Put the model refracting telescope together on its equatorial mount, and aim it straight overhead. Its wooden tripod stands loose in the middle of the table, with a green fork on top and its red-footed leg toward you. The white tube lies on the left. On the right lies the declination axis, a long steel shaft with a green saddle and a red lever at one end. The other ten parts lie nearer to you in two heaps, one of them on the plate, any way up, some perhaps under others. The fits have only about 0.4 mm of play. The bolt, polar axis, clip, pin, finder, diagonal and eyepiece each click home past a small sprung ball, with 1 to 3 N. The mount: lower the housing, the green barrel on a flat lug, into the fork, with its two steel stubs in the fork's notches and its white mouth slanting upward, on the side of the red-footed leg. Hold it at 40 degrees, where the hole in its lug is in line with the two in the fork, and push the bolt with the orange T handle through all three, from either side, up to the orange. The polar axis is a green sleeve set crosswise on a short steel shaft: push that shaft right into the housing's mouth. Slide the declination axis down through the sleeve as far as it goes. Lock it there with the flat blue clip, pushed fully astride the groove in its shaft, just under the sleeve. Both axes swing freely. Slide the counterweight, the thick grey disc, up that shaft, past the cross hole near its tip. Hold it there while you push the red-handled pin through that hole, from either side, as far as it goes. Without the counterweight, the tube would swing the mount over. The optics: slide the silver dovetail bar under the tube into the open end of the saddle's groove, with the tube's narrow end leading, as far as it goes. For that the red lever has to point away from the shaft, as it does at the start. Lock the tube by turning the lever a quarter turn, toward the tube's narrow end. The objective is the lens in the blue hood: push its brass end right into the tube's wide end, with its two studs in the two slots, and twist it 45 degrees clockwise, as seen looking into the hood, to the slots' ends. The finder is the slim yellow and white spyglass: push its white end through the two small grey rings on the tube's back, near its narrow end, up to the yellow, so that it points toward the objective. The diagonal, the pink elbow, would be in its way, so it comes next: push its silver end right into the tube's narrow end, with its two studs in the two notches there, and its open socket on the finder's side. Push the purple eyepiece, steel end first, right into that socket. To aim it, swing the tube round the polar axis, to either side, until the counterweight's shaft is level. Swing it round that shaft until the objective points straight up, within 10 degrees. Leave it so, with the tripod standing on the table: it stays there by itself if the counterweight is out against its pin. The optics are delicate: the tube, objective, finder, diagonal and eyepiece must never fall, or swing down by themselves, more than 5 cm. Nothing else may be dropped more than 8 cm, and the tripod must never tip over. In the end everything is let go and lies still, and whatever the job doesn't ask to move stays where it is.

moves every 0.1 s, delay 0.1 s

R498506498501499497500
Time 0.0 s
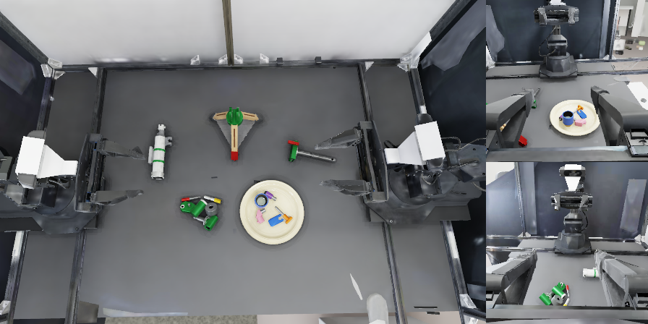C574 R535631287400493495495498600063 L454638283600500499499500400062

R497514496502499493500
R495520493503498487500
R493523489503496481500
R493515489503496483495
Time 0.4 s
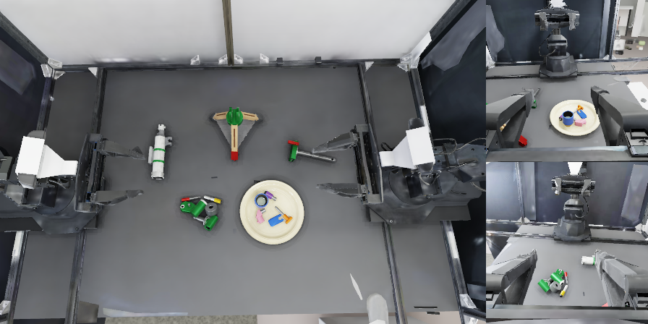C574 R534638286400504494493495600063 L454638283600500499499500400062

R494508491503496486495
R494507492503496486492
R493507491504496484494
R492515488505494476488
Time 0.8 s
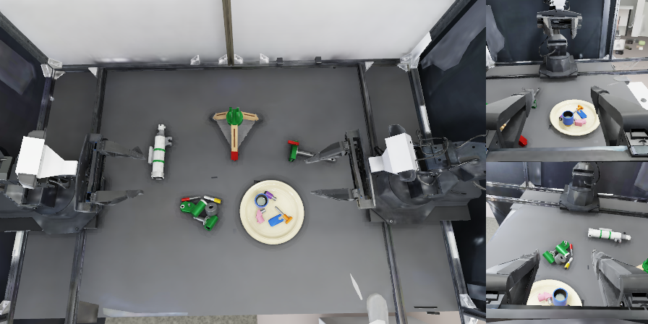C574 R532644283404525491488492599055 L454638283600501499499500400062

R491522485506493470491
R490529483507493467487
R490532482508493467491
R490535483508493467492
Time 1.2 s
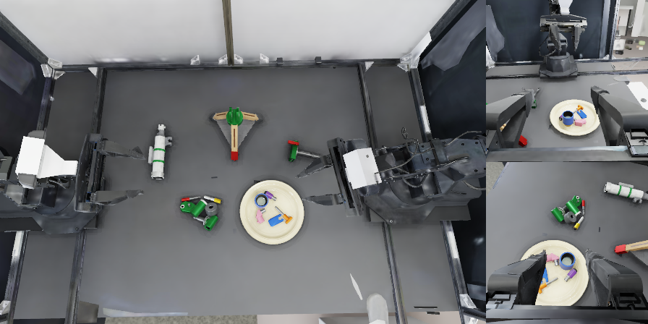C574 R529655279421560488477489597040 L454638283600501499499500400062

R489537483507493468500
R489540484507494469500
R490542483507493470500
R490543484507493471500
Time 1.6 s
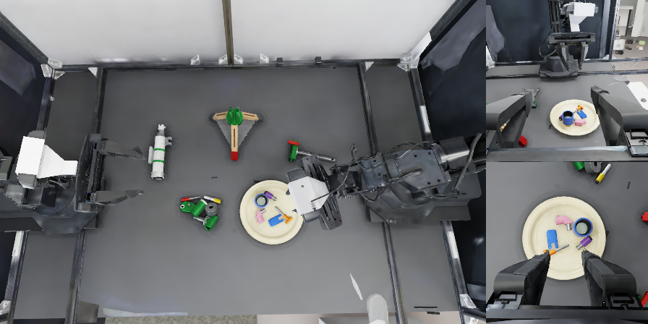C574 R527671274453588491466491594035 L454638283600501499499500400062

R491545485507493472500
R492542487506494476500
R493539489505495479500
R494532492503496485500
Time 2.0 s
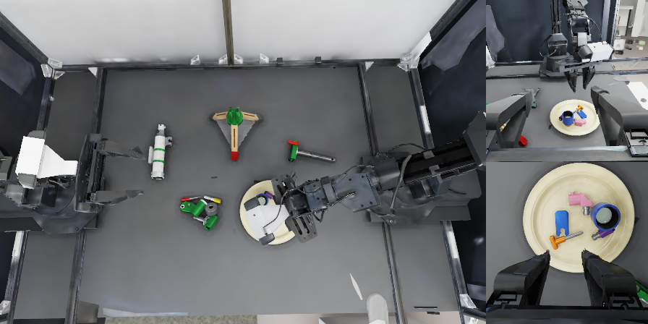C574 R525690270487599498457496590035 L454638283600501499499500400062

R495527494502497490500
R496518495501498496500
R496511496
R495502496
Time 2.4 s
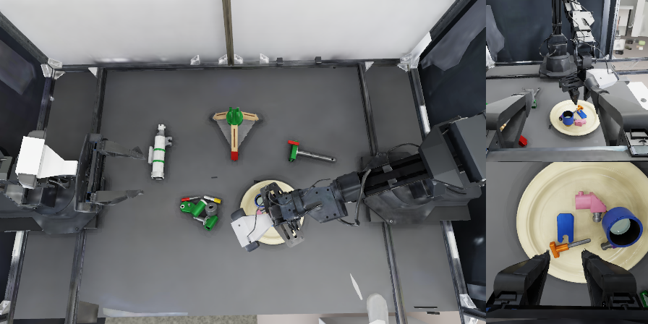C574 R524701269501600501454500589035 L454638283600501499499500400062

R496497496
R498495497
R498494497
R497493497
R498494497
R498494498
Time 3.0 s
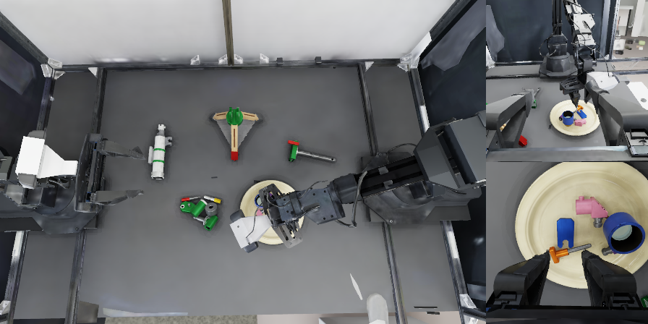C574 R524702269501600501454499589035 L454638283600501499499500400062

R497494498
R498494499
R498495499
R498497500
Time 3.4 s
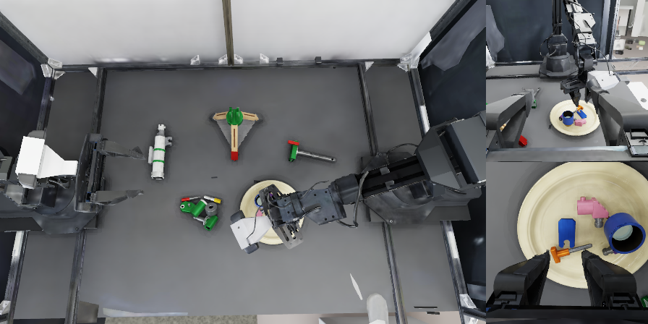C574 R524702268500600501453499589035 L454638283600501499499500400062

R499498500
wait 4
R500503500
R500506499
R500508499
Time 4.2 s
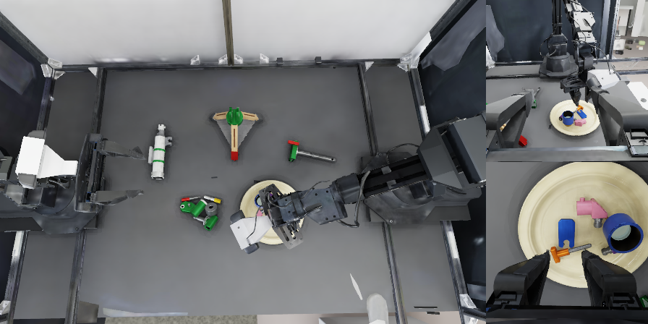C574 R523701268499600501453499588035 L454638283600501499499500400062

R501511499
R502513498
R503515499
R504516500500501497500
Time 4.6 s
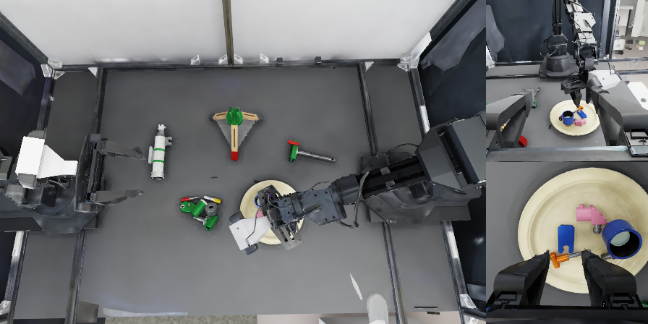C574 R522702267497600500453499588035 L454638283600501499499500400062

R505517500500501497500
R505517500500501497500
R506517501500501497500
R507518501500501496500
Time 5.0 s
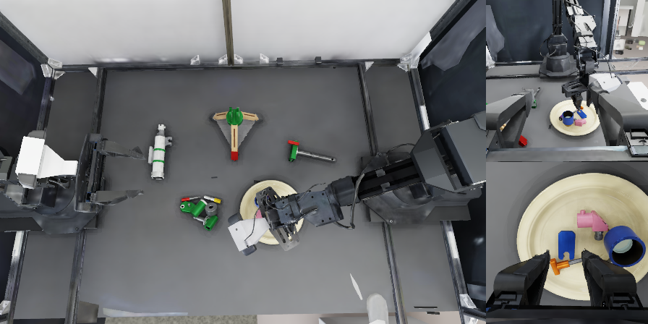C574 R521704267497600500453499588035 L454638283600501499499500400062

R508518502501501496500
R508517502501500497500
R507517502501500497500
R508517502501501497500
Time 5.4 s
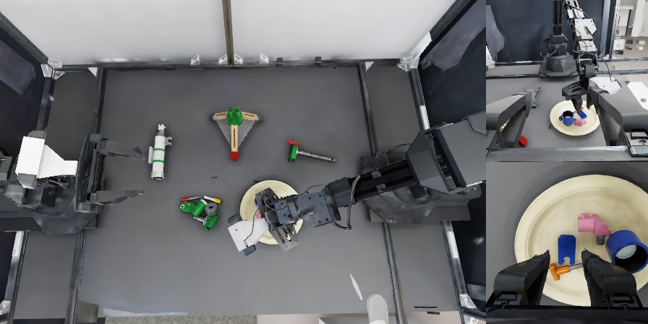C574 R521707267497600500453499588035 L454638283600501499499500400062

R508518502501501497500
R508518501500500496500
R508516501500501496500
R508514501500501497500
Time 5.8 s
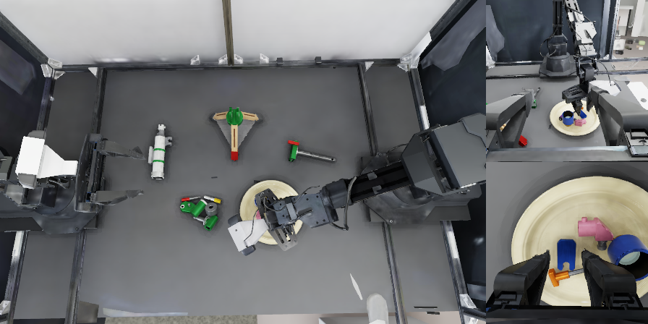C574 R521709267497600499453499588035 L454638283600501499499500400062

R507513502
R508514502501501497500
R508515502501501496500
R508513502501501497500
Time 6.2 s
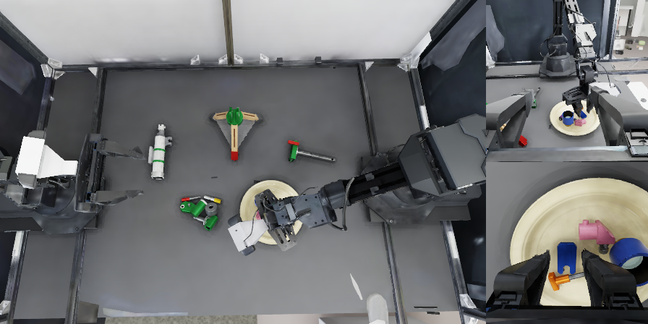C574 R521711267497600499453499588035 L454638283600501499499500400062

R509511502501501497500
R508509502501501497500
R508509502501501497500
R508509502500501497500
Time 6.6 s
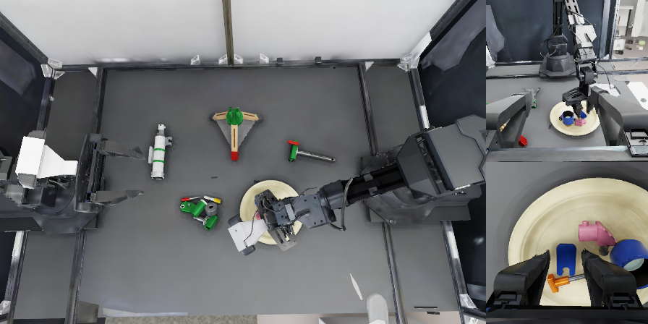C574 R521712267497600500453499588035 L454638283600501499499500400062

R507507501
R505505501
R500500500500500500500
hold
R501500500
R501499500
R501499500
R501497500
R501495500
R502495501500500499500
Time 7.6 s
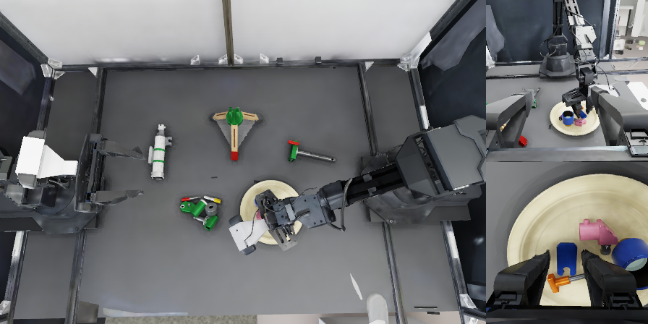C574 R522713267498600500453499588035 L454638283600501499499500400062

R503496502499500498500
R503497502
R502499503
R500500503
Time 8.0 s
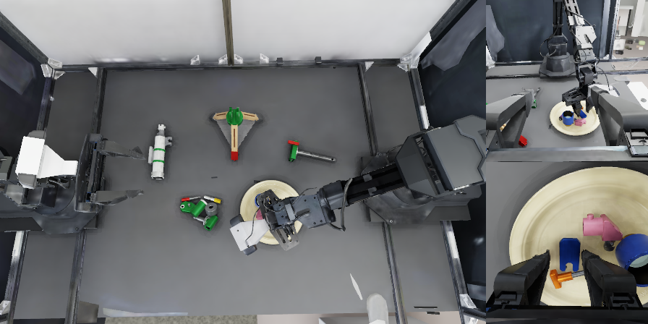C574 R523713267501600500453501588035 L454638283600501499499500400062

R500502502
R500503502
R500505502
R500500500
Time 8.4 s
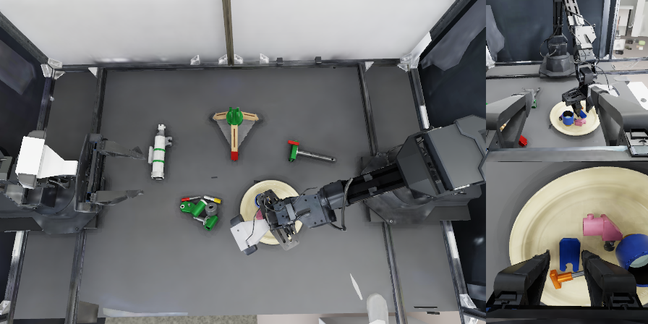C574 R523713267500600500453501588034 L454638283600501499499500400062

hold
R500499501
hold
R500499501500500500466
R500499501500500500466
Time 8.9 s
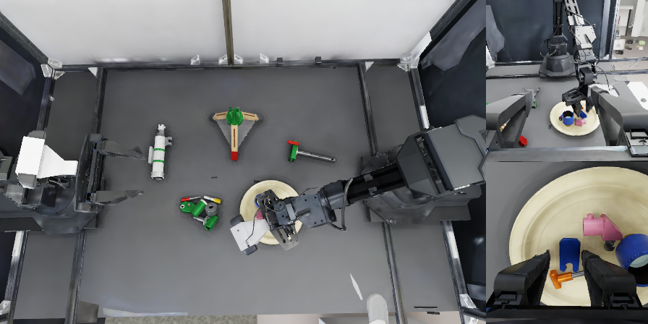C574 R523713267500600500453500588028 L454638283600501499499500400062

R500500500500500500479
R500500500500500500480
R500500500500500500480
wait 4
R500493500
R500486500
R499477500
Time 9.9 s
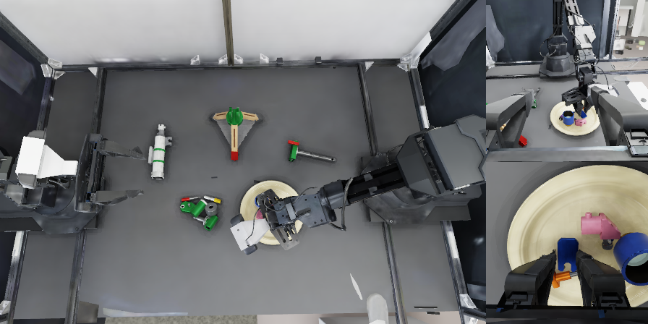C574 R524712267501600500453501588021 L454638283600501499499500400062

R496469499
R492468500499504503490
R490468500499507503490
R483470505500516503490
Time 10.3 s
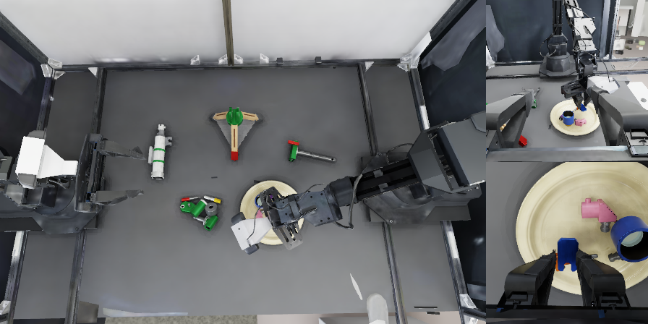C574 R525705267503600500455501589021 L454638283600501499499500400062

R476472510500523503490
R465476519500530503490
R458479525500534502490
R455487528501535501490
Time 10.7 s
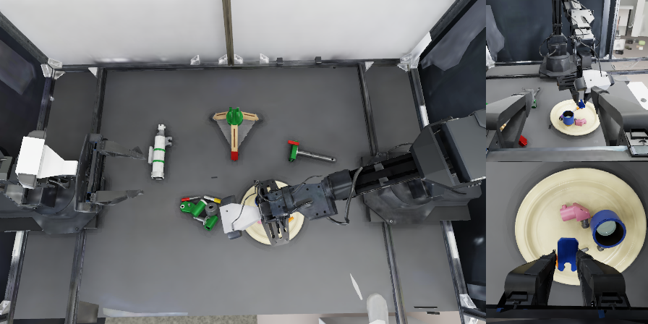C574 R517697271501600499483501598021 L454638283600501499499500400062

R454491529501535501490
R452494529501534501490
R451495531501533501490
R451498531501533501490
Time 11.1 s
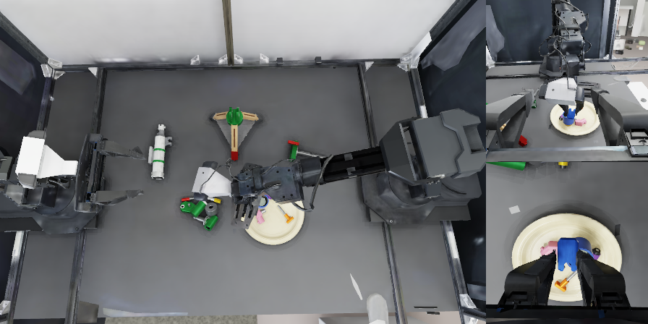C574 R502695279502600500526500597021 L454638283600501499499500400062

R451499531501533502490
R452501531501533502490
R453502531501533502490
R455504530501533501490
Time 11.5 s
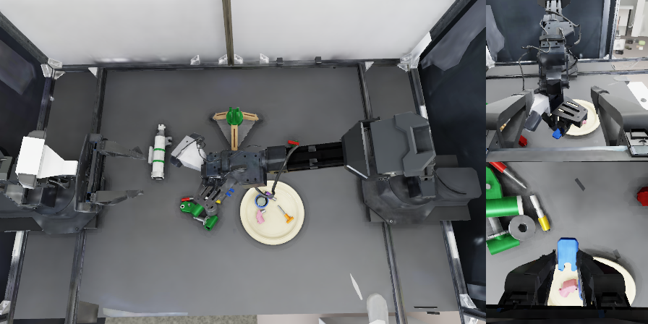C574 R487697289502600499563499578021 L454638283600501499499500400062

R456505530502532502490
R461507526502530502490
R465508524502529502490
R472508520501525502490
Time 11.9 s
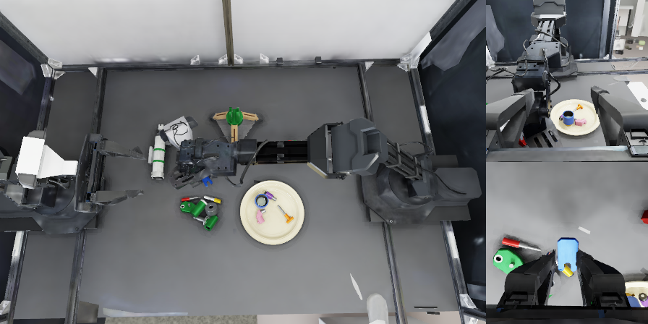C574 R473701297503600500588498547021 L454638283600501499499500400062

R479509517501521502490
R486508513501515502490
R491508508501511502490
R493505506501506503490
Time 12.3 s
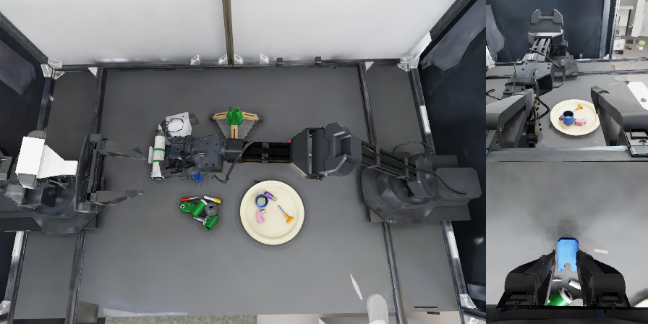C574 R468708300503600499597497525021 L454638283600501499499500400062

R494504505501503503490
R496500505
R498498505
R499496505
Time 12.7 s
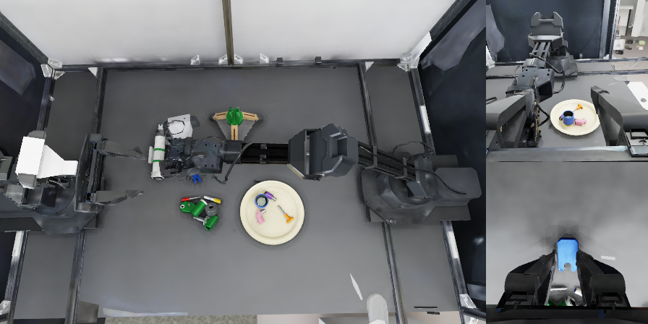C574 R467710300502600500597498523021 L454638283600501499499500400062

R499496505
R498495505
R499496505
R499496505
R498496504
R499496503
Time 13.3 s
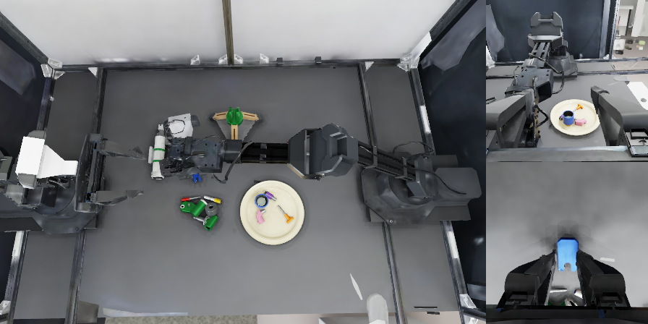C574 R467711301502600500598498522021 L454638283600501499499500400062

R499496500
R498496500
R499496500
R498496500
R499497500
R499497500
R499497500
R499497500
R499497500
R499497500
R499497499
R499497500
R499498500
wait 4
R500502500
R500503500
R500506499501500500490
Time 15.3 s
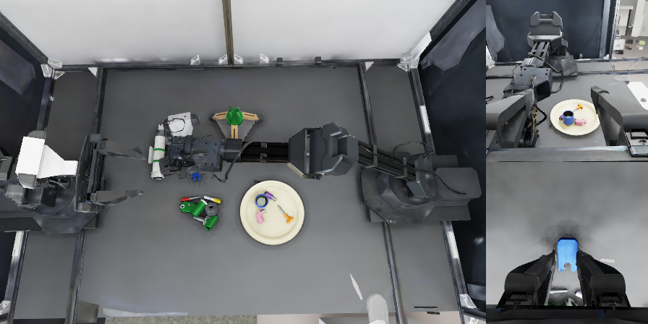C574 R466710302501600500598499521021 L454638283600501499499500400062

R500508498
R500508497
R501508496
R502509496
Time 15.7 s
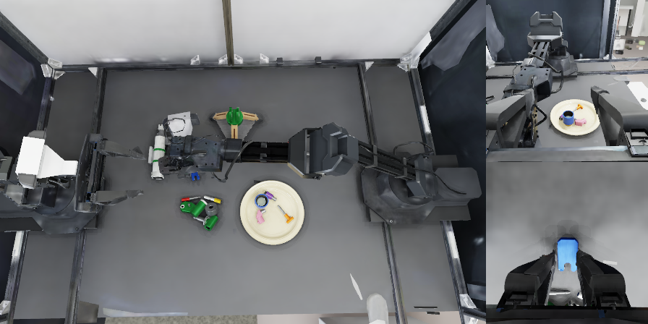C574 R466710302500600501598500521021 L454638283600501499499500400062

R502509496
R502508497
R502508496
R502509496
R503509497
R502508497
R502508499
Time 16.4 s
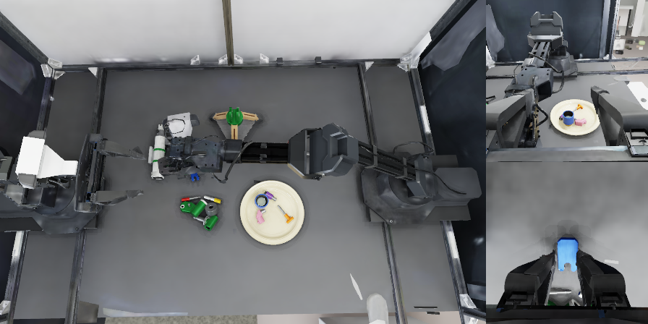C574 R465710302499600501598500521021 L454638283600501499499500400062

R503508500
R502504500
R501502499
R502502500
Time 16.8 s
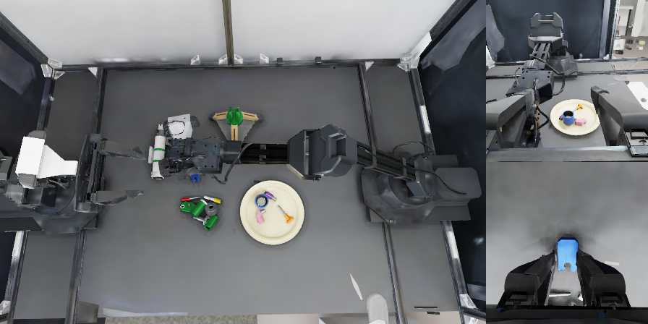C574 R466712301500600501598499521021 L454638283600501499499500400062

hold
hold
hold
hold
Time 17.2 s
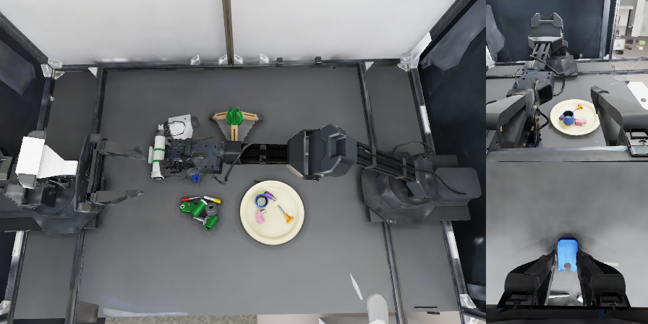C574 R466712301501600501598499521021 L454638283600501499499500400062

R500500499500499501515
R499499499500499501515
R498497500500499501513
R499496500
R498496500
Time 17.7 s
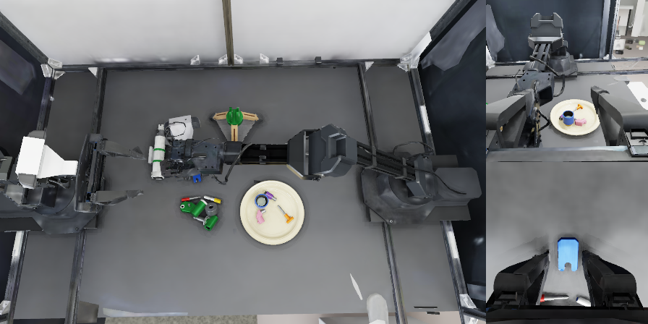C574 R466713301501600501598499521035 L454638283600501499499500400062

R498496500
R498496500
R498489500
R498483500
R500476497501496503500
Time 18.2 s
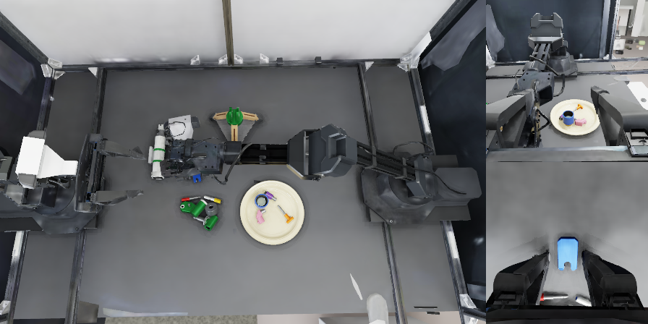C574 R466712301502600501598498522035 L454638283600501499499500400062

R500469493502492506500
R505466484503486510510
R510469476504481511510
R513472468504478513515
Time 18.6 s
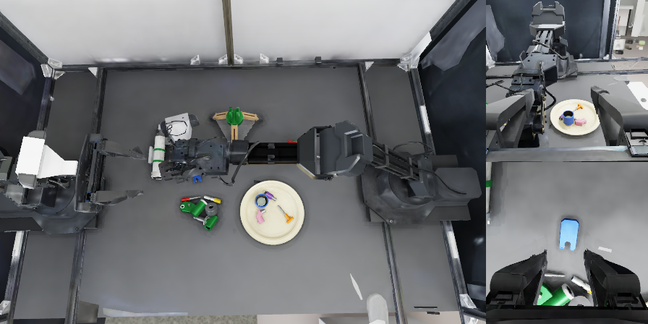C574 R467703298494600503594505533042 L454638283600501499499500400062

R516476464504476513510
R517482462505475514507
R516487463505475514500
R513495468504478513500
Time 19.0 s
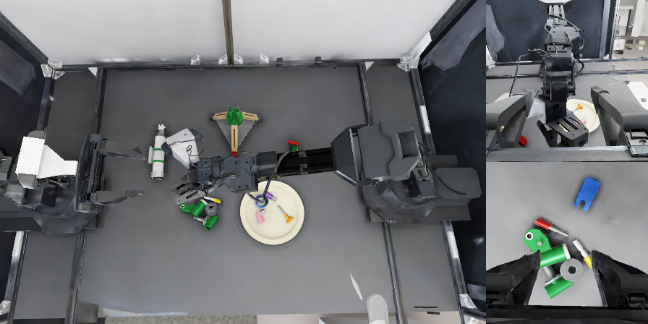C574 R472695285476597503578517561055 L454638283600501499499500400062

R509501474504480511500
R503510485503485508500
R499517492502489506500
R497518498501495503500
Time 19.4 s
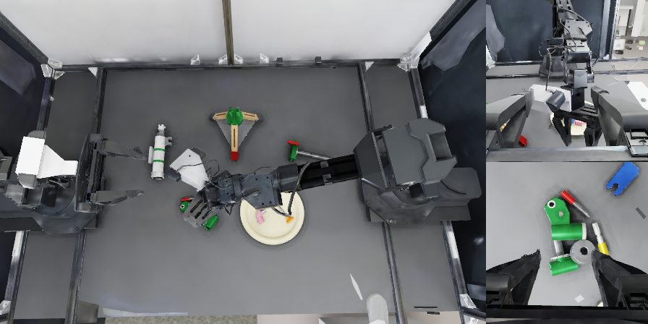C574 R474695276463593500559523578055 L454638283600501499499500400062

R498518500
R500516501
R503516501
R503515501
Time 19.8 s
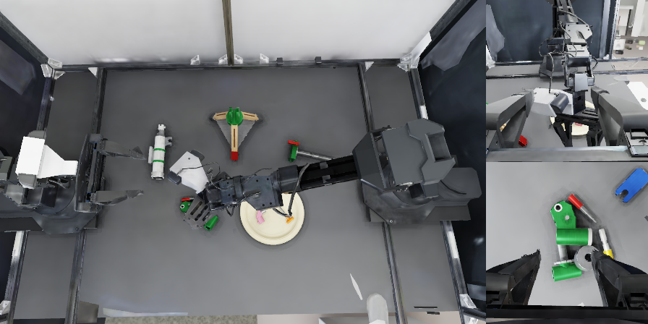C574 R472696276459591499556525579055 L454638283600501499499500400062

R503514501
R504514501
R503514501
R503510501
R502506501
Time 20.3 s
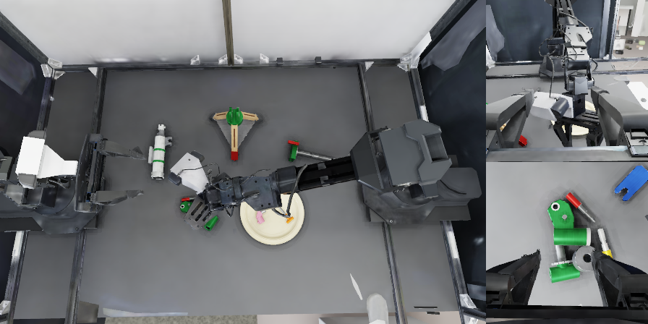C574 R472698276461592499556524579055 L454638283600501499499500400062

R501503501
R501502501
R501502501
hold
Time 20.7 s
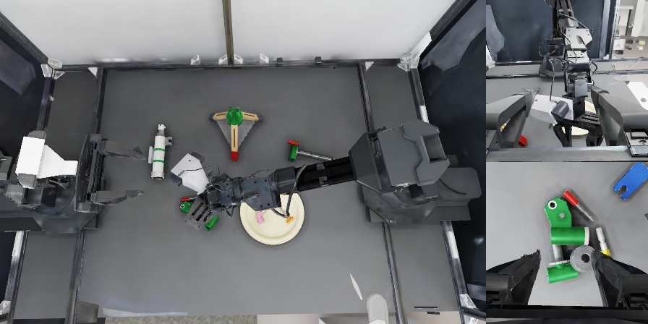C574 R473699276461592499556524579055 L454638283600501499499500400062

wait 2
R499502501
R498505502499500500500
R498506502
R498506502498500501500
R497507503
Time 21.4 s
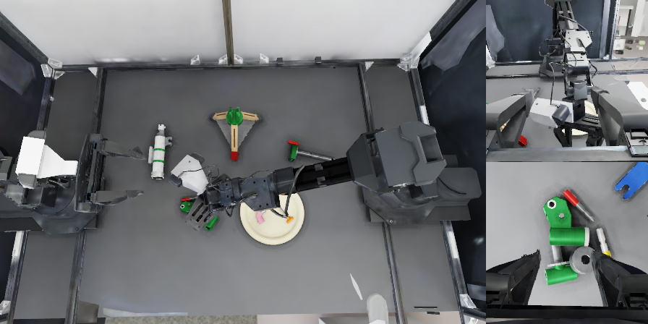C574 R473701275462592499555524580055 L454638283600501499499500400062

R498506502
R498506501
R496506501
R497504501
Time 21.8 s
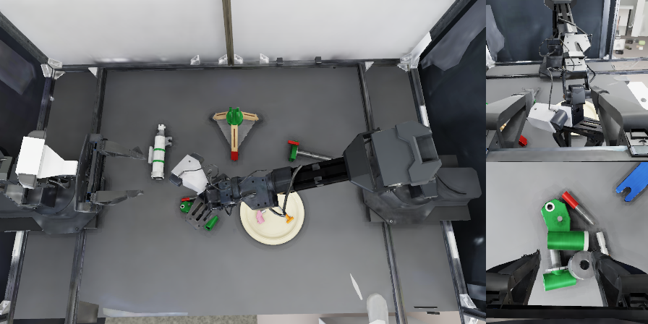C574 R472704276461592498555525580055 L454638283600501499499500400062

R496501501
R494499501
R495498501
R494496501
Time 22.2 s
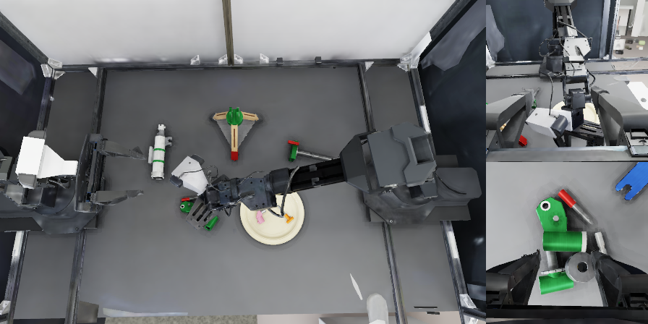C574 R472706276462593498555524580055 L454638283600501499499500400062

R495495501
R495495501
R495494501
R495494501
R496496501
R497497501
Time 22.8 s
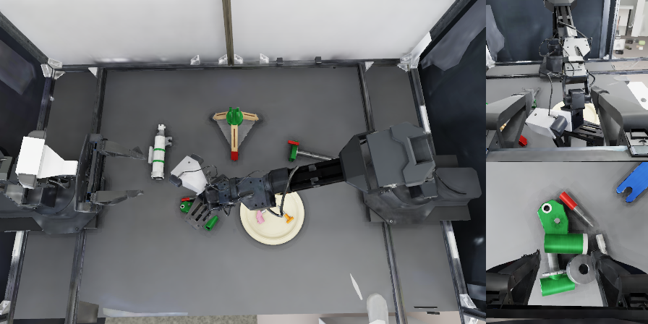C574 R471706276461592498555525580055 L454638283600501499499500400062

R499498500
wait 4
R499502499499501500500
R498505499498501500500
R497505500
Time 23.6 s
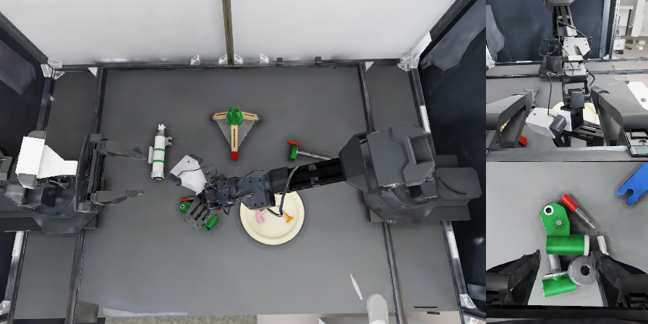C574 R471705276461592497555526579055 L454638283600501499499500400062

R496507501
R496507501
R497507501
R498506500
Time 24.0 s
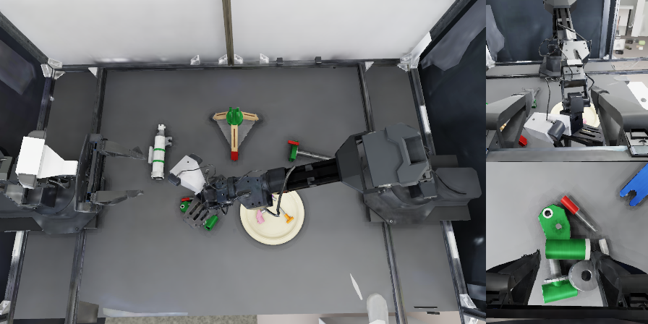C574 R470707276461592496556527578055 L454638283600501499499500400062

R497505500
R497504500
R498501500
hold
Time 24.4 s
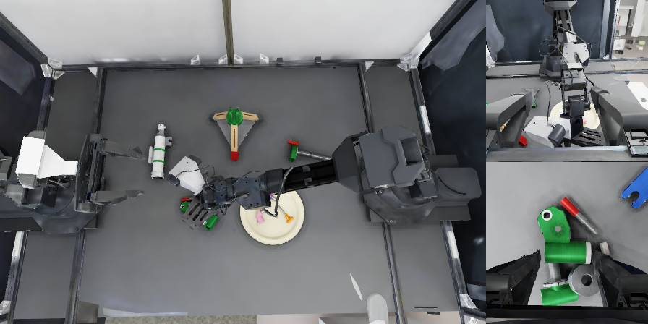C574 R469709276461592496556527578055 L454638283600501499499500400062

hold
R499501500500500500460
R499501500500500500460
R500500500500500500460
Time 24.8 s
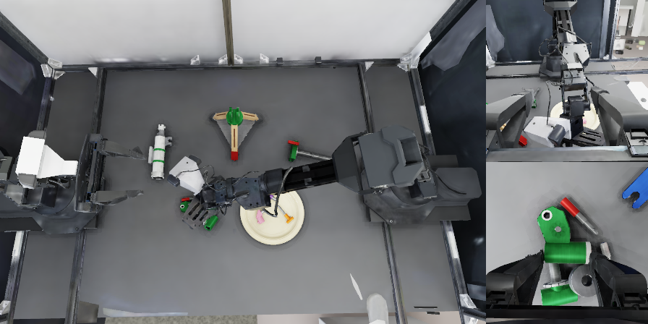C574 R469709276461592496556527578048 L454638283600501499499500400062

R500501500500500500460
R500501500500500500460
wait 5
R501493501
R502486501
R503477501
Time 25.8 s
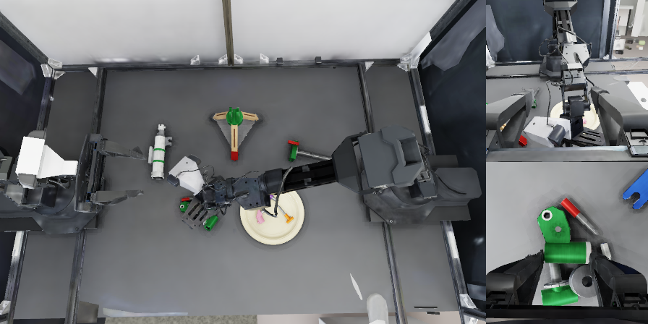C574 R469709276461592496556527579048 L454638283600501499499500400062

R503468501
R501463500497503501490
R500461501494506502490
R501461505487513501490 L504503499497500501500
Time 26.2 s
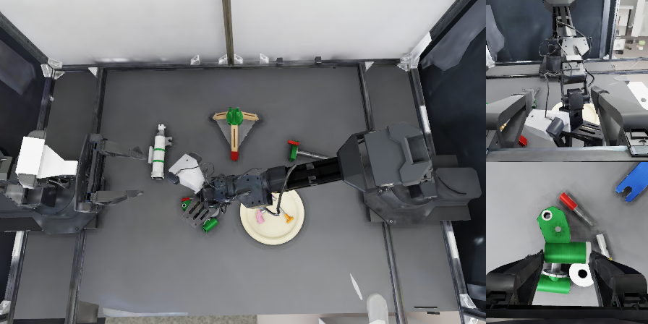C574 R471704276464593496558526577048 L454638283600501499499500400062

R503459510482518500490 L507506497494500503500
R505456518478523499490 L515511495487500505500
R507455523476526498490 L520512492481501506500
R510456525475527497490 L525510491473499507500
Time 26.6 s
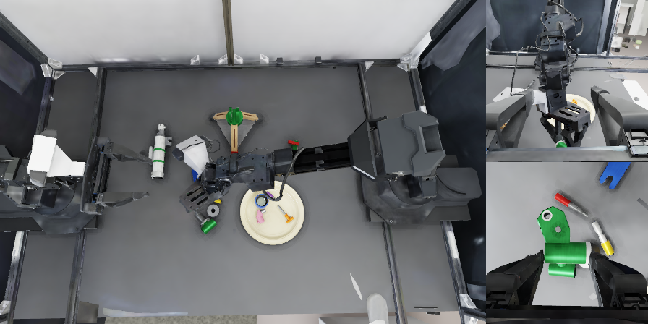C574 R473695280466592484574537556048 L457642283600506499499489401062

R511458526474527497490 L528508491469497507500
R514461525474526497490 L529505490466495505492
R515464526474526496490 L528504491465494504492
R516464527474526496490 L527504491464492503488
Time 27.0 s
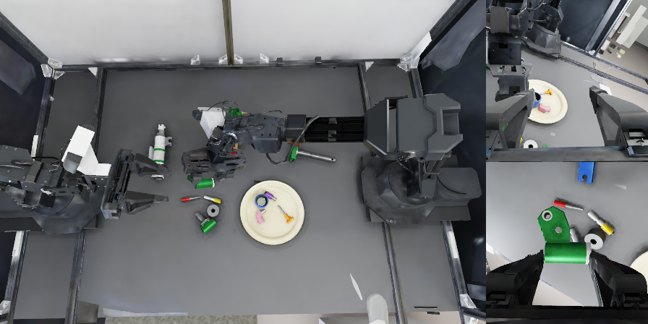C574 R476684290463587468588544516048 L465648280599514499506452412058

R516466527474525496490 L527505491465491504492
R516467528474526496490 L528505490466490503490
R516468527474526496490 L528505490466489503493
R515468527474526497490 L527506490467487502490
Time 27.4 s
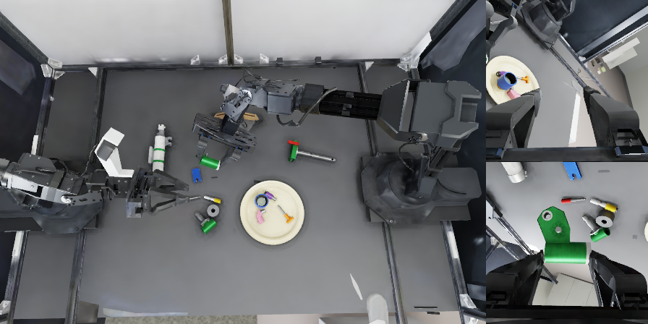C574 R481675301455578456589536473048 L474652277598521503519420443044

R516470527474525496490 L527506490467486502493
R515470527473525496490 L527507489467485502490
R516472527473525496490 L528508489467484502493
R516473527474526496490 L528509489468483501491
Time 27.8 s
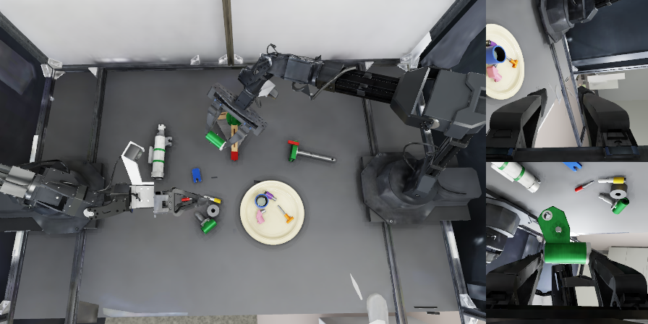C574 R485667312444566449576517438048 L483658274595529511530406485032

R515474527474526497490 L528510488469482501494
R514476526473526497490 L528510488470481500492
R514478526473526496490 L528510487470480500494
R514480525473526496490 L527512488471479500500
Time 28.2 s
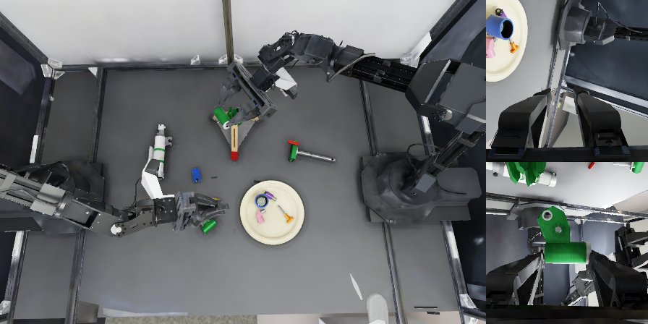C574 R489660323431554451552489415048 L493666271590538520532410529022

R513483523473526496490 L527512488471478499500
R512487521474525497490 L527512487471478498500
R511491519475524497490 L527513487471477498500
R508496514477521497490 L527513487472477497500
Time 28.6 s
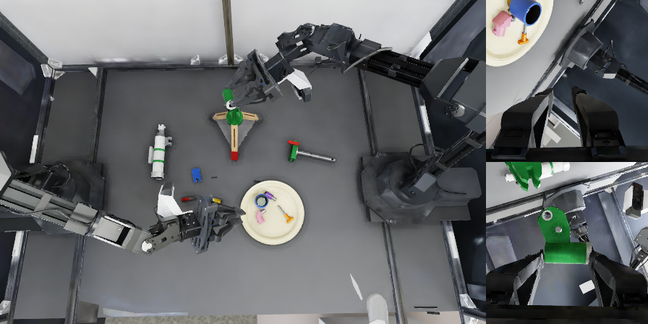C574 R493656333420545460522460411048 L502674267582548530519427566020

R507500510480519498490 L526513487472476497500
R505504504485514499490 L526513488473475496500
R503507500488510499490 L526513487473475496500
R502508498492506500490 L526513488473475496500
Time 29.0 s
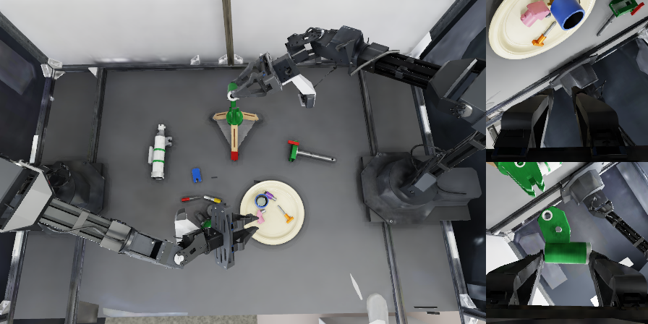C574 R494658337414541469503442418048 L510684264573558537494452588020

R502509496495503500490 L526512488473475495500
R502507495497501500490 L525512491473474495500
R501504496497500500490 L525512495474474495500
R501503495497500500490 L524509500477475495500
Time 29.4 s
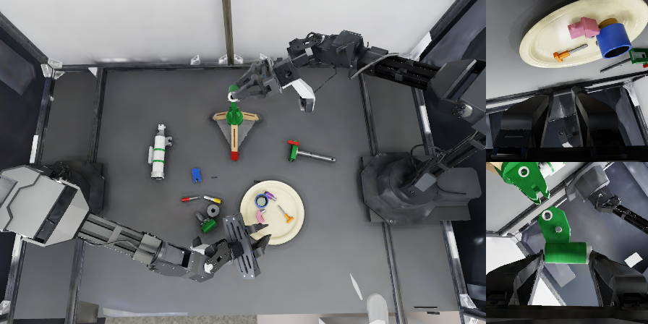C574 R495660338413540471499440420048 L517695260562569538464481591020

R501502495496500500490 L523506504479477496500
R501502495497500500490 L521501505483482496500
R501502495497500500490 L519498506487486495500
R500501496 L517495506492492495500
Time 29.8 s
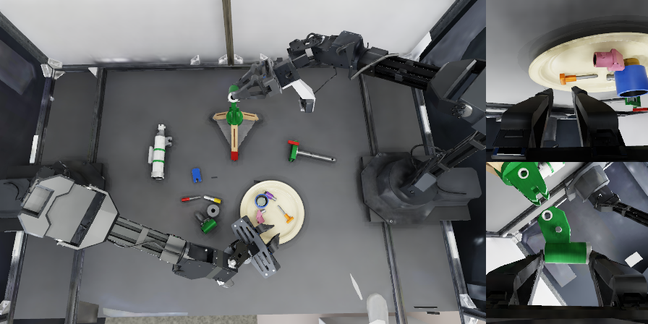C574 R495660338413540471499439421048 L522703261552576538442499582020

R500500497 L516492506496496495500
R500500498 L513486505497498495500
L510482502498499495500
L509480501498499495500
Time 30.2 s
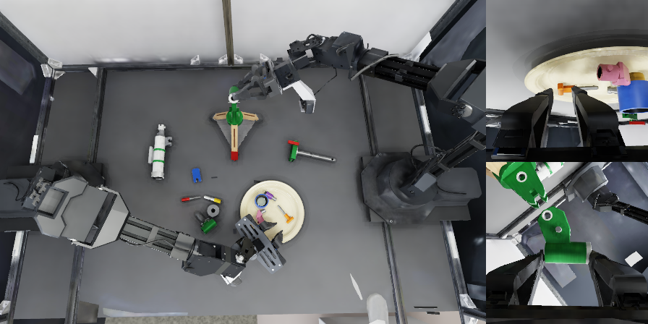C574 R495660337413539470499438421048 L524707263550578538438502579020

L509480501498499495500
L509480501497499495500
L509480501497499495500
L507481501498499496500
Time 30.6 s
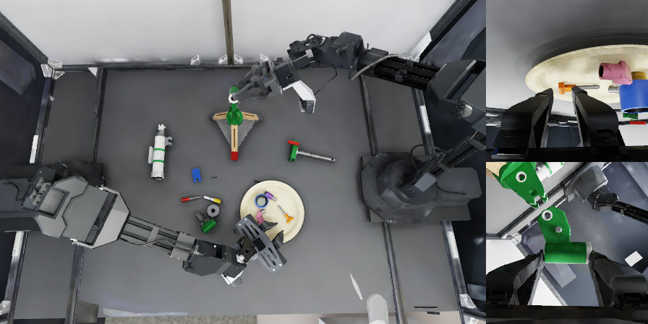C574 R495660337413539470499438421048 L525707263551577538438503579020

L505483500498499496500
L503488499
L502493500
L501498501
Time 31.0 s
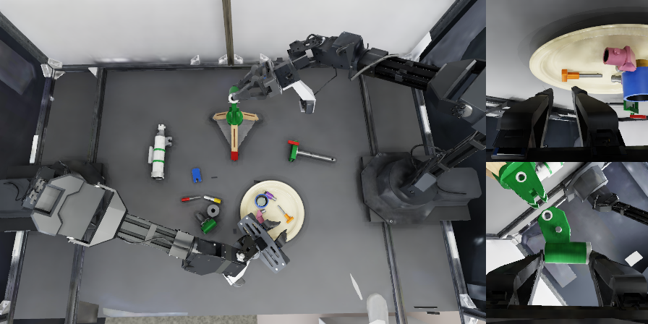C574 R495660337413539470499438422048 L526703263553576537437506578020

hold
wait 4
L496496502500500501500
L493491505500500502500
L486481510499498504514
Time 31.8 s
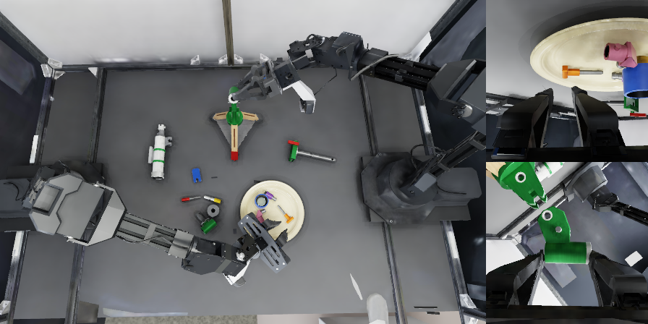C574 R495660337413539470499438422048 L527701263554576536437507578020

L480477515499497506514
L470474522498495508531
L463474526497493510524
L462493527497493511513
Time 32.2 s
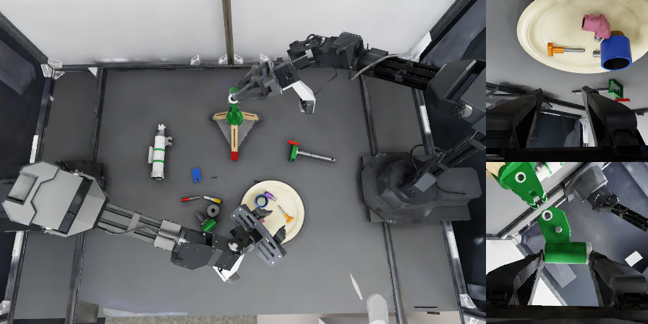C574 R495660337413539470499438422048 L521690268549579536434507575049

L465512526497493510500
L477528520499495509500
L488532515499497507500
L495530509500499505500
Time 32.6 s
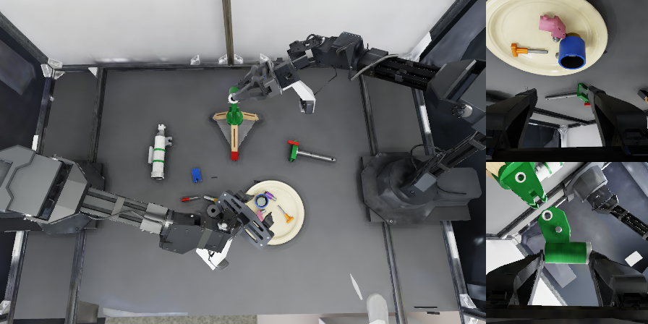C574 R495660337413539470499438422048 L512690276540584536428504570056

L497529507501500504500
L496524504501500504500
L495520503501500504500
L494518502501499504500
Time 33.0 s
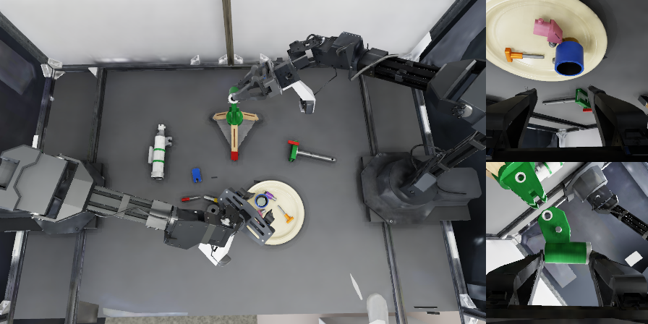C574 R495660337413539470499438422048 L513693277540585536428504570056

L494516502501500504500
L494516502501500504500
L494516502501500504500
L495512501501500503500
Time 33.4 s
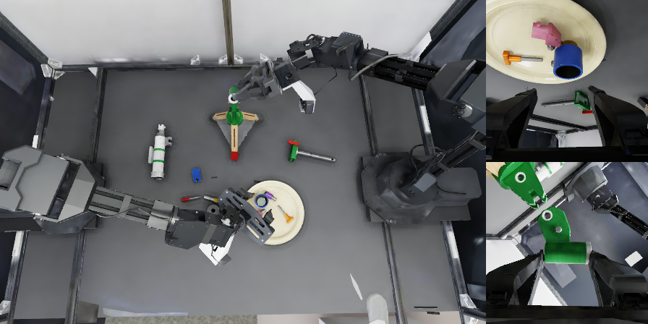C574 R495660337413539470499438422048 L512695278538585536428503569056

L497508501
L498504501
L499502500
hold
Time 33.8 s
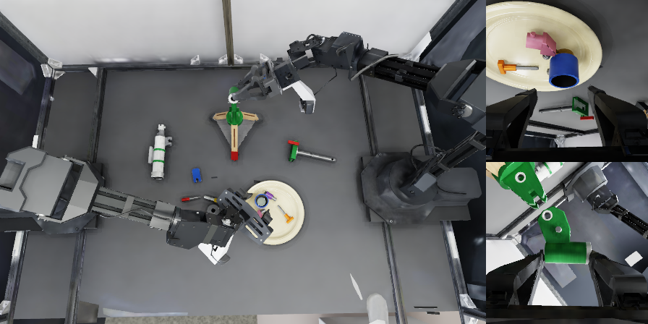C574 R495660337413539470499438422048 L511697278537585537428501569056

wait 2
L501502501
L502505502499499501500
L502506503
L504505503
L506503503
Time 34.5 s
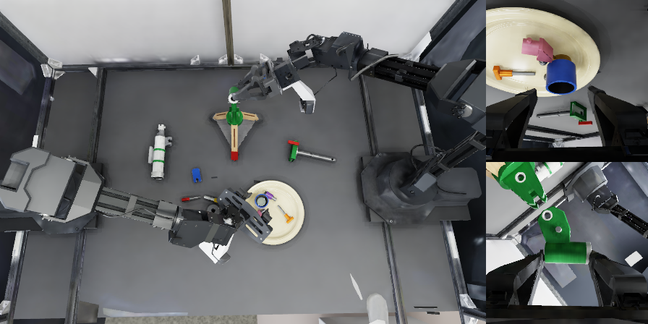C574 R495660337413539470499438422048 L511700279535586537427500569056

L507501501499500500500
L507501501
L508502502
L507501501
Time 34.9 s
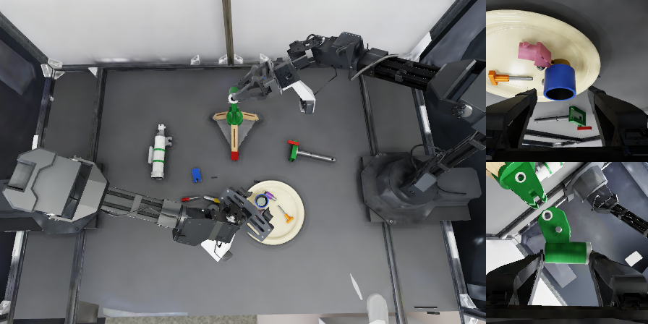C574 R495660337413539470499438422048 L511702280533587537427499568056

L507502502
L508502502
L508501502
L508500502
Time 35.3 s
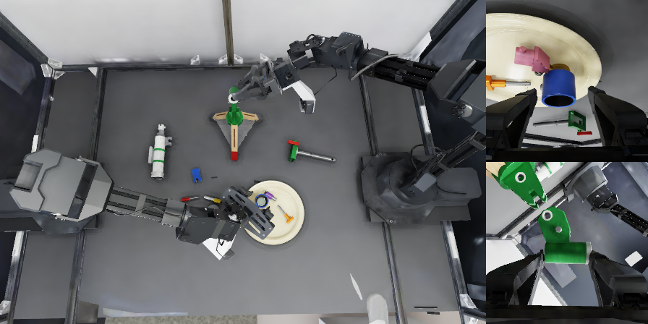C574 R495660337413539470499438422048 L512705281533587537427499568056

L508500502
L508501502
L508500501
L507500501
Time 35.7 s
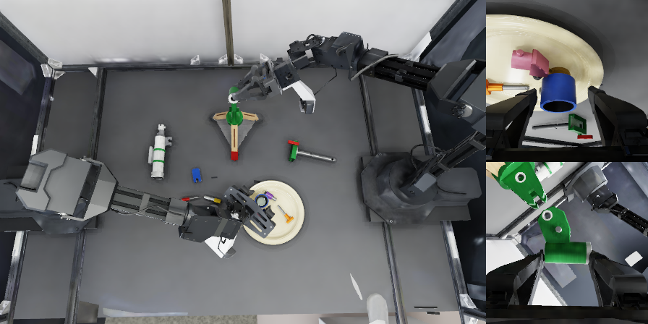C574 R495660337413539470499438422048 L513707282533587536427499568056

L507498500
L506496500
L506494499
L506494499
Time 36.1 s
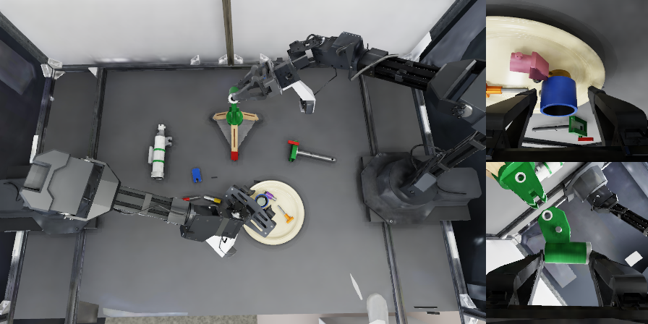C574 R495660337413539470499438422048 L513708282533587536427499568056

L506494499
L506494499
L504496500
L502497500
hold
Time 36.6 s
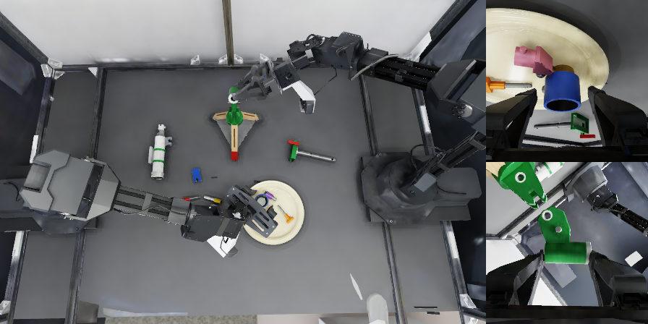C574 R495660337413539470499438422047 L515707282534587536427500568056

hold
hold
L501499500500500500460
L500499500500500500460
L500500500500500500460
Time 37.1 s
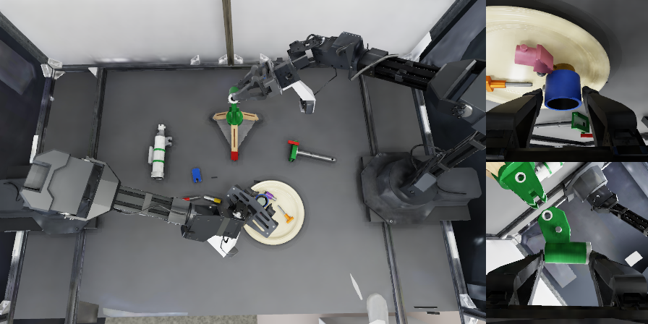C574 R495660337413539470499438422047 L515707282534587536427500569040

L500500500500500500464
L500500500500500500464
L500500500500500500464
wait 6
L499493499
L498486498
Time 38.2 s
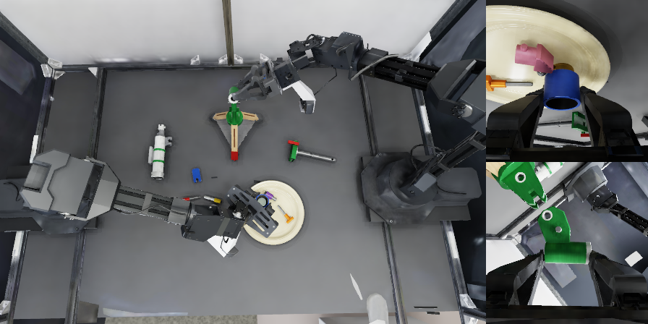C574 R495660337413539470499438422047 L515707282534587536427500569037

L498477497
L498469496
L494464492
L490464491
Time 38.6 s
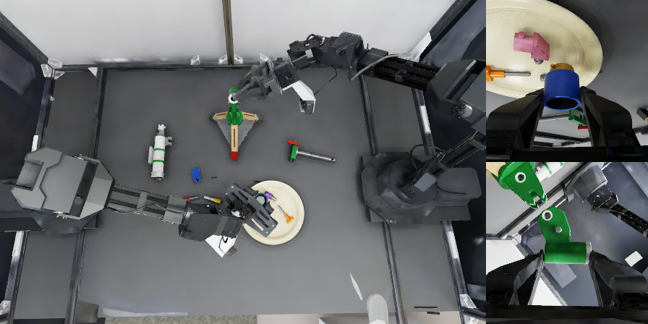C574 R495660337413539470499438422047 L514701282533587537427499568037

L473467484
L455474479499500500490
L438483474
L429491473
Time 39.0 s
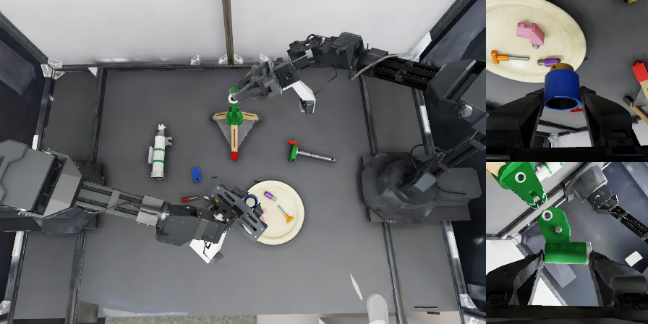C574 R495660337413539470499438422047 L504690278534587536426501567037

L424501474500500501490
L423508476
L426516477
L430520479
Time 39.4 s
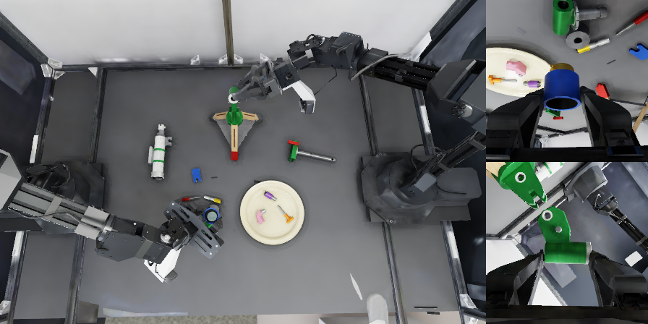C574 R495660337413539470499438422047 L480689269534587536425502566037

L442527484501500502490
L452530488
L469532494
L481530498
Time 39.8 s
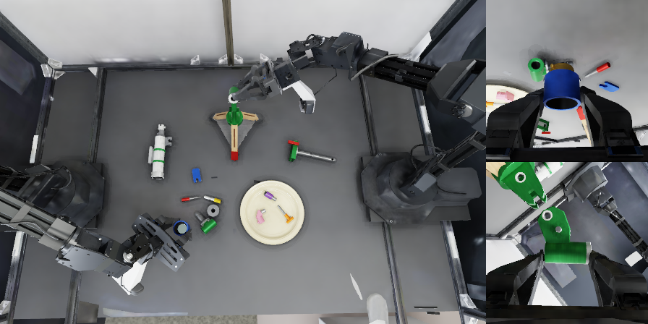C574 R495660337413539470499438422047 L462696263534587536425503566037

L488527500
L491524502502501502490
L492518501
L492513501502501503490
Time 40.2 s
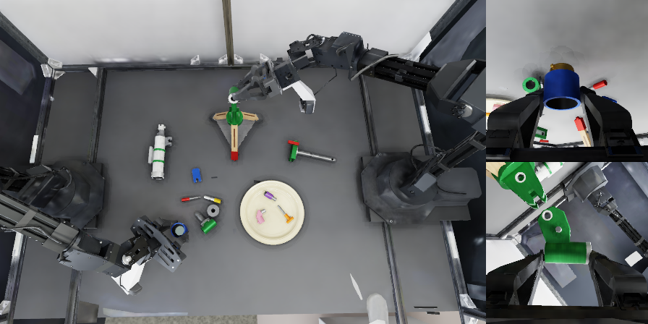C574 R495660337413539470499438422047 L460702262535587535425503566037

L493509501502500503490
L493508502502500503490
L493509501
L493508501
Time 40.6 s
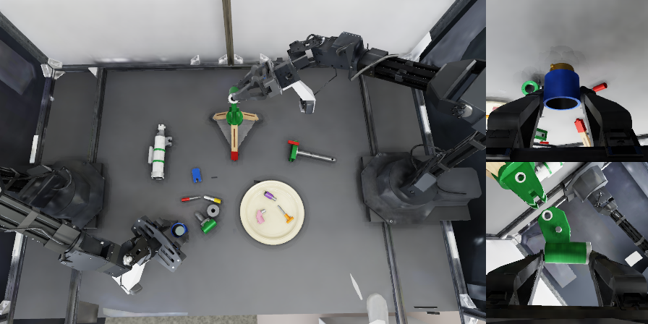C574 R495660337413539470499438422047 L460703262535587536425503566037

L494506501
L495504502
L497503501
L499501501
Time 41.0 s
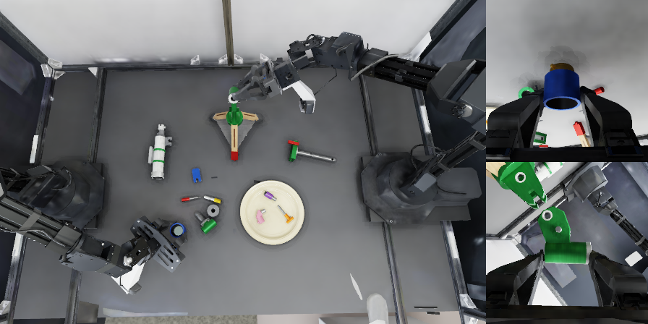C574 R495660337413539470499438422047 L459704262533587537425501566037

hold
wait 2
L500502500
L500504500500500499490
L500506500501500498490
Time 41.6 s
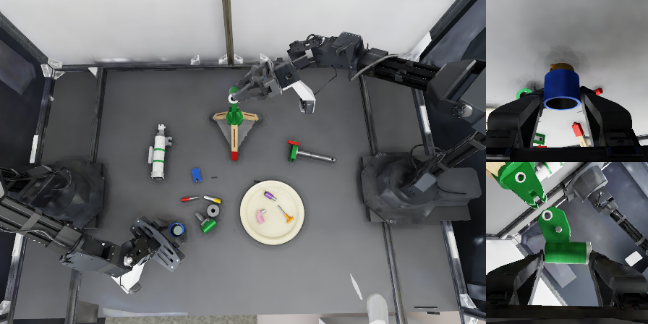C574 R495660337413539470499438422047 L458705262533587537425500566037

L500506499
L500505499
L500504499501501499490
L501502500
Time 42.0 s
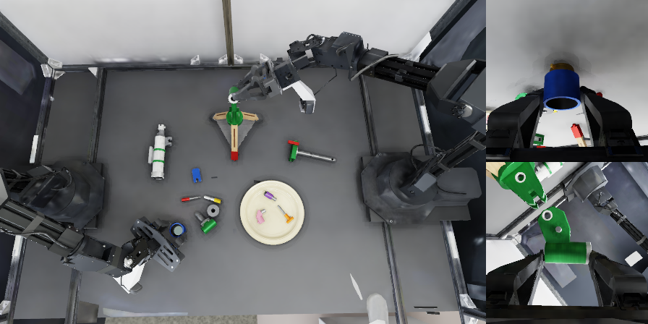C574 R495660337413539470499438422047 L458707262534586538424501565037

hold
hold
hold
hold
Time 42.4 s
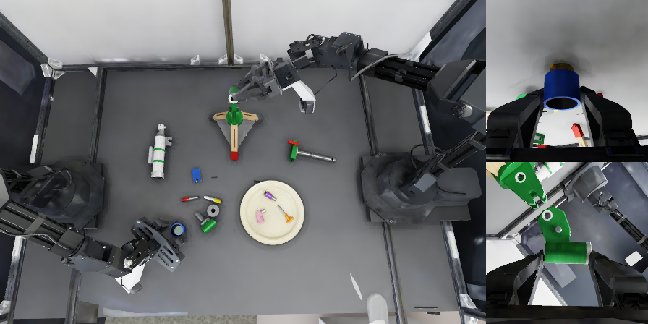C574 R495660337413539470499438422047 L458707262535586538425501566037

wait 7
L500500500500500500525
L500500500500501500525
L500501500500500500521
hold
hold
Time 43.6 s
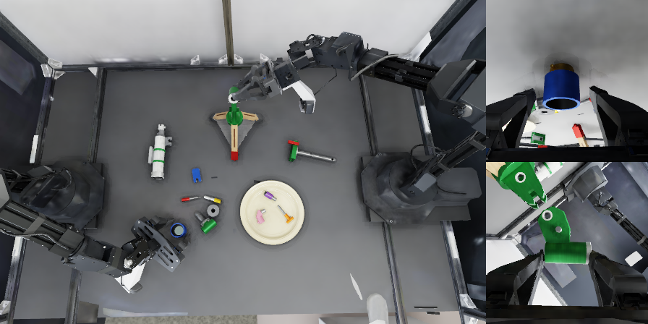C574 R495660337413539470499438422047 L458707262535586538425501566060

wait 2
L497493497
L495486494
L492478490
L491472488
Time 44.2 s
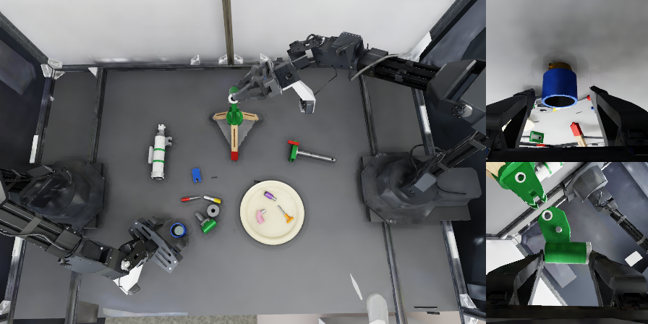C574 R495660337413539470499438422047 L456705262534586539424500566060

L495472487501508500500
L498474488503515500500
L506476490507524500500
L511478492511529501500
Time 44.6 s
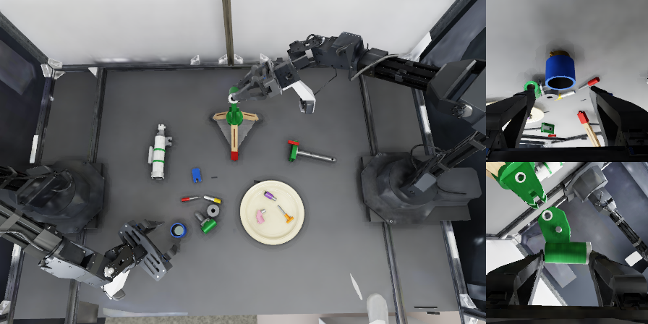C574 R495660337413539470499438422047 L454697258538585537433497574060

L518482496515530503493
L522485498518530504493
L528487498519529505488
L532490499521528506492
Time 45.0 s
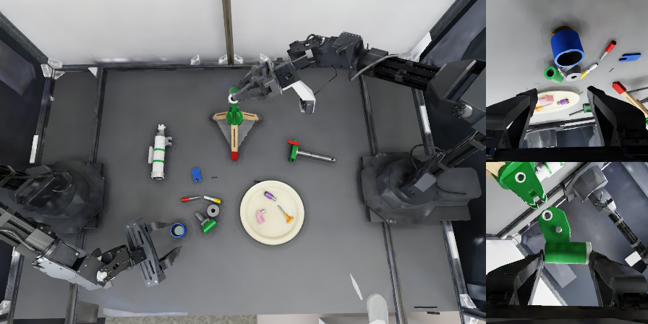C574 R495660337413539470499438422047 L459692257548580537466478592052

L534493501522526507489
L536493502522525507492
L536494503523525507489
L536496503523524508492
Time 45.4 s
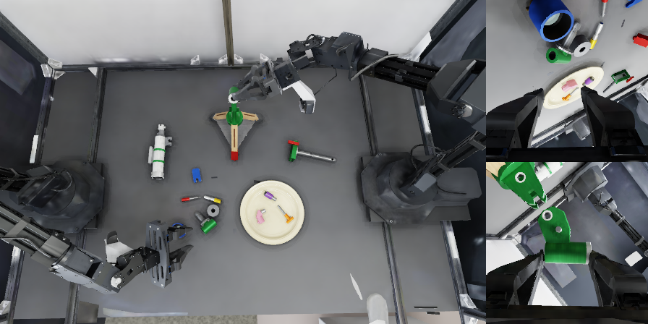C574 R495660337413539470499438422047 L470691256553575541502451587039

L536497503524524508490
L536497502524524509493
L536498502525523509490
L536498502525523509493
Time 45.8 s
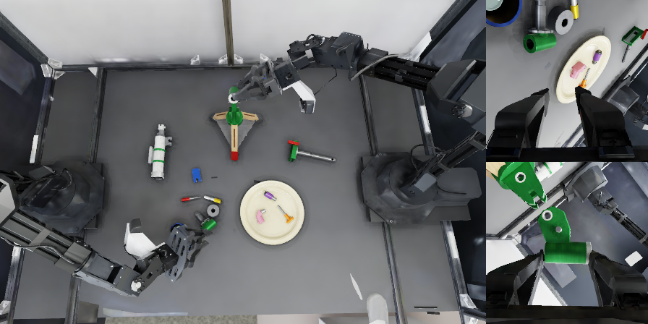C574 R495660337413539470499438422047 L480692257557569545534431564026

L536499502525522509492
L535499502526522510495
L534500502526522510500
L534500503526522510500
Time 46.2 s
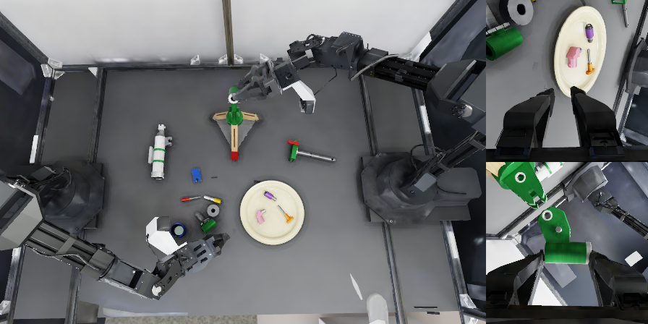C574 R495660337413539470499438422047 L491694256561563548558423527017

L533501502527521510500
L533501502527520511500
L533501501527520511500
L533501501527520511500
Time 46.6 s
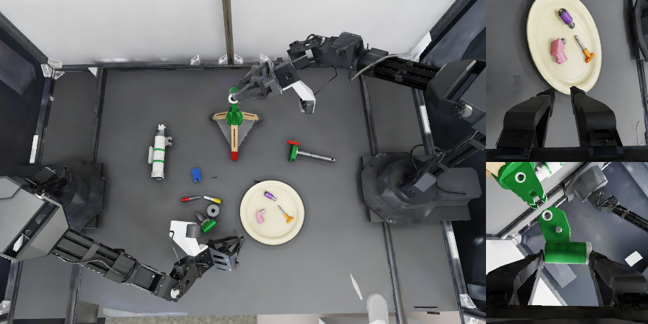C574 R495660337413539470499438422047 L501697256565557550572432484017

L532501503528519510500
L531502503528519511500
L531503505528518511500
L532503506528517511500
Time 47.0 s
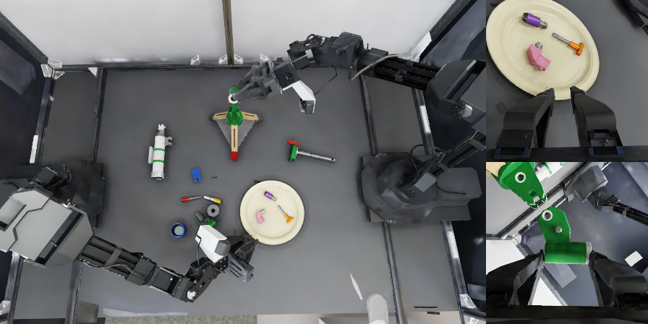C574 R495660337413539470499438422047 L509701256569551552572457446017

L530503508525514509500
L528503510522512508500
L526500512517508505500
L525499514513505503500
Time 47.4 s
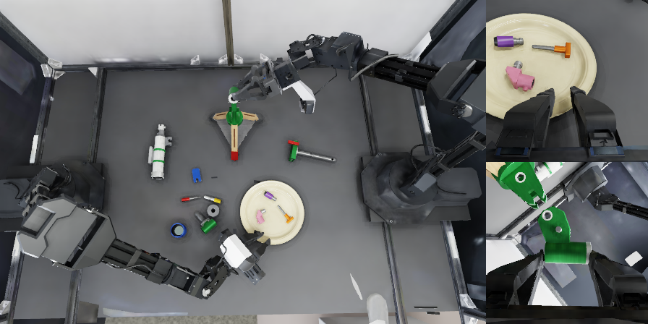C574 R495660337413539470499438422047 L517706258571546553565487425017

L522496513507503501500
L519495512503501499500
L514492508
L510489505
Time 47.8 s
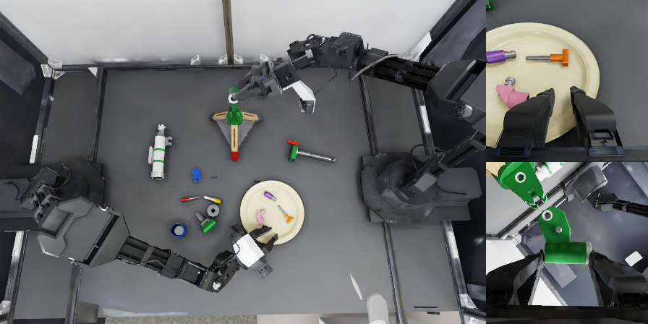C574 R495660337413539470499438422047 L522709261571544554562496422017

L508488503
L507488503
L507488503
L506489503
L505490503
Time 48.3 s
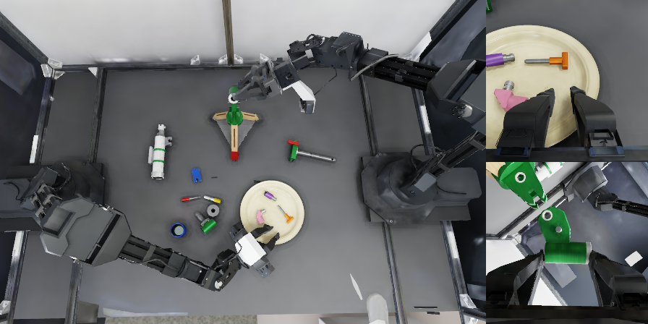C574 R495660337413539470499438422047 L523709262572544554562496422017

L504490501
L502493500
L502493500
L501494500
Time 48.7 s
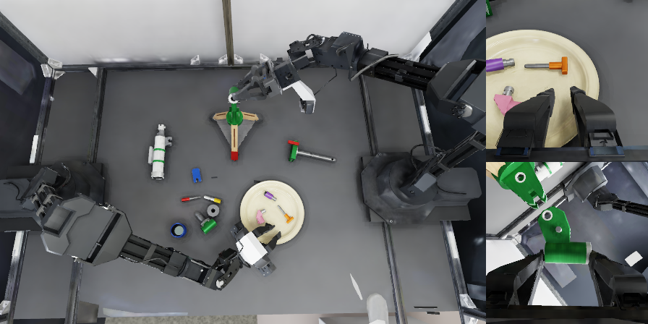C574 R495660337413539470499438422047 L524708262572543554562495422017

L501496501
hold
hold
hold
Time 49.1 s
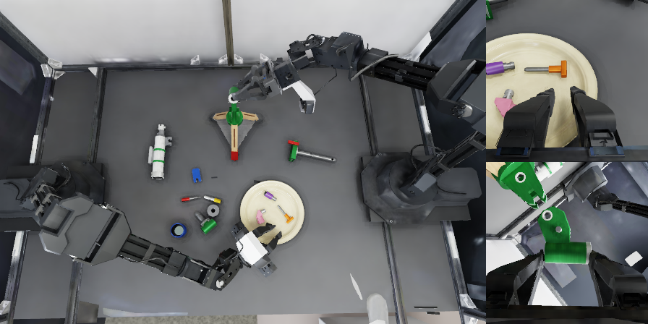C574 R495660337413539470499438422047 L525707262572543554562495422017

hold
L502501501500500500495
L504503502499500501495
L505503503
L505506504
L505509503499500502500
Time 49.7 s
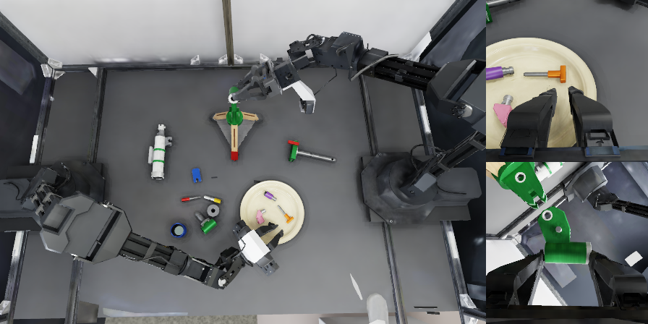C574 R495660337413539470499438422047 L526706263572543554562494422013

L504510502
L504513503499501503500
L504515503499501504500
L503514504499500503500
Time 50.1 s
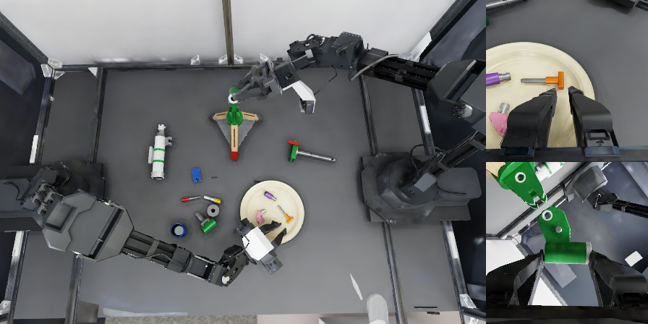C574 R495660337413539470499438422047 L528705264572544553562493422013

L503514504
L504515504
L503514502
L502514502
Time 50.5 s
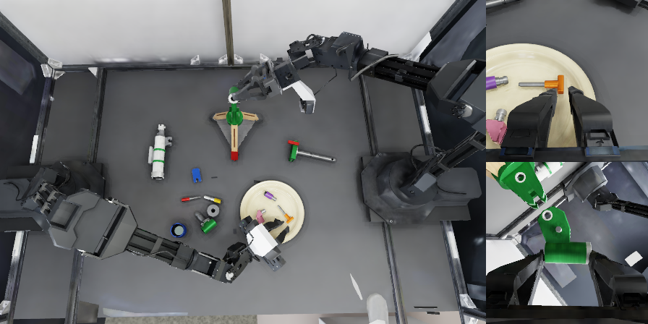C574 R495660337413539470499438422047 L530707265572545553562493422013

L501513502
L501512501
L499512501
L499511500
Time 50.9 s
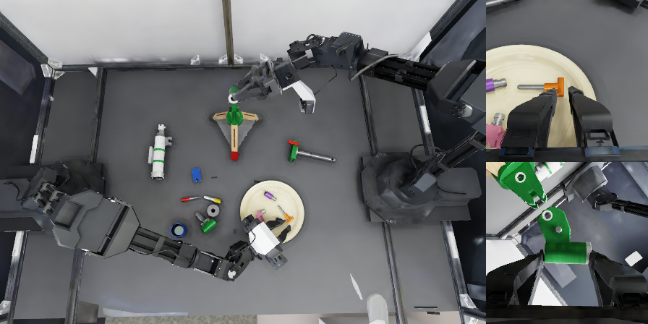C574 R495660337413539470499438422047 L531707266572545553562493422013

L499511500
L498511500
L498510499
L499508500
L499506500
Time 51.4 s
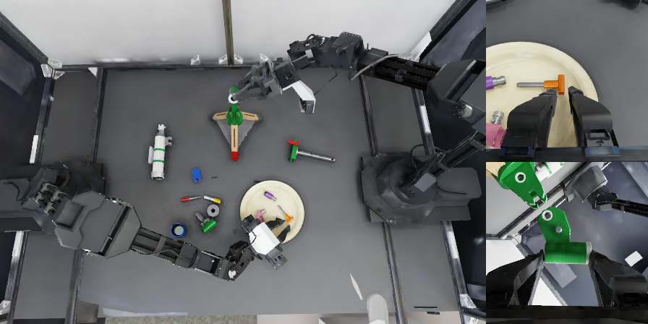C574 R495660337413539470499438422047 L531709266572546553562494422013

L499503500
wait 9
L502502501
L504504503500500499500
L504503503
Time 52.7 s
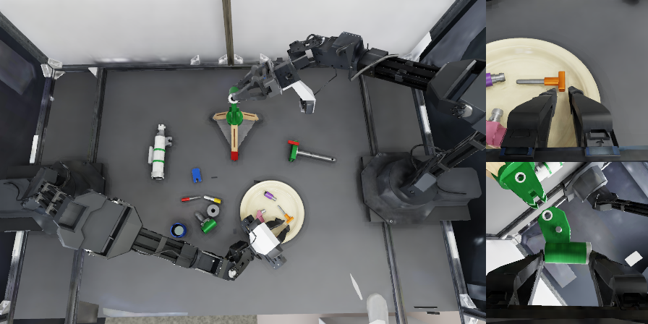C574 R495660337413539470499438422047 L531710266571546553562494421013

L503502504
L502505504
L502506503
L501507504
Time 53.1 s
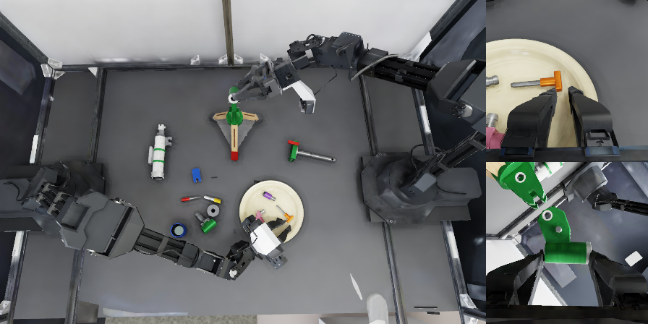C574 R495660337413539470499438422047 L532711266572545552561494421013

L500508504
L499509503
L499509503
L500500500500500500500
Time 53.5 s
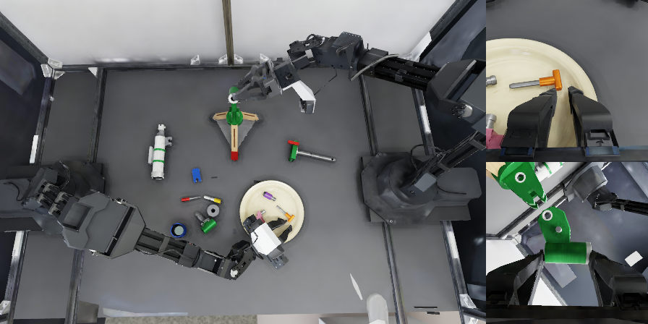C574 R495660337413539470499438422047 L533711266573544552561494421012

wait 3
L499500500500498500500
L498500499501495500500
L498499498502493501500
L497500497502492501500
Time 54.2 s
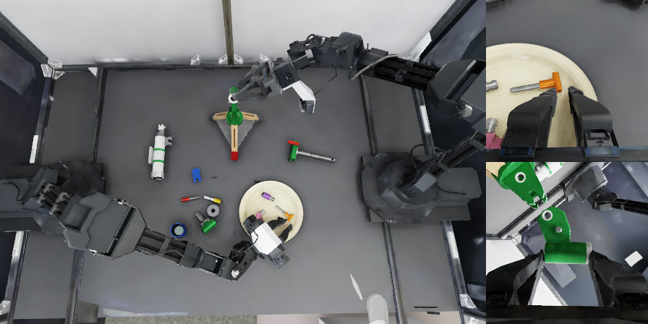C574 R495660337413539470499438422047 L532710267571544555564494423012

L497500496501493501500
L498499495501493500500
L498499495501495500500
L498499494501496500500
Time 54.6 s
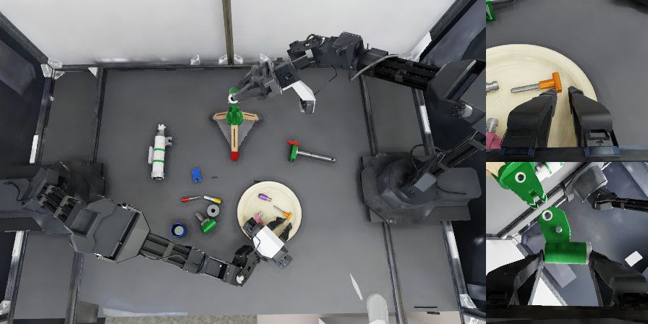C574 R495660337413539470499438422047 L532710268565544563571496430012

L499499495
L499499494501498500500
L500499495
L500499495
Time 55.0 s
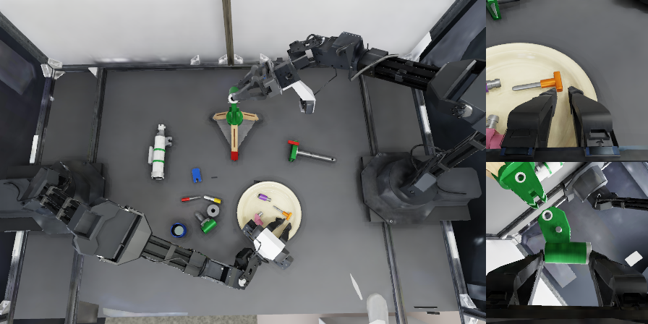C574 R495660337413539470499438422047 L531710268562544566574497433012

L500500494
L500500495
L500499496
L500499497
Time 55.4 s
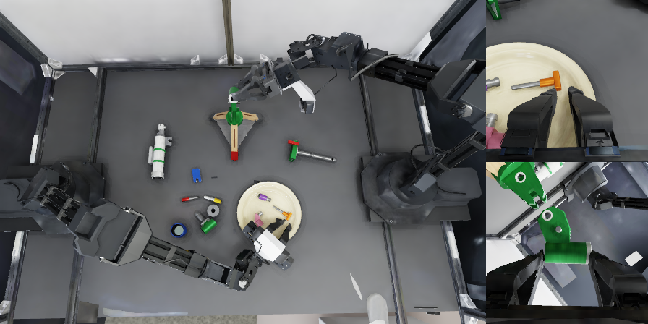C574 R495660337413539470499438422047 L531710267562543566574497433012

hold
hold
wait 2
L500500499499498500500
L500500499499496500500
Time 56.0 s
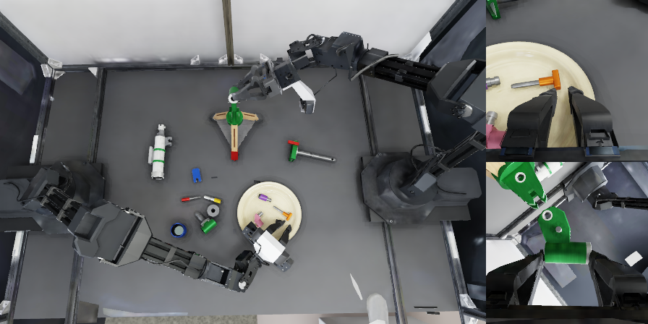C574 R495660337413539470499438422047 L531710266562543566574497433012

L500500498498494500500
L500499499498492500500
L500498501498492499500
L500498501498493499500
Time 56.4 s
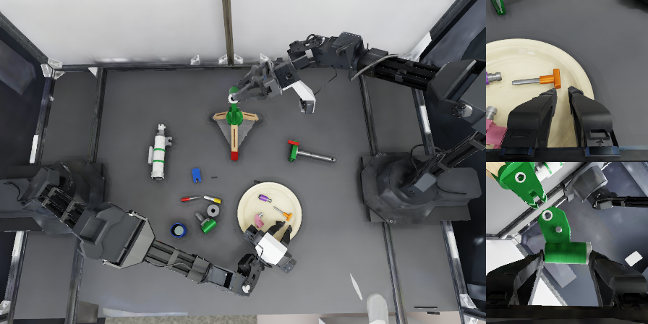C574 R495660337413539470499438422047 L531710266557544569578496438012

L501500503498494500500
L502499504498495500500
L503501506499497499500
L504501509
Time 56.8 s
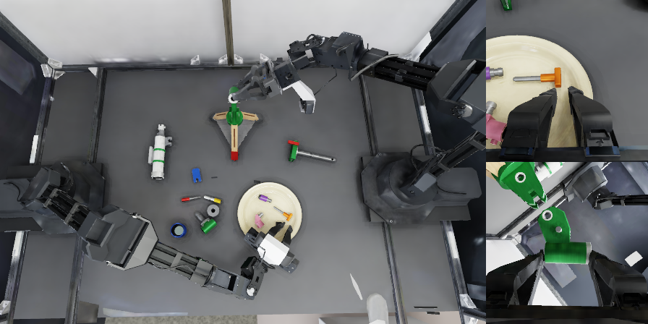C574 R495660337413539470499438422047 L532710266553545572582495443012

L505502509
L504504510
L504504511
L503506510
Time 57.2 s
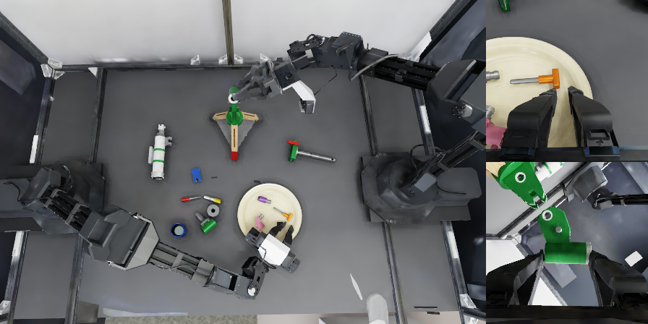C574 R495660337413539470499438422047 L532710266553545572582495443012

L502507510
L501508508
L501510508
L501509508
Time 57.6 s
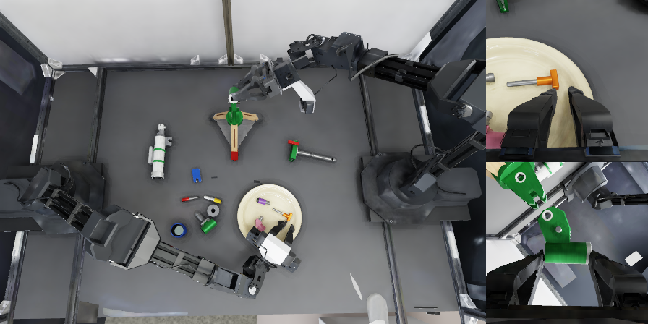C574 R495660337413539470499438422047 L533710266554544572581494442012

L500500500500500500500
L500500500
hold
L500502501
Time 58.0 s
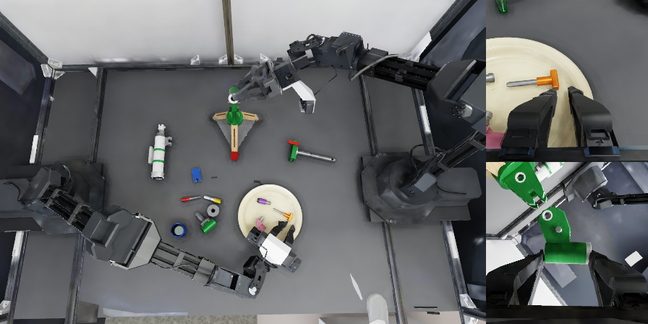C574 R495660337413539470499438422047 L533710266554544572581494442012

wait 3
L500497502
L499493502
L499489501
L499483501
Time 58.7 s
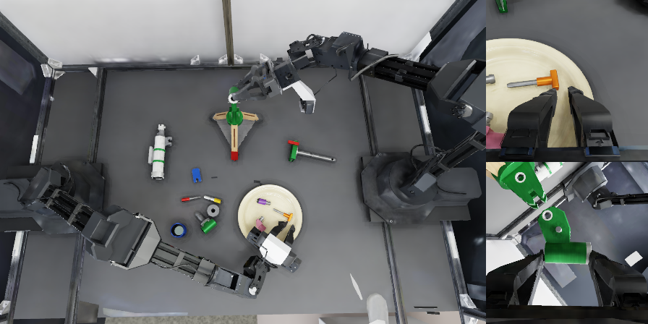C574 R495660337413539470499438422047 L533710266554544572581494442012

L499482502
L500480502
L500481502
L500483502
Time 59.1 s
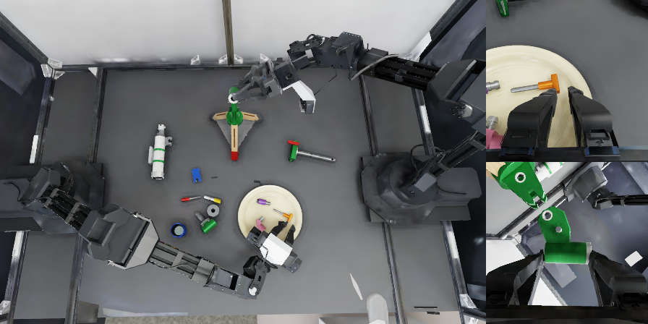C574 R495660337413539470499438422047 L533708266554545572581495442012

L500486501
L500488502
L500489502
L500489502
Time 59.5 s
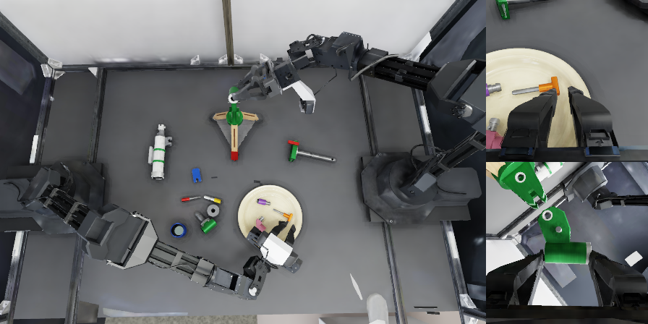C574 R495660337413539470499438422047 L533707266554545572581495442012

L500489502
L500491502
L500494501
L500497501
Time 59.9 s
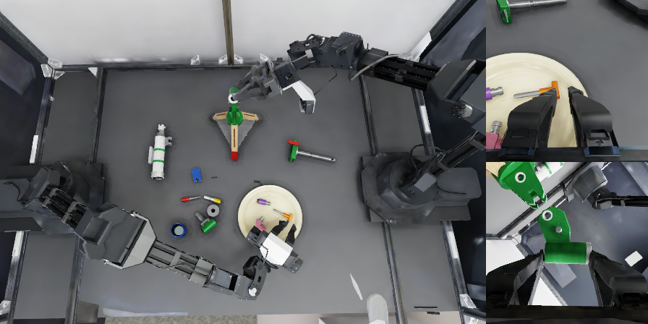C574 R495660337413539470499438422047 L533704266554544572581494442012

hold
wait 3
L499500501502503500500
L499499501503505500500
L498498502504511499500
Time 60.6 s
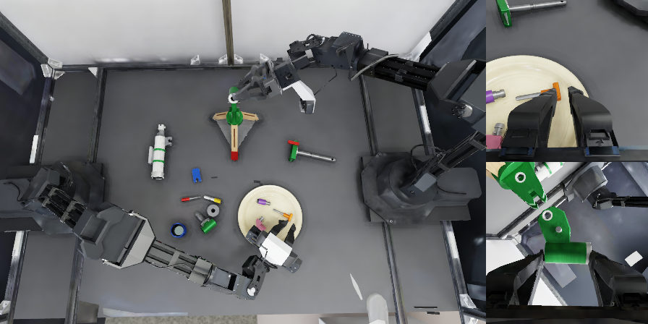C574 R495660337413539470499438422047 L533704266555543571580496440012

L498497503505516499500
L496497505505523500500
L495496507504528501500
L493496510501531502500
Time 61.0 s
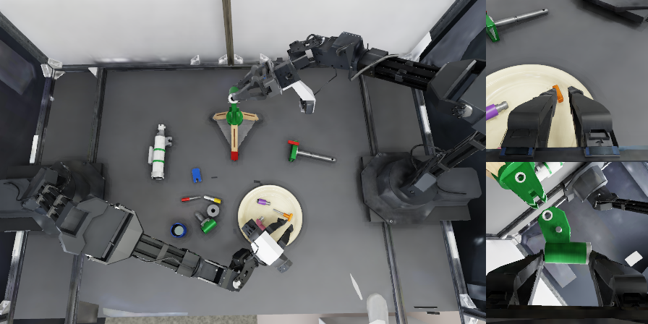C574 R495660337413539470499438422047 L532702266570539560565500424012

L492498511498532505500
L490499510496532508504
L488501510495531510500
L487502510496529515505
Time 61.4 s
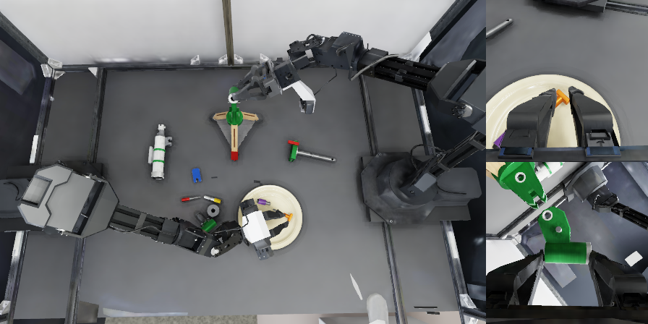C574 R495660337413539470499438422047 L529699269586543527530499405014

L485504511498528518500
L486503510500527520500
L486504511504526522500
L488504509506526521500
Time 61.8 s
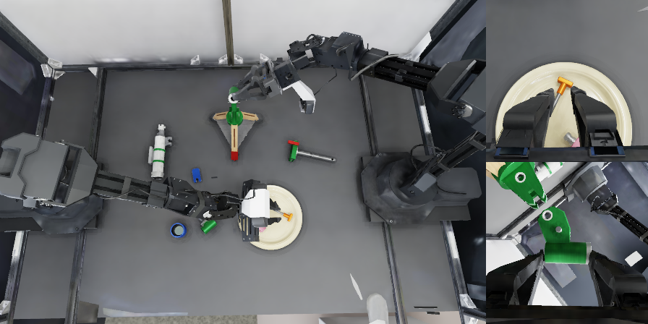C574 R495660337413539470499438422047 L524698272579561496496500400018

L493500508505525519500
L498500506506520518500
L500502505509515517500
L503511502510510514500
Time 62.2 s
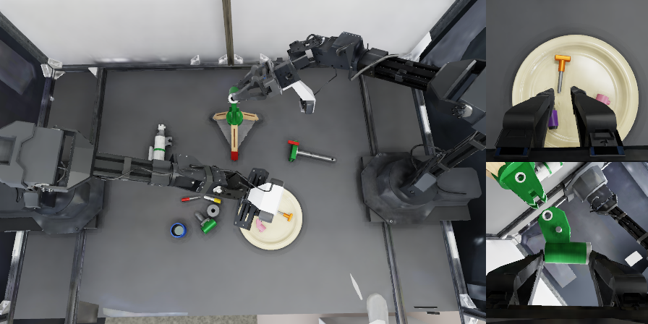C574 R495660337413539470499438422047 L520697274560578482466505406018

L505516501509507511500
L508518498504503506500
L509518495501501503500
L508514495
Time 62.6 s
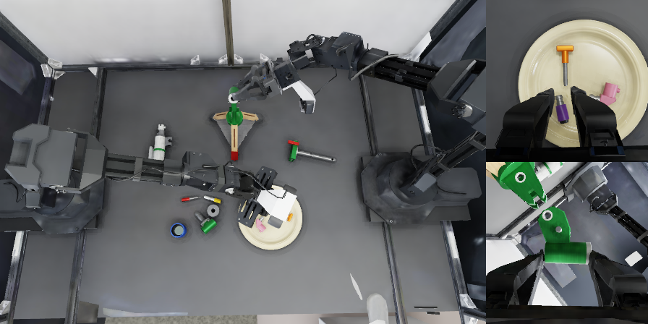C574 R495660337413539470499438422047 L521700276549586486457510410018

L506510495
L504508495
L504507495498498501500
L504507495
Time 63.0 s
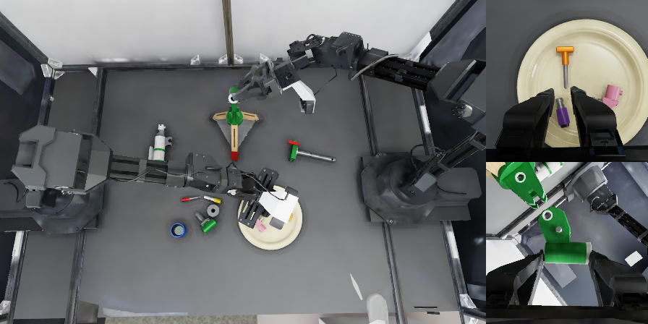C574 R495660337413539470499438422047 L522701276549586486457510410018

L503505496
L501503498
hold
hold
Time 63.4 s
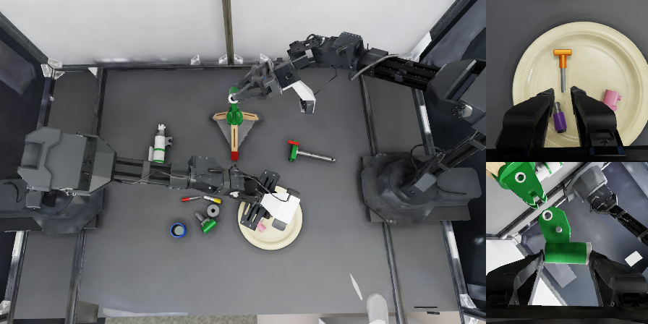C574 R495660337413539470499438422047 L523703275548586486458509410018

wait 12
L502501501498500500506
L503503500496501501506
L504506502494501502500
L505507505493500503500
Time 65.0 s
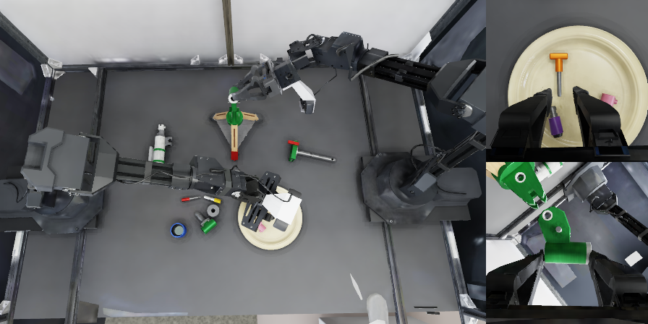C574 R495660337413539470499438422047 L523703273548586482457505410023

L504506507495499502500
L503505507495499502500
L503505505495500502500
L504506505495500502500
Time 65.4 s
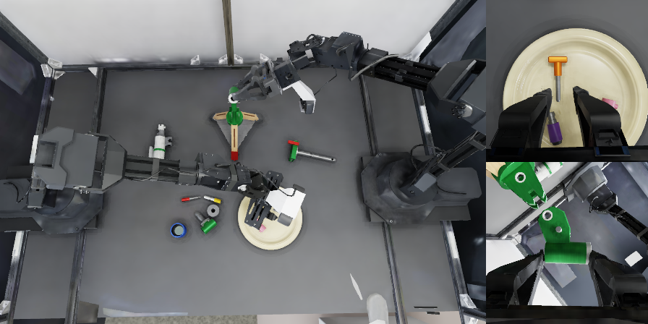C574 R495660337413539470499438422047 L525705273545586476457497410023

L504505507495500502500
L504506505497500501500
L503506503
L503506502
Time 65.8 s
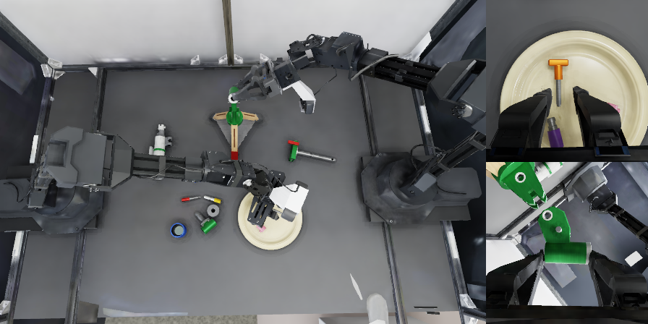C574 R495660337413539470499438422047 L526707273543585471457492410023

L504505501
L504506501
L504505501
L503505500
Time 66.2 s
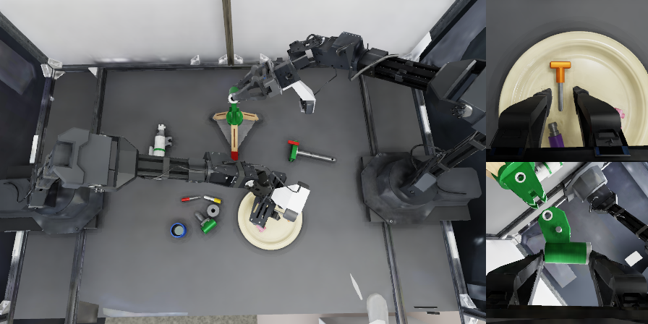C574 R495660337413539470499438422047 L527710273543586471457491410023

L503505500
L502505500
L500505500
L499505500
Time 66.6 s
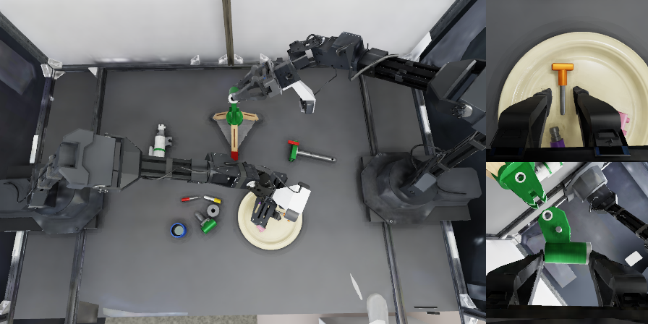C574 R495660337413539470499438422047 L528711273544585472458491410023

L499506500
L497507499
L497506500
L496507500
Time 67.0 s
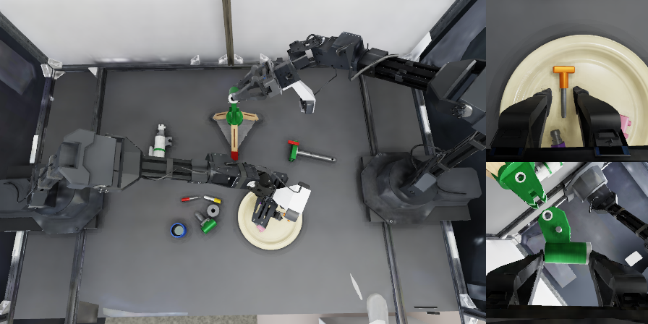C574 R495660337413539470499438422047 L529711273545585472458492410023

L496506500
L496506500
L496506500
L496506500
L496506500
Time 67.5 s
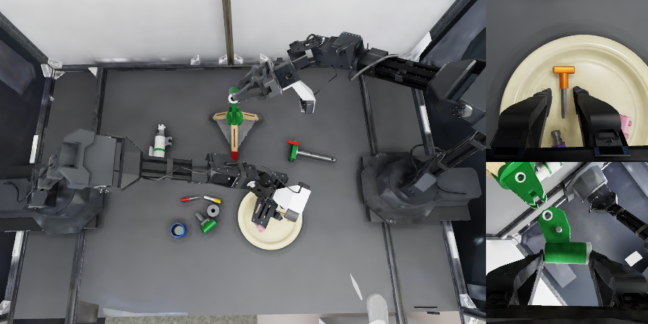C574 R495660337413539470499438422047 L529711273545585472457492410023

L500500500500500500500
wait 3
L499501500500500500477
L499501500500500500477
L499500500500500501489
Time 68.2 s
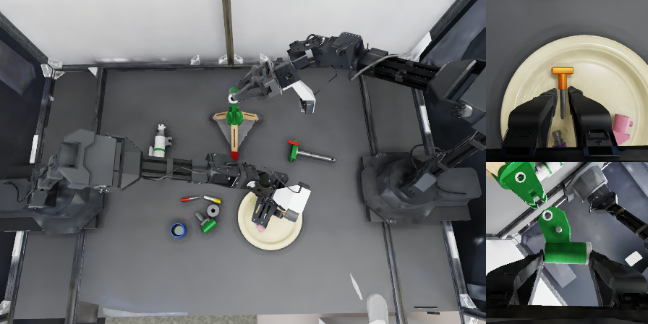C574 R495660337413539470499438422047 L529711273545585472457493410010

L499500500500500501493
L500499500500500500493
L499501500500500500493
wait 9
L498493501
L497486501
L496477503
L498467504
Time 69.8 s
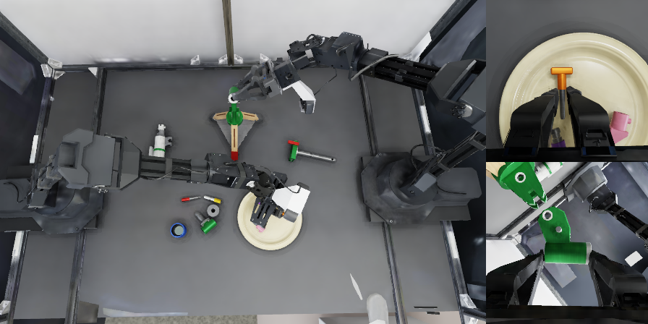C574 R495660337413539470499438422047 L527711273544585471457492410009

L495461505500503498493
L492459505500506498493
L474462507499512498493
L459465510499516498493
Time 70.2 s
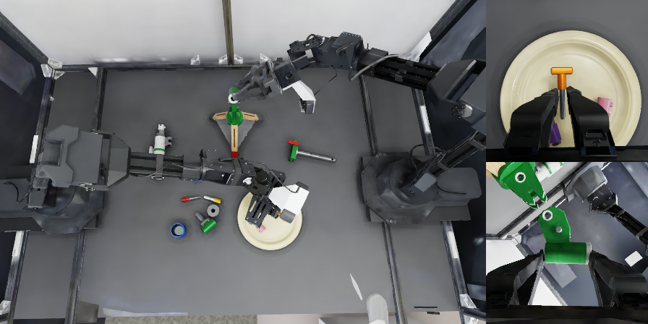C574 R495660337413539470499438422047 L523703272540586468451491413009

L444470512498518499493
L435476512498518500493
L430483509498519500493
L428488507498519500493
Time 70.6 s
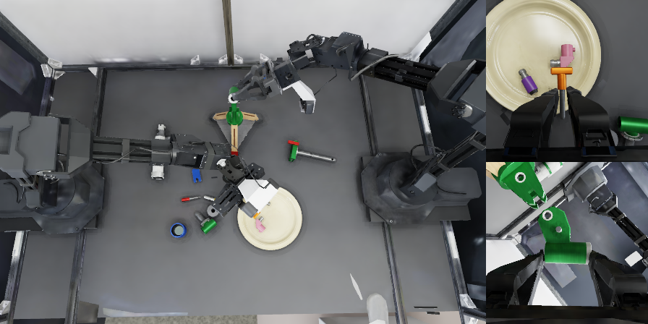C574 R495660337413539470499438422047 L502696274530586459431490429009

L426493507498519500493
L426497506498519501493
L426502507499519502493
L425505506499519502493
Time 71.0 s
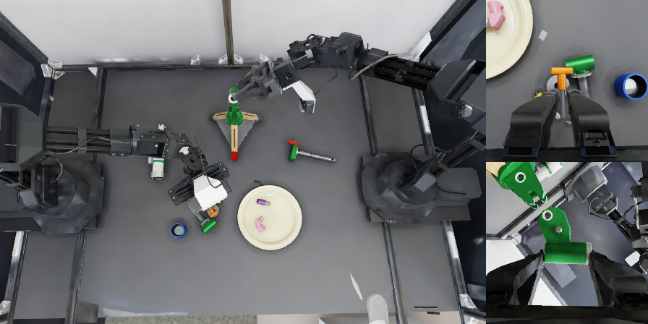C574 R495660337413539470499438422047 L476695275518586452414489449009

L428510505498519502493
L432514506498519502493
L445518505499517502493
L455521504499515502493
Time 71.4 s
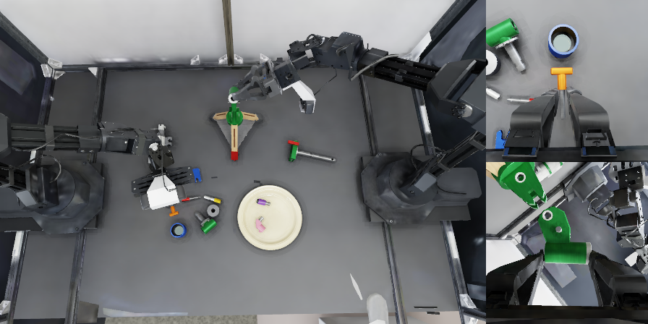C574 R495660337413539470499438422047 L451698276504585448405488473009

L472522502499511502493
L484522502499508502493
L493520502499503502493
L496518502
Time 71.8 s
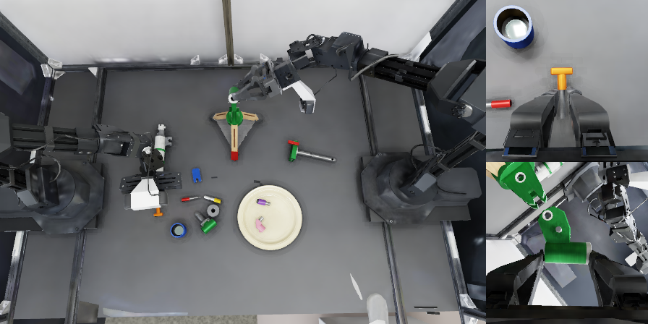C574 R495660337413539470499438422047 L442705276495585448402487487009

L497512502
L498506502
L499503501
L498503501
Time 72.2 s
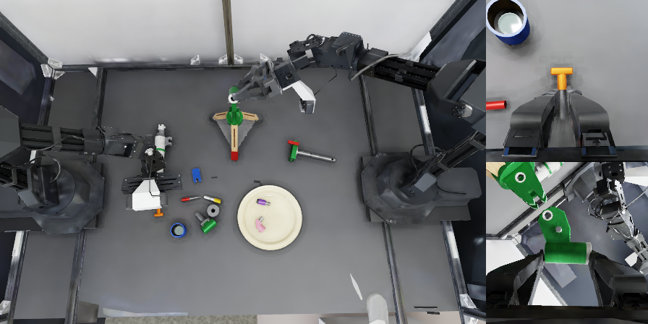C574 R495660337413539470499438422047 L442708277495585448402487487009

L499503501
L499503501
L499502501
hold
hold
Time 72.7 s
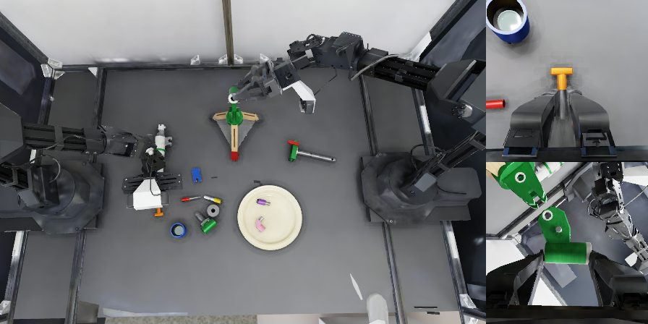C574 R495660337413539470499438422047 L441709277495585448402486487009

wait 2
L499502499501500500493
L499504499502501501493
L499506499
L499506498503501501493
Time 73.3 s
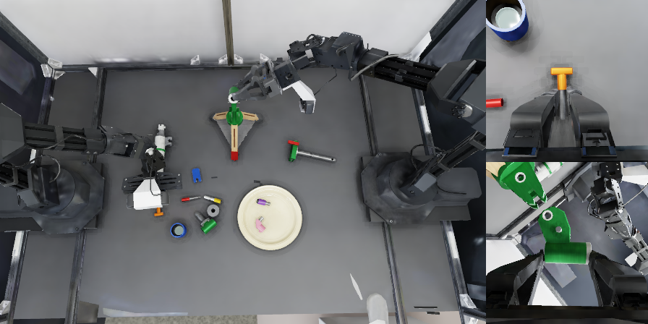C574 R495660337413539470499438422047 L441710277494585448402485486009

L500505498503501500493
L500504497
L500503497
L500502498
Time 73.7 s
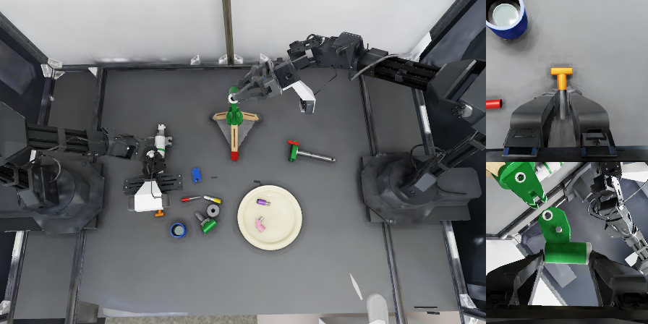C574 R495660337413539470499438422047 L441711277494586450402486487009

L499501498
L499500498
L499500498
L500500498
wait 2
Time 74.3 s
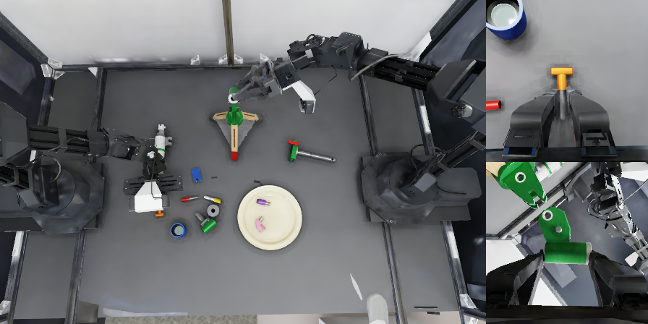C574 R495660337413539470499438422047 L441712277494587450402485487009

hold
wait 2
L500500500501500500514
L500500500501500500512
L500500500500500500509
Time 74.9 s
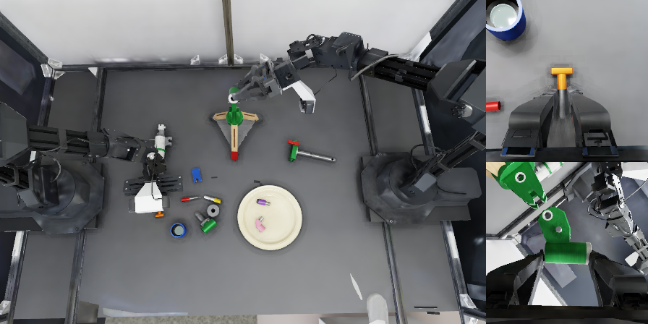C574 R495660337413539470499438422047 L441712277493587451402485487015

hold
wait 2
L501493504
L502486507
L503481511503500499500
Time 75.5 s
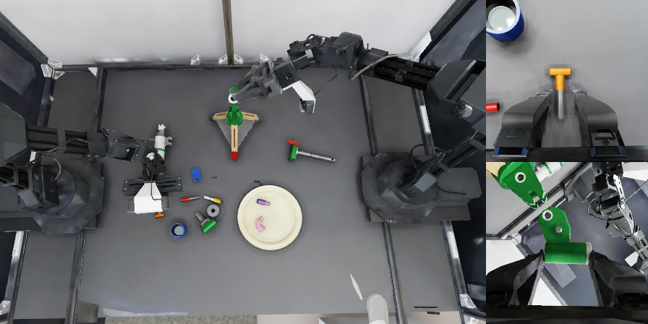C574 R495660337413539470499438422047 L440711277492587451402484488019

L506478513507500498500
L507479506515500497510
L507481498522501496510
L506484487527503494517
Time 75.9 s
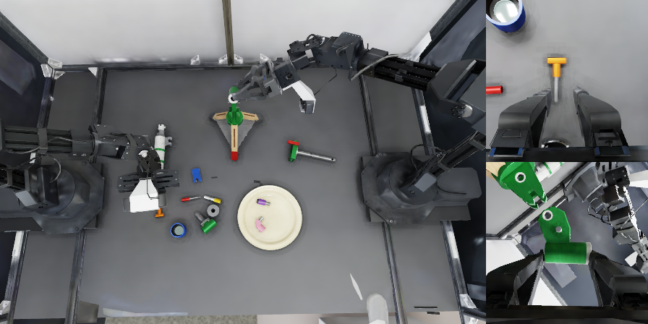C574 R495660337413539470499438422047 L440704279493592461402485484026

L506485483529504494512
L505488482529504494509
L504490482528504495500
L507492485526504494500
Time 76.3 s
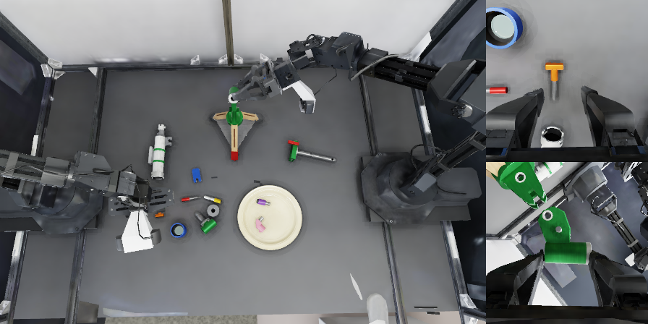C574 R495660337413539470499438422047 L439700273495600494402494482041

L509494487524504494500
L509501492519504496500
L509506496515503496500
L509509500508502497500
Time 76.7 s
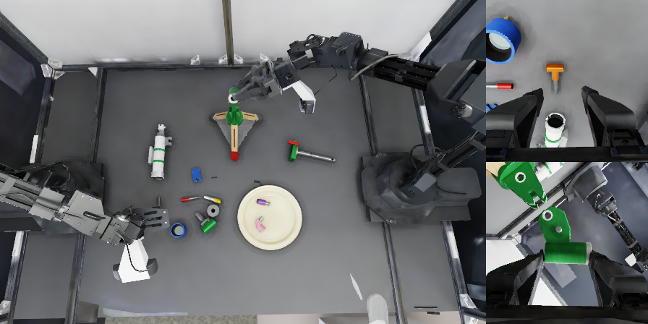C574 R495660337413539470499438422047 L439699270498598522401502484042

L508510501503502498500
L507507500
L504504501
L503502501
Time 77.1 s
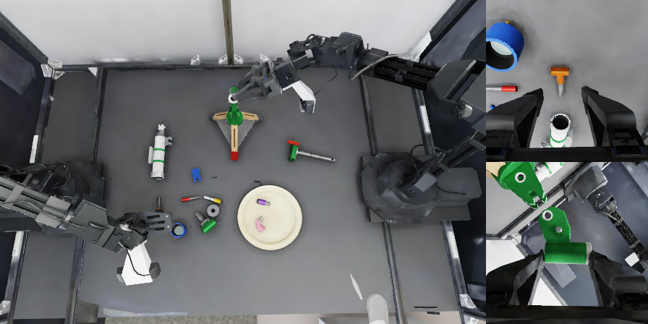C574 R495660337413539470499438422047 L441702270500597526401504487042

L502502501
L503502501
L503502501
L503501501
L502500501
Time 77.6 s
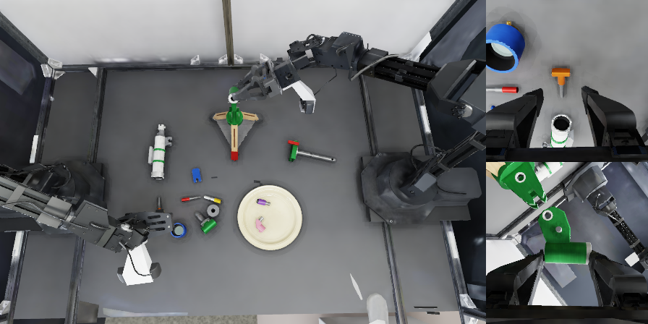C574 R495660337413539470499438422047 L441702270501597526401504487042

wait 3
L501503501
L501505501499500501500
L500506502
L499507502498500502500
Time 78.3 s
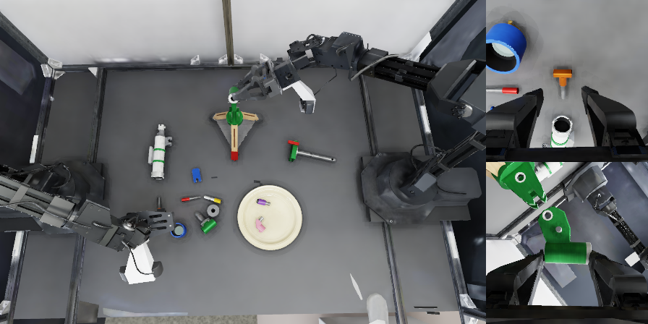C574 R495660337413539470499438422047 L442703270500597526401504486042

L499508501498501502500
L499508502
L498508501499501502500
L498508501498501503500
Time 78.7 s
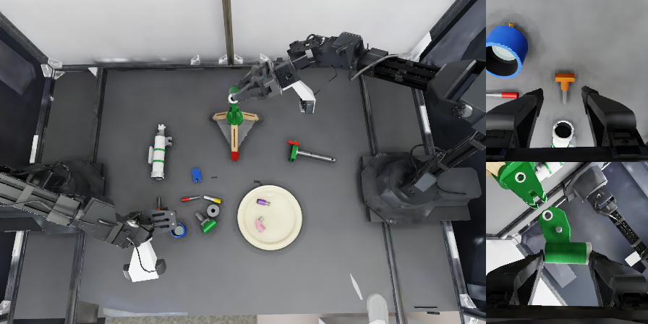C574 R495660337413539470499438422047 L443705271499597524401503485042

L497508502499501503500
L497508502
L497509502
L497508502
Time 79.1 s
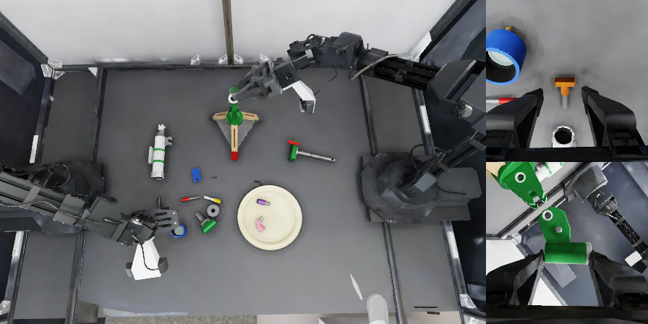C574 R495660337413539470499438422047 L443708271498597523401501485042

L497508503
L497509503
L497507503
L497507502
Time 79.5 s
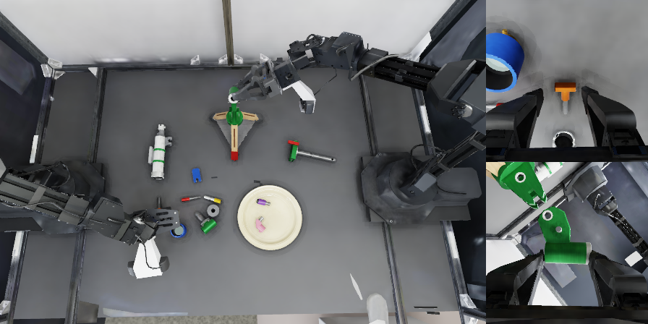C574 R495660337413539470499438422047 L443710272498597523401501486042

L496507502
L496507502
L497507502
L497506502
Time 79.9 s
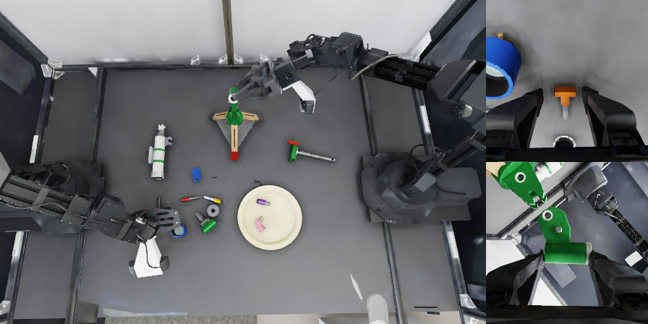C574 R495660337413539470499438422047 L443712272498597523401501486042

L497505501
L500500500
hold
L500499500
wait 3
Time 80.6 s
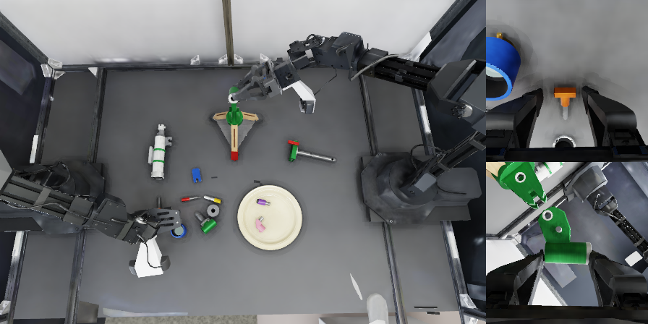C574 R495660337413539470499438422047 L442713272497597523401501486043

hold
L500500499500500499460
L501500500500500499460
L501500500500500499472
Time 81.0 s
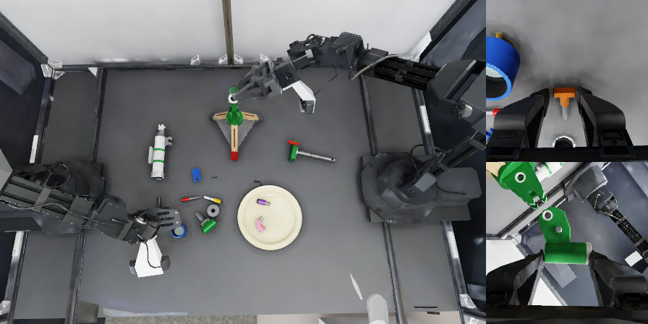C574 R495660337413539470499438422047 L442713272497597523401500486026

L500500499500500499478
L500500499500501500478
L499500500500500500478
hold
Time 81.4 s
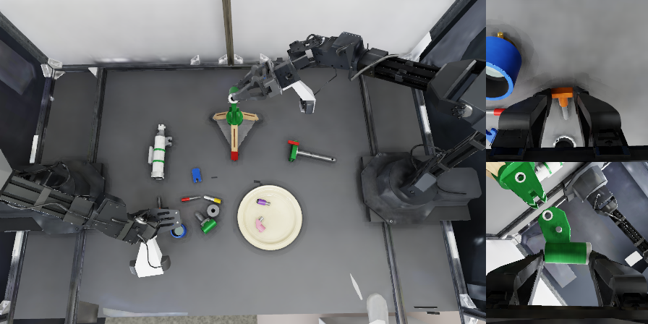C574 R495660337413539470499438422047 L443713272498597523401501486023

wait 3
L499493499
L499486499
L500477498
L502473497
L504474497499497498490
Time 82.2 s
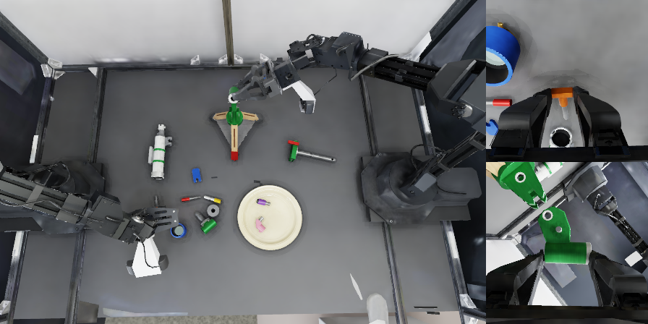C574 R495660337413539470499438422047 L442708272497597523401500485023

L504477497498493496490
L505481500496482494490
L506482503495474492490
L508484509495468492490
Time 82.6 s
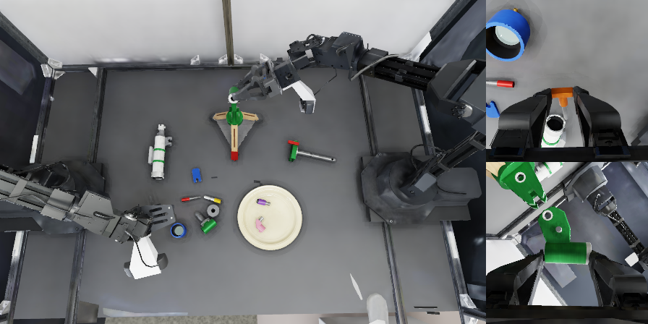C574 R495660337413539470499438422047 L441702272498598521404504472023

L508484513495464492490
L509486515495463493490
L509486516495462494490
L510488517495462495490
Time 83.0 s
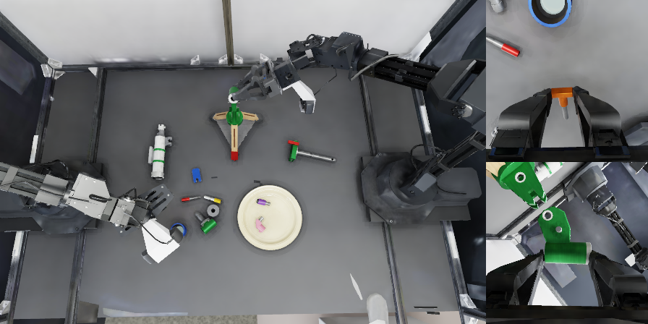C574 R495660337413539470499438422047 L442698276498599514426508433023

L510488518495462495490
L510489518496462496490
L510489519496463496490
L511490520496463496490
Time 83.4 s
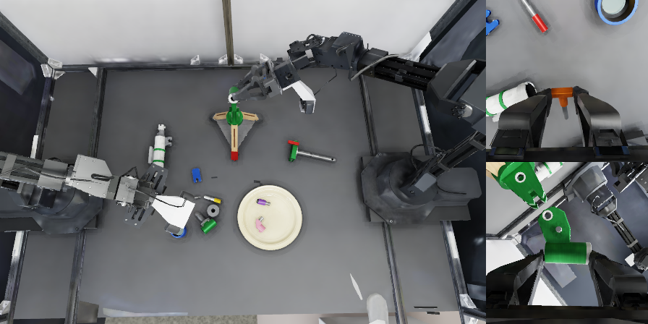C574 R495660337413539470499438422047 L444695282497600508466507406023

L511490520496462496490
L511490521496462497490
L511490521496463497490
L511491522496462498490
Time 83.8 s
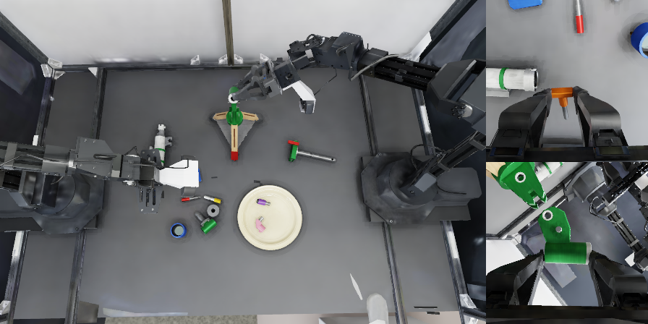C574 R495660337413539470499438422047 L446693288498600502512503401023

L511492522496462498490
L511493523496463499490
L511493524495463499490
L511494524495463499490
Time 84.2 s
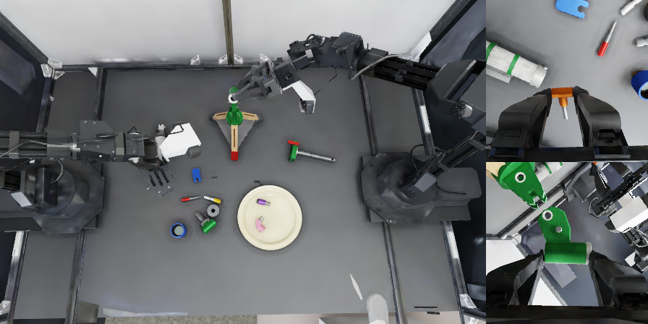C574 R495660337413539470499438422047 L448691295499600497556498417023

L512493525495462499490
L512494525495463500490
L512494525495463500490
L512494526495463501490
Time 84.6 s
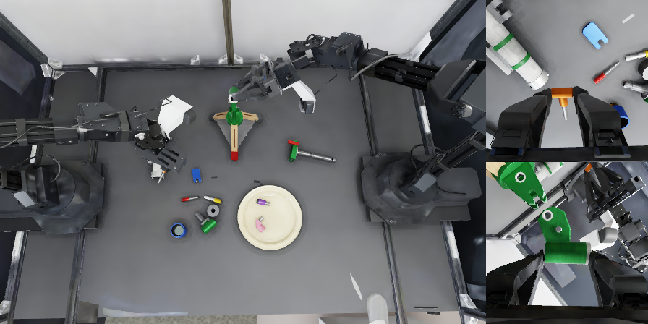C574 R495660337413539470499438422047 L451689302502600490588493453023

L512493526495463501490
L513493527494463501490
L512494527494463501490
L512494527493463501490
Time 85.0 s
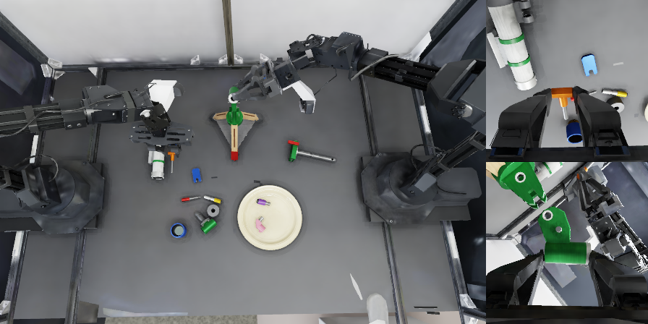C574 R495660337413539470499438422047 L455688310506599485600494499023

L513494527493463501490
L513494527493464502490
L514494527493464502490
L514494527492464502490
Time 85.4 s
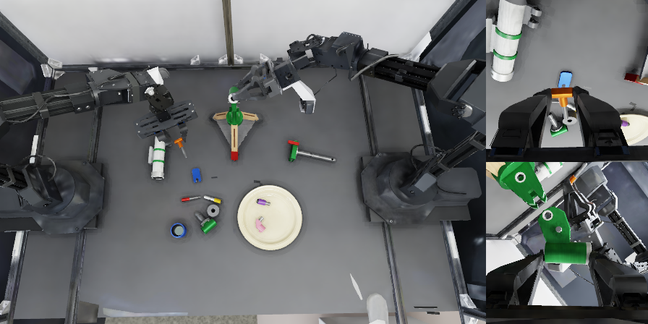C574 R495660337413539470499438422047 L459687319512597480590498544023

L515495527492464502490
L515495526491464502490
L516495526490464502490
L517494524490466502490
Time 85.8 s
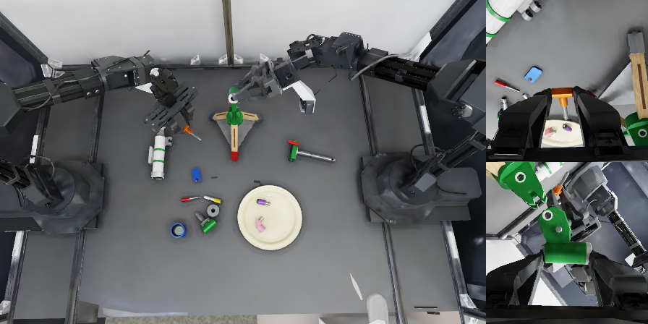C574 R495660337413539470499438422047 L463686327518595476560508579023

L517494522490467503490
L517494518490471503490
L518494514491475502490
L517495510493482501490
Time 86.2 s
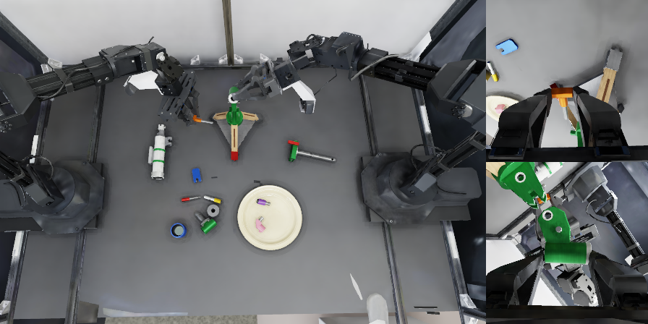C574 R495660337413539470499438422047 L469686333524593473525521595023

L516496507495487501490
L516495505497493500490
L516495503
L511495501
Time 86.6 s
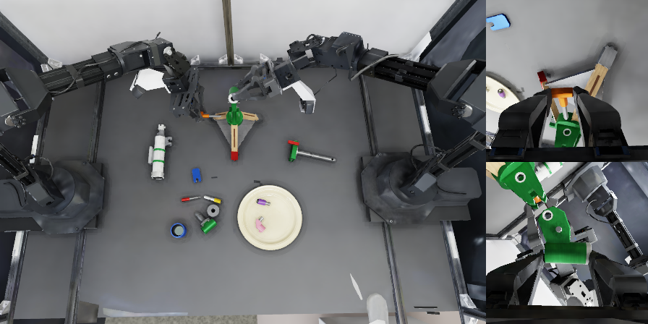C574 R495660337413539470499438422047 L473686336527592471510527596023

L507495500
L504495500
L504495500
L503495500
L503495500
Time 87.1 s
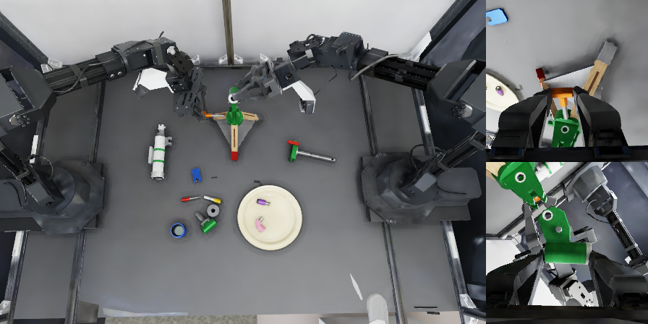C574 R495660337413539470499438422047 L475686336527592471510528596023

L503496500
L502497500
hold
hold
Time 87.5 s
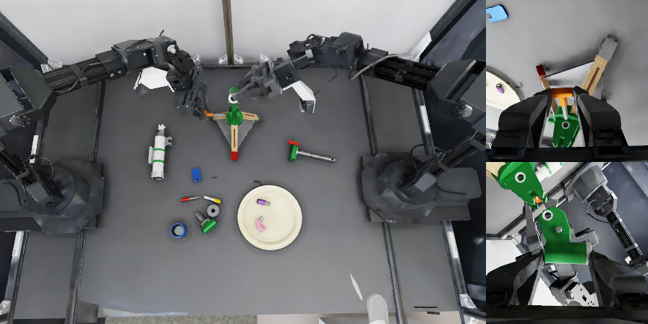C574 R495660337413539470499438422047 L476685336527592471510527596023

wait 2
R499502499500499500490
R498503498501497500490
R498505498501497500490
R498506500501497499490
R497506500
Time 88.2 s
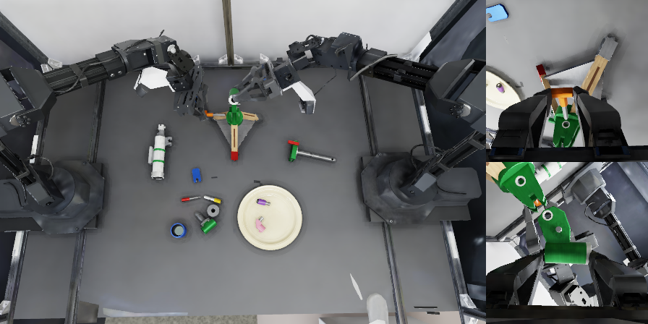C574 R495661336414539469500438421047 L476685336527592471510527596023

R498505500
R498504500
R498502500
R498502500
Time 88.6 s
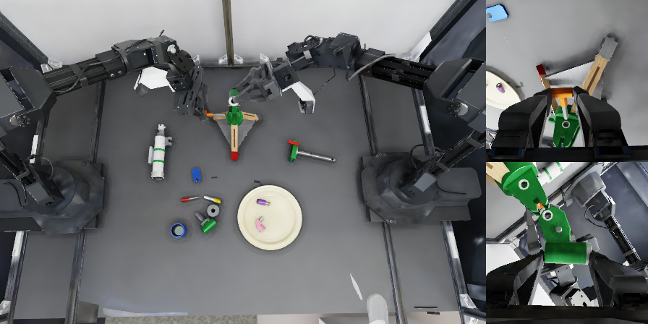C574 R495662336414540468501439421047 L476685336527592471510527596023

R498502501
R498503500
hold
hold
hold
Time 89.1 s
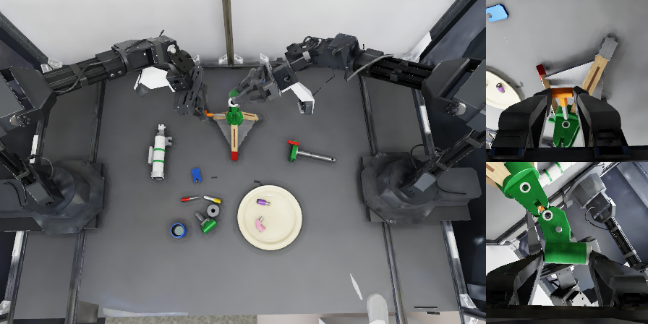C574 R495663336414540467501438421047 L476685336527592471510527596023

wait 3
R500501500
R500504500500501500490
R500505500
R501506499499501499490
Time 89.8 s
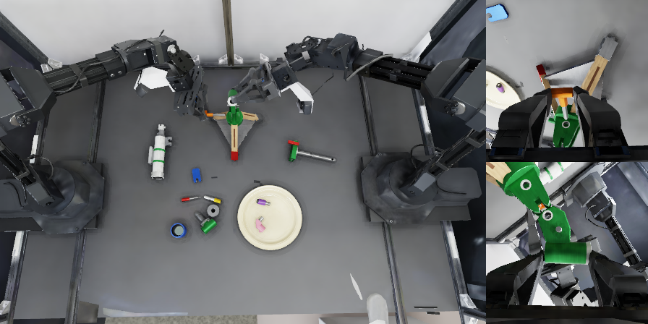C574 R494663336414540468501439421047 L476685336527592471510527596023

R502508498
R502511498
R503514498
R503517498
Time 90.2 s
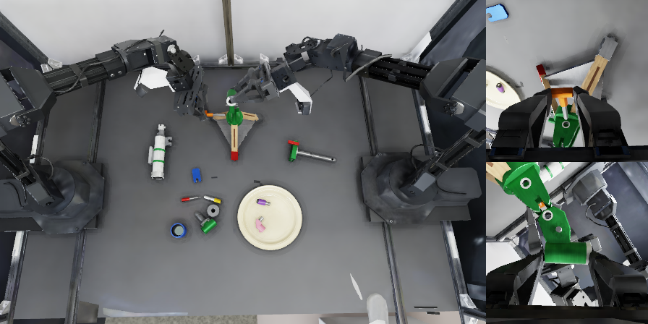C574 R493663337413539469501439421047 L476685336527592471510527596023

R504517498499500497490
R500500500500500500490
R500500500
hold
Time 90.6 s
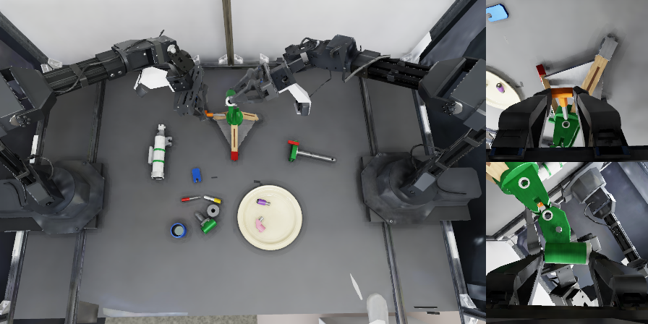C574 R493663336413537469502439421047 L476685336527592471510527596023

hold
R501499500
R502497500
R502493500500500498490
R503491501
R504488501
R504485501501501500490
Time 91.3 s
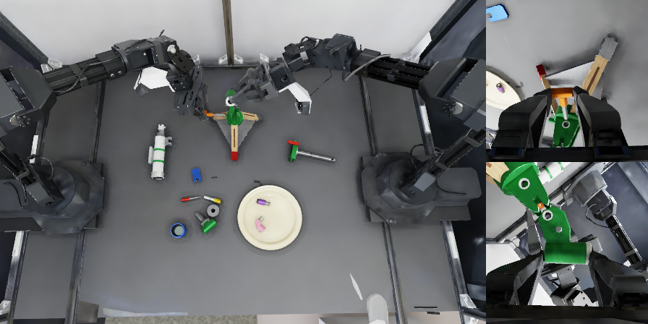C574 R493663336414540468501438421047 L476685336527592471510527596023

R504484501
R505483502501501500490
R504486502
R503491501
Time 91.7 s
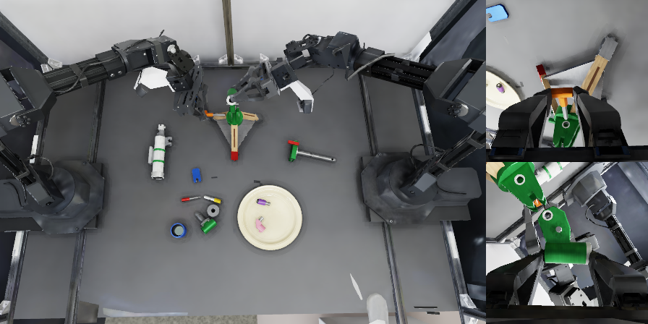C574 R494661336414541468500439421047 L476685336527592471510527596023

R503496501
R503499501
R503499501
R503503501
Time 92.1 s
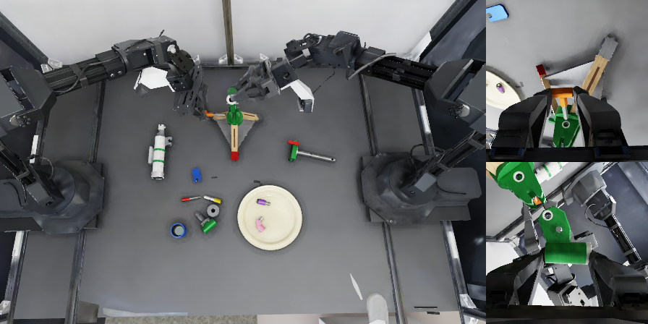C574 R494660336414541469500439421047 L476685336527592471510527596023

R503506501
R504507501
R504509501
R504510501
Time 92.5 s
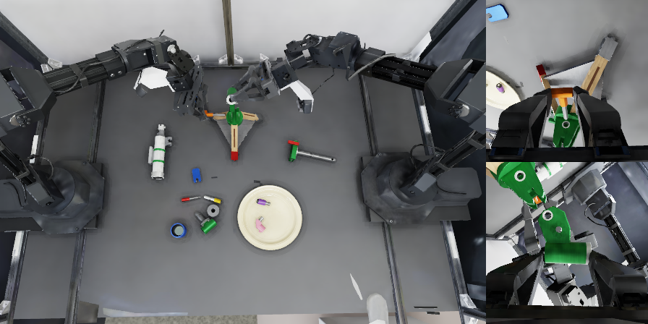C574 R494661336414540469501440420047 L476685336527592471510527596023

R503509501
R504507501
R504505500
R504504501
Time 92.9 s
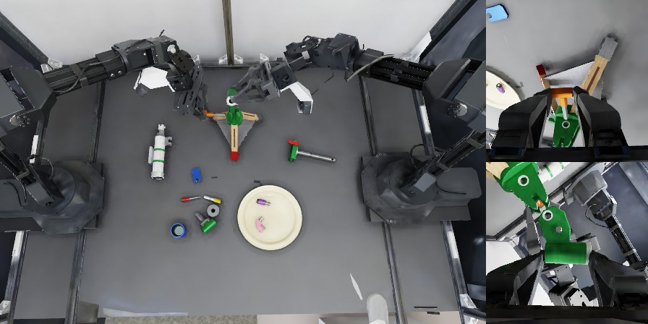C574 R494662336414540469501440420047 L476685336527592471510527596023

R504504500
R503504501
R503503501
R502502501
hold
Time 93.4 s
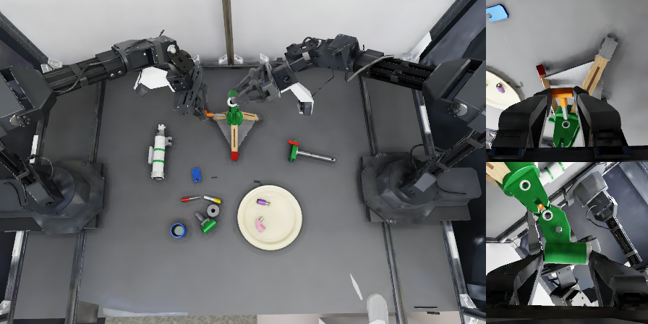C574 R494663336414540469500439420047 L476685336527592471510527596023

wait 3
R500502500
R501503500499500499490
R500504500
R500505500500499499490
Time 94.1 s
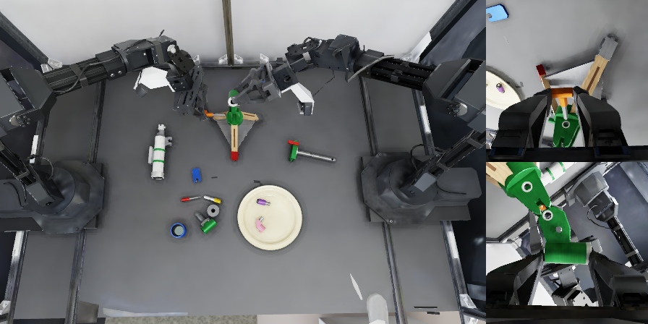C574 R495664336414540469500439421047 L476685336527592471510527596023

R500506499
R501506500
R500508499
R500509499
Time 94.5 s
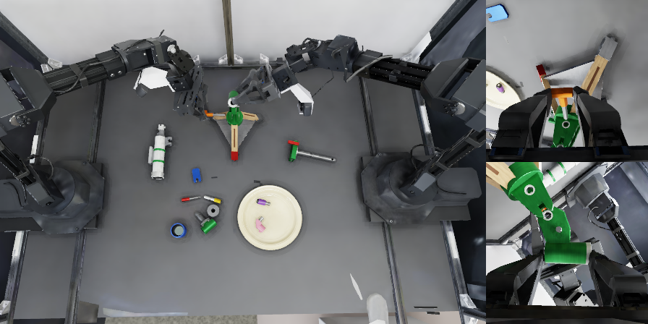C574 R495665336414541469500439421047 L476685336527592471510527596023

R500512500
R500513499
R501511499
R501509499
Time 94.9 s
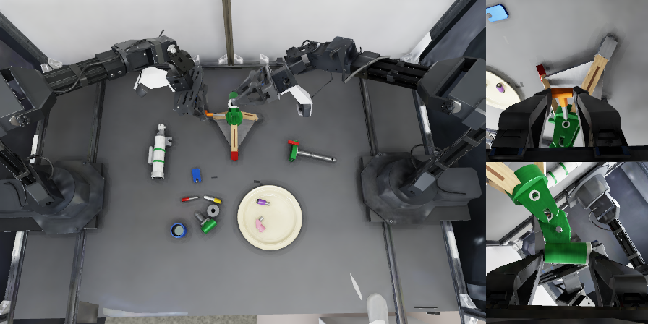C574 R494667337414540469500439421047 L476685336527592471510527596023

R501508499
R501507499
R501505499
R501505499
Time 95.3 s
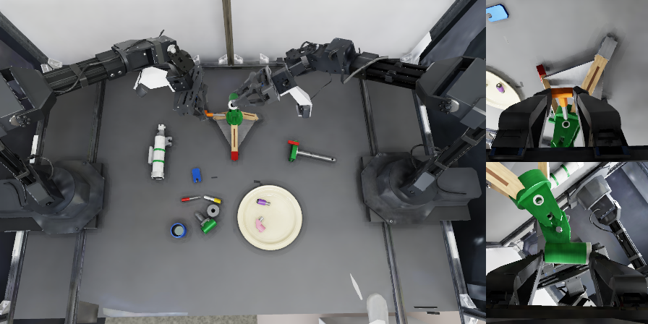C574 R495668337414540469500439421047 L476685336527592471510527596023

R500504498
R500503498
hold
hold
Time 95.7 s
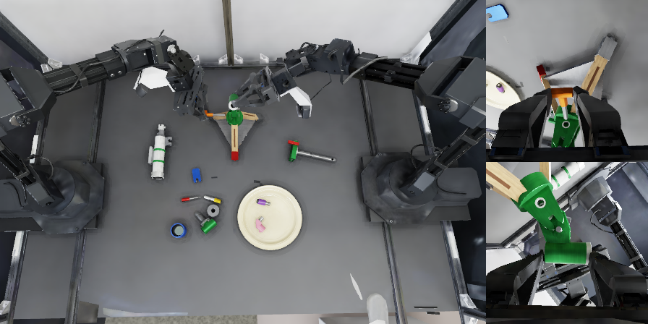C574 R495669337414541469500439421047 L476685336527592471510527596023

hold
R501503500
R501506500
R501507500499499500490
R500506500
R500506501
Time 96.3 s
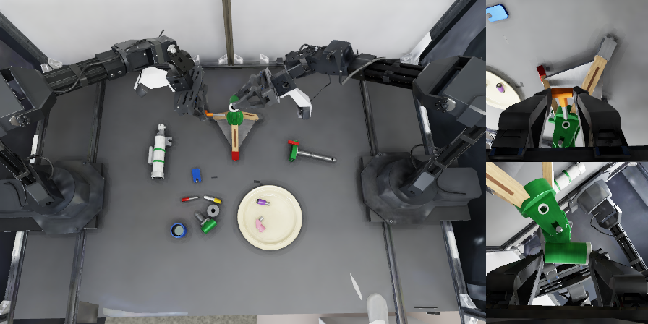C574 R495671336415541468500439421047 L476685336527592471510527596023

R499508500499500499490
R500508501
R499504501
R500504500
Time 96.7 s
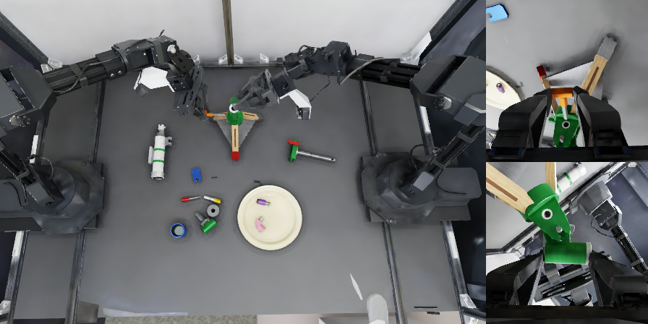C574 R495672336415541467501438422047 L476685336527592471510527596023

R500504500
R500503501
R500504501
R500504500
R500504501
R500503500
R500504500
R500500500
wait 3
L502499499500499501490
L504498499500498502490
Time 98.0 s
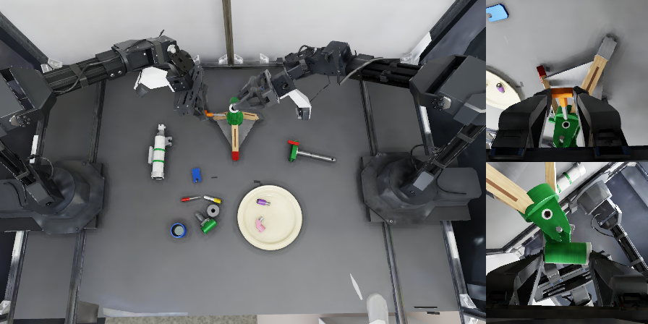C574 R495672336415540467501438422047 L476685336527592471510527596023

L507498499
L507499498500499503490
L506501499
L504504500
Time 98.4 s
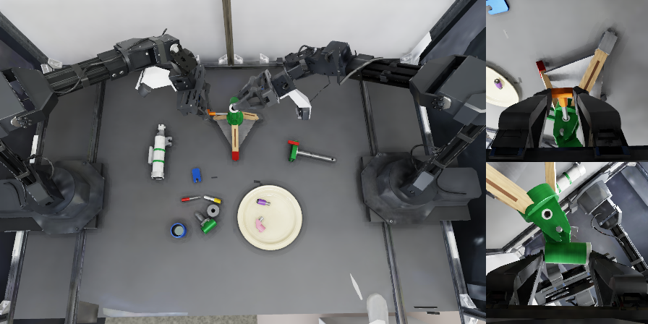C574 R495672336415540467501438422047 L478683335527592472507527596023

L503504500
L501505500
L501504500
L501505499
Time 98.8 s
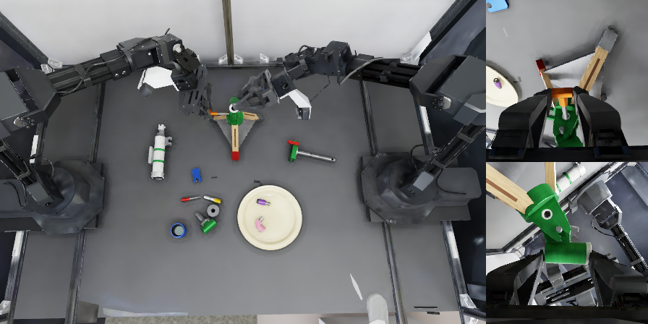C574 R495672336415540467500437422047 L479683335526592472507527596023

L500503500
hold
hold
hold
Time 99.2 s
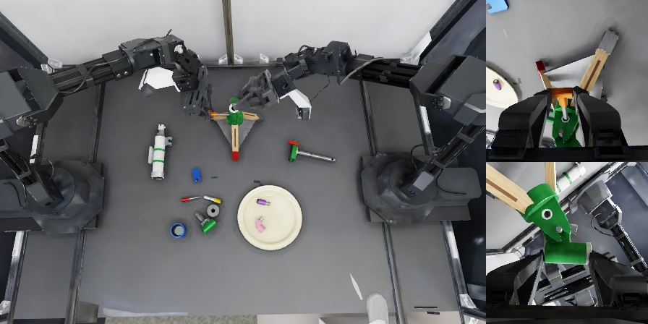C574 R495672336415540467500437422047 L479684335525593472507528596023

L502500500
L503500499500499499490
L504500498
L504500499
L503500499
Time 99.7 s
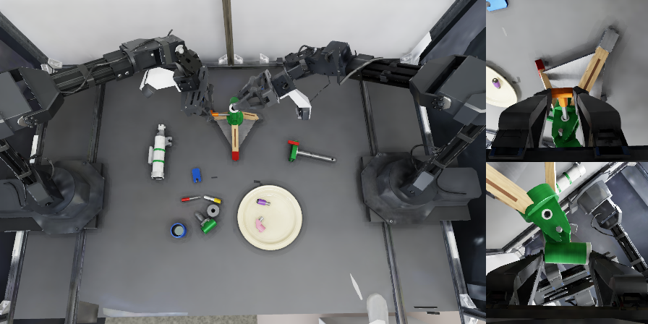C574 R495672336415540467500437422047 L480684335526592472506528596023

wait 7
L502499500
L503499501501500499490
L504500501
L505500500
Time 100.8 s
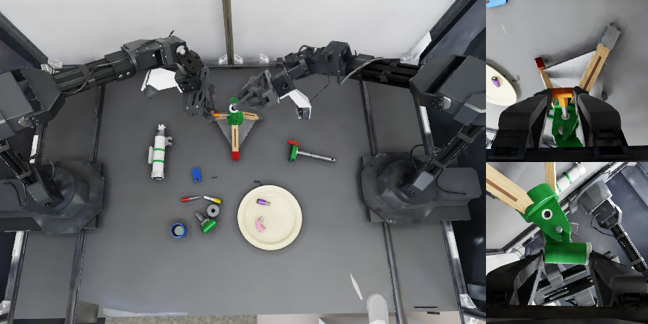C574 R495672336415540467500437422047 L481684335526592472506527596023

L506500500
L506500500
L506499501
L505500500
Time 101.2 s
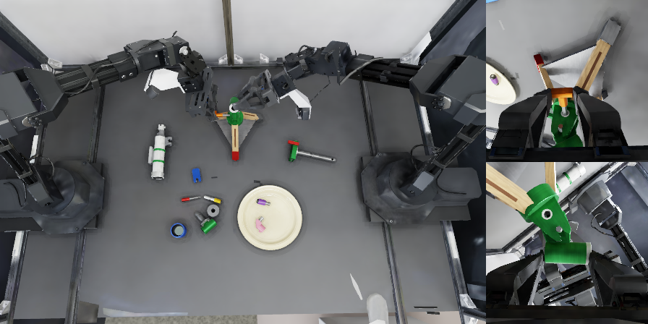C574 R495672336415540467500437422047 L483684335527592472507527596023

L506499501
L505500501
L505499501
L505500501
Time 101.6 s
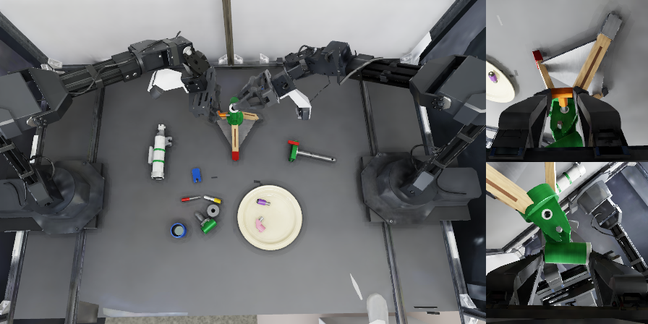C574 R495672336415540467500437422047 L485684335527592472507527596023

L505500501
L505500501
L505499501
L504500500
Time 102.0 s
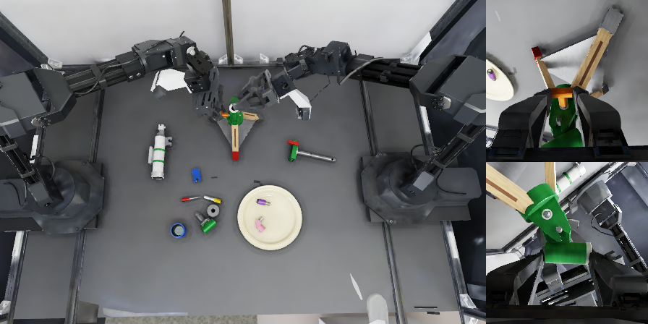C574 R495672336415540467500437422047 L487684335527592472506527596023

L504499501
L504500501
L503499500
L503499501
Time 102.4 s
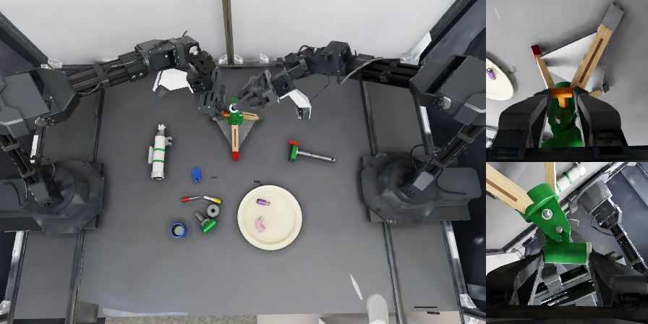C574 R495672336415540467500437422047 L487684335527592472506527596023

L502500501
L503499501
L503499501
L502500501
L503500501
L503500500
L502499501
L502500500
R500501500500500500516 L502500501500500499519
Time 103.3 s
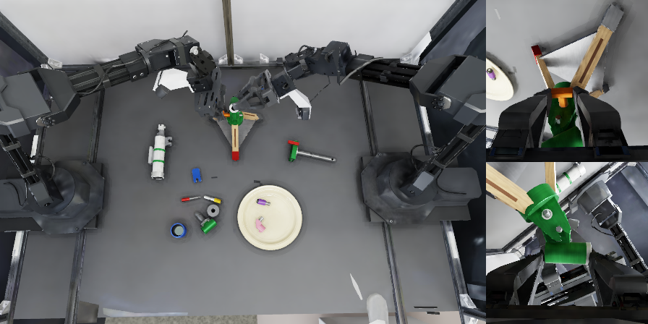C574 R495672336415540467500437422047 L487684335526592472507527596023

R500501500500500500516 L502500501500500499519
R500501500500500500514 L502500501500500499516
R499497500
R499497500
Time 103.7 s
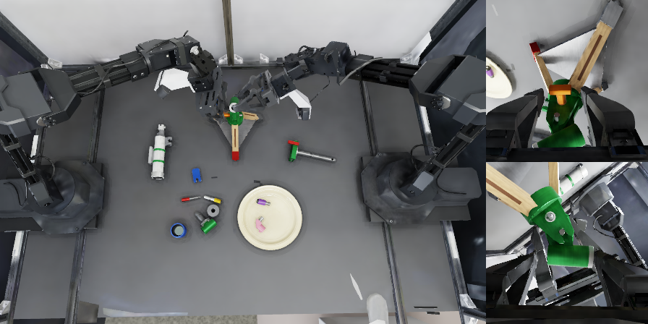C574 R495673337415542467500438422062 L488684335528592472506527596041

R499497500
hold
R506494502 L497492502
R513491505 L496485503
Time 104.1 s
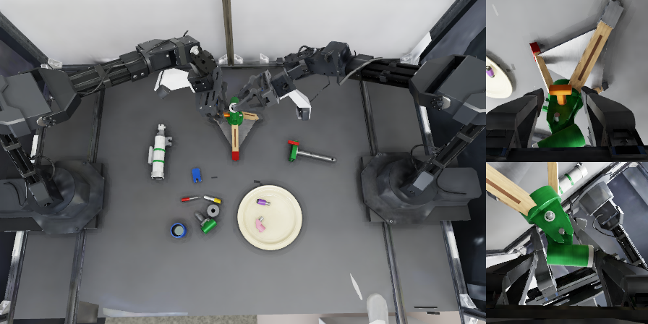C574 R495673336415541467500438422062 L488684335527592472506527596041

R520488506505498501500 L488476503501499499500
R524485508510496501500 L481468502502498498500
R525486500518490500500 L472464499504503495500
R523487493524485499500 L466467496505509494500
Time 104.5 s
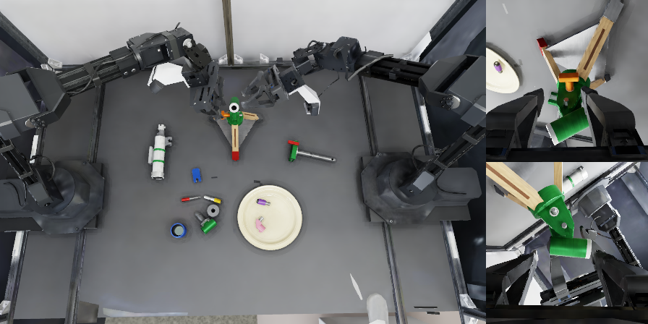C574 R501671338416543467503443418062 L485676335529592473509526596041

R519491483528479498500 L473477496507519491500
R517494477529475498500 L481485498508526489500
R512497471528472498495 L487492500508530489500
R508498468528471498495 L490495501508530489500
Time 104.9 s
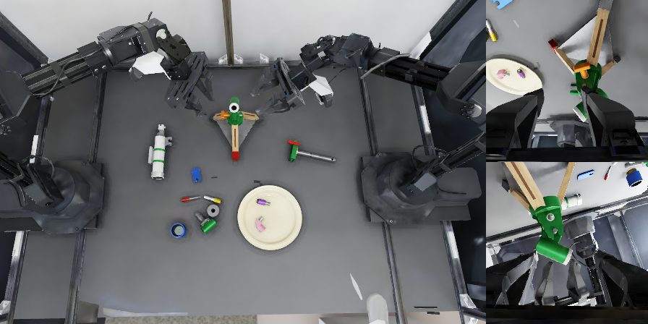C574 R509670334426556463524471407061 L479667333533591474537513592041

R504498468527470499494 L492496501508530488500
R502498469527469499500 L492496501508530488500
R500498469525468500500 L493497502509530488500
R499498469525467500500 L494497503509530488500
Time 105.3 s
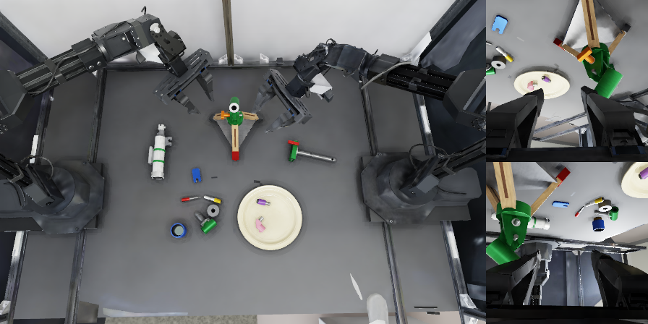C574 R511672322442570458556497417055 L477665333536588470571495570041

R498499470524467500495 L495497503510530487500
R496499471524466501495 L496498504510530487500
R494499471523466502495 L498498504510529487500
R493500471522466502500 L499497505510529486500
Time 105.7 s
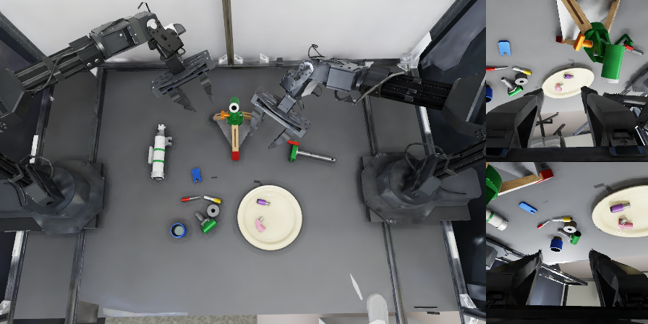C574 R512674311460582459584515448050 L477664332537587467590475535041

R492501471521465501500 L500498506511529485500
R492503471521465501500 L501498507511529485500
R490505471521465501495 L501498508511529485500
R489506471520465501495 L502499508511529485500
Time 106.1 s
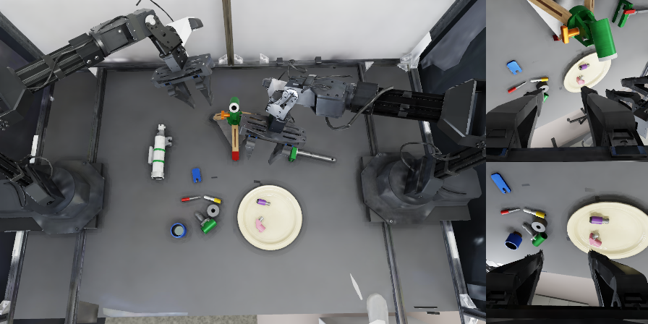C574 R511675300475591466597523491048 L477663333539584463590456494041

R488506471520465501494 L502499508511529484500
R487506472520465501500 L503499508511528484500
R486506472520465501500 L503499508511528483500
R485506472519465501500 L504498507512528483500
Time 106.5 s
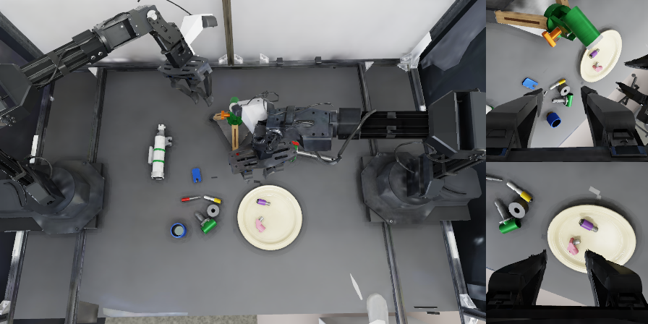C574 R508678290488597479591519536041 L478663334541582460570444455041

R483506472519464502500 L503498507512528483500
R482506471519464502500 L504498507512528482500
R481507471520465502500 L504499508512527482500
R480507471520465502500 L504500509512527482500
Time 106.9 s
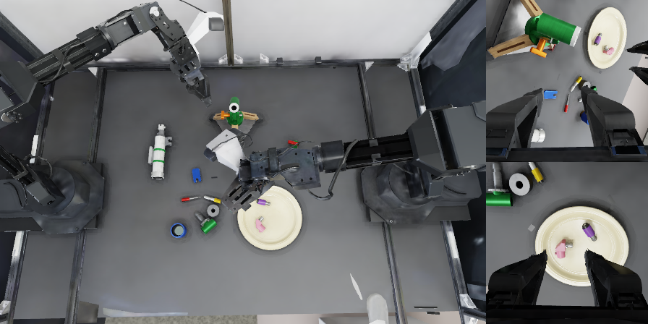C574 R504682279493600497567507574041 L479663335542580457535442426041

R478507470520465502500 L505500509512527481500
R477506471520466502500 L505499508512527481500
R475506470521466502500 L506499508513526481500
R474507471522467502500 L506499508513526480500
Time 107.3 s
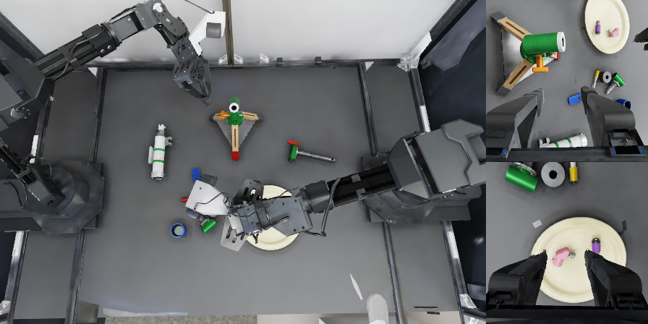C574 R499687269491598517531486594041 L481663337544577454493452412041

R473508470522467501500 L506500508512526480500
R472507471523468501500 L506499509512526480500
R470508474524469501500 L506499508513525480500
R469509476524470501500 L507499508513525479500
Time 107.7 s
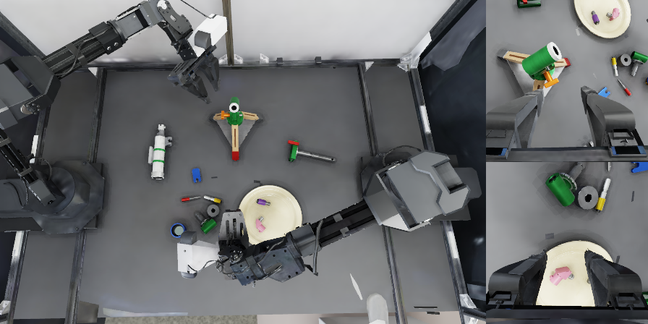C574 R491692259483591538493461592041 L483663338546574451453474416041

R471510483523473501500 L508500508513525479500
R473509488522477501500 L508500508513524479500
R477507496518483501500 L508500508513524479500
R480506502514487501500 L508501508513523479500
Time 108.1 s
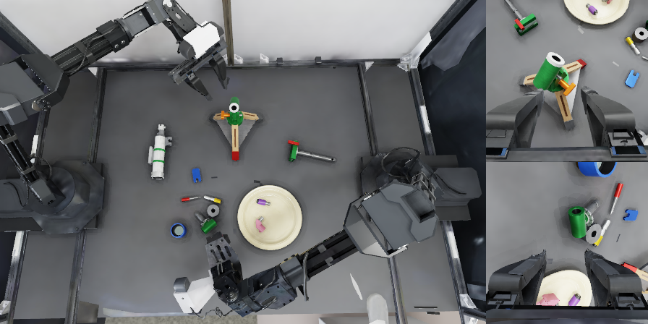C574 R484699254471579554465439571041 L487664340547571448424503435041

R484503505508493502500 L508501507511521480500
R486501507503497503500 L507501507510518483500
R488496504501498503500 L508503504507514487500
R490493502500499503500 L508505501505510490500
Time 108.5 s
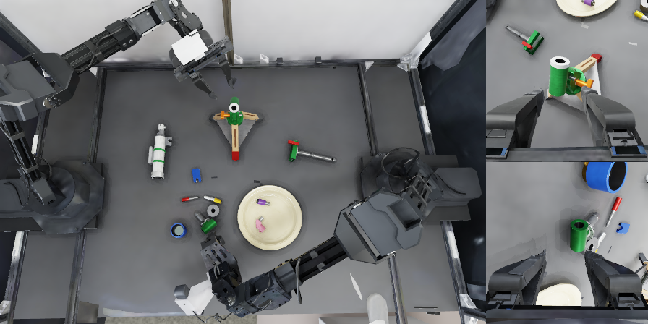C574 R481703255468574559459433562041 L490665341549569446413530460041

R492491501500499503500 L508507497502505494500
R492491499500499504500 L508507494500502497500
R492491499500499504500 L506505494
R493490499500499504500 L503502496
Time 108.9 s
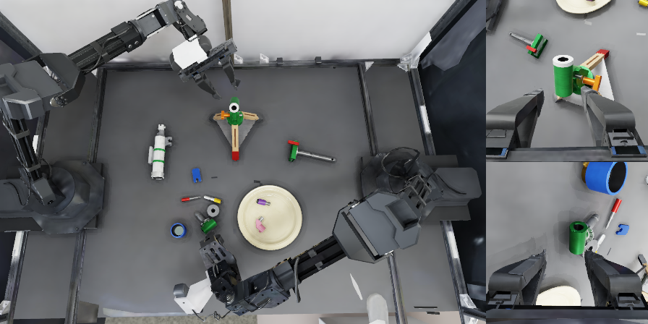C574 R480704256468574559458433562041 L492667341549568445413537467041

R494491499 L500501498
R496493499
R497494500
R499496500
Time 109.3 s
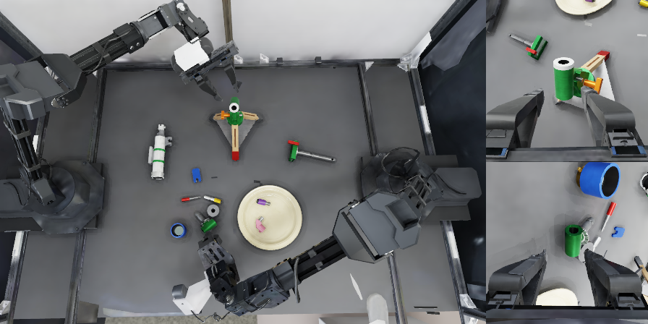C574 R479703256466573559459432561041 L493668341549567445413537467041

R499496500
R499496500
R500496500 L499502499
R499496500
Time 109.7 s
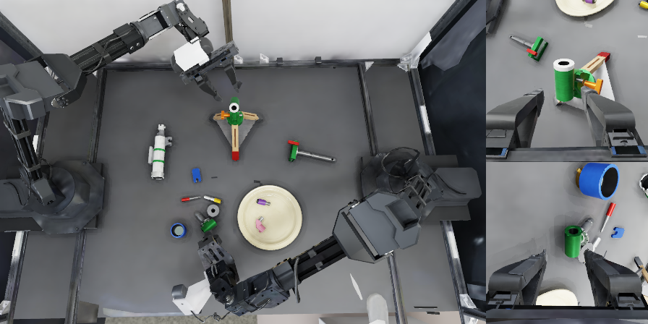C574 R479702256466573559459432561041 L493668341549567444413537467041

R499496500
hold
hold
hold
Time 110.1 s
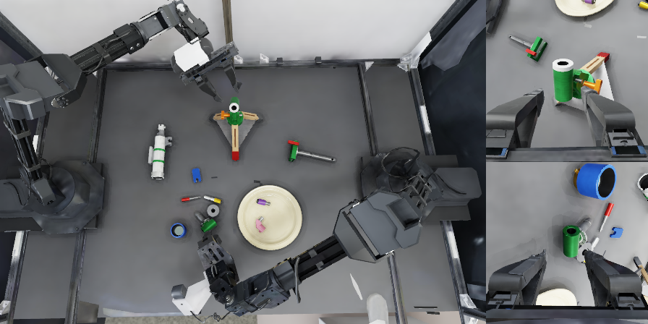C574 R479702256465573559460432561041 L493668340549567444413537467041

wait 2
R499502502 L501502499
R499503504 L503504496
R499505506499500500500 L503504496
R498507506 L504506495499501500500
R500508508 L505506495
R501508507 L504507495498500500500
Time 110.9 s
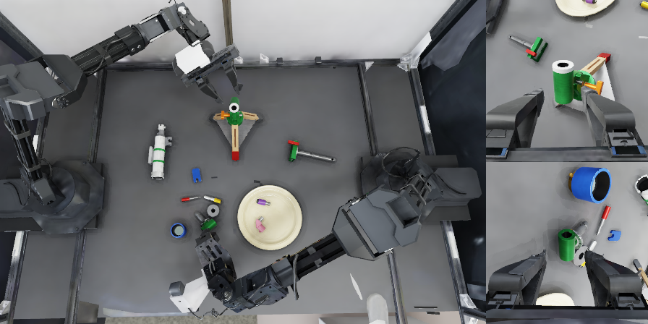C574 R477702257464574557461432562041 L493669340550566444413537467041

R501509507499500499500 L504508495
R502511507 L504509495
R502511506 L504508495
R502510506 L504508495
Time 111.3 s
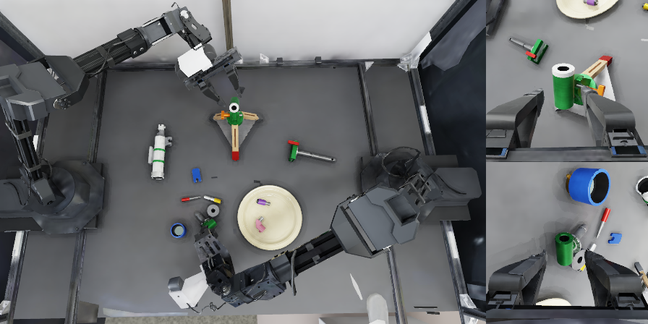C574 R476703259463574556461433563041 L495671338550566444414537466041

R502511506 L504509494
R502512505 L504509495
R502514506 L503507496
R502516507 L503506496
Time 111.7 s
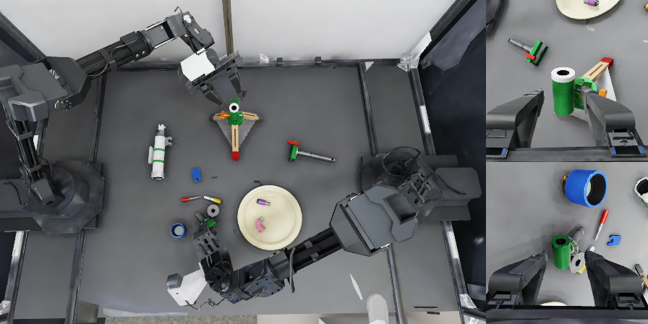C574 R475703260463574556462433564041 L496672337550566444414537466041

R504517506501500497500 L502506497
R504518506501500497500 L502505497
R505520505502500497500 L502505498
R505520504502501497500 L501503499
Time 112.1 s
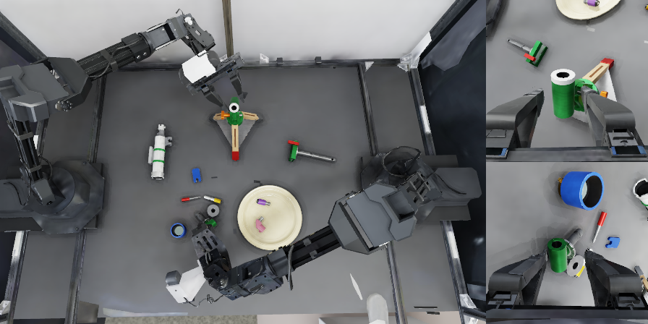C574 R474703261462574555462433564041 L496673336550566444414537466041

R506522503502500496500 L501503499
R506522503502500496500 L501504499
R506521503501500497500 L501502499
R506520503501500496500
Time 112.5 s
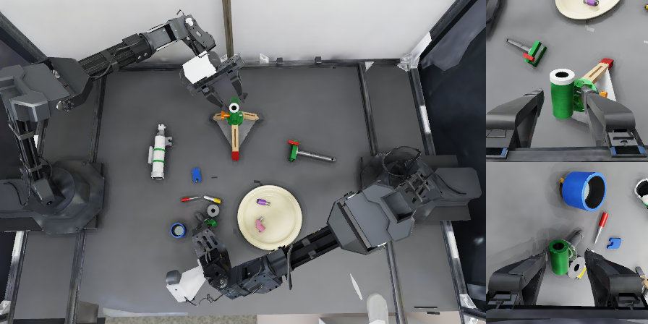C574 R474705261462574556462433564041 L496674336550566443413537466041

R507519503502500496500
R507519503502500496500
R507519503502500496500
R507518502502501496500
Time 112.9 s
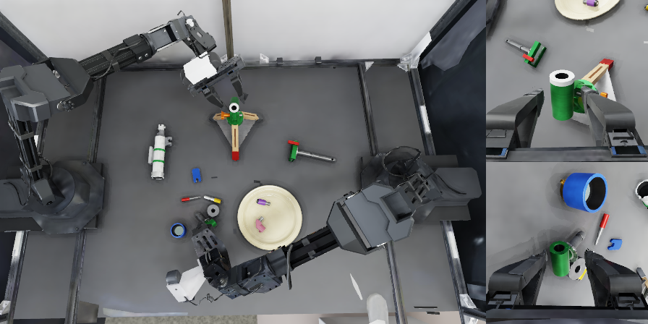C574 R474705261462574555462433564041 L497674336550566443413537466041

R506514502501501497500
R504508501
R502504500
R501502500
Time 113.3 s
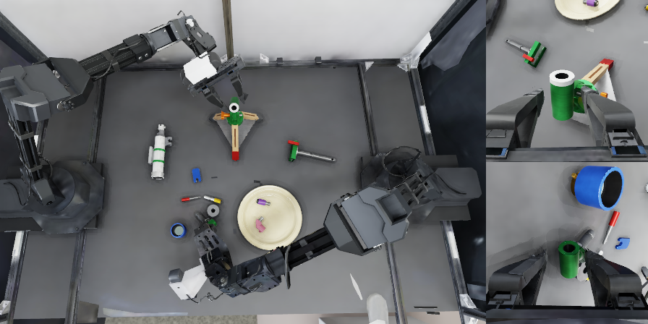C574 R475709262464574557461433563041 L497674336550566443413537466041

R501502500
R501502500500500499460 L500500501500500499460
R501502500500500499460 L500500501500500499460
R500501500500500500473 L500500501500500500473
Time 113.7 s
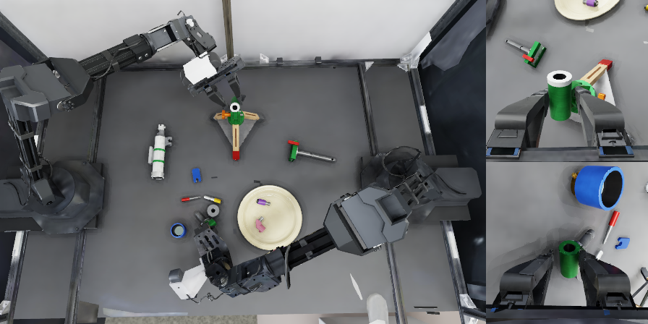C574 R475709262464574557461433563025 L497674336550565443413537466025

R501503499500500499479 L499500500500500500478
R501503499500500499479 L499500501500500500478
R501503499500500499479 L499500500500500500478
R501502499
R501502499
R501503499
R501503500
R501503499
R501503499
R501502499
R501503499
R501502499
R501503499
R501503499
R502496497
R503488496
R503480494
R503472492
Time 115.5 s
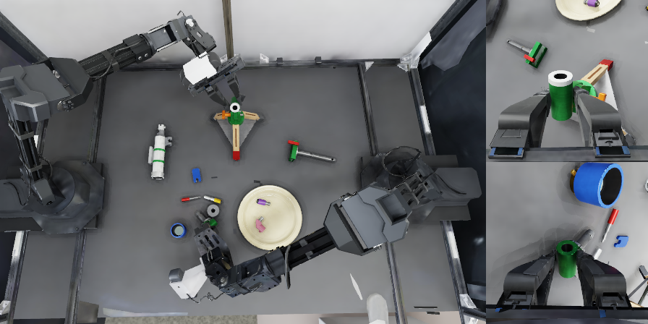C574 R476709263466574558460433562022 L497674336550565443414537466023

R501463491497502504490
R499456491495504508490
R499449499492510514490
R501446505489515517490
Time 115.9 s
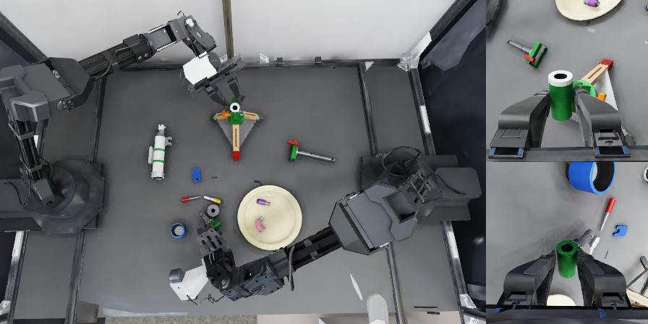C574 R478703262468576557464435567022 L497674336550565443414537466023

R505443517487520520490
R508443527486523521490
R508442535485524521490
R509444538485524521490
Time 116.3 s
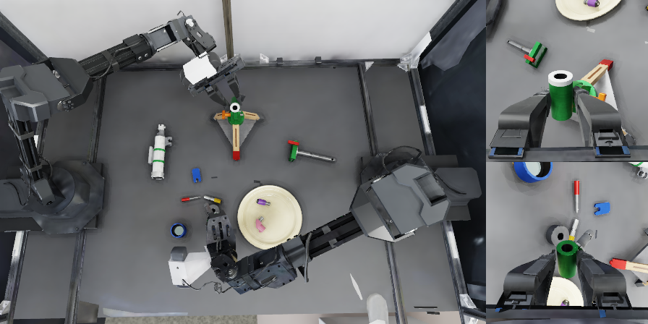C574 R481689267467578553496442581022 L497674336550565443414537466023

R510448540485524521490
R511449540486524522490
R511451542486524521490
R511453543486523521490
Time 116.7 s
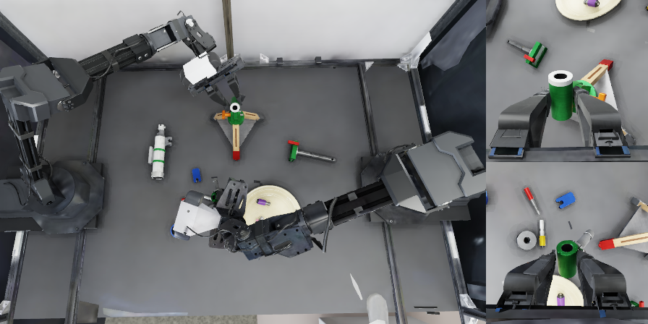C574 R485675281465579550534461586022 L497674336550565443414537466023

R511455545486523521490
R512457545486524521490
R512461546486524521490
R511464546486524521490
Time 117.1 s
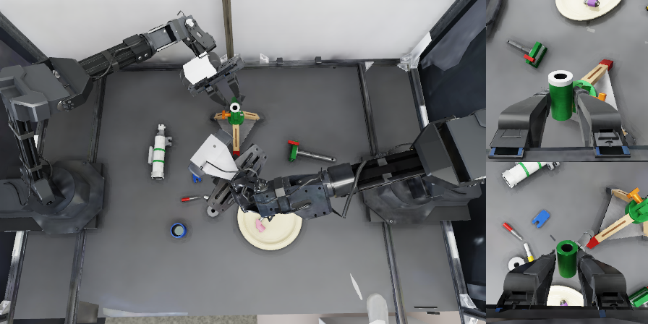C574 R489663296461580546565488575022 L497674336550565443414537466023

R511469546487523520490
R510473544487522520490
R508480538489520518490
R506486533491517516490
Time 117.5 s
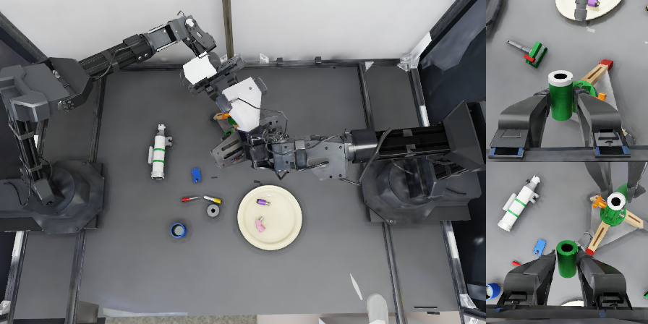C574 R493656312457579544584517552022 L497674336550565443414537466023

R503494526494512511490
R502498520496508508490
R501499516499503505490
R500501513501500503490
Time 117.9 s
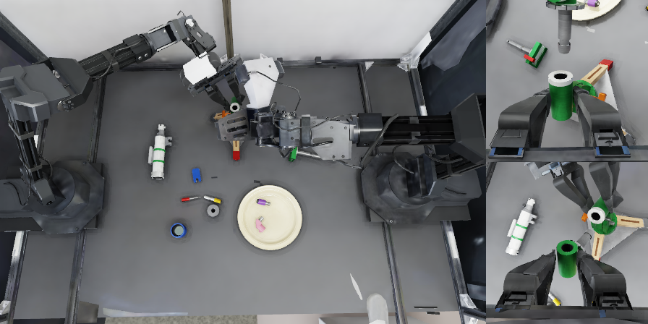C574 R495657320455578544588531536022 L497674336550565443414537466023

R499497509
R500494505
R499492503
R499493502
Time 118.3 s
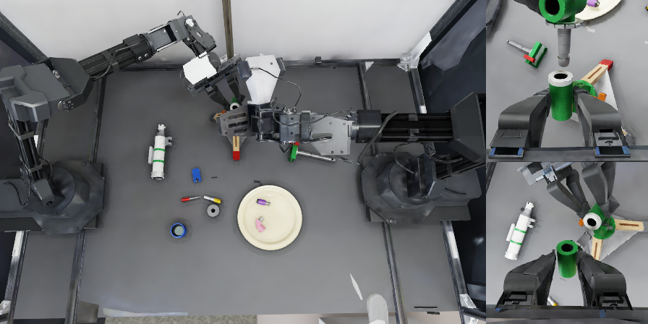C574 R495658322454578543588532535022 L497674336550565443414537466023

R499493502
R499493502
R499493502
R499494501
R499495501
R499496501
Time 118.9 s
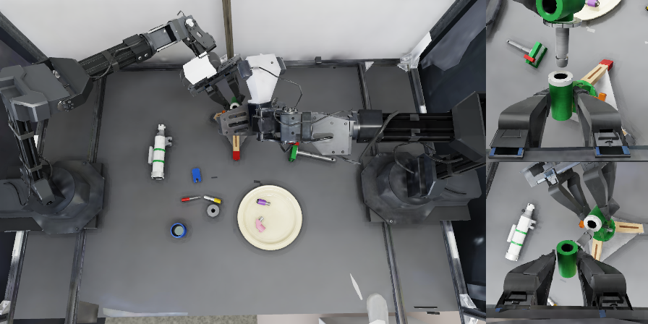C574 R495657323454577544587532536022 L497674336550565443414537466023

R499497500
R499498500
R499498500
hold
R499498500
hold
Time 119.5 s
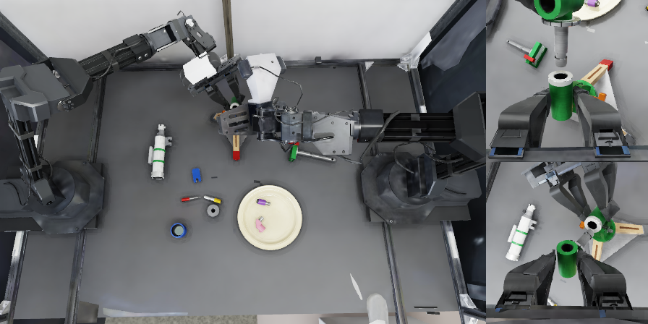C574 R495657323453577544587532537022 L497674336550565443414537466023

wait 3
R501501502500500501490
R502501503501499502490
R502502504501498502490
R504505504501498501490
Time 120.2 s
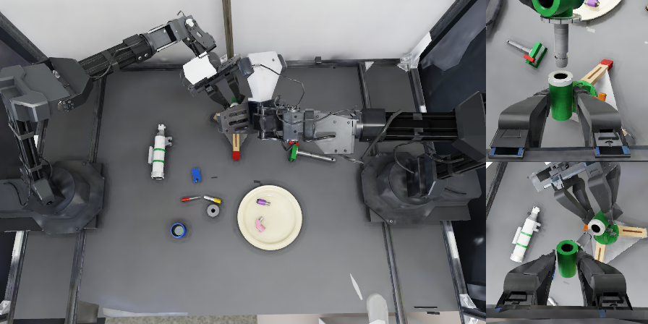C574 R494655323450575544586535538022 L497674336550565443414537466023

R504507504
R504509504
R504510502
R504508502
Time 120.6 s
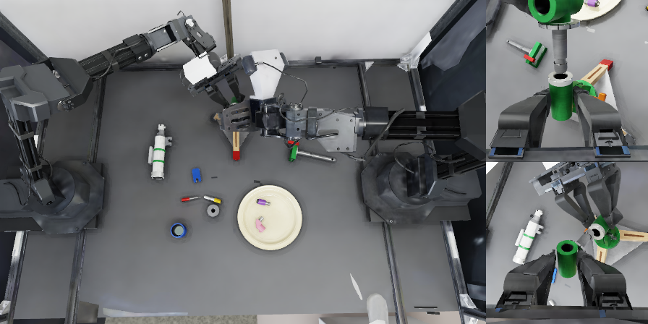C574 R494655324448573544585536539022 L497674336550565443414537466023

R504508500
R504508500
R503507500
R504507500
R503505500
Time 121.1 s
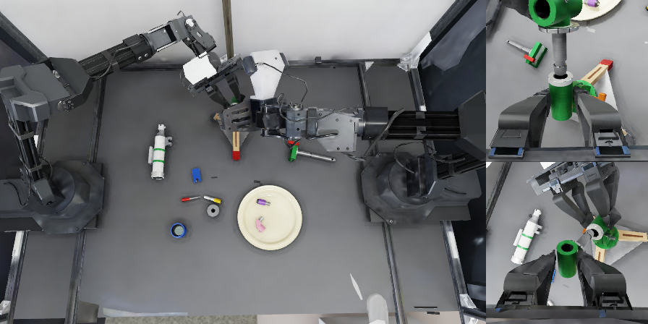C574 R494656324449574544585536539022 L497674336550565443414537466023

R502504500
R501502500
hold
hold
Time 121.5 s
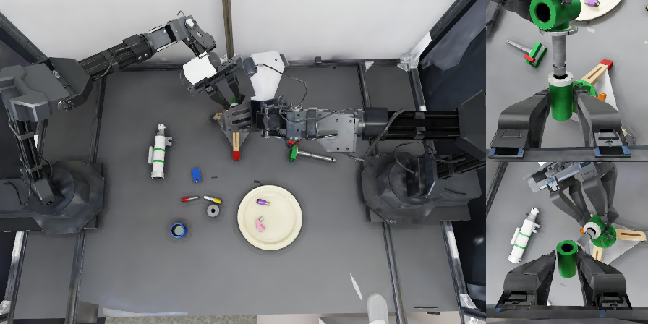C574 R495657325449574544585535539022 L497674336550565443414537466023

hold
hold
R500502501
R500503502499499500490
R500503502
R500502503
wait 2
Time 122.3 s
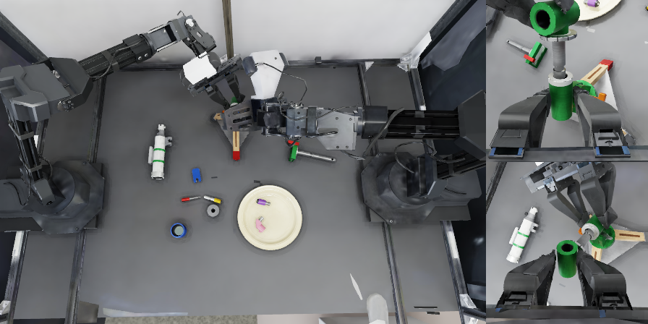C574 R495658325449574543585535540022 L497674336550565443414537466023

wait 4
R500502502
R499504504
R499505505
R500506506
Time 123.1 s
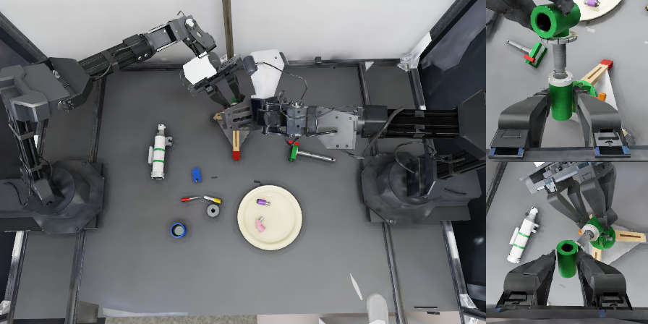C574 R495658326449574543584535540022 L497674336550565443414537466023

R500507508
R500507508
R500508507
R500508507
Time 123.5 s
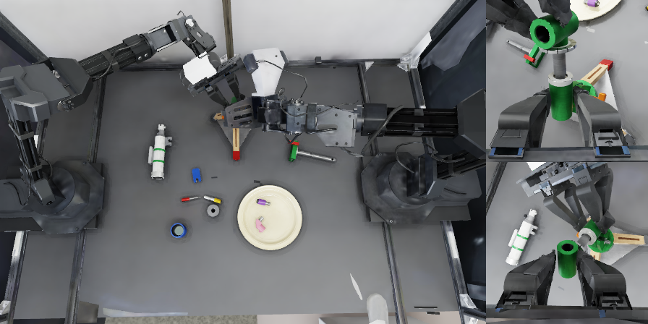C574 R495659327448574543584536540022 L497674336550565443414537466023

R499509507
R499510507
R500511508
R500513509
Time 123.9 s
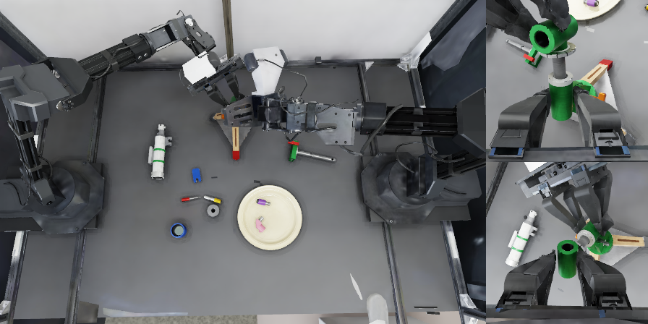C574 R495659328447574543584536541022 L496674336550565443413537466023

R500500500500500500490
R500500500 L502501498
L502500498
L502501498
R500503502 L502500498
R501505504 L502500498
R500507506501501499490 L502500498
R500508508 L502500498
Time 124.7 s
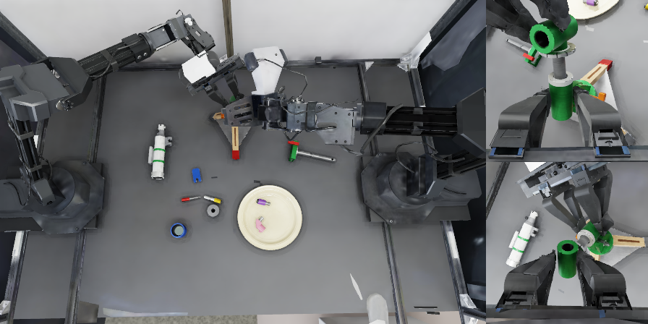C574 R494659328447573543583537541022 L496674337550565443413537466023

R500510508502501498490 L502500498
R500512511502502498490 L503501498
R500513511501502497490 L503501498
R500515512501502497490 L503501496
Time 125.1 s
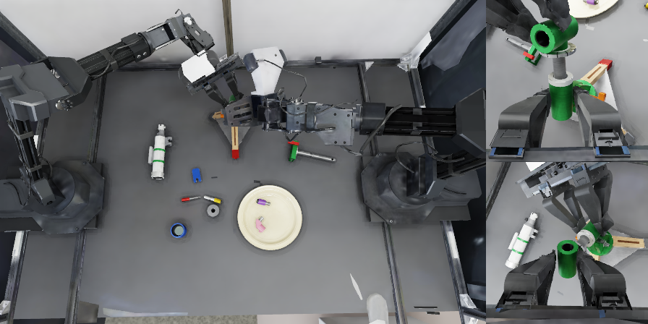C574 R494659329446572544583536542022 L496674337550565444414537466023

R501516513501503497490 L504500495
R501517514501503497490 L504500495
R501515512501503497490 L504500495
R501512509500502498490 L504500495
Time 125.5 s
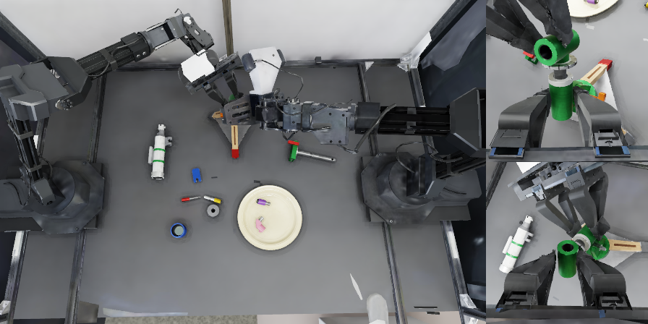C574 R494662332448572546584534542022 L495674337551566444414537465023

R501509507 L504500495
R501508505 L504500495
R502506504 L503501495
R501506503 L503501495
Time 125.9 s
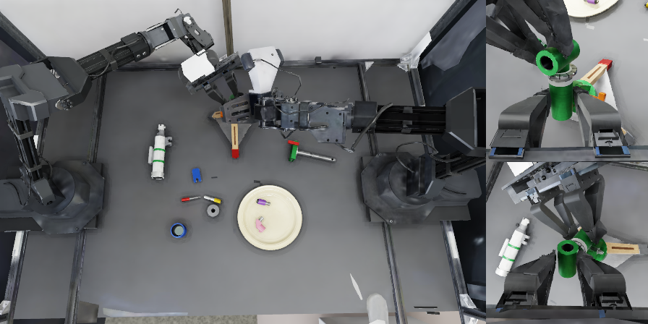C574 R494663333449572546585534541022 L495674337551566444414537465023

R501507502 L504500495
R501506503 L504500495
R501506502 L504500495
R501503501 L504500495
R501503500 L503501495
R501503500 L503501495
R501503500 L504500495
R501503500 L503500496
R501503500500500499524 L502500498
R501502500500500499524 L501499500500500500490
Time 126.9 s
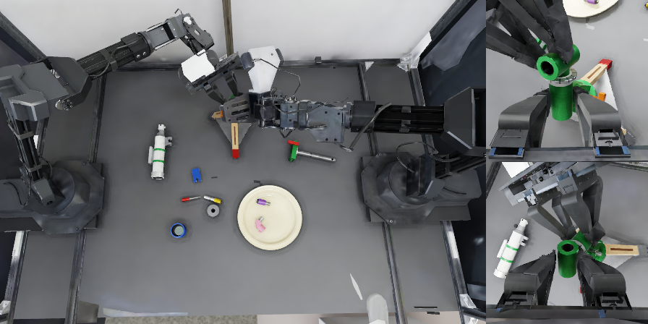C574 R494664334449573546585533541023 L496674337551566444414537465023

R504497496500500499520
R507488493
R509478487
R511471482500497501500
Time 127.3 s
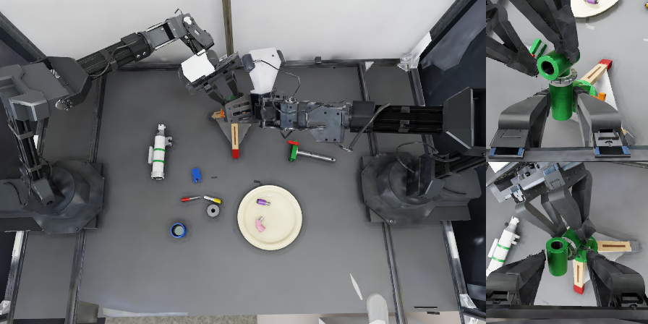C574 R496665334453575547587531538045 L496674337551566444414537465023

R514473479498490496500
R517479478497485492500
R523489480495481488506
R527497482493479486506
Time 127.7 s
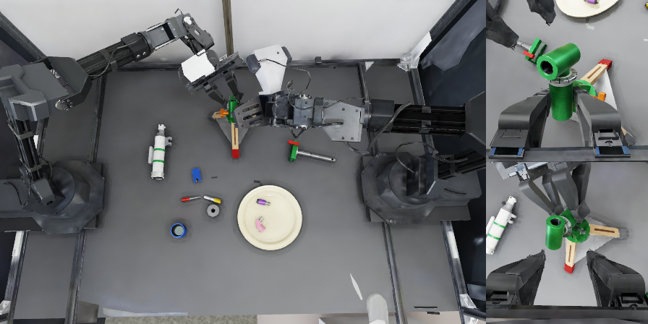C574 R503661328456581539584523549046 L496674337551566444414537465023

R531507485491477484510
R532514485491477483507
R533521486491476482509
R532523486491476482506
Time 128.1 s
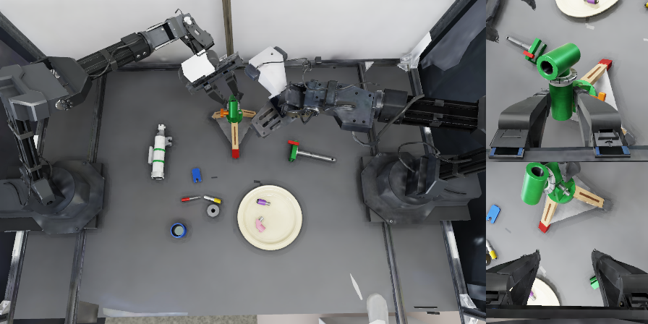C574 R514667324469593520571509570058 L496674337550566444414537466023

R531528487491476481500
R530534489491476481500
R529538490492476480500
R528540491492477481500
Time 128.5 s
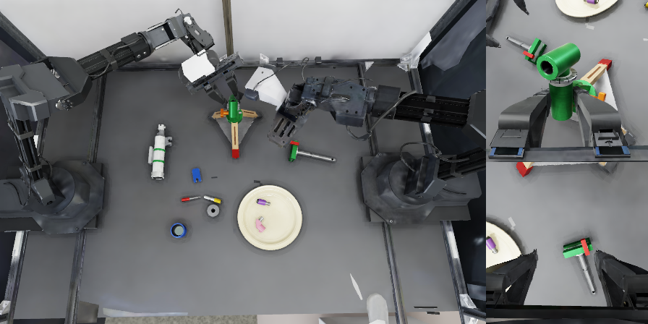C574 R526679321490599505548501588062 L496674337550566444414537466023

R522538491493479483500
R518535493494482485500
R512530495495486489500
R508526496496489492500
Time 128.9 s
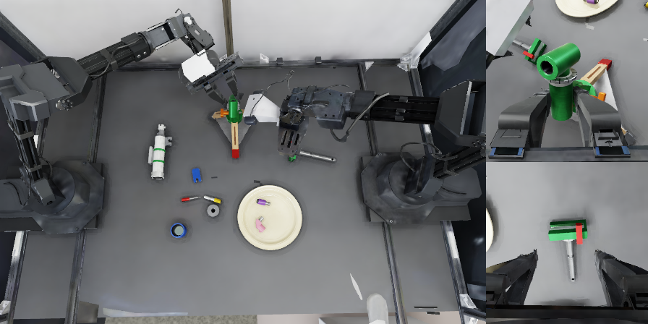C574 R535693319511599497525500597062 L496674337550566444414537466023

R504520496498494496500
R501515497499497499500
R499508497
R498503497
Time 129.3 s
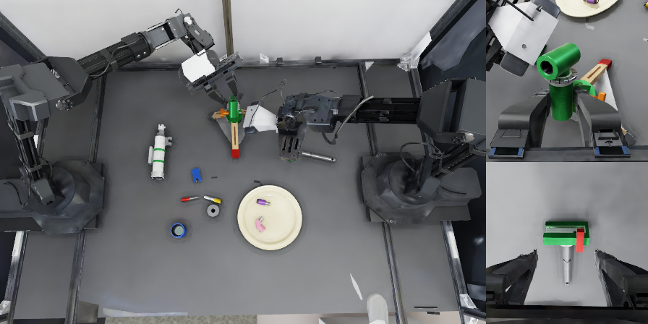C574 R537700319518598496519501598062 L496674337550566444414537466023

R497499498
R497499498
R497499498
R497498498
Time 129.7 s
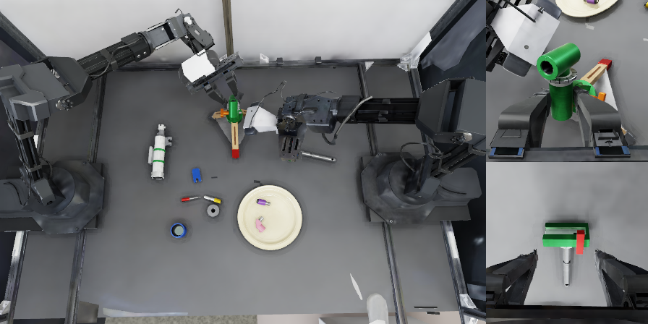C574 R537701319518598496519501598062 L496674337550566444414537466023

R498498498
R498498498
R498498499
R499498499
R499498499
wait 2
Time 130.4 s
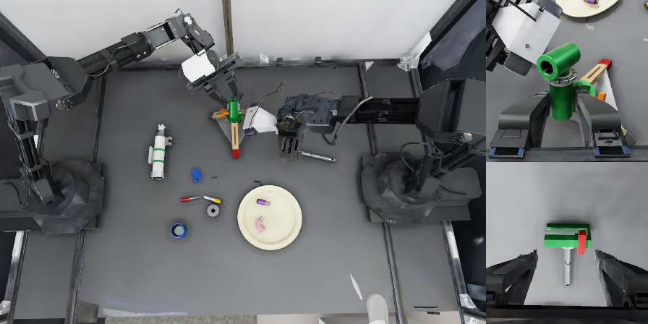C574 R537701318517598495518501598062 L496674337550566444414537466023

hold
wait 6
R500503500
R501507501
R501508500
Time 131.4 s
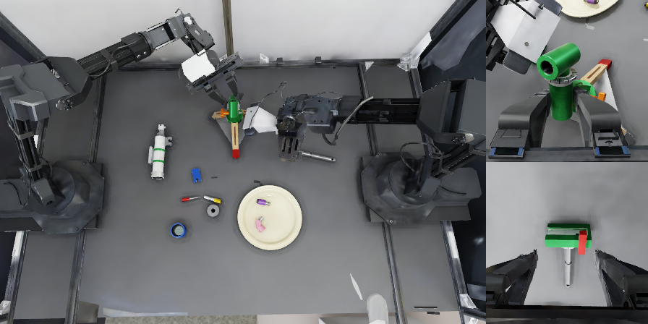C574 R536700318516599496518501598062 L496674337550566444414537466023

R502510500
R503512500
R503512499
R504513499
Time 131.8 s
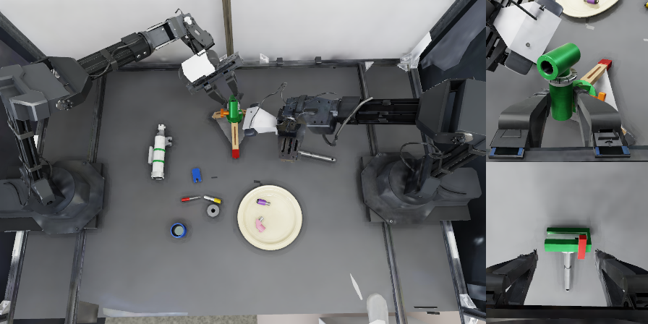C574 R536702319515599496518501598062 L496674337550566444414537466023

R505514500
R505513500
R505513500
R505514500
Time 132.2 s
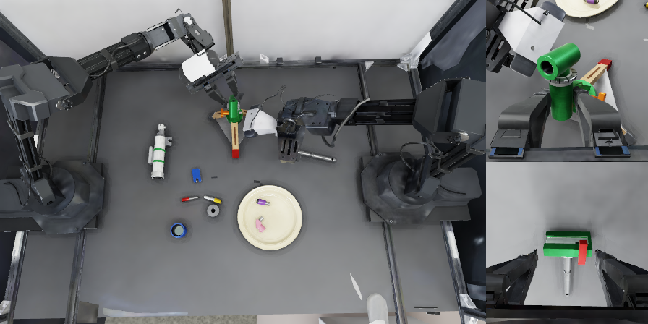C574 R536704318515599496518501598062 L496674337550566444414537466023

R505514500
R505513500
R506514500
R506513500
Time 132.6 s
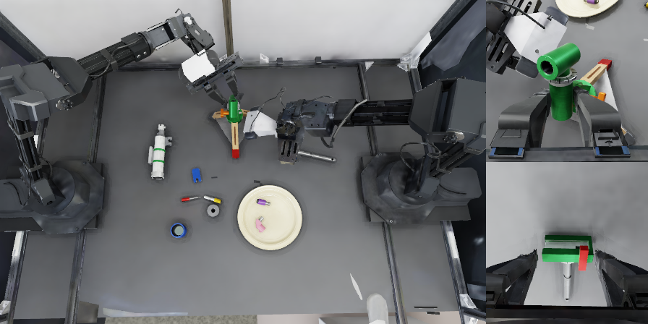C574 R536706318515599496518501598062 L496674337550566444414537466023

R505512500
R506511500499501497500
R505509500
R505508500
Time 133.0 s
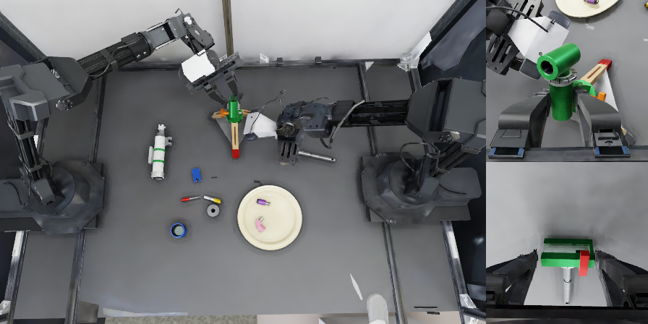C574 R536708318515599496518501598062 L496674337550566444414537466023

R505507500
R504507500
R504507500
R505507501
R504505500
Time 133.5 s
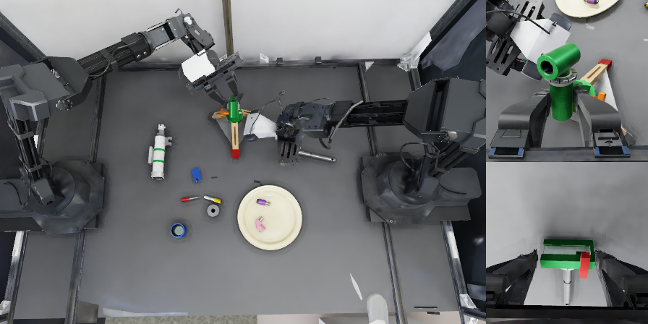C574 R537709318516599496518501598062 L496674337550566444414537466023

R502502501
R502501501
hold
hold
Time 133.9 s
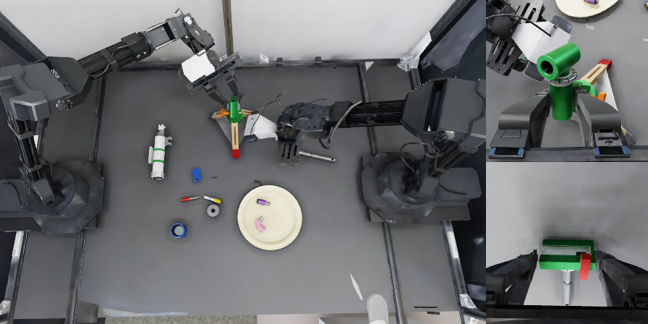C574 R538710318517598495518502598062 L496674337550566444414537466023

hold
hold
R500500500500500500460
R500500500500500500460
R500500500500500500460
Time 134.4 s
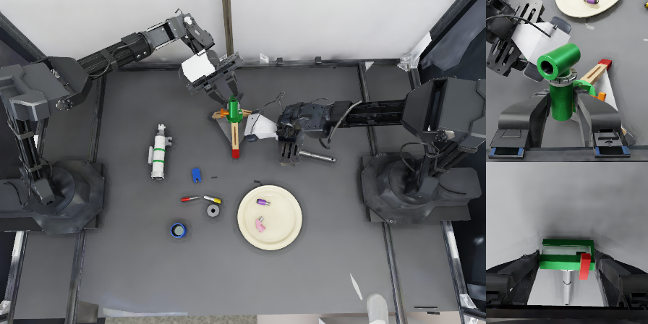C574 R538710318517598495518502598056 L496674337550566444414537466023

R500500500500500500460
R500500500500500500460
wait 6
R499493500 L500500500500500500524
R499486500 L500500500501500500524
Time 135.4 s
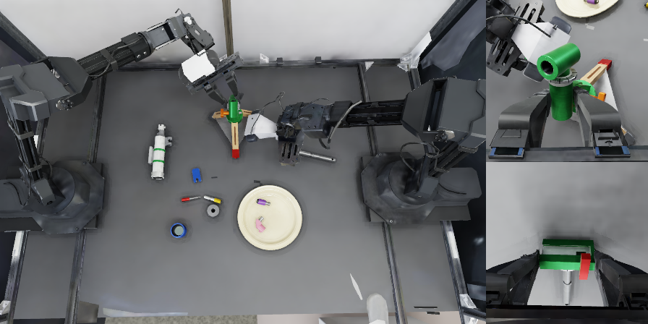C574 R538710318518598495518502598056 L496674337550566444414537466025

R497476501 L496495504500500500520
R494468502 L490491509
R489463505500500507490 L485483516
R487462506499501511490 L481478523
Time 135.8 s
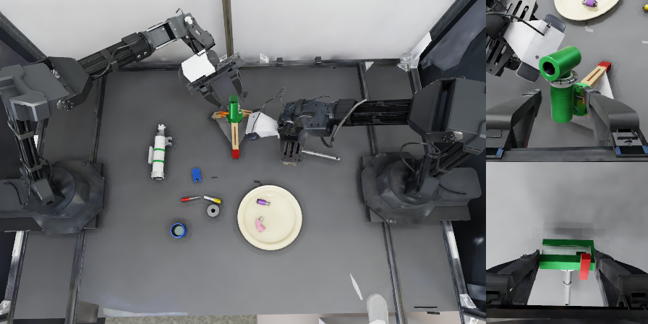C574 R539705318520598494518502598056 L495672337549565442413537467046

R480454514497504519490 L472472514501497499500
R474447521496506524490 L466468500502496500500
R468439530495507528490 L465470482501493508500
R464435534494507530490 L467477471500490517500
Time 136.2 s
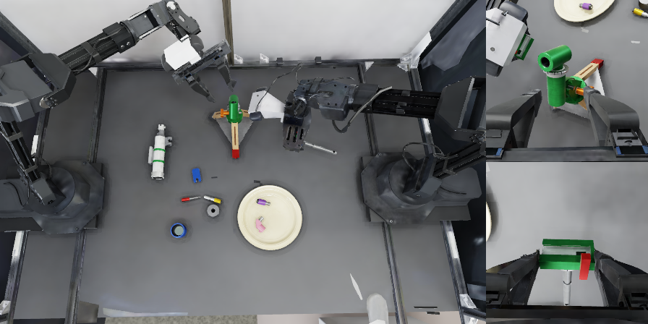C574 R534691322501599488521511597056 L488664339551566444414536465046

R461433536493507531490 L476487472501486524495
R460433537493507531490 L484493476503484527495
R459433538494508531490 L490498483504480528500
R459433538494508531490 L491499489506478527500
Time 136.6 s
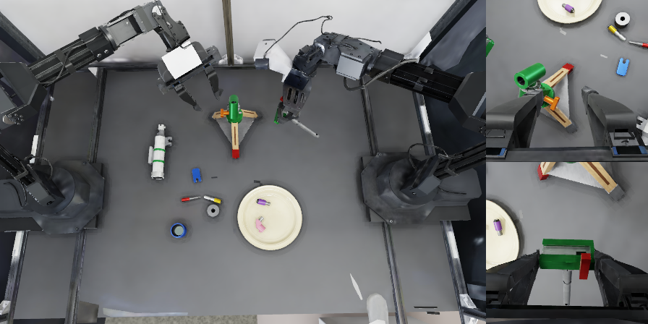C574 R523672334468592479523529593056 L481659329539579453415511448042

R458436537494507531490 L494497492509476524500
R458438538493507531490 L496496494510475522500
R458439537493507531490 L498495495512474519500
R459440537492507532490 L499496497513473518500
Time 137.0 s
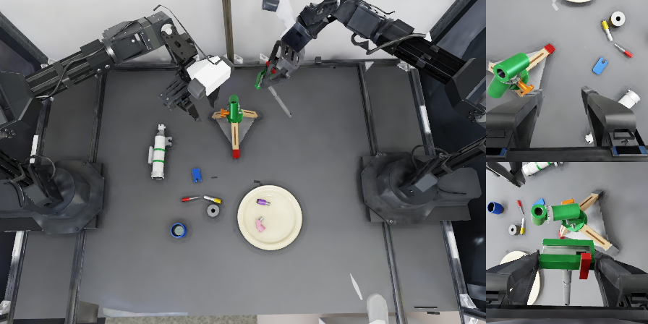C574 R510653346437574476519545587056 L480659324524592468436491424042

R460444533493507533490 L500495497514472515500
R462447531493508533490 L500496498515471513500
R469458521494507530490 L501495499516471510500
R475467513494506528490 L502495500517470508500
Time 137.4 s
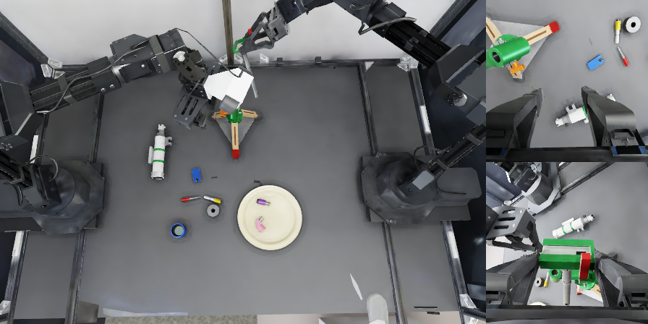C574 R497638357414545475507559581056 L480660321512599488469492405042

R484481503496505521490 L503496501518470506500
R492493496496504515490 L503496502518470504500
R496499491498502509490 L504498502519470501500
R497499489499501505490 L504500503519469500500
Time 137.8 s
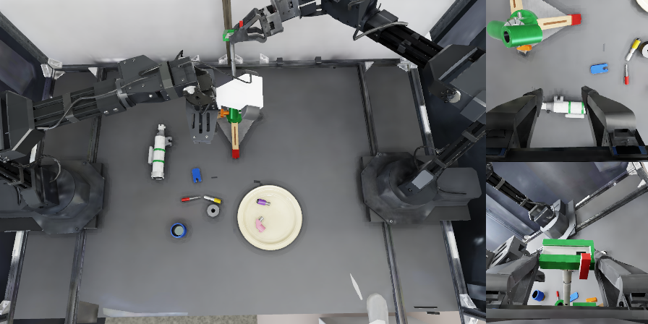C574 R493636359405524479499564577056 L482658319505599510508510401042

R497493490501500504490 L505501504520470498500
R497488491502499504490 L506501504521471496500
R498484493502499504490 L507500505522471493500
R498484494502499503490 L507500505522472492500
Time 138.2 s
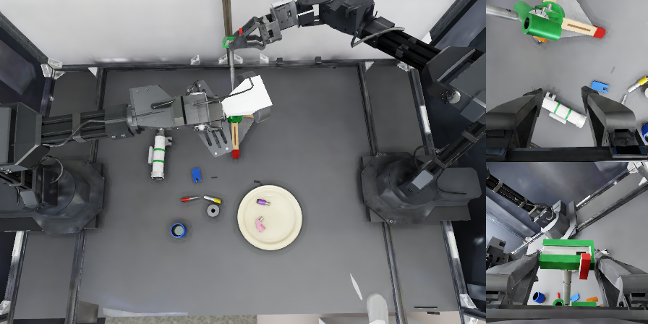C574 R492639358405523479499565576056 L484659317499595533545529416042

R498484494502499503490 L508501505522474489500
R499484494502499503490 L507500506523474488500
R499485495502499503490 L508501506524476486500
R499489497 L507503506524477485500
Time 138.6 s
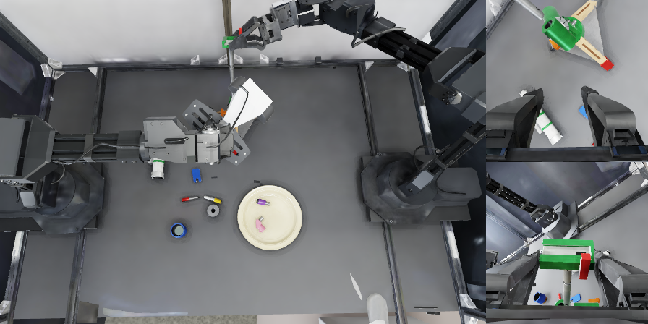C574 R492637357405522479498565576056 L488659316498584554575537445042

R499493499 L507503508524479483500
R499494500 L507504508524480482500
R499496500 L507504509523482480500
R500498501 L508504509523484479500
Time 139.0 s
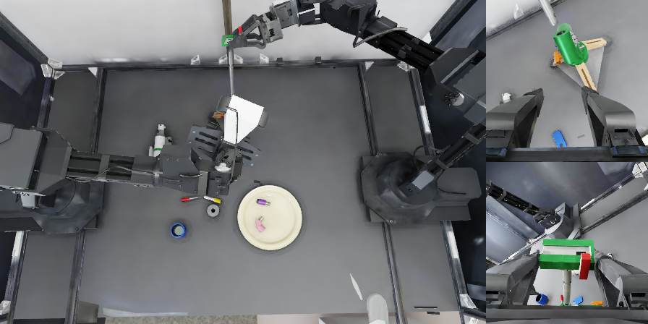C574 R492635356405521478497564577056 L491661316498569573594526478042

L508503510522487481500
L508504511520489483500
L505504515516492487500
L503506519512494491500
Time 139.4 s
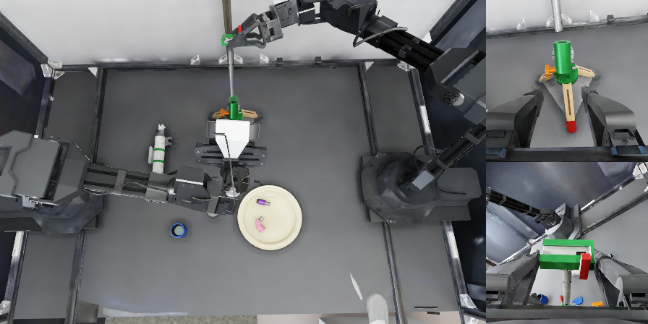C574 R492635356405521478496564577056 L495662317499552586600504498042

L500506521508496496500
L499506522505498499500
L497503520504499501500
L496501516504499502500
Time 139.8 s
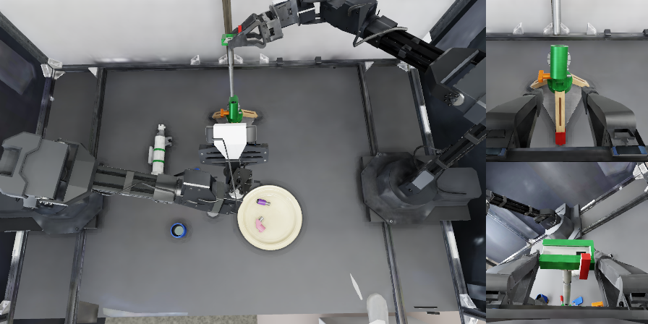C574 R492635356405521478496564577056 L496665320500547588600497502042

L497499512504499502500
L497499510503499502500
L497499510503499501500
L497498510503499501500
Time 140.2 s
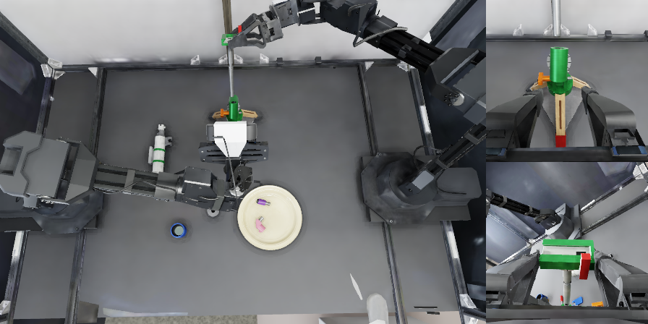C574 R492635356405521478496564577056 L496665321500546589600497502042

L497498508503499501500
L497499505
L499500502
hold
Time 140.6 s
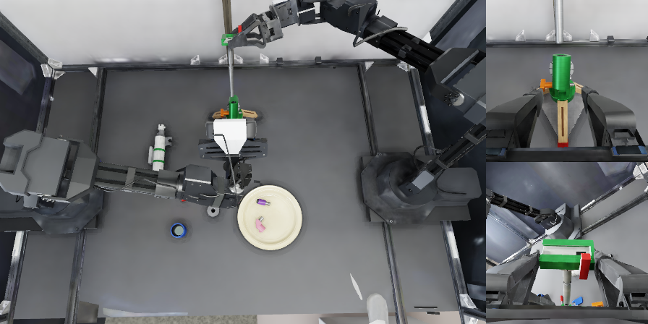C574 R492635356405521478496564577056 L495665324498544590600498503042

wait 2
L499502503500501501500
L499504505501501502500
L499504506501502502500
L499504506502502502500
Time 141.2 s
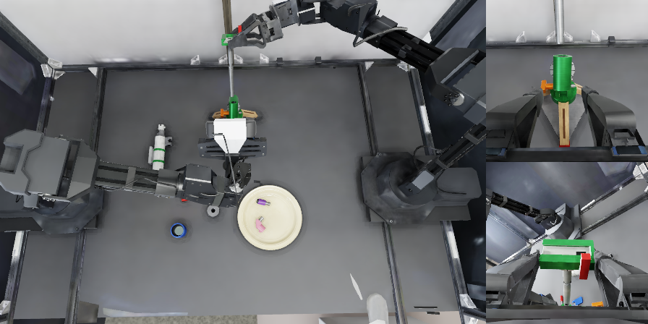C574 R492635356405521478496564577056 L495666325498543590600500502042

L500503506502503502500
L500503506502502503500
L500503506501502502500
L500503506
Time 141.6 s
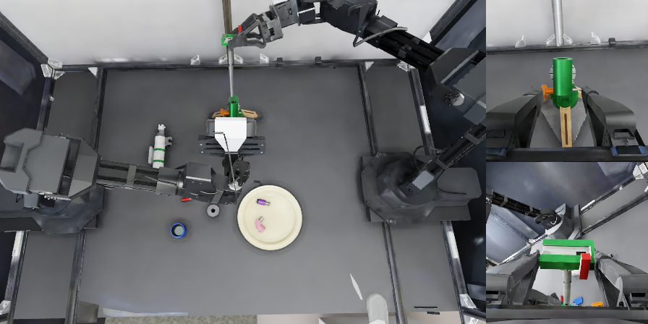C574 R492635356405521478496564577056 L495667327499541591600502500042

L500503506
L500502506
L501502507
L501502506
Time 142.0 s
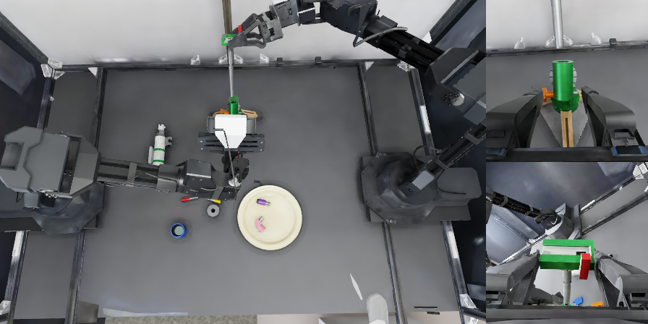C574 R492635356405521478496564577056 L495668329500541591600502499042

L501503505
L501503504
L500502503
hold
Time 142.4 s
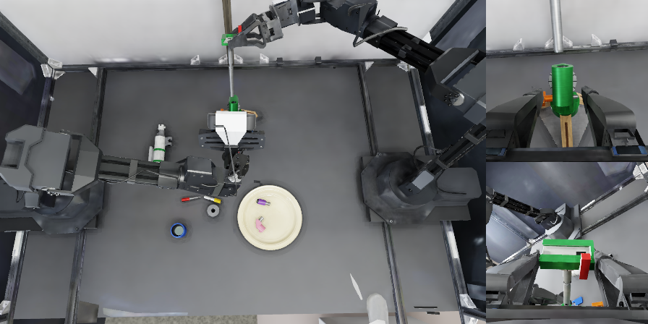C574 R492635356405521478496564577056 L495669331500541591600502499042

hold
hold
hold
L501500499501501500460
L500500500501500500460
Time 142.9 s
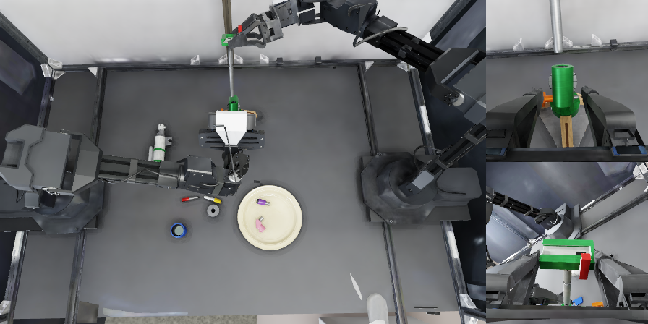C574 R492635356405521478496564577056 L495669331500541591600503499035

L500500500500500500473
L500501500500500500481
L500501499500500500481
L500500499500500500481
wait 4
R502501498501501501490
R504500496502502502490
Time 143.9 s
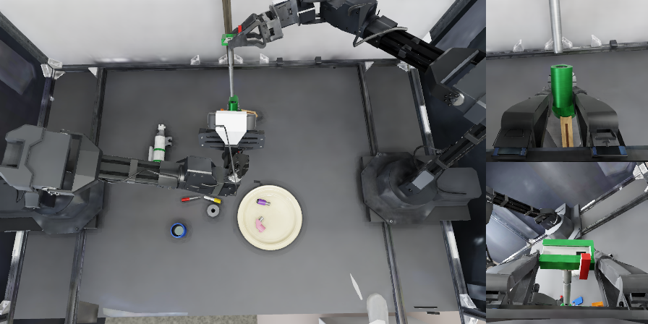C574 R492635357404520479496563577056 L495669331500540592600503499020

R506501494502503502490
R507502493501503503490
R505502495500503502490
R504503494
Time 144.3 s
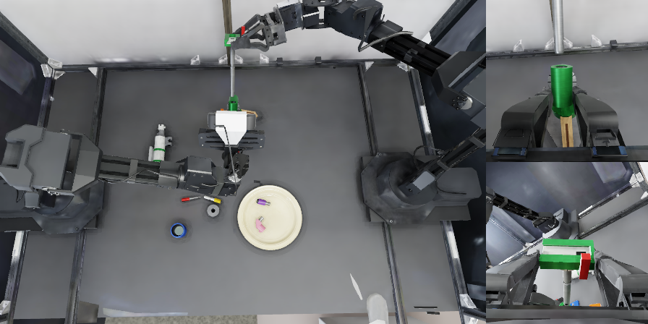C574 R494634356403518482497560580056 L495669331500540592600503499020

R504503494500502501490
R502505493
R501505493
R500505494
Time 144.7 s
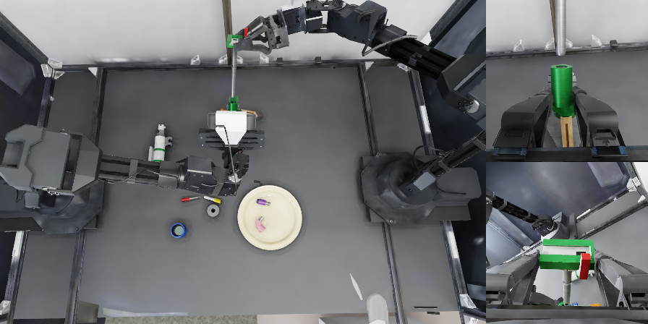C574 R495635355403516485498560580056 L495669331500540592600503499020

R500504494
R500503495
R500504495
R499503496
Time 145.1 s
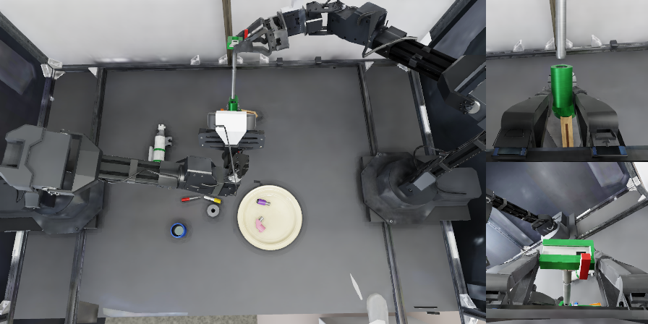C574 R495635355402516485498560580056 L495669331500540592600503499020

R500503496
R500502497
R500502497
hold
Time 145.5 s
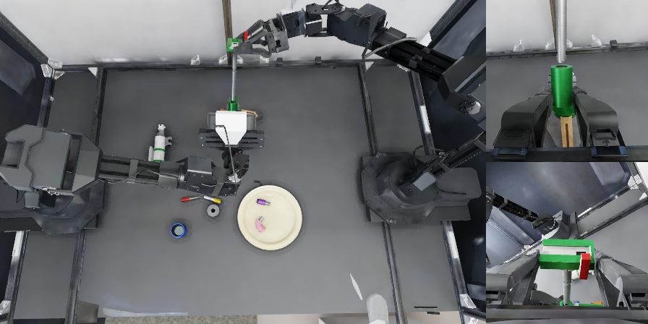C574 R495636354403517485498560580056 L495669331500540592600503499020

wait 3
R500500500
R500502499
R500503498
R500503498
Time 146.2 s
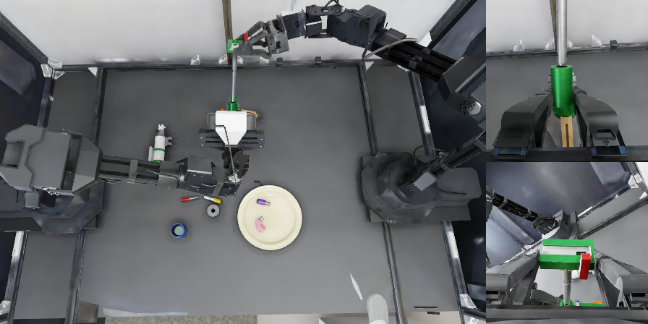C574 R495636353403517485498560580056 L495669331500540592600503499020

R500502499
R500502499500501500490
hold
hold
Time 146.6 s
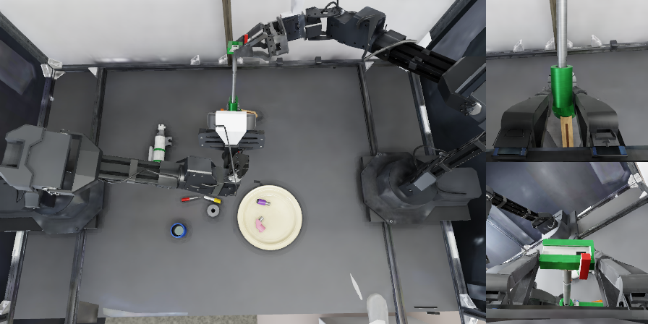C574 R495637353402517485498560580056 L495669331500540592600503499020

hold
hold
R500503498
R499505496
R499505497
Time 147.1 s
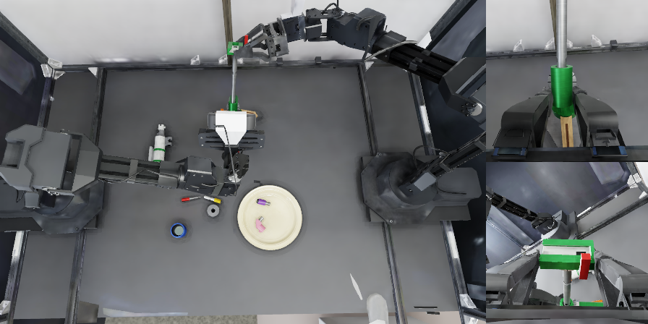C574 R495637353402516486498560580056 L495669331500540592600503499020

R499505497
R500506497
R500506496
R500507495
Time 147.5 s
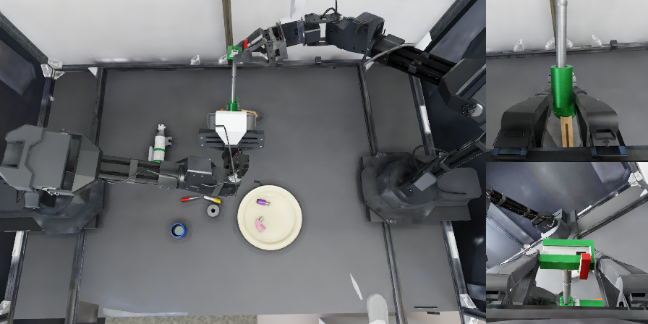C574 R495639351402516485498560580056 L495669331500540592600503499020

R499506495
R499506496
R499506496499500499490
R500507495
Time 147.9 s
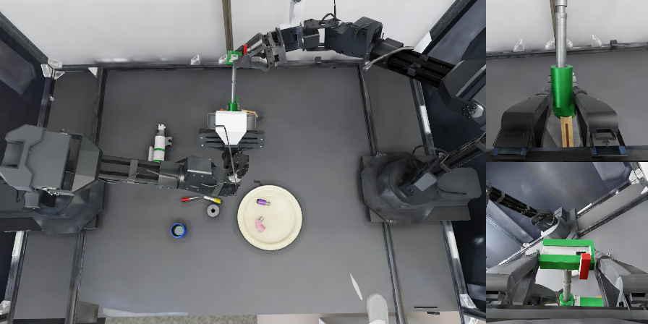C574 R495641349402517485498560580056 L495669331500540592600503499020

R500506495
R500506495
R499507495
R499507496
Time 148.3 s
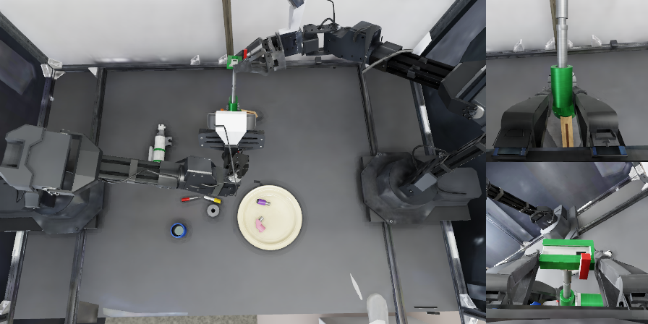C574 R494643348403517485499561579056 L495669331500540592600503499020

R499506495
R500507495
R500506495
R499507495
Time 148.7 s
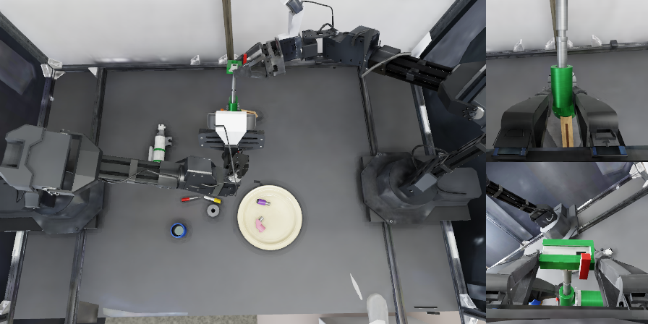C574 R494645346403517485499561579056 L495669331500540592600503499020

R499507495
R500507495
R499507495
R499507495
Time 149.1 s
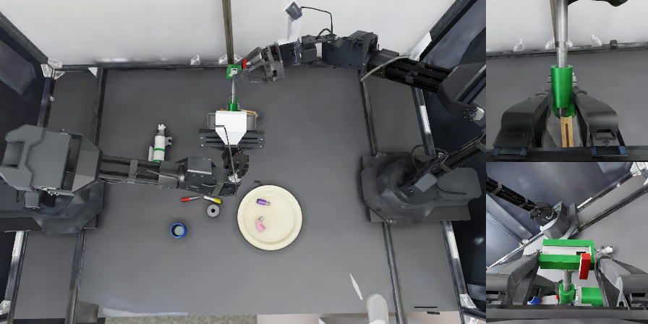C574 R494647345403517485499561579056 L495669331500540592600503499020

R499507495
R500508495
R499509495
R499508495
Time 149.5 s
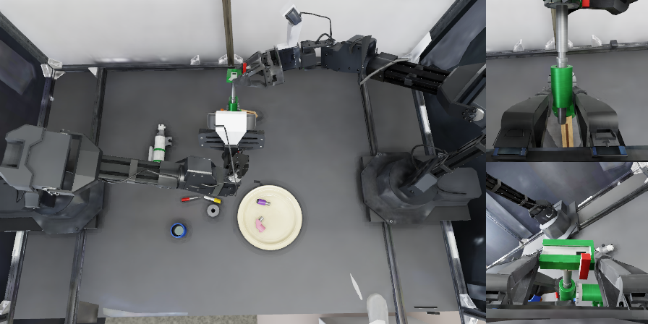C574 R494649343402517486499561580056 L495669331500540592600503499020

R499508494
R499509494
R499510495
R499509495
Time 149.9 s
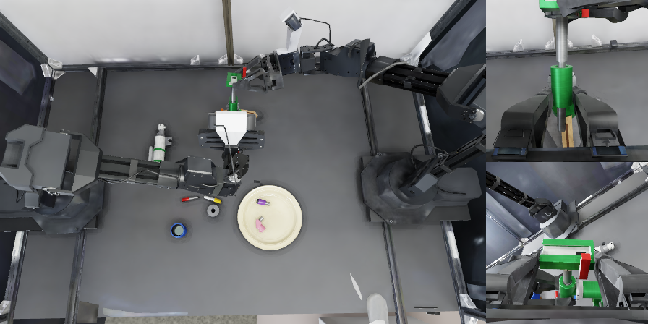C574 R494651342402516486499560580056 L495669331500540592600503499020

R499510494
R499510493
R499511493
R498511493
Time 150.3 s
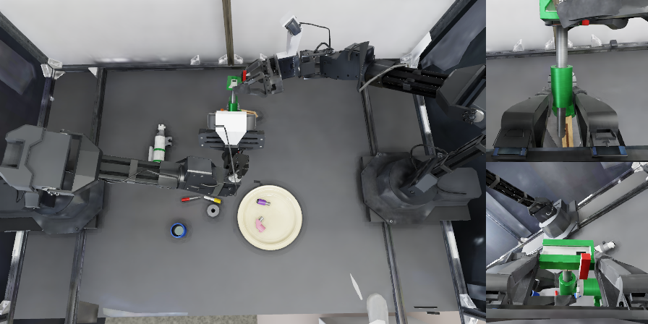C574 R494652340402516486499560580056 L495669331500540592600503499020

R498512493
R498513491
R498515489499498498490
R498516489499498497490
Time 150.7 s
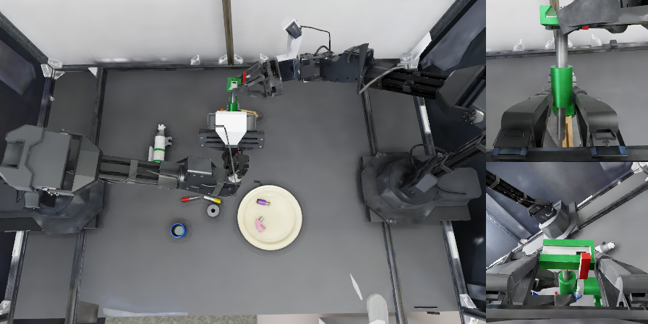C574 R494653340402515487499560580056 L495669331500540592600503499020

R498517488499497497490
R498517488499497498490
R497518488499497498490
R497520486498497497490
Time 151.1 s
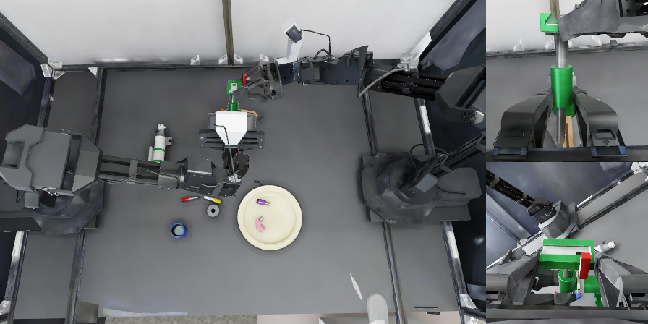C574 R494654339402514488499560580056 L495669331500540592600503499020

R497522484498497496490
R497522484498496496490
R497524484498496496490
R497520485498496497490
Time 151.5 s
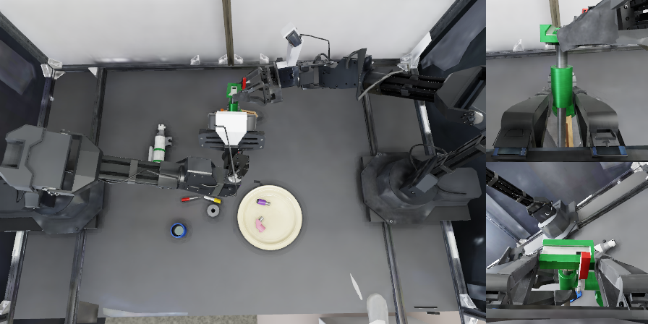C574 R494656337402515488499560580056 L495669331500540592600503499020

R498515490498497498490
R498511494498498498490
R498510494498498498490
R498510494498498498490
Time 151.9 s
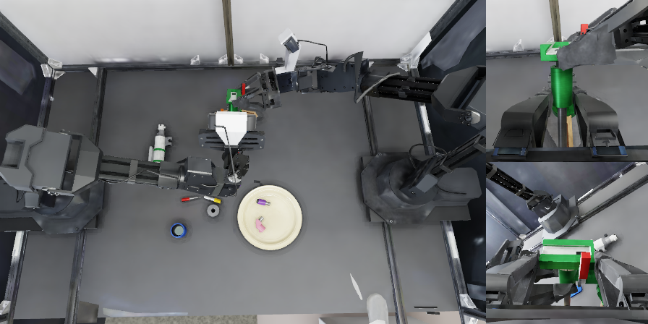C574 R494658336402516487499560580056 L495669331500540592600503499020

R499510494498498498490
R498510494498498498490
R499508496
R499506498
R500505498
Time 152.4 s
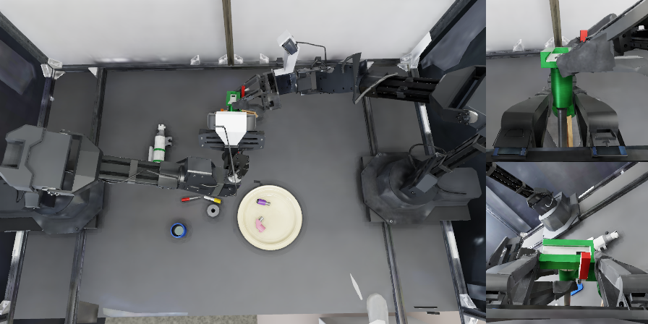C574 R493659335402516486498561580056 L495669331500540592600503499020

R500504498
R500504499
R500502499 L501500500500500500524
R500499500500500500490 L500500501500500500524
L500497494500500500520
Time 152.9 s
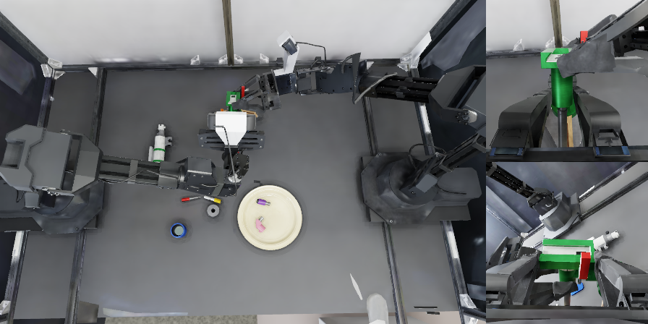C574 R493660335402516486498561579056 L494669331500540592600503499031

L501494486
L501490476499501500500
L503487469498502499500
L500488467490501498500
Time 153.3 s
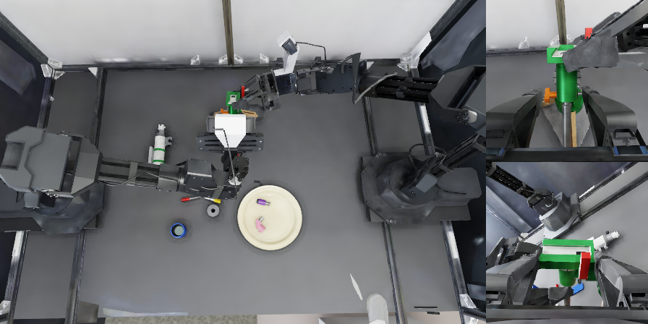C574 R493660335402516486498561579056 L493668328497541591600504501043

L496490470482500497500
L489497476473498495500
L484503479468497494500
L480510485465497494500
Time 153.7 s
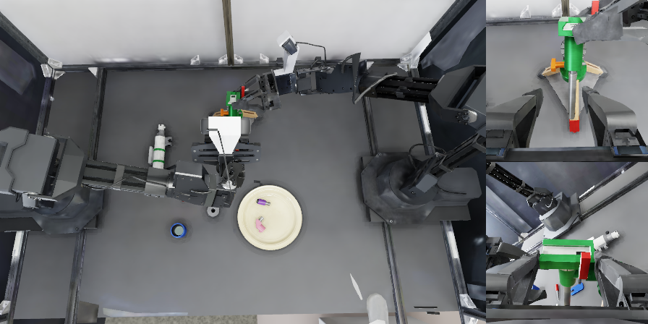C574 R493660335402516486498561579056 L491668318497561579600502502043

L475518490465497495500
L473522492465496496500
L473524492464496496500
L474527492465497496500
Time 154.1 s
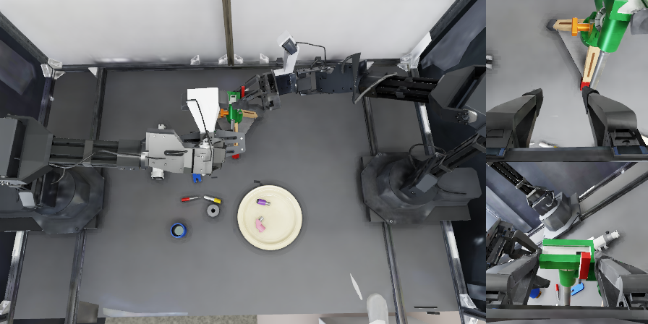C574 R493660335402516486498561579056 L482674315498589546600498508043

L474528493465496495500
L475529493465496495500
L475530493465495496500
L477532492466495496500
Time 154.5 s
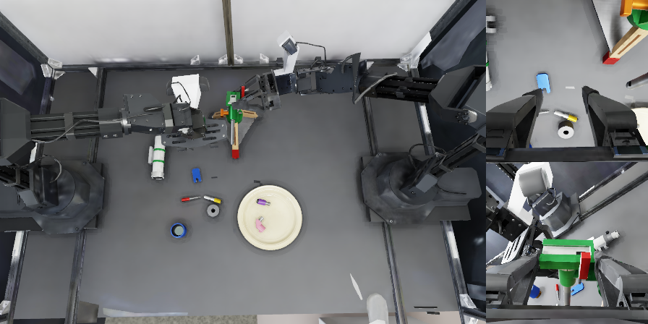C574 R493660335402516486498561579056 L473683313502600506599497513043

L479533491466495496500
L484532489469495496500
L487532489472495498500
L493529486478496499500
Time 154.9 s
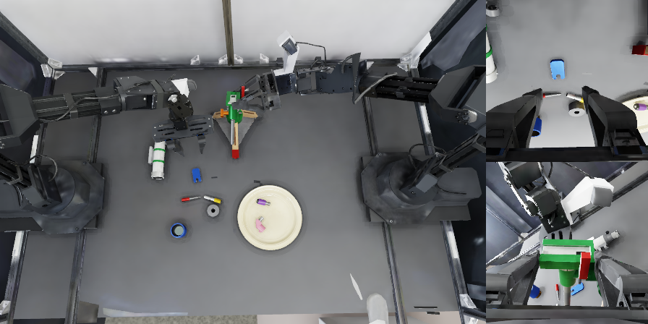C574 R493660335402516486498561579056 L466693311508594468598497518043

L496527485483497499500
L499522485490498500500
L500518488495499500500
L500512491
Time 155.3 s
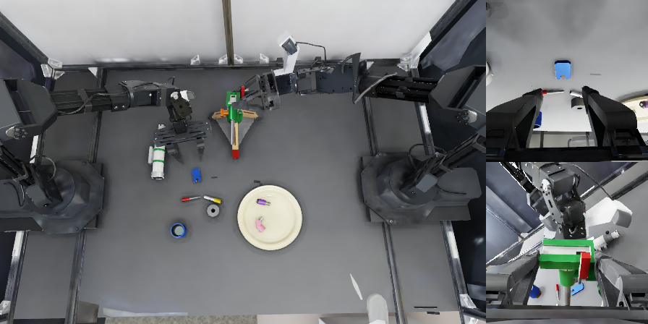C574 R493660335402516486498561579056 L465701308511587453598499521043

L500507494
L499505494
L500504494
L500504494
L500504494
L500504495
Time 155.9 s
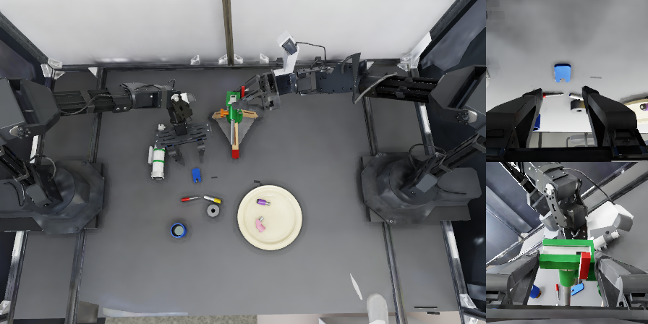C574 R493660335402516486498561579056 L465702307512587452598499522043

L499502497
hold
hold
hold
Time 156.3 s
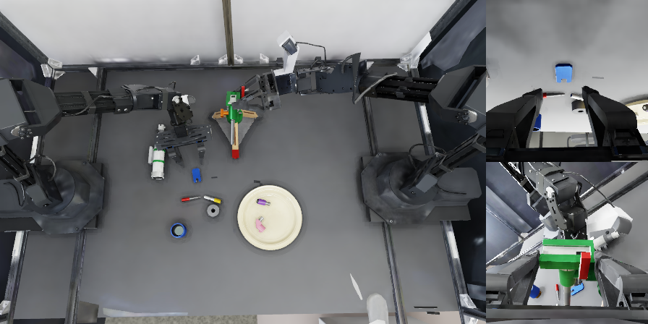C574 R493660335402516486498561579056 L465703306511587451598500522043

L500503498
L501505497
L501506496
L502506497
L501507497
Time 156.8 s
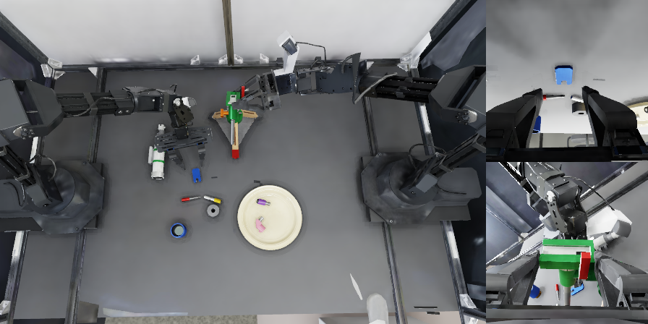C574 R493660335402516486498561579056 L465705305511587451598500522043

L501506497
L501507497
L502507497
L501506498
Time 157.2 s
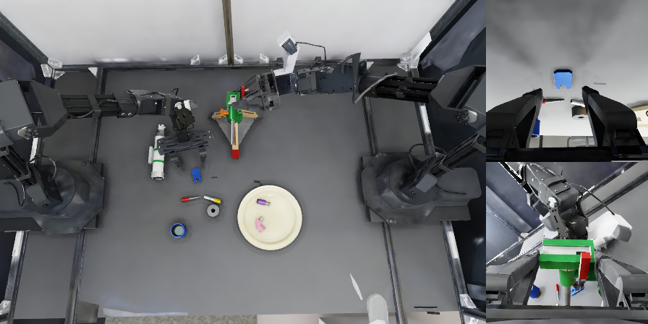C574 R493660335402516486498561579056 L466707304511587451598500522043

L501506497
L500506496
L500506497
L501506497
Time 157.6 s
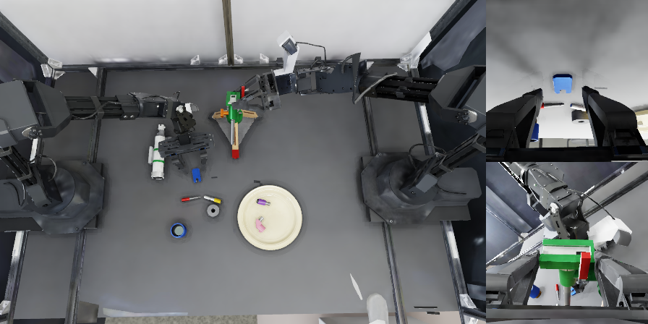C574 R493660335402516486498561579056 L466709303511587451598500522043

L501506497
L500506496
L500506497
L501506498
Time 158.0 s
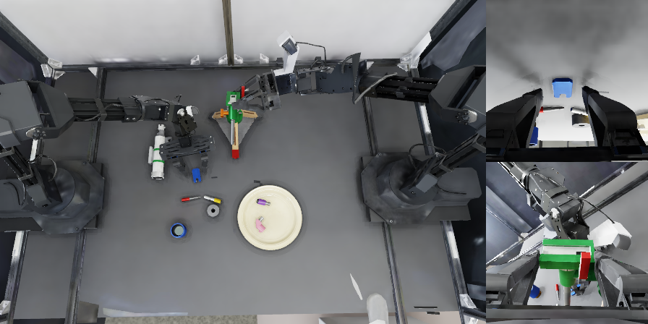C574 R493660335402516486498561579056 L466711302511587451598500522043

L500506498
L499506498
L499505499
L500500500
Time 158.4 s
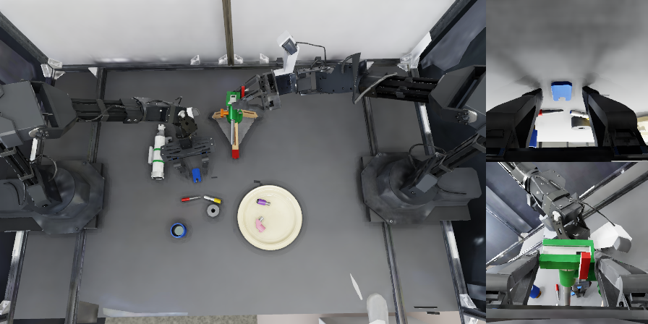C574 R493660335402516486498561579056 L467712302511586451598499522043

hold
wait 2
L500500500500500500460
L500501500500500500460
L501500500500500500471
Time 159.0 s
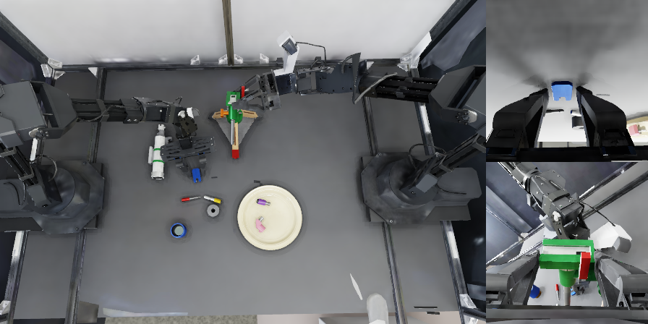C574 R493660335402516486498561579056 L466712301511586451598500521026

L500500500500500500480
L500500500500500500480
L500500500500500500480
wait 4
L501493502
L500486503
L500477505
L503469507
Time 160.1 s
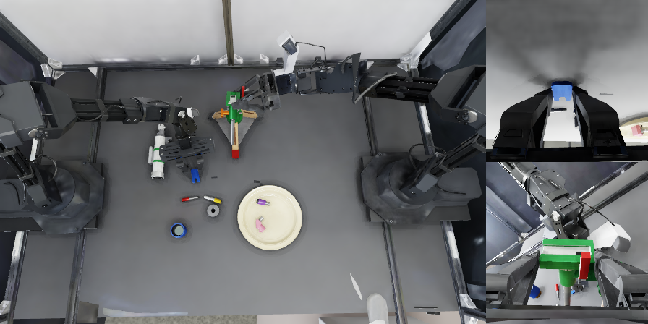C574 R493660335402516486498561579056 L465711301509586450598501521021

L504468508505499498490
L504469509509499498490
L507469509518500499490
L510467506525502499490
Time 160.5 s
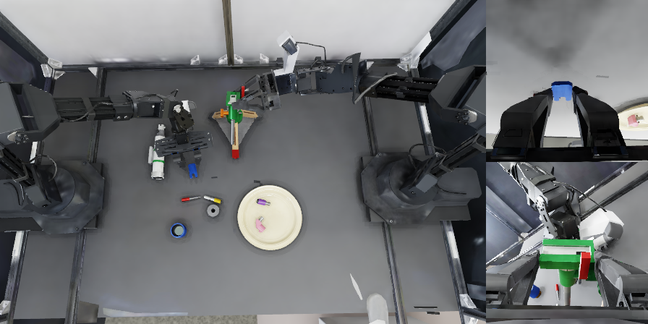C574 R493660335402516486498561579056 L465703303509590457598501522021

L514465505531503499490
L518463505535504499490
L520463506536504499490
L520463507536505500490
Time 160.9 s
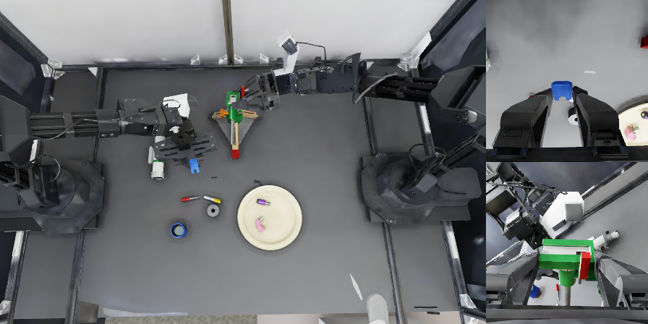C574 R493660335402516486498561579056 L468694304504599491598497520021

L520464507537504500490
L520463508537504500490
L521465507537504501490
L521466507538503501490
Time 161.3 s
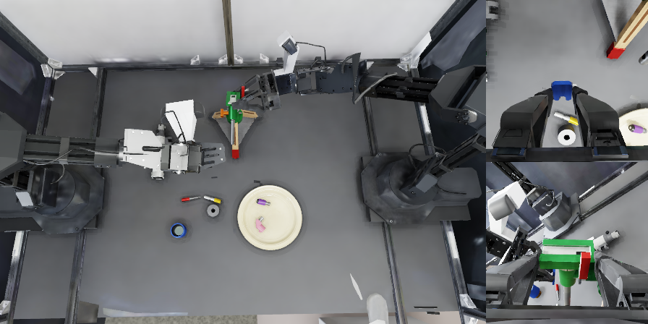C574 R493660335402516486498561579056 L474684305502594533599493513021

L522467507538503501490
L522467507538503501490
L521468508538502502490
L521468507539502501490
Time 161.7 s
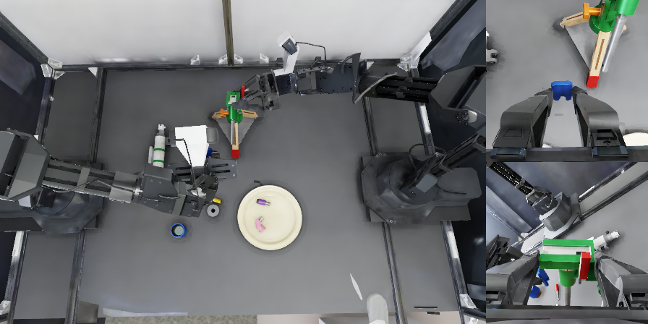C574 R493660335402516486498561579056 L480675307500571571600494506021

L521468507539502501490
L521469506539503500490
L519471507539502500490
L519472507538502500490
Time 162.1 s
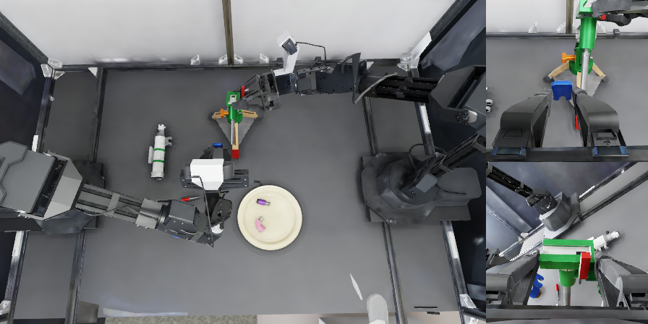C574 R493660335402516486498561579056 L487668309501532595600497500021

L517475509537502500490
L516478509536502500490
L512484511532501499490
L509489514528501499490
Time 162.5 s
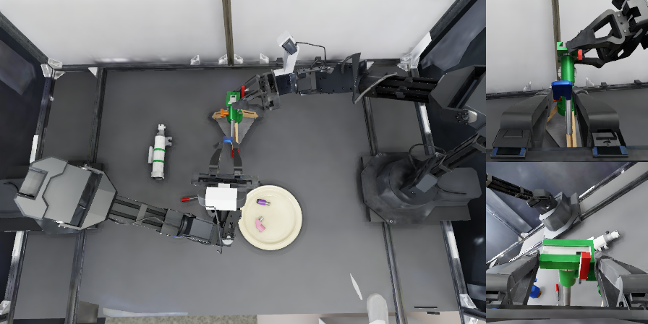C574 R493660335402516486498561579056 L493663310505489599600503495021

L505493516520500498490
L502497517515500498490
L500500516509499499490
L498502516504499499490
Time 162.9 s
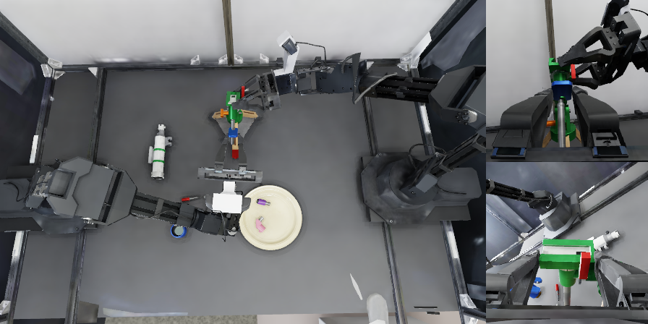C574 R493660335402516486498561579056 L495663315506467594600504495021

L497500511
L497497507
L498496505
L498495505
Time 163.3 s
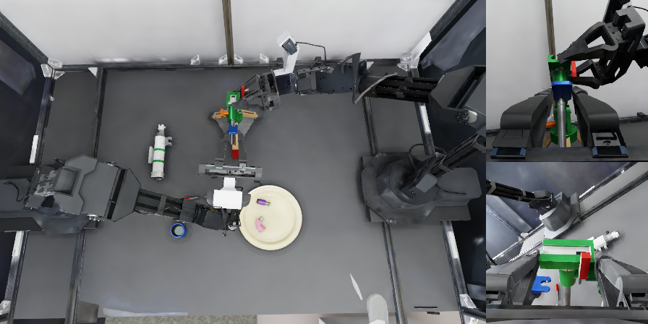C574 R493660335402516486498561579056 L495664317506465593600504495021

L498495505
L498495504
L498496503
L499496501
L499496500
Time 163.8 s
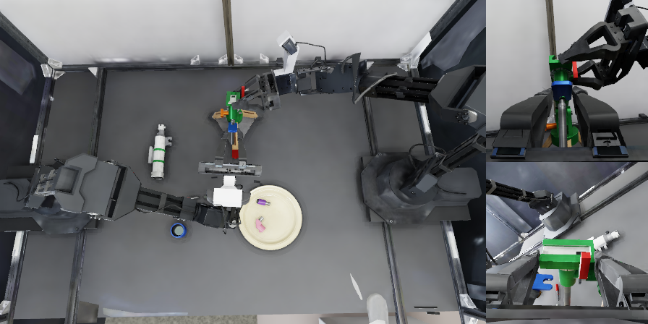C574 R493660335402516486498561579056 L495664318506464593600504495021

L499496500
L500497501
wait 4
L500502501501500500490
L500504504
L500505503
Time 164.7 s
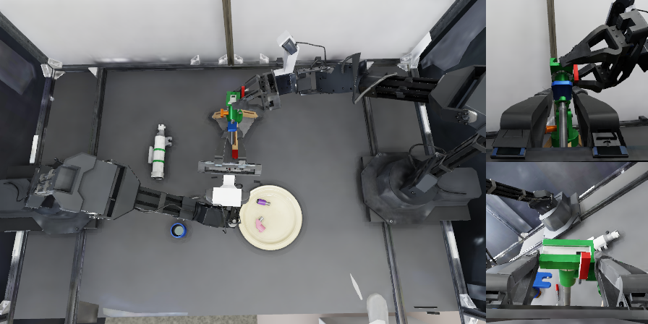C574 R493660335402516486498561579056 L494663318505464593600503495021

L500506504
L501507503
L501507502
L501508501
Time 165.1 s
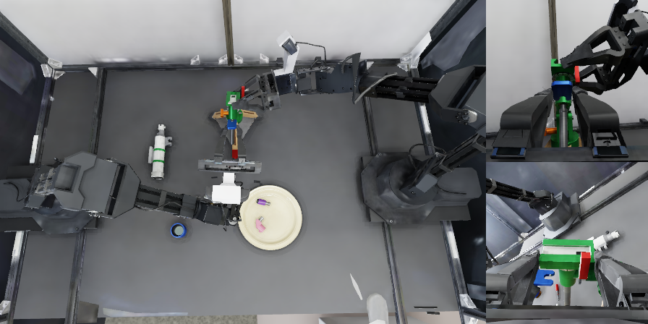C574 R493660335402516486498561579056 L494663320505463593600502496021

L501508500
L501508500
L501508499
L501508500
L501506500
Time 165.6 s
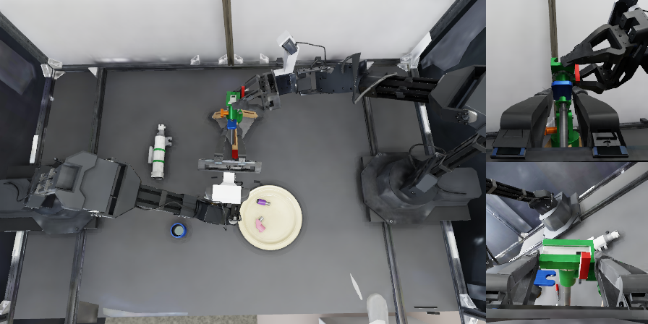C574 R493660335402516486498561579056 L494663320505463593600502496021

L500504500
L500502500
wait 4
L500501502
L500503503501501500490
L500503505
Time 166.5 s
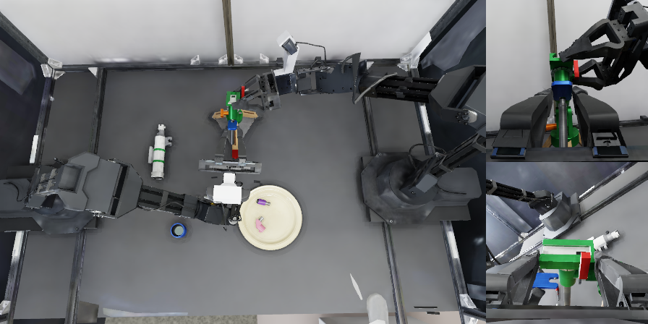C574 R493660335402516486498561579056 L495665320505463593600503495021

L500502505
L500502505
L500502504
L500503504
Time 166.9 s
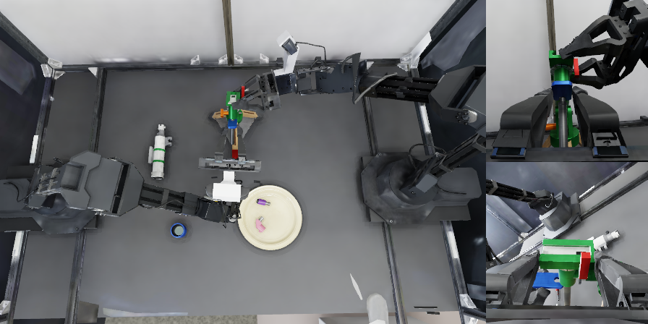C574 R493660335402516486498561579056 L494666321506463593600503495021

L500503503
L500503504
L500502504
L500501505
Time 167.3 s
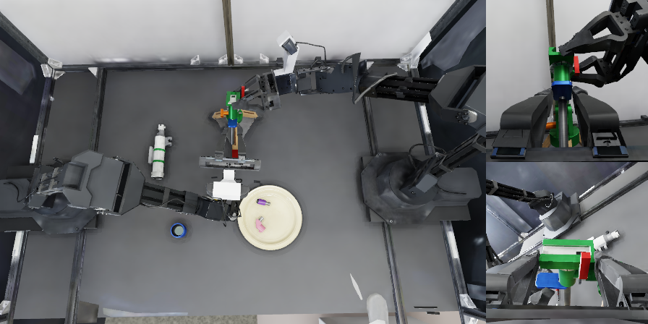C574 R493660335402516486498561579056 L494666322506463593600503495021

L500501505
L500502507
L500501508
L500501507
L500500507
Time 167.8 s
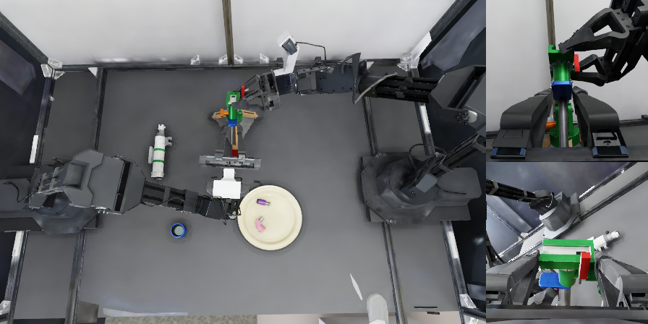C574 R493660335402516486498561579056 L494667323506463593600503495021

L500500506
L500499504
L500499504
L500498504
L500498504
L500498504
L500499504
L500498504
L499498504
L499498503
L499498503
L499498503500500500524
L499498503500500500524
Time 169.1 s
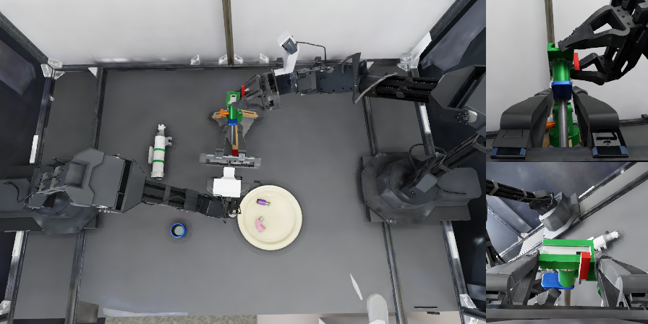C574 R493660335402516486498561579056 L495668324507463592600503494023

L499499502499500500519
L500499495
L501499491
L502498491
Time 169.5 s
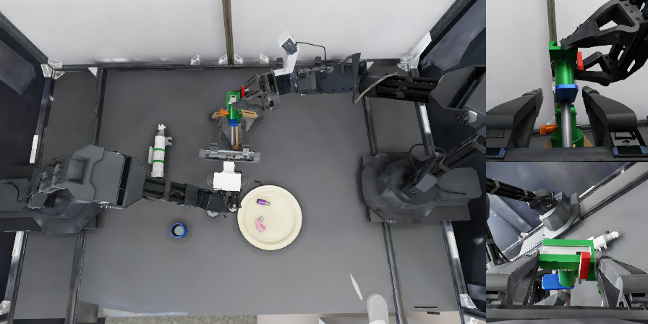C574 R493660335402516486498561579056 L494668327506463593600504495043

L502499493
L500501490
L498505486
L496507478499502503500
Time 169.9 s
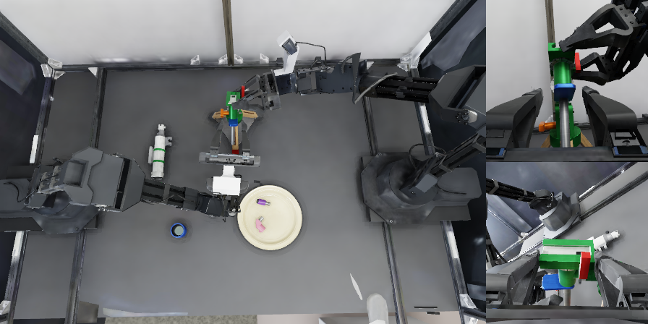C574 R493660335402516486498561579056 L494668324507463593600503494043

L495508472497504506500
L489497474494509510500
L483484478491512513500
L478474485490514516500
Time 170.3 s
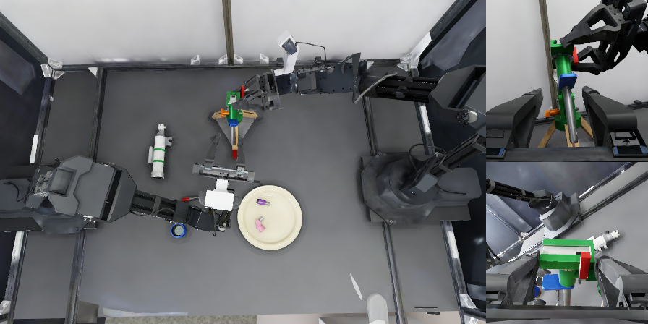C574 R493660335402516486498561579056 L492668315516469594599510486043

L474472489489515517500
L473473492489516517494
L472476494489516517494
L472481494489516518494
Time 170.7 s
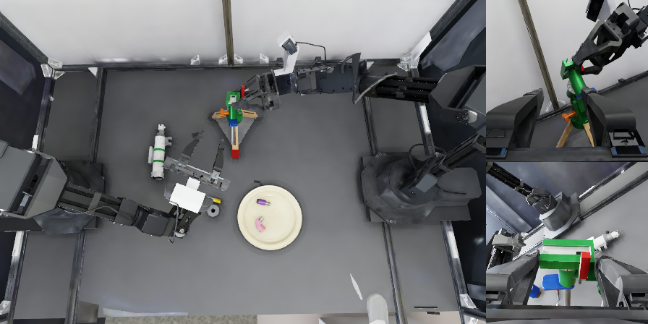C574 R493660335402516486498561579056 L482656311538487592591525466040

L473484493489516518500
L473489491489517519500
L472492489488517519500
L472498488488518520500
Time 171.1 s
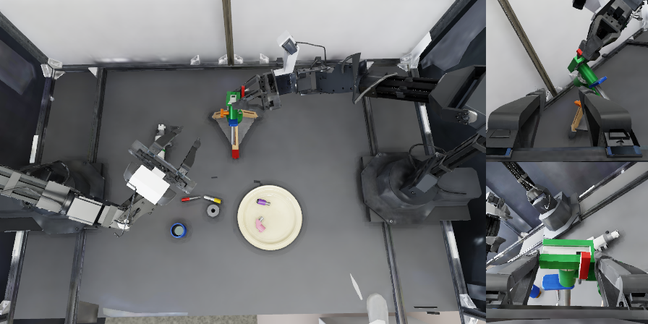C574 R493660335402516486498561579056 L472648309556510583576535445036

L473503486487519520500
L475507486488518519500
L477510485488516518500
L481509487490512514500
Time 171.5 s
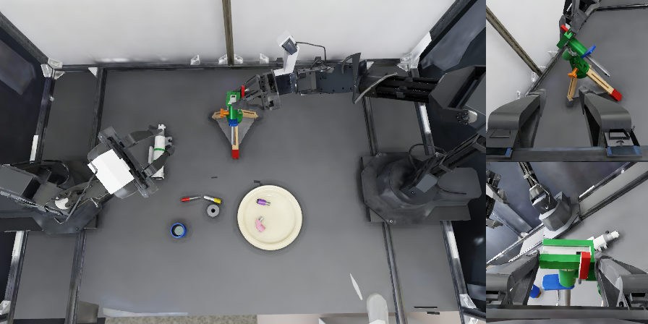C574 R493660335402516486498561579056 L461646304568535565552539425036

L484508489492509512500
L490506492495506509500
L494504495498504507500
L499504497499502505500
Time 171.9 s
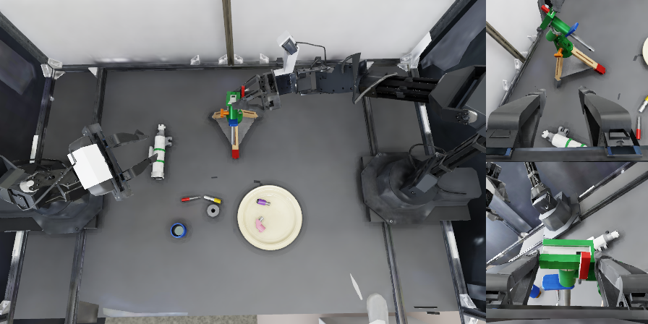C574 R493660335402516486498561579056 L454647301570548553539537416036

L503504498500501504500
L506504499
L506504500
L506504500
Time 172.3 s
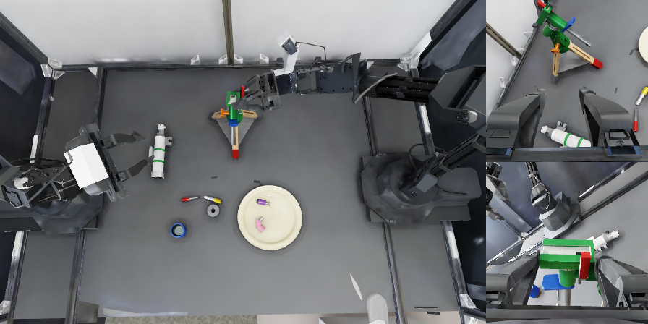C574 R493660335402516486498561579056 L452647300570550551537536414036

L506503500
L506502499
L504500500
L503499500
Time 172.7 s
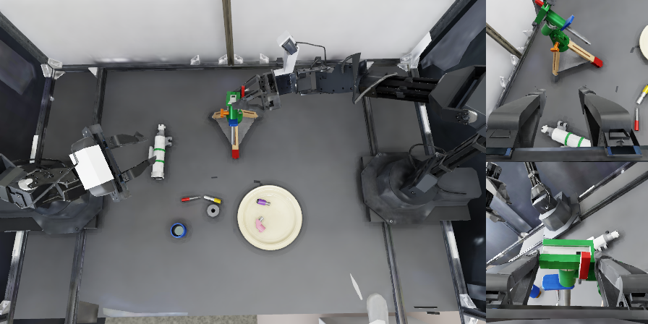C574 R493660335402516486498561579056 L453648300569551552536538415036

hold
hold
hold
R500500499500500500514
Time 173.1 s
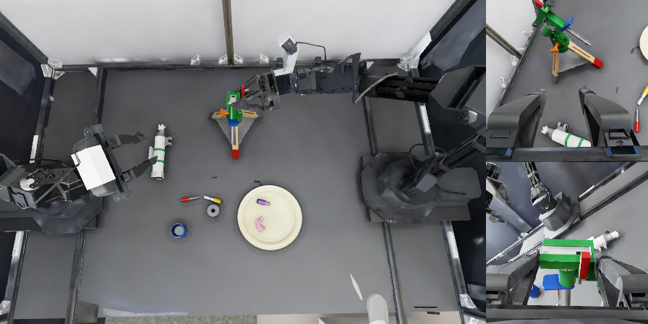C574 R493660335402516486498561579056 L454648300569551552536538415036

R500501499500500500508
R500500499500500500506
R501499504
R501500504
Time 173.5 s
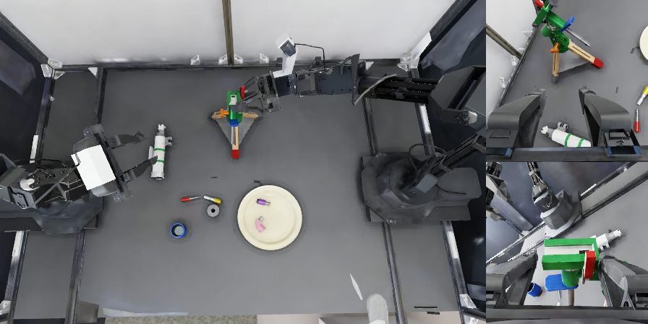C574 R493660333403516485498561579062 L454648300569551552536538415036

R502501504
R509499505
R517497505
R526494506
R532491506
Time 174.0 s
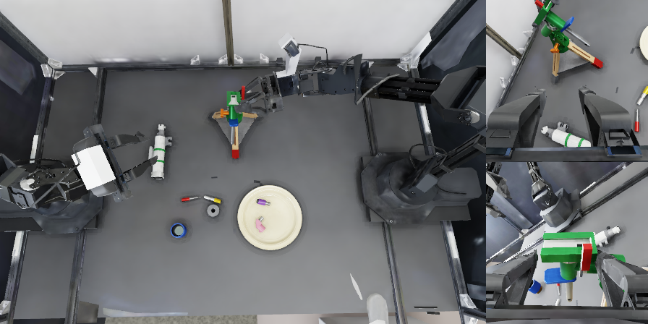C574 R496660334403517484498561579062 L454648300569551552536538415036

R533491503497500499500
R532493499494499496500
R521496491489493490500
R512500485485488484500
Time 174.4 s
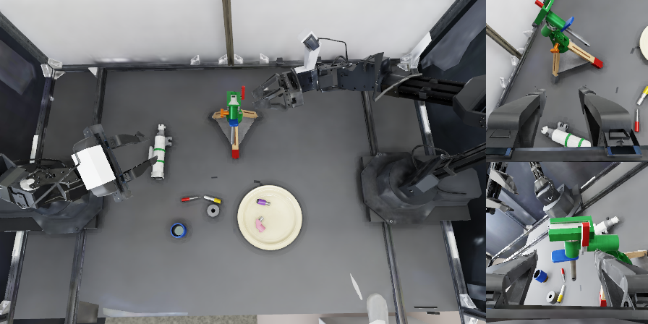C574 R507659334404520482499566575062 L454648300569551552536538415036

R502501481486485478500
R497501480488485475500
R494504479492486471500
R492507478495487469500
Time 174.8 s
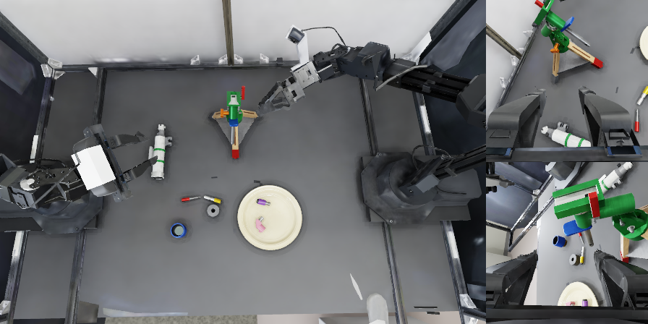C574 R509660327417540462511579560062 L454648300569551552536538415036

R490507478500491467500
R490508479503493466500
R489509479508497467496
R489510480511500468500
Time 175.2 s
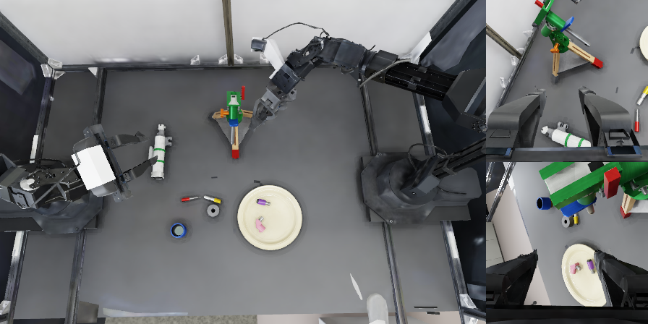C574 R507664318445569453538571560061 L454648300569551552536538415036

R488509479516504470500
R487509479519507471500
R486509479523510476500
R486510480525512479500
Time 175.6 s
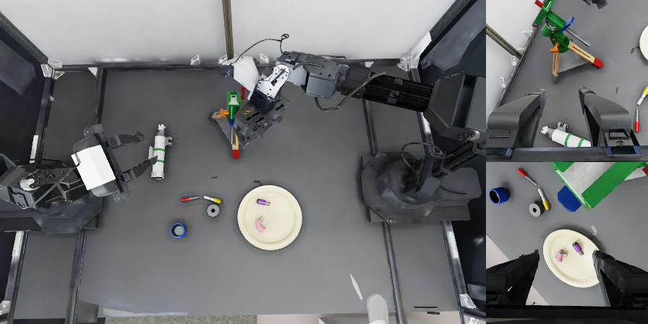C574 R504668310475592471566539564059 L454648300569551552536538415036

R485510479528513484500
R485510479531515488500
R484509478533515494495
R484509477534515497495
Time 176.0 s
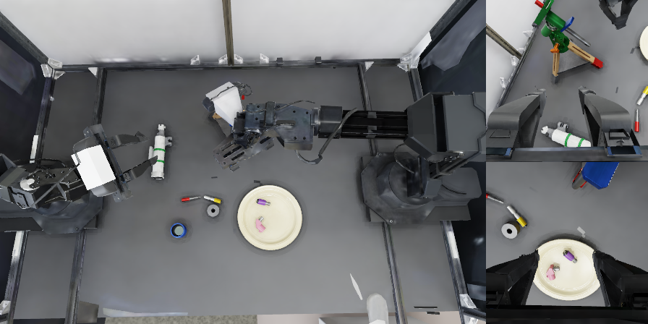C574 R501673301493600505583503556058 L454648300569551552536538415036

R483510476535513503500
R483511476535512506500
R482512473535509512500
R482512472535508515500
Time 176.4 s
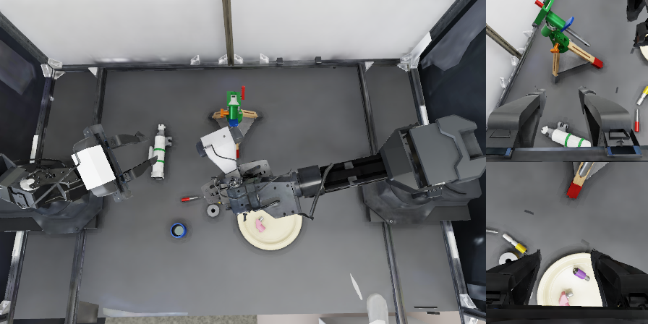C574 R497678292496589545592485536054 L454648300569551552536538415036

R480515467533503519500
R479518463531500522500
R477525455524495519500
R476530448517492515500
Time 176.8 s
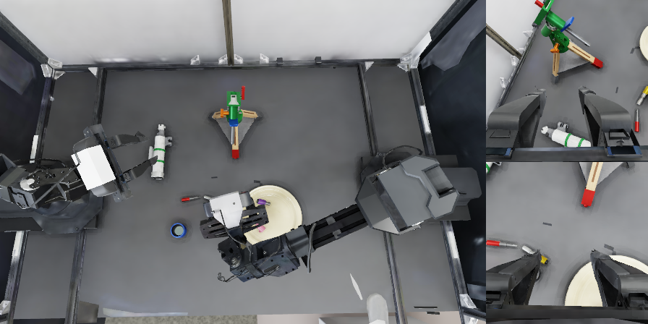C574 R492686279484564575596494526054 L454648300569551552536538415036

R477534454510492508500
R478536461505493504500
R481530484502497502500
R483524502502501502500
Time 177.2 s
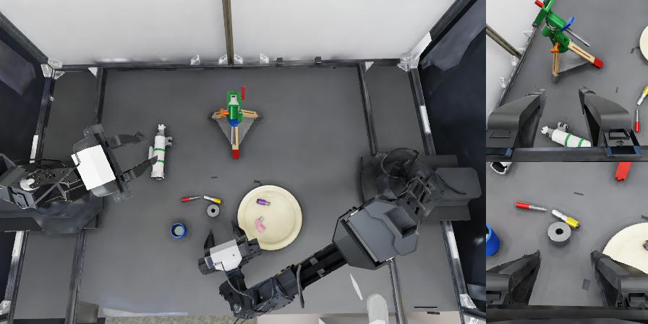C574 R486700263473554580594497534054 L454648300569551552536538415036

R486514512501502503500
R487507516500502503500
R490499512500501503500
R492495506500500503500
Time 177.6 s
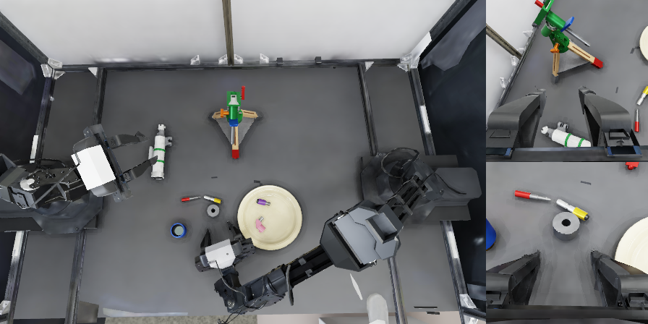C574 R484707265474553581594496533054 L454648300569551552536538415036

R494494503500500503500
R494494502500500503500
R494494501500500503500
R494494501500500503500
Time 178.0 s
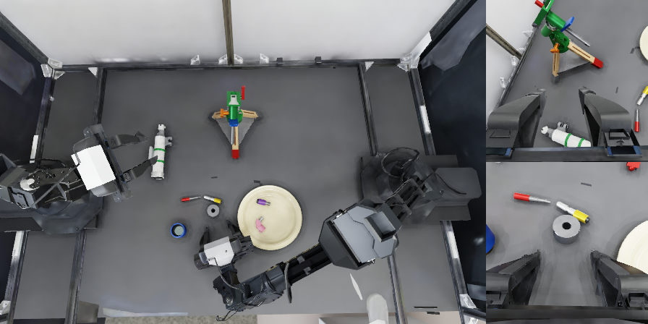C574 R483707266474553581594496533054 L454648300569551552536538415036

R495495502
R497496502
R498497501
R499497500
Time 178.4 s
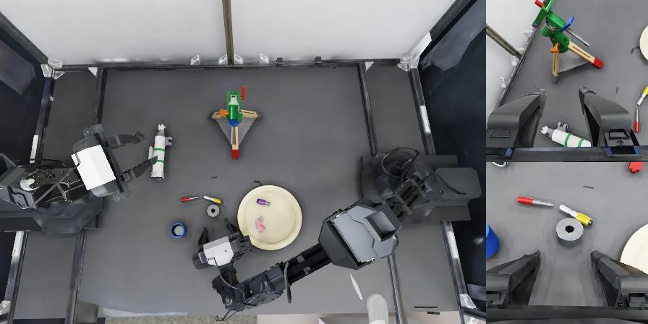C574 R482707266473553581594498533054 L454648300569551552536538415036

R499498500
R499498500
R500498500
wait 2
R500500503
R499502506501500500500
R499503507
R499503508
R501505508501500500500
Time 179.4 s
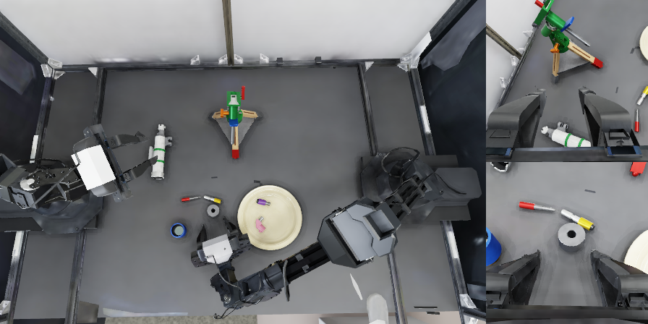C574 R481706268473552581595499533054 L454648300569551552536538415036

R501505508
R501506507
R501506508
R501506508502499499500
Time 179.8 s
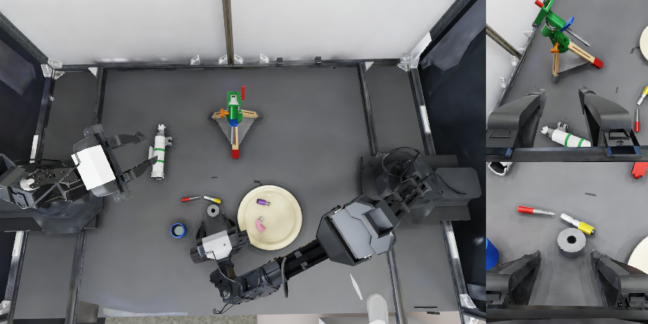C574 R480707270472552581595500532054 L454648300569551552536538415036

R501506508
R501507507
R501508507
R502509508
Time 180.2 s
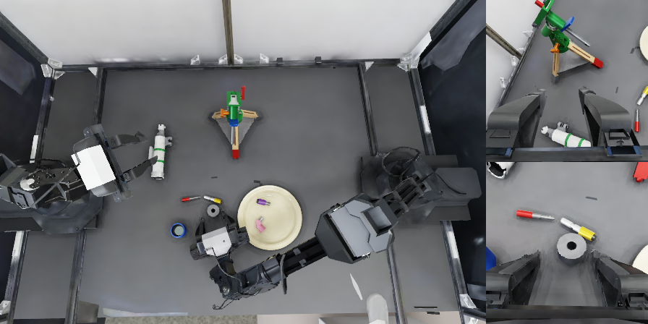C574 R480707272471551581594500533054 L454648300569551552536538415036

R502510509
R502510508
R502510507
R503511506
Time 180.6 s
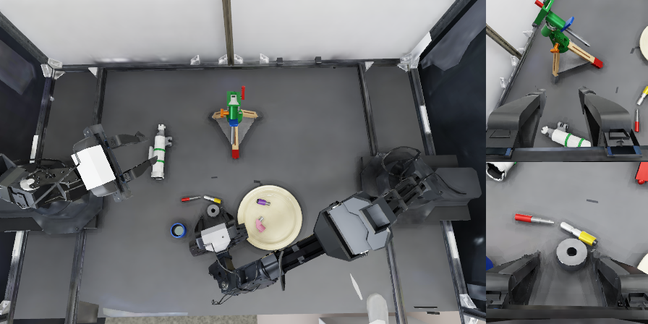C574 R479708274471550581594501533054 L454648300569551552536538415036

R503510504
R504510504
R504509502
R504509502
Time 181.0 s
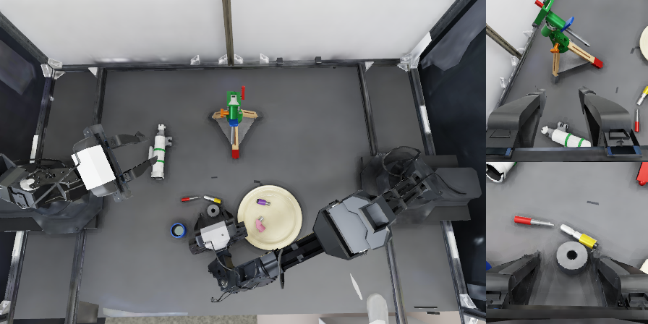C574 R478708275471550581594501533054 L454648300569551552536538415036

R504509502
R504509502
R503507502
R503504501
R501502501
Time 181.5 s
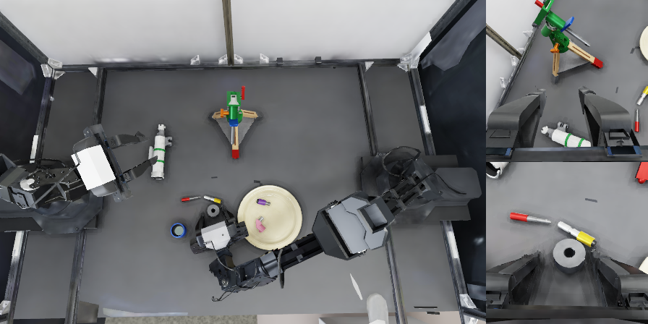C574 R479710276472550582594499533054 L454648300569551552536538415036

hold
hold
hold
hold
R500500499500500500460
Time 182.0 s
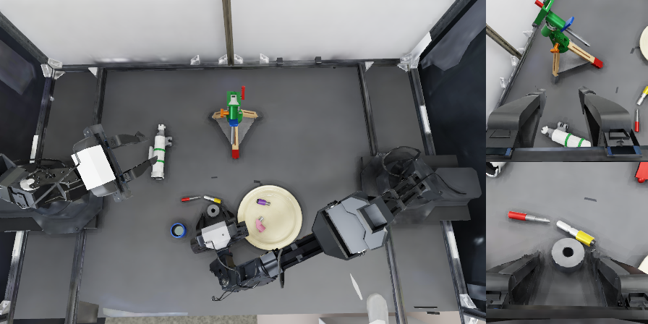C574 R479711276472550582594499533054 L454648300569551552536538415036

R500500500500500500460
R500500500499500500460
R500500500499500500467
R500500499499500500467
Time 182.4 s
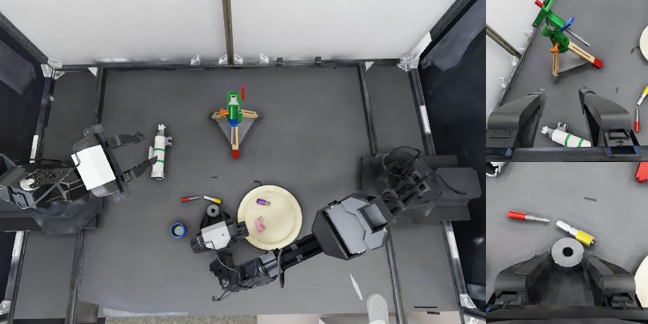C574 R479711276472550582594499533034 L454648300569551552536538415036

R500499499500500500467
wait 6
R501493498
R501485495
R502477492
R502469490
R502464487496498500490
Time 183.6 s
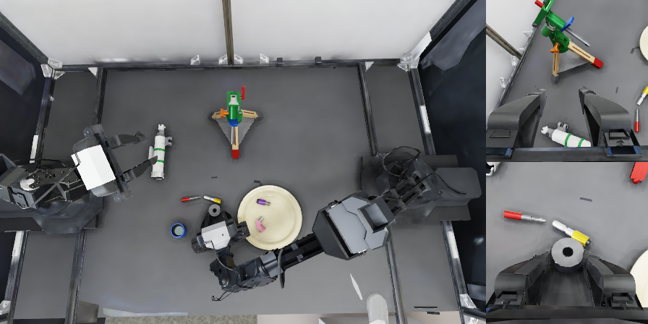C574 R481709276474551582595496532034 L454648300569551552536538415036

R503464486493497497490
R512466485488494490490 L501506497502498502500
R521468483484492485490 L501511494504497503500
R530469481481488482490 L503523486507495508500
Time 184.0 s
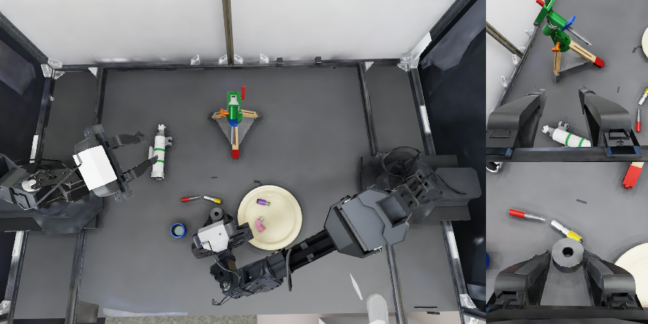C574 R484701272477561576592489537034 L454649300567551554538539416036

R537470482479486480490 L504531481510494510500
R541472483477484481490 L505539476513492514500
R543474484476484482490 L505542473515490515500
R542477488474484484490 L505543472516489515495
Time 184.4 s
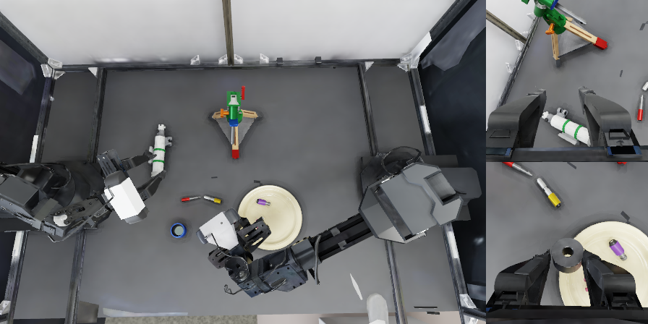C574 R497693265485583554578477558034 L455661294554553565537554425036

R542480490473484485490 L505542471515489515495
R540482492472484488490 L505542472515489515495
R539484493470484490490 L505541472515488514500
R537486495468485493490 L504541473515488514500
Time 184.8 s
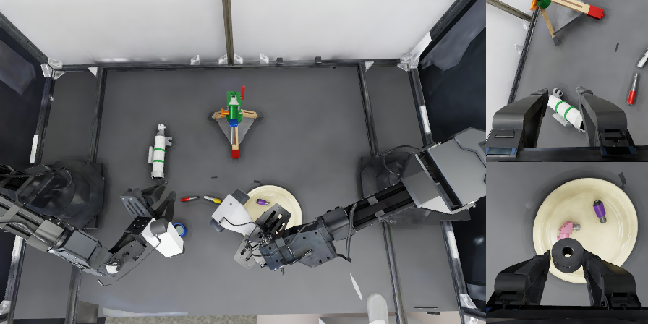C574 R512688262495597522558485580034 L458677284534548581532575442030

R534488497467487496490 L504541473515487515500
R528491502466491501490 L504540474515487515500
R525493504466493505490 L503540475516487516500
R517495508466498510490 L502539477517487517500
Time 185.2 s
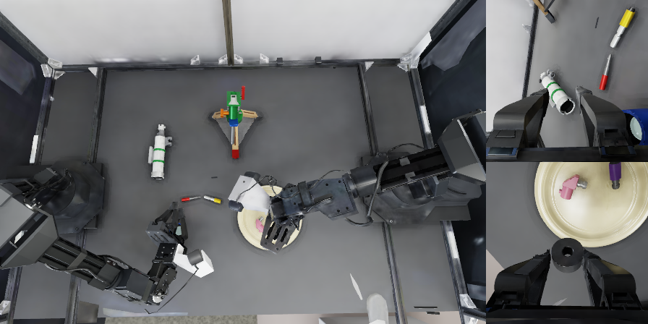C574 R524685262500598482541516590034 L460693275512536593522590463030

R511497511467502513490 L501537480517486517500
R501500518471508518490 L499540489515486516500
R494503523474512521490 L493550496514486519505
R484507529480516523490 L484551508511486520506
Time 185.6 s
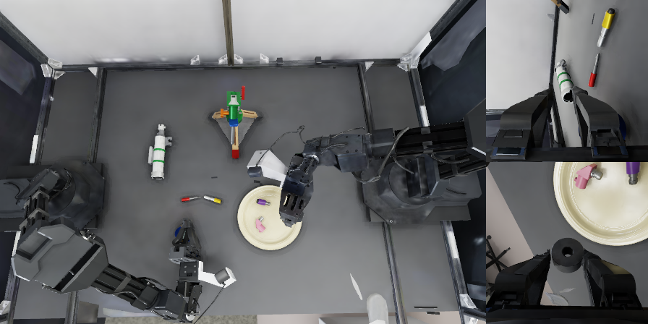C574 R528684267485583447534555577034 L465697268496516599513598485024

R500500500500500500490 L500500500500500500500
R500500500500500500490 L500500500500500500500
R501498493500496502490 L500504497
R496499503498501504490 L499502496
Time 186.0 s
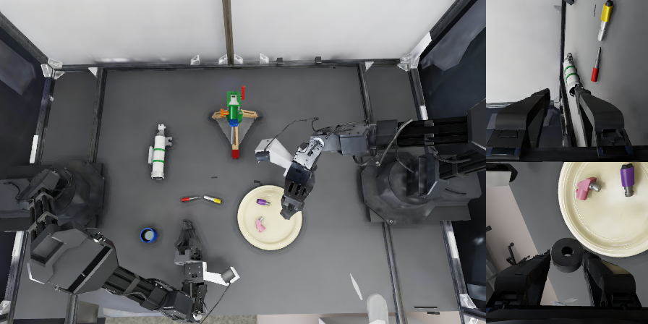C574 R527685270475577441532564570034 L465697267491511599506599489027

R498500502 L499500497
L499500498
L498499498
L498499498
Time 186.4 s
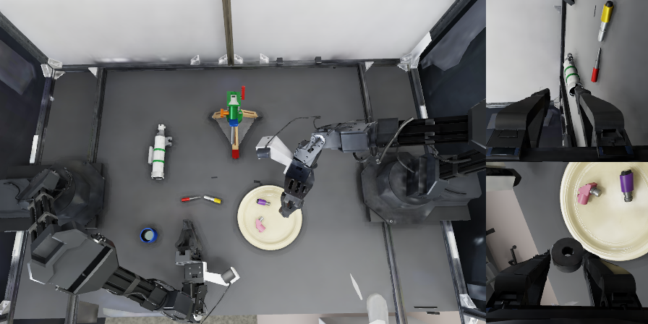C574 R526685271473576441531565569034 L465697267491511599506599489027

L498498498
L498497499
L498496499
L497495499
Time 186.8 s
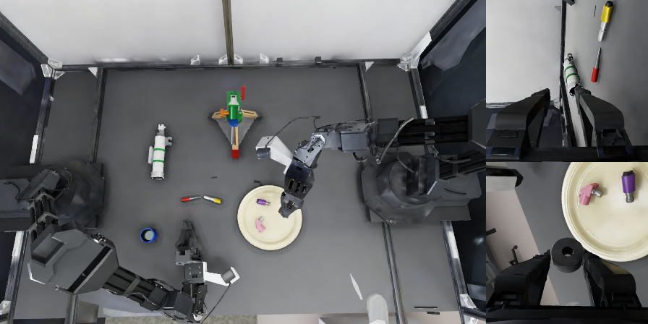C574 R526685271473576441531565569034 L465697267491511599506599489027

L497494499
L497493499
L497488500
L497483500
L496475500
L497469499
L497466499
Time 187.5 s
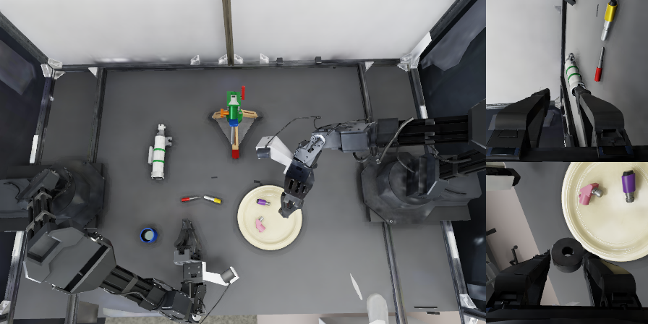C574 R526685271473576441531565569034 L465695267491512599506599489027

L497465499
L497467500
L497469500
L496472500
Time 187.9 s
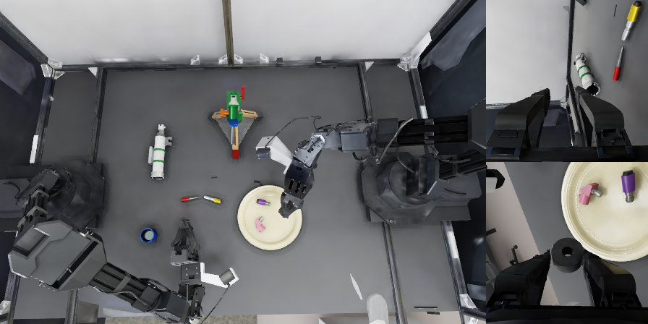C574 R526685271473576441531565569034 L465687267491512599506599488027

L496475500
L496478500
L497481500
L497485500
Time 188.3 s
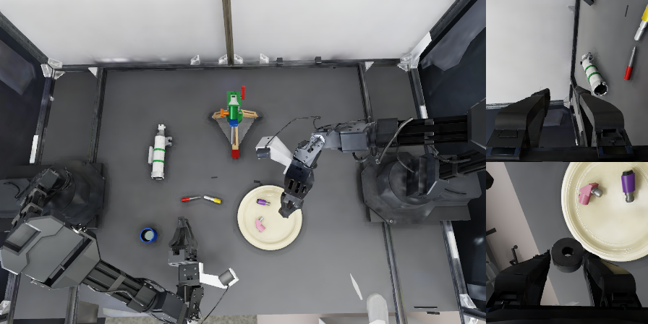C574 R526685271473576441531565569034 L465683267491512599506599488027

L497487499
L497488499
L496488500
L497488500
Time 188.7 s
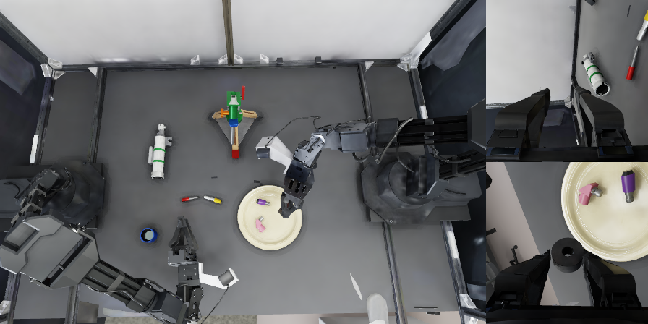C574 R526685271473576441531565569034 L465682267491512599506599488027

L498491500
L498495500
L499498500
hold
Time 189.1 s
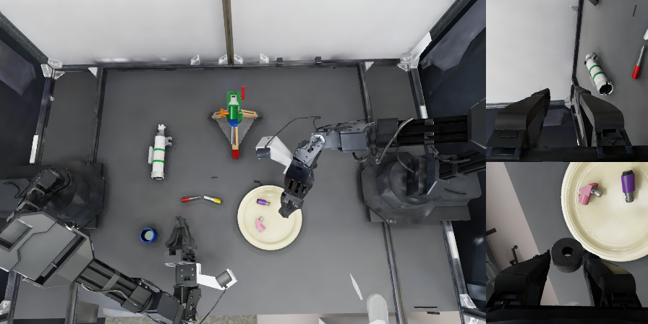C574 R526685271473576441531565569034 L464679267492513599507599488027

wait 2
R495502505501501503490 L499501502497500500500
R490504510502502505490 L499503503493500500500
R479509521504506510490 L498507507486499499500
R471514528505508514490 L497510510481499499500
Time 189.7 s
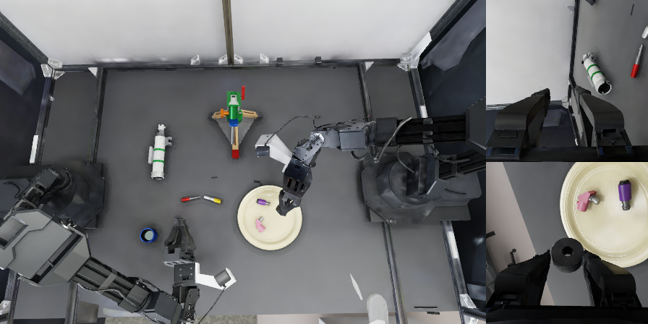C574 R524686273468575442528566570034 L464680267492518598507598483027

R462518537506511518490 L497512515474498498500
R457520542507513520490 L496514518469497498500
R458519543507514520490 L496515519466497498500
R460517542506514520490 L495516518465497499500
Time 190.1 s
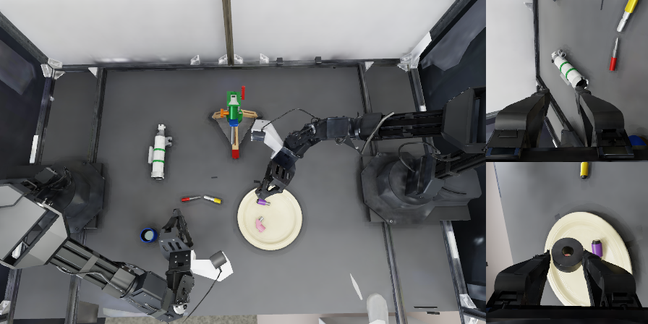C574 R510692286445569453519566573034 L462683271493548588510588453027

R464513540505513519490 L496516517464497499500
R466509539505513519490 L496517516464497499500
R471500538504513518490 L496518515465496498500
R474492536503512517490 L496518514465496498500
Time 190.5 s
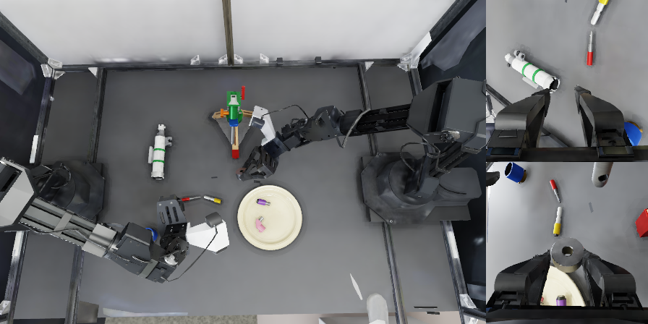C574 R498697299425557467513563577034 L460687277492580559513560421027

R481483531502509514490 L497519512465497498500
R487477525502506511490 L497519511466497498500
R492477518501503507490 L498519508470496498500
R494478512501501505490 L499519506474496499500
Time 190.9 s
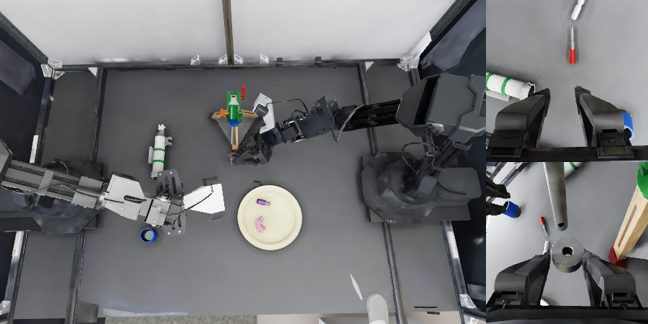C574 R493695309415547476513562577034 L458692281494597522516523404027

R495480506501499505490 L500520502480497499500
R495482503501499505490 L501520501485497499500
R495484502501499504490 L501519499491498499500
R495484501501500504490 L501519499496499500500
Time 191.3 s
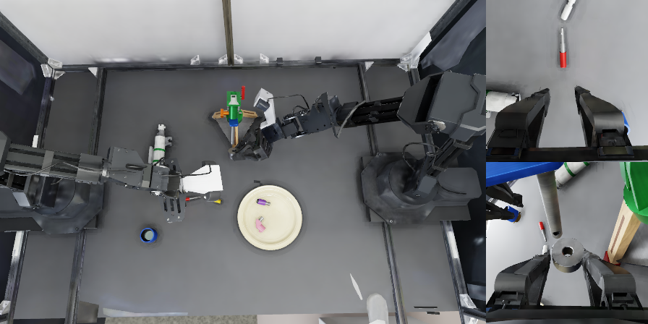C574 R493693311415546477513562577034 L457697282496600501518501402027

R494484501501500504490 L501515500
R494485501501500504490 L502511501
R496489500 L501508501
R497493499 L501508501
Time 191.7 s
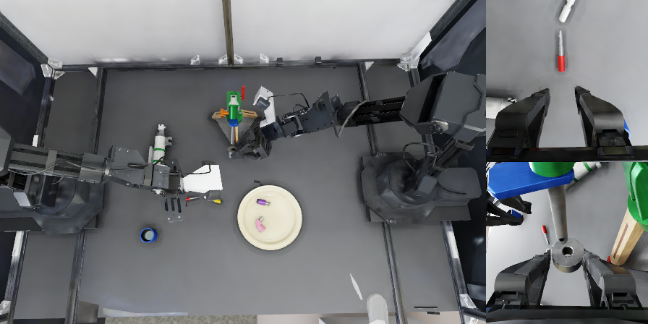C574 R492691312414545477512562577034 L457699282497600499518500402027

R498495500 L501508501
L501508501
L502505501
L501503500
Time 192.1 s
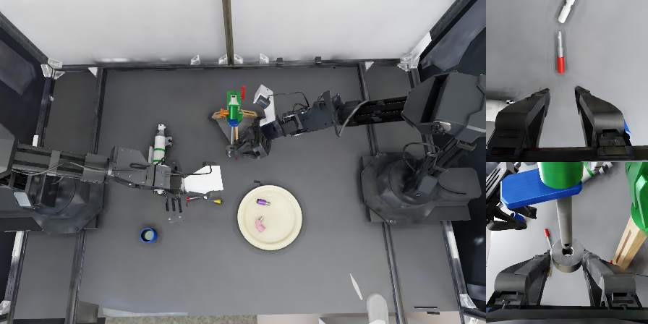C574 R492689312413544478511562578034 L457701282496600498518499402027

hold
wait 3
L501502501
L500505501
L500506501
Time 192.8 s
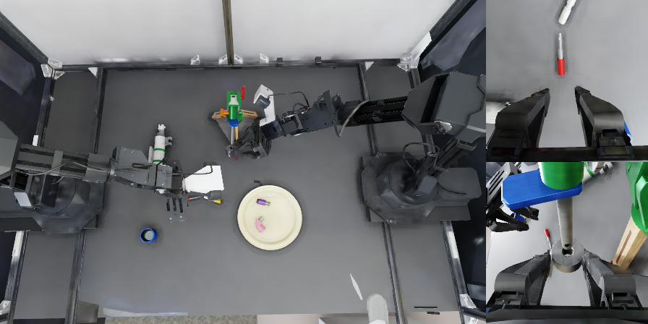C574 R492689312413544478511562578034 L458702282495600498519499402027

L499507501
L499509501501499500500
L499507500
L498508500
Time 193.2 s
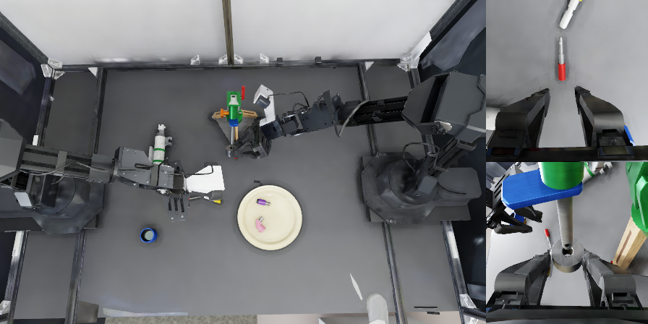C574 R492689312413544478511562578034 L458704282496600498519499402027

L498508500
L498507500500500500500
L499507500
L498508499
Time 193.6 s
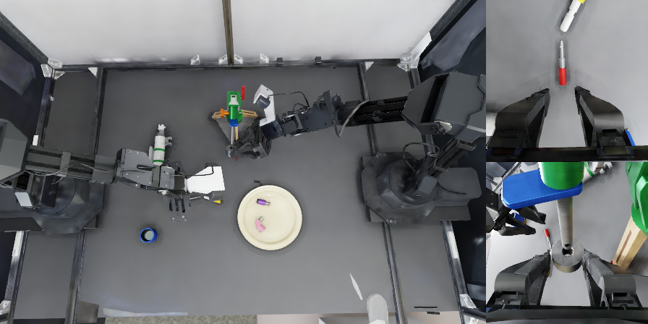C574 R492689312413544478511562578034 L458707283497600499519499402027

L498507499
L498508500
L498508500
L497507500
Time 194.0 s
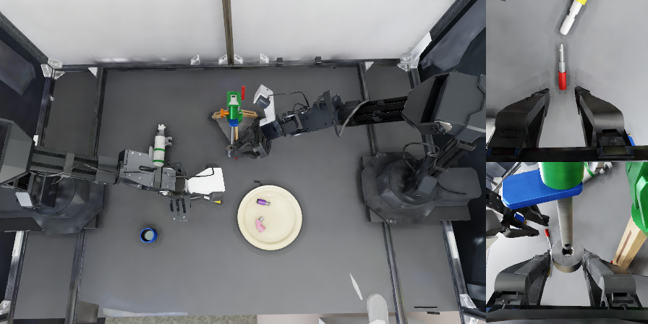C574 R492689312413544478511562578034 L458709283497600499519499402027

L498507499
L498508499
L498507499
L497507499
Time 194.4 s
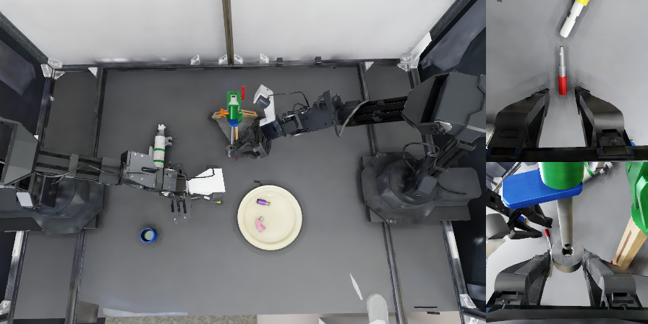C574 R492689312413544478511562578034 L458711283497600499519499402027

L498507499
L498506499
L498505499
L500500500
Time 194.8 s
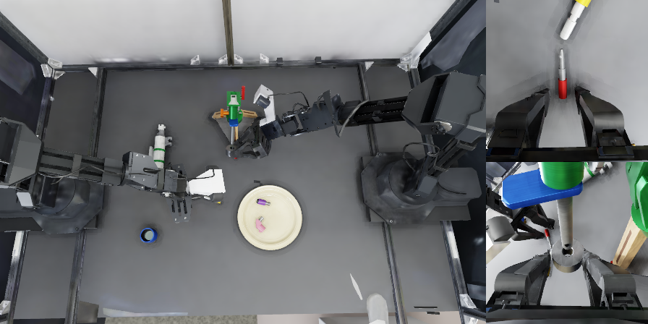C574 R492689312413544478511562578034 L458713283497600499519499402027

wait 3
L499501500500500500473
L500501500500500500473
L500501499500500500486
L500501498500500500493
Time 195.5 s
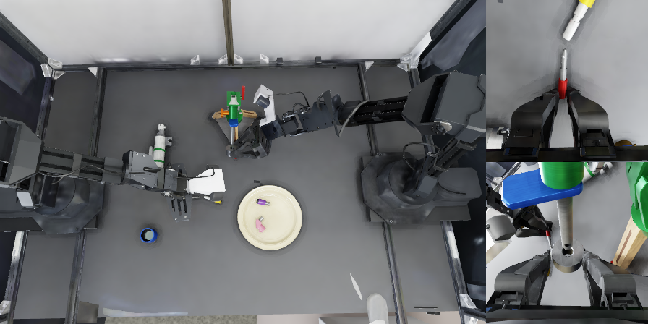C574 R492689312413544478511562578034 L458713283497600499519499402008

L500501498500500500493
L500501498500500500493
L500500498
L500501498
L500501498
L500501498
L500501498
L500501498
L500501498
L500501498
L500501498
L500501498
L500494498
L500487498
L501478498
L505471498
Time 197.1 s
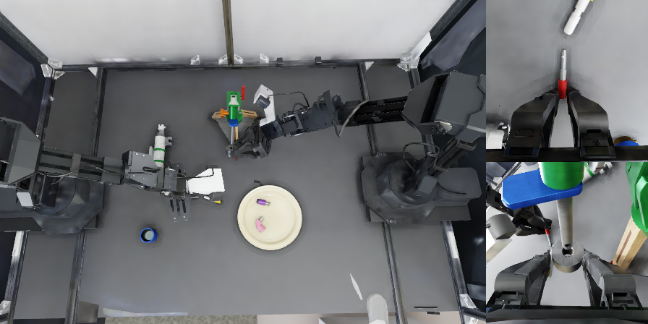C574 R492689312413544478511562578034 L457712283494600499519500402008

L506468499503501497494
L506468500505501497494
L506467507513503498494
L507467513520504498494
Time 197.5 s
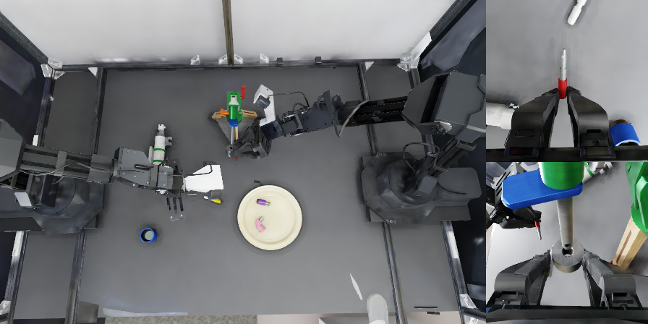C574 R492689312413544478511562578034 L457703284494600503519504402008

L508467523527505498494
L509466531531506498494
L511469536533507499494
L513470538534507498494
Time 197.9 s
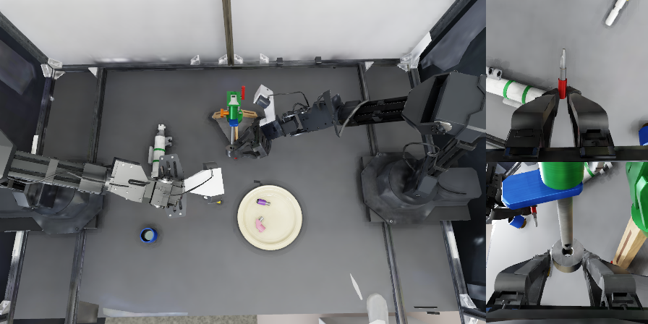C574 R492689312413544478511562578034 L457694293493594535513535407008

L515475539534506498494
L516477538535506499494
L519480535533506499494
L521481532532506498494
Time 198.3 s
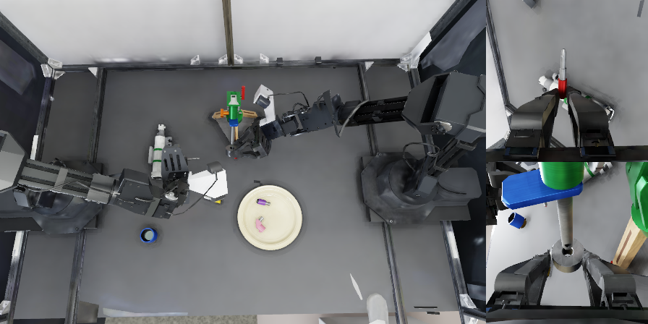C574 R492689312413544478511562578034 L460687308495572569506569428008

L524484525528505498494
L526486518525505498494
L526489510518504497494
L526491504512503497494
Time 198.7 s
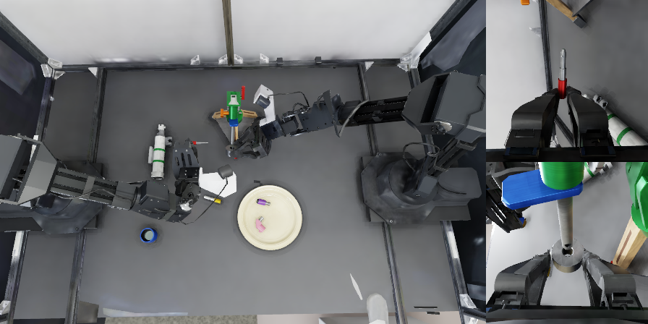C574 R492689312413544478511562578034 L466684317497547588500588453008

L523493499507502496494
L519494497503501496494
L513493497502501496494
L509493497501501496494
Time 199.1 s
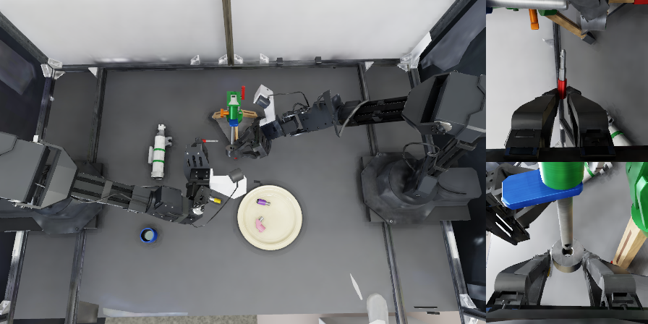C574 R492689312413544478511562578034 L472684318499540592500592460008

L506493498501501497494
L505493498501500497494
L504493497501500497494
L504493498501501497494
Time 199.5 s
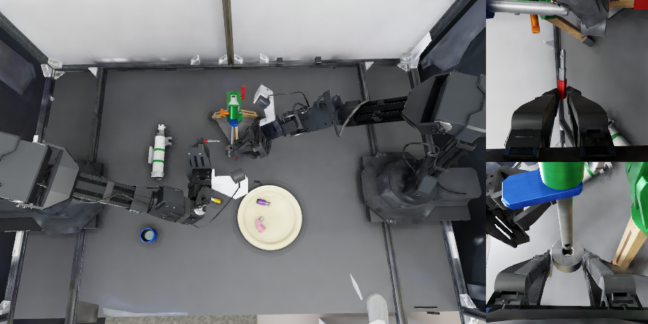C574 R492689312413544478511562578034 L473684318499540592500592460008

L504494498
L502495498
L502496498
L501497499
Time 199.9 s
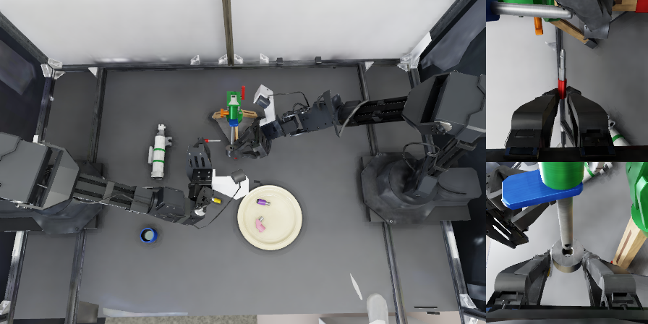C574 R492689312413544478511562578034 L474683318500539592501592461008

L500498500
hold
hold
hold
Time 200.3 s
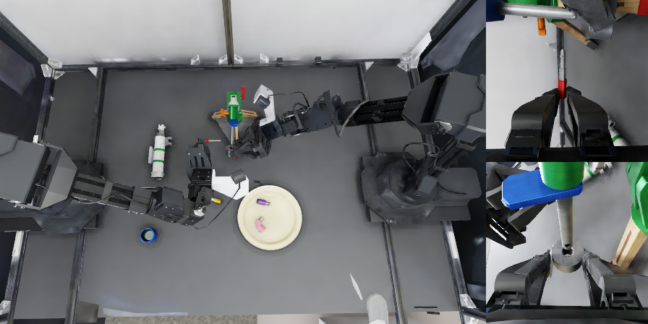C574 R492689312413544478511562578034 L474682318501539592502592461007

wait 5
R501500501
R502499504501501501490
R501496505
R502496505501501502490
R502496505
R501496504
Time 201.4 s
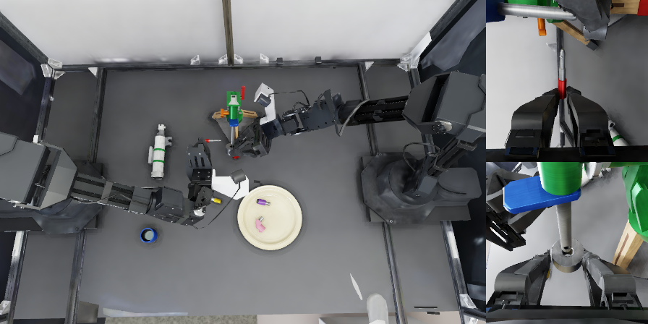C574 R492688313412543478511562578034 L474682318501539592502592461007

R501497503
R501498502
R501498501
R501498502
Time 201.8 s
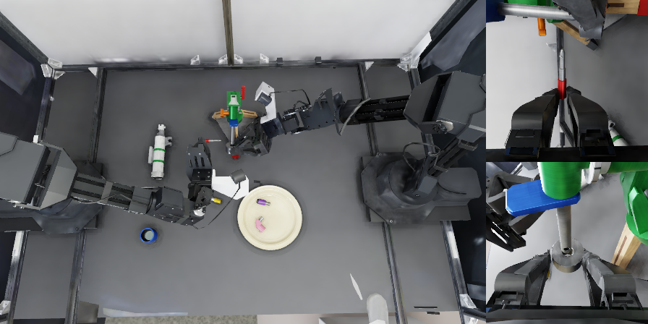C574 R492688314412542479511562578034 L474682318501539592502592461007

R501499502
hold
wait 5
R500499501
R500498502
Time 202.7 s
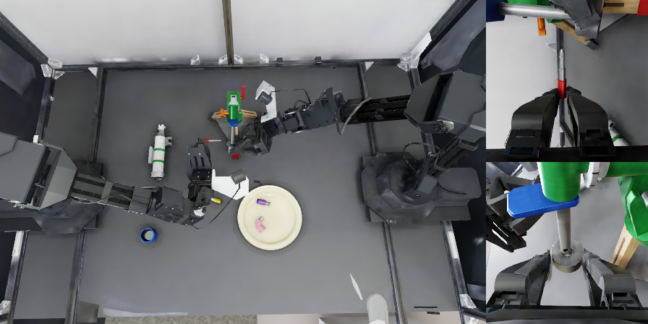C574 R492687314412542479510562578034 L474682318501539592502592461007

R500498503
R500497502
R499498501
R499498501
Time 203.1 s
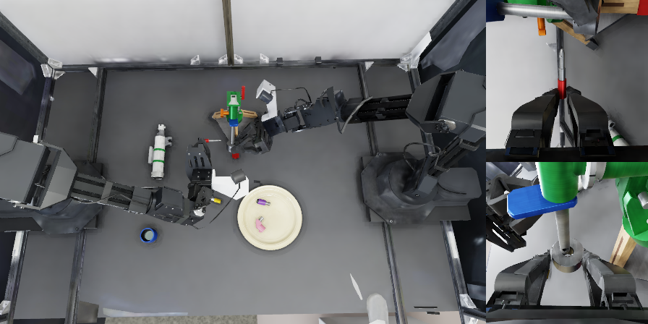C574 R492687314412542479511562578034 L474682318501539592502592461007

R499499501
R499499502
R499498501
R499498501
R499498501
R499498501
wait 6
R500502498
R500505496
R500504496
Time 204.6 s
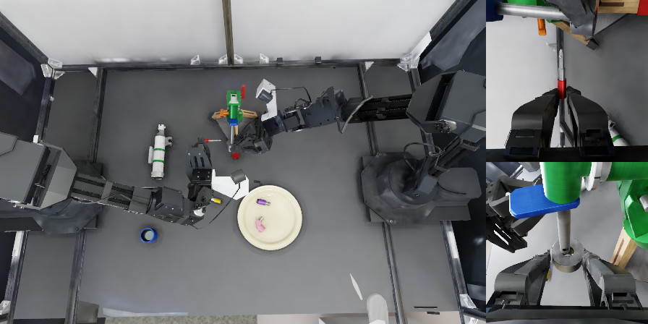C574 R492686315412542479510562578034 L474682318501539592502592461007

R501505495499499499490
R502506496
R502506496
R501506497
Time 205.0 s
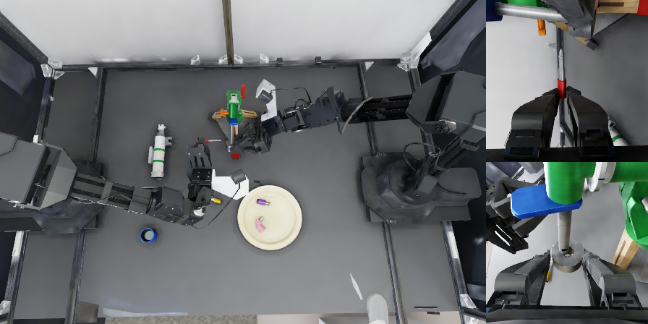C574 R492686314411541479510562578034 L474682318501539592502592461007

R501505497
R501505497
R501505497
R501505497
R501505498
R501504498
R501503498
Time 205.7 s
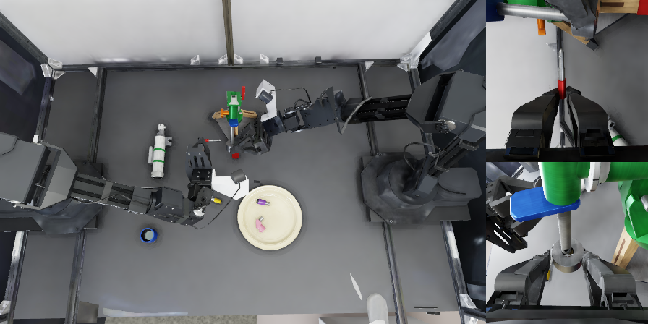C574 R492687314412542479510562578034 L474682318501539592502592461007

R501502499
R501502498
R501502499
hold
hold
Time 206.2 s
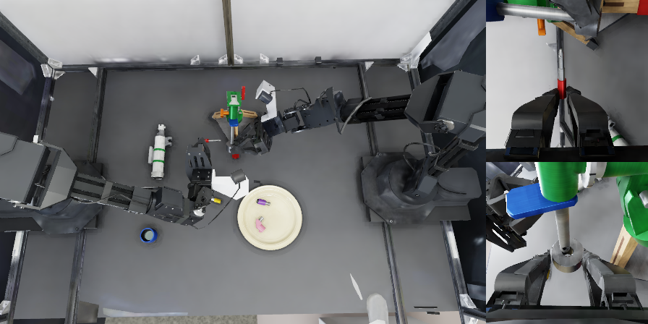C574 R492687314412542478511562578034 L474682318501539592502592461007

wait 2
R500501499
R499500499
R499500499501501501490
R499499500
R499500500
hold
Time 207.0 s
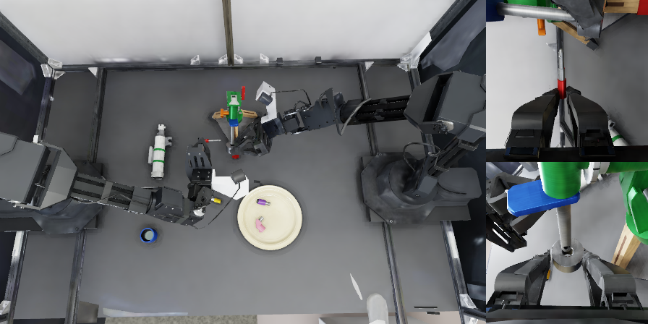C574 R492688314412542479511562578034 L474682318501539592502592461007

hold
hold
hold
hold
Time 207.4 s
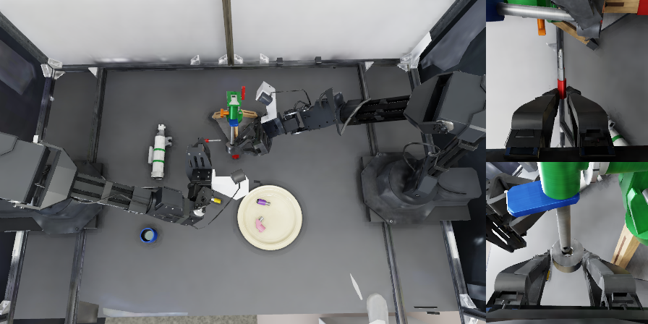C574 R492688314411542479511562578034 L474682318501539592502592461007

R500499501
R500498502
R500497503
R499495505
R499494506500501501490
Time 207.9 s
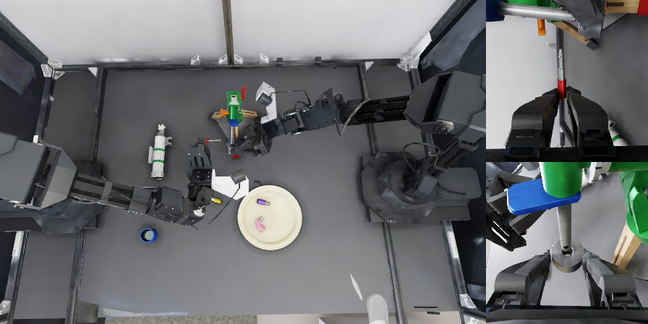C574 R492688313412542479511561578034 L474682318501539592502592461007

R498493507
R498492506
R498492507
R498492506
R498492506
R497492506
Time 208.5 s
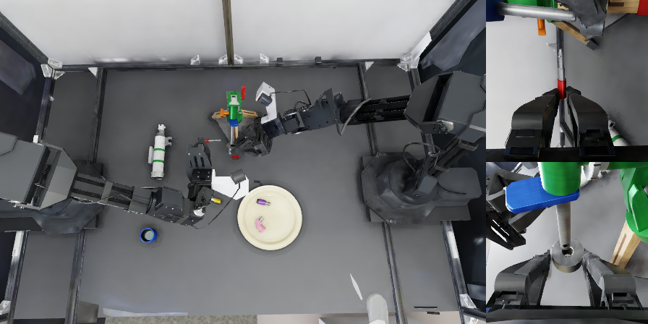C574 R492688314412543479511561578034 L474682318501539592502592461007

R498493505
R498494503
R499495501
R499497501
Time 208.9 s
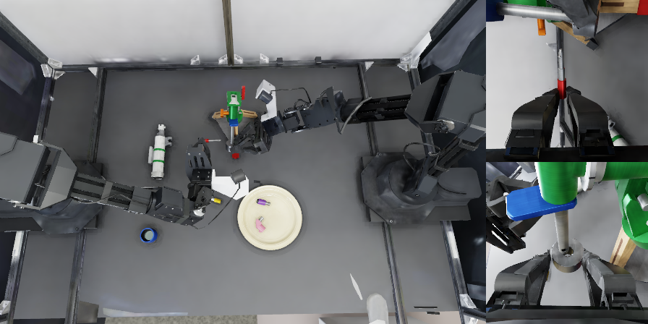C574 R492687315412542479511561578034 L474682318501539592502592461007

R499497501
R499497501
hold
hold
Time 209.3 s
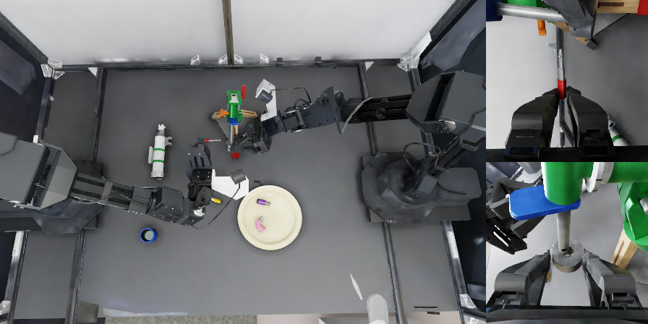C574 R492686315411542479510561578034 L474682318501539592502592461007

hold
R500503498
R500504496
R500506495499500500490
R501509493
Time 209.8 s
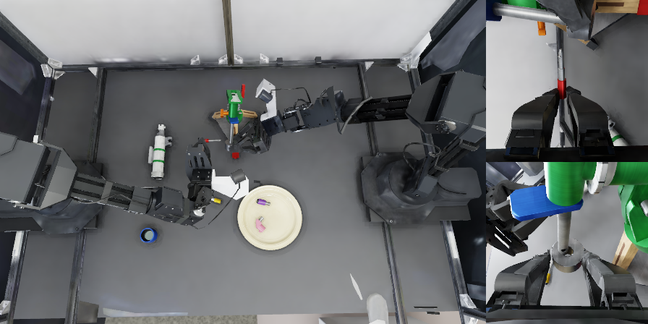C574 R491686315411540480510561578034 L474682318501539592502592461007

R502513491498499499490
R503516490497499498490
R503518489497499497490
R504520488497499497490
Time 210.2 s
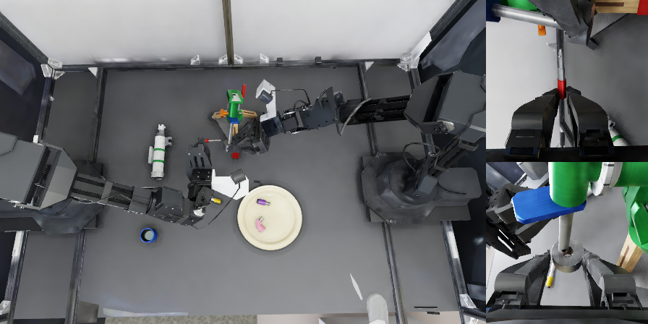C574 R490685314410538480510563577034 L474682318501539592502592461007

R504516490498499497490
R504512493498499497490
R504510495498499497490
R504508497499499497490
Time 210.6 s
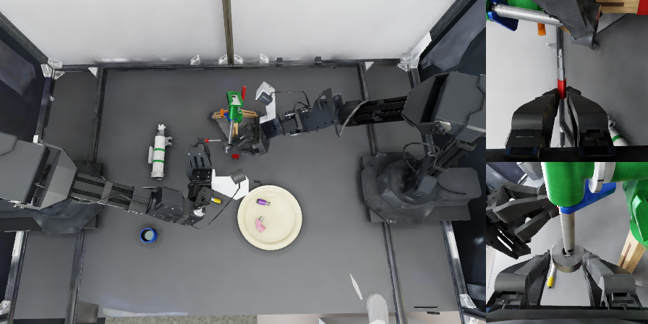C574 R490686314410538480510564576034 L474682318501539592502592461007

R504506499499498497490
R504504500
R503502501
R502500501
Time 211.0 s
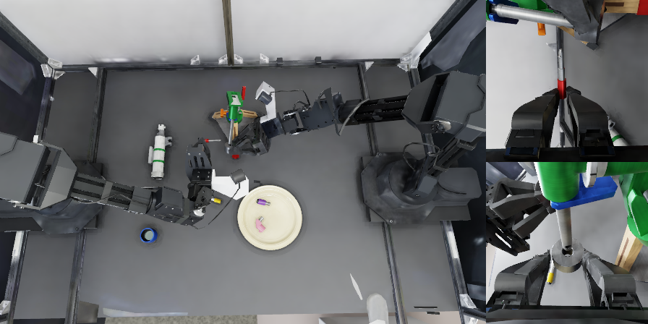C574 R491687314411540479510564576034 L474682318501539592502592461007

hold
hold
R501502499
R501502499
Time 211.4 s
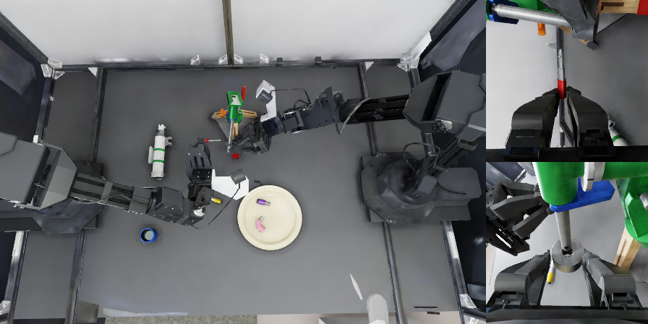C574 R491687314411540478510564576034 L474682318501539592502592461007

R500502499
R500501499
hold
hold
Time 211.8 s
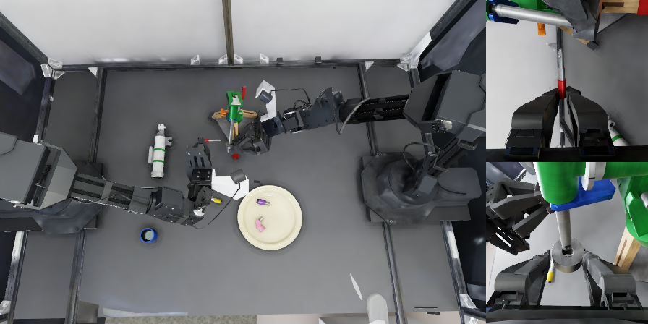C574 R491687314411540478510564576034 L474682318501539592502592461007

R499503498501501500490
R498505497
R499507495501501501490
R499510494
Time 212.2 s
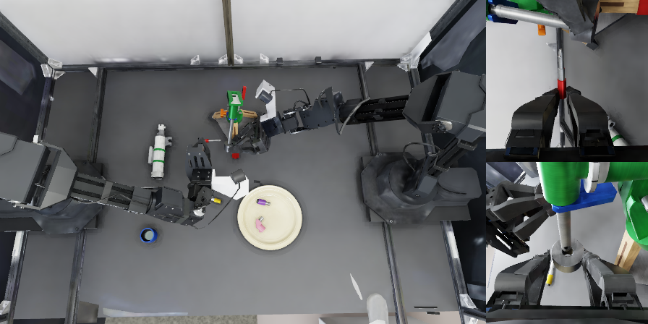C574 R491686314410539480510563577034 L474682318501539592502592461007

R500514492500501500490
R500516491
R500516490500500499490
R501517489501500499490
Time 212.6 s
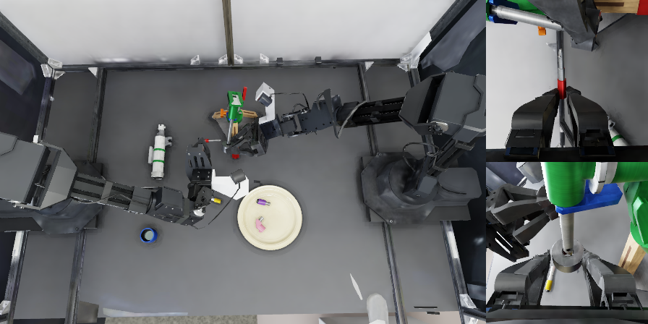C574 R489687314409536482510563577034 L474682318501539592502592461007

R503513492
R504509495
R504506499
R504505500
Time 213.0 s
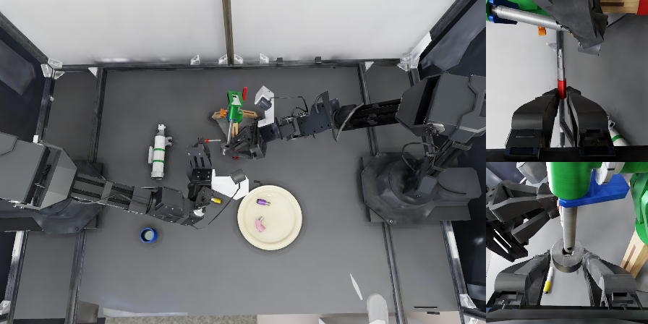C574 R488688313408536483509561578034 L474682318501539592502592461007

R504501501
R503498504
R502497503
R502496502
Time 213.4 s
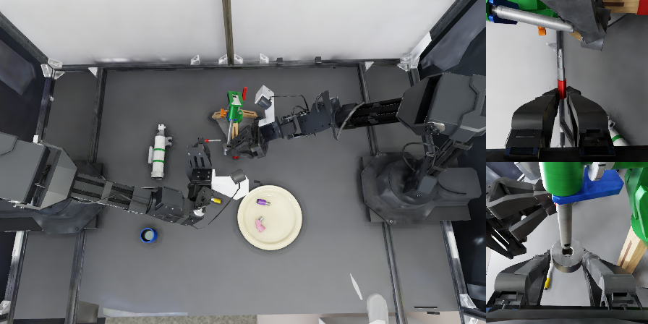C574 R489688313409537482510562578034 L474682318501539592502592461007

R501496502
R501497502
R500498502
hold
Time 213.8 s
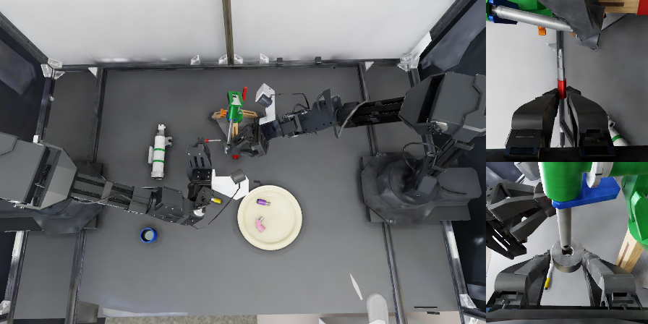C574 R490687314409538482510562578034 L474682318501539592502592461007

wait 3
R500501498500501501490
R499504496
R498505495499501502490
R498509491
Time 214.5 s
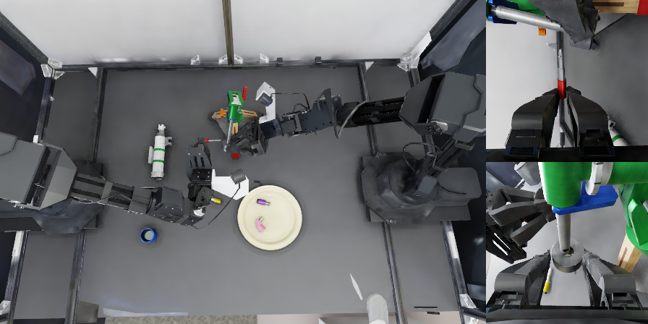C574 R489686315408536484510562578034 L474682318501539592502592461007

R499514491499500500490
R500516489499500500490
R502513492
R503509495
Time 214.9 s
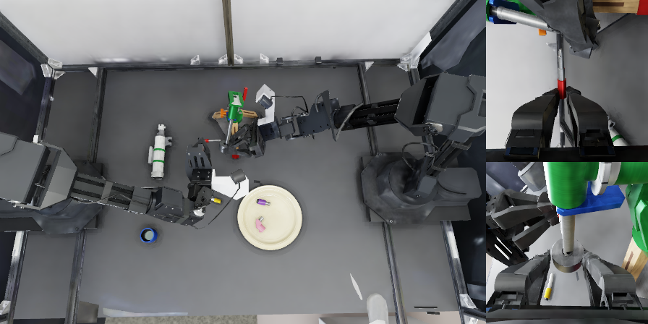C574 R487686314406532485509562578034 L474682318501539592502592461007

R504509497
R504507499
R504504500
R504502502
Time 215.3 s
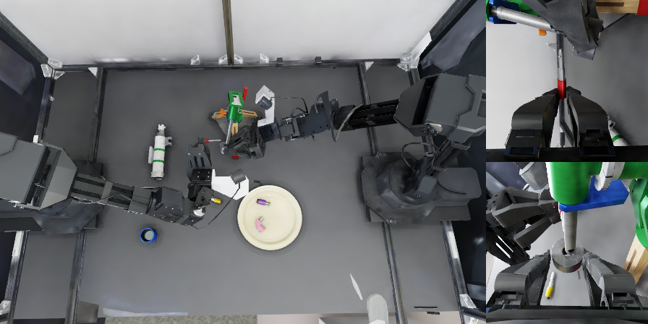C574 R488687313407533484509563578034 L474682318501539592502592461007

R503501503
R502498502
hold
hold
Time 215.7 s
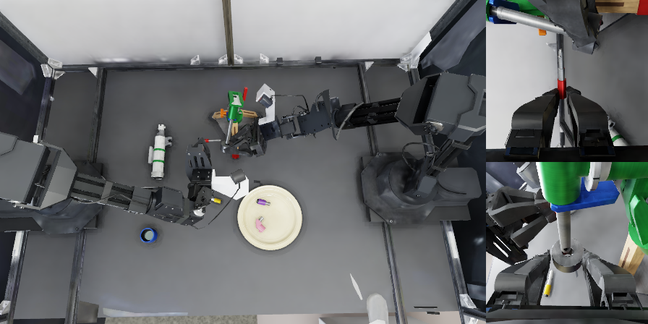C574 R488687314407534484510563577034 L474682318501539592502592461007

hold
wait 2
R500500501499501501490
R499497503499501502490
R499498503499501502490
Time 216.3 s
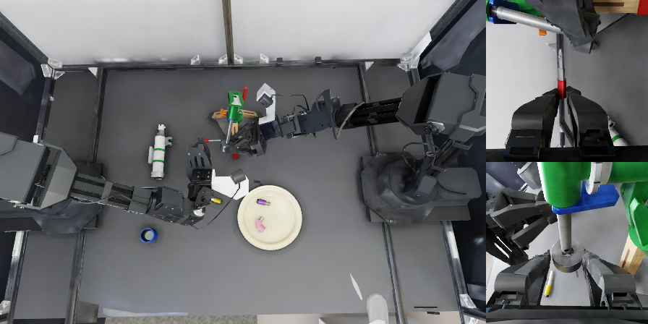C574 R488686315407533484509563577034 L474682318501539592502592461007

R499499502499501502490
hold
R500502501
R500503500
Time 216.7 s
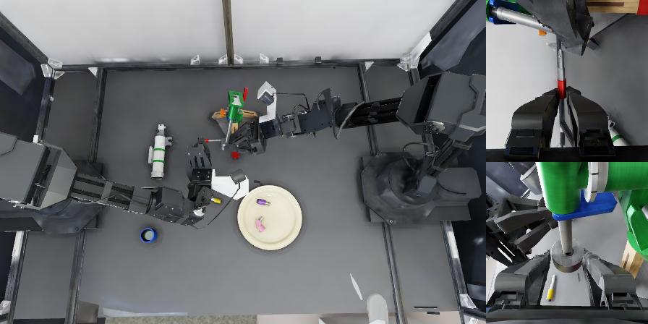C574 R488685315406531485509564576034 L474682318501539592502592461007

R500503500
R500503500
R500503500
R500503500
R500503500
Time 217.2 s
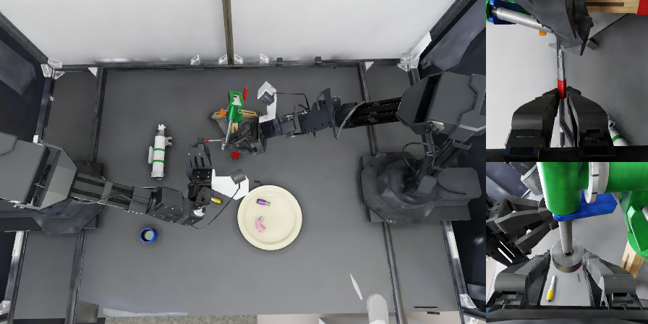C574 R488685315406531485509564576034 L474682318501539592502592461007

R500502500
R501502500
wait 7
R500499501
R500497503
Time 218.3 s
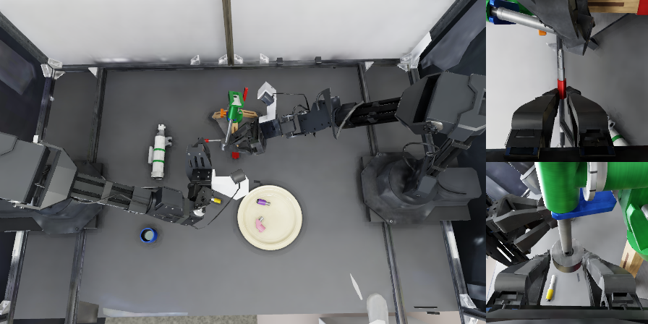C574 R488685315406531485509564576034 L474682318501539592502592461007

R501495504
R500492505
R500491507501501502490
R500489508501502502490
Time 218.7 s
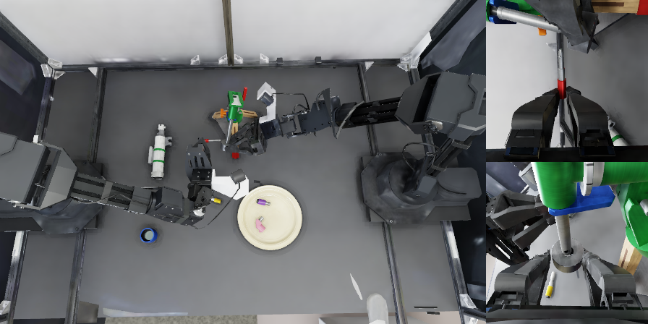C574 R489686315407532483509564576034 L474682318501539592502592461007

R499486509501502503490
R500485510501502503490
R500484511501502503490
R500484512501502503490
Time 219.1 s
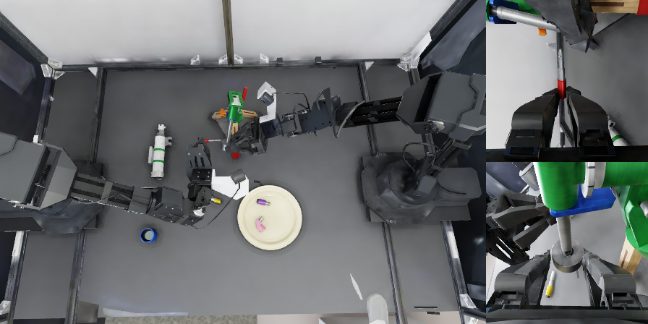C574 R489686315407532483509564576034 L474682318501539592502592461007

R499484512501503503490
R499485511501502503490
R499485512501502503490
R499484512501502503490
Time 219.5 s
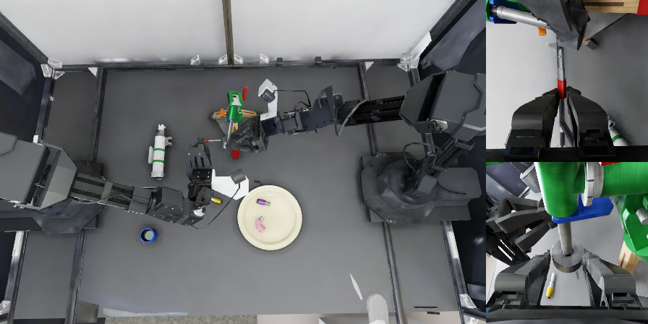C574 R489684316407532484509564576034 L474682318501539592502592461007

R500483512501503503490
R499483513501503503490
R499482514501503504490
R499483512501502504490
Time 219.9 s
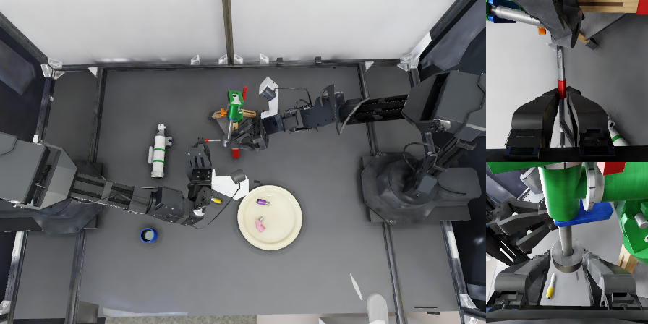C574 R489683317407532484509564576034 L474682318501539592502592461007

R499484511501502504490
R500500500500500500490
R500500500
hold
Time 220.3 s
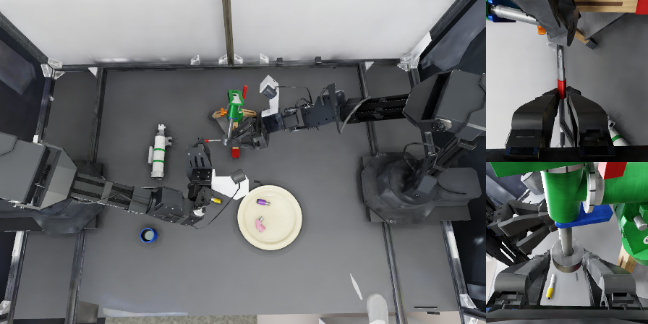C574 R490683318407532484508564577034 L474682318501539592502592461007

hold
R499500500501500500490
R499501500502500500490
R499501501503500500490
hold
R500500502
R500498504
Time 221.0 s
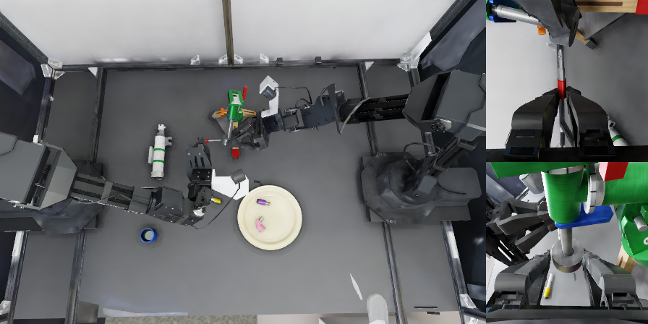C574 R490683318407532484508562578034 L474682318501539592502592461007

R501497504
R501496505
R500494506
R500493508
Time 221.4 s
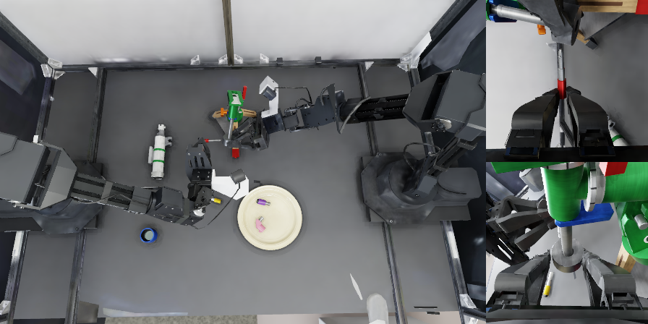C574 R490683317407533483508562578034 L474682318501539592502592461007

R500492509501502501490
R501490509
R501490510
R501489511
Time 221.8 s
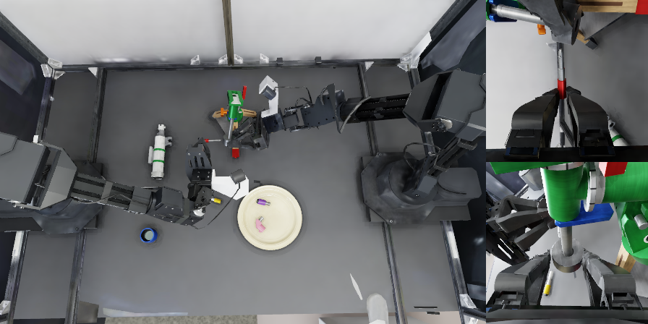C574 R490683317407534483508562578034 L474682318501539592502592461007

R501488511502502501490
R500488512502502502490
R500486512502502502490
R500486513501502502490
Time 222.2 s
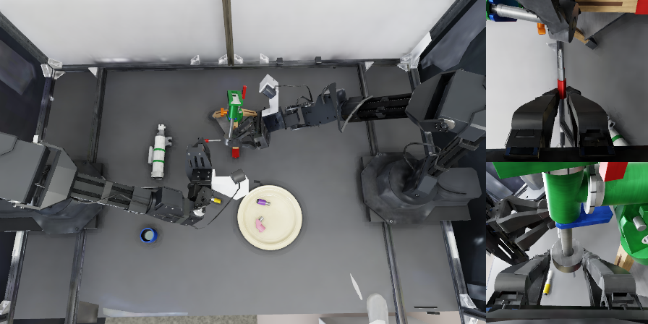C574 R490683318408535483509562578034 L474682318501539592502592461007

R500486512501502502490
R499485512502502503490
R499486512502503503490
R499487511501503503490
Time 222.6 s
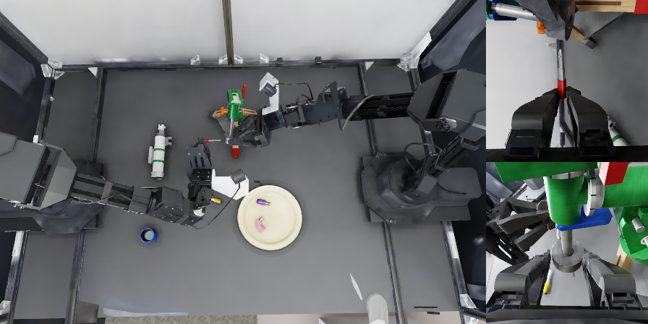C574 R491682319408535483509562578034 L474682318501539592502592461007

R499487510501502503490
R499488509501502503490
R499487510501502503490
R499492506
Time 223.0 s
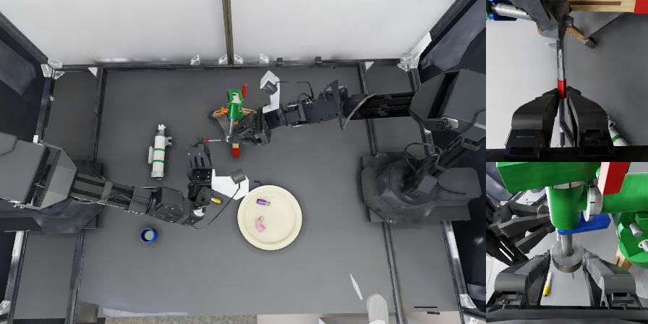C574 R491681320407534484509561578034 L474682318501539592502592461007

R499495503
R499498501
hold
hold
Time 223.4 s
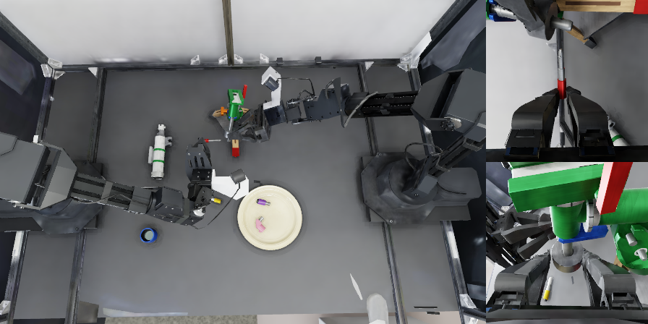C574 R491679321407533485509561579034 L474682318501539592502592461007

hold
L500498500500500502494
L499498502500500504494
L498495503499501507494
L498494503499501509494
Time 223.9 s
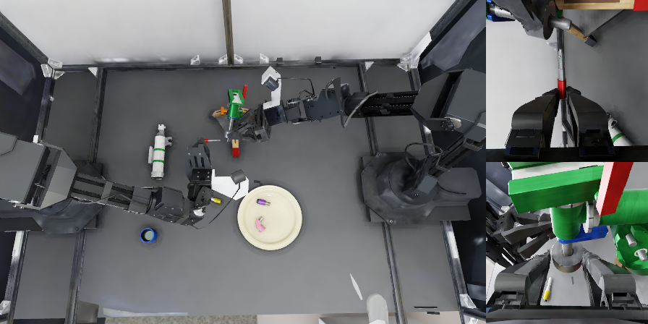C574 R491679321407533485509561579034 L474682318500539592498592461007

L498493505499501508494
L497493506499500508494
L498493506499500506494
L499493505499500506494
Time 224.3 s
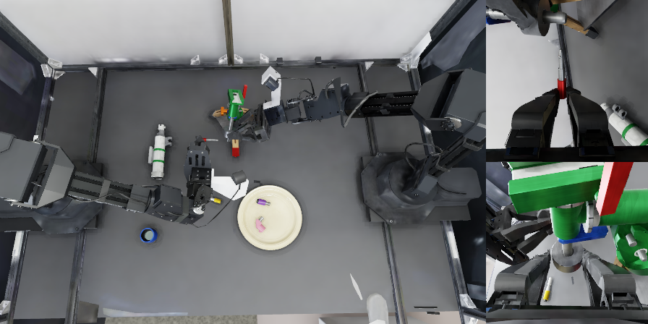C574 R491679321407533485509561579034 L472681318498540592487591460007

L502494504499500504494
L504496503500500503494
L507498503
L508500503
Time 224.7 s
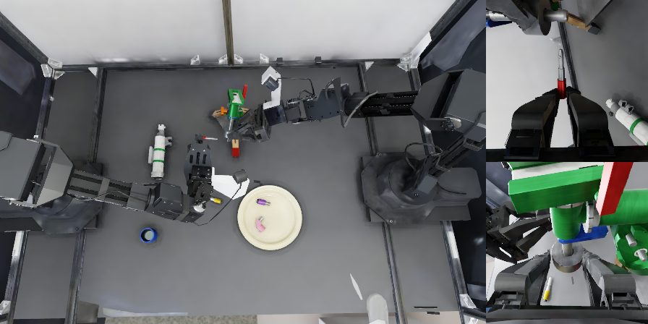C574 R491679321407533485509561579034 L472680319497540592482590460007

L509502503
L509503504
L510503503
L509502503
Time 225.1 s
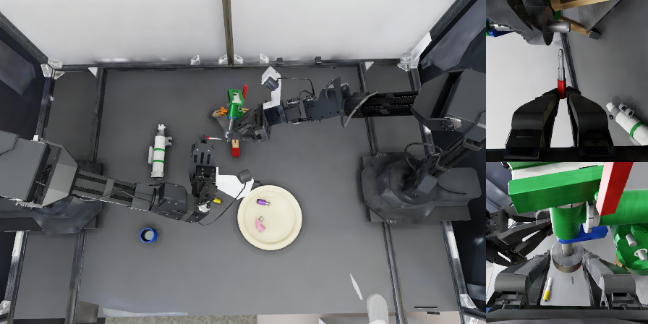C574 R491679321407533485509561579034 L475680319496540592482590460007

L508502503
L507501504
L505501503
L503501503
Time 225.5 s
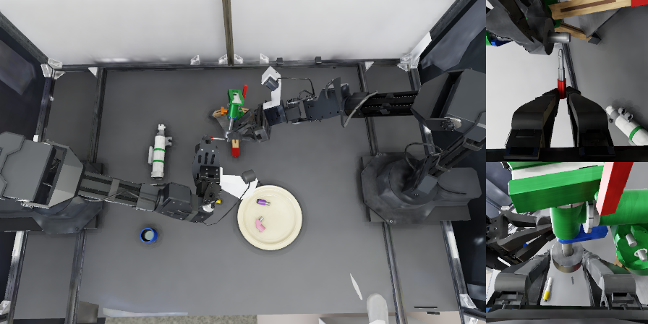C574 R491679321407533485509561579034 L477680319496540592482590460007

L502501503
L502501503
L502501503
L501501503
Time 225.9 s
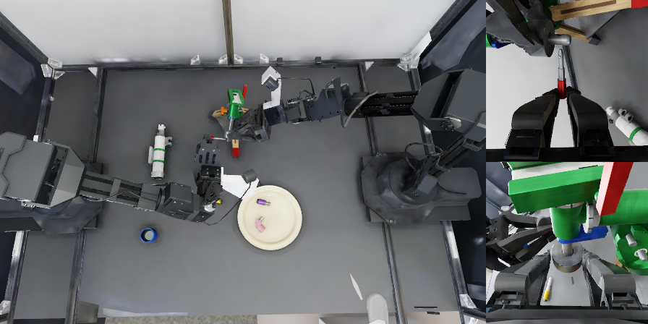C574 R490679321407533485509561579034 L477680319496540592482590460007

hold
hold
hold
hold
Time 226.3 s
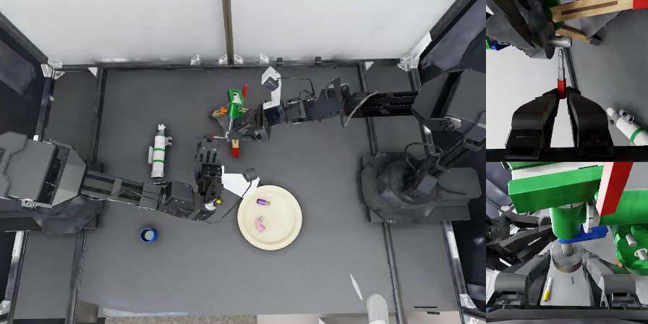C574 R490679321407533485509561579034 L478680320496540592481590460007

hold
hold
hold
hold
L501500499
L501500497
L501500498
hold
L500500498
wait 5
L502500498
L503500498500501501494
L504500499
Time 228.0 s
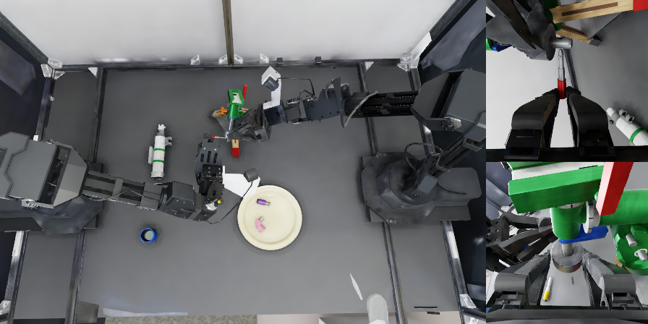C574 R490679321407533485509561579034 L478680320495540592481590460007

L504501500
L503501500
L503500500
L503500500
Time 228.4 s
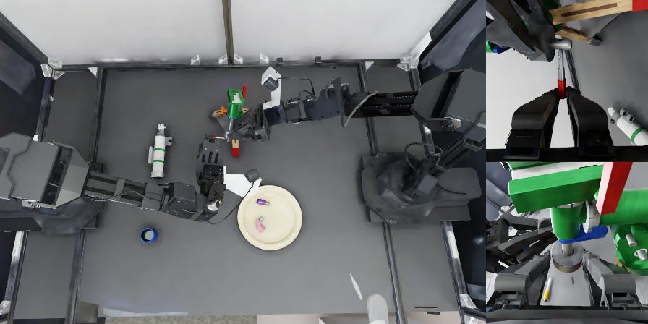C574 R490679321407533485509561579034 L478680320495540592480590460007

L503501500
L502501500
L500500500500500500494
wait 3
L498499499
L496498499500500499494
L498498499
L498499498
L498499498
L499498499
L499498499
L498498499
L499498499
L499498499
L498499499
L498499499
hold
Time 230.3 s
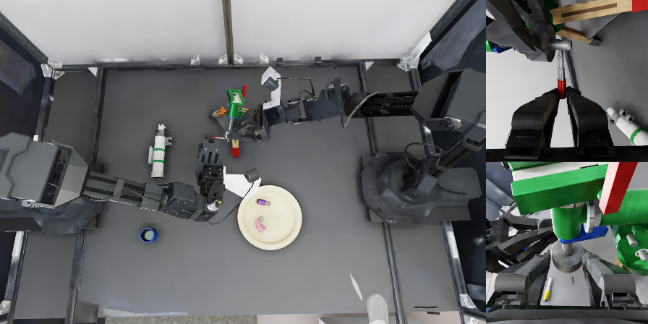C574 R490679321407533485509561578034 L478680319495540592481590460007

hold
L499500502
L499500502
L499500502
L499500502
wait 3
L499500502
L498500502500499501494
L497500503500498502494
L497499503500497503494
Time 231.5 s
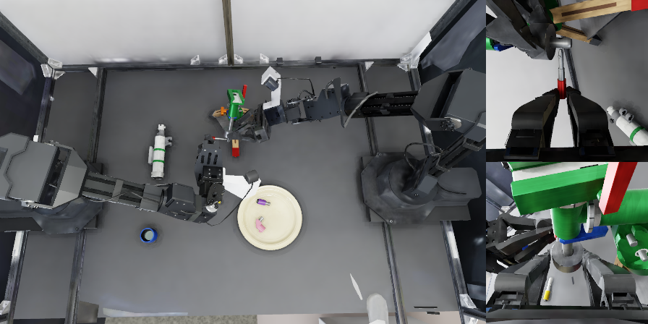C574 R490679321407533485509561578034 L478680319495540592481590460007

L499500502
L502501501
L504501500
L503502500
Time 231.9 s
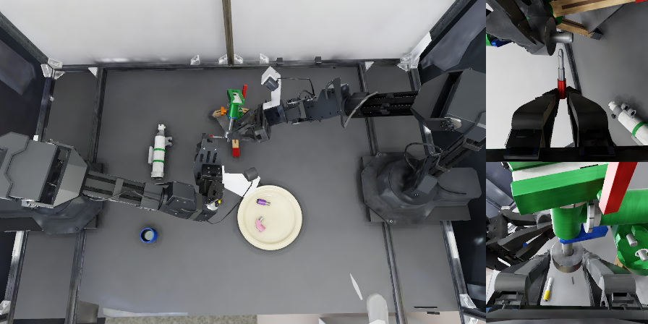C574 R490679321407533485509561578034 L477680320492539592480589460007

L503501500
L502502500
L502502500
L501501500
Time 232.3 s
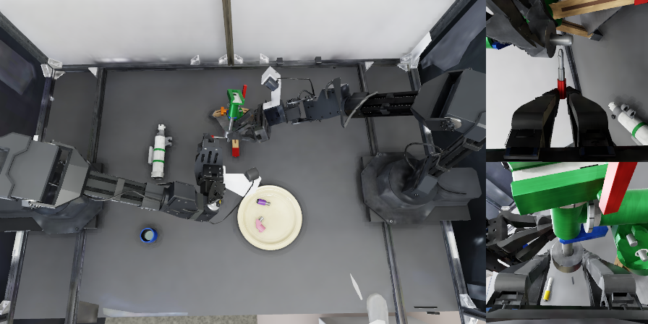C574 R490679321407533485509561578034 L477680320492539592480589460007

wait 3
L500500499
L500499498500501500494
L501499498
L501499497500502500494
L501499497
L501499497
L500498497
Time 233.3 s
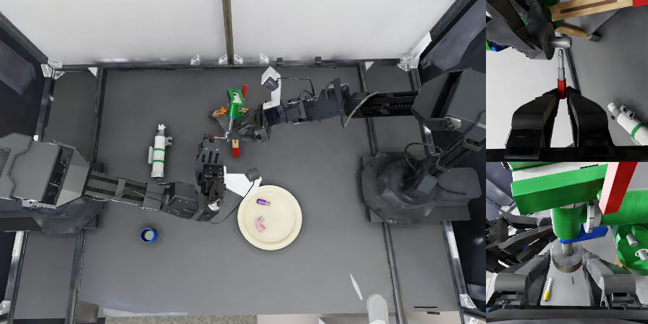C574 R490679321407533485509561578034 L478680320492540591479589460007

L500498497
L500498499
L499498498
L499499498
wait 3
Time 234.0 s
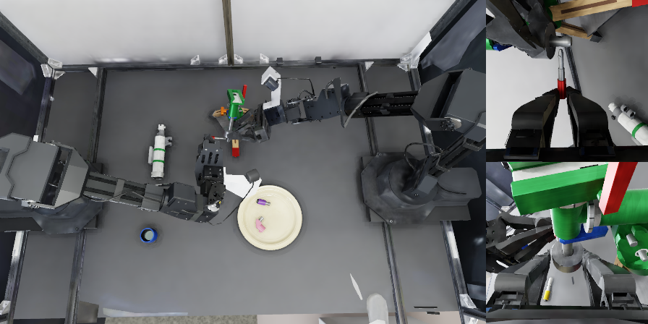C574 R490679321407533485509561578034 L478680319493540592479589460007

hold
L500501502
L500501502500498500494
L500501503
L499501503
L500501503
L500501503
L500502503
L500501503
L500501503
L500501503
L501501502
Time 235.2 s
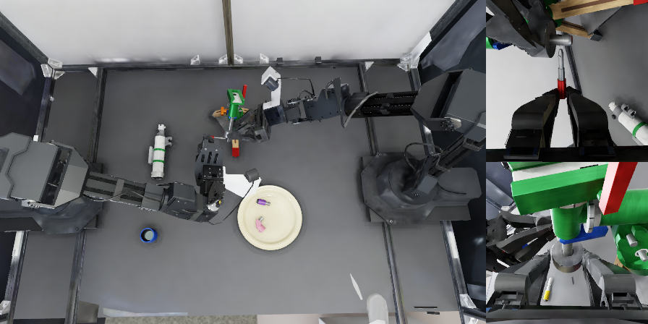C574 R490679321407533485509561578034 L477680319493539592479589460007

hold
hold
hold
hold
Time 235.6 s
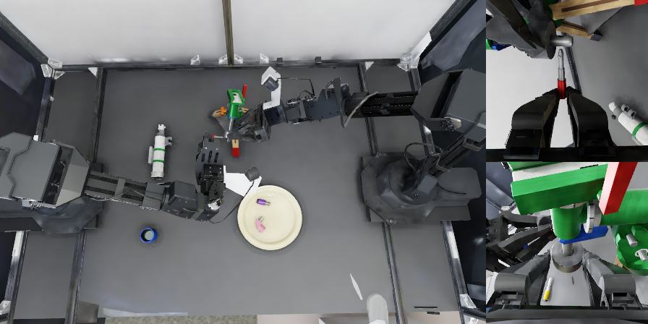C574 R490679321407533485509561578034 L477680320492539592479589460007

hold
L501501499
L503500499
L504500499
L504500499
hold
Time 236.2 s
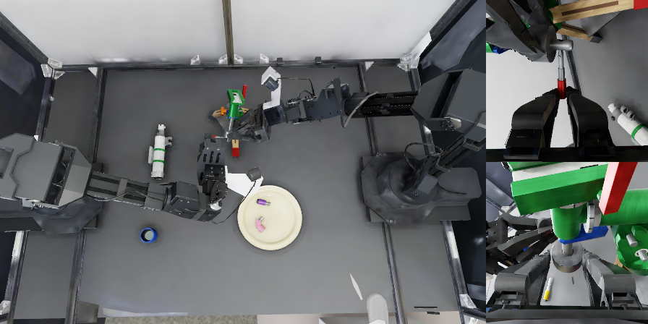C574 R490679321407533485509561578034 L478680320492540592480589460007

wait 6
L501500500
L502501502
L503502502
L503501502
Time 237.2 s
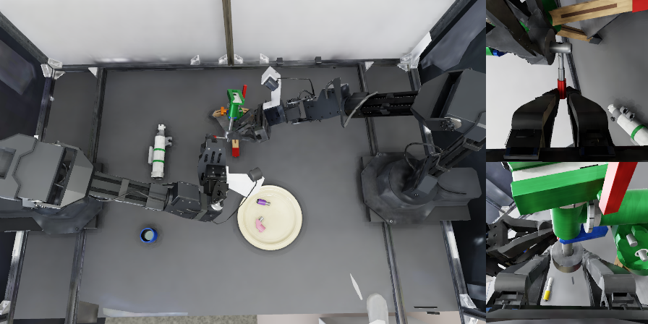C574 R490679321407533485509561578034 L479680320492540591479589460007

L504501502
L504501502
L504501502
L504500502
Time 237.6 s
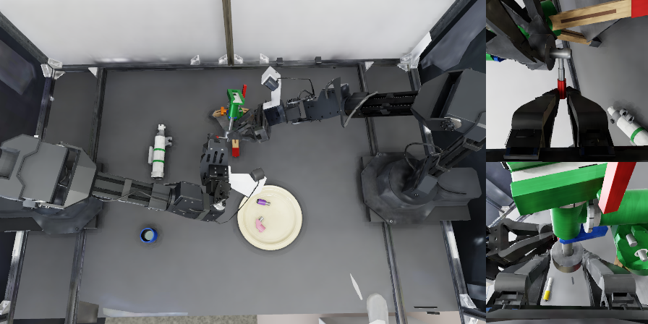C574 R490679321407533485509561578034 L480681320492540591479589460007

L505500502
L504501502
L504500502
L504500502
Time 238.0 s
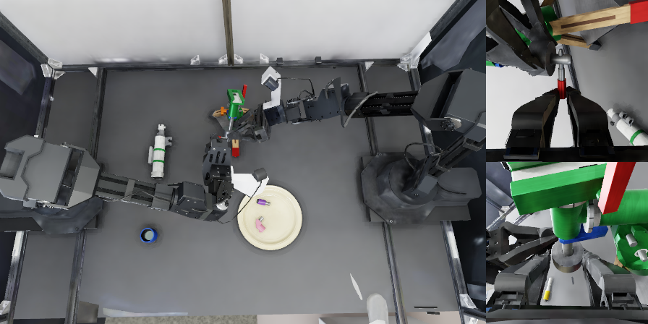C574 R490679321407533485509561578034 L482681320492540591479589460007

L504501502
L503501502
L502500502
L501499502
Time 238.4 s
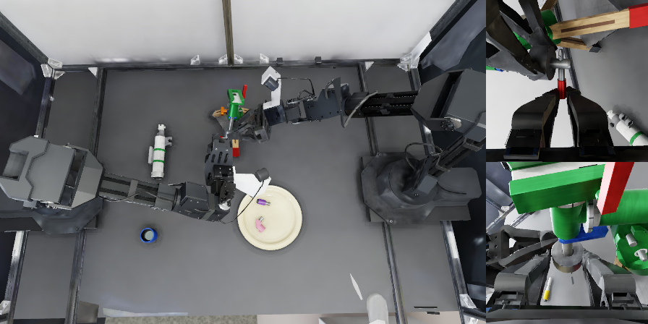C574 R490679321407533485509561579034 L483681320492539592479589460007

L501500502
L501500502
L501500502
L501500502
L501500502
L501500502
L501499502
L501499502500499500524
L501499501500499500524
L500500500500500500518
L498501498
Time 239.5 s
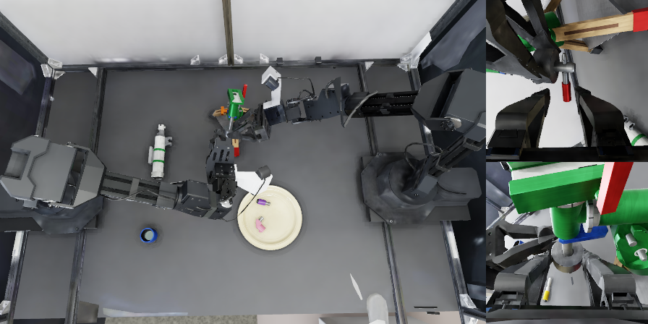C574 R491679322407533485509561578034 L484681321492539591480589460028

L498501497
L498501498
L498501498
L498498491
L499495485
L499492478498502503500
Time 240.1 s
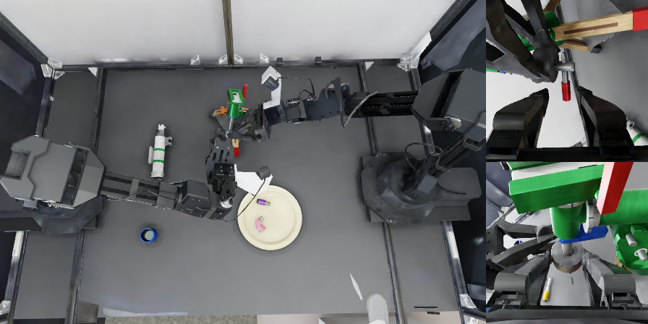C574 R491679322407533485509561578034 L483681320491539591480589460030

L500490474496505505500
L497488474490510509500
L492489474485514514500
L483495478482517518508
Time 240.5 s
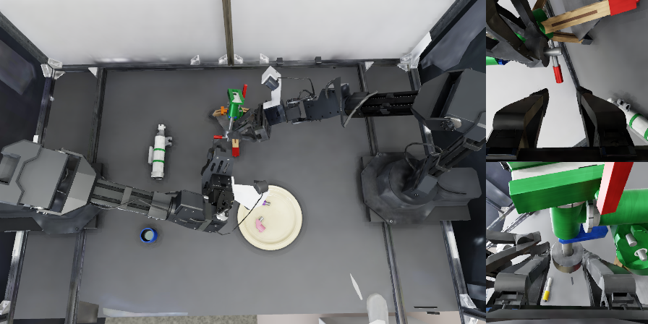C574 R491679322407533485509561578034 L482679312493545589467583455030

L476501481480518520508
L471505484480518521509
L470507485479518521506
L469510488479519521508
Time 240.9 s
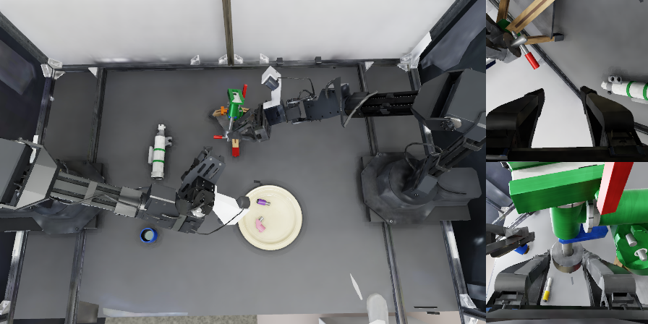C574 R491679322407533485509561578034 L474679306498564577437559449041

L468512491479519521506
L466514495480517521505
L466515496480517522500
L465518496480517522500
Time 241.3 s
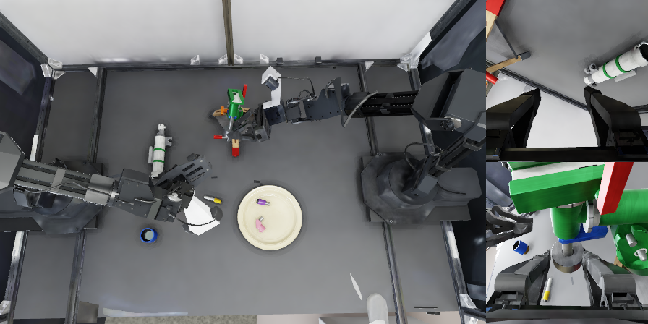C574 R491679322407533485509561578034 L463682302495580559413526457048

L466519497479517522500
L466522498480517522500
L467523499480516522500
L471524500482514520500
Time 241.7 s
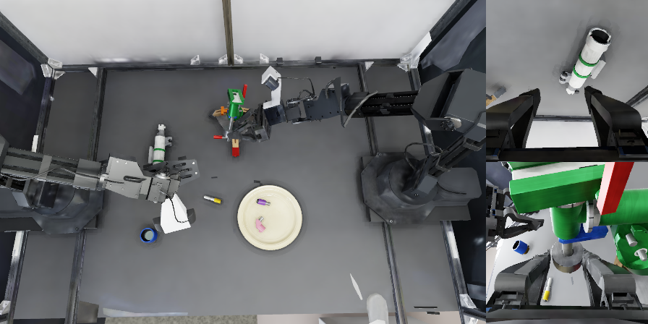C574 R491679322407533485509561578034 L452688301483589541403492477049

L475524502484512518500
L480525503487509514500
L484527504490507511500
L489523503494504507500
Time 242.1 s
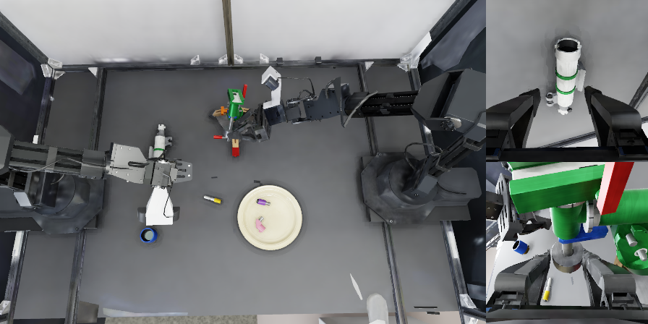C574 R491679322407533485509561578034 L444695302472591529404472495049

L491520503497501504500
L493514501498501503500
L495509500
L496506500
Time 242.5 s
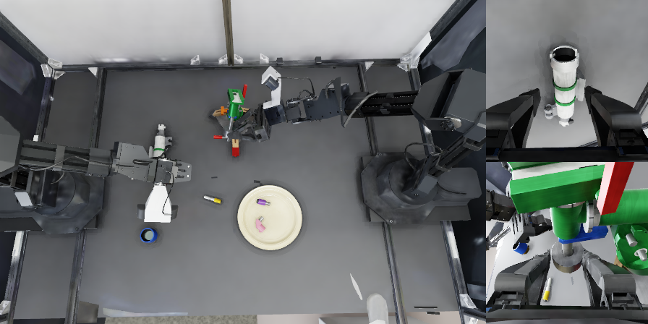C574 R491679322407533485509561578034 L442699303470591527405469498049

L497506500
L497505500
L497505500
L497504499
L498502499
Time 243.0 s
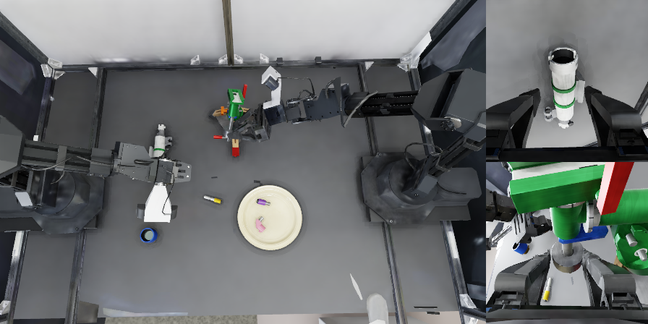C574 R491679322407533485509561578034 L442700303469591527405468499049

L499501500
hold
hold
hold
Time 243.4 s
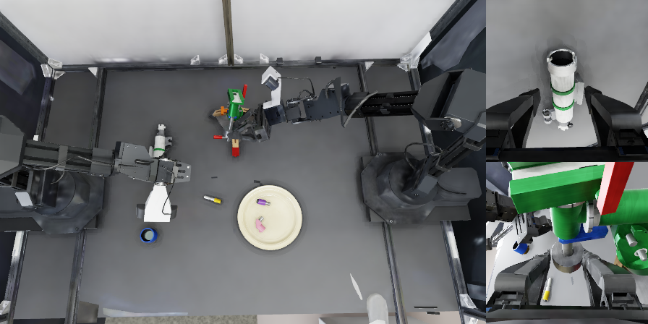C574 R491679322407533485509561578034 L441701303468591526406467499049

hold
L499503500
L498506501
L497506502
L497507503
L498507503
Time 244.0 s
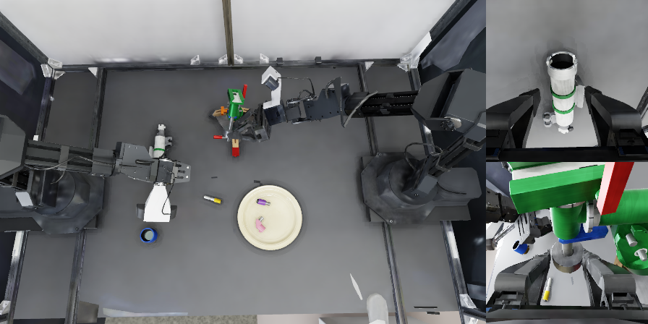C574 R491679322407533485509561578034 L441702303468591526406467499049

L498506503
L498506502
L497507503
L497507502
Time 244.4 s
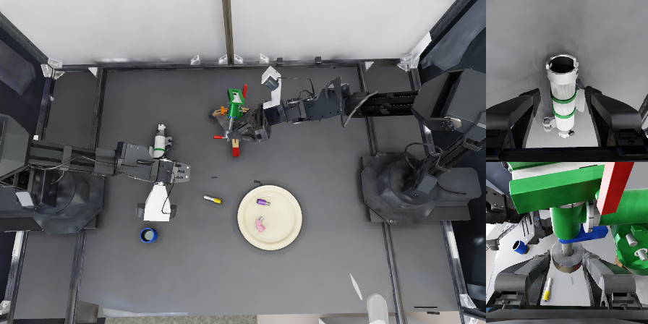C574 R491679322407533485509561578034 L440705304468591526406467500049

L497506503
L498507503
L498506503
L497507503
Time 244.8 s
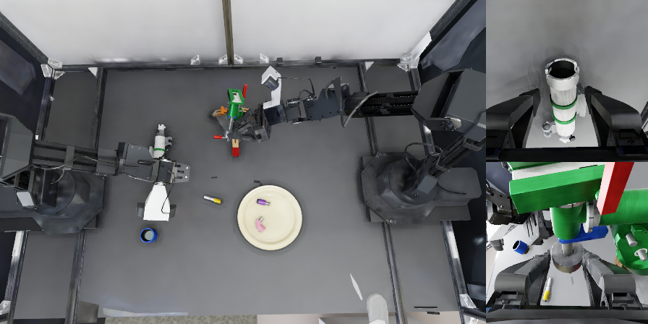C574 R491679322407533485509561578034 L440707304468591526406467500049

L497507502
L497506502
L498505503
L498504502
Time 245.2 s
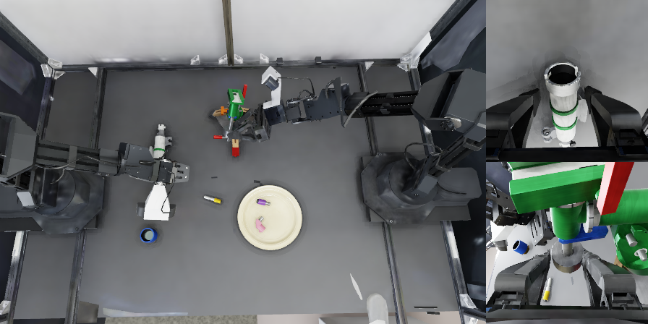C574 R491679322407533485509561578034 L439709305468591526406467500049

L498503502
L498501501
hold
hold
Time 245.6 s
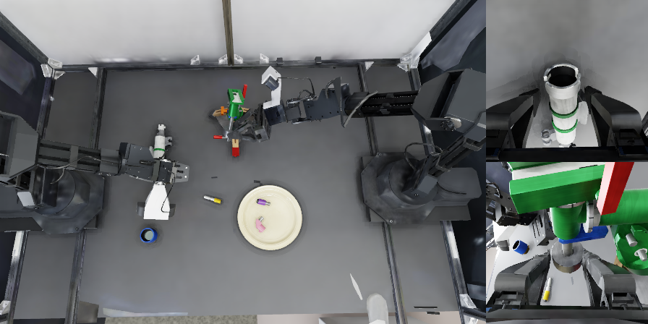C574 R491679322407533485509561578034 L438710305468591526406467500049

hold
hold
hold
hold
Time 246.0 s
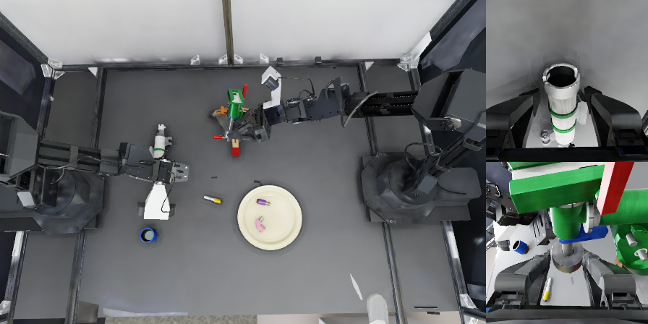C574 R491679322407533485509561578034 L438710305468591526406467499049

L500500500501499500460
L501500500500499500460
L500500500500500500465
L500500500500500500473
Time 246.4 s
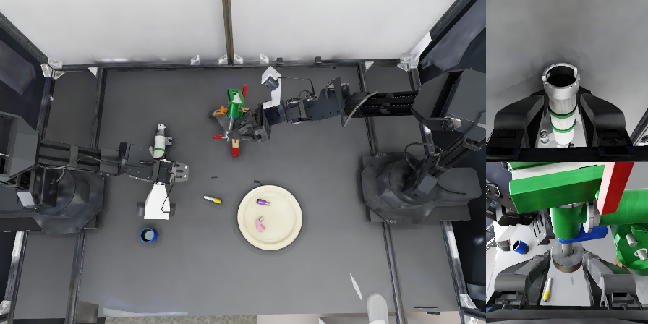C574 R491679322407533485509561578034 L438710306468591527406467498029

L501500499500500500473
L501500500500500500473
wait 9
R500500500500500500516
R501500500500500500516
R501500501500500500513
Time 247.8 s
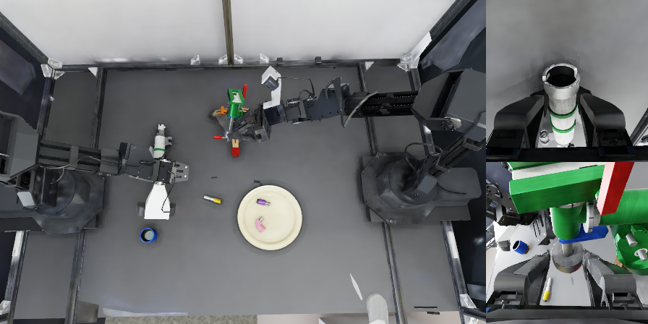C574 R491679322407533485509561578040 L438710306468591527406467498028

hold
hold
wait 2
R508498501
R515495502
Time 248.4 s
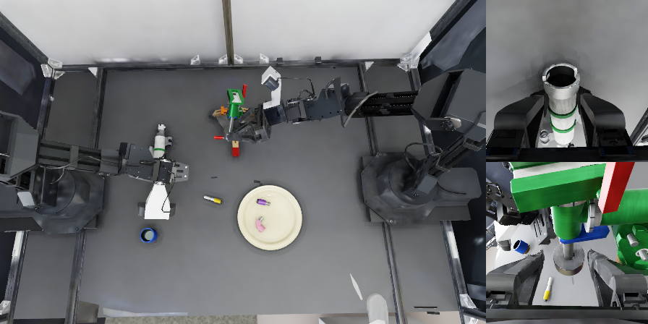C574 R491679321407533485509561579048 L438710306468591527406467498029

R524491503
R529488502
R521479485
R511471469
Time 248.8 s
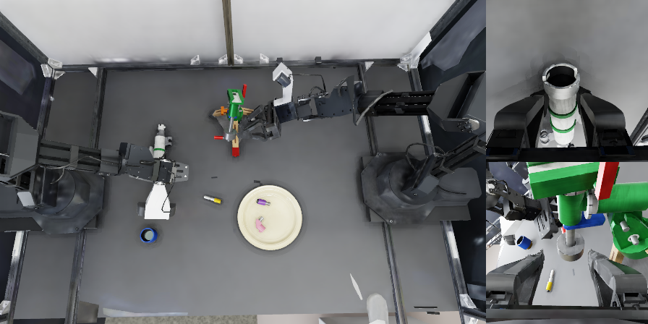C574 R498675322407532485509562578048 L438710306468591527406467498028

R501472463507496494496
R496479465512491489500
R495485479516490487500
R495487489518490487500
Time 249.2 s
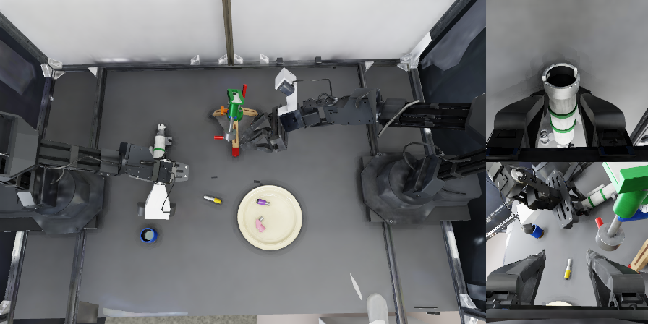C574 R499667311411542483510556582045 L438710306468591527406467498028

R495489494519489487500
R495491495519488487500
R495491497520487487500
R495491498520487486500
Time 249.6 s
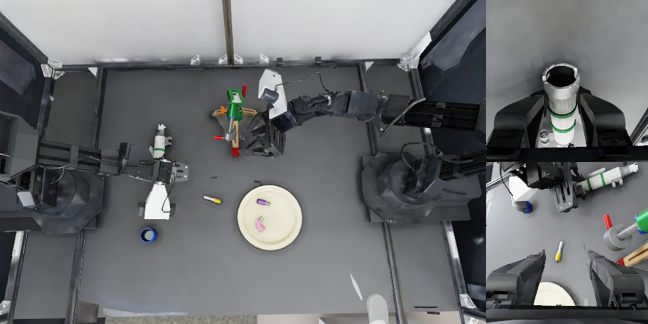C574 R498665308422560482507538592044 L438710306468591527406467498028

R495493498522486484495
R494495498524485482495
R494497500525483480500
R494496502526482479500
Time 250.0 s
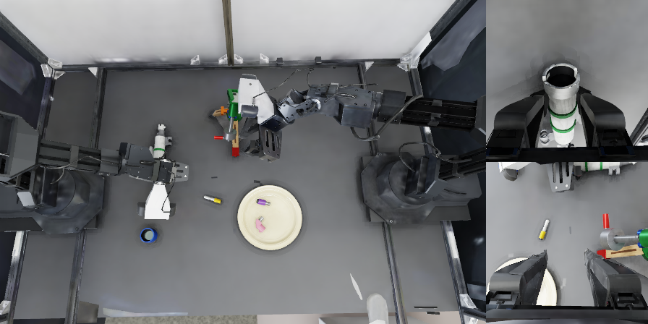C574 R498663307439579488497513599040 L438710306468591527406467498028

R494496503526483478500
R494496503526483478500
R494496504526483478500
R494496505526483478500
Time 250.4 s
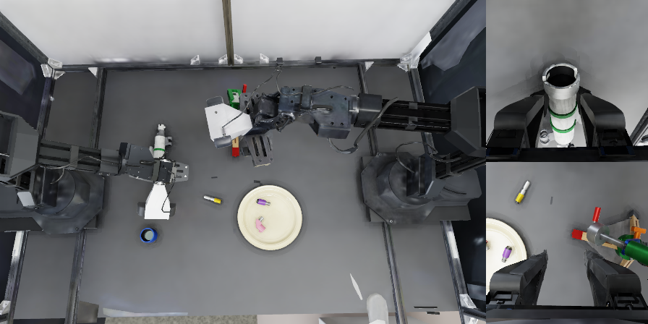C574 R498662308464593505475485596040 L438710306468591527406467498028

R493497506526482478500
R494496506526482478500
R494497506526482477500
R494496508526483478500
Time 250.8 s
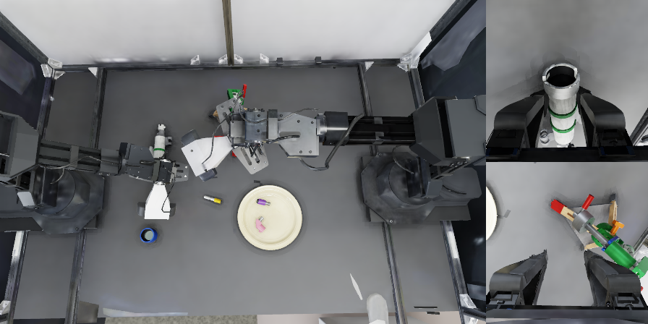C574 R498662310488595530449468580040 L438710306468591527406467498028

R494497508526483478500
R494497510527482478500
R494497510527482478500
R493497511526482478500
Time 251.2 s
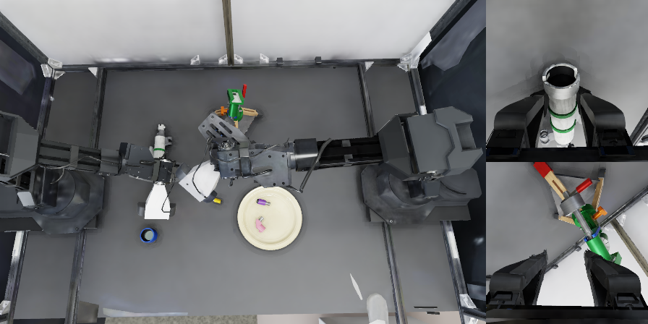C574 R497662313505581558424465555040 L438710306468591527406467498028

R493497512526482479500
R494497514526482479500
R496500514524484480500
R497502514522485481500
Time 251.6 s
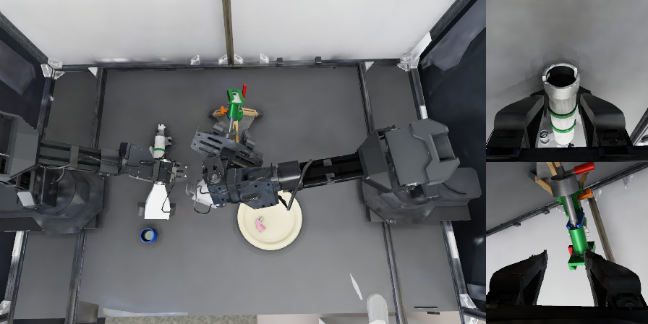C574 R495661318509558581407475528040 L438710306468591527406467498028

R498504516518488485500
R498505517514490489500
R498507516508494493500
R499507516504497497500
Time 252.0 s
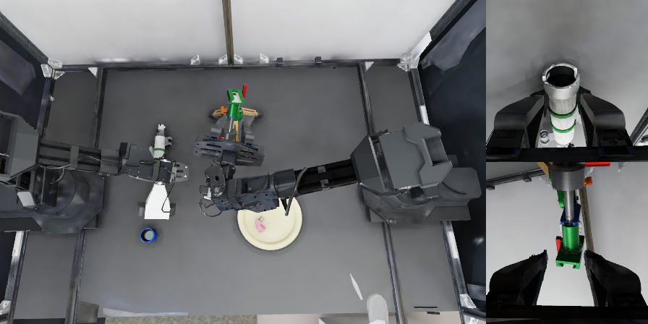C574 R495662323506540591402486512040 L438710306468591527406467498028

R499505512
R499503507
R499502503
R499501502
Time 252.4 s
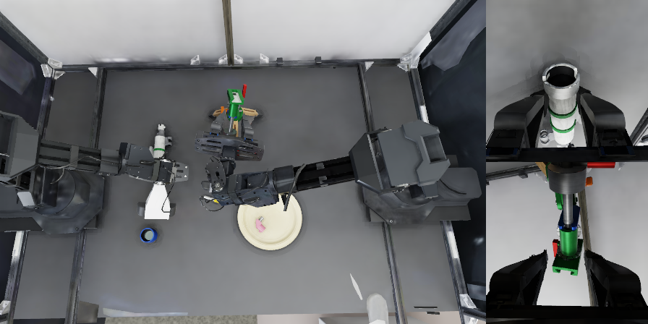C574 R495663326505538592401488511040 L438710306468591527406467498028

R500501502
hold
hold
hold
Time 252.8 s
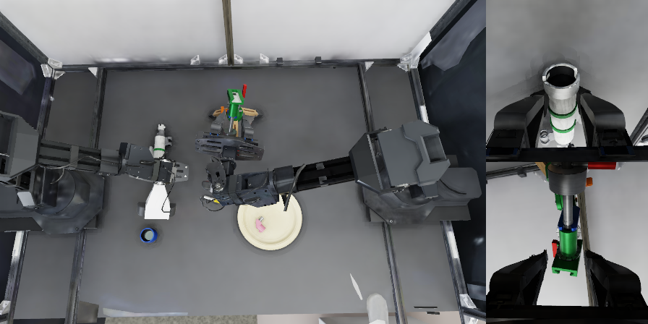C574 R495663326505538593401488510040 L438710306468591527406467498028

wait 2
R500502503
R501503506
R501503506500500499500
R501503507
R500503507
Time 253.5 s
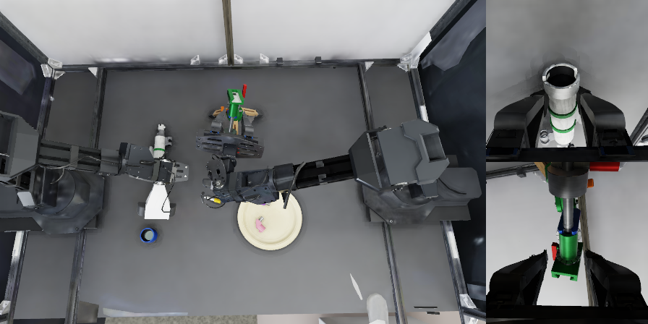C574 R495664328505537593401489510040 L438710306468591527406467498028

R500503505500499499500
R500503506
R500503506
R500502506
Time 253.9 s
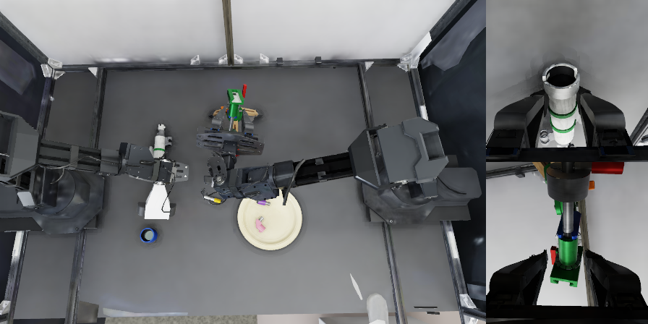C574 R495665330504537593401489509040 L438710306468591527406467498028

R500502507
R501503507
R501503506
R500502504
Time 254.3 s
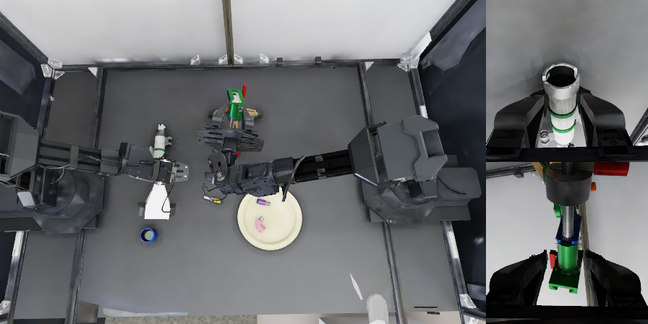C574 R495666332504537593401490509040 L438710306468591527406467498028

R500502504
R500501502
R500501502
hold
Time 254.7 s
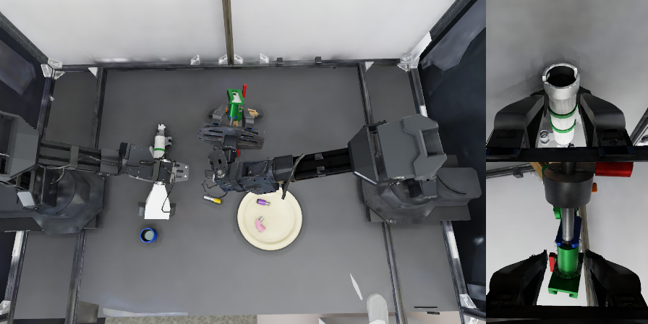C574 R495667334504537593401490509040 L438710306468591527406467498028

hold
hold
R500500500500500500460 L501493499
R500500500500500500460 L502486498
R500501500500500500475 L504478498
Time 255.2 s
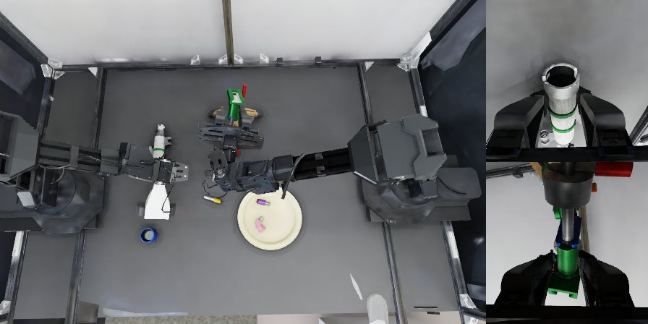C574 R495667334504537593401489509023 L438710306467590526406466498028

R500500500500500500480 L506472497
R500501499500500500480 L507468497
R500500500500500500480 L508466496499501497490
L513456496498499492490
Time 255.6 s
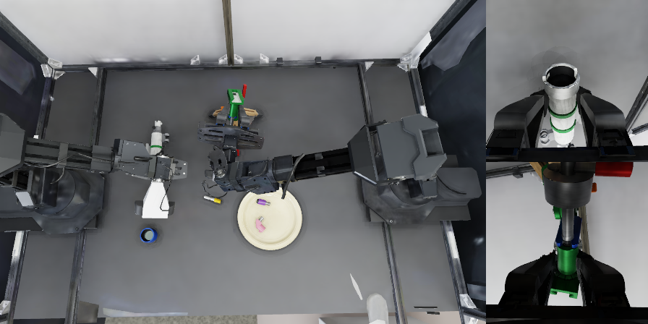C574 R495667334504537593401489509021 L438702305466590526406466497028

L517447497497497487490
L523437499496494481490
L526432501495491478490
L529431502494489475490
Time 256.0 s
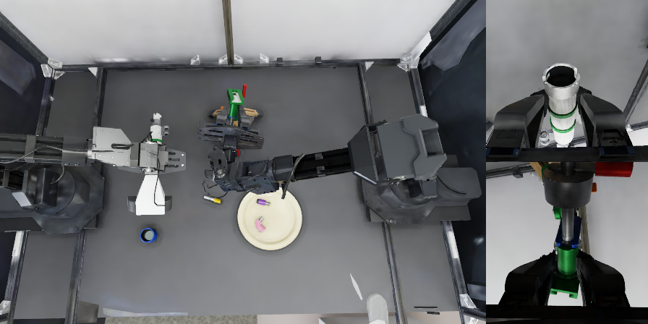C574 R495667334504537593401489509021 L444684304479595521402480493028

L531432502493489473490
L533434502492488472490
L535436502492488471490
L537438502492487470490
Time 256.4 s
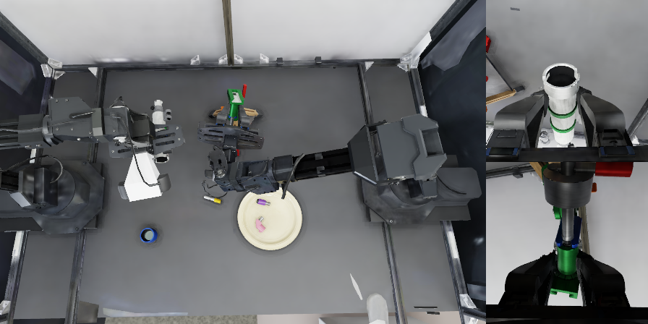C574 R495667334504537593401489509021 L454663305506599512402508480028

L539439501493487469490
L542442501492486468490
L543444500492486468490
L546447500492487468490
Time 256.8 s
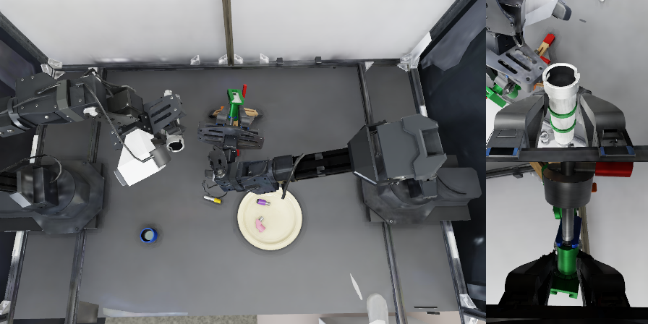C574 R495667334504537593401489509021 L467646306537593507415537462028

L549449500492487468490
L556456500493487469490
L562463500493488471490
L563480499496493480490
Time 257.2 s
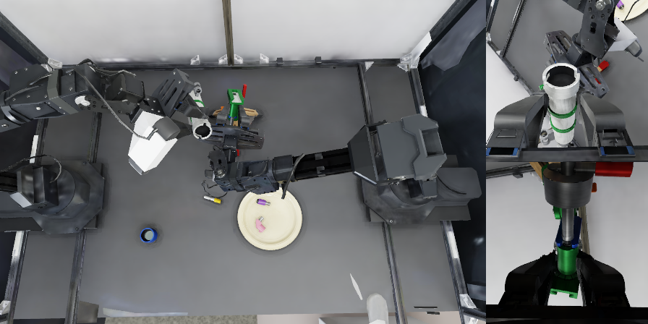C574 R495667334504537593401489509021 L484632308565575509440559446028

L561495498498497488490
L544508505499499493490
L530513512500500495490
L514510515500500496490
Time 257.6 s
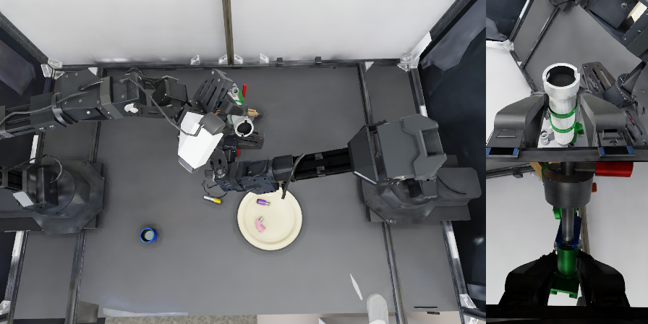C574 R495667334504537593401489509021 L502635309573568510449563442028

L505506519500500496490
L499505519499499497490
L497507518
L498506514
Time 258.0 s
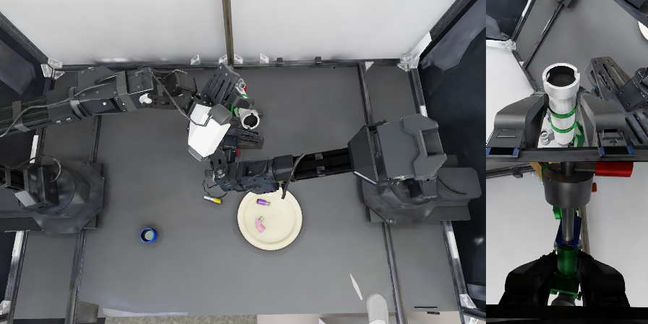C574 R495667334504537593401489509021 L504639315574566510450564442028

L498504511
L499501506
L499497502
L500496500
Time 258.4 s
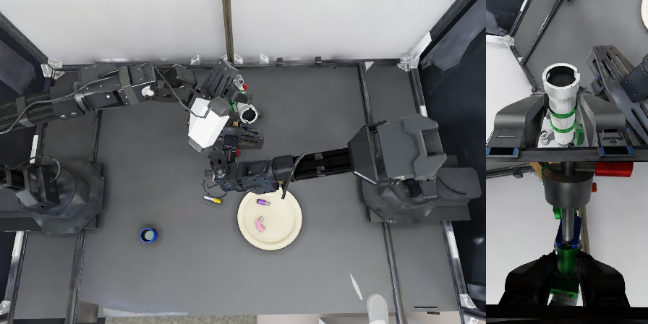C574 R495667334504537593401489509021 L504642319574567510450564441028

L500495500
L500495500
L500495500
L499495500
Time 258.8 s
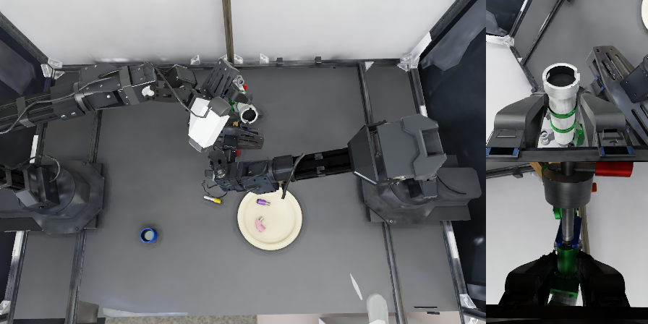C574 R495667334504537593401489509021 L504642319574566509450564441028

L499495500
L499496500
L499495500
L500497499
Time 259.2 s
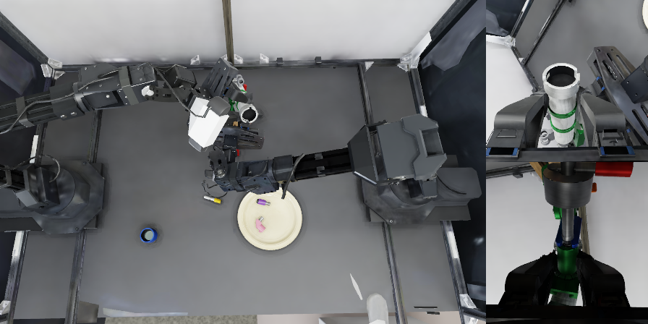C574 R495667334504537593401489509021 L504642319575566510451564441028

L500498499
hold
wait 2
L500500502501499498490
L499501504501498496490
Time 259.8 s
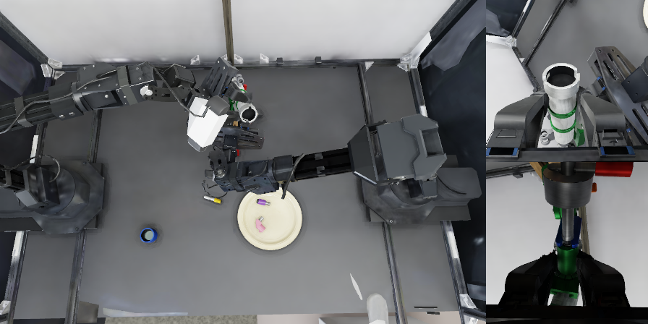C574 R495667334504537593401489509021 L504641319575565510452565441028

L499502504501498496490
L499502505500498497490
L499504505
L499505505
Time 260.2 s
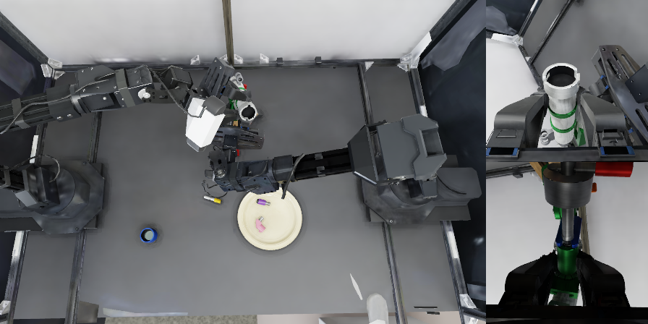C574 R495667334504537593401489509021 L503641320578562512456567441028

L499504504
L500503502
L500503501
L501502500
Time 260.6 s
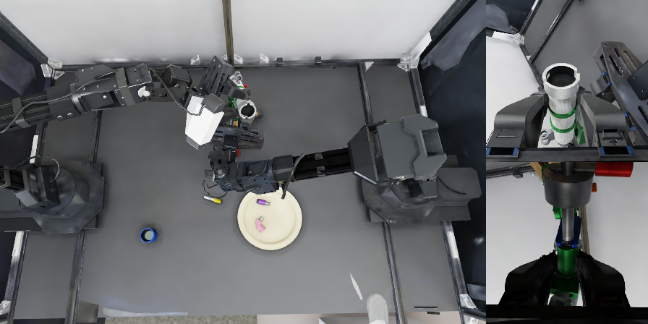C574 R495667334504537593401489509021 L503642321578561512456567440028

L500502501
L500502501
L500502501
hold
hold
L500502500
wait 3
L500502501
L500503503
L500503504499500499490
L499503505
L499503504
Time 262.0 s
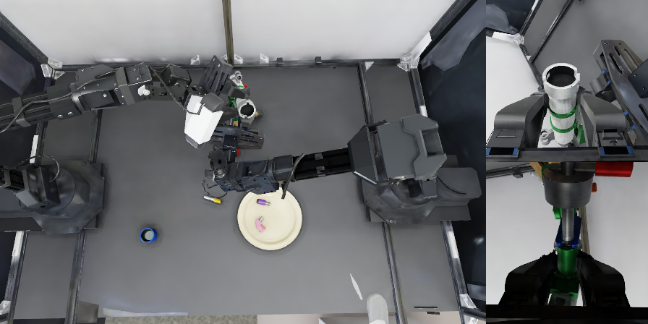C574 R495667334504537593401489509021 L503642322578561512456568441028

L500502504499500500490
L500501502
L500502502
L500502502
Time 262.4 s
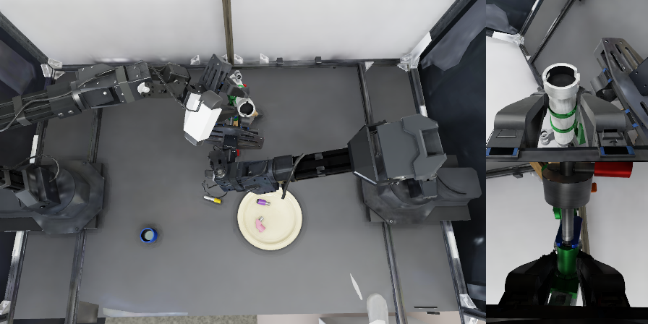C574 R495667334504537593401489509021 L503643323579561511457567440028

L500502502
L500502502
L500502501
hold
hold
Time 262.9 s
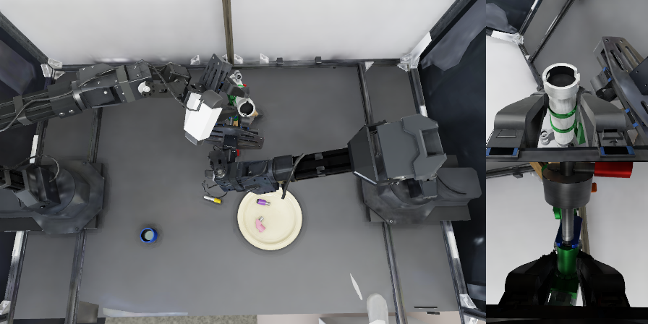C574 R495667334504537593401489509021 L503643323578561511457567440028

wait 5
L501498499
hold
L500502502
L499503504
L499503504
L498504506
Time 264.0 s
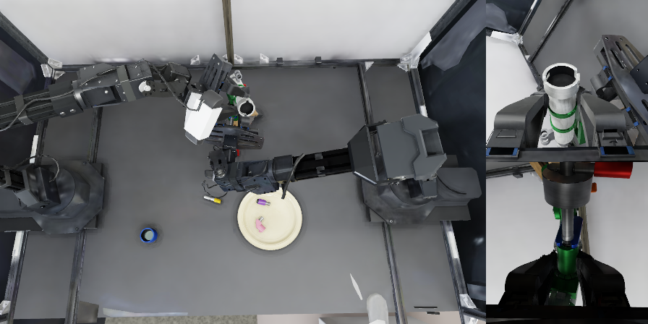C574 R495667334504537593401489509021 L503644324578561511456567440028

L498504507
L498505508
L498505508
L498506509499499499490
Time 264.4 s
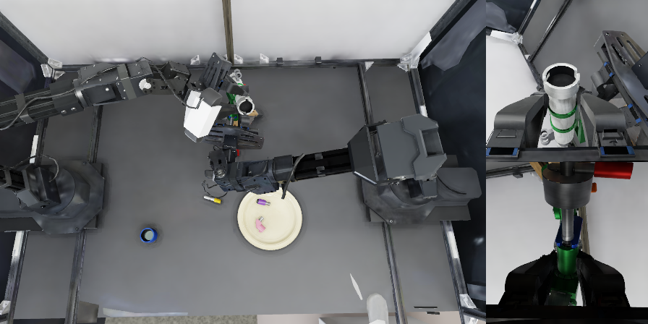C574 R495667334504537593401489509021 L502644325579561510456567440028

L497507511
L496509513
L495510515
L495511517
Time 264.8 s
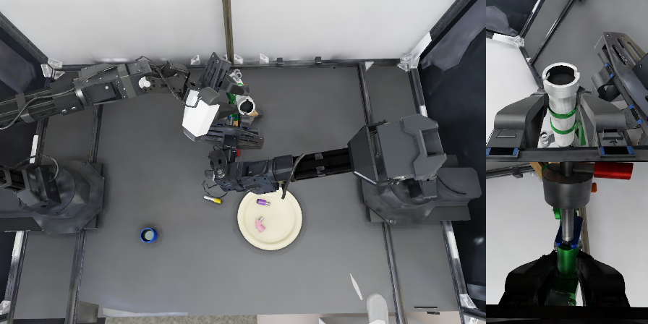C574 R495667334504537593401489509021 L503645325580559509457568440029

L494513519
L494513520501497501490
L493515523500497501490
L492515524500496502490
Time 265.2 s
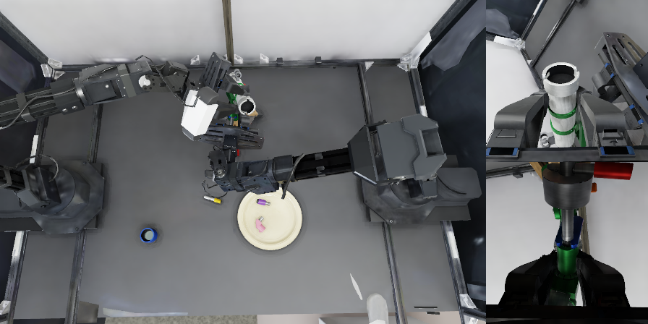C574 R495667334504537593401489509021 L503645325581558508457568441029

L492515525500495502490
L494510516
L496506509
L497503506
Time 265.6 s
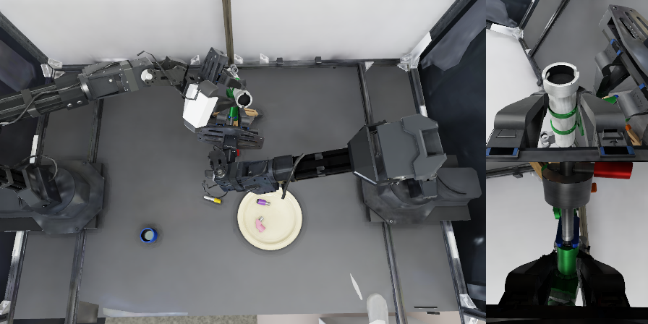C574 R495667334504537593401489509021 L501649331580559511457568440029

L498502504
L498501503
L498501503
L498501503
L499501503
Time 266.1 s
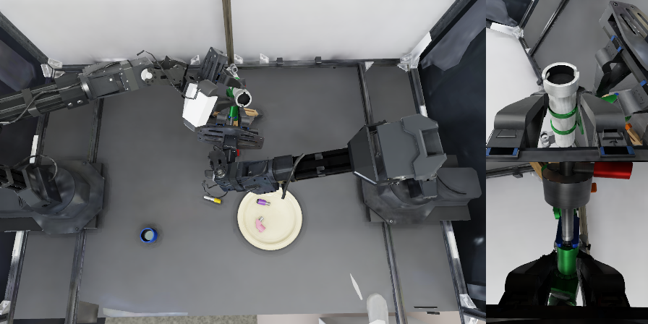C574 R495667334504537593401489509021 L501650332580559511458568440029

L499501502
L498501502
hold
L499501501
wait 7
L499500502
L500501502
L500501502
hold
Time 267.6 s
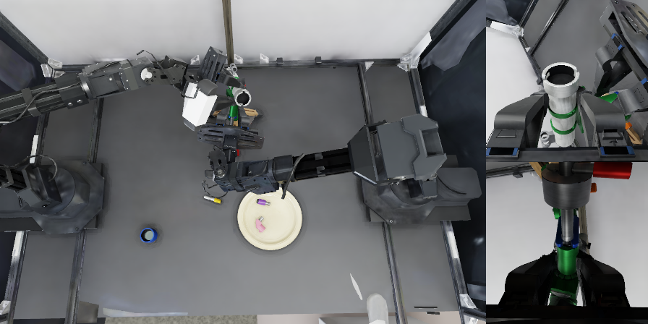C574 R495667334504537593401490509021 L501650332580559511458568440028

L498504506
L498504507
L498505507
L498506506
L498506507
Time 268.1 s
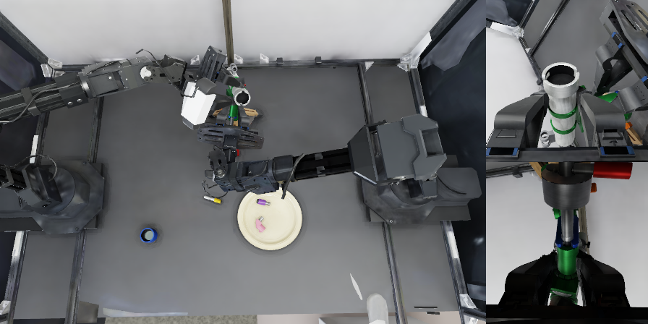C574 R495667334504537593401490509021 L500650333580559510458568440028

L498506508
L498506508
L498506508
L498507509
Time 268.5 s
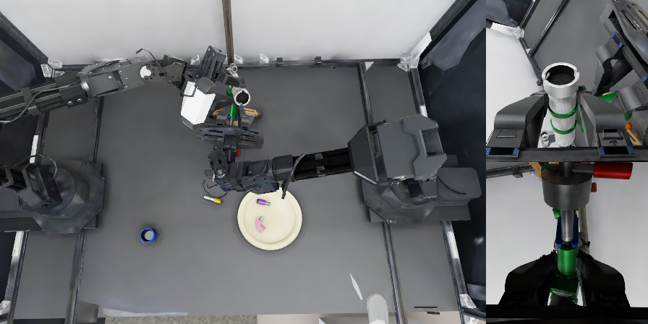C574 R495667334504537593401490509021 L500650333580559510458568440028

L498507509
L500500500500500500490
hold
hold
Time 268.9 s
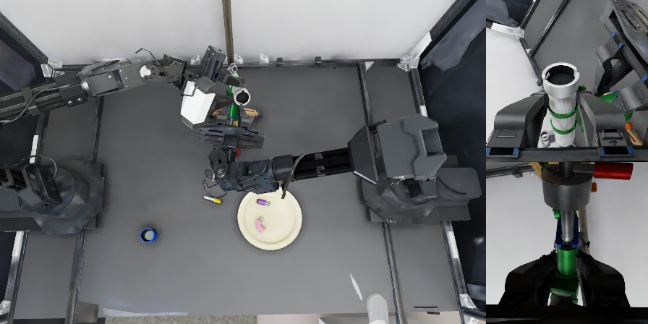C574 R495667334504537593401490509021 L500650333581558510458568439028

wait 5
R500500500501500500524
R500500500500500500524
R500499500500500500520
hold
R500498500
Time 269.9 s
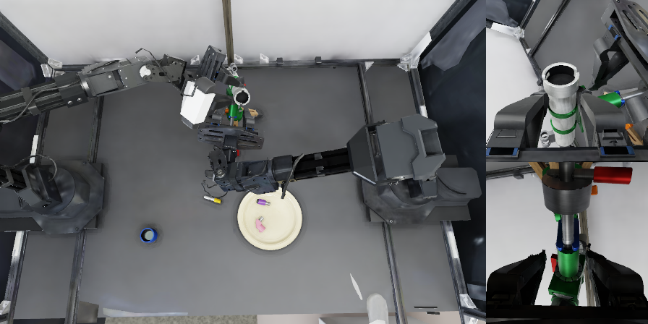C574 R495667334505538593401490509043 L500650333580559510458568440028

R500498500
R500498500
R499495493
R499492486
R498489477
R497485471499500503500
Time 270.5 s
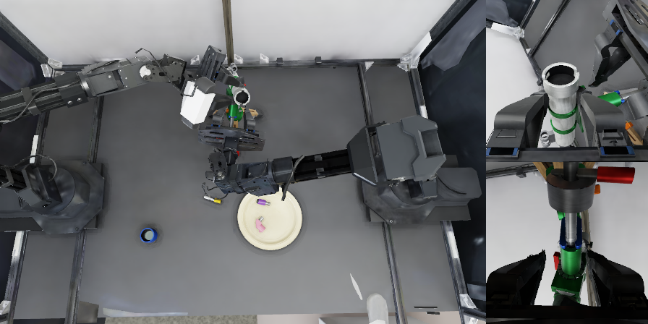C574 R496667332506537593401491510044 L500650333580559510458568440028

R501485472492503509500
R506487475486506515500
R516482473479510520500
R525479468475512523500
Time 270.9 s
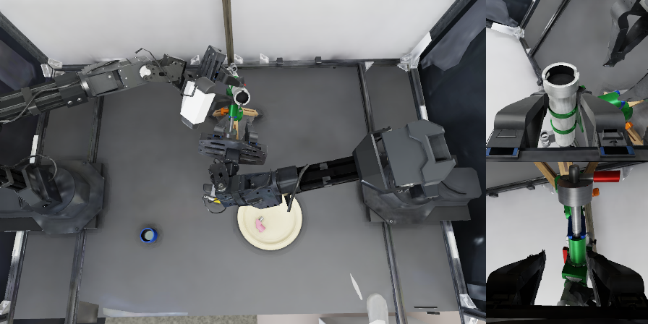C574 R498665323507547588403484516044 L500650333580559510458568440028

R532479464473513523500
R536482462473514521500
R537484464472516519491
R538485465471517517491
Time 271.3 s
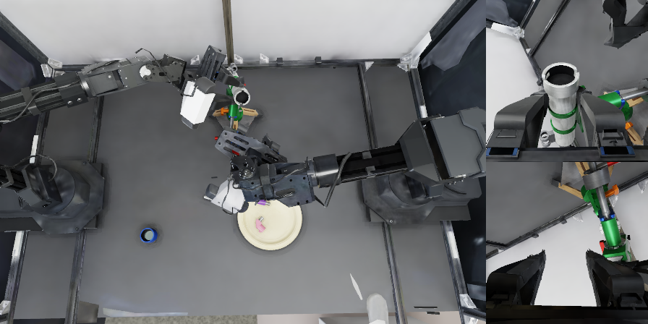C574 R509659312505573568414469540042 L500650333580559510458568440028

R537487467471518516489
R537488471471520514494
R534489475471523513492
R532490477471524512494
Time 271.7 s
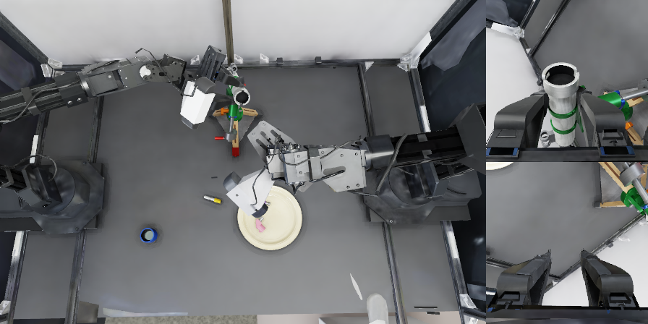C574 R522655301502592539431473567030 L500650333580559510458568440028

R529492480472525509492
R526493481472526507495
R523493484472528506493
R521494485472529505495
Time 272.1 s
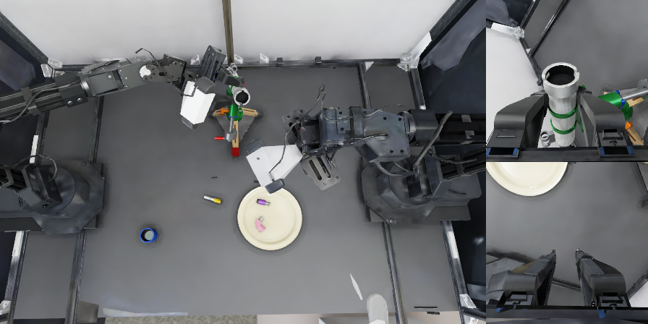C574 R533652295499600507458494591021 L500650333580559510458568440028

R517495488473529503493
R514496490474529502495
R511497493474530501494
R509498494474530501500
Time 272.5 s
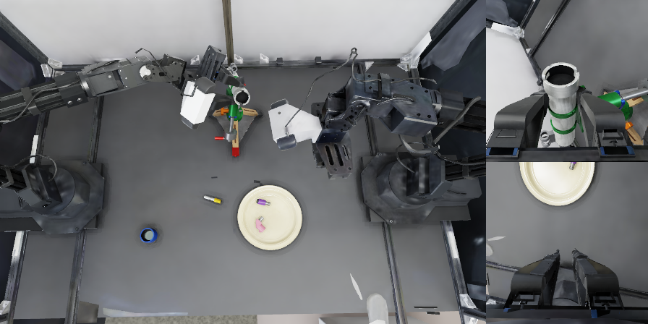C574 R540650292493597477493522597012 L500650333580559510458568440028

R506498497474530500500
R504498499474529500500
R502499501474529499500
R501499502474530499500
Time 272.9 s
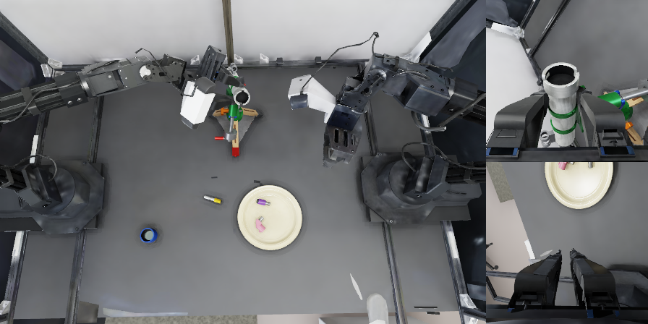C574 R543650292482587454527549583009 L500650333580559510458568440028

R498498504473530499491
R497499506473529499491
R495499508472528499500
R494499509472528499500
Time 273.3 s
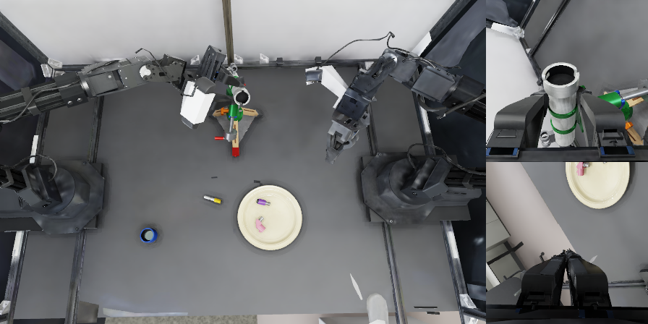C574 R544650293465572439554568550000 L500650333580559510458568440028

R493500511471528498500
R491500514471527499500
R490500515469526499500
R489502518468526498500
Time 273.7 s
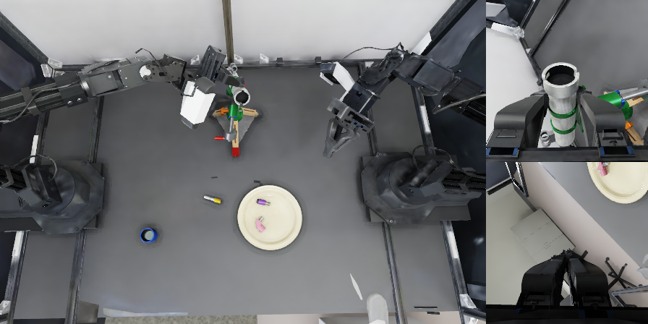C574 R543651297447552433566575506000 L500650333580559510458568440028

R487503520467525498500
R486503522467524499500
R485504523465522499500
R485504525465521499500
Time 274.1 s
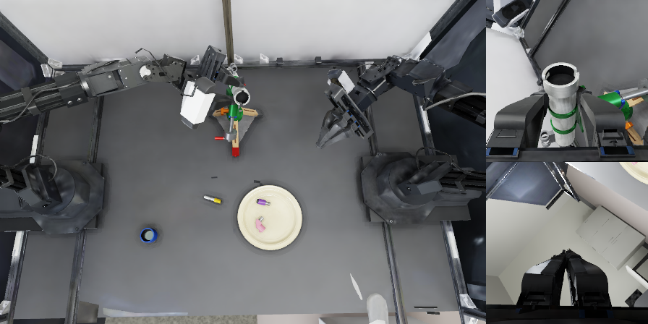C574 R540652303429530436564566460000 L500650333580559510458568440028

R483506528464520498500
R482507530464520499500
R480508533463519499500
R478509535463518499500
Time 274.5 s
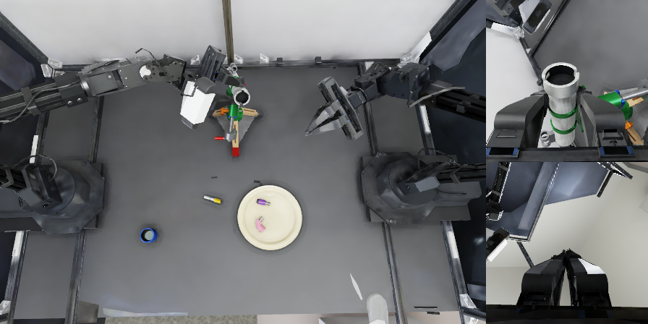C574 R534653311416507446553539424000 L500650333580559510458568440028

R475510538463518499500
R473511540464517499500
R469513540465516500500
R467512542466515502500
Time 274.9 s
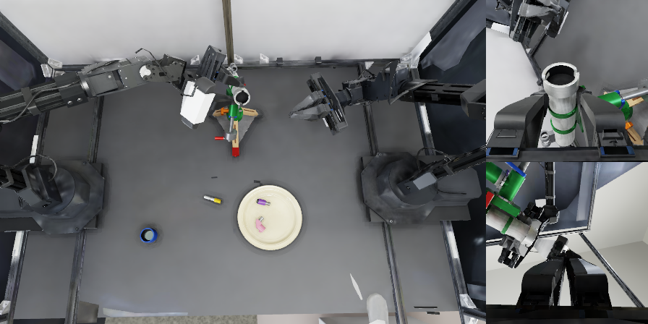C574 R526656323407490464536500407000 L500650333580559510458568440028

R467509540469514503500
R468508536472513504500
R473504525479510504500
R477501517483507504500
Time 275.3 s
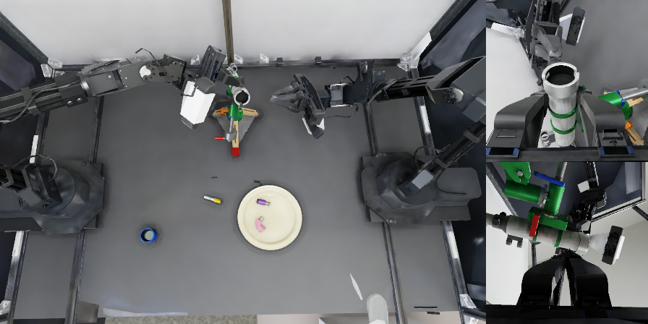C574 R515659334404479484523467408000 L500650333580559510458568440028

R480498510490504502500
R483497506495503501500
R489498504
R494499503
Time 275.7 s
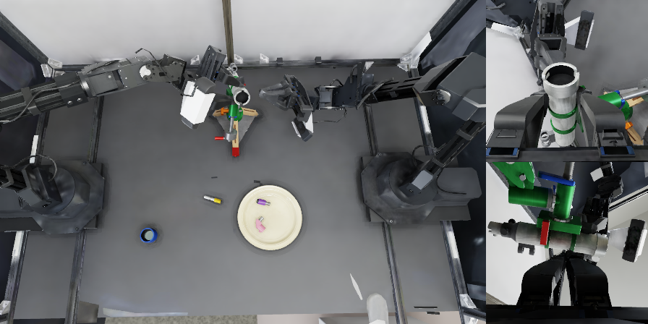C574 R509659336403476490519458411000 L500650333580559510458568440028

R497500504
R497500504
R497500504
R497500504
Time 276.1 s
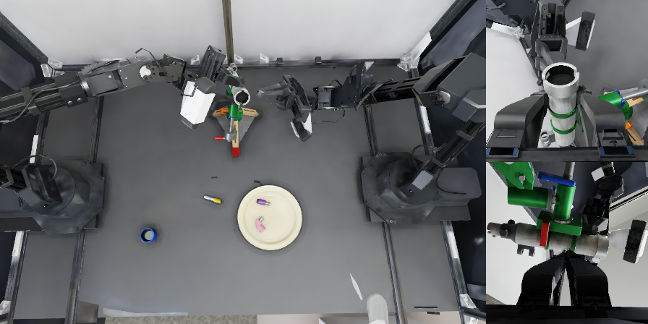C574 R508659337403476491519458411000 L500650333580559510458568440028

R498500502
hold
hold
hold
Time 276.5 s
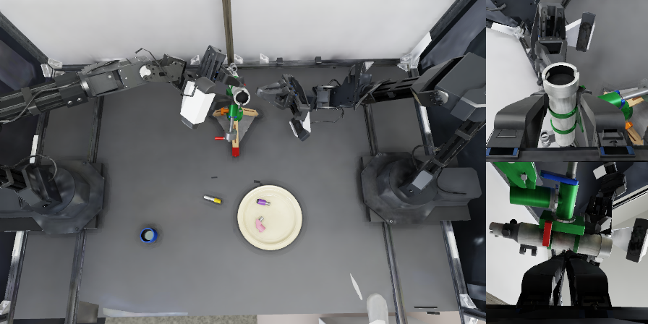C574 R508659337403475492519457412000 L500650333580559510458568440028

hold
R497500500
R494499501
R494499500
R493499500
R493499501501500500500
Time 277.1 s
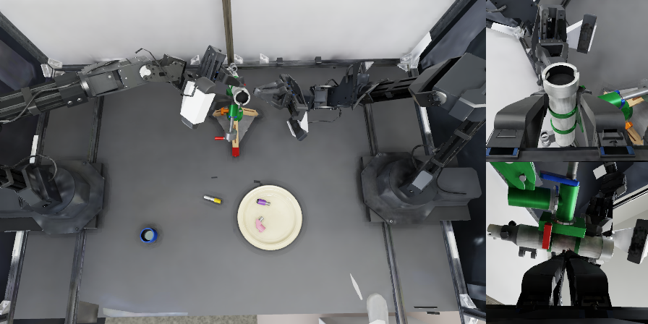C574 R506658337404475492519457412000 L500650333580559510458568440028

R494498502
R494499501
R493498502
R494499501
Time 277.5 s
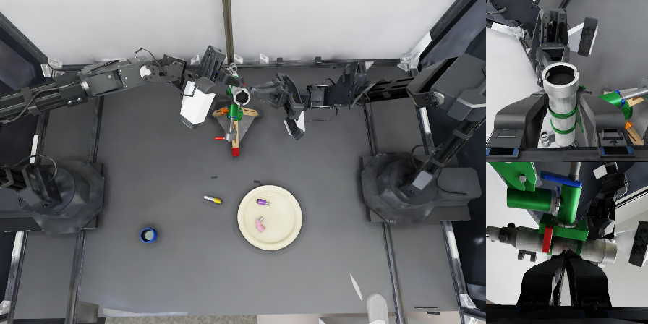C574 R504658338404475491519457412000 L500650333580559510458568440028

R494500502
R494502503
R496502504
R498502505
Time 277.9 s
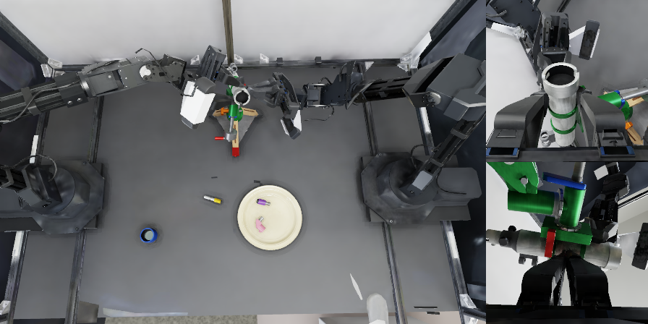C574 R502658338404475491519457412000 L500650333580559510458568440028

R499501503
R500500502
R501500502
hold
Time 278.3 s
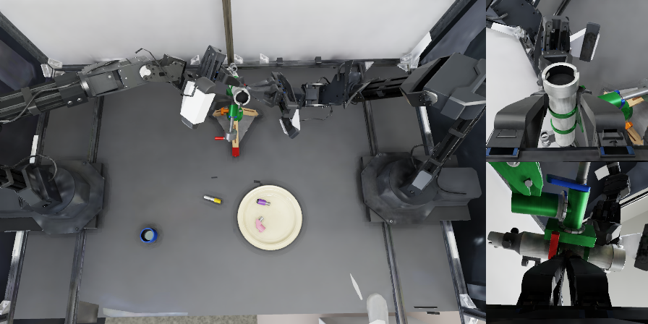C574 R501658339404475491519457412000 L500650333580559510458568440028

R501499502
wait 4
R501500503500501499500
R500500505
R499500507
R499500508
R499502508
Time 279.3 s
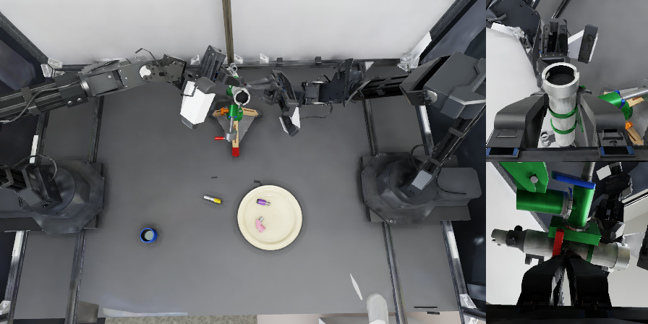C574 R501658341403475492519457411000 L500650333580559510458568440028

R499503507
R499504506
R499504507
R498504505
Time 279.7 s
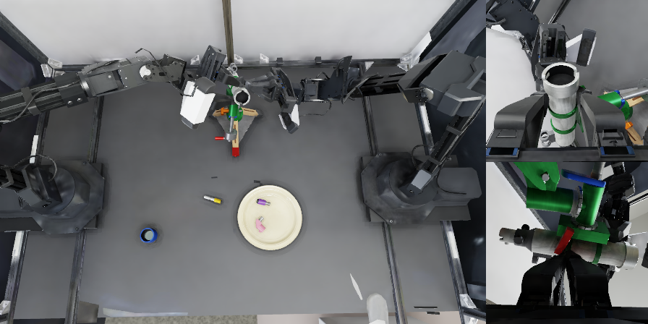C574 R500659343403476492518457411000 L500650333580559510458568440028

R498505505
R498506504
R498507504
R498506502
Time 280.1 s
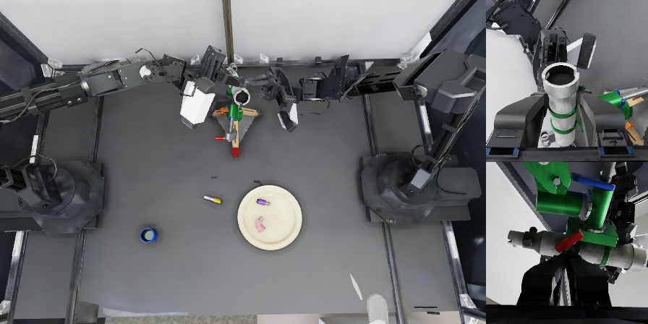C574 R500661344403476492518457412000 L500650333580559510458568440028

R498507501
R498507501
R498507501
R498506500
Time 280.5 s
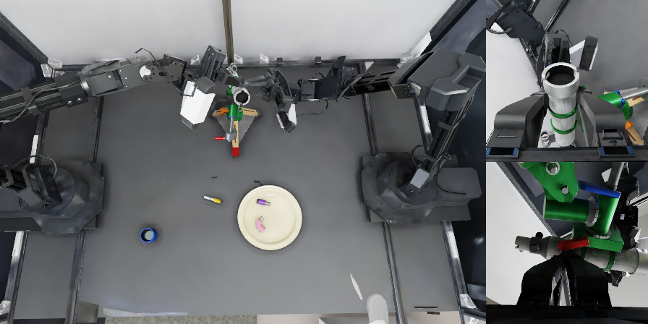C574 R499663345403476492518456412000 L500650333580559510458568440028

R498505499
R498503499
hold
hold
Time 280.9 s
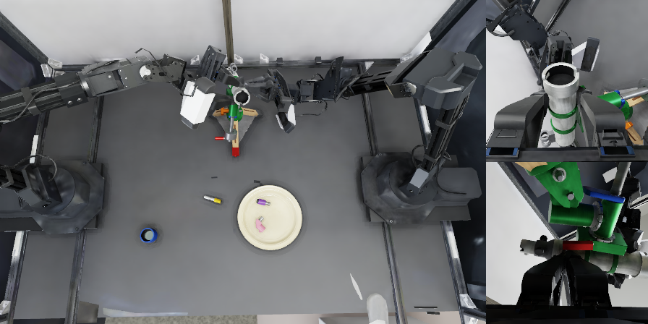C574 R499665345403476492518456412000 L500650333580559510458568440028

hold
hold
hold
hold
R499500498
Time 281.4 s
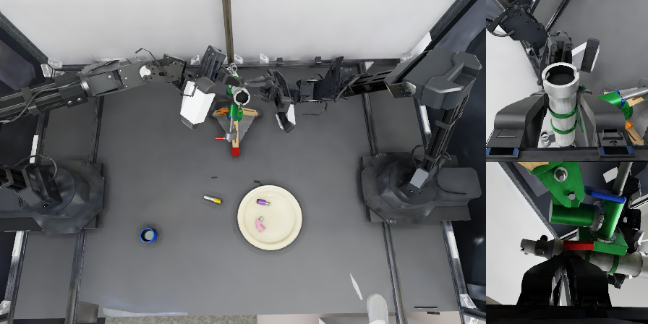C574 R499665346403476492518457412000 L500650333580559510458568440028

hold
R499502497
R499503497
R499504496
R500504496
R500504496
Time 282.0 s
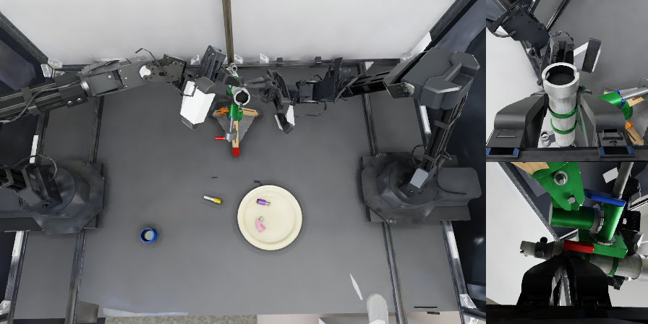C574 R499665345403475492518457411000 L500650333580559510458568440028

R500504496
R501505496
R500504496
R500504496
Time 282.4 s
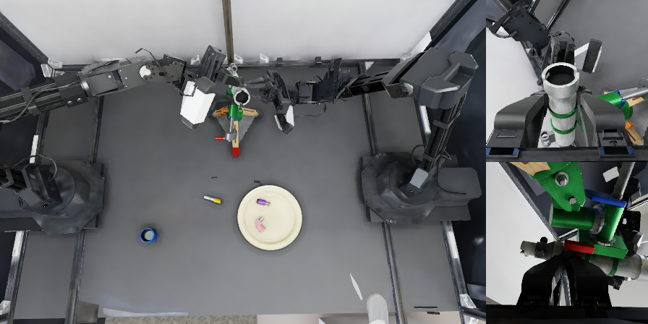C574 R499666345403475493518458411000 L500650333580559510458568440028

R500505496
R500504496
R500504496
R500504496
R500503496
R500503497
R500502497
R500501497
R506503498
R512505499
R520498501500500500514
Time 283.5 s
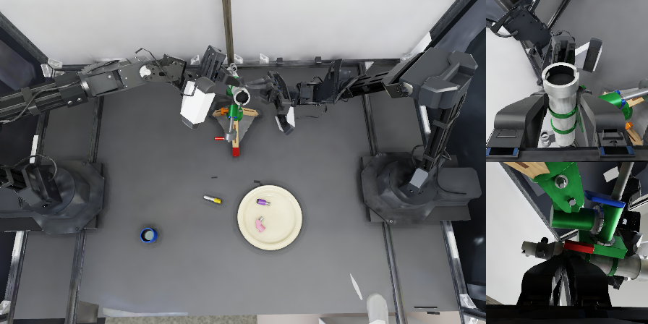C574 R500667344403475492518457411000 L500650333580559510458568439028

R527490506500501501511
R528477513501503502511
R525467516502504503500
R518470514501503503500
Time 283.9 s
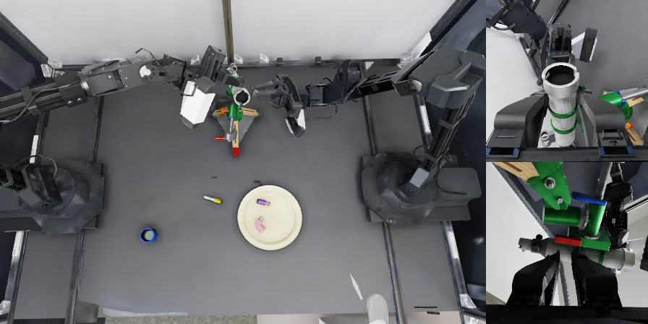C574 R506666343403477490519456412013 L500650333580559510458568439028

R514477512501503502500
R510484511501503502500
R508487511501503502500
R506490510501503502500
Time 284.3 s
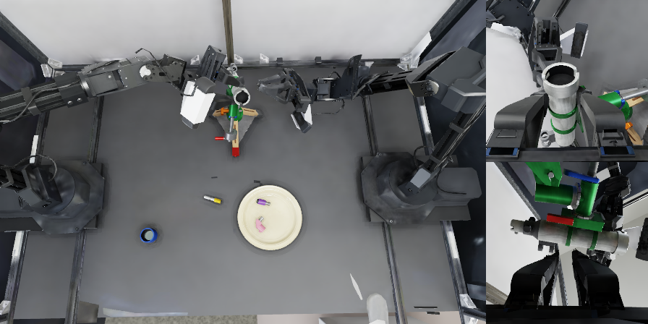C574 R509662343403477490520457412014 L500650333580559510458568439028

R506490511501504502500
R506490511501504502500
R506490511501504502500
R504492509500503502500
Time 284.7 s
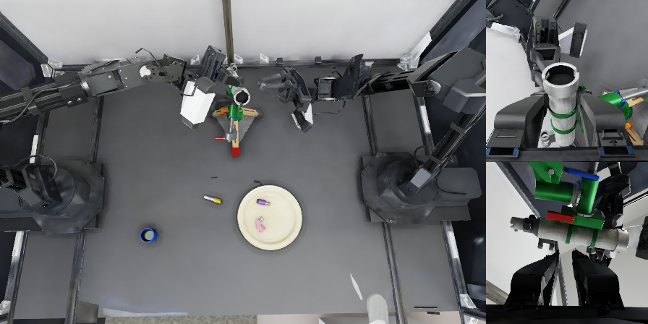C574 R510661344403477491519457412014 L500650333580559510458568439028

R502495506
R501497503
R501498501
R500498501
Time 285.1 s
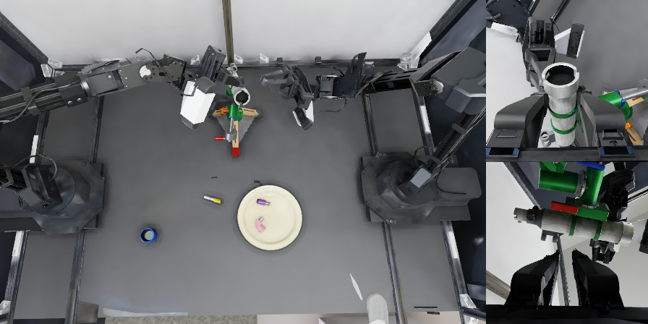C574 R511660346403476493517457411014 L500650333580559510458568439028

hold
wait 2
L499500500500501499490
L498501501500501498490
L496500501500502495490
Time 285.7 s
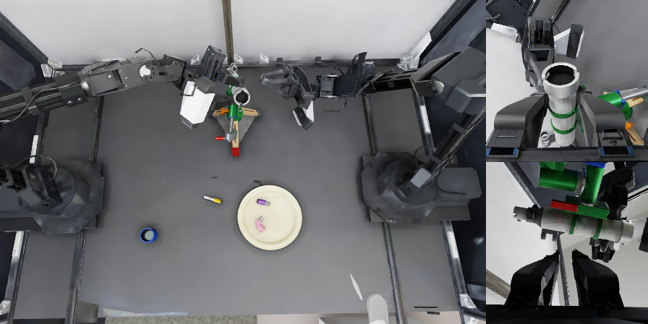C574 R511659346403475493517457411014 L500650333581558510458568440028

L495499501499502493490
L494500502499502491490
L493499502498503490490
L493499502498502490490
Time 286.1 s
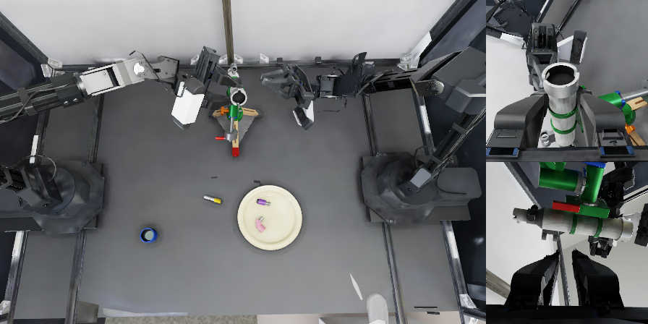C574 R511659346403475493517457411014 L499649333586551506462572442028

L493499502498502490490
L495500502498502492490
L495500503498501493490
L496501502499501495490
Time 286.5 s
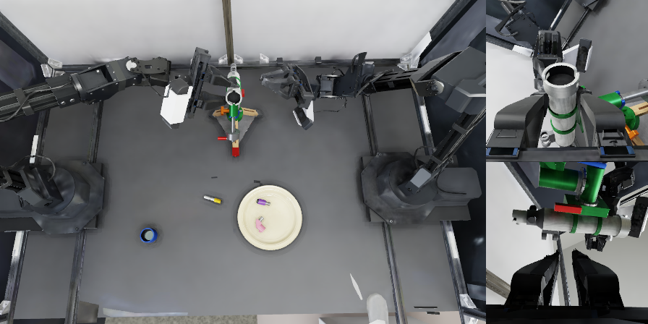C574 R511659346403475493517457411014 L497649333591541502467575443028

L497500502499500497490
L498500502
L499501502
hold
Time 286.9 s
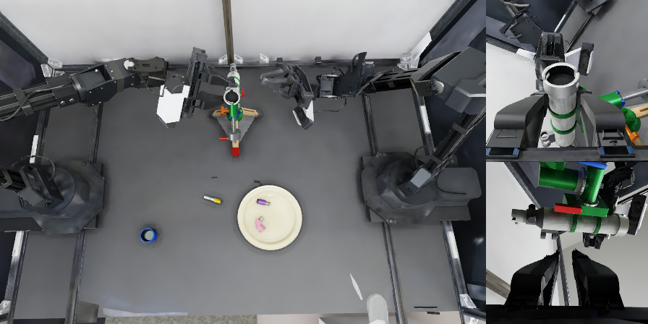C574 R511659346403475493517457411014 L497649333593538501470576442028

hold
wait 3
R496502493501499499500
R493505487502499498500
R491508471504497495500
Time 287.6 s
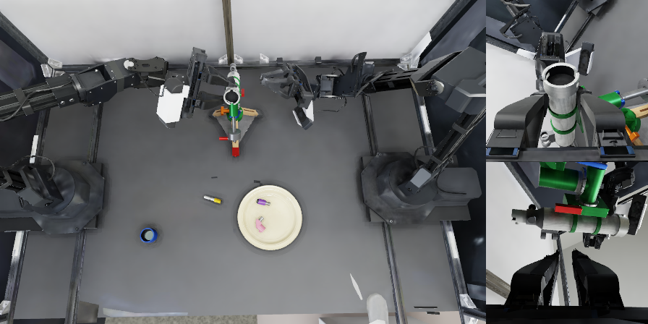C574 R510659346403476493517458411014 L497649333593538501470576442028

R491511456506496493500
R497511439508495489509
R503511430509494487509
R505511425511492485516
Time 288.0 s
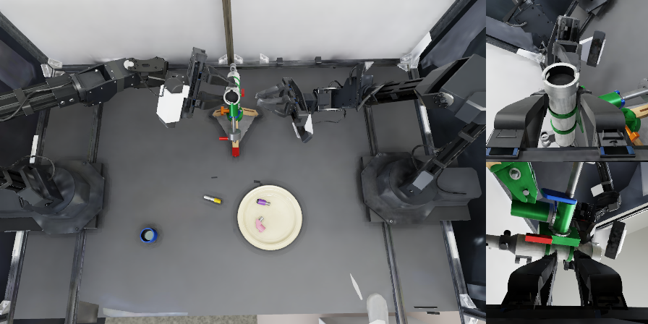C574 R508662331402485487518464408019 L497649333593538501470576442028

R505513425512492484511
R499516429512492483516
R493519432512493483511
R484522437512493483515
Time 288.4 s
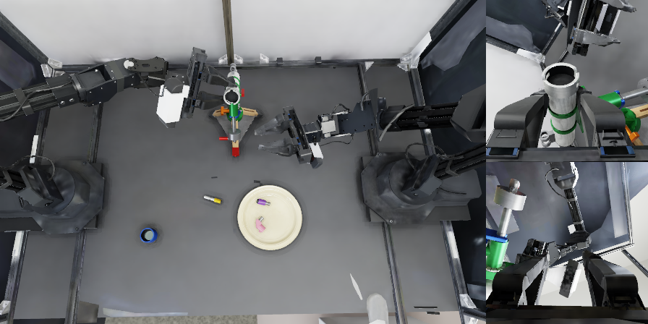C574 R508665306403505478520474406039 L497649333593538501470576442028

R478524440512493483510
R467524446512493484510
R458522450512493485505
R450527455512493484500
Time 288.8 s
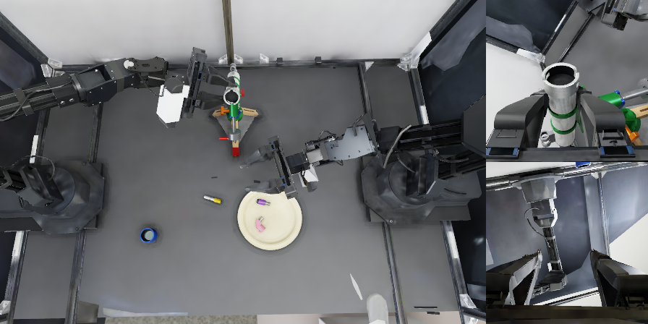C574 R499671286408526472524484404054 L497649333593538501470576442028

R446529459512493484500
R445528466511494486500
R445527472511494488500
R452524478510494490500
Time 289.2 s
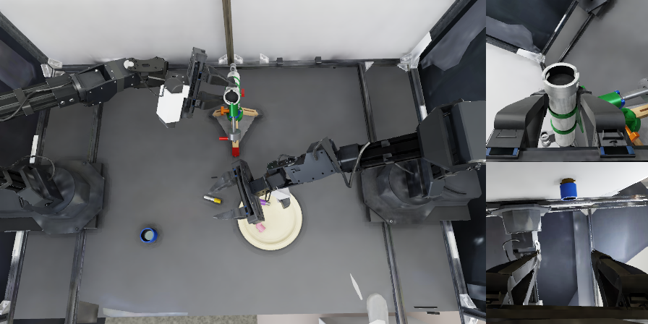C574 R480680272416545470529490405055 L497649333593538501470576442028

R459520483510495492500
R466516488509495495500
R470514489509495496500
R472513491508495496500
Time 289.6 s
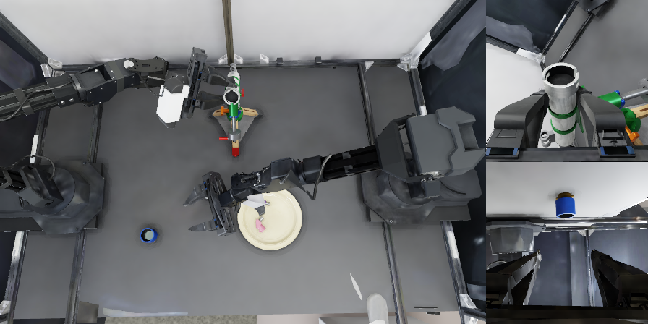C574 R466686266422555470531493405055 L497649333593538501470576442028

R472513491509495497500
R471514491509494497500
R469514490509494496500
R468516490509494496500
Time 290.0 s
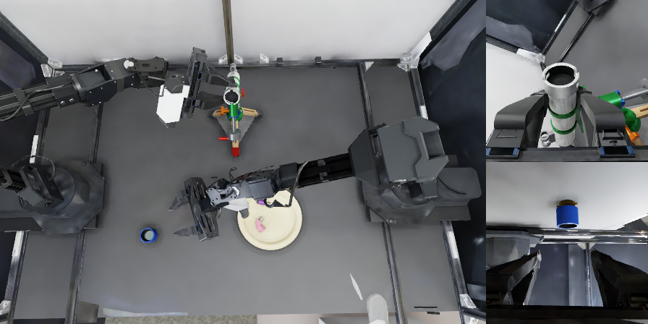C574 R456691264427562471533496406055 L497649333593538501470576442028

R467516490509494496500
R471516491508494497500
R476515491506495498500
R483511492504497500500
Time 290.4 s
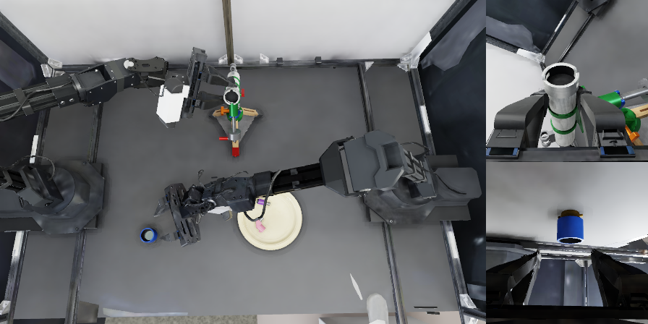C574 R446698262433569473538500407055 L497649333593538501470576442028

R487507492502498501500
R492501493
R495497495
R497495497
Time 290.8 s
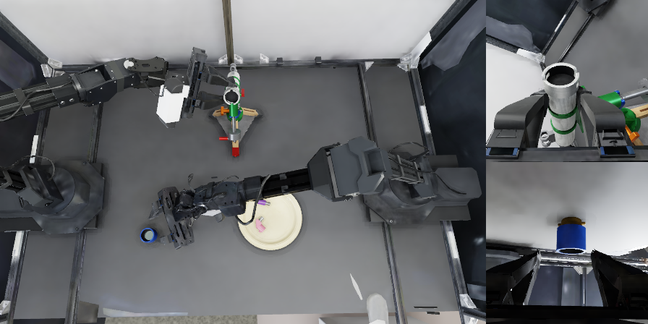C574 R443702260434570473539501408055 L497649333593538501470576442028

R498496497
R498495497
R498496497
R498496497
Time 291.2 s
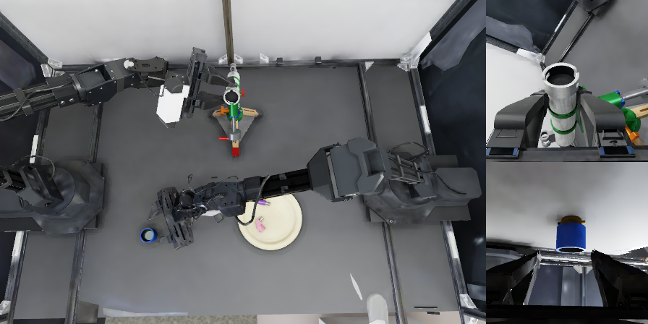C574 R443701260434570473539502408055 L496649333593538501470576442028

R499498498
hold
hold
hold
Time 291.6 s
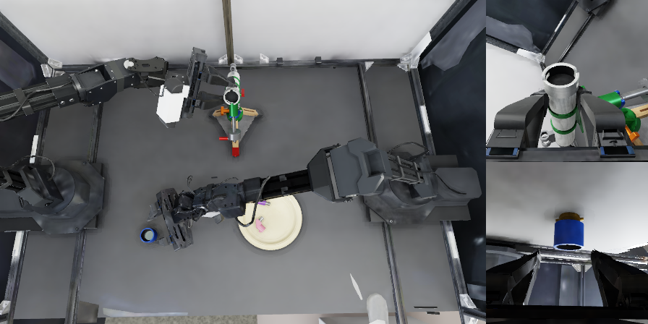C574 R442701259433569473540502408055 L496649333593538501470576442028

hold
R501498502501498500500
R501497503501495500500
R502494507500488500500
R502490511500484499500
R499494513499485499500
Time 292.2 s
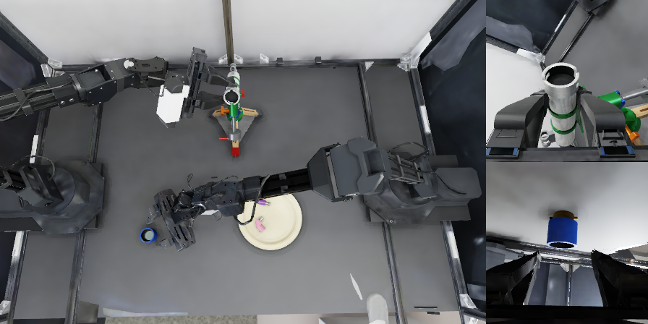C574 R443699258437570467550505414055 L496649333593538501470576442028

R496501511499488499500
R495506503499493499500
R494508497499497499500
R496506497
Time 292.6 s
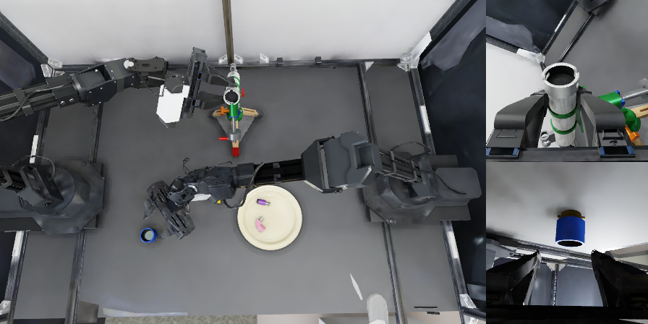C574 R442699261442570459561504421055 L496649333593538501470576442028

R498504498
hold
R500502499
R501502499
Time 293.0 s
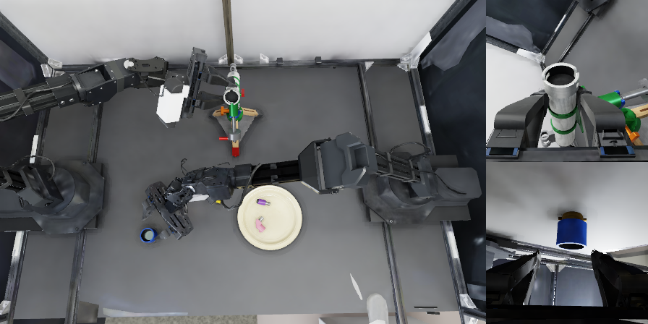C574 R441700261442570459561504421055 L496649333593538501470576442028

R501501499
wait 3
R499501499499498500500
R498503500499496500500
R496503499499493500500
R495503501499491500500
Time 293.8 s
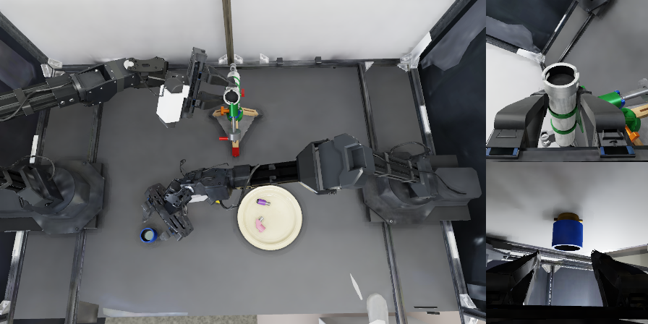C574 R441701259444570456564503424055 L496649333593538501470576442028

R495504502499490500500
R494504505499491500500
R495503505499492500500
R496502504499493500500
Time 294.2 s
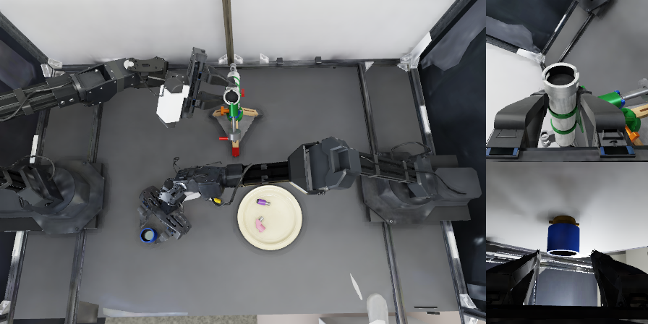C574 R440703258451570449573502432055 L496649333593538501470576442028

R496501504499494501500
R496500504499495501500
R496501503499496501500
R496502503
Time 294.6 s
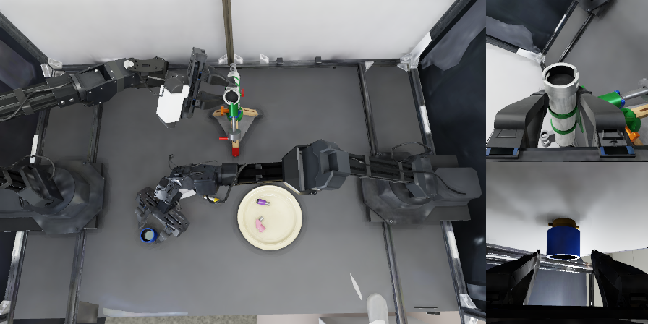C574 R439705257455570444578501438055 L496649333593538501470576442028

R496503502
R495503500
R496502500
R496502499
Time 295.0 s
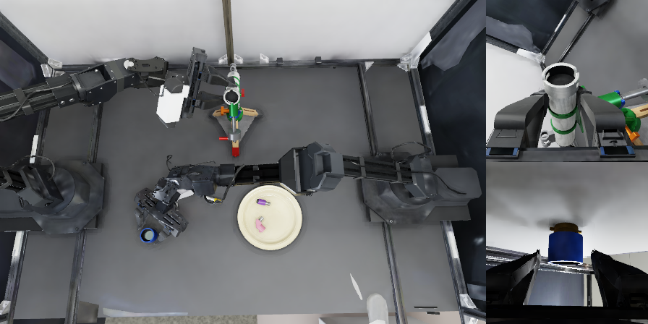C574 R438706257455569443579501439055 L496649333593538501470576442028

R496502497
R497501497
R498500497
R498500498
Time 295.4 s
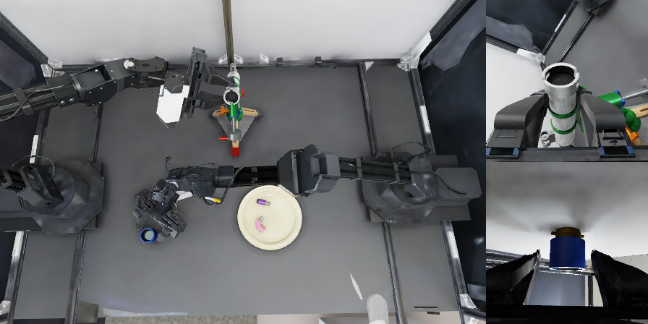C574 R437708256455569443579501439055 L496649333593538501470576442028

R498498499
R499498499
R499498500
hold
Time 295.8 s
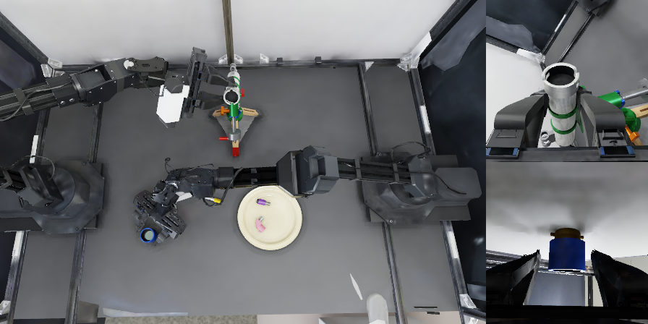C574 R436708256455569443579501439055 L496649333593538501470576442028

R500498500
hold
hold
hold
R500497500
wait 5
R500498500
R500498500
hold
R499496500
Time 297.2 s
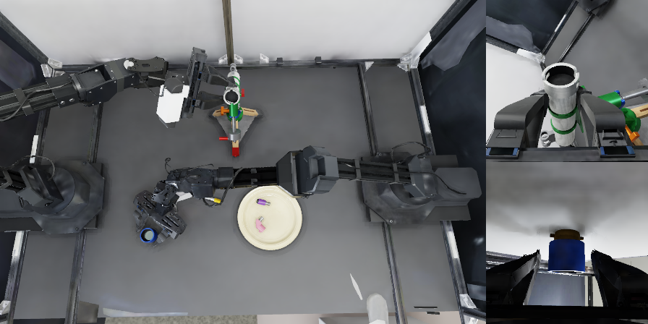C574 R437709256455569443579501439055 L496649333593538501470576442028

R499498500
R499497500
R499497500
R499498501
R499498501
R499497500
R499498500
R499498500500500500460
R499498500500500500460
R500499500500500500460
R500503500500500500464
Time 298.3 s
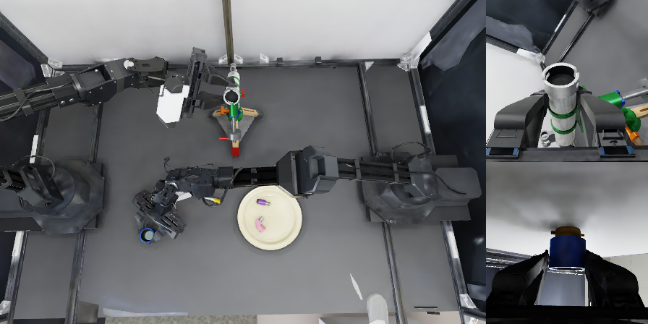C574 R436707256455569443579501439037 L496649333593538501470576442028

R500502500500500499464
R501502500500500499464
R501503500
R501505500
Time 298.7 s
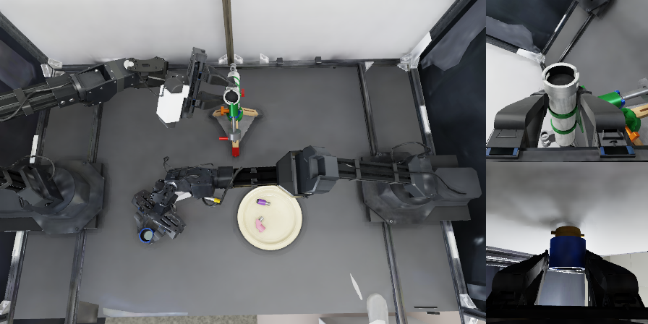C574 R436707256455569443579501439037 L496649333593538501470576442028

R501505500
R501505500
R501505500
R501504500
R501504500
R501504500
R501503500
R501502500
hold
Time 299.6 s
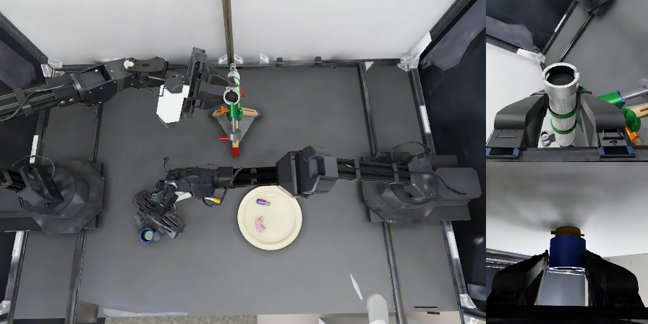C574 R436707256455569443579501439037 L496649333593538501470576442028

hold
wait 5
R501492502
R502485503
R503477505
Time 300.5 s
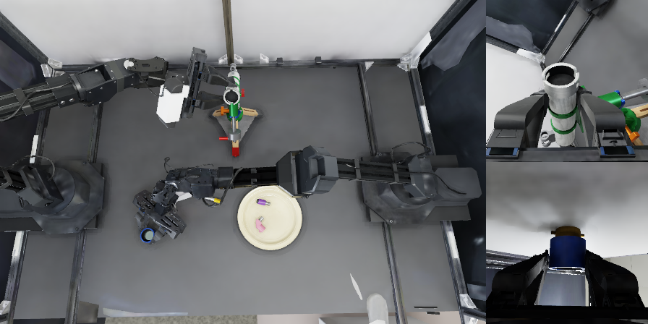C574 R437708256456570443579500439037 L496649333593538501470576442028

R503468507
R501463508503497504490
R500463508506495507490
R501466509513490511490
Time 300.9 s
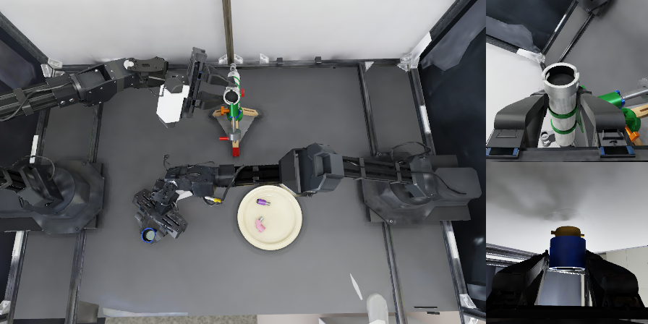C574 R439703256458571443581501441037 L496649333593538501470576442028

R502464509518486514490
R505464507522481515490
R507464503524478516490
R510465500526476516490
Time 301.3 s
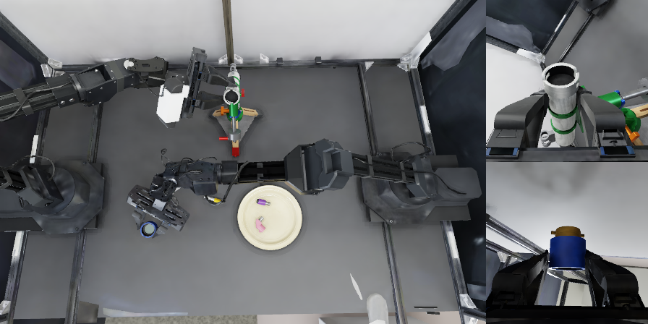C574 R440696259457576452588524460037 L496649333593538501470576442028

R510465499526476515490
R511465501527475514490
R511467502527475513490
R512467504527475512490
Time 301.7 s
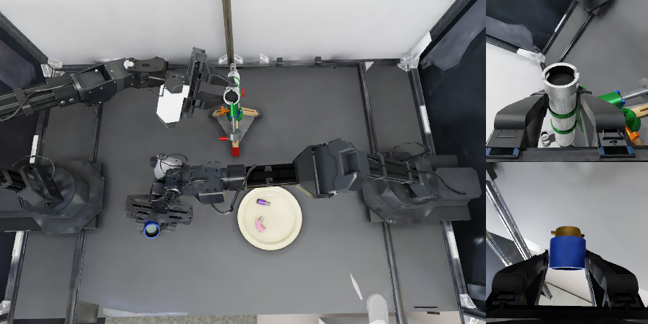C574 R444688260458583463589545499037 L496649333593538501470576442028

R512467505527475512490
R513468505527474511490
R513468506527474510490
R513469508527475508490
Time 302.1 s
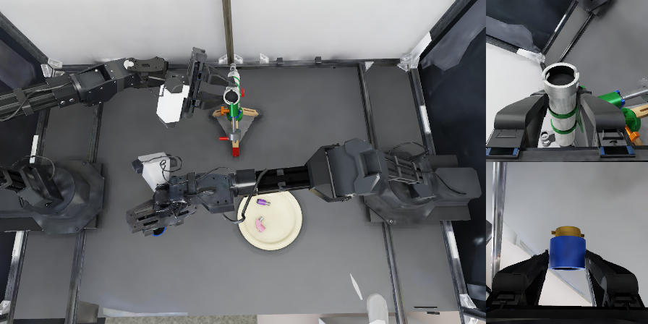C574 R449681261457587477577549541037 L496649333593538501470576442028

R513468508527475508490
R513469509528475507490
R514470509528474506490
R514470509528474504490
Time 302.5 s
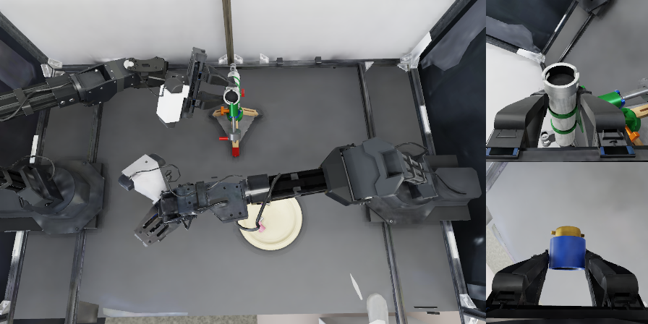C574 R454674264456589493555533577037 L496649333593538501470576442028

R514471511528475503490
R514472512529475502490
R515472512529475502490
R515472514529476501490
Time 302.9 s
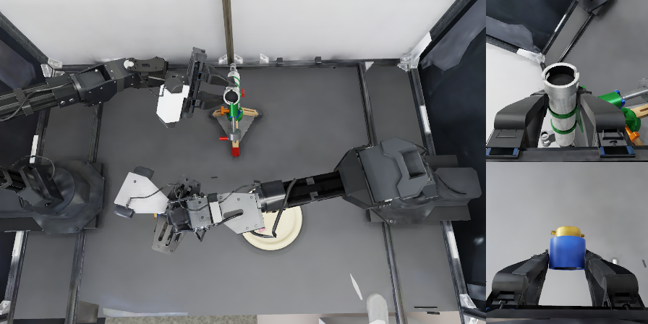C574 R459668267454589509526504597037 L496649333593538501470576442028

R515472514529476500490
R515472515529477498490
R515472515529477497490
R515473517529478496490
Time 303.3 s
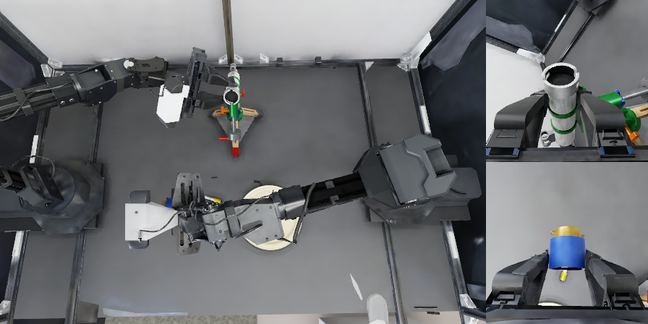C574 R464661272452584525495469595037 L496649333593538501470576442028

R515474517529479495490
R515474518530479494490
R515476519530480492490
R515476519530481491490
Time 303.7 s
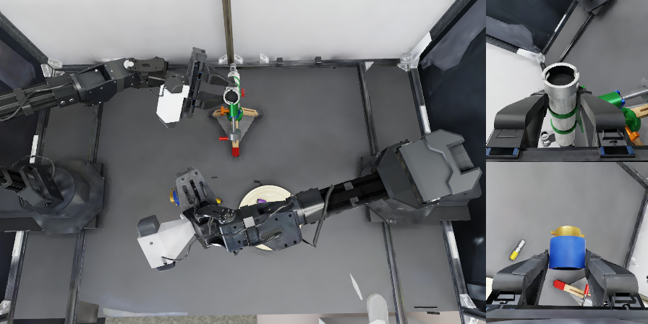C574 R470655277450577540466440572037 L496649333593538501470576442028

R515477519530481491490
R515476520530482490490
R515476520530483489490
R515478520530484488490
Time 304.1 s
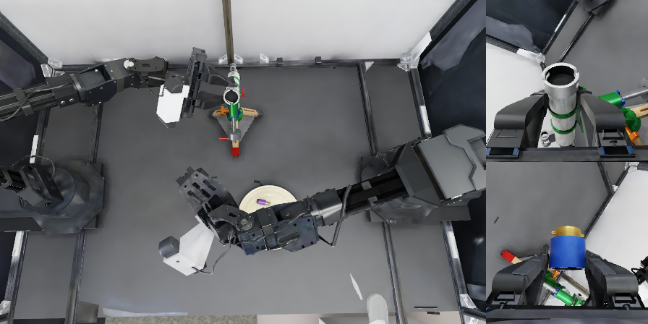C574 R476649284448566554443426536037 L496649333593538501470576442028

R515480521531485487490
R514480521531486485490
R514480523531487484490
R514482523531488484490
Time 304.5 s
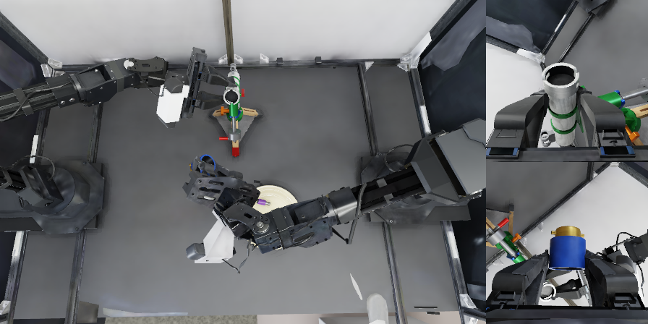C574 R481643291448553567426433496037 L496649333593538501470576442028

R514482524531489483490
R514483524531491482490
R513484525531492481490
R512486527531493480490
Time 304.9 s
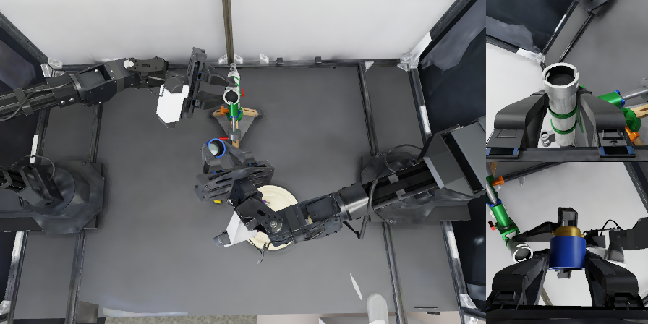C574 R486638298448538576416459464037 L496649333593538501470576442028

R512487528531494479490
R511489530531496479490
R511491529530497478490
R509494528529498477490
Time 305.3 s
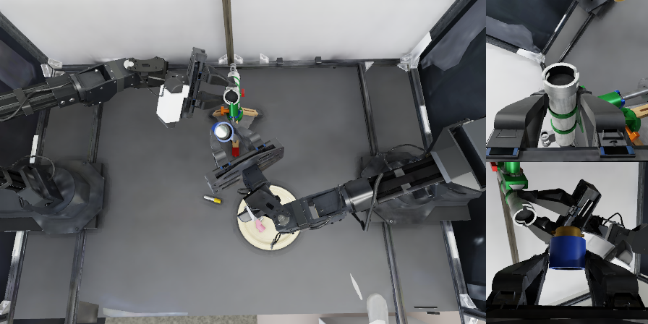C574 R490635307449523583414498448037 L496649333593538501470576442028

R508496527528499477490
R506499524525500480490
R504500520522500482490
R502503517516500486490
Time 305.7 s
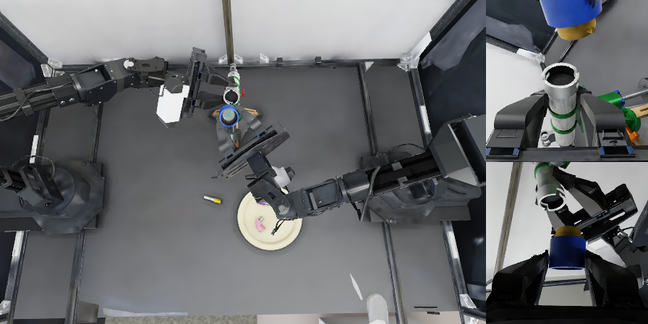C574 R493635315452510587420536452037 L496649333593538501470576442028

R500506515512500489490
R499507514508500493490
R498509514505501496490
R498507510504501497490
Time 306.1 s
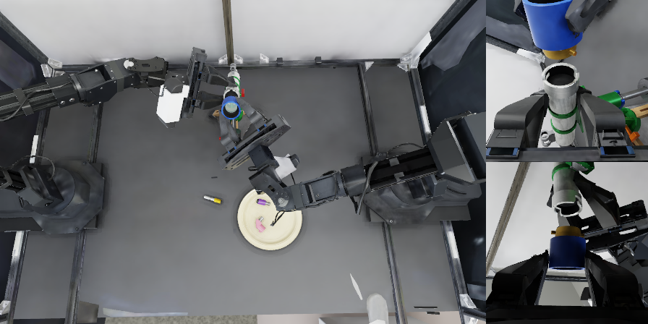C574 R494636319453505588424548456037 L496649333593538501470576442028

R497507506503500498490
R496506502503500498490
R497505503503500498490
R497505503503500498490
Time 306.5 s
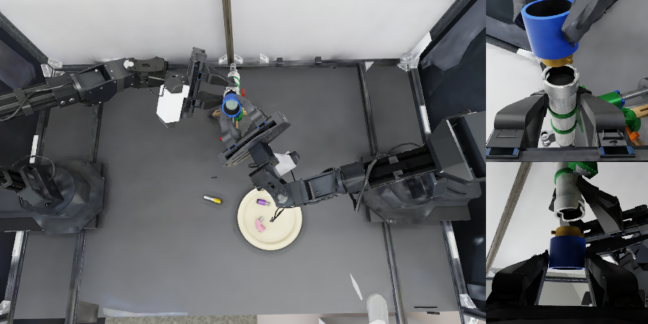C574 R494636321453504588424549457037 L496649333593538501470576442028

R497505503503501498490
R498504502
R498502501
hold
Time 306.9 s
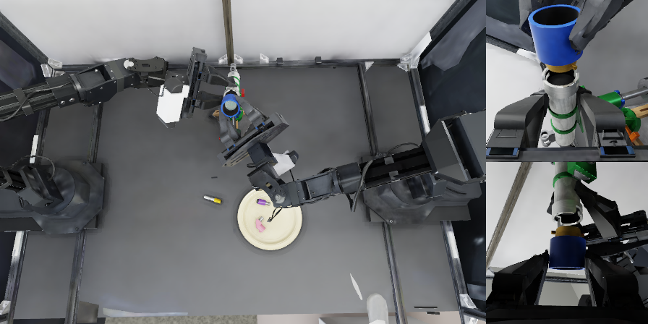C574 R493638321453503588425551458037 L496649333593538501470576442028

hold
hold
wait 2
R499498499500501502490
R499498498500502504490
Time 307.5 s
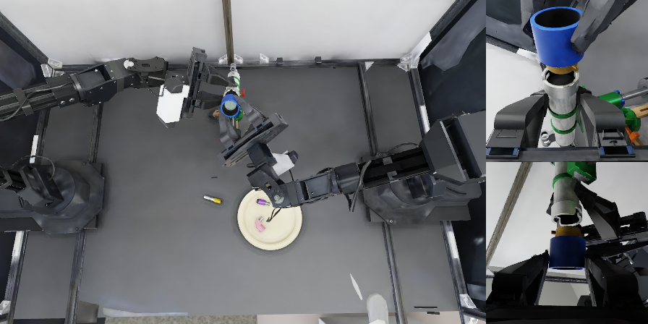C574 R493638321454503589425551459037 L496649333593538501470576442028

R500497498500506508490
R500497497500508510490
R501497496500511513490
R501496493501512515490
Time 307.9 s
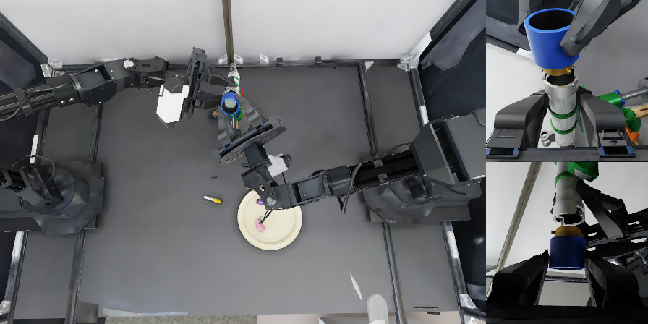C574 R493637322461498592417544466037 L496649333593538501470576442028

R501496493501513517490
R501497493501513517490
R501496494500513517490
R501496493500513517490
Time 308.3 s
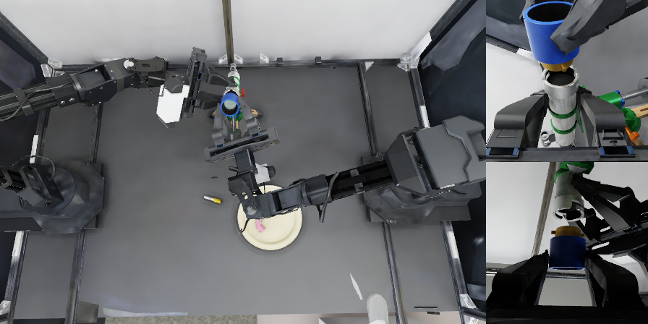C574 R494636321478491597405526481037 L496649333593538501470576442028

R502496494500513517490
R502496495501514517490
R502495494501513516490
R502495495500512516490
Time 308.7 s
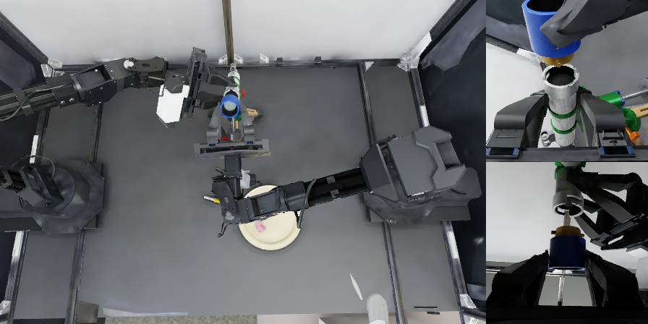C574 R494635320497488599400506498037 L496649333593538501470576442028

R502496496500511515490
R503496497500511514490
R502496498500510513490
R502496499500510513490
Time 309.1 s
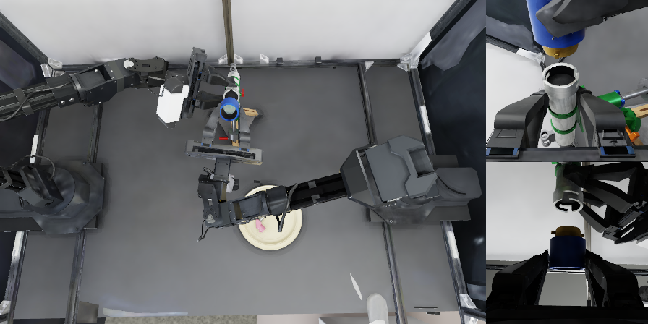C574 R495635318512488599401490511037 L496649333593538501470576442028

R502496499500509512490
R503496499500508511490
R503495499500507510490
R502495499500506509490
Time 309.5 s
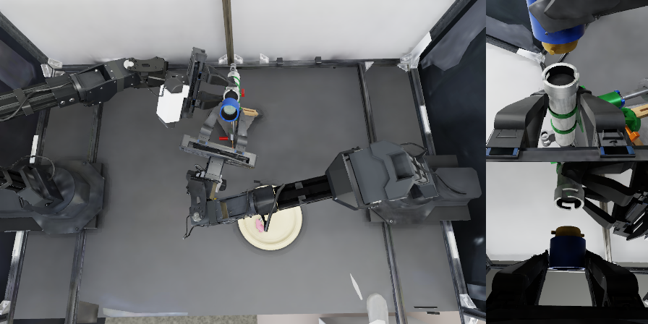C574 R495634317524490596405478522037 L496649333593538501470576442028

R502496499500505508490
R502495500500505508490
R501497501500504507490
R501498503500502505490
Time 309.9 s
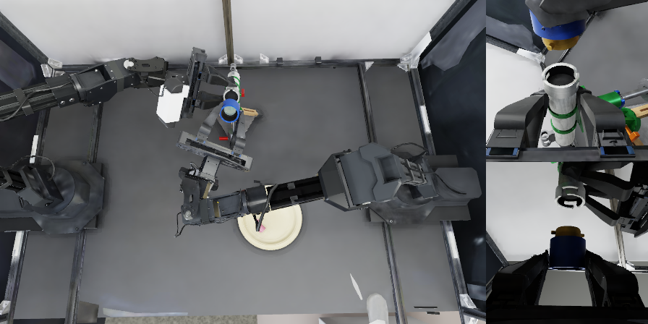C574 R495634317531492595409471528037 L496649333593538501470576442028

R502500506500501504490
R502500507
R502502508
R501503508
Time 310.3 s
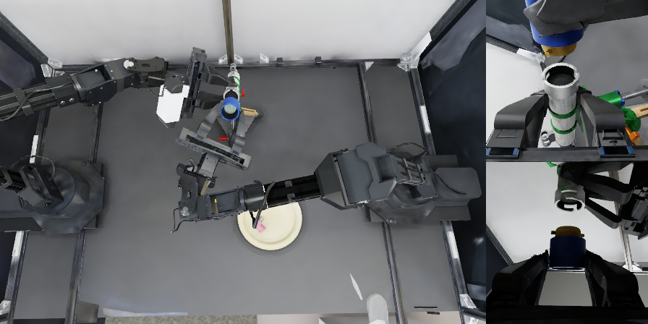C574 R495635318534493594410467530037 L496649333593538501470576442028

R502503508
R502503508
R502503508
R502503508
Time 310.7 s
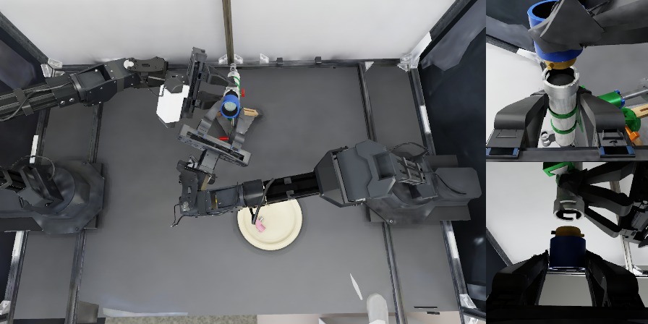C574 R495637321534493594410467530037 L496649333593538501470576442028

R502503507
R502502506
R502501506
R502500504
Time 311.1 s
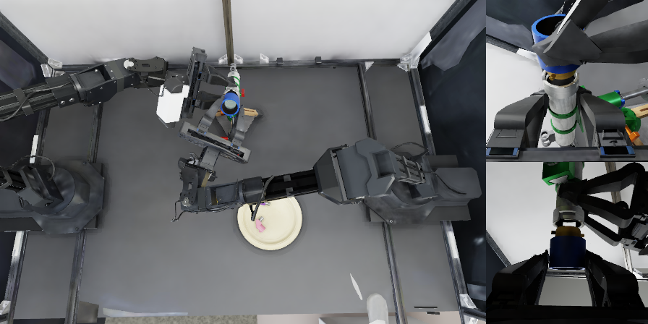C574 R495639323534493594410467530037 L496649333593538501470576442028

R502498502
R502497501
R502497501
R502497501
R502496501
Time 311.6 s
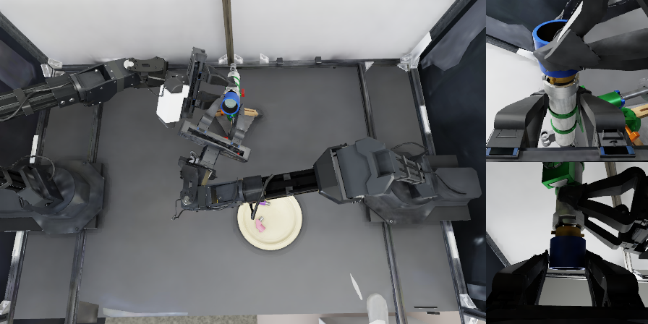C574 R495639323533493594410468530037 L496649333593538501470576442028

R502496500
R502495500
R502495500
R502496500
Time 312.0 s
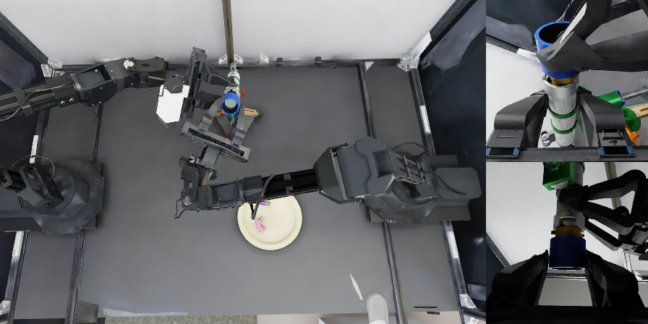C574 R495640323533493594410468529037 L496649333593538501470576442028

R501497500
R500498500
hold
hold
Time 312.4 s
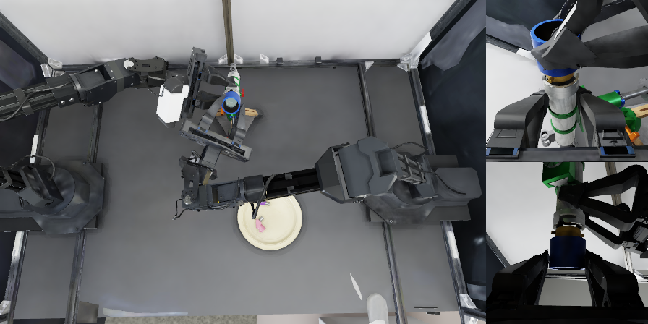C574 R496639323533493594410467529037 L496649333593538501470576442028

R500499499500499498490
R499498498500498496490
R499498498500497495490
R499499498501497495490
R498500497501497495490
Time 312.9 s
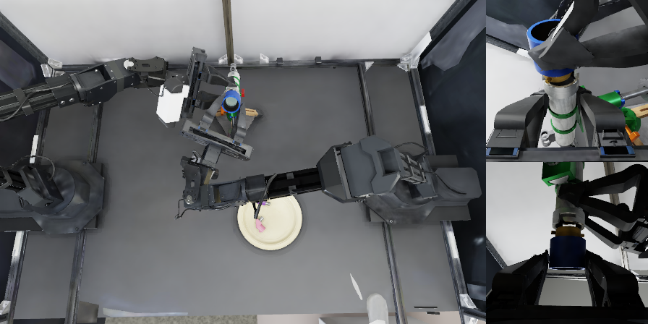C574 R496638324531492595409470528037 L496649333593538501470576442028

R498500496501497496490
R498500497500497497490
R499500498500498498490
R499500498
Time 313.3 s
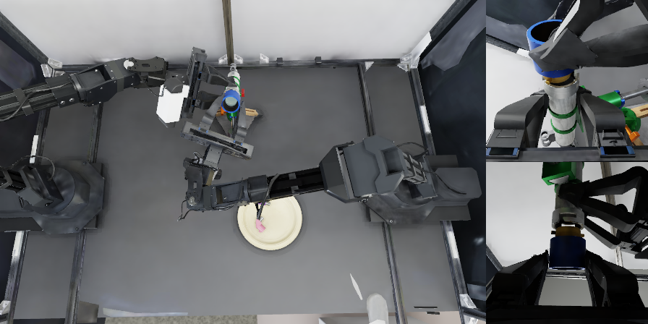C574 R495638324529491595407473525037 L496649333593538501470576442028

R499501497
R499501497
R499501498
R499501497
R499501498
R499501498
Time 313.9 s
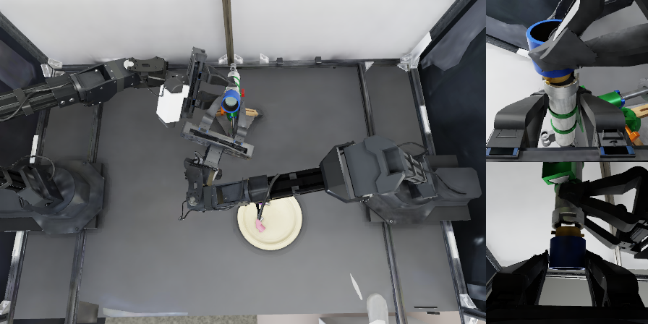C574 R495638324528491595407473525037 L496649333593538501470576442028

hold
hold
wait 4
R500501500500499498490
R500501499500498496490
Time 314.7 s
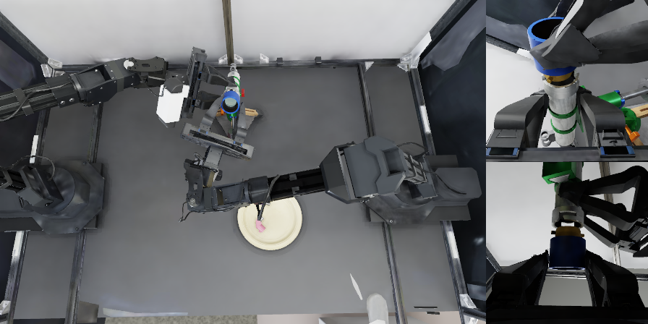C574 R495638323528490596407474525037 L496649333593538501470576442028

R500500499500496495490
R500497499500495495490
R500496499500495495490
R501496500500495495490
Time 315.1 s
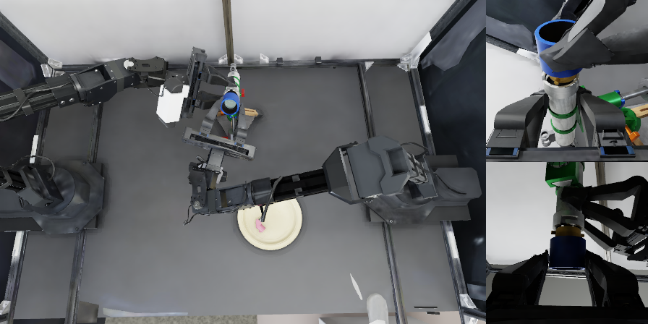C574 R495639323523488597404480521037 L496649333593538501470576442028

R501497500500495495490
R501496500500496496490
R501496500500497497490
R501497500500498498490
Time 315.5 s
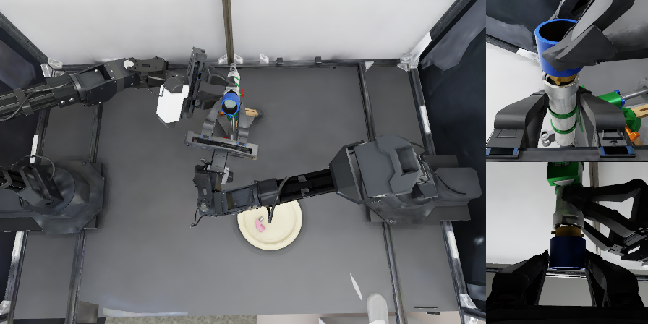C574 R495639323517487598402486515037 L496649333593538501470576442028

R501497500
R500497500500498499490
R501497501
R501497500
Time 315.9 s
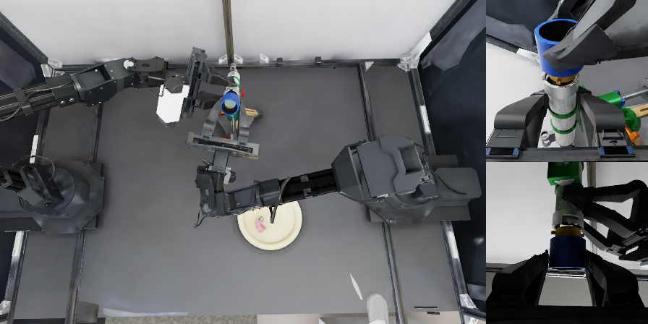C574 R495639323515486598402488513037 L496649333593538501470576442028

R501498500
hold
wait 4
R499500500500499498490
R499499500499498496490
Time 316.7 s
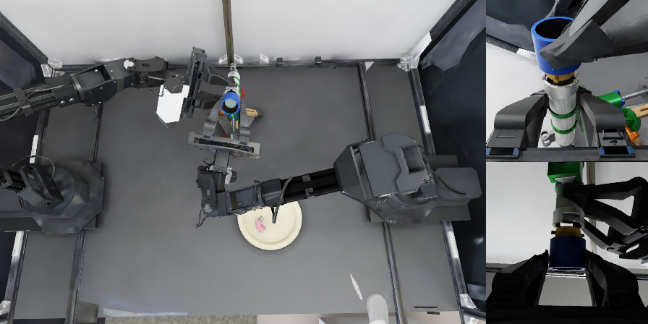C574 R495638323514486598401489513037 L496649333593538501470576442028

R500500500500496495490
R500500500500495494490
R500500501499495494490
R500500500499496495490
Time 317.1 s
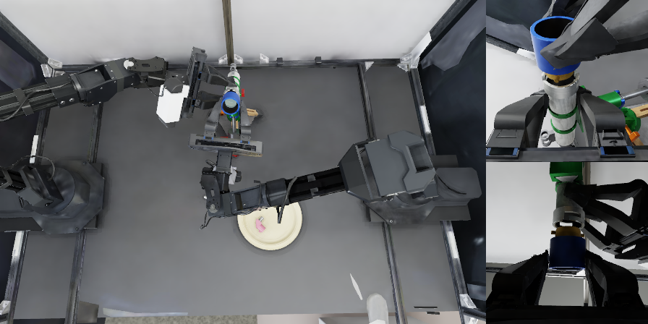C574 R495638323509486599400495508037 L496649333593538501470576442028

R499501500500497496490
R499501500500497496490
R500502501500498497490
hold
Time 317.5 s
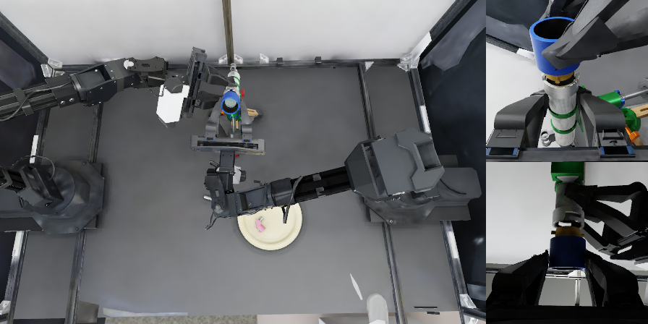C574 R495638323504486599400499504037 L496649333593538501470576442028

hold
hold
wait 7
R499501500500498497490
R499501500500497496490
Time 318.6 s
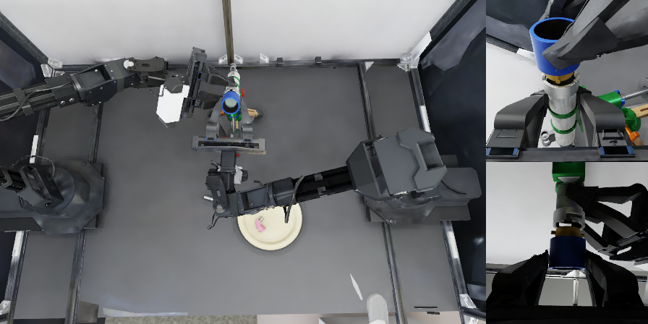C574 R495639323503486599400501503037 L496649333593538501470576442028

R499500500500496495490
R500499501500495494490
R500499501500495494490
R500499501500495495490
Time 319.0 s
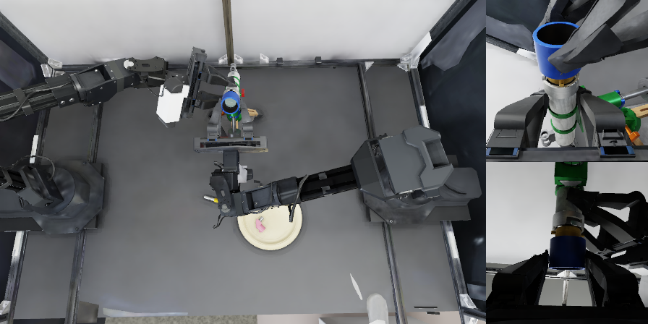C574 R494639324498486599400508499037 L496649333593538501470576442028

R500500501500495496490
R499500501500496496490
R500499500500497496490
R500499500500497497490
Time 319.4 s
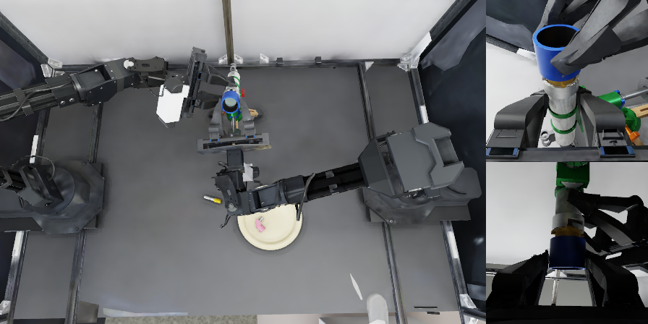C574 R494639324492486599401514493037 L496649333593538501470576442028

hold
R500500500500499499490
hold
hold
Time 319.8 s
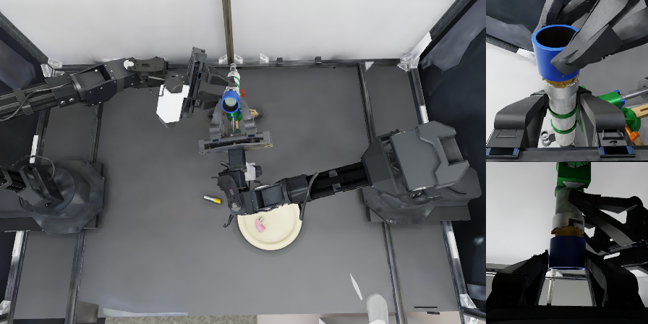C574 R494639324489486598402516491037 L496649333593538501470576442028

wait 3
R500501501
R500502502500500502490
R500503504
R500504505
R500504505
R501505506
R501506507
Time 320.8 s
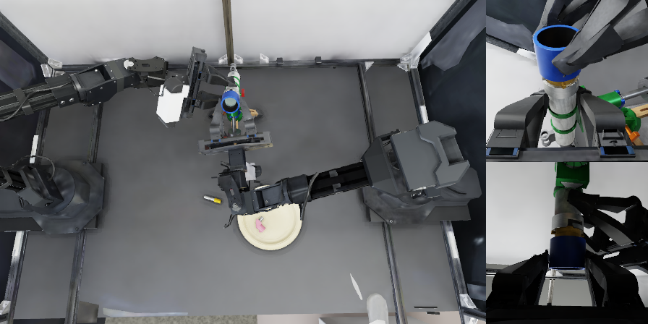C574 R494639324488486598402515491037 L496649333593538501470576442028

R501506508
R501506508
R501506507
R501506507
R501506507
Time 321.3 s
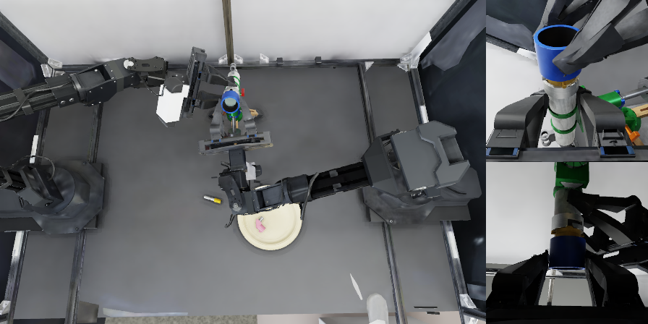C574 R494639324488485598402514490037 L496649333593538501470576442028

R501506507
R501505507
R501506507
R501505507
R501505507
R501505507
R502506507499503501490
R501505506499505503490
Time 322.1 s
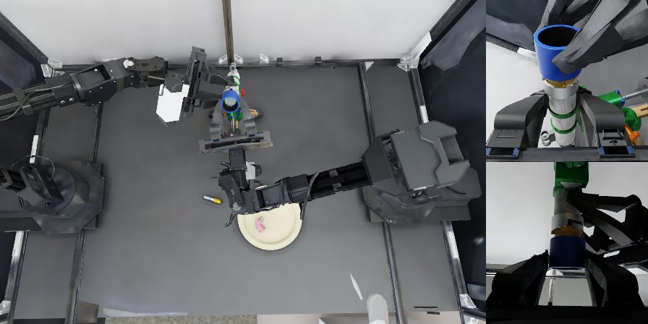C574 R494639325488485598401514490037 L496649333593537501470576442028

R501504504499506504490
R501504503500507505490
R501504503500507506490
R500503503500507506490
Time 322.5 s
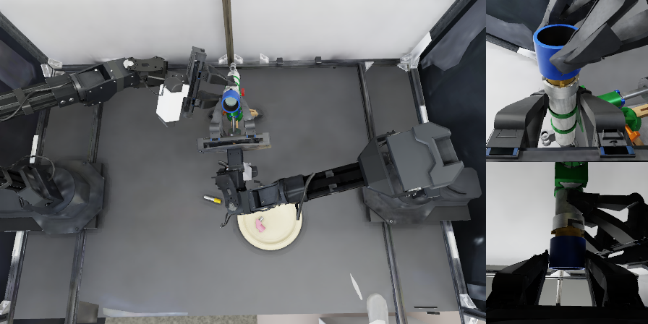C574 R494639325493485599400508494037 L496649333593537501470576442028

R500503502500507506490
R500503501500507506490
R500504501500507505490
R500503501500506506490
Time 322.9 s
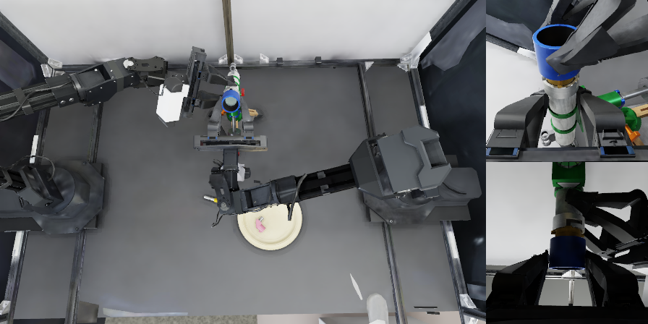C574 R495639325501485599400501501037 L496649333593537501470576442028

R500502501500506506490
R500503500500506506490
R501502500500506506490
R500502500500506506490
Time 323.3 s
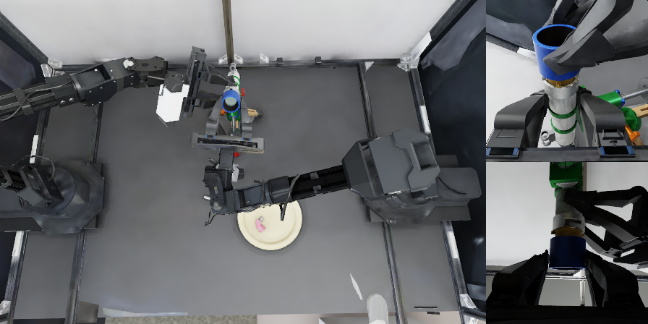C574 R495639325507486599400494506037 L496649333593537501470576442028

R500502500500507506490
R500502499500507506490
R501501499500506506490
R501502499500506507490
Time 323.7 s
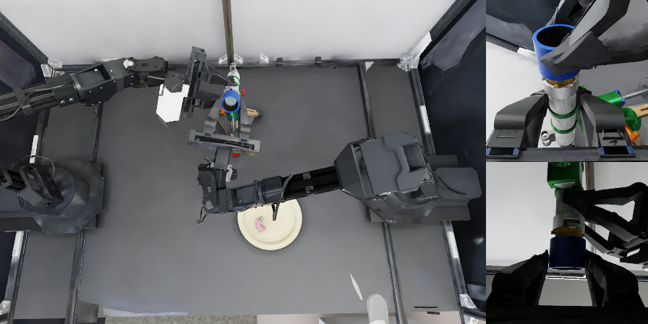C574 R495639325514487598402487513037 L496649333593537501470576442028

R500502499500504505490
R500502499500503502490
R500502499
R500502499
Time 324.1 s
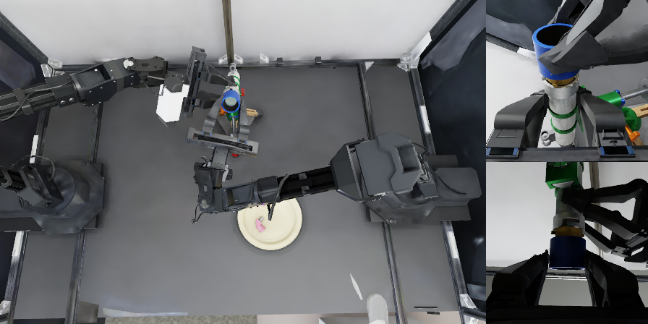C574 R495639325518487598403483516037 L496649333593537501470576442028

R500502499
R500502499
R500500500500500500490
hold
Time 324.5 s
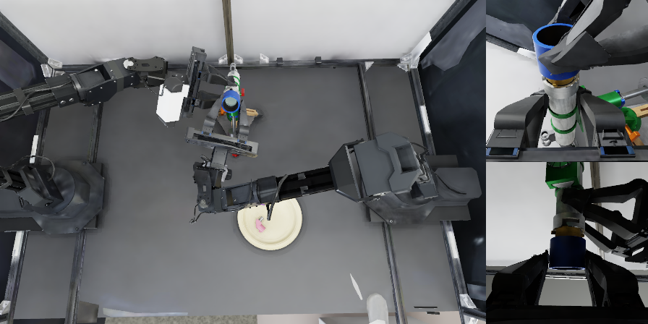C574 R495639324519487597403483517037 L496649333593537501470576442028

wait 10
R500499500500499498490
R500500500500497496490
R500498498499495495490
R500498498499495494490
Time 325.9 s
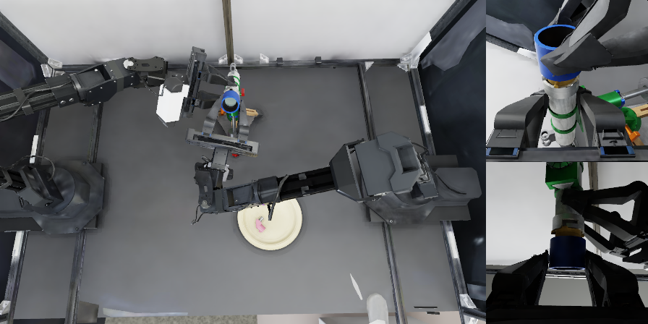C574 R495640325516486598402485514037 L496649333593537501470576442028

R500497498499495494490
R500498498499495494490
R500497497499495494490
R500497497499494493490
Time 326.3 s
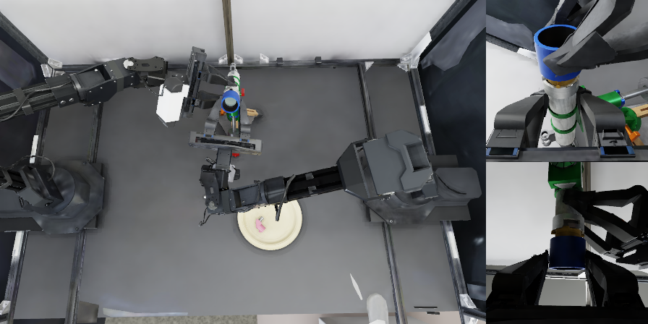C574 R495640325510486599401493509037 L496649333593537501470576442028

R500497497499494493490
R500496497500494494490
R500496497500495494490
R500496497500495494490
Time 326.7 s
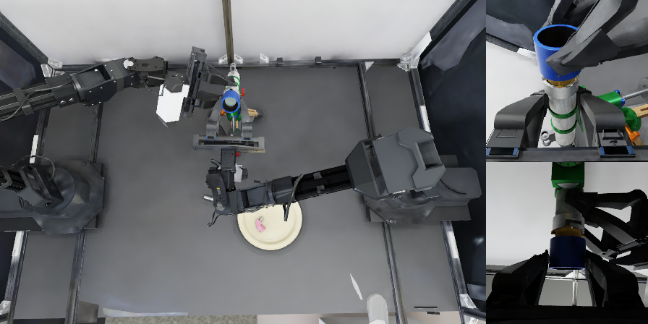C574 R494639325502486599400501502037 L496649333593537501470576442028

R500496496500494494490
R500496496499494494490
R500496495499494494490
R499496496500494494490
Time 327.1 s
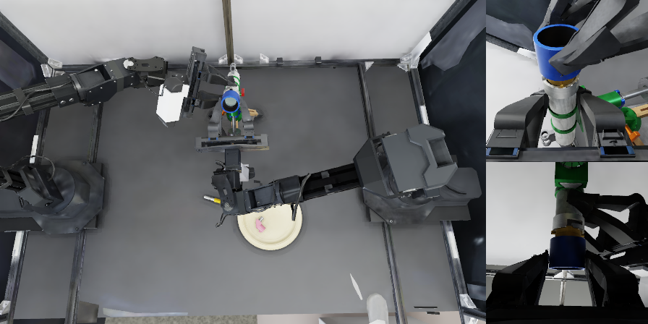C574 R494639325495487599400509496037 L496649333593537501470576442028

R500495496500494494490
R499496495500494494490
R500495495500494495490
R499495495500494494490
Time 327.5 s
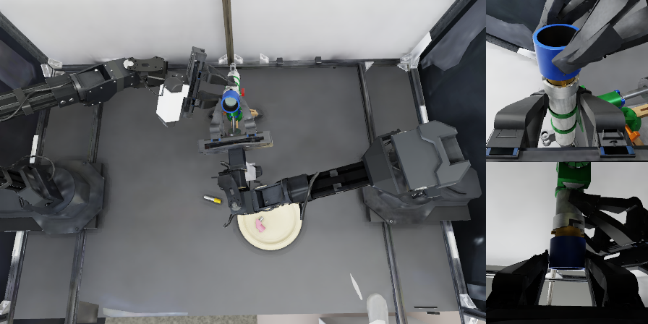C574 R494639325488488599402516490037 L496649333593537501470576442028

R499495495500494494490
R499495495500494494490
R499496495501494494490
R499495495501494494490
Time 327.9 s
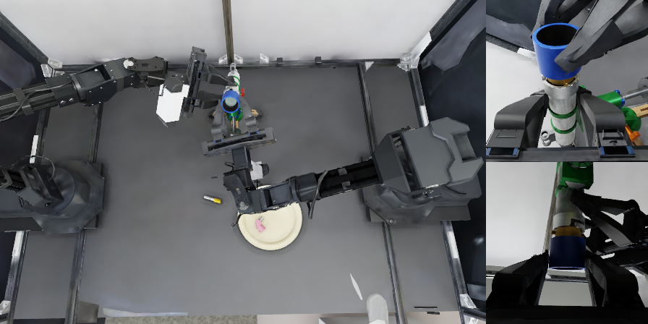C574 R494639324482489598404524484037 L496649333593537501470576442028

R499495495500494494490
R499495495500494494490
R498495495500493495490
R498496495501493494490
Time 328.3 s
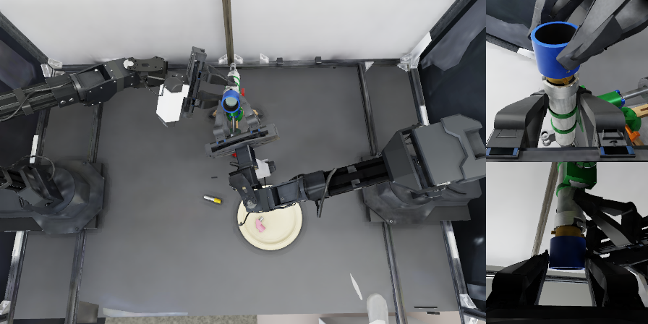C574 R494639324475491596407531479037 L496649333593537501470576442028

R498496495501493494490
R499496495501494494490
R499496495501494494490
R499496495500494494490
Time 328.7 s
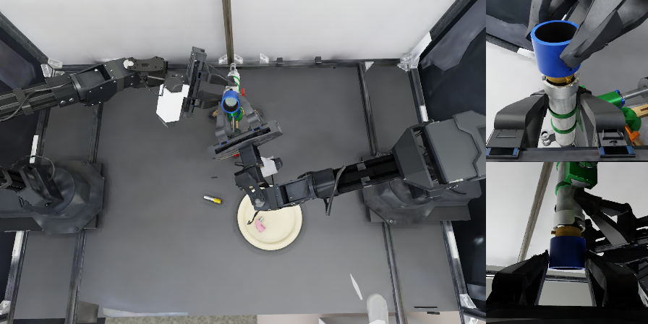C574 R494639324468493595411537473037 L496649333593537501470576442028

R498497496500494494490
R498497496500494494490
R499497497501496496490
R499497497501497498490
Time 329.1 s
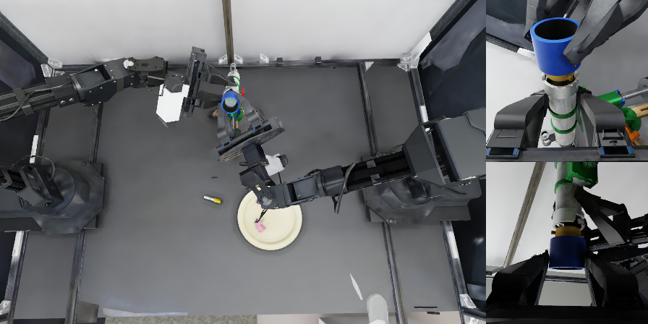C574 R494639323462496592416543467037 L496649333593537501470576442028

R499497497
R499497497
R499497497
R500497498
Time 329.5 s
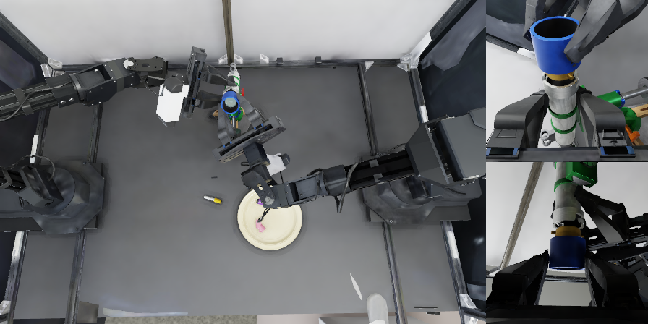C574 R494638323461497592417544466037 L496649333593537501470576442028

R500500500500500500490
R500500500
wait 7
R500500500498500503490
R500500499496500506490
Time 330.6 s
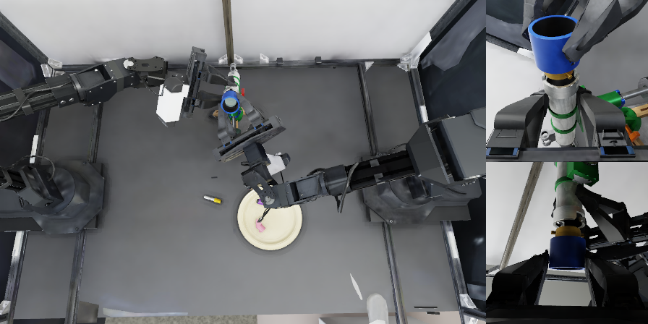C574 R494638323460497592417544466037 L496649333593537501470576442028

R500500499491500513490
R500499499488499518490
R499498498484499524490
R498497498481500528490
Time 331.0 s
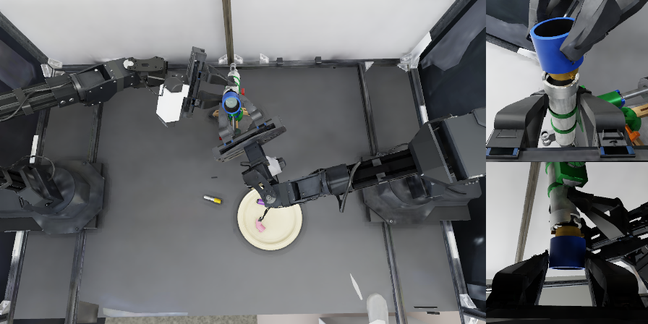C574 R494639323460501592411525461037 L496649333593537501470576442028

R498497497479501530490
R498496497479501531490
R497495497479502531490
R497495497478502531490
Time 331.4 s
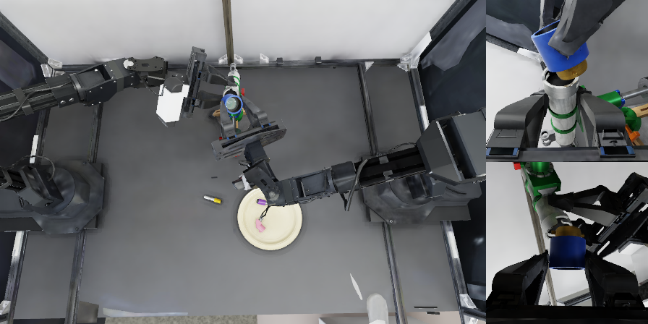C574 R494639323459510591409483461037 L496649333593537501470576442028

R497494497478503531490
R497494497478504532490
R497495497478505532490
R497495498477505531490
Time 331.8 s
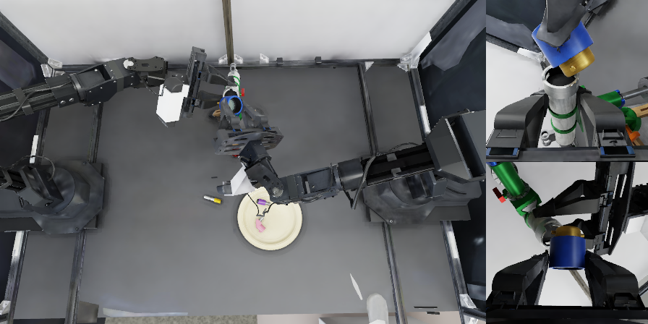C574 R494639322457518589423442475037 L496649333593537501470576442028

R498494498477506531490
R498494499477507531490
R498494500477508531490
R497494500477508531490
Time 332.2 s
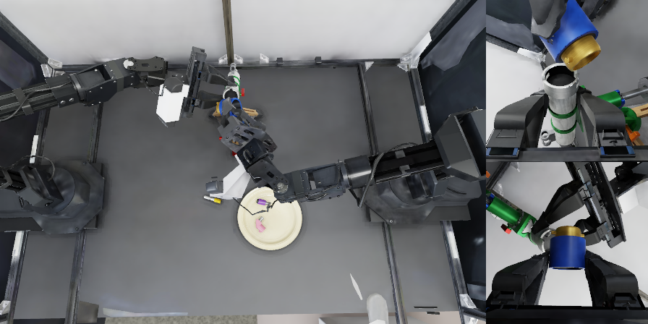C574 R493639320455527585448415500037 L496649333593537501470576442028

R497493501477509531490
R497494500476509531490
R497494500476510530490
R497493500476511530490
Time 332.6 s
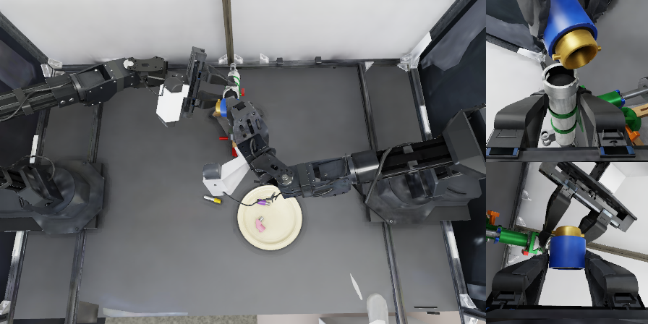C574 R493639320453534581482406529037 L496649333593537501470576442028

R497493500476511529490
R497494500476512529490
R497494500476512529490
R497494500475512529490
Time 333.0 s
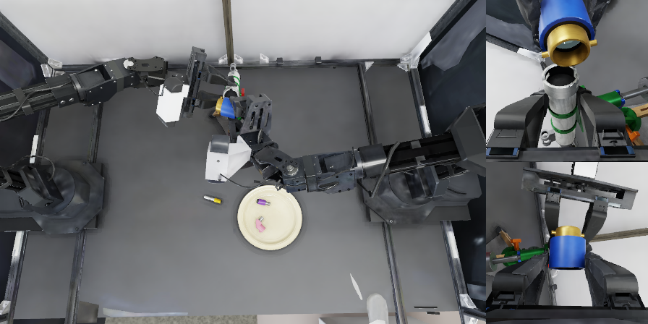C574 R493639319451541577518419555037 L496649333593537501470576442028

R496493500475513529490
R497493501475513528490
R497494500475514527490
R496493500475514527490
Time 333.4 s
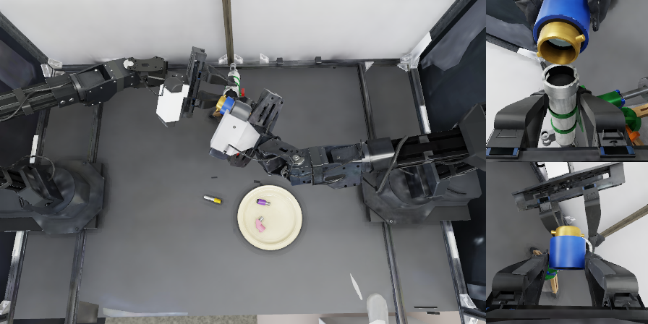C574 R493638319447547571550450570037 L496649333593537501470576442028

R496494499475514526490
R496494499475515526490
R496493500475515526490
R496493499475515525490
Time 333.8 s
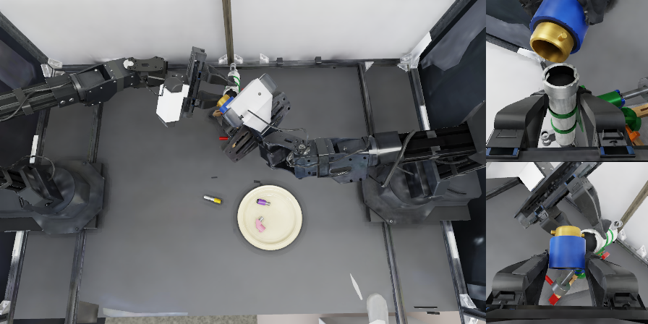C574 R494638318445552565572491569037 L496649333593537501470576442028

R496494500475515524490
R496494501475516524490
R496494500474516524490
R496495500474516523490
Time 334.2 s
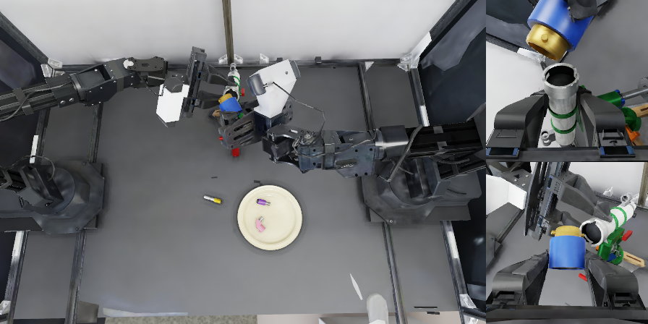C574 R493638318441555559581532550037 L496649333593537501470576442028

R497496500474517522490
R497497500474517521490
R497497500474517521490
R497497501474517520490
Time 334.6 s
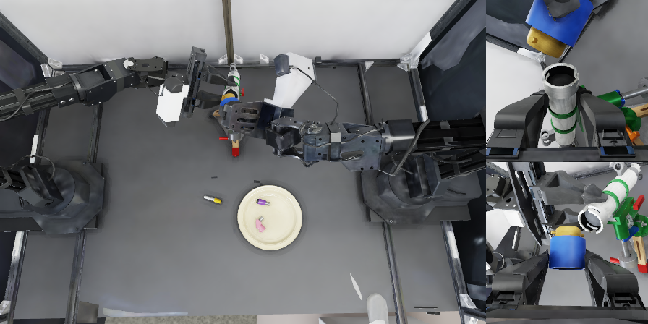C574 R493637317438558553574565516037 L496649333593537501470576442028

R497499502474517519490
R497499501474517519490
R498501501475517518490
R498501501476516517490
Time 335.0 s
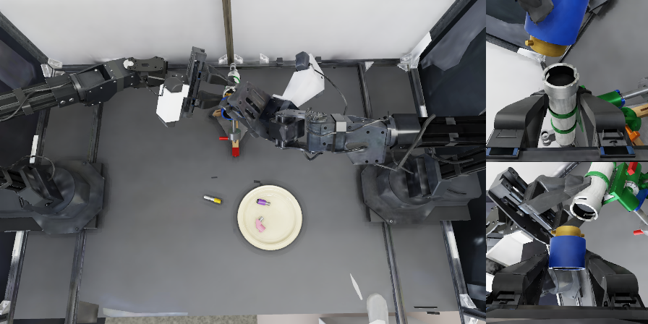C574 R493636317435559548555580477037 L496649333593537501470576442028

R498502502479514514490
R498502502481513512490
R498504503486509509490
R498506506490507506490
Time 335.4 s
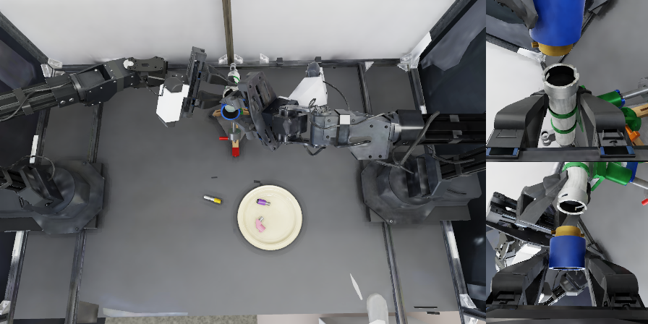C574 R493636317433559544535578448037 L496649333593537501470576442028

R498508509494504503490
R498510511497502501490
R498508508
R498506504
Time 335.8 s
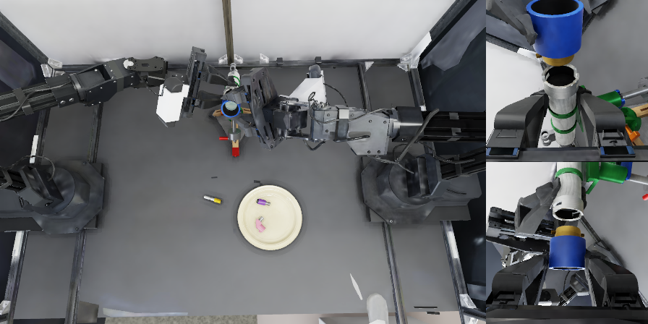C574 R493638320432559543529575441037 L496649333593537501470576442028

R498504502
R498504501
R498504501
R497503501
R498504501
R498504502
R498503501
R498503501
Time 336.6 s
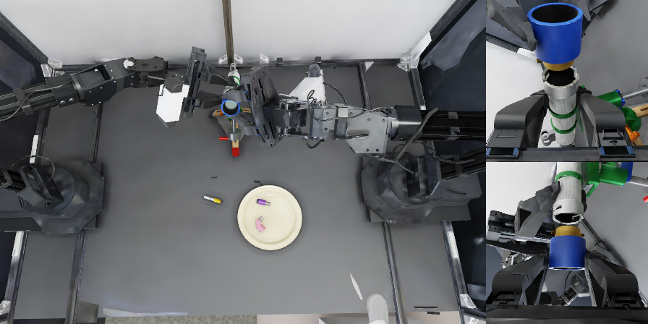C574 R493639320432560543529575441037 L496649333593537501470576442028

R499502500
hold
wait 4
R500500503
R499502506
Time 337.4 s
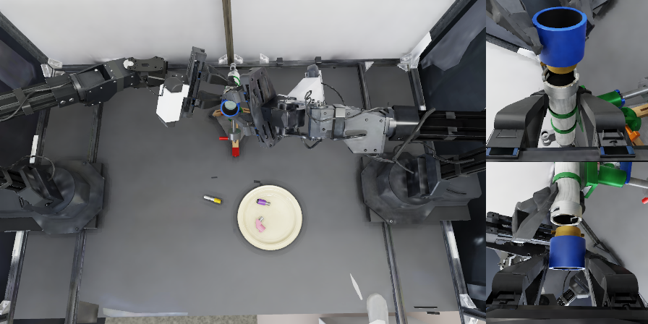C574 R493639320432560543529575441037 L496649333593537501470576442028

R500503506
R500504505499500499490
R500503502
R500502500
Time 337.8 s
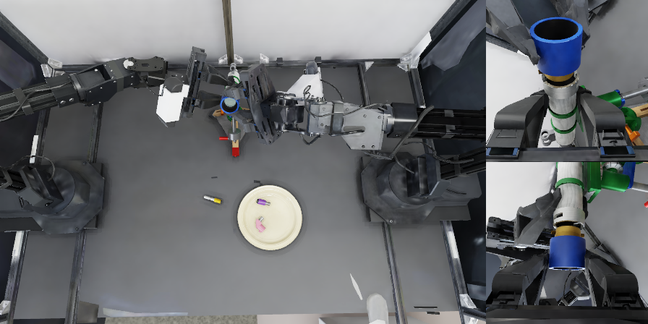C574 R493640322433560542530575441037 L496649333593537501470576442028

hold
hold
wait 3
R500500501500501501490
R500500502501501502490
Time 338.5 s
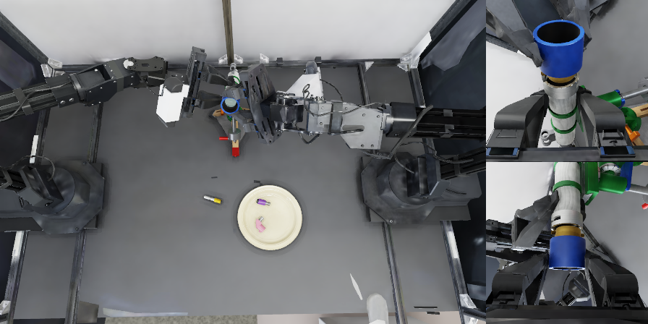C574 R493641323433561542530574440037 L496649333593537501470576442028

R500501503501501503490
R501503502
R502503501
R502501501
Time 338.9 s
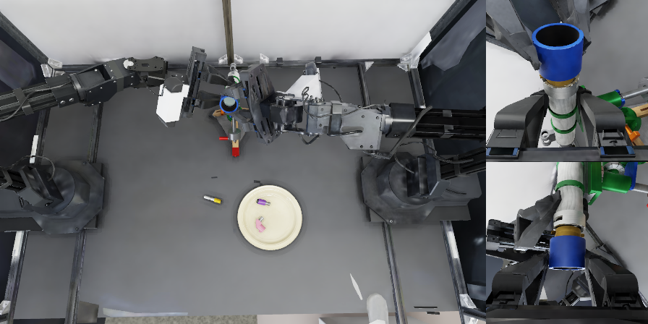C574 R492641323432559543528576441037 L496649333593537501470576442028

R502501501
R503501502
R502501501
R502500501
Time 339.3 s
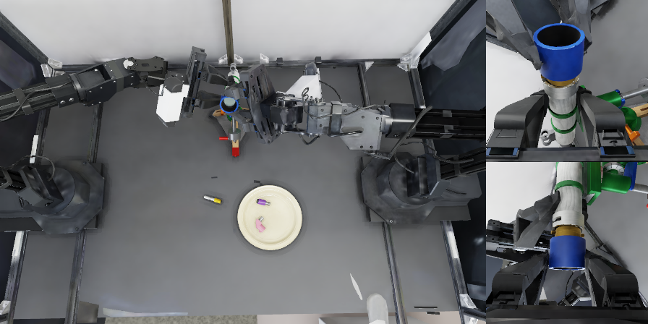C574 R492641323432559543528576441037 L496649333593537501470576442028

R501500502
hold
hold
R500499499
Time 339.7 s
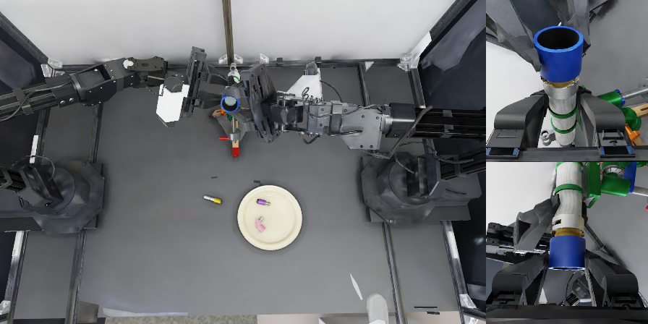C574 R493641324432559544527576441037 L496649333593537501470576442028

R500499499
hold
hold
R500499499
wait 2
R500501501499501501490
R500503502
R500504503500502501490
R500504504
R500505504
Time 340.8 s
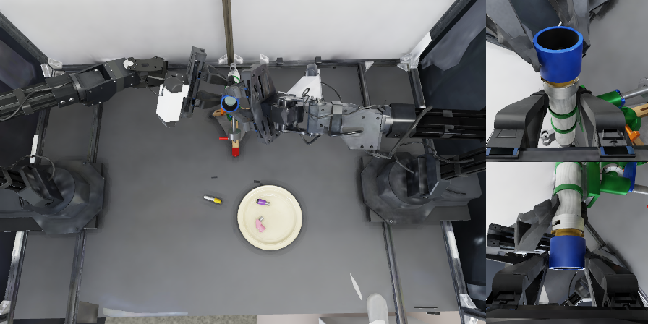C574 R493641324431558544525576439037 L496649333593537501470576442028

R500505504
R500506505
R501507505
R501507505
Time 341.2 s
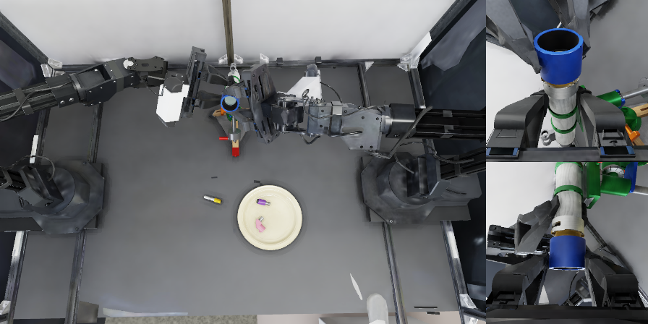C574 R492642324431557544525576440037 L496649333593537501470576442028

R501507506
R500507506
R500506505
R500506505
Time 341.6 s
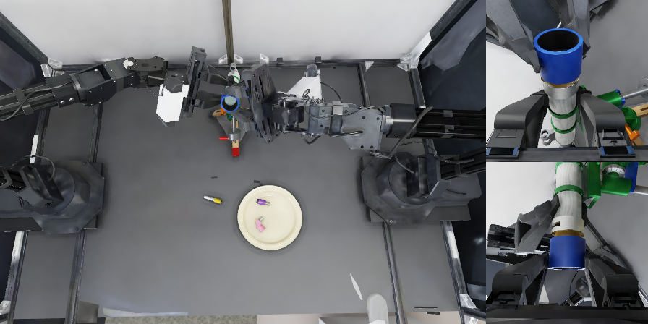C574 R492641324430557544525576440037 L496649333593537501470576442028

R500506505
R501506506
R501506506
R500506505
R501506505
R501506505
R501506504500499497490
R501506504500498495490
R501505503499498494490
R501504502499498494490
R500503501499499496490
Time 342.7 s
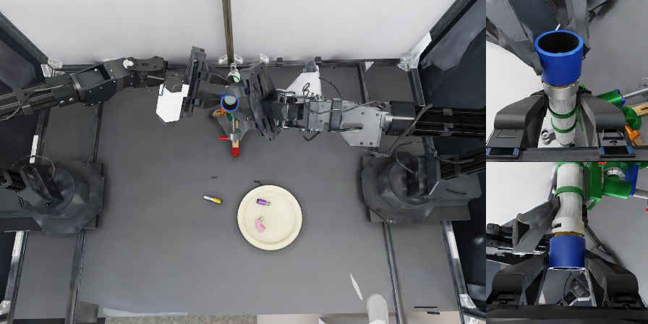C574 R493642325431559542530576442037 L496649333593537501470576442028

R500502499
R500500499499502501490
R500500499500504503490
R500501499500504504490
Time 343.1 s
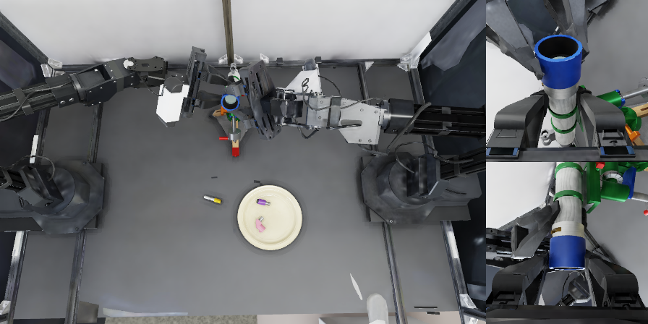C574 R493642325432560542529574440037 L496649333593537501470576442028

R500501499501504505490
R500501499501504505490
R501500498502504505490
R501500498502502503490
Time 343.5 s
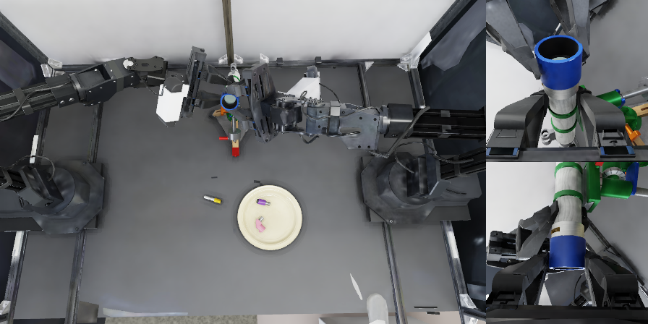C574 R492642325431556546520576438037 L496649333593537502470576442028

R501500498 L500501498
R501500497500498498490
R501500497500497496490
R501499497499497496490
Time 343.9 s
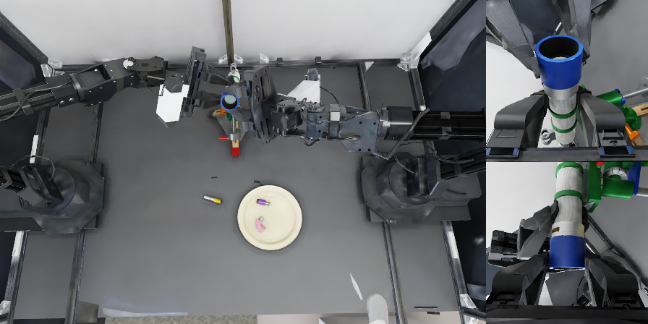C574 R492642325430554547520577440037 L496649333593537502470576442028

R500499497499497496490
R500499497499498497490
R500500498
hold
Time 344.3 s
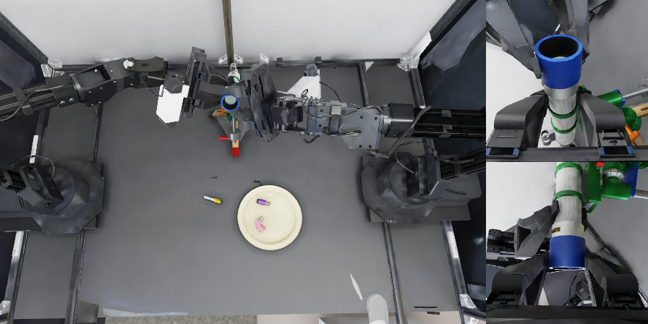C574 R493642325431557544525576440037 L496649333593537501470576442028

hold
R500500500
R500500500
hold
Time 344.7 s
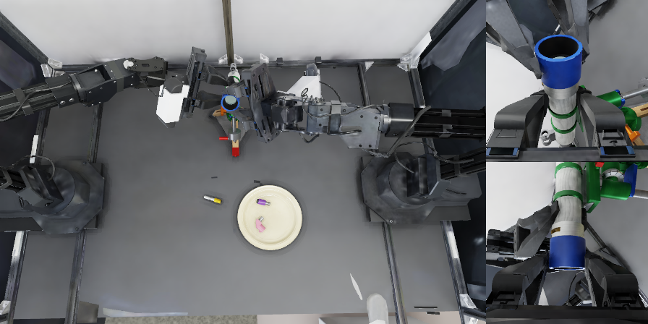C574 R493643325431558544525576440037 L496649333593537501470576442028

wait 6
R500500500500500500517
R500499500500500501517
R500499500500500501514
R499499498
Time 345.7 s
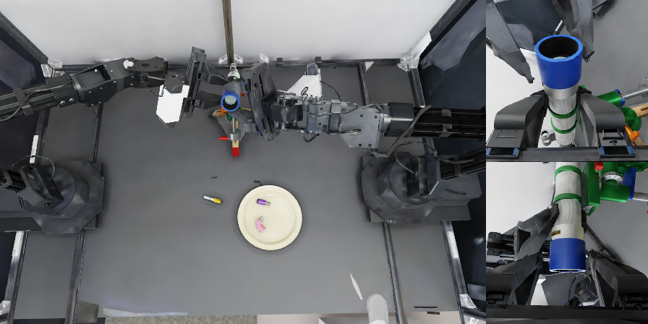C574 R493643326432558545525575439051 L496649333593537501470576442028

R499499497
R499499498
hold
R500500499500499498500
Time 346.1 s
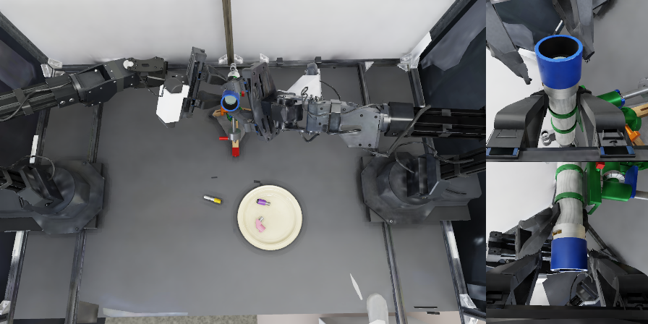C574 R493642326431558544524576439052 L496649333593537501470576442028

R500500500501498497500
R500500500501495493500
R498498500500493491500
R498497501499492489500
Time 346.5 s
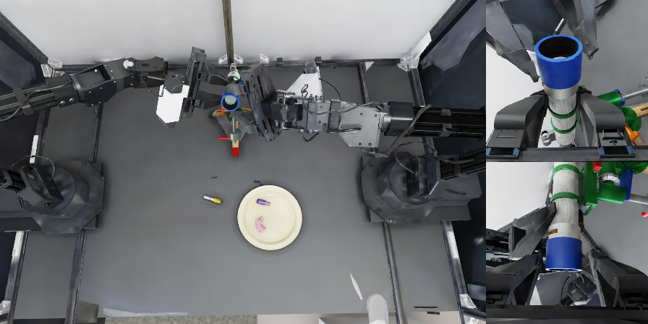C574 R493644325433562542532575442052 L496649333593537501470576442028

R498497501498491487500
R498496500498489486500
R498497500498489486500
R498497500498488485500
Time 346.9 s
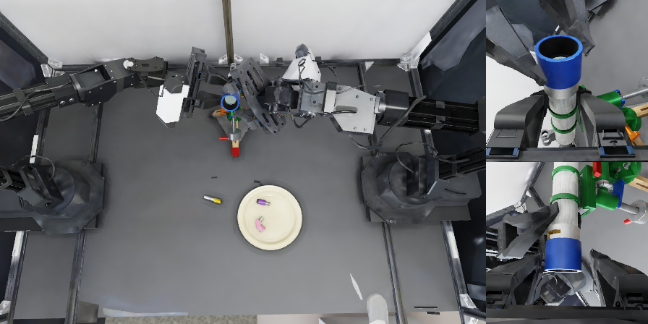C574 R494644325441573534553567448052 L496649333593537501470576442028

R498497500498488485500
R498496500497488485500
R499496500498488485500
R499496499498488485500
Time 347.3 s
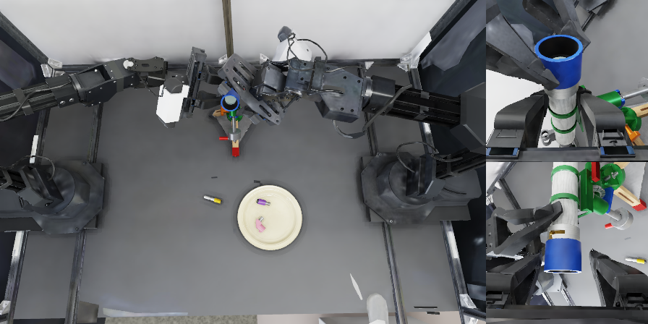C574 R494644325452584524573553457052 L496649333593537501470576442028

R499496500498489486500
R498495500498490488500
R499495500498490489500
R499496500499492491500
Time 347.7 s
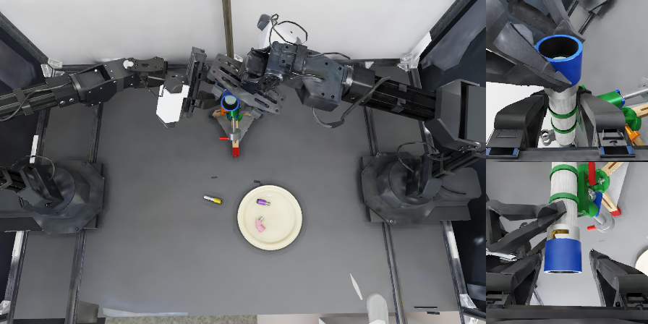C574 R494645324466592518587538467052 L496649333593537501470576442028

R499495500499494493500
R499495500499496495500
R498495500499496497500
R498495501
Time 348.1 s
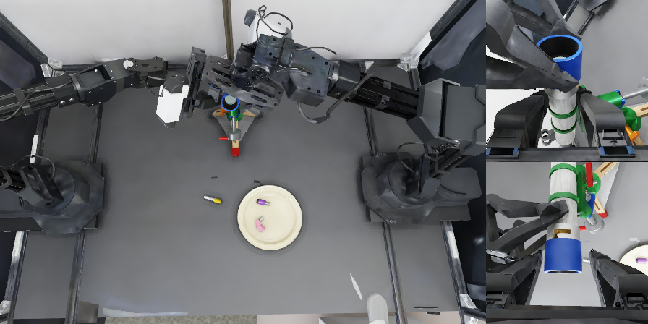C574 R494645324474596515592529474052 L496649333593537501470576442028

R498494501
R499495501
R499495501
R499495500
R499495500
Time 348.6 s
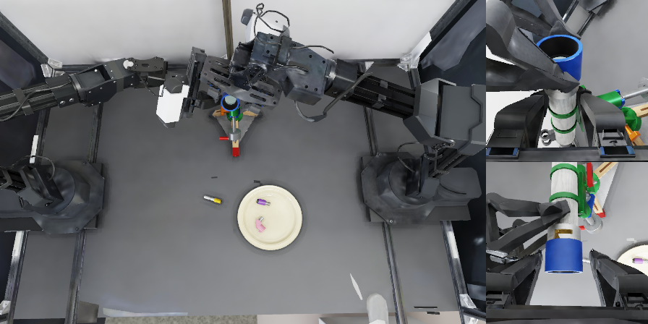C574 R494645324475596514593528475052 L496649333593537501470576442028

R499496500
R499498499
hold
hold
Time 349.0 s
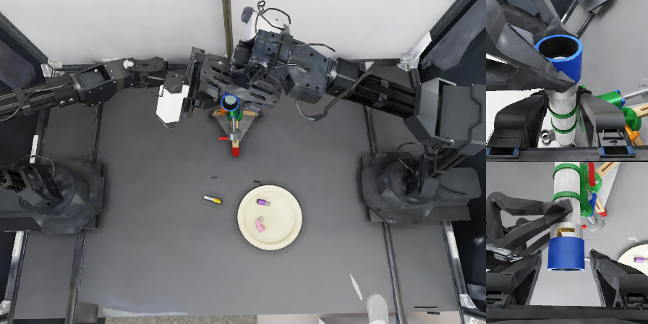C574 R494644324474596514593528475052 L496649333593537501470576442028

hold
R500499500500500500460
R500499501500501500460
R500500500500501500462
R501500500500500500464
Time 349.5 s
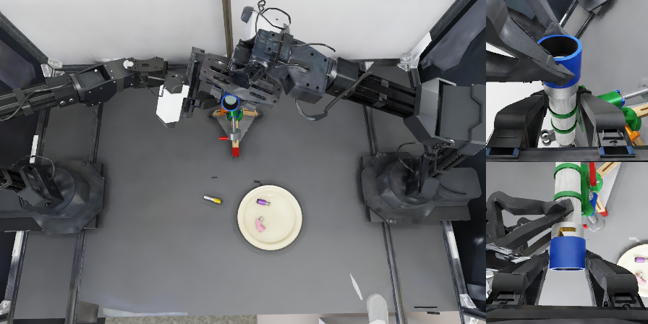C574 R494644324474596514593529475037 L496649333593537501470576442028

R500501500500500500464
R501501501500501500464
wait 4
R501501500500501501490
R501501500500503503490
R501501501501505506490
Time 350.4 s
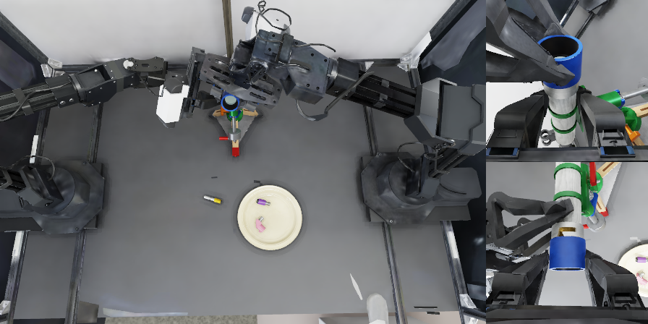C574 R494644324473595514592530474037 L496649333593537501470576442028

R501501501501507509490
R501501501501509512490
R501500500501510514490
R501500500501510515490
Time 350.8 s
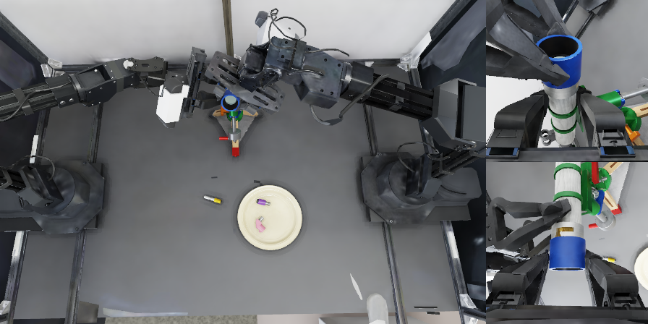C574 R493643324463591517584541465037 L496649333593537501470576442028

R501501501501511515490
R501501500501511515490
R502501500501511515490
R501501500501511515490
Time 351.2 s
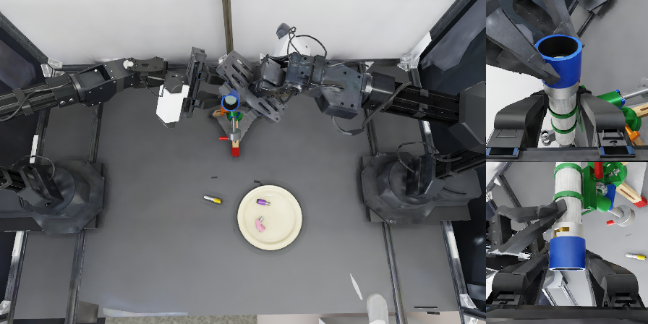C574 R493643325448582524569557454037 L496649333593537501470576442028

R501501500502511514490
R502501500502511514490
R502500500502510514490
R502500500502509513490
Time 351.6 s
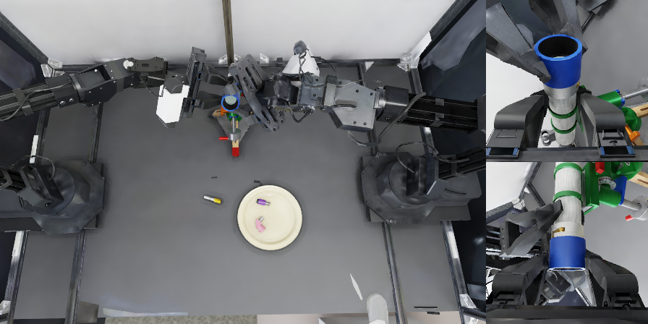C574 R493643325438571533548568445037 L496649333593537501470576442028

R501501500502508511490
R502501500501507509490
R500500500500500500490
R500500500500500500490
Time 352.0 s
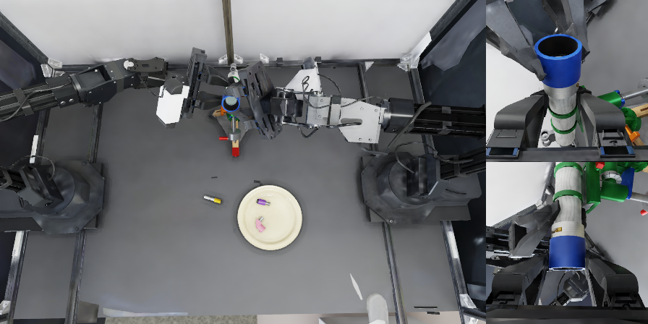C574 R493643324432562539534574442037 L496649333593538501470576443028

hold
hold
hold
hold
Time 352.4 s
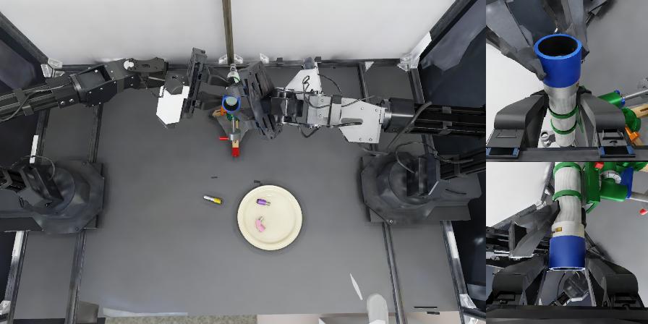C574 R493643324432562539534574441036 L496649333593538501470576443028

R500500500500500500524
R500500500500500500524
R500499500500500500521
R500500500500500500505
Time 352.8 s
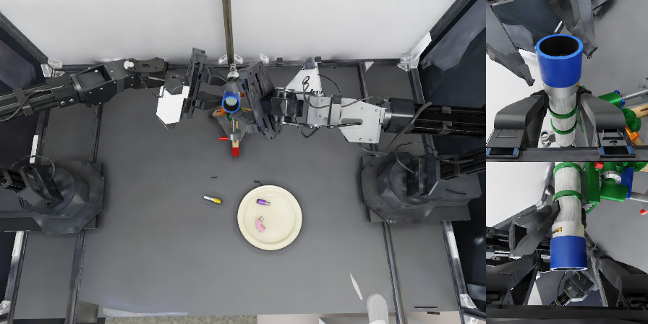C574 R493643324432562540533574441057 L496649333593538501470576443028

hold
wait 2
R505495497
R510490494
R516484489
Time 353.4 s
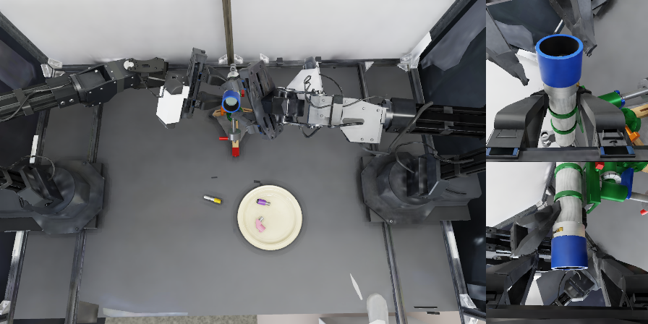C574 R494642325432562540533574441060 L496649333593538501470576443028

R519481485
R519481478502495498500
R517481475503492497500
R510486466507485491500
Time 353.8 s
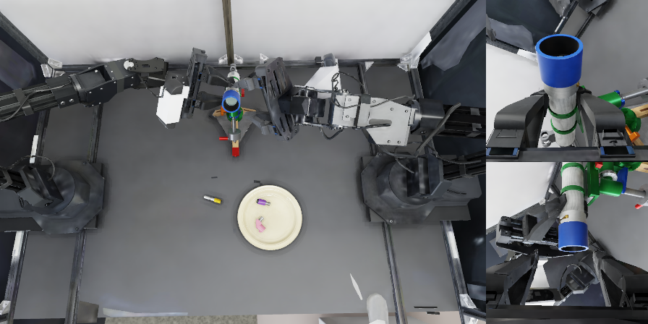C574 R501634320432561540534575443060 L496649333593538501470576443028

R503491460510479486500
R496495456511475481494
R492496457511474480494
R488504460511473478492
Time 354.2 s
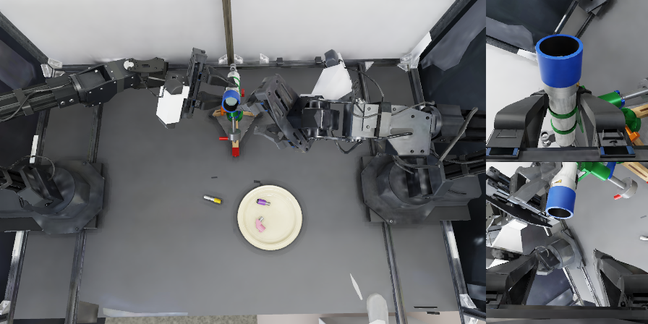C574 R503631308435569531559572465056 L496649333593538501470576443028

R487507463510472477495
R486510466509472478493
R486511467508471478495
R486513468507470478494
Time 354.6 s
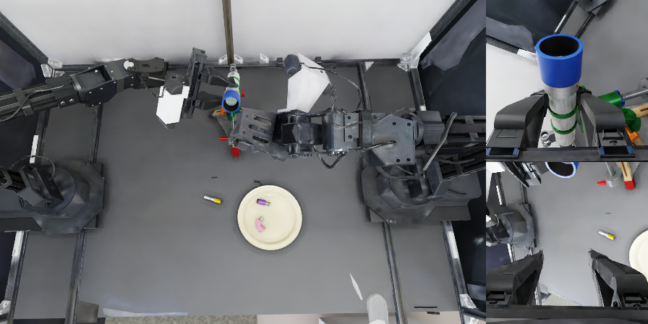C574 R500633297447582522584555499048 L496649333593538501470576443028

R486514470506470479500
R486516472504470480494
R485517473503469480495
R485520475501468480493
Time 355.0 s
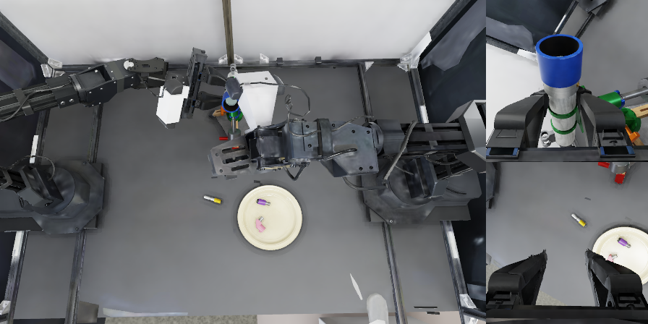C574 R496639288464592512588530537041 L496649333593538501470576443028

R486521477500468481495
R486523478498468482493
R485524480497468483495
R485527484496468484500
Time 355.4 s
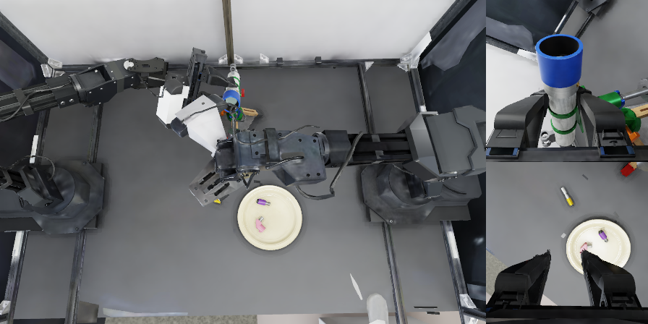C574 R491647281484599503570509570032 L496649333593538501470576443028

R484530487494468485500
R483537491492470486500
R482542496491472486500
R481553504493481487500
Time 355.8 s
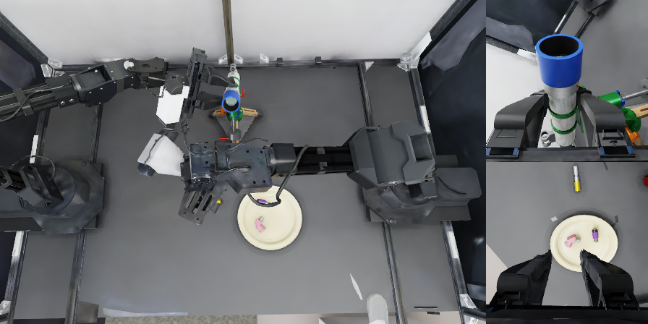C574 R486659276504600495538503593031 L496649333593538501470576443028

R481560509495490489500
R484565515496498490500
R487567519498502490500
R495557515499503491500
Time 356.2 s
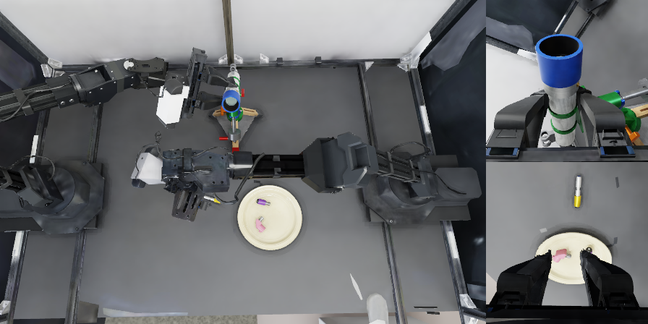C574 R480682280521598492527502596031 L496649333593538501470576443028

R501547508499502493500
R504533500499500497500
R506528497
R506518496
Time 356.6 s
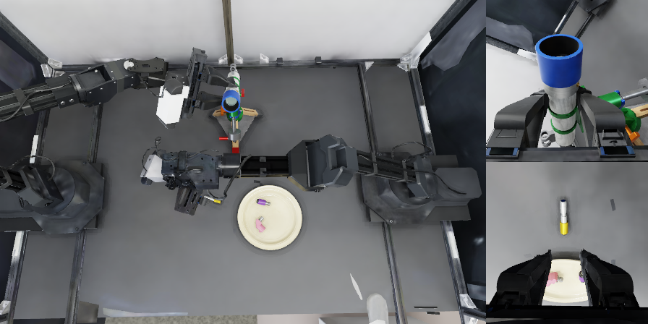C574 R480700284529595491529500596031 L496649333593538501470576443028

R503507496
R500494496499500503500
R498488496499500503500
R498486496499500503500
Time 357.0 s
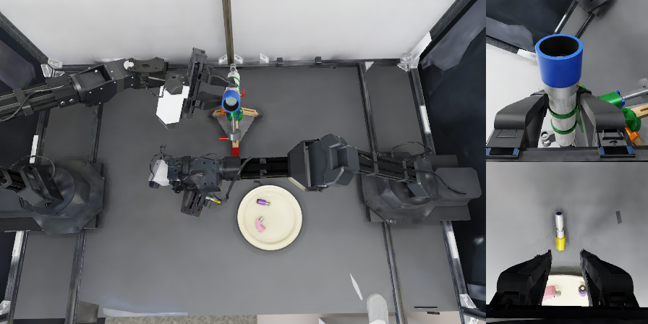C574 R482707284531595491529500596031 L496649333593538501470576443028

R498486496
R497485496499500503500
R497485496
R498488497
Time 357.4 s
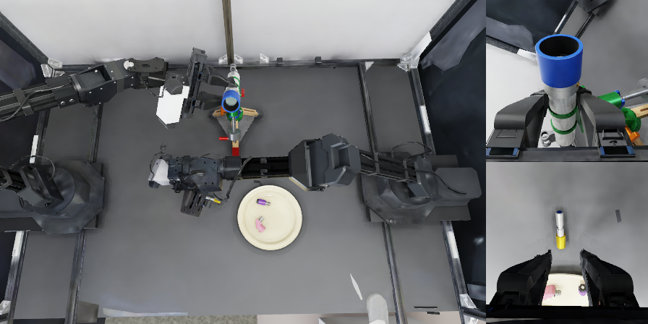C574 R482706284530595491530500596031 L496649333593538501470576443028

R498492497
R499495497
R500499498
hold
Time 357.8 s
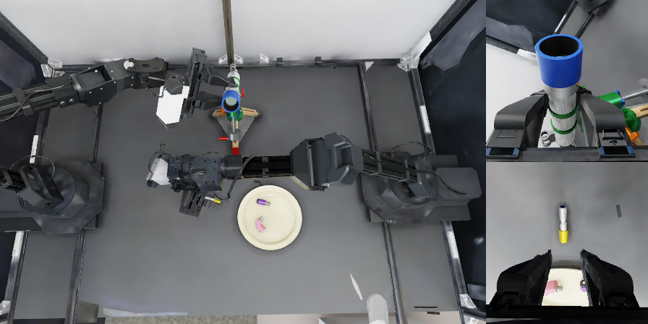C574 R481704283528595490529501596031 L496649333593538501470576443028

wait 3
R500503499
R501506498499499499500
R502507498
R502509498499499498500
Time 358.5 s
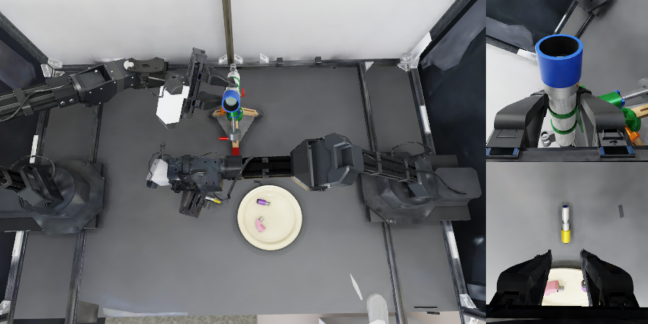C574 R481704283528595490529502596031 L496649333593538501470576443028

R502512497499499497500
R503513498499499497500
R502515498499499497500
R503518499499499497500
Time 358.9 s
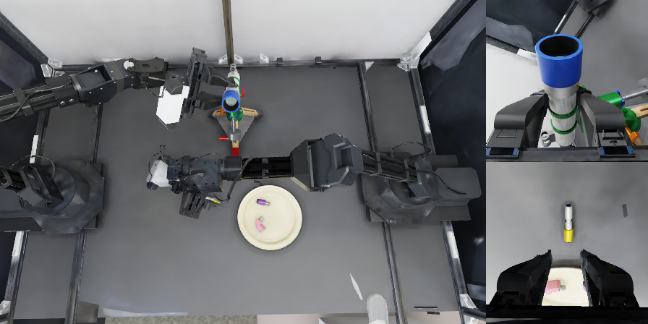C574 R481704282528595489529502596031 L496649333593538501470576443028

R504519498500499497500
R504520500500499497500
R506521499500499497500
R506520500500499497500
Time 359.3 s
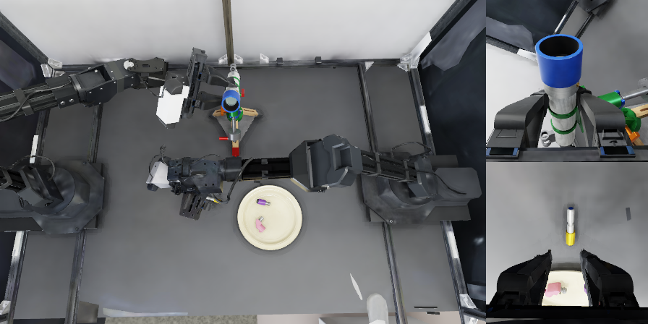C574 R481706281528595489529503596031 L496649333593538501470576443028

R506519500500499497500
R506518500
R506517500
R506516500
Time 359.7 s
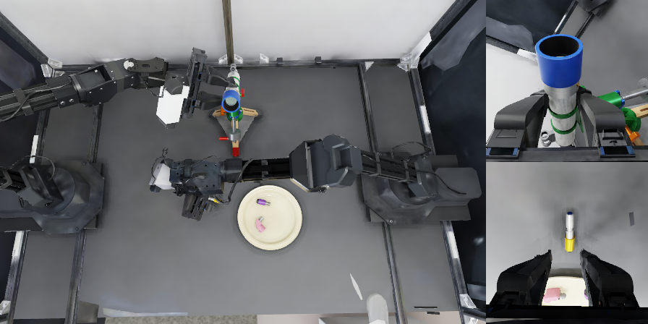C574 R482709281529595489528503596031 L496649333593538501470576443028

R505515500
R505515500
R504515501
R504515501
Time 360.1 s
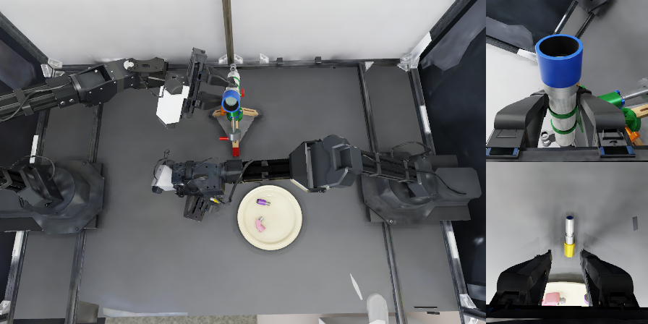C574 R483711281529595489528503596031 L496649333593538501470576443028

R504514501
R504513501
R505513500500499497500
R504512501500499497500
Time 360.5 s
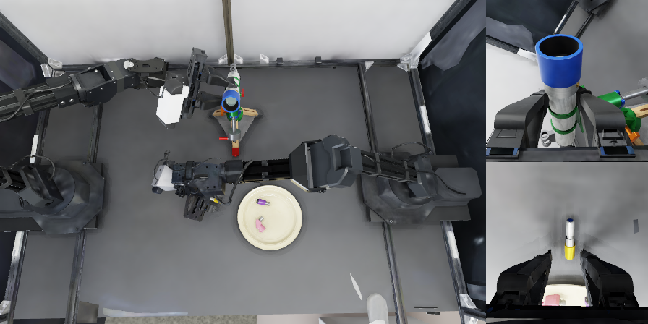C574 R482712281529595489528503596031 L496649333593538501470576443028

R505513501500499497500
R505512501500500497500
R504510501
R503507501
R500500500500500500500
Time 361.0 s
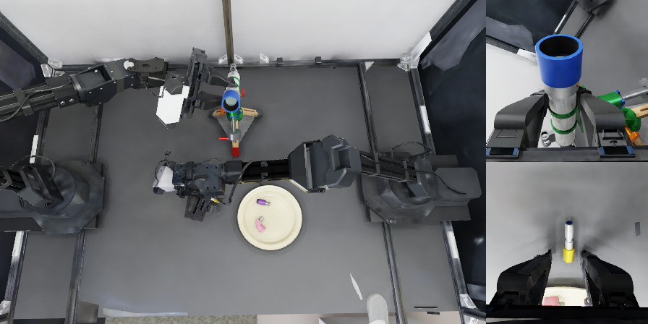C574 R483713281530595489528503596031 L496649333593538501470576443028

hold
R500499500
R500498500
R500498499
R500499500500500500469
R499499500500500500469
R499499500500500500483
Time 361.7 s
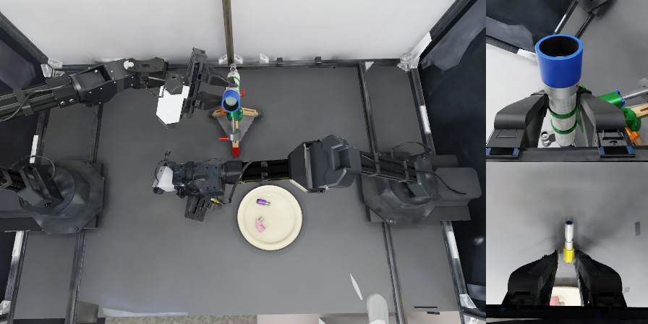C574 R483713281530595489528503596014 L496649333593538501470576443028

R499499500500500500491
R498499500500500501491
R499499499500500501491
hold
hold
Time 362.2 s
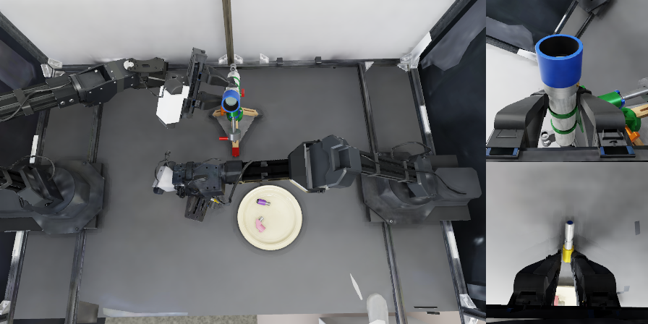C574 R483713281530595489528503596010 L496649333593538501470576443028

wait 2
R499492500
R499485501
R497476501
R495469501
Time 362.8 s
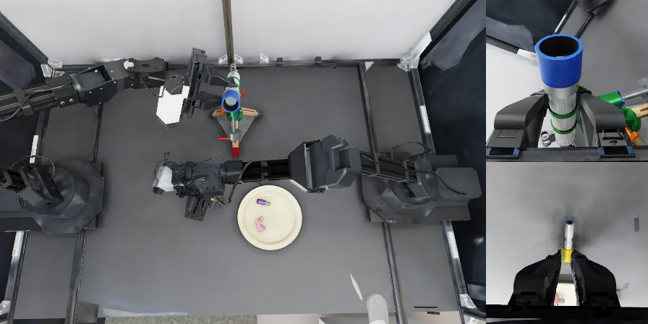C574 R483711281531594489528502596010 L496649333593538501470576443028

R499470504500497502491
R504475506500494502491
R511485510500491503491
R518496513500489503491
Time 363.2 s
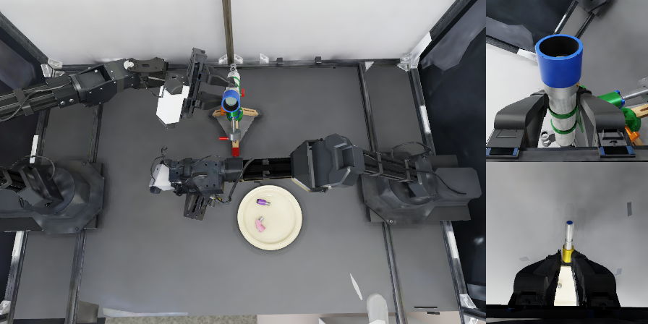C574 R484705282532594490522503597010 L496649333593538501470576443028

R516505512501491503491
R512510509501493502491
R506511507500496501491
R502510505
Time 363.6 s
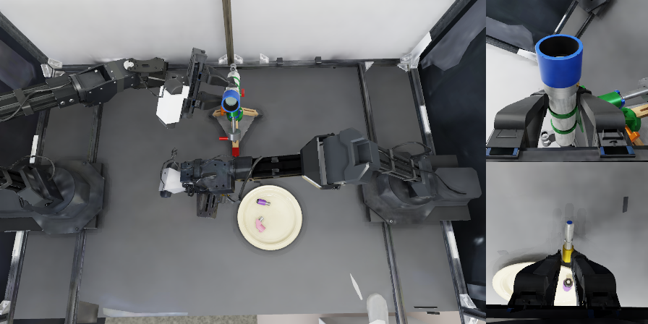C574 R489708284531595494511503599010 L496649333593538501470576443028

R500504504
R501501504
R501501504
R501501504
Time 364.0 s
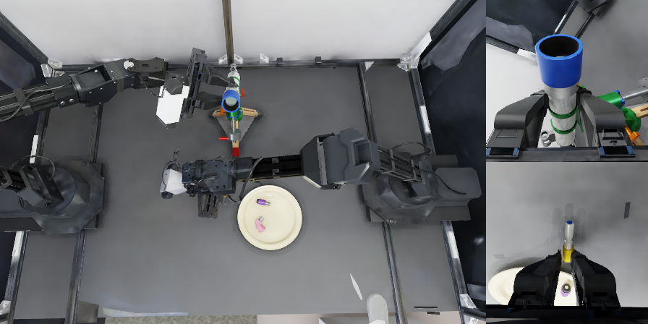C574 R489710284530595494510503599010 L496649333593538501470576443028

R501500504
R502501504
R501500504
R501500503
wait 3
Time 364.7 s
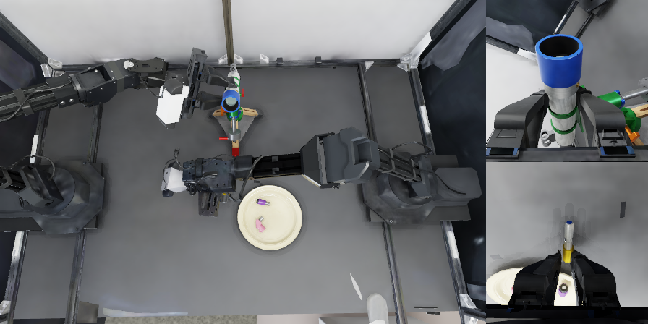C574 R490710285531595494510503599010 L496649333593538501470576443028

hold
R501502500
R502504501
R502505501501501501491
R501504501
R500501501
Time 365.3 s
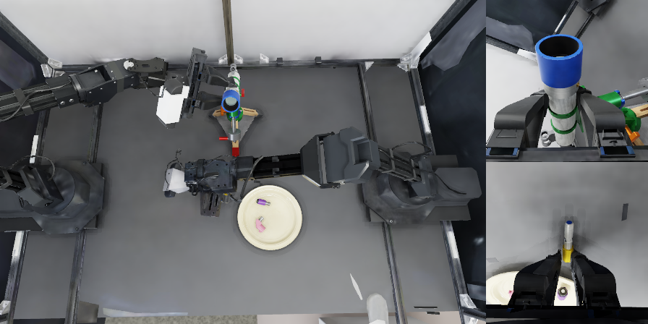C574 R491712285531595494510503599010 L496649333593538501470576443028

R500500500
hold
hold
hold
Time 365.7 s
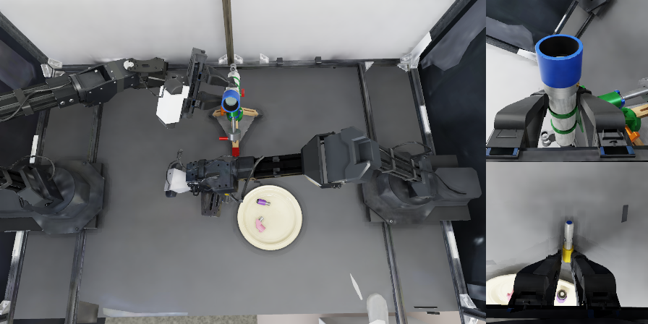C574 R491713285530595494510502599010 L496649333593538501470576443028

hold
hold
hold
hold
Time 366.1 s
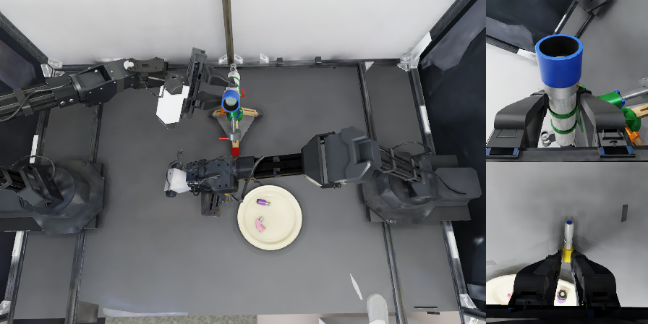C574 R491713285530595494511502599010 L496649333593538501470576443028

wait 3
R500499499500501500515
R499498501500501500515
R499499501500500500512
hold
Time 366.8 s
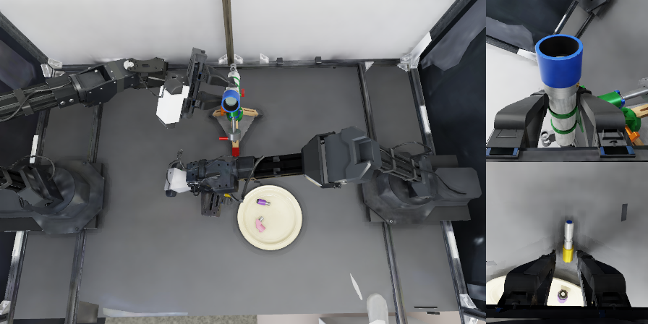C574 R491713285530595494512502599022 L496649333593538501470576443028

hold
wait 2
R497492500
R494485500
R492476501
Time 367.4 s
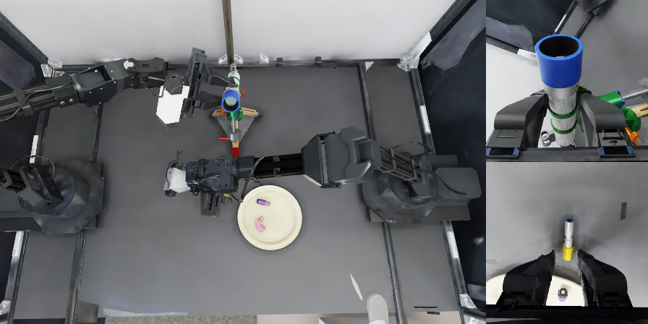C574 R491712285530595494512502599023 L496649333593538501470576443028

R491469501500501499500
R494474501500502498506
R497483501500503497506
R501499501500502497500
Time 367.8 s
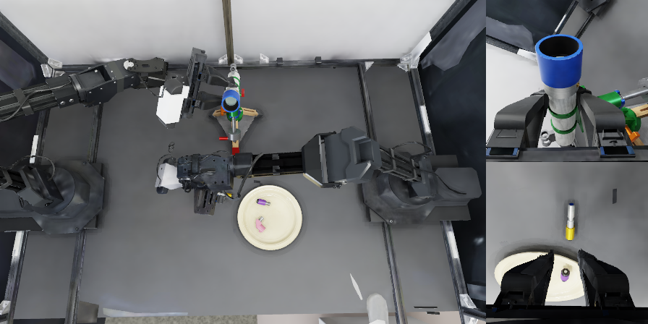C574 R488701285531595494512502599027 L496649333593538501470576443028

R503511500
R503514500
R504514500
R504512500
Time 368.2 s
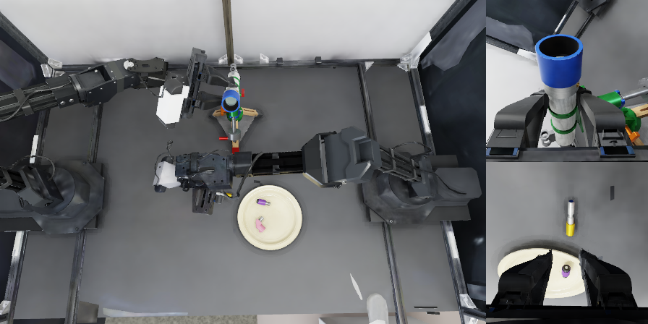C574 R488700285530595494513502599029 L496649333593538501470576443028

R504511500499501497500
R505511500499501497500
R505511501500501497500
R503509501
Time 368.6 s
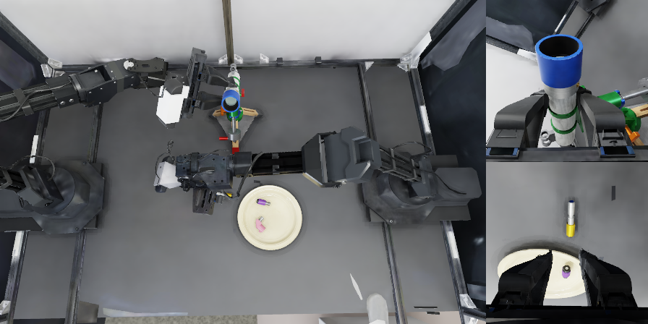C574 R488701285531595494513502599029 L496649333593538501470576443028

R502506501
R502504500
hold
hold
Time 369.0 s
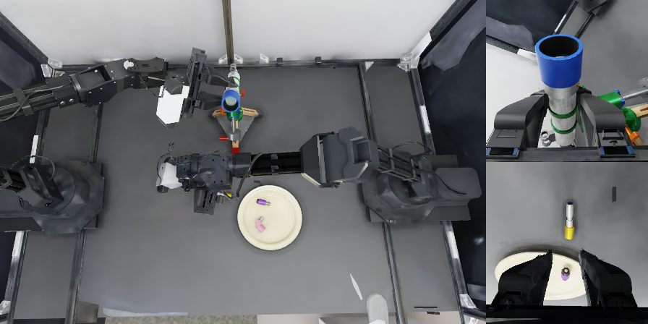C574 R489703285533594494514502599029 L496649333593538501470576443028

hold
hold
R500503500
R501506501
R501506501
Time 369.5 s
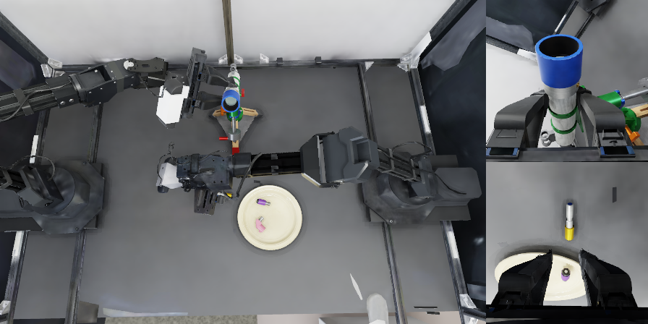C574 R489704285533594494514502599029 L496649333593538501470576443028

R501506501
R501507501
R501507501
R501507501
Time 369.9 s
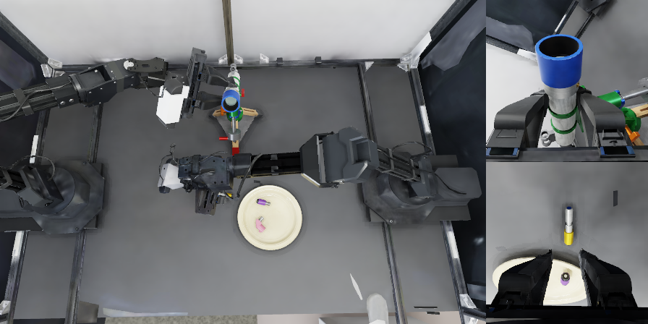C574 R489706286533594494514502599029 L496649333593538501470576443028

R501508500
R502508501
R502507501
R502507500
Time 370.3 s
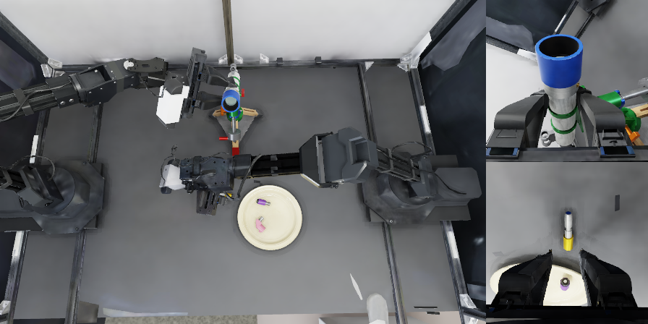C574 R490708286533594494514502599029 L496649333593538501470576443028

R502506500
R502506499
R502507500
R502506500
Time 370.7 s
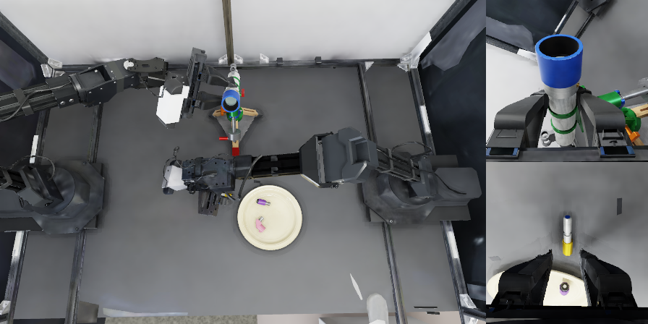C574 R490711286533594494515501599029 L496649333593538501470576443028

R502506500
R502507499
R501506499
R500506500
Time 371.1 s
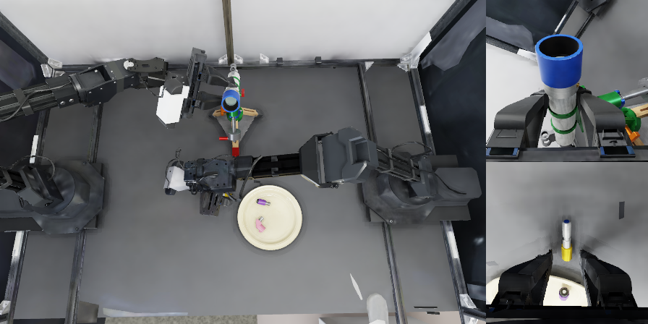C574 R491713286533594494515501599029 L496649333593538501470576443028

R500500500
hold
R500499499
R500499500
R500498500
R499497499
R499497499
R498497499
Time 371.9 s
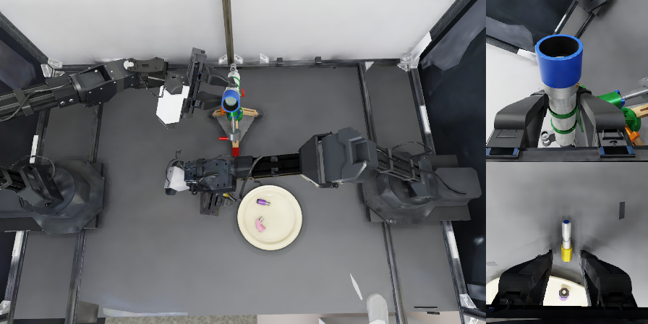C574 R491713286533594494515501599029 L496649333593538501470576443028

R498497500
R498497500
R498498500500500501471
R498497499500500501471
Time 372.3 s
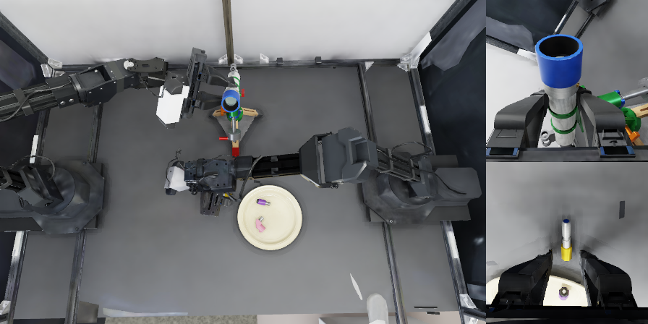C574 R491713286533594494515501599023 L496649333593538501470576443028

R498498499500500501484
R498498499500500501491
R498498499500500501491
R498498500500500501491
R498498500
R499498500
hold
R499498500
R499498499
R499498500
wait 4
R500492500
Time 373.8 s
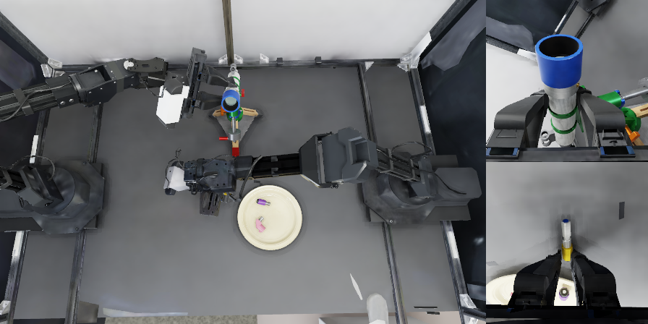C574 R491713286533594494515501599010 L496649333593538501470576443028

R499485500
R497476500
R496471500
R499470499498498502491
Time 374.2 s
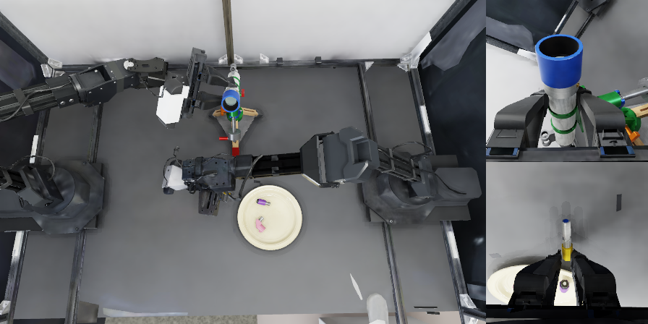C574 R491708286533594494515502599010 L496649333593538501470576443028

R501470498495495503491
R513468494491489505491
R524467490487485506491
R537467487484482506491
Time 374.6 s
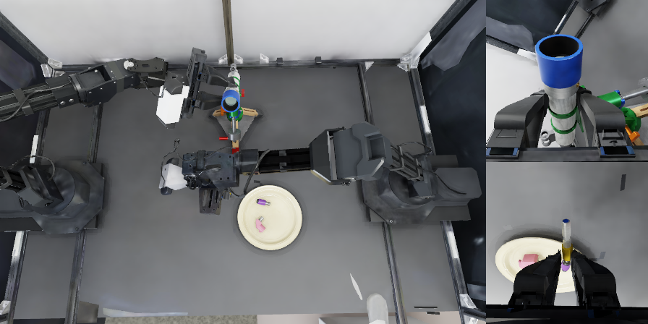C574 R493698284530595490505509599010 L496649333593538501470576443028

R546469486483480506491
R552470488482481508491
R554472490482482510491
R553476497482484513491
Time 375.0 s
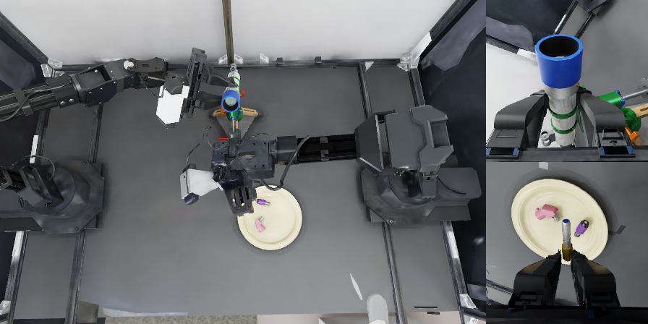C574 R508685279524594477477529593010 L496649333593538501470576443028

R551478502482485516491
R546482513484489521491
R541484520485493524491
R531488531489498526491
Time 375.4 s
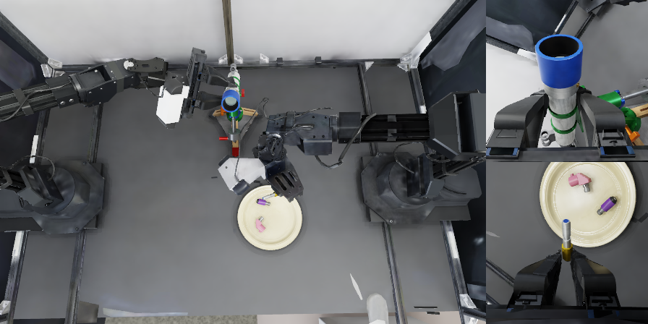C574 R524675281508592461451537579010 L496649333593538501470576443028

R523491538492502527491
R513496547497505527491
R505499553499507526491
R496503559502507523491
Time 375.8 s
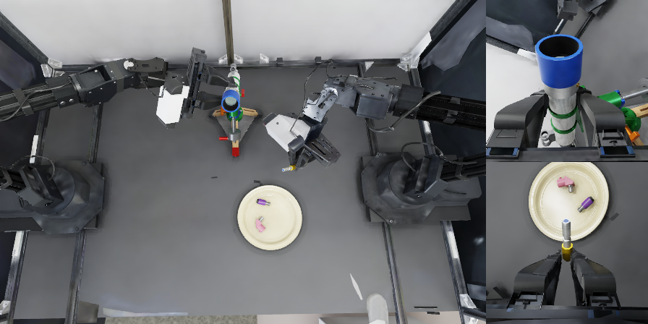C574 R530668296474586456439521576010 L496649333593538501470576443028

R490506563504507521491
R484509565506506518491
R479512568507505516491
R472513569508503515491
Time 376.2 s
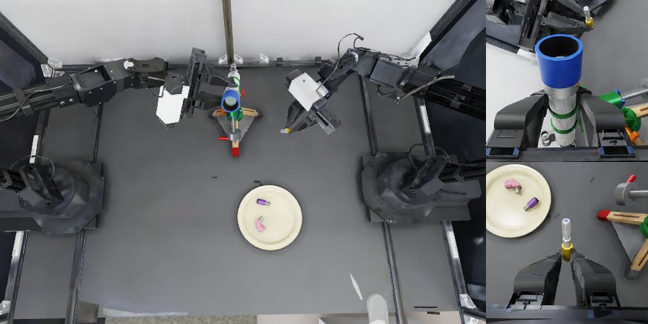C574 R526667319448578465440495580010 L496649333593538501470576443028

R469513570509502514491
R466514569510500513491
R464514568512499512491
R463515566513498511491
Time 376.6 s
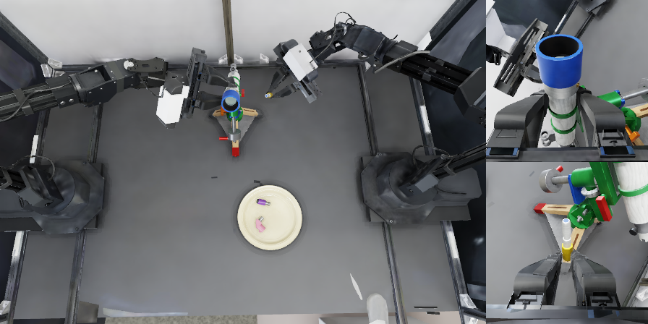C574 R515667343433571477442471576010 L496649333593538501470576443028

R462515564514498511491
R464514556514498511491
R467512548513497510491
R474509530512497508491
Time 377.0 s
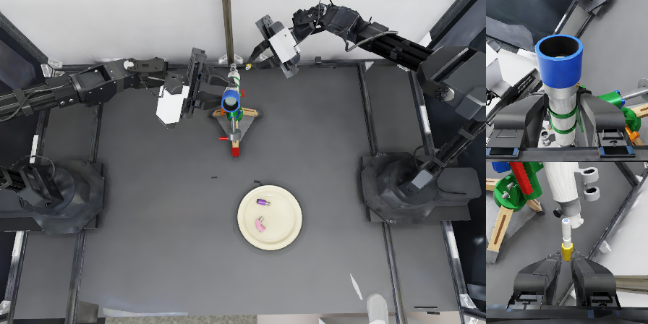C574 R502668364424563488445446564010 L496649333593538501470576443028

R481504516510497507491
R489501501505498504491
R493499490
R495500485
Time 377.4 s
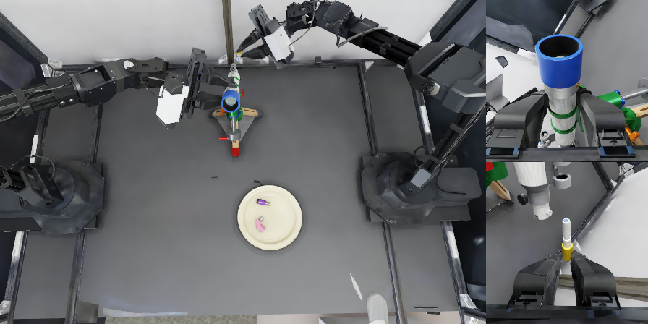C574 R496666370419558494448434554010 L496649333593538501470576443028

R496497483
R498502487497500499491
R500506492497500499491
R501508494497500498491
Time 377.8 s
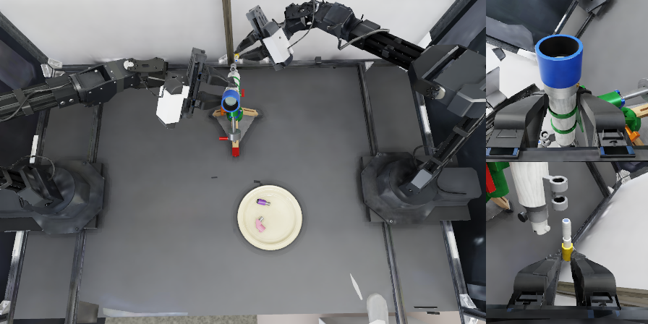C574 R495664367418557493448433553010 L496649333593538501470576443028

R500509495497500498491
R500508495497500499491
R499507494497500499491
R500507496497500499491
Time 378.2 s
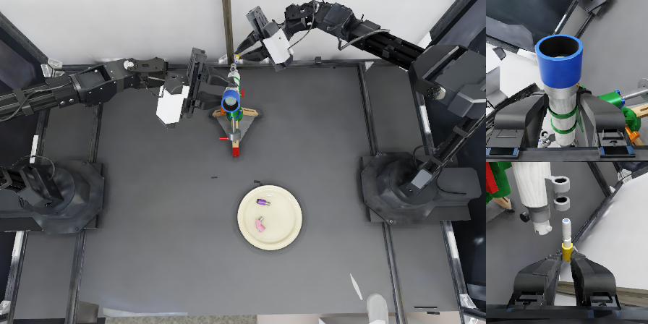C574 R495664366419558493448433553010 L496649333593538501470576443028

R500505497
R500504499
R499503499
R499503499
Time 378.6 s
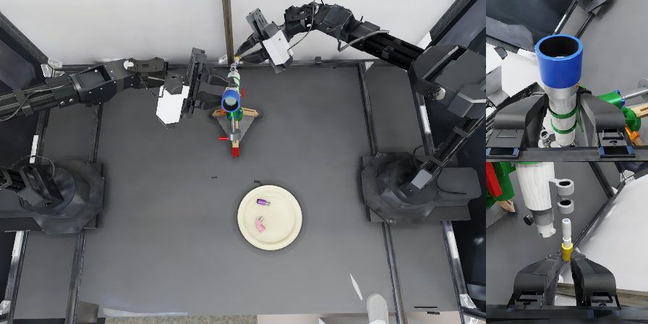C574 R495665366419558492448434554010 L496649333593538501470576443028

R500503499
R500503500
R500503501
R500503501
R500502501
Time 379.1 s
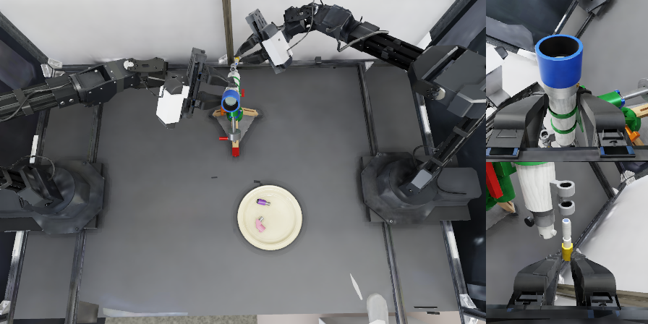C574 R495665365419558492447435555010 L496649333593538501470576443028

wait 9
R499499500500499501491
R497498499499498502491
R496497499499498502491
R496496500499498503491
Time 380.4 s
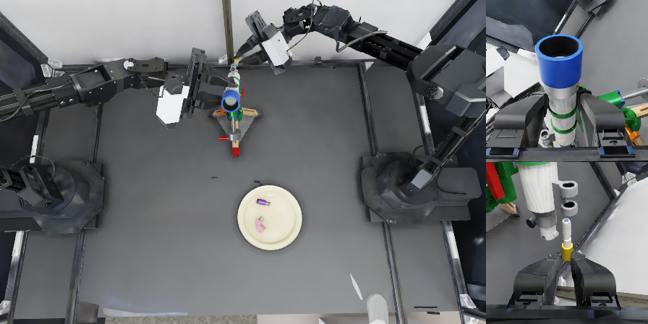C574 R495666365419558490447436555010 L496649333593538501470576443028

R497493500
R498493499
R499493500
R499494500
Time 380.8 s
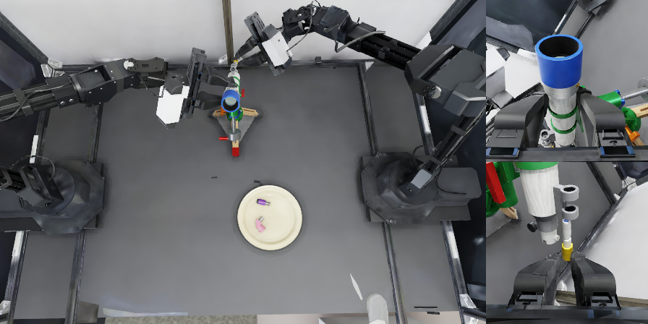C574 R494666364418557488447436555010 L496649333593538501470576443028

R500494501
R499494500
R499494500
R500494501
R500494501
R500495500
R500495501
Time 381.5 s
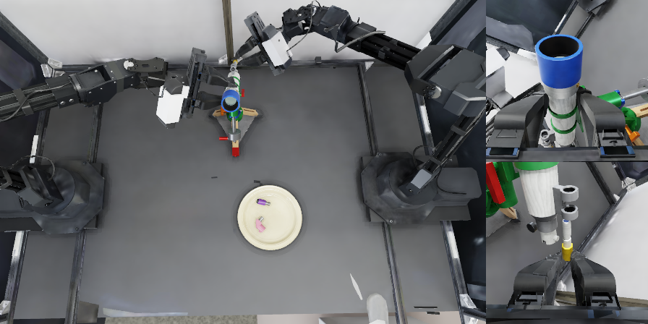C574 R494666364418556488447435555010 L496649333593538501470576443028

R500495500
R500495501
R500497500
hold
hold
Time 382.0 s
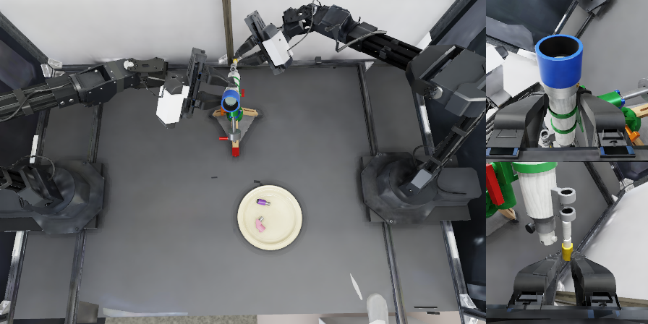C574 R494665364418556488448435555010 L496649333593538501470576443028

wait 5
R500499499
R500498499500501499491
R500498498
R499496497
R498497496
R498497496
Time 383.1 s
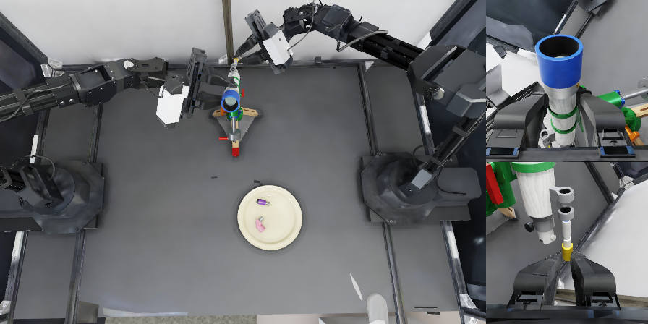C574 R495664364418557490448435555010 L496649333593538501470576443028

R498496496
R498497496
R498498496
R498497496
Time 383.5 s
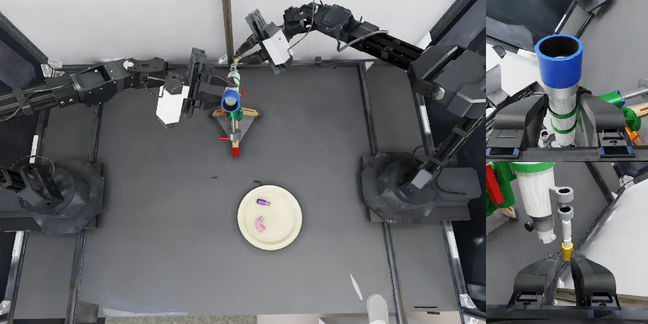C574 R495664364418557490448435555010 L496649333593538501470576443028

R498497496
R497498496
R498498497
R498499497
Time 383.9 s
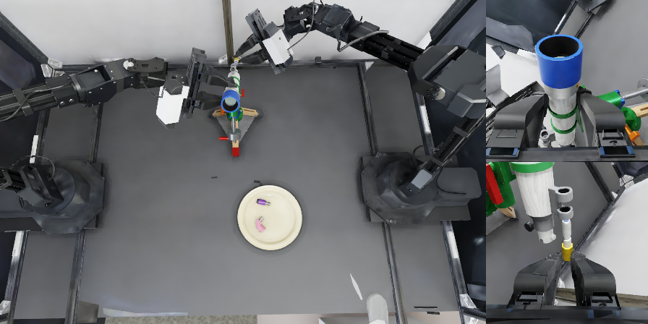C574 R495664364418557490448435556010 L496649333593538501469577443028

R498498497
R498499497
R498500498
R498500500501499501491
R498501500
R497501501
R498501501
R498500501
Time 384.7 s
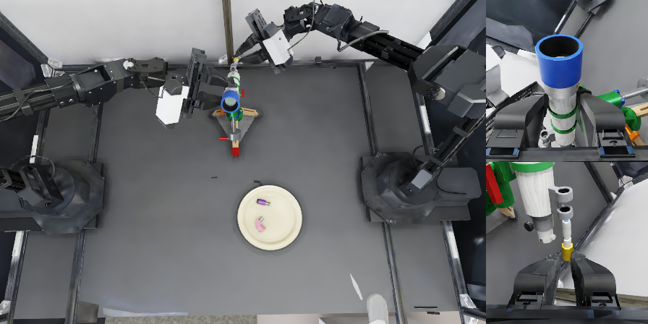C574 R495664364418557490448434555010 L496649333593538501469577444028

R498501501
R498501501
R498502501
R498501501
R498501501
R499502500
R499503500
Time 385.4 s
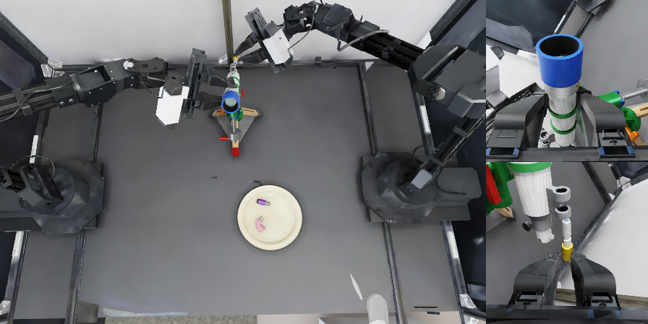C574 R494663364418556490448434554010 L496649332593538501469577444028

R500503500 L500500503
R500503500 L500500503
R500504500 L500500503
R500503500 L500500503
R500503499 L500499502
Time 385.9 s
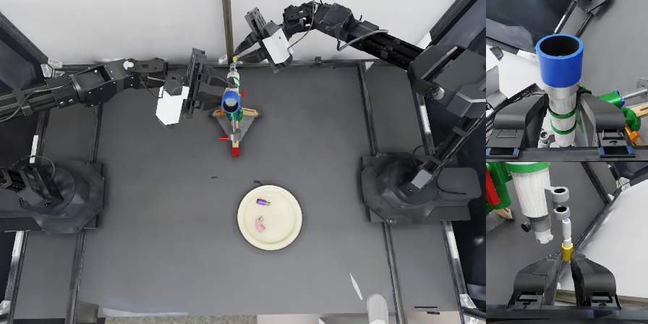C574 R494663364418556490449434555010 L496649332593538501469577444028

R499503498501499500491 L500500503
R499504498 L500500503
R499503497 L500500503
R499504496 L500499503
R500504497 L500500503
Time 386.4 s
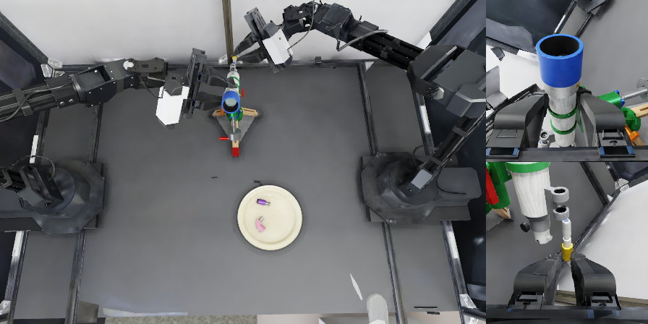C574 R494663365417555490449433553010 L496649332593538501469577444028

R500504497 L500500503
R500504497 L500500503
R500504497 L500499502
R500504497 L500499503
R500504497 L500500503
R500503497 L500500503
R501502498 L500500503
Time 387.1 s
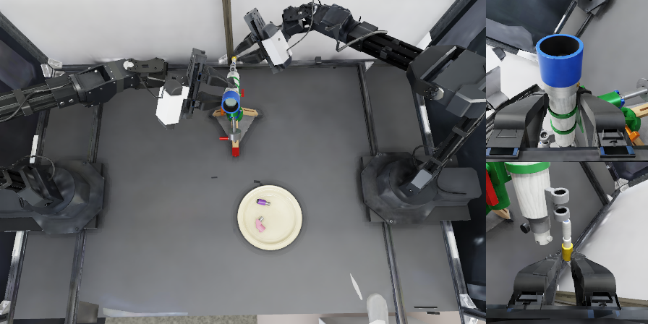C574 R493663364417555490449433554010 L496649332593538501469577444028

R500502498 L500499503
R501502499 L500499503
R501502498 L500499503
R501503499 L500500503
R501502499500500500491 L500499503
R501502500 L500500503
L500500503
L500500503
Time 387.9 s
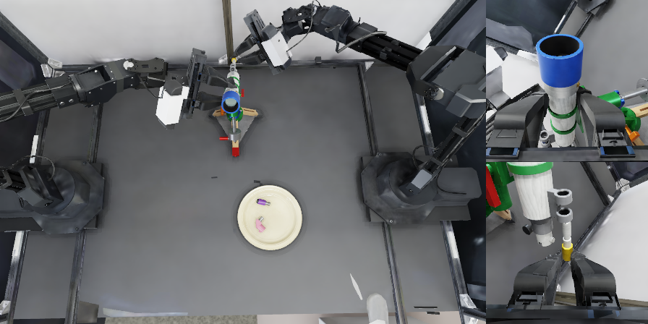C574 R493664364417555490449433554010 L496649332593538501469577444028

R502501501 L500499502
L500500503
L500500503
L500500503
L500500503
L500499503
L500500503
R501499500 L500500503
R501498498 L500500503
R501497499 L500500503
R500496498502501499491 L500499503
R500495498 L500499503
R501494498 L500499503
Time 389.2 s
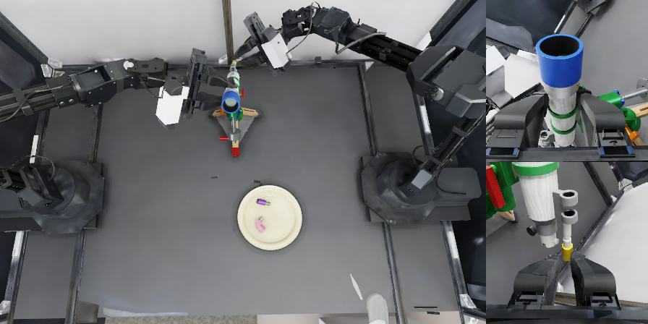C574 R493665363418556490448434554010 L496649332593538501469577444028

R501491499 L500499502
R501491500 L500499502
R500490500 L500500503
R500492500 L500500503
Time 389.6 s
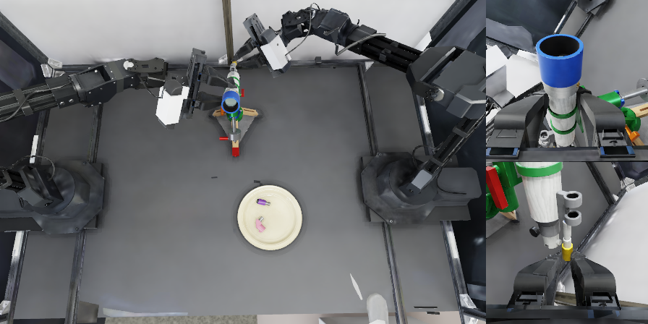C574 R494666363418557490447434554010 L496649332593538501469577444028

R500492500 L500500503
R500492500 L500499502
R499492500 L500499502
R499492500 L500500503
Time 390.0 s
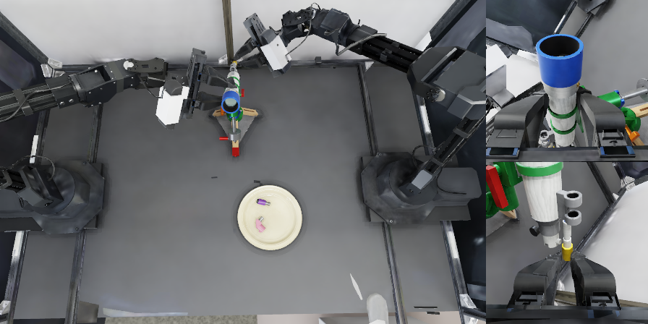C574 R494665363419557491447434553010 L496649332593538501469577444028

R499493500 L500499503
R499492500 L500499502
R499493499 L500500503
R499492500 L500499502
R499494502 L500500503
R499496505 L500499502
R499496508 L500500503
R499497508 L500500503
R499498510 L500499503
R498500513 L500499502
R498503514 L500500503
R499505516 L500500503
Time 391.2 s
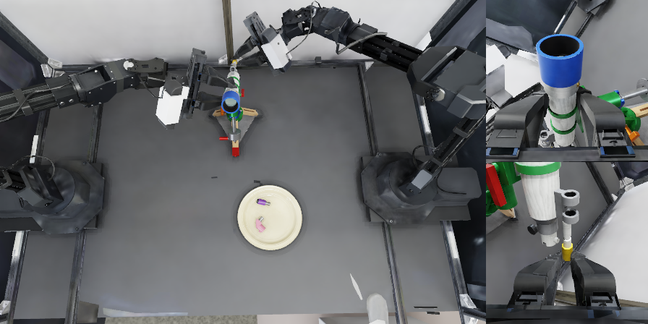C574 R494665363418557490447433552010 L496649332593538501469577444028

R500507516 L500499502
R502509516500501500491 L500499502
R503508514 L499499502
R504505512 L500499502
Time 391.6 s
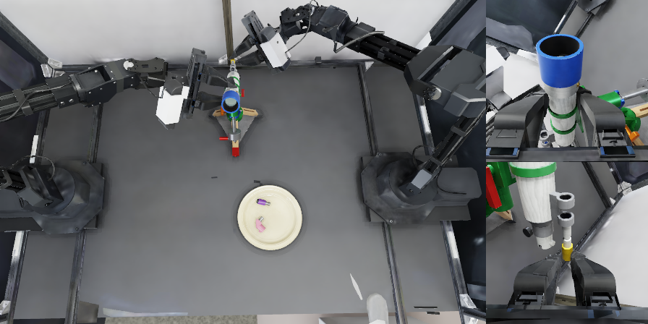C574 R493664363418556489447433551010 L496649332593538501469576443028

R503504509
R503504509
R503503508 L499499502
R504500505 L499499502
R503500504 L500500503
R503500503 L500500503
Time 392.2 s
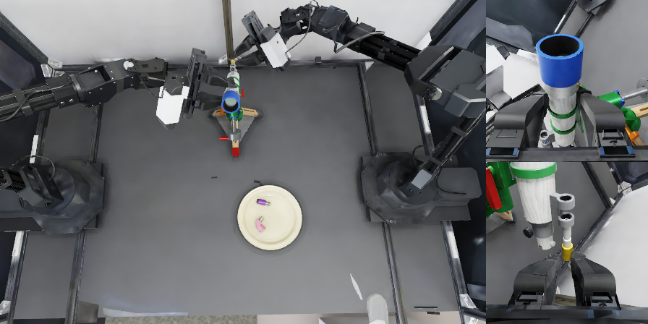C574 R493664363418556489447433552010 L496649332593538501469576443028

R503500503
R503501505
R503502506
R503503507
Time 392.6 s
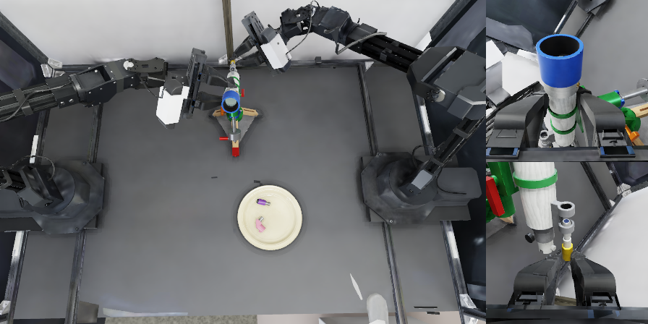C574 R493663362418556489447432551010 L496649332593538501469576443028

R503503507
R503503508
R503503508
R503503508 L499499502
R503503508
R503502507
R502503505
R502503505
R502503504 L500501502
R502502504 L500501502
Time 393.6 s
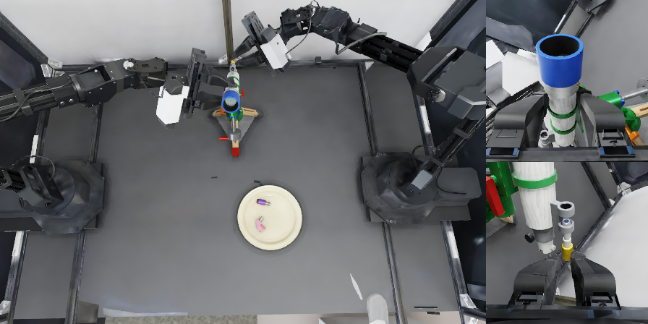C574 R493663362418556489447432552010 L496649333593538501470576443028

R502503504
R502503504
R502501503
hold
hold
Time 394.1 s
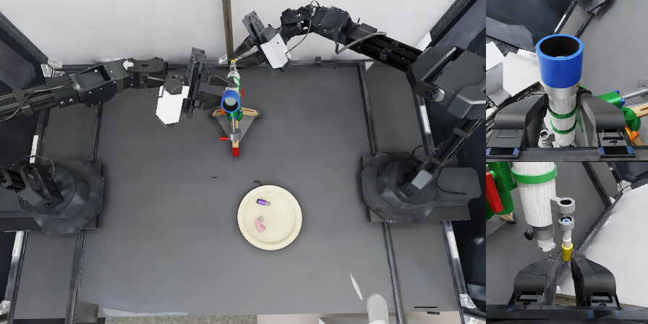C574 R493664363418556490448433552010 L496649333593538501470576443028

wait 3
R500501503
R501503506
R501502508500501500491
R498501503
R495500499
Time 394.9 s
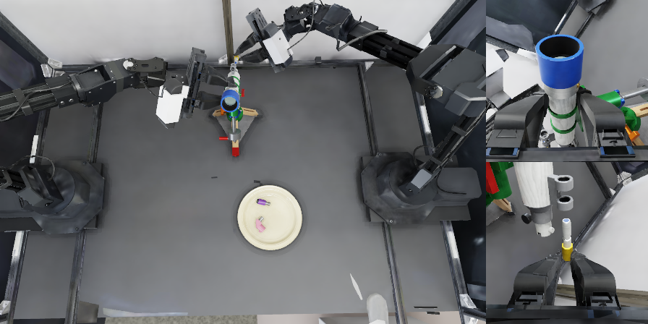C574 R495665367418557492449434555010 L496649333593538501470576443028

R494501498
R494501499
R495500499500498500491
R494498494
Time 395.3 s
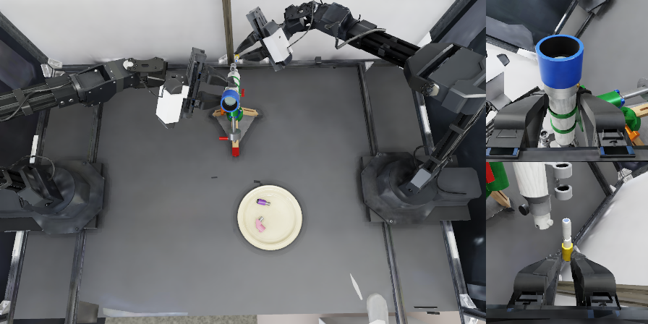C574 R495666369418557492449434555010 L496649333593538501470576443028

R493496489
R494496488
R494494486
R494491484
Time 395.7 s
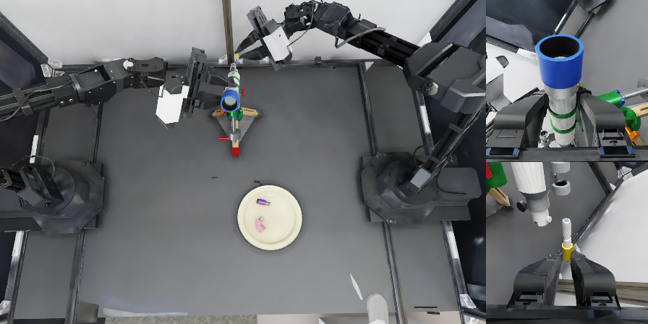C574 R495667369418557492449434556010 L496649333593538501470576443028

R494492483
R493491483501497500491
R493491483501497500491
R493491484501497500491
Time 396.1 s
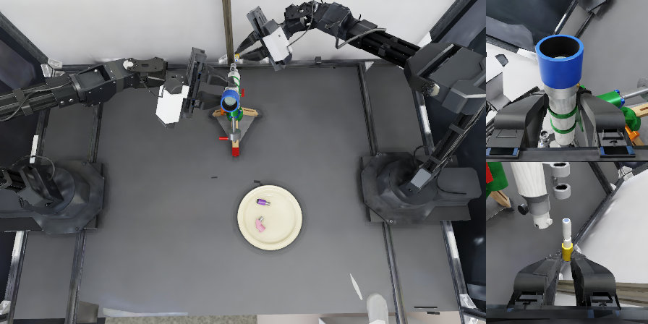C574 R495666368418557492449435556010 L496649333593538501470576443028

R494492486501497501491
R495492486502497501491
R495492486502497501491
R494492487502497501491
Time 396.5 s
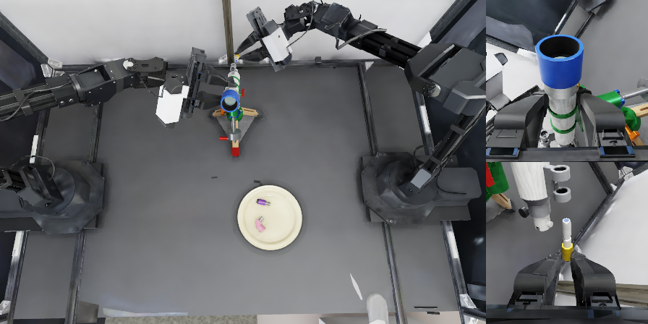C574 R495666368418557492449435556010 L496649333593538501470576443028

R495495489501497500491
R497498493
R499499498
hold
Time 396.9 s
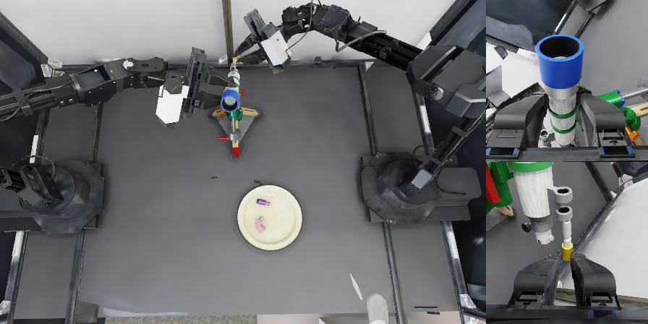C574 R494664365418557491448434554010 L496649333593538501470576443028

hold
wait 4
R499498498
R499498497499499501491
R499497497
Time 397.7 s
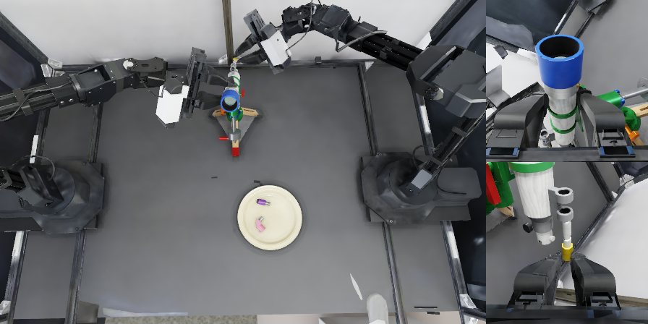C574 R494664364419558491447434554010 L496649333593538501470576443028

R499497496
R499497496
R499496495499499502491
R499497495
R499498495
R499498495
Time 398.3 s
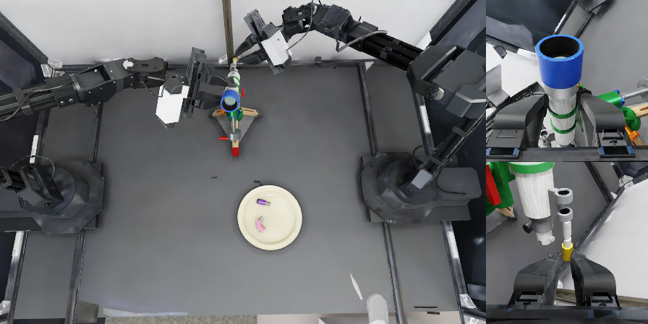C574 R494664364418557490448434554010 L496649333593538501470576443028

R499497495
R500500500500500500491
R500500500
hold
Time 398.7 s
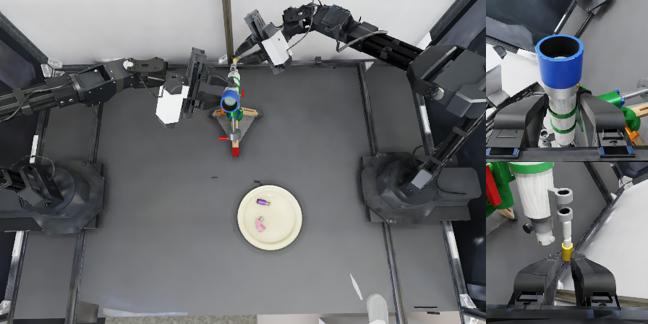C574 R494664364418557490448434555010 L496649333593538501470576443028

hold
R500502503
R501503505
R501504507500500501491
R501505508
R501506509
R501507507
R500506505
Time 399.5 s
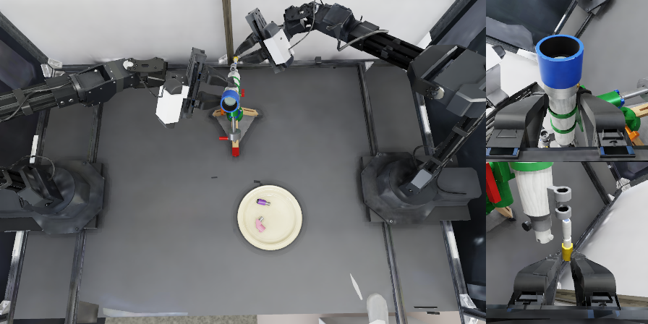C574 R494664365417555490449433554010 L496649333593538501470576443028

R500505502
R500504499
R500503498
R500502498
R499502497
R499502497
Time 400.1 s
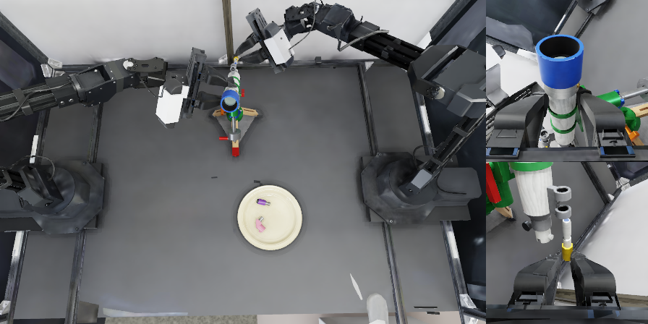C574 R495664365417555490449434555010 L496649333593538501470576443028

R499502498
R499502498
R499502498
R499502498
R499502498
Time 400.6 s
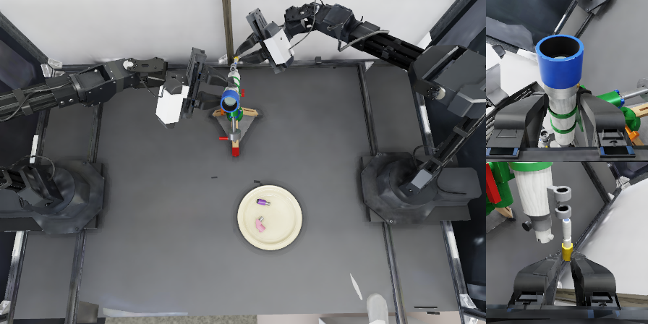C574 R495664365417555490449434555010 L496649333593538501470576443028

R499502498
R499502498
R499501498
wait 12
R500500498
R499499496
R499498495
R499496495
R499496496
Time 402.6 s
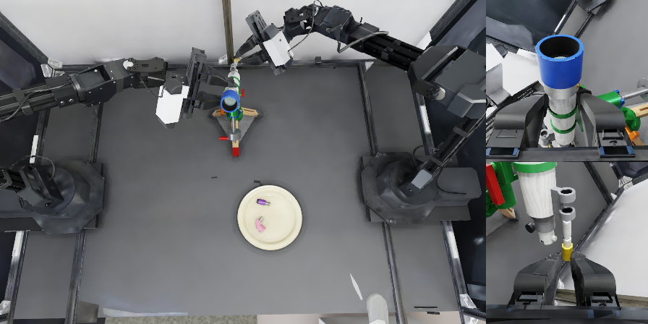C574 R495665364418556490448434555010 L496649333593538501470576443028

R499495497
R499494497
R499495497
R499495497
R499495497
R499495497
R499495497
R498495498
R498496499
R498495499
R499495499
R499494497
R500494495
R499491493
R499490492
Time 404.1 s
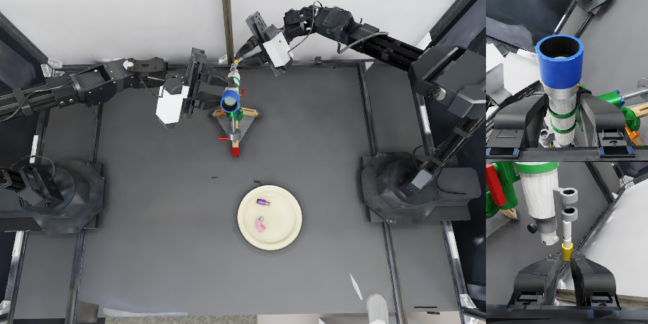C574 R495665363418557490448435556010 L496649333593538501470576443028

R498489490
R497487488
R496485487
R495484485
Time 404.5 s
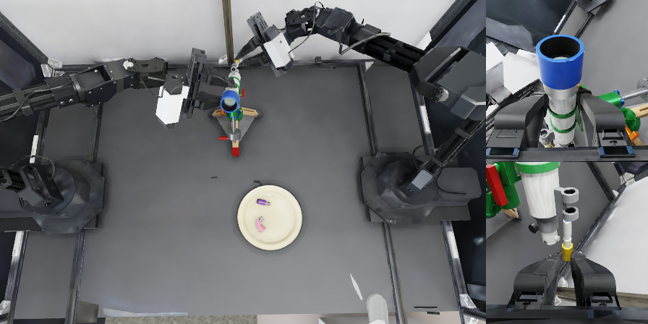C574 R496665363418557491449435557010 L496649332593538501469576443028

R495483484501497502491 L500499502
R494482482501497502491 L500500502
R493481481501497502491 L500500503
R492481480501497502491 L499500504
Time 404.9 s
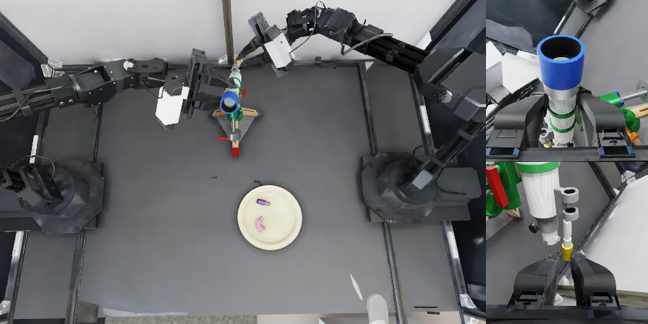C574 R497664363419558492449436557010 L496649332593538500469577444028

R491479479501496503491 L499500505
R490479479501496504491 L499500505
R490479480501496504491 L499500506
R489480480501496504491 L499500507
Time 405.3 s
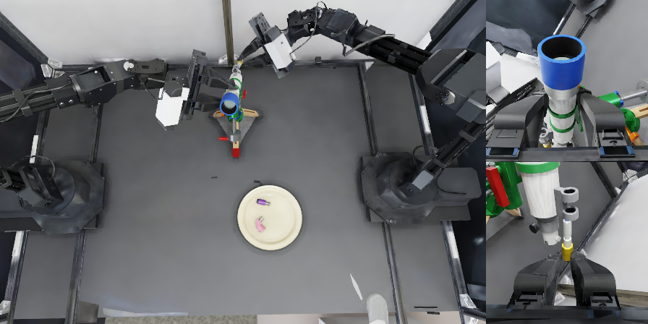C574 R497664362420559493448437557010 L497649331593538500469577444028

R489480480501496504491 L499500507
R489480480501496504491 L499500507
R489480481501496504491 L499500507
R489481481501496504491 L499500508
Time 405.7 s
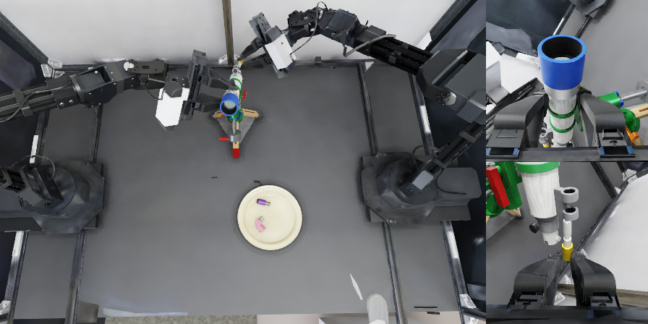C574 R497664362420559493448436557010 L497649331593538499468577444028

R489481481501496504491 L499500508
R489480481501496504491 L499500508
R489481481501496504491 L499500507
R489482483501496503491 L499500508
R489483486502496503491 L499500508
R490485488502496503491 L499500507
R490486490502496504491 L499500508
R490488493502496503491 L499500507
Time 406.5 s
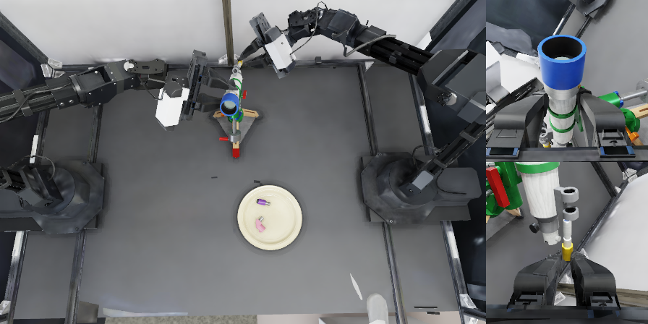C574 R497664362420559493448436557010 L497649331593538499468577444028

R491489494502497503491 L499500508
R491491496502497503491 L499500508
R492493499502497503491 L499500508
R492493499501498503491 L499500507
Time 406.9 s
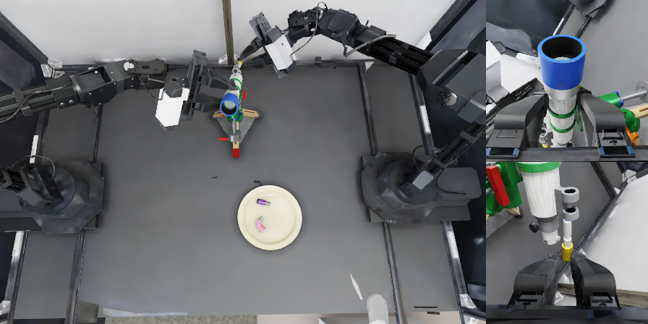C574 R497664362419559493448435555010 L497649331593538499468577444028

R492495501 L499500508
R493497503 L499500508
R494499506500499502491 L499500507
R500500500500500500491 L499500507
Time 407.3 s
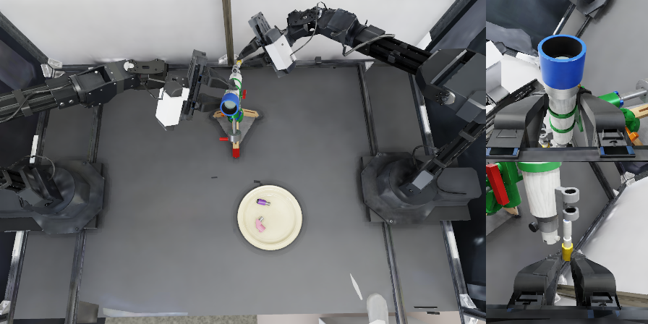C574 R497664362419558493448434554010 L497649331593538500469576444028

R500500500 L499499507
L499499506
L499499505
L499499506
R500500504 L499499506
R499500506501499501491 L499500506
R498501509 L499499505
R498502511 L498499506
R498502512 L499499505
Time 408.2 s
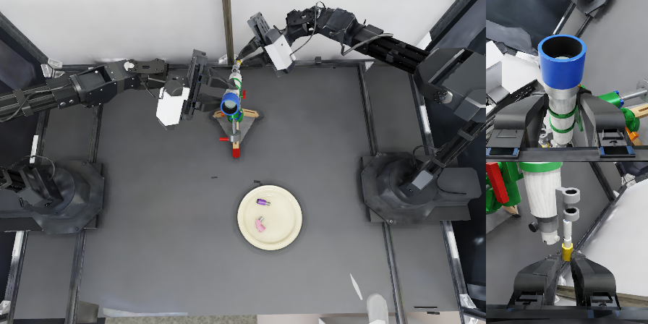C574 R496664362419558492447434553010 L497649331593538500469576443028

R499501513500500502491 L499499505
R500500510 L499499505
R501499507 L499499505
R501497505 L499499505
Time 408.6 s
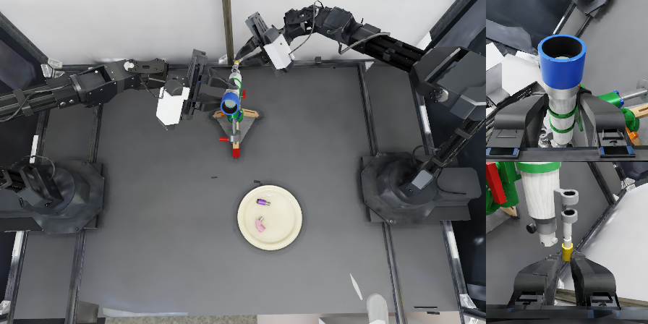C574 R495664362419558490446434552010 L497649331593538500469576443028

R501496505 L499499505
R501496503 L499499505
R502495502 L499499505
R502495502 L499499505
R501495502 L499499505
R502495502 L499499505
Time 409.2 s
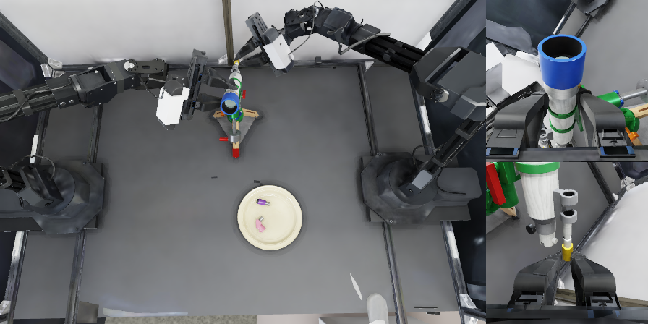C574 R495664362419558491447434553010 L497649331593538500469576443028

R502495502 L499499505
R502495502 L499499505
R502495502 L499499505
R501496502 L499499505
R501496502 L499499505
R501496502 L499499505
R501495501500501500491 L499499505
R502496501 L499499505
R504501505 L499499504
R504502506 L499499503
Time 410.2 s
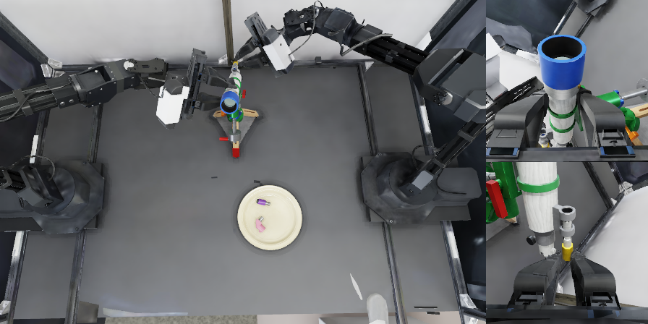C574 R494662360418557490447433552010 L496649332593538500470576442028

R505503508500503499491 L499499504
R505504508500503498491 L499499503
R504504509 L499499504
R504504509 L499499503
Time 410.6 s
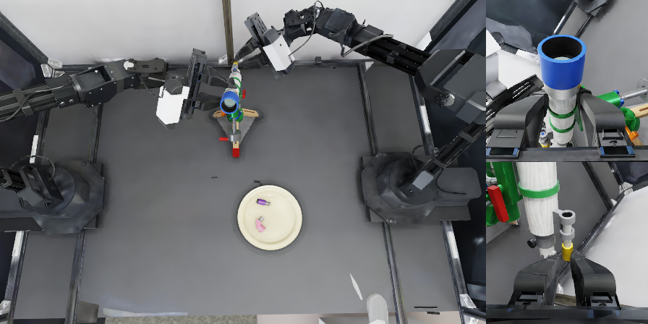C574 R494661359419557490447434553010 L496649332593538500470576442028

R504504510 L499499503
R504504510 L499499503
R504504509 L499499503
R503504507 L499499503
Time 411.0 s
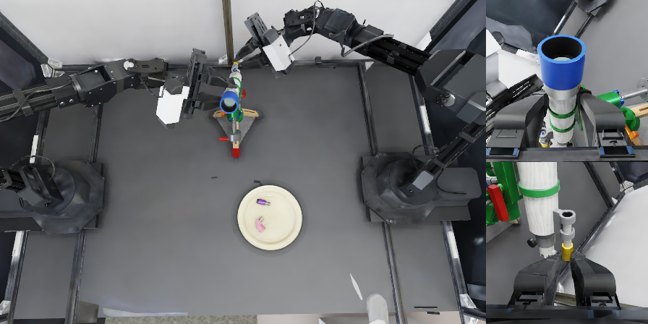C574 R495662360419558490447434553010 L496649332593538501470576442028

R503503507 L499499503
R503503507 L499499503
R502503506 L500499502
R502503505 L500499502
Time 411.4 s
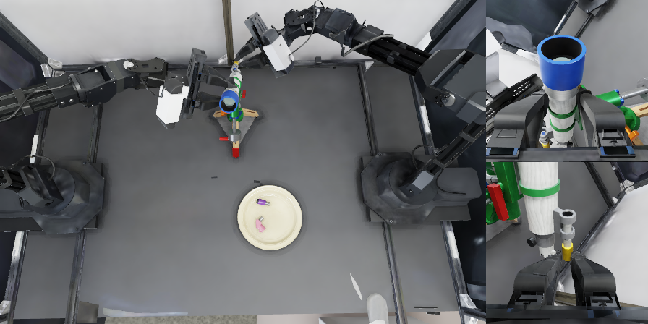C574 R495662360419558491446434553010 L496649332593538501470576442028

R502502504 L500499502
R501502502 L500499502
R501501502 L500499502
L500499502
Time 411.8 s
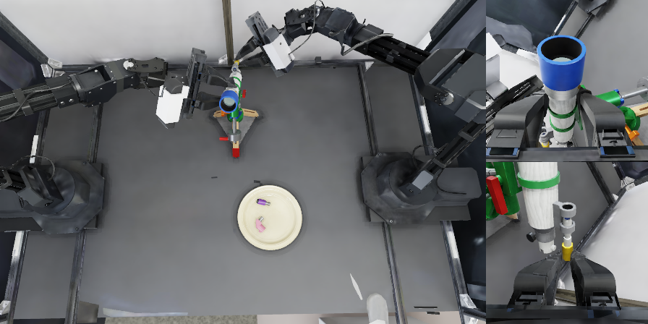C574 R495663361419558491447434553010 L496649332593538501470576442028

L500499502
L500499502
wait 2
L500499502
R499499499
L500499502
L500499502
L500499502
R499498497
R499497495
R499496493
R499494492500501499491
R499492490 L500499502
R498491488 L500499502
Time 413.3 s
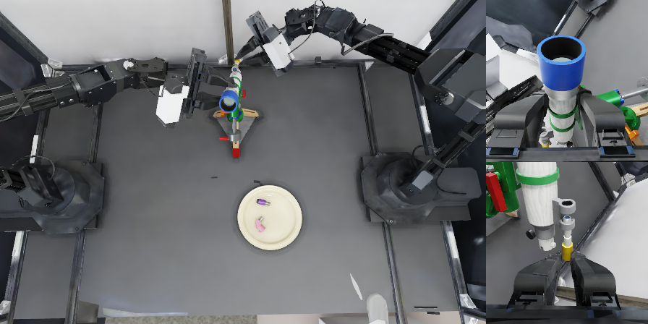C574 R496663362420559493447435554010 L496649332593538501470576442028

R498489486 L500499502
R497488485499499501491
R497487485499500501491
R497486483
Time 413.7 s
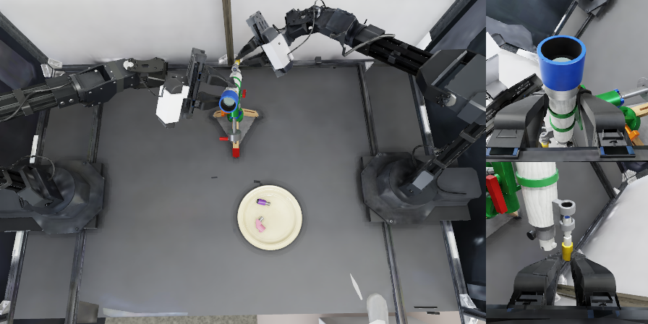C574 R496663362420560494447436555010 L496649332593538501470576442028

R496484483 L500499502
R496484482501498501491 L500499502
R495484482 L500499503
R495485483 L500500503
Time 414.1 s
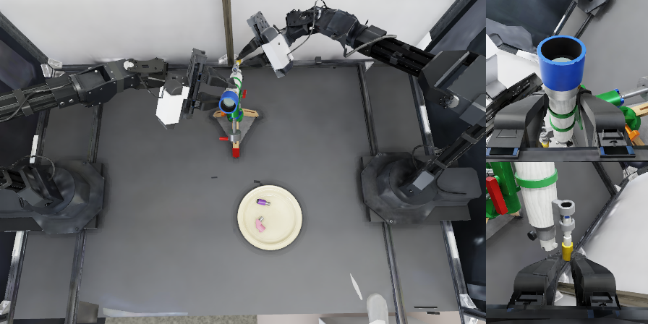C574 R497662361421561495447437557010 L496649332593538500469576443028

R494485483500498502491 L500499503
R494485483500497502491 L500499503
R494485483500497502491 L500499503
R494485485501497503491 L499499504
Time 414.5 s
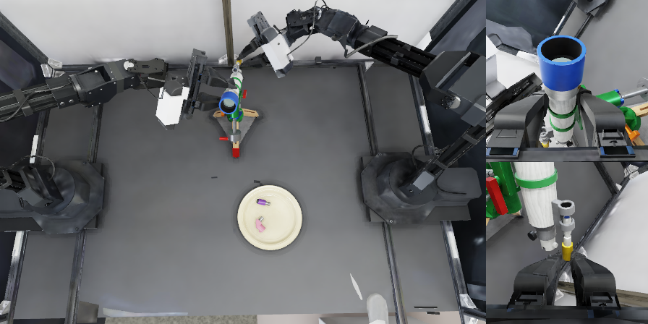C574 R497662361421562496447437557010 L496649332593538500469577444028

R500500500500500500491 L499500504
R500500500 L499499505
L499500505
L499500506
R499500498 L499500506498498500490
R499500498 L499499505
R499500498 L499499505
R499501498 L499499505
R498500497 L499499505
R498498496 L499500506498498499490
R498497494 L499499506498498499490
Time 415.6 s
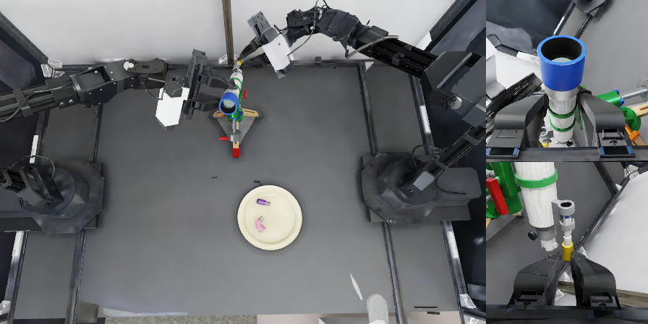C574 R497662361421562496447437557010 L497649331593538500469577445028

R498497493 L499500505
R498496492 L499499505
R497494491 L499500505
R497494490 L499500505
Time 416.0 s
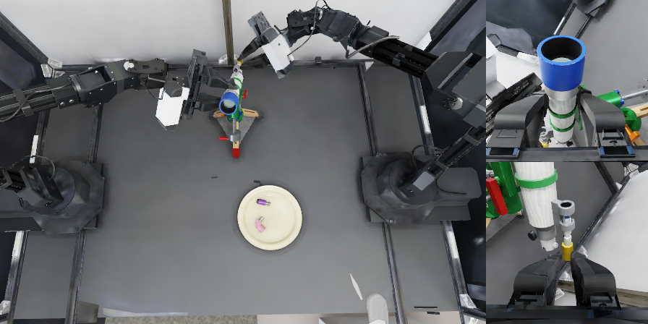C574 R497662361422562496447437557010 L497649331593537500469577445028

R496493488 L499500505498497500490
R496492487 L499500505498497500490
R495492486 L498500506498497500490
R495491485 L498500506498497500490
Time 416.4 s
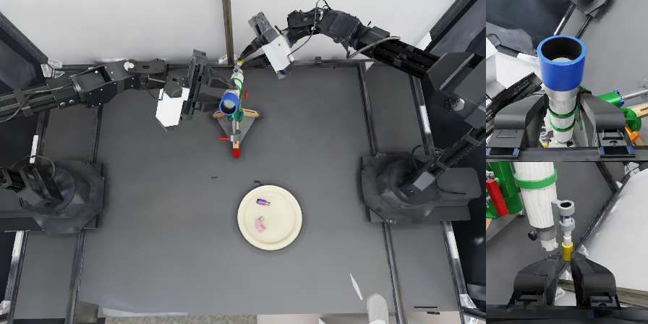C574 R498662360422562497448437558010 L497649331593537500469577445028

R494490485 L498500507498497500490
R494490484 L498501507498497500490
R494489483 L498500507498497500490
R493488482500497502491 L498501508497497500490
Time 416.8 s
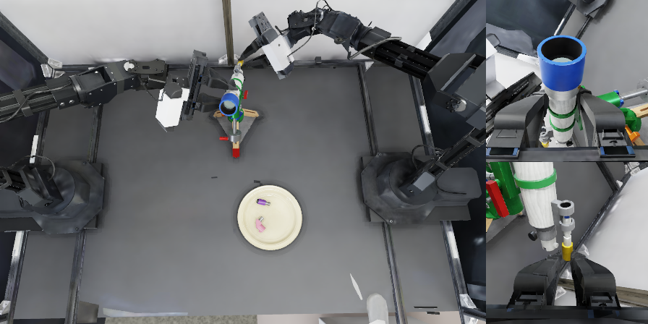C574 R498662360422563498448438558010 L497649331593537499468578445028

R493487482500497502491 L498500508498497500490
R492488482500497502491 L498501509497497500490
R492488482500497502491 L498500509497496500490
R492488482500497502491 L498500509498496500490
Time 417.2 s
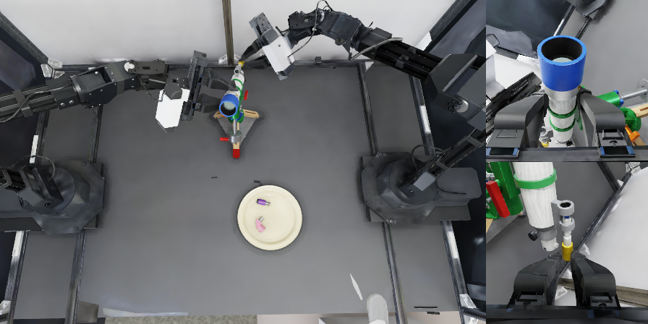C574 R498662360423563498448438559010 L497649330593537499468578446028

R492488483500497502491 L498501509497496500490
R491488483500496502491 L498501510497496500490
R491488483500496502491 L498501510497496500490
R492488484500496502491 L497500510497496500490
R491488483500496502491 L498501510497496500490
R491488483500496502491 L498501510497496500490
R492488484500496502491 L498501510497496500490
R492488484500495500491 L498501510497496500490
R491488484500493498491 L497500510497496500490
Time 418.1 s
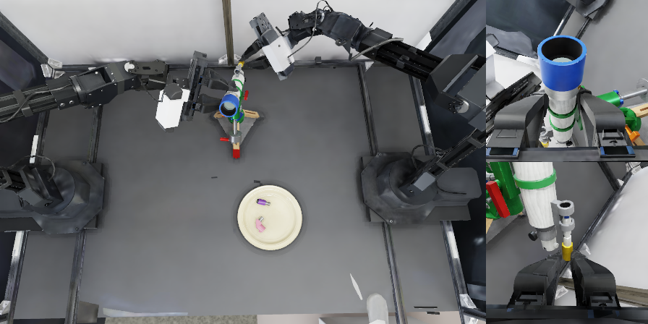C574 R498661359423564498448439559010 L497649330593537499468578446028

R491489485500492497491 L497500511497496500490
R490490487500491497491 L497500511497496500490
R489492489499491496491 L497501512497495500490
R488494491498492496491 L497500514497495500490
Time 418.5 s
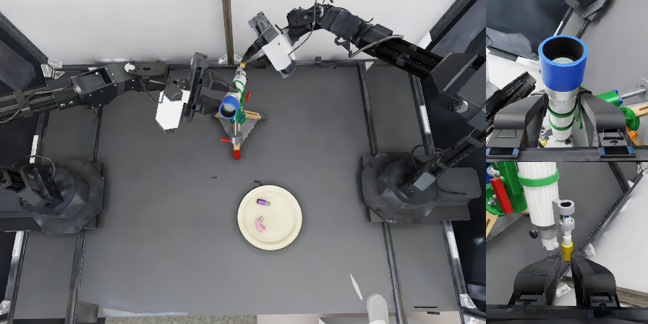C574 R500661358427568494441442556010 L497649329593537498467578446029

R488495492498494498491 L497501513497495500490
R488496493499496501491 L497500513497495500490
R488496493499499504491 L497500513497495500490
R488496494500501506491 L497500513497495500490
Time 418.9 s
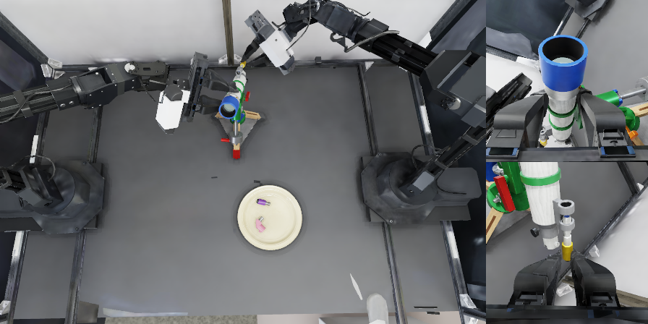C574 R500661359431571491436445554010 L497649329593538498467578446029

R489497493500502508491 L497500513497495500490
R490496493499503509491 L497500511498496500490
R492495492500503509491 L498500510498497499490
R493494492500503508491 L498500510499497499490
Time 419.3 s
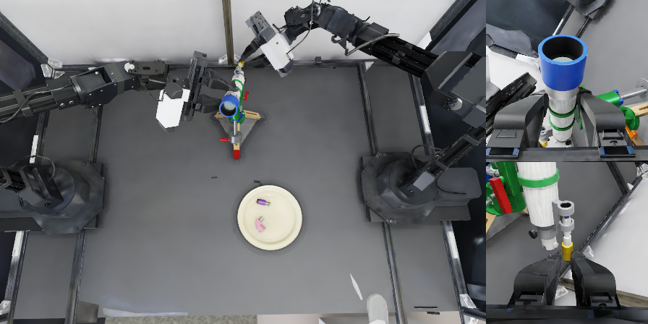C574 R498661359426567494442440555010 L497649330593538499468577444029

R493493491500504508491 L497500509499497500490
R493494491500504508491 L497500510499497500490
R493493491500503508491 L497500510499497500490
R493493490500503508491 L498500510499497500490
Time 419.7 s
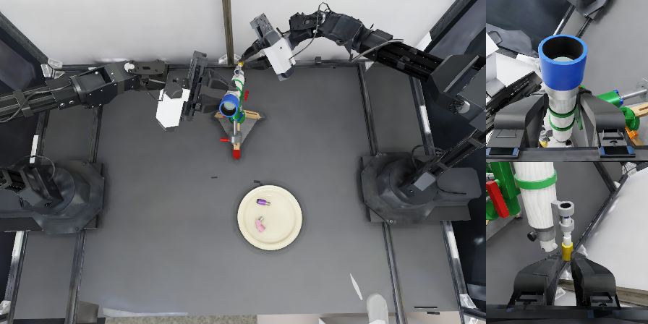C574 R498661359421561499450436558010 L497649330593537499468577444029

R493492490500503508491 L497500510499497500490
R493492491501503508491 L498500510499497500490
R492492490500501506491 L497500510499497500490
R493492490499500504491 L498500510499497500490
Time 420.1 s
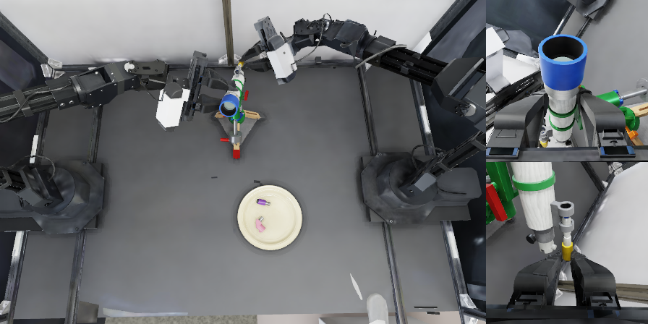C574 R498661359417555504457432559010 L497649330593537499468577444029

R493492490499498501491 L498500510499497500490
R493492490499495498491 L498500510499497500490
R493492490500494497491 L498500509499497500490
R493493491500493496491 L497500510499497500490
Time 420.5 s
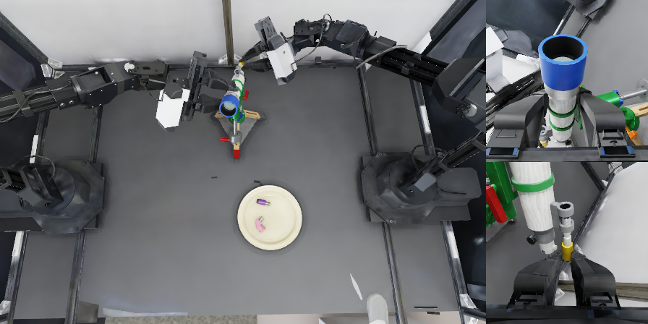C574 R498661359417556503457433560010 L497649330593537499468577445029

R492495493499493495491 L497499510498496500490
R491497494498492495491 L497500511498496500490
R491498495499494497491 L497501512497496500490
R491498496499496499491 L497500512498496500490
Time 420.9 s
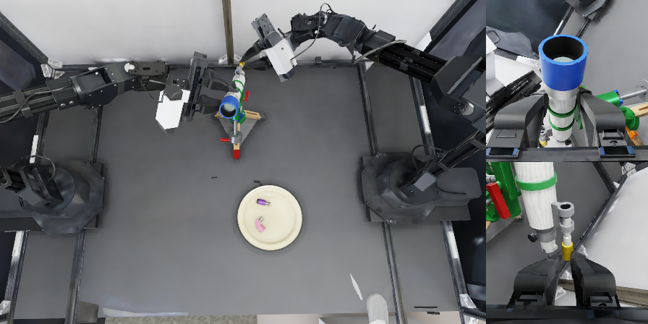C574 R499661358421562498449436557010 L497649330593538498468577446029

R491498498 L497500512498496500490
R492499498 L497501512498496500490
R500500500500500500491 L497500512498496500490
R500500500 L497500512498496500490
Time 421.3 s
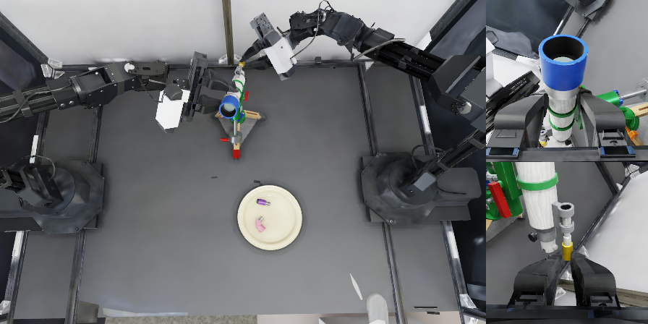C574 R499661359422563497447437556010 L497649330593538498468577446029

L497500512498496500490
L497500512498496500490
L497500512498496500490
L497500512498496500490
L497500512498496500490
L497500512498496500490
L497500512498496500490
L497500512498496500490
L497500512498496500490
L497500512498496500490
R499501499 L497500512498496500490
R499503498 L497500512498496500490
R499502498 L497500512498496500490
R499502498 L498500511498496500490
R498501496 L498500510498496500490
R498500495 L497500511498496500490
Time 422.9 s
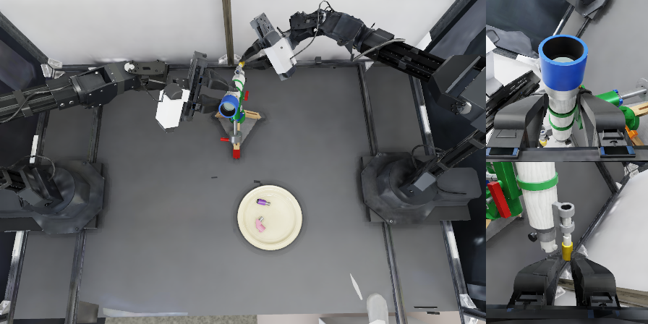C574 R499661359422563498447436556010 L497649330593538499468577445029

R498499493 L498500510498496499490
R498498492 L498500510498496499490
R497497491 L497500510498497500490
R497496490 L497500510498497500490
R497495489 L497500510498497500490
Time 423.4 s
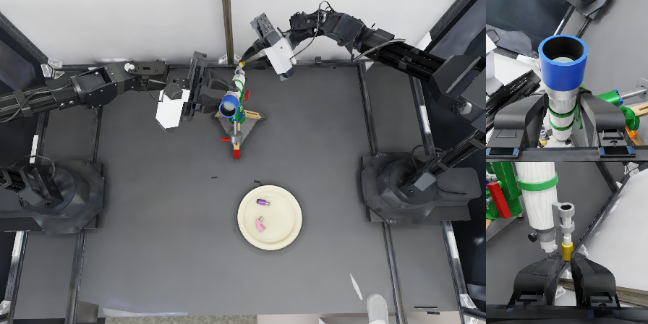C574 R499661359422563498448437557010 L497649330593537499468577445029

R496494488 L498499510498496500490
R496494487 L497499511498496500490
R496493487 L497500511498496500490
R495492485 L498500511498496500490
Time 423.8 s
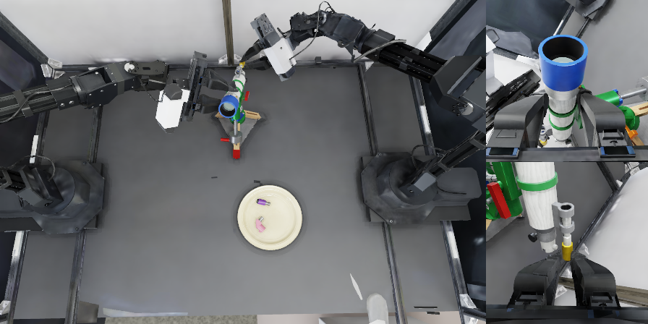C574 R499661359422563499448437557010 L497649330593537499468577445029

R495491484 L498500511498496500490
R494490483 L498500511498496500490
R494490483500497501491 L497500512498496500490
R493489483500497501491 L497500512497496500490
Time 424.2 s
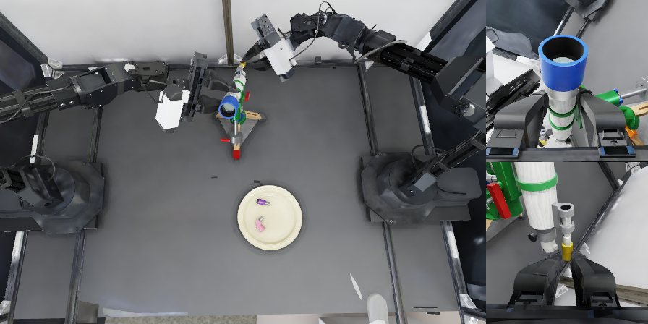C574 R499661358423564499448437558010 L497649330593537498468577446029

R493488482500497502491 L497500512497496500490
R492488482500497502491 L497500513498495500490
R492488483500496502491 L497500512498495500490
R492488482500496502491 L497500513497495500490
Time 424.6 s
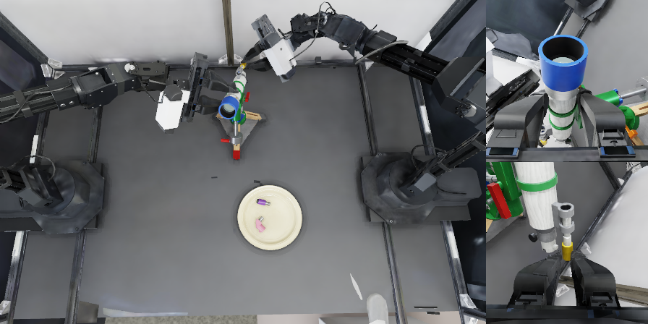C574 R500661358423564500448438558010 L497649329593538498467578446029

R492488483500496502491 L497500513497495500490
R491489483500496502491 L497500513497495500490
R491489483500496502491 L497500514497495500490
R491489483500496502491 L497500513497495500490
R492488483500496502491 L497500514497495500490
R492489483500497502491 L497500513497495500490
R492489483500495500491 L497500514497495500490
R492489484499494498491 L497500513497495500490
R492490485499492497491 L497500514497495500490
R491490487500492497491 L496500515497495500490
R490492489499492497491 L495500517497494500490
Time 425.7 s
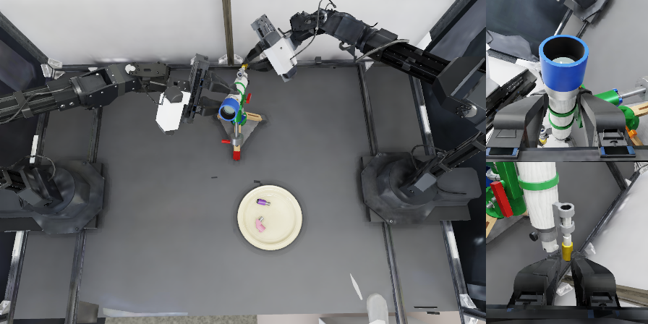C574 R501660357426567497443441557010 L498649328593538497467578447029

R489494492498493497491 L495501518497494500490
R488495493498493496491 L495501518497494500490
R489496494498493496491 L495500518497494500490
R489497494498493496491 L495501518497494500490
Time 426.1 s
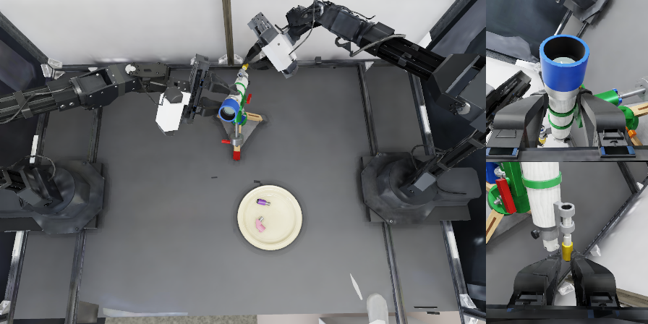C574 R501660356431572492436445554010 L498649328593538497467578447029

R489497494498494497491 L495500518497494500490
R489497494499496498491 L495501518497494500490
R490497495499497500491 L495500518497494500490
R489497495500499503491 L495500518497494500490
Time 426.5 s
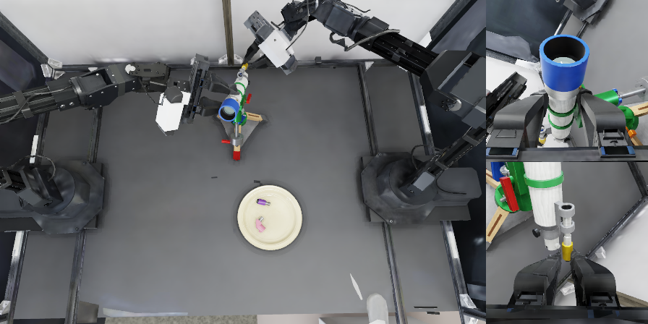C574 R501660356435575488431449552010 L498649328593538497467578446029

R490498496500501506491 L495501518497494500490
R490498495500502508491 L496501517497494500490
R492497494500504508491 L496499516497494499490
R493494492500503508491 L497500513498495500490
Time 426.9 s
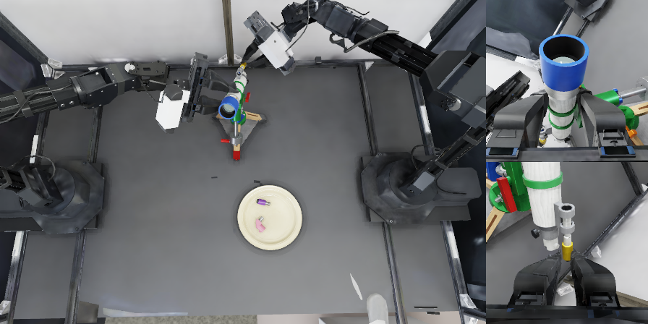C574 R500661358432573491435446553010 L497649329593538498467577445029

R493494492500503508491 L497499513499496500490
R493494491500503508491 L497500513499496500490
R494493492501504508491 L497500513499496500490
R493493491501503508491 L497500513499496500490
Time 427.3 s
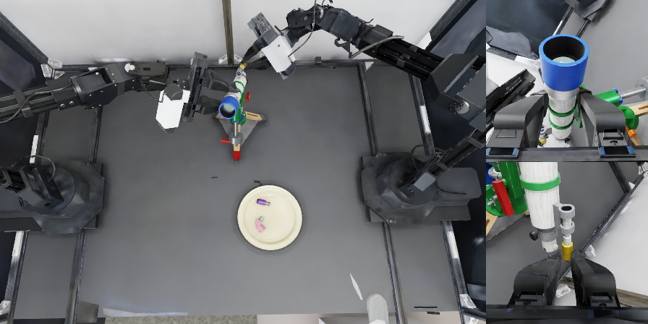C574 R500661358426568495442441556010 L497649329593538498468577445029

R493493490501503508491 L497500513499496500490
R493493491501503508491 L497500513499496500490
R493492491501503509491 L497500513499496500490
R493492490501503508491 L497499513499496499490
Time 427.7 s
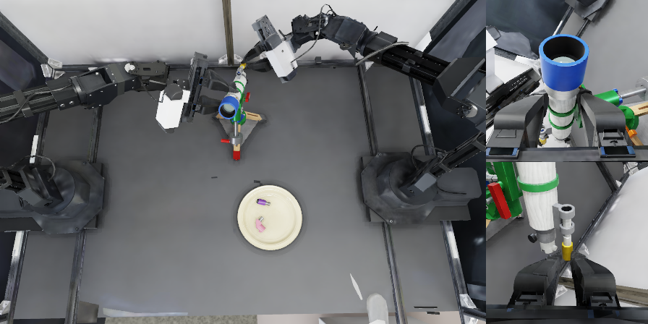C574 R499661358421562501449435557010 L497649329593538498468577445029

R493493490500503508491 L497500513499496500490
R493492490500503508491 L497499512499496500490
R493492490500503508491 L497499512499496500490
R492492489501503508491 L497500512499496500490
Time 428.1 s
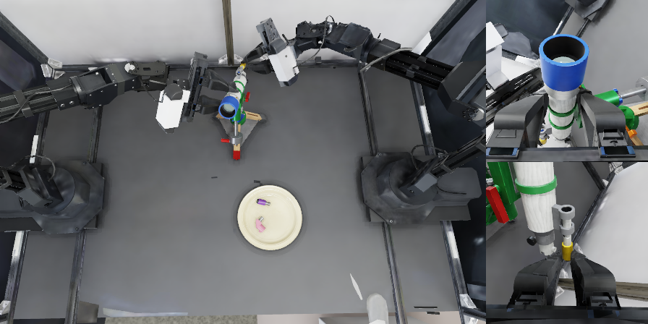C574 R499660358417556506458431559010 L497649330593538498468577445029

R492492489501503508491 L497500512498496500490
R492492489500501506491 L497500512498496500490
R493492489499500504491 L497500512499496500490
R493492489499497501491 L497500512499496500490
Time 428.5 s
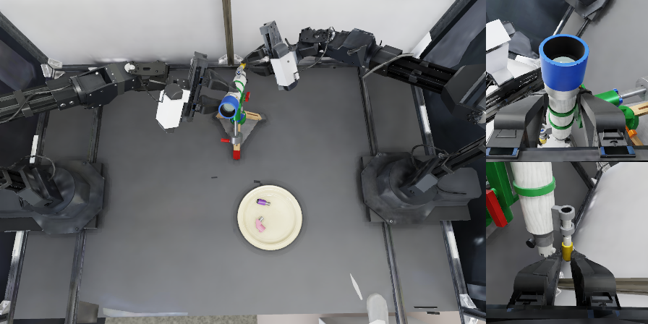C574 R499660358414551510465428560010 L497649330593538498468577445029

R493492489499495499491 L497500512499496500490
R492491489499493497491 L497500512499496500490
R493492490500492496491 L497500512498496500490
R492493491500492496491 L497500513498496500490
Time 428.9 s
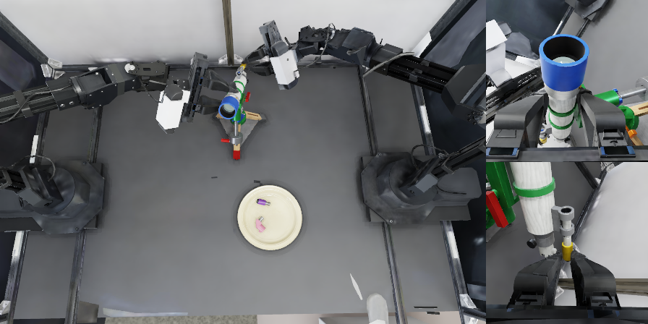C574 R500660357416553508462430561010 L497649329593538498468577445029

R492496494499493496491 L497500513498496499490
R492498495498493496491 L496500514498495500490
R492499497498493495491 L496500515498495500490
R492499497499494495491 L496499514498495500490
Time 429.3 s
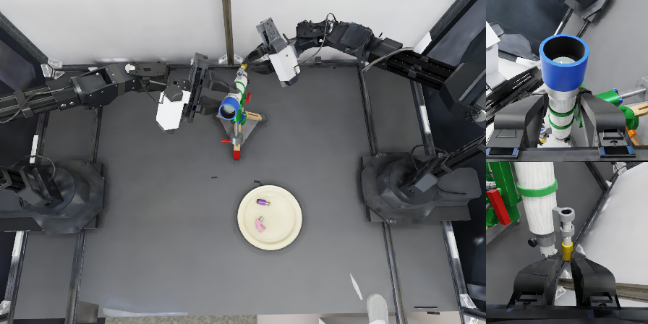C574 R500660356419559503454433559010 L497649329593537498467577446029

R492499498499494495491 L496501515498495500490
R492499497499495497491 L496501515498495500490
R492499498499497499491 L496501514497495500490
R492499498 L496501514498495500490
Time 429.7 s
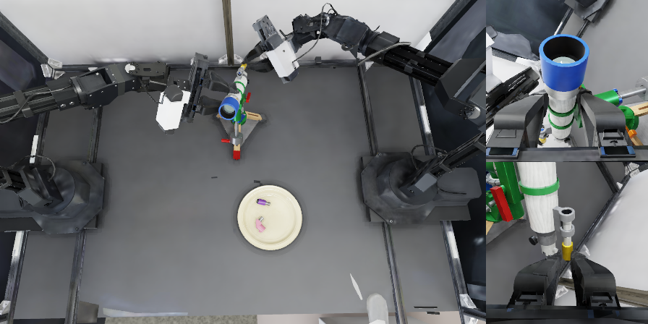C574 R500660356423563499447437557010 L497649329593538498467577446029

R492500498 L496500515498495500490
R500500500500500500491 L496500514497495500490
L496501515498495500490
L496501514498495500490
L496500515498495500490
L496500514497495500490
L496500514498495500490
L496501514498495500490
L496500514498495500490
L496500514497495500490
L496500514498495500490
L496500514498495500490
L496500514498495500490
R498501499 L496500514498495500490
R497503498 L496501514498495500490
R497502498 L496500514498495500490
R497502497 L496500514497495500490
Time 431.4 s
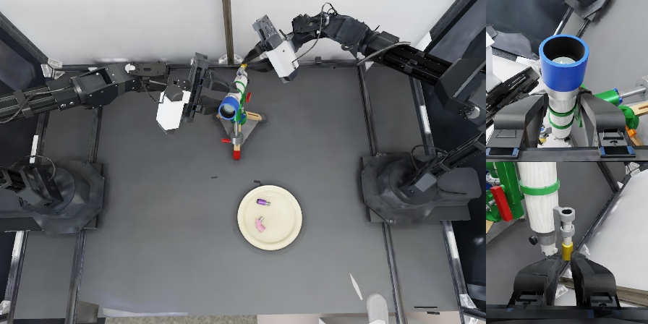C574 R500660357423563499447437557010 L497649329593538498468577446029

R497502496 L496499513498496500490
R497500494 L496499513498496500490
R497500493 L496500514498495500490
R496498492 L496500514498495499490
R496498490 L496500513497496500490
R496497489 L496500513498496500490
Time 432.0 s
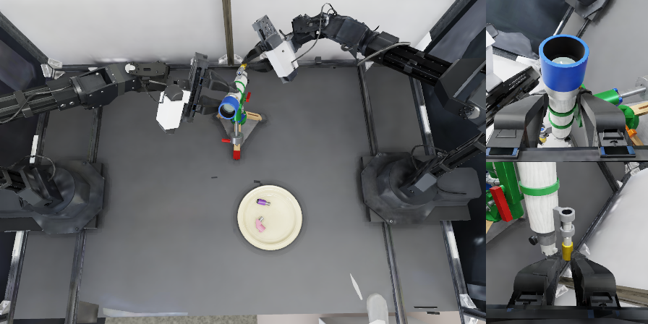C574 R500660357423563500448437557010 L497649329593538498468577445029

R496495488 L496500513498496500490
R496495487 L497500513498496500490
R495493486 L496499513498496500490
R494493484 L496499513498496500490
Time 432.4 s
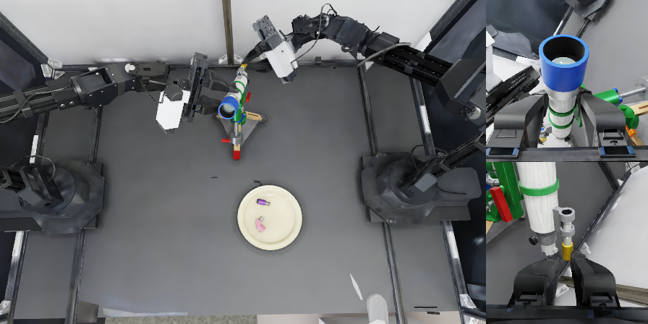C574 R500660357423564500448437558010 L497649329593538498468577446029

R494492484 L497499513498495499490
R494491483500497501491 L497500513497495500490
R494491483500497501491 L496500514497495500490
R493492484500497501491 L496500514498495500490
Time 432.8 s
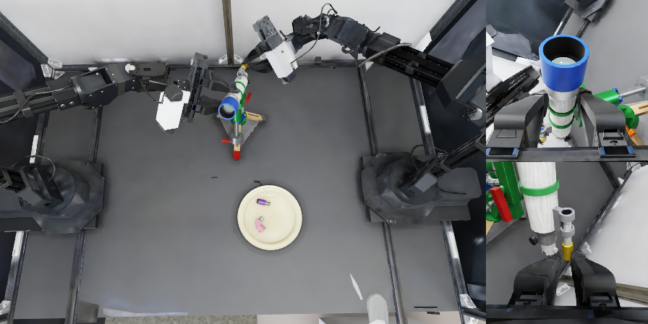C574 R500660356423564501448437558010 L497649329593538498467578446029

R493492484500497501491 L496500514497495500490
R493492484500497502491 L496500515497495500490
R493492484500496502491 L496500514497495500490
R492493484500496502491 L496500514497495500490
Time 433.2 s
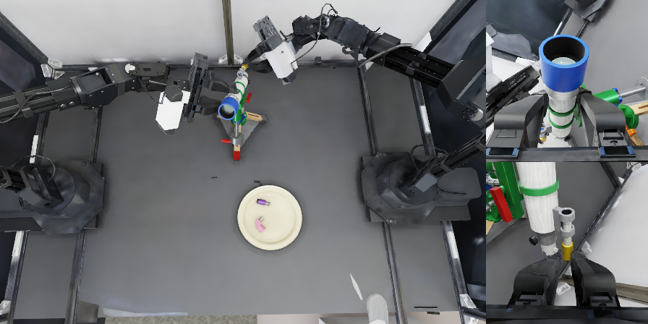C574 R500660356424565501448438558010 L497649329593538498467578446029

R492492485500496502491 L496500515497495500490
R492492485500496501491 L496500514497495500490
R494494487500497501491 L497501512498496500490
R495495490 L498501510498497500490
R495495490 L497501510498496500490
R496497492500498501491 L498502508499497500490
R497497495 L498502506
R497497495 L499502506499498500490
R498499496500499501491 L499503503500499500490
R499500499500500500491 L499503502
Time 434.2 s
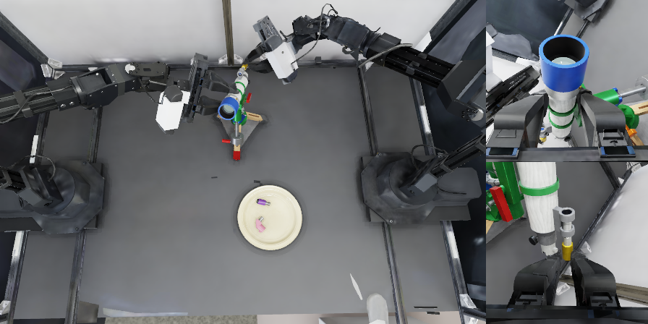C574 R501660356423564501448437558010 L497649329593537498467578446029

R499500498 L499503502
R499500498 L499503502
R499500498 L499503502
R499500498 L499503502
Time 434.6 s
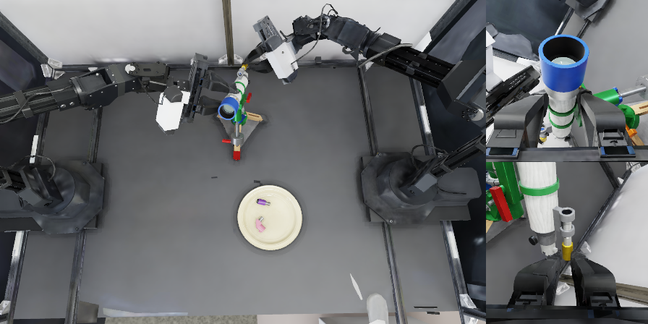C574 R500660356423564501448437558010 L497649329593537498468578446029

R499500498 L499502502
R499500498 L499503502
R499500498 L499503502
R499500498 L499503502
R499500498 L499503501
R499500498 L499502502
R498501498 L499503501
R498502498 L499503501
R497503498 L499503501
R497504498 L499503501
R496505498 L499502502
R497506498 L499502502
R496506498 L499502502
R497506498 L499502501
R497505498 L499502501
R497505498 L500503501
R497505498 L500503501
R497505497 L500503501
R497505498 L500503501
R497505498 L500503501
R497504498 L499502501
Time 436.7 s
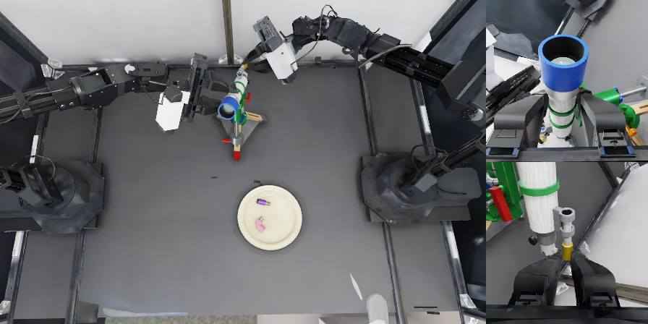C574 R500660357423564502449436558010 L497649329593537498468578446029

R498504497 L500502500
R498503497
R498503497 L500503501
R498504497
R498504497 L500502500
R498504497
R499503498
R499504498
R499504498499498500491
R499504499 L500502500
R500505500499498501491 L500502500
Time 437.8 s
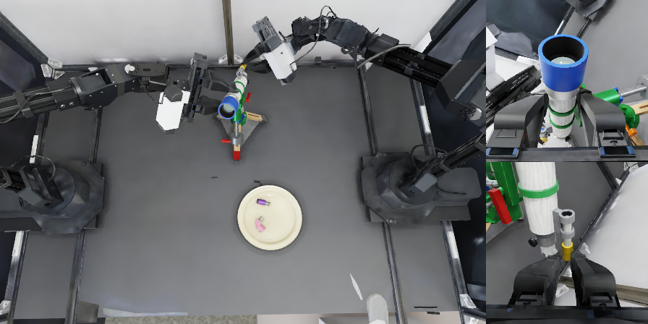C574 R499660356422563501449436558010 L497649330593537499468578445029

R503506505499498500491
R506507507 L500501498
R506508508 L500501498
R506506508 L500500498
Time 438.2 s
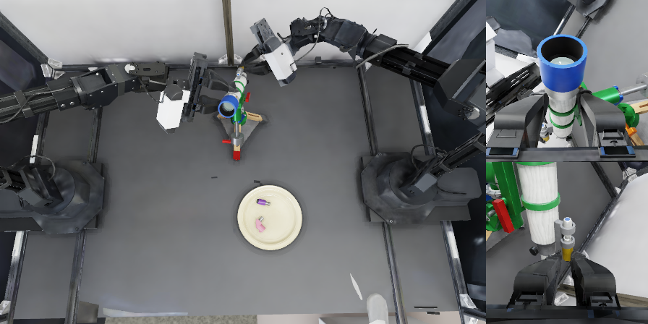C574 R498660355421561498449436558010 L497650330593537499469577445029

R506507507 L500500498
R507507508 L501501498
R506506507 L501501498
R506507507 L500500498
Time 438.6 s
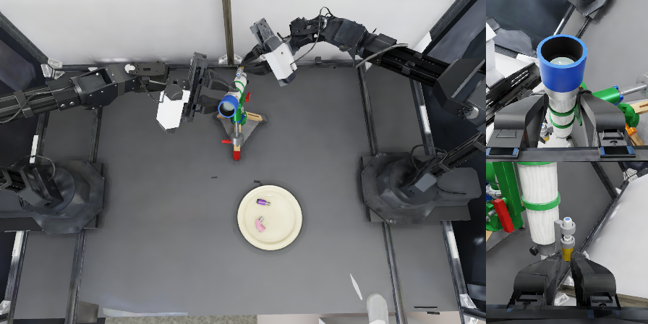C574 R498660355421561497449437558010 L497650330593537499469577445029

R506506507 L500500498
R506505507 L500500498
R506505507 L501502497
R506506507 L501501498
R506505507 L500500498
R505504505 L500500498
R503502503500501499491 L501500497
R502500500 L501501497
R501498497500500500491 L500501497
R500496495 L501500497
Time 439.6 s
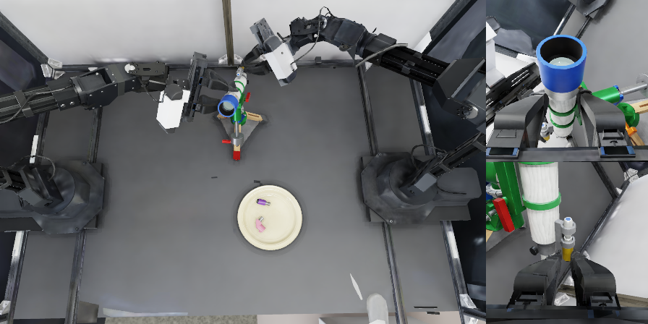C574 R498660355421561497448437558010 L497650330593537500469577445029

R498494492 L500500498
R498494492 L500500498
R498493492 L501500497
R498493492 L501501497
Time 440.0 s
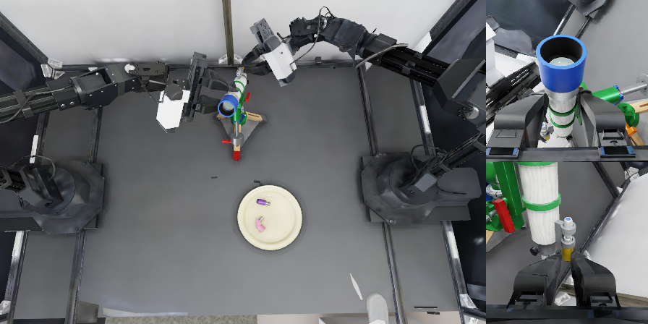C574 R498660355422562497448437558010 L497650330593537500469577445029

R498493492 L500500498
R500500500500500500491 L500500498
L501501497
L501501497
L501501498
L501500498
L501500497
L501500498
L500500498
L500501498
L501500497
L501501497
L501500497
L501500497
R500499498 L501500497
R500498498 L501500498
L501500498
L501500497
R499495494 L501501497
R499495493 L501500497
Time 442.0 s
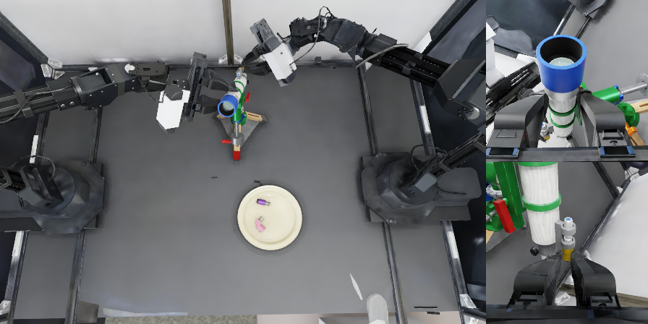C574 R498660354422562498448437559010 L497650330593537500469577445029

R498493492 L501500498
R498493492 L501500498
R497493492 L501500498
R497494491 L500501498
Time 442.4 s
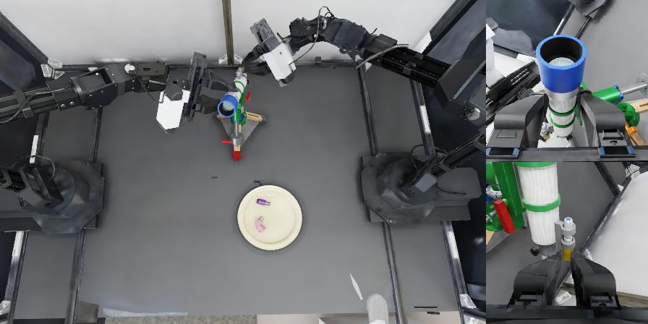C574 R498660354422563498449438559010 L497650330593537499469578445029

R498493492 L500501498
R497493491 L501500498
R497493491 L501500498
R497493492 L501500498
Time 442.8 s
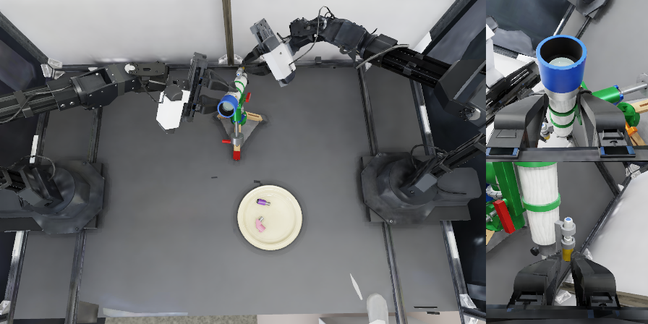C574 R499660354422563498448438559010 L497650330593537499468578446029

R500500500500500500491 L501500498
L501500498
L501500498
L501500498
L501500498
L501500498
L501500498
L501500498
L501500498
L501500498
L501500498
L501500498
L501500498
L501500498
L501500498
L501500498
R500500500500500500514 L500500499
R500500500500500500509 L500501501
R506495500500500500506
R515490505
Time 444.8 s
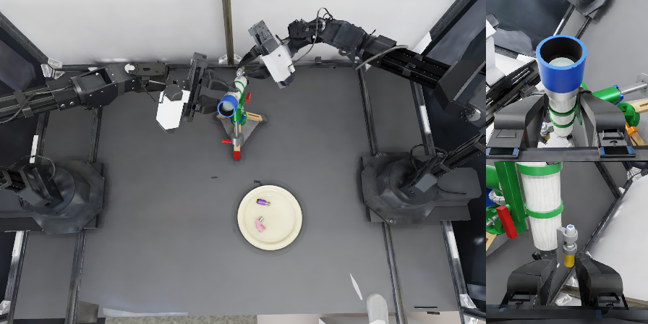C574 R498660353422563497448438558018 L497650330593537499468578446029

R523485504499504499500
R528484505498507498500
R529490495494514495500
R527496487492521492500
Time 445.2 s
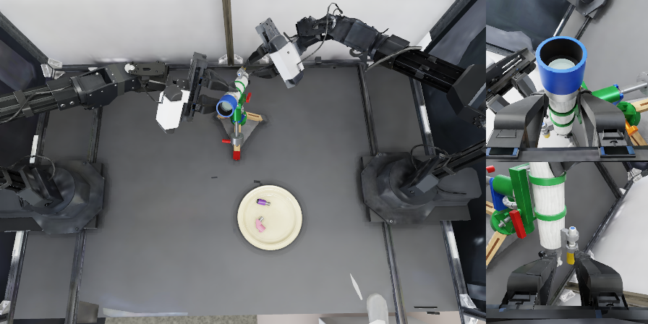C574 R503655350424564497448441562018 L497650330593537499468578446029

R522503475491524491500
R518509465492523490500
R516514462492522490500
R514515463493521491500
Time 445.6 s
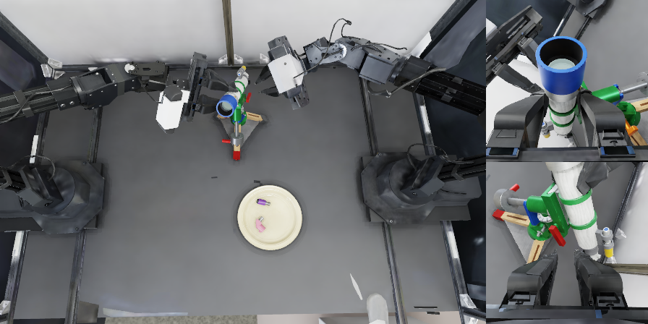C574 R509657337432573507462457582018 L497650330593537499468578446029

R512518463494521491506
R511519463494520491506
R509520461494520491505
R509522460493520491500
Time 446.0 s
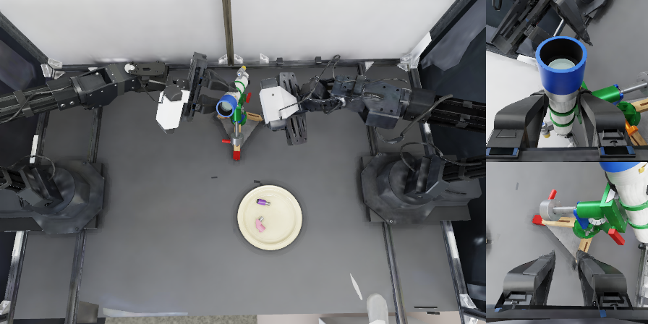C574 R512663320444582513482472594023 L497650330593537499468578446029

R507524457493520490500
R506526455492521490500
R504530452492522489500
R504532451491523488500
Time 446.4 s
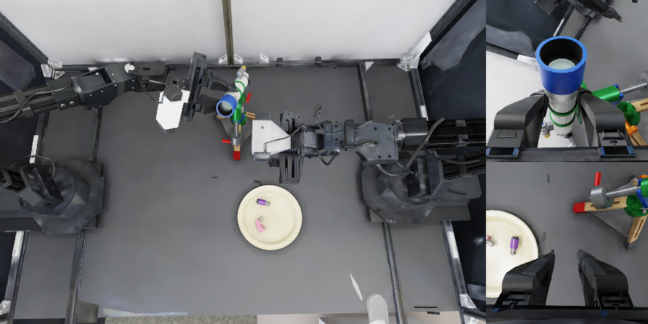C574 R515670300457589514506487599025 L497650330593537499468578446029

R500532450491523489500
R498532450490524489500
R496533450490525490500
R496535451489525489500
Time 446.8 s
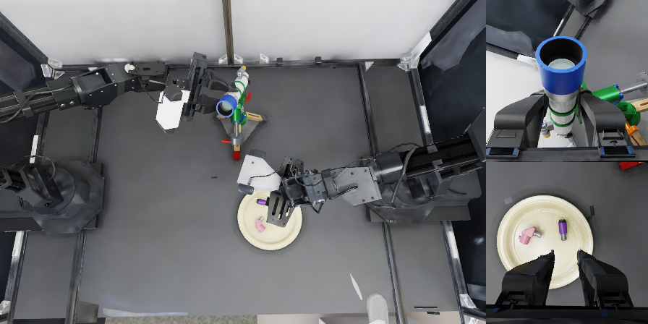C574 R517682279475596511533498594025 L497650330593537499468578446029

R494535459489523490500
R493534467490522491500
R492531483492519493500
R492528493494515495500
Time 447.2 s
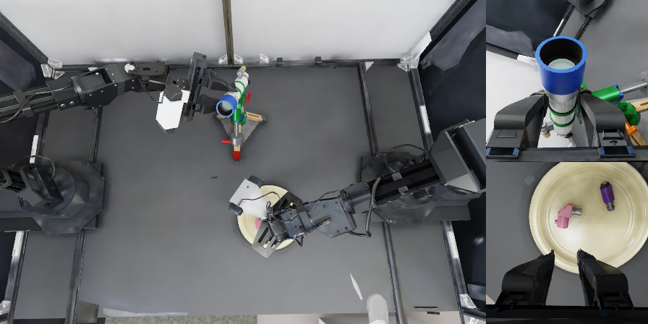C574 R518694262491600502558504582025 L497650330593537499468578446029

R491522503497510498500
R490518507499505500500
R491511510500503501500
R492506511
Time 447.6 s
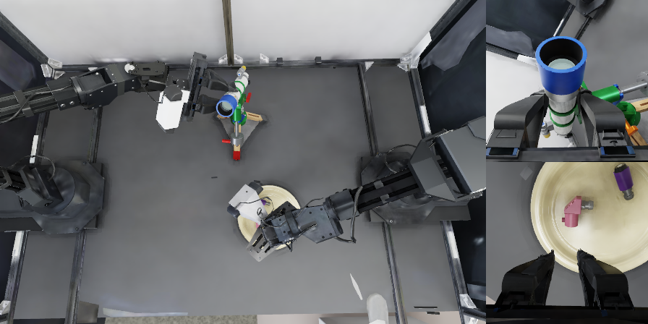C574 R518701258495600498565505576025 L497650330593537499468578446029

R494503512
R493502512
R494502512
R494503513
R494502511
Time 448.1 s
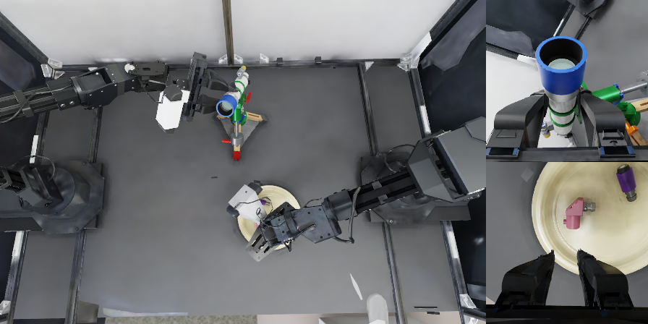C574 R517702258494600498565505576025 L497650330593537499468578446029

R497501507
R499500503
hold
hold
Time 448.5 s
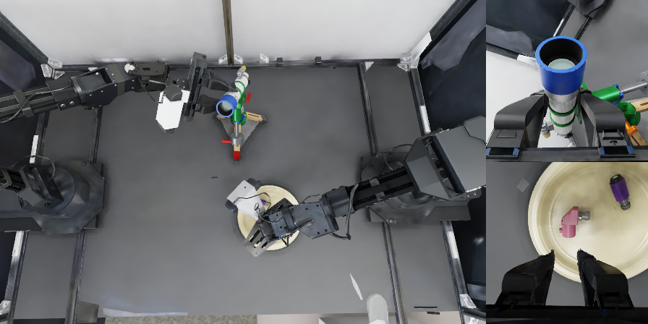C574 R516702261494600499566505575025 L497650330593537499468578446029

hold
hold
L500502500
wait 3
R499502500502500501500
R498505500504500502500
R499508499505500503500
R500509498506499503500
R502508497505499502500
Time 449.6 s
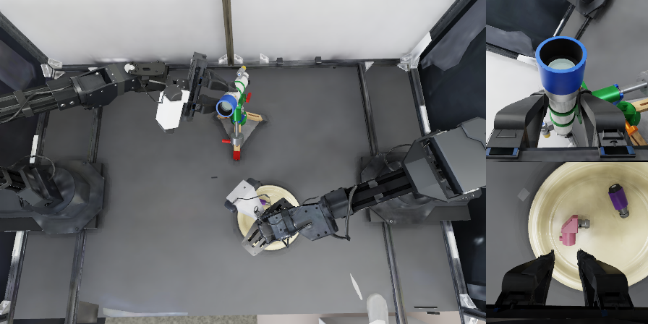C574 R514703262490599503567504574025 L497650330593537499468578446029

R504508498505499501500
R504509499505499502500
R504510499505499501500
R504510498505499501500
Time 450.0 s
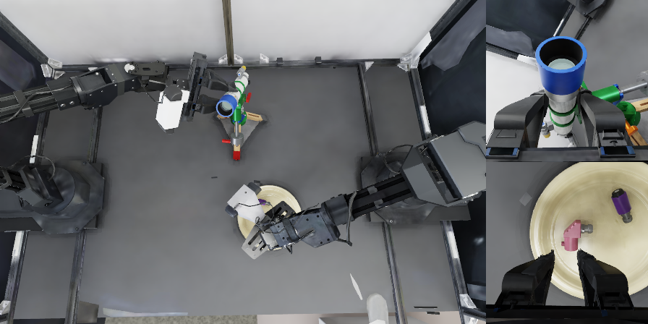C574 R513705262487599509566502575025 L497650330593537499468578446029

R504510500503500500500
R504511501
R504510501
R504510502
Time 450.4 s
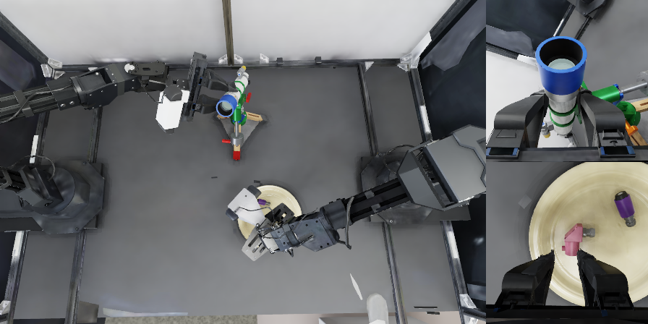C574 R513707262485598511566501576025 L497650330593537499468578446029

R504510502
R504509502
R505508502
R505508502
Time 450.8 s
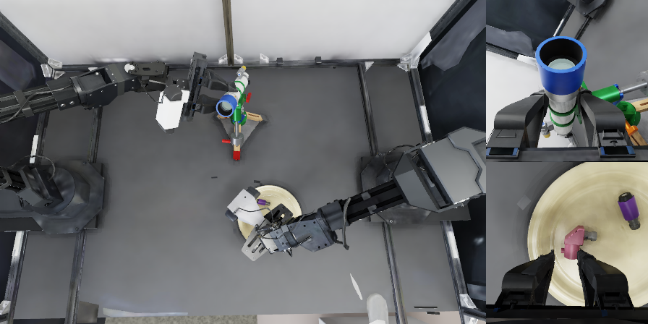C574 R512710261485598511565501576025 L497650330593537499468578446029

R505507502
R505505502
R505504502
R504503502
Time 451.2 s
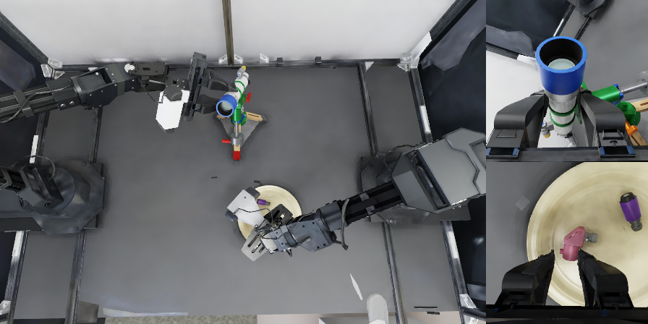C574 R513711261485598511565501576025 L497650330593537499468578446029

R504503502
R505504502
R504502502
R502501501
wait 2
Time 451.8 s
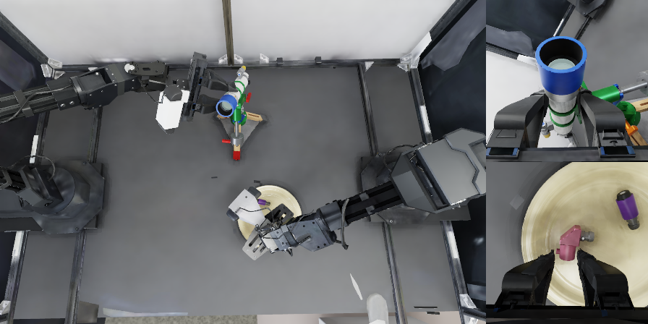C574 R513711262486598512566500575025 L497650330593537499468578446029

hold
R500500500500500500475
R500500500500500500475
R500500500500500500482
R500500500500500500482
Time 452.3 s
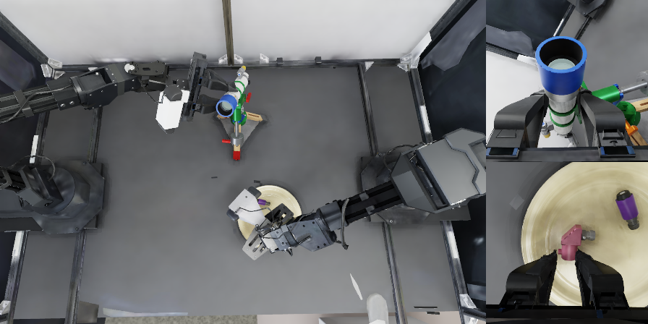C574 R513711262486598512566500575019 L497650330593537499468578446029

R500500500500500500482 L500502500
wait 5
R501493499
R502486499
R500477498
R498469497
R497466496496502503490
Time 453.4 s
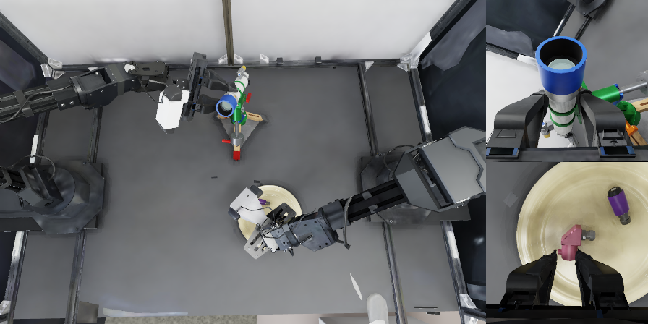C574 R515709263489598513567498574019 L497650330593537499468578446029

R496465496493505505490
R499465502488512505490
R502465510484518504490
R508469520482525503490
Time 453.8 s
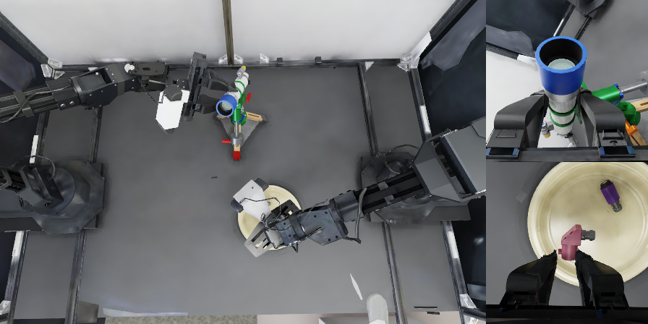C574 R516699263487599505573506568019 L497650330593537499468578446029

R511472526481528501490
R512477529480530501490
R511479531480531501490
R509482532481532502490
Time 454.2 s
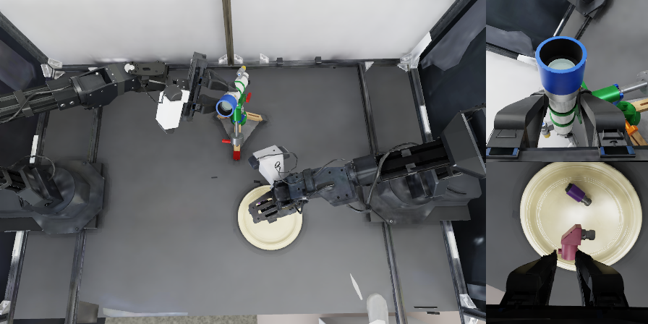C574 R520691273486598487591518536019 L497650330593537499468578446029

R508484533482532502490
R506485533482531502490
R504486534482531502490
R503487535482532503490
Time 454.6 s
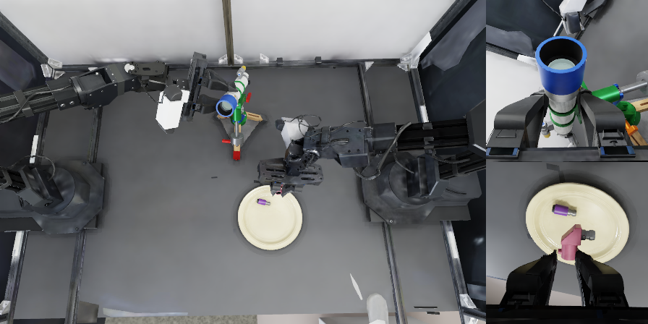C574 R523686285477594474597522495019 L497650330593537499468578446029

R503488536482532503490
R501489537482532504490
R500490538483531505490
R498490540483531505490
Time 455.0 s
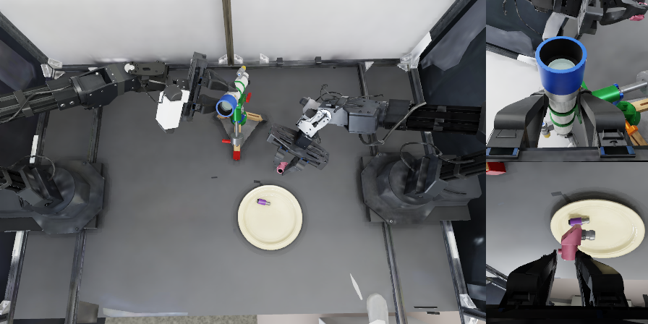C574 R524683298463586466586519454019 L497650330593537499468578446029

R497491541482531505490
R496491543482531506490
R495493544482531507490
R492495546481530507490
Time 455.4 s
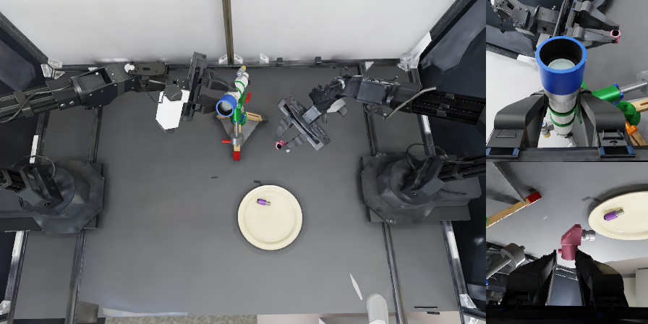C574 R523679314444576467562511422019 L497650330593537499468578446029

R491496548480530508490
R489496552480529509490
R486495556481529510490
R483494558481528511490
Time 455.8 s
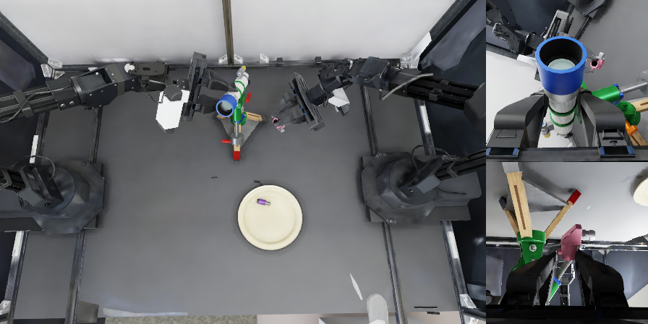C574 R521679330428564473530494405019 L497650330593537499468578446029

R481494560481527512490
R478493562482526514490
R477493563482526515490
R474492559482524516490
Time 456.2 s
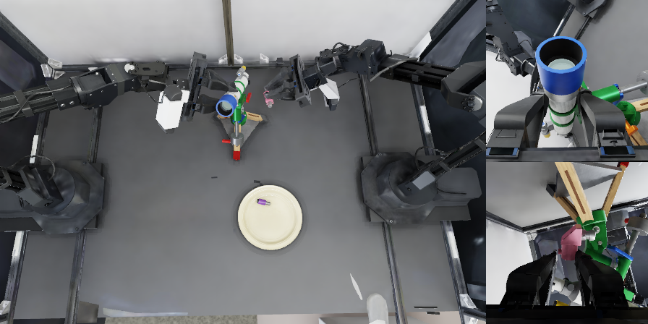C574 R514678350414549486501473404019 L497650330593537499468578446029

R473493556483522516490
R475490543485519515490
R477488533486516515490
R482485515489511512490
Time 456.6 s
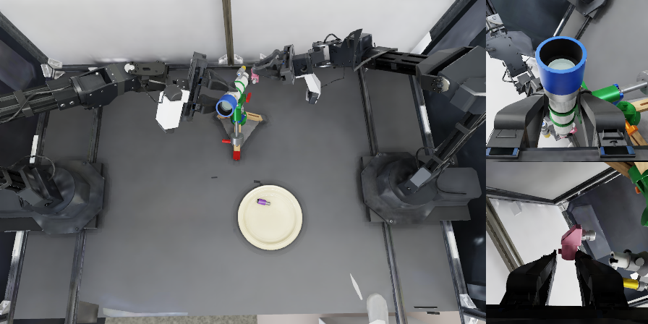C574 R506677366405532501483453413019 L497650330593537499468578446029

R484482501492507510490
R487482491496503506490
R490484488498501503490
R495486492
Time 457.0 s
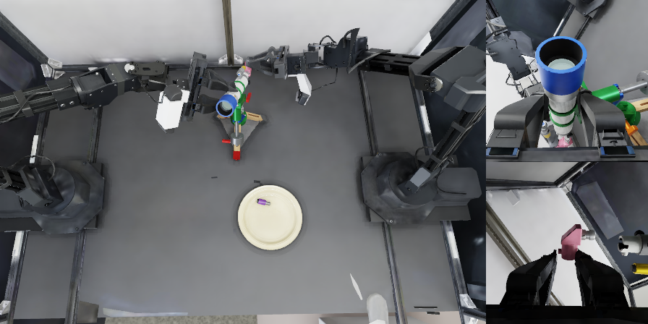C574 R502674368403525506481444419019 L497650330593537499468578446029

R497488495
R498490497
R498490497
R498490497
R497490498
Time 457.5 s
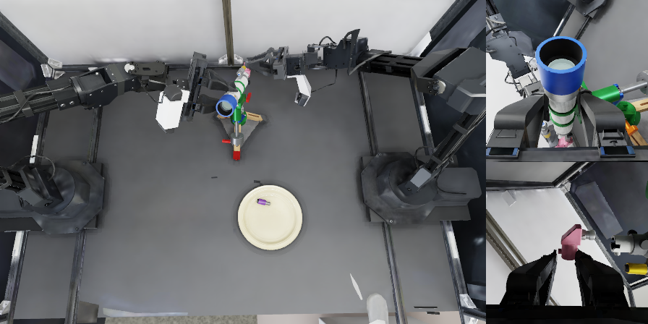C574 R502673367403525506481444420019 L497650330593537499468578446029

R497493497
R498496498
R499498499
hold
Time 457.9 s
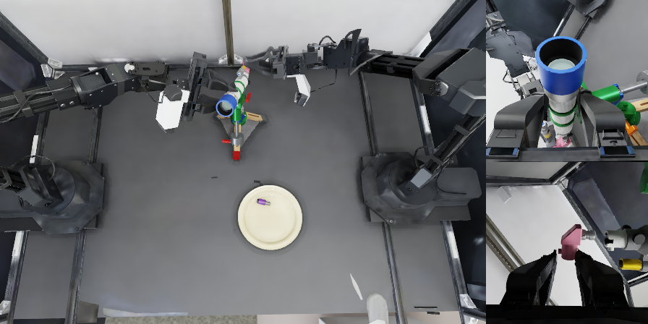C574 R501671366403523506481443420019 L497650330593537499468578446029

hold
R501498499500501499490
R503498498500501497490
R503498497500501496490
R503498497500500495490
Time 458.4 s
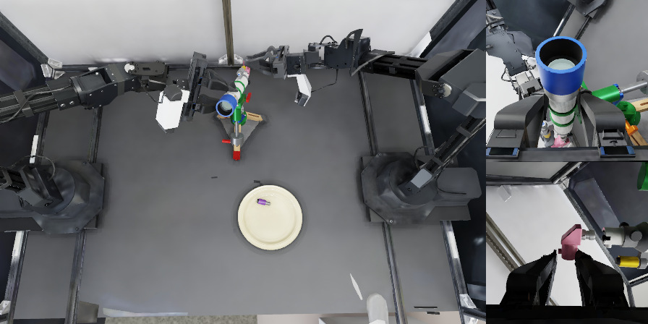C574 R502670366403525507480443420019 L497650330593537499468578446029

R502499497500500497490
R501499497
R500501498
hold
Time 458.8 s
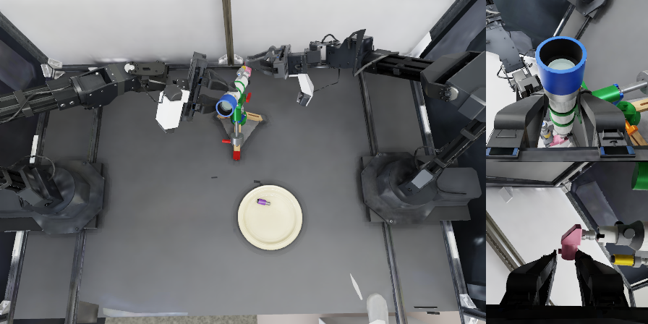C574 R502669365404527507478444420019 L497650330593537499468578446029

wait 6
R500499499
R500498497
R500498497500501500490
R500498497
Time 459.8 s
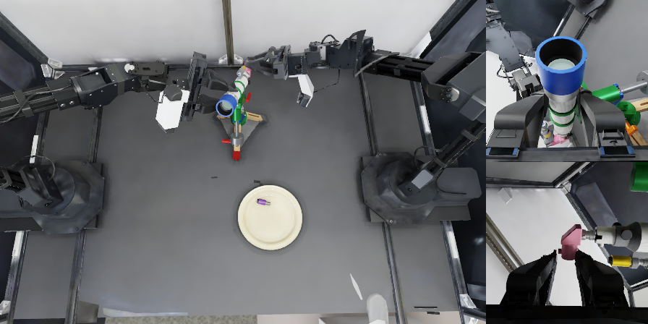C574 R502669364404528507478444420019 L497650330593537499468578446029

R499498499
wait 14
R499499499
R498497499500499500490
R498496497
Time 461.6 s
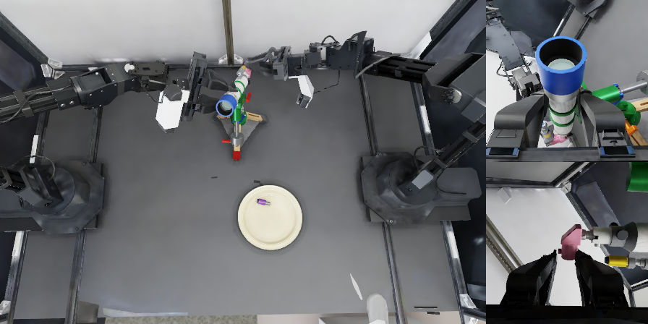C574 R502668364404528508477444421019 L497650330593537499468578446029

R498496496
R498495495
R498494494
R498494493
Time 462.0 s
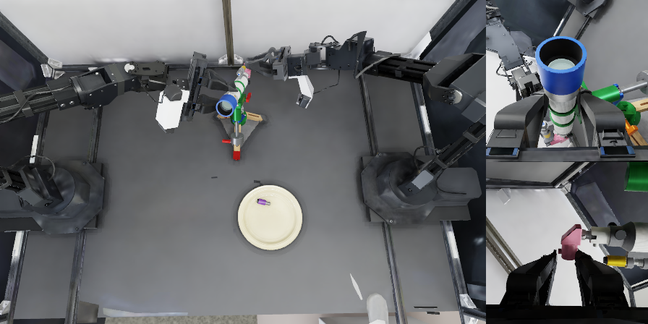C574 R502668363404528508477444421019 L497650330593537499468578446029

R498494493
R498494493
R499494494
R500497496
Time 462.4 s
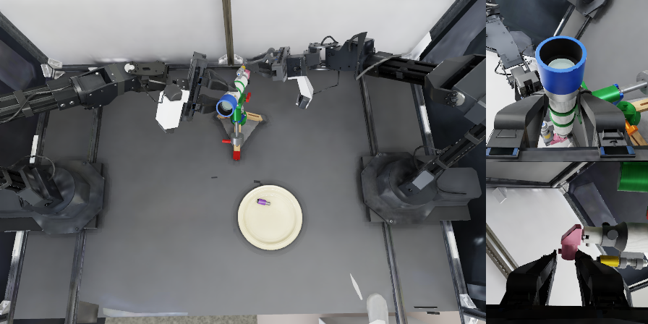C574 R501667362404528507478444420019 L497650330593537499468578446029

R500498498
R500498497
R500498497
R500498497
R500498498
R500498498
R499498498
R500498499
R500498499500500500514 L500501500500500500490
R499498498500499500509 L499501501
R506497498500499500507
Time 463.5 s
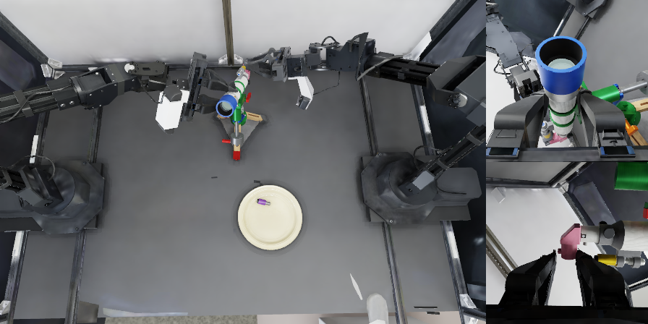C574 R501666361404528507478444420024 L497650330593537499468578447029

R515499499
R524493497503499499500
R529488495507498499500
R526488492515493496500
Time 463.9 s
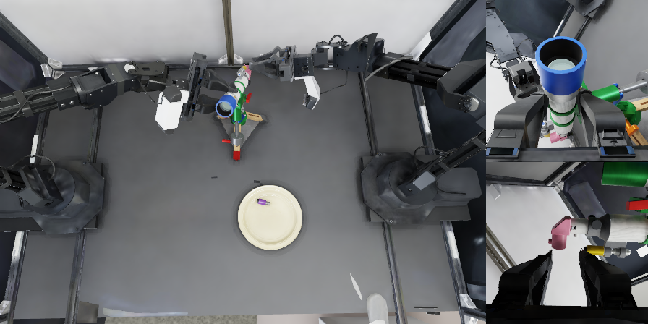C574 R506662358404527505480446419028 L497650330593537499468579448029

R521487491523489494500
R514487487528484493500
R509489484530481492500
R506491486531480491500
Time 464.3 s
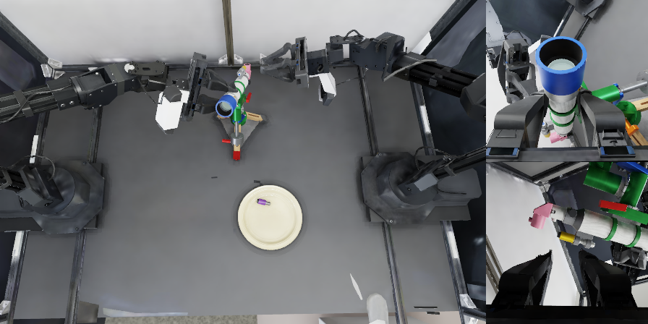C574 R512656352405531497493471405028 L497650330593537499468579448029

R503490487532479492500
R501491487532478492500
R498492485531477492500
R498493485531476492500
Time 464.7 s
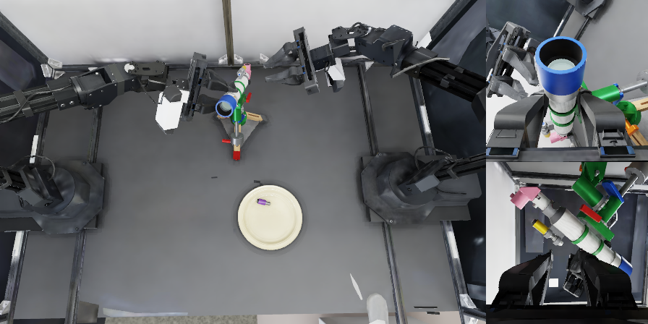C574 R513652345410542486518507402028 L497650330593537499468579448029

R498494485531476492500
R498496486531476492500
R497497486531475492500
R496498485530475492500
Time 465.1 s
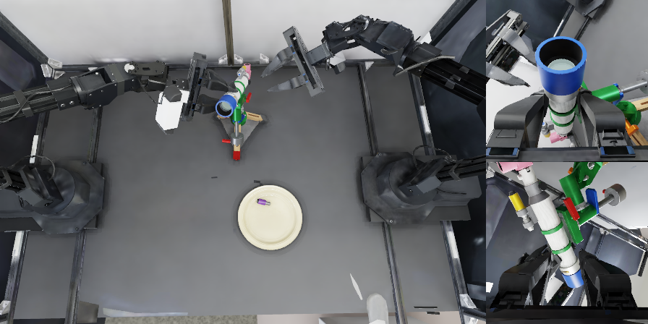C574 R513649337420556478548537420028 L497650330593537499468579448029

R496498486530474493500
R496500485530473493500
R496501485529473492500
R495502485529473492500
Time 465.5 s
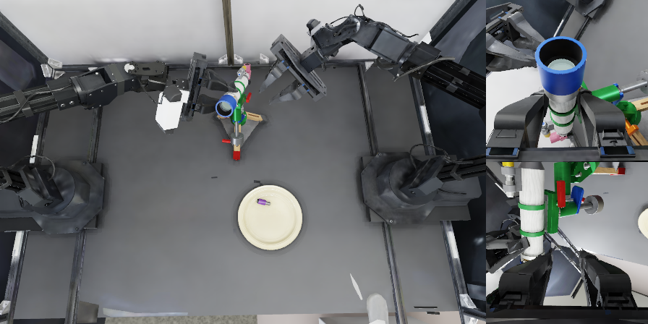C574 R513649329434571475573553456028 L497650330593537499468579448029

R495503485528472492500
R495505484528472492500
R494507485527471492500
R494509484526471491500
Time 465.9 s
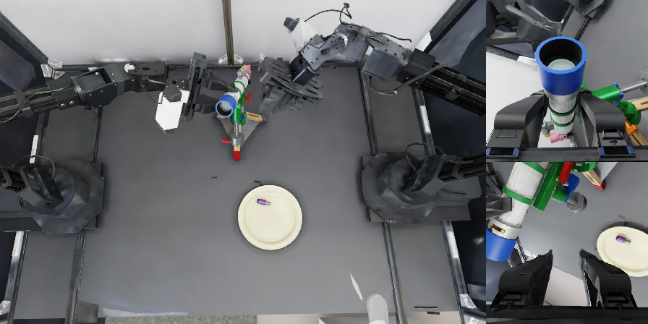C574 R513649320449584480585552501028 L497650330593537499468579448029

R493512483525471490500
R492516482524470489500
R492518481524470489500
R491521480523470489500
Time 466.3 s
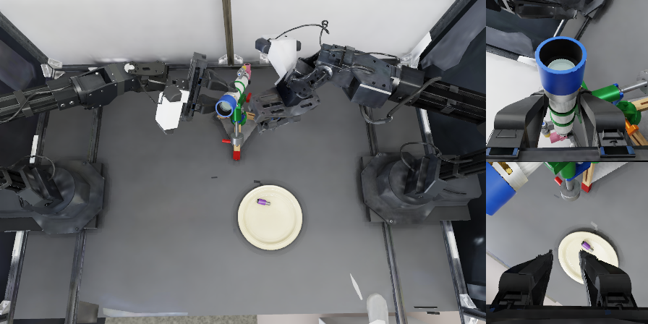C574 R512652311465593490582536545028 L497650330593537499468579448029

R491523478522470488500
R491527475521470487500
R491530473521470486500
R490539468517471485500
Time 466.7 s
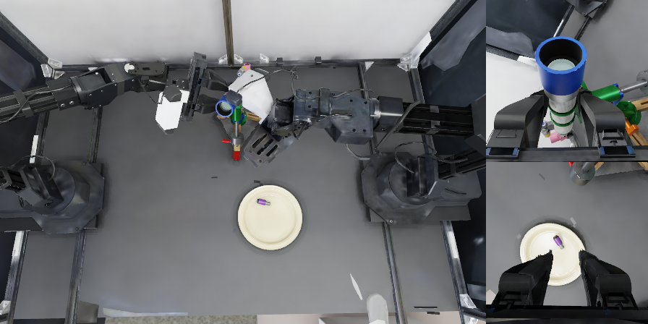C574 R512659300480598504562510578028 L497650330593537499468579448029

R490547464515473484500
R491557463510479483500
R492563463506483483500
R494563472504488484500
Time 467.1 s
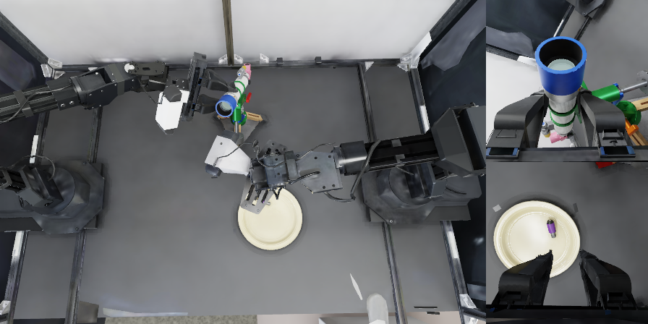C574 R511675285497599514536488592028 L497650330593537499468579448029

R495560479504491486500
R496551491504495489500
R496544499503497491500
R496533505502498495500
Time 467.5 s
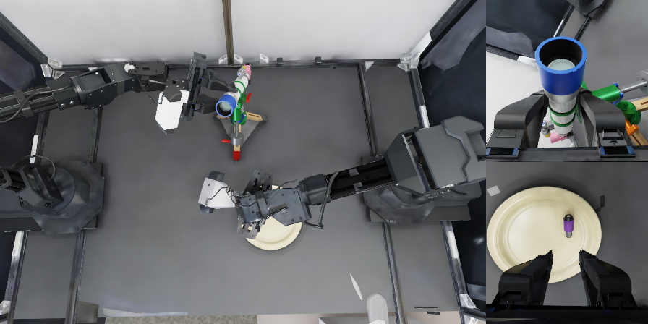C574 R512693277513597518524479595028 L497650330593537499468579448029

R495525507
R495516507
R497512507
R498510508
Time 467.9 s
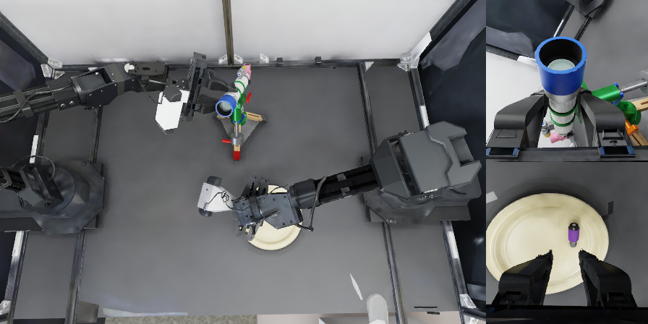C574 R511698277515597519523478595028 L497650330593537499468579448029

R499509508
R499507506
R499504505
R500502503
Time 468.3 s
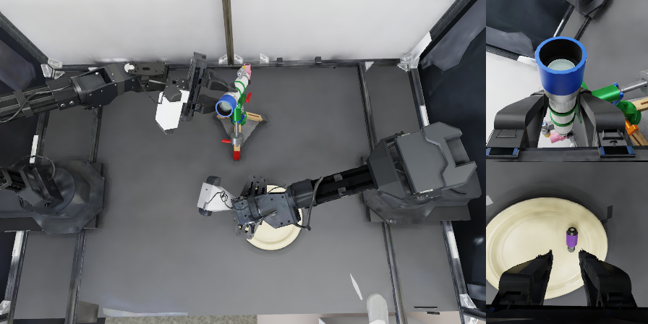C574 R511701278515597520522477595028 L497650330593537499468579448029

hold
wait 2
R501503500500501500505
R502506502500501501505
R502506502
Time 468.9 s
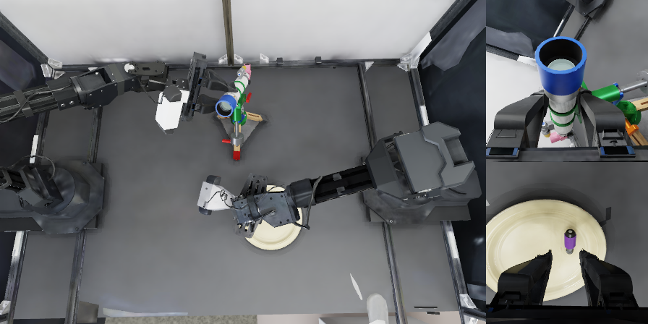C574 R511702279515597520522477595031 L497650330593537499468579448029

R501506503
R501506503500502501500
R501505502
R502506502
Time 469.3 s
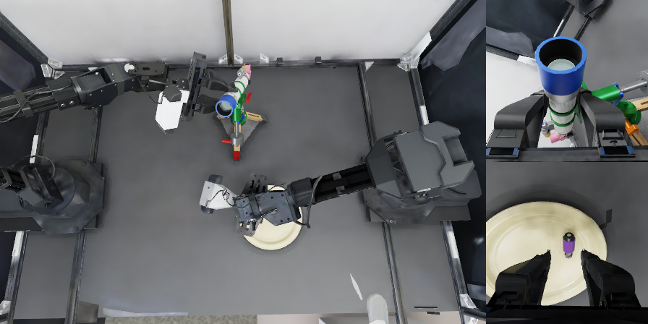C574 R511704280515597520523477595033 L497650330593537499468579447029

R502507502
R501507501
R501506502
R501507502
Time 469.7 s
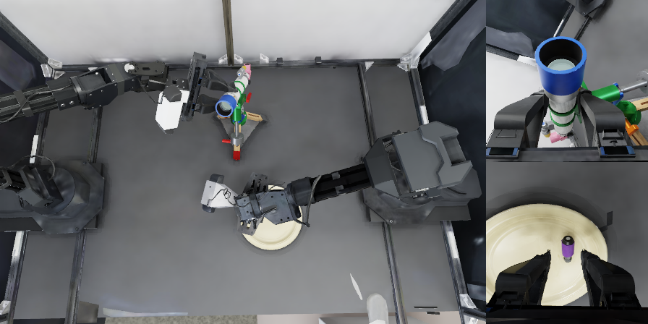C574 R512706280514597520523477595033 L497650330593537499468579447029

R501506501
R501507501
R501507501
R501507501
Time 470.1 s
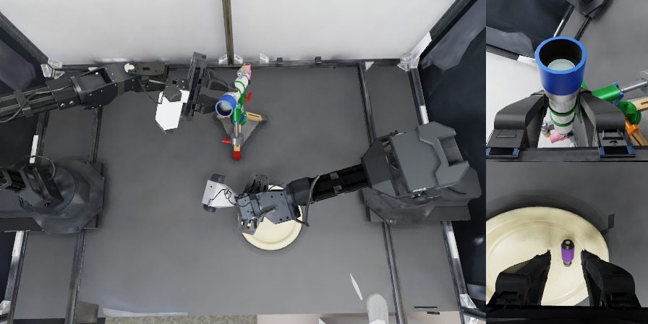C574 R512708281514597520523477595033 L497650330593537499468579447029

R501506501
R501506501
R501506501
R501505500
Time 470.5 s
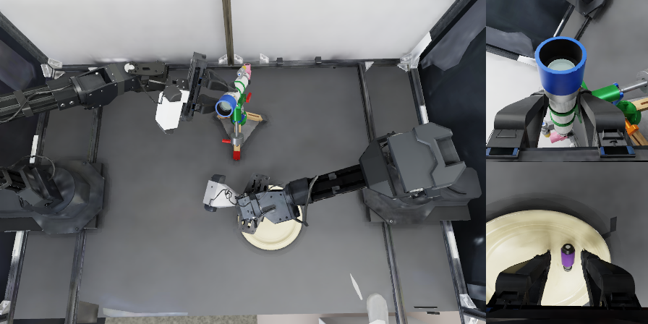C574 R512710281514597520523477595033 L497650330593537499468579447029

R501505500
R500504500
R500503500
R500502500
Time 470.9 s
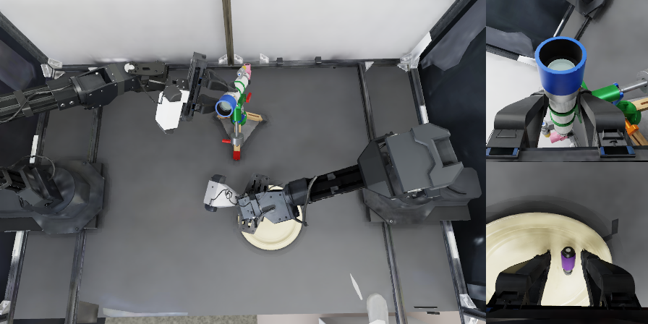C574 R512712281514597520523477595033 L497650330593537499468579447029

R501502500
R501502500
R501502499
hold
R500500500
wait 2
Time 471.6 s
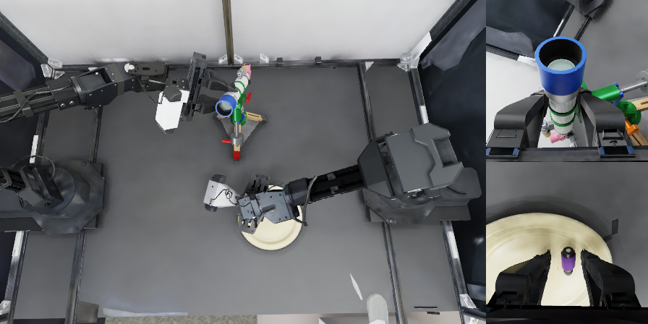C574 R512712281514597520524477594033 L497650330593537499468579447029

hold
R500500500500500500467
R500500500500500500467
R500499500500500500481
R500499500500500500487
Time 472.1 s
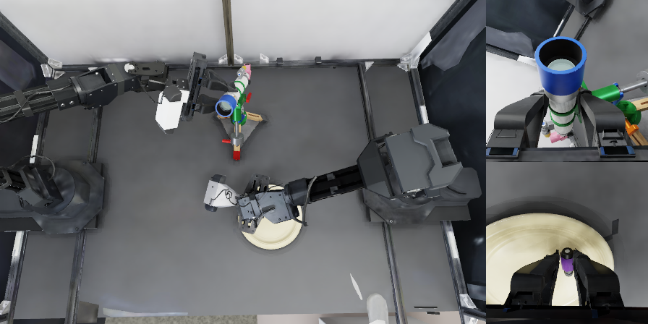C574 R512712281515597520524477594014 L497650330593537499468579447029

R499499500500500500487
R499499500500500500487
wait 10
R500492498
R499485498
R498476498
R497469497
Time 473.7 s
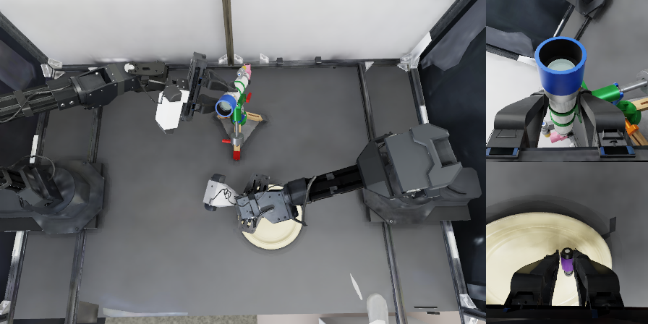C574 R513710282516597520524476594014 L497650330593537499468579447029

R499464496498500505490
R502463496497500508490
R512460499496501513490
R523460501495502516490
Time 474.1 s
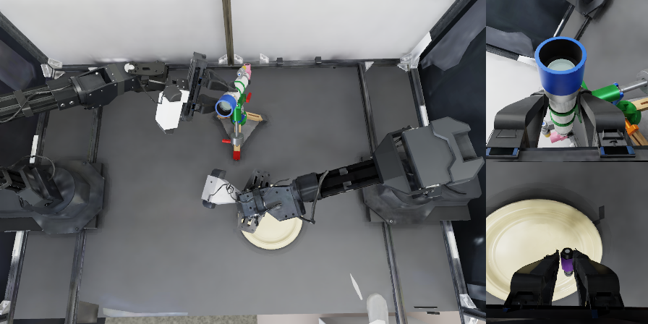C574 R512700281511598518526479594014 L497650330593537499468579447029

R531460508494504520490
R535462515493505522490
R535464526493505524490
R532466532493505524490
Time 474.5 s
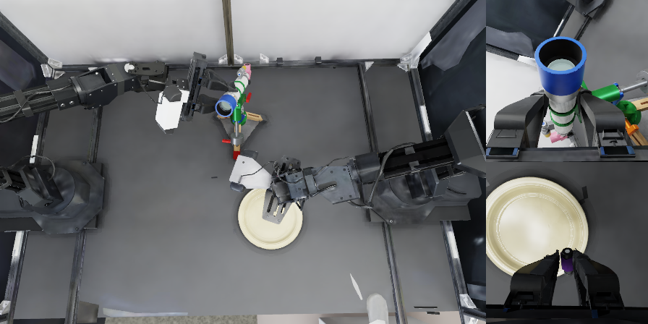C574 R522685285487599511533494594014 L497650330593537499468579447029

R525468541493505524490
R519470546493505523490
R511474550493506522490
R506477551493506520490
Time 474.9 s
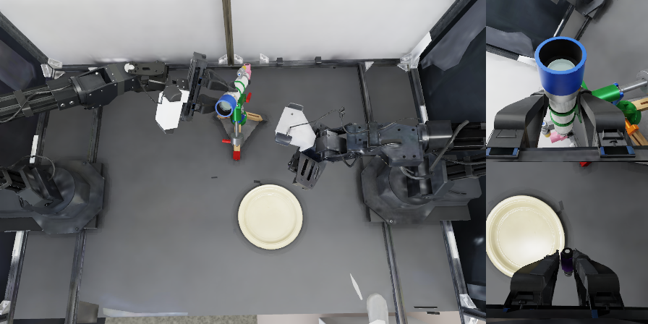C574 R529672300459591504537512592014 L497650330593537499468579447029

R498479551492505519490
R493480553492505519490
R486481557491506519490
R480480561491506519490
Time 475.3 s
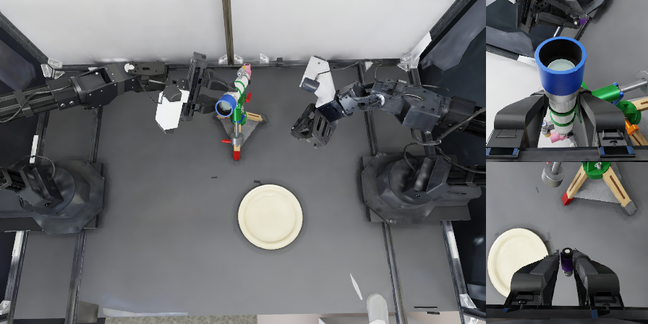C574 R529663319439579500535527590014 L497650330593537499468579447029

R474479564492506520490
R470480566492505520490
R466482566492505520490
R464484567492505519490
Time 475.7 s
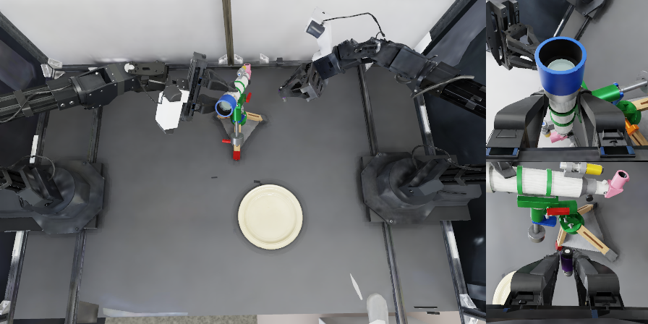C574 R520656341422563498531542585014 L497650330593537499468579447029

R462488563492504519490
R461490560493504519490
R464497549493504518490
R467501540494503517490
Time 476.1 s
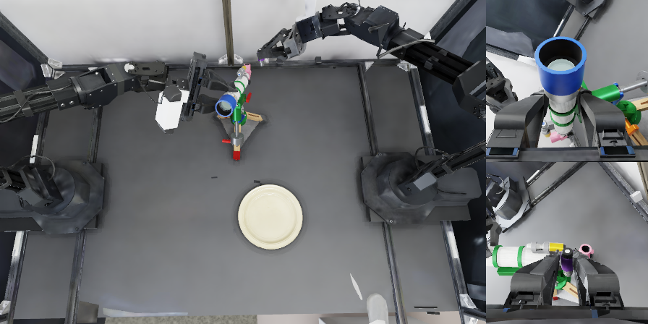C574 R507652363411545497525555580014 L497650330593537499468579447029

R477507520495502514490
R486510506497502511490
R493511496498501506490
R497513491498501503490
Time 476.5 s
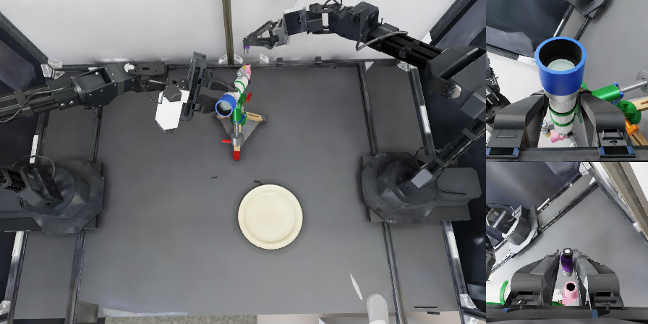C574 R500654371405531498518561577014 L497650330593537499468579447029

R498510491
R497507492
R497504494
R498504494
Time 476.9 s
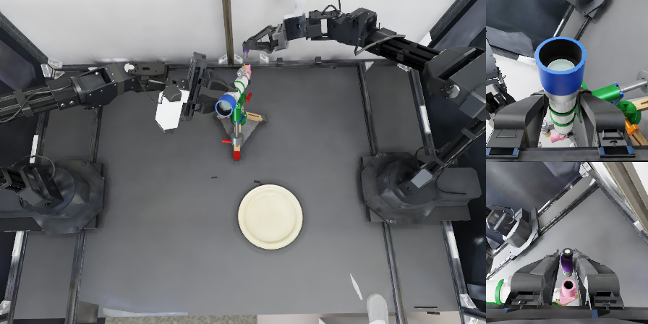C574 R500656370404529499518562576014 L497650330593537499468579447029

R498504494
R498504494
R498503495
R499501497
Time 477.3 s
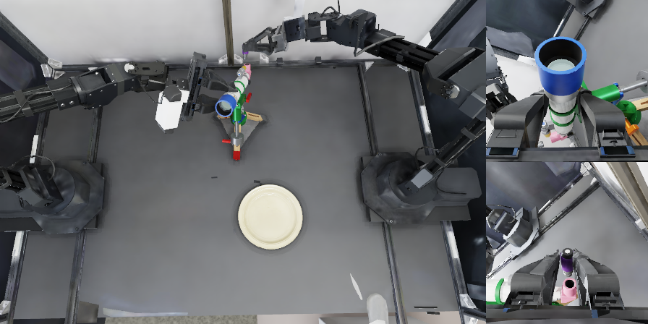C574 R500656369404529498518563576014 L497650330593537499468579447029

R500501499
R500501499
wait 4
R501502500499499499490
R502506499
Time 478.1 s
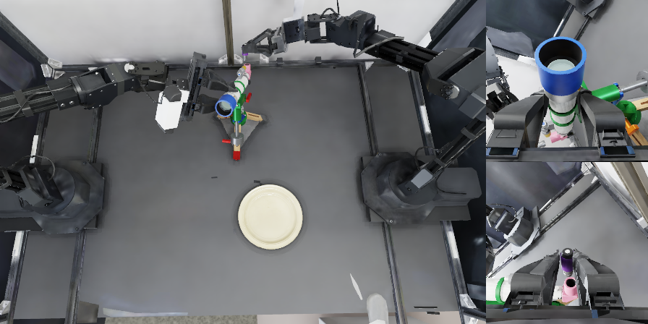C574 R499657368404529498517563576014 L497650330593537499468579447029

R502505499
R502504500499500498490
R503505500
R502504499
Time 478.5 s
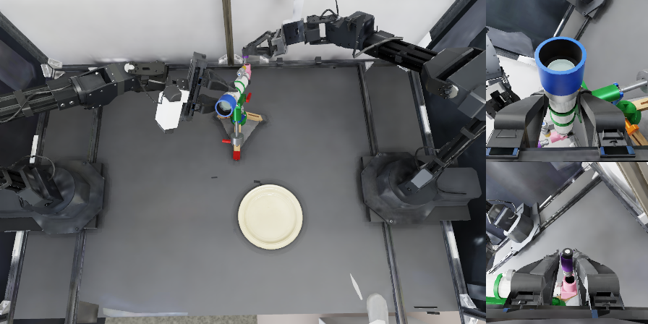C574 R500658367405530496517563576014 L497650330593537499468579447029

R501504499
R501502499
hold
hold
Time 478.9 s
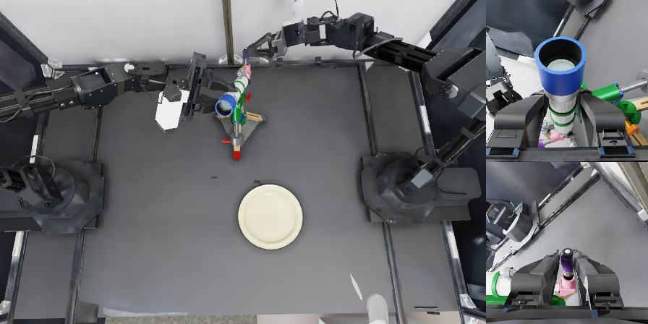C574 R500659367405531496518564575014 L497650330593537499468579447029

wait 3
R500502498500499499490
R501503497
R501504497499499499490
R501504496
R500504496
R500503496
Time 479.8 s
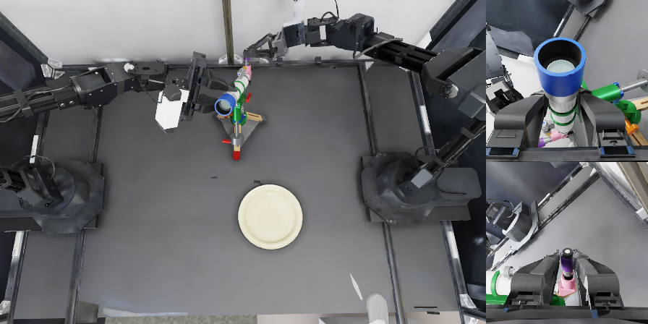C574 R500660367405531497518564575014 L497650331593537499468579447028

R499502497
R499502497
R499502497
R500503496
R500503496
R499502497
R499502497
R499502497
R499502496
R499501498
R500500501
R500499501
R500499502
R500496504499500500490
R501494506498500499490
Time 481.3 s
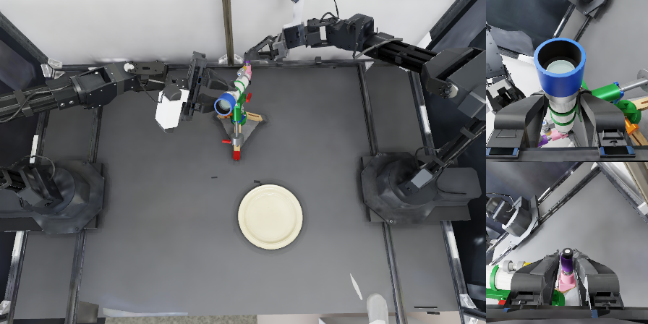C574 R501661366406533494518564575014 L496650331593537499468578447029

R500494506
R500494507
R500495506
R500496505
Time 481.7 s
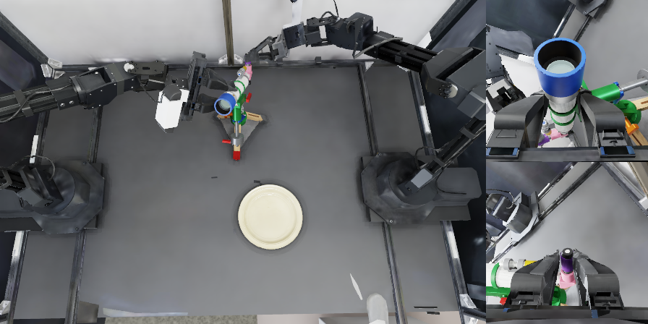C574 R501662365407535493518565574014 L496650331593537499468578447029

R500497504
R499497503
R499497503
R500498503
R499497503
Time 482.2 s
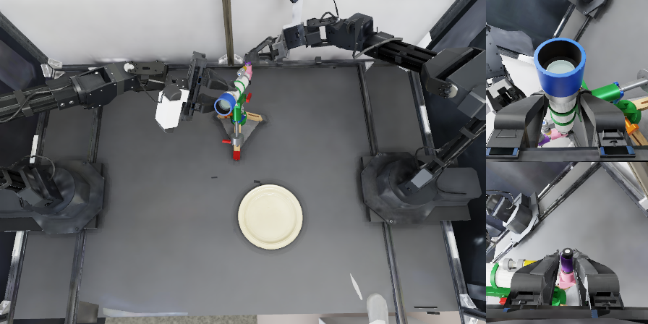C574 R501662365406534493518565574014 L496650331593537499468578447029

R499498503
R499497503
R500497504
R499497503
R500498503
R500497503
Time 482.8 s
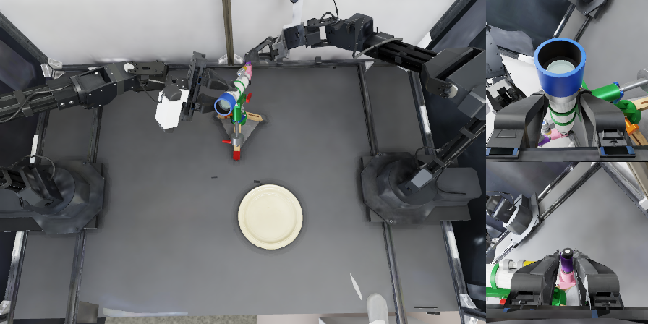C574 R501662366406534493518565574014 L496650331593537499468578447029

R500498502
R500498502
R500498502
R500498501
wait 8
R500502499
R500503497
R501503497501500500490
R501505496
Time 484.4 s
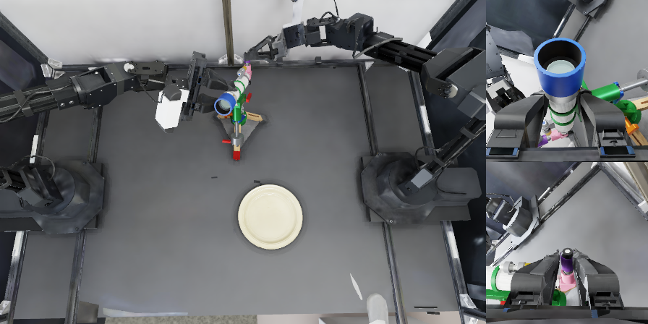C574 R501661366406533494518565574014 L496650331593537499468578447029

R501507494501500500490
R501508492
R501508491
R501508491501499499490
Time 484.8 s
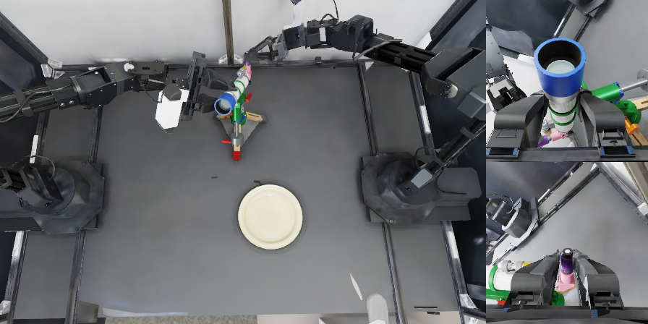C574 R501662366405532495518564575014 L496650331593537499468578447029

R502507492
R501507492
R502505493
R502505494
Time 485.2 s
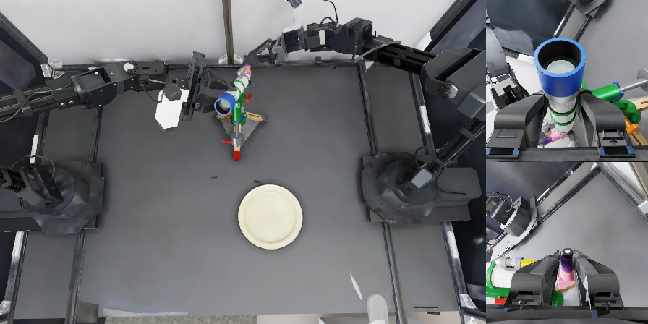C574 R501663365405532495518563576014 L496650331593537499468578446029

R502505494
R502505494
R502505494
R502505494 L501501498
R501505494
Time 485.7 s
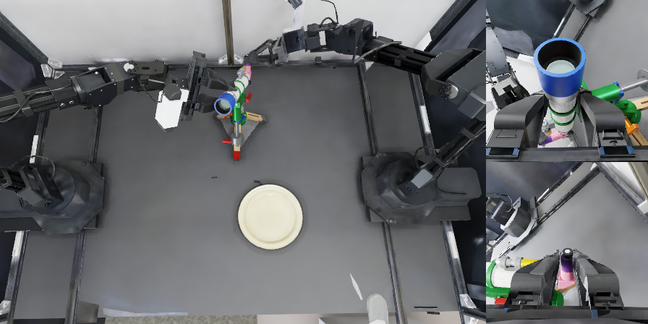C574 R501663365405532496518563576014 L496650331593537499468578446029

R500504495 L501501498
R500503496
R500503495
R500503496
R500503496
R499503496
R500504496
R499503496
R499503495
R499503496
R500503496
R500503496500499500515 L500501500
R499504496500499499515 L499502501
R506501497500500499512
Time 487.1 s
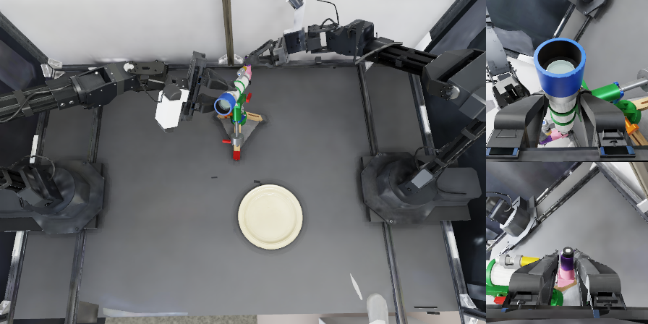C574 R501664364406533496518562576021 L496650331593537499468578447029

R513494501
R523488502499502502500
R529484503499503503500
R531483491498507505486
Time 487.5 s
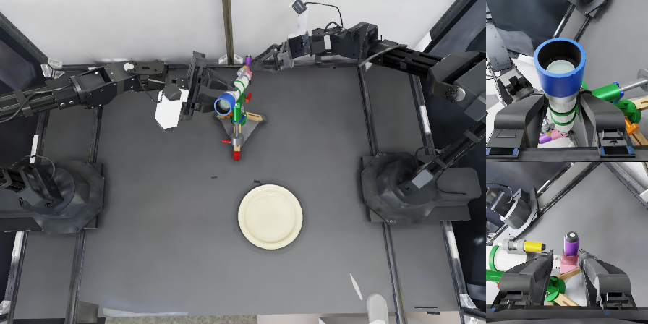C574 R505664361406534494518563576028 L496650331593537499468579447029

R530483479497510507486
R524484464496513509478
R519487455495515510485
R508491457495514509500
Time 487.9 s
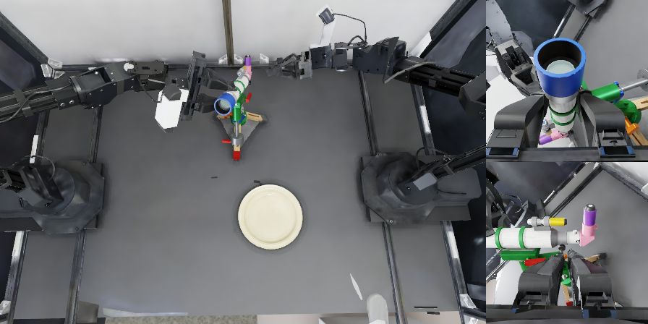C574 R515659352404526503521567572002 L496650331593537499468579447029

R500495465495513508500
R492500482495510506500
R486501494496508505500
R486502503497505503500
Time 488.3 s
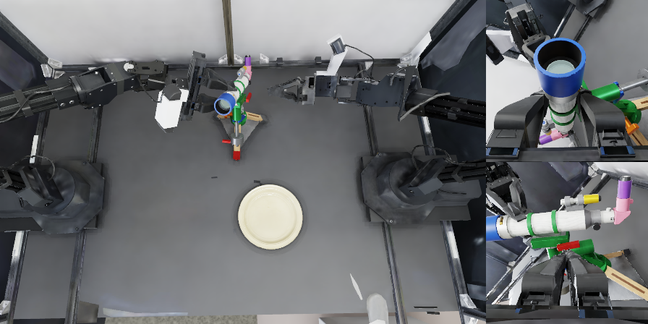C574 R514657340403517514522571567000 L496650331593537499468579447029

R487506506497503501500
R492505508
R495501508
R496499507
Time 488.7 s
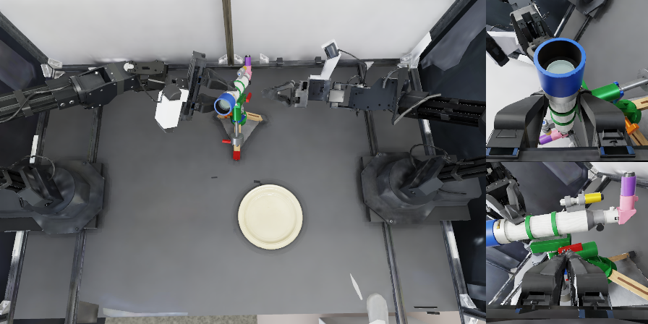C574 R511659339403517516523573564000 L496650331593537499468579447029

R497499507
R497499506
R497498507
R498499505
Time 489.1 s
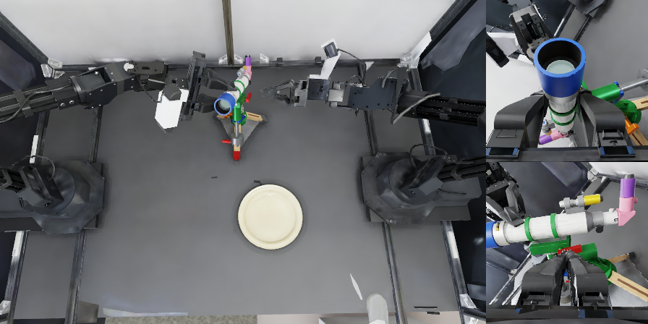C574 R511658340403516516523573564000 L496650331593537499468579447029

R499500504
R500500502
R500499502
hold
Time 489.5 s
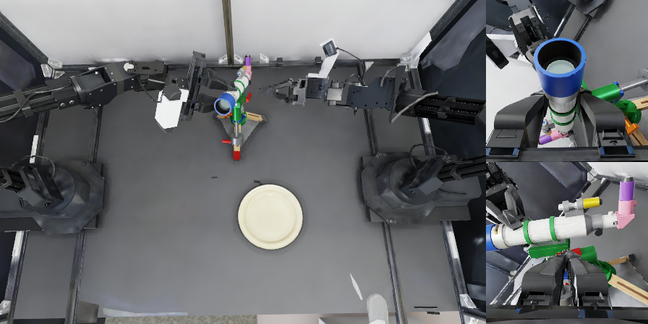C574 R510658341403516516523573564000 L496650331593537499468579447029

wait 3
R498500501
R495501502
R494501502
R493501501501500500500
R492501501
R492501499
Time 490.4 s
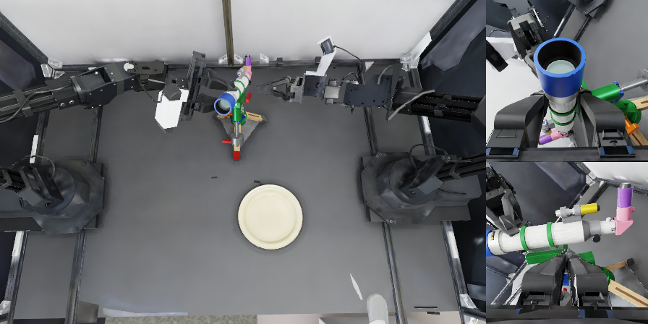C574 R509658342403516517524573564000 L496650331593537499468579447029

R492501499 L500502500
R491502499
R492502498
R492503497
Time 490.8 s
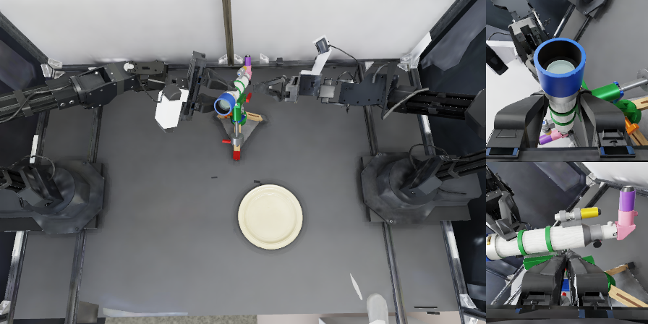C574 R506659343403516518524573564000 L496650331593537499468579447029

R493504497
R495505495
R497505494
R499504494
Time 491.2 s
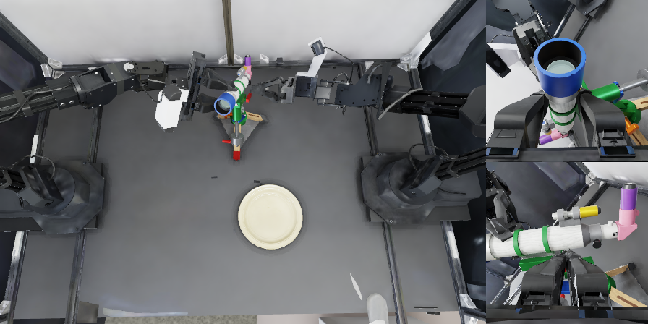C574 R504660343403516518524573564000 L496650331593537499468579447029

R500503495
R500504495
R500504495
R501503495
R501504495
R501504496
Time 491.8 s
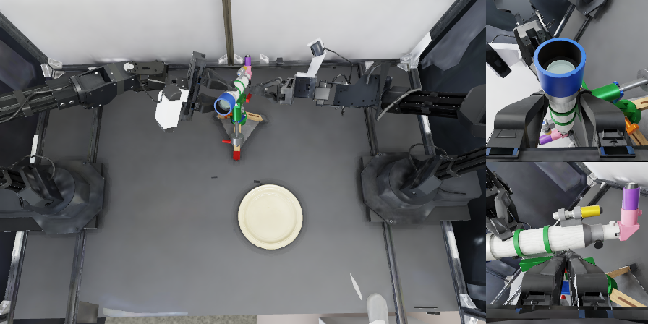C574 R504660342403515518523573565000 L496650331593537499468579447029

R500502497
R501502498
hold
hold
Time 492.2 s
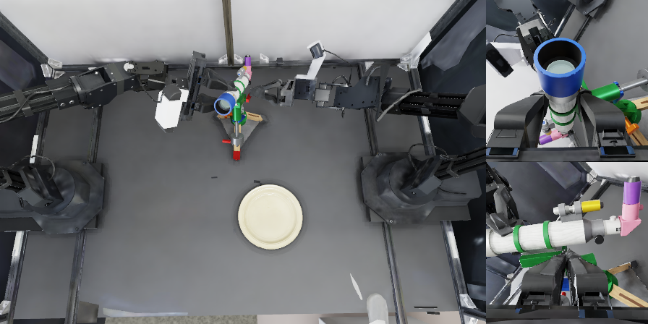C574 R504661341403516517523573564000 L496650331593537499468579447029

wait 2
R499501499
R499502499500500499500
R499504498
R499505498
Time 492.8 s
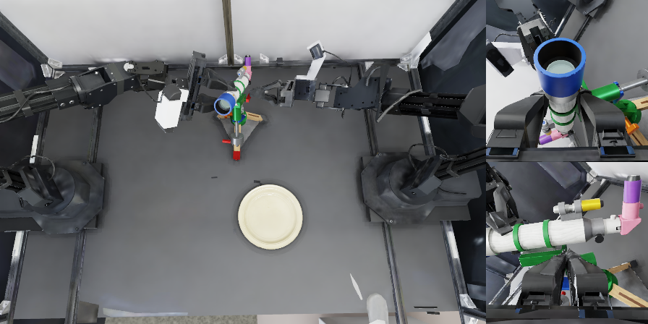C574 R504661341403516517523573565000 L496650331593537499468579447029

R500506498
R500506497
R500505496
R500506496
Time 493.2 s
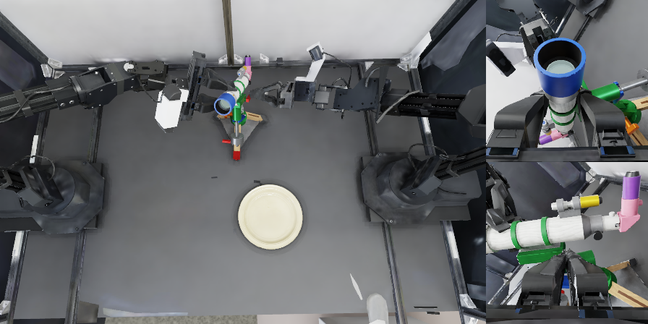C574 R504662341403516517524573565000 L496650331593537499468579447029

R499506496
R499506496
R499505496
R499505496
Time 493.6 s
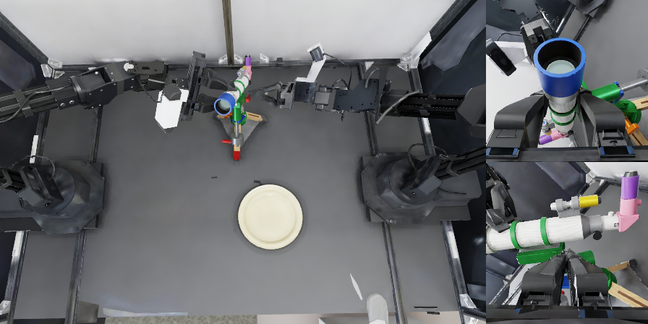C574 R504662341403515518524573564000 L496650331593537499468579447029

R499505496
R499505496
R499505496
R499505496
R499505496
R499505496
R499503496
R506502495 L500501500500500500515
R513502493 L500501500500500500515
R522492492500500499514 L494499501500499500513
R527479495500500500511 L488495499
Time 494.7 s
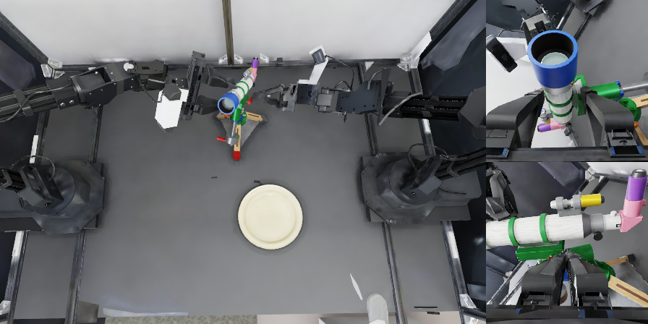C574 R507663339403517517524573564002 L496651332593538500468578447041

R525467501501502502511 L480489498
R523463507502503502500 L476482496
R516469507502503502500 L477479494499503499500
R512476507501502502500 L478478493500504500500
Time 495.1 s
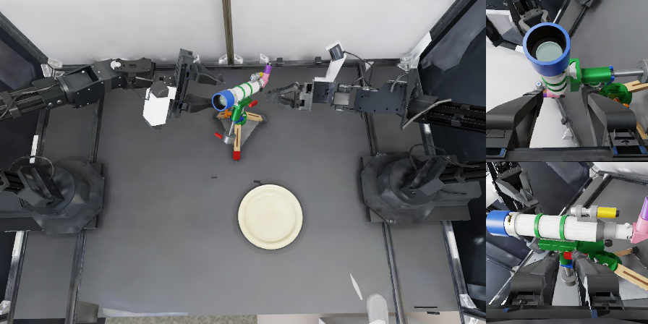C574 R514655336403518516524573564014 L488650333592539501467578446042

R507485507 L487476494501509504500
R505489508501502502500 L495472494501513508500
R503490508501502502500 L505464497503518511500
R502490507501502502500 L510462500504521514500
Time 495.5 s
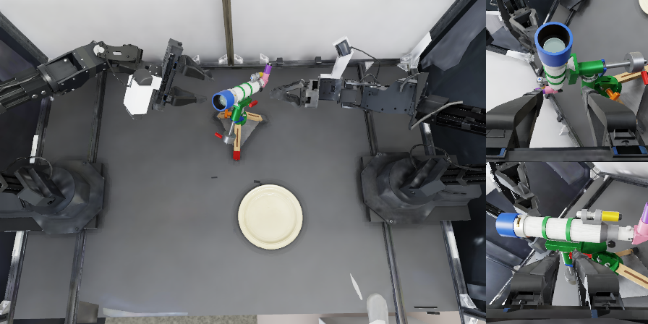C574 R516653336403518515524573564014 L483645333588547492456574449042

R502490508501503502500 L511466501504522515505
R502490508501503502500 L511471502504522516505
R502491507501502502500 L511479502504522516500
R501493505 L511485502504522516500
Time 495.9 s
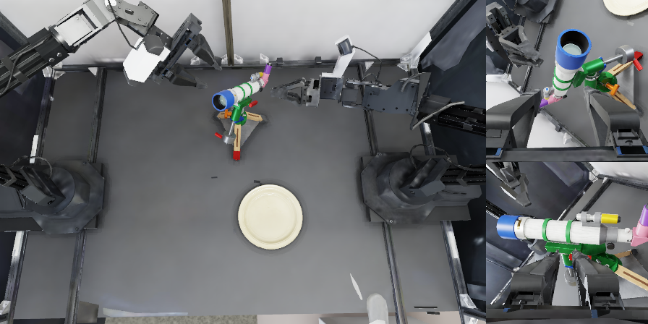C574 R516652337403517517524573564014 L486638336571565473430562465047

R500495503 L510492499504522514500
R499497500 L509496496503521513500
L509500491503519511500
L509501488503517510500
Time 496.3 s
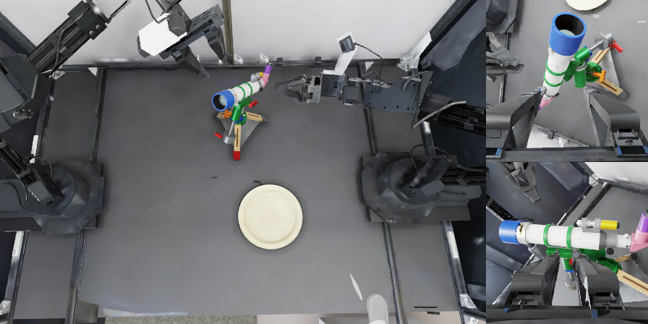C574 R517651338403516518524573565014 L488640340549578461413547484047

L510503484503512505500
L511504480502507501500
L511501480502504498500
L510501481501504498500
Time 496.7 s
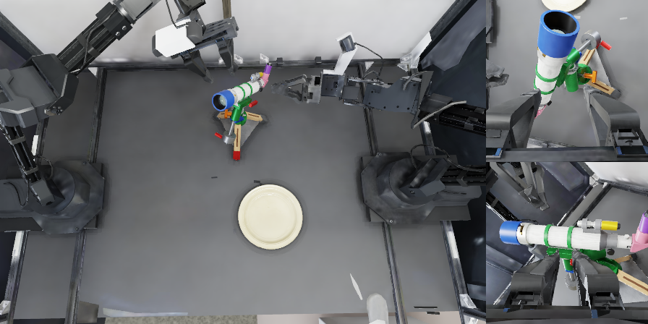C574 R517651338403516518524572565014 L490645339537582457408538493047

L507495483501504497500
L505491485501503497500
L503489487501503497500
L503487487501503497500
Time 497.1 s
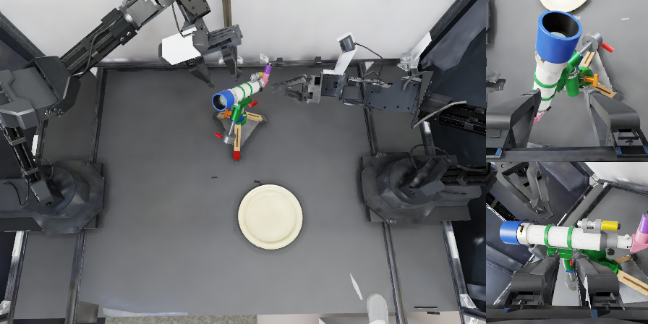C574 R517651338403516518524572565014 L491648337537582457408538493047

L503486487501503497500
L503486487501503497500
L502487488501503497500
L501489493501502497500
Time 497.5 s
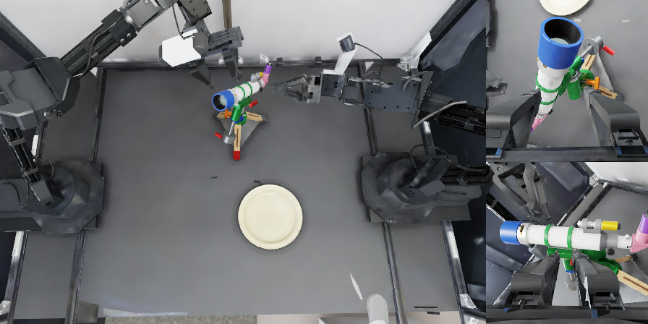C574 R517651338403516518524572565014 L492647335537582457408539495047

L500494497
L500498500
hold
hold
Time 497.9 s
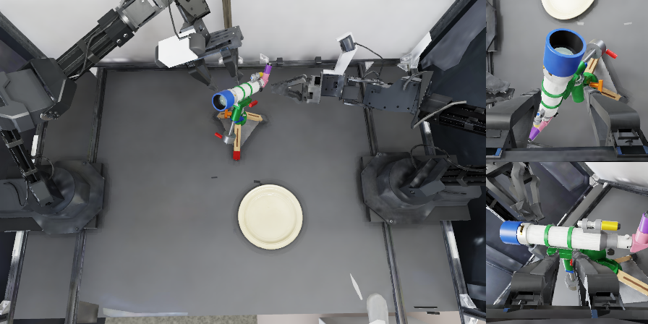C574 R517651338403516518524572565014 L492645334538582457409541497047

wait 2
R498499501501497500500 L498495503
R496498500503495500500 L495490506
R493491501506489499500 L492481501
R491489501508485498500 L490476499
R490483502513478498511 L491478479500498500514
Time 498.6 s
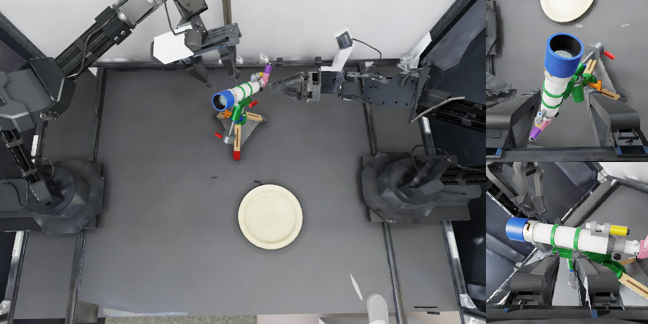C574 R515648337402516510518569570014 L491641333537582456409540498047

R488480501516473497511 L493481461500499500514
R488480501517471497516 L497490449500500501509
R488482501517470496511 L500497446
R489486501517469496514 L500501456
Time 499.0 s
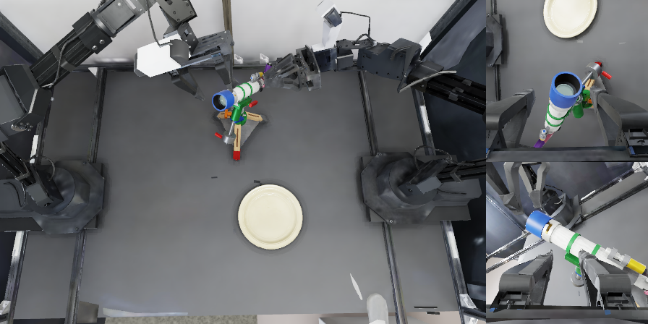C574 R510641337404520482495553585031 L488635321538582457409541498061

R489488503517469497509 L499502465
R490491503517470497510 L499503477
R490493503517470497506 L500503484
R490497503517470497500 L501504492
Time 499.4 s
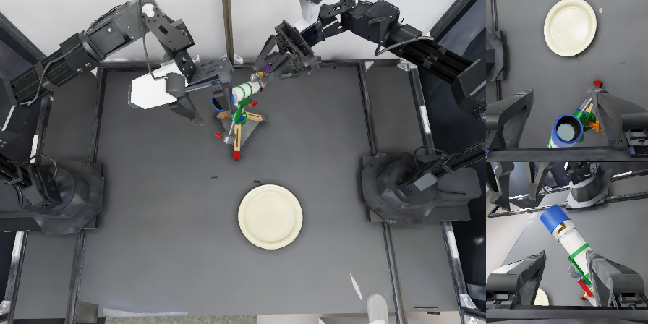C574 R507637338417531453465536586045 L488634309538582457409541498061

R489499502517470498500 L501504497
R488502499517470498500 L501504500
R488505498516471498500 L501504500
R489507496514473498500 L501505501
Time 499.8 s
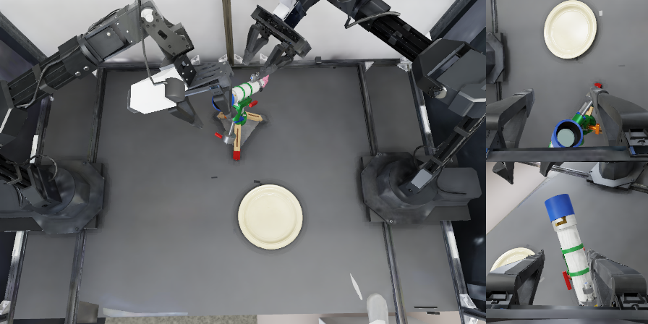C574 R503638340439546436437520575047 L488634307538582457409541498061

R490509495513476498500 L501504500
R491509490511481499500 L501504500
R491509487508485500500 L501503500
R492506486504492500500 L501503500
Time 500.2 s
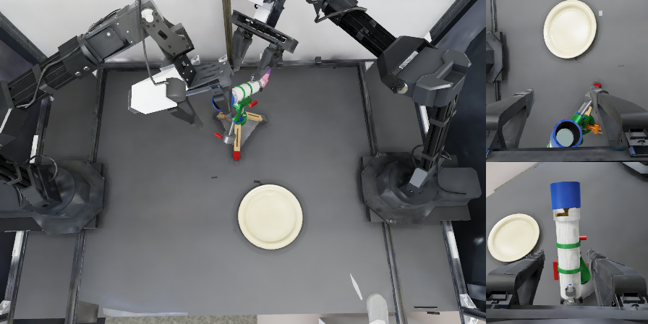C574 R500643338459558430419513558047 L488634307538582457409541497061

R493504487502496501500 L501503500
R495501491 L501503500
R498499494 L500502500
R500499495
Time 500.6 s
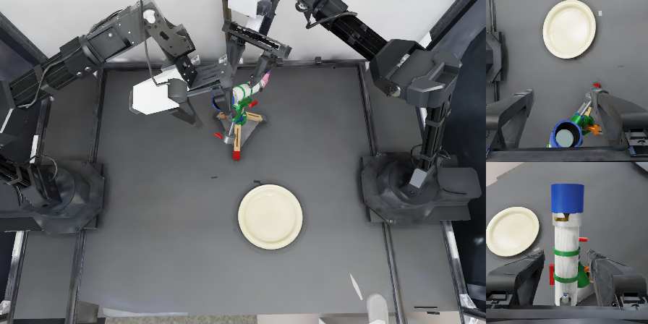C574 R498645336462560430416510554047 L488634307538582457409540497061

R500498495
R500497495
R500497495
R500496496
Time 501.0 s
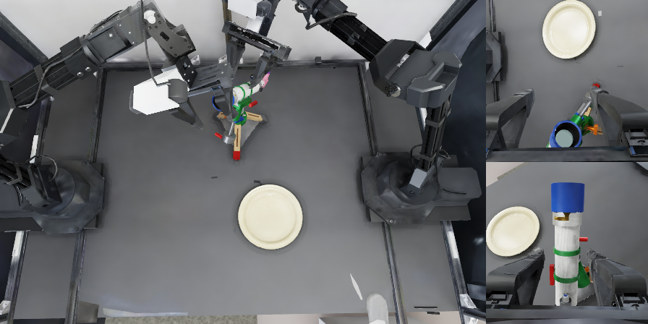C574 R498646336463560429416511553047 L488635307537582457408540497061

R500495496
R500496498
R501496499
R500496499
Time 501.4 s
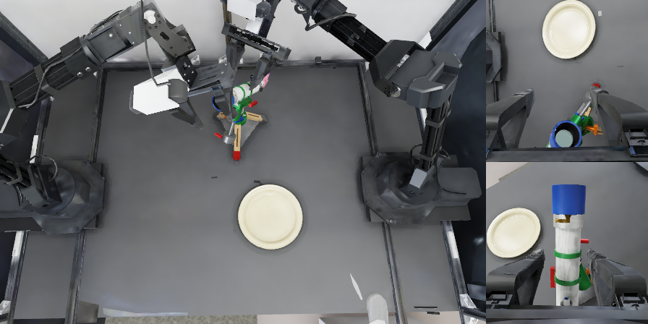C574 R498646335463559429416511553047 L488635307537582457408540497061

R500498500
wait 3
R499500498
R497502495
R497503495
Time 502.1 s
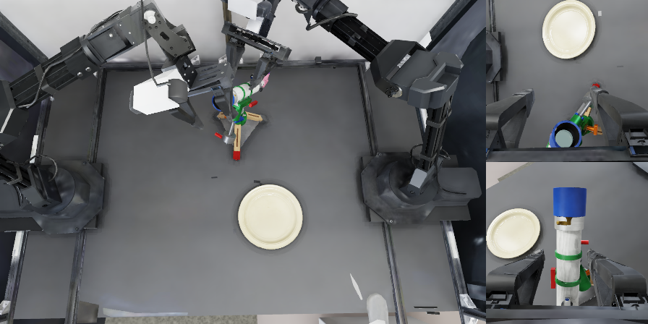C574 R498645334462559429416510553047 L488635307537582457408540497061

R497504494
R496505494500501500500
R497504496
R497504496
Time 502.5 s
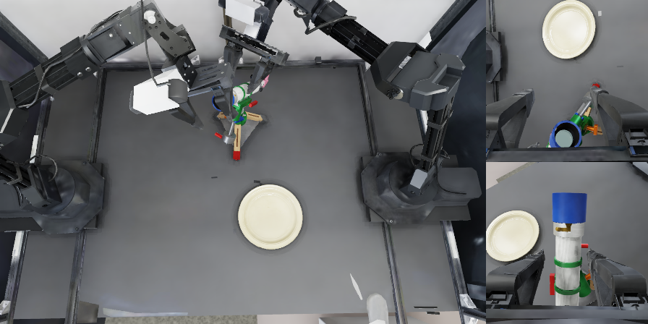C574 R497646332462559429416510554047 L488635307537582457408540497061

R498505495
R498506496
R498505495
R498506494
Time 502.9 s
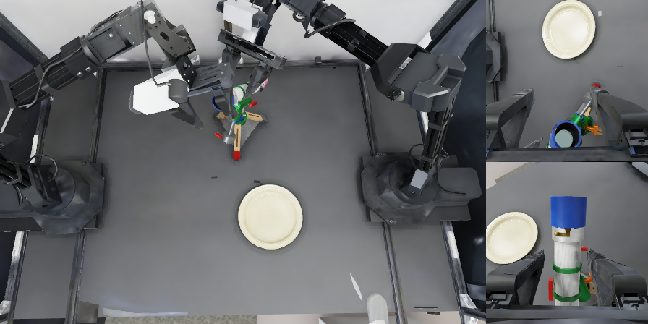C574 R496647331461559429416510554047 L488635307537582457408540497061

R498505496
R498505497
R499504497
R500505498
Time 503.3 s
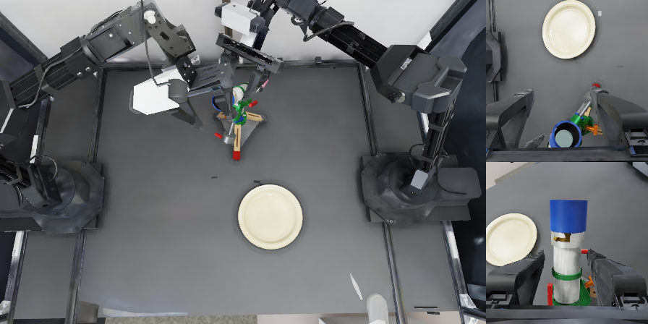C574 R495648329461559429416509554047 L488635307537582457408540497061

R500503500
R500502500
R501502501
R501502501
R501502501
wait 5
R500501500500500500460
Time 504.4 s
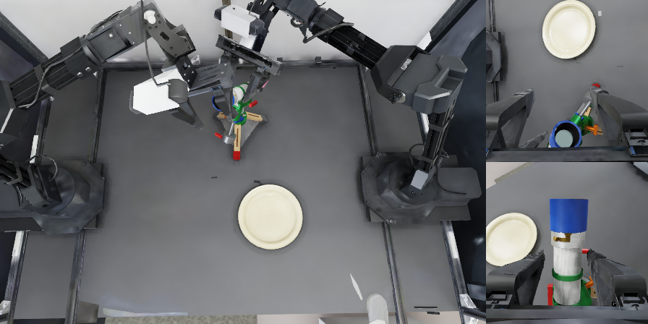C574 R495649329461559429416510554047 L488635307537582457408540497061

R500500500500500500460
R500500500500500500467
R500500500500500500472
R500500500500500500472
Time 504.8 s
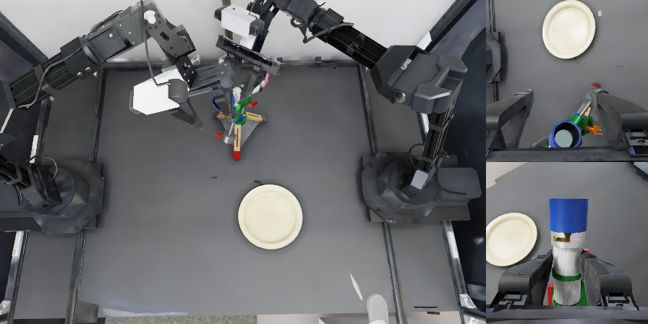C574 R495649329461559429416510554029 L488635307537582457408540497061

R500500501500500500472
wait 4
R500500501500502501490
R501500501500504502490
R504500501500507505490
R504500501499509507490
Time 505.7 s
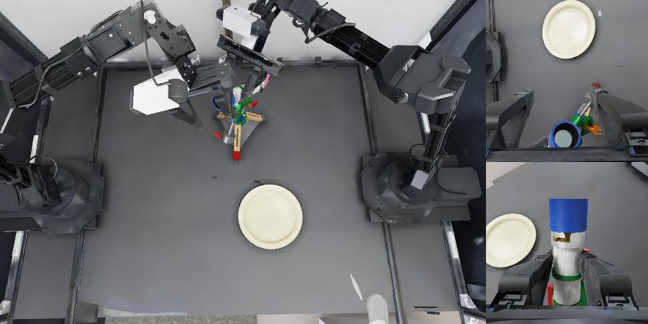C574 R495649329459559430417508556029 L488635307537582457408540497061

R506500501499513509490
R506500501499515510490
R507501501498517511490
R507502501497517511490
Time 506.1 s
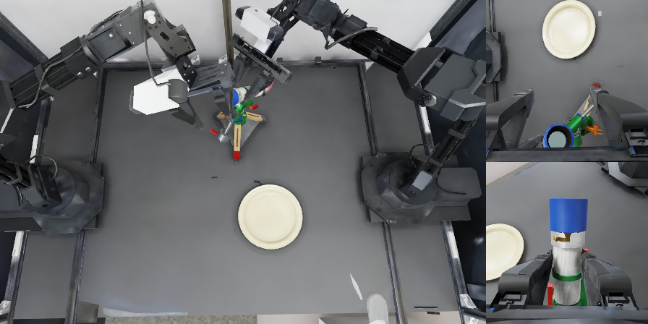C574 R497649329443553437426500567029 L488635307537582457408540497061

R508502501497517511490
R507502501497517511490
R507503501496517511490
R507503501495517512490
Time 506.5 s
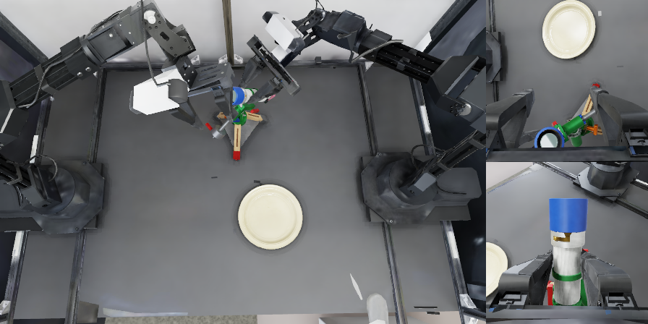C574 R500649329425541449441491580029 L488635307537582457408540497061

R507504500495517512490
R508505501494517512490
R507504500494516512490
R507505500493516512490
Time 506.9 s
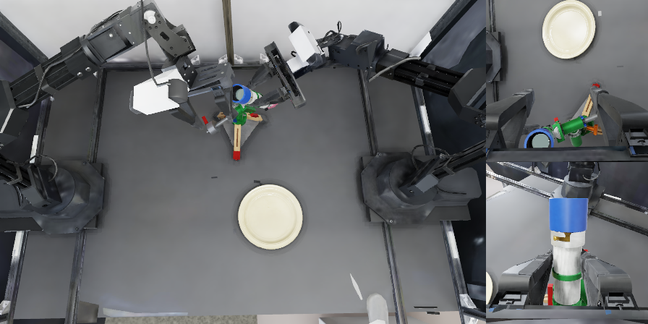C574 R502649329411526463458487590029 L488635307537582457408540497061

R507505499493515512490
R507505499493515513490
R506506498493515513490
R506507498493514513490
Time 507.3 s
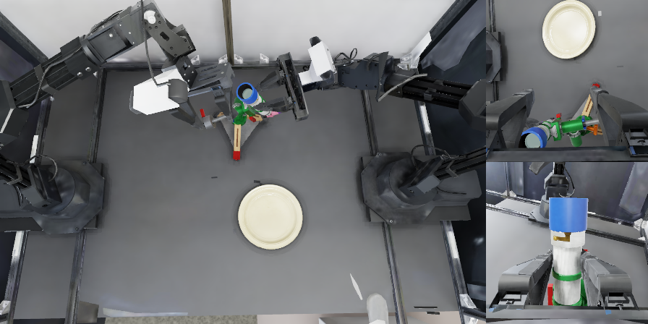C574 R505651329403509478477487596029 L488635307537582457408540497061

R506507498493514513490
R505507498492512513490
R503505499493508510490
R502507498494507509490
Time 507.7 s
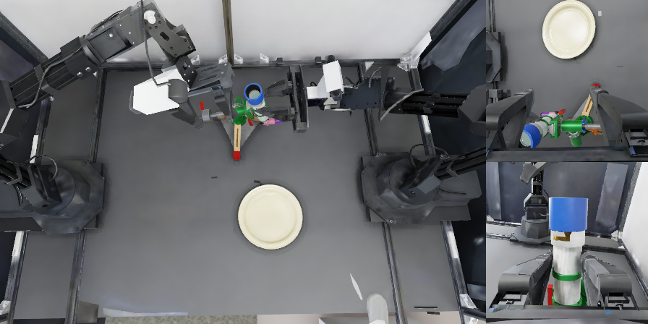C574 R507652328401493493494490599029 L488635307537582457408540497061

R503508498494508509490
R502507497495507509490
R502507497495506508490
R501507497496504506490
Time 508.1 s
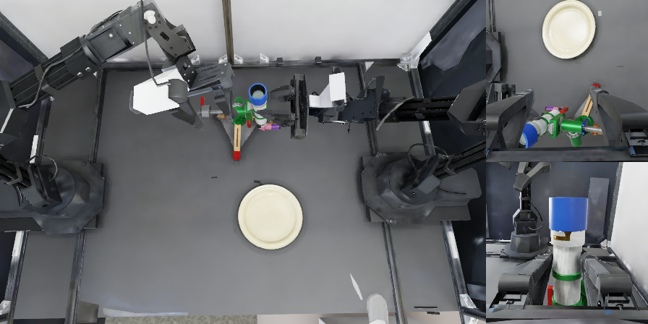C574 R508652328402482503504495600029 L488635307537582457408540497061

R501506498497503504490
R500505498498501502490
R500505499
R500505499
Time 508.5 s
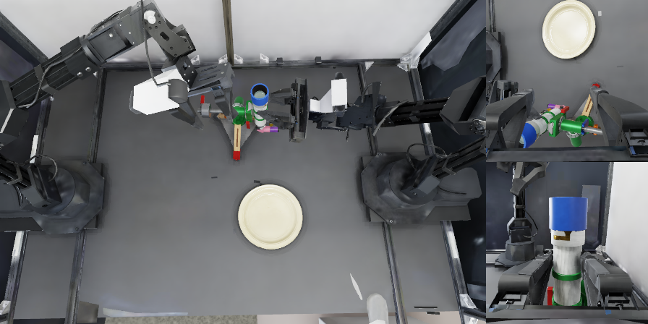C574 R509653328403477507508497600029 L488635307537582457408540497061

R500505498
R500504499
R499504499
R499504498
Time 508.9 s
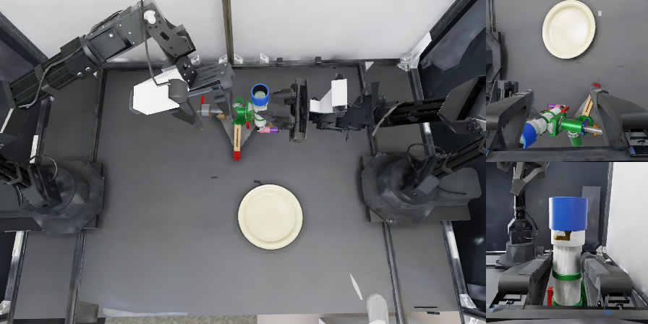C574 R509653328403476507508498600029 L488635307537582457408540497061

R499504498
R499503498
R500503499
R500502499
R500502499
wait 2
R500502499
hold
R500501499499500500524
R500501499499500500524
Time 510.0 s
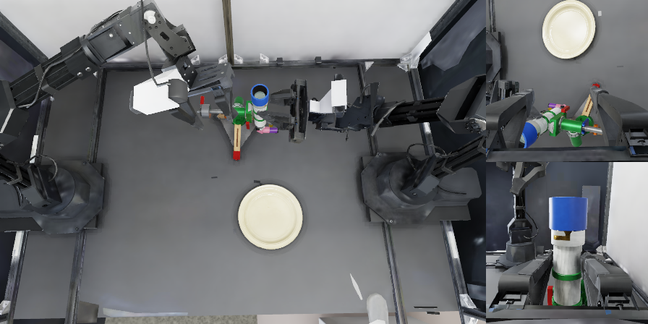C574 R509653328403476507508498600030 L488635307537582457408540497061

R499501499500500500520
R500498503
R501497503
R501497503
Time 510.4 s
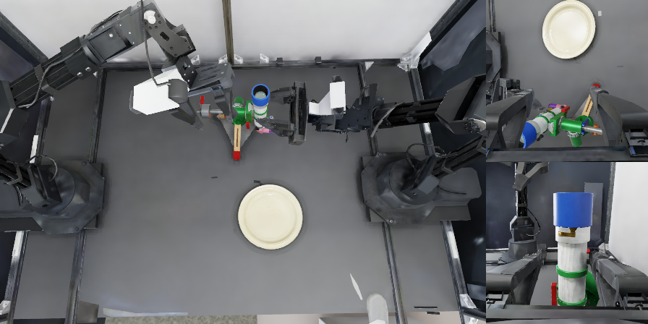C574 R509654327403477506507498600051 L488635307537582457408540497061

R500498503
R508499502
R515502500
R524504499
R529504497
R531498496500500500493
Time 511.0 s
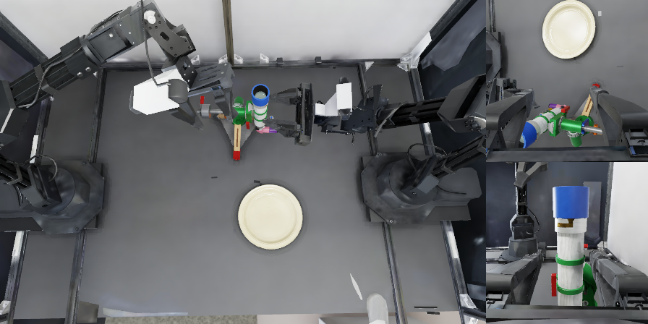C574 R514656327403477507507499600052 L488635307537582457408540497061

R532492494500500501494
R527485493500500501493
R522481492
R515484493
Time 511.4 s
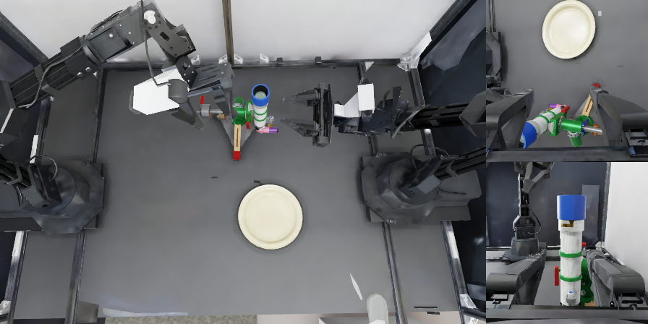C574 R524653326403476507508498600044 L488635307537582457408540497061

R511490496
R506495498
R503498499
hold
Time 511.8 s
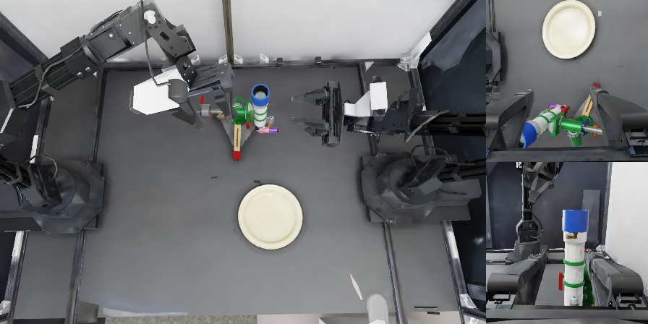C574 R527649324403476507507498600043 L488635307537582457408540497061

hold
R501501499
R501501499
R501501500
hold
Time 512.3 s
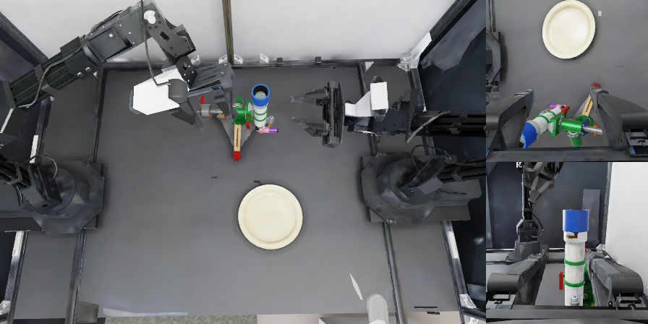C574 R527649324403477507507498600043 L488635307537582457408540497061

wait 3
L500499506
L501496512
L501494521
L500491528
L500492522
L500492520
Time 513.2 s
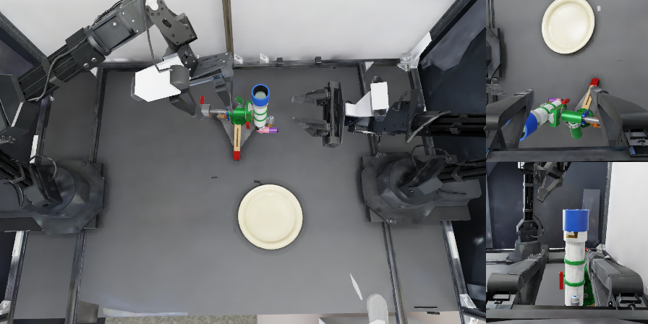C574 R527649324403476507507498600043 L488634313536582456408539497061

L500492517
L500493516
L500493515
L500493514
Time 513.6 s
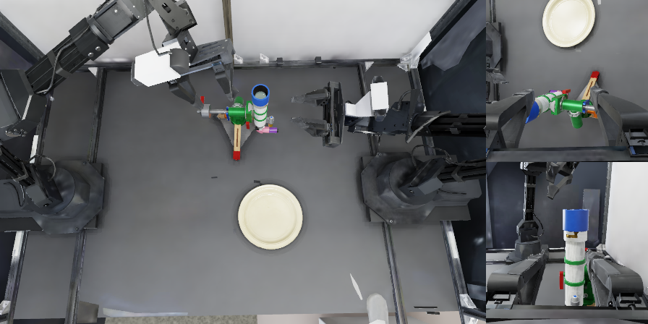C574 R527650324403477507507498600043 L488632318536582456408539497061

L500494513
L499495511
L499494510
L500494510
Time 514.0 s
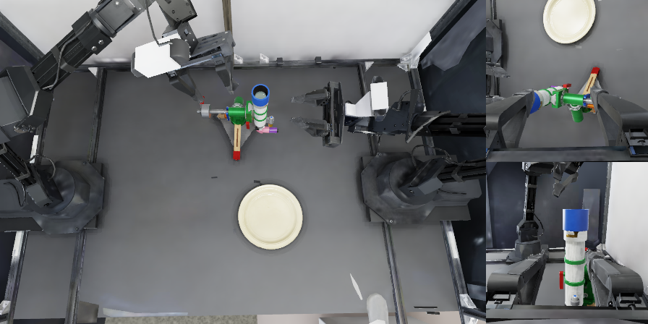C574 R527650324403477507507498600043 L488631320536582456408539497061

L500495509
L499496509
L499496509
L500496507
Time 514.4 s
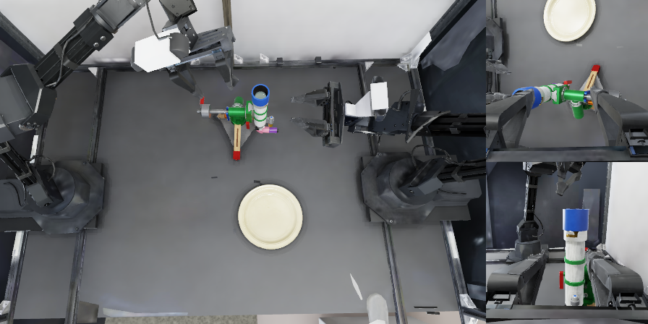C574 R527650324403477507507498600043 L488631322536582456408539497061

L500496505
L500497504
L499496504
L499497503
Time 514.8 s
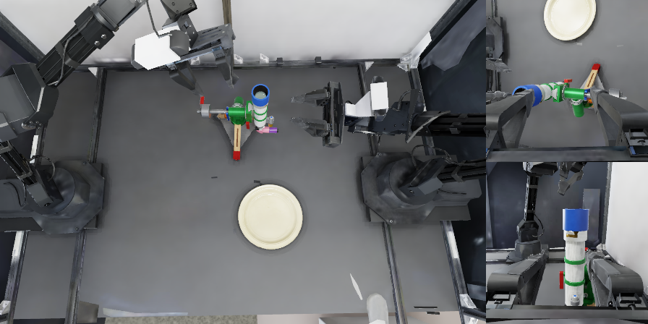C574 R527650324403477507507498600043 L488630323536582456408539497061

L499498503
L500498502
hold
hold
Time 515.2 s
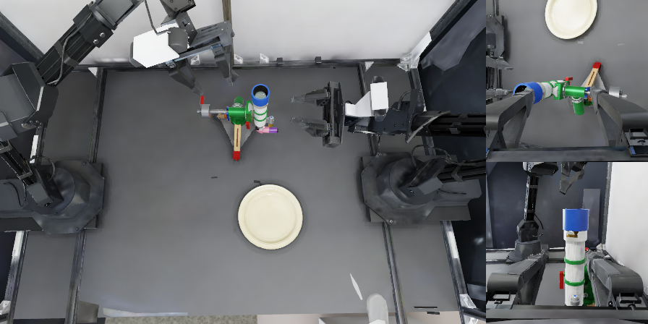C574 R527650324403477507507498600043 L488630324537582457408540497061

hold
hold
hold
hold
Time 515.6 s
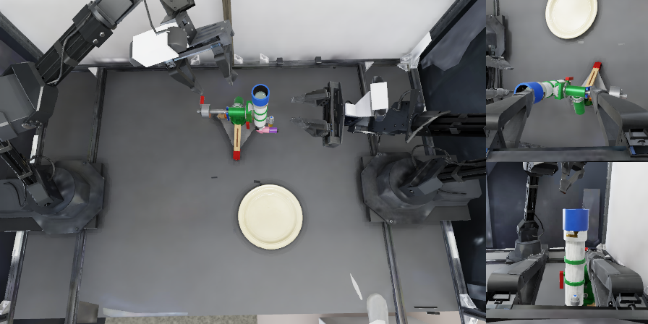C574 R527650324403477507507498600043 L488629324537582457408540497061

hold
hold
hold
hold
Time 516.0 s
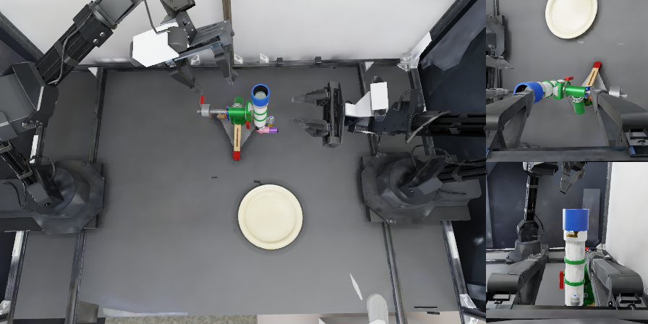C574 R527650324403477507507498600043 L488629324537582457408540497061

hold
hold
hold
hold
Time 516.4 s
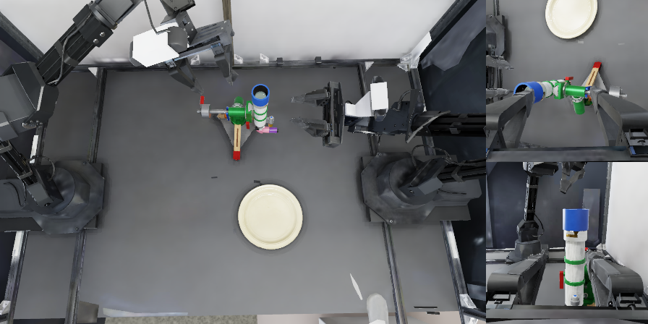C574 R527650324403477507507498600043 L488629324537582457408540497061

done
